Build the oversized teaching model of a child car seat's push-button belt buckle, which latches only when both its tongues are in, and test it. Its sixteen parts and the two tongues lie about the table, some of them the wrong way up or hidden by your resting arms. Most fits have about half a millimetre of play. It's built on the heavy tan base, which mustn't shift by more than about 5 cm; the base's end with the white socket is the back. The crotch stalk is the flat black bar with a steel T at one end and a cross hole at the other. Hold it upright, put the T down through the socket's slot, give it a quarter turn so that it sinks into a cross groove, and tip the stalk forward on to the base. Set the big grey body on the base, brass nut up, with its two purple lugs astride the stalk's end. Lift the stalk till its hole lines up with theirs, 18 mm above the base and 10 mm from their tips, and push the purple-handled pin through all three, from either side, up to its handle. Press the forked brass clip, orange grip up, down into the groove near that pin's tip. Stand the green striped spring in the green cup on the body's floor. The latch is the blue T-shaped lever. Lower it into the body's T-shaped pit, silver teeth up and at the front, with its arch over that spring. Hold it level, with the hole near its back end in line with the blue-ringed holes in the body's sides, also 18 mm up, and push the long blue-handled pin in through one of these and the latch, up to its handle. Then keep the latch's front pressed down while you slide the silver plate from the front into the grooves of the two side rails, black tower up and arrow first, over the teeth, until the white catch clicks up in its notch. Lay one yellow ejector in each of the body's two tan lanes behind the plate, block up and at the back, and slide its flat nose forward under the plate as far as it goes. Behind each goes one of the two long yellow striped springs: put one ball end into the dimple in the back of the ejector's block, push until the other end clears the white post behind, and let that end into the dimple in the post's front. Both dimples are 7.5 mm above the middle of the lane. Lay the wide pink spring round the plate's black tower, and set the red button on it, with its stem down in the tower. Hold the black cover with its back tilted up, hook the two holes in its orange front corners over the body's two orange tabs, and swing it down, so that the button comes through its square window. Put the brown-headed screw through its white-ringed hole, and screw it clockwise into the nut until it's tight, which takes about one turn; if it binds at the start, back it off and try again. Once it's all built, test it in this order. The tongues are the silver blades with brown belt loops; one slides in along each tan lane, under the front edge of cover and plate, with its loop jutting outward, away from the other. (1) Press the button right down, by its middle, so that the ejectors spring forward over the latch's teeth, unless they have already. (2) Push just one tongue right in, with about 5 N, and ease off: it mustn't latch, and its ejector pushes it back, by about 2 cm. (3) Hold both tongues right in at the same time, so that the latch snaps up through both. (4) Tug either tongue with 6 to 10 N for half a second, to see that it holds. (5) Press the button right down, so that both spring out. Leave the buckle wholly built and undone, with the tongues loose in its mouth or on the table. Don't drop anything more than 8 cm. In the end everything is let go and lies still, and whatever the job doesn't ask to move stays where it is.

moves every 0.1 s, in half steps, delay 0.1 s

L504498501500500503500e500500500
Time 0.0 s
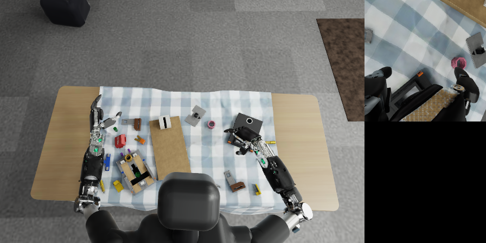C567 R557764339456589509452468582097e608739261 L423742375562490578429451550096e414743270

L519496501501504508500e500498503
L541492505504508515500e501494508
L562486506507512525500e502492514
L579482503509516531500e503488517
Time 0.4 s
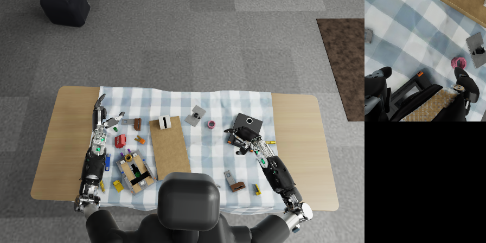C567 R557764339456589509452468582097e608739261 L429741375565495576435444552096e414743271

L593482501513520537500e503486520
L607482496515522543500e504484522
L620480488522526548500e505482524
L628482477527528552500e506478526
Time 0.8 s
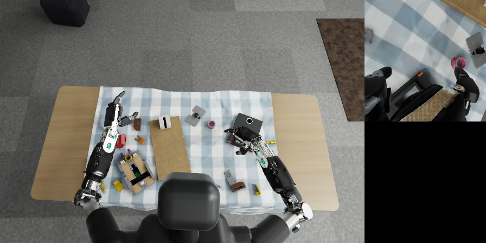C567 R557764339456589509452468582097e608739261 L450738375575509565463423552096e415740275

L634488466530532554500e506476526
L633494456534534555500e507474528
L633500443540536557500e506472529
L629508431543540556500e507468528
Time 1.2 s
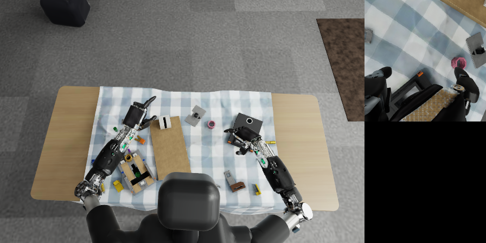C567 R557764339456589509452468582097e608739261 L478737367581528551510407534096e416735280

L621516420546544553500e509468529
L608526410548546553500e508466526
L593538400551550549500e508464526
L578546393550552547500e510464524
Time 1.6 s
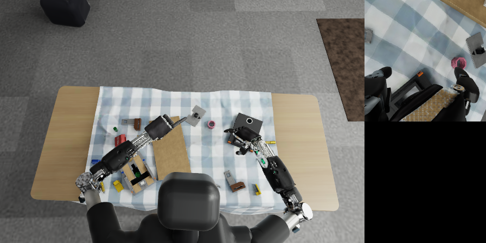C567 R557764339456589509452468582097e608739261 L502742348581545537552415491096e418728286

L559554392547554544500e508464523
L540560391547556541500e509462521
L522566392543556539500e509462519
L504566396538556535500e508464516
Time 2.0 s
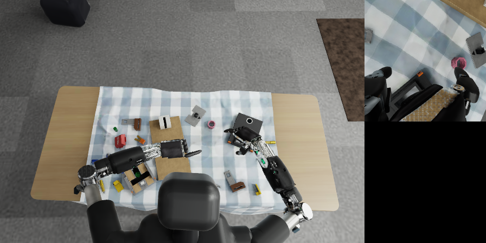C567 R557764339456589509452468582097e608739261 L514755325576560524561447441096e420721291

L486566403536556532500e507466515
L473564411532552531500e506466512
L462560420527550527500e506468512
L456552431522548524500e506470509
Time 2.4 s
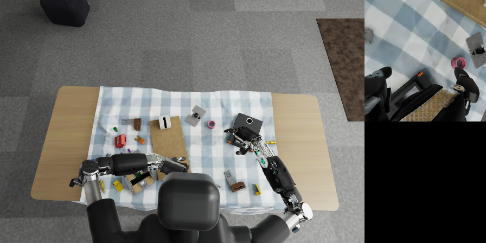C567 R557764339456589509452468582097e608739261 L510769305568573512538479410096e422714294

L452546440519542521500e507472508
L452538450516536519500e505476506
L457530461513530517500e504480505
L462524470509524514500e503484502
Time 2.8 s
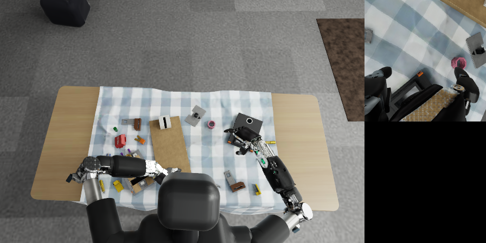C567 R557764339456589509452468582097e608739261 L500779293558581503511496401096e423709295

L471516479506518509500e503488502
L484508488504510505500e502494501
L494504495e500498500
hold
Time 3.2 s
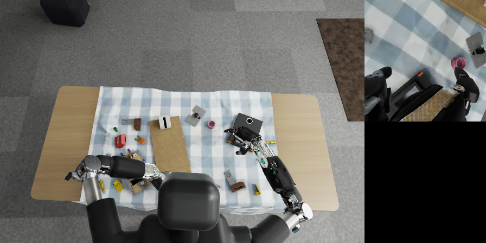C567 R557764339456589509452468582097e608739261 L495782289554584501501500400096e423707296

hold
hold
hold
L499500502499500502460
L499500502500500500460
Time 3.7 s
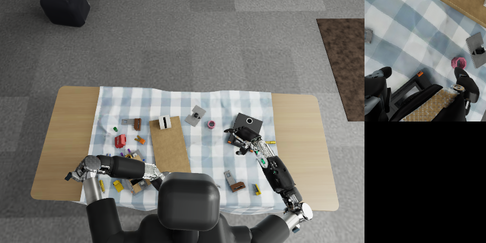C567 R557764339456589509452468582097e608739261 L495782289553585501500500400084e423707296

L500500500500500500481
hold
hold
hold
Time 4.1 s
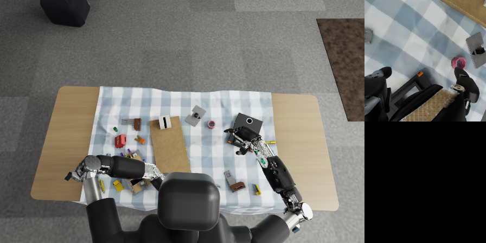C567 R557764339456589509452468582097e608739261 L495782289553585501500501400053e423707296

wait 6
L502510501
L503520500
L501516498
L502514501
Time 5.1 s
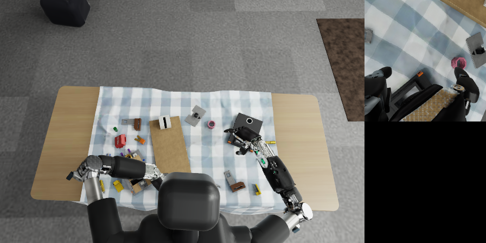C567 R557764339456589509452468582097e608739261 L495784288553585500500500400053e424708296

L500516503
L502514501
L502512501e514500508
L502512501498500499485e516498509
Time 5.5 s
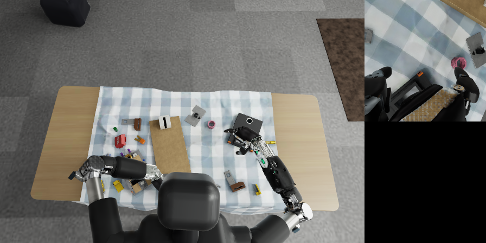C567 R557764339456589509452468582097e608739261 L496787289553585500500500400053e425710296

L500512503500500500485
L502510501501500498495
L500506500501500498465
L499502502500500500465
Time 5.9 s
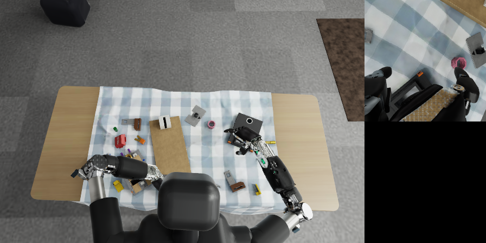C567 R557764339456589509452468582097e608739261 L496789289554584500500499400032e427710297

L499502502502500501478
L499502502502500501478
L499502502500500500478
hold
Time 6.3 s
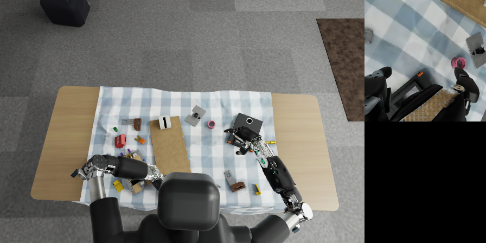C567 R557764339456589509452468582097e608739261 L496789289554584500500500400027e427710297

hold
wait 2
L499486502
L499470502
L502450501
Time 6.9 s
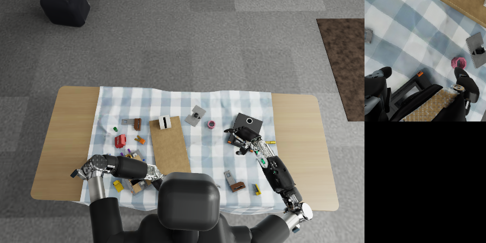C567 R557764339456589509452468582097e608739261 L495788288553585499500499400027e427709297

L503440502
L502436504
L503436502
L503462502e497468498
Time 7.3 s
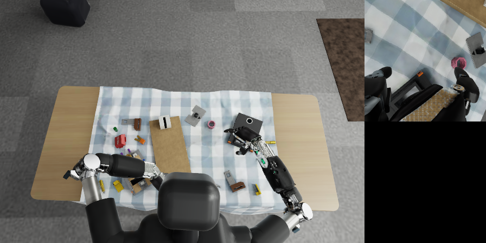C567 R557764339456589509452468582097e608739261 L495776288553585499500499400027e424702296

L503486502e504484501
hold
hold
hold
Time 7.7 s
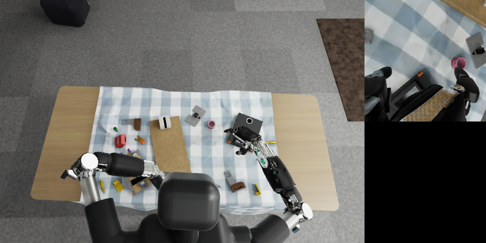C567 R557764339456589509452468582097e608739261 L496773289553585500500500400027e423699296

hold
L503498502e500500500
L510494510500494497490e500500500
L519490519498486493490e500504500
L527484527495478489490e500506500
L533480536495472486490e500510500
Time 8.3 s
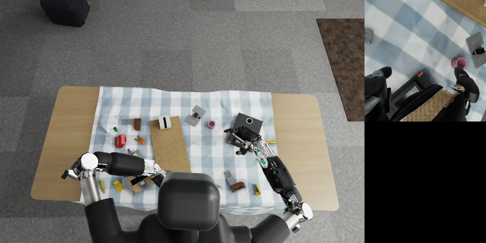C567 R557764339456589509452468582097e608739261 L499771291556582503508498400027e423699296

L539476545492466484490e500512500
L542472555489460482490e502516501
L542466565488456479490e500516500
L539462573486452478490e500518500
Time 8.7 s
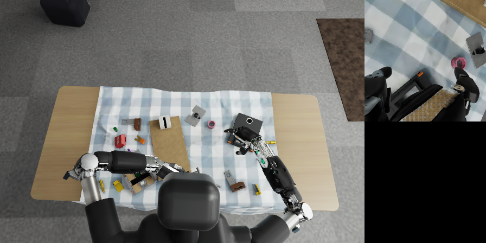C567 R557764339456589509452468582097e608739261 L507765302564575514534488407027e423701296

L534460582482446477490e500520500
L526458590479442477490e500520500
L517458596476440475490e500522500
L506458601473438473490e500524497
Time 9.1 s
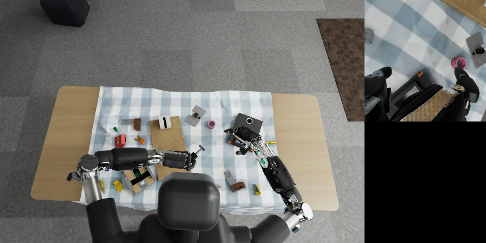C567 R557764339456589509452468582097e608739261 L514756320567567531565468431027e423705296

L495464602467436474490e500524497
L483470601463436473490e500524497
L471476598458436472490e500524497
L461484591456436473490e498524496
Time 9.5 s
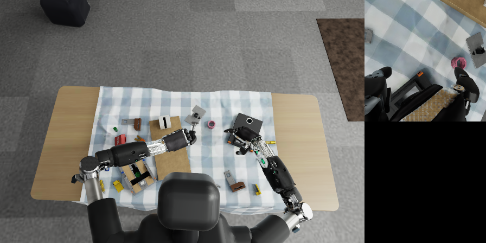C567 R557764339456589509452468582097e608739261 L512748342561564546578441479027e424710295

L453492585452438470490e499526494
L449502574448442470490e499526494
L444510563445446470490e499524494
L445516552445450467490e499524494
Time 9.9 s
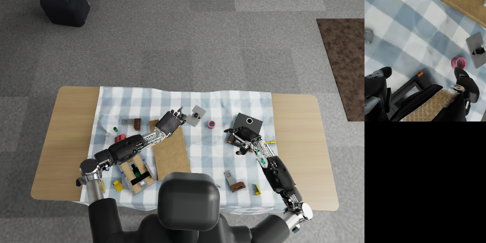C567 R557764339456589509452468582097e608739261 L502747359555570546559429538027e423715294

L448522541445452467490e499524494
L450524531445456467490e500522493
L456524523446462466490e500520493
L461524516449468465490e500520493
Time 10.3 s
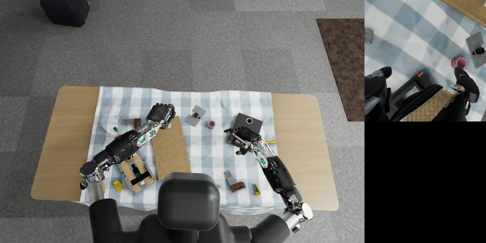C567 R557764339456589509452468582097e608739261 L491751368559573535522444580027e423720293

L467522508452472467490e500520493
L472520504456474468490e500518493
L479518502461478469490e499514494
L480514500466482472490e501512496
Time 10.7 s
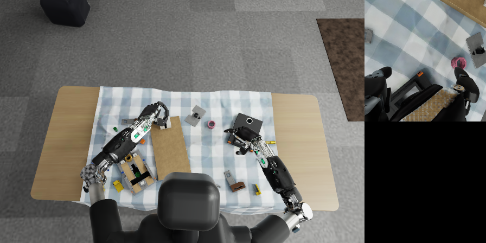C567 R557764339456589509452468582097e608739261 L485755369571567523493474596027e423723292

L484510498472486477490e501512496
L488508499479490482490e501510496
L493506500483492485490e501506498
L496504499490496493490e501504498
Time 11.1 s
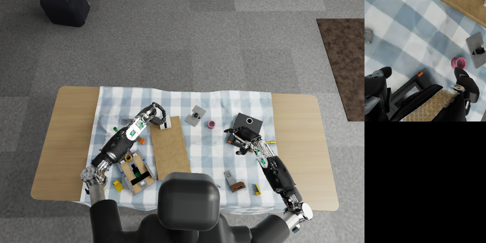C567 R557764339456589509452468582097e608739261 L482757369579559518482496598027e423725291

L497504500e500502500
hold
hold
hold
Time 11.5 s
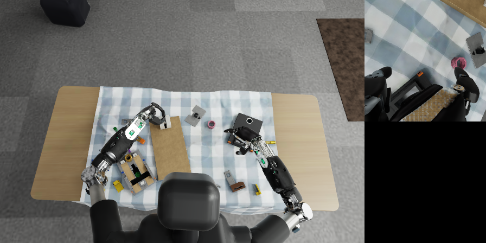C567 R557764339456589509452468582097e608739261 L482757369580558517480499598027e424726291

hold
L502506501500500497490
L503510502
L502514501
L500514500
L498512499
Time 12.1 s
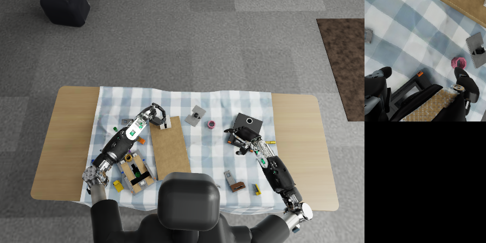C567 R557764339456589509452468582097e608739261 L482759369581557516481499598027e424727291

L497512500
L499514502
L500514500
L501508498
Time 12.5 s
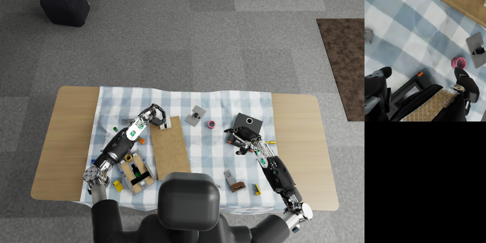C567 R557764339456589509452468582097e608739261 L482761369581557517480499598027e425727291

hold
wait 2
L500510500
L500518500
L500514500498500513490
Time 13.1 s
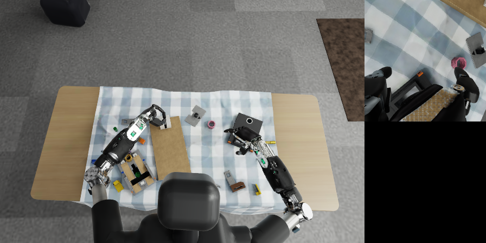C567 R557764339456589509452468582097e608739261 L482763369581557517480499598027e425727291

L499506502495500524490
L498500503494500528490
L496500505493500530490
L496500505493500530490
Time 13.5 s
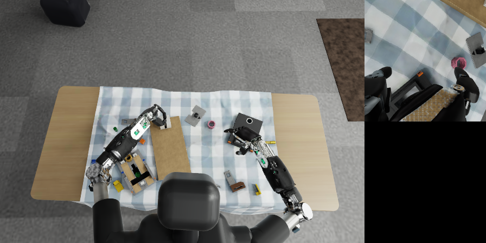C567 R557764339456589509452468582097e608739261 L483764370570570514481499598027e428725294

L495500506493500530490
L495500506493500530490
L495502506493498530490
L496502502496510522490
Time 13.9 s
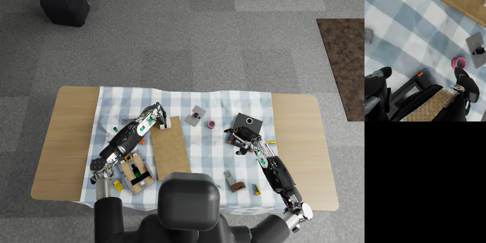C567 R557764339456589509452468582097e608739261 L483764371554584510482500598027e432719297

L497502500499522514490
L494502501499522514490
L494502501499522514490
L496502499501524513490
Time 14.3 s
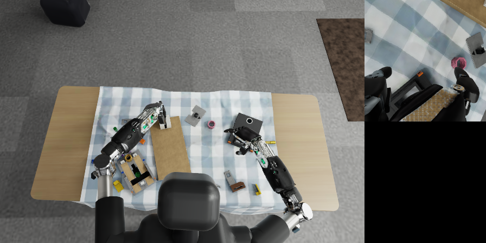C567 R557764339456589509452468582097e608739261 L483764371545589502497499600027e435715299

L496502499501524513490
L494502501501524513490e512480507
L494502501499524514490
L494500501502524514490
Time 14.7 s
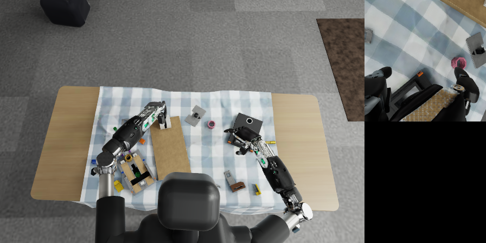C567 R557764339456589509452468582097e608739261 L483764370537593494516499599027e437712301

L494502501503524512490
L494502501503524512490
L493502500503524512490
L493500500505524514490
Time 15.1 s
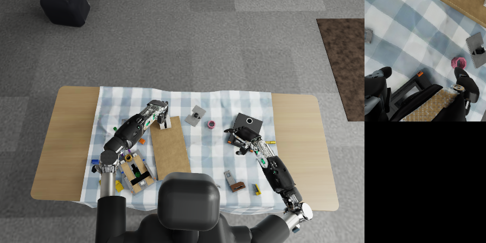C567 R557764339456589509452468582097e608739261 L483764370528596491536499593027e439710302

L493500500505524514490
L494502501505524511490
L494502501505524511490
L494502501505528511490
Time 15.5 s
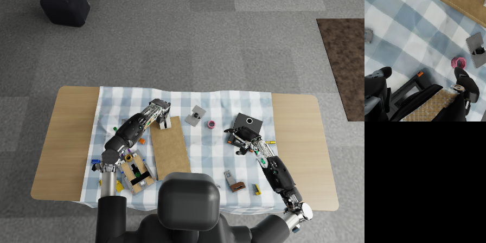C567 R557764339456589509452468582097e608739261 L483764370518598490553499585027e441709302

L494502501506532509490
L492500501507534508490
L492500501505534506490
L492500501505532506490
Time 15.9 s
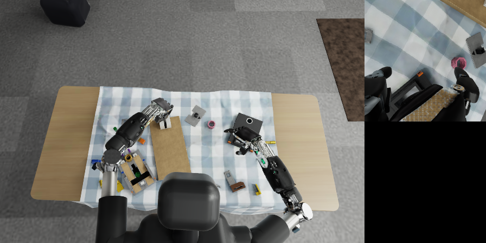C567 R557764339456589509452468582097e608739261 L484764369511599490573499568027e442708302

L492500504507532508490
L492500504507532508490
L492500504508530506490
L492500504509530504490
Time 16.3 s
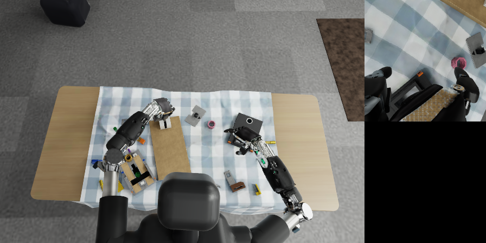C567 R557764339456589509452468582097e608739261 L484764369505600493588499547027e443707303

L493500502509532504490
L493500502508532506490
L493500502506532505490
L495502504505520504490
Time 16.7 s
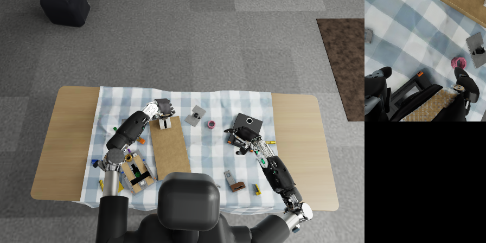C567 R557764339456589509452468582097e608739261 L483764369502600498597499523027e444707303

L495504504503508502490
L493506502502506501490
L494508501500506500490
L494510501499496502490
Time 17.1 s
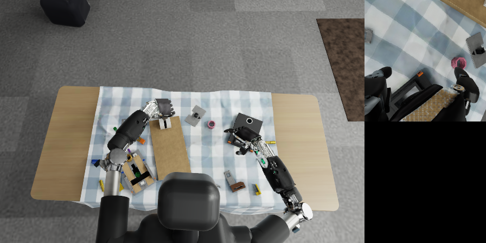C567 R557764339456589509452468582097e608739261 L483764369501600499599499514027e445707303

L496512499500490503490
L497514498500488503490
L496516495499488502490
L498518489497494500490
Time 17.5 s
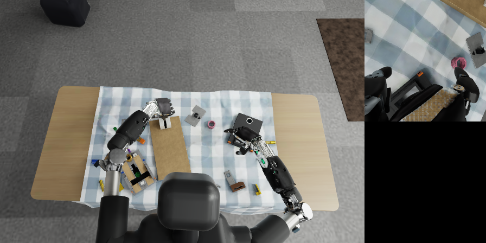C567 R557764339456589509452468582097e608739261 L483764370501600501598499521027e445707303

L499518482496502502490
L499518484
L499518484
L500520480
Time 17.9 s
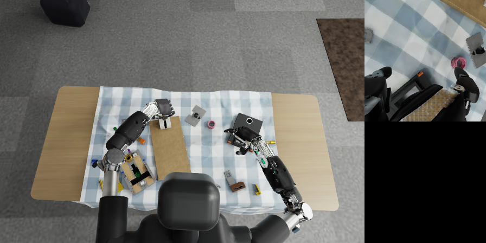C567 R557764339456589509452468582097e608739261 L483764369502600501598498522027e443707303

L499518482
L499518482496504502490
L499520482496506502490
L497510490
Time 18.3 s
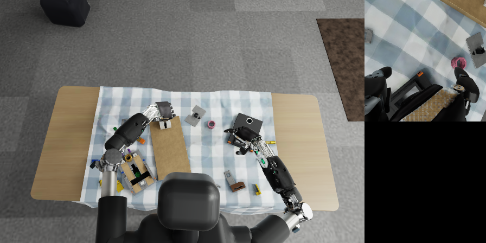C567 R557764339456589509452468582097e608739261 L484766367501600500598499520027e442707302

L498510493
L496508495
L496508495
L496508495
L496508495
L496508495
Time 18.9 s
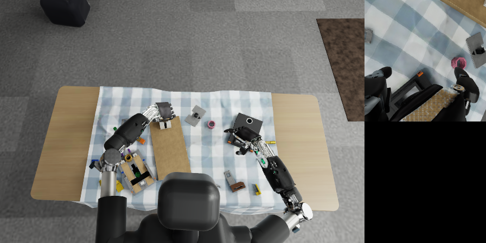C567 R557764339456589509452468582097e608739261 L484766366501600500598499519027e441706302

L495508496
L497508498
L497508498
L497508498
L497508498
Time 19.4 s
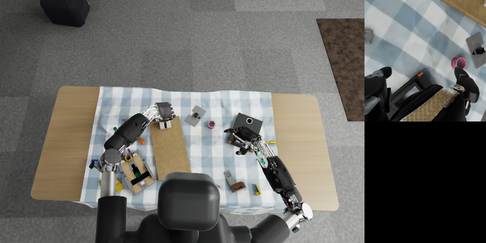C567 R557764339456589509452468582097e608739261 L484766366501600500598499518027e441706302

L497508498
L497508498
L498512489
L500514480
L502518474
L502518474
L500520476
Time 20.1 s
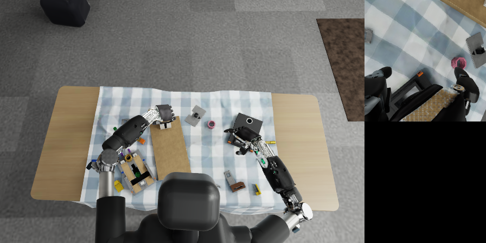C567 R557764339456589509452468582097e608739261 L484767363501600500598499519027e439706302

L499522477
L501524478
L500522480
L500522483
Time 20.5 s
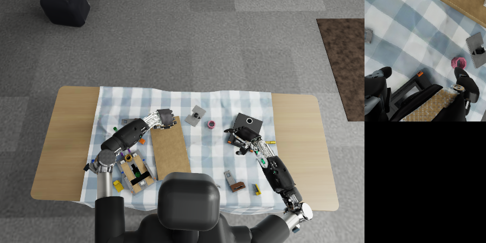C567 R557764339456589509452468582097e608739261 L485771359501600500598499519027e437706301

L500524483
L501524486
L501524486
L501522488
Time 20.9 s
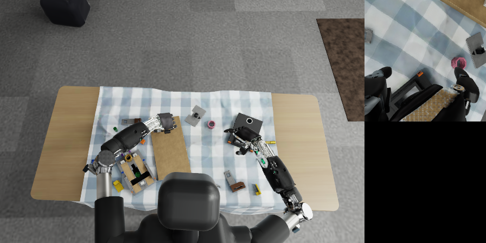C567 R557764339456589509452468582097e608739261 L485775357501600500598499519028e436708301

L501524491
L501524491
L501524491
L501516491
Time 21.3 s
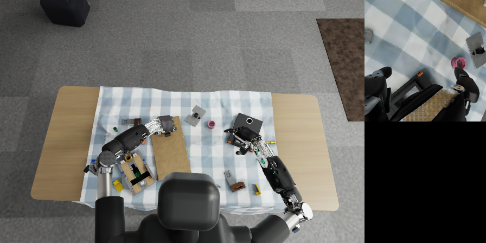C567 R557764339456589509452468582097e608739261 L485779356501600500598499519028e436710301

L503516492
L502518494
L502518494
L502516494
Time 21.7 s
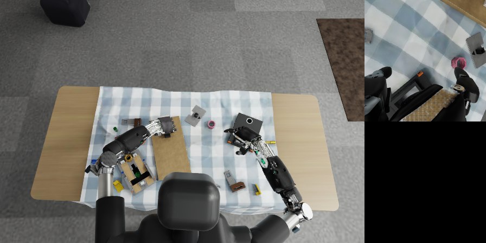C567 R557764339456589509452468582097e608739261 L485781355500600500598500519028e437711301

L504516495
L505518494
L503512492
L503508492
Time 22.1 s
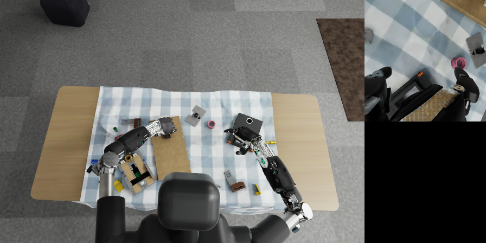C567 R557764339456589509452468582097e608739261 L485784356500600500598500520028e438713301

L503506492
L503506492
L503506492
L503506492
L503506492
L503506492
L503506492
L503506492
L503506492
L503506492
L503506492
L503506492
L503506492497502500520
L503506492497502500520
L503506492497502500514
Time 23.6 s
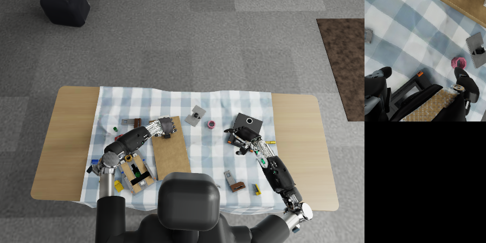C567 R557764339456589509452468582097e608739261 L485784355500600500598500519031e438713301

hold
hold
hold
L502474501
L502448501
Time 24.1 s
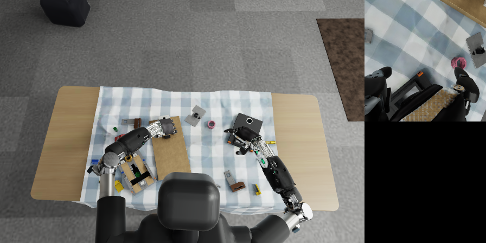C567 R557764339456589509452468582097e608739261 L485784354500600499598500518035e437712300

L495422496503498500521
L488410489503498500521
L479404477501492498511
L474404468501484498500
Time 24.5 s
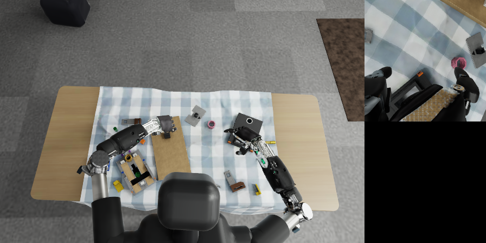C567 R557764339456589509452468582097e608739261 L484769351500600498598501520052e430703299

L463414453503484500500
L456424441503484500500
L455452440501484498500
L457474444501488498500
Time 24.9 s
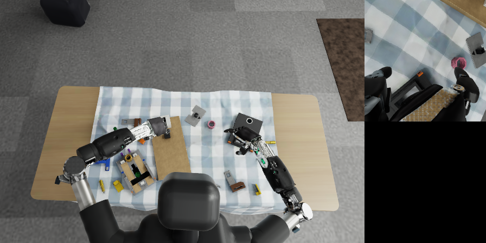C567 R557764339456589509452468582097e608739261 L477753341500600499595500532053e417692291

L460486446500488500500
L460504446500488500500
L461520445500488500500
L460526446500488500500
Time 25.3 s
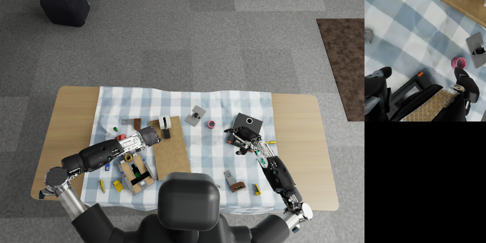C567 R557764339456589509452468582097e608739261 L469752329501600499592500540053e407689282

L467538454500488500500
L469550460500488500500
L472554460499490502500
L478554469499490502500
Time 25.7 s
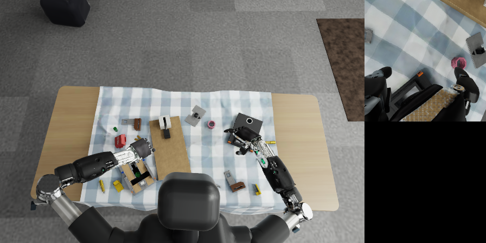C567 R557764339456589509452468582097e608739261 L462760320501600500588499548053e403690277

L485550479500494500500
L489542485500496500500
L491534489
L495522494
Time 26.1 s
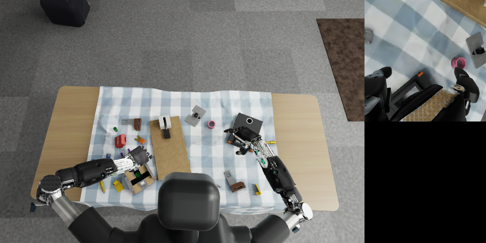C567 R557764339456589509452468582097e608739261 L459770316501600500586499552053e402693276

L496518495
L497518498
L497518498
L498516499
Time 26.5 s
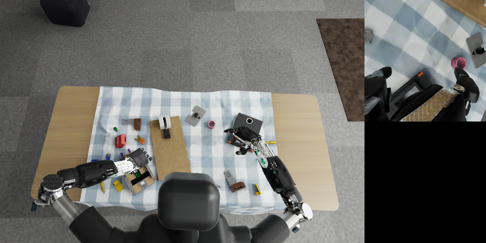C567 R557764339456589509452468582097e608739261 L459773314501600500586499552053e402695277

L498514499
L498514499
L497514498
L498512499
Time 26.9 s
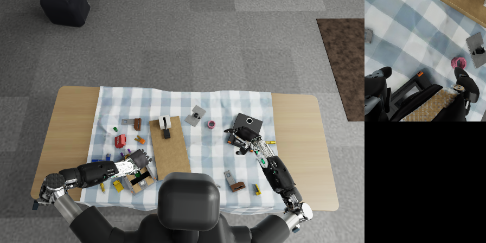C567 R557764339456589509452468582097e608739261 L459776314501600500586499552053e402696278

L498506499
hold
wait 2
L499512502500498500500
L499522502
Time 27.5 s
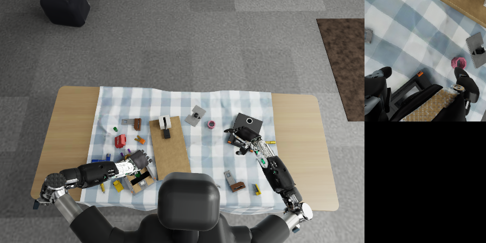C567 R557764339456589509452468582097e608739261 L458778314501600500585499552053e403697278

L500524500
L500514500
L500510500
L500512503
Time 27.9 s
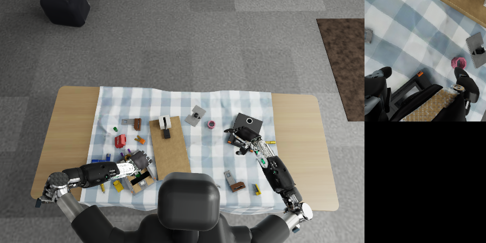C567 R557764339456589509452468582097e608739261 L458781314501600499585500553053e404699280

L500514503
L500514500499498502500
L500514500
L500512500
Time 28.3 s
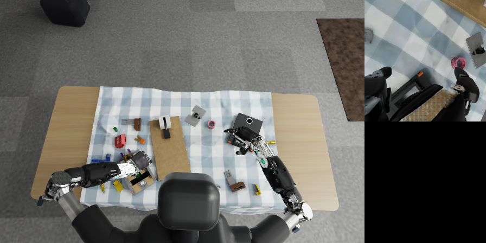C567 R557764339456589509452468582097e608739261 L458784314500600499585500553053e404701280

L500506500500500500460
L500502500500500500460
L500500500500500500460
L500500500500500500460
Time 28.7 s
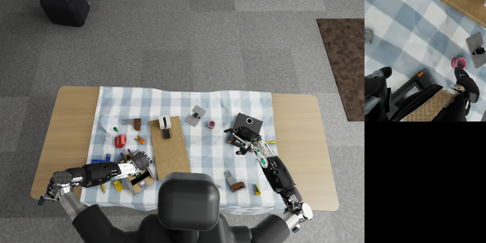C567 R557764339456589509452468582097e608739261 L458785314500600499585500553047e404701281

L499500502500500500460
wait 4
L500476500
L500450500
L508422506
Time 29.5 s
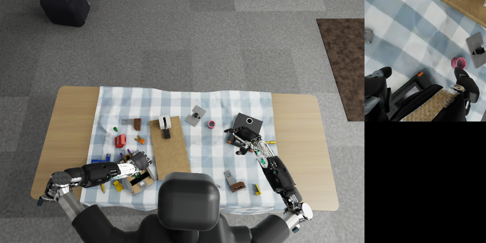C567 R557764339456589509452468582097e608739261 L458782314500600498585501553047e404700280

L513410509
L522400511
L528396513504504498490
L539398514504506498490
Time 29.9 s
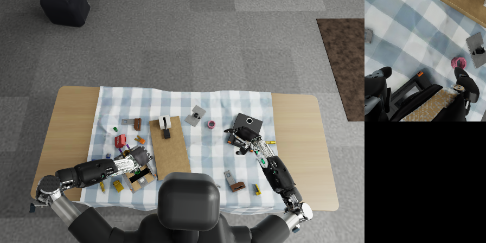C567 R557764339456589509452468582097e608739261 L461764314500600498585502553047e402691276

L548404515
L561412518504504498490
L573422519504506498490
L575448520503506500490
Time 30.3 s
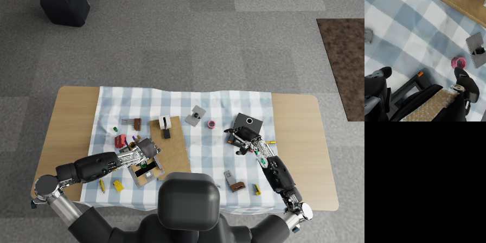C567 R557764339456589509452468582097e608739261 L472746317500600498586501551047e405686278

L573470519
L567480517501504498490
L565498516
L567516514501504498490
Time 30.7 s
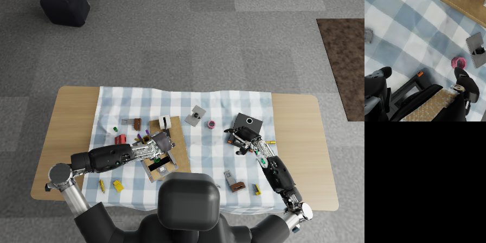C567 R557764339456589509452468582097e608739261 L486741321500600499587500549047e414686287

L563524512
L553536512500504500490e554510534
L549548511e551516532
L545548510500504500490
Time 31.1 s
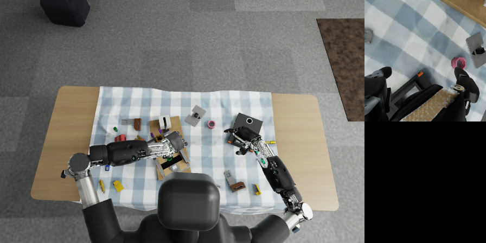C567 R557764339456589509452468582097e608739261 L497748324501600499588500547047e424690295

L538556505
L531562505500504500490
L526562504
L520556503
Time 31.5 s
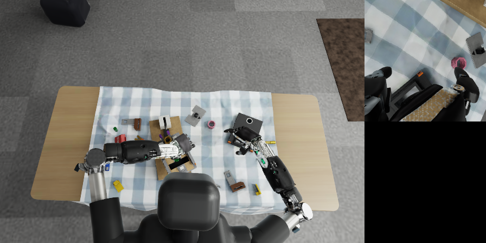C567 R557764339456589509452468582097e608739261 L505760325501600499589500545047e433696300

L514548501
L510538503
L509530501
L506518502
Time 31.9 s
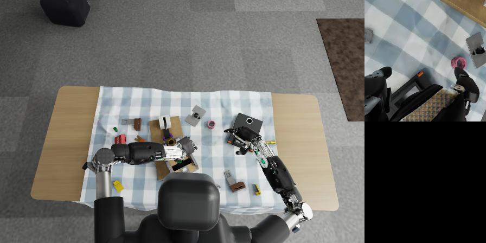C567 R557764339456589509452468582097e608739261 L507769326501600499589500545047e437702301

L504514501
L503514502
L503514500
L502512501
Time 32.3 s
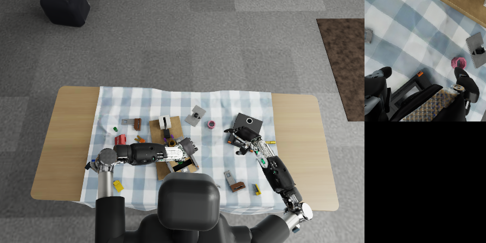C567 R557764339456589509452468582097e608739261 L508773326501600499589500545047e438705302

L503512502
L503512502
L504510501
L503508500
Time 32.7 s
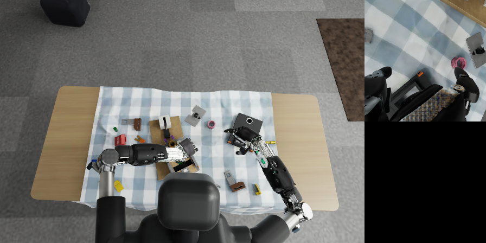C567 R557764339456589509452468582097e608739261 L508775326501600499589500545047e439706302

hold
hold
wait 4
L500506503
L500514503502502501490
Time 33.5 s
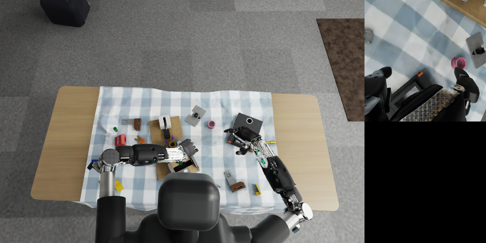C567 R557764339456589509452468582097e608739261 L509776326501600499589500545047e440707302

L499520502
L497520500500500503490
L497512508
L498504513
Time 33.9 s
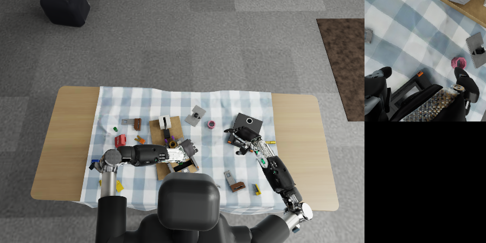C567 R557764339456589509452468582097e608739261 L509780327499600500590500545047e441709302

L491502509
L487500498
L482500494
L482502497
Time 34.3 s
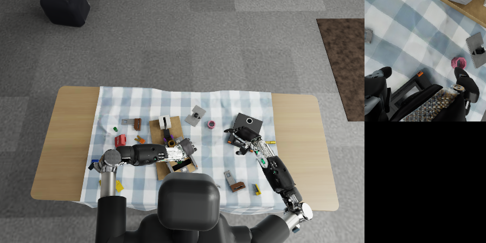C567 R557764339456589509452468582097e608739261 L507780328500600500590500544047e440709302

L484502498500502500490
L486504499499502502490
L480504497499510502490
L475504494500516503490
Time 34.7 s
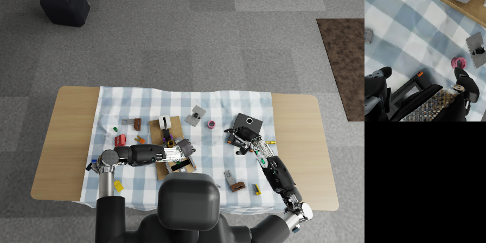C567 R557764339456589509452468582097e608739261 L506779327501600501591499540047e438708301

L480504497500508503490
L483502500499506502490
L480502500499510502490
L478502499500512503490
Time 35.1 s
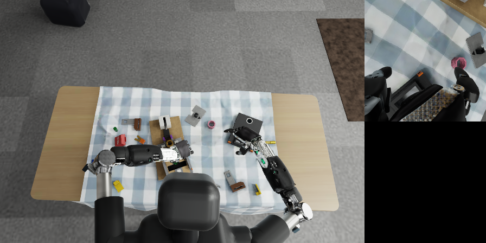C567 R557764339456589509452468582097e608739261 L503779326501600500595499532047e436707301

L483502500500506503490
L483502503500508503490
L482504504500514503490
L486502505499508502490
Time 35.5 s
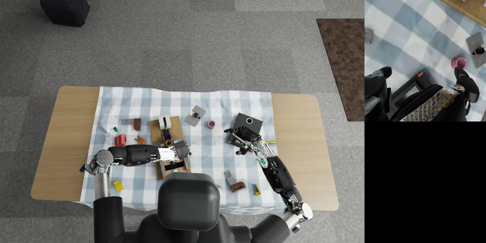C567 R557764339456589509452468582097e608739261 L501780326500600501597500523047e434706300

L493500502
L496500502
L496500502
L496500502
L496500502
L496500502
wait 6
L498502506502500501490
L499504512502502501490
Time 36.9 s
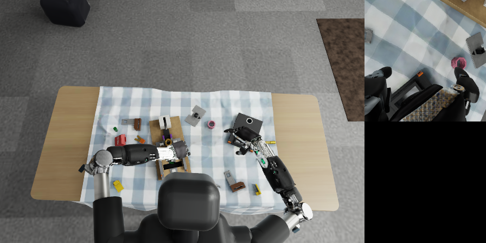C567 R557764339456589509452468582097e608739261 L500780326500600500598500521047e434705300

L499506509
L500506500
L501504498
L501504498
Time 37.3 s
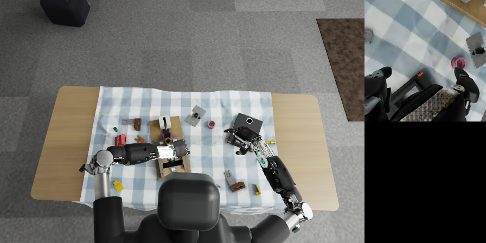C567 R557764339456589509452468582097e608739261 L500780328500600501598500520047e434706300

L500504497
L501504496
L501502496
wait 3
L501500498500502500518
L500500500500502500518
L500500500500500500512
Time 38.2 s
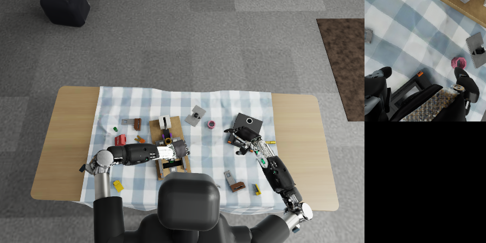C567 R557764339456589509452468582097e608739261 L500781327499600501598500520049e434706300

hold
hold
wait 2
L502484501
L502470501
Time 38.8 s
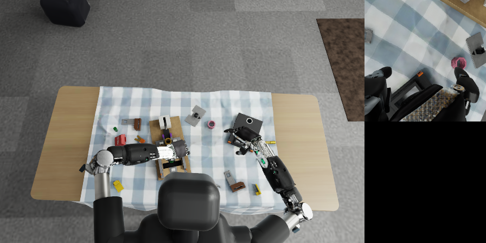C567 R557764339456589509452468582097e608739261 L500781327499600501598501520052e434705300

L500462503
L502462501
L489438502
L476416502
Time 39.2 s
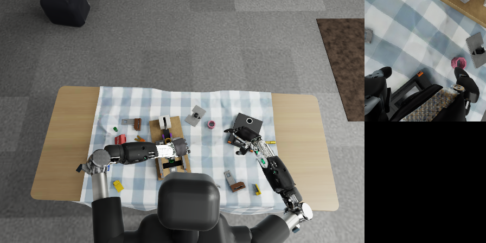C567 R557764339456589509452468582097e608739261 L499773327499600500598501519052e431700299

L455406504
L440408501
L426416500
L418426500
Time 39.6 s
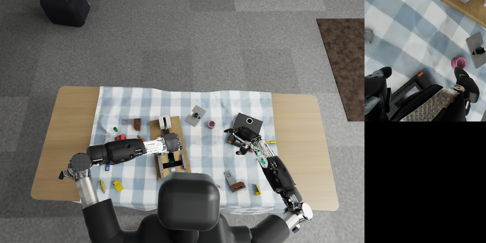C567 R557764339456589509452468582097e608739261 L489755326499600500598501519052e421690293

L423444501
L433456501
L437462498
L462476502
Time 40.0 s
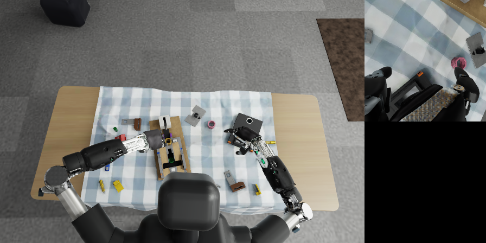C567 R557764339456589509452468582097e608739261 L474744326499600500598501519052e410683282

L462480502
L454478499
L453478500
L463482500
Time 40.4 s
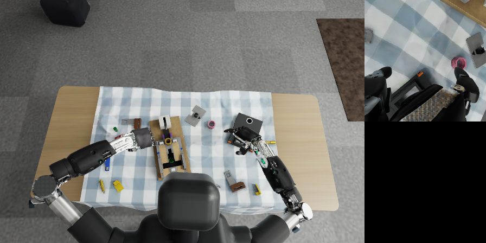C567 R557764339456589509452468582097e608739261 L465740325499600500598501519052e404682275

L477488501
L483490500
L481490499
L482490501
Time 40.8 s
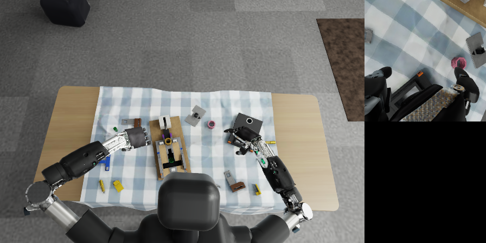C567 R557764339456589509452468582097e608739261 L460738325499600500598501520052e402681271

L484492501
L487494501
L487494501
L489494502
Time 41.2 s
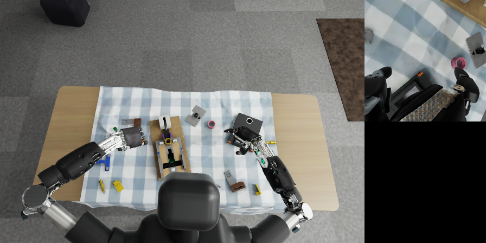C567 R557764339456589509452468582097e608739261 L457736325499600501598500519052e401680269

L489492502
L492494501
L494498501
hold
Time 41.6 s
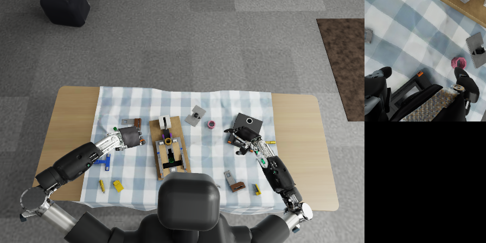C567 R557764339456589509452468582097e608739261 L455735325499600501598500520052e400680268

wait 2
R500488500
R500476500
R499468502
R499468502e512468507
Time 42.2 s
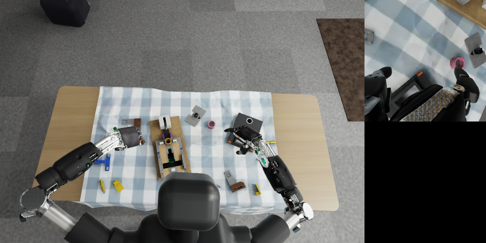C567 R557761338456589509453469582097e609738262 L455735325499600501598500520052e400680268

R502468501e515462506
R503470500
R498476499
R499474502500500500460
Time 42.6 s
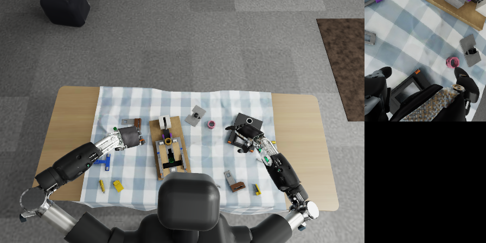C567 R557755338456589509453469582097e611732263 L455735325499600501598500520052e400680268

R499470502500500500460e509468504
R500468500503500500471e511462505
R500470500501500498486
R500472500500500500495
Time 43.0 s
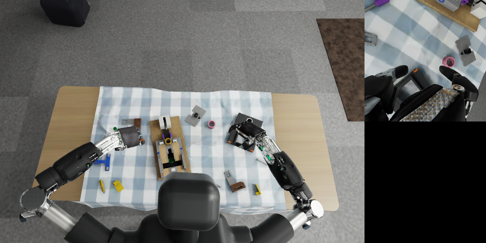C567 R557749338456589509453468582046e612727264 L455735325499600501598500520053e400680268

R500470500
R500472500e508470503
R499484502e506474502
hold
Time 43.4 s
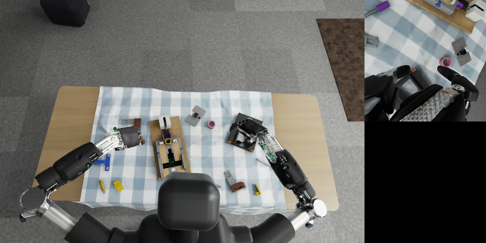C567 R557744338456589509453468582043e613724264 L455735325499600501598500520053e400680268

hold
hold
R497500500501498498500e499500502
R487504501504494498500e498500506
R470506500508486499500e493502512
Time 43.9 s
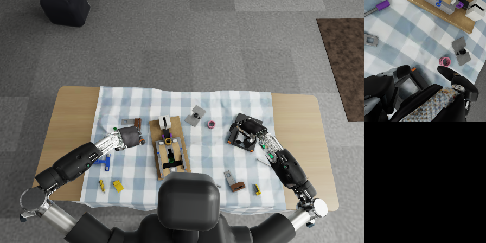C567 R557744339457590510452468581043e613723265 L455735325499600501598500520053e400680268

R453510500514480498500e490502520
R440512498517474497500e486502527
R427512491521466495500e482502531
R416512486524458495500e477498538
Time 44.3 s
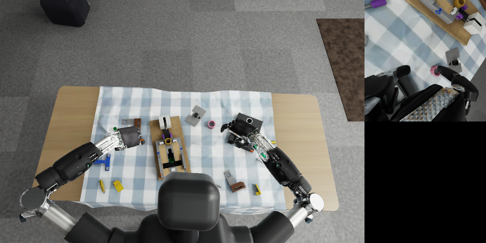C567 R547746339457589512439461568043e611723269 L455735325499600501598500520053e400680268

R407514479524452495500e474494543
R402514471526450494500e470490545
R401516460526444494500e467486548
R403520447525438493500e463480550
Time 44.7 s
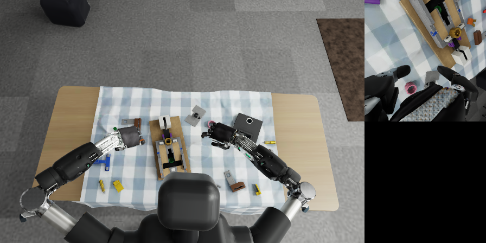C567 R527749334455588514418453534043e605721278 L455735325499600501598500520053e400680268

R410524440524434490500e459474549
R423528432521432488500e457468548
R440532426518432486500e455462544
R457536427515432483500e455456541
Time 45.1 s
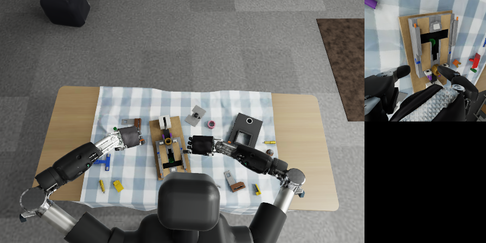C567 R510755321456590507411458483043e597715288 L455735325499600501598500520053e400680268

R477538429513432479500e453452537
R499540437510436475500e453448530
R518538449506442472500e454446526
R533534458502446470500e456446520
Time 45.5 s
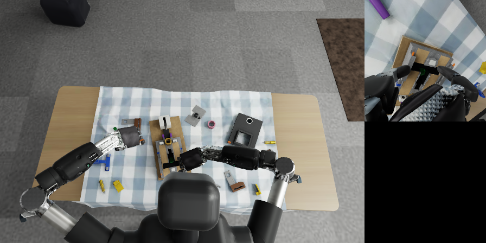C567 R507763307470595496425474439043e587705295 L455735325499600501598500520053e400680268

R545528469502452467500e458446514
R553522479500460466500e461448509
R555514488499468467500e465452504
R555508496500474470500e469456502
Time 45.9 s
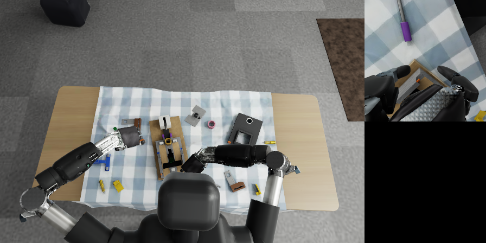C567 R517769301496599491444490417043e579694298 L455735325499600501598500520053e400680268

R549502501500478473500e474462498
R542498503499484477500e480470497
R530498502499490484500e485478497
R519498501500494490500e491486499
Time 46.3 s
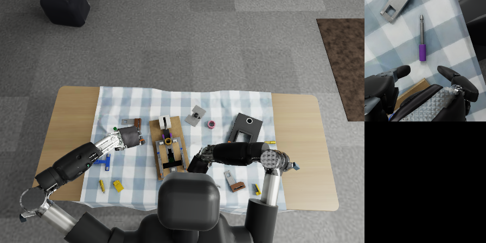C567 R526769301515598491455498411043e574687298 L455735325499600501598500520053e400680268

R508500499e496494499
hold
hold
hold
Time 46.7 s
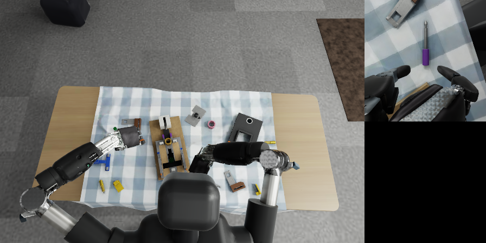C567 R528769302518598491457500410043e573686298 L455735325499600501598500520053e400680268

hold
R498510499
R498518499
R502522501
R502520501e479496505
R502518501e476494505
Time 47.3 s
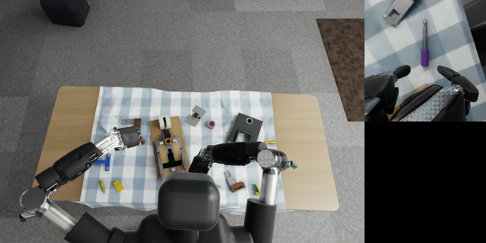C567 R528772301518598491457500410043e572687299 L455735325499600501598500520053e400680268

R500514503
R500512503
R500512500
R500512500
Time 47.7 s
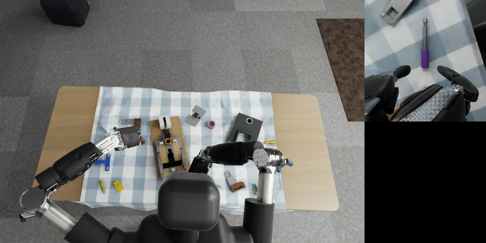C567 R528775301518598491457500410042e569688299 L455735325499600501598500520053e400680268

R502512501
R502512501
R502512501
R502510501
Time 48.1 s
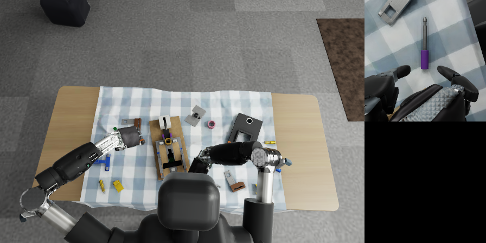C567 R528777301518598491457500410042e568689300 L455735325499600501598500520053e400680268

R502510501
R499510502
R499510502
R502508501
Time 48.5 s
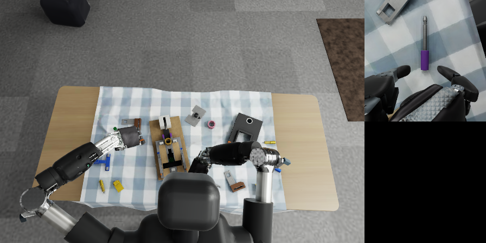C567 R528779301518598491457500410042e567690301 L455735325499600501598500520053e400680268

R502508501
R502510501
R502510501
R502510501
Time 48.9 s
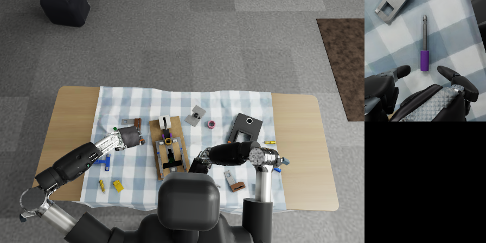C567 R528780301518598491457500410042e567691301 L455735325499600501598500520053e400680268

R499508502
R500504500
hold
hold
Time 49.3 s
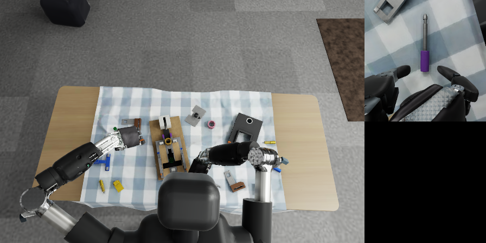C567 R528781301518598491457500409042e567692301 L455735325499600501598500520053e400680268

hold
R502508501
R502514501
R502514501
R500512500
R500510500
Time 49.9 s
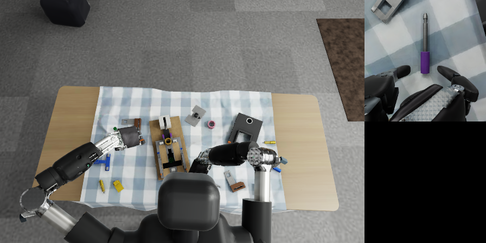C567 R528783301518598491457500410042e566693302 L455735325499600501598500520053e400680268

R500508500
R502508501
R500510503
R500510503
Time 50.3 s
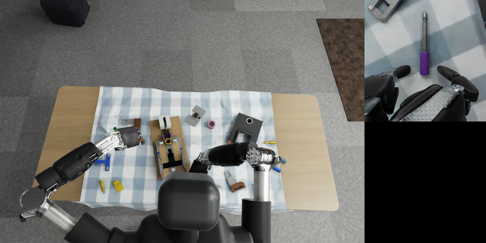C567 R528785301518598491457500410042e566695302 L455735325499600501598500520053e400680268

R500508500e507512500
R500508500e509512501
R499508502
R499504502
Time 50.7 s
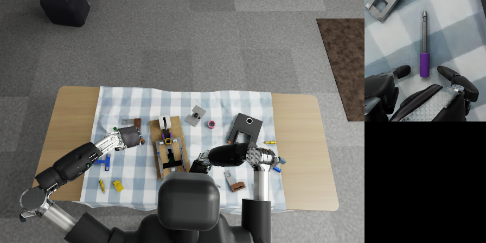C567 R528787301519598491457500410042e567697302 L455735325499600501598500520053e400680268

R499504502502502501485
R499506502502502501485
R500508500500500500495
R499508502
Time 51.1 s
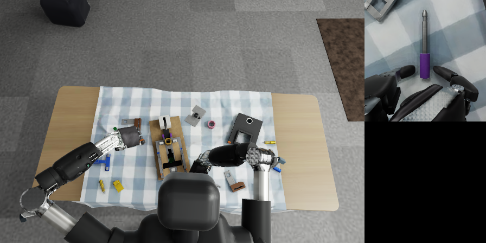C567 R528788301518598491457500410027e567698302 L455735325499600501598500520053e400680268

R499508502
R500504500500500500476
R500502500500500500475
R500500500500500500491
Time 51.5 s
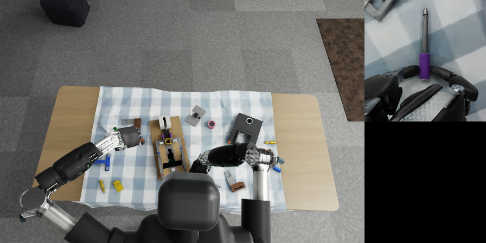C567 R528789301518598491457500410014e566698303 L455735325499600501598500520053e400680268

R500500500500500500491
R500500500500500500491
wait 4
R500488500
R500476500
R499476502
R499476502
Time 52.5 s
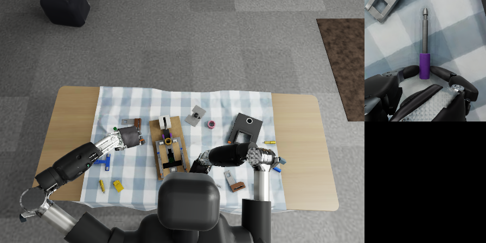C567 R529786301519598491457500410014e567696302 L455735325499600501598500520053e400680268

R499472502
R499468502
R497468500
R497468500
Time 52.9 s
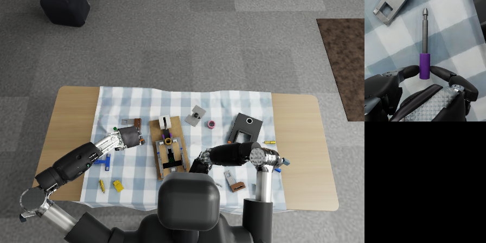C567 R529781301519598491457500410014e569693301 L455735325499600501598500520053e400680268

R499470502
R499474502
R497472500
R498470499e497470490
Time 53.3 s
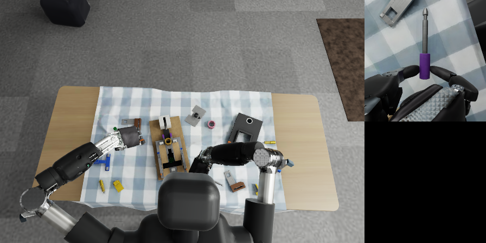C567 R529775301519598491457500410014e570689299 L455735325499600501598500520053e400680268

R498468499e495468489
R500470500
R500470500
R500470500
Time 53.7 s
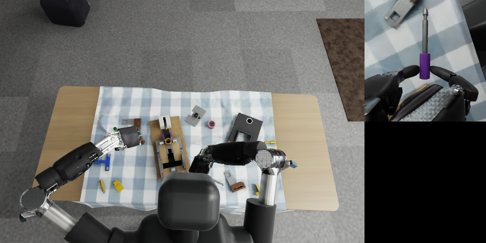C567 R528769301519598491457500410014e570683298 L455735325499600501598500520053e400680268

R499474502
R497472500
R498470499e495472486
R497468500e493468485
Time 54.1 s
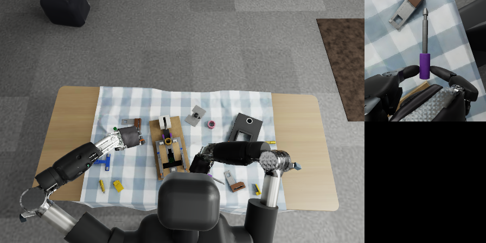C567 R528764301518598491457500410014e571680296 L455735325499600501598500520053e400680268

R500470500
R500470500
R500470500
R500474500
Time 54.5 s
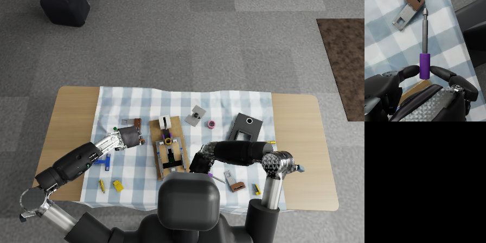C567 R529758301519598491457500410014e571675293 L455735325499600501598500520053e400680268

R498486499
R498494499e492490497
Re492492497
hold
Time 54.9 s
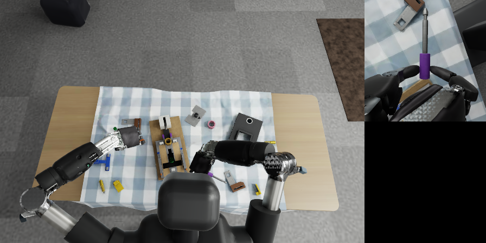C567 R528755301518598491457500410014e571673292 L455735325499600501598500520053e400680268

R494500501500500503491e499502502
R481504509504504508491e499506504
R463506517508510516491e500512507
R446506527511516525491e502518511
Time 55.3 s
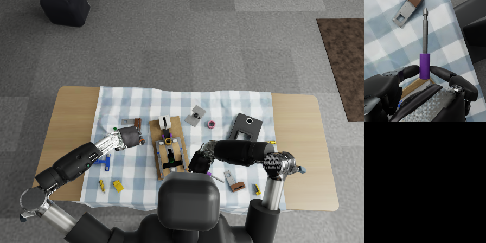C567 R526756302514599493454500411014e571674292 L455735325499600501598500520053e400680268

R431506537516522532491e502524514
R423502545518530536491e503530517
R416496555516538539491e503534517
R417490566516548539491e503540517
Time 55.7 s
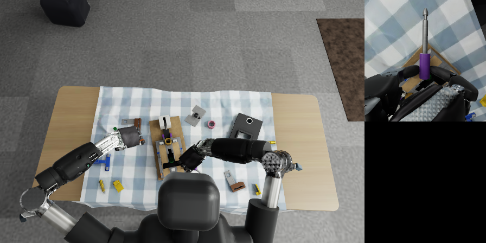C567 R511757311489599505438497422014e572680295 L455735325499600501598500520053e400680268

R423482575516558539491e505544516
R435478586512566538491e507546515
R452478593504574535491e507550515
R472482596496582532491e508552513
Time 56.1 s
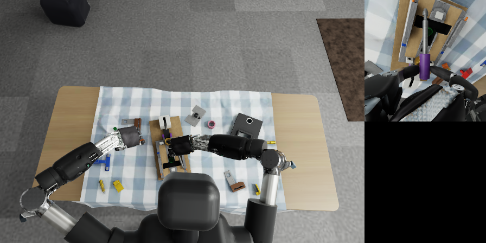C567 R496753328469592526412482457014e573689298 L455735325499600501598500520053e400680268

R493488594487588528491e507552510
R514498589480590525491e509552509
R533508581472588522491e509552504
R546520566463586517491e510550503
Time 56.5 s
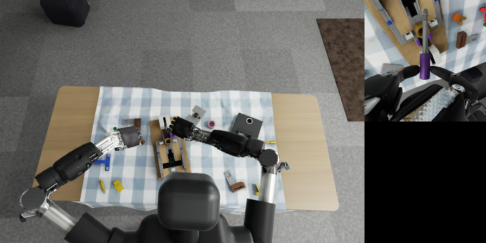C567 R496751348473589536410463523014e575700300 L455735325499600501598500520053e400680268

R553530549458582517491e510548500
R552536533455574514491e510544497
R550538519453566513491e508540496
R546536509456560513491e508536496
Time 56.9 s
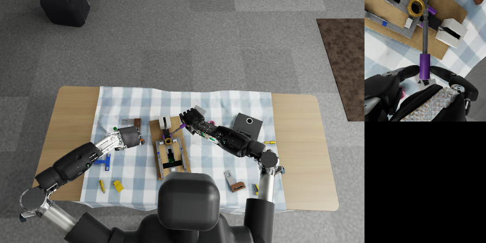C567 R507758357480596519445473579014e577709300 L455735325499600501598500520054e400680268

R539534501460550511491e508532496
R527528497467538511491e505524496
R520520497475528507491e502518497
R511510498486516502491e501510498
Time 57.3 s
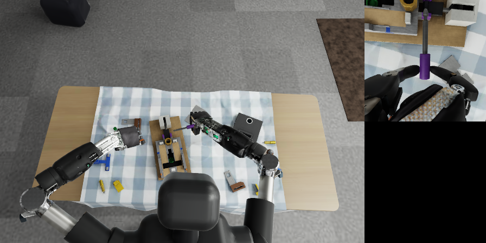C567 R515765357476597499477495597014e578715300 L455735325499600501598500520054e400680268

R503502500496506502491e500504500
hold
hold
hold
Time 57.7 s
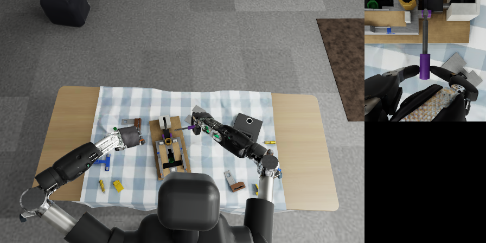C567 R516765357475597496481499598014e578717299 L455735325499600501598500520054e400680268

hold
R500510500
R500518500
R500522500
R499520502
R499518502
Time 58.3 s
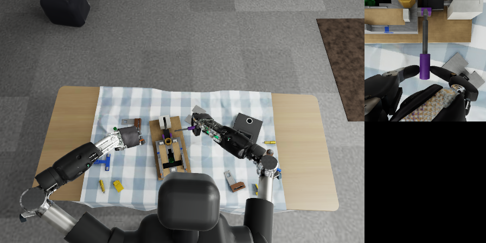C567 R516769357474597496482499598014e578718299 L455735325499600501598500520054e400680268

R500516500
R500514500
R500512500
R500512500
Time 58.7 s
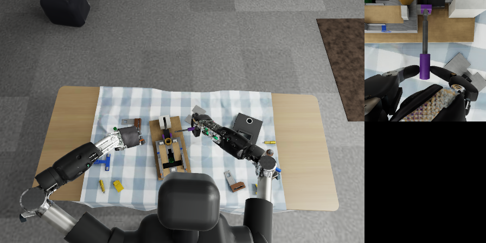C567 R516772357474597496482499598014e577720299 L455735325499600501598500520054e400680268

R500512500
R499512502
R499510502
R500510500
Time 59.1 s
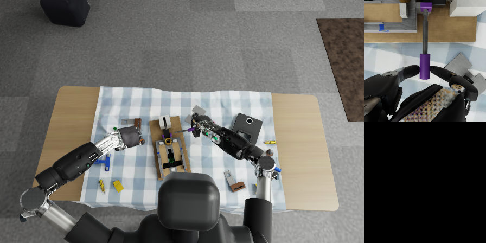C567 R516774357474597496482499598014e577721299 L455735325499600501598500520054e400680268

R500510500
R500510500
R500510500
R500510500e495494504
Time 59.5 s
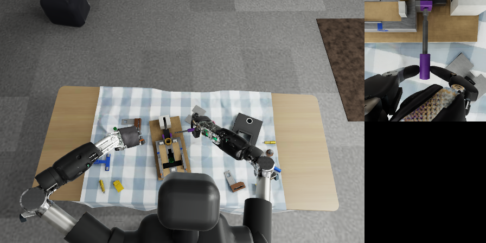C567 R516775357474597496482499598014e577722299 L455735325499600501598500520054e400680268

R500510500e495494504
R499506502
R499506502
R500508500
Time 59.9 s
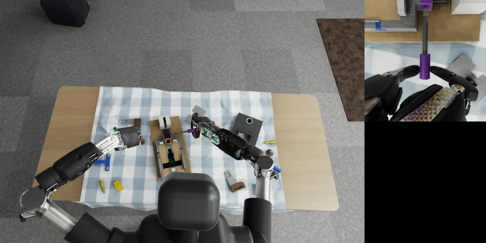C567 R516777357474597497482499598014e576721299 L455735325499600501598500520054e400680268

R500508500
R500506500
hold
hold
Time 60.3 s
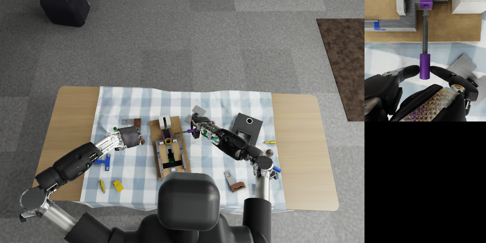C567 R516778357474597496482499598014e576722299 L455735325499600501598500520054e400680268

hold
L519512521504500501485
L537526542509502501485
L529524528506502502494
L528524530506502502500
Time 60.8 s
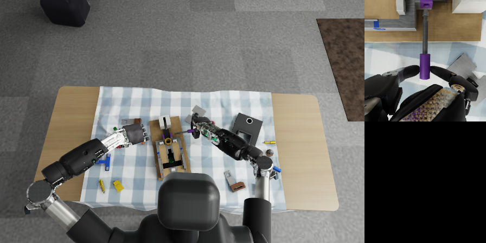C567 R516778357474597496482499598014e576722299 L459738330499600505598500519044e403681273

L537528544510502503500
L541530539509502501500
L539532538509502501500
L538536543510500503500
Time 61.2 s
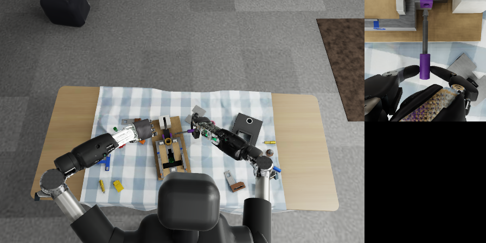C567 R516778357474597496482499598014e576722299 L466743338498599513598500519044e409684282

L537536537510500503500
L536540536510502503500
L537544537510502503500
L535542533509502501500
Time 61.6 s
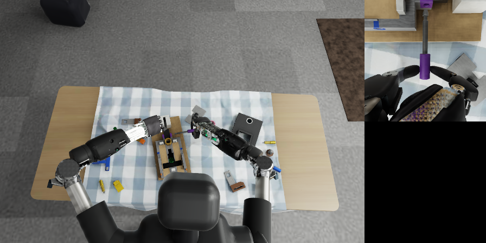C567 R516778357474597496482499598014e576722299 L474750347496598521598500519044e416688290

L532548531509502501500
L529556531510502503500
L528554526509502501500
L521550518508500503500
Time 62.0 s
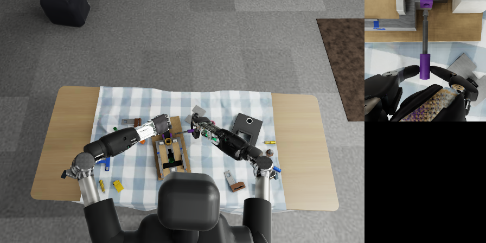C567 R516778357474597496482499598014e576722299 L480760354495596529598499518044e424695296

L515546513508500503500
L513540509
L510532507504502501500
L506520505
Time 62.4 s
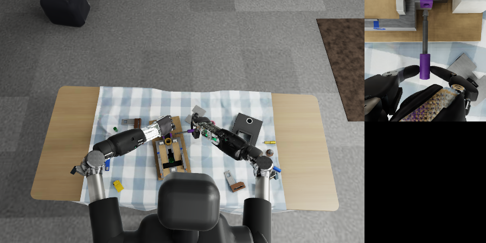C567 R516778357474597496482499598014e576722299 L483768358494594534598500517044e429700299

L503518502
L503518502502500501500
L503518500
L503516500503500500500
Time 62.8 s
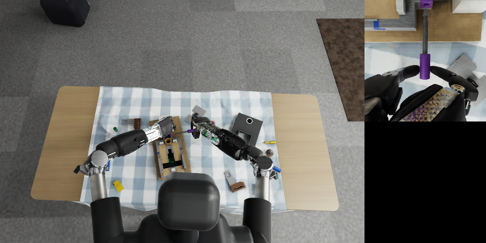C567 R516778357474597496482499598014e576722299 L484771358494593536599500517044e431702299

L502516501
L502516501502500501500
L503514502
L503510500
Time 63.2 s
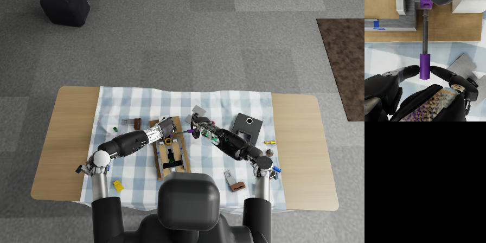C567 R516778357474597496482499598014e576722299 L484774359494593537598500518044e432704300

L501506498
L501504498
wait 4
L500512500
L500524500
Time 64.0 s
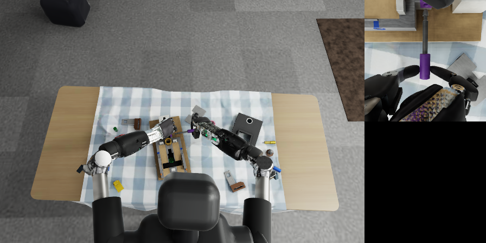C567 R516778357474597496482499598014e576722299 L484775359494593537598500517044e433705300

L501518498
L501516498502500501500
L500518500
L500520497
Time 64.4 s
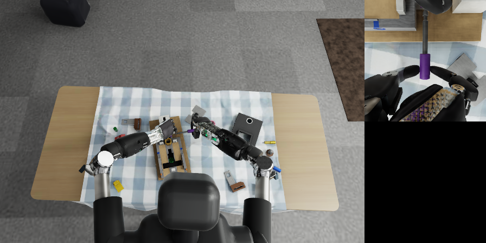C567 R516778357474597496482499598014e576722299 L484779359493592538598500517044e434708300

L500510500
L500508500
L500510500
L500514497
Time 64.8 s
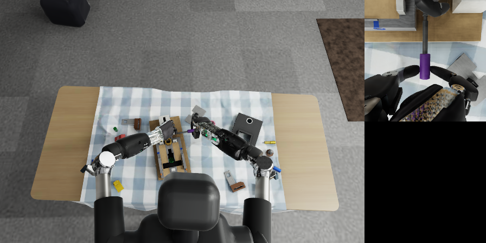C567 R516778357474597496482499598014e576722299 L484782359493592538598500517044e435709300

L500514500
L500512500
L501506498500500500460
L501502498500500500460
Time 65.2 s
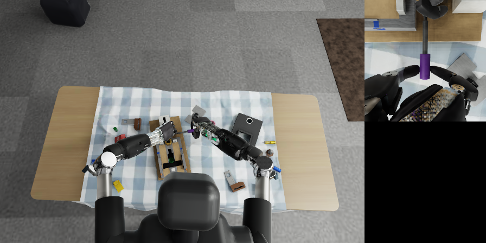C567 R516778357474597496482499598014e576722299 L484784359493592538598500517035e435711300

L500500500500502500478
L500500500500502500478
L500500500500500500478
hold
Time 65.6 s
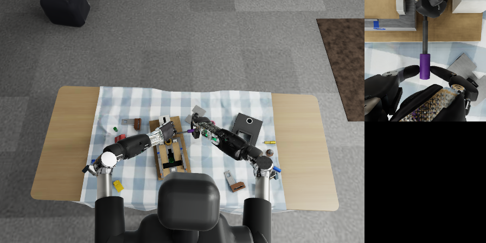C567 R516778357474597496482499598014e576722299 L484784359493592538599500517027e435711300

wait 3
L500494500
L500490500
L500492500
L500496500
hold
hold
R500504500
R500510500
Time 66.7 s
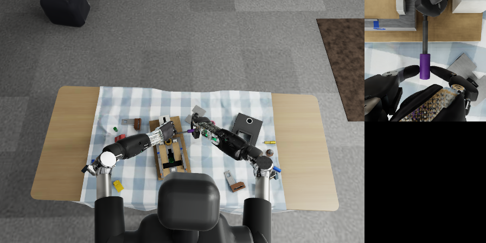C567 R516778357474597496482499598014e576722299 L484783359493592539599500517027e435710300

R499512502
R499510502500498500491
R500508500
R500508500
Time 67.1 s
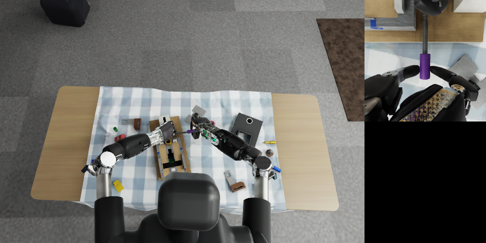C567 R515780357474597496481499598014e575723299 L484783359493592538599500517027e435710300

R500508500
R500508500
R500508500
R499508502
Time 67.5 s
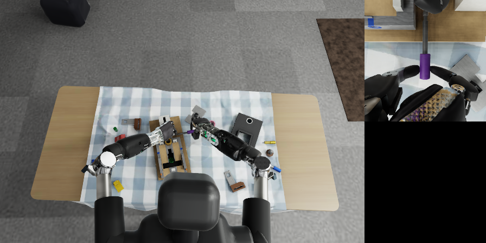C567 R515782357474597496481499598014e575724299 L484783359493592538599500517027e435710300

R499508502
R500504500500498500491
R498502499
R496500499
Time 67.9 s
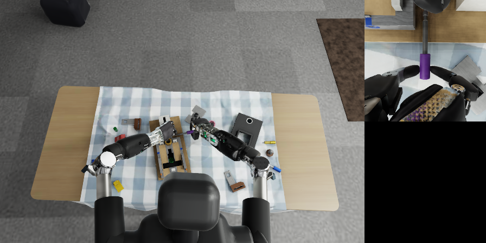C567 R515783357474597496480499598014e574725299 L484783359493592538599500517027e435710300

R493500500
R493500500
R496498499
hold
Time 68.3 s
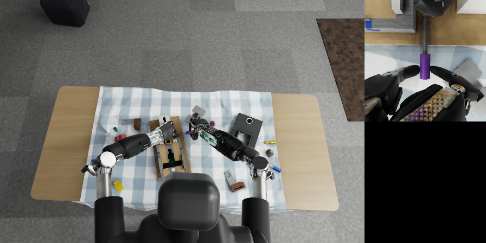C567 R514783357474597496480499598014e573725300 L484783359493592538599500517027e435710300

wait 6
R497498500
R493498500
R491500499
R491500499
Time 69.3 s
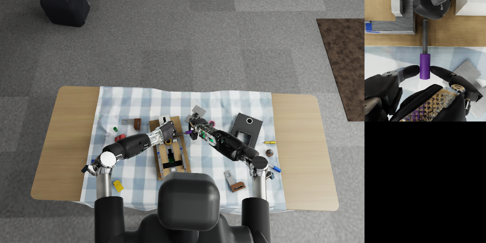C567 R513783357474597496480499598014e573725300 L484783359493592538599500517027e435710300

R493500500
R493500500
R493500500
R491500499
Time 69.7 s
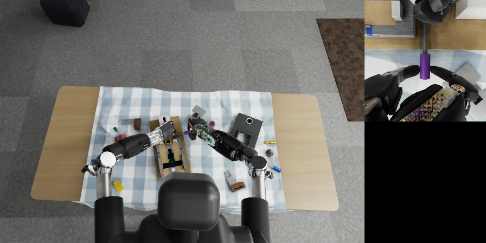C567 R512783357475597496480499598014e572725300 L484783359493592538599500517027e435710300

R491500499
R490500497
R490500497
R490500497
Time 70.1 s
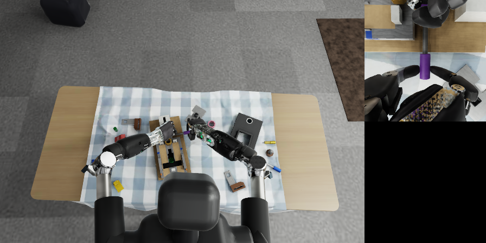C567 R511783356475597496480498598014e571725300 L484783359493592538599500517027e435710300

R494500498
R496500499
R496500499
R494500498
R494500498
R496500499
R496500499
R496498499
R496498499
R496498499
R496498499
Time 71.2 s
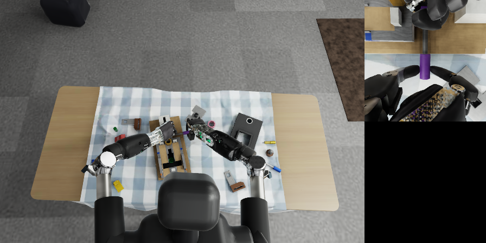C567 R510783356475597496480499598014e571725300 L484783359493592538599500517027e435710300

R496498499
R496500499
R492500497
R490500497
R487500498
R485500497
R484498495
R480498493
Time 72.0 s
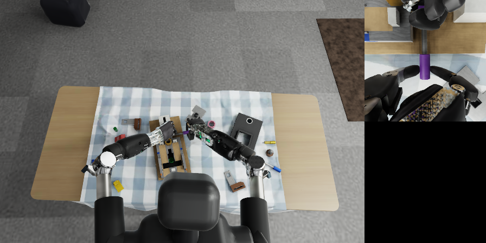C567 R510783357475597497481499598014e570725300 L484783359493592538599500517027e435710300

R478498494
R476498492
R477498491
R477498491498494503491
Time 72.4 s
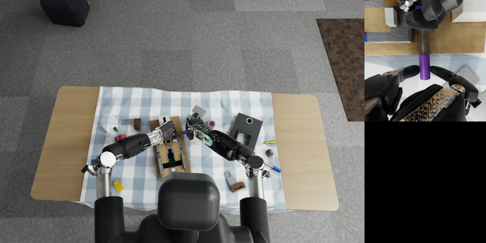C567 R510783357476597497482499598014e569726301 L484783359493592538599500517027e435710300

R479498492498494503491
R480496490499494504491
R478496489499494504491
R478496489499494504491
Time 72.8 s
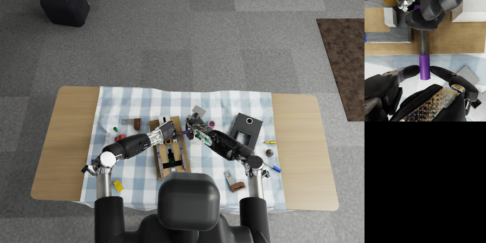C567 R510784357476597497482499598014e569726301 L484783359493592538599500517027e435710300

R478496489499494504491
R478496489499494504491
R478496489499496504491
R478496489499496504491
R478496489498494503491
R478496489498494503491
R478496489499494504491
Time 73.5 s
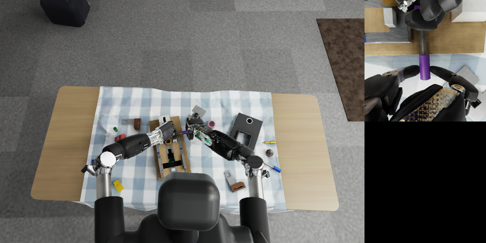C567 R510784357476597497483499599014e569726301 L484783359493592538599500517027e435710300

R483496490499494504491
R485496489499494504491
R487496491499494504491
R487498491498494503491
R487498491498496503491
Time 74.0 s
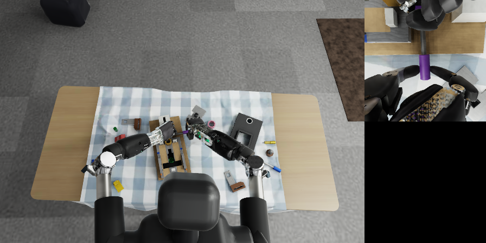C567 R510783357476597497482498598014e569725301 L484783359493592538599500517027e435710300

R487498491498496503491
R486498492498496503491
R486498492
R486498492
R486498492
R486498492
R486498492
R486498492
R486498492
R486498492
R486498492
R486498492 L500502500
R486498492 L500504500
R486498492
R486498492
R486498492
R486498492
R486498492
R486498492
R486498492
R486498492
R486498492
R486498492
R486498492
R486498492
R486498492
R486498492
R486498492
R486498492
R486498492
R486498492
R486498492
R486498492
R486498492
R486498492
R486498492
R486498492
R486498492
R486498492
R486498492
R486498492
R484498491
R484498491
R483498493498494503491
R482500494498494503491
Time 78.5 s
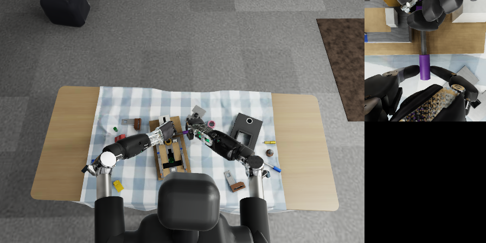C567 R510783357476597497482499598014e569725301 L484783359493592538598500517027e435710300

R484498491
R485494487500498503491
R485494487
R484496491498496503491
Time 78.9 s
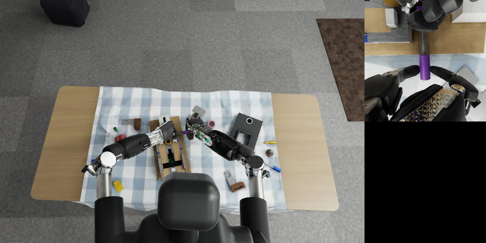C567 R510783357476597497483498598014e569725301 L484783359493592538598500517027e435710300

R484498495498494503491
R484498495498492503491
R483498493499496504491
R484500488
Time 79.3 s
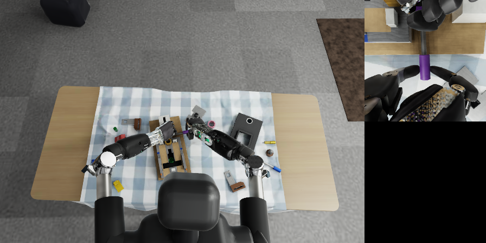C567 R510783357476597497482499598014e569725301 L484783359493592538598500517027e435710300

R485500487
R484498488
R484498491498496503491
R484498491498496503491
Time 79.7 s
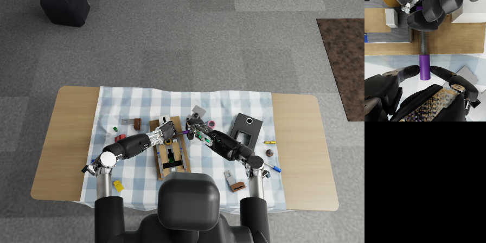C567 R510783357476597497482498598014e569726300 L484783359493592538598500517027e435710300

R484498491498496503491
R484498491498496503491
R484498491498496503491
R484498491498496503491
R484498491498496503491
R484498491498496503491
R484498491498496503491
R484498491498496503491
R484498491498496503491
R484498491498496503491
R484498491498496503491
R484498491498496503491
R486498492498496503491
R489498492498496503491
R489498492498496503491
R488498493
R488498493
R489498492
R488498493
R488498493
R488498493
R488498493
R488498493
R488498493
R488498493
R488498493
R488498493
R488498493 L501500498
R488498493 L501498498
R488498493
R488498493
R488498493
R488498493
R488498493
R488498493
R488498493
R488498493
R488498493
R488498493
R488498493
R488498493
R488498493
R488498493 L500496500
R488498493 L500492500
R489498495 L501494498
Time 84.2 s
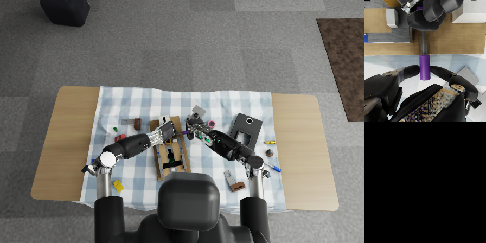C567 R510783357475597497482499598014e569726300 L484783359493592539598500517027e435710300

R489498495 L500496500
R489498495
R489498495
R489498495
R489498495
R489498495
R489498495
R489498495
R489498495
R489498495
R489498495
R489498495
R488498493
R483498493
R484498495
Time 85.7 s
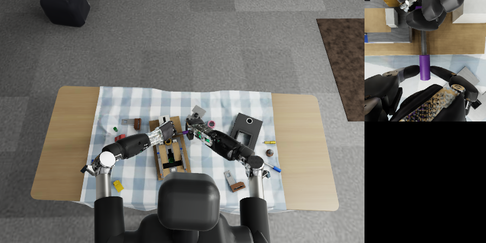C567 R509783357475597497482499598014e569726301 L484782359493592538599500517027e434710300

R484498495499494502491
R485496494
R485494489500498503491
R485494487
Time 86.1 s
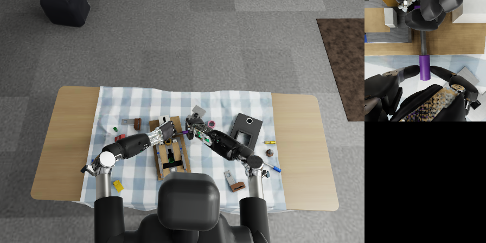C567 R509783357476597497482499598014e569725301 L484782359493592538599500517027e434710300

R484496491499496504491
R484498495498492503491
R484498495498492503491
R484498491498496503491
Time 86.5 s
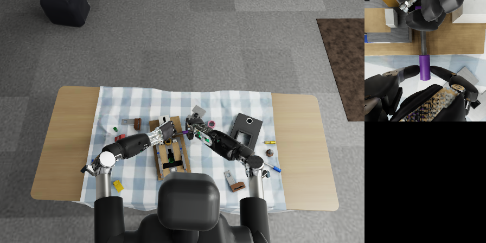C567 R509783357476597497482499598014e569725301 L484782359493592538599500517027e434710300

R485500489499498504491
R487500488
R485498489
R486498492
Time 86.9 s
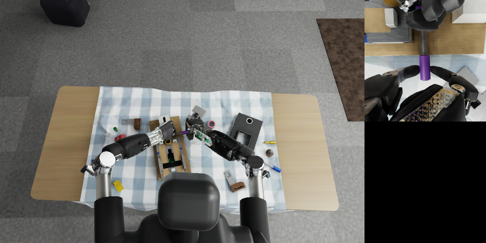C567 R509783357476597497482498598014e569726301 L484782359493592538599500517027e434710300

R485498494
R486498492e492492504
R486498492
R485496494
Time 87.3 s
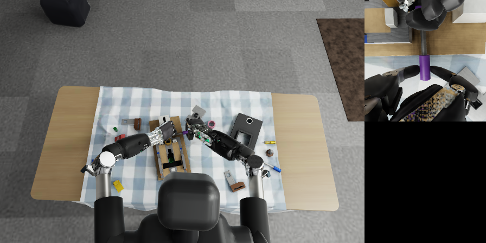C567 R509784357475597497483499598014e569725301 L484782359493592538599500517027e434710300

R485496494
R485496494
R485496494
R486496492
R486496492
R486496492
R486496492
R486496492
R486496492
R488496493
R490496493
R490496493
R490496493
R489498495
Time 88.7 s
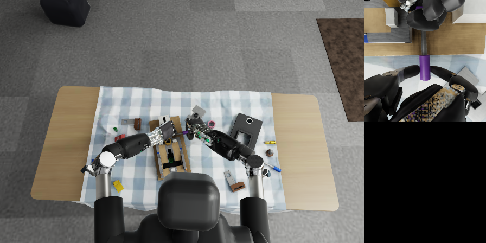C567 R509783357475597497482499598014e569724301 L484782359493592538599500517027e434710300

R489498495
R489498495
R490498493
R490498493
R489498495
R489498495
R490498493
R490498493
R489498495
R489498495
R489498495
R489498495 L501498498
R490498493 L501498498
R490498493 L500498500
R489498495 L500500500
R489498495
R489498495
R489498495
R489498495
R489498495
R490498493
R490498493
R489498495
R489498495
R489498495
R489498495 L502502501
R489498495 L502506501
R490498493 L501506498
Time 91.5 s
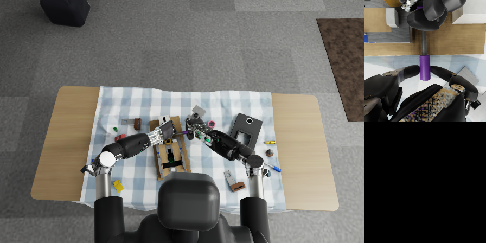C567 R509783357475597497482498598014e569724301 L484782359493592538599500517027e434709300

R490498493 L502504497
R490498493 L502504497
R490498493 L502504497
R490498493 L502502497
R490498493 L502504497
R490498493 L502504497
R490498493 L502502497
R490498493 L502502497
R490498493 L502504497
R490498493 L502504497
R490498493 L502502497
R490498493 L502502497
R488498493 L502504497
R483498493 L502504497
R483498493 L502502497
R485500494 L502502497
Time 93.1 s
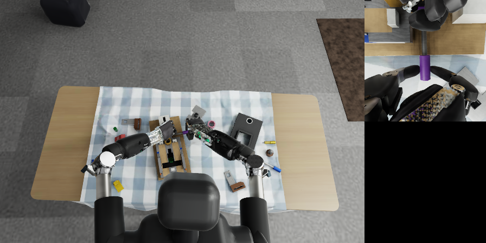C567 R509783357475597497482499598014e569724301 L484782359493592539598500517027e435710300

R484500495499494502491 L502504497
R483498493 L502504497
R485494489499498502491 L502502497
R485494487 L502502497
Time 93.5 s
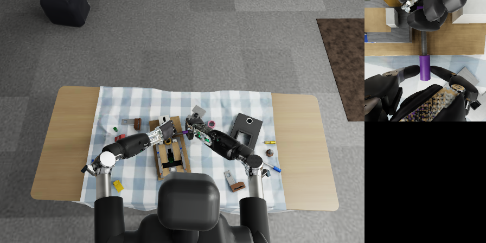C567 R509783357476597497482499598014e569724301 L484782359493592539598500517027e435710300

R484494491499496504491 L502504497
R484496495499492504491 L502504497
R484496498499492504491 L502502497
R486498492498496503491 L502502497
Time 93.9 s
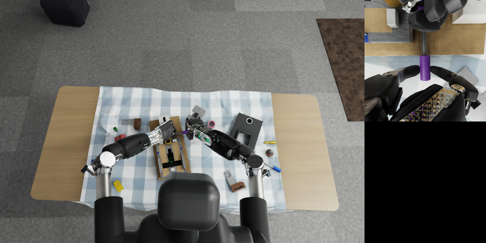C567 R509783357476597497481499598014e569724301 L484782359493592539598500517027e435710300

R485498489 L502504497
R487498488499500502491 L502504497
R485498489500498503491 L502502497
R485498494499494504491 L502502497
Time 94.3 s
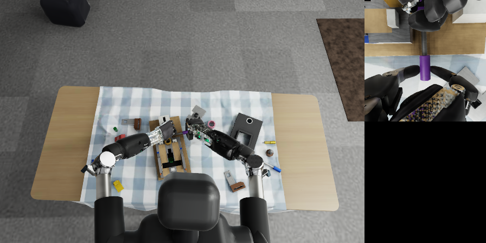C567 R509783357476597497483499598014e569724301 L484782359493592539598500517027e435710300

R485498494498494503491e492492504 L502502497
R485498494e492490504 L502502497
R485498494 L502502497
R486498492 L502502497
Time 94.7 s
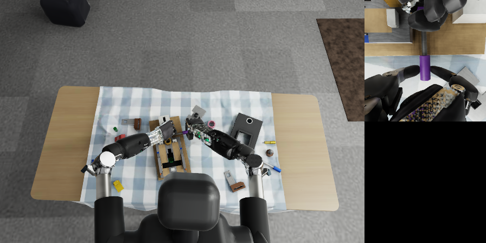C567 R509783357476597496482499598014e569723301 L484782359493592539598500517027e435710300

R486498492 L502502497
R486498492 L502502497
R486498492 L502502497
R486498492 L502502497
R486498492 L502502497
R486498492 L502502497
R486498492 L502502497
R486498492 L502502497
R486498492 L502502497
R488498493 L502502497
R490498493 L502502497
R492498494 L502502497
R492498494 L502502497
R490498493 L502502497
R490498493 L502502497
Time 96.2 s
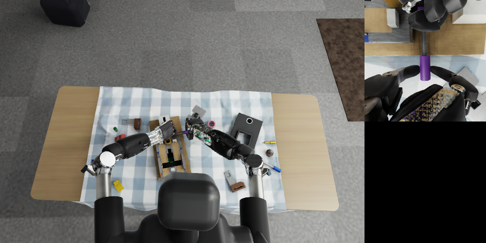C567 R509783357476597497482499598014e569723301 L484782359493592539598500517027e435710300

R492498494 L502502497
R492498494 L502502497
R490498493 L502502497
R490498493 L502502497
R492498494 L502502497
R492498494 L502502497
R490498493 L502502497
R490498493 L502502497
R492498494 L502502497
R492498494 L502502497
R490498493 L502504497
R490498493 L502506497
R492498494 L502504497
R492498494 L502504497
R490498493 L502504497
R490498493 L502504497
R492498494 L502504497
R492498494 L502504497
R492498494 L502504497
R492498494 L502504497
R492498494 L502504497
R492498494 L502504497
R492498494 L502504497
R492498494 L502504497
R492498494 L502504497
R492498494 L502506497
R492498494 L502508497
R490498493 L502508497
R490498493 L501506496
R490498493 L501506496
R490498493 L502506497
R492498494 L501506496
R492498494 L501506496
R490498493 L501506496
R490498493 L501506496
R492498494 L501506496
R492498494 L501506496
R490498493 L501506496
R490498493 L501506496
R492498494 L501506496
R488498493 L501506496
R483498493 L501506496
R483498493 L501506496
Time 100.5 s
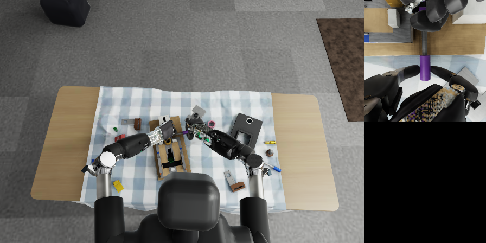C567 R509783357476597497482499598014e569723301 L484783359493592539598500518027e435710300

R484500495 L501506496
R484500495499494504491 L502506494
R484496491499496504491 L502506494
R487496488 L501506496
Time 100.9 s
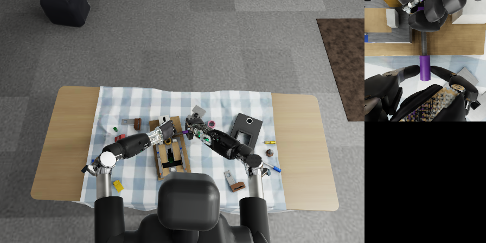C567 R509783357476597497482499598014e568723301 L484783359493592539598500518027e435710300

R485496487 L501506496
R484496491 L502506494
R484498495498494503491 L502506494
R484498495498494503491 L502506497
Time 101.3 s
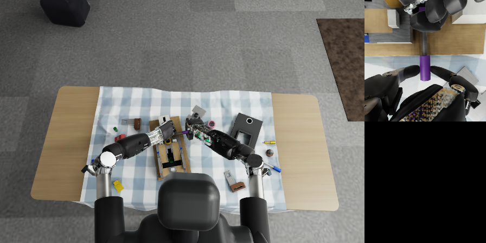C567 R509783357476597497482499598014e569723301 L484783359493592539598500518027e435710300

R486498492 L501506496
R485500489500498503491 L502506494
R487500488 L502506494
R485498489 L502506494
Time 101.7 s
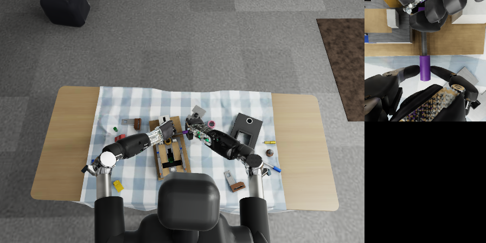C567 R509783357476597498482498598014e568723301 L484783359493592539598500518027e435710300

R486498492498496503491e492490504 L502506494
R486498492498496503491e492490504 L502506494
R485496494499494502491 L502506494
R485498494498494503491 L502506494
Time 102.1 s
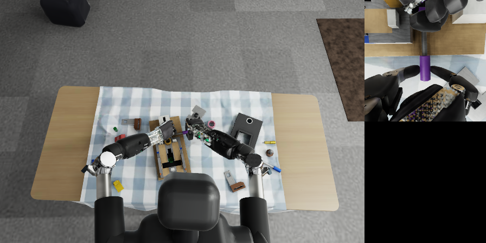C567 R509783357476597497482498598014e568722302 L484783359493592539598500518027e435710300

R486498492498496503491 L502506494
R486498492 L502506494
R486498492 L502506494
R486498492 L502506494
R486498492 L502506494
R486498492 L502506494
R486498492 L502506494
R486498492 L502506494
R486498492 L502506494
R486498492 L502506494
R488498493 L502506494
R492498494 L502506494
R495498494 L502506494
R495498494 L502506494
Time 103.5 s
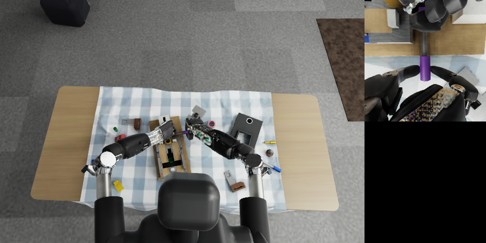C567 R509783357476597497482499598014e568722302 L484783359493592539598500518027e435710300

R498498496 L502506494
R500498497 L501506496
R502498497 L501506496
R504500498 L502506494
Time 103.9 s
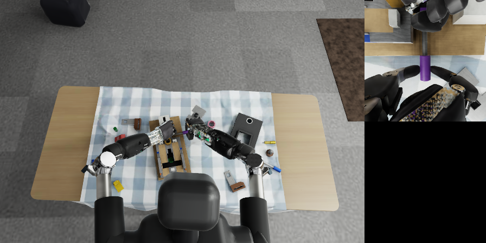C567 R509783357475597496481499598014e569722302 L484783359493592539598500518027e435710300

L502506494
L501506496
L501506496
L501506496
L501504496
L501504496
L501506496
L501504496
L502504497
L502504497
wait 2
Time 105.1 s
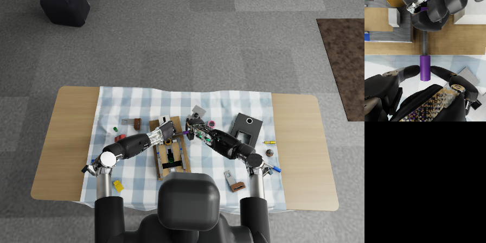C567 R510783357474597496480499598014e569722302 L484783359493592539598500517027e435710300

hold
R503500500
R504500501
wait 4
L501498498491500499490
L501494498482500497490
L500492500478500496490
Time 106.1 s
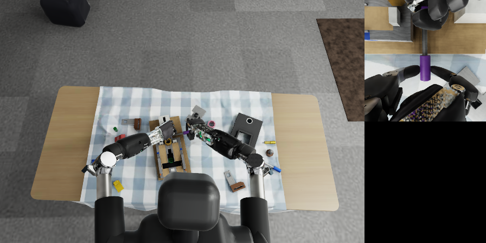C567 R510783357474597496480499598014e569721301 L484783359494594534598500517027e435710300

L500494500478500496490
L499498502490500497490
hold
hold
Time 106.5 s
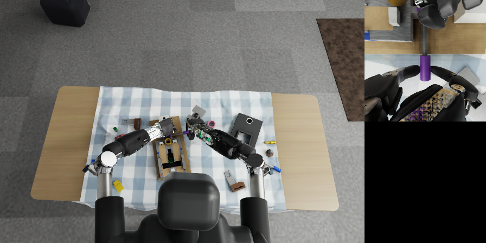C567 R510783357474597496480499598014e569721301 L484782359496597524599500517027e436710301

hold
L499502502
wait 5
R498500499
R494500498
R491500499
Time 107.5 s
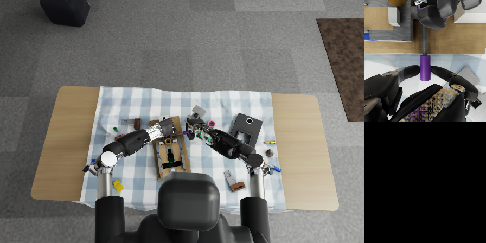C567 R510783357474597496480499598014e569721301 L484782359497597524599499517027e436710301

R490498497
R490498497
R488498499
R487498498
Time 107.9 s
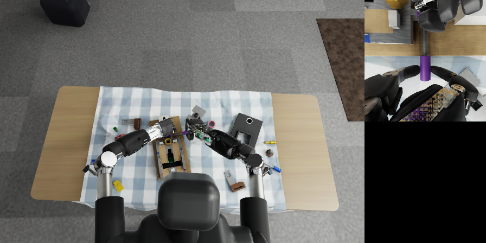C567 R509783356475597495481500598014e569722302 L484782359497597524599499517027e436710301

R488496499
R486496499
R486496499
R487494498
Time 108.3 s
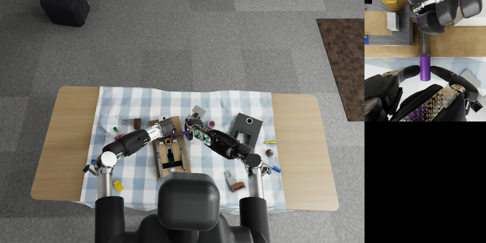C567 R508783356475597495481500598014e568722302 L484782359497597524599499517027e436710301

R487494498
R487494498
R487494498
R487494498
R487494498
R487494498
R488494496
R488494496
R487494498
R487494498
R487494498
R491494496
R494494495
R494494495
R495494496
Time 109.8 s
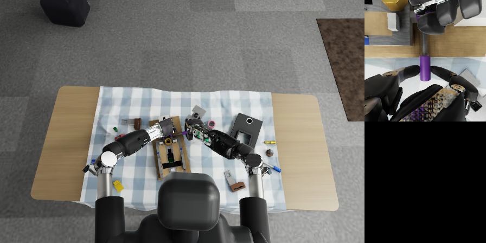C567 R508783356475597496481499598014e568722302 L484782359497597524599499517027e436710301

R500494497
R500496497
R494496498
R490498497
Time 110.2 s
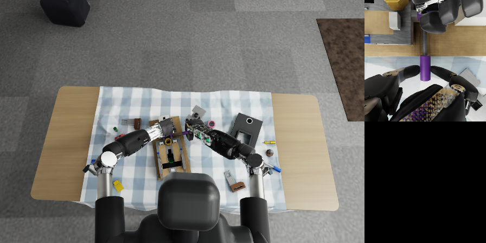C567 R509783356475597496481499598014e569721302 L484782359497597524599499517027e436710301

R488498496
R488496496
R486496495
R484496495
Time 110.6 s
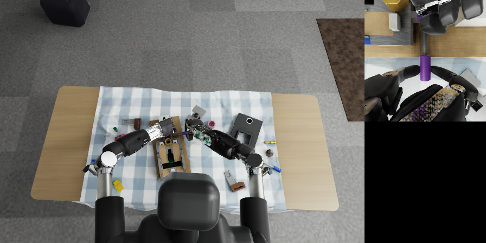C567 R509783356475597496481500598014e569722302 L484782359497597524599499517027e436710301

R484496495
R485496497
R485494497
R484494495
R484494495
R485494497
R485494497
R484494495
R484494495
R485494497
R485494497
R484494495
R484494495
R488496493
R491498491
R492502494
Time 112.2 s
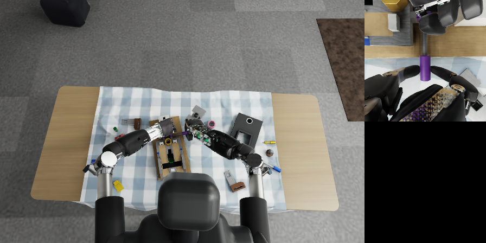C567 R508783356476597496482499598014e568722302 L484782359497597524599499517027e436710301

R491506496
R490506500
R489502502
R489498505
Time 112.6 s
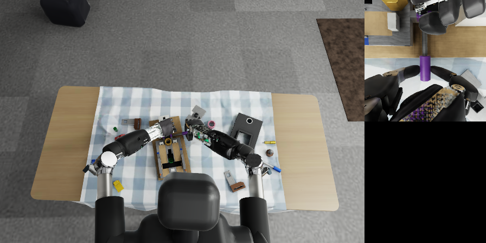C567 R508784356475597496481500598014e568722302 L484782359497597524599499517027e436710301

R489494505
R489490505
R490486503
R490484500
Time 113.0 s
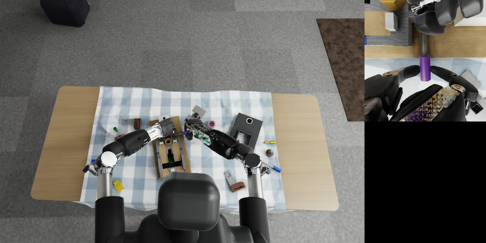C567 R508784357475597495481500598014e567722302 L484782359497597524599499517027e436710301

R491484496
R492488494
R493494492
R493496492
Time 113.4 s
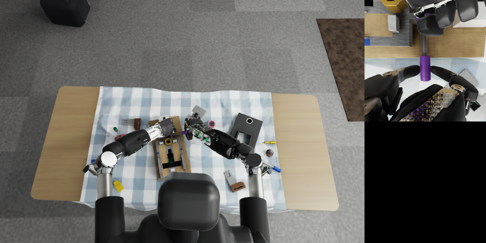C567 R508782356475597496481499598014e568721302 L484782359497597524599499517027e436710301

R491500491e499490502
R493502490e499490502
R493502492
R489500495
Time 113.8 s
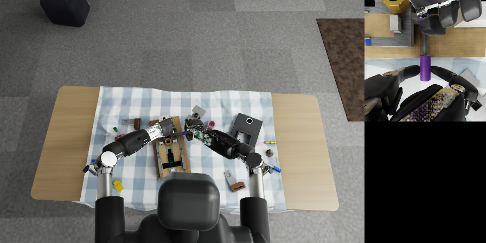C567 R508782356475597496482499598014e568720302 L484782359497597524599499517027e436710301

R486500495
R485500497
R487498498
R488498496
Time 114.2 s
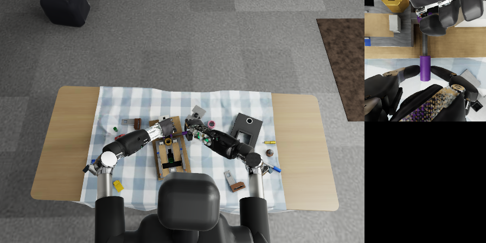C567 R508783356475597496482499598014e568720302 L484782359497597524599499517027e436710301

R486496495
R486496495
R486496495
R486496495
R486496495
R486496495
R486496495
R486496495
R486496495
R486496495
R486496495
R486496495 L500500503
R486496495 L500500507
R486496495 L498500506496500499490
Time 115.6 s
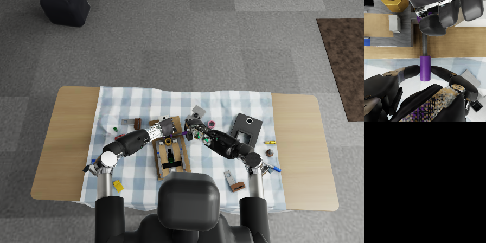C567 R508783356475597496482500598014e568720302 L484782359497597523599499517027e436710301

R486496495 L499498504493500500490
R486496495 L500496503
R488496496 L500498500
R488496496 L502500501509498501490
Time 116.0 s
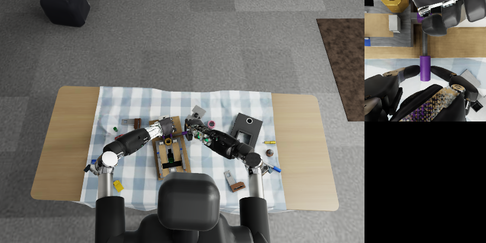C567 R508783356475597496482499598014e568720302 L484782359497598520599500517027e436710301

R488496496 L502504501516500502490
R488498496 L500504503512500501490
R488498496 L499502504
R488496496 L500500503497500500490
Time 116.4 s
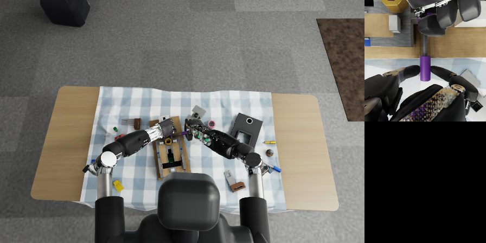C567 R508783356475597496482499598014e568720302 L484783359496596526599500517027e436710300

R488496496 L502500501493500500490
R488496496
R488496496
R488496496
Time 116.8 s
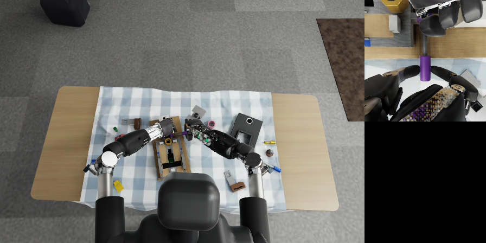C567 R508783356475597496482499598014e568720302 L484783359496597523599500517027e436710301

R489496495
R489496495
R488496496
R488498496
R488498496
R489496495
R491496496
R494498498
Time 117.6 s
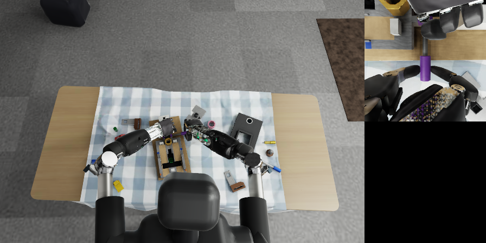C567 R507783356475597496481499598014e567720302 L484783359496597523599500517027e436710301

R497498498
hold
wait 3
R496500499
R493500500
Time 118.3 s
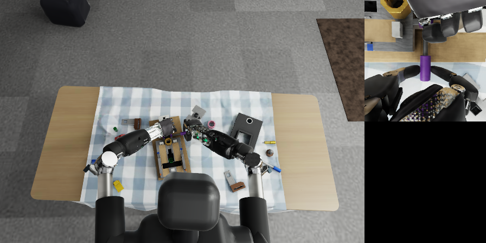C567 R506782355474597496480499598014e567720302 L484783359496597523599500517027e436710301

R491500499
R493500500
R490500500
R490500500
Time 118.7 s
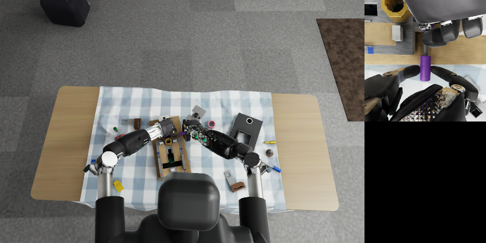C567 R505783355475597495481500598014e566720302 L484783359496597523599500517027e436710301

R490498500
R486498499
R484498498
R481498499
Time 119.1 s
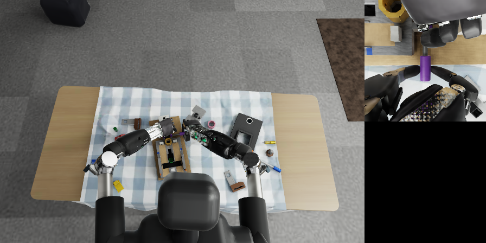C567 R505783355475597495482500598014e566721302 L484783359496597523599500517027e436710301

R480496497
R478496496
R476494495
R472494494502494504491e484488505
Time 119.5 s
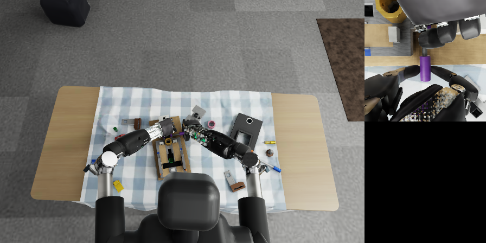C567 R505783355476597496483500598014e565721303 L484783359496597523599500517027e436710301

R472494494502494504491e484488505
R475494494502494504491
R482494497
R484494498
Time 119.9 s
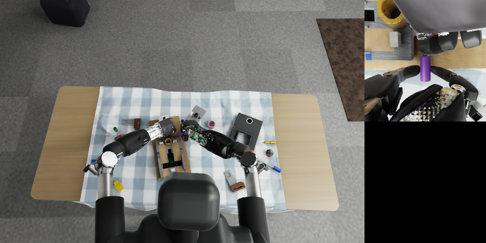C567 R503783355476597496482500598014e564719303 L484783359496597523599500517027e436710301

R485494497
R487494498
R487494498
R487494498
R488494499
R488494499
R488494499
R488494499
R488494499
R488494499
R488494499
R488494499 L502498501500500500520
R488494499 L502498501500500500520
R488494499 L502498501500500500515
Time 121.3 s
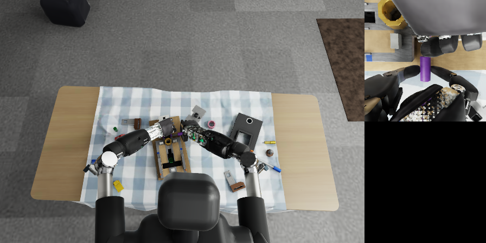C567 R502783355475597495481500598014e564720303 L484783359496597523599500517030e436710301

L500500500500500500505
L498502499
L498502499
hold
L498480499
L498460499
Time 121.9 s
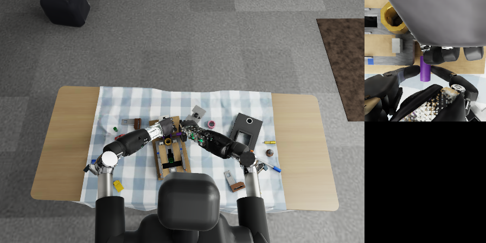C567 R501783354474597495480499598014e563719303 L484782359496597523599500517036e436710301

L500448503
L500450503
L499470502
L499490502
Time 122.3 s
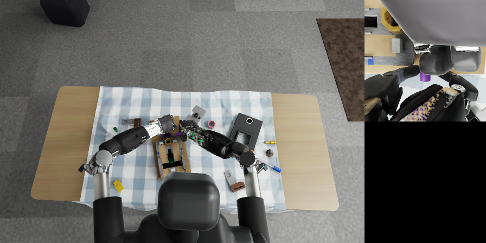C567 R501783354474597495480499598014e563719303 L484773359496597523599500517036e434704300

hold
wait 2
R500500500500500500521
R500500500500500500521
R500500500500500500511
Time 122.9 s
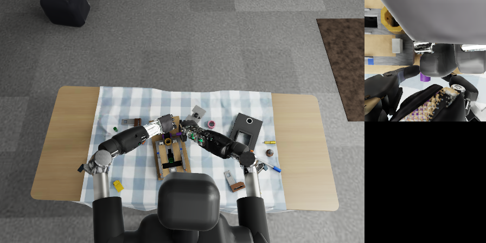C567 R501782355474596496480499598018e563719303 L484773359496597523599500517036e433704300

R501504498498500499505
R501504498
hold
hold
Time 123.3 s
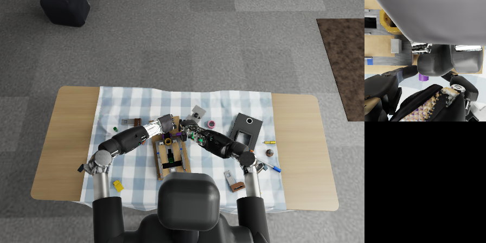C567 R501782355474596496480499598023e563719303 L484773359496597523599500517036e433704300

R513500499
R525498503
R522498504
R520500503
R525498503
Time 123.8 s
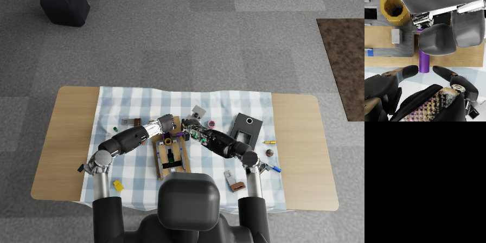C567 R504782355474596496480499598023e565719303 L484772359496597523599500517036e433704300

R520500503
R512506501497502515474
R510512500493502530474
R516514502491504533495
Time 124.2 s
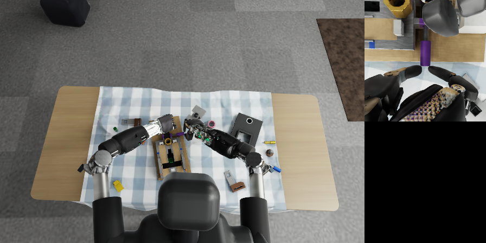C567 R507782355467594494480499598005e569719302 L484772359496597523599500517036e433704300

R513512502491504533500
R510506503496504519500
R506502502
R494498501
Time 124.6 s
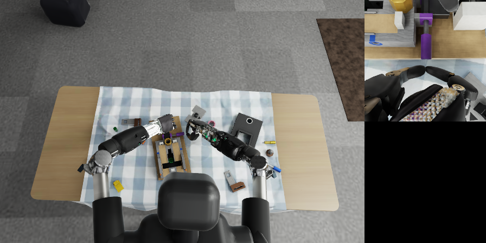C567 R509784356451586490481500598000e573724300 L484772359496597523599500517036e433704300

R488500499
R487500498
R488498499
R487498501
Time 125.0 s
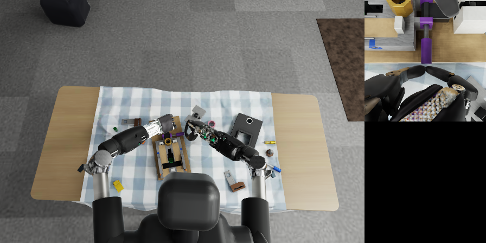C567 R507784355451586490482500598000e572724300 L484772359496597523599500517036e433704300

R486498499
R492496501
R492496501
R490498500
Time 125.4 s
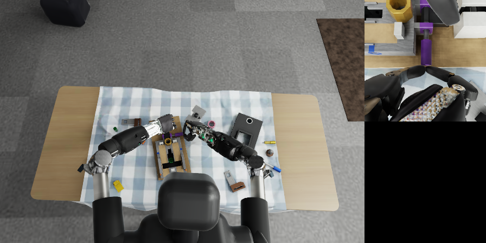C567 R505784355451586490482500598000e571725300 L484772359496597523599500517036e433704300

R492498501
R493496502
R492496501
R490498500
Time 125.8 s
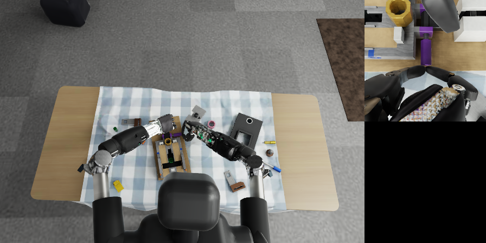C567 R504784354451586490482500598000e570725301 L484772359496597523599500517036e433704300

R493498500
R494496501
R493496502
R490496500
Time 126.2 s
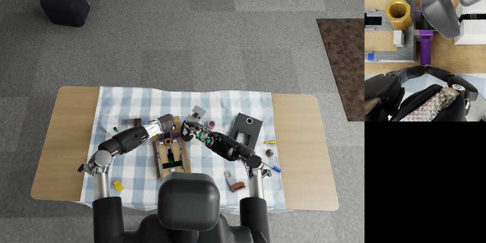C567 R502784354451586490482500598000e569725301 L484772359496597523599500517036e433704300

R493498500
R494498501
R492498501
R488498499
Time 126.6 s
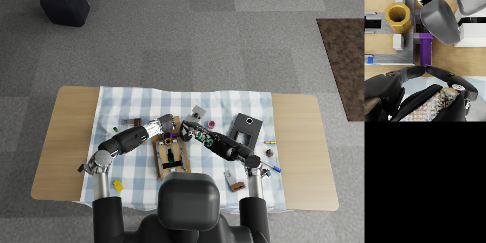C567 R501784354451586491482500598000e568725301 L484772359496597523599500517036e433704300

R488496499
R490496497
R490496497
R490496497
R490496497
R490496497
R490496497
R490496497
R490496497
R490496497
R490496497
R490496497
R490496497
R490496497
R497496498
R504494501
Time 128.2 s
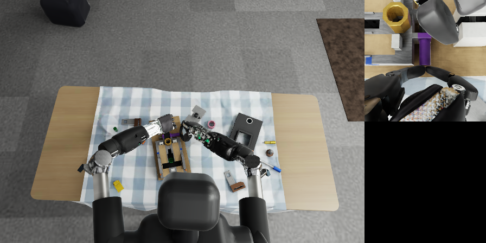C567 R501785354451587491483500598000e568725301 L484772359496597523599500517036e433704300

R509496501
R513498502
R512498501
R506488499
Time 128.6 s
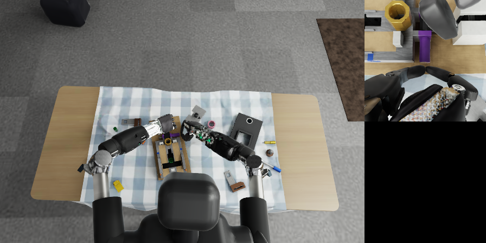C567 R503784355450586491482500598000e569724301 L484772359496597523599500517036e433704300

R501478498
R500468503
R500468503
R500478503
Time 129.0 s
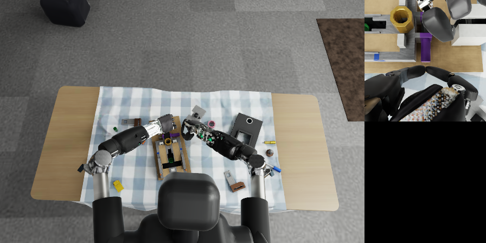C567 R503780354450586491482500598000e571722301 L484772359496597523599500517036e433704300

R500490500
hold
hold
hold
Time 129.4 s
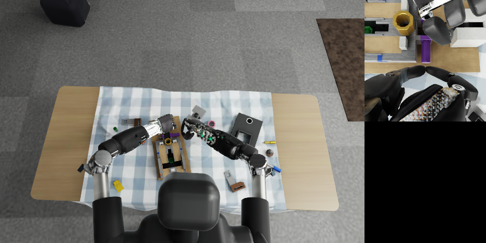C567 R503778354450586491482500598000e572721301 L484772359496597523599500517036e433704300

hold
R512494501e510496497
R544482500497500500500e537490490
R582464496495502504500e572484476
R613452488496502505500e597478459
R626440480e604470445
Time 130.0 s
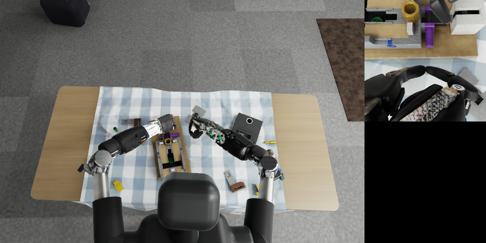C567 R515772354449585489482502598000e582718297 L484772359496597523599500517036e433704300

R626432473e599466436
R612434468502500497500e585466434
R588446470505500494500e562470442
R553468479e537480463
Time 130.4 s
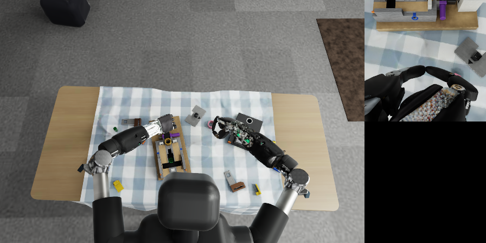C567 R540758348450586490482501598000e600712285 L484772359496597523599500517036e433704300

R520490490e513492485
R504500495
hold
hold
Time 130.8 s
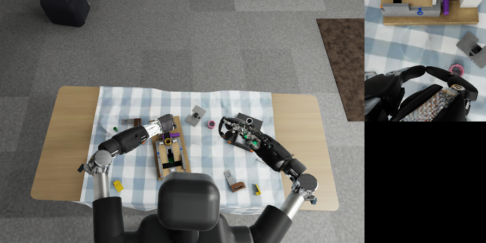C567 R544755346451587491482500598000e604710281 L484772359496597523599500517036e433703300

hold
L481482491502494501496
L463464483502488504500
L456468483506478509500
L459482482509472511500
L461496479509472511500
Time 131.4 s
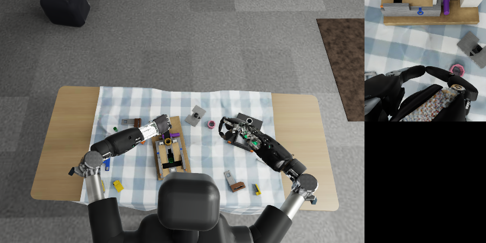C567 R544755346451587491482500598000e604710281 L477767356488596526596504529036e427699298

L460502481508470513500
L460506481508470513500
L461508479508470513500
L461514479508470513500
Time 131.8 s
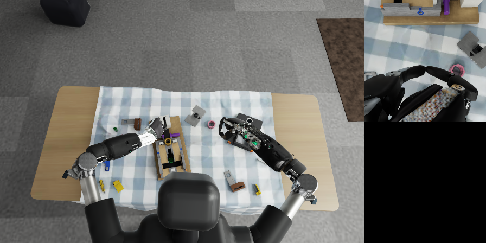C567 R544755346451587491482500598000e604710281 L469768352473592527585510551036e424697296

L464518481509470514500
L466524482508470513500
L469530482508470513500
L473534483508472513500
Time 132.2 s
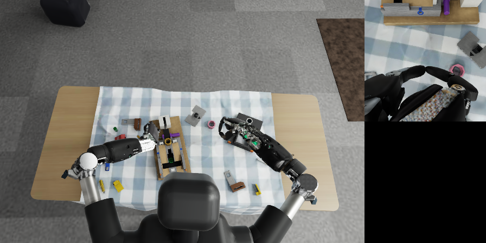C567 R544755346451587491482501598000e604710281 L461771349458587525569513571036e424698296

L481532486505476511500
L487524491503482510500
L492522494501492506500
L495522496
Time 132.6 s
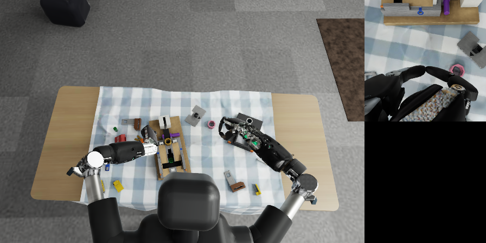C567 R544755346451587491482501598000e604710281 L457776346448583521556514582036e427701298

L492520497
L495516496502500501500
L495514496
L497514498
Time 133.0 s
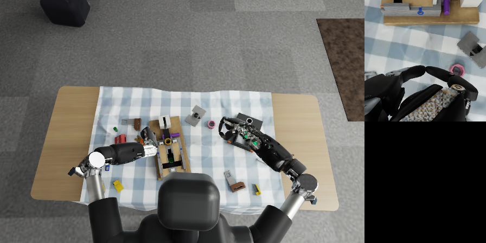C567 R544755346451587491482501598000e604710281 L456780346448583521555514582036e427703298

L494514498499498502500
L497512498
L498508499
L498504499
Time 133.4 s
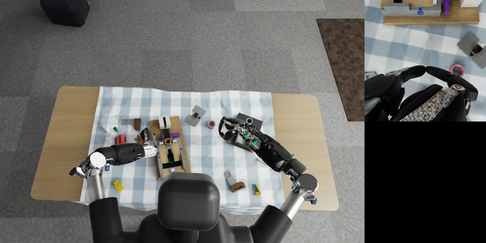C567 R544755346451587491482501598000e604710281 L455781346447582521555514582036e428704298

hold
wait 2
L500514497
L501522498500498500500
L500516500
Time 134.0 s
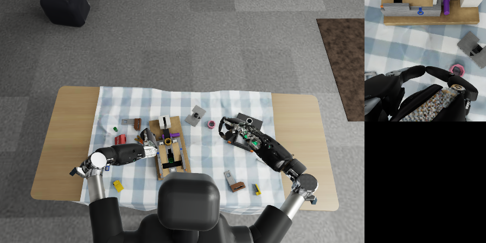C567 R544755346451587491482501598000e604710281 L455783346447582520554515583036e428705298

L500514500
L500516500
L501516498500498500500
L500510500
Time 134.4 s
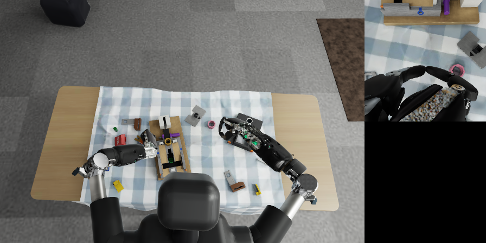C567 R544756346451587491482501598000e604710281 L455787346447582520554515583036e429708298

L500510500500498500495
L500512500500500500495
L503512500
L502508501
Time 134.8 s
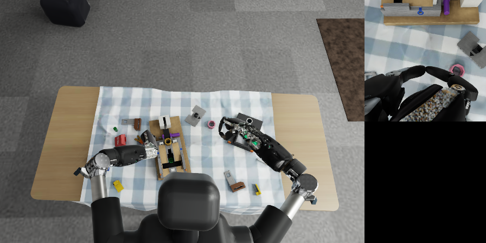C567 R544756346451587491482501598000e604710281 L455789346447582520553515584033e430710298

L501506498500500500469
L500506497500500500469
L500504497500500500483
L501504498500500500483
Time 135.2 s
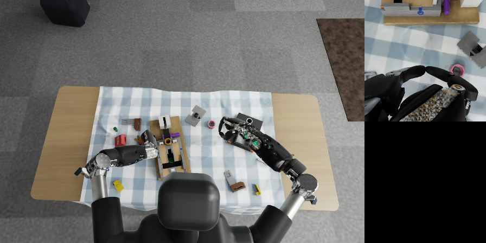C567 R544756346451587491482501598000e604710281 L455789346447582520553514584022e430710298

L500504497498500499483
L500504497
L501504496
L501504496
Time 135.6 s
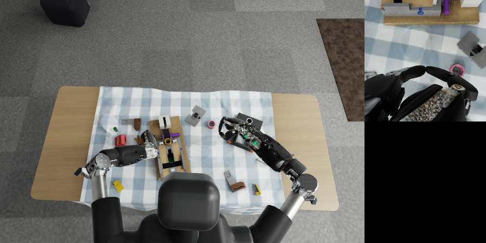C567 R544756346451587491482501598000e604710281 L455789346447582520553514584022e430710298

L501504496
L501504496
L500502497
L500502497
L501504496
L501504496
L500502497
L500502497
L500502497
L500502497
L500488497
L500472497
L504466505499494487490
L504468508497486473490
L505470506495484469490
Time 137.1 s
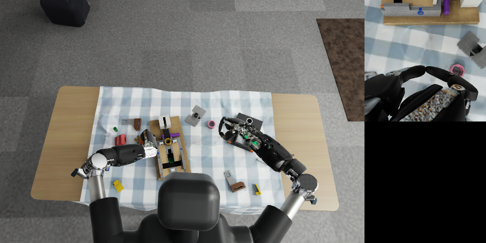C567 R544756346451587491482501598000e604710281 L456785345452586516551513585022e427708297

L507472508495484469490
L510474507495484466490
L510476507495484466490
L511478508495484469490
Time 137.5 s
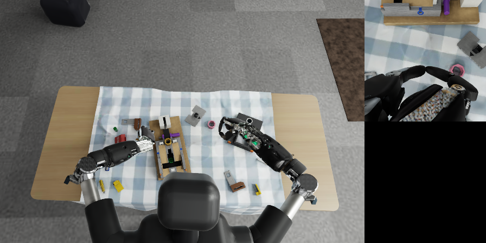C567 R544756346451587491482501598000e604710281 L458780345473596506543506590022e420708294

L513478509495484469490
L513478509496484468490
L513480509496484468490
L514482508494484468490
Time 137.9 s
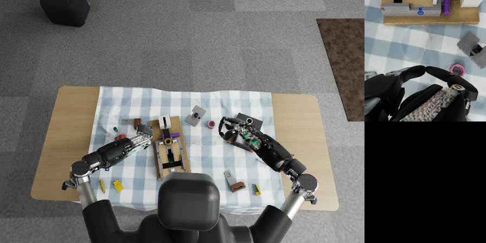C567 R544756346451587491482501598000e604710281 L462777346497600500534501594022e416710291

L516484509494482468490
L516484509495482469490
L516484509495484469490
L516486509495484469490
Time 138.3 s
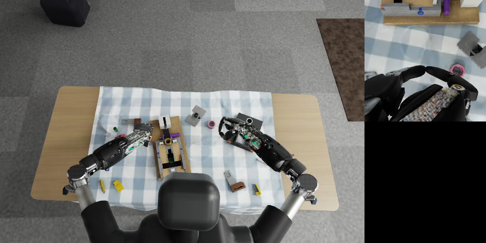C567 R544756346451587491482501598000e604710281 L466774347521598495522500598022e414713289

L516486509495484469490
L519488509494484468490
L520488507494484468490
L520490507494484468490
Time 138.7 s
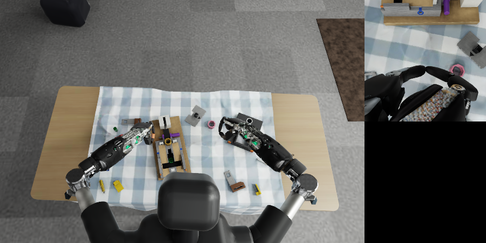C567 R544756346451587491482501598000e604710281 L470771348545589494511501599022e413718286

L521490508494484468490
L511494505497490483490
L508494506499492484490
L512492507497490480490
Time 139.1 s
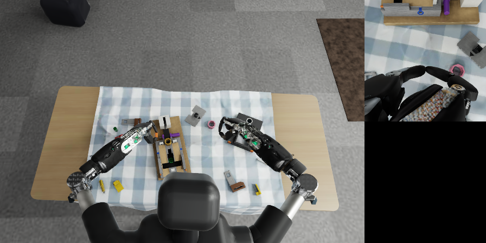C567 R544756346451587491482501598000e604710281 L473770349561579496502504600022e413722285

L512494507496490482490
L506496505498494489490
L505494504500494490490
L508492506498492486490
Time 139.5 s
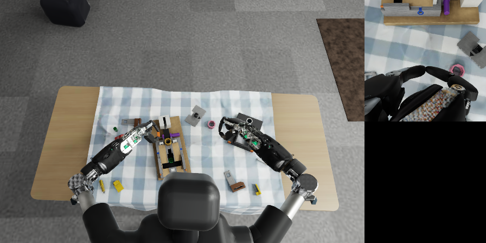C567 R544756346451587491482501598000e604710281 L476769349570572497497507600022e413725283

L511492505497492483490
L511494505497492483490
L505496504499494492490
L499498504
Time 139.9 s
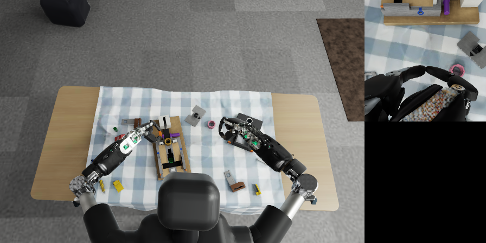C567 R544756346451587491482501598000e604710281 L478768350577563500493510599022e413728282

L499496504
L499496504
L499496504
L499496504
L500496503
hold
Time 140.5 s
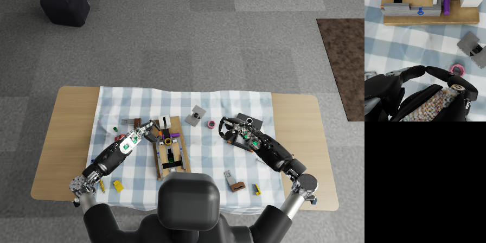C567 R544756346451587491482501598000e604710281 L478768350578563500492510599022e414728282

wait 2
L500506500
L500514500498502499490
L498520499
L500522497
L500514497
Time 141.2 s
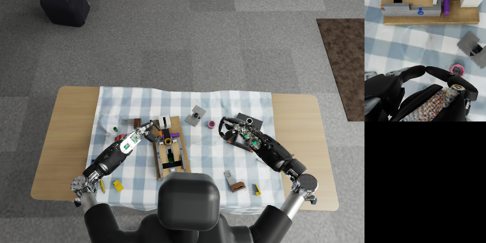C567 R544756346451587491482501598000e604710281 L478770351578563500493510599022e414729282

L498510499
L498512499
L500514497
L500516497
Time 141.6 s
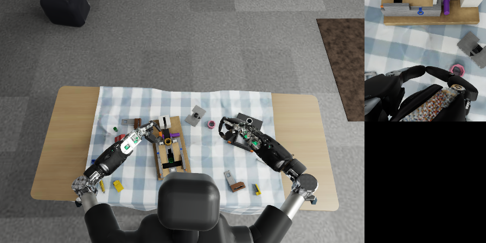C567 R544756346451587491482501598000e604710281 L478772351578563500493510599022e415730282

L498514499
L498514499
L498510499
L497506500
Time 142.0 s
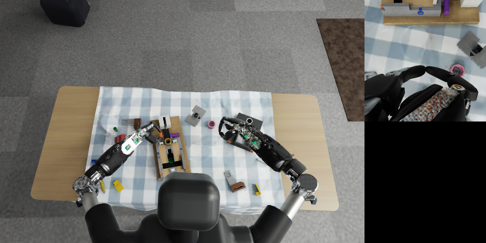C567 R544756346451587491482501598000e604710281 L478774350578562499493510599022e415731282

L497504500
L498504499
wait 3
L498506499
L498510499
L500510500
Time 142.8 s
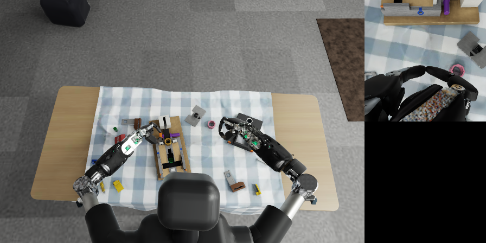C567 R544756346451587491482501598000e604710281 L478775350578563499493510599022e415731282

L500510500
L500506500
L500506497
L500506497
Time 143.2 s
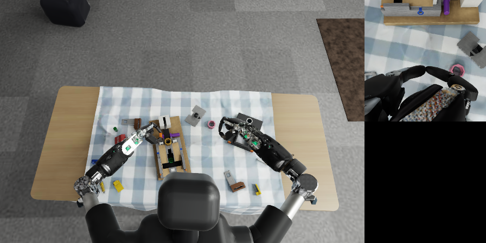C567 R544756346451587491482501598000e604710281 L478776351578562500493509599022e416732282

L500504497
L500504497
L500506497
L498506499
L498504499
L498504499
L498504499
L498504499
L498504499
L498504499
L498504499497500500517
L498504499497500500517
L498504499499500502512
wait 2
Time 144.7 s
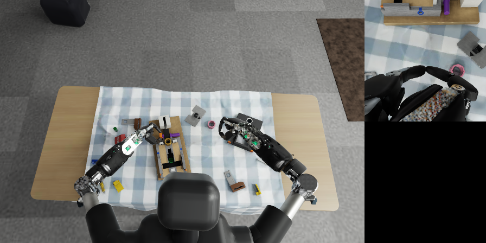C567 R544756346451587491482501598000e604710281 L477776350578563499493510599027e416731282

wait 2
L501474498
L500450500
L498422503
L498406503
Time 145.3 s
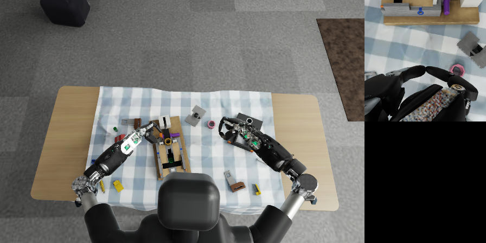C567 R544756346451587491482501598000e604710281 L478770350578563498493511599027e414729283

L499400504501500498505
L499400504501500498505
L499440502
L499480502
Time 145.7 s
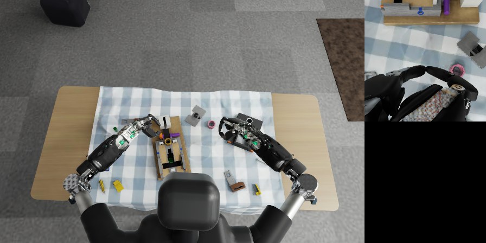C567 R544756346451587491482501598000e604710281 L478751350578563498493511599029e411721283

hold
hold
L496502505503500502500e500500500
L491508513508500506500e500498500
L484516523517502510500e500498503
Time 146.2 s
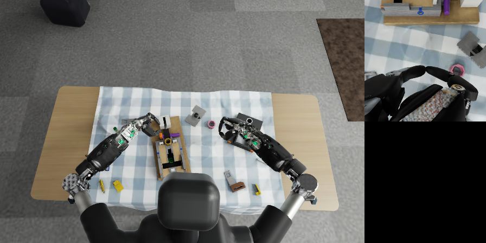C567 R544756346451587491482501598000e604710281 L477750351577564500493509599029e411720284

L476522532527506517500e502496504
L471526540532508524500e504494505
L465526544539512528500e505494506
L461528546544518532500e505494506
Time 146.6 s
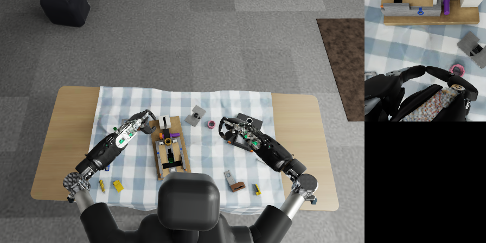C567 R544756346451587491482501598000e604710281 L472755358567573511499486599029e411719285

L458530544543522536500e506492509
L456528540543528539500e506490509
L454528536541536542500e507490510
L452530529536540546500e507490510
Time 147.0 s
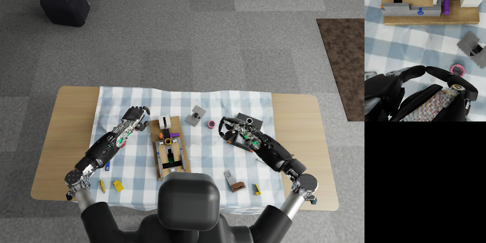C567 R544756346451587491482501598000e604710281 L463761367549583526526458587029e413718286

L453530520532544548500e507490510
L450532511523550549500e509490509
L445534504515552551500e509490509
L440534498508550550500e509488509
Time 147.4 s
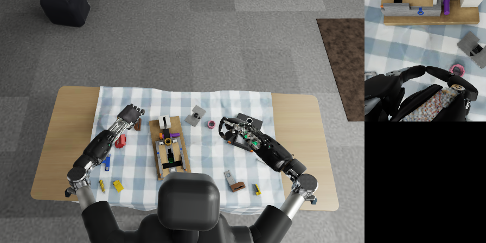C567 R544756346451587491482501598000e604710281 L452768370528591531569459559029e414716288

L435534490500546547500e509488509
L432530485493542547500e509490509
L429524483487538545500e507490508
L430518481483532540500e507492508
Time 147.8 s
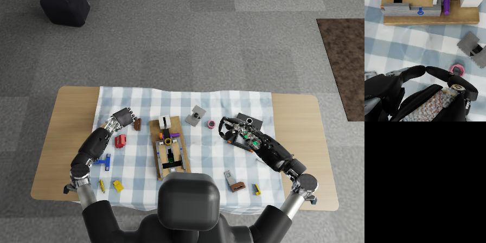C567 R544756346451587491482501598000e604710281 L438775367503597523595490530029e416713290

L431512482483526537500e505492506
L439506482483520530500e505492506
L449500485485514524500e504494505
L461498489489508519500e502496501
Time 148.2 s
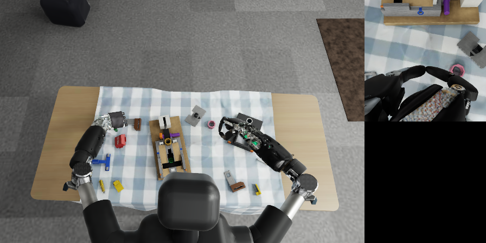C567 R544756346451587491482501598000e604710281 L424778363482598512598517512029e417712291

L479498495495504511500e502498501
L494500498e502498501
hold
hold
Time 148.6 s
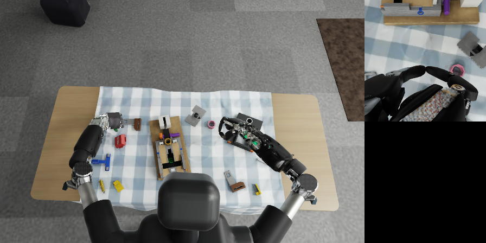C567 R544756346451587491482501598000e604710281 L420778362475596509597524508029e417712291

hold
hold
L499510502
L499520502
L500524497499498502500
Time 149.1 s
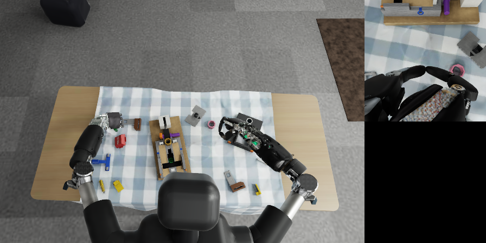C567 R544756346451587491482501598000e604710281 L420779362476597509597524508029e418712291

L500514497
L500512500
L500514500
L501516498
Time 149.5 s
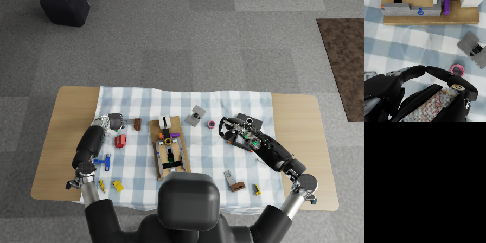C567 R544756346451587491482501598000e604710281 L420782362475596509597524509029e419714292

L500516497
L501516498498498499500
L500512500
L501508498500500500467
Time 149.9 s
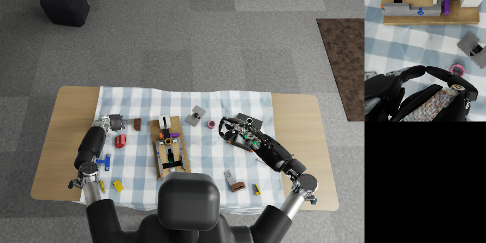C567 R544756346451587491482501598000e604710281 L420784362475597508597524510029e420716292

L500504497499500502467
L498502499499500502488
L498502499500500500488
L501502498500500500488
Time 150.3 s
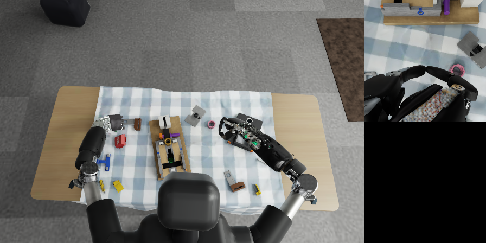C567 R544756346451587491482501598000e604710281 L420785362475597508597524510017e421716293

hold
hold
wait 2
L498484499
L500470500
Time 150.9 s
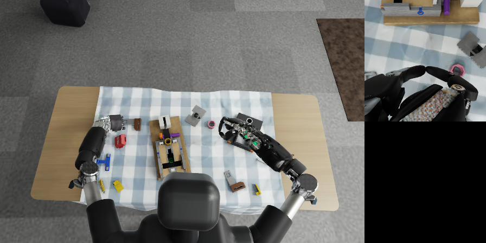C567 R544756346451587491482501598000e604710281 L420785362475596508597524510017e420715292

L512440497500504500490
L525418489498508499490
L537414483500522497490
L546424477501536496490
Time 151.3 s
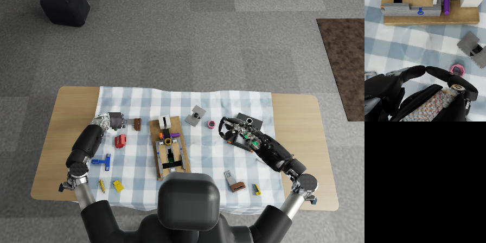C567 R544756346451587491482501598000e604710281 L424773359476597508597524504017e414707290

L556434471499538494490
L558442468498538496490
L558454468498536496490e499452494
L557464470498532499490e504456498
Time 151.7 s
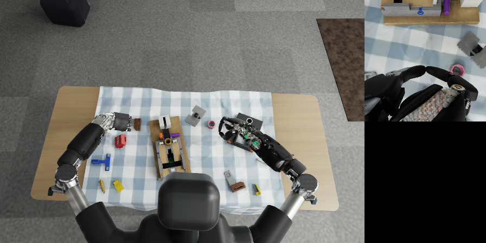C567 R544756346451587491482501598000e604710281 L436760353482598512595520477017e410698286

L545472479500524500490
L548480475500524497490
L552482469498528496490
L546484474497524498490
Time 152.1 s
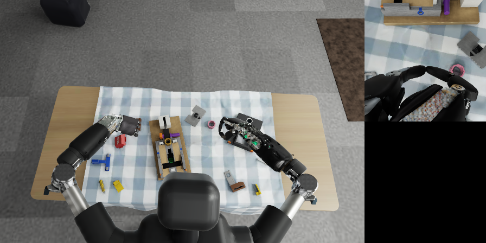C567 R544756346451587491482501598000e604710281 L446755347487598514589518458017e411692286

L549488474498524499490e517472507
L560492469500530497490e522470511
L552490476500526497490
L550496475498526499490
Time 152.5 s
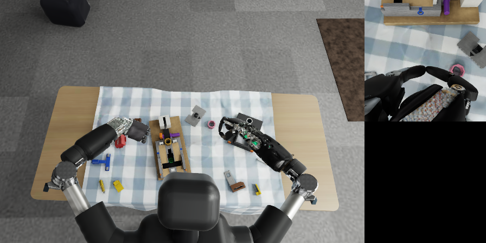C567 R544756346451587491482501598000e604710281 L457753341491599514580515442017e413688287

L558502468498530499490
L553504472498524496490
L552508473498524496490e528486516
L558514468498530496490e536486522
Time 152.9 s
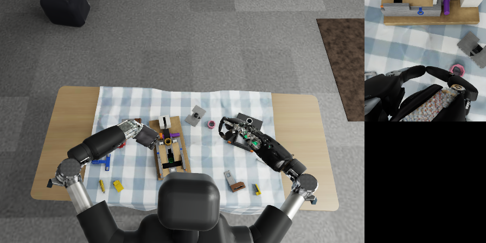C567 R544756346451587491482501598000e604710281 L467754335496599514569513428017e417687290

L550510472498526499490
L548518475498526499490
L553528472498530499490
L544528473498526499490
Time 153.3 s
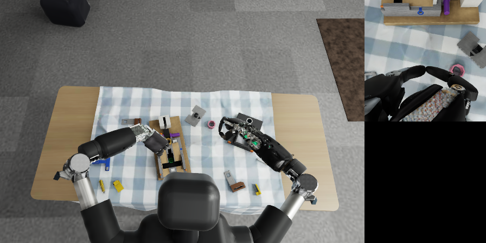C567 R544756346451587491482501598000e604710281 L478758329500599513553511416017e423687294

L536532477497522498490
L534536480497520498490
L529534484498518499490
L522526486498514499490
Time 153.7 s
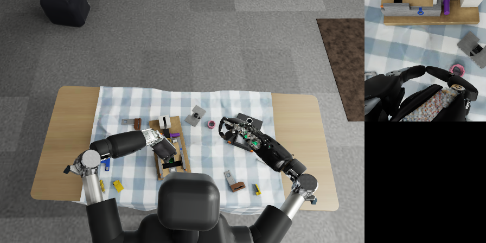C567 R544756346451587491482501598000e604710281 L486764324504599511539509408017e429690297

L514522491500506500490
L509520494
L508518496
L507516498
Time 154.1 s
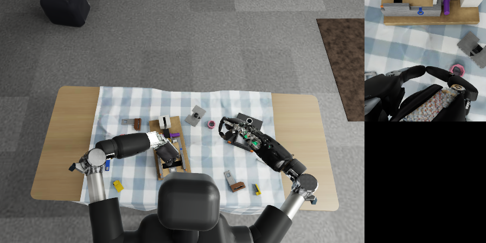C567 R544756346451587491482501598000e604710281 L488769323505599511535509407017e431693299

L505514496
L505512496
L505512496
L504512498
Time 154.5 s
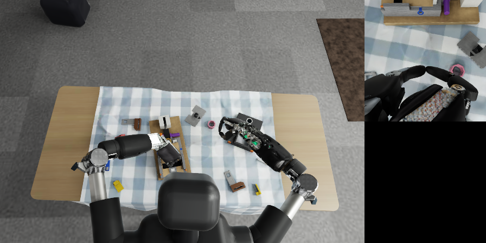C567 R544756346451587491482501598000e604710281 L490771322505599511535509407017e432695300

L503508500
hold
hold
hold
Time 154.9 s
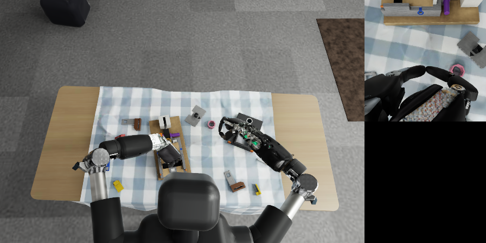C567 R544756346451587491482501598000e604710281 L490772322505599511535508407017e433696300

hold
L502508501491502499490
L502516501485502497490
L500522503482502497490
L502522504482502497490
L502518501491500499490
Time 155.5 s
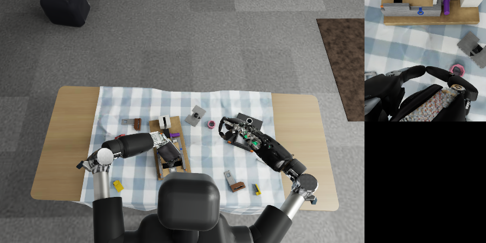C567 R544756346451587491482501598000e604710281 L490776322507600500534497406017e435699301

L501512498
L500508500
L500508500
L499506502
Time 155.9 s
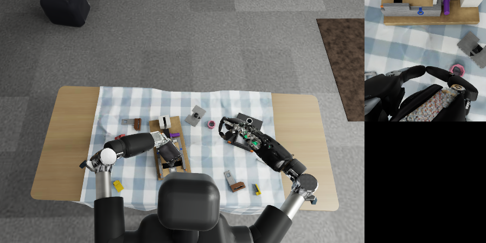C567 R544756346451587491482501598000e604710281 L491778323508600498534495406017e437701301

L498502503
L496502505
L498502506
L500502507
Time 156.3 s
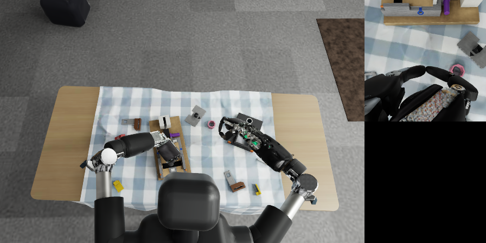C567 R544756346451587491482501598000e604710281 L490779323508600498534495406017e437702301

L501500506e498510499
L501500506e496510499
L501500508
L498502506509500501490
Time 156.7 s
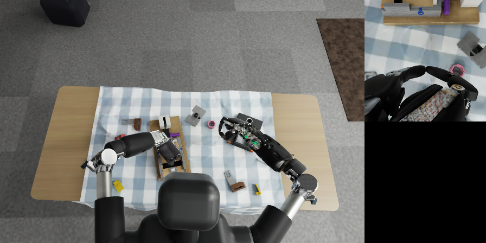C567 R544756346451587491482501598000e604710281 L490779324508600497534494406017e437703301

L496502502518500503490
L496500502518500503490
L499498502518500503490
L500498500518498503490
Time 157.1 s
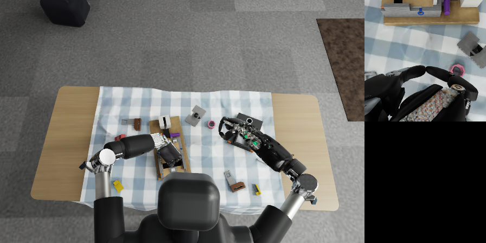C567 R544756346451587491482501598000e604710281 L491780323506600506533504406017e436702301

L502496501515498503490
L500496500513500502490
L500498500512500501490
L498498499512500501490
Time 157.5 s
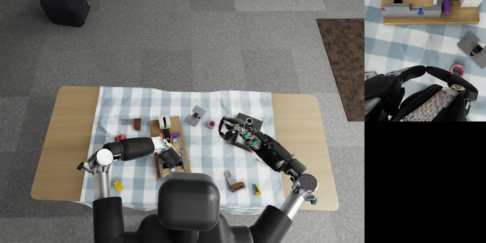C567 R544756346451587491482501598000e604710281 L491780323504599516534514407017e434701301

L500498497513500502490
L500496497504500501490
L500496497
hold
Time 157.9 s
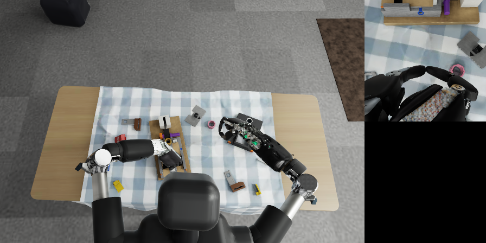C567 R544756346451587491482501598000e604710281 L491780322503598522534520408017e433700300

hold
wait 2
L500498500498500499523
L500500500498500499523
L500500500500500500512
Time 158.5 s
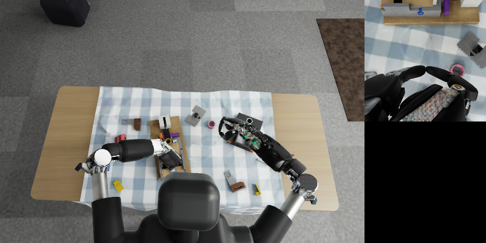C567 R544756346451587491482501598000e604710281 L491780322503598521534519408022e433700300

hold
hold
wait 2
L500486497
L499470494
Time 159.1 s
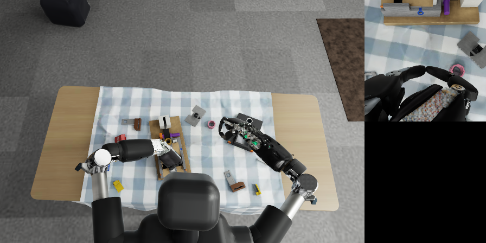C567 R544756346451587491482501598000e604710281 L490779322503598521534519408028e433700300

L499462494
L499464494
L500454497
L500444500
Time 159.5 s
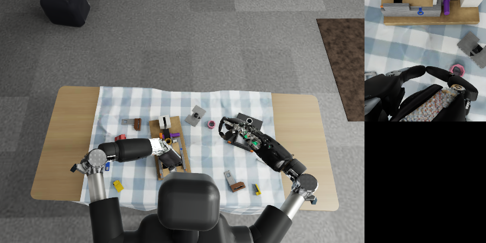C567 R544756346451587491482501598000e604710281 L490772320503598521534518408028e430695299

L500438503
L500438503
L500464503
L499490502
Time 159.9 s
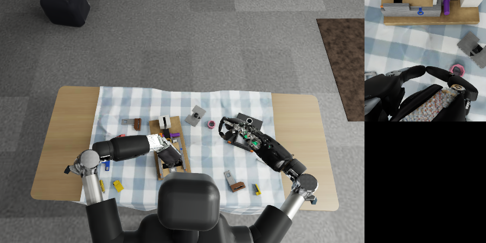C567 R544756346451587491482501598000e604710281 L490760320503598521534519408028e428689297

hold
hold
L501502498500498497500e497502500
L506502499498490489500e488512496
L509504501494478478500e476524492
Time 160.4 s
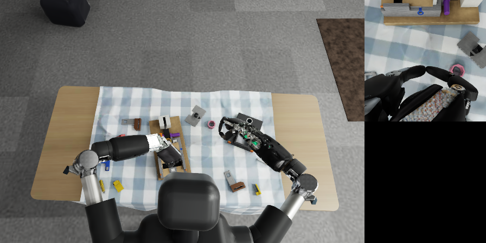C567 R544756346451587491482501598000e604710281 L491760321505598521536518408028e427690296

L510504507491466469500e464536488
L504504515490454463500e454546481
L491502526488442459500e445550470
L473502537486428458500e439552461
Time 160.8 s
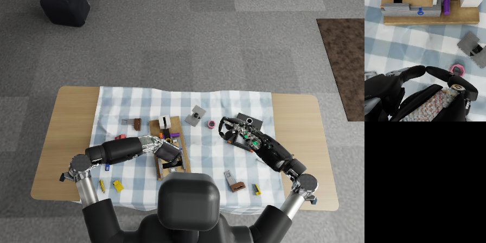C567 R544756346451587491482501598000e604710281 L493760323523595519562501422028e419697293

L449504547484416461500e435552450
L420508553480408466500e435548440
L388516552476400472500e436540431
L359524544471394479500e439530424
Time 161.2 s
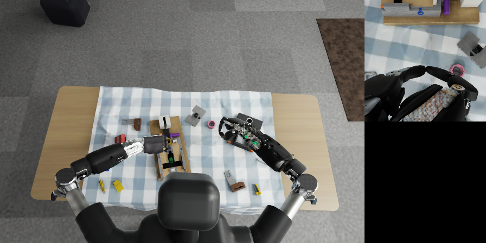C567 R544756346451587491482501598000e604710281 L481759334535590528593472476028e407706282

L338530528469394485500e444520420
L325534509465396490500e452508420
L321536488463398493500e459496421
L326532467462404497500e467488426
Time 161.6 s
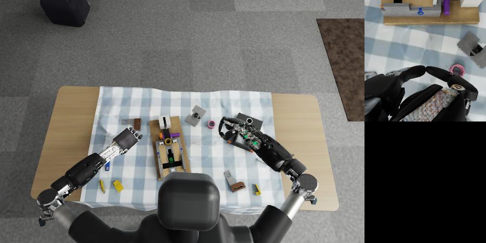C567 R544756346451587491482501598000e604710281 L447765340522593529576465555028e396710267

L341526451461414499500e472480433
L359518442464422498500e480474443
L383510440468432499500e485472452
L406504442471444499500e489474460
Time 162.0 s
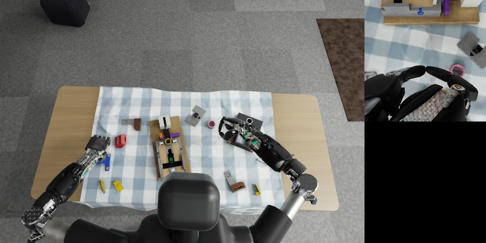C567 R544756346451587491482501598000e604710281 L416769330510599513527485595028e391706254

L430502449477456498500e494476471
L453500463483468500500e497482480
L472498477490482500500e498490489
L490500490497492500500e499496494
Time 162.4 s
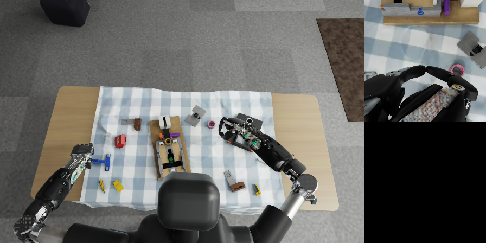C567 R544756346451587491482501598000e604710281 L402769322509600501498499600028e389702248

L498502496
hold
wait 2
L501510498
L500518500
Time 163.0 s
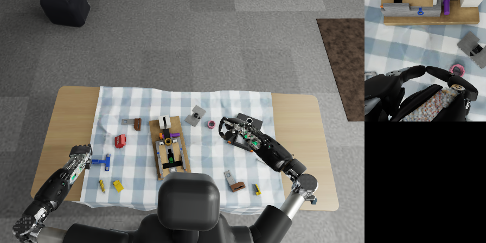C567 R544756346451587491482501598000e604710281 L402769321509600500496500600028e389702248

L500520500
L500516500
L500514500
L500512500
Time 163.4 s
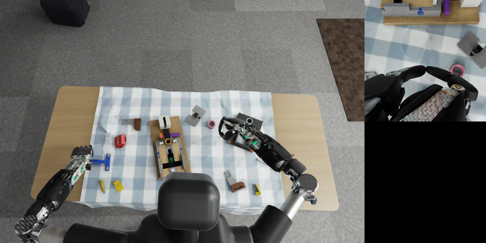C567 R544756346451587491482501598000e604710281 L402773321509600500496500600028e389704248

L500512500
L499512502
L500508500
hold
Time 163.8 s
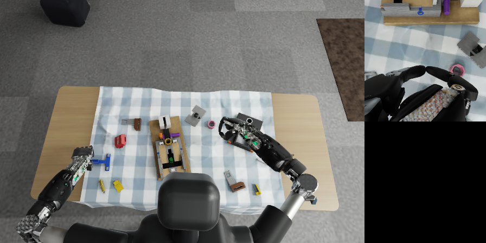C567 R544756346451587491482501598000e604710281 L402775321509600500496500600029e389706248

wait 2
L500514500
L500524500
L500524500
L500512500
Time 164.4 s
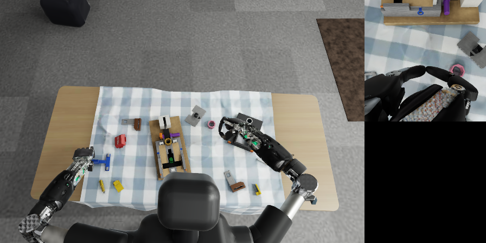C567 R544756346451587491482501598000e604710281 L402778321509600500496500600029e390708249

L500508500
L499510502
L500514500
L502512501
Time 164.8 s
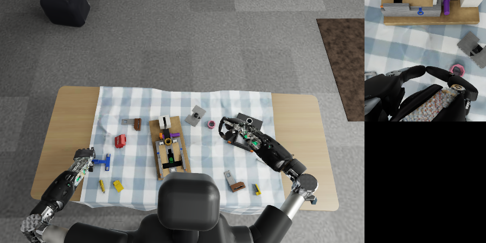C567 R544756346451587491482501598000e604710281 L402780321509600500496500600029e390710249

L500512500
L499512502
L500506500500500500468
L502500501500500500468
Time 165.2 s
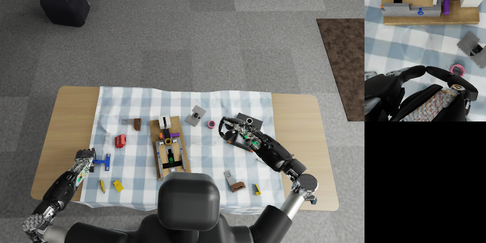C567 R544756346451587491482501598000e604710281 L402783321509600500496500600019e390712249

L502500501500500500494
L500500500500500500495
L499500502500500500495
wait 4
L500484500
L500470500
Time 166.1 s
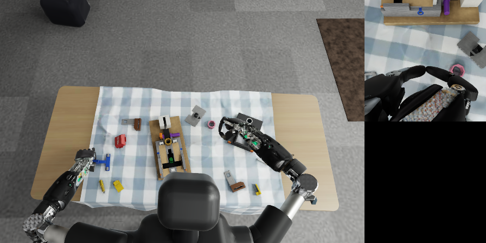C567 R544756346451587491482501598000e604710281 L402782321509600500496501600010e390711249

L518450503501506498495
L539438504500514497495
L553442509498526496495
L559452511498534496495
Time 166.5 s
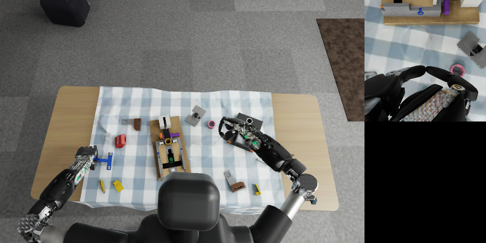C567 R544756346451587491482501598000e604710281 L407773321511599498504502600010e389706249

L563462509498534496495
L565468510498534496495
L541480508500522497495
L546484509501522496495
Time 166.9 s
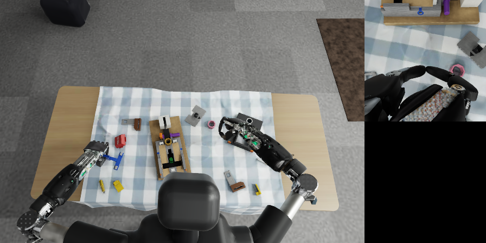C567 R544756346451587491482501598000e604710281 L420766323512599493527504596010e390704252

L561482508499530494495
L547486507499522494495
L545488506498522496495
L560488506498530496495
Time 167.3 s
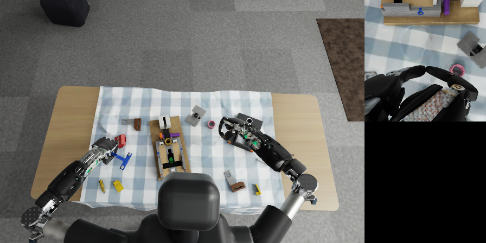C567 R544756346451587491482501598000e604710281 L429763324514598489544504590010e391706255

L549490508501522496495
L549492508498522496495e510502530
L561490508496530495495e516504539
L546488509501522496495
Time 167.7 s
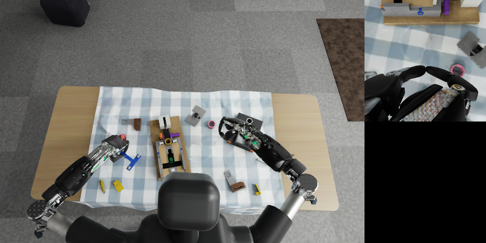C567 R544756346451587491482501598000e604710281 L441762324514598484560504580010e393709261

L547494507500522497495
L561496508498530496495
L549496508499520494495
L549498508498520496495e518494536
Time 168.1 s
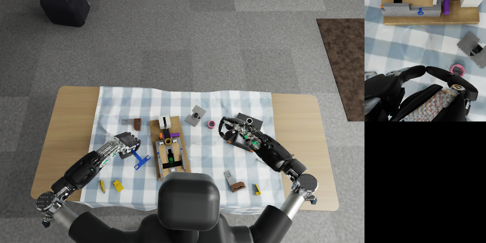C567 R544756346451587491482501598000e604710281 L451760326513597481574503567010e397712268

L561500508498530496495e527494547
L547494507500524497495
L550498507498522496495
L563502509496530495495
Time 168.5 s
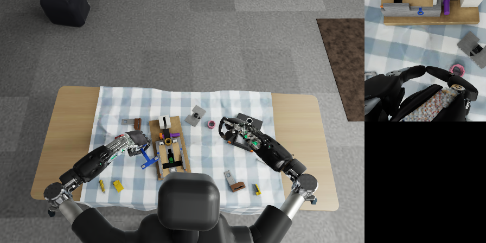C567 R544756346451587491482501598000e604710281 L461760327512597477585503553010e401712275

L548502505499522494495e527496534
L547504507501520496495e528490536
L557506510500528497495
L550504507498522496495
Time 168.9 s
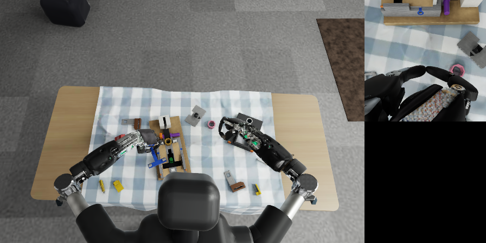C567 R544756346451587491482501598000e604710281 L472762328510596473593501537010e407714282

L541508505498518496495
L541512505498522496495
L542512503498520496495e535494530
L530508502500514497495e527486524
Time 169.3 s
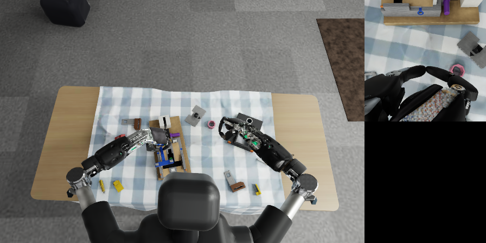C567 R544756346451587491482501598000e604710281 L481764329508595470598499521010e414716288

L521508505500508500495
L519510504
L516510502
L513508502501502498495
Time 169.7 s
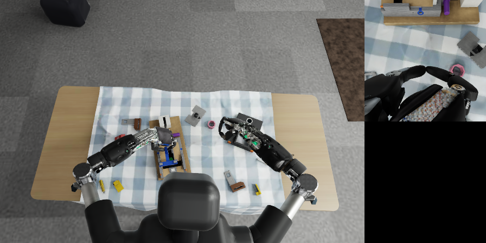C567 R544756346451587491482501598000e604710281 L486766330507595469599498516010e419715291

L512508501
L510508500e511492508
L510508500e510490510
L510504503500502500495
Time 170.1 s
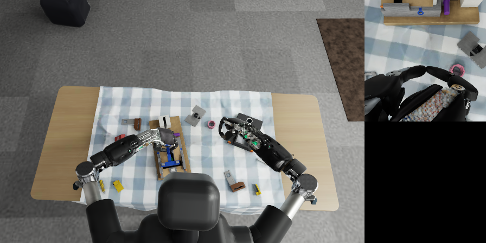C567 R544756346451587491482501598000e604710281 L488768330507595470599498515010e420716293

L507502500
hold
hold
hold
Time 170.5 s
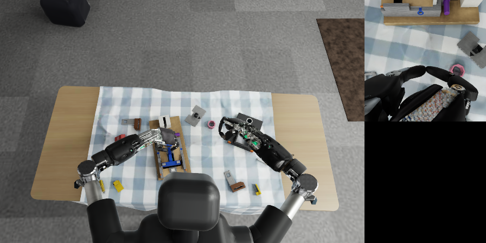C567 R544756346451587491482501598000e604710281 L489769330506595469599498515010e422715293

L502508501
L500516503500498500495
L499518502499496502495
L500512500
L500510500
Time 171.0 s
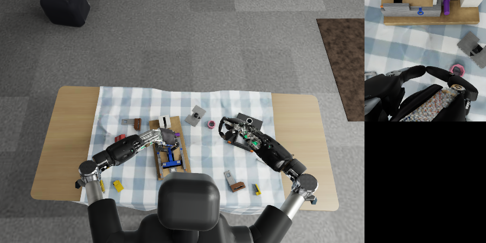C567 R544756346451587491482501598000e604710281 L489771330507595469599498516010e422716293

L500512500
L500510500
L500510500
L500512500
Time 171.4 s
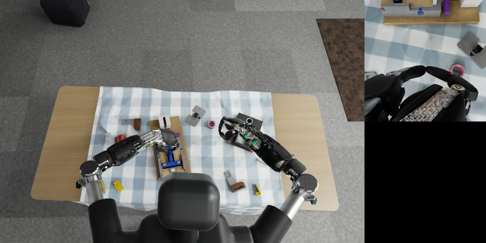C567 R544756346451587491482501598000e604710281 L489773330507595469599498516010e423717294

L500508497
hold
hold
hold
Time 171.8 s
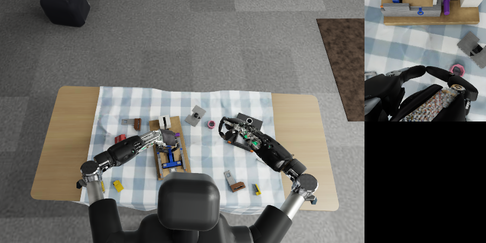C567 R544756346451587491482501598000e604710281 L489774330507595469599498516010e423718293

hold
L500506500
L500510500503500500495
L500512500504500501495
L501512498504500501495
L502510497
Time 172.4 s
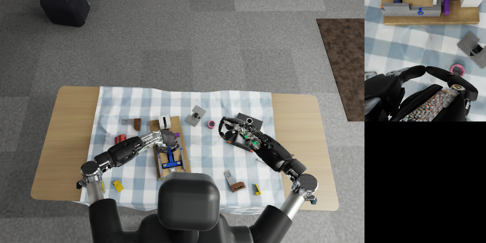C567 R544756346451587491482501598000e604710281 L489776330507596472599498516010e423718293

L502506494
L502502494
L502502494
L501502498
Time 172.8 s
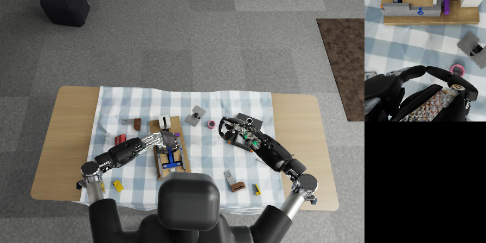C567 R544756346451587491482501598000e604710281 L489777330507596472599498516010e423719293

L500502503
L500502507
L499502509
L500500503
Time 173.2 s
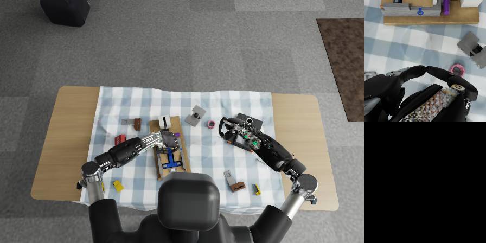C567 R544756346451587491482501598000e604710281 L489777330507596472599498516010e423719293

L502500497
L502498497
L500500497
L501500498
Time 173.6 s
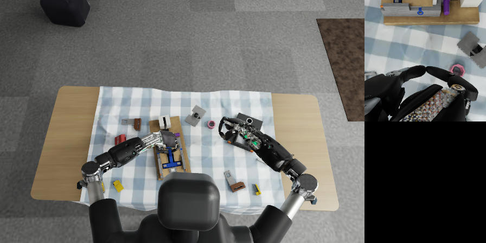C567 R544756346451587491482501598000e604710281 L489777330507596472599498516010e423719293

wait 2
R500502500e500502500
R502504497499500502500e502506497
R503510492498502506500e506512492
R505514489496504509500e509516487
R511516485494506508500e512520484
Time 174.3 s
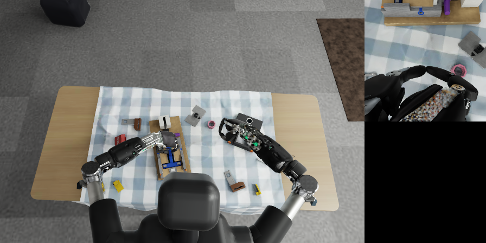C567 R545757345448585490483501599000e605711280 L489777330507596472599498516010e423719293

R515520483495508511500e515522479
R520522483493510512500e516526475
R524524480493512512500e518528469
R530524480493514512500e519526464
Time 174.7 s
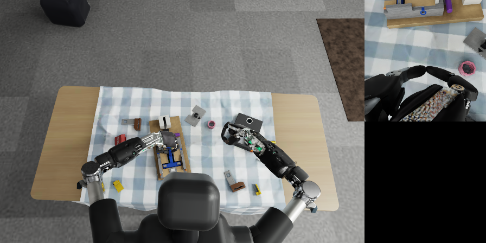C567 R548761342441580490489504599000e608716275 L489777330507596472599498516010e423719293

R536522477493514512500e519524460
R542522476493516512500e521522454
R549522477495520511500e521520451
R558518475496522509500e522516446
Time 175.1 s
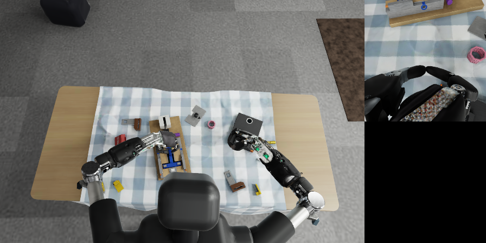C567 R556766337433574494500509600000e612721267 L489777330507596472599498516010e423719293

R563516474495522506500e521510444
R567516472496522505500e518506444
R571512470498522503500e518500441
R576508471498522499500e515494442
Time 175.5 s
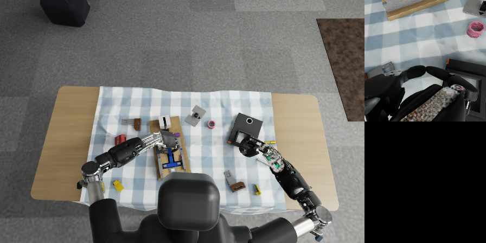C567 R570769332429571503516512598000e617723255 L489777330507596472599498516010e423719293

R576504471500522497500e514488443
R577500469499522494500e512482447
R575498468499520492500e510478448
R572494469500518490500e507474453
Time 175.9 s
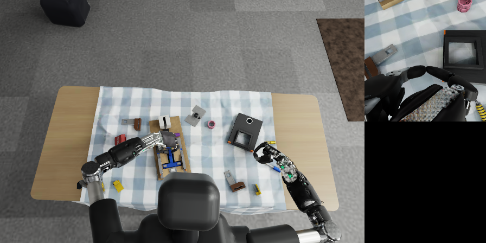C567 R586770326433573514532512594000e619720243 L489777330507596472599498516010e423719293

R570490469501516488500e506470458
R566488471502514487500e504468461
R559486474501512486500e502468467
R552484473499508487500e501468471
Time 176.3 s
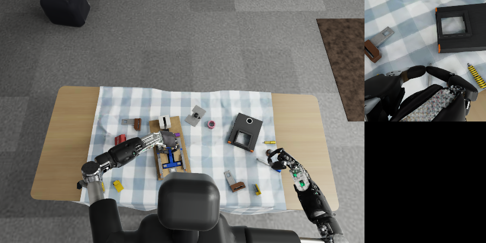C567 R600768320441578522544508590000e620715235 L489777330507596472599498516010e423719293

R546484477499506487500e500470476
R539486481499506487500e499472482
R532486484499504487500e499472484
R528486486499504487500e498474489
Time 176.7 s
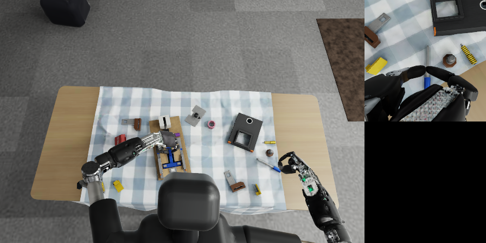C567 R610764315450583524549504587000e620709230 L489777330507596472599498516010e423719293

R523488489500502490500e497478490
R516490492500502493500e498484493
R509492494e499488494
R505496496e500494497
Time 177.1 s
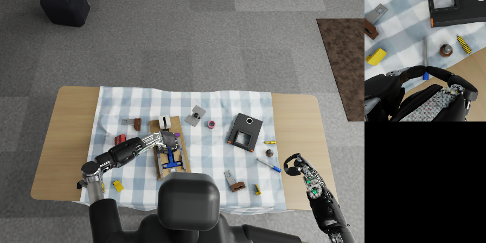C567 R614762313456586525550501586000e620705228 L489777330507596472599498516010e423719293

Re500498500
hold
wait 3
R499512502498500499540
R500524500498500499540
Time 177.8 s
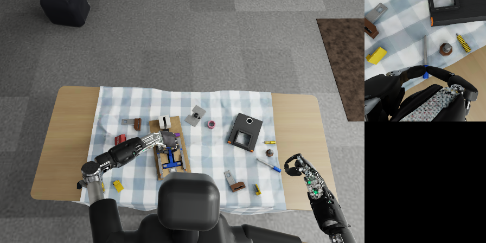C567 R614762313456586525550500586006e620704228 L489777330507596472599498516010e423719293

R500528500500500500523
R500528500500500500506
R502528501
R502526501
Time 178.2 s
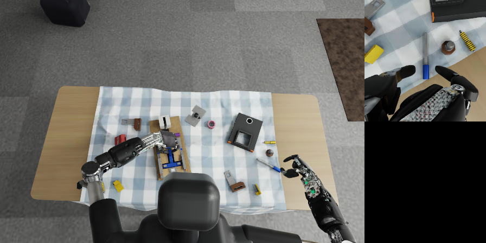C567 R614768313456587525550501586032e620704231 L489777330507596472599498516010e423719293

R500522500
R500514500
R502514501
R502516501
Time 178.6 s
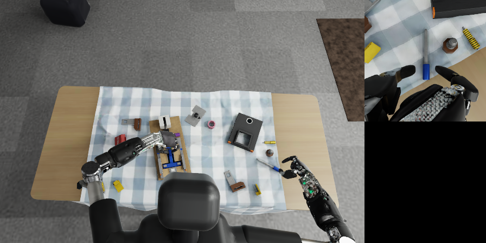C567 R614772313456587525550501587032e620705233 L489777330507596472599498516010e423719293

R502516501
R502514501
R500514500
R501514498
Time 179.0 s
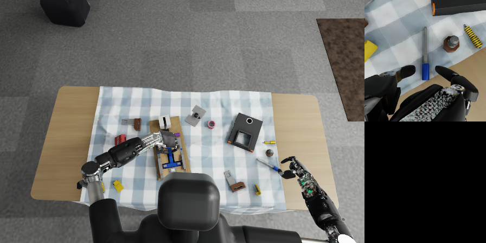C567 R614775313456587524550501587032e621706234 L489777330507596472599498516010e423719293

R501512498
R502512501
R502510501
R500508500
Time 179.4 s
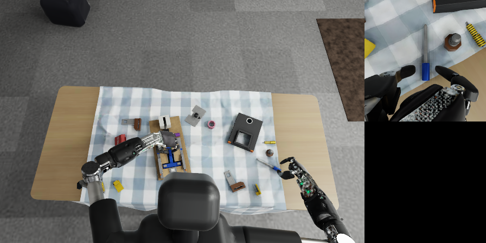C567 R614777313456587524550501587032e621708234 L489777330507596472599498516010e423719293

R500508500
R503510500
R503510500
R500510500
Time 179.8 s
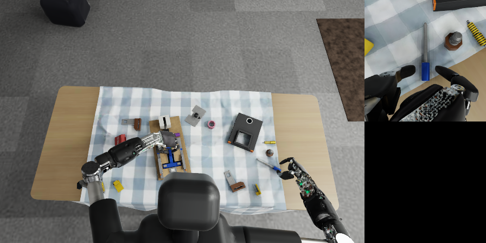C567 R614779313456587525550501587032e621709235 L489777330507596472599498516010e423719293

R500508500
R500508500
R500510500
R501510498
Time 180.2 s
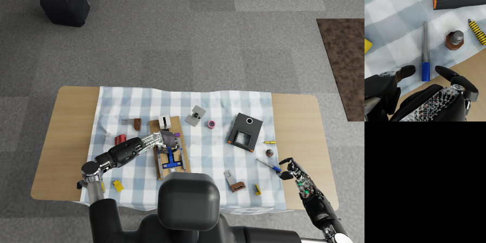C567 R614780313456587525550501587032e621710235 L489777330507596472599498516010e423719293

R503508500
R502504501
hold
hold
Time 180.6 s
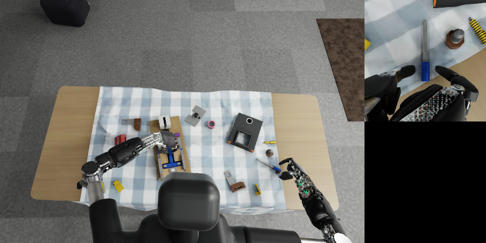C567 R614781313457587525550500586032e621712235 L489777330507596472599498516011e423719293

hold
R500508500
R501514498
R500514497
R500512500
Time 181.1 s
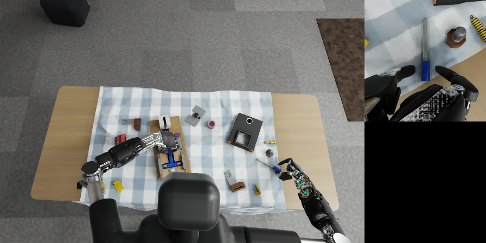C567 R615783313457587525550501586032e621713235 L489777330507596472599498516011e423719293

R500508500
R500508500
R500508500
R500508500
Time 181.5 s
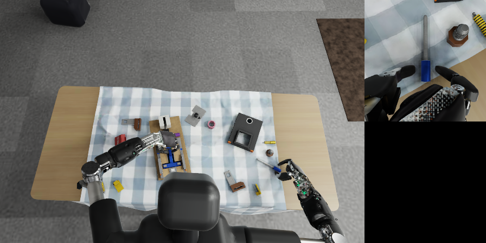C567 R615785313457587525550501586032e620715235 L489777330507596472599498516011e423719293

R500508500
R500508500
R500508500
R500508500
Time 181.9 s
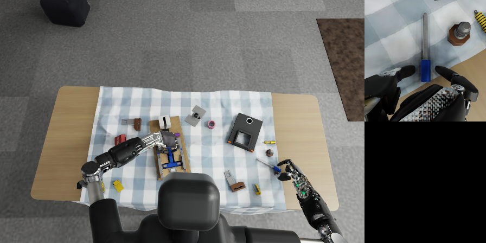C567 R615787313457587525550501586033e620716235 L489777330507596472599498516011e423719293

R500506500501500498489
R500506500501500498489
R498508499
R500510500
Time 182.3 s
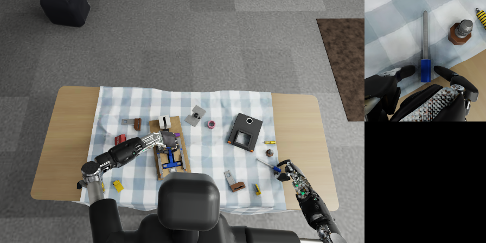C567 R615788313457587525550500586029e620717235 L489777330507596472599498516011e423719293

R500508500
R500506500
R500506500499500502475
R498506499499500502475
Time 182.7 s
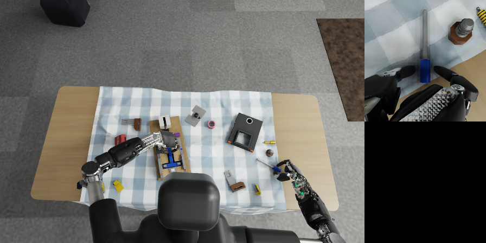C567 R615789313457587525550500587021e620718235 L489777330507596472599498516011e423719293

R498502499500500500491
R500502497500500500491
R500502497500500500491
hold
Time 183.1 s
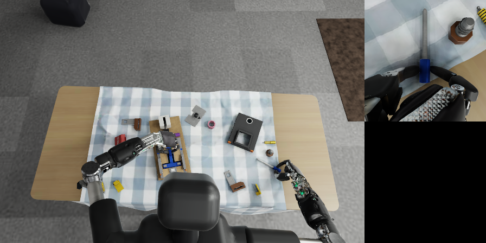C567 R615789313457587525550500587014e620718235 L489777330507596472599498516011e423719293

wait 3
R500490500
R500478500
R500474503
R499472504
R501468506
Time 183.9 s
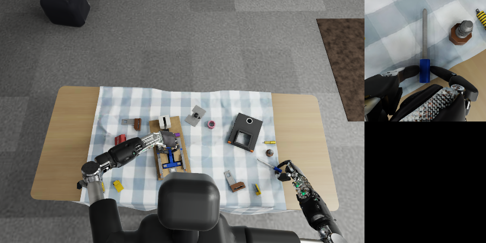C567 R614786312457587525550501586014e620715234 L489777330507596472599498516011e423719293

R501464506
R499466504
R499468504
R501466506
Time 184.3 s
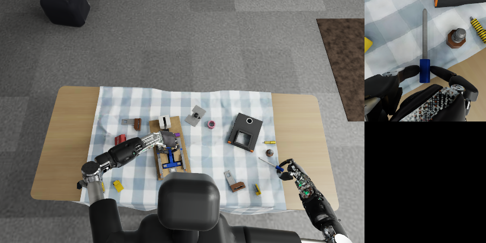C567 R614780312457587525550501586014e621710234 L489777330507596472599498516011e423719293

R501470506
R499472504
R499468504
R499466504
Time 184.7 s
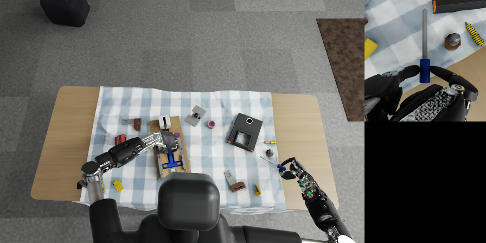C567 R615775312457587525551500586014e621706233 L489777330507596472599498516011e423719293

R499468504
R496468505
R496466505
R499472504
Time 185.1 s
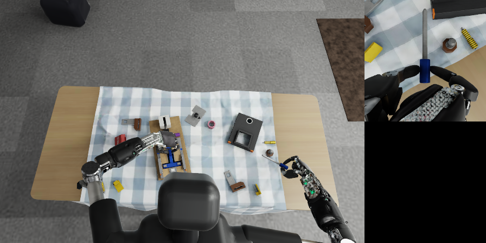C567 R615769312457587525550501586014e620703231 L489777330507596472599498516011e423719293

R499484504
R499494504
R498496503
R498496503
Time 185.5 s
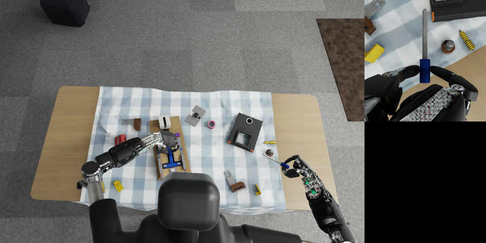C567 R615766312457587525550500586014e620703230 L489777330507596472599498516011e423719293

R499496504
R499496504
R499496504
R500496503
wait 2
R499502502e500502500
R493504502e500506500
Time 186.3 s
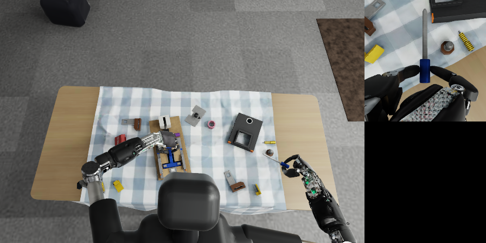C567 R614766313457587525550500587014e620703230 L489777330507596472599498516011e423719293

R488506503502498501491e500514500
R480510507502496504491e502522501
R472514512504496505491e502528504
R467514515504496505491e501534506
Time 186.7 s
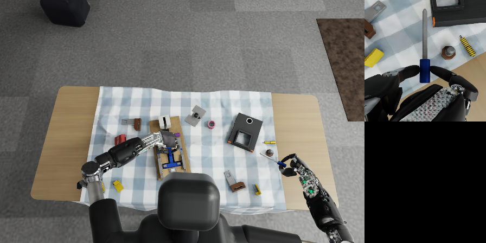C567 R611767314455586525548499588014e620707231 L489777330507596472599498516011e423719293

R456516520505492506491e500540510
R442516525505490506491e498544516
R434516529506488505491e496548522
R422512535508484506491e494550528
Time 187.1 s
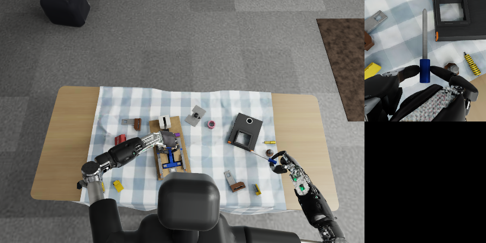C567 R601771319451583526543498590014e620715234 L489777330507596472599498516011e423719293

R411508537508482506491e493550537
R405504539509480504491e490546545
R396498541510478503491e487544552
R392490540512476501491e483540557
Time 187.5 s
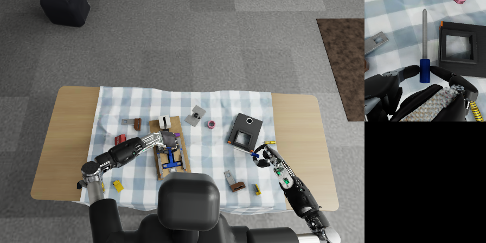C567 R583772327445580523530493595014e618725242 L489777330507596472599498516011e423719293

R389484538516474499491e480534562
R388478535515472496491e477526565
R392474530515472496491e475520566
R395470525516474495491e473512564
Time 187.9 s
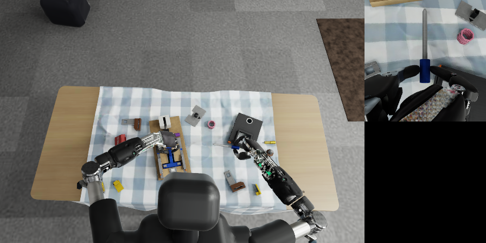C567 R560768334442579521511482598014e614731255 L489777330507596472599498516011e423719293

R403470521516476492491e472506562
R412470515516478492491e473500557
R423472511516480492491e476496550
R437474508516482492491e478494544
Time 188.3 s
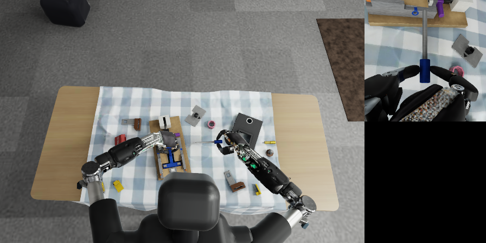C567 R541762338443580520493471595014e609732267 L489777330507596472599498516011e423719293

R449478505512486494491e482494534
R463484503508490496491e487496525
R477490501505494496491e491498516
R490498500e495500506
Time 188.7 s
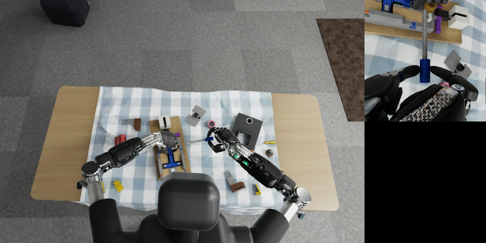C567 R532758340445581522483464592014e606731273 L489777330507596472599498516011e423719293

R496500499
hold
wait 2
R498514499
R500524500
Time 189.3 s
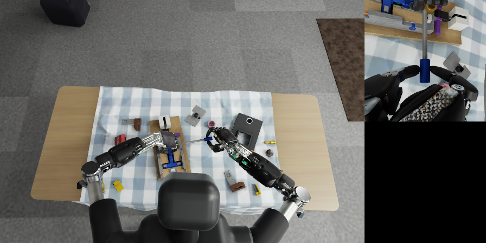C567 R531758340445581522483464591014e605731274 L489777330507596472599498516011e423719293

R501532498
R500532500
R500530500
R501528498
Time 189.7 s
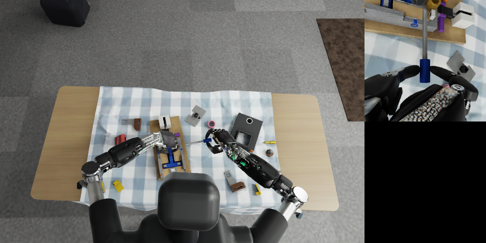C567 R531764340445581522482464591014e604733273 L489777330507596472599498516011e423719293

R501526498
R501518498
R500516500
R502518501
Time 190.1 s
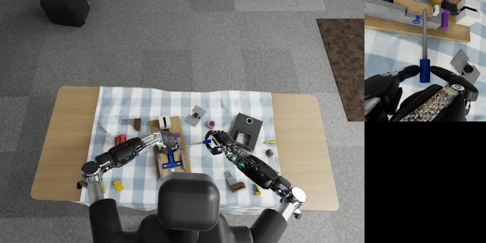C567 R531768340445581522483464591014e604735273 L489777330507596472599498516011e423719293

R501520498
R501518498
R501516498
R500514500
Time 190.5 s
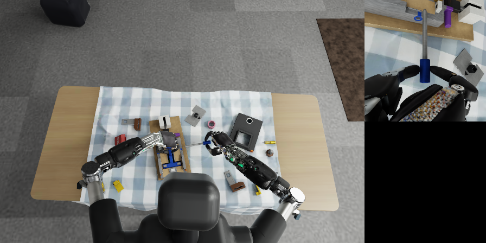C567 R531771340445581522483464591014e603736273 L489777330507596472599498516011e423719293

R500514500
R501514498
R501512498
R501510498
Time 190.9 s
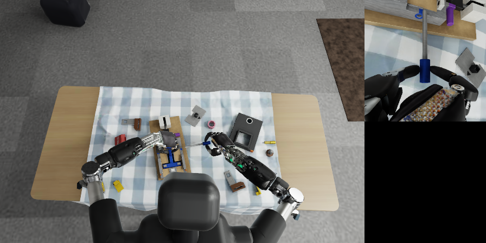C567 R531773340445581522483464592014e603737273 L489777330507596472599498516011e423719293

R503510500
R502510501
R500510500
R501510498
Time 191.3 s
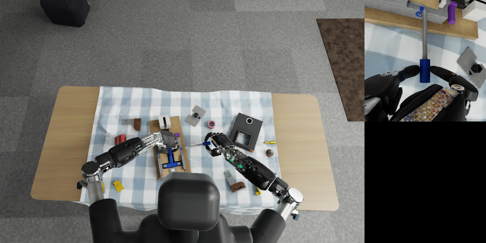C567 R531775340445581522483464592014e603738273 L489777330507596472599498516011e423719293

R501510498
R500510500
R500510500
R501512498
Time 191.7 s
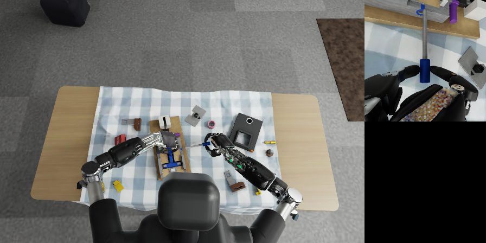C567 R531776340445581522483464592014e602739273 L489777330507596472599498516011e423719293

R501510498
R501506498
hold
hold
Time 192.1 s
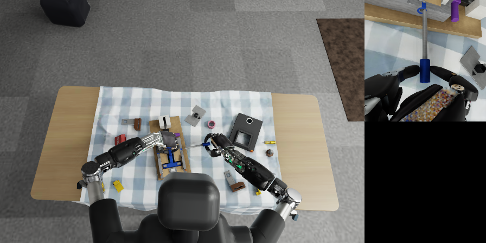C567 R531778340445581522483464592014e602739272 L489777330507596472599498516011e423719293

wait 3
R500506500
R497508500
R497508500499502502491
R497508500
R497508500
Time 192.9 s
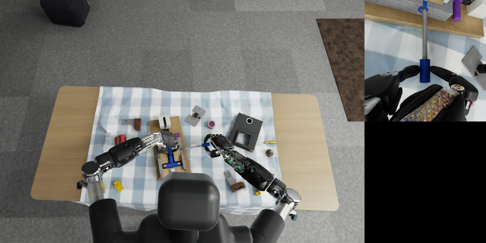C567 R530779340445581522483464592014e601740272 L489777330507596472599498516011e423719293

R499506502
R500506500
R498506499
R497508500499500502491
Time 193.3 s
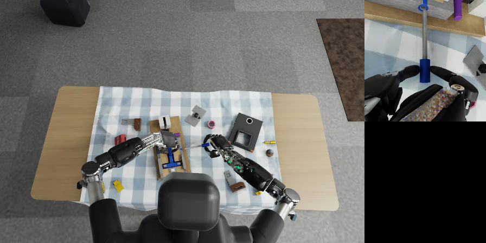C567 R530781340445581522484464592014e601741272 L489777330507596472599498516011e423719293

R497508500
R498508499
R498508499
R499506502
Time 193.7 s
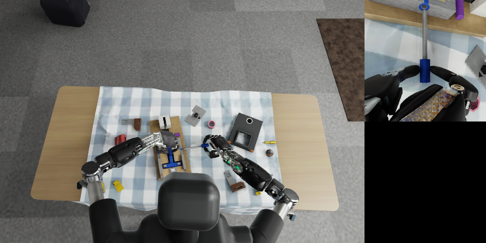C567 R530782340444580522484464592014e600742272 L489777330507596472599498516011e423719293

hold
hold
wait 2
R497496498500502503491
R495496496
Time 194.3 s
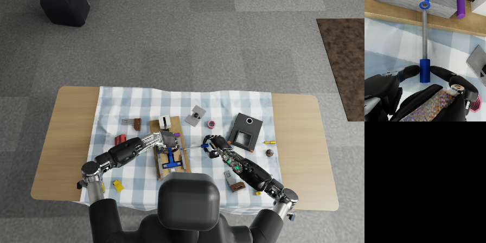C567 R530783340444580522484464592014e600742272 L489777330507596472599498516011e423719293

R492498497
R491498499
R491496499
R494496498
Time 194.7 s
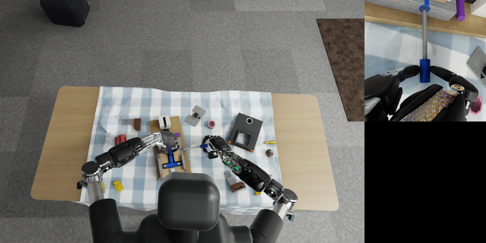C567 R528783339444580522485464592014e600743272 L489777330507596472599498516011e423719293

R494498498
R491498499
R491498499
R493498500
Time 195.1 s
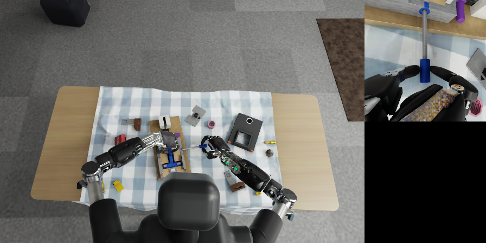C567 R527783339444580522485464592014e599743273 L489777330507596472599498516011e423719293

R493498500
R491498499
R491498499
R493498500
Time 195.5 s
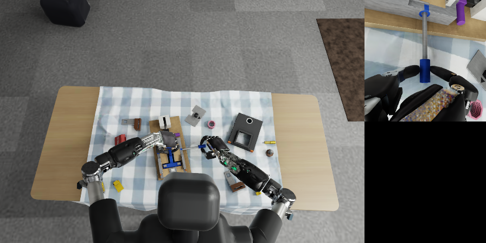C567 R526783339444580522485464592014e599744273 L489777330507596472599498516011e423719293

R496496499
hold
hold
hold
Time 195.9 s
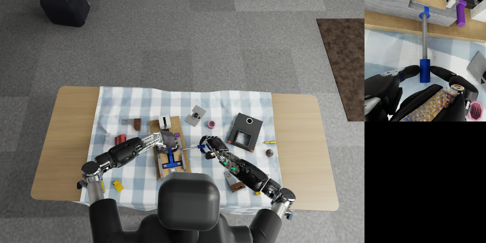C567 R525783339444580522485464592014e598744273 L489777330507596472599498516011e423719293

R490498497
R482498497
R478498496
R480498497
R487500498
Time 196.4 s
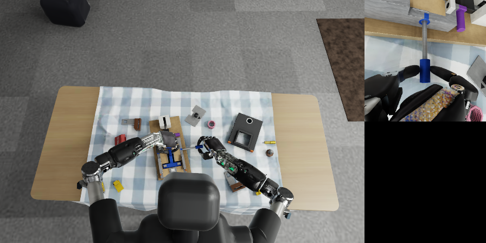C567 R522783338444580522485464592014e597745274 L489777330507596472599498516011e423719293

R487500498
R485500497
R485498497
R487500498
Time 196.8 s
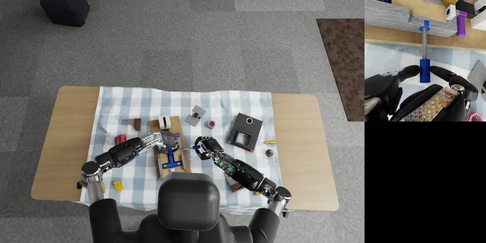C567 R519783338444580522485464592014e595746275 L489777330507596472599498516011e423719293

R487500498
R490500497
R491500499
R494500498
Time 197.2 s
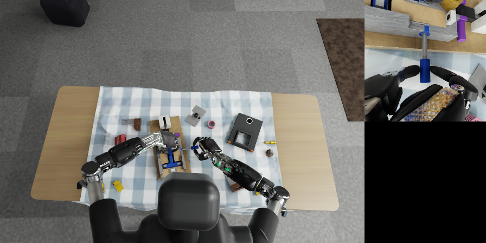C567 R517782337444580522485464592014e594746275 L489777330507596472599498516011e423719293

R494500498
R491500499
R490500497
R494500498
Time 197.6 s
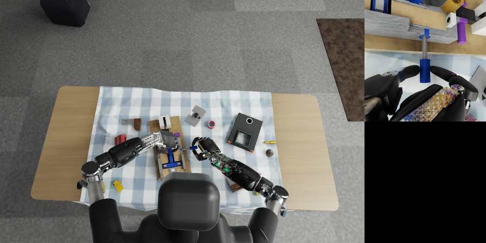C567 R516783337444580522485464592014e593747276 L489777330507596472599498516011e423719293

R494500498
R491500499
R490498497
R493500500
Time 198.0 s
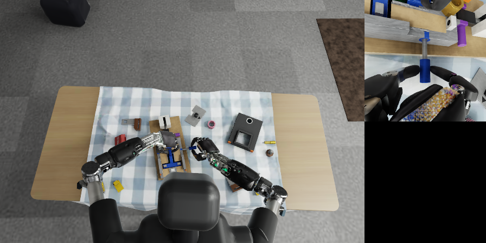C567 R515783337444580522485464592014e593747276 L489777330507596472599498516011e423719293

R491500499
R491498499
R490498497
R490498497
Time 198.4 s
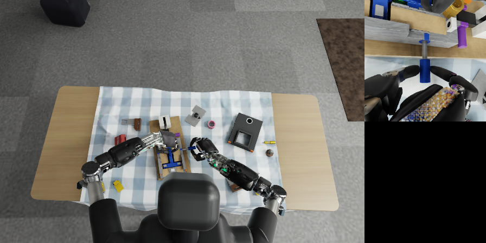C567 R514783337444580522486464592014e592747276 L489777330507596472599498516011e423719293

R491498499
R492498497
R492498497
R492498497
R492498497
R492498497
R492498497
R492498497
R492498497
R492498497
R492498497
R492498497
R492498497
R492498497 L500500503
R492498497 L499500504
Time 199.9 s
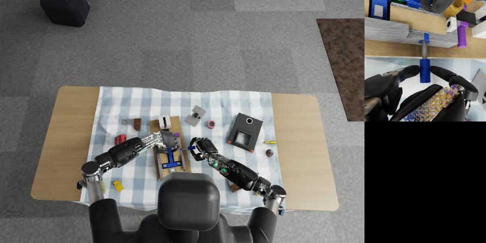C567 R514783337445580523486464592014e592748276 L489777330506596472599498516011e423719293

R492498497 L500502503
R492498497 L500504503
R492498497 L500504500
R494498498 L501502498
R494498498 L501498498
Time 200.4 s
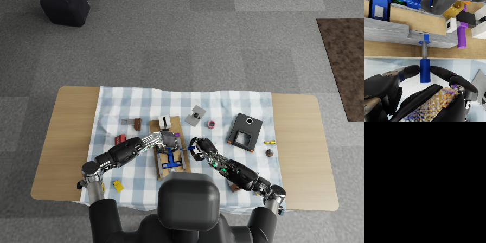C567 R513783337444580523486464592014e592748277 L489777330507596472599498516011e423719293

R494498498 L500496500
R495498496
R495498496 L502500501
R495498496
R495498496
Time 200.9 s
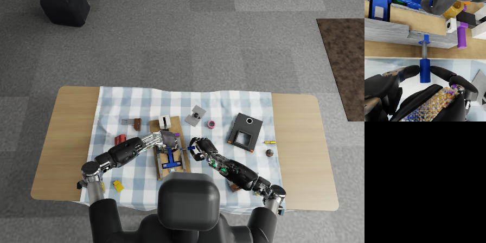C567 R513783337444580523486464592014e592748277 L489777330506596472599498516011e423719293

R497498498
R497498498
R497498498
R497498498
R497498498
R497498498
R497498498
R497498498
R497498498
R497498498
R497498498
R492498497
R490498497500500503491
R488498496
R486498495
R482498494499500502491
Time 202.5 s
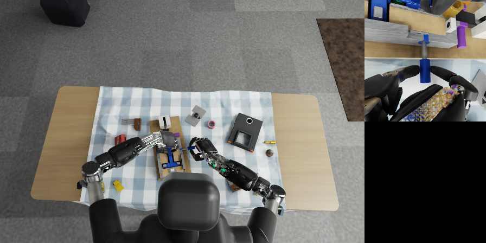C567 R513783337445580523487464592014e591748277 L489777330506596472599498516011e423719293

R482498494
R482498494
R482498494
R482496494
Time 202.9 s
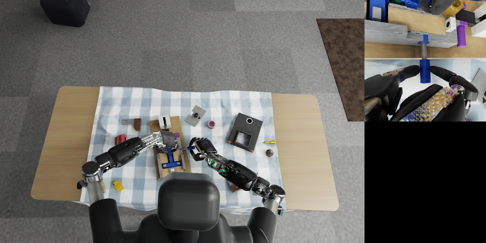C567 R513783337446581524488464593014e591748277 L489777330506596472599498516011e423719293

R482496494
R482498494
R482498494
R482496494
R482496494
R482496494
R482496494
R482496494
R482496494
R482496494
R485496494
R488496496
R491496496
R494496495
R495496496
R495498496
R495498496
R495498496
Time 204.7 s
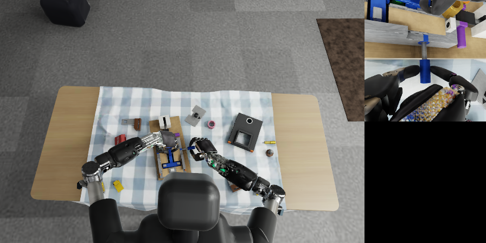C567 R513783337445580524487464592014e591748277 L489777330506596472599498516011e423719293

R495498496
R495498496
R495498496
R495498496
R495498496
R495498496
R495498496
R495498496
R495498496
R495498496
R495498496500498503523
R495498496500498503523
R495498496499498502512
R506502502500502497505
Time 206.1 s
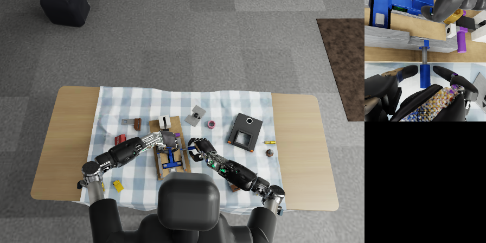C567 R512782336443579523486464592024e591748277 L489777330507596472599498516011e423719293

R505502504
hold
R513500502
R525498503
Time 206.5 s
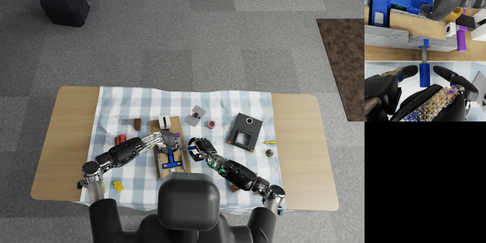C567 R513782337444580523486464592025e592748276 L489777330507596472599498516011e423719293

R526498504
R526498504
R526500504
R525500503
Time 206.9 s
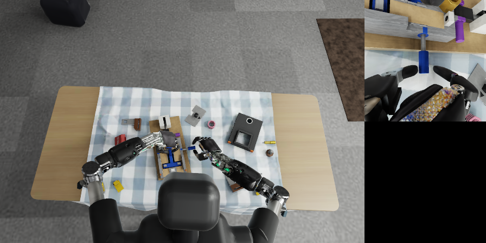C567 R518782337444580523486464592025e594746275 L489777330507596472599498516011e423719293

R516498502
R512504501498498499472
R512510501498498499472
R515514503497500498494
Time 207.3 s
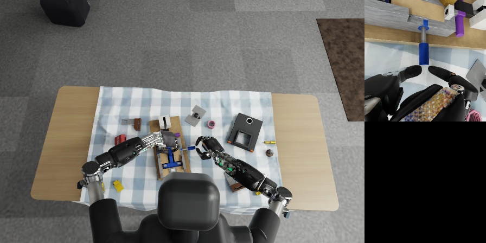C567 R521782338444580522485464592005e596745274 L489777330507596472599498516011e423719293

R512514501
R507510500
R504506501
R498504499
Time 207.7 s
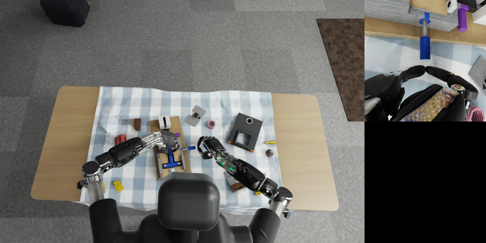C567 R522784338445580521485465592000e596745274 L489777330507596472599498516011e423719293

R492502497
R492502497
R491500499
R491500499
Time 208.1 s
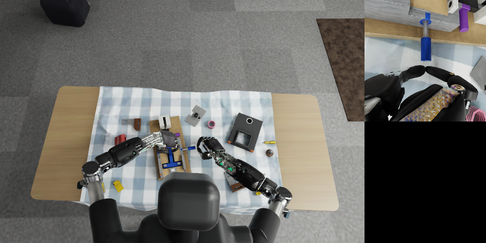C567 R522784338445581521485466593000e596745274 L489777330507596472599498516011e423719293

R491500499
R491500499
R491498499
R491498499
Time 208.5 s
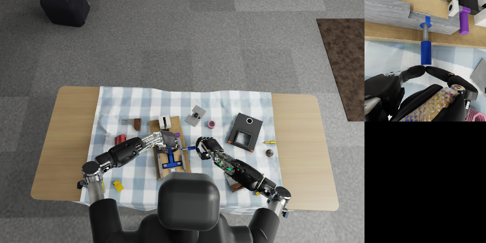C567 R520784338445581521485466593000e595746275 L489777330507596472599498516011e423719293

R491498499
R488498496
R485498497
R484498495
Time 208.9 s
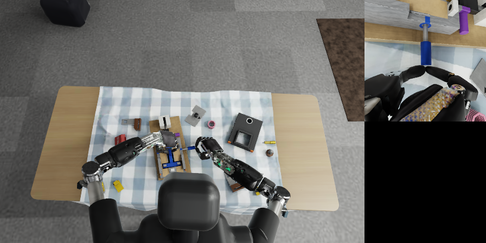C567 R520784338446581522486466593000e595746275 L489777330506596472599498516011e423719293

R484498495
R482498494
R479498492
R476498492499494502500
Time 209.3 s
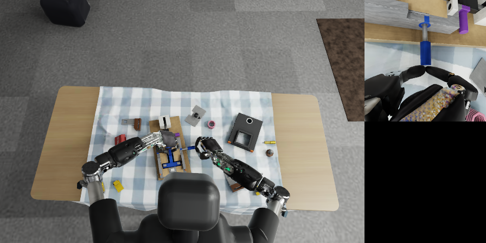C567 R520784338447582522486466593000e594746275 L489777330506596472599498516011e423719293

R476498492500494503500
R477496491499494504500
R477496491499494504500
R477496491499494504500
R477496491499494504500
R477496491499494504500
R477496491499494504500
R477496491499494504500
R477496491499494504500
R478496489499494504500
R478496489499494504500
R477496491499494504500
R477496491499494504500
R478496489499494504500
R480496490499494504500
R484496491499494504500
R487496491499494504500
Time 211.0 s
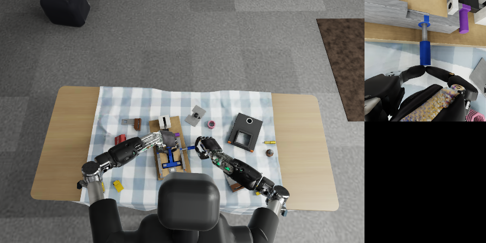C567 R519785339448582522486466593000e594746276 L489777331506596472599498517011e423719293

R489496492499496504500
R489496492
R488496493
R488496493
R488496493
R488496493
R488496493
R488496493
R488496493
R488496493
R488496493
R488496493
R488496493
R488496493
R488496493 L502504497
R488496493 L502508497
R488496493 L502508501
R488496493 L502506504
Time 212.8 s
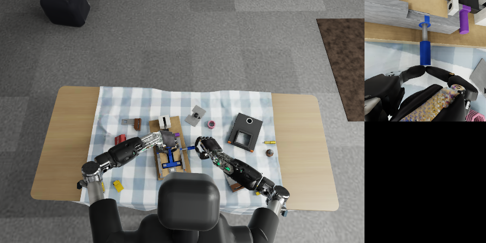C567 R519785338447582522485466593000e594746276 L489777331506596472599498516011e423719293

R488496493 L504506498
R494498495 L501504491
L500502493
L500502497
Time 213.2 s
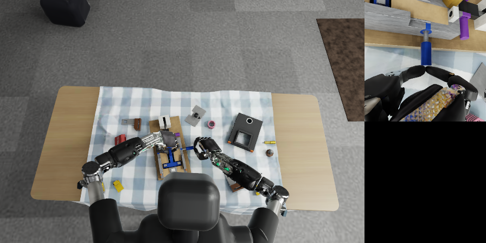C567 R518784337445581521484465593000e594746276 L489777331507596473599498517011e423719293

hold
hold
hold
hold
R496500499
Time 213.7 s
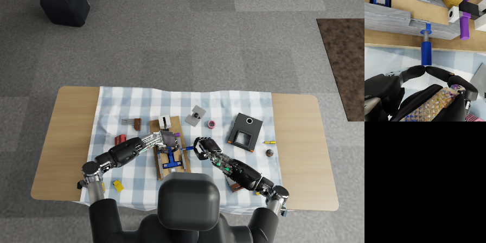C567 R518784337445581521484466593000e594746276 L489777330507596472599498517011e423719293

R490500500
R490500500
R493500500
R488500499
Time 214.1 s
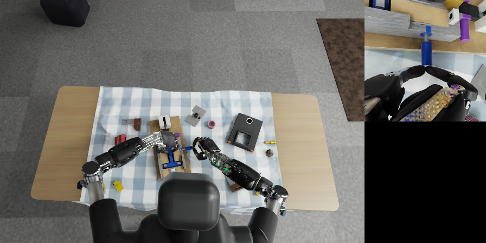C567 R517784337445581521485466593000e593747276 L489777330507596472599498516011e423719293

R488500499
R493500500
R494500501
R492500501
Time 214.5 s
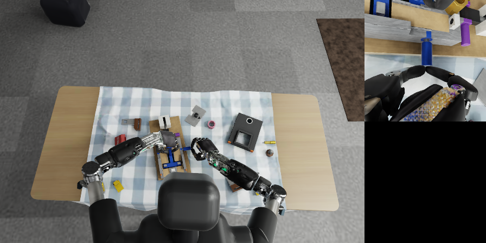C567 R514784337445581520484466593000e592747277 L489777330507596472599498516011e423719293

R493500502
R496500502
R494500501
R492500501
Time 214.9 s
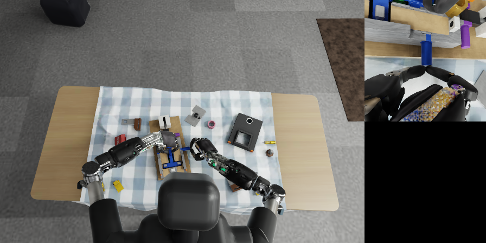C567 R513784337445581521485466593000e591748277 L489777330507596472599498516011e423719293

R490500500
R488498499
R484498498
R482498497
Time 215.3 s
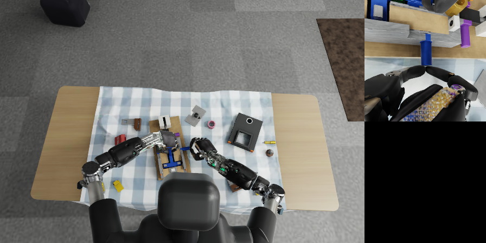C567 R513784337446582521485466593000e591748277 L489777331507596472599498517011e423719293

R481498496
R481498496500494503500
R481498496500494503500
R482496497502496504500
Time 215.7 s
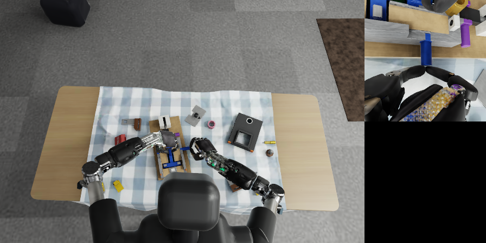C567 R513784337447582521485466593000e591748277 L489777331507596472599498517011e423719293

R482496497
R482498497
R482498497
R482496497
R481496496
R481498496
R482498497
R482496497
R482496497
R482498497
R490498497
R496496499
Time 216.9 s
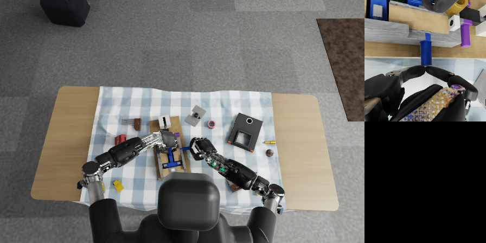C567 R513784337447582521485466593000e591748277 L489777331507596472599498517011e423719293

R504496501
R512496501
R509486501
R506476502
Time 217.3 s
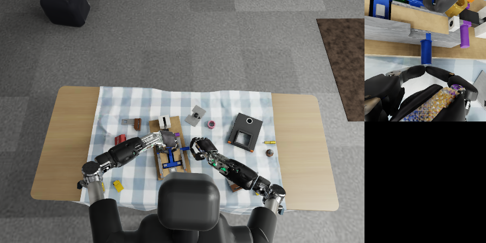C567 R514784337445581521484466592000e592747277 L489777331507596472599498517011e423719293

R503470502
R502468504
R502478504
R502478504
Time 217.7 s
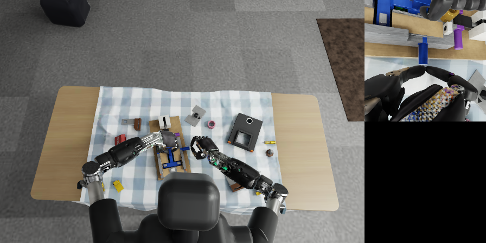C567 R514779337445581520484466593000e593745278 L489777331507596472599498517011e423719293

R503474502
R502468504
R502468504
R502468504
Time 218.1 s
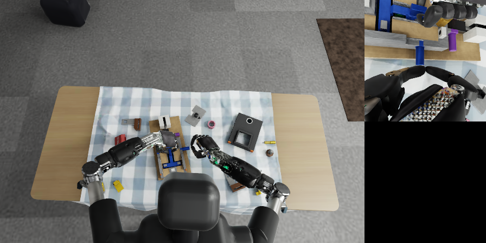C567 R514774337445581520484466593000e594743278 L489777331507596472599498517011e423719293

R503468502
R503472502
R502472504500500500540
R502470504500500500540
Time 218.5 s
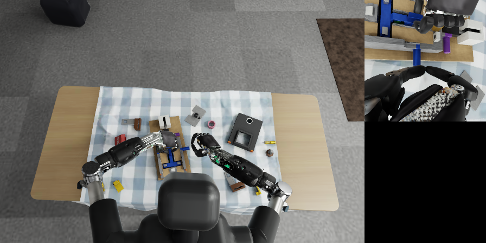C567 R514768337445581520484466593006e595741279 L489777331507596472599498517011e423719293

R502468504503500500524
R502468504503500500507
R502468504500500500505
R503468502
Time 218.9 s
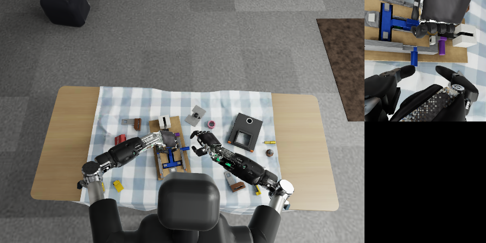C567 R514762337445581520483466593033e596738281 L489777331507596472599498517011e423719293

R502472501
R500484503
R502494504
R503498502
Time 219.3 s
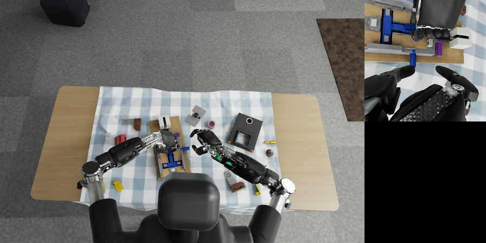C567 R514758337445581519483466593034e596736281 L489777331507596472599498517011e423719293

R503498502
R503498502
R503498502
hold
R501500506503500500500e499502502
R500504517508500496500e494502505
R499510532514498491500e487504511
R497516542519496487500e478504516
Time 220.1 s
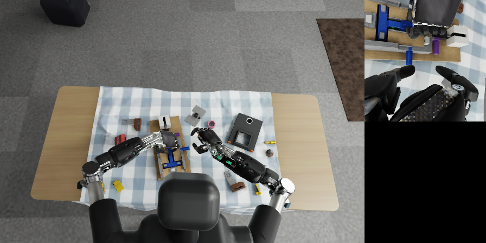C567 R515758340447581523482462591034e595736282 L489777331507596472599498517011e423719293

R497520552521494481500e473504520
R497524562526490474500e467504525
R497526565528488468500e463502527
R499530566528488461500e460500528
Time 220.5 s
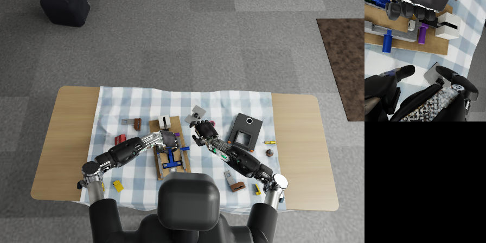C567 R514762351459584536469450581034e589737286 L489777331507596472599498517011e423719293

R502530566529486457500e457498528
R503532564527484453500e456498527
R507530562525484449500e453496527
R509526559522486446500e452494525
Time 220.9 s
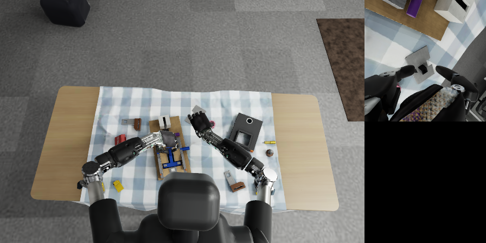C567 R515769365482584551443449565034e580737292 L489777331507596472599498517011e423719293

R513522554519488447500e454492523
R515516548516488447500e456490520
R517512542514490451500e460490518
R514506535510492455500e465490514
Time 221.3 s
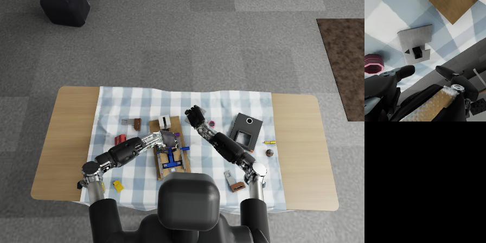C567 R518773376509578562421468552034e571735296 L489777331507596472599498517011e423719293

R514504528507494463500e470492510
R512500521506496475500e480494507
R506500512503498485500e488496503
R502500504502500494500e493498502
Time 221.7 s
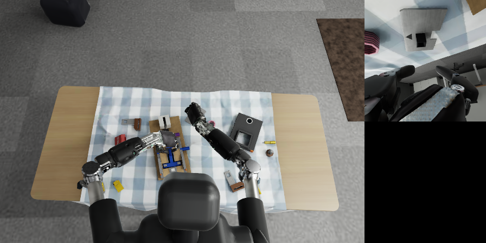C567 R521774382524571567413485547034e566734298 L489777331507596472599498517011e423719293

hold
hold
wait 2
R499504502
R499508502
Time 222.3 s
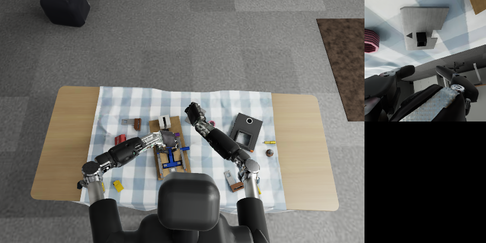C567 R522774382526570567413487547034e566734299 L489777331507596472599498517011e423719293

R498510499
R498512499
R498512499
R498512499
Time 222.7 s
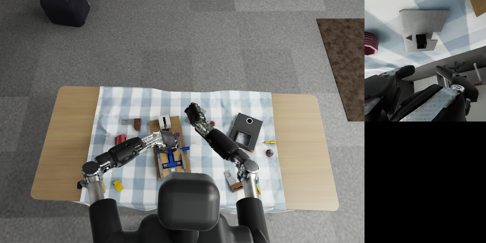C567 R521775382526570567413486548034e565734299 L489777331507596472599498517011e423719293

R501512498
R501512498
R501510498
R498512499
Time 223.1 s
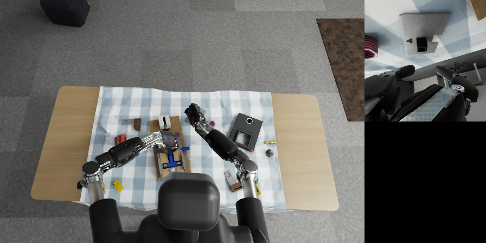C567 R521777382526570567413486548034e564735298 L489777331507596472599498517011e423719293

R500512500
R501512498
R501512498
R498512499
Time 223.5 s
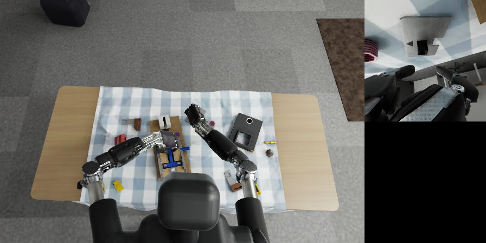C567 R521779382526570567413486548034e564736298 L489777331507596472599498517011e423719293

R498508499
R500506497
R501504498
hold
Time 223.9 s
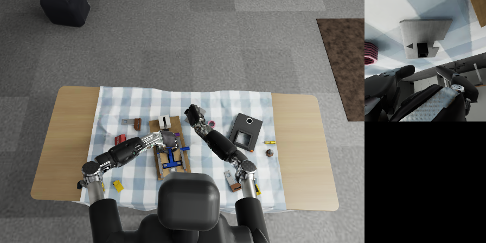C567 R521779382526570567413486548034e563736298 L489777331507596472599498517011e423719293

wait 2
R500508500
R500514500
R498516499
R500514500
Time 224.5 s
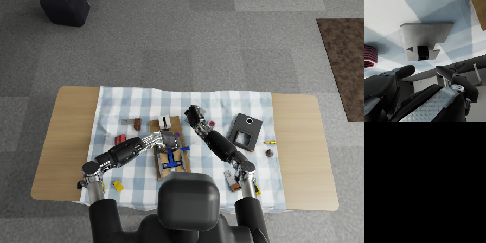C567 R521781382526570567413486547034e562737298 L489777331507596472599498517011e423719293

R500512500
R501510498
R500508500
R500508500
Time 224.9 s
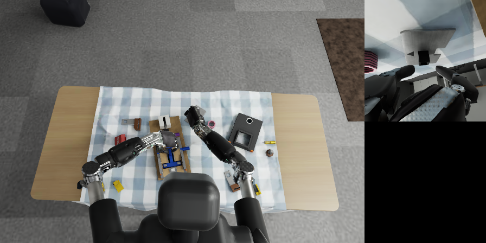C567 R521783382526570567413486547034e561737298 L489777331507596472599498517011e423719293

R500508500498500499500
R500510500
R498508499
R498508499
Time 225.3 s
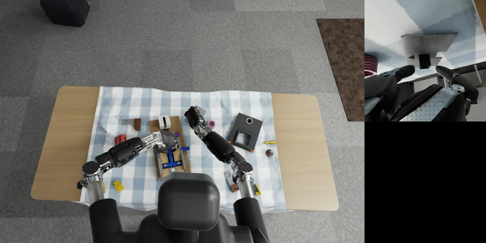C567 R521785382526570567413487547034e560738298 L489777331507596472599498517011e423719293

R500510500
R500510500
R500508500
R500508500
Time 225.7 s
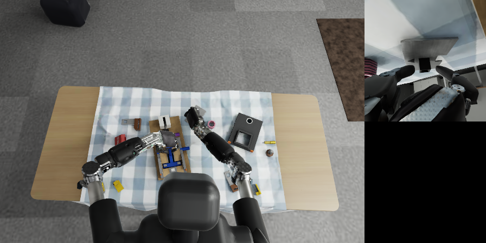C567 R521786382526570567413487547034e559738297 L489777331507596472599498517011e423719293

R500510500
R500506500500500500462
R501502498500500500462
R500502500500500500489
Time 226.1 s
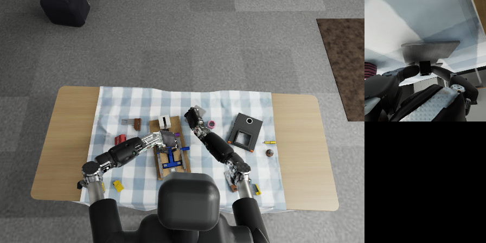C567 R521788382526570567413487547016e559739297 L489777331507596472599498517011e423719293

R500500500500500500489
R500500500498500499489
hold
hold
hold
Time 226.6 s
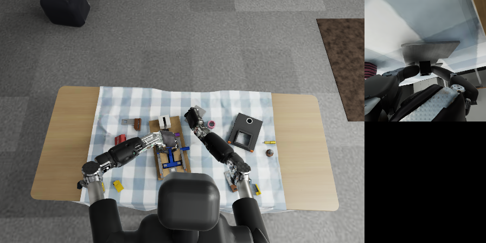C567 R521788382526570566413487547016e559739297 L489777331507596472599498517011e423719293

hold
R500490500
R500478500
R502474501
R497472498503496500490
R495470494503494500490
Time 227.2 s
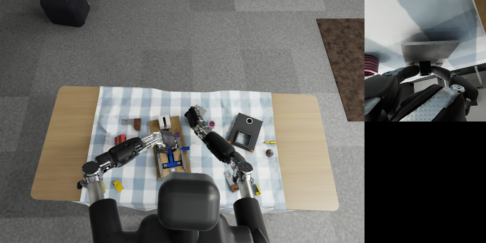C567 R521784381526570566413488547016e561738298 L489777331507596472599498517011e423719293

R493468492502492501490
R495474494502494501490
R495480494502482501490
R493484492500470500490
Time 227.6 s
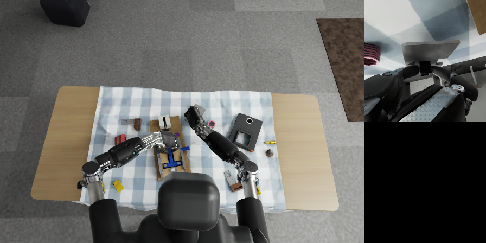C567 R520779380522570568410488541016e566736298 L489777331507596472599498517011e423719293

R496488492500468500490
R493490490502466501490
R495492489502466501490
R495494489500468500490
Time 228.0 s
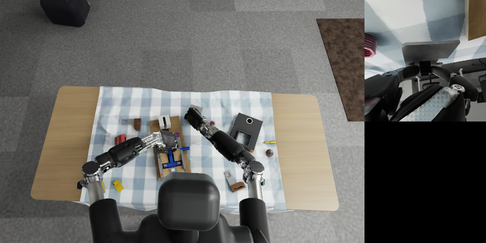C567 R519777378504570571402488518016e570734297 L489777331507596472599498517011e423719293

R494498488501468498490
R492496487501466498490
R493496490500466500490
R496498492502468501490
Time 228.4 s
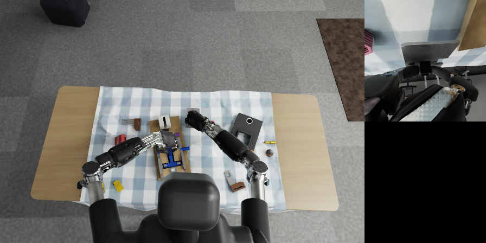C567 R517777375487571569401488493016e573732297 L489777331507596472599498517011e423719293

R498502493502468501490
R496504492501468498490
R495508494501482498490
R494512495502494501490
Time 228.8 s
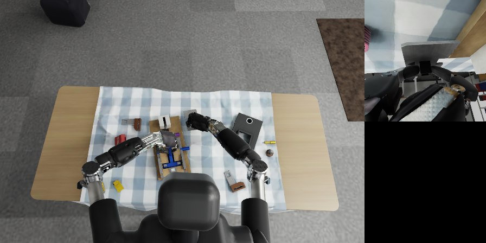C567 R516779373472571565405489471016e573731298 L489777331507596472599498517011e423719293

R495512494
R496514495
R495512494500498500490
R496510495
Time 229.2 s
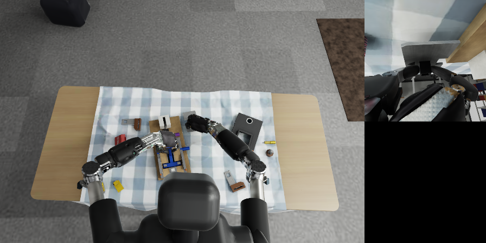C567 R515781372470570565406488469016e572732298 L489777331507596472599498517011e423719293

R498508496
R497508498
R498508499
R498508499
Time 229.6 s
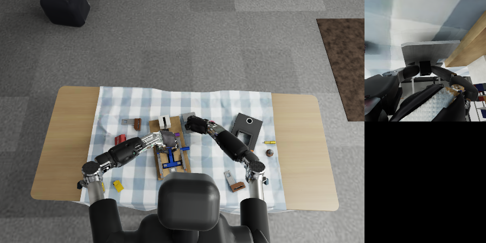C567 R515783371470570564406489469016e571733297 L489777331507596472599498517011e423719293

R500508500
R497506500
R500506500
R498506499
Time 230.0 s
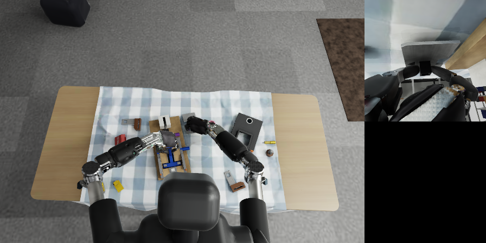C567 R515785371470570564406489469016e571734297 L489777331507596472599498517011e423719293

R500508500
R497506500
R500506500
R498506499
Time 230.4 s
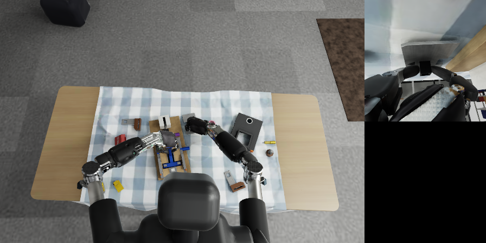C567 R515786371470570564406489469016e570735297 L489777331507596472599498517011e423719293

R500508500
R498504499
hold
hold
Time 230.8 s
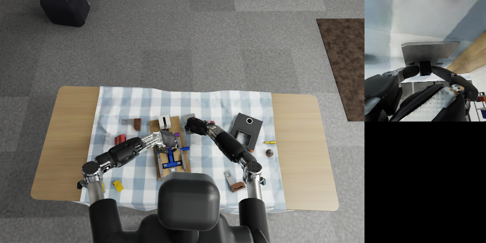C567 R515787371470570564406488469016e569735297 L489777331507596472599498517011e423719293

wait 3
R500500500500498500522
R502500501500498500522
R502500501500500500515
R499500502500500500506
hold
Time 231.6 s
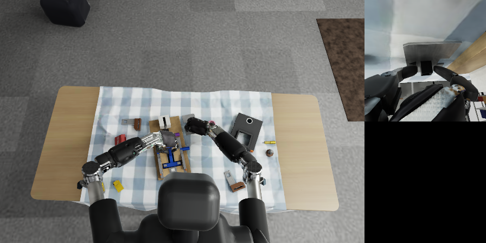C567 R515788371470570564406488468026e569735297 L489777331507596472599498517011e423719293

hold
hold
R500488500
R500476500
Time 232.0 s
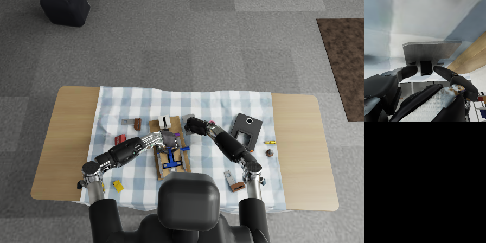C567 R515787371470570564406488468026e570735297 L489777331507596472599498517011e423719293

R502468501
R500468500
R499480502
R499480502496508505512
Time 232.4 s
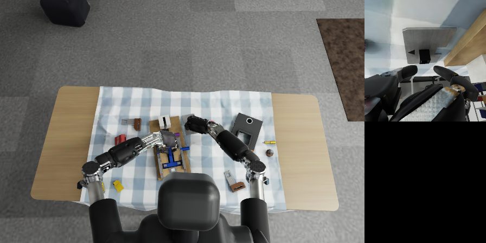C567 R515782371470570564406489468026e572733297 L489777331507596472599498517011e423719293

R500472500492518507512
R502480501495512504507
R501492498491518506500
R500494500486530509500
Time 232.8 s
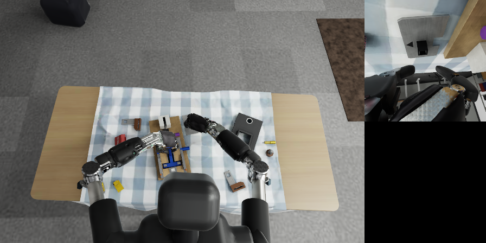C567 R515778371474572564404484478034e574732297 L489777331507596472599498517011e423719293

R498496499485532511500
R498496499485532511500
R498496496485532514500
R498496499485532514500
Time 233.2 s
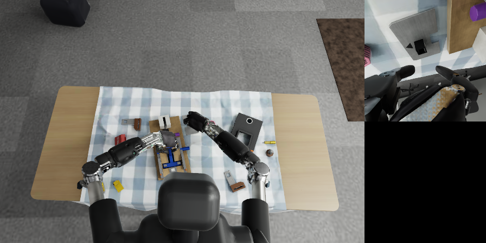C567 R515777371484578561403476504034e574734296 L489777331507596472599498517011e423719293

R498498499485532511500
R497496498485532511500
R497496498485532511500
R498496499485532511500
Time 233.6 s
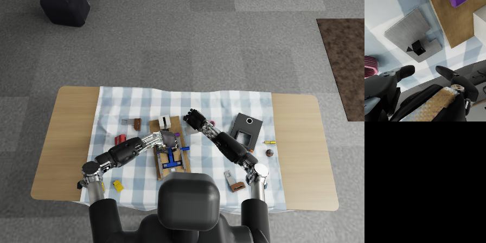C567 R515776371491583554410470531034e574736295 L489777331507596472599498517011e423719293

R498496499483532513500
R498496499483532513500
R497498498485532511500
R497500498485532511500
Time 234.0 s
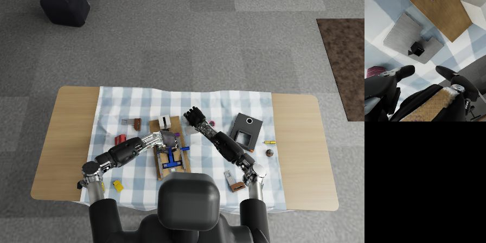C567 R515775371497589546423469556034e571737295 L489777331507596472599498517011e423719293

R497502498486530512500
R500504500485532511500
R501508498482534511500
R500504500485532511500
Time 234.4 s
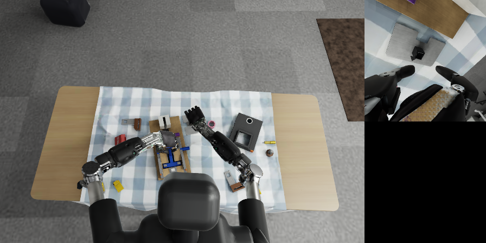C567 R515776371499593536441471576034e568739296 L489777331507596472599498517011e423719293

R499504502486532512500
R499504502485534511500
R498504499485532511500
R497502500485532511500
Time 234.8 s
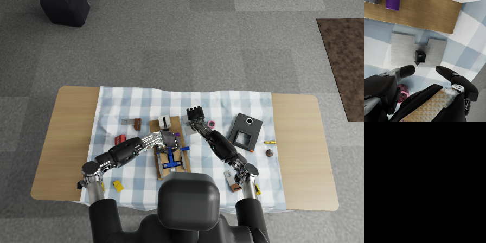C567 R515777371499597525464476590034e564740296 L489777331507596472599498517011e423719293

R500506500490520507500
R499506502496508505500
R502508501498506503500e499492504
R501510498496506502500e501490506
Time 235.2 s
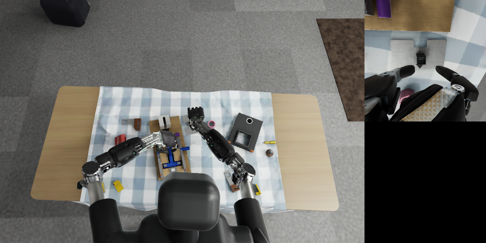C567 R514778371497598519477481595034e562739297 L489777331507596472599498517011e423719293

R506506502
R503508502500504500500
R502508501499506502500
R498508499496506502500
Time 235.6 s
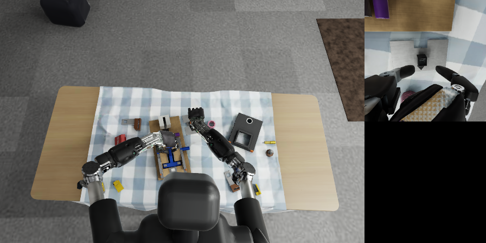C567 R515779371497598518480481596034e562738297 L489777331507596472599498517011e423719293

R501506498
hold
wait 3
R500508500
R500512500
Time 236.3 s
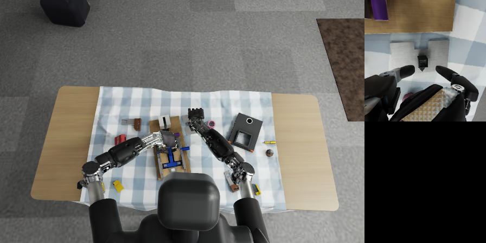C567 R515780371497598517482483597034e561739297 L489777331507596472599498517011e423719293

R498516499
R500514500500498500500
R500512500
R500510500
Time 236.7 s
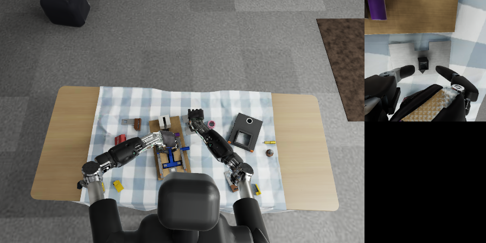C567 R515783371497598517481483597034e560740297 L489777331507596472599498517011e423719293

R498510499
R498510499
R500510500500498500500
R500510500
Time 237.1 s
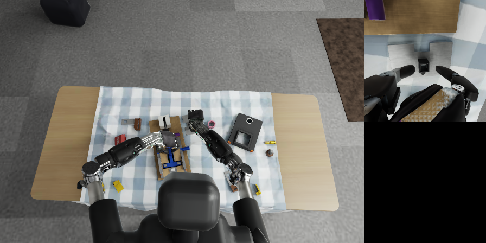C567 R514784371497598517481483597034e559740297 L489777331507596472599498517011e423719293

R500510500
R498510499
R500510497
R500510497500498500488
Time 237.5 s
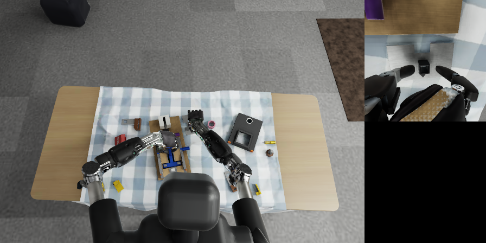C567 R514786371497598517481483597034e559741296 L489777331507596472599498517011e423719293

R500510500500498500488
R500510500500500500495
R500508500
R500504500499500502474
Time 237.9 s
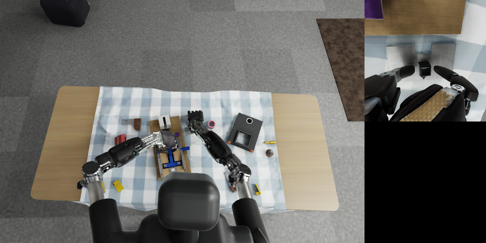C567 R514787371496598517480482596029e558741296 L489777331507596472599498517011e423719293

R501504498499500502474
R498502499500500500490
R498502499500500500490
R500502500500500500490
R500502500
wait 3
R501490498
R501478498
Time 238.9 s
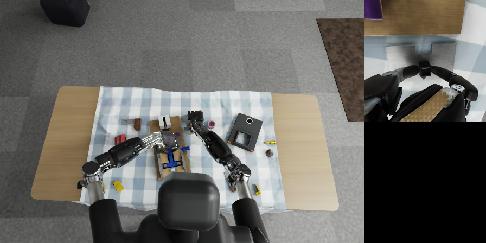C567 R514787371496598517480483596015e558741296 L489777331507596472599498517011e423719293

R502476501
R498484503
R498492503
R500494503
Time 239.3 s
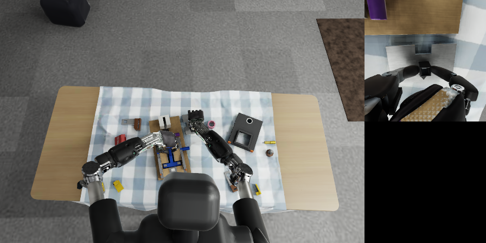C567 R514785371496599517480483597015e560740296 L489777331507596472599498517011e423719293

R500496503
R500496503
R499494502
R500496500
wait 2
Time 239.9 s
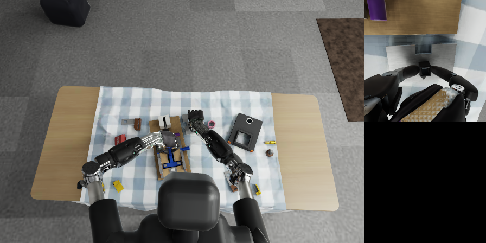C567 R514784371496598517480483596015e560740297 L489777331507596472599498517011e423719293

R500488500
R500476500
R499468502
R499470502
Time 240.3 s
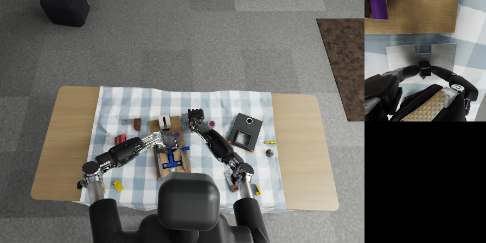C567 R514781371496599517480483597015e561739297 L489777331507596472599498517011e423719293

R500470500
R500470500
R500474500
R500474500
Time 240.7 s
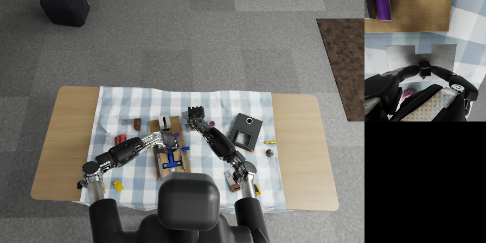C567 R514775371496598517480483597015e563737298 L489777331507596472599498517011e423719293

R500472500e510474510
R499470502e510470510
R500470503
R500472500
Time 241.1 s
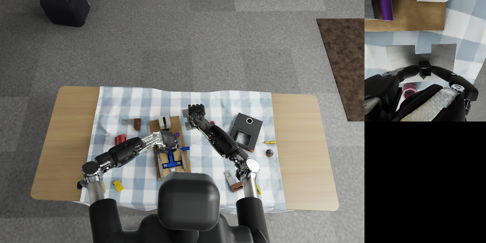C567 R514770371496598517480483596015e564732299 L489777331507596472599498517011e423719293

R500470500
R500474500
R500474500
R500472500e507470508
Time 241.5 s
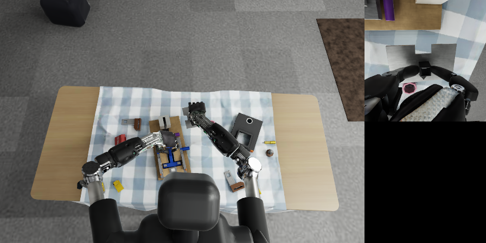C567 R515764371496598517480483596015e566729300 L489777331507596472599498517011e423719293

R498470499e509466509
R502470501
R500472500
R500470500
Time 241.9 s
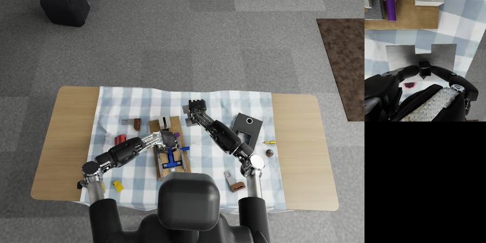C567 R515758371496598517480483596015e567724301 L489777331507596472599498517011e423719293

R500474500
R500488500e502478504
R498496499e500484503
hold
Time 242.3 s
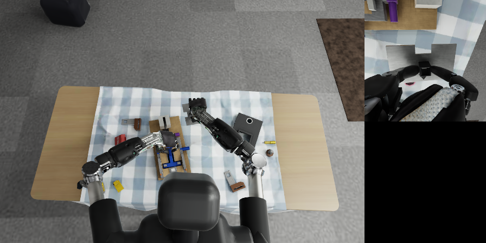C567 R514755371496598517480483596015e568721302 L489777331507596472599498517011e423719293

hold
hold
R495496496500494500490e500498500
R479486485503482500490e504492501
R461472469507466500490e510486500
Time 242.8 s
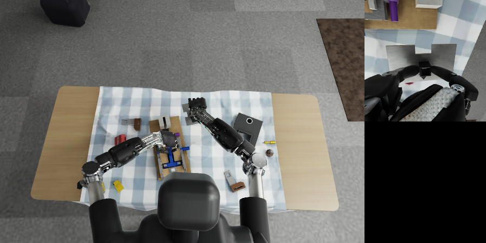C567 R513754370495598517477482596015e568720302 L489777331507596472599498517011e423719293

R445462450507450500490e516480499
R437458427508440499490e520476497
R433460405508430499490e524472498
R437466382507424498490e526470494
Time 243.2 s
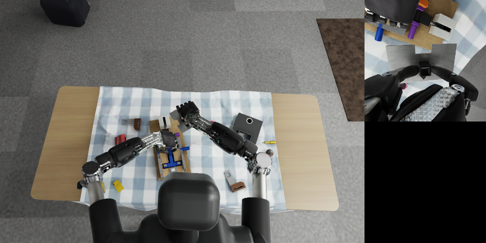C567 R501746357488597519442478578015e572716302 L489777331507596472599498517011e423719293

R449474366505420496490e528468493
R461484353502418497490e529470491
R473496337496418495488e524472490
R491504340493424492486e524474490
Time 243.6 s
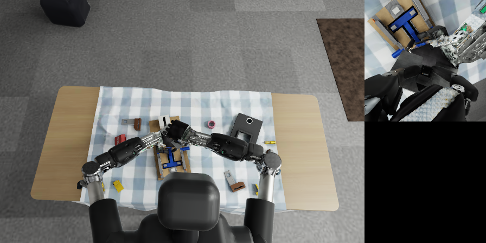C567 R492741329480597512408477532014e577709300 L489777330507596472599498517011e423719293

R507504361494436495495e521478491
R516506386494448495500e520482490
R500500500500500500500
R500500500500500500500
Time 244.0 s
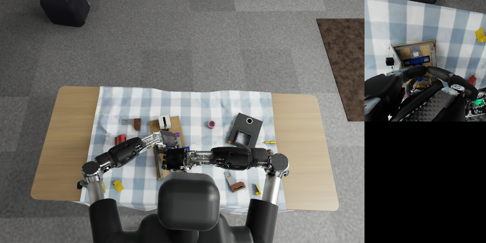C567 R492741305481598501402481495000e581705298 L489777330507596472599498516011e423719293

R504502474498488499500
R502502484498494499500
R503512492498496499500
R505522486498494499500
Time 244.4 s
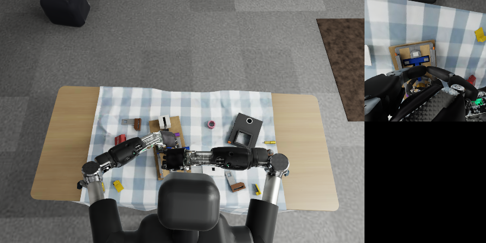C567 R493741303481598500402481492000e581705298 L489777330507596472599498516011e423719293

R506526482498492499500
R506526482498492499500
R506526482496494499500
R506526482496494499500
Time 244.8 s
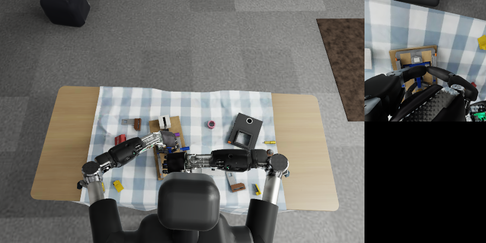C567 R494746300482598498402482488000e582707298 L489777330507596472599498516011e423719293

R506526482498492499500e500500500
R503518485498494499500e499496502
R502518494
R501526498
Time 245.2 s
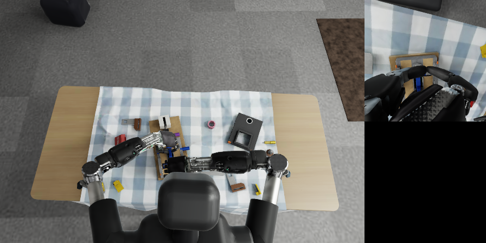C567 R494750297482598496403482484000e582707298 L489777330507596472599498516011e423719293

R500532497
R500532500
R500532500
R501524498
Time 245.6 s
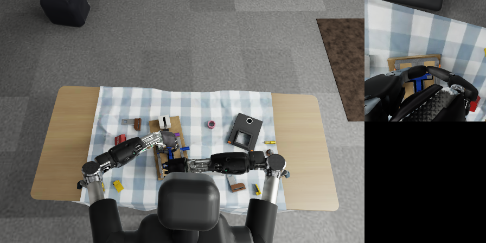C567 R494756297482598496403482484000e581710298 L489777330507596472599498516011e423719293

R501524498
R500528500
R498532499
R498528499
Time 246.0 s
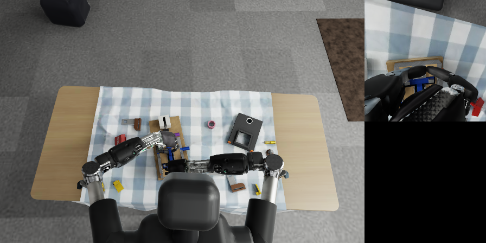C567 R494761297482598496403482484000e581712299 L489777330507596472599498516011e423719293

R501526498
R501522498
R501518498
R500518500
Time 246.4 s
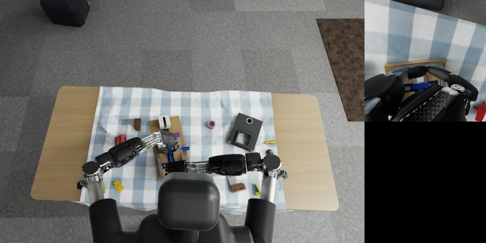C567 R494765297483598496403482484000e580714299 L489777330507596472599498516011e423719293

R500518500
R500516500
R500516500
R500514497
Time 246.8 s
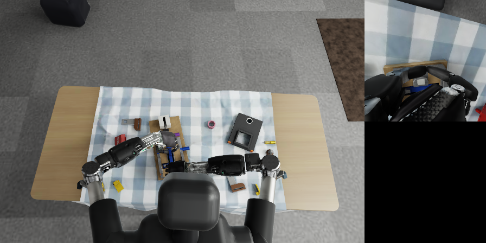C567 R494768297483598496403482484000e580715299 L489777330507596472599498516011e423719293

R500514497
R500512500
R500512500
R501510498
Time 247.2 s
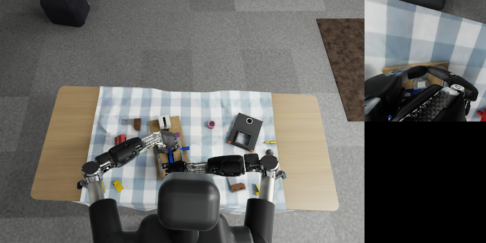C567 R494770297483598496403482484000e580716299 L489777330507596472599498516011e423719293

R501510498
R500512500
R498512499
R500510497
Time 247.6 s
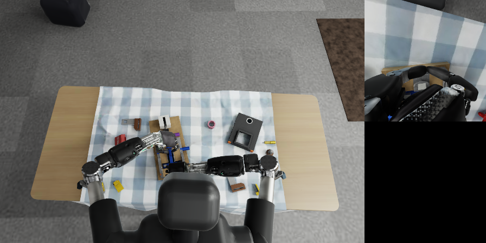C567 R494772297483598496403482484000e579717299 L489777330507596472599498516011e423719293

R501510498
R500512500
R500512500
R501510498
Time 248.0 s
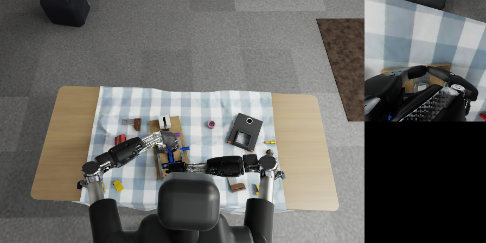C567 R494774297483598496403482484000e579718299 L489777330507596472599498516011e423719293

R501506498
R500504497
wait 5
R500488500
R499476502
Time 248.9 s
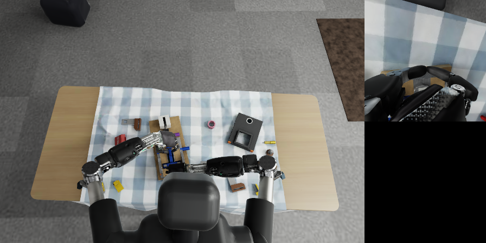C567 R494774296483598496403482484000e579718299 L489777330507596472599498516011e423719293

R499468502
R500468500
R500478500
R500478500500498500540
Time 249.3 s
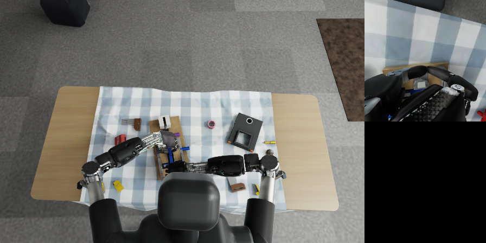C567 R494769296483598496403482484000e580716299 L489777330507596472599498516011e423719293

R500472500500500500540
R499466502502500501540
R500466500502500501540
R500478500500500500540
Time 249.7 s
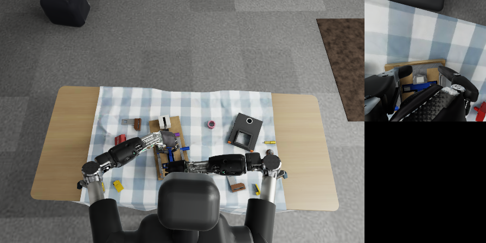C567 R494764296483598496403482484050e580714299 L489777330507596472599498516011e423719293

R500490500500500500526
R500496500502498501512
R500496500502498501505
R500496500
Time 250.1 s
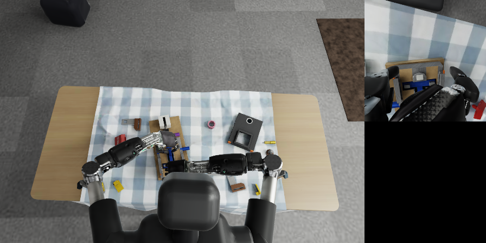C567 R494763296483598496403482484081e581713299 L489777330507596472599498516011e423719293

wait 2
R500498500497502500500e503502500
R503500500489510505500e512512494
R507504500479520512500e525526486
R510504503470528518500e538538475
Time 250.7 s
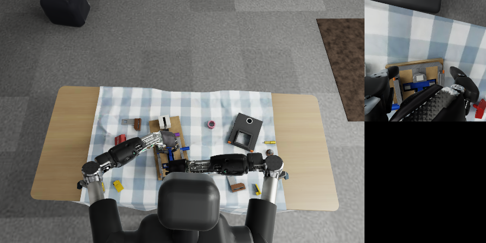C567 R495762296479597491403478489082e583715297 L489777330507596472599498516011e423719293

R517504507462536522500e546544467
R525506516458546524500e553546457
R537508524455554524500e559546446
R549512531454558523500e562544436
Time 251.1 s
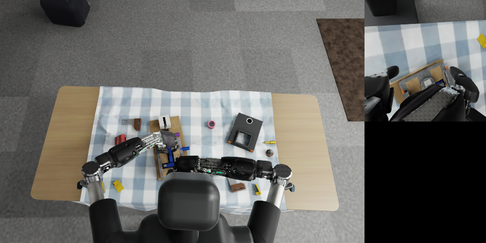C567 R499762298458587474410464525082e592723290 L489777330507596472599498516011e423719293

R565520537455562521500e560536428
R577526541455566517500e558526424
R588532542459566512500e554516423
R596536538462566507500e549506422
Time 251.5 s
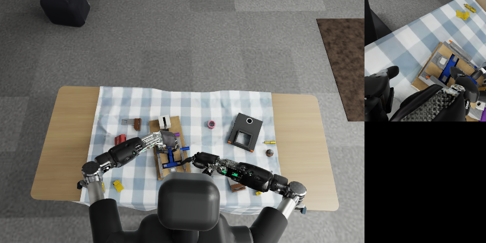C567 R512766306433569473439469573082e605730275 L489777330507596472599498516011e423719293

R602538533465564504500e544496426
R604538524470558500500e537488433
R601536517474550498500e531482441
R589532510478544496500e524480450
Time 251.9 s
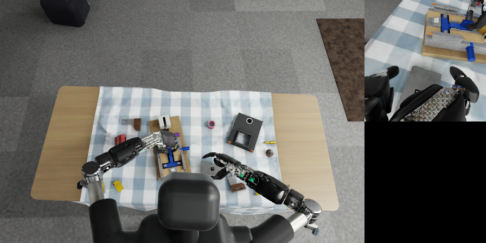C567 R533773312422562490478489597082e613729261 L489777330507596472599498516011e423719293

R575526505484536495500e518482461
R556518501488524496500e513486472
R534512500492514497500e506492485
R516506502497506498500e502496494
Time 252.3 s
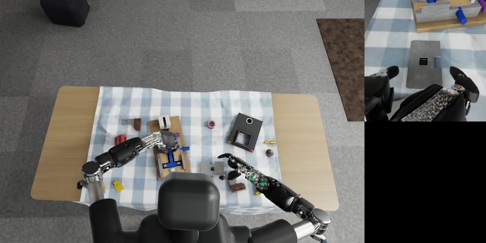C567 R547777313423564500500499600082e617725253 L489777330507596472599498516011e423719293

R506504502
hold
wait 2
R502508501
R500512500
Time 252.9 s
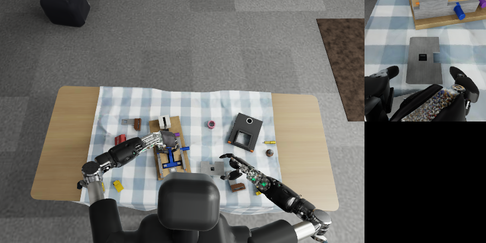C567 R548778313423564501502500600082e617725253 L489777330507596472599498516011e423719293

R500514497
R501514498
R500512500
R500512500
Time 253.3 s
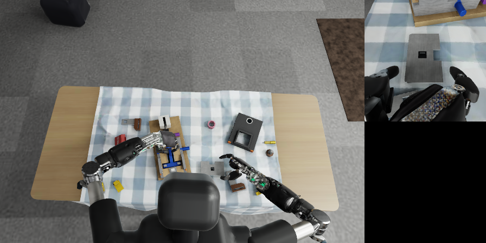C567 R548780313423564501502500600082e616727253 L489777330507596472599498516011e423719293

R500508500
R498508499
R498508499
R500508500498500499500
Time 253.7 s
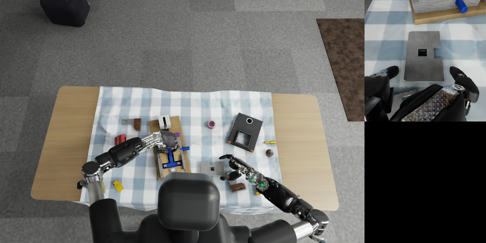C567 R548782313423564501502501600082e616728253 L489777330507596472599498516011e423719293

R500508500
R498508499
R498510499
R500510500
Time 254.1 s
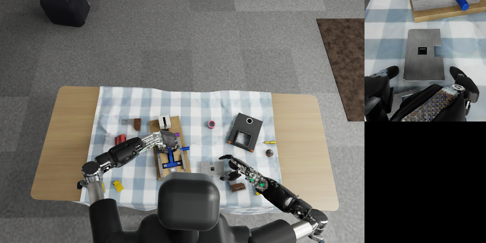C567 R548784313424565501502501600082e616729253 L489777330507596472599498516011e423719293

R500508500
R500508500
R500508500
R498504499501500498460
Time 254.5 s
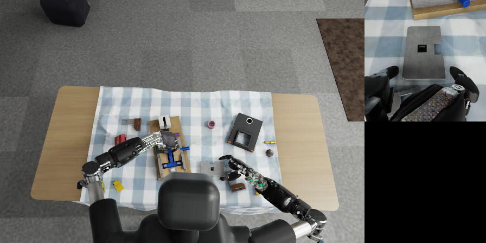C567 R548785313424565501502501600082e615729253 L489777330507596472599498516011e423719293

R498502499501500498460
R498500499500500500460
R498500499500500500460
R498500499500500500460
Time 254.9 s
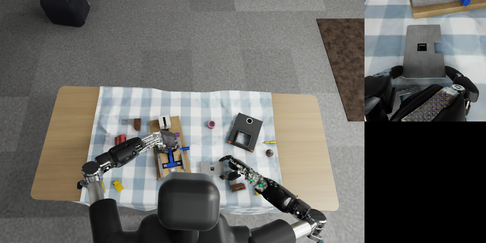C567 R548786313424565501502501600064e615730253 L489777330507596472599498516011e423719293

R498500499500500500460
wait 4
R500488500
R500476500
R500480503
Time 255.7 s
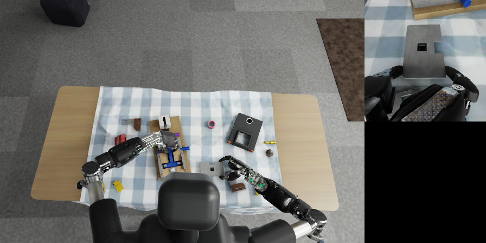C567 R548784313424565501502501600064e616729253 L489777330507596472599498516011e423719293

R502480501
R502474501
R502482501
R500494500
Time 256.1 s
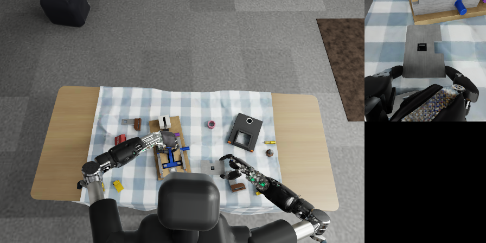C567 R548780313424565501502501600064e616726253 L489777330507596472599498516011e423719293

hold
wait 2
R500490507512494494490
R495484514525490486490
R493480517530488482490
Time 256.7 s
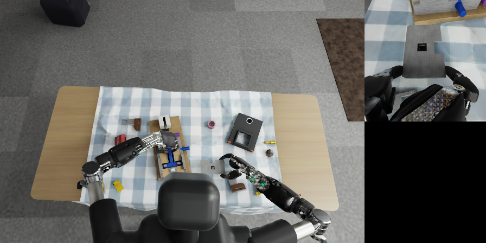C567 R548779314427568503500494600064e617725253 L489777330507596472599498516011e423719293

R493480517529486484490
R494478518529486484490
R494480515532486484490
R494480515532486484490
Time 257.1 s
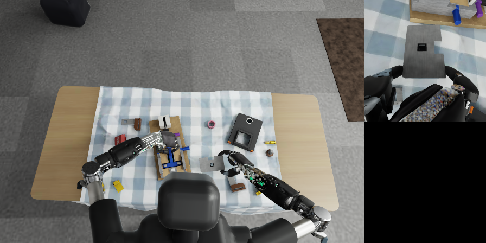C567 R547774318435575513488473596064e616723255 L489777330507596472599498516011e423719293

R495480516529486484490
R495480516529486484490
R495482516529486484490
R495482516529486484490
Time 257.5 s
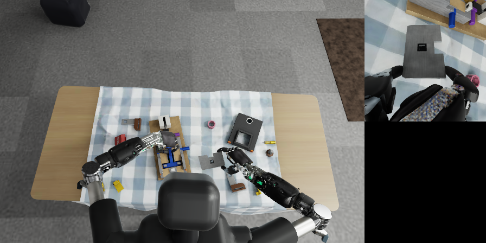C567 R546771321443579524474455586064e616722257 L489777330507596472599498516011e423719293

R495482516529484484490
R495484516531484485490
R497484518529484484490
R498486516526484484490
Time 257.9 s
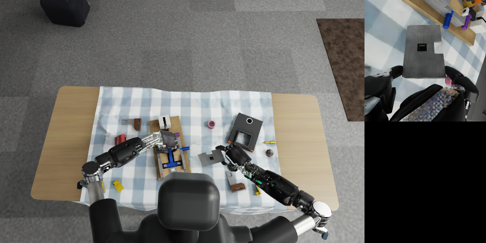C567 R545767324449579535458442570064e616720259 L489777330507596472599498516011e423719293

R497486518528484486490
R497488518529484484490
R497490518529484484490
R494490518529484484490
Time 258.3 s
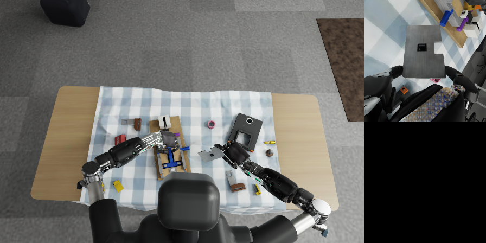C567 R544764328454576545443435551064e615719261 L489777330507596472599498516011e423719293

R493492517527484483490
R491492519527484483490
R491494519526484484490
R490496517526482484490
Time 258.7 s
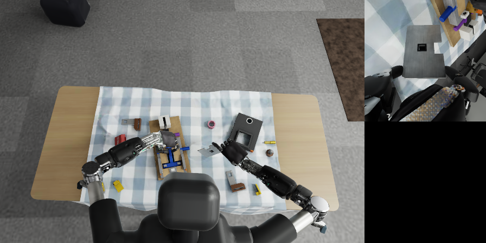C567 R542763331457571555430435529064e614720264 L489777330507596472599498516011e423719293

R490496517526482482490
R490498517526482482490
R487500518527482483490
R484502518526482482490
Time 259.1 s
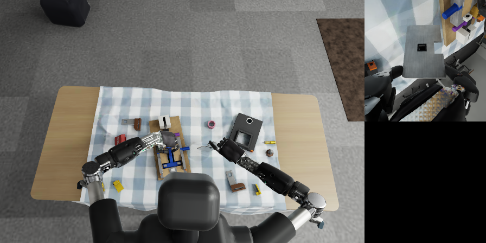C567 R540762335458565563419442506064e613720267 L489777330507596472599498516011e423719293

R484502518526482482490
R484504518526482482490
R483506517523482482490
R481506516524482480490
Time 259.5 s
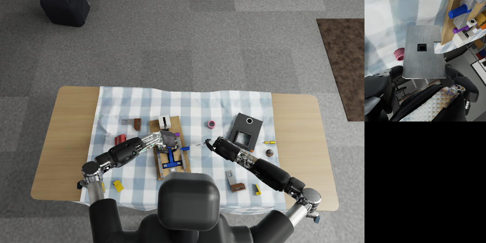C567 R537763338458558569412455484064e610722271 L489777330507596472599498516011e423719293

R480506517524484480490
R478508516524484480490
R478510516524482480490
R487506511514490488490
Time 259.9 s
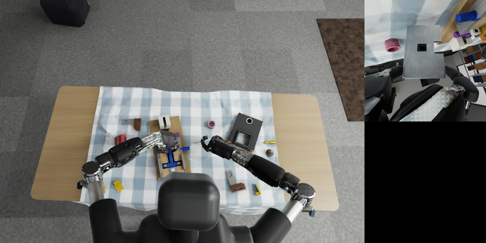C567 R533764342457551574410473466064e607723275 L489777330507596472599498516011e423719293

R486506512511490488490
R481510516519486481490
R485506511514490488490
R486508509514490488490
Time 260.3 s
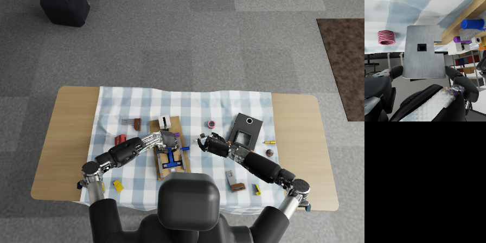C567 R529766344456548576411487456064e604724279 L489777330507596472599498516011e423719293

R482510514520486483490
R485506511514490488490
R497510500505498496490
R505516489
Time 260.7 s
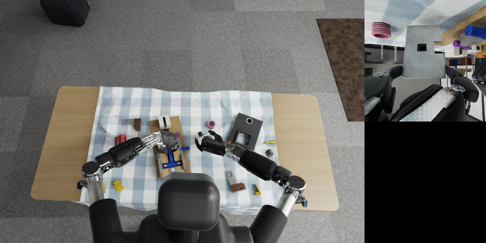C567 R527767346454544577414499449064e602724281 L489777330507596472599498516011e423719293

R504514491
R506510492
R508512489
R508514489
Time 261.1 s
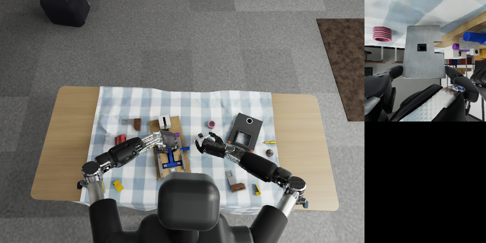C567 R527769344454543578414499450064e602725280 L489777330507596472599498516011e423719293

R508516489
R509518487
R509518487
R509518487
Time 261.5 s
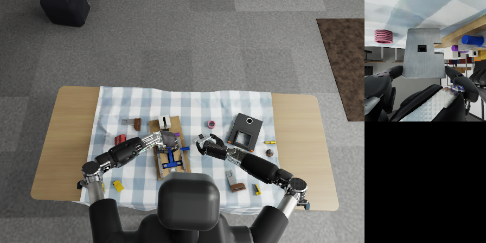C567 R529770342454542578414499450064e603725279 L489777330507596472599498516011e423719293

R508516489
R508516489
R507514490
R506512492
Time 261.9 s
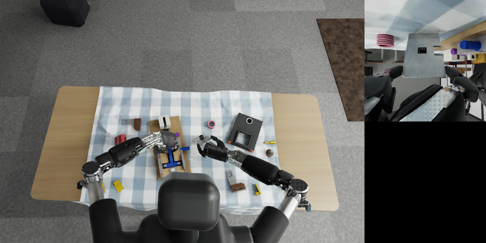C567 R530772340454543578414499449064e604725278 L489777330507596472599498516011e423719293

R506514492
R506514492
R506514492
R506512492
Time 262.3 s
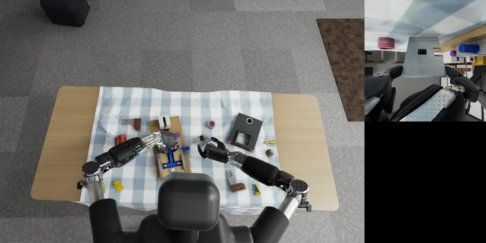C567 R530773339454543578414499449064e604725278 L489777330507596472599498516011e423719293

R505510494
R505508496
R506510495
R506512492
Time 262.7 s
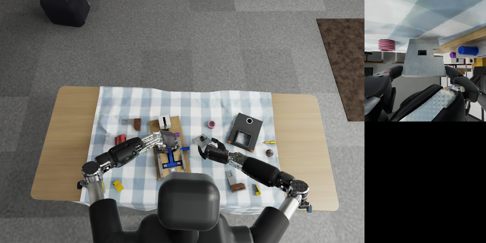C567 R531774339454543578414499450064e605725277 L489777330507596472599498516011e423719293

R506512492
R505510494
R504508495
R502506497
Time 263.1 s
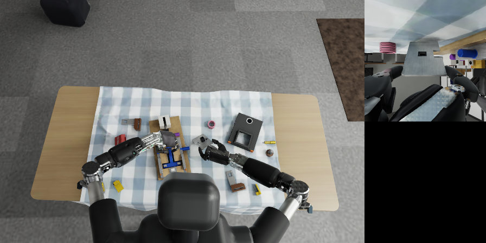C567 R531775338454543578414499450064e605725277 L489777330507596472599498516011e423719293

R502506497
R502504497
R503504500
hold
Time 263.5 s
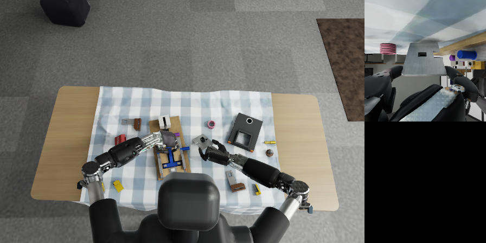C567 R532776337454544577414499450064e605725277 L489777330507596472599498516011e423719293

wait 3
R504506495
R504512491
R505516489
R505516489
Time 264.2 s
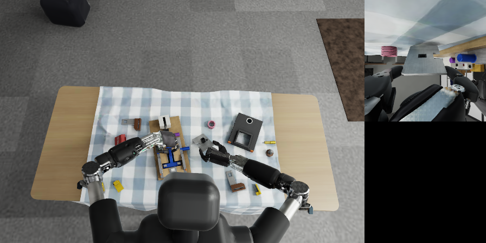C567 R532778336455544578414499450064e605726276 L489777330507596472599498516011e423719293

R504516491
R503516492
R502510497
R502508497
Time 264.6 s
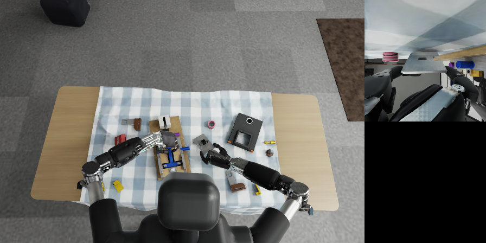C567 R533781334455544577414500450064e606727276 L489778330507596472599498516011e423719293

R502510494
R502510494
R500510497
R500510497
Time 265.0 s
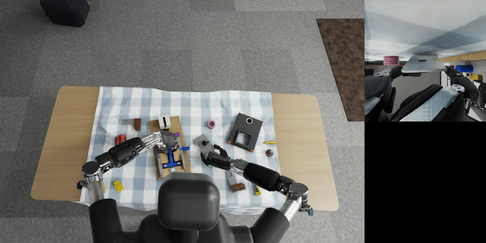C567 R534783333455544577414500450064e606728275 L489777330507596472599498516011e423719293

R500508497
R498506499
R498506499
R500506497
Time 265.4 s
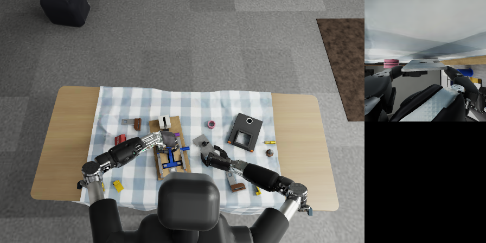C567 R534785333455544577414500450064e605728275 L489778330507596472599498516011e423719293

R501504498
R500504500
R498506499500498500473
R498504499500498500486
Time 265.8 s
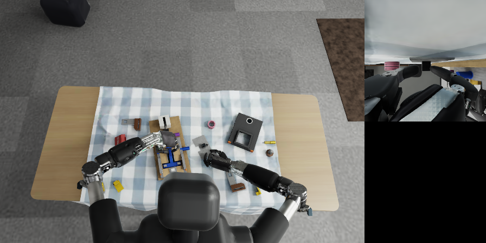C567 R535787333455544577414500450009e605729275 L489777330507596472599498516011e423719293

R498502499
R500500500
R500500500
hold
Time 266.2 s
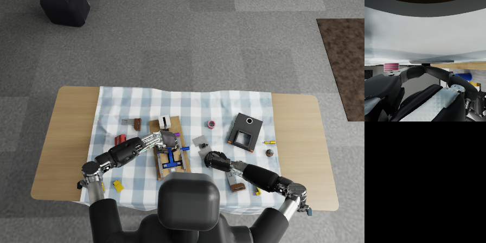C567 R535787332454545577414500449000e605729275 L489778330507596472599498516011e423719293

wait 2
R499486502500500500540
R499474502500500500540
R499466502502500501524
R499474502502500501507
R498474503500500500505
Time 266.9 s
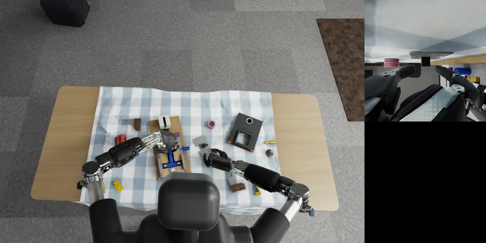C567 R535784332454545577414500449033e606727275 L489778330507596472599498516011e423719293

R498468503
R498464503
R499474502
R496486505494512505500
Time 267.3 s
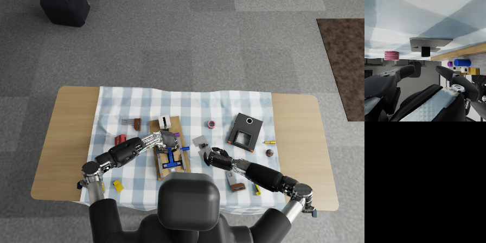C567 R535779332454546576414500449034e607724274 L489778330507596472599498516011e423719293

R494494508483526510500
R492498507477528511500
R491498506478526514500
R491496506479528512500
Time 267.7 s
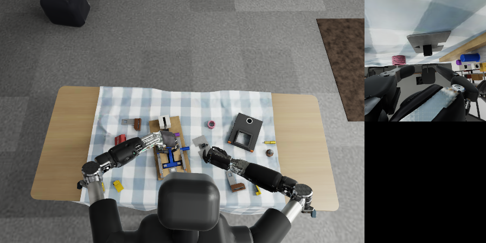C567 R535778334465553577407489466034e607725274 L489778330507596472599498516011e423719293

R492498504477528511500
R491498506479526512500
R492498507479526512500
R492496507479528512500
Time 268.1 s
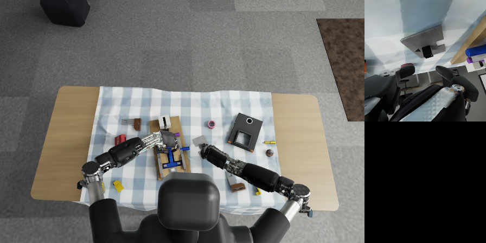C567 R534778335477564574403477489034e606728274 L489778330507596472599498516011e423719293

R492496507479528512500
R491498506479528512500
R491498506479528512500
R491496506478526514500
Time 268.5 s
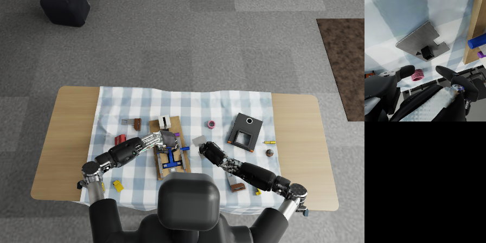C567 R533779336487574566406470515034e604731275 L489778330507596472599498516011e423719293

R492496507478528514500
R494498508479528512500
R494498508479528512500
R494498508479528512500
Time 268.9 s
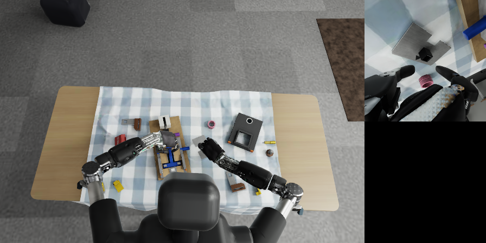C567 R531779337492583555415466539034e602734276 L489778330507596472599498516011e423719293

R494498508480526510500
R495498506488516506500
R495496506488516506500
R497496508481524509500
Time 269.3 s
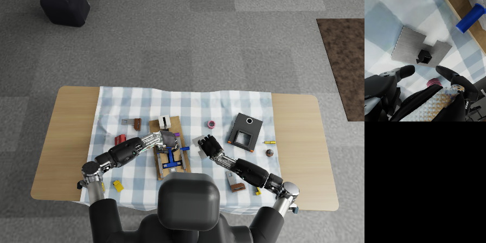C567 R531779338495589544425468557034e600736278 L489778330507596472599498516011e423719293

R494494508490516507500
R494496508490516507500
R495498506483524510500
R495496506487516508500
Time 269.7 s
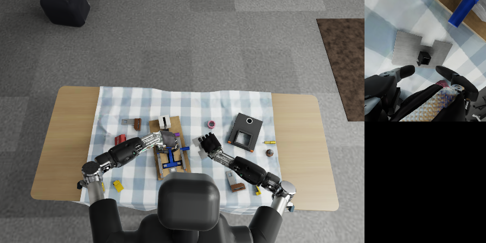C567 R530779339496594534436471571034e597738279 L489778330507596472599498516011e423719293

R495496506487516508500
R496498509483524510500
R495498506488516506500
R495498506487516508500
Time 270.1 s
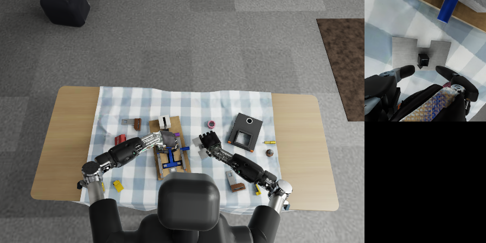C567 R530780340495597524448477582034e595740280 L489778330507596472599498516011e423719293

R495500506483524510500
R495498506488518506500e492488514
R498496503496506502500e499484512
R502494504
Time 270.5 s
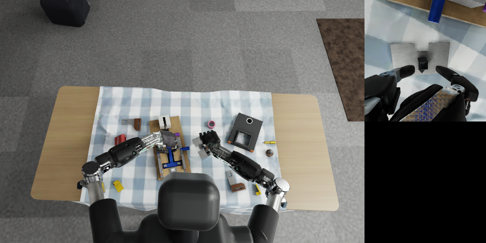C567 R529780341493599515460483590034e593740282 L489778330507596472599498516011e423719293

hold
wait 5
R500506500
R500512500
R500516500
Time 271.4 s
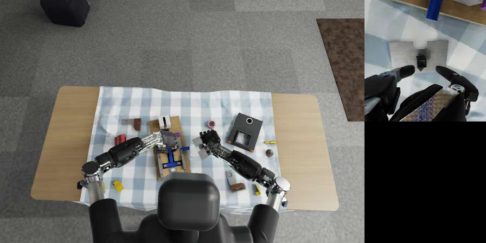C567 R529780341493598516460483590034e593739283 L489778330507596472599498516011e423719293

R498516499
R498514499
R500512497
R501510498
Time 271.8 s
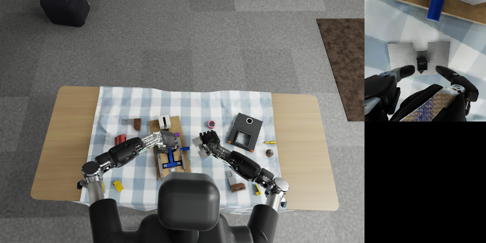C567 R529782341493598516460483590034e592740282 L489778330507596472599498516011e423719293

R500510500
R500512500
R500512497e500496503
R500512497e500494503
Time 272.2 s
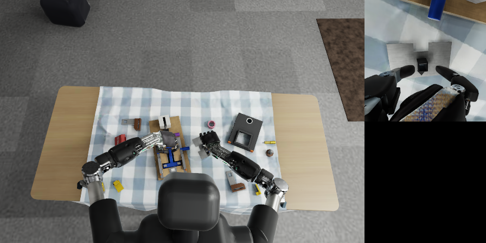C567 R529784341493599516460483590034e592740282 L489778330507596472599498516011e423719293

R500508503
R500506503
R500506500500500503488
R498508499500500503488
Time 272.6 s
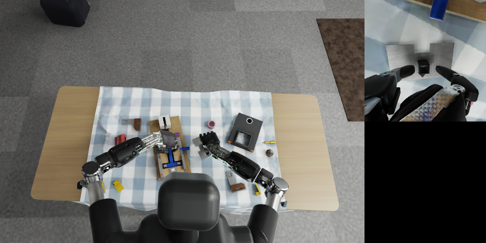C567 R529786341493598516460483590034e592740283 L489778330507596472599498516011e423719293

R498510499500500500495
R498508499
R500506500500500500474
R500504500500500500474
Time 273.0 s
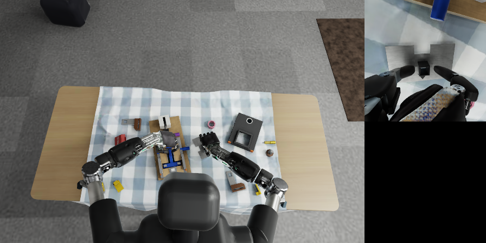C567 R529787341493598516460482590022e592741282 L489778330507596472599498516011e423719293

R498502499500500500490
R498502499500500500490
R498502499500500500490
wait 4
R501490498
R501478498
R500474503
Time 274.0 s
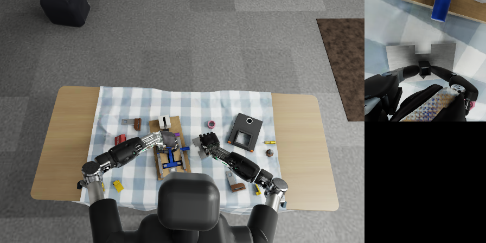C567 R529786341493599516461483590015e592740282 L489778330507596472599498516011e423719293

R504476495502494501490
R509476487502488501490
R513478482502488501490
R513478482502488501490
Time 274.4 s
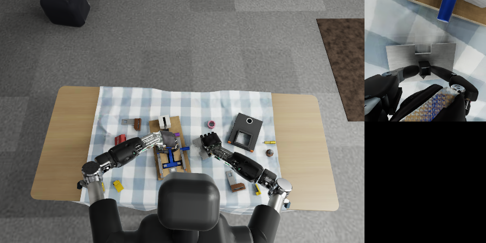C567 R530782339492599515456483588015e595738281 L489778330507596472599498516011e423719293

R511480481502486501490
R511480485502488501490
R507482483503488500490e519474494
R505480479503488500490e519472494
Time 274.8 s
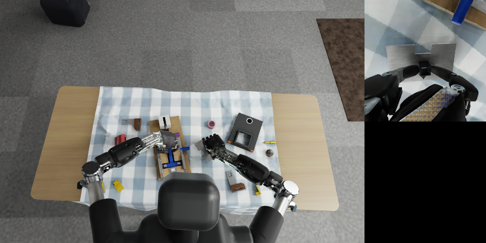C567 R533779334490598514448483584015e599735279 L489778330507596472599498516011e423719293

R506480478501486498490
R505480479502486501490
R505482476502486501490
R503484482502488501490
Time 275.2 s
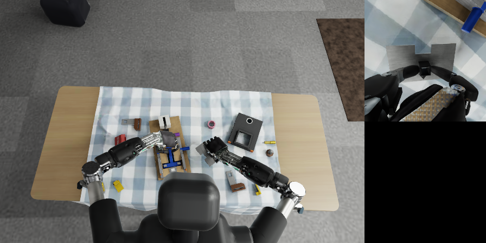C567 R534776329489598513440483578015e603731277 L489778330507596472599498516011e423719293

R501486481502488501490
R501486478502488501490
R499484477500486500490
R498484476501486498490
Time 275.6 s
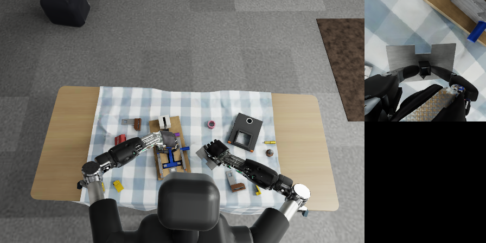C567 R534774325487598512433482572015e606728275 L489778330507596472599498516011e423719293

R498484476503486500490
R500488480502488501490
R497490480500490500490
R494488478500488500490
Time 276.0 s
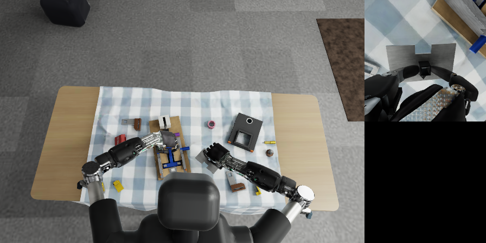C567 R534772320486598511426482565015e608726273 L489778330507596472599498516011e423719293

R493488475502484501490e507480498
R493488475502484501490e507480498
R493486475503486500490
R494490481503490500490
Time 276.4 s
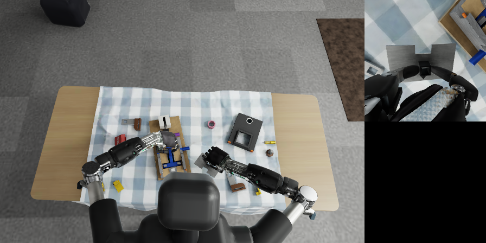C567 R532770315485598510420482557015e609723272 L489778330507596472599498516011e423719293

R493492482501488498490
R488492479500486500490
R486490478502486501490
R488490476502484501490
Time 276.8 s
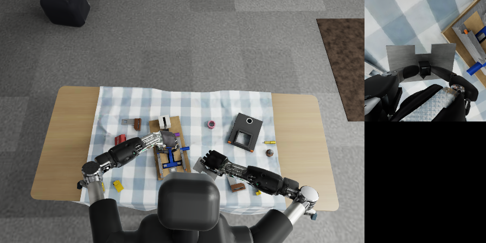C567 R530769310485598508415483550015e609722272 L489778330507596472599498516011e423719293

R488490476503484500490
R492490484503490500490
R489492485502490501490
R486494482502486501490
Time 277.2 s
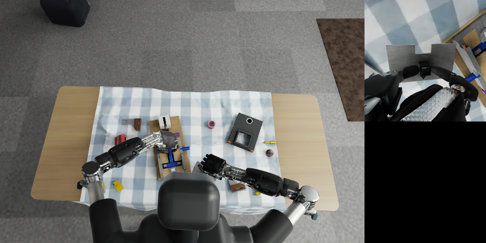C567 R528768305484598507411482542015e609722272 L489778330507596472599498516011e423719293

R481494479500484500490
R481492479500484500490
R482492477502484501490
R488494486503490500490
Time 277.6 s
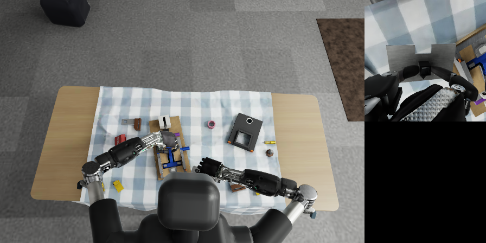C567 R525768301483598505407482532015e608722273 L489778330507596472599498516011e423719293

R487496488503488500490
R480496483502484501490
R477496481502484501490
R479496482502484501490
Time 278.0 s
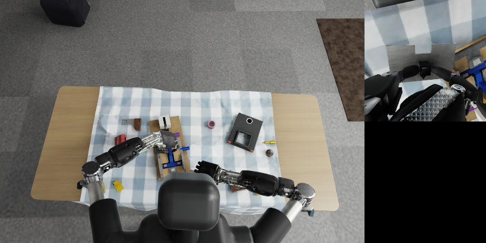C567 R522768298483598504404482524015e607724275 L489778330507596472599498516011e423719293

R480496483500484500490
R477498484500484500490
R475498487502482501490
R474498488502482501490
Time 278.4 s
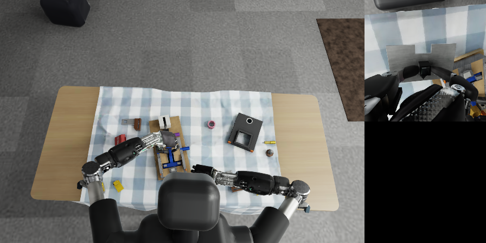C567 R517768294482598502402482512015e604725278 L489778330507596472599498516011e423719293

R475500490503484500490
R481500491503486500490e483494520
R479500495500486500490e481492523
R474502498500484500490
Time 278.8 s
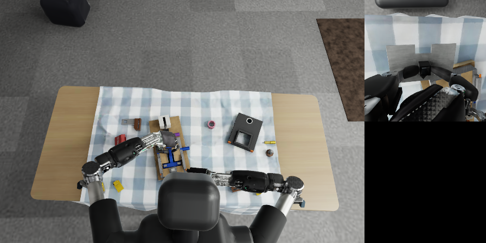C567 R513768291482598500402482501015e600727282 L489778330507596472599498516011e423719293

R471502496502482501490
R472502497503482500490
R481500499503488500490
R482502504502494501490
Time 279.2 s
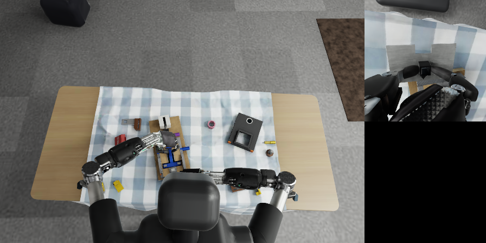C567 R507769290482598498402482489015e595728286 L489778330507596472599498516011e423719293

R477506508500496500490
R475504507502496501490
R478504506502496501490
R481504509e480494517
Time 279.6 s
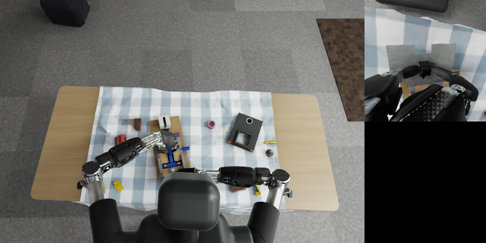C567 R503771291482598497403482486015e591730289 L489778330507596472599498516011e423719293

R482502507500496500490e481492516
R484502508
R485502507
R489500505503498500490
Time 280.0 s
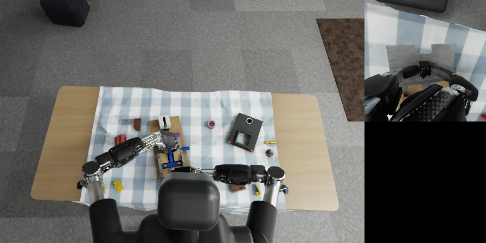C567 R500772292482598496403482484015e588730291 L489778330507596472599498516011e423719293

R491500506
R491500509
R491500509
R492500507
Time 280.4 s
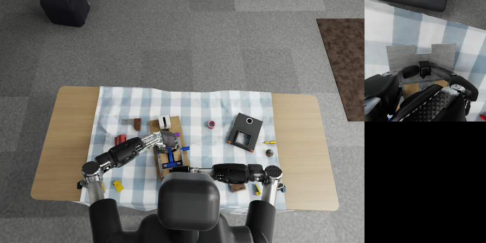C567 R498772293482598497403482483015e586731292 L489778330507596472599498516011e423719293

R494500508
R494500508
R492500507
R494498505
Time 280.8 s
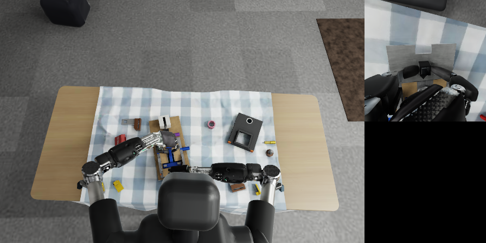C567 R497773294482598497403482484015e584731293 L489778330507596472599498516011e423719293

R495498506e494490508
R494500508e494490508
R494500508
R492500507
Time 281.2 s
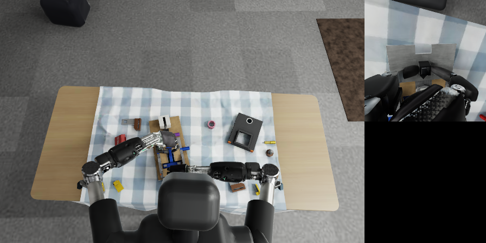C567 R496773295482598497403482483015e583730294 L489778330506596472599498516011e423719293

R492498507
R494498505
R494498505
R496498505
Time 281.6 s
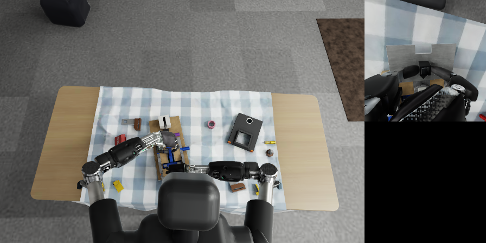C567 R494774296482598497403482483015e582731294 L489778330506596472599498516011e423719293

R499496502
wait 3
L502500497
L503502492
L503504490
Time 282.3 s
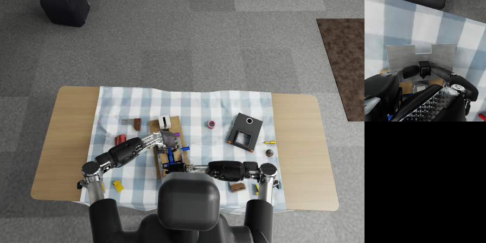C567 R494774296482598497403482483015e582731294 L489778330507596472599498517011e423719293

L501506488
L501506488
L501504491
L501504491
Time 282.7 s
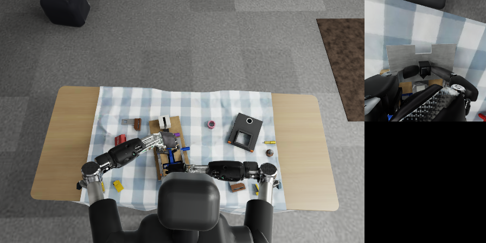C567 R494774296482598497403482483015e582730294 L489778330507596473598498517011e423719293

L501504491
L501504491
L501504491
L501504491
L501504491
L501504491
L501504491
L501504491
L501504491
L501504491
R500502503 L501504491
R502502507 L501504491
R503502510 L501504491
R502502507498500499490 L501504491
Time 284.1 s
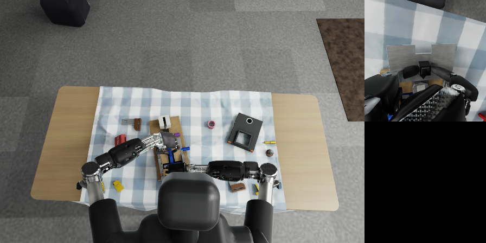C567 R494774297482598497403482483015e582730294 L489778330507596473598498517011e423719293

R500500507 L501504491
R499500509 L501504491
R499502509 L501504491
R498502506 L501504491
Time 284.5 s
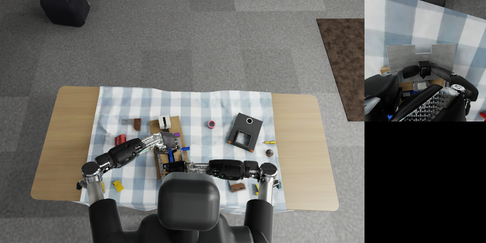C567 R494774298482598497403482483015e582730295 L489778330507596473598498517011e423720293

R498500506 L501504491
R498500506 L501504491
R498500506 L501504491
R498500503 L501504491
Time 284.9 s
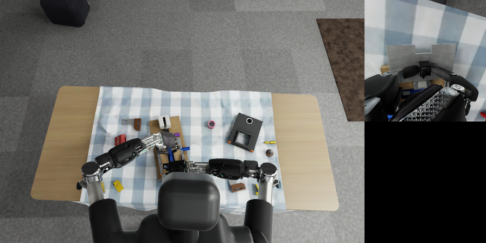C567 R494774299483598497403482483015e581730295 L489778330507596473598498517011e423720293

L501504491
L501504491
L501504491
L501504491
L500504493
L501504491
L501504491
L500504493
L500504493
L501504491
L501504491
R499500504 L500504493
R498500506 L500504493
R498498506 L501504491
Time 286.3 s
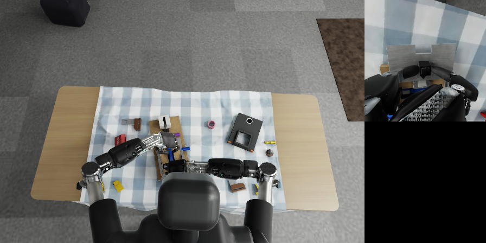C567 R494774300483598497403482483015e581730295 L489778330507596473598498517011e423720293

R500498507 L501504491
R500498510 L500504493
R499498509 L500504493
R499500512 L501504491
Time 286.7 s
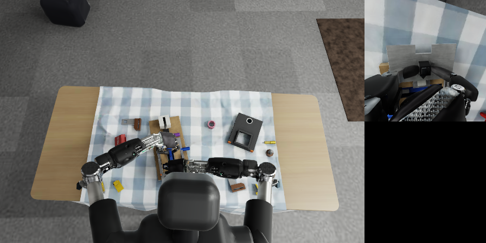C567 R494774300483598496403482482015e580730295 L489778330507596473598498517011e423720293

R499500514 L501504491
R501498513 L501504491
R501498508 L501504491
R500498507 L503504492
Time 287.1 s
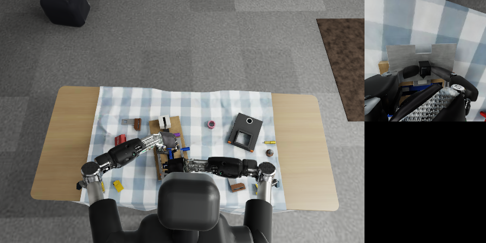C567 R493774301483598496403482482015e580730295 L489778330507596473598498517011e423720293

R500500507 L503504492
R500500507 L501504491
R500500507 L501504491
R502500507 L503504492
R502500507 L503504492
R502500507 L503504492
R502500507 L503504492
R502500507 L503504492
R502500507 L503504492
R501500506 L503504492
R501500506 L503504492
R500500510 L503504492
R499500512 L503504492
R498500513502504501490 L503504492
R498500516503506502490 L503504492
R497500518503506502490 L503504492
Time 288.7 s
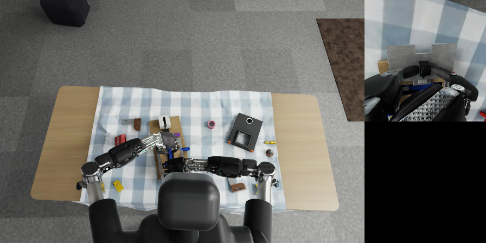C567 R493774302483598496403482482015e580730295 L489778330507596473598498517011e423719293

R497500518504506501490 L503504492
R499500519504506501490 L504504491
R497500520504508501490 L504504491
R497500520504508501490 L504504491
R496502522504508501490 L504504491
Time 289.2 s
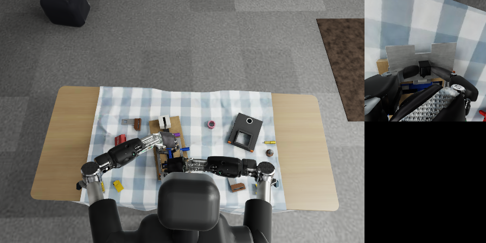C567 R493774302482598496403482482015e579730296 L489778330506596473598498517011e423719293

R496502526504508501490 L506504492
R496502526504510501490 L506504492
R496502526504508501490 L506504492
R497502525504508501490 L506504492
R495502524504508501490 L506504492
R495502524504508501490 L506504492
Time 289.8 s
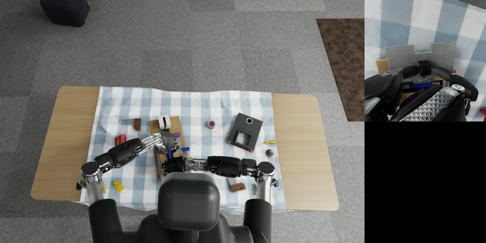C567 R493774303482598497403482483015e579730296 L489778330506596473599498517011e423719293

R495502524504508501490 L506504492
R495502524504508501490 L506504492
R495502524504508501490 L506504492
R495502524504508501490 L506504492
R496502522504506501490 L506504492
R496502522503506500490 L506504492
R496502522503506500490 L506504492
R496502522504508501490 L506504492
R495502521504508501490 L506504492
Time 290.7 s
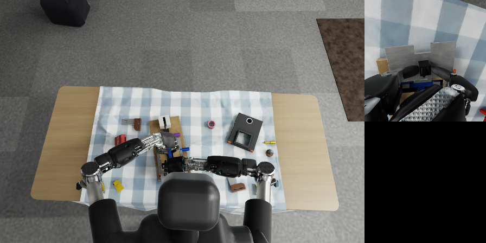C567 R493774303482598497403482483015e579730296 L489778330506596473599498517011e423719293

R494502518504510501490 L506504492
R495502514504510501490 L506504492
R493502512504510501490 L506504492
R495502511504510501490 L506504492
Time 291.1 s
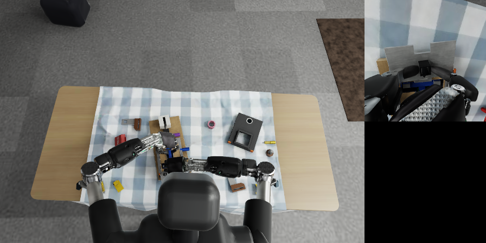C567 R493774303482598498403482485015e579730296 L489778330506596473599498517011e423719293

R495502506503508502490 L506504492
R495502504503508502490 L506504492
R492502507503514502490 L508504493
R491502509502518501490 L508504493
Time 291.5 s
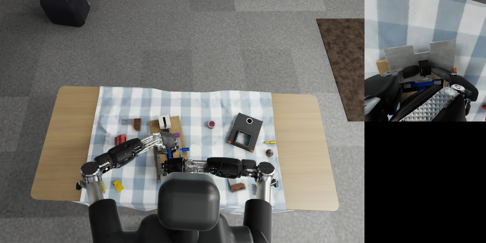C567 R492774303482598500402482488015e579731295 L488778330506596473599499517011e422719293

R492502514502512501490 L509504491
R493502520502504501490 L509504491
R493502520503500502490 L508504493
R494502522 L508504493
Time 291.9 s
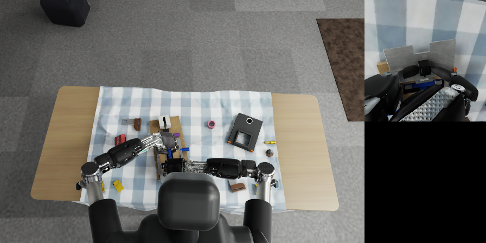C567 R492774303483598500402483491016e579731295 L488778330506596473599499517011e422719293

R492502524 L509504491
R492502524 L509504491
R492502524 L508504493
R492502524 L508504493
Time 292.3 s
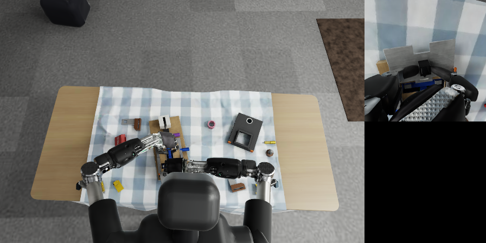C567 R492774303482598500402482490016e579731295 L488778330506596473599499517011e422719293

R492502524 L509504491
R492502524 L509504491
R492502524 L508504493
R492502524 L508504493
R492502524 L509504491
R492502524 L509504491
R492502524 L508504493
R492502524 L508504493
R492502524 L509504491
R492502524 L509504491
R492502524 L508504493
R493502520502504501490 L508504493
R494502515 L509504491
R495502514502502501490 L509504491
R496502512 L508504493
R496502509 L508504493
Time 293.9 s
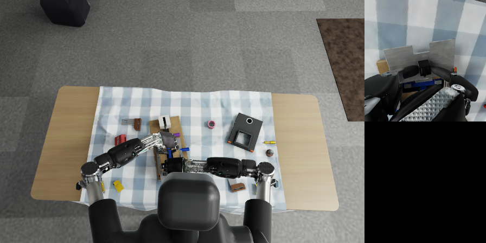C567 R492774303482598500402482489016e579731295 L488778330506596473599499517011e422719293

R496500505502502501490 L509504491
R498500503 L509504491
R499500502500500503490 L508504493
R498500499 L508504493
R499500494 L509504491
R499500494 L509504491
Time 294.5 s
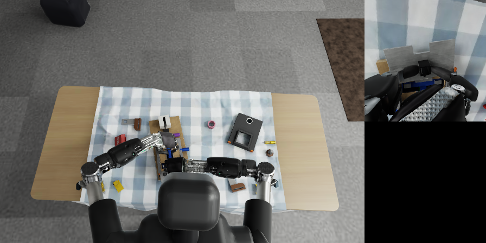C567 R492774303482598500402482489016e579731295 L488778330506596473599499517011e422719293

R499500492 L508504493
R500500490 L508504493
R501500488 L509504491
R500500490 L508504493
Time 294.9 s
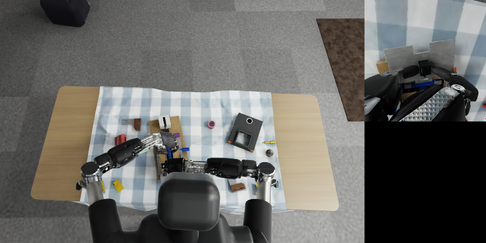C567 R492774302482598500402482489016e580731295 L488778330506596473599499517011e422719293

R499502494 L508504493
R499502494 L508504493
R499502494 L508504493
R499502494 L508504493
R499502494 L508504493
L508504493
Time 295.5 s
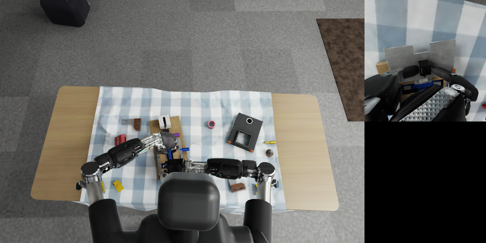C567 R492774302481598500402481489016e580731295 L488778330506596473599499517011e422719293

L508504493
L508504493
L508504493
L508504493
L508504493
L508504493
R502500501503502500490 L508504493
R502500501504506501490 L508504493
R502500501507510500490 L508504493
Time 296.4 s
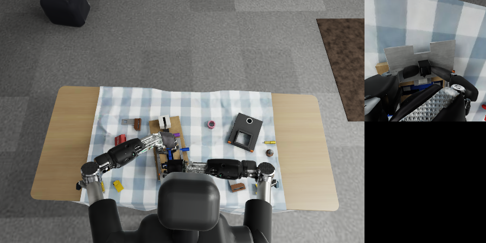C567 R492774301481598501402481490016e580731295 L489778330506596473599499517011e422719293

R502500504509510501490 L508504493
R502498507506506502490 L508504493
R502498511 L508504493
R502498514 L508504493
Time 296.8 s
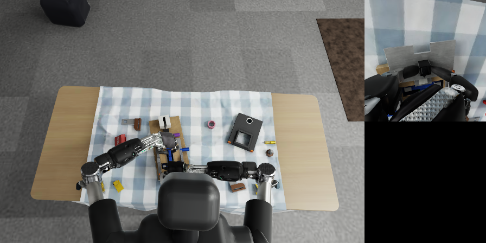C567 R492774301480598505402480493016e580732295 L489778330506596473599499517011e422719293

R504498515 L508504493
R504498518503504500490 L508504493
R502498521503506500490 L508504493
R502498521503506500490 L508504493
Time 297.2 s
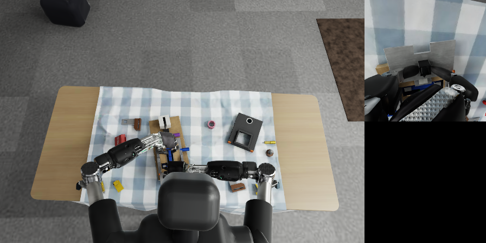C567 R492774301480598505402480492016e580731295 L489778330506596473599499517011e422719293

R504498522506506499490 L508504493
R503498527506506499490 L508504493
R503498527506506499490 L508504493
R502498524506506499490 L508504493
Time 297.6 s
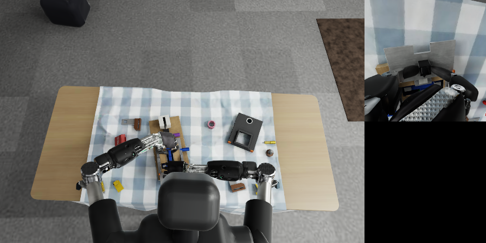C567 R492774301480598504402480492016e580731295 L488778330506596473599499517011e423719293

R502498524504508501490 L508504493
R502498524504508501490 L508504493
R502498524506508499490 L508504493
R502498524506508499490 L508504493
R502498524504506501490 L508504493
R502498524504506501490 L508504493
R502498524504508501490 L508504493
R502498524506508499490 L508504493
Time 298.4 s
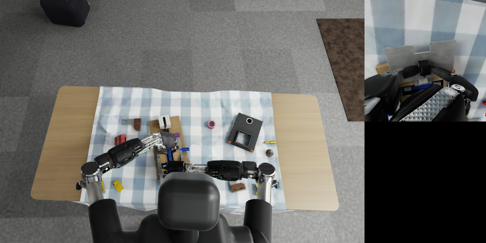C567 R492774301480598504402480492016e580731295 L488778330506596473599499517011e423719293

R502498524506508499490 L508504493
R502498524504508501490 L508504493
R502498524504508501490 L508504493
R502498524504506501490 L508504493
R502498521504506501490 L508504493
R503498517504506501490 L508504493
R501496513504506501490 L508504493
R501496508503504500490 L508504493
R501496506 L508504493
R500496503 L508504493
R501496506 L508504493
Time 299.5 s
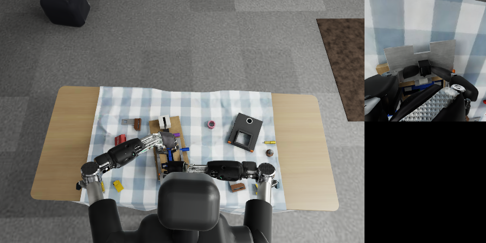C567 R492774301480598505402481493016e580731295 L488778330506596473599499517011e423719293

R500496510 L508504493
R501496513503502500490 L508504493
R501496516 L508504493
R500496517503508500490 L508504493
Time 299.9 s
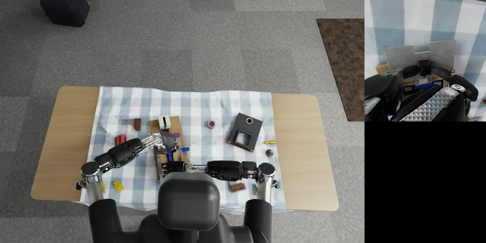C567 R492774301481598505402481493016e580731295 L489778330506596473599499517011e423719293

R499496519504510501490 L508504493
R497496520504512501490 L508504493
R499494522504512501490 L508504493
R501494523503506502490 L508504493
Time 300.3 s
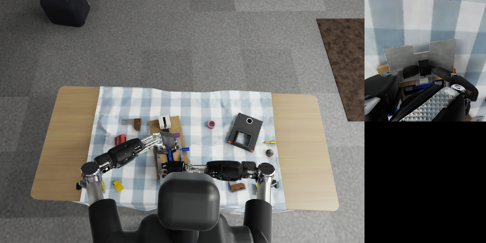C567 R492774301481598505402482496016e580731295 L488778330506596473599499517011e423719293

R501496523503498502490 L508504493
R502496524506494502490 L508504493
R504494525506494502490 L508504493
R501494523504504501490 L508504493
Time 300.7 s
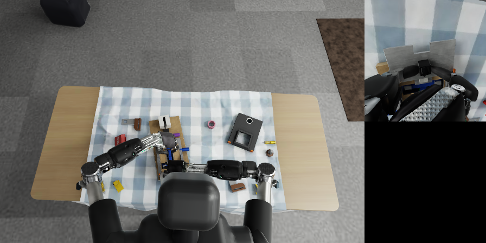C567 R492774302481598504402481491016e580731295 L488778330506596473599499517011e423719293

R499496522504514501490 L508504493
R497496520504518501490 L508504493
R495496521503518502490 L508504493
R496496522503508502490 L508504493
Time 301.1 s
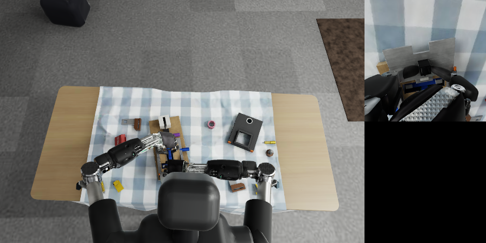C567 R492774302481598505402481495016e580731295 L488778330506596473599499517011e423719293

R498496523504500501490 L508504493
R498496523 L508504493
R497496520503504502490 L508504493
R497496520503506502490 L509504491
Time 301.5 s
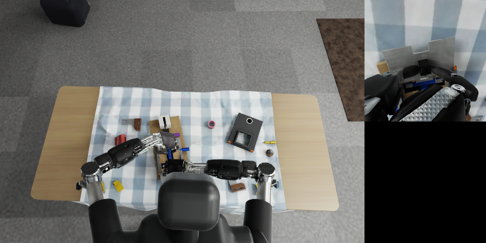C567 R492774303482598505402482494016e580731295 L488778330506596473599499517011e423719293

R497496520505506504490 L509504491
R497496520505506504490 L508504493
R496496519505506504490 L508504493
R496496519506506502490 L509504491
R497496520504506501490 L508504493
R497496520503506502490 L508504493
R497496520503506502490 L509504491
R497496520505506504490 L509504491
R497496520506506502490 L508504493
R497496520504506501490 L508504493
R498496516503504502490 L509504491
R498498513505504504490 L509504491
R499498509505504504490 L508504493
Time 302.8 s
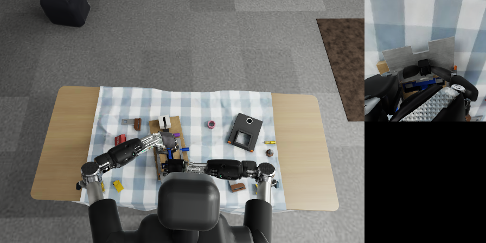C567 R492774303481598505402482494016e580731295 L488778330506596473599499517011e423719293

R499498509 L508504493
R498498506 L509504491
R499498504503502502490 L509504491
R499498502 L508502493
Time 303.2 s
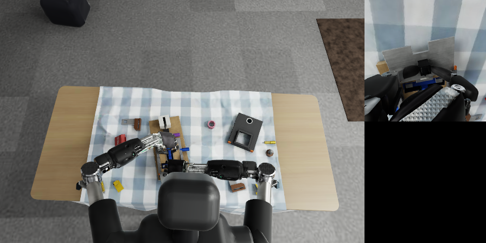C567 R492774303481598506402481494016e580731295 L488778330506596473599499517011e423719293

R500498500 L508504493
R500498497503500502490 L509504491
R499498494506502502490 L509504491
R499498494 L508504493
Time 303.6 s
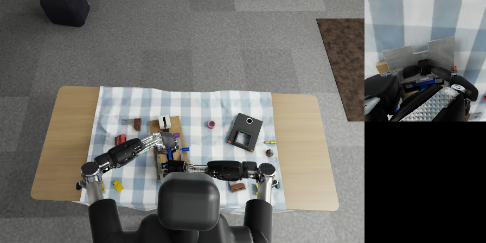C567 R492774302480598509402480495016e581731294 L488778330506596473599499517011e423719293

R499498494503502502490 L508504493
R499498494504502501490 L508504493
R499498494 L508504493
R500498500506502502490 L508504493
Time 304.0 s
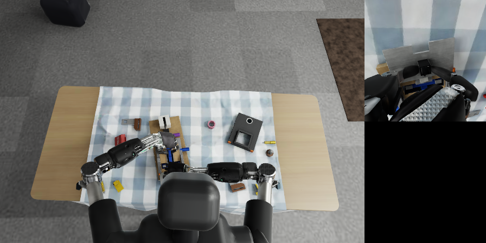C567 R492774301479597511402480496016e581732294 L489778330506596473599499517011e423719293

R499498502508504503490 L508504493
R500498503504504501490 L508502493
R500498503 L506502492
R499498504 L506504492
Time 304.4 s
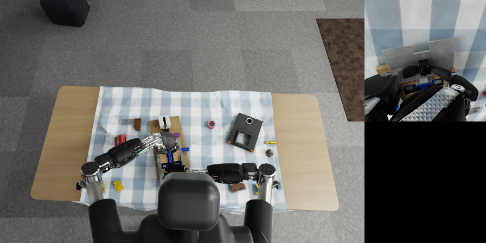C567 R492774300479597514402479497016e581732294 L489778330506596473599498517011e423719293

R499498504 L508504493
R499498504 L508504493
R499498504 L506502492
R499498504 L506502492
R499498504 L508504493
R499498504 L508504493
R499498504 L506502492
R501498506 L506502492
R501498506 L508504493
R499498504 L508504493
R501496508502502504490 L506502492
R503496510 L506502492
R503496510 L508504493
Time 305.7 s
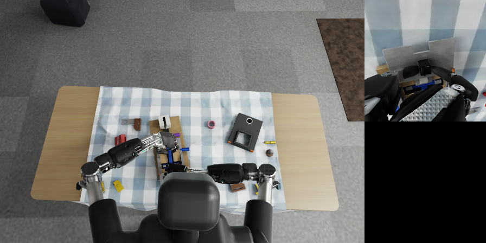C567 R492774300478597514402478497016e581732294 L489778330506596473599498517011e423719293

R501496513 L508504493
R501494516 L506502492
R501494518503506502490 L506502492
R500494520503506502490 L506504492
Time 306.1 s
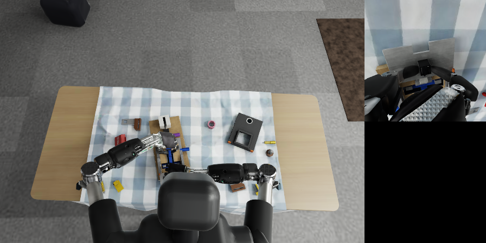C567 R492774300478596514403478497016e581732294 L489778330506596473598498517011e423719293

R499494522504506501490 L506504492
R500494524504506501490 L506502492
R500494524504506501490 L506502492
R498494526504506501490 L508504493
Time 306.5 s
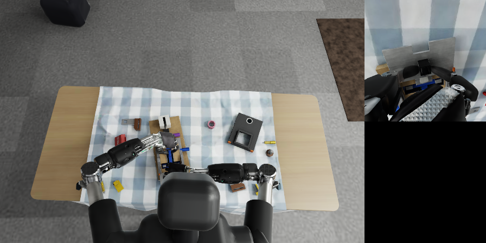C567 R492774301478597514403478497016e581732294 L489778330506596473598499517011e423719293

R499494529504506501490 L508504493
R499496529506506502490 L508502493
R500496527506506502490 L508502493
R500496527506506502490 L508504493
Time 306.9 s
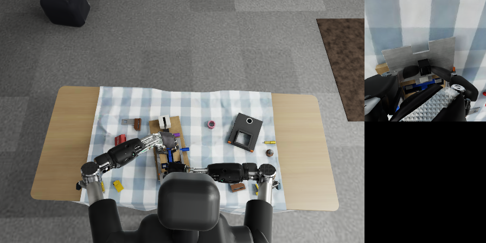C567 R492774301478597513403478497016e581732294 L488778330506596473599499517011e422719293

R500496527506506502490 L509504491
R500496527506508502490 L509502491
R500496527506508502490 L508502493
R500496527506508502490 L508504493
R500496527506508502490 L509504491
R500496527506508502490 L509502491
R500496527506506502490 L508502493
R500496527506506502490 L508504493
R500496527506508502490 L509504491
R500496527506508502490 L509502491
R500496527506508502490 L508502493
R501496523504506501490 L508504493
R501496518504506501490 L509504491
R500496517504506501490 L509502491
R501496516503504500490 L508502493
R502496511 L508504493
R501496508 L509504491
R501496506501502498490 L509502491
R502496504 L508502493
R502496501 L508504493
R501496498 L508504493
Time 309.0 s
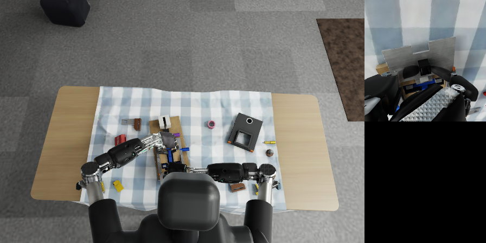C567 R492774301478597513402478497016e581732294 L488778330506596473599499517011e423719293

R501494498501504498490 L508502493
R501494498 L506502492
R500496503 L506504492
R500496507 L506504492
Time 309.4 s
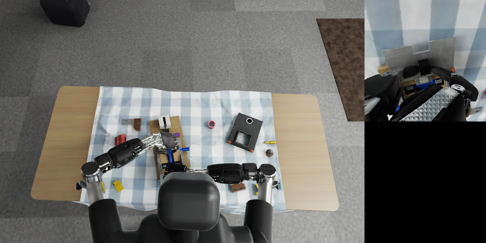C567 R492774300479597513402479499016e581732294 L489778330506596473598498517011e423719293

R499496509 L506504492
R499496509 L506502492
R500496507 L506502492
R501496508 L506504492
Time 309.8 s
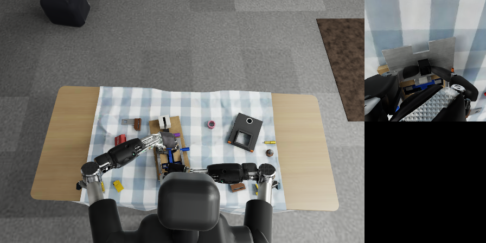C567 R492774300479597513402479499016e581732294 L489778330506596473598498517011e423719293

R501496508 L506504492
R500496507 L506502492
R500496507 L506502492
R501496506 L506504492
R501498506 L506504492
R501498506 L506502492
R500498503 L506502492
L506504492
L506504492
Re502526487 L506502492
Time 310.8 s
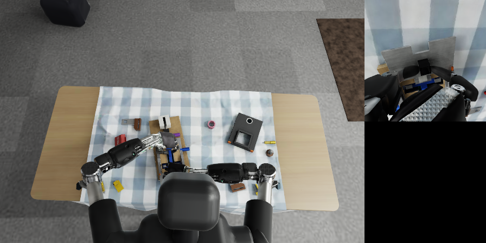C567 R492773301479597513402479499016e581733294 L489778330507596473598498517011e423719293

Re503552472 L506502492
Re500564466 L505504494
R501504496e496562465 L505504494
R501504496e495550469 L506502492
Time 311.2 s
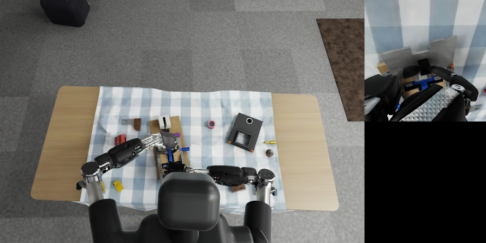C567 R492773302479597514402479499017e581740290 L489778330507596473598498517011e423719293

R502504497 L506502492
R504504498 L506502492
R504504501 L505504494
R503504500 L505504494
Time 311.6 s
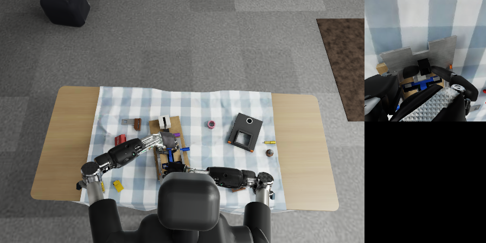C567 R491773301479597514402478499017e581744288 L489778330507596473598498517011e423719293

R503504500 L505502494
L503502492
L505502494
L505502494
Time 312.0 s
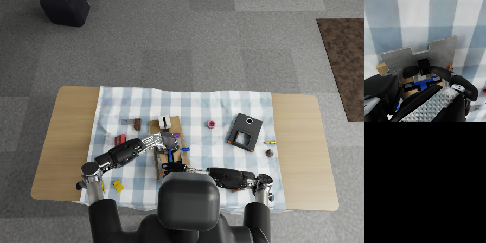C567 R492773301479597514402479499017e581745287 L489778330507596473598498517011e423719293

L505502494
L505502494
L505502494
L505502494
L505502494
L505502494
R503500492 L505502494
R505500486 L505502494
R504500481 L505504494
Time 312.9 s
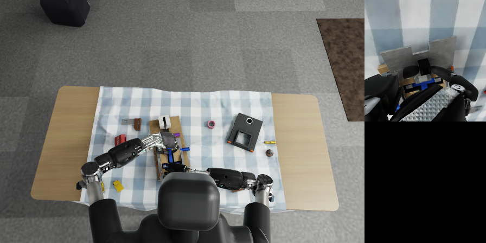C567 R492773300480597514402480499017e581745287 L489778330507596473598498517011e423720293

R501496481e509476511 L505502494
R510494483504504501490e516468512 L503502492
R519490487507506500490 L505502494
R522490486504506501490 L505502494
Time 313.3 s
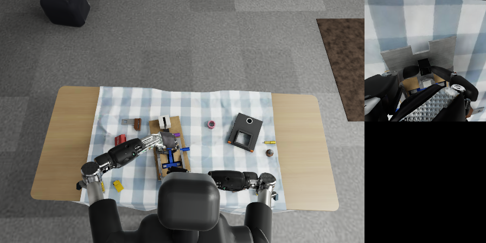C567 R494773296481597515402480501017e584742287 L489778330507596473598498517011e423720293

R522492486504508501490 L505502494
R521492485506508502490e523472502 L505502494
R521492485506508502490e521466505 L505502494
R522494494506506502490 L505502494
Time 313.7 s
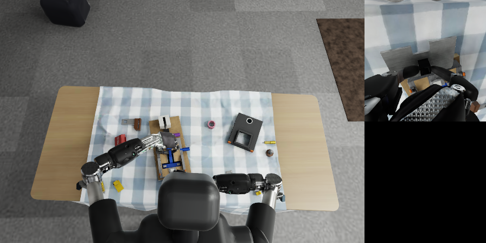C567 R499773293482596519402480507017e589739286 L489778330507596473598498517011e423720293

R524496498504504501490 L505502494
R527498497504506501490 L505502494
R526498499504506501490e524472495 L505502494
R526500499503506502490e522468496 L505502494
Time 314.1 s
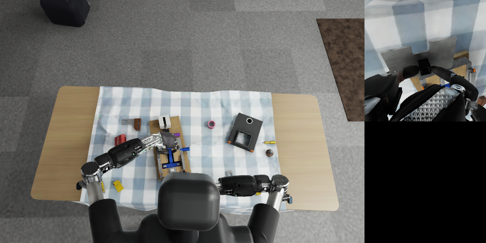C567 R505773292484596523403481511017e593736284 L489778330507596473598498517011e423720293

R524496500506506502490 L505502494
R526498499504504501490 L505502494
R518498499 L505502494
R519500501503504502490 L505502494
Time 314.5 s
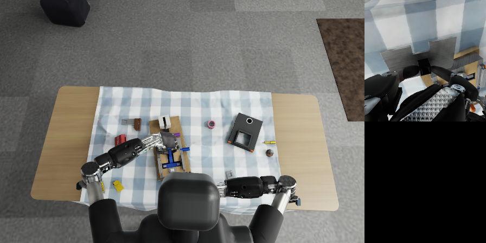C567 R511773292485595526403480515016e598731282 L489778330507596473598498517011e423720293

R522502504506506502490 L505502494
R524504505504506501490e519478491 L505502494
R524502505503506502490e517476490 L505502494
R525500506504504501490 L505502494
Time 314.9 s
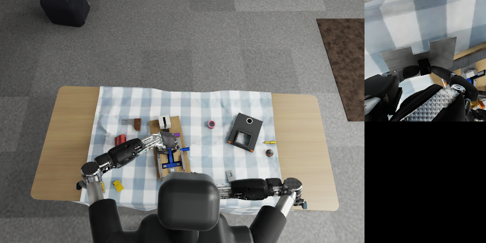C567 R516774293486595528404480519016e602728280 L489778330507596473598498517011e423720293

R524502505504504501490 L505502494
R524504505504506501490 L505502494
R518502503 L505502494
R515502506503504502490 L505502494
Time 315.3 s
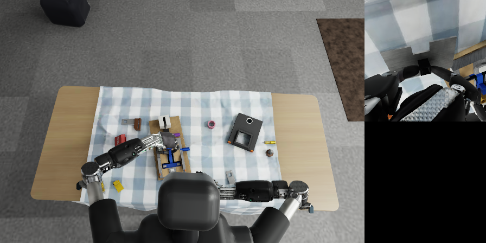C567 R521776294488594531405480522016e605725276 L489778330507596473598498517011e423720293

R519506509503504502490 L505502494
R522510511504506501490 L505502494
R522510511504506501490 L505502494
R522508511504506501490 L505502494
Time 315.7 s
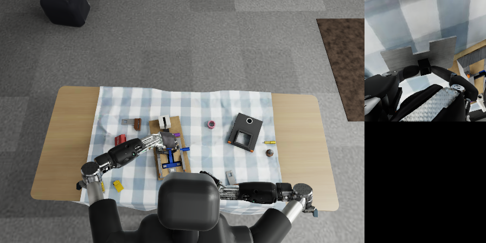C567 R526778296488594533406479525016e608724274 L489778330507596473598498517011e423720293

R519506511504506501490 L505502494
R517506510504504501490 L505502494
R510504507 L505502494
R506506509 L505502494
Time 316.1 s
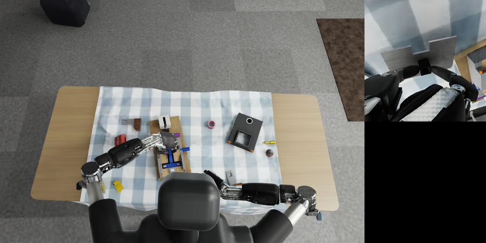C567 R530779297490593536406479528016e610722272 L489778330507596473598498517011e423720293

R505506511 L505502494
R507508510 L505502494
R506506509 L505502494
R506506509 L505502494
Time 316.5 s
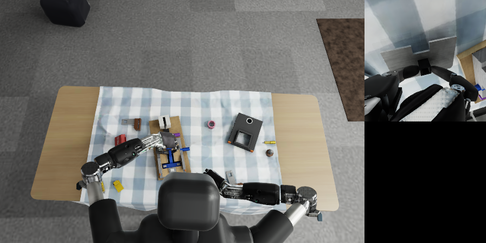C567 R531781299490593536406479528016e610722271 L489778330507596473598498517011e423720293

R504506508 L503502492
R504504508 L505502494
R502504507 L505502494
R502502507 L505502494
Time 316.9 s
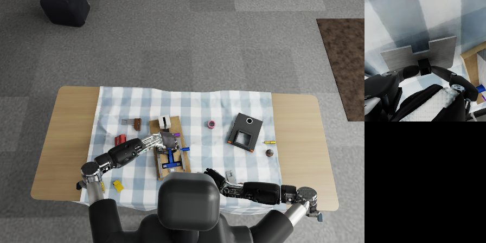C567 R532783300490593536406479528016e610722271 L489778330507596473598498517011e423720293

R501502506 L505502494
R501502506 L505502494
R499502504 L503502492
R499504502 L503502492
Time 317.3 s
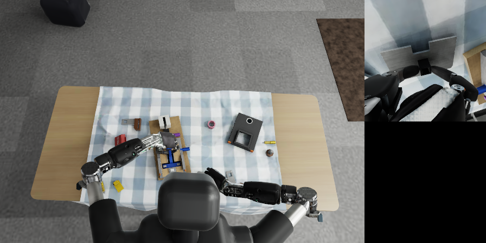C567 R533784301490593536406479528016e610723271 L489778330507596473598498517011e423720293

R497506500 L505502494
R496504502 L505502494
R496504502 L503502492
R496504502 L505502494
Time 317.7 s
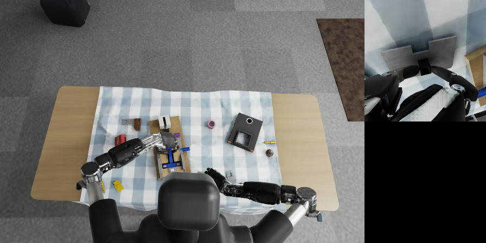C567 R533785301490593536406479528016e610723271 L489778330507596473598498517011e423720293

R496504502 L505502494
R498504503 L503502492
L505502494
L505502494
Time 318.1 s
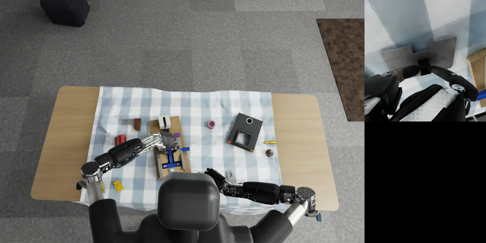C567 R533787301490593536406479528016e610724271 L489778330507596473598498517011e423720293

L503502492
L505502494
L505502494
L503502492
L503502492
L505502494
L505502494
L503502492
L503502492
L505502494
L505502494
R500500500500502500525 L505502494
R500500500500502500525 L503502492
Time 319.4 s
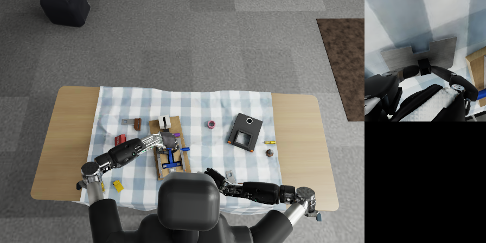C567 R533786301490593536407478528017e610724271 L489778330507596473598498517011e423720293

R500500497500500500515 L503502492
R500500497500500500506 L505502494
L505502494
L503502492
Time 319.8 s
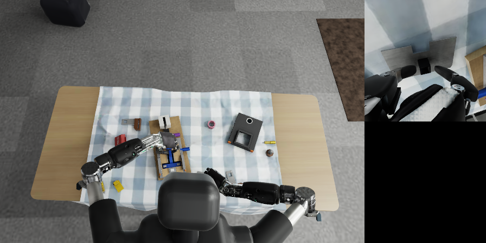C567 R533786301489592537407478528030e610724271 L489778330507596473598498517011e423720293

L503502492
R500488500 L505502494
R500476500 L505502494
R500474503 L503502492
R500476503 L503502492
R500472503 L505502494
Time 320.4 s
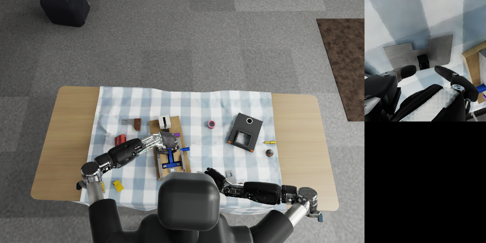C567 R533783301490593536407478529030e610722270 L489778330507596473598498517011e423720293

R499474504 L505502494
R499486504502484497508 L503502492
R500496503501468491508 L503502492
R504500505503464490505 L505502494
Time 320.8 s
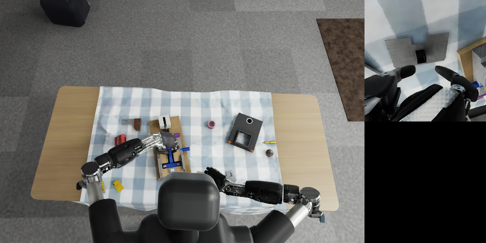C567 R532779300488593535404480520033e611719270 L489778330507596473598498517011e423720293

R502500507504464491500 L505502494
R504500505503466490500 L503502492
R502498504503466490500 L503502492
R501498506504464491500 L505502494
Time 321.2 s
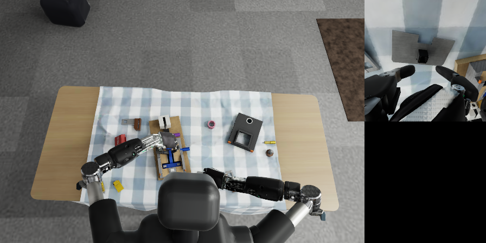C567 R533779300486593533401487493034e610717272 L489778330507596473598498517011e423720293

R502500507503464490500 L505502494
R501500506503466490500 L503502492
R499500504504466491500 L503502492
R500500503503464490500 L505502494
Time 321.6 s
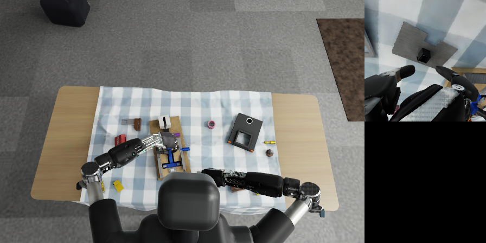C567 R533779301484594530406495466034e609715274 L489778330507596473598498517011e423720293

R500500503503464490500 L505502494
R499500504504464491500 L503502492
R501500506503464490500 L503502492
R501500506503464490500 L505502494
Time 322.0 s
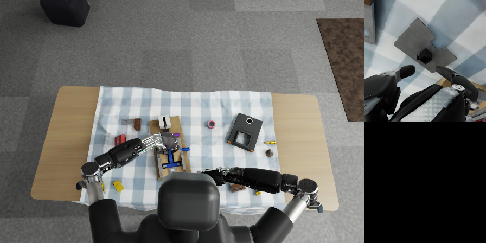C567 R533779301483595528419503441034e607714277 L489778330507596473598498517011e423720293

R499500504503464490500 L505502494
R499500504503466490500 L503502492
R499498504503466490500 L503502492
R500500503501464491500 L505502494
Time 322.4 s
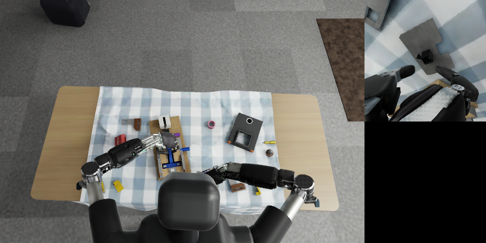C567 R533780301484596525438510422034e604713281 L489778330507596473598498517011e423720293

R500500503501464491500 L505502494
R500500503503464490500 L503502492
R499500504503464490500 L503502492
R499500504503464490500 L505502494
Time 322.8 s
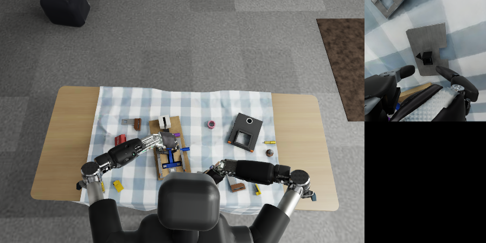C567 R533780301484596521463514408034e601711285 L489778330507596473598498517011e423720293

R499498504503466490500e470470528 L505502494
R500498503502482494500e479474519 L503502492
R499498504502494497500 L503502492
L505502494
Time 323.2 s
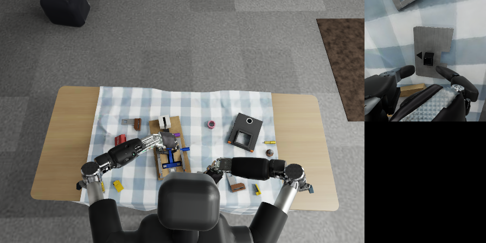C567 R533780301486597520482517403034e597707289 L489778330507596473598498517011e423720293

L505502494
L503502492
L503502492
L505502494
L505502494
L503502492
L503502492
L505502494
L505502494
L503502492
R500506500500502500500 L503502492
R500512500 L505502494
R500516497499504502500 L505502494
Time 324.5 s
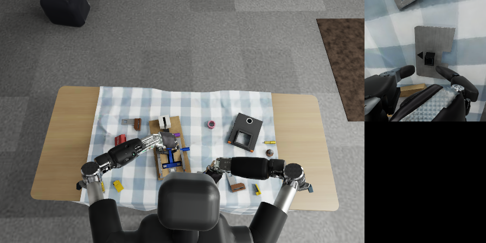C567 R533780302486597520482517403034e596707289 L489778330507596473598498517011e423720293

R501514498 L503502492
R501512498e490492507 L503502492
R498508499500502500500e489488509 L505502494
R499506502 L505502494
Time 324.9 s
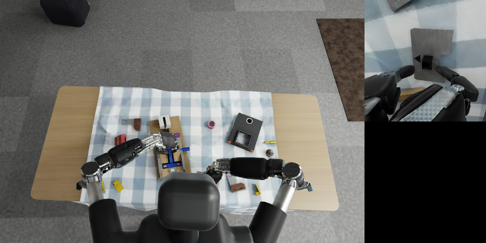C567 R533783301486597520480517403034e595708290 L489778330507596473598498517011e423720293

R500508500500502500500 L503502492
R500508500 L503502492
R498510499500504500500 L505502494
R500510500 L505502494
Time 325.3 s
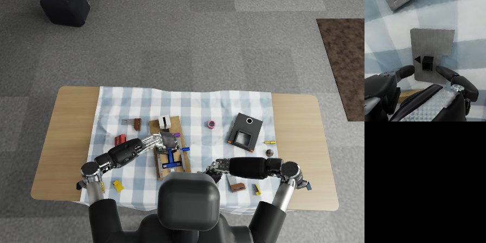C567 R533784301487597520479517404034e594708291 L489778330507596473598498517011e423720293

R500508497 L503502492
R500508497e492494507 L503502492
R501510498499502502500e491494506 L505502494
R500504503 L505502494
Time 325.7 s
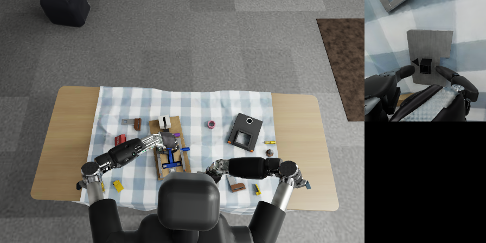C567 R533786301486597520477517404034e594708291 L489778330507596473598498517011e423720293

R499506502500502500489 L503502492
R498506499500502500489 L503502492
R500508497500500500495 L505502494
R501506498500500500474 L505502494
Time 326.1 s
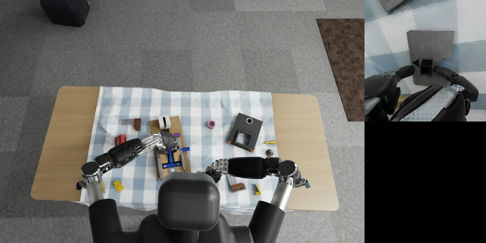C567 R532787301487597520477517404030e593708292 L489778330507596473598498517011e423720293

R500502500500500500474 L503502492
R500502500500500500489 L503502492
R500502500500500500489 L505502494
R500502500500502500489 L505502494
L503502492
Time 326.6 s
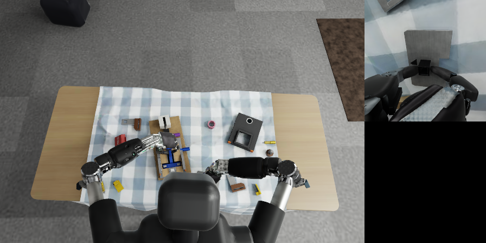C567 R532787301487597520477517404016e593708292 L489778330507596473598498517011e423720293

L503502492
L505502494
L505502494
L503502492
L503502492
L505502494
L505502494
L503502492
L503502492
L505502494
L505502494
L503502492
R500490500 L503502492
R500478500 L505502494
R500474500 L505502494
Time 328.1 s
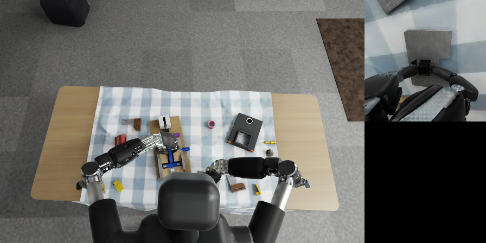C567 R533786301487597520476517404016e593708292 L489778330507596473598498517011e423720293

R494476495499494502490 L503502492
R488476489499490502490 L503502492
R485474487502490501490 L505502494
R485474487500490500490 L505502494
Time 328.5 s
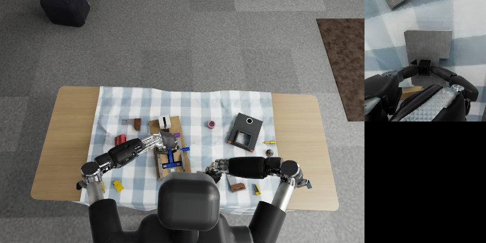C567 R531782300486597519481516403016e593705291 L489778329507596473598498517011e423720293

R487474488499492502490e488474506 L503502492
R487476488499492502490e488474506 L503502492
R481484489500490500490 L505502494
R475488487500490500490 L505502494
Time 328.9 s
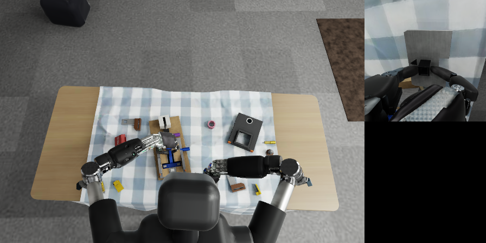C567 R529777298485597518486516402016e591701292 L489778329507596473598498517011e423720293

R474488488500492500490 L503502492
R473488490499492502490 L503502492
R473488490500490503490e472482514 L505502494
R473486490500492500490e469478515 L505502494
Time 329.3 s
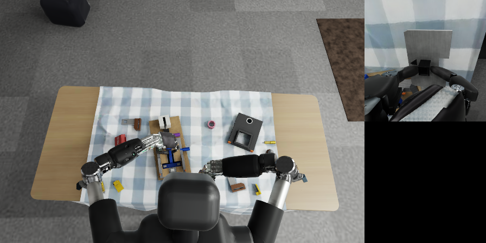C567 R524775295484597517492516402016e588701295 L489778329507596473598498517011e423720293

R475488490500492500490 L503502492
R481492491500494500490 L503502492
R479494495500494500490 L505502494
R474496496499492502490 L505502494
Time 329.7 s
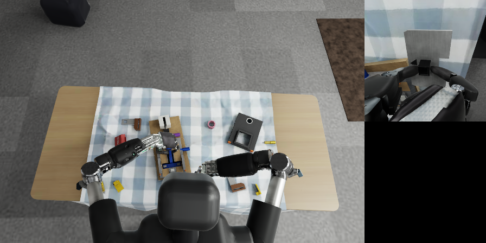C567 R519773294483597516497516401016e582698297 L489778329507596473598498517011e423720293

R470496498499492502490e463486513 L503502492
R470494498502494501490e461482513 L503502492
R472496497502492501490 L505502494
R471496496500492500490 L505502494
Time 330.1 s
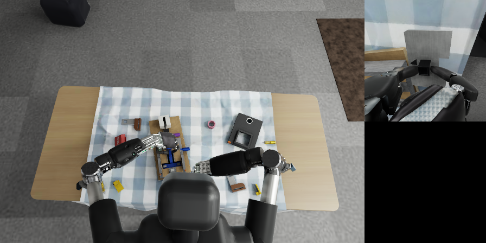C567 R513773293482597515503515401016e576697299 L489778329507596473598498517011e423720293

R470496498500494500490 L503502492
R477496498 L503502492
R479498502500496500490e471488506 L505502494
R475500504500494500490e464486506 L505502494
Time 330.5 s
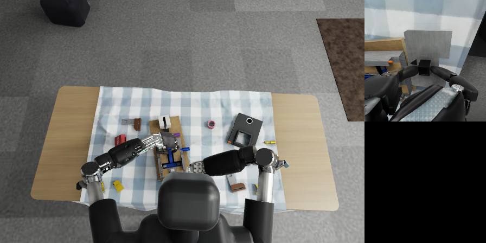C567 R508772292482597514507515401016e571697301 L489778329507596473598498517012e423720293

R475500504500494500490 L503502492
R476500502499496502490 L503502492
R478500504499496502490 L505502494
R478500504500496500490 L505502494
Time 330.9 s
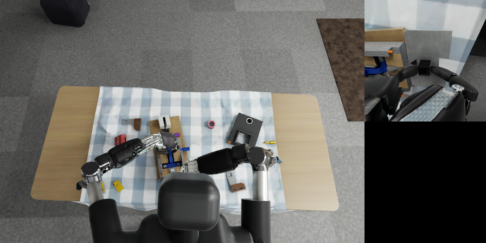C567 R503773293481597513510515402016e565696302 L489778329507596473598498517012e423720293

R480500503500496500490 L503502492
R482498501 L503502492
R483498503500496503490e477488501 L505502494
R486498502e478488499 L505502494
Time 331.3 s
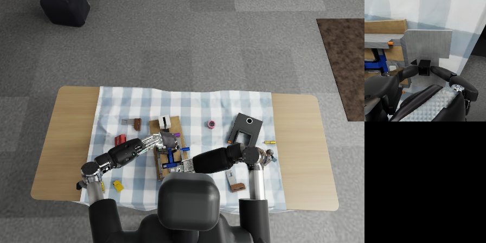C567 R500773294481597512513515402016e561696303 L489778329507596473598498517012e423720293

R491500506 L503502492
R489502505 L503502492
R490502503 L505502494
R493500502 L505502494
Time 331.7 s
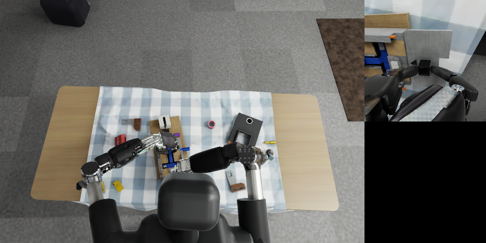C567 R497773295480597512514515402016e558695303 L489778329507596473598498517012e423720293

R493500502 L503502492
R493502502 L503502492
R492502501 L505502494
R492500501 L505502494
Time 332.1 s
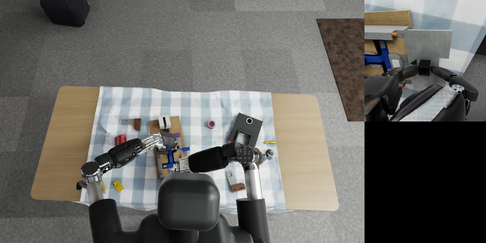C567 R496774295480597512514515402016e557695303 L489778329507596473598498517012e423720293

R493500502 L503502492
R493500502 L503502492
R492502501 L505502494
R492502501e486496499 L505502494
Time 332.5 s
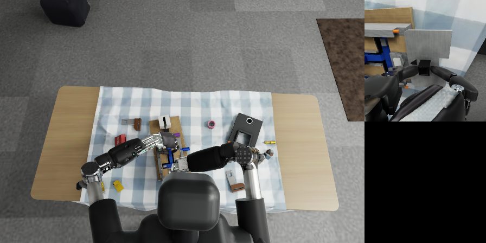C567 R495774296480597512514515402016e555695303 L489778329507596473598498517012e423720293

R492500501e486494499 L503502492
R495498504 L503502492
L505502494
L505502494
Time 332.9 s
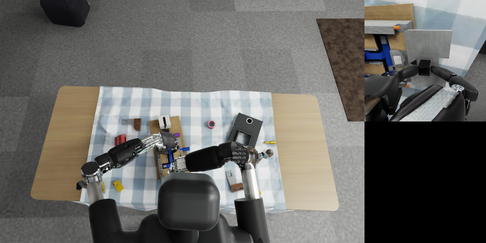C567 R494774297480597512514515402016e553695303 L489778329507596473598498517012e423720293

L503502492
L503502492
L505502494
L505502494
L503502492
L503502492
L505502494
L505502494
L503502492
L503502492
L505502494
R498502503500502497490 L505502494
R497502508500504497490 L503502492
R499502504 L503502492
R502502504 L505502494
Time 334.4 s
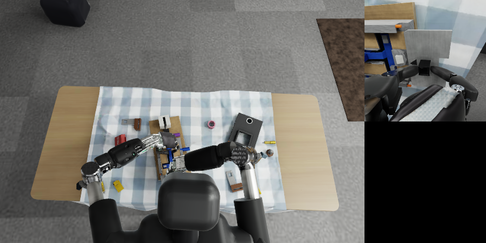C567 R493774298481597512512515402016e553695303 L489778329507596473598498517012e423720293

R501502506 L505502494
R501502506 L503502492
R502502504 L503502492
R501502506 L505502494
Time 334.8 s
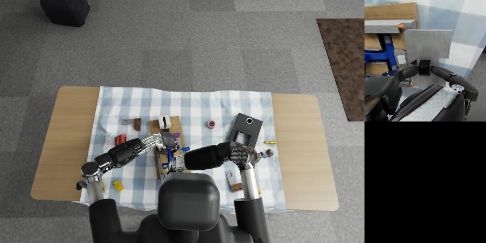C567 R493774298481597512512515402016e553695303 L489778329507596473598498517012e423720293

R501502506 L505502494
R501502506 L503502492
R500502507 L503502492
R498502506 L505502494
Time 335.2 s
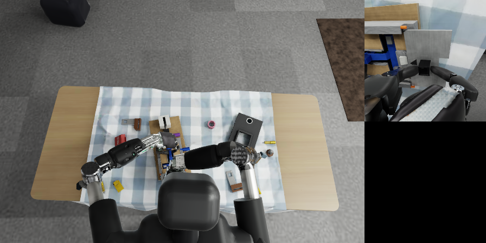C567 R493774300481598512512514402016e553695303 L489778329507596473598498517012e423720293

R499502504 L505502494
R500500507 L503502492
R500500507 L503502492
R500500510 L503502492
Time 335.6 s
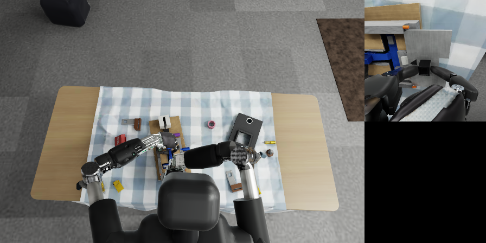C567 R493774300482598511512514402016e552695303 L489778329507596473598498517012e423720293

R499500512 L503502492
R499500512 L503502492
R499500509 L503502492
R499500509 L503502492
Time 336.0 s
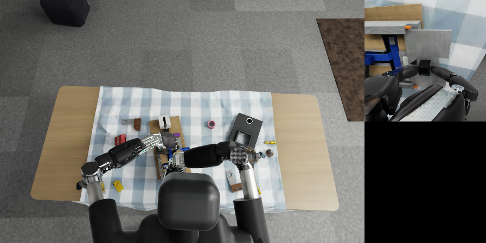C567 R493774301482598511513513402016e552695303 L489778329507596473598498517012e423720293

R499500509 L503502492
R498500506 L503502492
R498500506 L503502492
R498500506 L503502492
R498498506 L503502492
R498498506 L503502492
R498500506 L503502492
R498500506 L503502492
R498498506 L503502492
R498498506 L503502492
R498498506 L503502492
R499498509 L503502492
R499498512503504500490 L503502492
R498498513 L503502492
R497498515 L503502492
R497496515 L503502492
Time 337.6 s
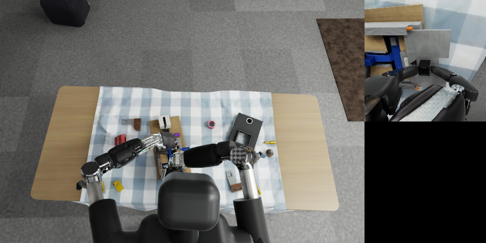C567 R493775302483598511512513402016e552695303 L489778330507596473598498517012e423720293

R497496510 L503502492
R498498513 L503502492
R497498510 L503504492
R498498506 L503504492
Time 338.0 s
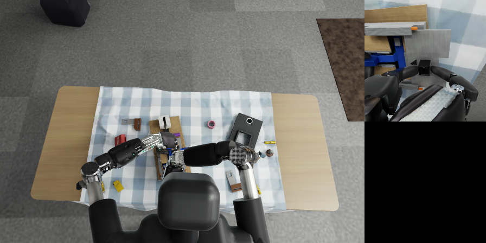C567 R493774303483598512511514402016e552696303 L489778329507596473598498517012e423720293

R499498504 L503504492
R498498503 L503504492
R498498503 L503504492
R498498503 L503504492
R498498503 L503504492
R498498503 L503504492
R498498503 L503504492
R498498503 L503504492
L503504492
L503504492
L503504492
R498498506 L503504492
R497498510 L503504492
R498498513 L503504492
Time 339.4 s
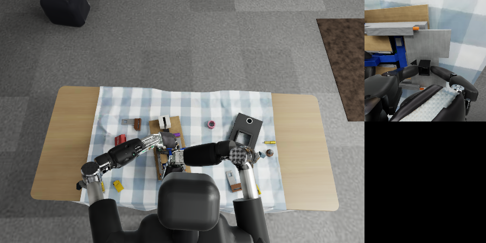C567 R493774304483598512511514402016e551696303 L489778330507596473598498517012e423720293

R497498510 L503504492
R497500510 L503504492
R497500510 L503504492
R499500509 L503504492
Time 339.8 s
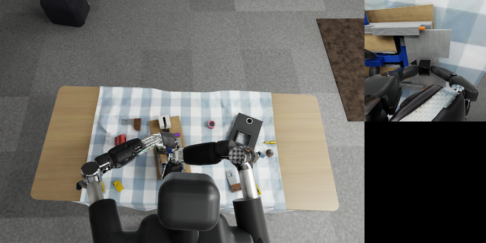C567 R492774306483598512511514402016e551696303 L489778330507596473598498517012e423720293

R499500509 L503504492
R499500509 L503504492
R499500509 L503504492
R498500506 L503504492
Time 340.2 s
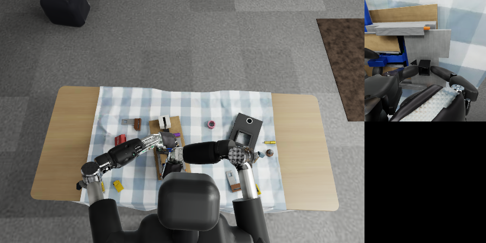C567 R492774308482598512511514402016e551696304 L489778330507596473598498517012e423720293

R498500506 L503502492
R499500509 L503502492
R499500509 L503504492
R500500507 L503504492
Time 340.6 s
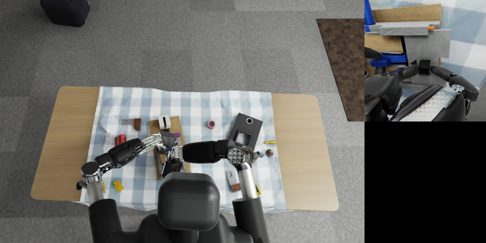C567 R492775309482598512511514402016e550696304 L489778330507596473598498517012e423720293

R499500504 L503502492
L503504492
L503504492
L503502492
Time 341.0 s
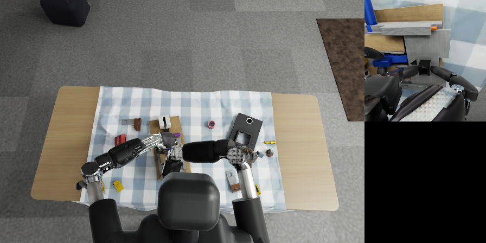C567 R492774310482598512511515402016e550696304 L489778330507596473598498517012e423720293

L503504492
L503504492
L503502492
L503504492
L503504492
L503502492
L503502492
L503504492
L503504492
L503504492497502500519
L503502492497502500519
L503502492498502499512
L500500500500500500505
hold
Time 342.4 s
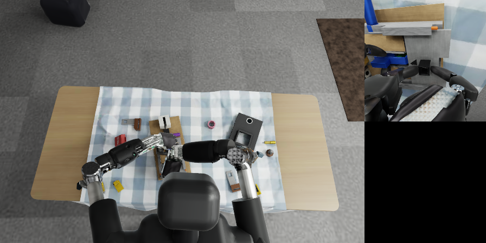C567 R492774310482598513511515402016e550696304 L490778329507596472599498516018e423720293

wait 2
L498482499
L498462499
L498448506
L499444509
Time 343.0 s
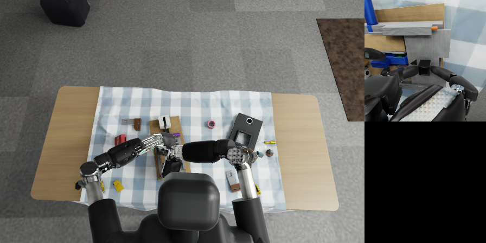C567 R492774310482598513511515402016e550696304 L490774327506595471599499516019e422718293

L495424504
L492406501
L485394497
L481390491
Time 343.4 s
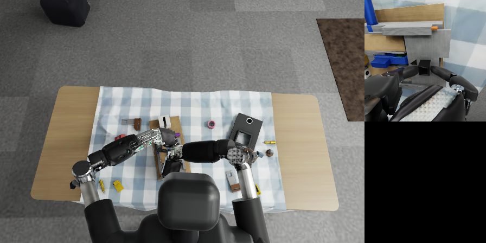C567 R492774310482598513511515402016e550696304 L489759327506595470599499516020e418710292

L471394486e466426478
L465398480e462422470
L448412467
L437428454
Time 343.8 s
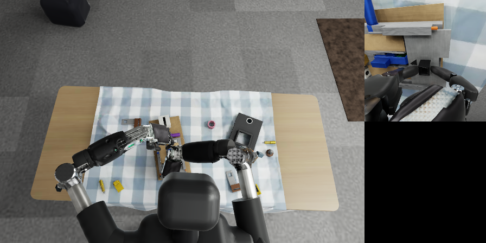C567 R492774310482598513511515402016e550696304 L482738322506595471599499516020e411697287

L436460456
L442484458e457460434
L443496459e461462435
L445502463
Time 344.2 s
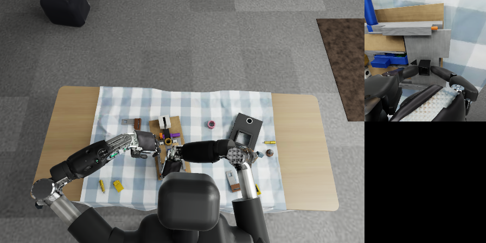C567 R492774310482598513511515402016e550696304 L470732312506596471599498516020e401690274

L455508467
L463510473
L470508480
L481504489
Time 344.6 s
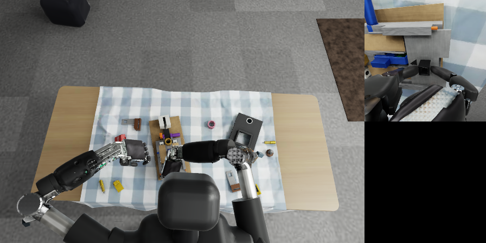C567 R492774310482598513511515402016e550696304 L462734305506596471599498516020e396686264

L484502491
L484502488
L484502488
L486500492
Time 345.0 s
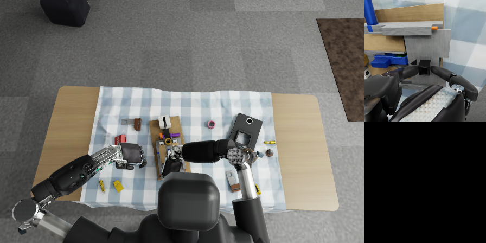C567 R492774310482598513511515402016e550696304 L459735302506596471599498516020e395685260

L489498495
L489500495
L489500495
L489500495
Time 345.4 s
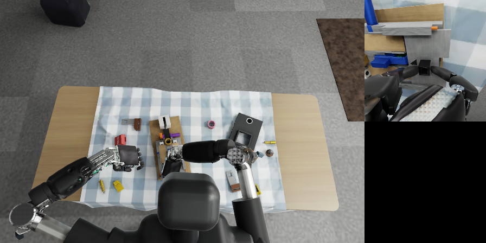C567 R492774310482598513511515402016e550696304 L456736301506596471599498516020e394684258

L492498497
L496498499
hold
hold
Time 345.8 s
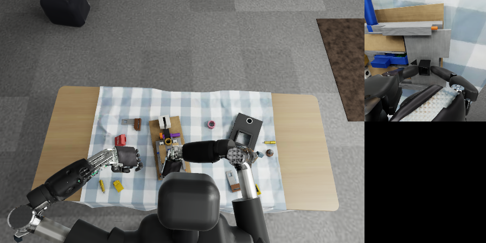C567 R492774310482598513511515402016e550696304 L455736300506596471599498516020e394684256

hold
hold
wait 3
R500500507500498500490
R499500512
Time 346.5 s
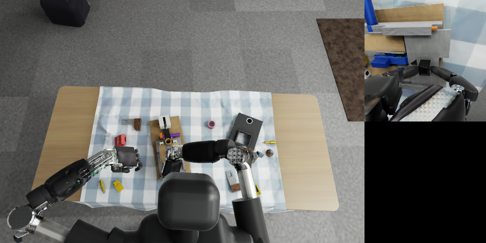C567 R492774310482598512511514402016e550696304 L455736300506596472599498516020e394684256

R499500509
R497500510
R498500513502498501490
R499500512
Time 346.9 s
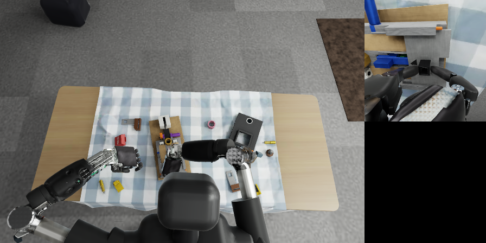C567 R492775312482598512512514402016e549696304 L455736300506596472599498516020e394684256

R497500510
R497500510500498500490
R499500509
R499500509
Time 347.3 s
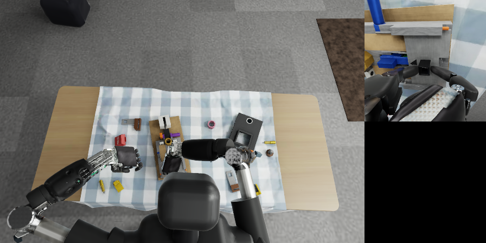C567 R491775313482598511513513402016e548697304 L455736300506596472599498516020e394684256

R499500512
R498498513
R499498509
R499498509
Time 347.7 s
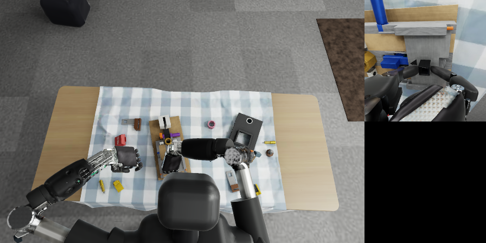C567 R491775315482598511513514402016e548697304 L455736300506596472599498516020e394684256

R499498509
R499498509
R499498509
R497498510
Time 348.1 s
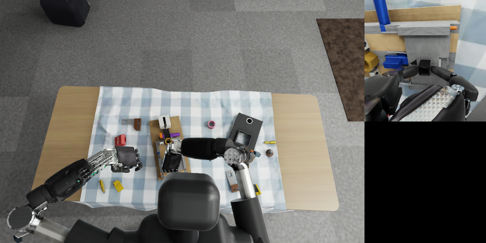C567 R491774316482598511513514402016e547697303 L455736300506596472599498516020e394684256

R499500509e484486495
R498498506e488486496
R498496506
R498496506
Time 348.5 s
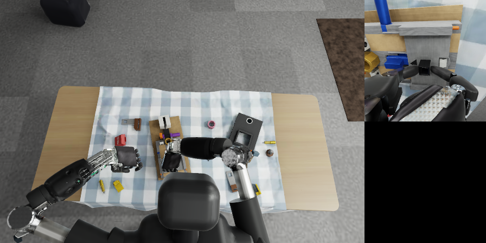C567 R491775317482598511513513402016e546695303 L455736300506596472599498516020e394684256

R498496506
R498496506
R498498506
R498498506
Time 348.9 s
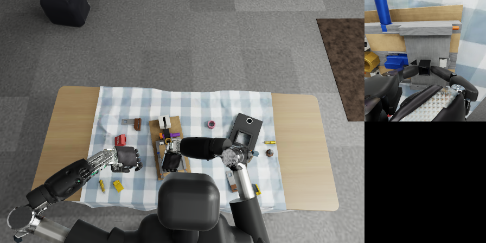C567 R491775317482598511513513402016e545695303 L455736300506596472599498516020e394684256

R498496506
R498496506
R498498506
R498498506
R498496506
R498496506
R499498502
R500498500
hold
R500498497
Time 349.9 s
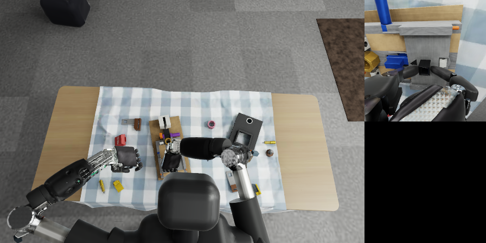C567 R491775317482598511513514402016e545695303 L455736300506596472599498516020e394684256

R502500494
R502500494
R500500493500498500490
R500502490
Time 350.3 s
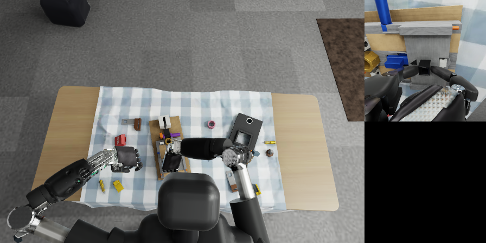C567 R491775316482598512513515402016e546694303 L455736300506596472599498516020e394684256

R500502490
R500502490
R501502491
R501502491
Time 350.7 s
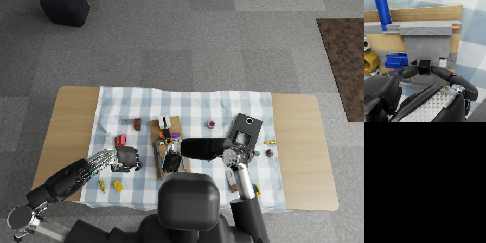C567 R491774316481597513513516402016e546694303 L455736300506596472599498516020e394684256

R500502493
R500502493
R501502491
R500502490
R500502490
R500502493
R500502493
R501502491
R501502491
R500502493
R500502493
R500502493
R499502494
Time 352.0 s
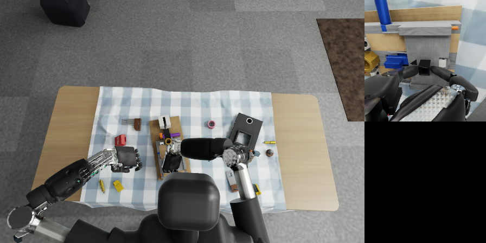C567 R491774316481597513513516402016e546694303 L455736300506596472599498516020e394684256

R499502494
R499502494
R499502494
R500502497
R497502500
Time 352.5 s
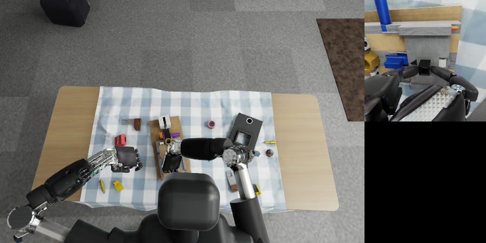C567 R491774316481597513514516402016e546694303 L455736300506596472599498516020e394684256

R498500503
hold
hold
hold
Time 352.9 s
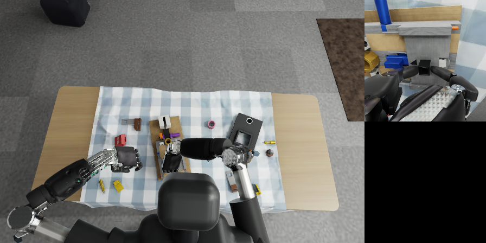C567 R491775316482598512514515402016e545694303 L455736300506596472599498516020e394684256

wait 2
R500500503500498500520
R500500503500500500520
R499500502502500501512
R500500503502500501505
hold
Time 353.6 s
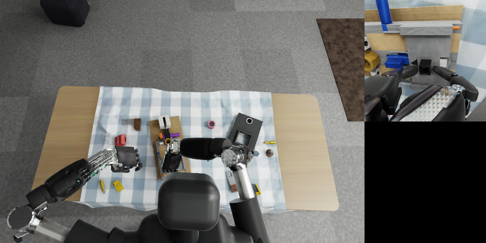C567 R491775316481598512514515402024e545694303 L455736300506596472599498516020e394684256

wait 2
R500488500
R500476500
R500476500
R500476500
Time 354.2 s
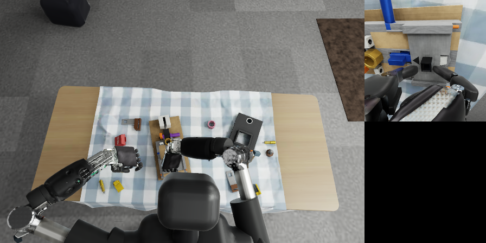C567 R491772316481597512514515402024e546693303 L455736300506596472599498516020e394684256

R498472499
R500476500
R500488500
hold
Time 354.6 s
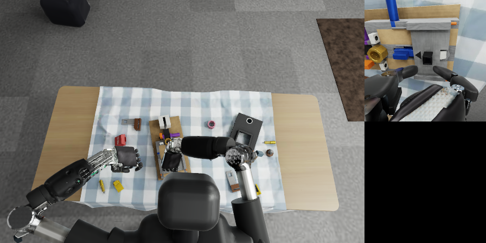C567 R491767316481597513514516402024e548690302 L455736300506596472599498516020e394684256

hold
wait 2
R497494490499500502509
R495488479498500503509
R495486476496500505506
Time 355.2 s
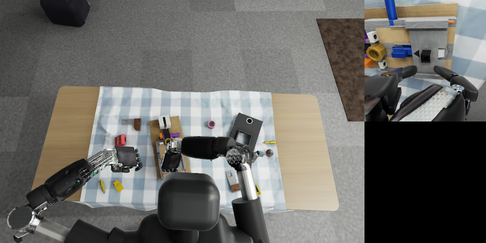C567 R491766315480597512514515402028e548689302 L455736300506596472599498516021e394684256

R494486478496498505500
R492486477498498506500
R494488481
R491490481495500506500
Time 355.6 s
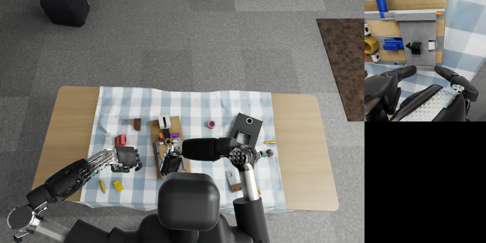C567 R490764310477597510514513402029e550688301 L455736300506596472599498516021e394684256

R486492478493502510500
R485496477493502512500
R488498476493500512500
R488496476492500511500
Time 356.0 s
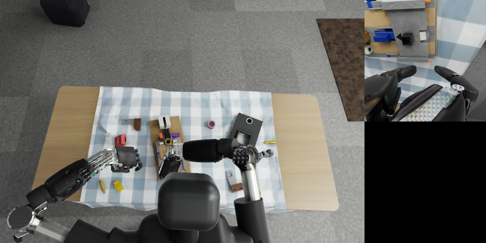C567 R487762305470595506513510401029e552688302 L455736300506596472599498516021e394684256

R486496478493500510500e514518505
R485498479495502511500e515522506
R484498478493504512500
R485496477493504512500
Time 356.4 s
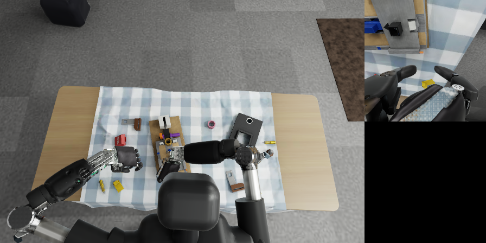C567 R484761301462592502512507401029e554691302 L455736300506596472599498516021e394684256

R485498477495504511500
R484498478495502511500
R486498482493502510500
R486498482493504510500
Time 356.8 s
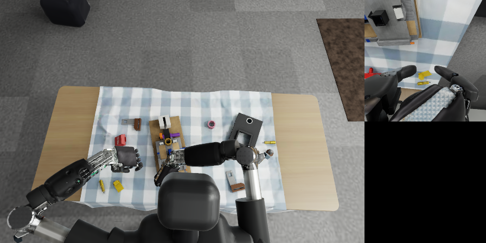C567 R480760296454589499509504400029e555693303 L455736300506596472599498516021e394684256

R483500480495506511500
R482498477495506511500e509526504
R482498477493506512500e509528504
R483498480493506512500
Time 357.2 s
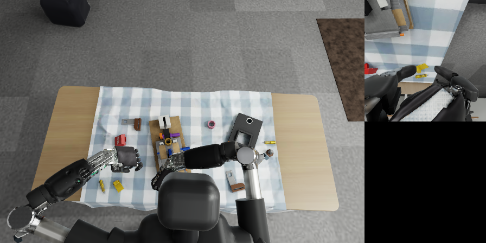C567 R477759292447585497505500400029e556697304 L455736300506596472599498516021e394684256

R489500487497504508500
R485500489492510514500
R478498489487516525500
R500500500489516522500
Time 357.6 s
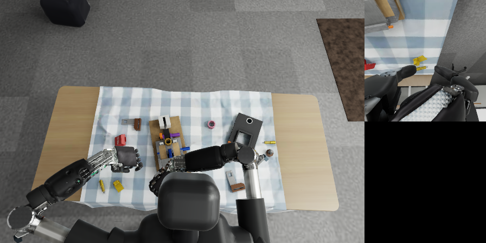C567 R473759289438578497499496400029e558700304 L455736300506596472599498516021e394684256

R519502511493512512500
R524504515495510511500
R524504515495510511500
R522504514494510508500
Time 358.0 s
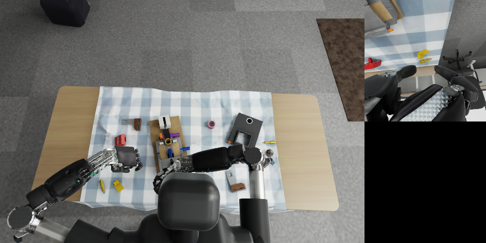C567 R476759291429571499491490401029e565704303 L455736300506596472599498516021e394684256

R523504512494510508500
R526504509495512511500
R527506510495514511500e541520488
R528506513494514508500
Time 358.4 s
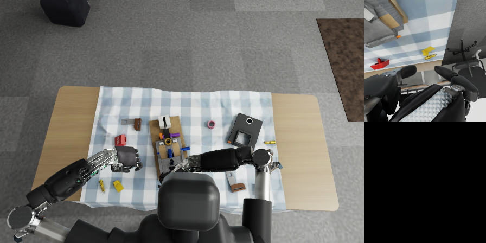C567 R481759294424565502484485402029e572706302 L455736300506596472599498516021e394684256

R520502510495510506500
R520502507495510506500
R524504508496512509500
R527506510496514509500
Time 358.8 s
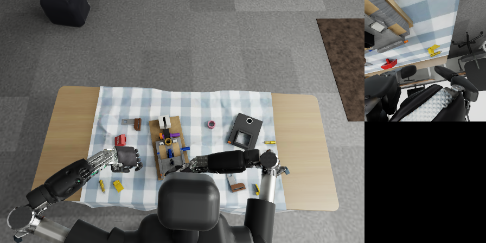C567 R486759296421561507477481404029e579708300 L455736300506596472599498516021e394684256

R529506508494516508500
R521504505495512506500
R521504505495510506500
R524504508495514506500
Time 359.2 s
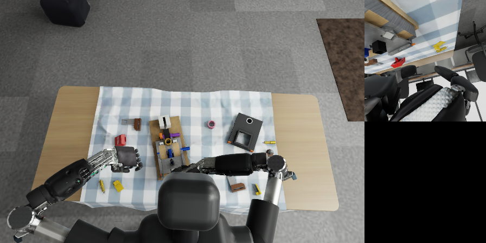C567 R491760298418556513470477408029e585710297 L455736300506596472599498516021e394684256

R527506507495516506500
R528506506494516508500
R519504504495510504500
R519504504495512504500
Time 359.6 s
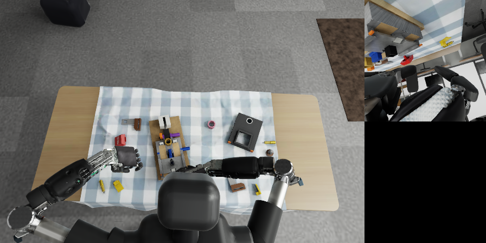C567 R496761299417552519462472412029e590711293 L455736300506596472599498516021e394684256

R524504505495516506500
R528506506495518506500
R529506504494516505500
R518504503496510502500
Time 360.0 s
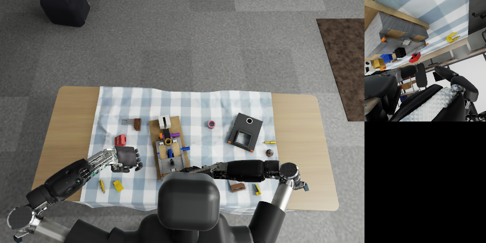C567 R501761300417549527454468417029e595711290 L455736300506596472599498516021e394684256

R518504503498512503500
R525504503495516506500e524510478
R530506502494518505500
R528504503495518504500
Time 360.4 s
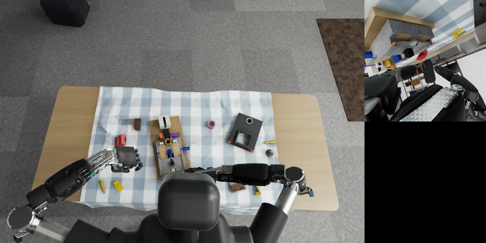C567 R505762301419547533447464423029e599712286 L455736300506596472599498516021e394684256

R528504503495518504500
R528506503495518504500
R529506501493518502500
R527506500493518502500
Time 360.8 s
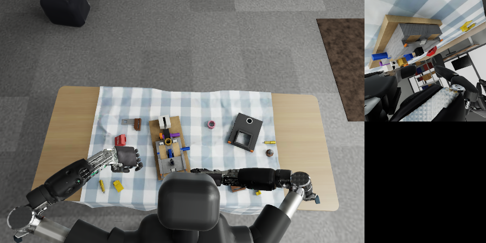C567 R511762302422546542439460432029e604712282 L455736300506596472599498516021e394684256

R529506501495520504500
R529506501495520504500
R530508500493518502500
R528508498494518501500
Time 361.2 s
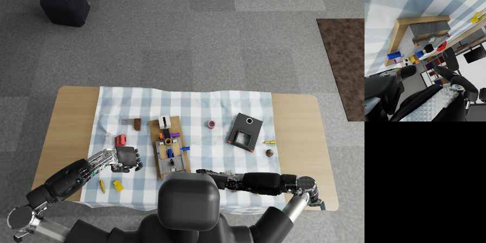C567 R517763302427545551432456442029e607711278 L455736300506596472599498516021e394684256

R528506498494518501500
R528506498494518501500
R528508498493520500500
R527508497493518500500
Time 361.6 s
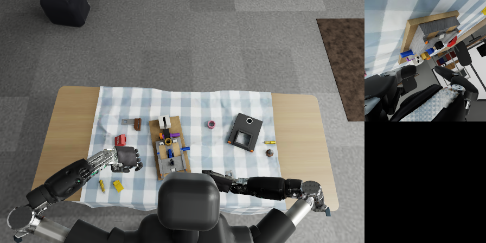C567 R523763302434546559425453453030e610710274 L455736300506596472599498516021e394684256

R527506497494518501500
R530506497494520501500
R531508495494520498500
R525508496494518498500
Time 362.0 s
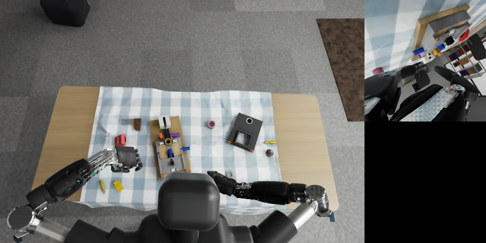C567 R528764302442548566420451466030e612709270 L455736300506596472599498516021e394684256

R525506496496518499500
R528508496494520498500e513502475
R531508495494520498500e513502472
R525506496494518501500
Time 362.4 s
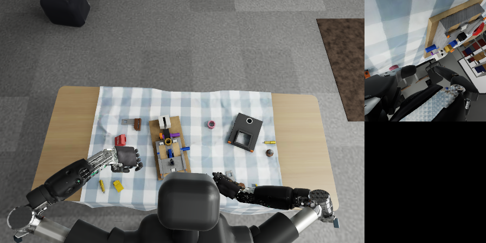C567 R534765302452551572416451479030e614708266 L455736300506596472599498516021e394684256

R525506496496518499500
R528506496494518498500
R529506494492520497500
R526506494495518496500
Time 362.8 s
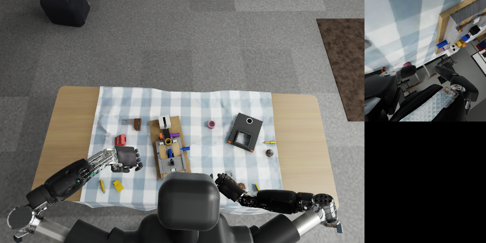C567 R539765301463553576413451492030e616707263 L455736300506596472599498516021e394684256

R525506493495516496500
R528508493495520496500e508500479
R529508491495520496500e509502477
R526506492494518498500
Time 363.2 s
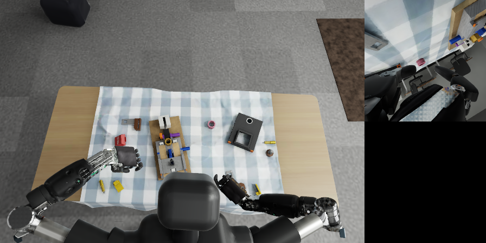C567 R545766300474556579412453505030e617706260 L455736300506596472599498516021e394684256

R525506493495518496500
R526506494495518496500
R529508491494518495500
R526506492495518496500
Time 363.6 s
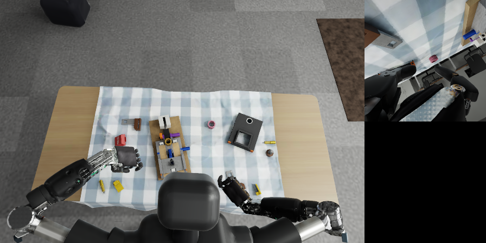C567 R550767299486559579412455518030e618705256 L455736300506596472599498516021e394684256

R526506492495518496500
R528508493494520495500
R526508492495520494500
R524506490495518496500
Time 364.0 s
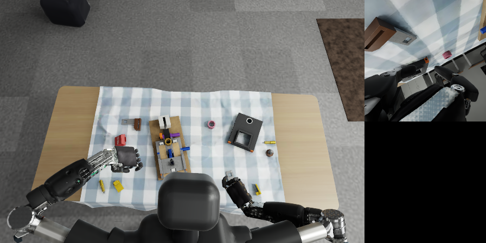C567 R556768298499562579414460531030e619707251 L455736300506596472599498516021e394684256

R524506490495518496500
R527508490496518495500
R525508489496518495500
R524508490495518496500
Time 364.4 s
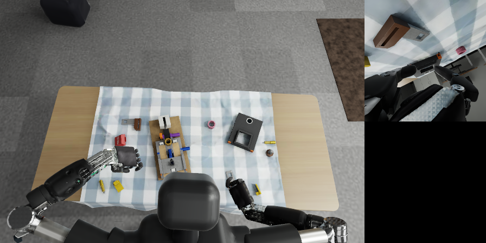C567 R561769296512563577417464543030e620708245 L455736300506596472599498516021e394684256

R524508490495518496500
R525508489495518494500
R525508489495518494500
R524508490496518495500
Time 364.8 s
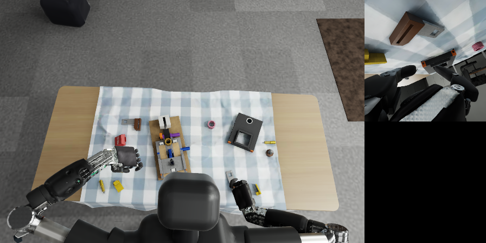C567 R566771294524565572422468554030e621710241 L455736300506596472599498516021e394684256

R524508488498518493500
R524508488496518492500
R524508488495518494500
R525508489498518493500e497522460
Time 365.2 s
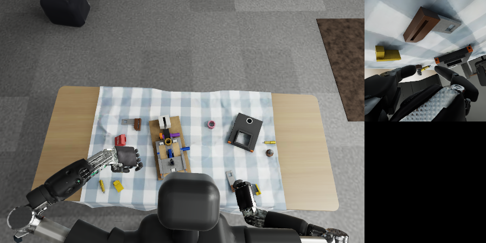C567 R571772292537564567428474565030e621712237 L455736300506596472599498516021e394684256

R524510488498516493500e495528452
R525512486495518494500
R525510486496518492500
R524510488497516490500
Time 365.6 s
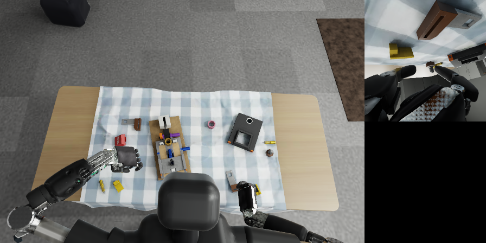C567 R576773290548563561435479573030e620717230 L455736300506596472599498516021e394684256

R517510490496510495500e490528453
R516510492498510496500e484534444
R518510489498514496500
R517510490498512493500
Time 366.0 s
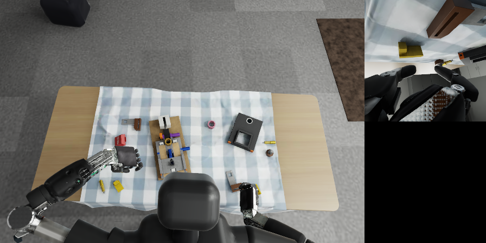C567 R580775288556562556441483579030e618722222 L455736300506596472599498516021e394684256

R517510490498510493500e482528460
R516510492498510496500e478532449
R516510492498510496500
R513508492498508496500
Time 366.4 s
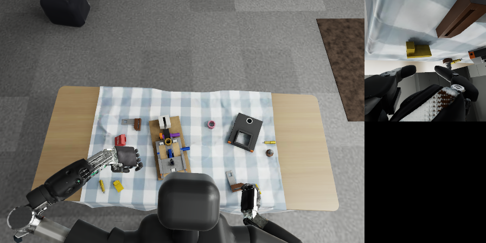C567 R583776287562560551446486583030e615726215 L455736300506596472599498516021e394684256

R510510493498506496500e479522465
R509510494e473526456
R510510493
R509510494
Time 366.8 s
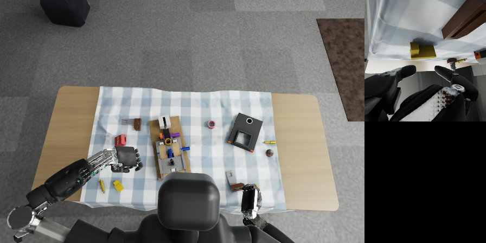C567 R585778286565558549447488584030e611730210 L455736300506596472599498516021e394684256

R506510495e476518468
R506508495e471522462
R508508493
R509508494
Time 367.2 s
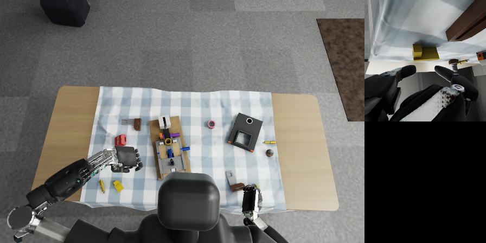C567 R586779286565558549447488584030e608733205 L455736300506596472599498516021e394684256

R509508494
R506508495e479516477
R506508495498502499500e474520474
R508510493
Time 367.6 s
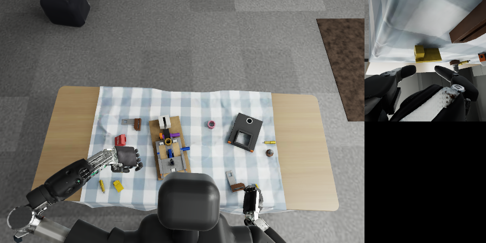C567 R587780285565558549447488584030e606733203 L455736300506596472599498516021e394684256

R508508496
R506508495
R504506495e488508489
R502504497e490508490
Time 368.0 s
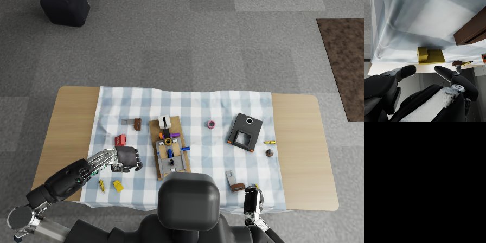C567 R588781285565558549448488584030e605734201 L455736300506596472599498516021e394684256

R502502497
hold
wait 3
R498506499500502500500
R497512498
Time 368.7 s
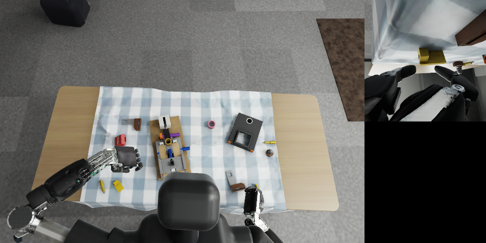C567 R588781284566558548448488585030e603735200 L455736300506596472599498516021e394684256

R494514498
R493512500498500499500
R494508501e481518491
R499508502e481516489
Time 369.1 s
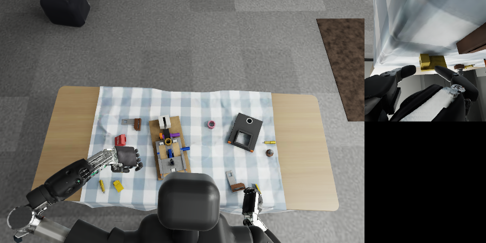C567 R587784284566558547449489585030e602737200 L455736300506596472599498516021e394684256

R503508502
R503506502
R502506504
R502506504
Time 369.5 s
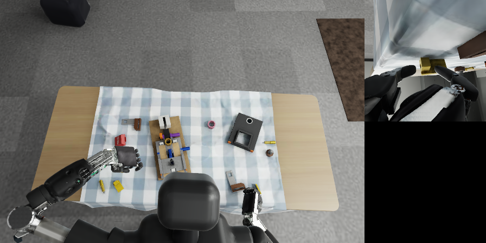C567 R588785284566558547449490585030e600739199 L455736300506596472599498516021e394684256

R500506503
R500506503
R502506504
R502506504e490512497
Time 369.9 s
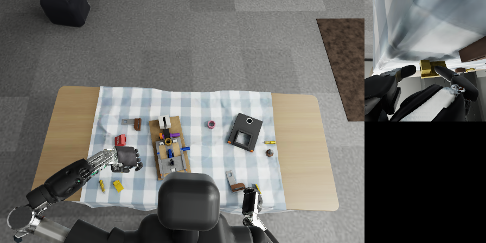C567 R588787284566558547449490585030e600740199 L455736300506596472599498516021e394684256

R502506504e488512496
R502508504
R502506504
R500504503
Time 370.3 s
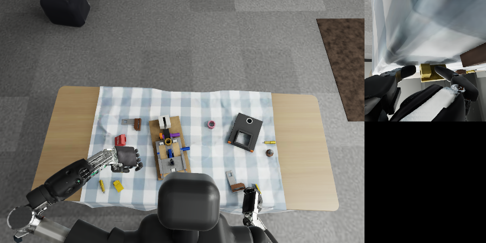C567 R589788285566558547449490585030e599741198 L455736300506596472599498516021e394684256

R500502503502500501467
R499500502502500501467
R499498502500500500493
R499498502500500500493
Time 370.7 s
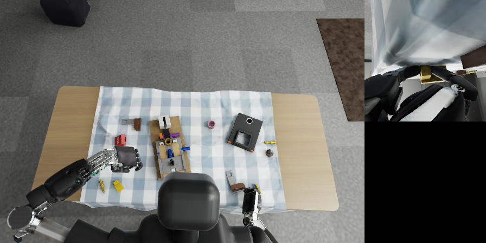C567 R589789285566559547449489585012e598741198 L455736300506596472599498516022e394684256

R499498502500500500493
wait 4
R500488500
R500476500
R501478498
R493482500
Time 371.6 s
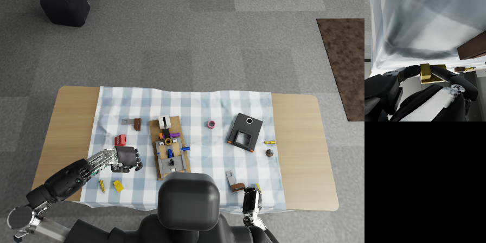C567 R588785285566559547449489585012e599740198 L455736300506596472599498516022e394684256

R486482502496498502493
R480480503495494504493
R479478505496494502493
R483484503e492508497
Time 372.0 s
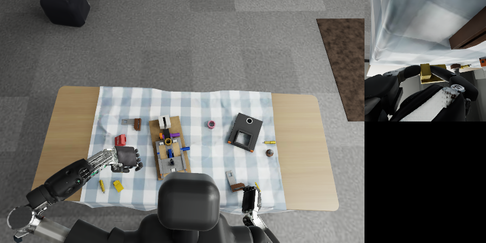C567 R586781286565560547448491585012e600739199 L455736300506596472599498516022e394684256

R482488504492492504493e496506499
R476488505485486507493
R475484507485484507493
R486490505491490506493
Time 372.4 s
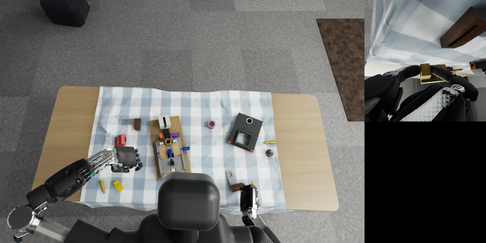C567 R581779286559566546442495581012e600740200 L455736300506596472599498516022e394684256

R486492505491490506493
R478490506486486505493e502510511
R474488508485486507493e501514513
R484492505491492506493
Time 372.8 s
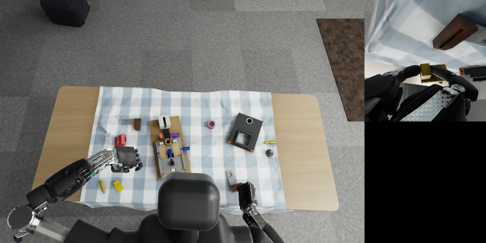C567 R577777287552573544435500576012e602740202 L455736300506596472599498516022e394684256

R484494505492490504493
R476494505487488508493
R472492507485486507493
R484494505492490504493
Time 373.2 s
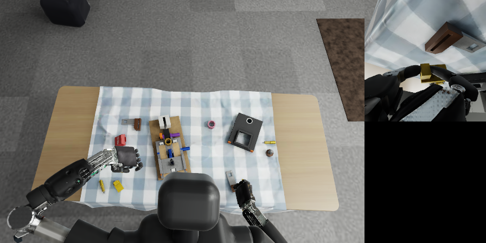C567 R573776288545580541429503570012e604742206 L455736300506596472599498516022e394684256

R482494504491490506493
R476496505485486507493
R474494508485484507493
R484496505492490504493
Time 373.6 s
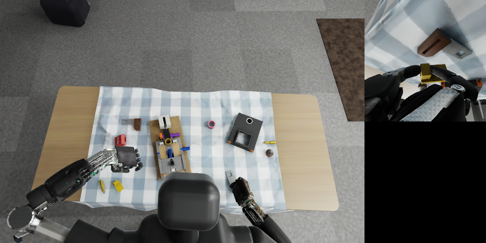C567 R568774289537585537423506563012e605743212 L455736300506596472599498516022e394684256

R484496505492490504493
R476498505485486507493
R475498507485486507493
R485500504490492503493
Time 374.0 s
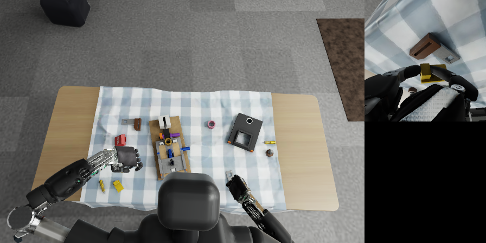C567 R563773291530590533417507555012e607745218 L455736300506596472599498516022e394684256

R484500505489490505493e521486540
R476502505485486507493e527480554
R475500507484486505493
R484500505489490505493
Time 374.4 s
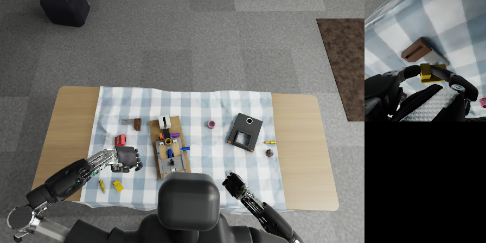C567 R559773291523594526412508547012e610743226 L455736300506596472599498516022e394684256

R484500505490490503493e520474544
R476502505485488507493e523468556
R477502508485484507493
R486502505490490503493
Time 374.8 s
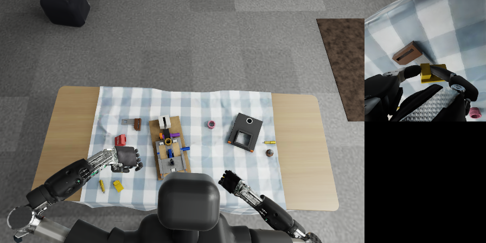C567 R554773293517597519408508539012e613740236 L455736300506596472599498516022e394684256

R484502505490492503493e511478540
R476504505485488507493e511472553
R477504508485484507493
R486502505490490503493
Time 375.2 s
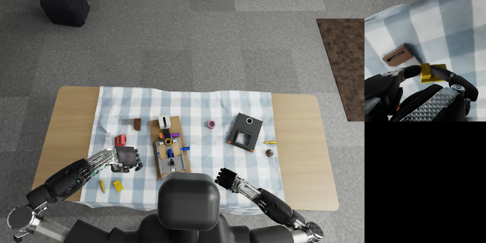C567 R550773294511599511405507530012e614738244 L455736300506596472599498516022e394684256

R484502505489492505493e501482536
R476506505485488507493e500480547
R477506508486486505493
R485504504490490503493
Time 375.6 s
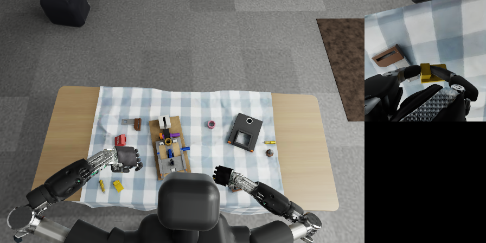C567 R545774295506600503402505521012e613736252 L455736300506596472599498516022e394684256

R484504505489492505493e497486535
R478506506485488507493e494482542
R479506509484486505493
R484506505489490505493
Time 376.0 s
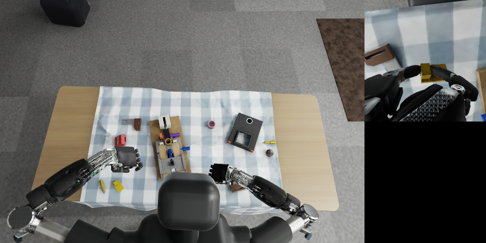C567 R541774296502600494401503512012e611735259 L455736300506596472599498516022e394684256

R484506505489492505493e493488530
R479508505485488507493e491482540
R481508509488488503493
R484508505490492503493
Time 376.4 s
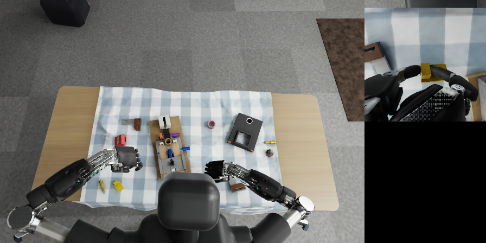C567 R536775297498599485400499503012e609735265 L455736300506596472599498516022e394684256

R485508504491492506493
R485508504489490505493e492480531
R485508504489492505493e491472536
R492508507492494501493
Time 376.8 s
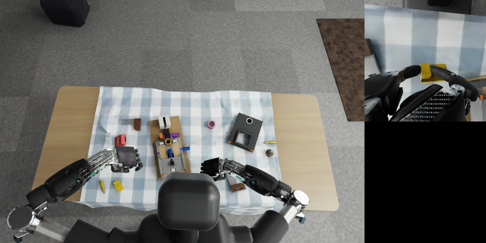C567 R533776297496597477400495496012e606735270 L455736300506596472599498516022e394684256

R490508503492494501493
R492506501493494502493
R493508502e496480519
R493510502e496474522
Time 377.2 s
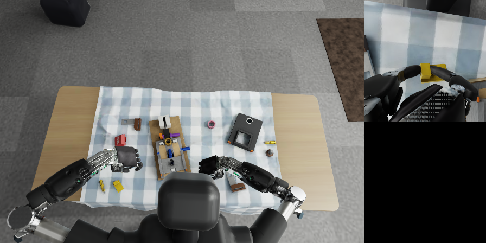C567 R530778298495596472401492492012e604734274 L455736300506596472599498516022e394684256

R498508503
R496508502
R496508502497500500493
R496508502
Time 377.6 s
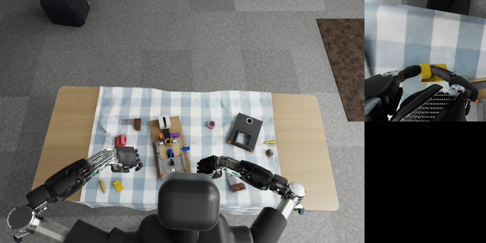C567 R529779299495596472401492492012e603731277 L455736300506596472599498516022e394684256

R494506501e495486514
R494506501e497482515
R499508504
R498508503497500500493
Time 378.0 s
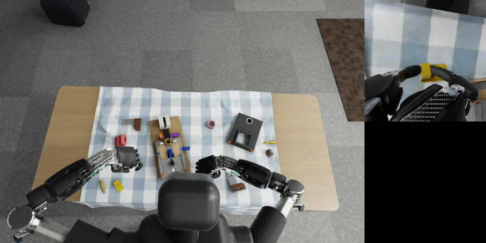C567 R528780299495596471401492491012e602730279 L455736300506596472599498516022e394684256

R496506502
R494506501
R494508501
R496508502e495490511
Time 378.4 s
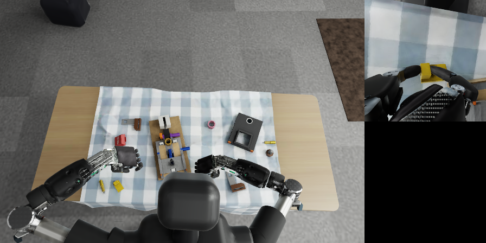C567 R527781299495595470401492491012e601731279 L455736300506596472599498516022e394684256

R499504502e499488509
R503502502
R504502501
R504502501
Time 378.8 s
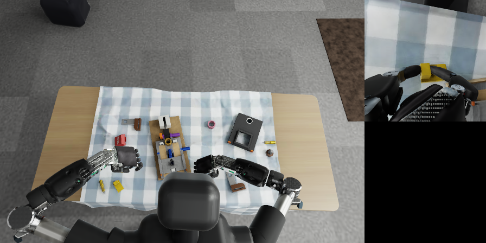C567 R526781299494595470401491491012e600730281 L455736300506596472599498516022e394684256

hold
hold
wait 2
R500508500500498500493
R500514497
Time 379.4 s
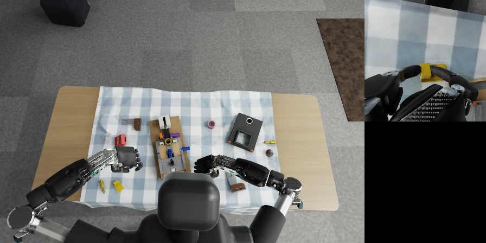C567 R527782299495595470401492491012e600730281 L455736300506596472599498516022e394684256

R498510496
R498508499
R498510499500498500493
R500510497
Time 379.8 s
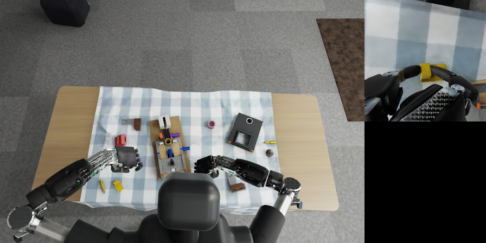C567 R527784299495595470401492491012e600731281 L455736300506596472599498516022e394684256

R498506503
R497502508
R498500506
R498500506
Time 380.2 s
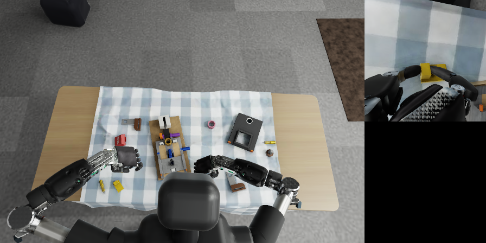C567 R527785300495595470401492490012e599731281 L455736300506596472599498516022e394684256

R499500509
R499502509
R500502507
R500504507
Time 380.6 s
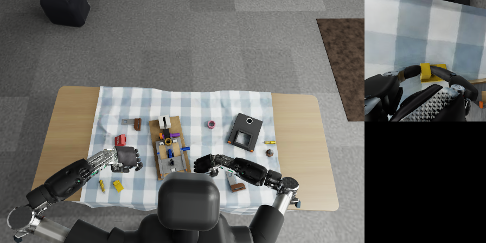C567 R526785301495595470401491490012e599731281 L455736300506596472599498516022e394684256

R500504510
R500504510
R501506508
R501506508
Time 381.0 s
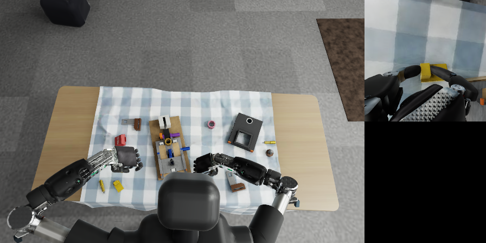C567 R526786302495595470401491490012e598732282 L455736300506596472599498516022e394684256

R501506508
R501508508
R501508508
R502506504
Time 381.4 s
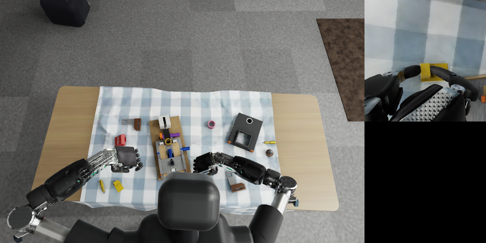C567 R526786303494595470401490490012e598732282 L455736300506596472599498516022e394684256

R503506502
R503506502
R503506502
R503506502
R503506502
R503506502
R503506502
R503506502
R503506502
R503506502
R503506502
R503506502
R503506502500500497526
R504506501500500497526
R504506501500500497516
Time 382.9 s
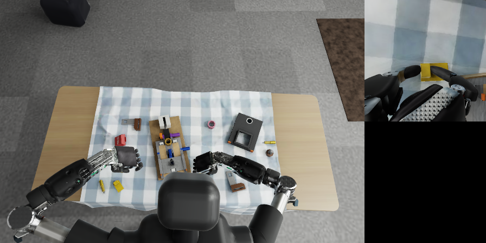C567 R526787304494595470401491490019e597732282 L455736300506596472599498516022e394684256

R498500499500500500506
hold
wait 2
R500488500
R500476500
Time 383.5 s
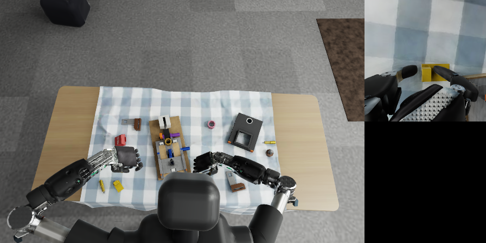C567 R526787304495595469401492490026e597732282 L455736300506596472599498516022e394684256

R500468503
R500476503
R500476503
R500472503
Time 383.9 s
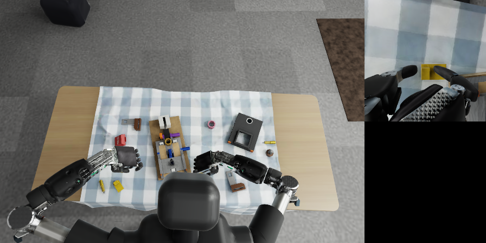C567 R526782303495595469401492490026e598730283 L455736300506596472599498516022e394684256

R499468504
R500476503e502474507
R500488503e502480507
hold
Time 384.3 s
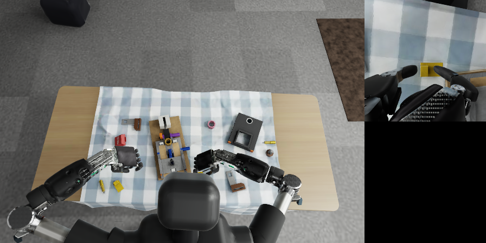C567 R526777304495595469401492490026e599727283 L455736300506596472599498516022e394684256

hold
hold
R510498510499506502500e508498493
R544494532498526503500e527496473
R595490557494550505500e551488443
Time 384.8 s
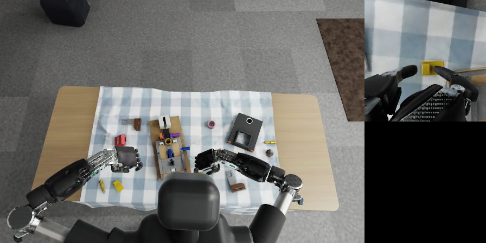C567 R528777305493595469401491494026e601725281 L455736300506596472599498516022e394684256

R643482572495568506500e565474424
R682468576500576503500e566458412
R704452567505576496500e558442411
R703436551509570494500e543432420
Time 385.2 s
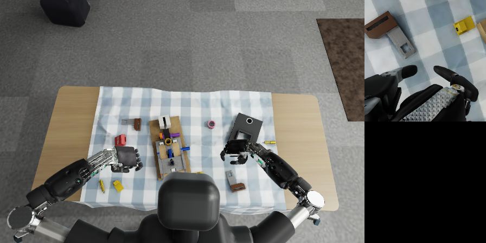C567 R560771320475594476410487542026e613719266 L455736300506596472599498516022e394684256

R679426536511558491500e527430436
R637430523513542489500e516440455
R581452512509524494500e506462475
R532482504502508497500e501486491
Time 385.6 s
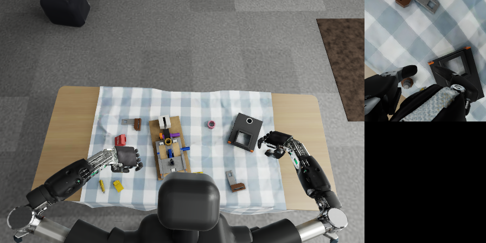C567 R592757327475596493431487571026e618707254 L455736300506596472599498516022e394684256

R509498501
hold
hold
hold
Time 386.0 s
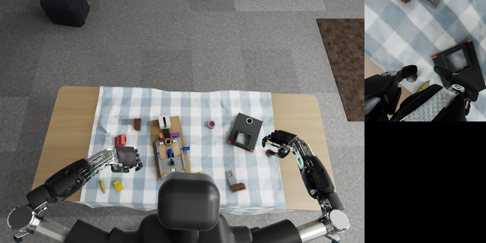C567 R595756327475597494432487572027e619705253 L455736300506596472599498516022e394684256

L502502501e500500500
L503506502503500500500e500504503
L505514506506500499500e499508504
L507522508506500499500e500512510
L510528510507500498500e499518512
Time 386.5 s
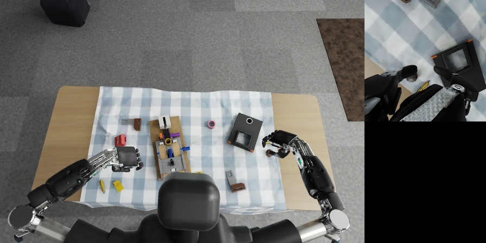C567 R595756327475597494432487572027e619705253 L456737301507597475599498516022e393685257

L512534511508498496500e498524513
L513540512509498494500e498528513
L516542512511498491500e497534510
L515544513515498489500e497540508
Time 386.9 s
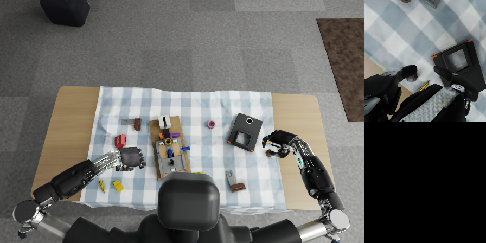C567 R595756327475597494432487572027e619705253 L458744304510598483598493517022e393690259

L516548512515496489500e495544504
L516548512517494487500e496550499
L513548512519494484500e494554491
L509548509520490483500e493558482
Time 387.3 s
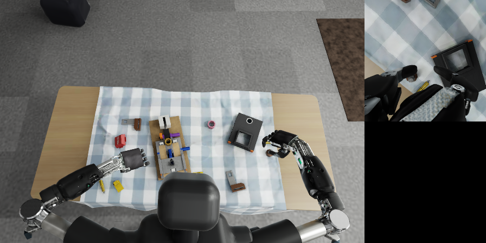C567 R595756327475597494432487572027e619705253 L461753308519598499597482518022e392699259

L503546510523488482500e493560472
L497542508525486483500e494558464
L488540506525482486500e496556455
L479536502527482487500e497552446
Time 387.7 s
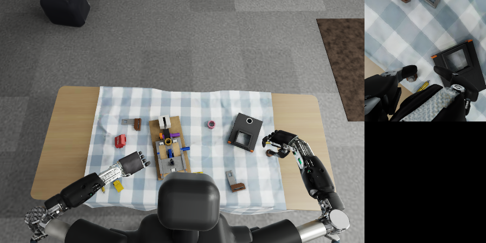C567 R595756327475597494432487572027e619705253 L461761312529593521592467521022e391711253

L471534499527482490500e499548440
L460532493528480496500e502542432
L452530487528478498500e504534426
L447526481527478500500e507526426
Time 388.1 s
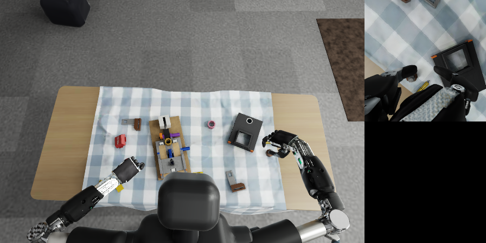C567 R595756327475597494432487572027e619705253 L454767312529584546587457524022e391720241

L443524476524480505500e510518425
L440520471523482509500e511512427
L439518468523484512500e513504428
L442514465519486514500e514498433
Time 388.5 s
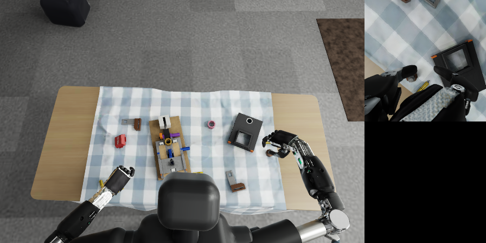C567 R595756327475597494432487572027e619705253 L442771308517573566586456526022e393723226

L445512463515488516500e515494439
L453510463512490514500e514492446
L460506466511494513500e513492455
L468504472508496513500e512492464
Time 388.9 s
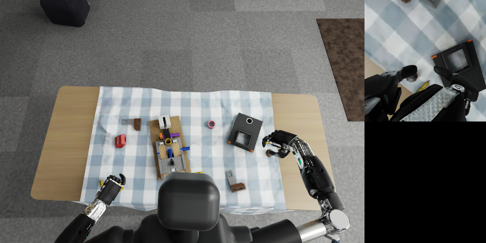C567 R595756327475597494432487572027e619705253 L431773301504566575589463527022e396722214

L478504479506496509500e509494474
L487502488e506496485
L495500494e502498494
hold
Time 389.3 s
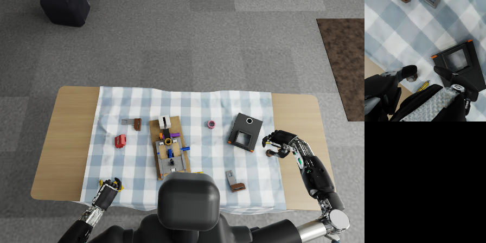C567 R595756327475597494432487572027e619705253 L427773298500563578590466528022e397721209

hold
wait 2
L500510500500498500511
L500518500500500500511
L502520501500500500507
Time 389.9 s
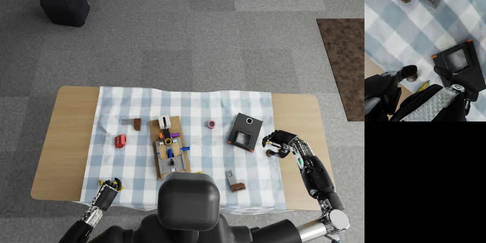C567 R595756327475597494432487572027e619705253 L427774297499563578590467528027e398722209

L502516501
L502514501
L500514500
L500512500
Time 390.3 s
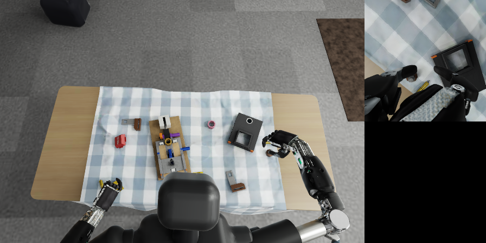C567 R595756327475597494432487572027e619705253 L427778298499563578590467528029e398724210

L502512501
L503508500
hold
hold
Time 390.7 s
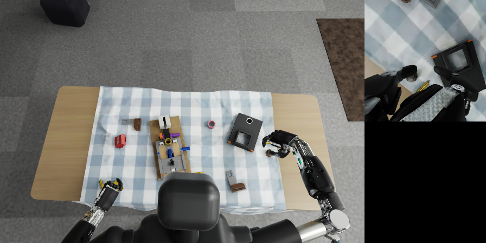C567 R595756327475597494432487572027e619705253 L427779298499563578590467528029e399726210

hold
L500514500
L500522500
L502518501
L502514501
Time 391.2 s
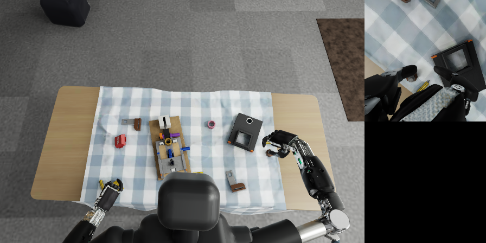C567 R595756327475597494432487572027e619705253 L427782298499563578590467528029e399727210

L500514500
L500514500
L500512500
L502510501
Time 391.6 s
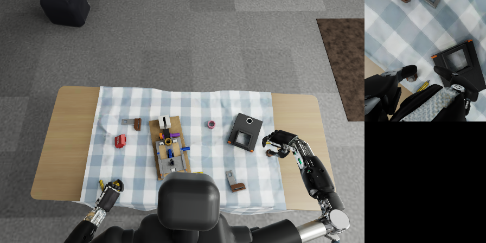C567 R595756327475597494432487572027e619705253 L427785297499563578590467528030e400729211

L502510501500500500496
L500510500
L500506500500500500470
L502502501500500500471
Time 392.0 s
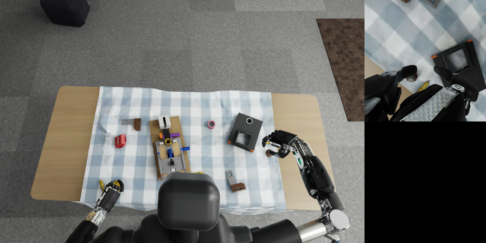C567 R595756327475597494432487572027e619705253 L427787298499563578590467528026e401731211

L501502498500500500484
L501502498500500500484
L501502498499500502484
hold
hold
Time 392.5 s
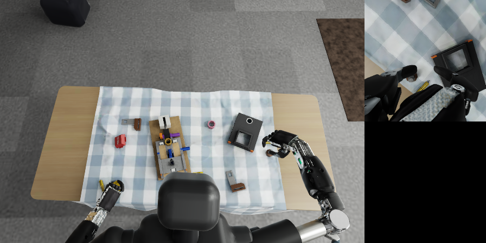C567 R595756327475597494432487572027e619705253 L427787298498562578590467528021e401731211

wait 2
L500486500
L500470500
L514444515502504501490
L533426526500508503490
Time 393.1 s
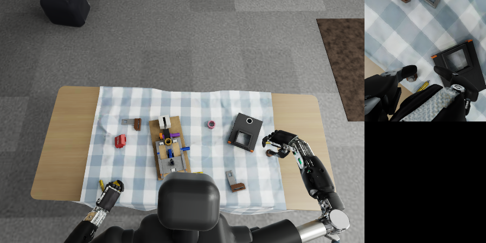C567 R595756327475597494432487572027e619705253 L428783298499564577590468528021e399729211

L555426543502516504490
L570436553501522506490
L567450554502520507490
L559464548504518505490
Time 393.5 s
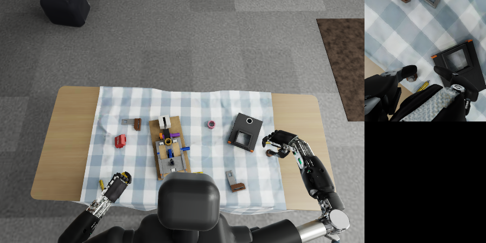C567 R595756327475597494432487572027e619705253 L440771306505566575594471518021e396727218

L557470544502516504490
L535478530503508502490
L536482532504510501490
L551488539502514504490
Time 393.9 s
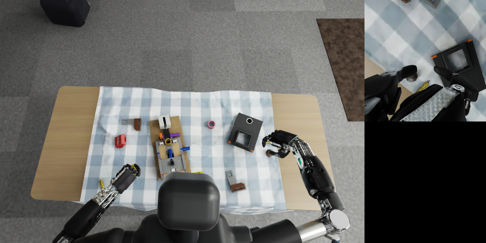C567 R595756327475597494432487572027e619705253 L449767313511566574596474509021e396731228

L557482547502514504490
L538486530503508502490
L538490530504508501490
L551496539500512503490
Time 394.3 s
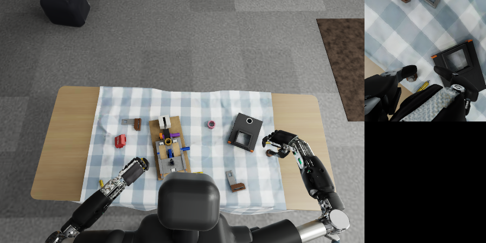C567 R595756327475597494432487572027e619705253 L459765319515567573597477501021e398737238

L560492546502514504490
L538492530502508501490
L534498528502508501490
L539506531500510503490
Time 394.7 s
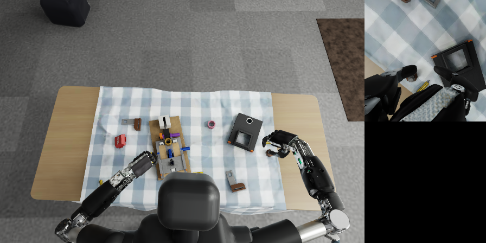C567 R595756327475597494432487572027e619705253 L468766326519568571598480493021e403742247

L541502532502510501490
L533502526503508500490
L520498517503506500490
L515502513
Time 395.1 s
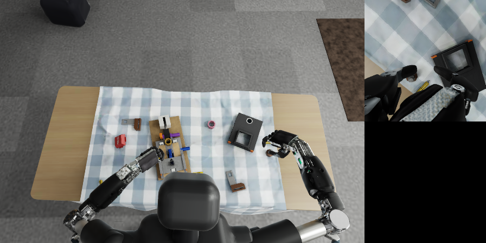C567 R595756327475597494432487572027e619705253 L475768331522568570597482487021e407745254

L513506512
L515506511
L512504511
L510502510
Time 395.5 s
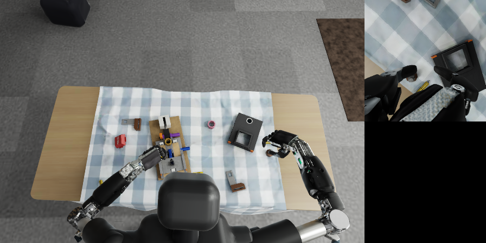C567 R595756327475597494432487572027e619705253 L477770333523568569597482486021e409746257

L509502509
L509502509
L509502509503502500490
L505498506
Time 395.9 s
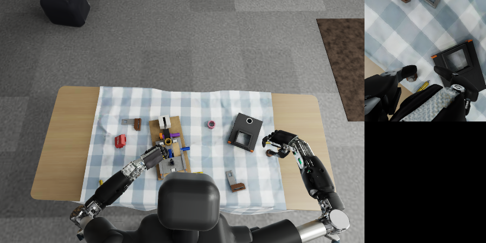C567 R595756327475597494432487572027e619705253 L479772334523568569597482485021e411747258

L502496504
L502496504
L502496504
L500494503
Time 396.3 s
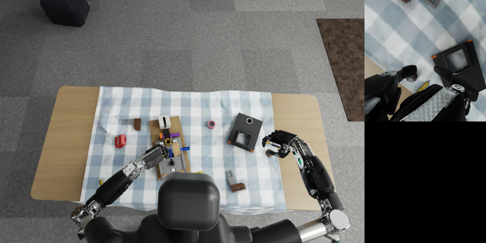C567 R595756327475597494432487572027e619705253 L479772334523568569597482485021e411748259

L500494503
L500494503
L500496503
hold
hold
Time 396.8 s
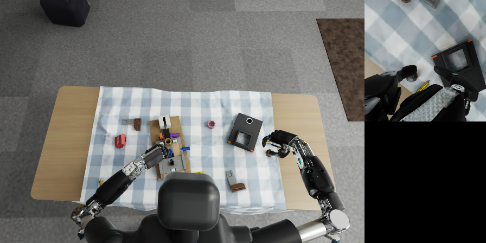C567 R595756327475597494432487572027e619705253 L480772335523568570597482485021e411748259

hold
L500510500498500503490
L500522500497500508490
L501524498498500506490
L501518498
L506512499499496502490
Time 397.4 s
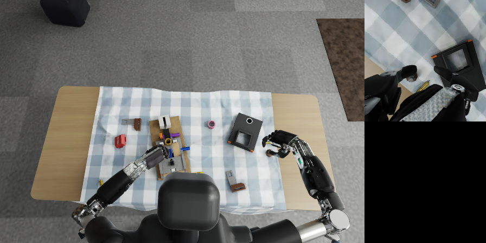C567 R595756327475597494432487572027e619705253 L480774335521569569598485485021e412748259

L508506499499494502490
L511504498498494499490
L510504500498494499490
L504504498501498491490
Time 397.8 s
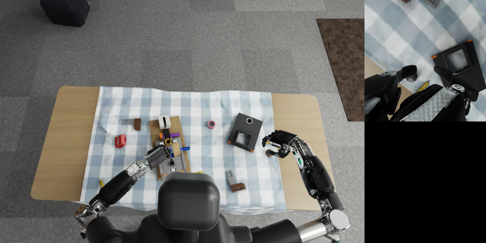C567 R595756327475597494432487572027e619705253 L481775335518569570598485490021e414750259

L501506496506500482490
L496508495506500478490
L496508495505500479490
L498508496501512488490
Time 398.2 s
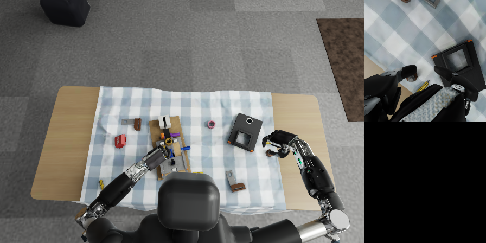C567 R595756327475597494432487572027e619705253 L481776335527562573596473488021e414751257

L498506496500524497490
L494504495499508502490
L490504493499490502490
L494506488499492502490
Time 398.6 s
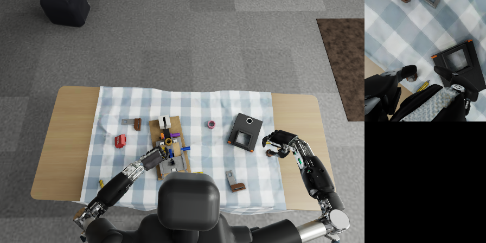C567 R595756327475597494432487572028e619705253 L481775334534561572594470482021e413750256

L499506487
L501506486
L502506484
L502506484
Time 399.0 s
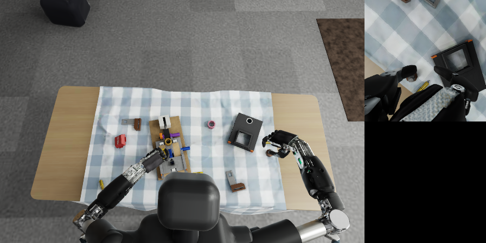C567 R595756327475597494432487572028e619705253 L481775333532560573594470484021e413751254

L503506482
L503510485
L504512488
L504512488496504499490
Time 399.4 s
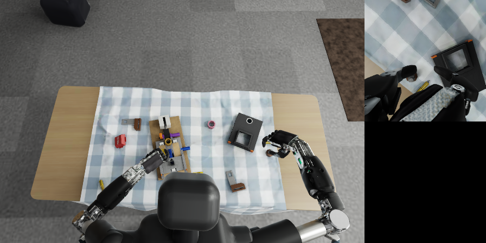C567 R595756327475597494432487572028e619705253 L480774332531560574594470485021e412751254

L504512488496504499490
L504512488494504501490
L504512488494504501490
L504512488
L504512488
L504512488
L505514489
L505514489
L504512488
L504512488
L507514490493502500490
L508514493492502501490
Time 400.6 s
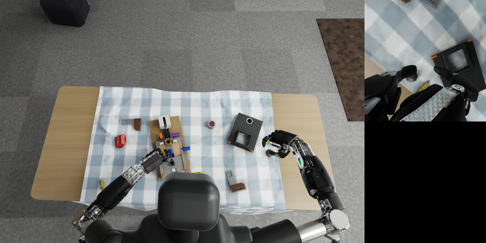C567 R595756327475597494432487572028e619705253 L480774332532559574594470484021e412751254

L509514494490502500490
L509512494490504500490
L503510492493504500490
L497508490
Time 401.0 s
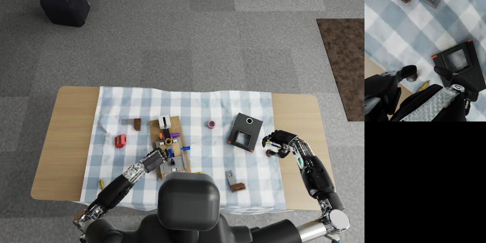C567 R595756327475597494432487572028e619705253 L481775332532562571594469485021e413751254

L494508488
L489508487
L497512488
L507514488
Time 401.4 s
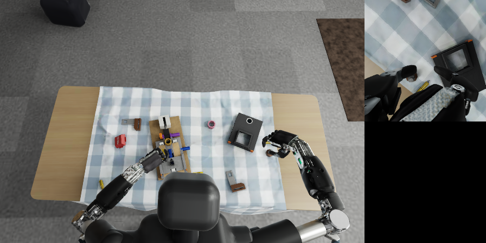C567 R595756327475597494432487572028e619705253 L480774332533562572593468484021e412750254

L507514483
L506514478
L508514471
L510516470494504501490
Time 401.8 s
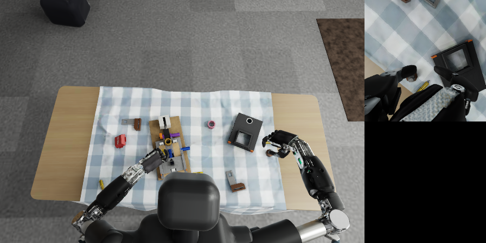C567 R595756327475597494432487572028e619705253 L480774331531561573594469486021e412750253

L511516468494504501490
L512516467492504501490
L511518471492506501490
L511518471493506500490
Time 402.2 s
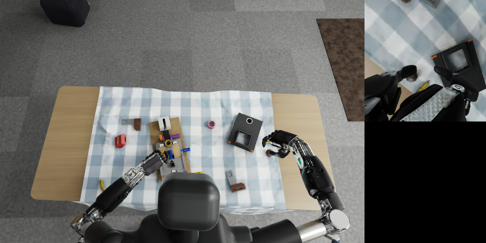C567 R595756327475597494432487572028e619705253 L480773329530561573594469487021e411750251

L511518468493506500490
L512518469492506501490
L512520474493506502490
L511520478493506502490
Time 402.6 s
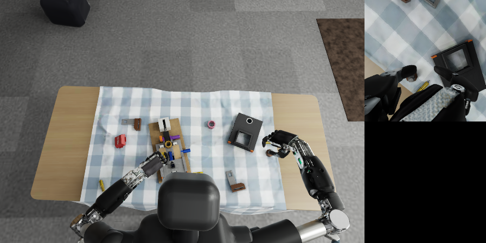C567 R595756327475597494432487572028e619705253 L480773328530561573594469487021e411750251

L511520478492506501490
L511520478492506501490
L511520478492506501490
L511520478493508500490
L511520478493508500490
L511520478492506501490
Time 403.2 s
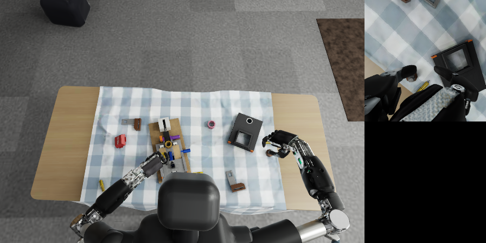C567 R595756327475597494432487572028e619705253 L480773328531560574594469486021e411750251

L511520478492506501490
L511520478492506501490
L511520478492506501490
L511520478492506501490
L511520478492506501490
L510520483492506501490
L508520489492506501490
L508520493492506501490
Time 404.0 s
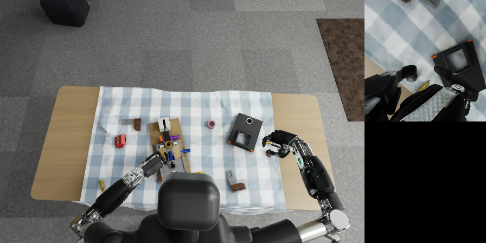C567 R595756327475597494432487572028e619705253 L480773328531561573594469486021e411750251

L506518495493506502490
L504516498494504501490
L502514501
L507512498
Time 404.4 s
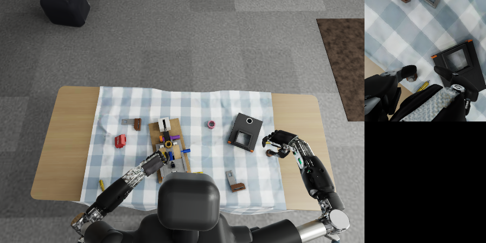C567 R595756327475597494432487572028e619705253 L481775329533562571594468485021e412751252

L509510494
L504508491
L499506492
L494506491
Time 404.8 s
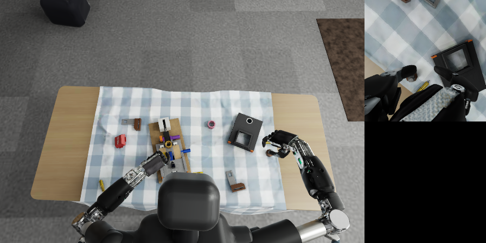C567 R595756327475597494432487572028e619705253 L482775328532563571594468485021e412751252

L490506493
L489506495
L489506495
L494506495
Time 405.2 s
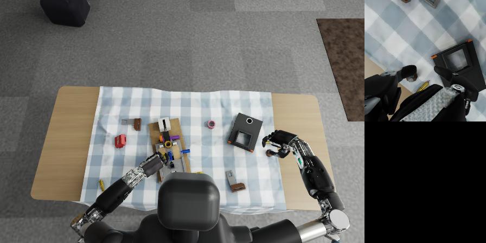C567 R595756327475597494432487572028e619705253 L481775327533562571593468484021e411750251

L498506496
L501506496
L504506495
L503506492
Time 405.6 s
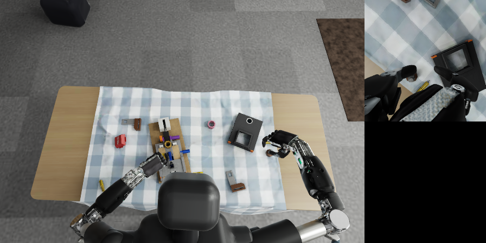C567 R595756327475597494432487572028e619705253 L481775327533563571594468485021e411750251

L504506488
L503504485
L503504485
L503504490
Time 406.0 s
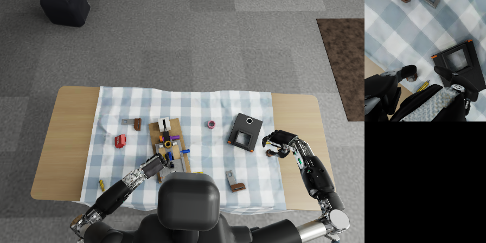C567 R595756327475597494432487572028e619705253 L481775326533563571594468485021e411750250

L502504494
L501504496
L501504496
L501504496
L501504496
L501504498
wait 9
L500502500497502500490
hold
hold
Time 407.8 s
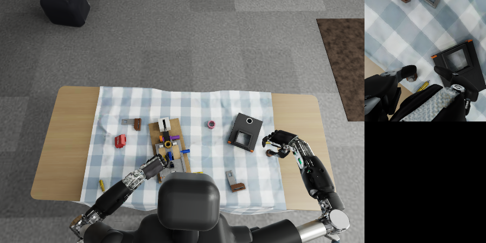C567 R595756327475597494432487572028e619705253 L481775325533563570594468484021e411750250

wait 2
L501502496
L501502491
L502502487
L502502487
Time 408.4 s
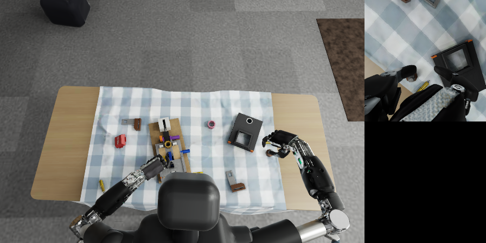C567 R595756327475597494432487572028e619705253 L482775324533563570594468484021e410750249

L502502487
L505502484
L505504486
L504504491
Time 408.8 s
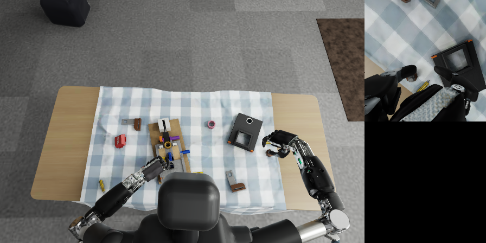C567 R595756327475597494432487572028e619705253 L481775323532563571594469485021e410750248

L504504491
L504504491
L504504491
L504504491
L504504491
L504504491
L504504491
L504504491
L504504491
L504504491
L504504491
L504502495
L501502498
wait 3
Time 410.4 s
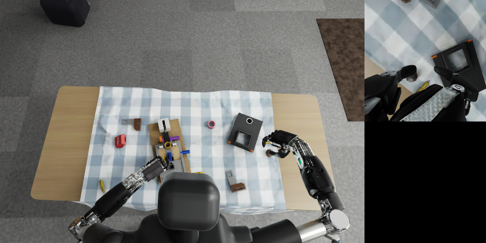C567 R595756327475597494432487572028e619705253 L481775323533563570594469485021e410750248

hold
L501502498498502499517
L501502498498502499517
L501502498500502500512
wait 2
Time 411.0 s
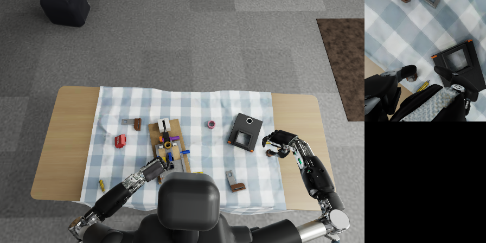C567 R595756327475597494432487572028e619705253 L482776322534564569593468484026e410750248

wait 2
L499482502
L499468502
L500462500
L502460501
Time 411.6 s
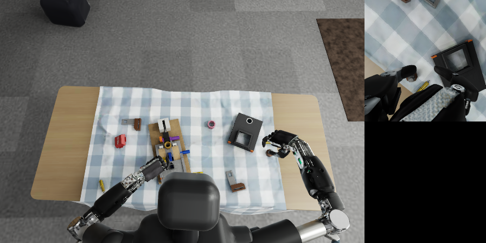C567 R595756327475597494432487572028e619705253 L482772322533564569593468484026e409749248

L521458495500506503506
L538456488501510508506
L545468486502520514500
L545480486501528518500
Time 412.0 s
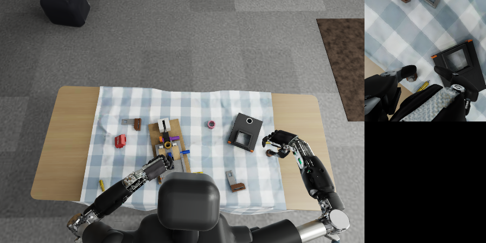C567 R595756327475597494432487572028e619705253 L486765321534566567594473479029e409748252

L541486488502528521500
L539488487504528522500
L539490487504528522500
L540492489502528521500
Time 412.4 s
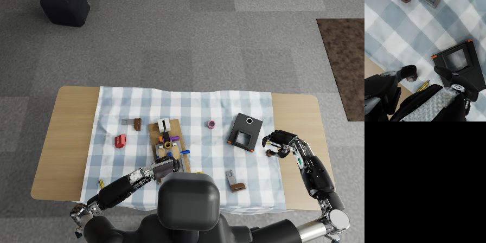C567 R595756327475597494432487572028e619705253 L495763317536571560591488460029e411746261

L543496489502528521500
L542498486502528521500
L542500486502528521500
L541502488502528521500
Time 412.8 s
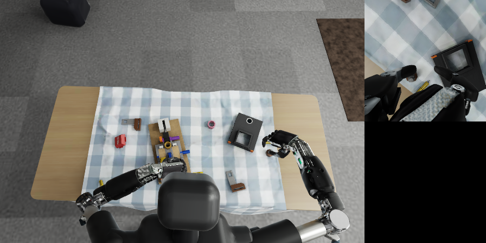C567 R595756327475597494432487572028e619705253 L502763314535577553581503442029e416744271

L541504488502528521500
L542506486502528521500
L542508486502530521500e534460562
L541510488502530521500e534450565
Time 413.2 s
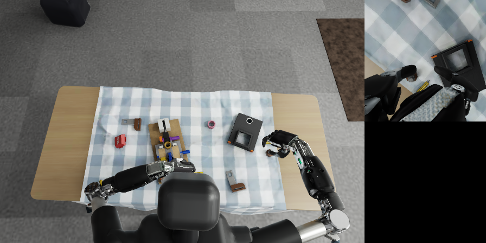C567 R595756327475597494432487572029e619705253 L511765311532583546566515427029e423741280

L536510494504528522500
L537514490502528521500
L537518487502528521500e549456548
L535520489502528524500e553448549
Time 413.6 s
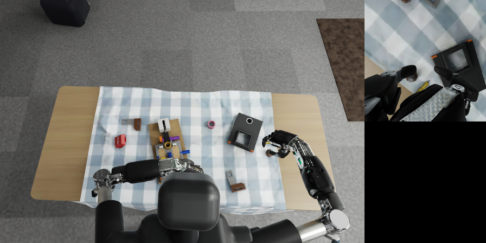C567 R595756327475597494432487572029e619705253 L518769309527587540546525415029e431734290

L531520495505528524500
L528522493501526518500
L518516493501518513500
L512512497501508506500e526464519
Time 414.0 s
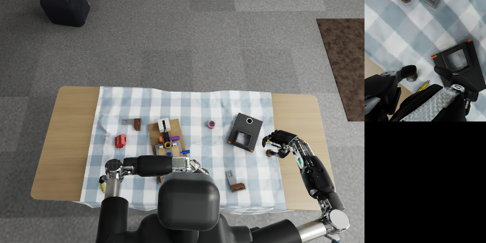C567 R595756327475597494432487572029e619705253 L523774307521591537525531408029e441727298

L510514497e521464518
L506512502505502504500
L507512498
L507510498500504500500
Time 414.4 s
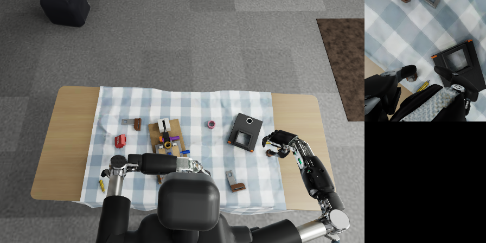C567 R595756327475597494432487572029e619705253 L525777307520591537523532408029e445722300

L507512498e516480509
L507512498500502503500e519478509
L504506501
L504502498
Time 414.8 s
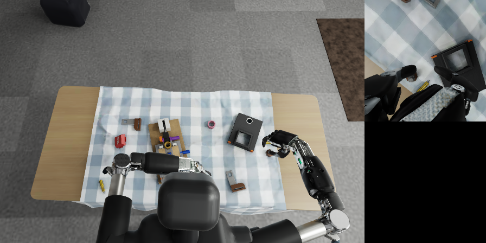C567 R595756327475597494432487572029e619705253 L526779306520591536521532408030e448720301

hold
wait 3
L498512499
L498522499
L500520497500498500500
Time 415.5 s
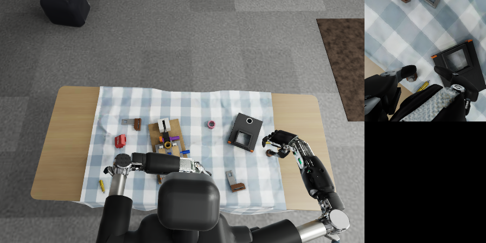C567 R595756327475597494432487572029e619705253 L526781306520591537521533408030e448721301

L501516498
L501516498
L500516497e508494503
L500514497498498499500e508494503
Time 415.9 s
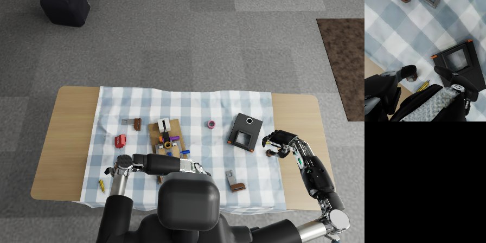C567 R595756327475597494432487572029e619705253 L526784306519591537522533408030e449722300

L499510502
L500508500500500500496
L500510500
L500506500500500500470
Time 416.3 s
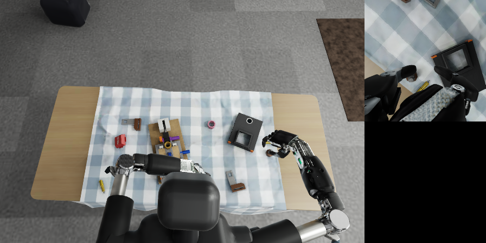C567 R595756327475597494432487572029e619705253 L526786306519591537522532408030e450722301

L498504499500500500470
L498502499500500500482
L498502499500500500483
L498502499500500500483
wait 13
L498488499
L498472499
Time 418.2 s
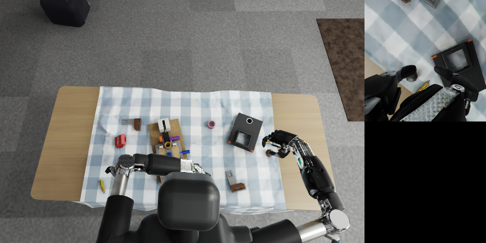C567 R595756327475597494432487572029e619705253 L526786306519591537522532408023e450721301

L498438506
L493414510500498500490
L492424514501482498490
L493442512501468496490
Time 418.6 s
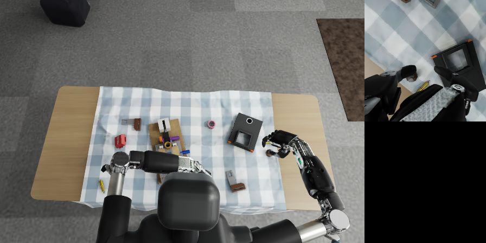C567 R595756327475597494432487572029e619705253 L525774307517591537525532409022e446716302

L491452509496464495490e480480500
L489452509496464495490e482472501
L485450517502466497490
L485450517501466496490
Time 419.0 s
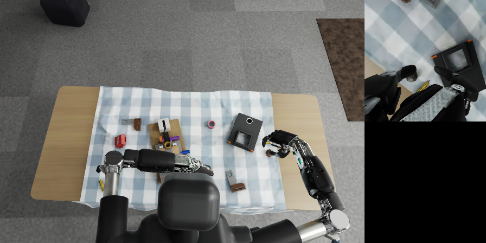C567 R595756327475597494432487572029e619705253 L523764309509591539549530418022e442713302

L484454518499466494490
L483456517499464494490
L479458519498464496490
L476460522496466495490
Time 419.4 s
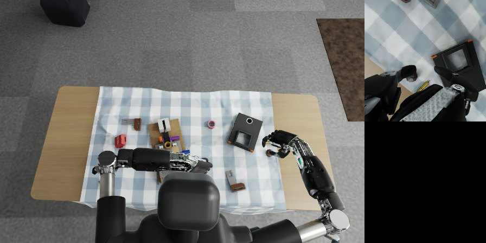C567 R595756327475597494432487572029e619705253 L519755312501592540570528434022e438711301

L474464528499464494490
L472468529499464494490
L469478529498466496490
L466484532498464496490e479472495
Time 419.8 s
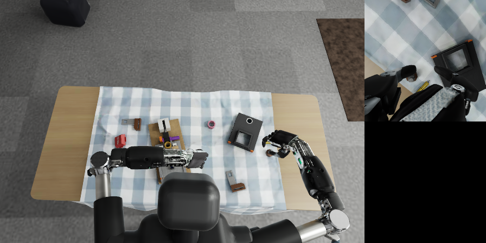C567 R595756327475597494432487572029e619705253 L513749318494592538586524455022e433709300

L465494534498464496490e481470496
L464500536501464498490
L465512531500464497490
L467522528498464496490
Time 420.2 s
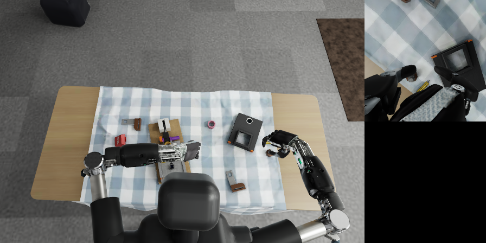C567 R595756327475597494432487572029e619705253 L506749325486593534595522479022e430706299

L471528526498464496490e494492498
L475532524498464496490e500488500
L478534524500464497490
L483540517498464496490
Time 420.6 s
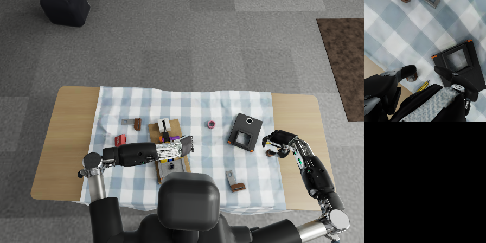C567 R595756327475597494432487572029e619705253 L500755330481594528598518506022e428706298

L487544511497474498490
L491542509498482499490e511496505
L492534507498486499490e512486507
L497514508500494500490
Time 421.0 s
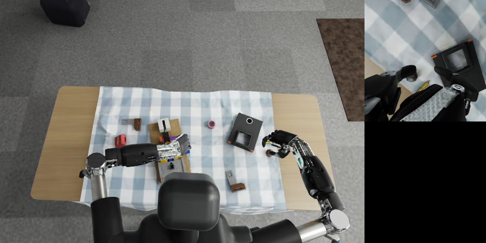C567 R595756327475597494432487572029e619705253 L497764332478595522596517524022e430709298

L499514504
L500518503
L499518502e509488504
L499512502e511482505
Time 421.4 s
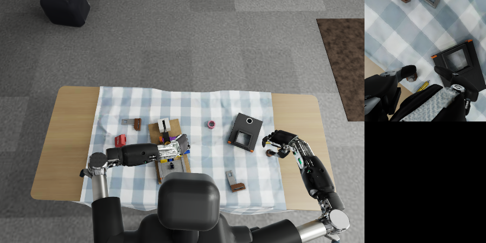C567 R595756327475597494432487572029e619705253 L497768333477595521595517525022e431708299

L499506504
L500510503
L500512503
L500510503
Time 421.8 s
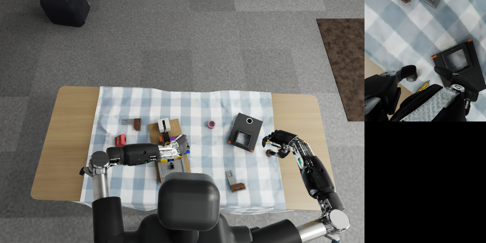C567 R595756327475597494432487572029e619705253 L496770334477595521595517525022e432707300

L502504501e508490503
Le505488504
L502496504
L502498501
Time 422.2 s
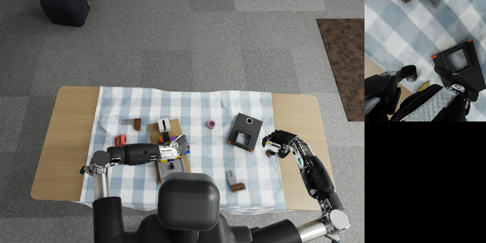C567 R595756327475597494432487572029e619705253 L496771334477595521595517526022e433706300

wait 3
L502508501504498495490
L502520501504496491490
L498524496
L497520498
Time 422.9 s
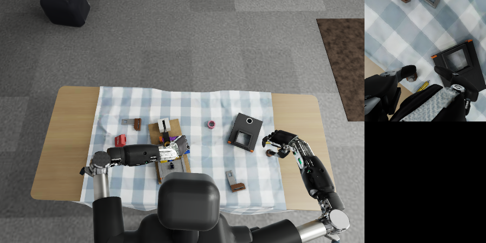C567 R595756327475597494432487572029e619705253 L497773334481595523595513527022e432708300

L494510498500504500490
L491504499500506500490
L487504498499506502490
L487504498499506502490
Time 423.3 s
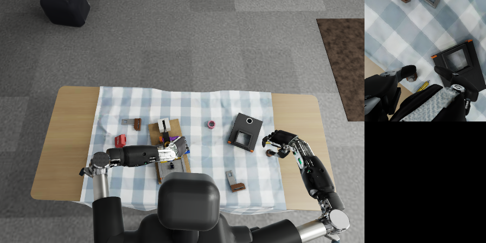C567 R595756327475597494432487572029e619705253 L496775334482596524596512524022e432709299

L491504499499504512490
L496506499499500522490
L503506500500500524490
L503506500500500524490e542480513
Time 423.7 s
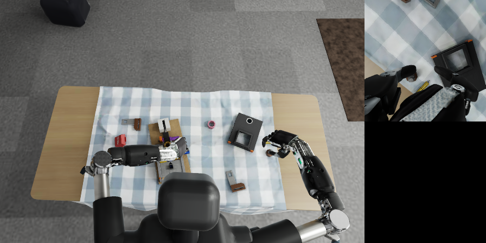C567 R595756327475597494432487572029e619705253 L495775333473594523595521523022e434707300

L501504498499494514490e532480511
L500502497499490504490
L500504497499486502490
L500504497499486502490
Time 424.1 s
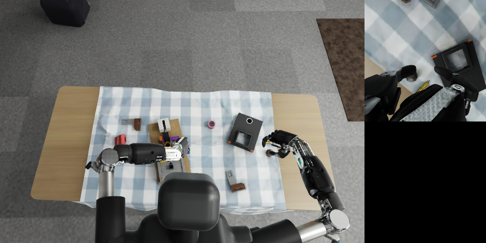C567 R595756327475597494432487572029e619705253 L495776333465591522592529528022e439705302

L504504495499498502490e515484503
L506504495497508500490e516478505
L507502490499510502490
L505502486
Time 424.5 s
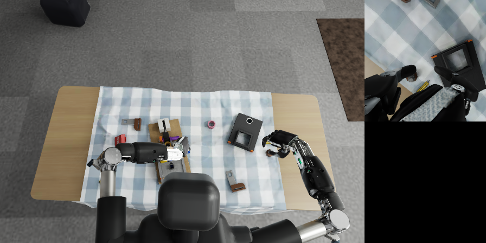C567 R595756327475597494432487572029e619705253 L496775333464591521591529529022e441703302

L503502485
L502502484
L501504481e510484503
L504504478e513482502
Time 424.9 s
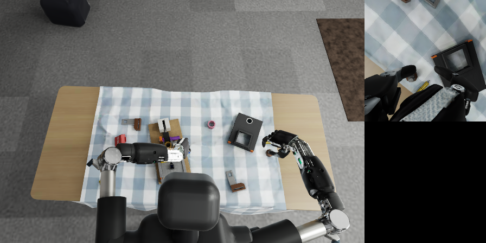C567 R595756327475597494432487572029e619705253 L496775332464591522591529528022e442702302

L502504487
L501506488
L501506488
L501506488
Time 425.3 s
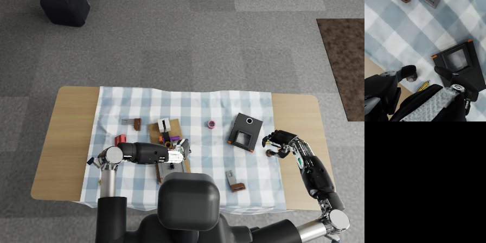C567 R595756327475597494432487572029e619705253 L497775331464591523591529528022e443700303

L501506488
L501506488
L501506488
L501506488
L501506488
L501506488
L501506488
L501506488
L501506488
L501506496496500495490
L500504503497500490490
L500500507498502489490
L499498512500500490490
L497498510502498494490
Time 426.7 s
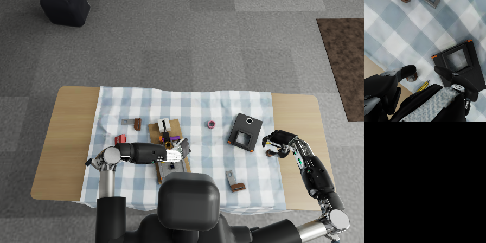C567 R595756327475597494432487572029e619705253 L497775332470593522593524527022e441700302

L496500505501498491490
L498500503502500487490
L496500502503500485490
L496500502503500485490
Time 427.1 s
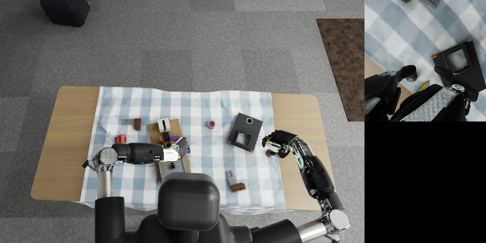C567 R595756327475597494432487572029e619705253 L497775333477595523595516527022e438701302

L493502502500500493490
L490502500
L486502499
L484502498
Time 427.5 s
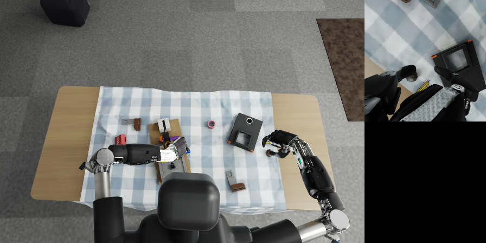C567 R595756327475597494432487572029e619705253 L496775333482596524596511527022e435702301

L488502499
L493504500
L493504500
L493504500
L493504500
L494504501
L494504501
L494502501
L496502499
L496502499
L496502499
L496502499
L496502499
L497502500
L497502500
L497502500
L494502501502502501490
L493502500502506501490
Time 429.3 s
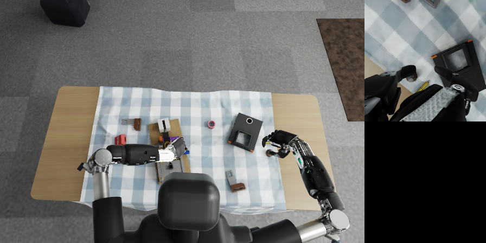C567 R595756327475597494432487572029e619705253 L495775333483595524596511527022e434701301

L496504499499504512490
L497506500497500520490
L499506502497500525490
L500506500498500526490
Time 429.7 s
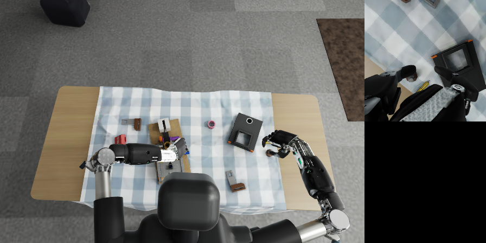C567 R595756327475597494432487572029e619705253 L495775333475594524595519524021e437700301

L498504499498488516490
L498504496498478506490
L501506496499492502490
L508506493498510499490
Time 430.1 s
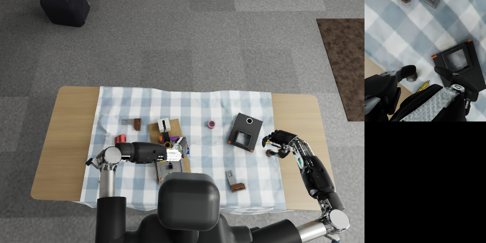C567 R595756327475597494432487572029e619705253 L495775333464591522591528532021e442700302

L508506493498510499490
L506506492e509494501
L506504492
L506504492
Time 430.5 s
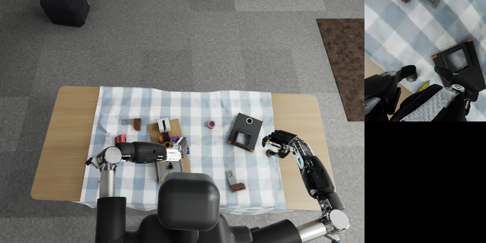C567 R595756327475597494432487572029e619705253 L495775333465591523592528529021e442699302

L506506492
L506506492
L506504492
L506504492
L506506492
L506506492
L506504492
L506504492
L506506492
L506500492
L506492492
L506490492505506496490
L507490498516510492490
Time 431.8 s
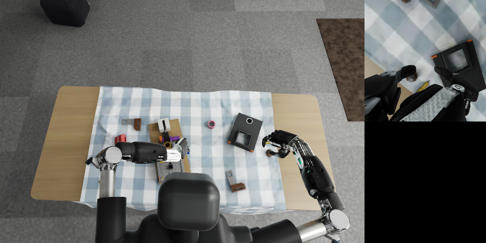C567 R595756327475597494432487572030e619705253 L495775332465591524592528528021e442698302

L507490500520512490490
L506488499518512489490
L507488498518512489490
L507488498520512490490
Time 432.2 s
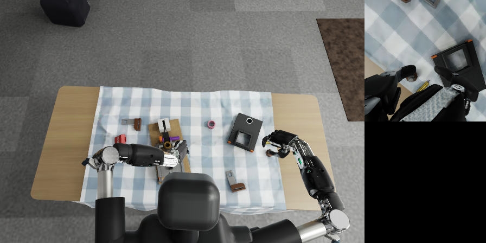C567 R595756327475597494432487572030e619705253 L495773332474589538595518524021e440697302

L506492499512508494490
L504494501
L506494502
L507496500
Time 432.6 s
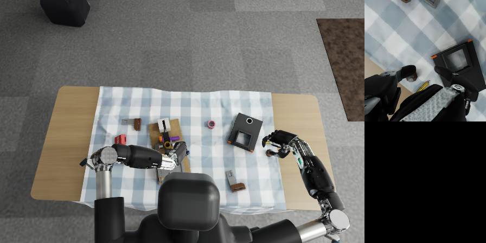C567 R595756327475597494432487572030e619705253 L495773332478587545597514521021e439696302

L507496500
L507496500
L506496499
L504498501
L503498500
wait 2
L500502500500500497490
L500506500501500496490
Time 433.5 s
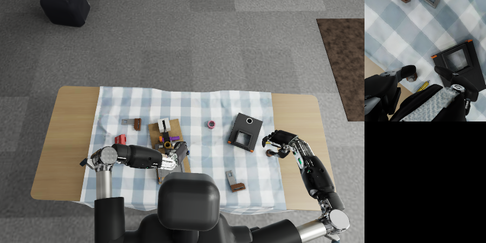C567 R595756327475597494432487572030e619705253 L496772332479587545597513521021e439697302

L500510500504500495490
L500512500
L494510498
L492506497
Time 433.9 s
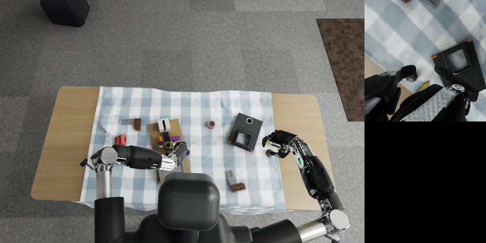C567 R595756327475597494432487572030e619705253 L496773332481586547597510521021e438698302

L490504497e484510495
L487504498e481512496
L491506499495498506490
L496508499495498514490
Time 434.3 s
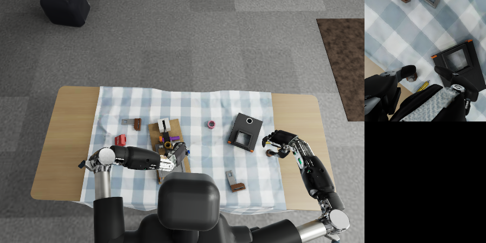C567 R595756327475597494432487572030e619705253 L495773332481586547597510520021e437699301

L498508499495498516490
L498506499494498518490
L500506500495498511490
L502504501495498504490
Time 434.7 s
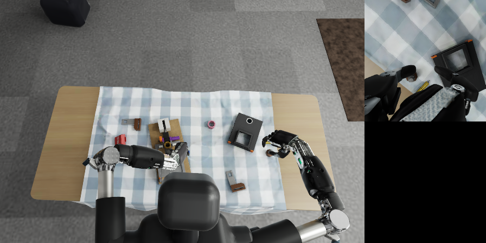C567 R595756327475597494432487572030e619705253 L496774332472586543596521521021e440699302

L500504497
L500502493496500499490
L501502488
L500502490
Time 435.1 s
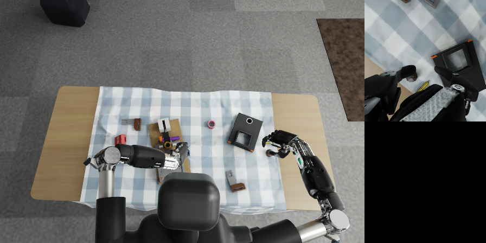C567 R595756327475597494432487572030e619705253 L496775331471586541595522521021e441699302

L500502490
L500502490497500500490
L499502494
Le506492502
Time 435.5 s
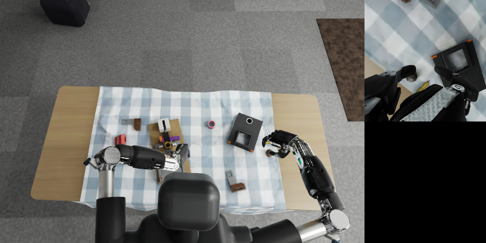C567 R595756327475597494432487572030e619705253 L496775329472587540595522520021e441699302

Le506492502
hold
hold
hold
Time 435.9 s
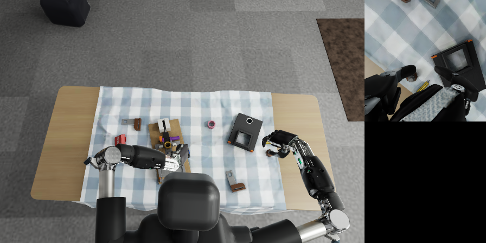C567 R595756327475597494432487572030e619705253 L496775329472587540595522520021e441698302

hold
L500504497494498498490
L502504497491498499490
L501504496490498497490
L503504492490500497490
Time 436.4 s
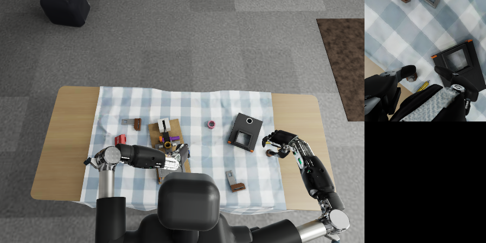C567 R595756327475597494432487572030e619705253 L496775329472589536595522520021e441698302

L502504487494500498490
L503502482
L504502481
L503502482
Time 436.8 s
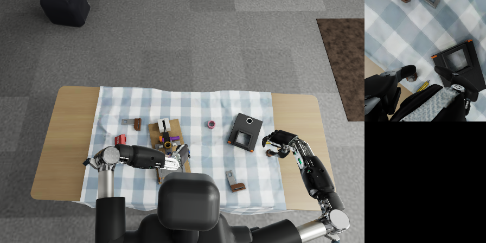C567 R595756327475597494432487572030e619705253 L497775327473590533596522520021e440698302

L503502485
L502502487
L503502485
L502502487
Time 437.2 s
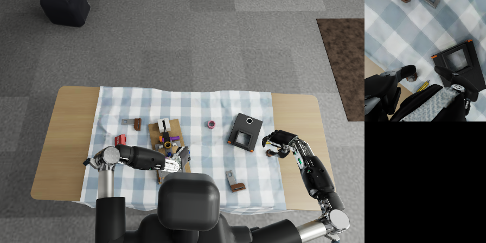C567 R595756327475597494432487572030e619705253 L497775325473590534596521520021e441698302

L502504487e510492503
L501504488e509492501
L503504490
L503506490
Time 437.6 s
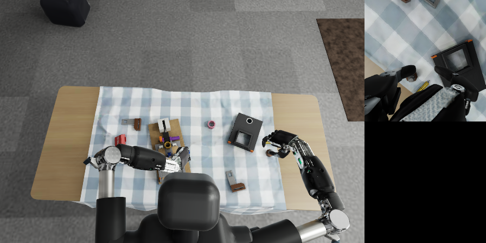C567 R595756327475597494432487572030e619705253 L497775325473590534596521521021e441697302

L503506490
L501504488
L501504488
L503506490
L503506490
L503506490
L501506488
L501506488
L503506490
L502504494
L500504500
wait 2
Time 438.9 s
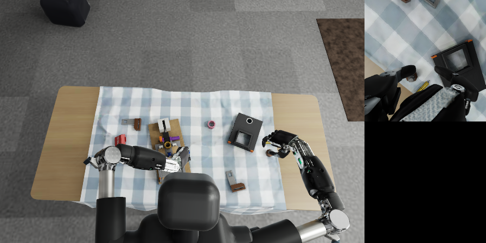C567 R595756327475597494432487572030e619705253 L497775325473590533596522520021e441697302

hold
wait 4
L501502498499500502517
L501502498499500502517
L500502497500500500512
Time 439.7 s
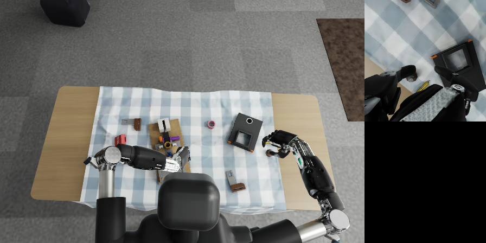C567 R595756327475597494432487572030e619705253 L497775325472590533596522520023e442697302

hold
hold
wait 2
L499484502
L500470500
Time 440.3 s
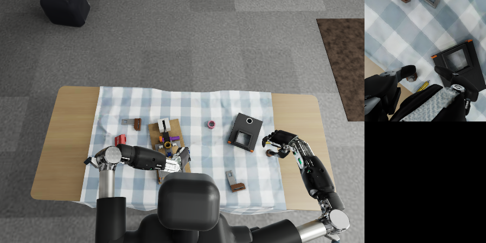C567 R595756327475597494432487572030e619705253 L497775324472590533596522520027e441697302

L503462502
L503462502
L502436501
L503410500
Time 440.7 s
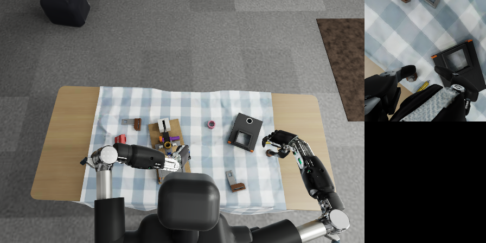C567 R595756327475597494432487572030e619705253 L497768324472590533595523520027e439691301

L503398502501500498496
L503400502
L503440502
L502480501
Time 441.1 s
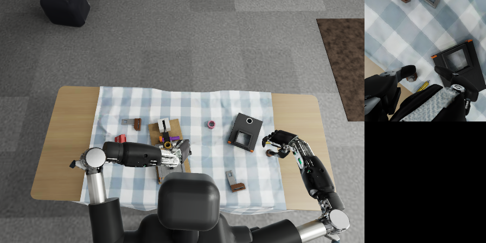C567 R595756327475597494432487572030e619705253 L497749324472590532595522520027e435682297

hold
hold
L501500498e497502500
L500504497495502496500e492508501
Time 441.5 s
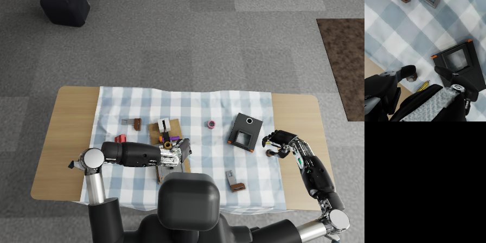C567 R595756327475597494432487572030e619705253 L497748325472590533595522520027e434681297

L498512496491502491500e481520499
L494516498488500489500e471530499
L490520497486500485500e464538496
L484524498484500481500e454546491
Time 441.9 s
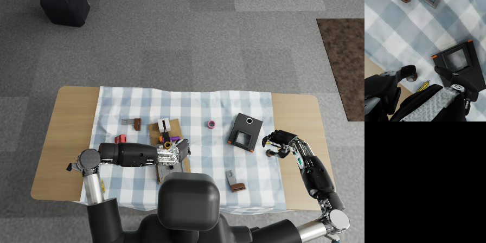C567 R595756327475597494432487572030e619705253 L496750324479594527597517517027e430685296

L477528498481498481500e449552485
L468530499481496479500e444556479
L461532499482494477500e439556468
L448534500482492477500e438556460
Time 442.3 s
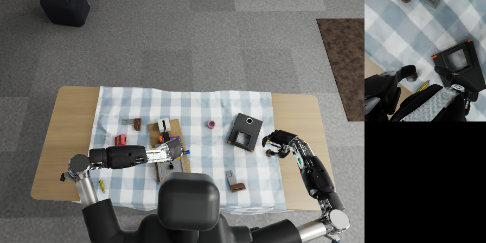C567 R595756327475597494432487572030e619705253 L492756323493599515599504516027e419696293

L438534500484490478500e435552450
L427536499484488481500e436546441
L415536495486488482500e439540434
L404536492486486485500e440530426
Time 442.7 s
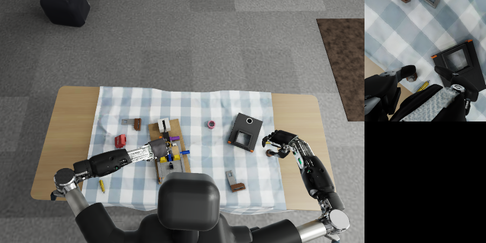C567 R595756327475597494432487572030e619705253 L479762323509600503597491521027e407705282

L395536485487484488500e445520423
L389534479489486492500e452508420
L387532472491488496500e458496422
L386528466491488499500e465488425
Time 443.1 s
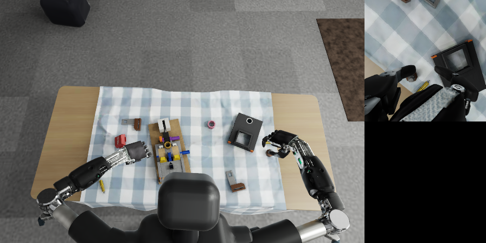C567 R595756327475597494432487572030e619705253 L458768320518598497594484530027e396709267

L386522459489490502500e470478429
L391516453488492503500e478470435
L399510451488494506500e484464444
L407504452490496507500e488462452
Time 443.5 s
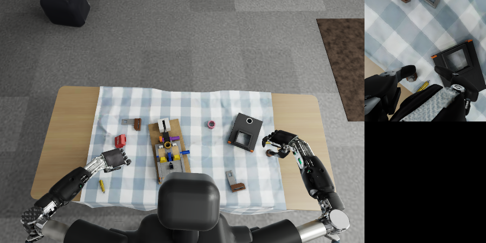C567 R595756327475597494432487572030e619705253 L436771311518598490592486536027e390704253

L415500453490498507500e494460461
L425498453487500508500e498460469
L436494458487502508500e499464477
L445494463490502507500e502468484
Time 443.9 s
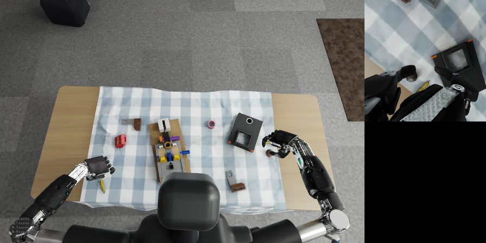C567 R595756327475597494432487572030e619705253 L420771302514597483593493537027e389696245

L456494468491502506500e502472487
L466494475492502504500e503478492
L477496484495502504500e502484497
L487498491e501490498
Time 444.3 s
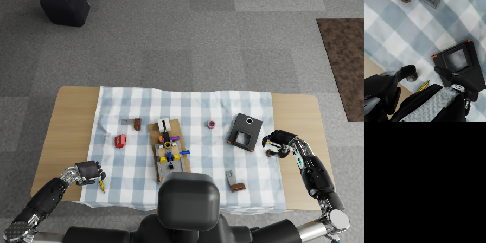C567 R595756327475597494432487572030e619705253 L412769296511597477594498535027e389691243

L494498495e500496500
hold
hold
hold
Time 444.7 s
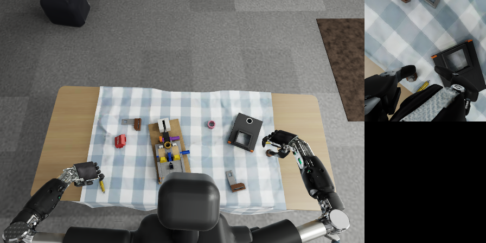C567 R595756327475597494432487572030e619705253 L411769295510597476594499535027e389690243

hold
L499520502
L500536500
L503538500
L502522501
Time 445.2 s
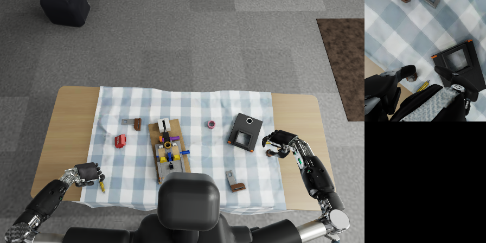C567 R595756327475597494432487572030e619705253 L411773295509597476594499534027e389695242

L502518501
L500520500
L501520498
L500516500
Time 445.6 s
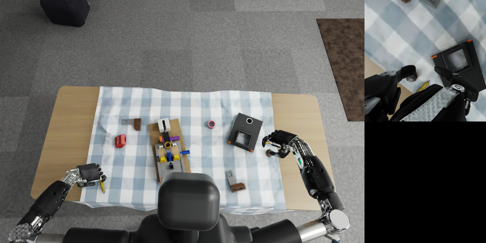C567 R595756327475597494432487572030e619705253 L411777295510597476594499535027e388700242

L500514500
L500514500
L500514500
L500514500e501504508
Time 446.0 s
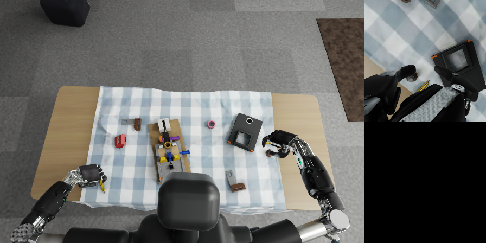C567 R595756327475597494432487572030e619705253 L411780295510597476594499535027e388702242

L500508500e501498508
hold
hold
hold
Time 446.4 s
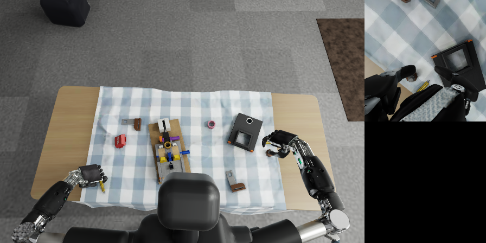C567 R595756327475597494432487572030e619705253 L411781295510597476594499534027e388703243

hold
L500512500
L500522500497500500500
L501518498
L503514500
L501516498
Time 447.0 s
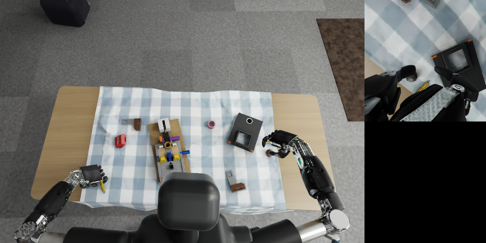C567 R595756327475597494432487572030e619705253 L411785295510596475594500535027e389706243

L501516498
L502512501
L502512501
L501514498
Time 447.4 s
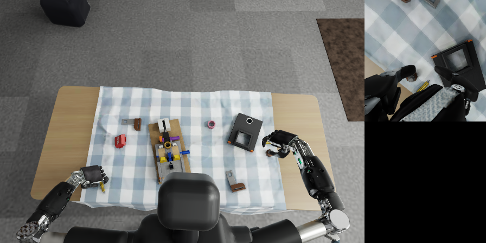C567 R595756327475597494432487572030e619705253 L411787295510596475594500535027e389708243

L501512498e501502508
L501508498500500500473e501498508
L500502500502500501473
L502500501500500500492
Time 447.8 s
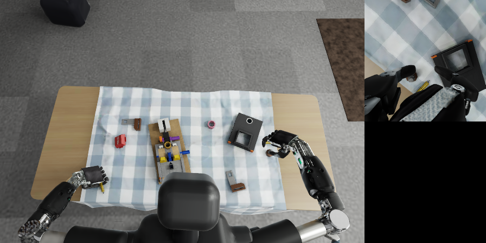C567 R595756327475597494432487572030e619705253 L411789295510596475594500535013e389709244

L500500500500500500492
L500500500500500500492
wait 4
L500486500
L500470500
L513442509
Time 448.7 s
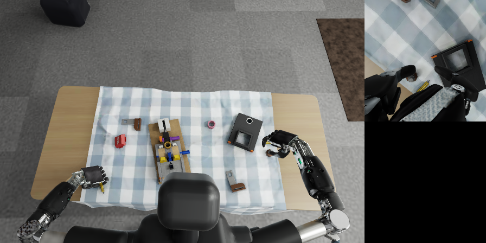C567 R595756327475597494432487572030e619705253 L411787295510596475594500535013e389707244

L527424517503502502492
L548420530509506501492
L562424538512508504492
L561442539512508504492
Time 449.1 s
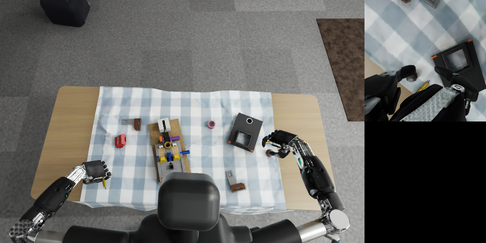C567 R595756327475597494432487572030e619705253 L418773299508597478594500533013e389699245

L557458537510506500492
L558464535510506500492
L560470536510506500492
L563476539510506500492
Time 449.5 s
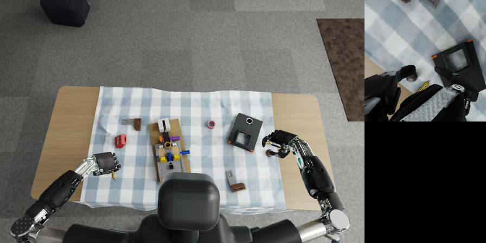C567 R595756327475597494432487572030e619705253 L430765306505599484596500529013e389700248

L566478538510506500492
L541486522507504498492
L541490522505504496492
L554492532507504500492
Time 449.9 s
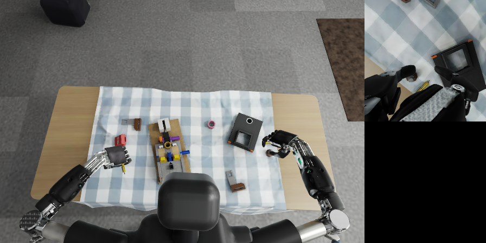C567 R595756327475597494432487572030e619705253 L440761313504599489597499526013e391708253

L567490537508506499492
L566494535508506499492
L565498537510506500492
L565500537509506501492
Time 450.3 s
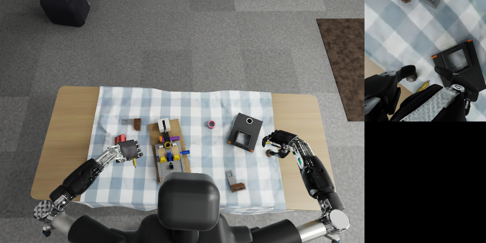C567 R595756327475597494432487572030e619705253 L452760320502600494597499523013e395717262

L541498522
L541504522506504499492e521502535
L552514530507504500492e530506547
L563512536509506501492
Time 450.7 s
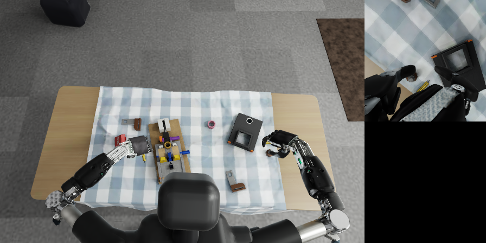C567 R595756327475597494432487572030e619705253 L462762325501600499598499520013e400721270

L558518532507504500492
L548522525506504499492
L540522519504504501492
L533518516e524500525
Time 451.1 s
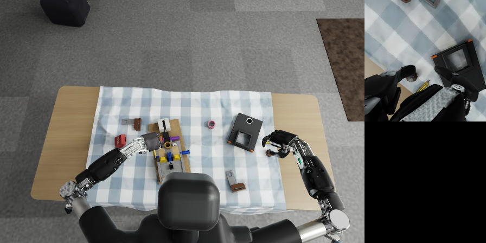C567 R595756327475597494432487572030e619705253 L472766331500600504599499517013e408726278

L520510510503502500492e511492518
L511508508
L510514507
L511514505
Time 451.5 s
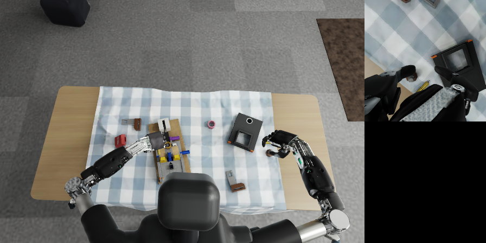C567 R595756327475597494432487572030e619705253 L476769334500600506599499516013e411726281

L509510504
L509510504
L509510504
L508510503
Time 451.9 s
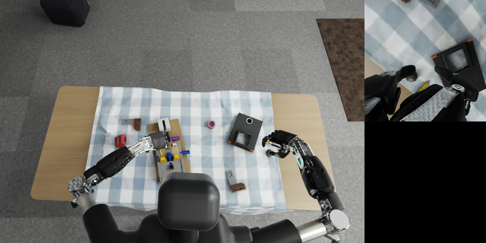C567 R595756327475597494432487572030e619705253 L478771334500600505599499516013e413728282

L508508503
L505504504e502492507
Le501490506
hold
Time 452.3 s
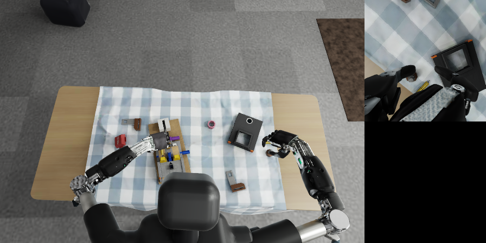C567 R595756327475597494432487572030e619705253 L479773335501600505599499516013e414728283

hold
hold
L500504500
L500508500
L501512498
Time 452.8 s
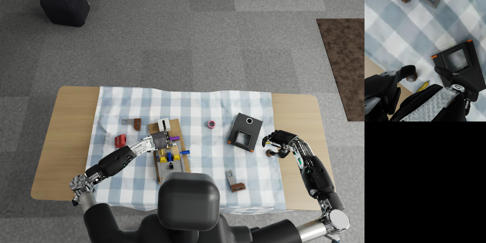C567 R595756327475597494432487572030e619705253 L479773335501600506599499516013e414727283

L501514498502502501492
L501508496
L501504491
L501502491
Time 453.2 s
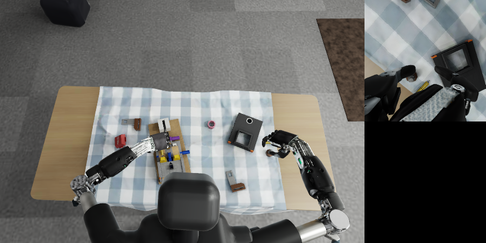C567 R595756327475597494432487572030e619705253 L479775335500600507599499515013e414728283

L500502493
L501502491
L500502490502500501492
L500502490
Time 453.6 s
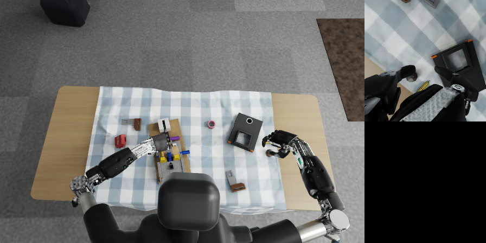C567 R595756327475597494432487572030e619705253 L479775333500600507599499515013e413728282

L500502490503500500492
L501502488504500501492
L502504487
L502504487
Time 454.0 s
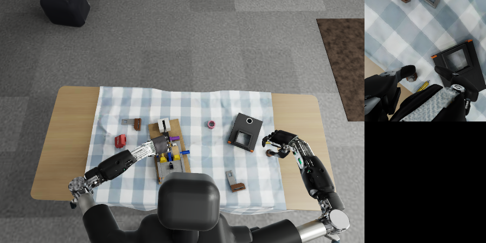C567 R595756327475597494432487572030e619705253 L479775332500600510599499516013e412728281

L503506490
L503506490
L502506487
L502506487497502500492
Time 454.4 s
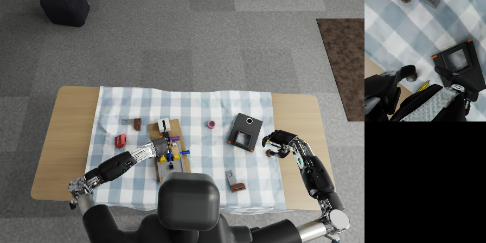C567 R595756327475597494432487572030e619705253 L480775330500600510599499516013e412729281

L501508488
L501508491490502497492
L502506494482502497492
L501504498480500497492
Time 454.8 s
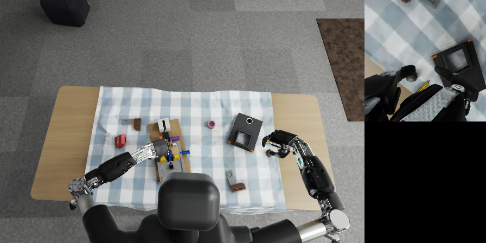C567 R595756327475597494432487572030e619705253 L480776328501600504599498515013e412729280

L501504498482500497492
L501506498482500497492
L501506498481500496492
L501506498481500499492e509492514
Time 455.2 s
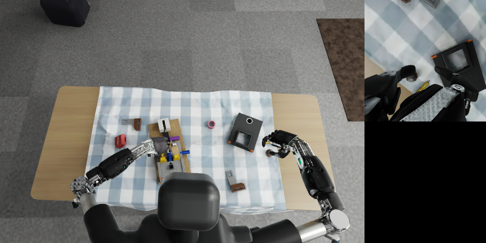C567 R595756327475597494432487572030e619705253 L480777328504599490599498516013e414729282

L501508498481500499492e511490515
L501508498481502499492
L501510498481502499492
L501510498490500500492
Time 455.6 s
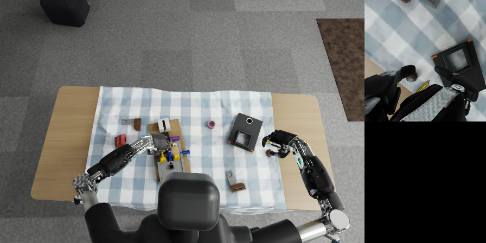C567 R595756327475597494432487572030e619705253 L480777328506597477599498515013e415728284

L501508498
L501504496
L501504496
L501504496
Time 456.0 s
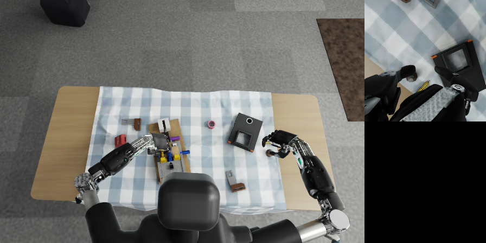C567 R595756327475597494432487572031e619705253 L480778329506597474599498516013e416728285

L501504496
L500502497
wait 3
L500502500
L500502503
L498502506
L499500509
L499500509
L497500510e501486508
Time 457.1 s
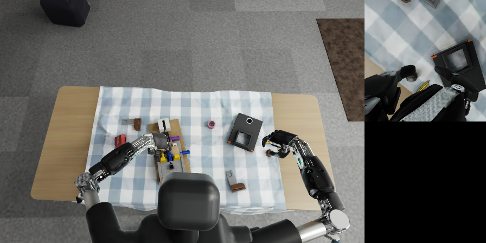C567 R595756327475597494432487572031e619705253 L480778329506596474599498515013e417728285

L497500510e501484508
L496500512
L496500509
L496500505
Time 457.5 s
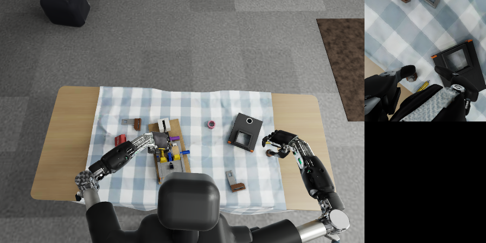C567 R595756327475597494432487572031e619705253 L480778330506596474599498515013e417727286

L496500505
L496500505
L498500503
L498500503
L496500505
L496500505
L498500503
L498500503
L496500505
L496500505
L498500503
L498500503500498500514
L496500505500498500514
L496500505500498500509
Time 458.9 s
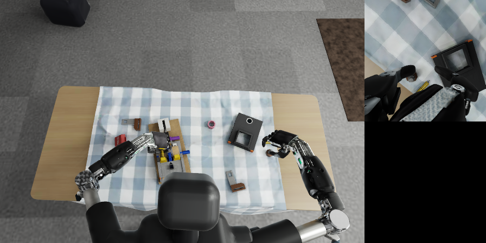C567 R595756327475597494432487572031e619705253 L480778330506596473599498515014e417727286

L499498504
L499498504
L499498504
L499484504
L499468504
L500458507
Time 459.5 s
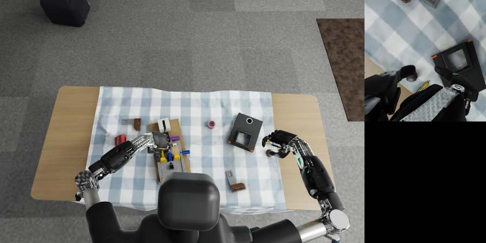C567 R595756327475597494432487572031e619705253 L480777330505596472599499515016e417726286

L500456507
L494436505
L485418504e474442501
L472406502e466426495
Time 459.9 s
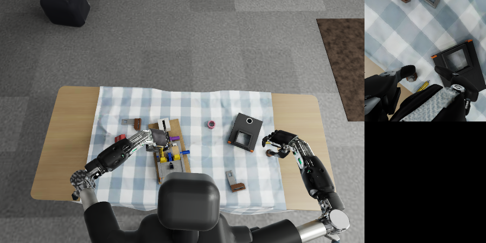C567 R595756327475597494432487572031e619705253 L479767329506596472599499515016e414721286

L460402501
L448408497
L439414495
L431426492e459430458
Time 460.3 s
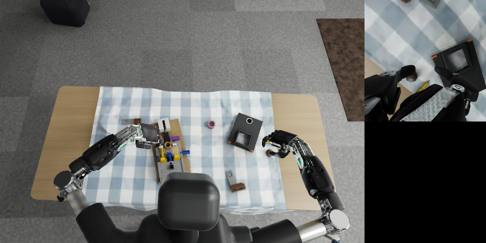C567 R595756327475597494432487572031e619705253 L470749328506596472599499515016e407708283

L430436491e463430456
L439446492
L452454495
L474472498
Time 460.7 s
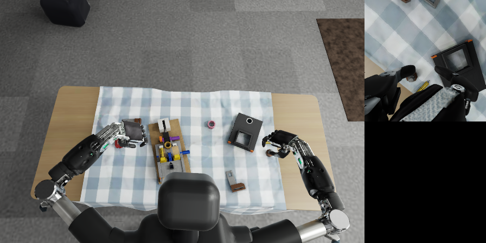C567 R595756327475597494432487572031e619705253 L457738325506596472599499515016e400698275

L493486502
L500492503
L500492503
L500492503
L500492503
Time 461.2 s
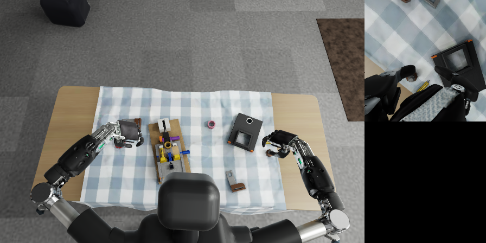C567 R595756327475597494432487572031e619705253 L455736325505596473599499516016e399696273

L502496501
hold
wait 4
R500488500
R500476500
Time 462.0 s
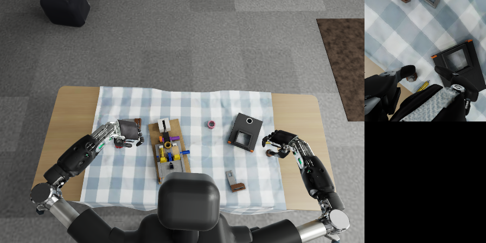C567 R595755327475597494432487572031e619705253 L455736325506596473599498516016e399696273

R499468502
R497470500
R500480500
R500478500502500501496
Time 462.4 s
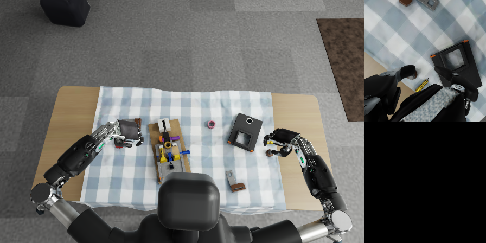C567 R595750327475597494432487572031e619702253 L455736325506596473599498516016e399696273

R500472500
R500470500
R499470502
R499478502
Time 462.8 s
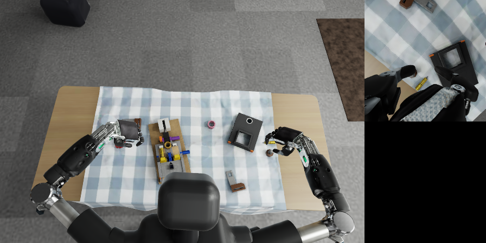C567 R595745327475597494432487572031e618700252 L455736325506596473599498516016e399696273

R499490502
hold
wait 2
R505506506500506500500e500504503
R519526521498522503500e500520510
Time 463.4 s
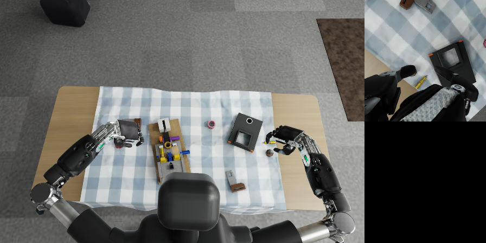C567 R595743327475597495433486573031e618700252 L455736325506596473599498516016e399696273

R541558539494540508500e499542522
R552584550491554509500e495558531
R557602554489560505500e489564539
R554612552486560502500e481566546
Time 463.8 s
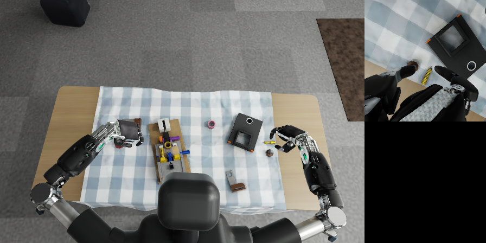C567 R604757336470595499460488591031e617708257 L455736325506596473599498516016e399696273

R547612544487556498500e475560548
R535598533488548493500e474550543
R525576523488536493500e476538537
R513546512492520494500e482524524
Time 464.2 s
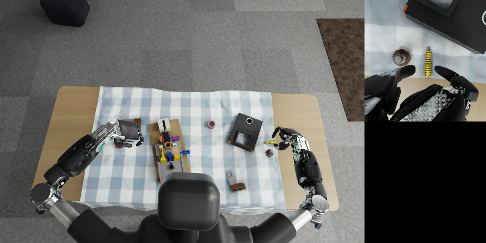C567 R613778344472596501497498600031e613720266 L455736325506596473599498516016e399696273

R506518505497508498500e494508508
R503504502
hold
hold
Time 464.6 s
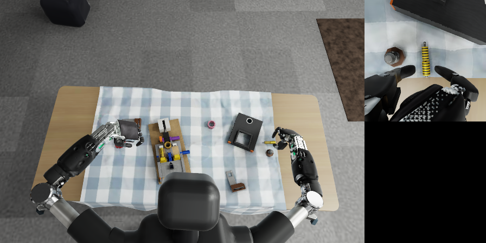C567 R614782346474596501504500600031e611722268 L455736325506596473599498516016e399696273

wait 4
R500506500
R500512500
R500514497
R501512498
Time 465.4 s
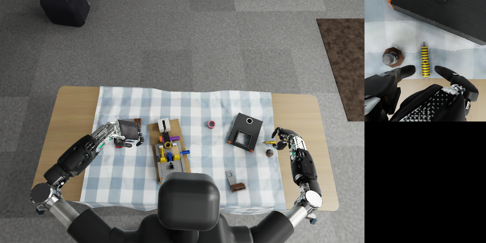C567 R614783346474596501504500600031e611723269 L455736325506596473599498516016e399696273

R502510497
R501510498
R501510498
R500510497
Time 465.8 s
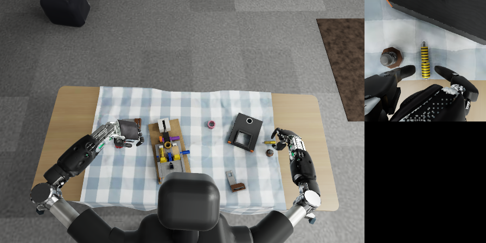C567 R614785346474596501504500600031e610724269 L455736325506596473599498516016e399696273

R501510498
R502510497500502497500
R502510497
R501510496
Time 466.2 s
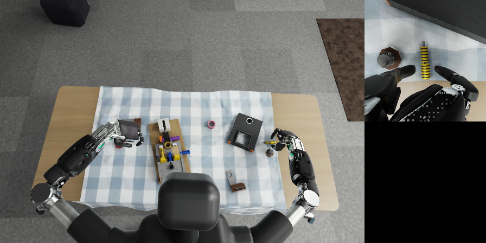C567 R614787346474597502504500600031e610725270 L455736325506596473599498516016e399696273

R501506498
R501506498499500502495
R501508498500500500495
R500508500
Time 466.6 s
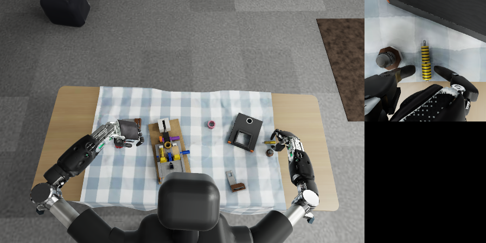C567 R614788345474597501504500600028e610725270 L455736325506596473599498516016e399696273

R501510498
R501508498
R501504498499500502477
R501504498500500500477
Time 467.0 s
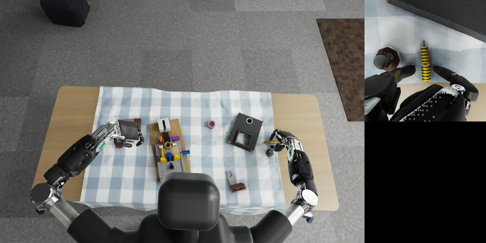C567 R614789346474597502504499600019e609726270 L455736325506596474599498516017e399696273

R501502498500500500493
R500502497498500499493
R500502497498500499493
hold
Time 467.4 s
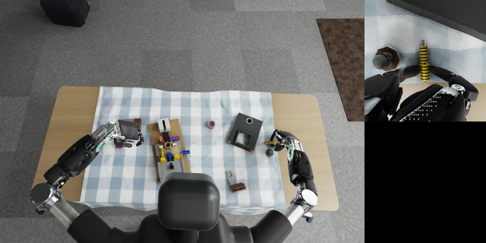C567 R614789346474597502504499600012e609726270 L455736325506596474599498516017e399696273

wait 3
R501490498
R501478498
R500474503
R499472504
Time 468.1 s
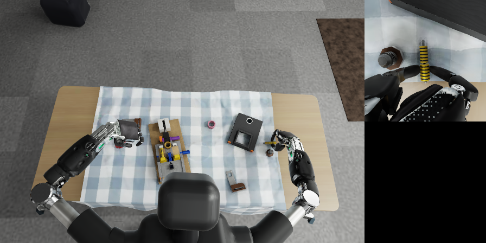C567 R614787345475597500504501600012e610725269 L455736325506596474599498516017e399696273

R499468504
R501466506
R499464504
R498464506
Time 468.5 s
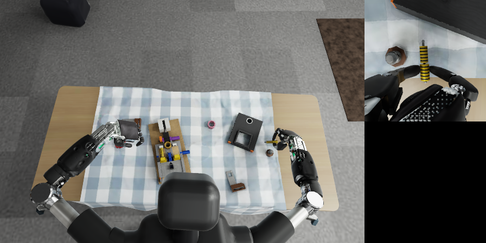C567 R614782345475597500504501600012e612722268 L455736325506596474599498516017e399696273

R500464507
R498468506
R499468504
R499466504
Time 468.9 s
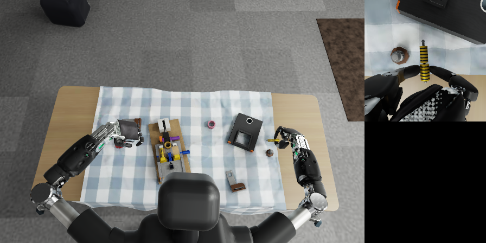C567 R614776345475597500504501600012e613719267 L455736325506596474599498516017e399696273

R500464507
R500464507
R498464506
R499464504
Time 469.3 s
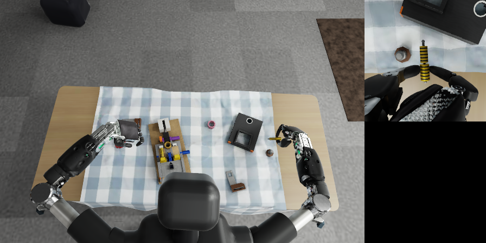C567 R614771345475597500504501600012e614716266 L455736325506596474599498516017e399696273

R499468504
R498478506
R498488506
R499492504
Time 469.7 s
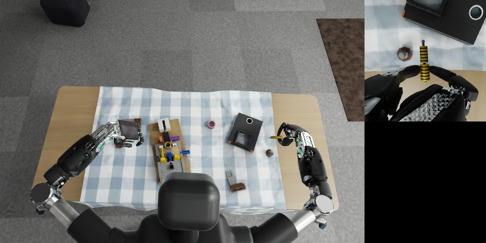C567 R614767345475597500504501600012e614714265 L455736325506596474599498516017e399696273

R499494504
R499494504
R499494504
R499494504
R500496503
hold
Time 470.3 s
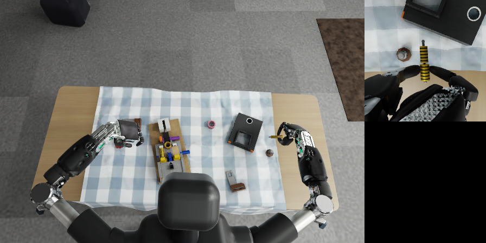C567 R614766345475597501504500600012e614714265 L455736325506596474599498516017e399696273

R484504505502496501493e496504505
R436516523503478502493e488514523
R366528538505452504493e472526549
R301528548509430504493e454530570
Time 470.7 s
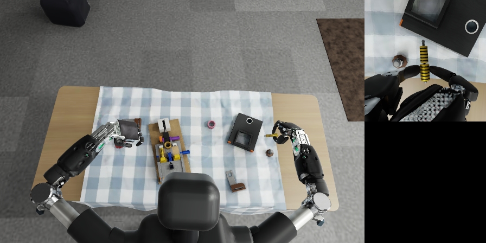C567 R605768349474596500492498600012e612716269 L455736325506596474599498516017e399696273

R253516543515414503493e434526588
R221496527520400500493e415512596
R211478500525390493493e398494599
R222466468528388488493e387476591
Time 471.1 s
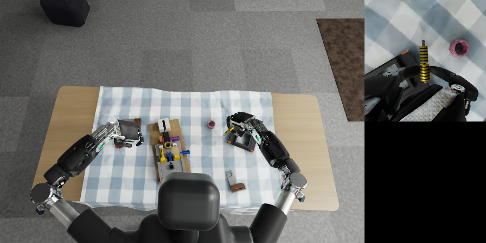C567 R552769356475597494432487573012e597719286 L455736325506596474599498516017e399696273

R255462443527394483493e383460576
R300466428525402479493e386450558
R349474429524418478493e400450539
R399484441520440480493e424458523
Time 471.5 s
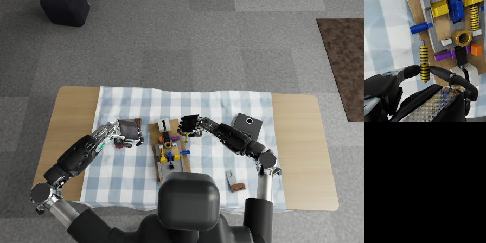C567 R505762344490600501401490504012e575712301 L455736325506596474599498516017e399696273

R445492463512464487493e455472511
R481498486505486494493e482488504
R497502498
hold
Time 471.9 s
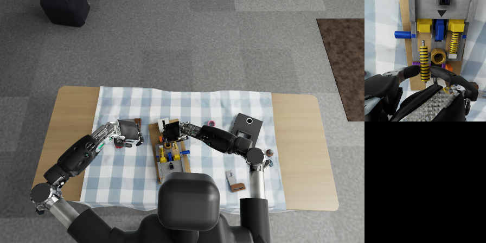C567 R494760338497600507402498481012e565707304 L455736325506596474599498516017e399696273

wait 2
R500512500
R500520500
R501524498
R501522498
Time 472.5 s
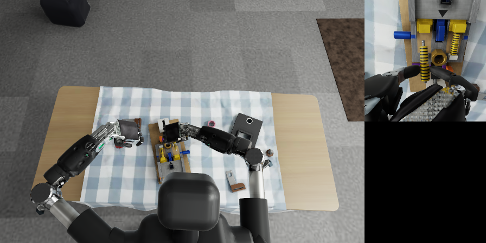C567 R494763338498600507402499481012e565708304 L455736325506596474599498516017e399696273

R500520500
R500518500
R501514498
R501514498
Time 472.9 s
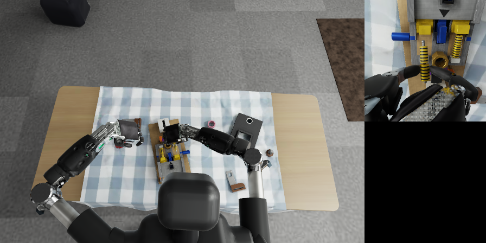C567 R494766338498600507402499481012e564709304 L455736325506596474599498516017e399696273

R500514500
R500514500
R500512500
R501512498
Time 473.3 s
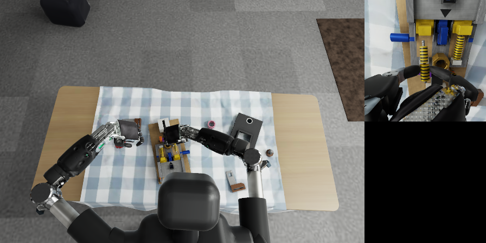C567 R494768338498600507402499481012e564710304 L455736325506596474599498516017e399696273

R501510498
R501510498
R500510500
R500512500
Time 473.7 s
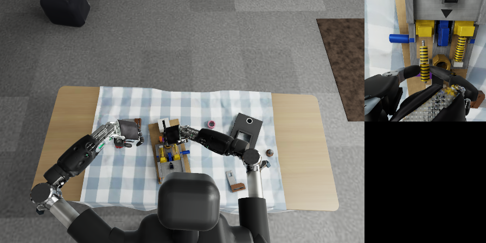C567 R494770338498600507402499481012e564711304 L455736325506596474599498516017e399696273

R500512500
R501510498
R501510498
R500510497
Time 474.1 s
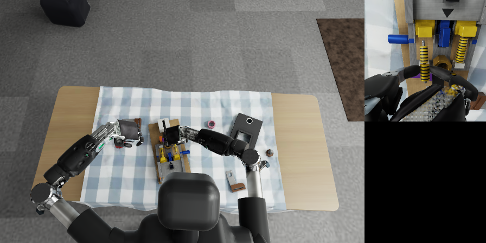C567 R494771338498600507402499481012e563712304 L455736325506596474599498516017e399696273

R498512499
R500508500
R501506498
R501504498
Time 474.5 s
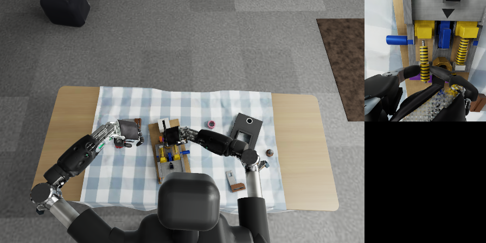C567 R494773338498600507402499481012e563713304 L455736325506596474599498516017e399696273

R501502498
R500502500
hold
R500506500
R500510500502500501493
R502510501
R500510500
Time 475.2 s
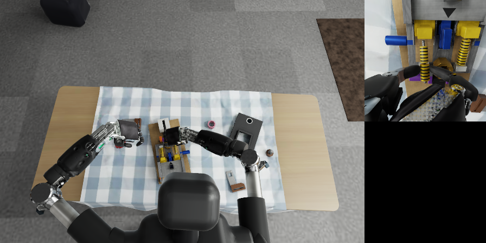C567 R494774338497600507402499481012e563713304 L455736325506596474599498516017e399696273

R500506497
R501504496
R503504492
R503502492
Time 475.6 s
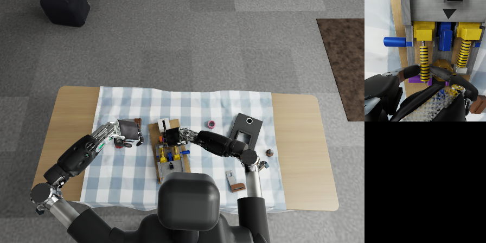C567 R494775337497600508402498481012e563714304 L455736325506596474599498516017e399696273

R503502492502500501493
R503500490
R503500490
R503502490503500500493
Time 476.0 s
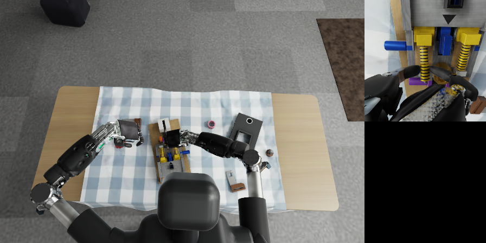C567 R494775336496600509402498481012e565714304 L455736325506596474599498516017e399696273

R504502488
R504502488503498500493
R503504490
R503506490
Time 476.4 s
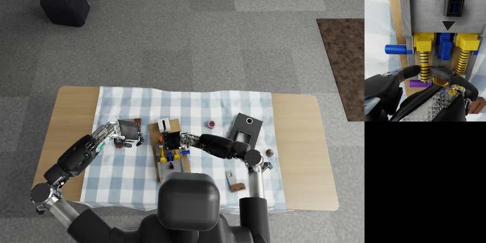C567 R495775334496599511402498481012e566713303 L455736325506596474599498516017e399696273

R503506490497500500493
R503506490
R503504492
R503504492
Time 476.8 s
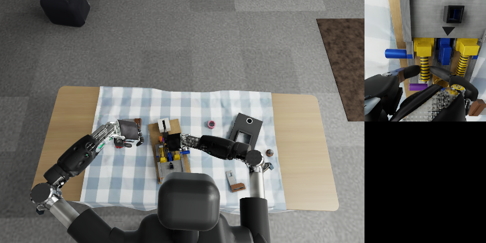C567 R495776332495599511402498481012e567714303 L455736325506596474599498516017e399696273

R501506491497500498493
R500504493
R501506496490500497493
R501506496482500497493
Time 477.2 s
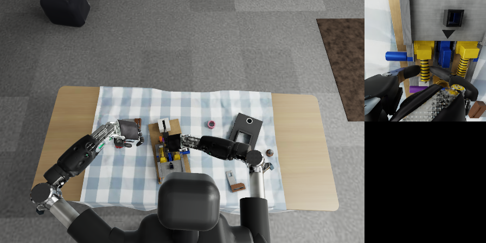C567 R495776331496600508402498481012e567714303 L455736325506596474599498516017e399696273

R500506497482500497493
R500506497482498497493
R500506497481498496493
R500506497481500496493
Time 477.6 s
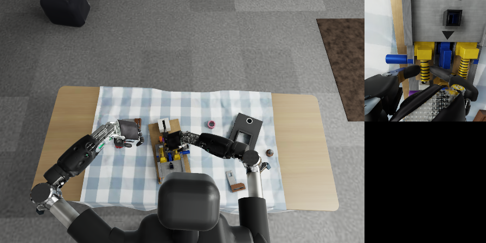C567 R496777331498600495402497481012e564715303 L455736325506596474599498516017e399696273

R500508497481500496493
R500508497481500496493
R500508497481500496493
R500508497481498496493
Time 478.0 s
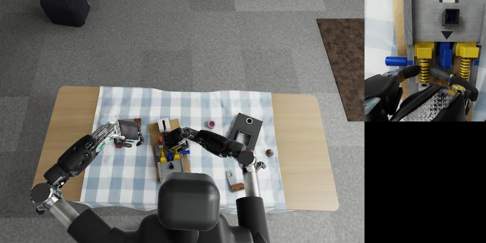C567 R496778331501598481402497482012e561717304 L455736325506596474599498516017e399696273

R500506497490498497493
R498504499
R501504498
R500504497
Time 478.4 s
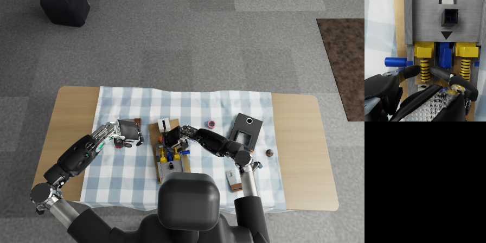C567 R495778331502597475402497481012e558718304 L455736325506596474599498516017e399696273

R500504497
R501504498
R501504498
R500504497
R500504497
R501504498
R501504498
R500504497
R500504497
R500504500
R500504503
R501504506
R500504507
R500502507
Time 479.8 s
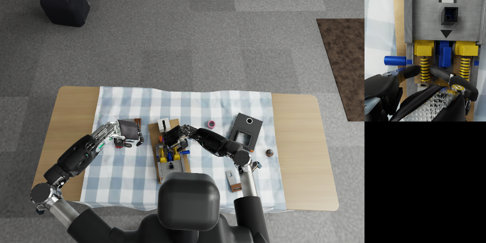C567 R495778332502597475402497481012e558719304 L455736325506596474599498516017e399696273

R501502506
R502502507
R501502508
R501502506
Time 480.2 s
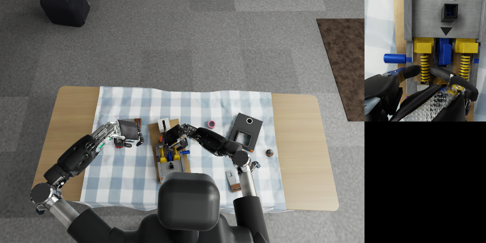C567 R495778333502597474402497480012e557719304 L455736325506596474599498516017e399696273

R501502506
R501502506
R502502504
R502502504
R501502506
R501502506
R502502504
R502502504
R501502506
R501502506
R502502504
R502502504
R502502504503504500515
R502502504503504500515
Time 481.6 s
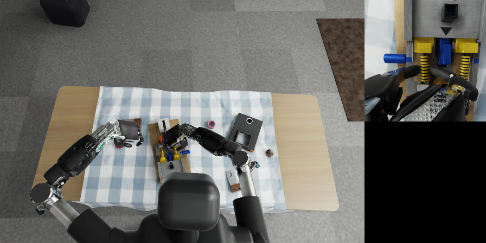C567 R495778333502597474402497480012e556719304 L455736325506596474599498516017e399696273

R502502504501502498510
hold
hold
hold
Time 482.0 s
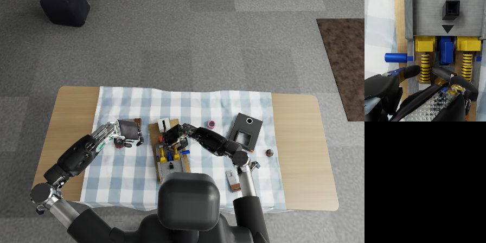C567 R495779333502597475402498482016e557719304 L455736325506596474599498516017e399696273

R499488502
R499476502
R499474502
R499474502
R502472501
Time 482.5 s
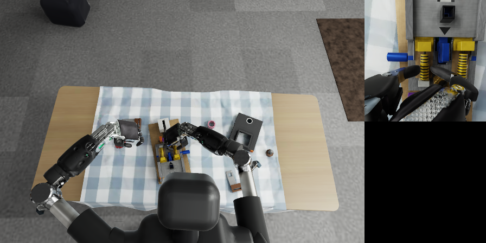C567 R495775333503597475402498481016e557717304 L455736325506596474599498516017e399696273

R502474501
R500474503
R500470503
R500468503
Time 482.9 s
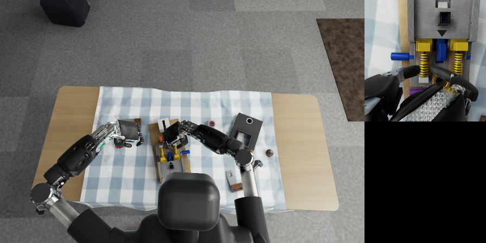C567 R495770333503597475402498481016e558714304 L455736325506596474599498516018e399696273

R500468503
R502468501
R502468501
R500474503
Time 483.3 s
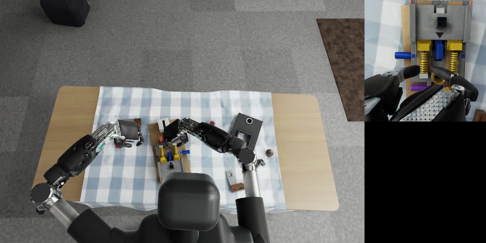C567 R495764333503597475402498481016e560711304 L455736325506596474599498516018e399696273

R500472503502500501540
R502470501502500501540
R500468503500500500521
R499468502500500500507e498470499
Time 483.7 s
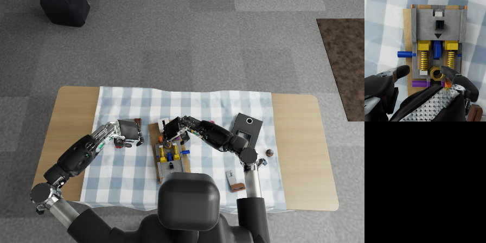C567 R495759333502597475402498481051e560708304 L455736325506596474599498516018e399696273

R500468503e498466499
R503470502
R503474502
R502486501
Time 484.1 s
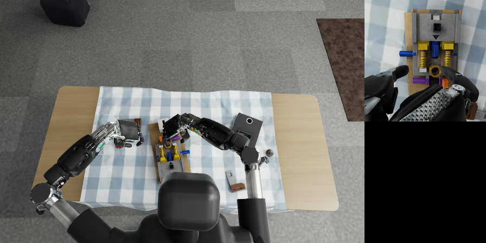C567 R495753333502597475402497481053e560703304 L455736325506596474599498516018e399696273

R502494501
hold
hold
R502500504500504500500e503500500
R508508516504512498500e507506500
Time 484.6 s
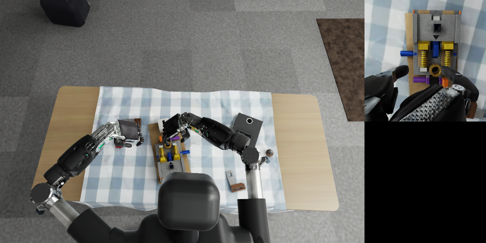C567 R495752333502597475402498482053e561703304 L455736325506596474599498516018e399696273

R518520530508524496500e513514499
R527532544511536495500e518522499
R536540553515544493500e521528498
R547548561516550492500e525532496
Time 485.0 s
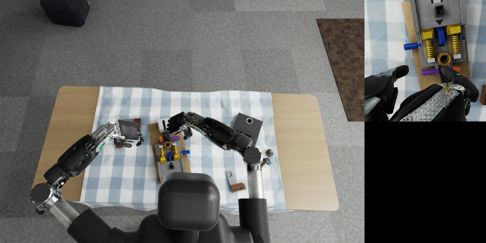C567 R499757340501598482400502502053e563706304 L455736325506596474599498516018e399696273

R559552565517556490500e526534494
R571552566520558490500e530534492
R579552565523558489500e531534491
R587550561523558489500e530534490
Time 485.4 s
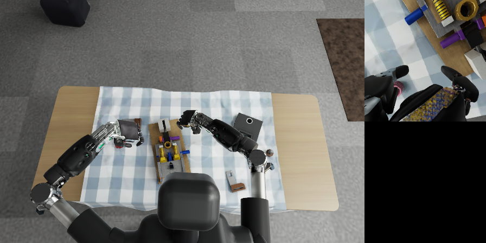C567 R512767354504600496410506543053e569712303 L455736325506596474599498516018e399696273

R590546553521556488500e528532488
R590540546519550487500e525528489
R585534537518544489500e523524489
R574526527517536490500e520520490
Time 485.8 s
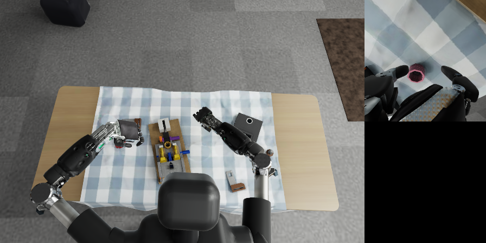C567 R530776365515599509434503575053e574719301 L455736325506596474599498516018e399696273

R557518517511526491500e516514492
R533512509506516495500e508508496
R515506503503506500500e504504498
R506502502
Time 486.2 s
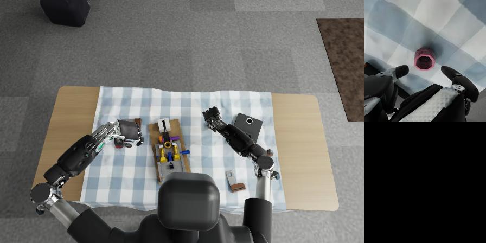C567 R539780368521597513447500585053e577721299 L455736325506596474599498516018e399696273

R504500501
hold
hold
R502506501
R502512501
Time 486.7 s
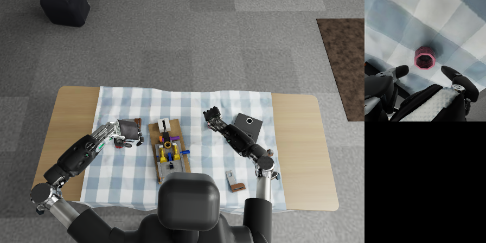C567 R540780369521597514448499585053e577721299 L455736325506596474599498516018e399696273

R500514500498498499500
R500512500
R501512498
R501512498
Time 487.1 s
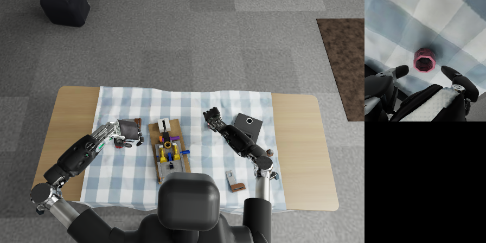C567 R540782369521597513447500585053e576722299 L455736325506596474599498516018e399696273

R500510500
R500508500
R501508498501498498500
R503510500
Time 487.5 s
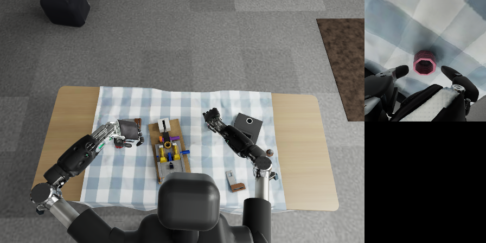C567 R540783369521597514447500585053e576723299 L455736325506596474599498516018e399696273

R501510498
R500510500
R500510500
R501510498
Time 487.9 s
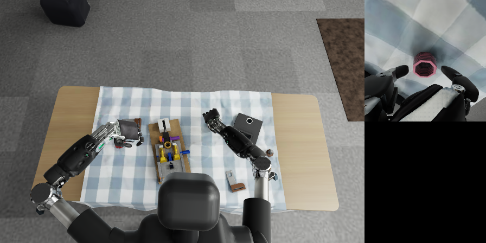C567 R540785369521597514446499584053e575724299 L455736325506596474599498516018e399696273

R503510500498498499500
R502510501
R500508500
R501504498501500498460
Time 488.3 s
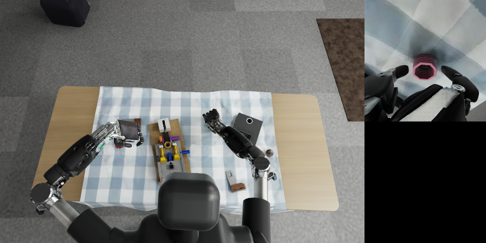C567 R540786369521597514446500584053e575725299 L455736325506596474599498516018e399696273

R501502498501500498460
R501502498500498500468
R503502500500500500469
R502502501500500500469
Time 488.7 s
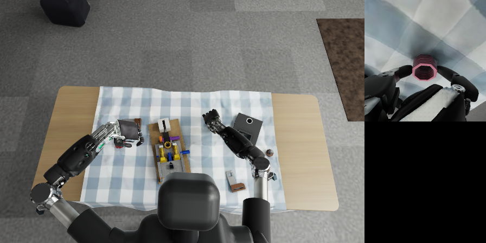C567 R540787369521597514445500584036e575725299 L455736325506596474599498516018e399696273

R500502500500500500469
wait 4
R500490500
R500478500
R499472502
R499482502
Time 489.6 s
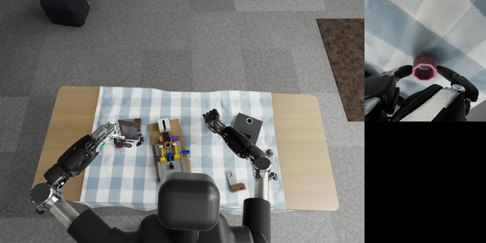C567 R540785368522597514445500584036e575724299 L455736325506596474599498516018e399696273

R499492502
R500494503
R500494503
R500494503
R500494503
R499494502
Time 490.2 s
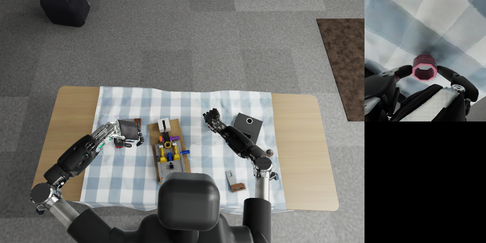C567 R540784368522597514445500584036e576723299 L455736325506596474599498516018e399696273

hold
hold
R488494499500494500490e499496502
R457480491500478503490e498488503
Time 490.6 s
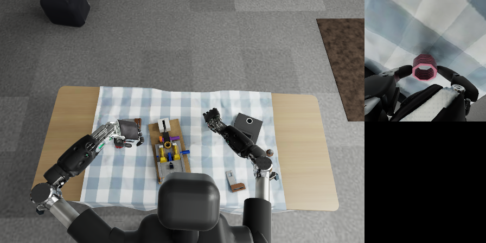C567 R540783369521597514445500583036e576723299 L455736325506596474599498516018e399696273

R417462474504456505490e496478505
R386444456505436506490e495470506
R371434433505424506490e494462508
R368428406505414506490e494456508
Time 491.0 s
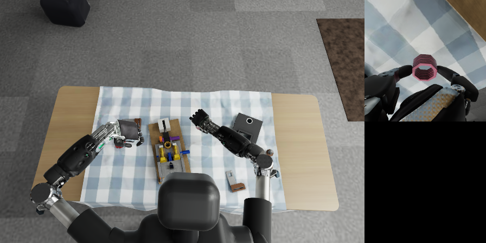C567 R520774361510597522418496557036e575718300 L455736325506596474599498516018e399696273

R380430383503410502490e494454505
R399436367504410498490e494454505
R422444359505412496490e494456501
R449456363504422495490e497458500
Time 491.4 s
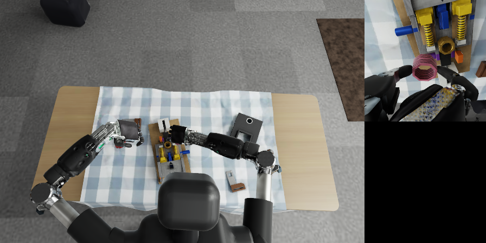C567 R496760336493596525400494494036e574709301 L455736325506596474599498516018e399696273

R472468383502434494490e496464499
R487480409500450493490e498474499
R497490446501472496490e498486499
R500498480501490498490e500494500
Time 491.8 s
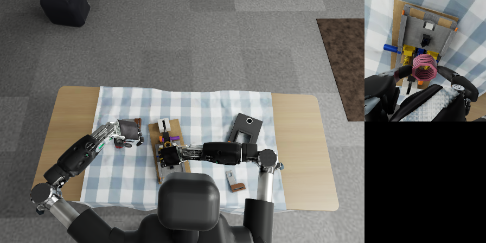C567 R491753314486597522412498453036e573702301 L455736325506596474599498516018e399696273

hold
hold
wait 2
R500512500
R500520500
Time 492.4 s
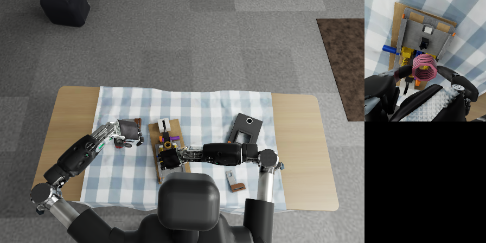C567 R491753312486597522413499450036e573702301 L455736325506596474599498516018e399696273

R501522498
R500520500
R500520500
R500518500
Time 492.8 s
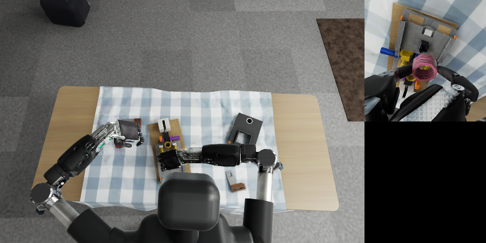C567 R491757312486597522413499450036e573703302 L455736325506596474599498516018e399696273

R502514501
R502514501
R500514500
R500512500
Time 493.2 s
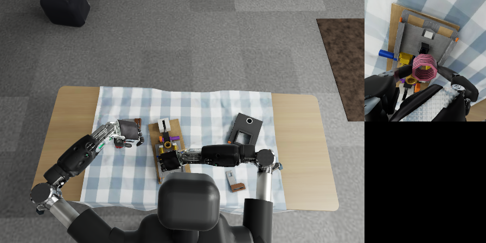C567 R491760312486597522413499450036e572705302 L455736325506596474599498516018e399696273

R500512503
R500512503
R500510500
R500510500
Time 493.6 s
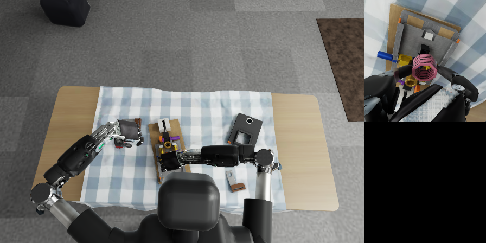C567 R491762312486597522413499450036e572706302 L455736325506596474599498516018e399696273

R500510500
R502510501
R502510501
R500510500
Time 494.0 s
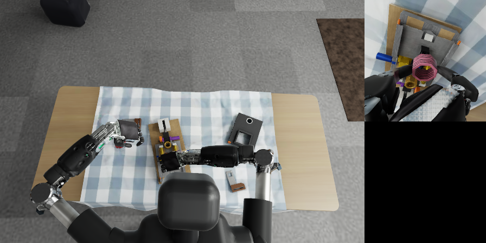C567 R491763312486597522413499450036e572706302 L455736325506596474599498516018e399696273

R500510500
R500510500
R502510501
R502508501
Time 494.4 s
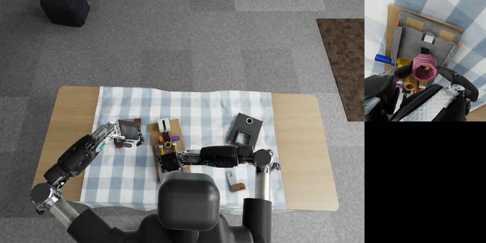C567 R491765312486597522413499450036e572707302 L455736325506596474599498516018e399696273

R500506500
R500504500
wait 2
R502508501
R502512501
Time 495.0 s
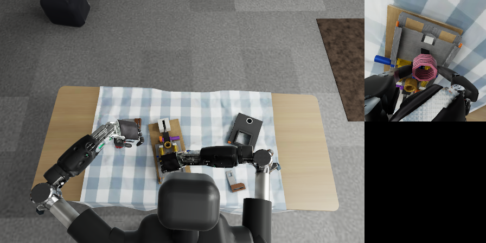C567 R491766312486597522413499450036e571708302 L455736325506596474599498516018e399696273

R501510498
R500508500
R500510500
R500510500
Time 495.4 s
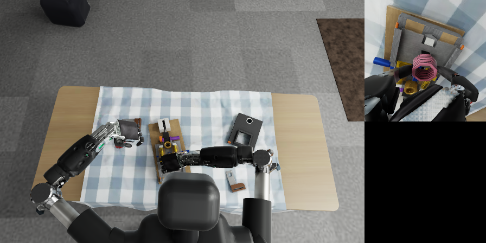C567 R491768312486597522413499450036e571709302 L455736325506596474599498516018e399696273

R500510500
R500510500
R500508500
R500508500
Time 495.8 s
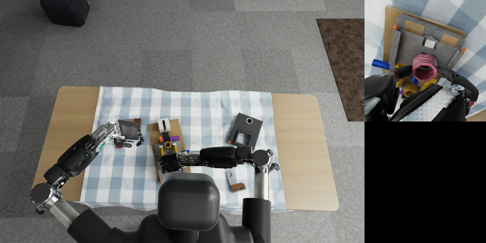C567 R491770312486597522413499450036e571710302 L455736325506596474599498516018e399696273

R500508500
R500508500
R500506500
R500506500
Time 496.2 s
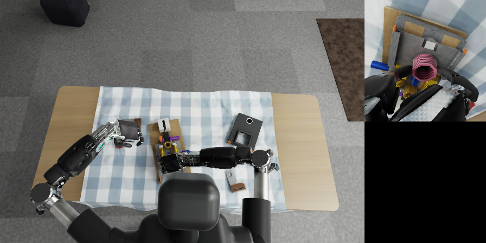C567 R491771312486597522413499450036e571710302 L455736325506596474599498516018e399696273

R500508500
R500508500
R500508500
R500508500
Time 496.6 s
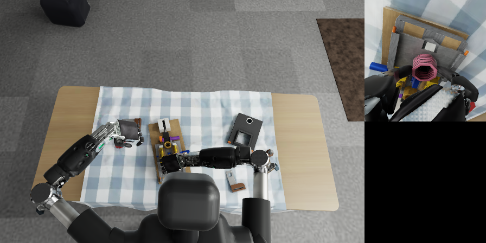C567 R491772312486597522413499450036e571711302 L455736325506596474599498516018e399696273

R500506500
hold
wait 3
R500500500498500499521
R500500500498500499521
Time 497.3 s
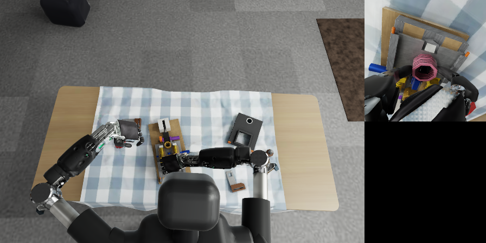C567 R491773312486597521413499450036e570711302 L455736325506596474599498516018e399696273

R501500498500500500516
R501500498500500500506
hold
hold
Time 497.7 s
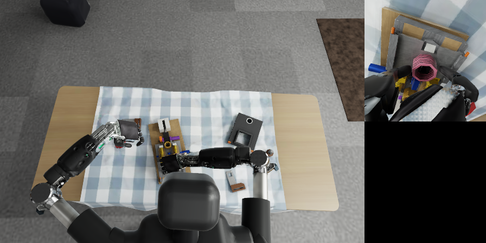C567 R491773312486597521413498450045e570711302 L455736325506596474599498516018e399696273

hold
R500488500
R500476500
R497474500
R497474500
R497470500
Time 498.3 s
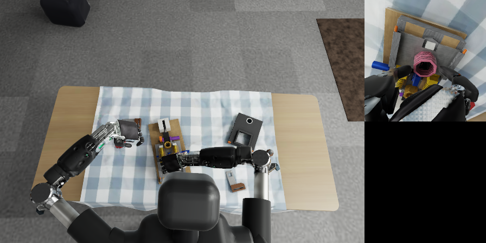C567 R491770312487597521413499451045e571710302 L455736325506596474599498516018e399696273

R498472503
R499474502
R497470500
R497468500
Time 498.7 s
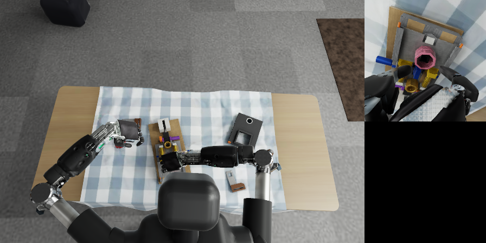C567 R491765312487597521413499451045e572707302 L455736325506596474599498516018e399696273

R497468500
R497468500
R497466500
R499470502
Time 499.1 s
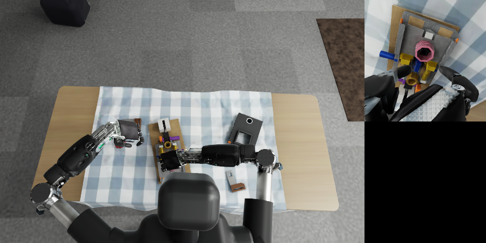C567 R491759312487597521413499451045e573704302 L455736325506596474599498516018e399696273

R499472502502500501540
R497470500502500501540
R497468500502500501526
R498468499500500500512
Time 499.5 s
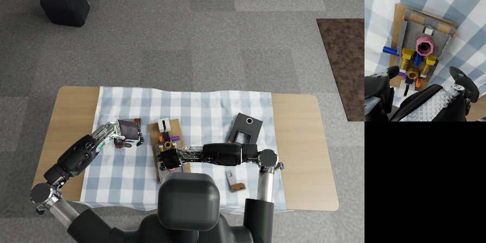C567 R491753312487597521413499451083e573701301 L455736325506596474599498516018e399696273

R498466499500498500506
R497466500
R499472502
R499484502
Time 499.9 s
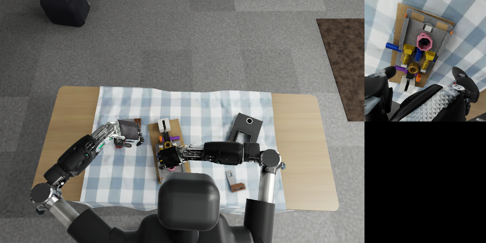C567 R491747312487597520413499450089e574699301 L455736325506596474599498516018e399696273

R497492500
R498496499
R497496500
hold
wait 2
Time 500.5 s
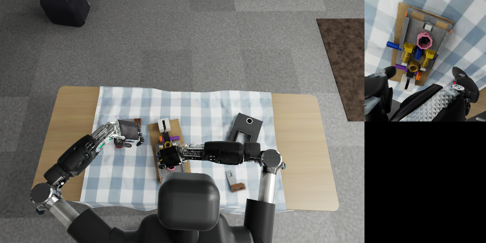C567 R491746312487597521413499450089e574698300 L455736325506596474599498516018e399696273

R508502516499506502500e508506499
R538514557492522504500e530522492
R585536607485542507500e556542484
R639560638481558506500e574554470
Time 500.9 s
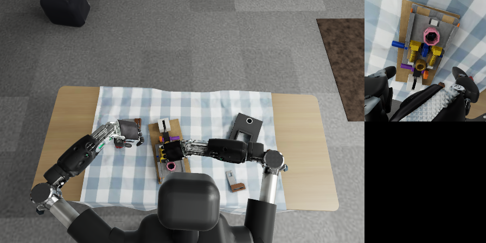C567 R497748320487597519409495460089e579701299 L455736325506596474599498516018e399696273

R697580641476568502500e583556457
R745594619475574497500e584550445
R767596578478572494500e579538439
R759584535481564491500e566526439
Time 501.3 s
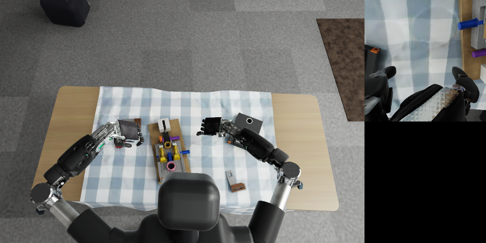C567 R540764347493599507401492509089e594711290 L455736325506596474599498516018e399696273

R717562505485550489500e549516449
R636536493491530491500e528508468
R552514496497512498500e511502488
R508502499
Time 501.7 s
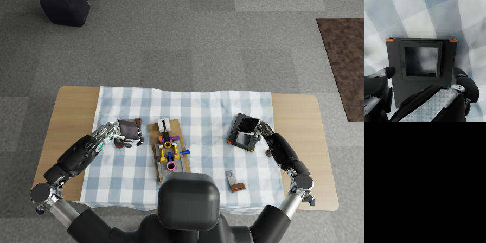C567 R577775349500600500408500539089e604714281 L455736325506596474599498516018e399696273

hold
hold
hold
hold
L487510511500484497540
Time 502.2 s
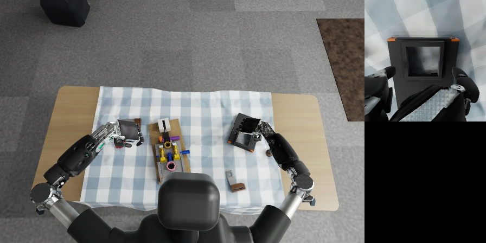C567 R577775349500600500408500539089e604714281 L455736325506596474599498516018e399696273

L474522523496468495540
L464528526494464495540
L465528524492464494527
L466526522493464492513
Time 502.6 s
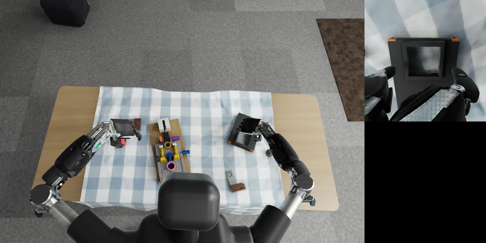C567 R577775349500600500408500539089e604714281 L450739330515595473593495537070e398697272

L466526522493464492500e498494493
L465528521494464495500e498496496
L465526524495464496500
L469530522493464492500
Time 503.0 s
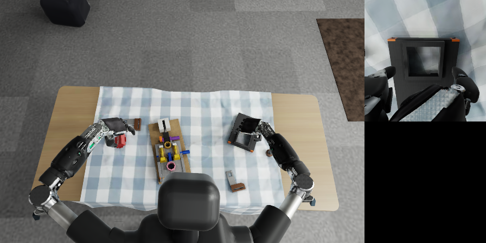C567 R577775349500600500408500539089e604714281 L443745335527593475579493560077e397697270

L472532522493464492500
L473536520494464495500
L474538518494464495500
L475540517493464492500
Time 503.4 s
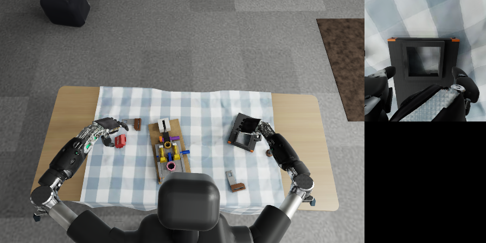C567 R577775349500600500408500539089e604714281 L437751340538591480560493580077e397700270

L475540517493464492500
L478542514493466492500
L481542513493466492500
L483544513492464494500
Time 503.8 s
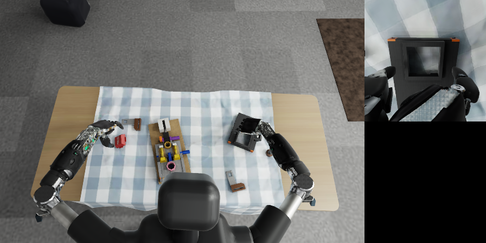C567 R577775349500600500408500539089e604714281 L432759343547587487536494593077e397704271

L486546512495464494500
L490544507495468494500
L492538504494474495500
L495528504495478496500
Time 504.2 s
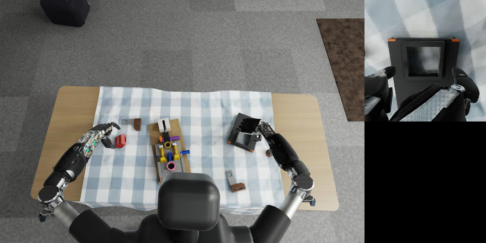C567 R577775349500600500408500539089e604714281 L429768346552585496511497599077e398708271

L499516502498488496500
L499514502500492497500
L499516502498488499500
L500516500497488498500
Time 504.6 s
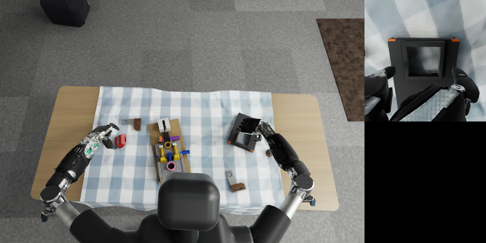C567 R577775349500600500408500539089e604714281 L428772346554584501501499600077e398710271

L500514500498492496500
L499514502500492497500
L499514502498490499500
L499514502498490499500
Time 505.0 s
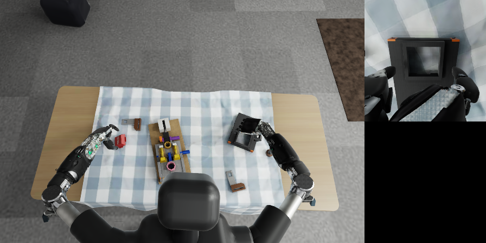C567 R577775349500600500408500539089e604714281 L427775346555583504494500600077e398712271

L500508500
hold
hold
hold
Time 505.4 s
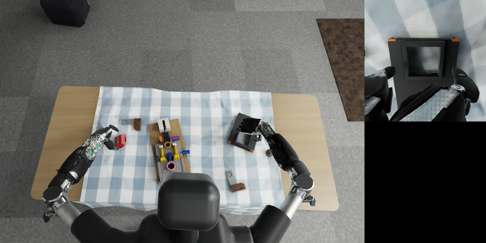C567 R577775349500600500408500539089e604714281 L427776346555583505491500600077e399713271

L502512501
L502522501
L502524501498498499500
L501516498
L501512498
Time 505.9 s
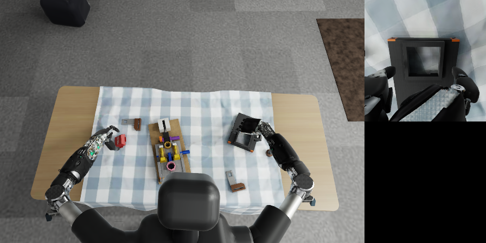C567 R577775349500600500408500539089e604714281 L428779347556583505489501599077e400715272

L500514500
L500516500
L500514497
L500514497
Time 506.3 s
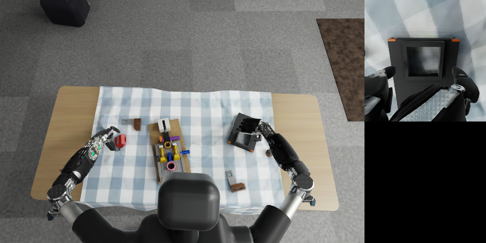C567 R577775349500600500408500539089e604714281 L428781347556583506489501599077e400717272

L500514500
L500508500500498500460
L501504498500498500460
L501502498500500500460
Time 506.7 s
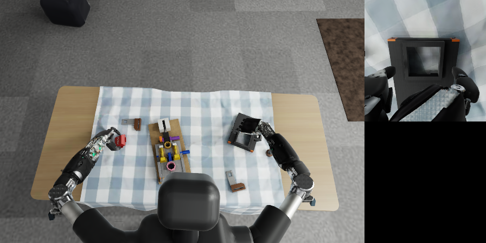C567 R577775349500600500408500539089e604714281 L428783347556583506488501599055e401718273

L501502498500500500460
L498502499499500502460
L498502499499500502460
hold
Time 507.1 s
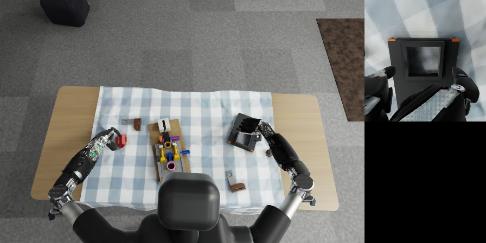C567 R577775349500600500408500539089e604714281 L428783347556583506488501599051e400717272

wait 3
L500476500
L500450500
L512430497504508501490
L527428490506514502490
L535438486508524506490
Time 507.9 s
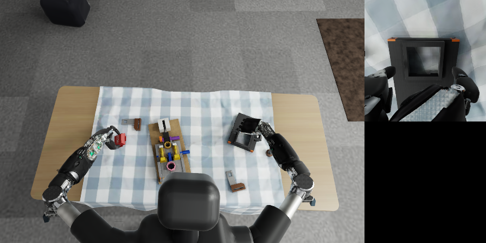C567 R577775349500600500408500539089e604714281 L429774345554584504492501600051e398712271

L536448484510532510490
L540458482510534510490
L544460480510532510490
L546464477510532510490
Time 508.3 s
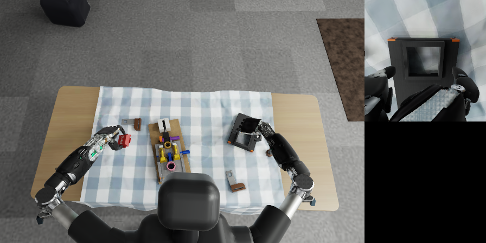C567 R577775349500600500408500539089e604714281 L437765341548588498514495599051e397706270

L546468477510534510490
L549472477510534510490
L552474476510534510490
L552478476510534510490
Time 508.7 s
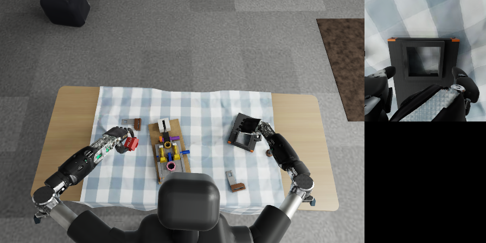C567 R577775349500600500408500539089e604714281 L447760336539592493538491592051e397702270

L552480476510534510490
L553482474510534510490
L554484473510536510490
L556486471509536509490
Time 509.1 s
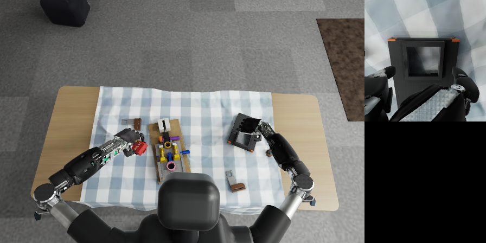C567 R577775349500600500408500539089e604714281 L457757330529595491561489579051e398701272

L557488472509534509490
L556490474510534510490
L557492472510534510490
L556496471509534509490e518514523
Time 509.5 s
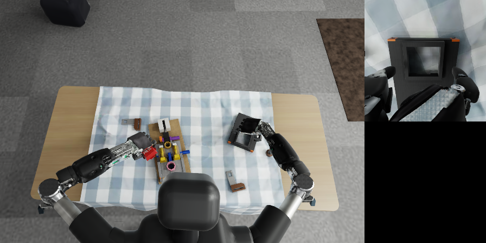C567 R577775349500600500408500539089e604714281 L468755325519598492579490561051e401701276

L556498471509536509490e520516527
L557500472509536509490
L557502472510534510490
L535500483506520505490
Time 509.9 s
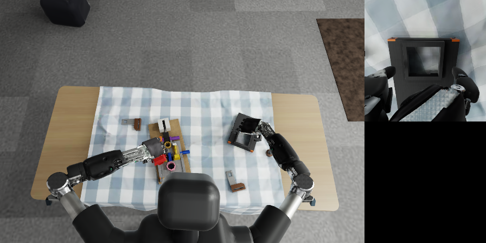C567 R577775349500600500408500539089e604714281 L479756319509599495592494538051e405703281

L529502484504518505490
L532506484505522506490
L536506482506522505490
L520502490503512502490
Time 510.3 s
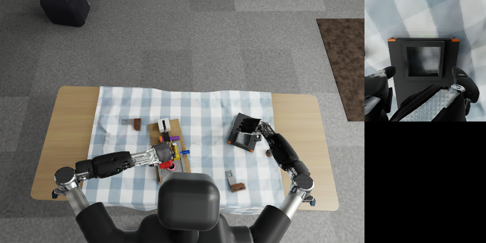C567 R577775349500600500408500539089e604714281 L486758315504600498597497524051e409704286

L516504492500506500490
L515508493
L515508493502504501490
L512508494
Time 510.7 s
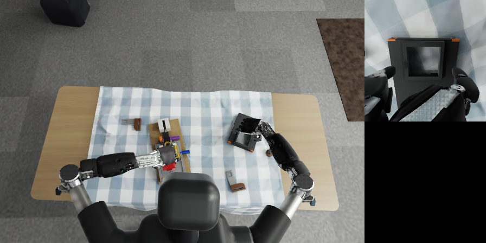C567 R577775349500600500408500539089e604714281 L489759314502600499598498520051e412705288

L511506495
L511504495
L509506494e511494508
L509506494e511492508
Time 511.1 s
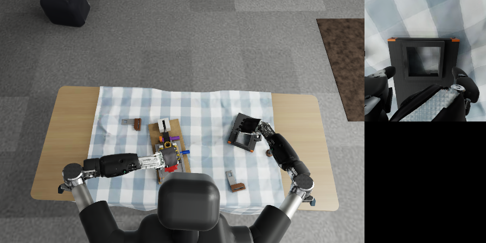C567 R577775349500600500408500539089e604714281 L491761312502600499598498519051e413706289

L508500499
L504496501
L502496501
hold
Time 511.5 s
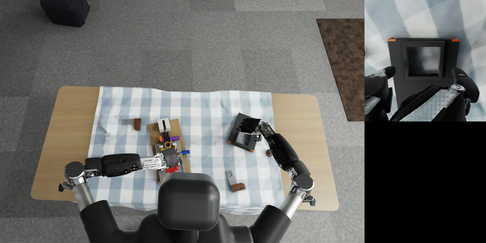C567 R577775349500600500408500539090e604714281 L491762312502600499598498519051e414705290

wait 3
L500502500500502500490
L499508502499504502490
L499514502
L501516498
L501516498
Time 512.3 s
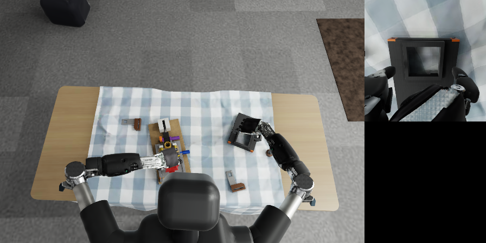C567 R577775349500600500408500539090e604714281 L491763312501600499598499517051e415706290

L500514500
L500510497
L500512497
L500514497
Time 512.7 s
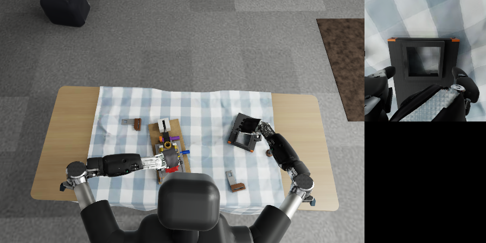C567 R577775349500600500408500539090e604714281 L492765312502600499599499517051e415707290

L498512499
L498508499
L498504499
hold
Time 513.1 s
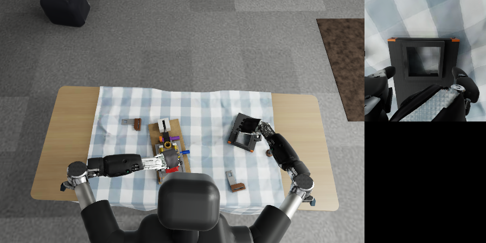C567 R577775349500600500408500539090e604714281 L492767312502600499599499517051e415708290

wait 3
L498506499
L500510500
L500512500
L502510501
L502510501
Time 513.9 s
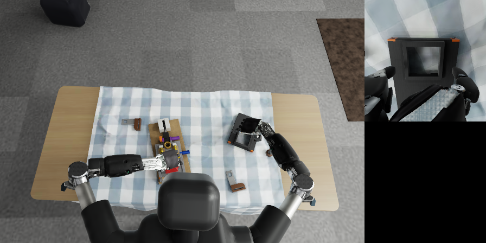C567 R577775349500600500408500539090e604714281 L491769312501600499598499517051e416708291

L502510501
L500506500
hold
hold
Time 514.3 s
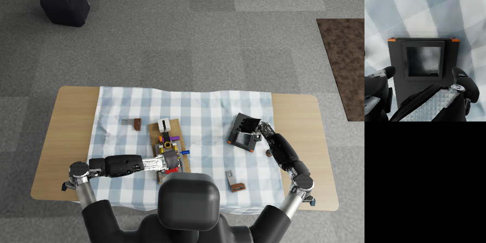C567 R577775349500600500408500539090e604714281 L491770312501600498599499517051e416709291

hold
L502500501501500498522
L502500501501500498522
L500498500500500500517
L500498500500500500505
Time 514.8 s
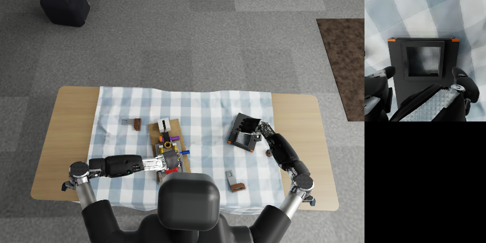C567 R577775349500600500408500539090e604714281 L491770312501600499598499517060e416709291

hold
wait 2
L501484498
L501470498
L500462503
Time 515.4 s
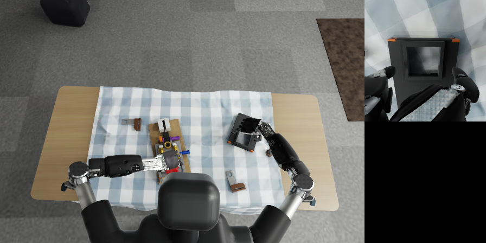C567 R577775349500600500408500539090e604714281 L491768312501600498598499517061e415708290

L500462503
L495444504
L488426506
L477414511
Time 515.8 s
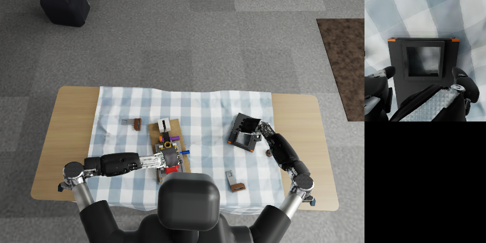C567 R577775349500600500408500539090e604714281 L491758312501600498599499517061e413703289

L468410514
L457414518
L451418519
L444424523
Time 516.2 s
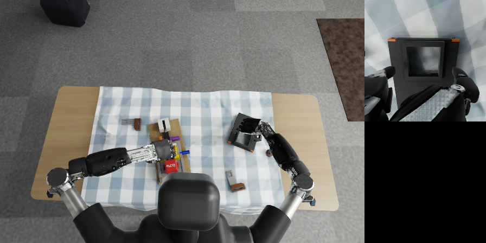C567 R577775349500600500408500539090e604714281 L483740315501600498599499517061e407694283

L437428526
L430434528e474462451
L427438529e477464454
L428446527
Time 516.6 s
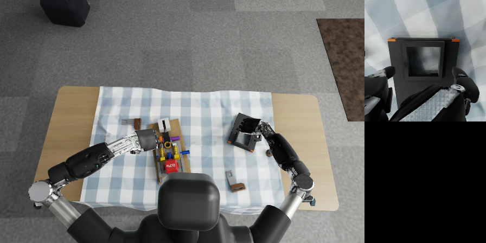C567 R577775349500600500408500539090e604714281 L470726319502600498599499516061e401687274

L431454527
L442460522
L453466517
L476480510
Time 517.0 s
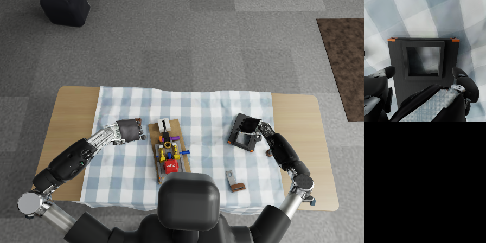C567 R577775349500600500408500539090e604714281 L457717324501600498599499517061e398684267

L492494504
hold
hold
L523516492500500500518
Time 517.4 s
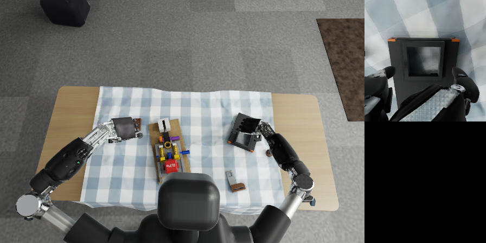C567 R577775349500600500408500539090e604714281 L455716325501600499599499517061e398684266

L546532484500500500518
L539530484499502502509
L539528484
L550536482
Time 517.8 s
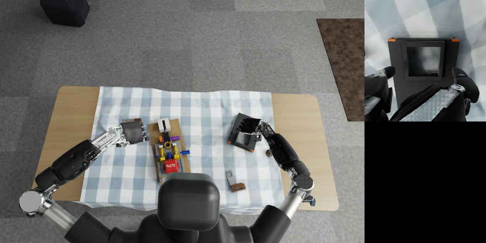C567 R577775349500600500408500539090e604714281 L462720323501600499598499518076e399685269

L551538480
L550540479
L551544480
L546542481e522500531
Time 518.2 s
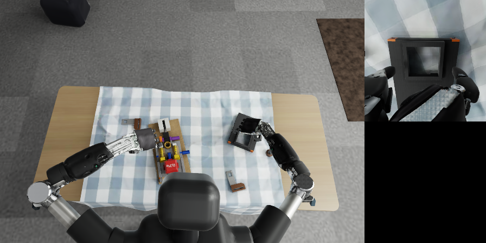C567 R577775349500600500408500539090e604714281 L473728319501600499598499518076e402687275

L543548482e525502530
L545550483
L540550482
L535554483499504502500
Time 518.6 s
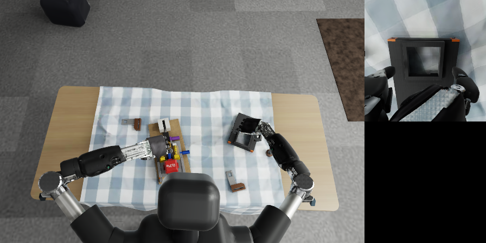C567 R577775349500600500408500539090e604714281 L482737316501600500598499518076e407689281

L533562485
L531558485
L524560488
L520564493
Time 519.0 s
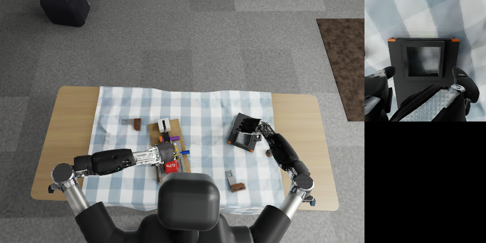C567 R577775349500600500408500539090e604714281 L488749313501600500599499517076e412694287

L513550492
L509540494
L508538496
L505534496
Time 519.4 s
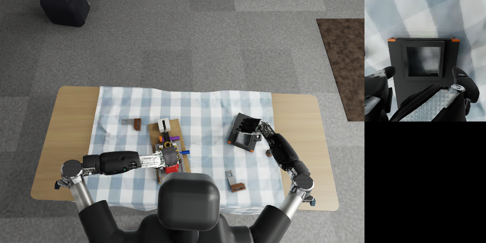C567 R577775349500600500408500539090e604714281 L491759312501600499599499516076e415699290

L502528497
L501524498
L501522498
L500512500
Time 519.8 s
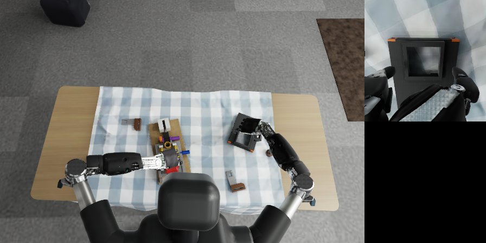C567 R577775349500600500408500539090e604714281 L491764312501600499599499516077e416701291

L498510499
L500512500
L501516498
L501516498
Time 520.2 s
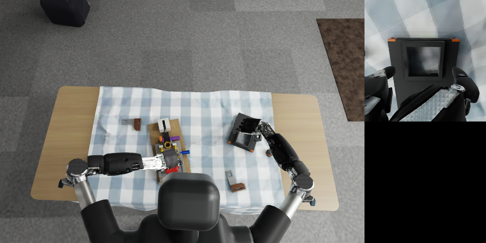C567 R577775349500600500408500539090e604714281 L491766312501600499599499516077e417702292

L500514497
L498508499499500502460
L500504500499500502460
L500502500500500500460
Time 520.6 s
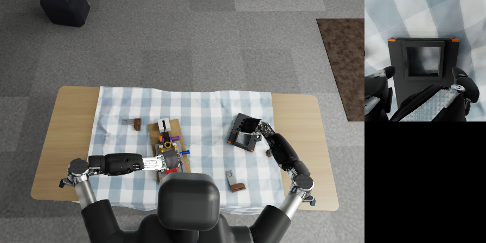C567 R577775349500600500408500539090e604714281 L491768312500600499599500516054e417703292

L500502500500500500460
L501502498500500500460
L501502498500500500460
hold
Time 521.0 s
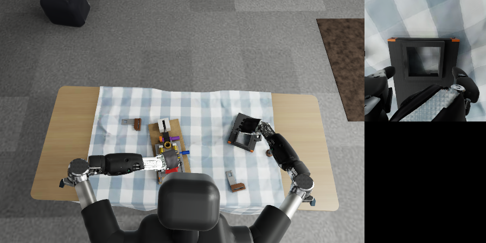C567 R577775349500600500408500539090e604714281 L491768312500600499599500516050e417703292

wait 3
L498494499
L498486499499502502490
L500480500
L500478500500500503490
L500478500
L500476500499500502490
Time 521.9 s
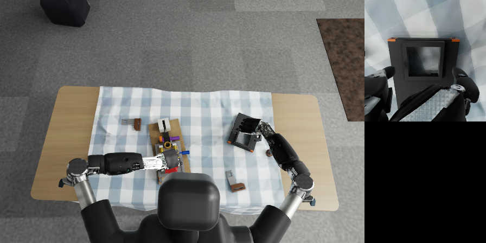C567 R577775349500600500408500539090e604714281 L491765312499600499599502516050e417702292

L500484503
L500492503
L499496502
L499496502
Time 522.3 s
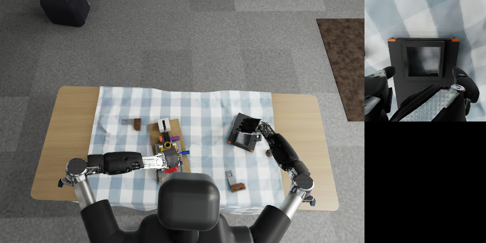C567 R577775349500600500408500539090e604714281 L491763312498600498599502516050e417701292

L500496503
L500496503
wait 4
L500506500
L500512500499498502490
L498518499
L500518497499498502490
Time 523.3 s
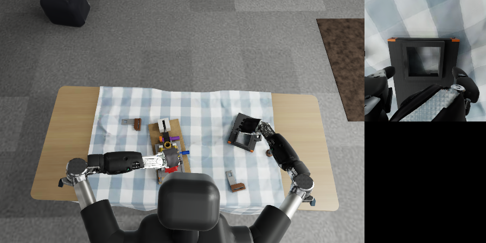C567 R577775349500600500408500539090e604714281 L491764312498600498599503517050e417701292

L500514500
L500512500
L497510500
L497508500
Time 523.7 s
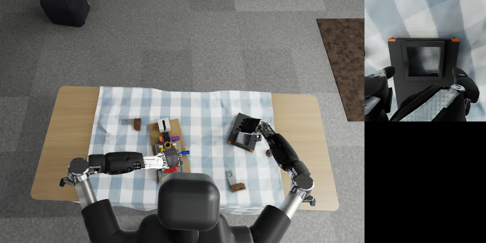C567 R577775349500600500408500539090e604714281 L491766312497600497598503517050e418702292

L497510500
L497510498
L498510496
L501510496
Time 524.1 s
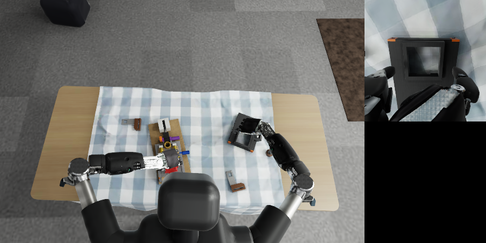C567 R577775349500600500408500539090e604714281 L491767312498600498598503517050e418703292

L502510497
L503508500
L500508500
L498510499
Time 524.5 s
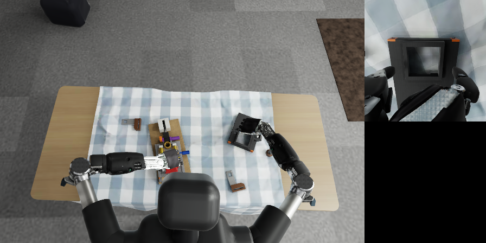C567 R577775349500600500408500539090e604714281 L491768312497600497598503518050e418703293

L498510499
L498510499
L498506499
L498504499
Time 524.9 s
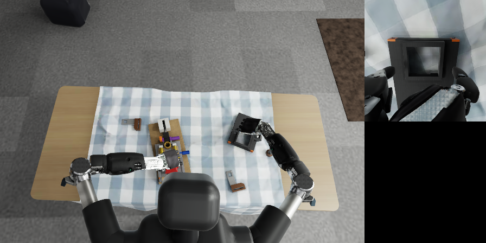C567 R577775349500600500408500539090e604714281 L491769312497600497598503518050e418704293

L498504499
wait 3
L498502499499500502522
L498502499499500502522
L498500499500500500517
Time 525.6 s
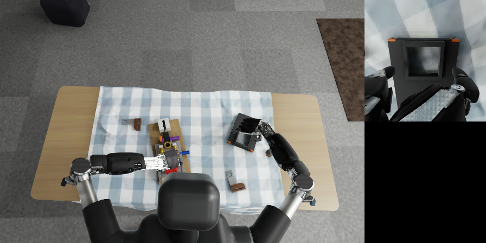C567 R577775349500600500408500539090e604714281 L491770312497600497598504517054e418704293

L503498500500500500505
hold
hold
hold
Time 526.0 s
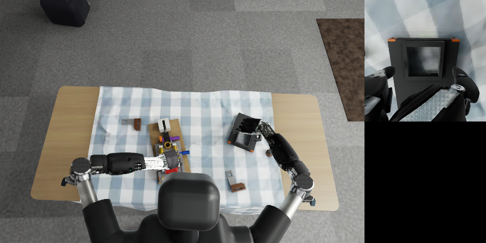C567 R577775349500600500408500539090e604714281 L491770312496600497598504517060e418704293

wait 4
L500486500
L500470500
L498462499
L497464500
L476454505
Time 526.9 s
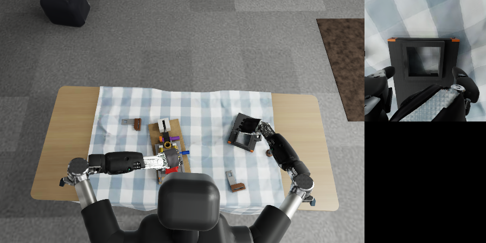C567 R577775349500600500408500539090e604714281 L491764312496600497598504518060e417701292

L453444510
L437456516
L434474516
L438482514
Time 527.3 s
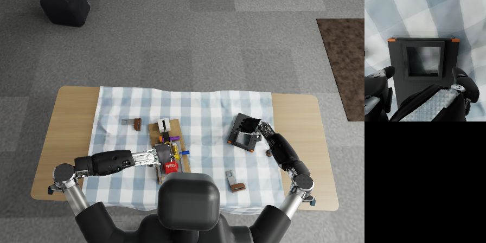C567 R577775349500600500408500539090e604714281 L481755314496600497598504517060e410695285

L436490513
L431494514
L431498514
L431502514
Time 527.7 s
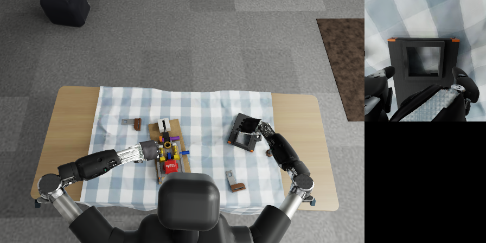C567 R577775349500600500408500539090e604714281 L468752317497600497599504517060e403691277

L429504513
L432506512
L432508512e480502466
L428508514e482502467
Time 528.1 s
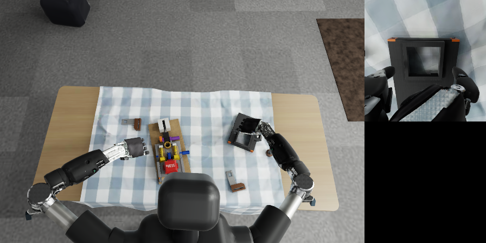C567 R577775349500600500408500539090e604714281 L455753320497600498599504517060e398689270

L432510512
L439508510
L445508507
L452508507
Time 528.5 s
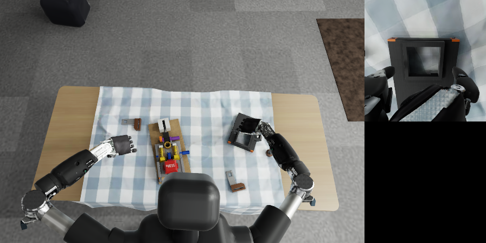C567 R577775349500600500408500539090e604714281 L442754323497600498598504517060e396689265

L462508505
L477506501
L482504501
L479504502
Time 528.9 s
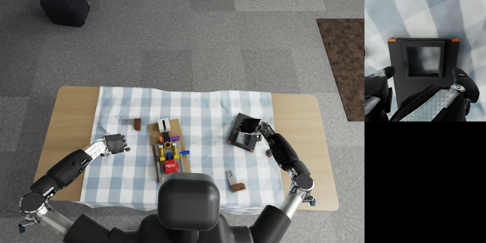C567 R577775349500600500408500539090e604714281 L436755324497600498598504517060e395689264

L480504500
L483504500
L484504501
L484502501
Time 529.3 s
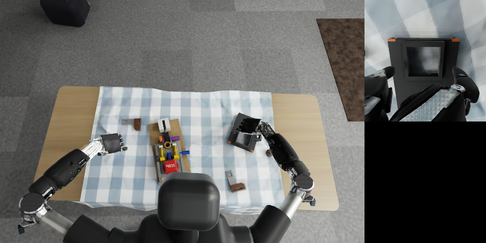C567 R577775349500600500408500539090e604714281 L433755325497600498598504517060e395689263

L484502498
L486504499
L491504499
L497502498
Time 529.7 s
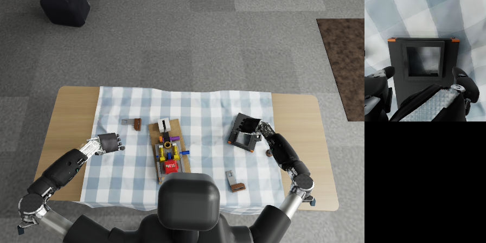C567 R577775349500600500408500539091e604714281 L430755325497600498598504518060e395688263

L498502496
L498502496
L497502498
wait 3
R500506500
R500512500
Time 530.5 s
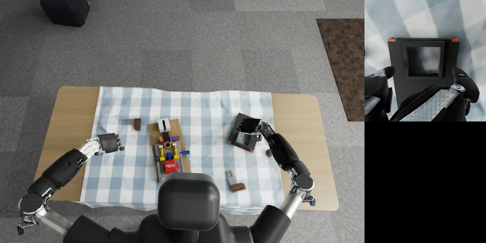C567 R577775349499600500408500539091e604714281 L430755325496600497598504517061e395688263

R501516498
R501514498
R500512500
R498512499
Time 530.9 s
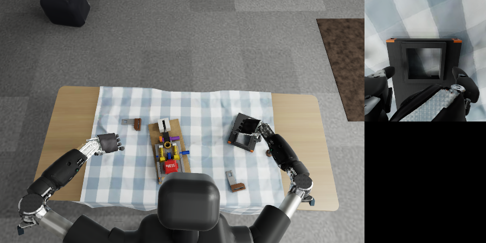C567 R577778348499600500408500539091e604715281 L430755325496600497598504517061e395688263

R500510500
R500508500
R500510500
R500510497
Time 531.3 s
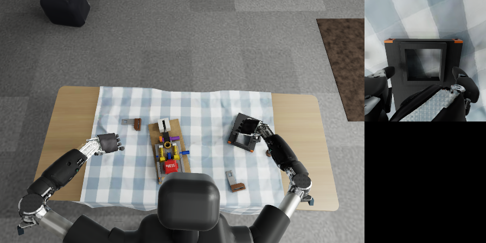C567 R577779349499600500408499539091e603716282 L430755325496600497598504517061e395688263

R500510497
R500510500
R500510500
R501510498
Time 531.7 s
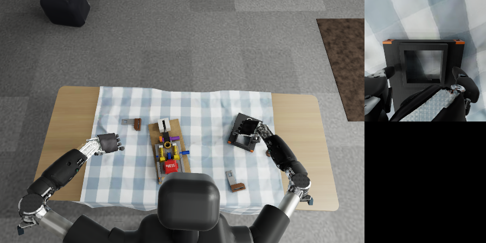C567 R577781348499600500408499539091e603717282 L430755325496600497598504517061e395688263

R498510499
R498510499
R498510499
R498510499500500497460
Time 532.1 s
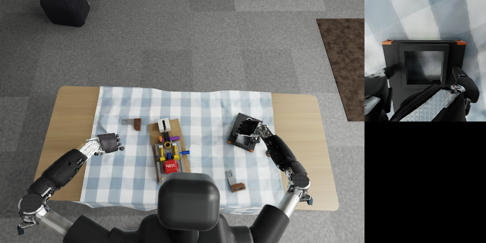C567 R577781349499600500408499539091e603717282 L430755325496600497598504517061e395688263

R500510497500500497460
R501508496498500499460
R502504497498502499460
R502502497498502499460
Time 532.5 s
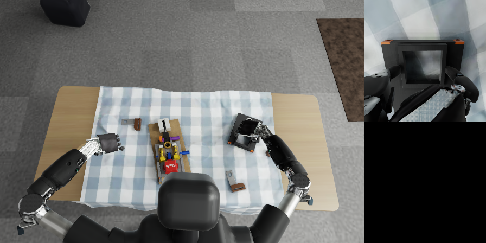C567 R577781348499600500408499539069e603717282 L430755325496600497598504517061e395688263

R502504497498500499460
R502504497
R502504497
R502504497
R502504497
R502504497
R501502498
R501502498
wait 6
R501490498
R501478498
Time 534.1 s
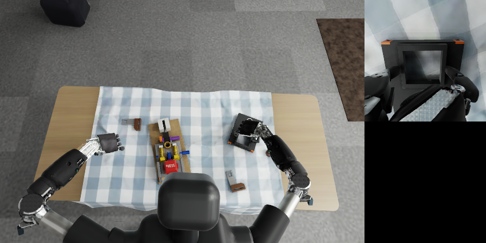C567 R577781348500600499408500539069e603717282 L430755325496600497598504517061e395688263

R499470502
R495464506
R495472506
R495482506
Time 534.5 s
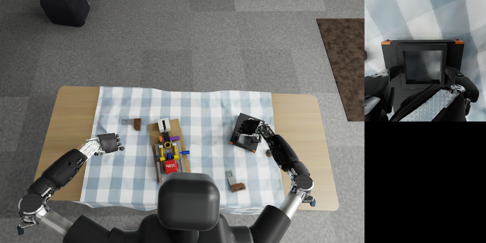C567 R578777347501600498408502539069e604715281 L430755325496600497598504517061e395688263

R494488505
R492490507
R494490508
R495490506
R495490506
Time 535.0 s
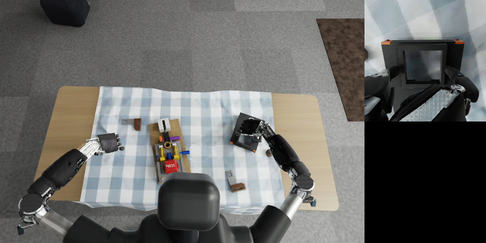C567 R578776347501600498408502539069e604714281 L430755325496600497598504517061e395688263

R496494505
R498496503
hold
R479494505503498502490e496498505
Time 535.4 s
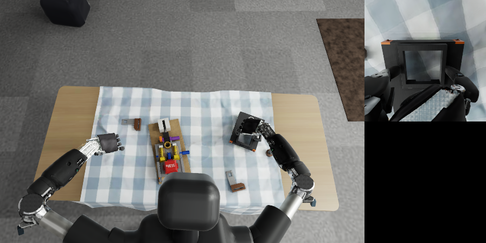C567 R578776348500600499408501539069e604714281 L430755325496600497598504517061e395688263

R426482513508492503490e485494517
R358466515514480505490e468490534
R300446503517472507490e452480549
R269430478520468507490e437468556
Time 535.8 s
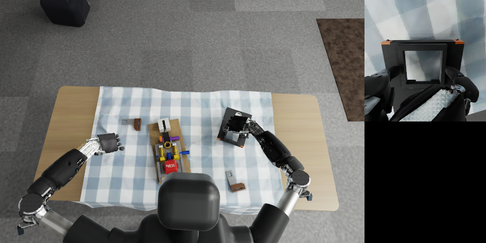C567 R557770351497600507405495532069e599712286 L430755325496600497598504517061e395688263

R260420442521462505490e426454557
R274420402520460500490e418440552
R310432374519464491490e413432541
R353450358517466487490e414426529
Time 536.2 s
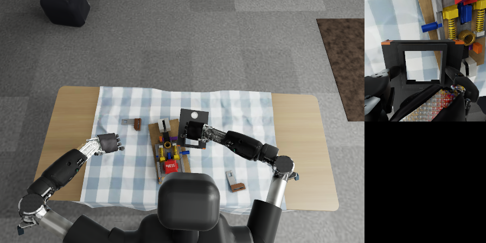C567 R509753336491598520401490506069e584702296 L430755325496600497598504517061e395688263

R401470361516470485490e421428514
R443488382516478482490e432436505
R472498410512484484490e447450498
R490502449508492489490e470470498
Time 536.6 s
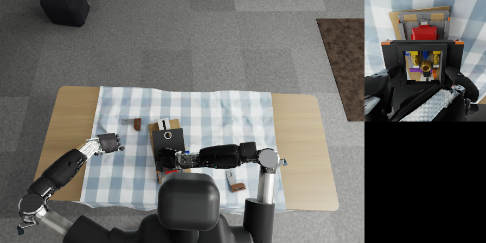C567 R490747310497595530401500488069e569689300 L430755325496600497598504517061e395688263

R499502482504496495490e488488499
R501502496
hold
hold
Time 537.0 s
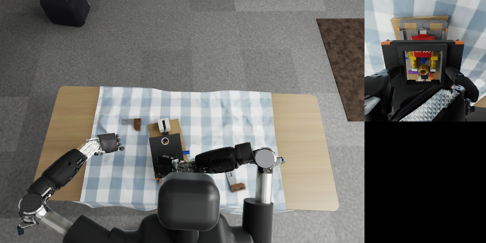C567 R489747305499595532401504485069e566685299 L430755325496600497598504517061e395688263

hold
R503512500
R502520501
R501524498
R500522500
R500520500
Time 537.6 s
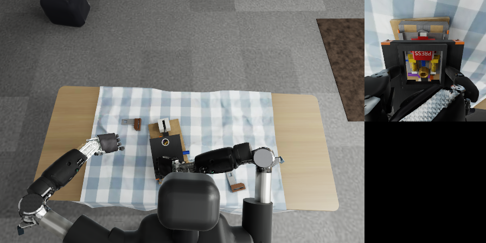C567 R489751305499595532401504484069e565686300 L430755325496600497598504517061e395688263

R500518500
R499514502
R500512503
R500512503
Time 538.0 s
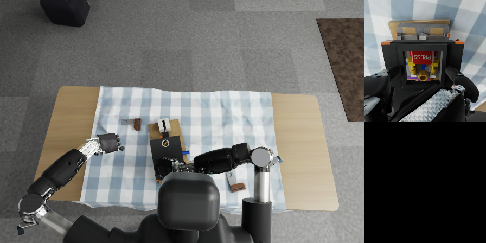C567 R489754305499595532401504484069e564688301 L430755325496600497598504517061e395688263

R502514501
R500512500
R500510500
R499510502
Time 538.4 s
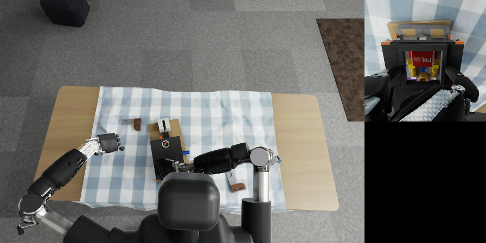C567 R489756305499595532401504484069e564689301 L430755325496600497598504517061e395688263

R500510503
R500510503
R499510502
R500510500
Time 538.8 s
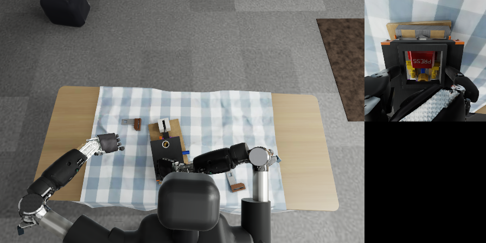C567 R489757305499595532401504484069e564690301 L430755325496600497598504517061e395688263

R502510501
R502510501
R500510500
R499510502
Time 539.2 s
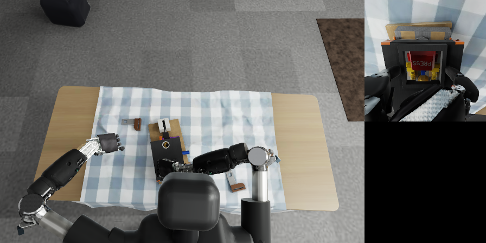C567 R489759305499595532401504484069e563691302 L430755325496600497598504517061e395688263

R499508502
R500504503
hold
hold
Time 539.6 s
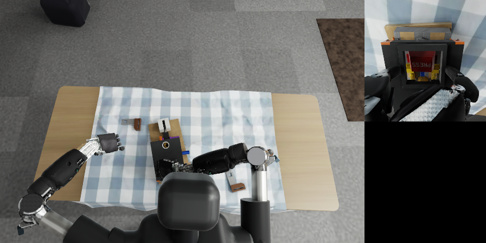C567 R489760305499595532401504484069e562691302 L430755325496600497598504517061e395688263

hold
R499510502500502497490
R496516502501502496490
R494516501502502494490
R496514502502502494490
R497510500
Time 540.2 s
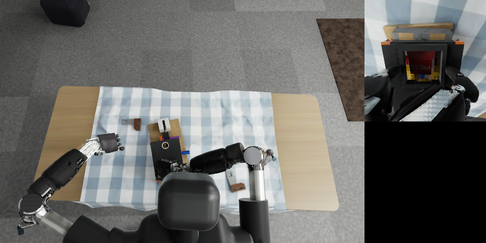C567 R488762306502594533401507486069e560692302 L430755325496600497598504517061e395688263

R500510500
R500510500
R500510500
R499510502
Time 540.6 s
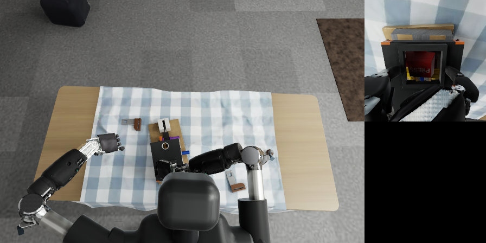C567 R488764306503594533401508486069e559693303 L430755325496600497598504517061e395688263

R499506502
R504502501
R507502500
R507502500
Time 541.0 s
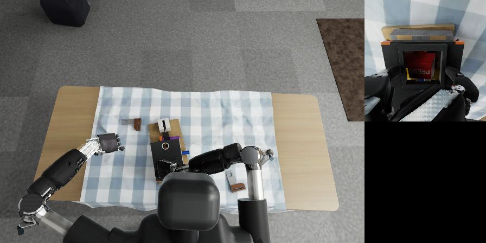C567 R488765306503594533401508486069e559694303 L430755325496600497598504517061e395688263

R507502500
R507502500
R507502500
R506502499499500504490
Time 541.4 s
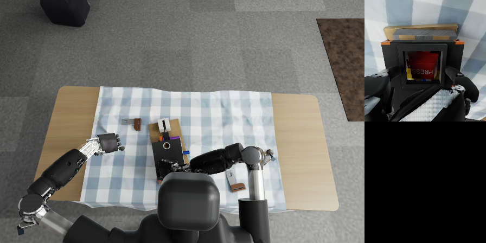C567 R489766306503594533401508486069e560694303 L430755325496600497598504517061e395688263

R506506499499500509490
R506508499497500510490
R506506499497500510490
R503506500498502506490
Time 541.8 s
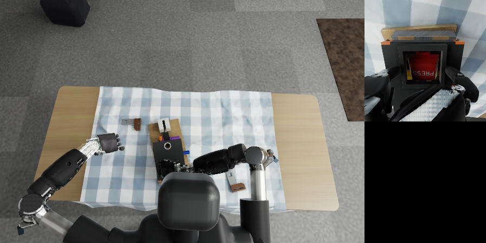C567 R490766306497595532401502486069e563695303 L430755325496600497598504517061e395688263

R500506500
R498504499
R498504499
hold
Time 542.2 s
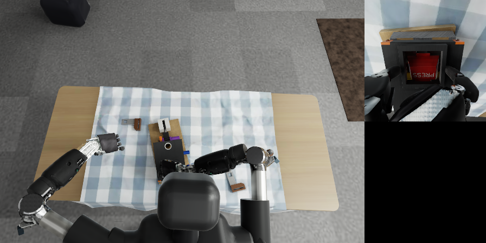C567 R490767306495595532401500486069e564696303 L430755325496600497598504517061e395688263

hold
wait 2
R499502502
R499500502503500500490
R499500504500500500490
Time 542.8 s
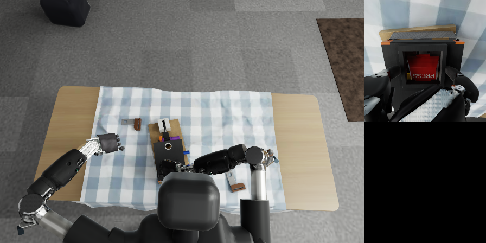C567 R490768306496595532401500487069e564696303 L430755325496600497598504517061e395688263

R498500506
R499500509
R500500507497500500490
R500500507496500499490
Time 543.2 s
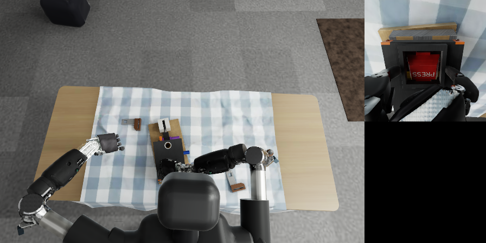C567 R490768307496595531401500486069e563696303 L430755325496600497598504517061e395688263

R500500507
R500500507496500499490
R499502509493500500490
R498500506
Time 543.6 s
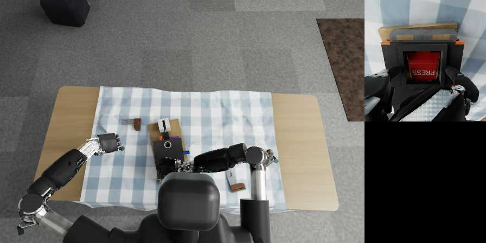C567 R490768309496596528401500486069e564697303 L430755325496600497598504517061e395688263

R499500504
R500500507496500499490
R500500507
R499500504
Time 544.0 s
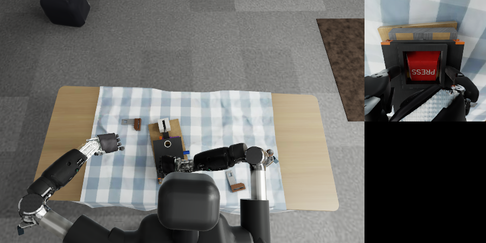C567 R490768310496597525401500486069e564697303 L430755325496600497598504517061e395688263

hold
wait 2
R499500504496502499490
R499502504490502500490
R499504504488500499490
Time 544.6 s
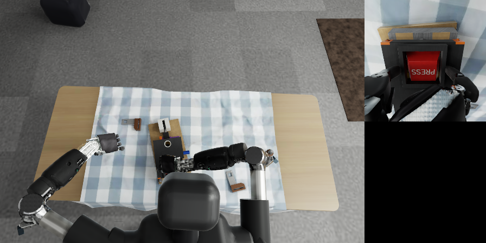C567 R490768310497597523401500486069e564698303 L430755325496600497598504517062e395688263

R501504506488500499490
R499504504488500499490
R499504504487500498490
R500504503488500499490
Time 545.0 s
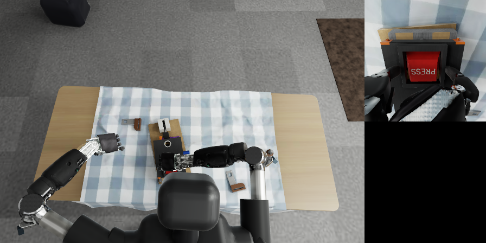C567 R490769311498599514401500486069e564699303 L430755325496600497598504517062e395688263

R500504503491500499490
R500504503490500497490
R500504500490500497490
R500504500488500499490
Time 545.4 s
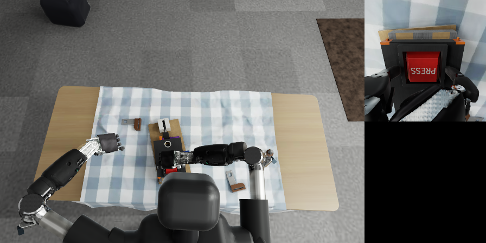C567 R490770312499600508401500486069e563700303 L430755325496600497598504517062e395688263

R500506500488500499490
R500504500494500498490
hold
hold
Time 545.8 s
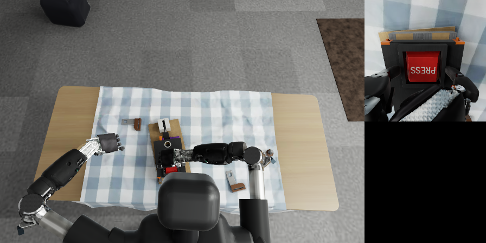C567 R489770312499600502401499486069e563701304 L430755325496600497598504517062e395688263

hold
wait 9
R501504498498500499527
R501504498498500499527
R501504498500500500519
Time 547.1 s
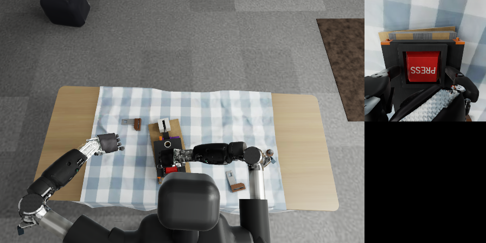C567 R489770312499600502401500486076e563701304 L430755325496600497598504517062e395688263

R502502497498500499506
R502502497
hold
hold
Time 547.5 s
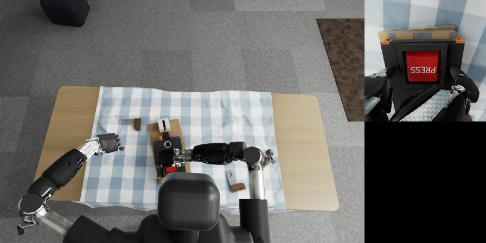C567 R489770312499600502401500487085e563701304 L430755325496600497598504517062e395688263

R501490498
R501478498
R499474502
R496470502
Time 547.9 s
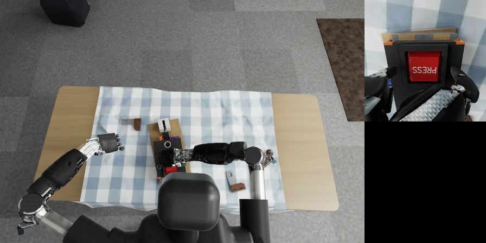C567 R490769311501600501401501486085e563700303 L430755325496600497598504517062e395688263

R496468502
R496472502
R499472502
R499468502
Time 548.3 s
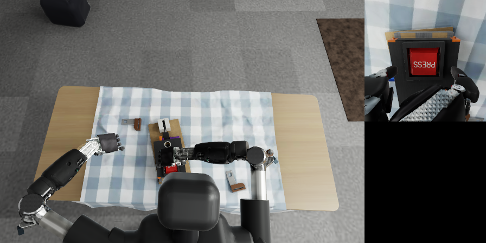C567 R490764311501600501401501486085e564697303 L430755325496600497598504517062e395688263

R496464502
R496464502
R498476503
R498476503502500504468
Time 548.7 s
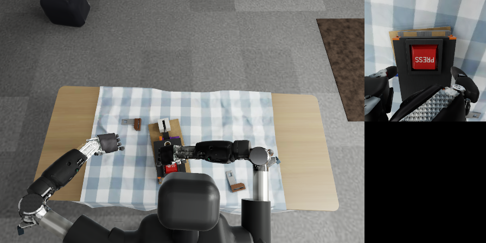C567 R490758311500600501401501486085e566694302 L430755325496600497598504517062e395688263

R497470500500500503468
R497464500502500501488
R496464502
R496474502
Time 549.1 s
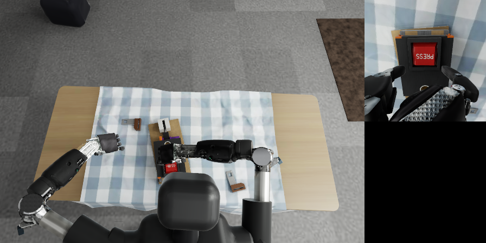C567 R490753311500600501401500486057e567692301 L430755325496600497598504517062e395688263

R499488502
R499494502
R497494500
R497494500
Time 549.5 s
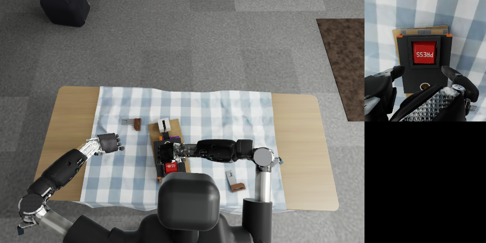C567 R490751311500600502401500486057e567691301 L430755325496600497598504517062e395688263

R497494500
R499496502
hold
Re503502500
R500502503499502504500e507510500
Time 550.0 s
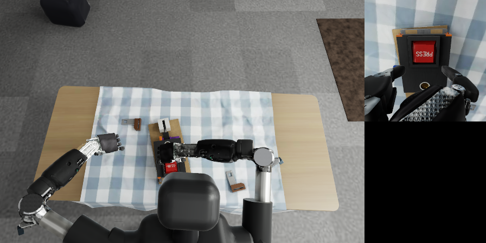C567 R490751312499600502401500486057e567692301 L430755325496600497598504517062e395688263

R504508505497504508500e516522502
R508510506497506510500e526534502
R512512511496510512500e533544499
R517516515497514515500e541550495
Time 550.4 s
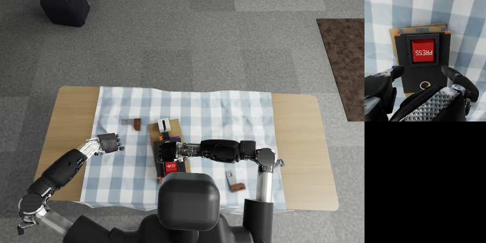C567 R491752313493600501401494490057e571696301 L430755325496600497598504517062e395688263

R525518520498516516500e547556490
R534518525498520516500e553562484
R544522532498524516500e558564475
R555526537499528514500e561564468
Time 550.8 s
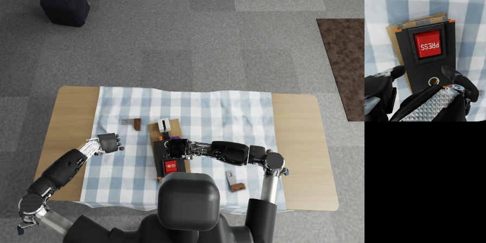C567 R496755318482598502402482503057e581708298 L430755325496600497598504517062e395688263

R568528539503534512500e563562457
R583530543506536509500e565556448
R600534543506538505500e565550441
R614536541507540500500e564542433
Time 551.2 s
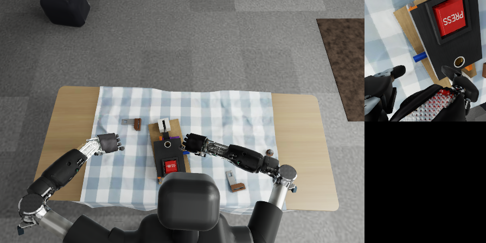C567 R512761327476596512407474526057e594720289 L430755325496600497598504517062e395688263

R629538537511542495500e560532428
R640536532513542489500e557520425
R647530523512542484500e551510423
R651524514513540479500e547500423
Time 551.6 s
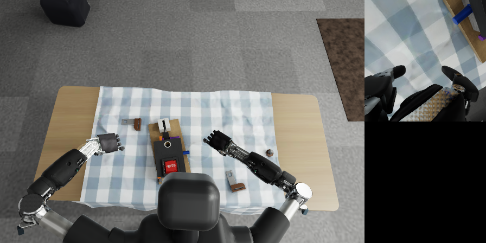C567 R540768335487595527418475551057e607726274 L430755325496600497598504517062e395688263

R652518505513536475500e541490426
R650510498514532471500e536482430
R645502492514528468500e530476438
R634494486514524468500e526470444
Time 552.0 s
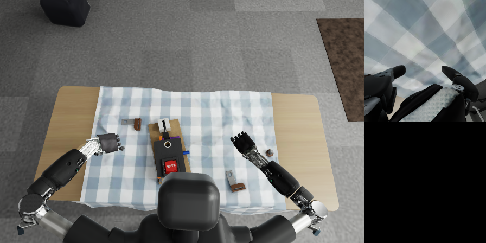C567 R572770337514592538429483568057e615724259 L430755325496600497598504517062e395688263

R619486486511520468500e520466453
R605480485510516470500e514466461
R589476486510512470500e511468468
R574476487507508473500e508470476
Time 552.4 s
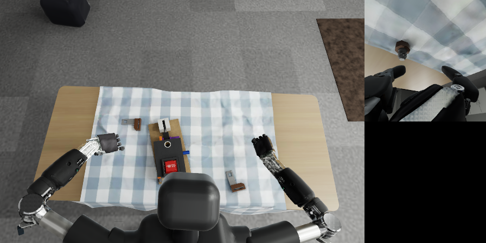C567 R596767334540582542436492576057e619717250 L430755325496600497598504517062e395688263

R559478491505506476500e506474482
R545482493504504481500e504478488
R532488494502504487500e501484491
R518492496503502492500e502490494
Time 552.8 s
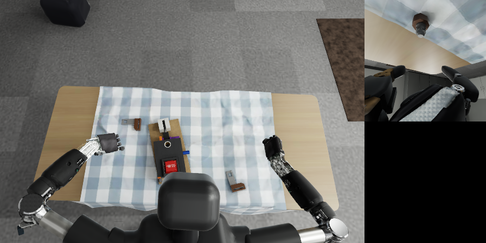C567 R607762333554572543438499579057e620712246 L430755325496600497598504517062e395688263

R507498498e500496497
hold
hold
hold
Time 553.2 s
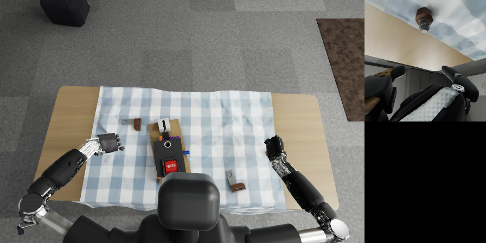C567 R609761332556571544439499579057e620711246 L430755325496600497598504517062e395688263

hold
R500512500
R500524500
R500530500
R500530500
R500528500
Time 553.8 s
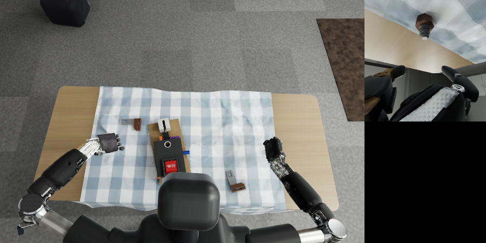C567 R609766332556570544438500579057e620715246 L430755325496600497598504517062e395688263

R500526500
R502524501
R502516501
R500514500
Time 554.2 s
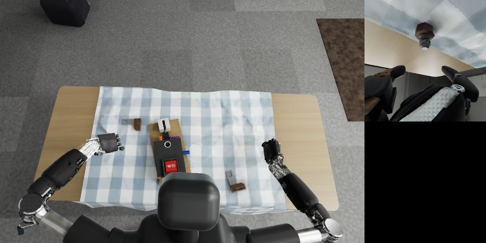C567 R609771332556571544439500579057e619719246 L430755325496600497598504517062e395688263

R500516500
R500518500
R499516502
R499516502
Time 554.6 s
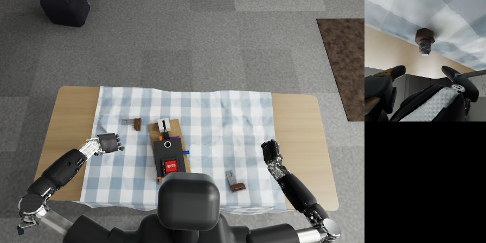C567 R609774332556571544439500579057e619721246 L430755325496600497598504517062e395688263

R502514501
R502512501
R500510500
R500510500
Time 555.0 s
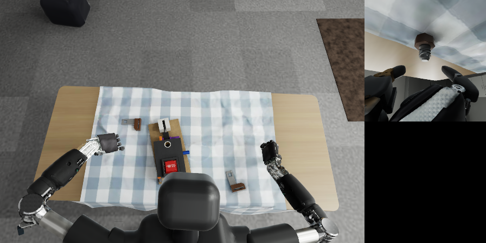C567 R609777332556571544439500579057e619723246 L430755325496600497598504517062e395688263

R500510500
R500510500
R500508500
R499508502
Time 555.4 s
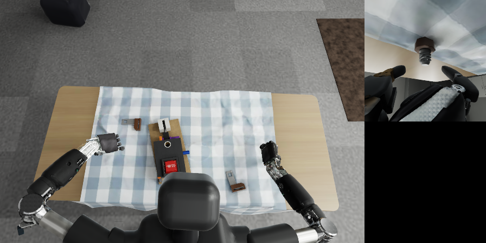C567 R609778332556571544439500579057e618724246 L430755325496600497598504517062e395688263

R500508503
R502510501
R500510500
R500510500
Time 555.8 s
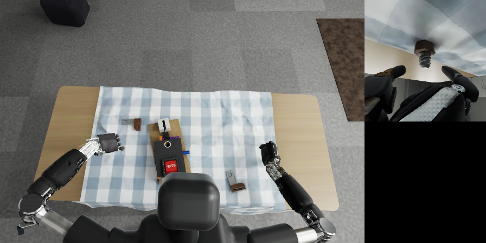C567 R609780332556571544439500579057e618725246 L430755325496600497598504517062e395688263

R500508500
R500508500
R499504502
hold
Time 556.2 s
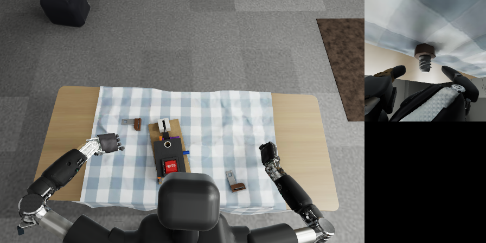C567 R609781332556571544439500579057e618726246 L430755325496600497598504517062e395688263

hold
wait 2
R500508500
R501512498
R500514500500502500500
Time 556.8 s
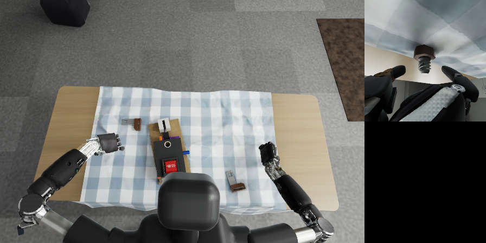C567 R609782332556571544439500579057e617727247 L430755325496600497598504517062e395688263

R500512500
R500510500
R500506500
R500506500500502500500
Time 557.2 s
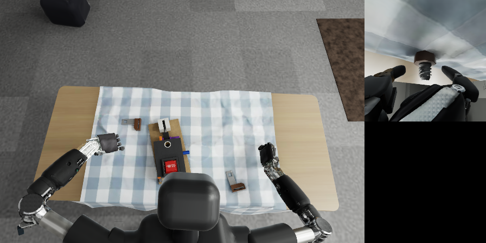C567 R609784332556571543439500580057e617729247 L430755325496600497598504517062e395688263

R500508500
R500508500
R500508500
R500508500
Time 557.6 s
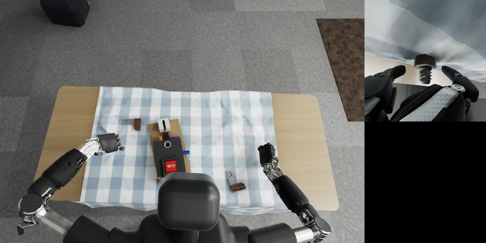C567 R609786332557571542440500580057e617730247 L430755325496600497598504517062e395688263

R500508500499502502500
R499506502
R500508500
R500506500
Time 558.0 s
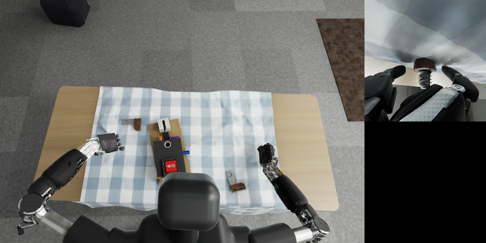C567 R609787332557571542441500581057e616731247 L430755325496600497598504517062e395688263

R500506500500500500487
R500506500500500500487
R500506500
R499502502500500500460
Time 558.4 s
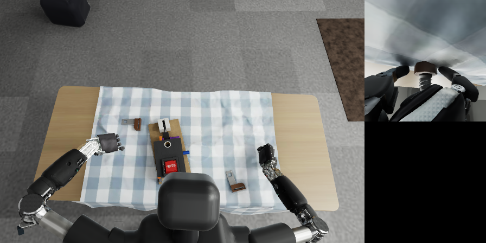C567 R609789332557571541441500581046e616732247 L430755325496600497598504517062e395688263

R499500502500500500460
R500500500500500500471
R500500500500500500471
R500500500500500500471
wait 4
R500488500
R500476500
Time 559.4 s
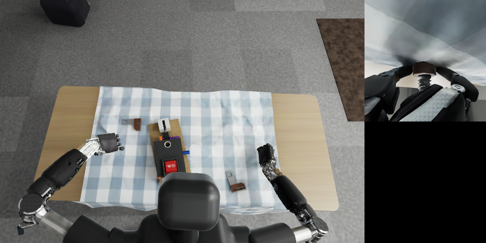C567 R609789332557571541441500581035e616732247 L430755325496600497598504517062e395688263

R502474501
R500476500
R500472500
R500468500
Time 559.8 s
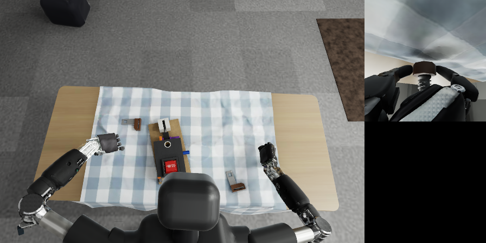C567 R609784332557571541441500581035e617729247 L430755325496600497598504517062e395688263

R500468500
R500470500
R500470500
R500474500
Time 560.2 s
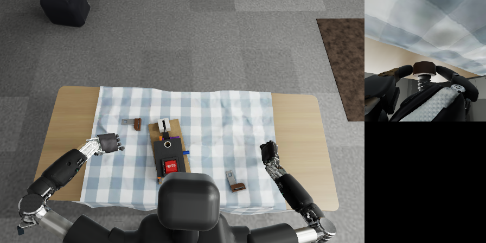C567 R609778332557571541441500581035e618724247 L430755325496600497598504517062e395688263

R500474500
R500472500
R500468500
R500468500
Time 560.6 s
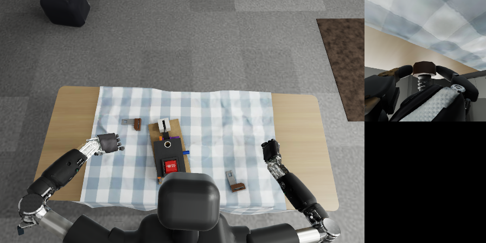C567 R609772332557571541441500581035e619720246 L430755325496600497598504517062e395688263

R500470500
R500470500
R500474500
R500486500
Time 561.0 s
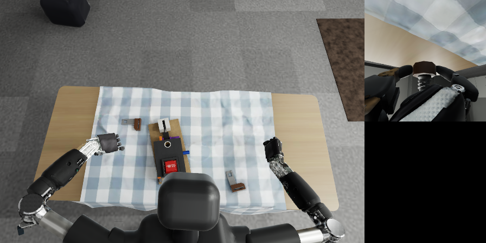C567 R609766332557571541441500581035e620716246 L430755325496600497598504517062e395688263

R500496500
R497498500
hold
hold
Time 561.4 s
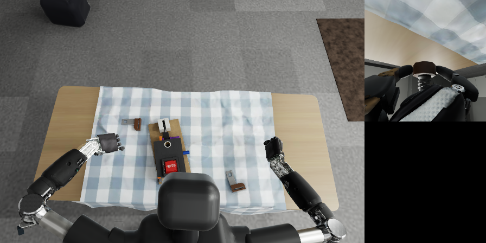C567 R609765332557571541441500581035e620715246 L430755325496600497598504517062e395688263

R496500499e500500500
R491504499496500505490e500500503
R481512496493500512490e498502506
R472518494490500517490e499504509
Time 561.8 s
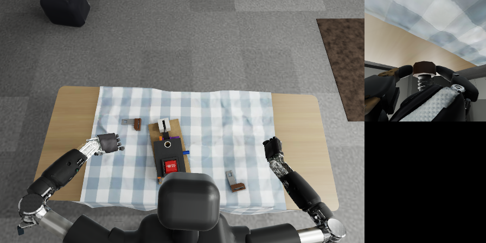C567 R607766332555574540441500581035e620715246 L430755325496600497598504517062e395688263

R461524492486498519490e498506513
R453528490482498524490e497506515
R445528487479498529490e497506518
R439526485478498531490e496506519
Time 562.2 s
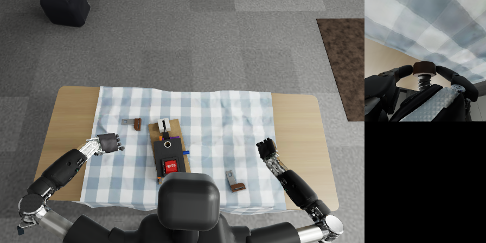C567 R598771330540586531440499580035e619716249 L430755325496600497598504517063e395688263

R431524482475498534490e495506521
R425522477474496536490e494506522
R423516476471494536490e494504525
R420510474470492538490e493502527
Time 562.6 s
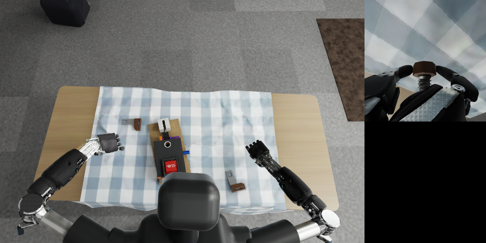C567 R583776325515598513439499579035e618717253 L430755325496600497598504517063e395688263

R418504473471494536490e492502529
R420498471470494535490e492502529
R422492471470492535490e492500529
R427486471470492535490e490496527
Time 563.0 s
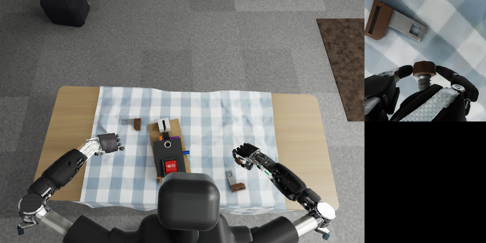C567 R565776319487599490435499576035e616717259 L430755325496600497598504517063e395688263

R432482471471492533490e490494527
R438478472472492529490e490494527
R443474476473494527490e490494525
R448472480476496527490e491492523
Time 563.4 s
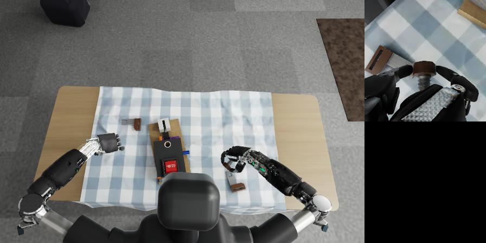C567 R551772312465588468431499573035e614716265 L430755325496600497598504517063e395688263

R457474481478496524490e490490520
R462474485480496520490e491492519
R469476488483498517490e493492517
R475480490485498514490e492492514
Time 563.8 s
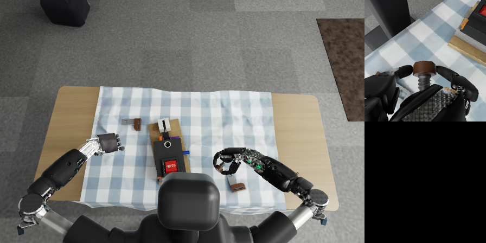C567 R542766308452574453429499571035e613714269 L430755325496600497598504517063e395688263

R480484493487498511490e495494511
R486488495491498509490e496496509
R494492498495500504490e498498503
Re499500502
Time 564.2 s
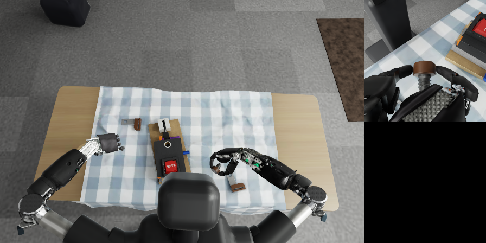C567 R538763306447566447429499570035e611713271 L430755325496600497598504517063e395688263

hold
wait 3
R499512502
R499524502
R501532498
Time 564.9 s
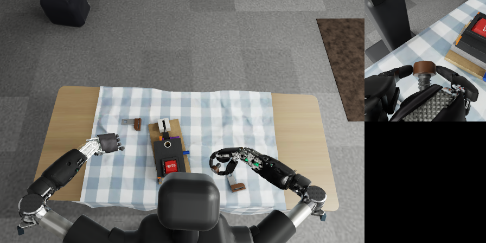C567 R538764307447566447429500570035e611714271 L430755325496600497598504517063e395688263

R501532498
R501530498
R500528497
R500526497
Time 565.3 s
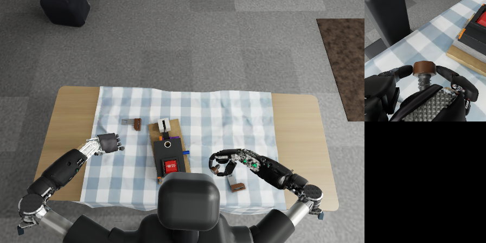C567 R538769307447566447429500570035e610716272 L430755325496600497598504517063e395688263

R501518498
R501518498
R501520498
R501520498
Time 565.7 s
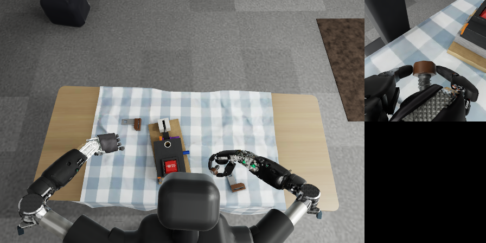C567 R538773307447566447429500570035e610718273 L430755325496600497598504517063e395688263

R501518498
R501516498
R501516498
R500514497
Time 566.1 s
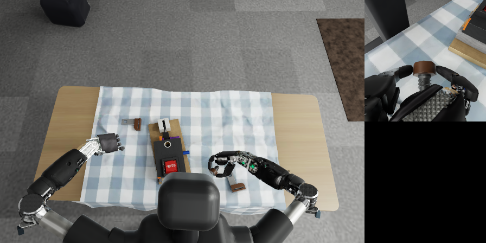C567 R538776307447566447429500570035e609720273 L430755325496600497598504517063e395688263

R500512497
R501512498
R501512498
R501512498
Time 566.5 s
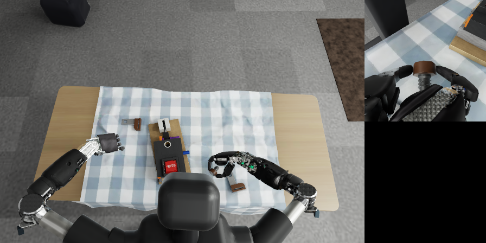C567 R538778307447566447429500570035e608721274 L430755325496600497598504517063e395688263

R501510498
R501510498
R501512498
R501512496
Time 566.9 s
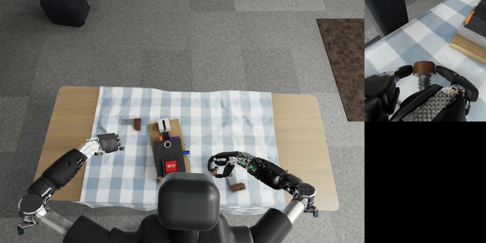C567 R538780307447566447429500570035e608722274 L430755325496600497598504517063e395688263

R501510496
R501510498
R501512498
R501510498
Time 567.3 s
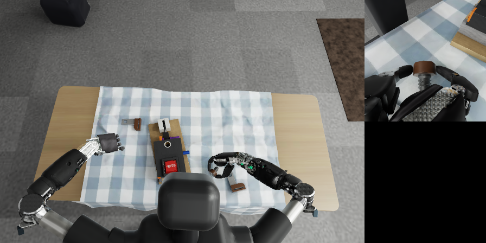C567 R538781307447566447429500570035e608722274 L430755325496600497598504517063e395688263

R500506497
R500504497
R501504498
R501504498
R501504498
hold
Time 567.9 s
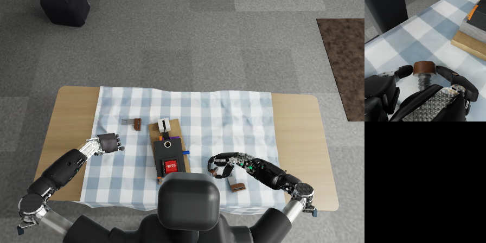C567 R538782307447566446429500570035e608723274 L430755325496600497598504517063e395688263

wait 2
R500504500
R500506500
R500508500
R500508500
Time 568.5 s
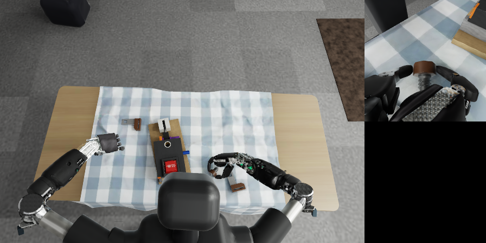C567 R538783307447566446429500570035e607723275 L430755325496600497598504517063e395688263

R500508500
R500504500
R500504500
R500506500
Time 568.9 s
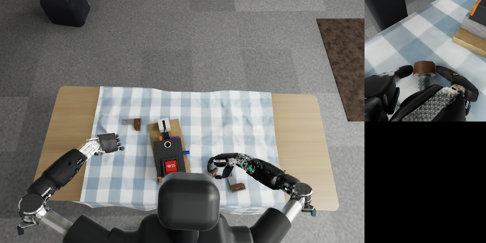C567 R538784307447566446429500570035e607724275 L430755325496600497598504517063e395688263

R500508500
R500508500
R500508500
R500504500
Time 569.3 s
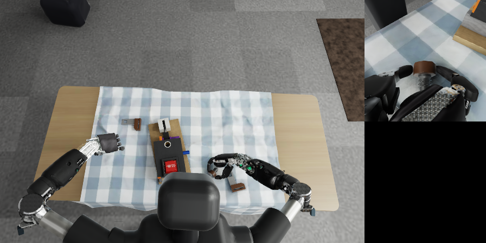C567 R538786307447565446429500570035e607725275 L430755325496600497598504517063e395688263

hold
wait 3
R501502498500500500523
R501502498500500500523
R501502498500500500518
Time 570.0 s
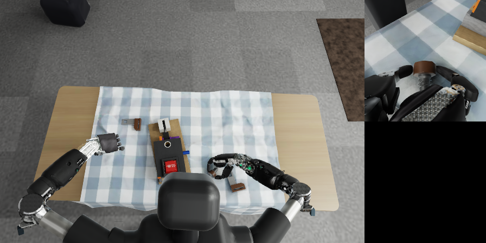C567 R538786307447565446429500570039e606725275 L430755325496600497598504517063e395688263

R499498502500500500505
hold
hold
hold
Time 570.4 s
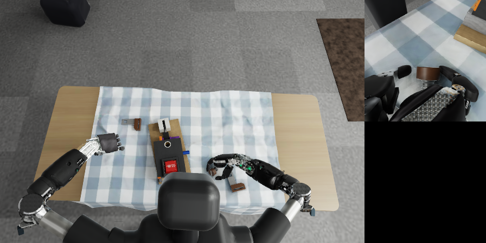C567 R538787307447565446429500570045e607725275 L430755325496600497598504517063e395688263

R500486500
R500476500
R499470502
R499478502
R500476500
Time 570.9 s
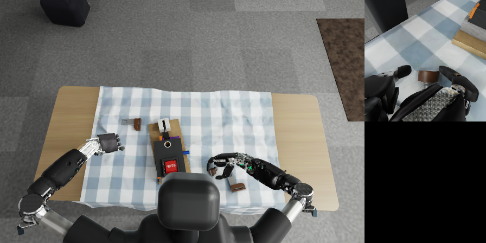C567 R538782307447565446429500570045e608723274 L430755325496600497598504517063e395688263

R500472500
R500470500
R500478500
R500488500
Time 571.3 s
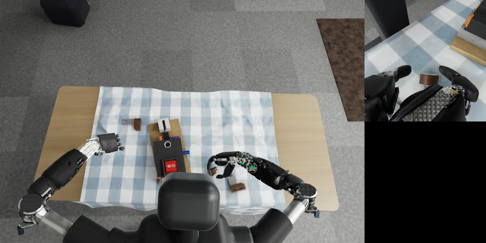C567 R538777307447565446429500570045e609720274 L430755325496600497598504517063e395688263

R500496500
hold
hold
R515498513503504500500e504496495
R558496542508512496500e511490485
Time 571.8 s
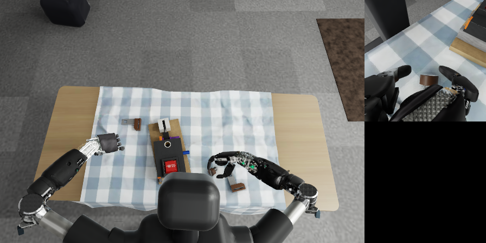C567 R538777307447566447429500571045e609719273 L430755325496600497598504517063e395688263

R619494574513522489500e521480471
R673482589517530483500e525470462
R714466584521534478500e529462454
R736448563523536475500e525458452
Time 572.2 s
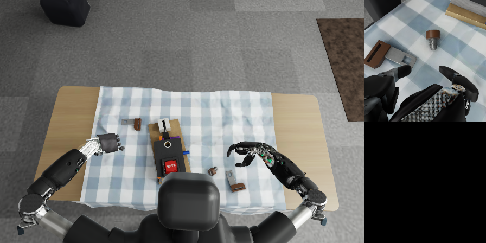C567 R566773322445575463441497581045e613715267 L430755325496600497598504517063e395688263

R735432535522534474500e521454454
R709426509516530475500e515458462
R662434495513524479500e510466470
R599456490508514486500e506478482
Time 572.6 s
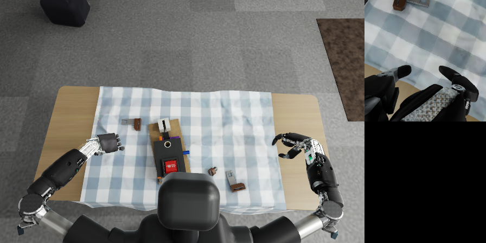C567 R611759328454588486460493591045e617707259 L430755325496600497598504517063e395688263

R536484494502506494500e502492494
R507498498
hold
hold
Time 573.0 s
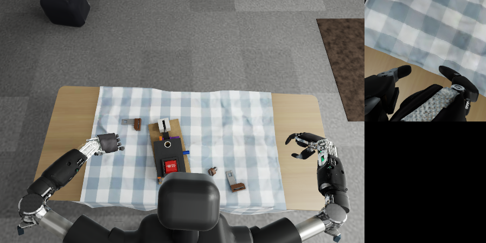C567 R619755327457590490463493593045e618704257 L430755325496600497598504517063e395688263

hold
L528486496504504498491
L553472492505508496491
L554468494505510496500
L556476494508514496500
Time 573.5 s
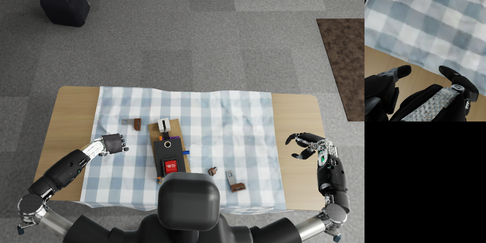C567 R620756327457590490463493593045e618704257 L436752324498600499599502514059e395688263

L566484491512520494500
L571486490512522494500
L546490494508514496500
L546494494508514496500
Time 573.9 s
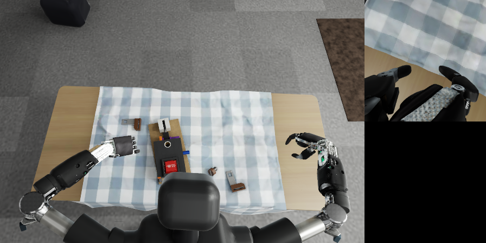C567 R620756327457590490463493593045e618704257 L449749322501600506600498502059e396688265

L563496492512518494500
L575496488512522494500
L548496493506516495500
L548498493508514496500
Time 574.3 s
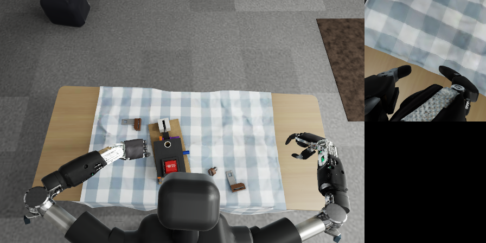C567 R620756327457590490463493593045e618704257 L460748320506599513599495489059e398690269

L561500490511518495500
L574502487510524493500
L548500493506514495500e511522523
L548502493508514496500e512526524
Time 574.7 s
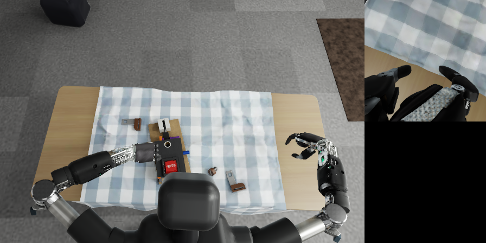C567 R620756327457590490463493593045e618704257 L472748319512598519597493477059e401692274

L561508490509518494500
L574510487510522493500
L549504491508514496500
L547506490508514496500
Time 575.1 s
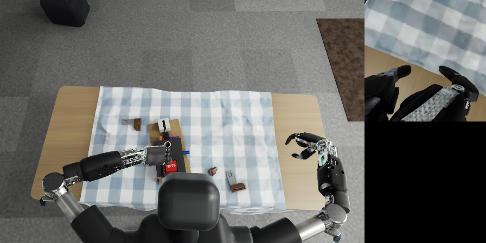C567 R620756327457590490463493593045e618704257 L483749317518596524593491465059e405697280

L561512490511520495500
L571514487510522493500
L546508491506514495500
L546512491505514496500
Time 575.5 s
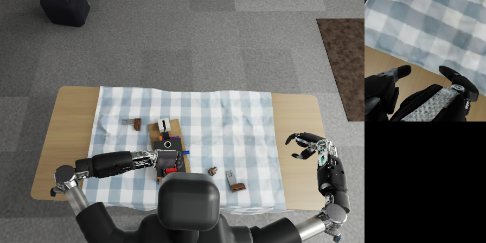C567 R620756327457590490463493593045e618704257 L495751315525593528588491453059e411701287

L560516492511518495500
L571520487512522494500
L546512491506514495500
L543516492505514496500e530528517
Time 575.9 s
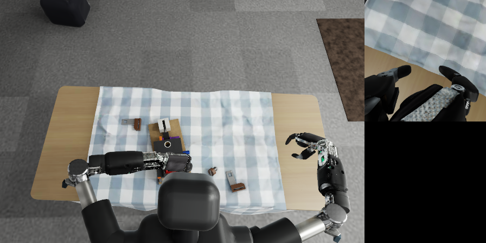C567 R620756327457590490463493593045e618704257 L506755313531590531581492442059e418705293

L558522492511518495500
L568528488510522493500
L544518490506514495500
L541522491507514498500
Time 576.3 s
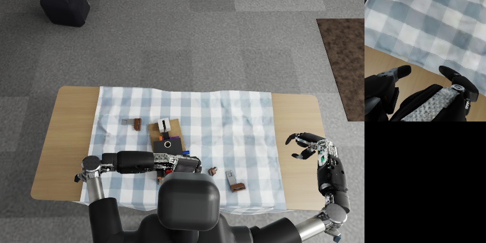C567 R620756327457590490463493593046e618704257 L517759312539586532573493432059e426711297

L553532492511518495500
L561538488512520494500
L539524491505514496500
L532528494504512498500
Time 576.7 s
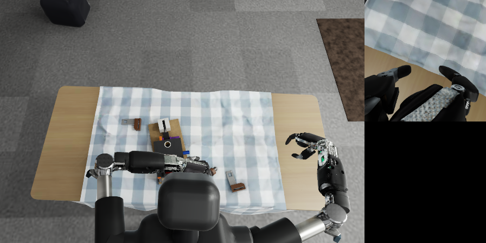C567 R620756327457590490463493593046e618704257 L527765310545582534564496423059e435715299

L535536496508514496500
L534538490508514496500
L528530493507512498500
L516518495503508500500
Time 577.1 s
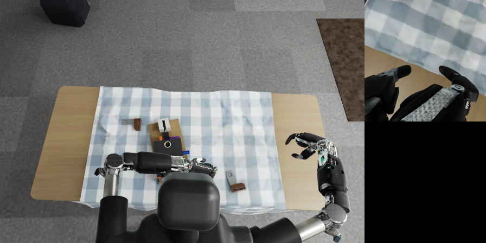C567 R620756327457590490463493593046e618704257 L533771310551579533556499417059e441719300

L510516497
L510518497
L510518497501502498500
L507516498
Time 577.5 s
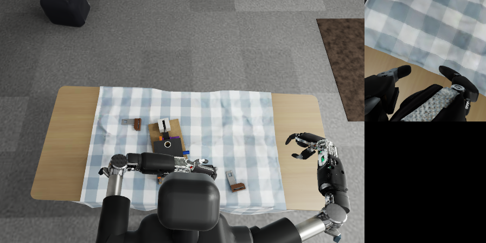C567 R620756327457590490463493593046e618704257 L536774309552579533554499416059e445721300

L505514496
L507512498
L507512498
L507512498
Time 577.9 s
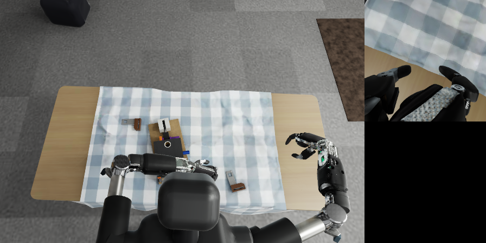C567 R620756327457590490463493593046e618704257 L537777309552579533554499416059e446722300

L504508498
L501504498
hold
hold
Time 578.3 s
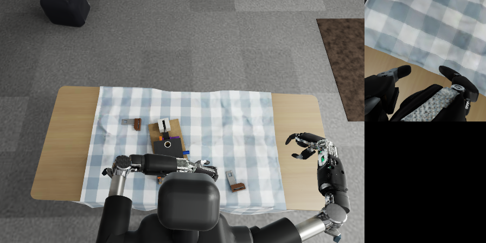C567 R620756327457590490463493593046e618704257 L538778309552579533554499416059e447723300

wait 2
L500512500
L500522500
L500524497
L501512498
L500510500
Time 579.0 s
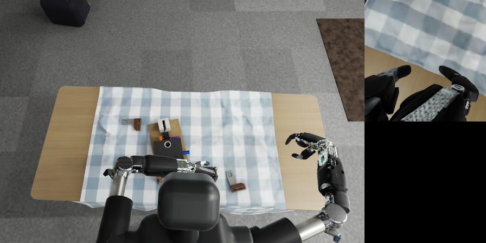C567 R620756327457590490463493593046e618704257 L538782309552579533554499416059e448725299

L500512500
L498514499
L501512498
L500512500
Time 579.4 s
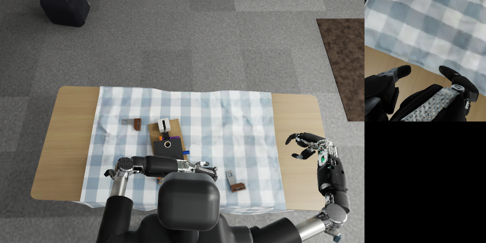C567 R620756327457590490463493593046e618704257 L538784309552579533554499416059e449726299

L500510500
L500506500500500500460
L501502498500500500460
L500500500500500500472
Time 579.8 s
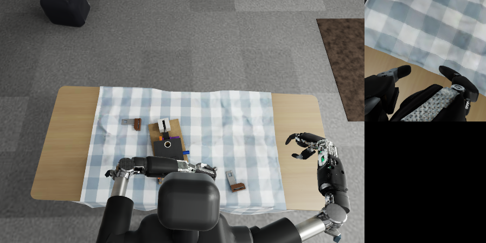C567 R620756327457590490463493593046e618704257 L538786309552578533554499416033e449727299

L500500500500500500473
L500500500500500500473
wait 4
L500486500
L500470500
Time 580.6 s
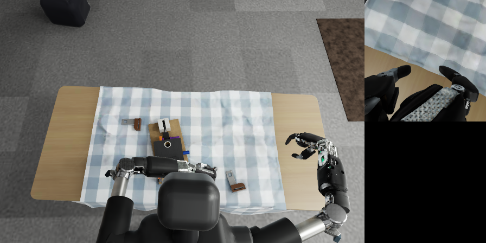C567 R620756327457590490463493593046e618704257 L538786308552579533554499416033e449727299

L500434503
L500410503
L501400506
L499400504
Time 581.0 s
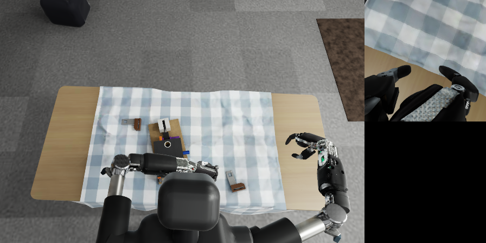C567 R620756327457590490463493593046e618704257 L538772308552579532554499416033e446720301

L500400503
L500400503
L500440503
L500478503e496500499
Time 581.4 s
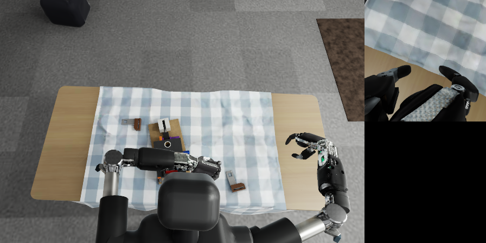C567 R620756327457590490463493593046e618704257 L538754308552579533554499416033e442711302

Le497510498
hold
L502498501498498499490e500500500
L499496504495494496490e497500500
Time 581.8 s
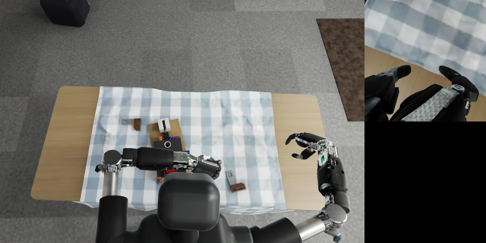C567 R620756327457590490463493593046e618704257 L537752309552579533554499416033e442712302

L495496511491488496490e491500499
L490494517485482494490e487500498
L488492523479476492490e484500495
L482492531475470490490e481502496
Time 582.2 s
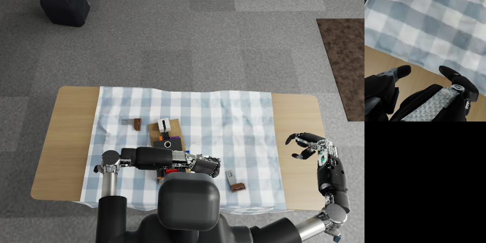C567 R620756327457590490463493593046e618704257 L536751311552580531562489422033e440711301

L477494538471464489490e478500494
L474496543467458488490e476500492
L469496546467454488490e473500493
L462498549464452488490e471500492
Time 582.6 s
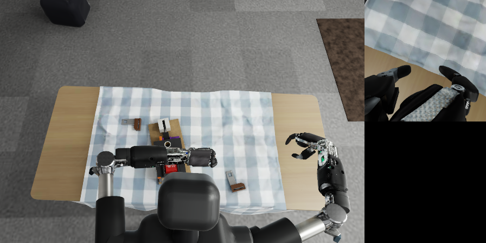C567 R620756327457590490463493593046e618704257 L532750318551582527579468447033e436711300

L455500551461448489490e470500490
L448504554460444491490e469498488
L442508552458444489490e469498488
L439510547457444491490e468498486
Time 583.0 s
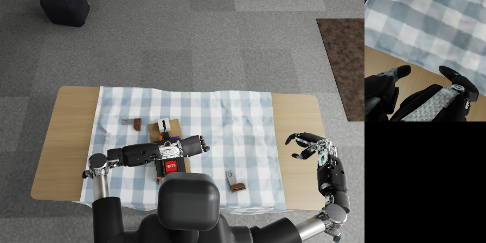C567 R620756327457590490463493593046e618704257 L523751329548585521587452493033e430711298

L434514543456442495490e471498486
L433516538456444495490e471498486
L432518532456444495490e471498486
L432520525456446495490e473496486
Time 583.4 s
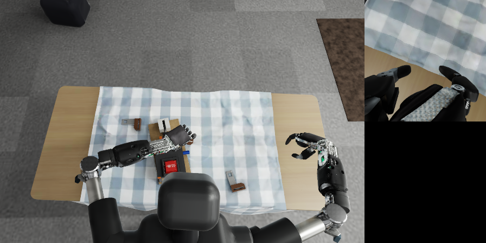C567 R620756327457590490463493593046e618704257 L509754337545588512577455545033e424710296

L434520516456450495490e473496486
L437518508458454497490e476496485
L444516506462458497490e478496486
L449514502464464498490e481498489
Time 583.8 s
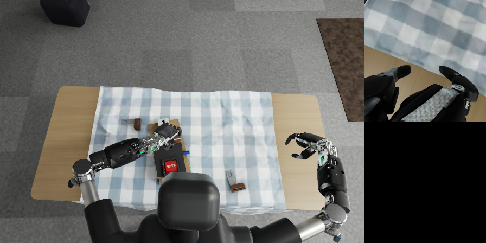C567 R620756327457590490463493593046e618704257 L496758340545589499553474581033e419709293

L457512498467468498490e484498488
L464508496474472498490e485498489
L472506494480478497490e489498492
L481504496484486498490e492498494
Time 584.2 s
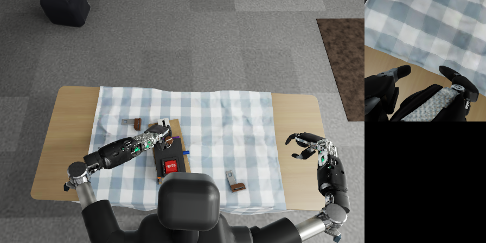C567 R620756327457590490463493593046e618704257 L488761339548587490533493594033e416709291

L488502499491492499490e495500496
L494500501e497500498
hold
hold
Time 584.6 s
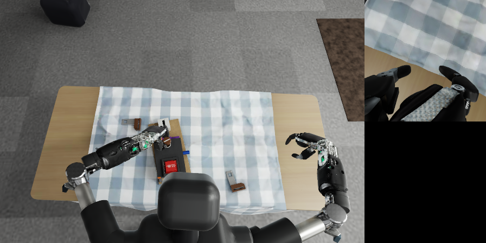C567 R620756327457590490463493593046e618704257 L486761339549586487528499596033e415709290

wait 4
L500512500503500500490
L502524501507502500490
L503524500
L501518498
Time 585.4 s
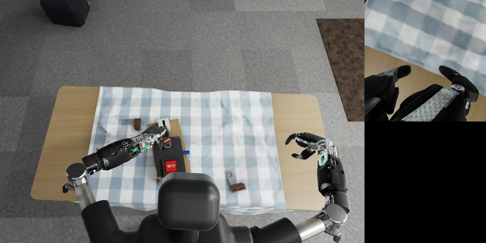C567 R620756327457590490463493593046e618704257 L486763339549586490528496596033e415710290

L498512499
L497508498
L498506496
L502506494
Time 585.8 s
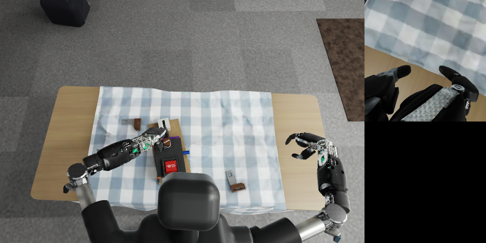C567 R620756327457590490463493593046e618704257 L486765339549586490528495596033e415711290

L504506495
L505508496e507492508
L504508501e509492509
L504502505
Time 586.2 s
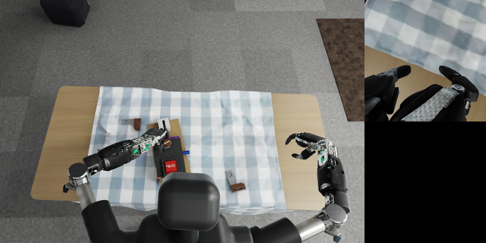C567 R620756327457590490463493593046e618704257 L486766338549586490528496596033e415711290

L500504503
L497504500
L498506499
L500508497
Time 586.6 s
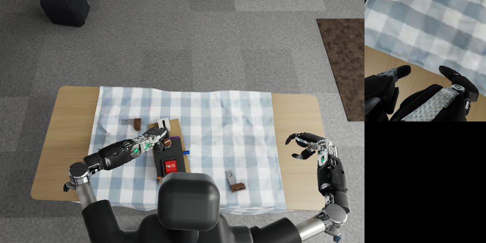C567 R620756327457590490463493593046e618704257 L486767339549586490528495596033e416710291

L500510497
L500512497
L498508499
L498506499
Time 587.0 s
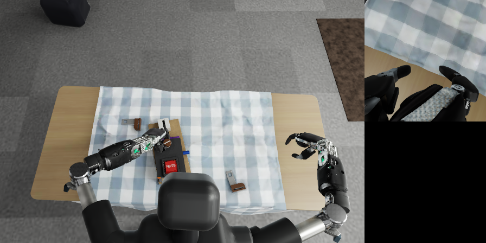C567 R620756327457590490463493593046e618704257 L486768339549586490528495596033e416711291

L498504499
L498504499
L498504499
L498504499
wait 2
L500504500499510502490
L500504500498520499490
L497504500498524499490
L497504500498524499490
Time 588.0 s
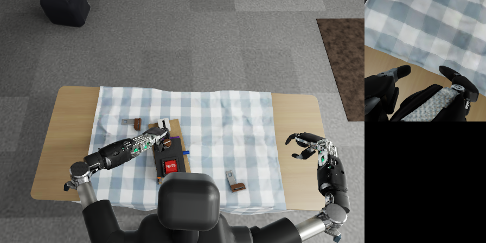C567 R620756327457590490463493593046e618704257 L486768339549586484538495592033e417710291

L499504502500524500490
L499504502500524500490
L497504500500524500490
L497504500500524500490
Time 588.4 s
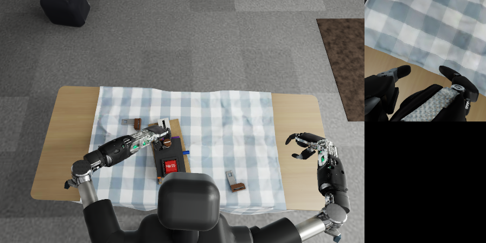C567 R620756327457590490463493593046e618704257 L486768339546585475555495584033e418709292

L497504500500524500490
L499504502500524503490
L499504502500524503490
L497502500500524500490
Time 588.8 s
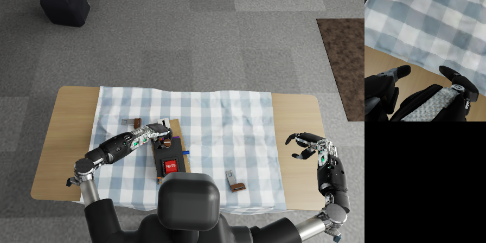C567 R620756327457590490463493593046e618704257 L486768339541585467569494572033e420709294

L497502500500524500490
L499504502500524503490
L499504502500524503490
L497502500500524503490
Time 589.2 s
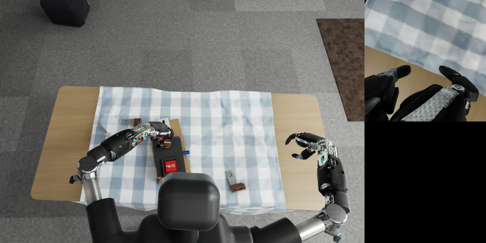C567 R620756327457590490463493593046e618704257 L486768339535585460582494557033e423709295

L497502500500524503490
L497502500500524500490
L497502500500524500490
L497502500500526503490
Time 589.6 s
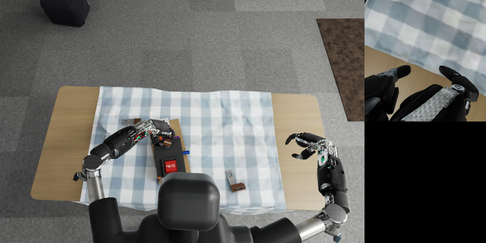C567 R620756327457590490463493593046e618704257 L486768339527585454591493542033e426709297

L499502502500526503490
L497502500500524503490
L497502500500524503490
L497502500500526503490
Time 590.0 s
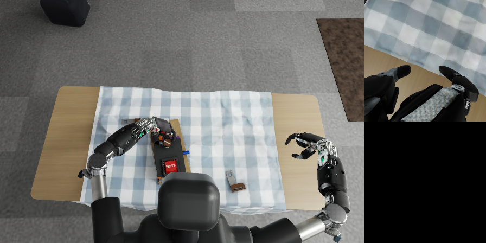C567 R620756327457590490463493593046e618704257 L487769339518585450597493524033e430710299

L497502500500514503490
hold
hold
hold
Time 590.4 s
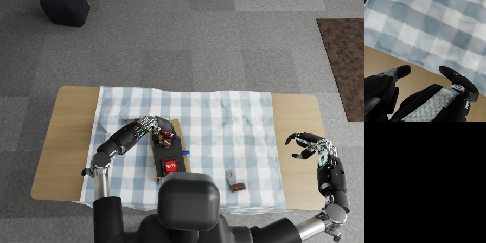C567 R620756327457590490463493593046e618704257 L487769339513585449599494515033e432710299

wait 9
L497502500502500501524
L497502500502500501524
L497502500499500502518
L502498501498500499505
L504498501
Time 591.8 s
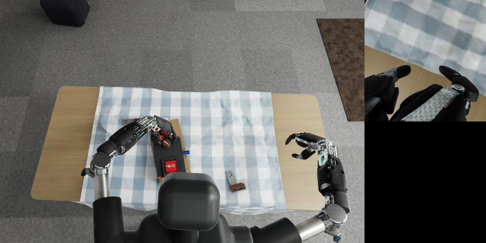C567 R620756327457590490463493593047e618704257 L486769339512585449599495516045e432710299

L503498500
hold
L503474500
L500448500
L498448503508492503505
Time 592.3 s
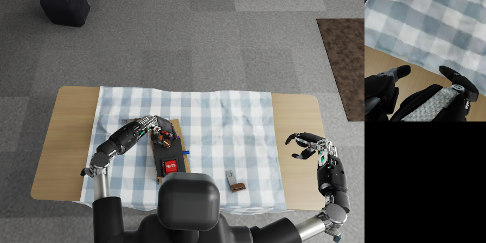C567 R620756327457590490463493593047e618704257 L486766338513585448599495515045e431708299

L498462503511484508505
L499476502513478509500
L500486500516472512500
L498490499518472513500
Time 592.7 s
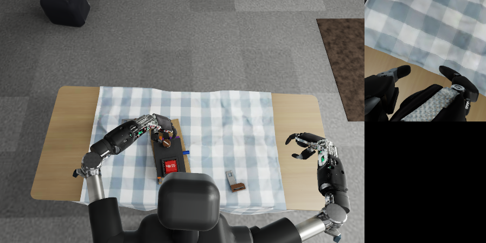C567 R620756327457590490463493593047e618704257 L487759339514590458596498529047e427702298

L497490498515472513500
L497490498515472513500
L497492500516472512500
L497498500516472512500
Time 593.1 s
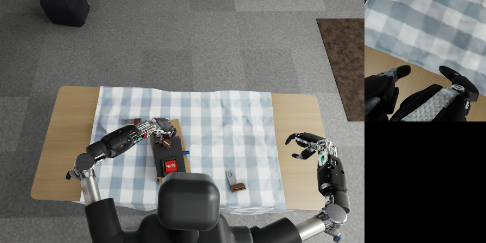C567 R620756327457590490463493593047e618704257 L486757339513595472587502549047e423698296

L498504499515472513500
L500506497515472513500
L500506497517472515500
L498508499517474515500
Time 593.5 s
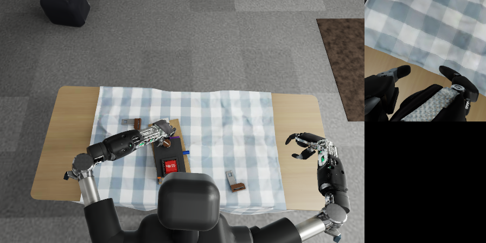C567 R620756327457590490463493593047e618704257 L486758339508599487573503568047e423697295

L501508498515474513500
L502510497509482509500
L502512497505494504500
L498514499503494502500
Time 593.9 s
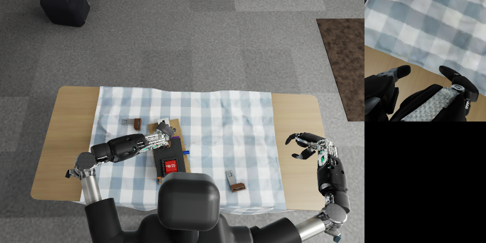C567 R620756327457590490463493593047e618704257 L486760339502600497562501579047e425697296

L498516499502494504500
L500516497502496504500
L500510500
L498504499
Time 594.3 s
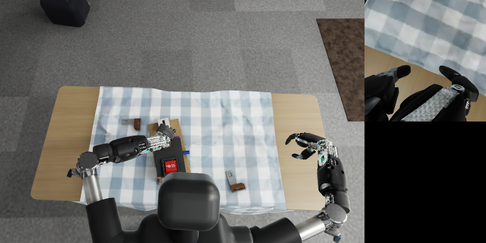C567 R620756327457590490463493593047e618704257 L486762339500600499559501581047e426698297

hold
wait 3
L497512500
L499522502
L500522500
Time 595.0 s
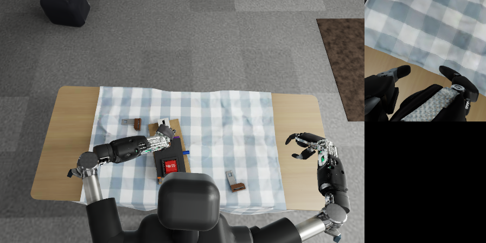C567 R620756327457590490463493593047e618704257 L486764339500600499559501581047e426698297

L501512498501500498500
L501510498
L501512498
L500514500
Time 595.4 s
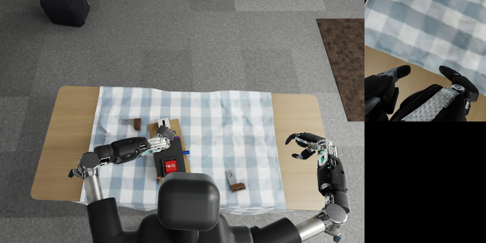C567 R620756327457590490463493593047e618704257 L486767339501600500559500581047e426700297

L500514500
L500514500
L500510500
L500504500500500500460
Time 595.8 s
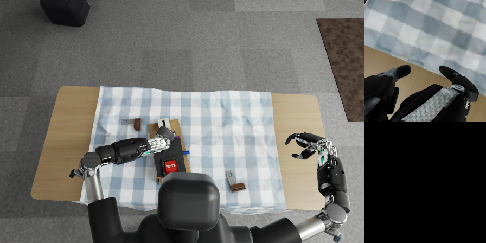C567 R620756327457590490463493593047e618704257 L486769339501600500558500581047e426702297

L501502498500500500460
L501502498500500500472
L501500498500500500472
L500500500500500500472
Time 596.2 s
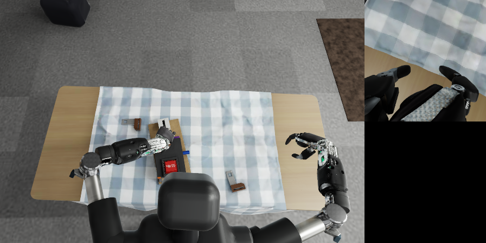C567 R620756327457590490463493593047e618704257 L486769339501600500558500581033e426702297

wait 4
L500500500
L503500500499498502490
L503500500499540502490
L500500500500584500490
L497500500500594500490
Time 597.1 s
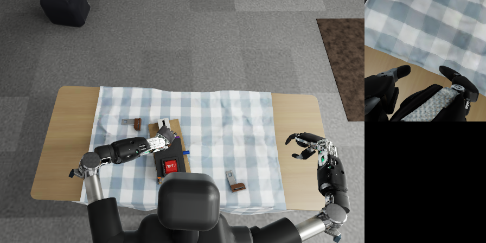C567 R620756327457590490463493593047e618704257 L486769339500600500575500566033e426701297

L497500500500592500490
L497500500499592502490
L497500500499592502490
L496500502500592503490
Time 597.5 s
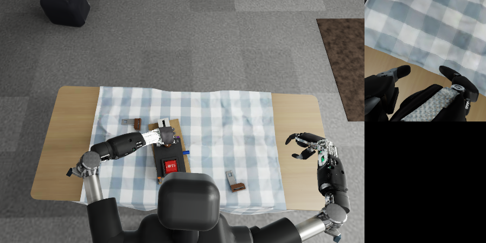C567 R620756327457590490463493593047e618704257 L486770338501600499600499499033e427698298

L496500502502594501490
L496500502500594503490
L496500502500592503490
L498498503500550503490
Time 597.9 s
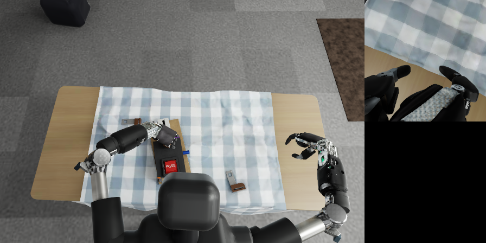C567 R620756327457590490463493593047e618704257 L486770338501600499574499432033e434698300

L496498505500510503490
L495498504
L495498504
L495498504
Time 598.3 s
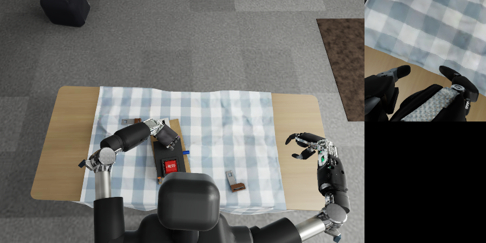C567 R620756327457590490463493593047e618704257 L486770338501600499564499423033e437698301

L495498504
L496498502
L496498502
L496498505
L496498505
L496500502
L496500502
L498498503
L498498503502500501526
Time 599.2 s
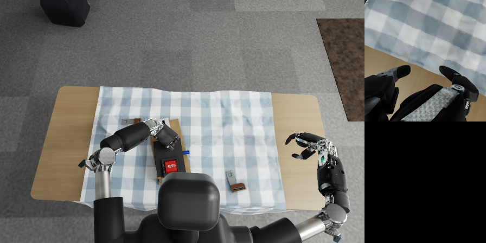C567 R620756327457590490463493593047e618704257 L486770338500600499564499423033e437698301

L496498502502500501526
L498498503500500500515
L503500500500500500505
hold
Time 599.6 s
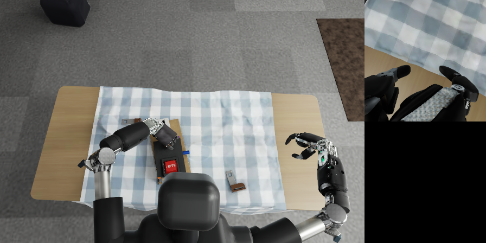C567 R620756327457590490463493593047e618704257 L485769338500600499564500423047e437698301

hold
hold
L503500500498458499500
L502500501500416500500
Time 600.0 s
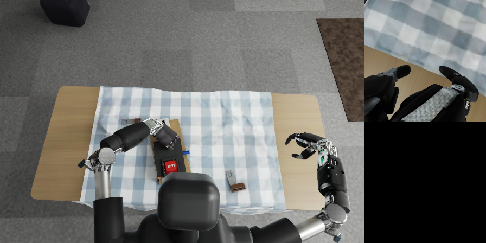C567 R620756327457590490463493593047e618704257 L486769338499600500569500428048e436698301

L494502498500404500500
L495500496498404499500
L496500495497406500500
L496500495497406500500
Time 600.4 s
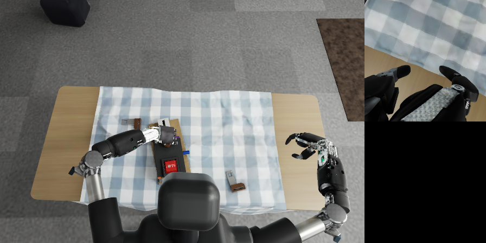C567 R620756327457590490463493593047e618704257 L486769339500600500600500490048e428699298

L499500494498406499500
L498502496499406502500
L499502494497408500500
L502502494498406499500
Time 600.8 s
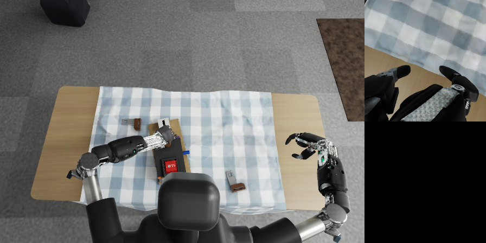C567 R620756327457590490463493593047e618704257 L486769339500600500580500560048e425701297

L504504495498448499500
L505504494498492499500
L501502498500500500460
L501502498500500500460
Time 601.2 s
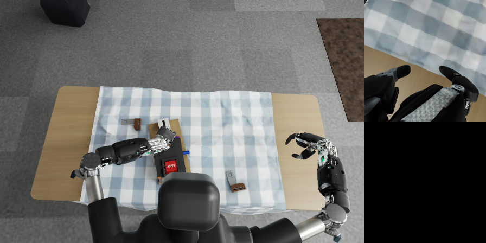C567 R620756327457590490463493593047e618704257 L486770339500600499558500582041e426704297

L500502500500500500471
L498502499500500500470
L498502499500500500470
L498502499500542500490
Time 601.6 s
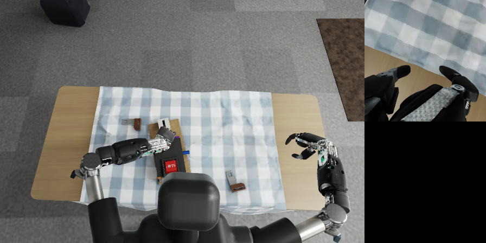C567 R620756327457590490463493593047e618704257 L486770339500600500558500582035e426703297

L498502499500584500490
L498500499499594502490
L498500499499594502490
L497500500499594502490
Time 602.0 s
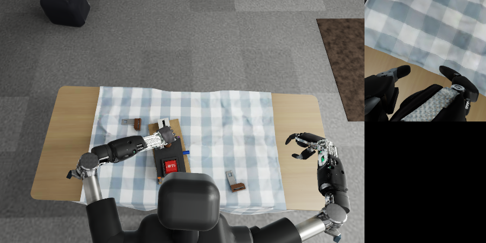C567 R620756327457590490463493593047e618704257 L486770339501600500594499535035e425701297

L496500499499592502490
L496500499499594502490
L496500499499594502490
L497502500500594503490
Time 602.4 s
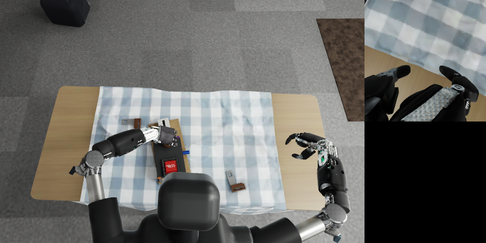C567 R620756327457590490463493593047e618704257 L486770338501600500593499463035e429699299

L496502502500594503490
L496500502499552504490
L496498502499512504490
L494498501
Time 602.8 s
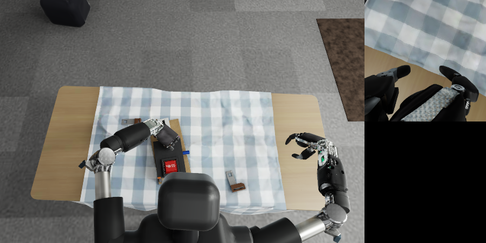C567 R620756327457590490463493593047e618704257 L487770338500600499564499423035e437699301

L494498501
L494498501
L494498501
L494498501
L494498501
L494498501
L494498501
L494498501
L494498501
L494498501
L494498501500500500518
L494498501500500500518
L496498502499498502513
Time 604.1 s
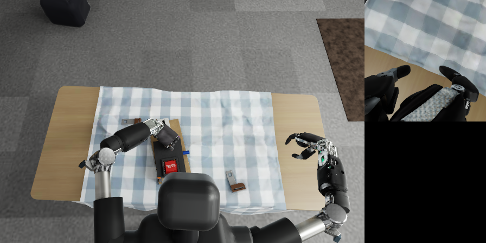C567 R620756327457590490463493593047e618704257 L486770338500600499564499423037e437699301

L499500502499498502505
hold
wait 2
L500500500500458500500
L500498500502416501500
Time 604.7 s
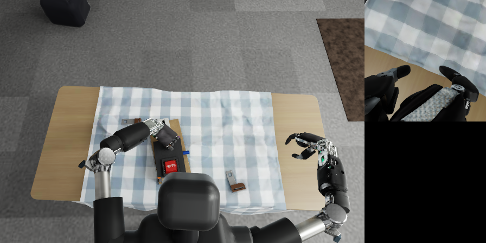C567 R620756327457590490463493593047e618704257 L486770338500600499569500428042e435699301

L495500496500404500500
L495500496498400499500
L496500495498404499500
L498500496497406500500
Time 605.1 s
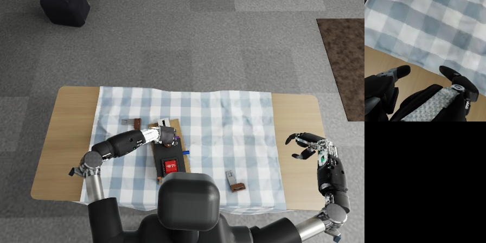C567 R620756327457590490463493593047e618704257 L486770339500600500600500491042e427700298

L499500494497406500500
L501500496498408499500
L501500496498408499500
L502502494498408499500
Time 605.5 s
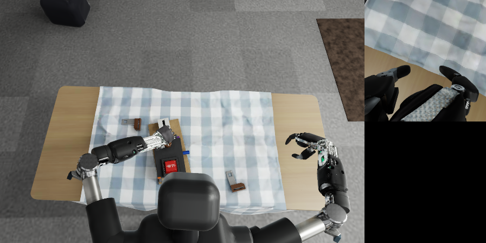C567 R620756327457590490463493593047e618704257 L485770339500600500580500560042e424703296

L505506494498448499500
L506508495498492499500
L501504498500500500460
L500502500500500500460
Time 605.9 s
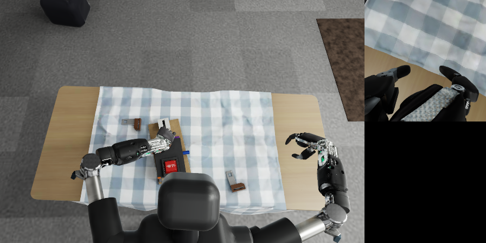C567 R620756327457590490463493593047e618704257 L486770339500600499558501582039e426705297

L500500500500500500470
L500500500500500500470
L500500500500500500470
L500500500500542500490
L500500500498586499490
L498500499500596500490
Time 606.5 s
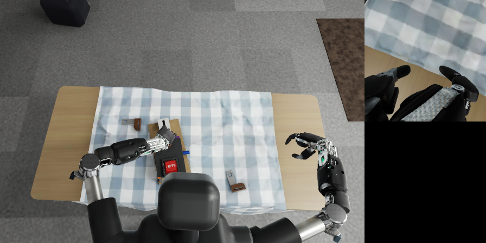C567 R620756327457590490463493593047e618704257 L486771339500600499575500566035e425704297

L498500499500594500490
L498500499500596500490
L498500499499598502490
L498502496498596503490
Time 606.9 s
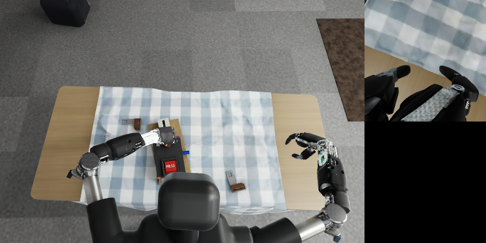C567 R620756327457590490463493593047e618704257 L486770339501600501600499499035e426701297

L499504492496596502490
L498506489495556504490
L499506492495514504469
L498504493497502500469
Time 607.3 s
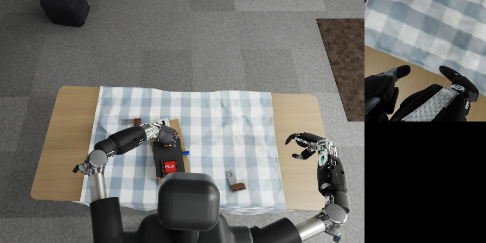C567 R620756327457590490463493593047e618704257 L486770339500600500587500450036e431700299

L499504492497502500469
L499504492
L499504492
L499504492
L499504492
L499504492
L499504492
L499504492
L499504492
L499504492
L499504492497502500521
L499504492497502500521
L499504492496500502514
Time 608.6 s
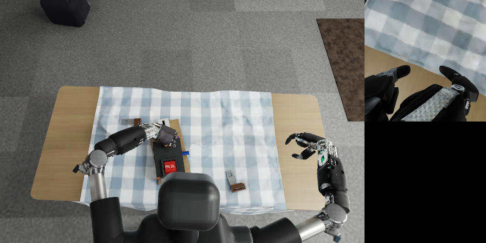C567 R620756327457590490463493593047e618704257 L486770339500600500586500449040e431700299

L500500500499500502505
hold
hold
hold
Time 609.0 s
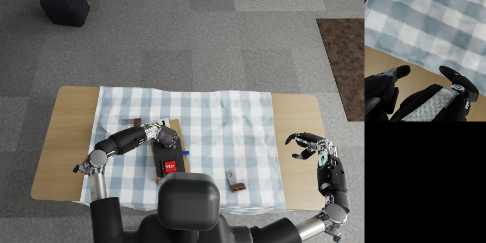C567 R620756327457590490463493593047e618704257 L486770338500600499586499449045e431700299

L499486502
L500470500
L500462500
L502460501
L503456485498494499460
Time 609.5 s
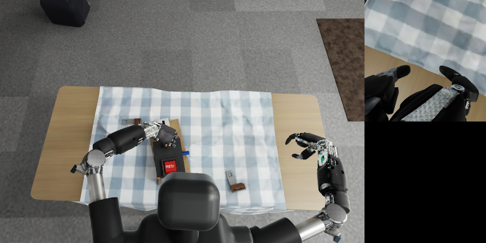C567 R620756327457590490463493593047e618704257 L486765338499600499586500449045e430697299

L505450469497488500460
L506462465494478501478e483462485
L506476465490470500495e487470488
L502488464488470503500
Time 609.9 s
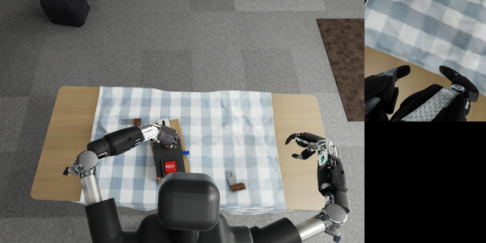C567 R620756327457590490463493593047e618704257 L487758332499600494592498461000e426691296

L504492464489470502500
L505496462489468502500
L505500462487468501500
L505504462487468501500
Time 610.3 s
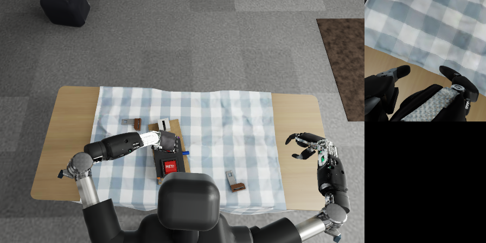C567 R620756327457590490463493593047e618704257 L488757324500599485599498485000e423688294

L504508464486468502500
L505514466488470503500
L504516471489474502500
L503512480493482500500
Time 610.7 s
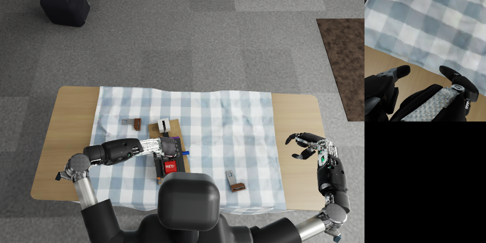C567 R620756327457590490463493593048e618704257 L489760317502597476600500509000e421689293

L502512487497492500500
L503512490
L503512490498498499500
L501512491
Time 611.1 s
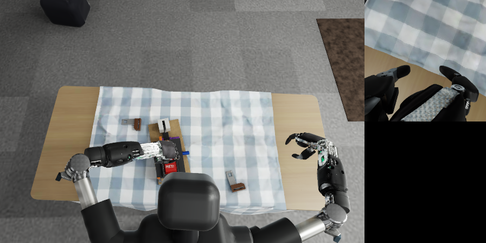C567 R620756327457590490463493593048e618704257 L489762314503597474599501515000e421691293

L500512493
L502510494
L503510492
L502508494
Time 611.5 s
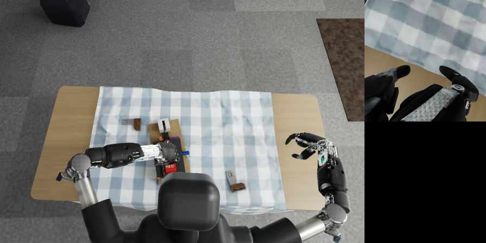C567 R620756327457590490463493593048e618704257 L489765313504597474599500516000e421692294

L501504496
hold
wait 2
L503508500
L503516500498498499500
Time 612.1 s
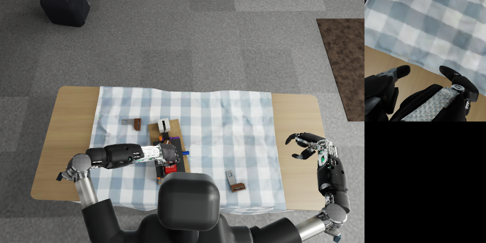C567 R620756327457590490463493593048e618704257 L489766312504596474599500515000e421693294

L500518500
L500518500
L502512501
L503508500
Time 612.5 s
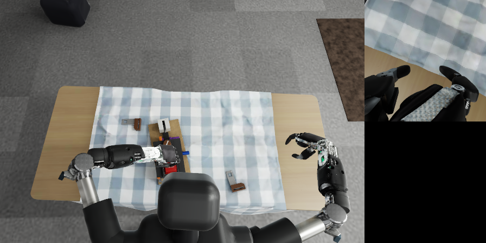C567 R620756327457590490463493593048e618704257 L489769312505596473599500516000e422695295

L500510500
L500512500
L500514500
L500514500
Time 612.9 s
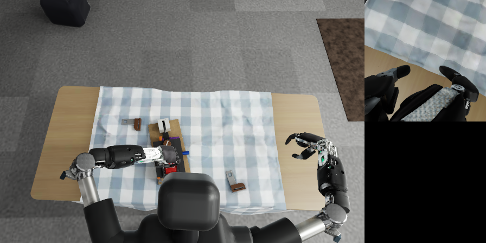C567 R620756327457590490463493593048e618704257 L490771312505596473599500516000e423696295

L500512500
L497512500
L497512500
L500512500
L500512500
L497512500
L497512500
L500512500
L500512500
L497512500
L497512500
L500510500
L500512500
L497512500
L497512500
L500510500
L500506500
L497500500
L497496500
L498490499
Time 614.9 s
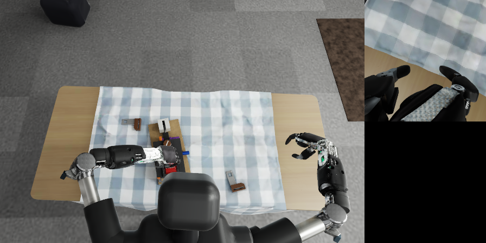C567 R620756327457590490463493593048e618704257 L490771312505596473599499516000e423696295

L500486500
L500486503
L500460503
L500434500
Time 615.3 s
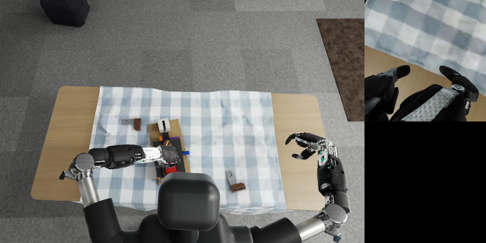C567 R620756327457590490463493593048e618704257 L489769312504596473599500516000e422694295

L487438525503494500540
L471452546503488500540
L463468555503474502540
L463478555505466504540
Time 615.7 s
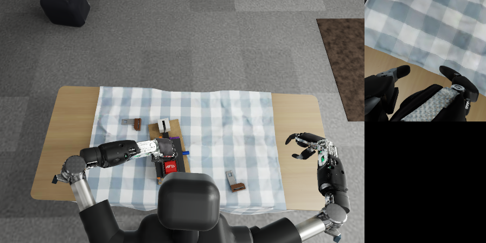C567 R620756327457590490463493593048e618704257 L486758317505596474597501523037e418689291

L463486555505464504536
L463490555505464504519
L462496552502466504507
L462498552502466504500
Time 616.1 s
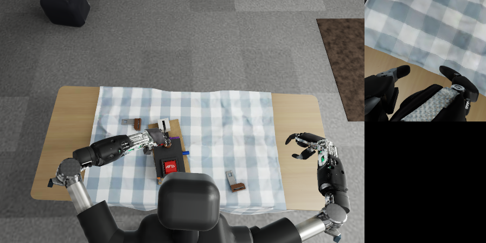C567 R620756327457590490463493593048e618704257 L478756329508597479588503547077e416688289

L461502553505464504500
L461506553503464502500
L462510552502464504500
L463512550502464504500
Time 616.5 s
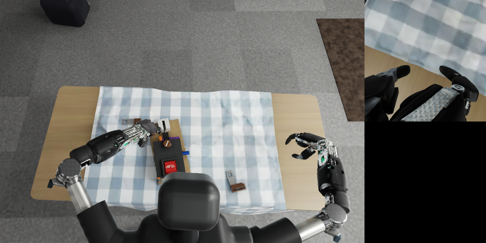C567 R620756327457590490463493593048e618704257 L469757340511598484572504569077e416689290

L465514548502466504500
L465518548502466504500
L467522548503464502500
L467524548503464502500
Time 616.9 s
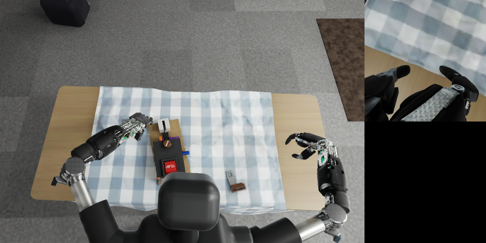C567 R620756327457590490463493593048e618704257 L461760351511599489551504586077e418693292

L469526546502466504500
L470530545504466505500
L472536542503466502500
L475540538503466502500
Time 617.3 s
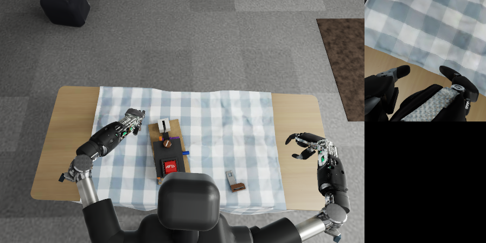C567 R620756327457590490463493593048e618704257 L454766361510599494527503596077e421698294

L487526521502480501500
L494524515500484500500
L487528521502480501500
L490530517502480501500
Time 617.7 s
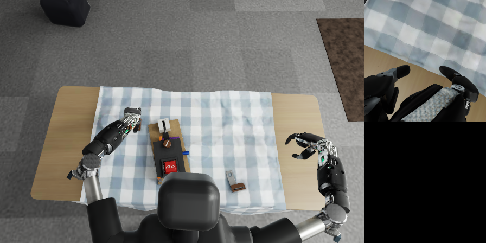C567 R620756327457590490463493593048e618704257 L450772366509600497510502599077e425704297

L495518511502486501500
L497516508
L498516506
L499516504
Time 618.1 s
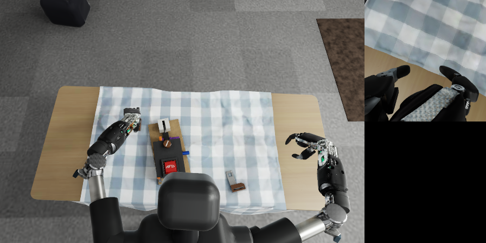C567 R620756327457590490463493593048e618704257 L449777368508600499502501600077e428708298

L499514504
L499512504500498500500
L499512504
L499512504
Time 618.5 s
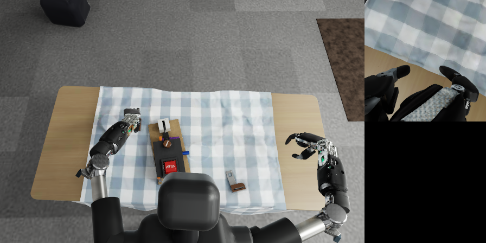C567 R620756327457590490463493593048e618704257 L448780369508600499502501600077e430711298

L498510503500498497500
L499504502
hold
hold
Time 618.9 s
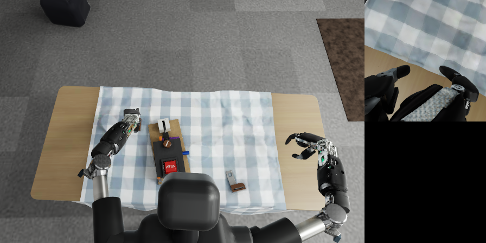C567 R620756327457590490463493593048e618704257 L448781370508600499501501600077e431712298

hold
L502510501
L502520501
L503518500
L503514500
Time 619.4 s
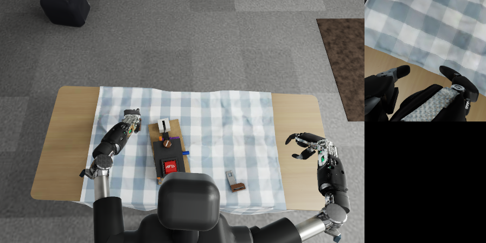C567 R620756327457590490463493593048e618704257 L448783370509600499501501600077e432714299

L500514500
L500514500
L500514500
L502508501
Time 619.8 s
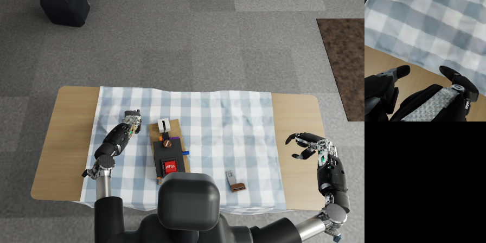C567 R620756327457590490463493593048e618704257 L448786370509600499501501600077e433716299

L501508498502500501492
L500510500502500501492
L501510498
L500504500500500500460
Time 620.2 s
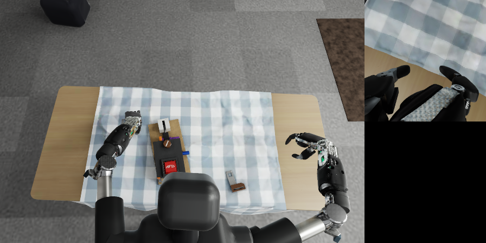C567 R620756327457590490463493593048e618704257 L448788370508600500500500600075e434717299

L500502500500500500460
L498498499500502500460
L500496497500500500460
L498498499500500500460
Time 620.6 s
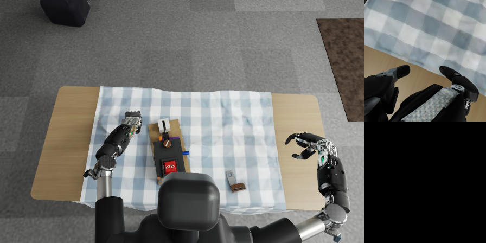C567 R620756327457590490463493593048e618704257 L448788369508600500501500600062e434717298

Le507504500
hold
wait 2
L502482501
L502468501
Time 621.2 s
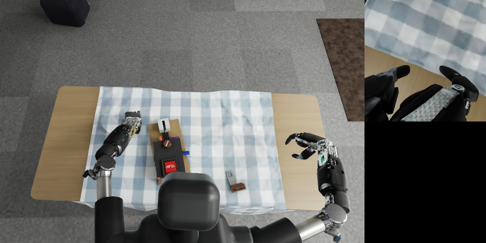C567 R620756327457590490463493593048e618704257 L448788369508600499501500600062e432716298

L501434496
L503410485
L504394481502510501490
L509392474502520501490
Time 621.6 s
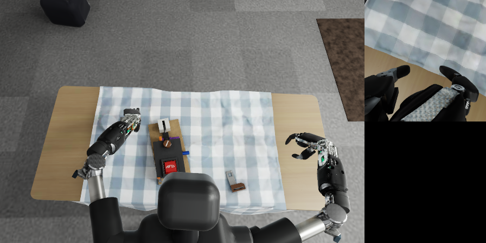C567 R620756327457590490463493593048e618704257 L449774367508600499503501600062e426706297

L510394465503526500490
L512398459503530500490
L514404451502530501490
L518408444502530501490
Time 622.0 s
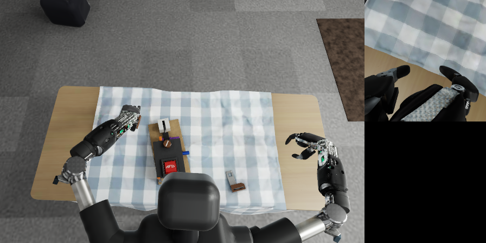C567 R620756327457590490463493593048e618704257 L453753359508600498522500597062e417690291

L523416435502532501490
L523420430503532500490
L521440434503526500490
L521454441503522500490
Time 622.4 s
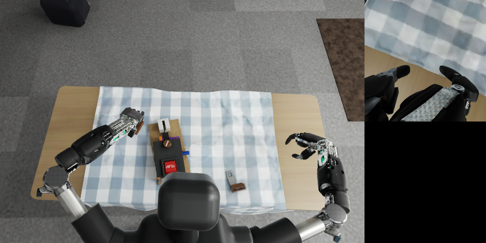C567 R620756327457590490463493593048e618704257 L458736345507600497544500590062e410680282

L520462443502520501490
L511476468502512501490
L513484465500512500490
L520482445500518500490
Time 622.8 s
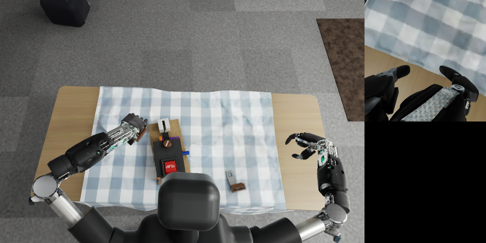C567 R620756327457590490463493593048e618704257 L461730335506600496555500584062e407677276

L524478436503522500490
L513486462503512500490
L513492462500512500490
L520496443500518500490e494486478
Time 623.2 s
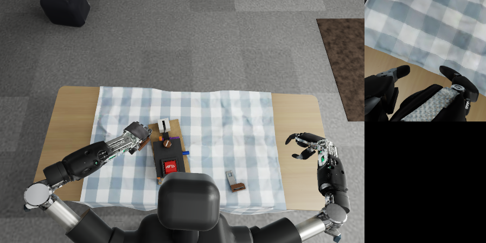C567 R620756327457590490463493593048e618704257 L465727324506600496565499576062e404675271

L524496433502522501490e493484475
L513496462502512501490
L513504462500512500490
L518512444500518500490
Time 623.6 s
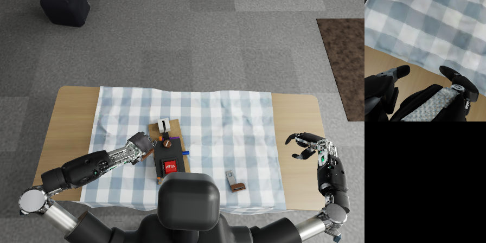C567 R620756327457590490463493593048e618704257 L469727314505600496573499568062e403674268

L524514436502520501490
L515508462502512501490
L514516463500514500490
L519526450501518498490
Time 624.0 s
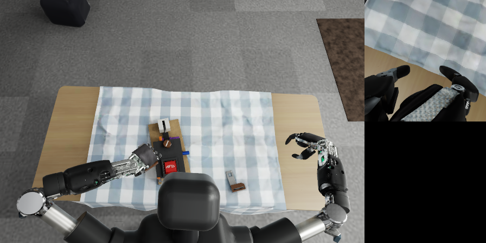C567 R620756327457590490463493593048e618704257 L473729303504600496581499559062e402674267

L519534440500520500490
L510522463499512502490
L510528465499512502490
L516542457500518500490
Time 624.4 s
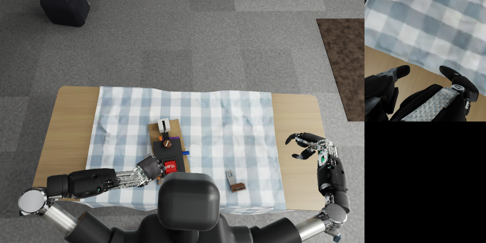C567 R620756327457590490463493593048e618704257 L476735294504600496587498549062e403674268

L516550447499522502490
L509530467499512502490
L508534471499512502490
L513550465500518500490
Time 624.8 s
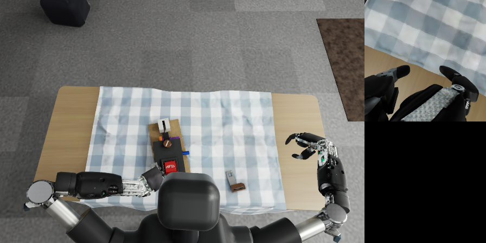C567 R620756327457590490463493593048e618704257 L479742287504600497592498539062e406675274

L513560455496522502490
L506538472496514502490
L505540476499514502490
L509556474502518501490
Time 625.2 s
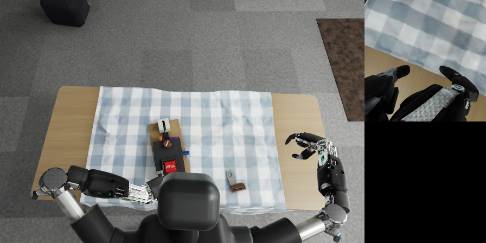C567 R620756327457590490463493593048e618704257 L482752280503600496596498527062e411679282

L509566467498520503490
L504542478496512502490e517538527
L502536484e509540519
L504542488
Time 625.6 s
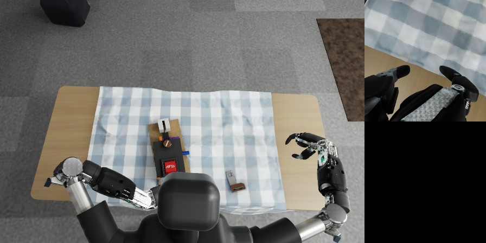C567 R620756327457590490463493593048e618704257 L483762276502600496599499517062e418685290

L503542485
L501534488
L500520493
L499518494e494528501
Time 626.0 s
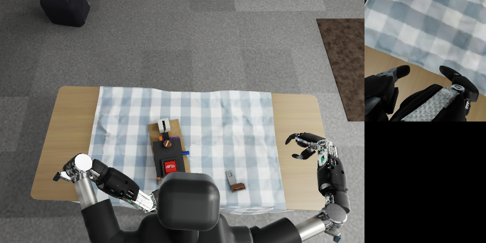C567 R620756327457590490463493593048e618704257 L484769274502600495599499517062e421692294

L501518496e491532499
L502516494
L501514496
L500514497
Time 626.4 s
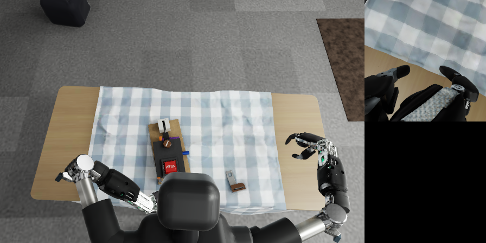C567 R620756327457590490463493593048e618704257 L484772273502600495599499517062e420697294

L500514497
L501514496e488528493
L500510497e483528490
L500504497
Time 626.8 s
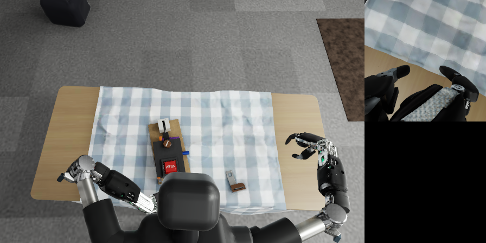C567 R620756327457590490463493593048e618704257 L484775273502600496599499516062e420700294

hold
hold
hold
L497504508502502501490
L497508515
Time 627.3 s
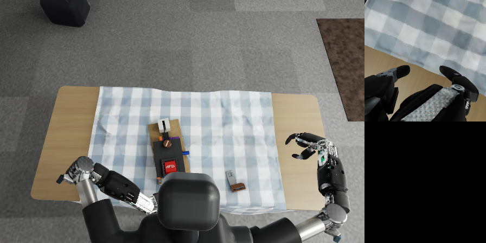C567 R620756327457590490463493593048e618704257 L484775273502600495599499516062e419702293

L496510519
L494512518503498502490e485512489
L495508514e484516488
L497506508
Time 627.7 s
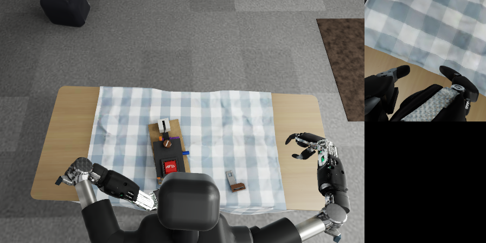C567 R620756327457590490463493593048e618704257 L484777276500600497599500516062e418703292

L498504506
L498504506
L499502509
L497500510e484508488
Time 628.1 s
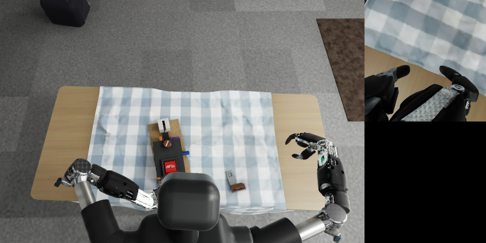C567 R620756327457590490463493593048e618704257 L483778278500600497599500516062e416704291

L499500512e482510487
L497502510
L497500510
L497500510
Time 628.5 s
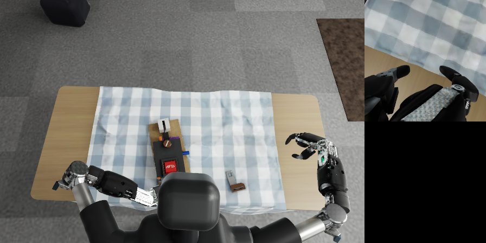C567 R620756327457590490463493593048e618704257 L483778280500600497599500516062e414705290

L498500506
hold
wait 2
L499500509
L498500516
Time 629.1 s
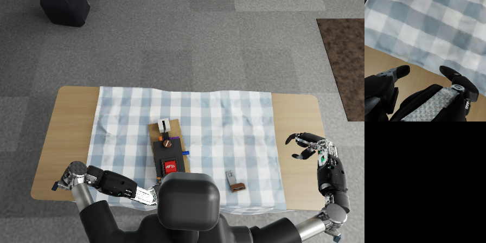C567 R620756327457590490463493593048e618704257 L483778281500600497599500516062e414704290

L497500520
L495502521
L496502519
L497500515
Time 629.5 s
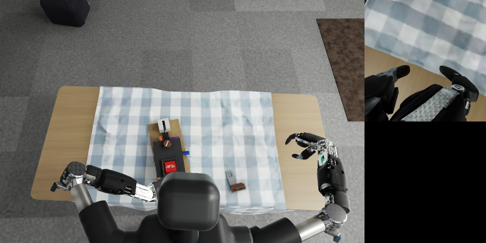C567 R620756327457590490463493593048e618704257 L482778285501600497599500516062e413704289

L498500513503500500490
L497500515
L497502515
L497502515
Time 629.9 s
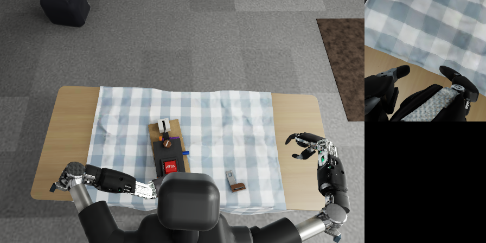C567 R620756327457590490463493593048e618704257 L482778287501600498599499516062e413703289

L497500510
L498500506
L499500504
L499500504
L499500504
L499500504
hold
L499500509
L498500513
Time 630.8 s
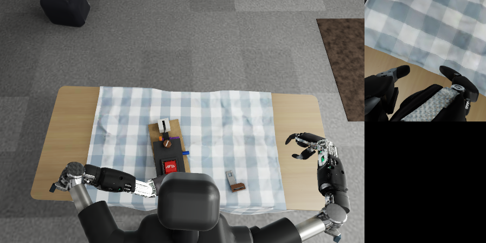C567 R620756327457590490463493593048e618704257 L482778289501600498599500516062e413703289

L498500513
L498500513
L499500509
L499500509
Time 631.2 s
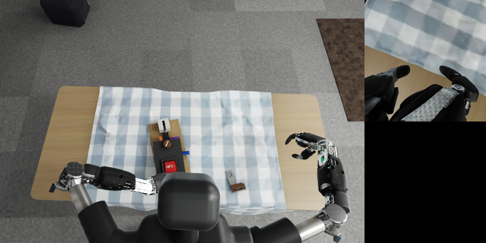C567 R620756327457590490463493593048e618704257 L481779291501600498599500516062e412702289

L496500512
L497500510
L499500504
hold
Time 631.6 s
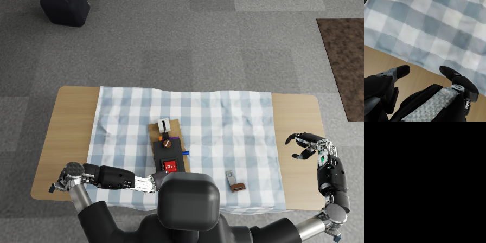C567 R620756327457590490463493593048e618704257 L481779293501600498599499516062e412702288

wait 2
L499500504
L499500509
L499500509
L499500509
L499500509
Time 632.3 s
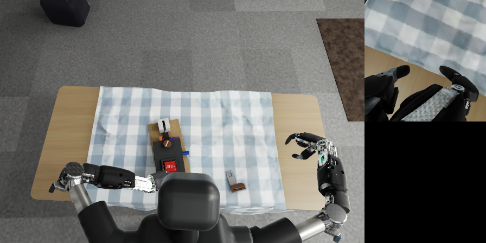C567 R620756327457590490463493593048e618704257 L481779293501600497599500515062e412702288

L499500509
L499500509
L499500509
L499500509
L499500509
L499500509
L499500509
L499500509
L499500509
L499500509
L499500509
L499500509
L499500504
L499498502
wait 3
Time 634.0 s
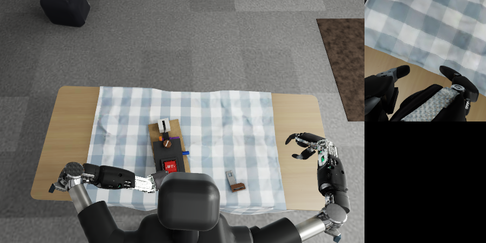C567 R620756327457590490463493593048e618704257 L481778293501600498599500516062e412702288

hold
L499500502502498501526
L499500502502498501526
L500500500502500501517
L502502494498502499505
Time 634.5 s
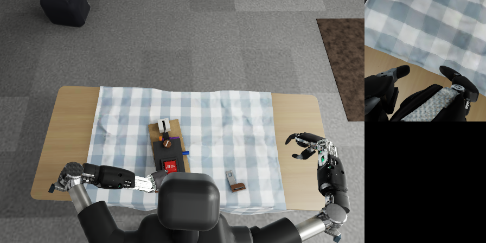C567 R620756327457590490463493593048e618704257 L481778294500600499599500517076e412702288

L502502494
L501502496
hold
L501486498
L501470498
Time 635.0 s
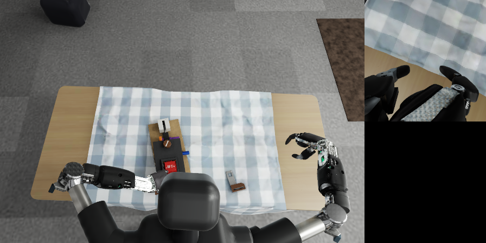C567 R620756327457590490463493593048e618704257 L481778293501600498599500517077e412701288

L500462503
L500462503
L494442505
L485420507
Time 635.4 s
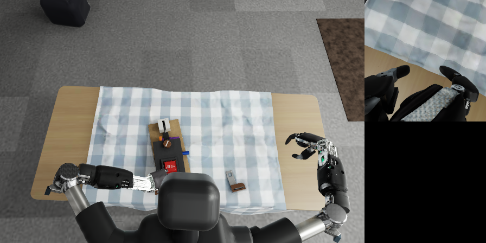C567 R620756327457590490463493593048e618704257 L481770292500600498599500516077e409697285

L471408513
L461406516
L447412521
L437418521
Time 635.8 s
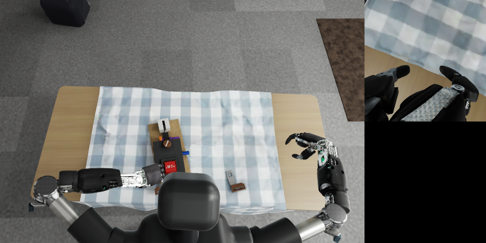C567 R620756327457590490463493593048e618704257 L474752294500600497599500515077e401686273

L431430524
L429438523
L439450520
L450458518
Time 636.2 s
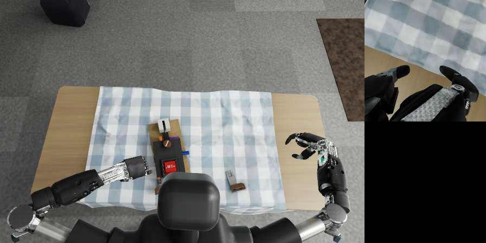C567 R620756327457590490463493593049e618704257 L460739298500600497599500515077e394681255

L472476512
L491492506
hold
hold
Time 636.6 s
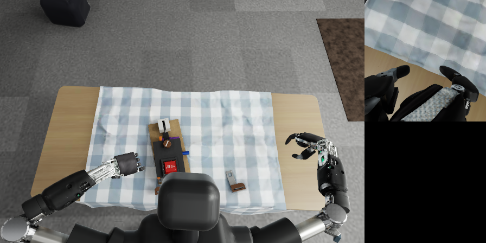C567 R620756327457590490463493593049e618704257 L455735299501600498599500516077e393680249

R498502499501498498500e500500500
R490508497501492496500e500500500
R479516495499484492500e500500500
R468522489499478487500e500500500
R458528487502470487500e501498498
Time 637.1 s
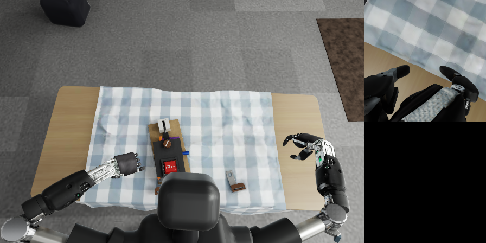C567 R617758326463592487456495590049e618704257 L455735299501600498599500517078e393680249

R451532482502464484500e501498498
R443534476503458482500e501498498
R437534471505454484500e500496497
R434534465505450486500e500496497
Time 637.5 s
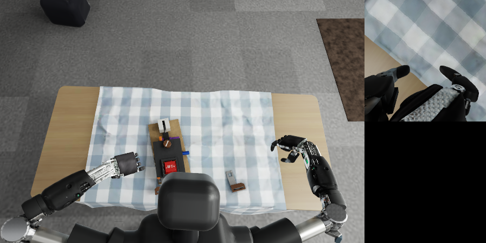C567 R606765322480596481432500574049e618704256 L455735300501600498599500517078e393680249

R429530461507444490500e500498497
R427528454507442490500e500498497
R426526449508442493500e501496496
R427522444508442496500e501496496
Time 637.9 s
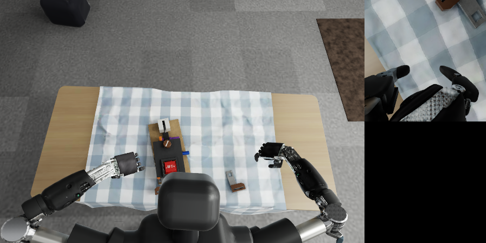C567 R591771314496598482409504540049e618703256 L455735300501600498599500516078e393680249

R429518441508444499500e501496496
R433514439506446502500e501496496
R440508439505450504500e500496497
R447504444505454506500e500496497
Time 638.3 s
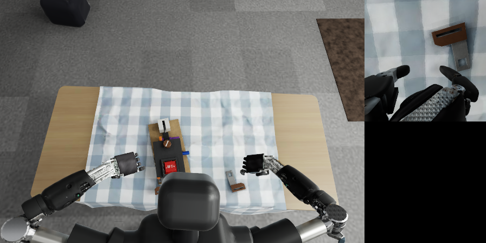C567 R577774302503599488400503501049e618703255 L455735300501600498599500516078e393680249

R453502449504460505500e501498498
R463502456502468504500e501500498
R474500468502478504500e501500498
R485500479500488503500e500498500
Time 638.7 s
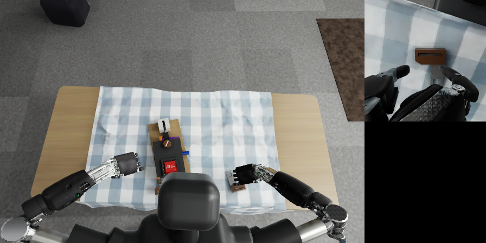C567 R568775293503600492403501474049e618702255 L455735300501600498599500516078e393680249

R494500491e500498500
hold
hold
hold
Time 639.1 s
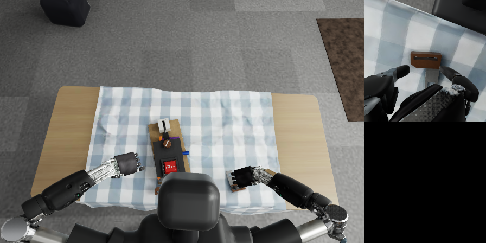C567 R567775291502600492404500471049e618702255 L455735300501600498599500516078e393680249

hold
R498504499500498500533
R500508500500498500533
R500512500500500500517
R500512500500502500505
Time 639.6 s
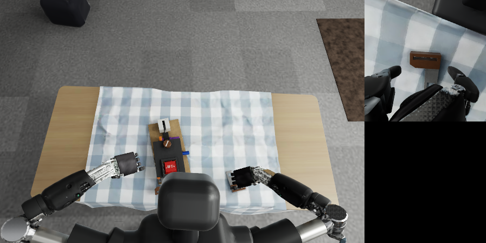C567 R567776291502600493405500470076e618703255 L455735300501600498599500516078e393680249

R501510498
R501510498
R501510498
R501510498
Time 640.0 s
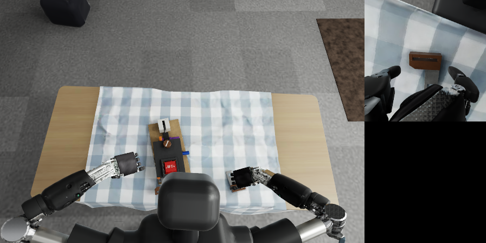C567 R567777291502600493404500471077e618704255 L455735300501600498599500516078e393680249

R500510500
R500510500
R501510498
R501510498
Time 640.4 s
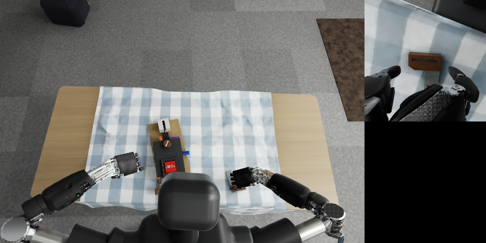C567 R567779291502600493404500471077e618705256 L455735300501600498599500516078e393680249

R501510498
R501510498
R501508498
R501506498e497494508
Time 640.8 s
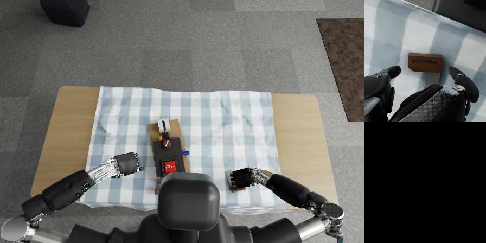C567 R567780291502600493404500471077e618706256 L455735300501600498599500516078e393680249

Re497494508
R503500502
hold
hold
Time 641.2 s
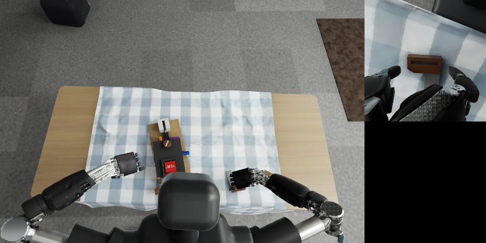C567 R567781291502600493404500471077e618705257 L455735300501600498599500516078e393680249

hold
R502506501
R502512501
R498512499
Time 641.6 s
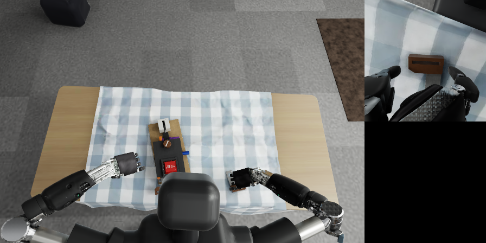C567 R567782291502600493404500471077e617705257 L455735300501600498599500516078e393680249

R498512499
R498512499
R498510499
R498510499
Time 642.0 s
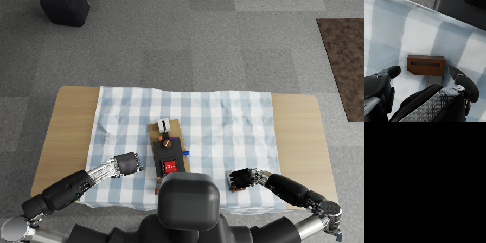C567 R567784291502600493404500471077e617707258 L455735300501600498599500516078e393680249

R500510500
R500510497
R500510497
R498508499
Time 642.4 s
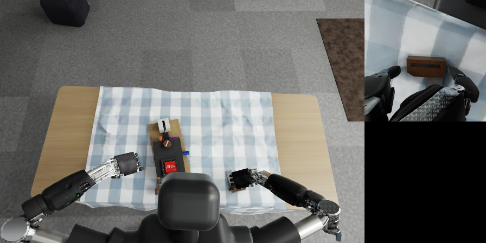C567 R567785291502600493404500471077e617708258 L455735300501600498599500516078e393680249

R500508500
R500508500
R498508499499500502492
R498508499499500502492
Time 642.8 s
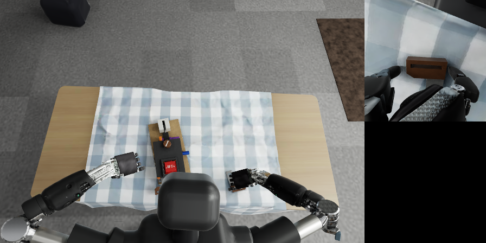C567 R567787291502600493404500471077e617709259 L455735300501600498599500516078e393680249

R500510497
R500508497e496496509
R498504499500500500460e496494509
R498502499500500500460
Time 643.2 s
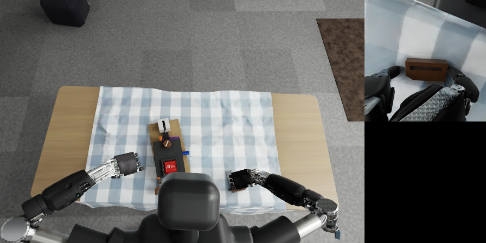C567 R568788291502600493404500471068e617709260 L455735300501600498599500516078e393680249

R497502498500500500460
R497502498500500500460
R497502498500500500460
R497502498
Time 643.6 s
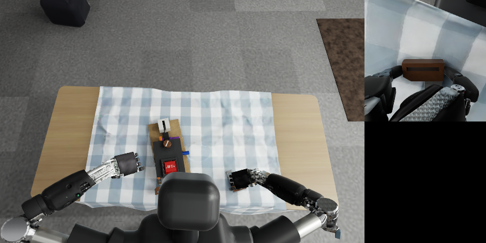C567 R568788291502600493404500471061e617708260 L455735300501600498599500516078e393680249

R497502498
R497502498
R497502498
R497502498
R497502498
R497502498
R497502498
R497502498
R497502498
R497502498
R497502498
R497502498
R497490498
R497478498
R497478500
R497476500
R499472502
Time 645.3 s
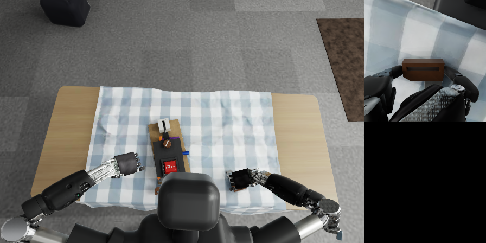C567 R567785291502600492404500471061e617706259 L455735300501600498599500516078e393680249

R499470502
R497470500
R497480500
R498492503
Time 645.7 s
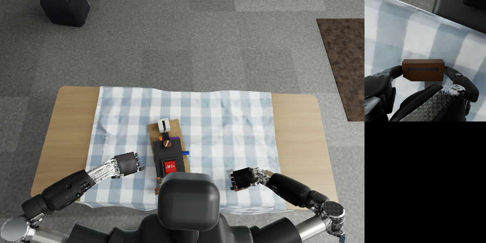C567 R567779291502600492404500471061e617703257 L455735300501600498599500516078e393680249

R499496502
hold
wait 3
R488498503500500503490e499504504
R462494512503502510490e497512515
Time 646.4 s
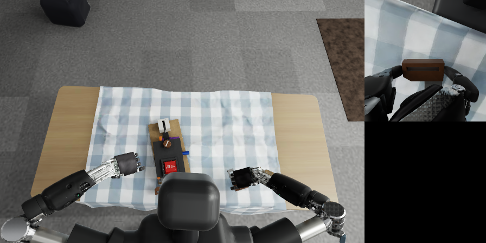C567 R567778291502600493404500471061e617703258 L455735300501600498599500516078e393680249

R424488519510504517490e492520529
R394478524511506523490e485526544
R371466520508506526490e476526557
R361456510507506525490e468522568
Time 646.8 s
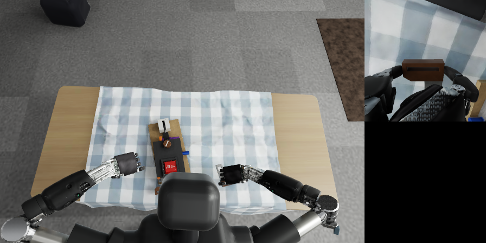C567 R549774296488599499404488476061e615706264 L455735300501600498599500516078e393680249

R358448495505506521490e457514575
R367446479499504514490e446502582
R382448461494502505490e436488582
R403456449494500495490e430476575
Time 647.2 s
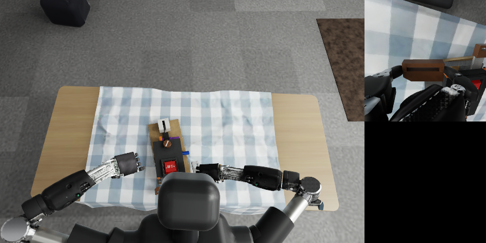C567 R521764294476597501405476482061e605708280 L455735300501600498599500516078e393680249

R426466441493500485490e426464567
R452478440495500479490e426456555
R474486444498500476490e432454542
R490494453499502474490e442458529
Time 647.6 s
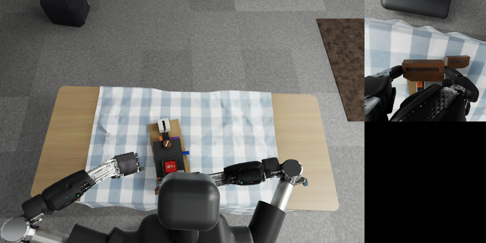C567 R507757282487599496402486485061e591701293 L455735300501600498599500516078e393680249

R498498466501500478490e454468519
R501500481501500486490e473480510
R502500494e490492503
hold
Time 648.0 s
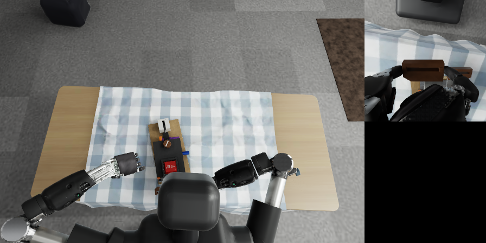C567 R506756276499600496401499486061e582695296 L455735300501600498599500516078e393680249

hold
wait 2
R501514498
R500526500
R500530500
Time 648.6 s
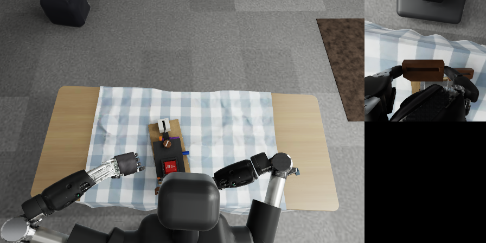C567 R507758276500600496401499486061e582696297 L455735300501600498599500516078e393680249

R499530502
R500528500
R500526500
R499526502
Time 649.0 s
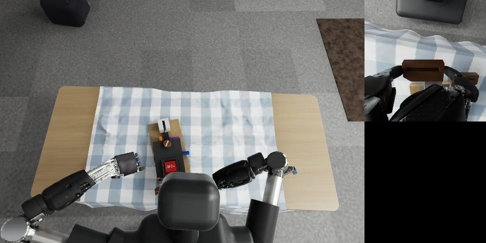C567 R507764276500600496401499486061e580698298 L455735300501600498599500516078e393680249

R499516502
R500514500
R499518502
R499520502
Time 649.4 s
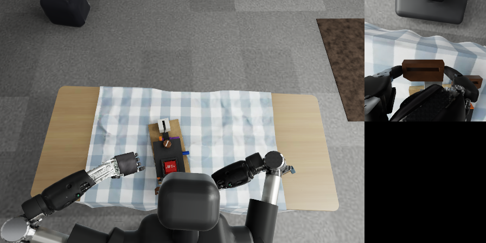C567 R507767276500600496401499486061e579700299 L455735300501600498599500516078e393680249

R499516502
R500514500
R500514500
R499514502
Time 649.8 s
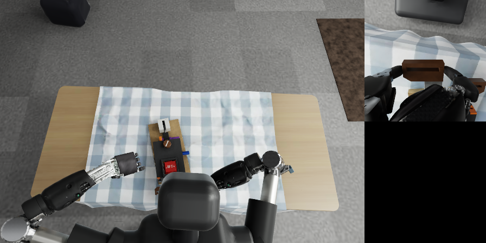C567 R507770276500600496401500486061e578702300 L455735300501600498599500516079e393680249

R499512502
R499510502
R499510502
R499510502
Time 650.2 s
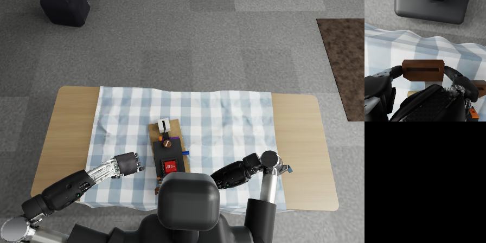C567 R507772276500600496401500486061e577703300 L455735300501600498599500516079e393680249

R500510500
R500508500
R499508502
R499510502
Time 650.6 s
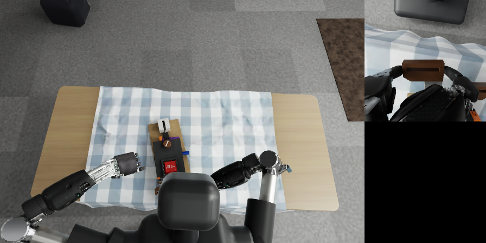C567 R507774276500600496401500486061e577704300 L455735300501600498599500516079e393680249

R499510502
R499510502
R500510500
R500508500
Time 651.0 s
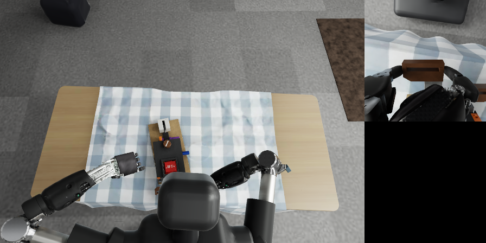C567 R507775276500600496401500486061e576705300 L455735300501600498599500516079e393680249

R499506502
hold
hold
hold
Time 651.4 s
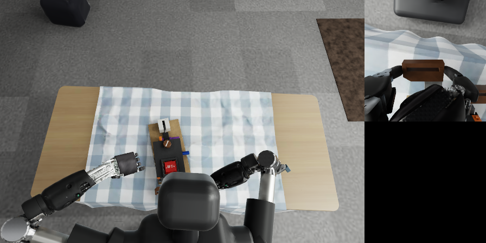C567 R506776276500600496401500486061e576706301 L455735300501600498599500516079e393680249

R500504507
R498504513502500501490
R499504512
R499504512
R499504512
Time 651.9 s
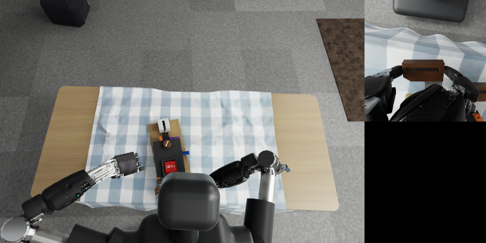C567 R506777278500600497401499486061e576706301 L455735300501600498599500516079e393680249

R499504512502500501490
R500504510
R500504507
R500504507
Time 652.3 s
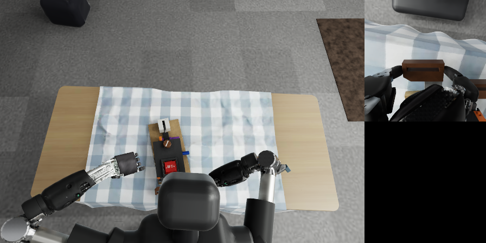C567 R506778280499600498401499485061e576706301 L455735300501600498599500516079e393680249

R500504507
R500504507
R500502507
R500502507
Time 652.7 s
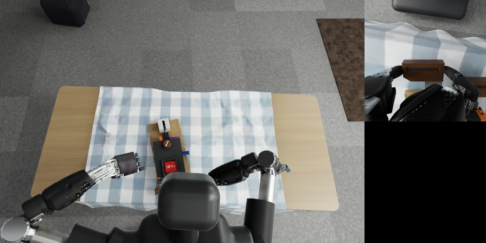C567 R506778282499600498401499485061e576706301 L455735300501600498599500516079e393680249

R500500507
R500500507
R499500509
R499500509
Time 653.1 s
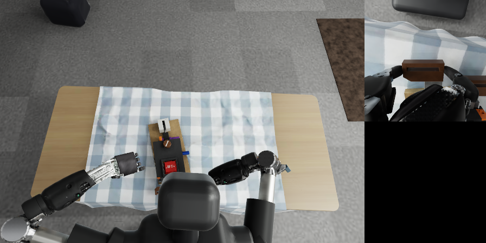C567 R506778283499600497401499485061e576706301 L455735300501600498599500516079e393680249

R499500509
R497498510
R499498509
R498498506
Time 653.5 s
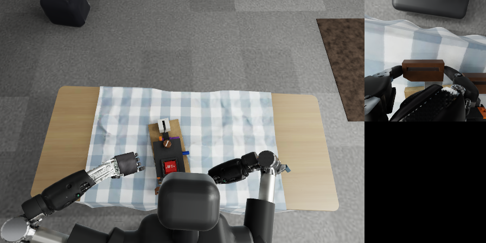C567 R506779284499600497401499485061e576706301 L455735300501600498599500516079e393680249

R498498503
R498498503
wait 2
R498498506
R499500509
R499500509
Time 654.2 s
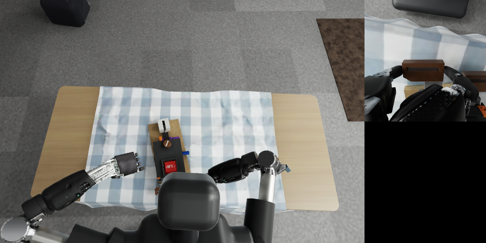C567 R505779285499600497401499485061e576706301 L455735300501600498599500516079e393680249

R500500507
R500500507503500500490
R499500509
R499500509
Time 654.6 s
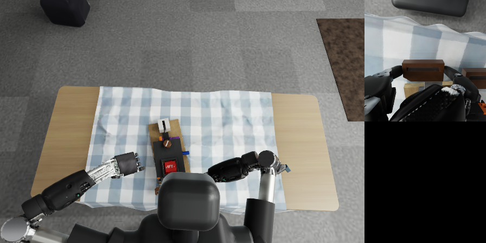C567 R505779287499600498401499485061e576706301 L455735300501600498599500516079e393680249

R500502507
R500502507
R499500509
R499500509502500501490
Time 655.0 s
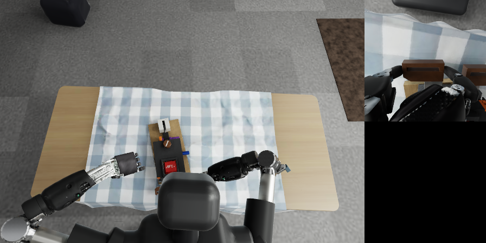C567 R505779288499600499401499485061e576705301 L455735300501600498599500516079e393680249

R500502507
R499502504
hold
hold
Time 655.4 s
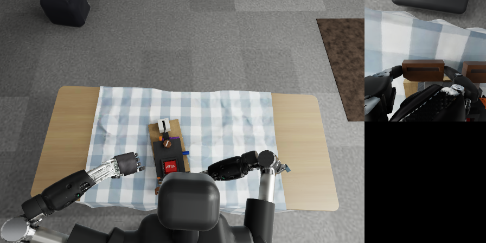C567 R505779289499600499401499485061e576705301 L455735300501600498599500516079e393680249

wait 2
R502500501500500500528
R500500500500500500528
R500500500500500500519
R501500498500500500506
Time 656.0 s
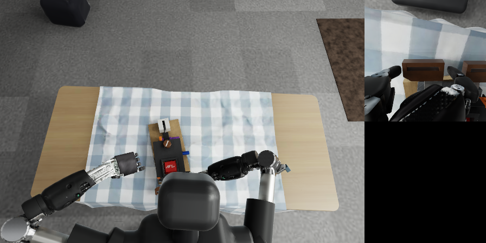C567 R505779289498600499401498485075e576705301 L455735300501600498599500516079e393680249

hold
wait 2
R501488498
R500476500
R499476502
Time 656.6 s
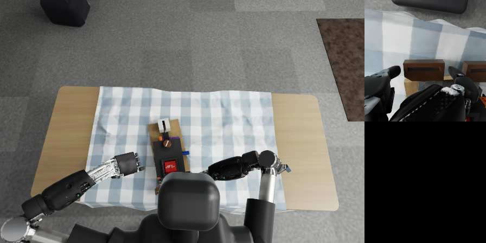C567 R505777289499600499401499485077e577705300 L455735300501600498599500516079e393680249

R499476502
R499472502
R499474502
R500474500
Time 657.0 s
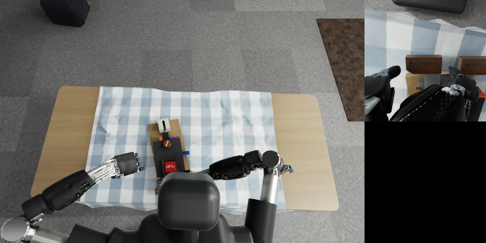C567 R505773289499600499401498485077e578702300 L455735300501600498599500516079e393680249

R498472499
R497470500
R499468502
R499478502
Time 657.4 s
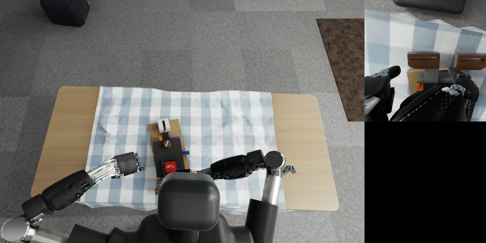C567 R505767289499600499401499486077e579699299 L455735300501600498599500516079e393680249

R500492500
hold
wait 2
R499496502500502500500e503502500
R500490510496508505500e516510495
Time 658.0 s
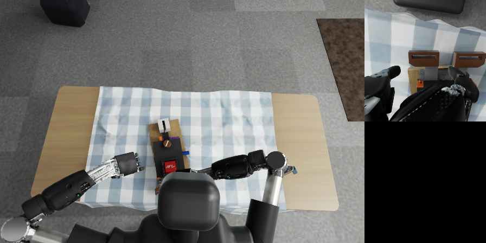C567 R505765289499600499401498486077e581698298 L455735300501600498599500516079e393680249

R502482521492516511500e534522488
R508476536489524515500e548530478
R521470550488530516500e560536469
R537466561488536516500e569536456
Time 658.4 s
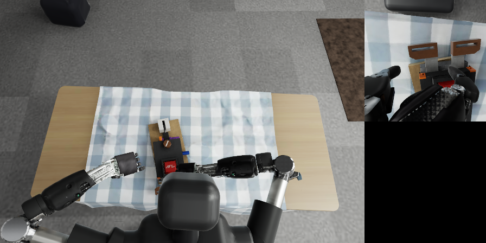C567 R506761295490599494401490499077e588703294 L455735300501600498599500516079e393680249

R556464573488542516500e572534446
R578464579489544515500e573526434
R601466579493546510500e571516426
R619466574495548506500e565504421
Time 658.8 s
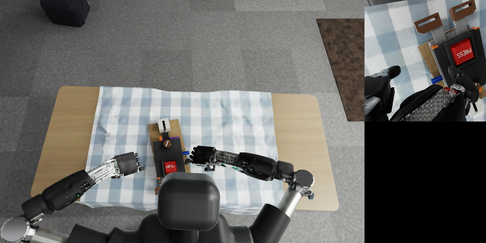C567 R520753310476597492406480529077e603708282 L455735300501600498599500516079e393680249

R631464565498546503500e556492420
R636462555501542498500e545482421
R634460543502536494500e536474427
R624460531501532491500e526468437
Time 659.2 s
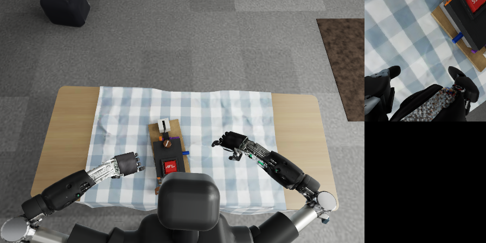C567 R546745322474597499420479556077e614706266 L455735300501600498599500516079e393680249

R606460521503528490500e516466447
R585464512503520490500e509470460
R561472508503514492500e506476472
R535484503501508496500e502486484
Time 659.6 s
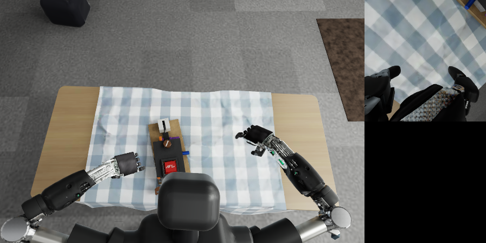C567 R567737326481598505429483569077e617700256 L455735300501600498599500516079e393680249

R513494502e501494496
R504500501
R502500501
hold
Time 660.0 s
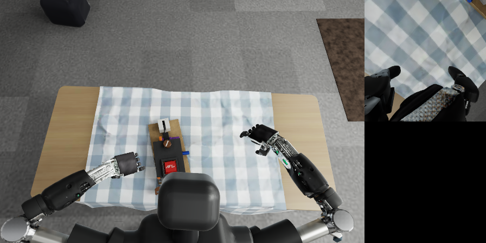C567 R569736326482598506431483570077e618699254 L455735300501600498599500516079e393680249

hold
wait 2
L525512489497500500468
L549524477496500499468
L549524474494504501489
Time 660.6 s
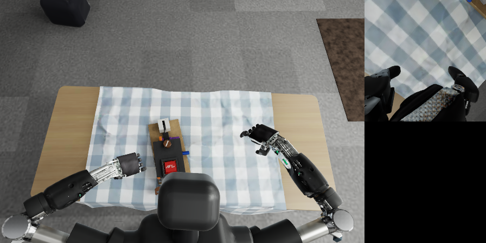C567 R569736327482598506431483570077e618699254 L459736298501600498598499518057e394680252

L549526474494504501500
L556528471494502498500
L559530466491502499500
L536520477494502501500
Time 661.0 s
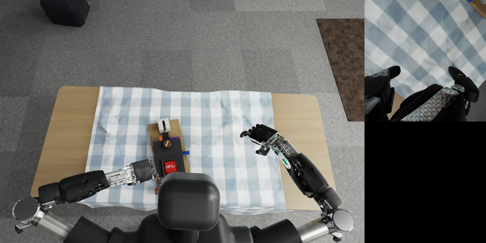C567 R569736327482598506431484570077e618699254 L470741293502600495599499517050e397682263

L535524479494502501500
L548532475494500501500
L555538468493504500500
L534524478496504499500
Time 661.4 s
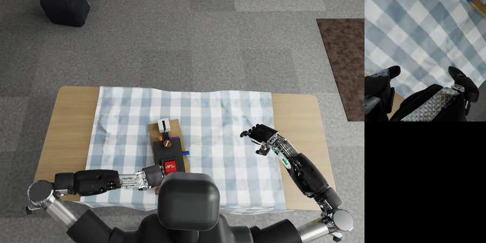C567 R569736327482598506431484570077e618699254 L479747289501600492598500517050e402685274

L531530481496502499500
L543542479494500498500
L549550474491504499500
L529530481494504501500
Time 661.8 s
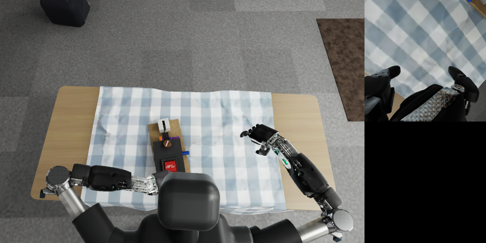C567 R569736327482598506431484570077e618699254 L487754285502599488599500517050e410690284

L522534484
L524542488496500499500
L523542485493500500500
L518534489
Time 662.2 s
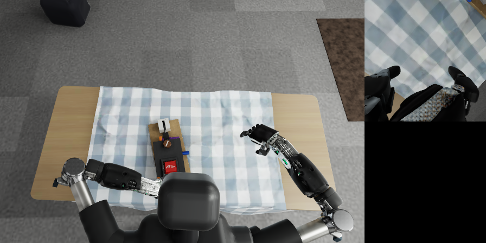C567 R569736327482598506431484570077e618699254 L492762282502599485599500516050e417696291

L511522491
L506520495498502499500
L505520496
L504518495497500500500
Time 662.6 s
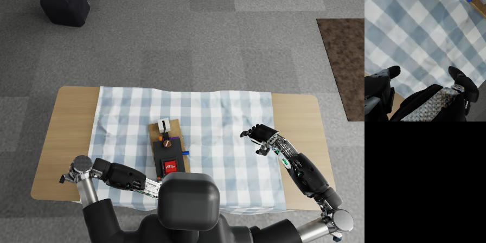C567 R569736327482598506431484570077e618699254 L494766281503599484599500516050e420700294

L504516498
L504514498
L502514497
L502514497497500500500
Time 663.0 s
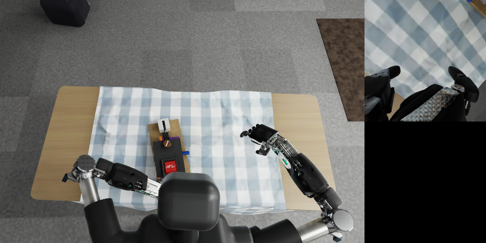C567 R569736327482598506431484570077e618699254 L495769280503599483599500516050e421702295

L504514498
L502508497
L500504497
hold
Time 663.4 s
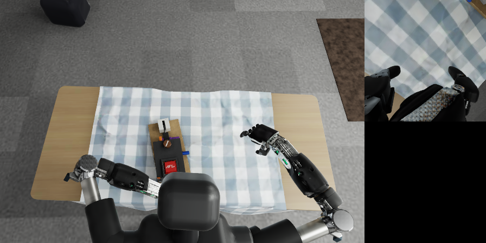C567 R569736327482598506431484570077e618699254 L496771280502598482599500516050e422704295

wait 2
L500514500
L502526501500498500500
L502530501
L502530501498496499500
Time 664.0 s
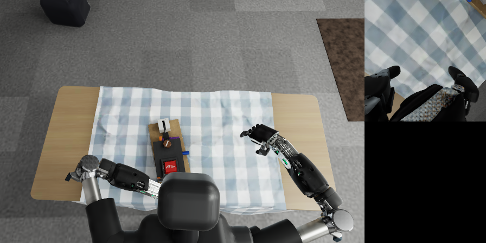C567 R569736327482598506431484570078e618699254 L496775280503598483599500517050e423706296

L500518507
L497506510
L497500515
L498498516
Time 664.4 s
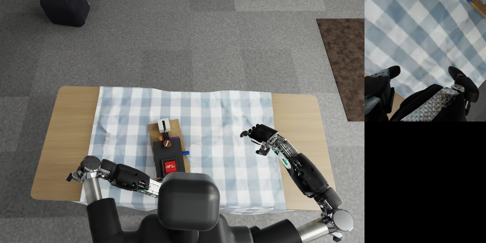C567 R569736327482598506431484570078e618699254 L495778282503598482598500518050e423708295

L500498517
L499498519
L497498520
L496498522
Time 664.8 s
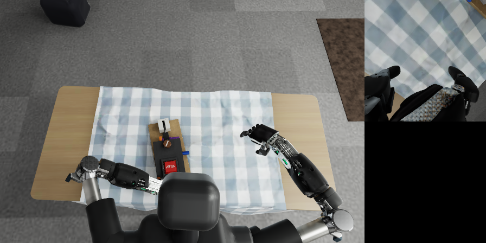C567 R569736327482598506431484570078e618699254 L495778284503598481599500517050e422707295

L497498525
L498498526
L498498523
L498498523
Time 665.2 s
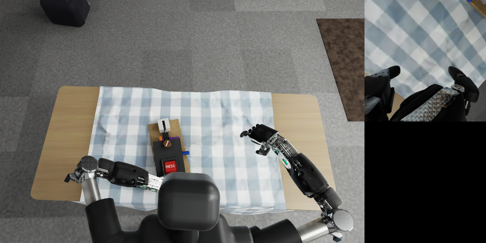C567 R569736327482598506431484570078e618699254 L495778287503598481599500517050e422706295

L497498520
L497498520
L499498522
L499498522
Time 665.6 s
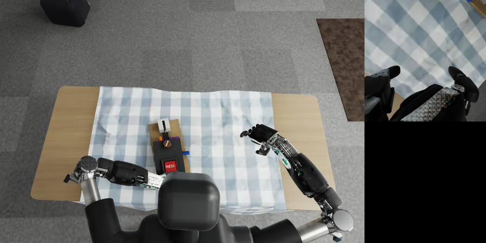C567 R569736327482598506431484570078e618699254 L494778289503598480599500517050e422706295

L500498517504494501500
L500498517504490501500
L498498516504490501500
L499498514504494501500
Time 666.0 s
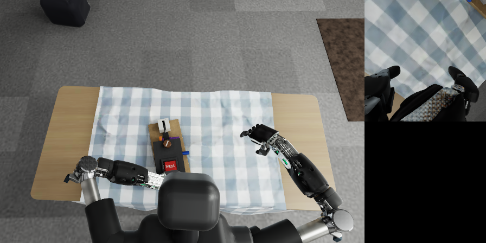C567 R569736327482598506431484570078e618699254 L494778289503598480598500519050e422706295

L499498514
L499498514
L499498514
L499498514
L499498514
L499498514
L499498514
L499498514
L499498514
L499498514
L499498514
L499498514
L499498514
L501498506
L500498497503498500500
L501500488503502500500
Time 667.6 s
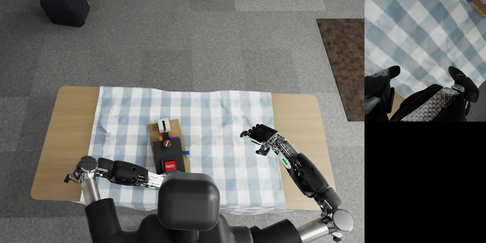C567 R569736327482598506431484570078e618699254 L494777289503598481598500520050e422706295

L502500484
L504500481
L504502478500504500500
L502502477
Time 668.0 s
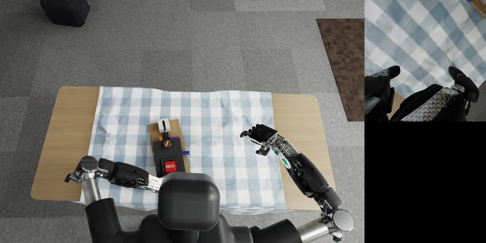C567 R569736327482598506431484570078e618699254 L495777286504598483598500520050e422707295

L502502477498504499500
L501476486
L501450496
L500464503
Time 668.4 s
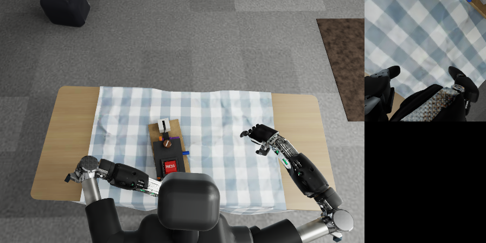C567 R569736327482598506431484570078e618699254 L495774282503598481598500517050e422706295

L500490503
hold
hold
L482474511506500502533
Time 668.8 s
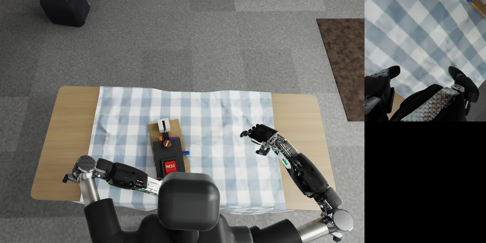C567 R569736327482598506431484570078e618699254 L495772283504598482598499517050e420703294

L465452524510502503533
L451472536520502503516
L446500540526502504500
L457510525519502504500
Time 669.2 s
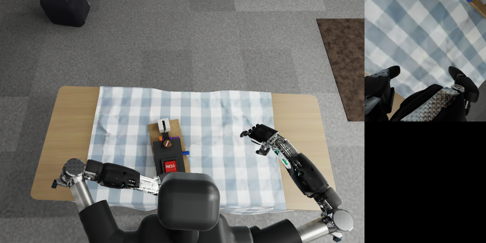C567 R569736327482598506431484570078e618699254 L487767288502600493599499515077e415697290

L474520516509502501500
L482532511
L483532510502500501500
L492518504
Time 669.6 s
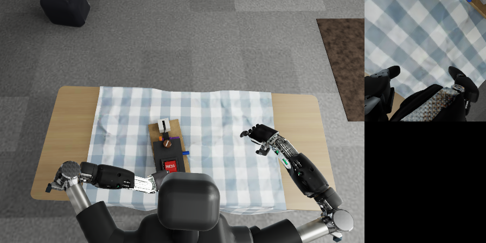C567 R569736327482598506431484570078e618699254 L482771292501600500599500514077e412696288

L498516499
L500520500
L500520500
L500510500
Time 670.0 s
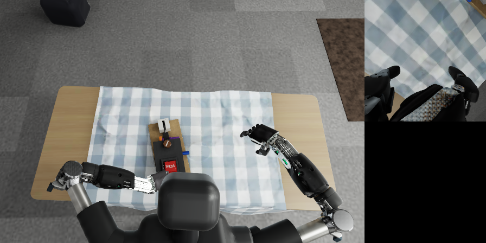C567 R569736327482598506431484570078e618699254 L481775292500600500599500514077e413698289

L501508498
L500512500
L500514500
L500514500
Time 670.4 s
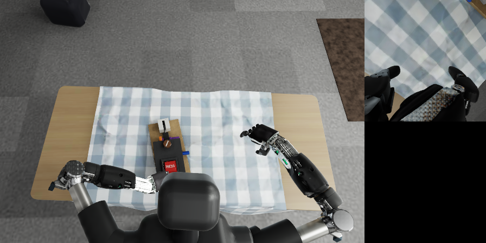C567 R569736327482598506431484570078e618699254 L481777292500600500599500514077e413699289

L501512498
L500508497500500500460
L498502499500500500460
L500500500500500500460
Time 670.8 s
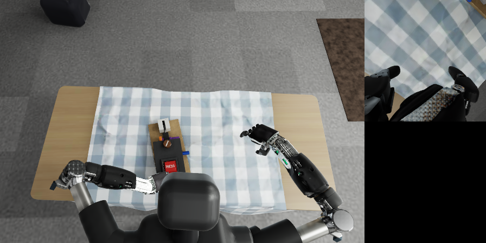C567 R569736327482598506431484570078e618699254 L481779292500600500599500514062e414701290

L500500500500500500460
L500500500500500500460
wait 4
L500500497
L502500494
L501500491
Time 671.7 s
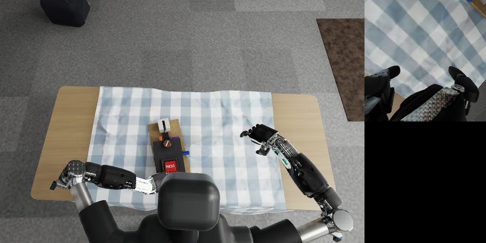C567 R569736327482598506431484570078e618699254 L481779292500600500599500514062e414701290

L501502488
L502502487
L502502484
L502502484
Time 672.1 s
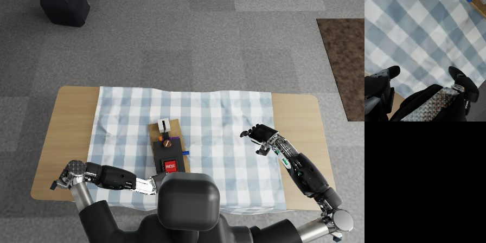C567 R569736327482598506431484570078e618699254 L481779292501600502599499515062e414701290

L501502486
L501502486
L501502486
L501502486
L501502486
L501502486
L501502486
L501502486
L501502486
L501502486
L501502486
L501502486
L501502486
L501502486
L501502486
L501502486
L501502486
L501502486
L501502486
L501502486
L499502487
L499502487
L499502487
L501502488
L501502488
L501502488
L499502492
L499502494
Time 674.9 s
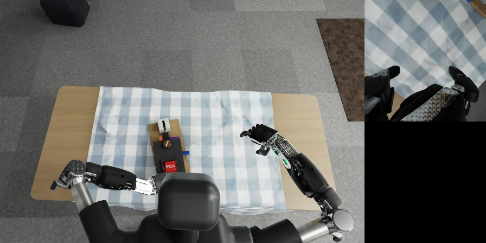C567 R569736327482598506431484570078e618699254 L481779292501600502599499515062e414701290

L499502494
L500502497
L500500500
L499500502
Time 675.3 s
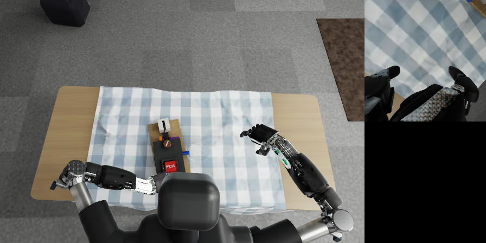C567 R569736327482598506431484570078e618699254 L481779292500600501599500514062e414701290

L499500502500500500526
L499500502500500500526
L499500502500500500520
hold
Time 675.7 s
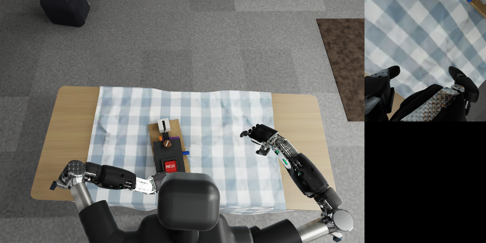C567 R569736327482598506431484570078e618699254 L481779292500600500599500514076e414701290

hold
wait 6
L500486500
L500470500
L502462501
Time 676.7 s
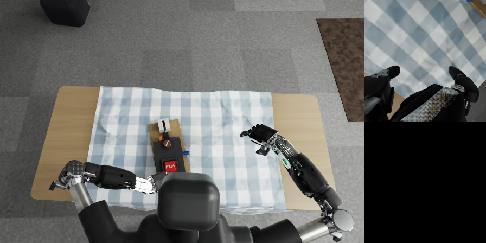C567 R569736327482598506431484570078e618699254 L481777292500600500599500514077e413699289

L502462501
L507440510500500500460
L510416520500500500460
L520414547501498498460
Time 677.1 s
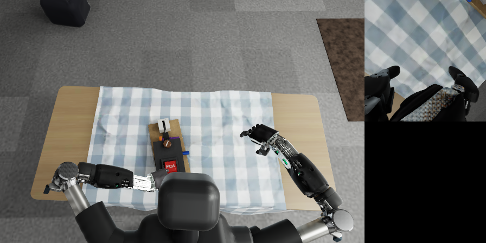C567 R569736327482598506431484570078e618699254 L482766293500600499599501514050e411694287

L529424568501498498462
L529468568504498498478
L526508553
L520522537
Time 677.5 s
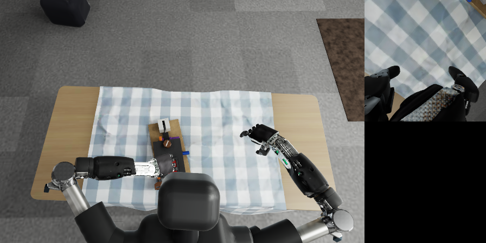C567 R569736327482598506431484570079e618699254 L487756305501600500599499516000e413689287

L514520528
L508512516
L505516506
L504520505
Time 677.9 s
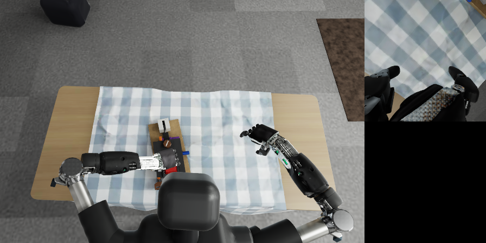C567 R569736327482598506431484570079e618699254 L489759311501600500599499516000e416691290

L502520504
L503516502
L503514502
L502514501
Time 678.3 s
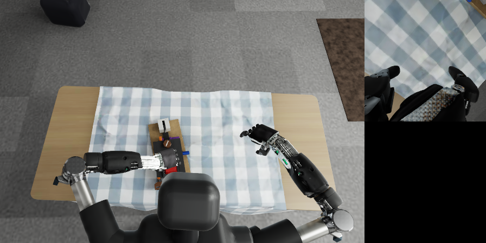C567 R569736327482598506431484570079e618699254 L489762312501600500599499516000e418693292

L502514501
L503514502
L502510501
L500504500
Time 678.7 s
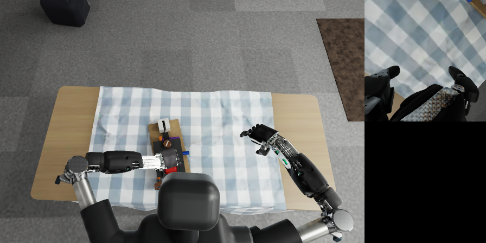C567 R569736327482598506431484570079e618699254 L490765312501600500599499516000e418695292

hold
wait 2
L501510498
L500518500497500500500
L500522500
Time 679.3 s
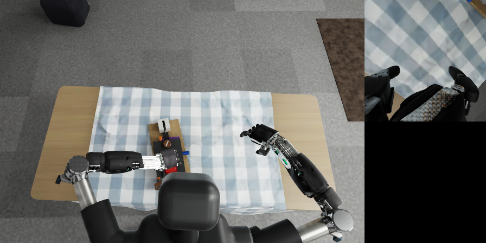C567 R569736327482598506431484570079e618699254 L490766312501600500599499516000e419695293

L501520498
L501512498
L501510498
L500512500
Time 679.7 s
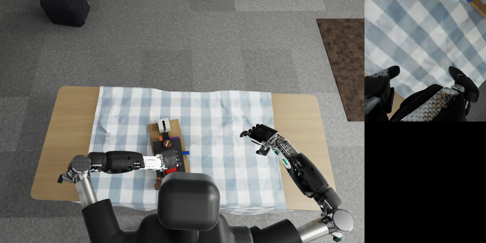C567 R569736327482598506431484570079e618699254 L490769312501600499599500516000e420697294

L498514499
L498514499
L501514498
L501514498
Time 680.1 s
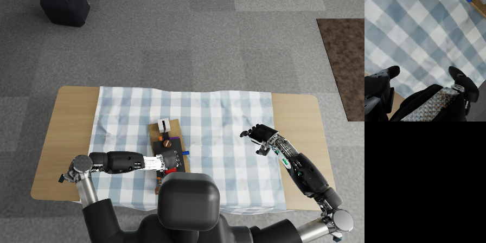C567 R569736327482598506431484570079e618699254 L490771312501600499599499515000e420698294

L498512499
L498512499
L498512499
L498512499
L498512499
L498512499
L498512499
L498512499
L498512499
L498512499
L498512499
L498512499
L498512499
L498512499
L498512499
L498504499
L498496499
L498488499
L500482500
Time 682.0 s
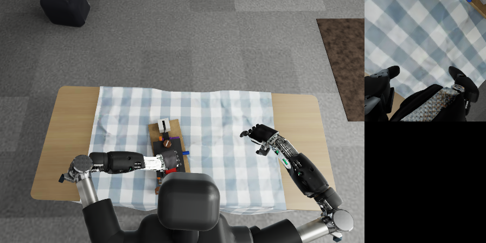C567 R569736327482598506431484570079e618699254 L490771312501600499599500516000e420698294

L501458498
L501434498
L475436497503500500540
L450450491503500500540
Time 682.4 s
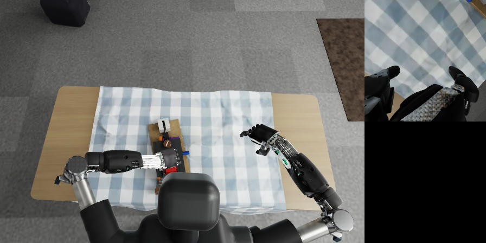C567 R569736327482598506431484570079e618699254 L489762312500600498599500515007e417693291

L438456487500498500540
L438454487500498500540
L438454487502498501540
L438454487502498501533
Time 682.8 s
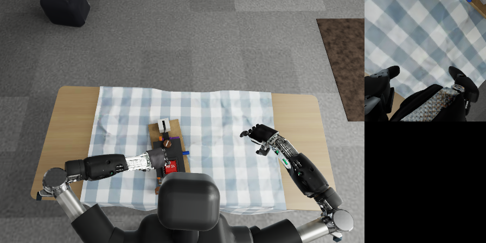C567 R569736327482598506431484570079e618699254 L476753309500600498599501515067e407686280

L439454488501500498518
L439454488501498498507
L438454487
L438454487
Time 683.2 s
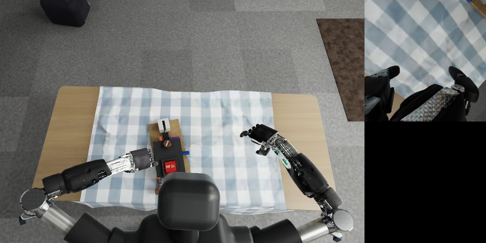C567 R569736327482598506431484570079e618699254 L464744306500600498599500515090e398682266

L465472494
L491490499
hold
hold
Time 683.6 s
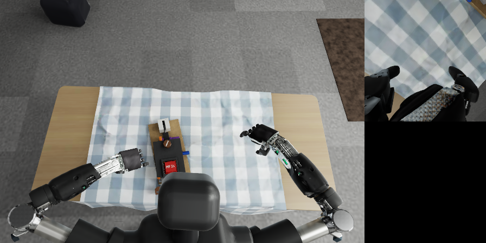C567 R569736327482598506431484570079e618699254 L457739304500600498599500516090e395680257

hold
hold
hold
hold
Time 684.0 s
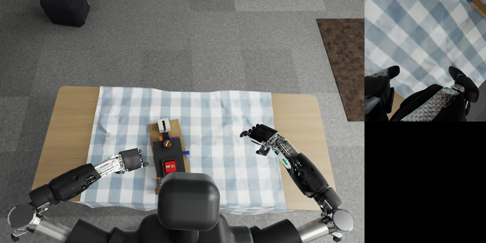C567 R569736327482598506431484570079e618699254 L457739304500600498599500516090e395680257

hold
hold
hold
hold
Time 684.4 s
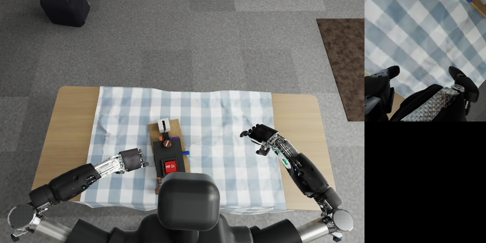C567 R569736327482598506431484570079e618699254 L458739304500600498599500516090e395680257

hold
hold
hold
hold
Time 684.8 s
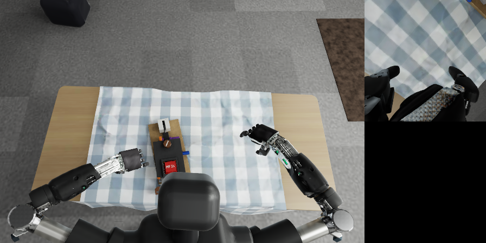C567 R569736327482598506431484570079e618699254 L458739304500600499599500516090e395680257

done
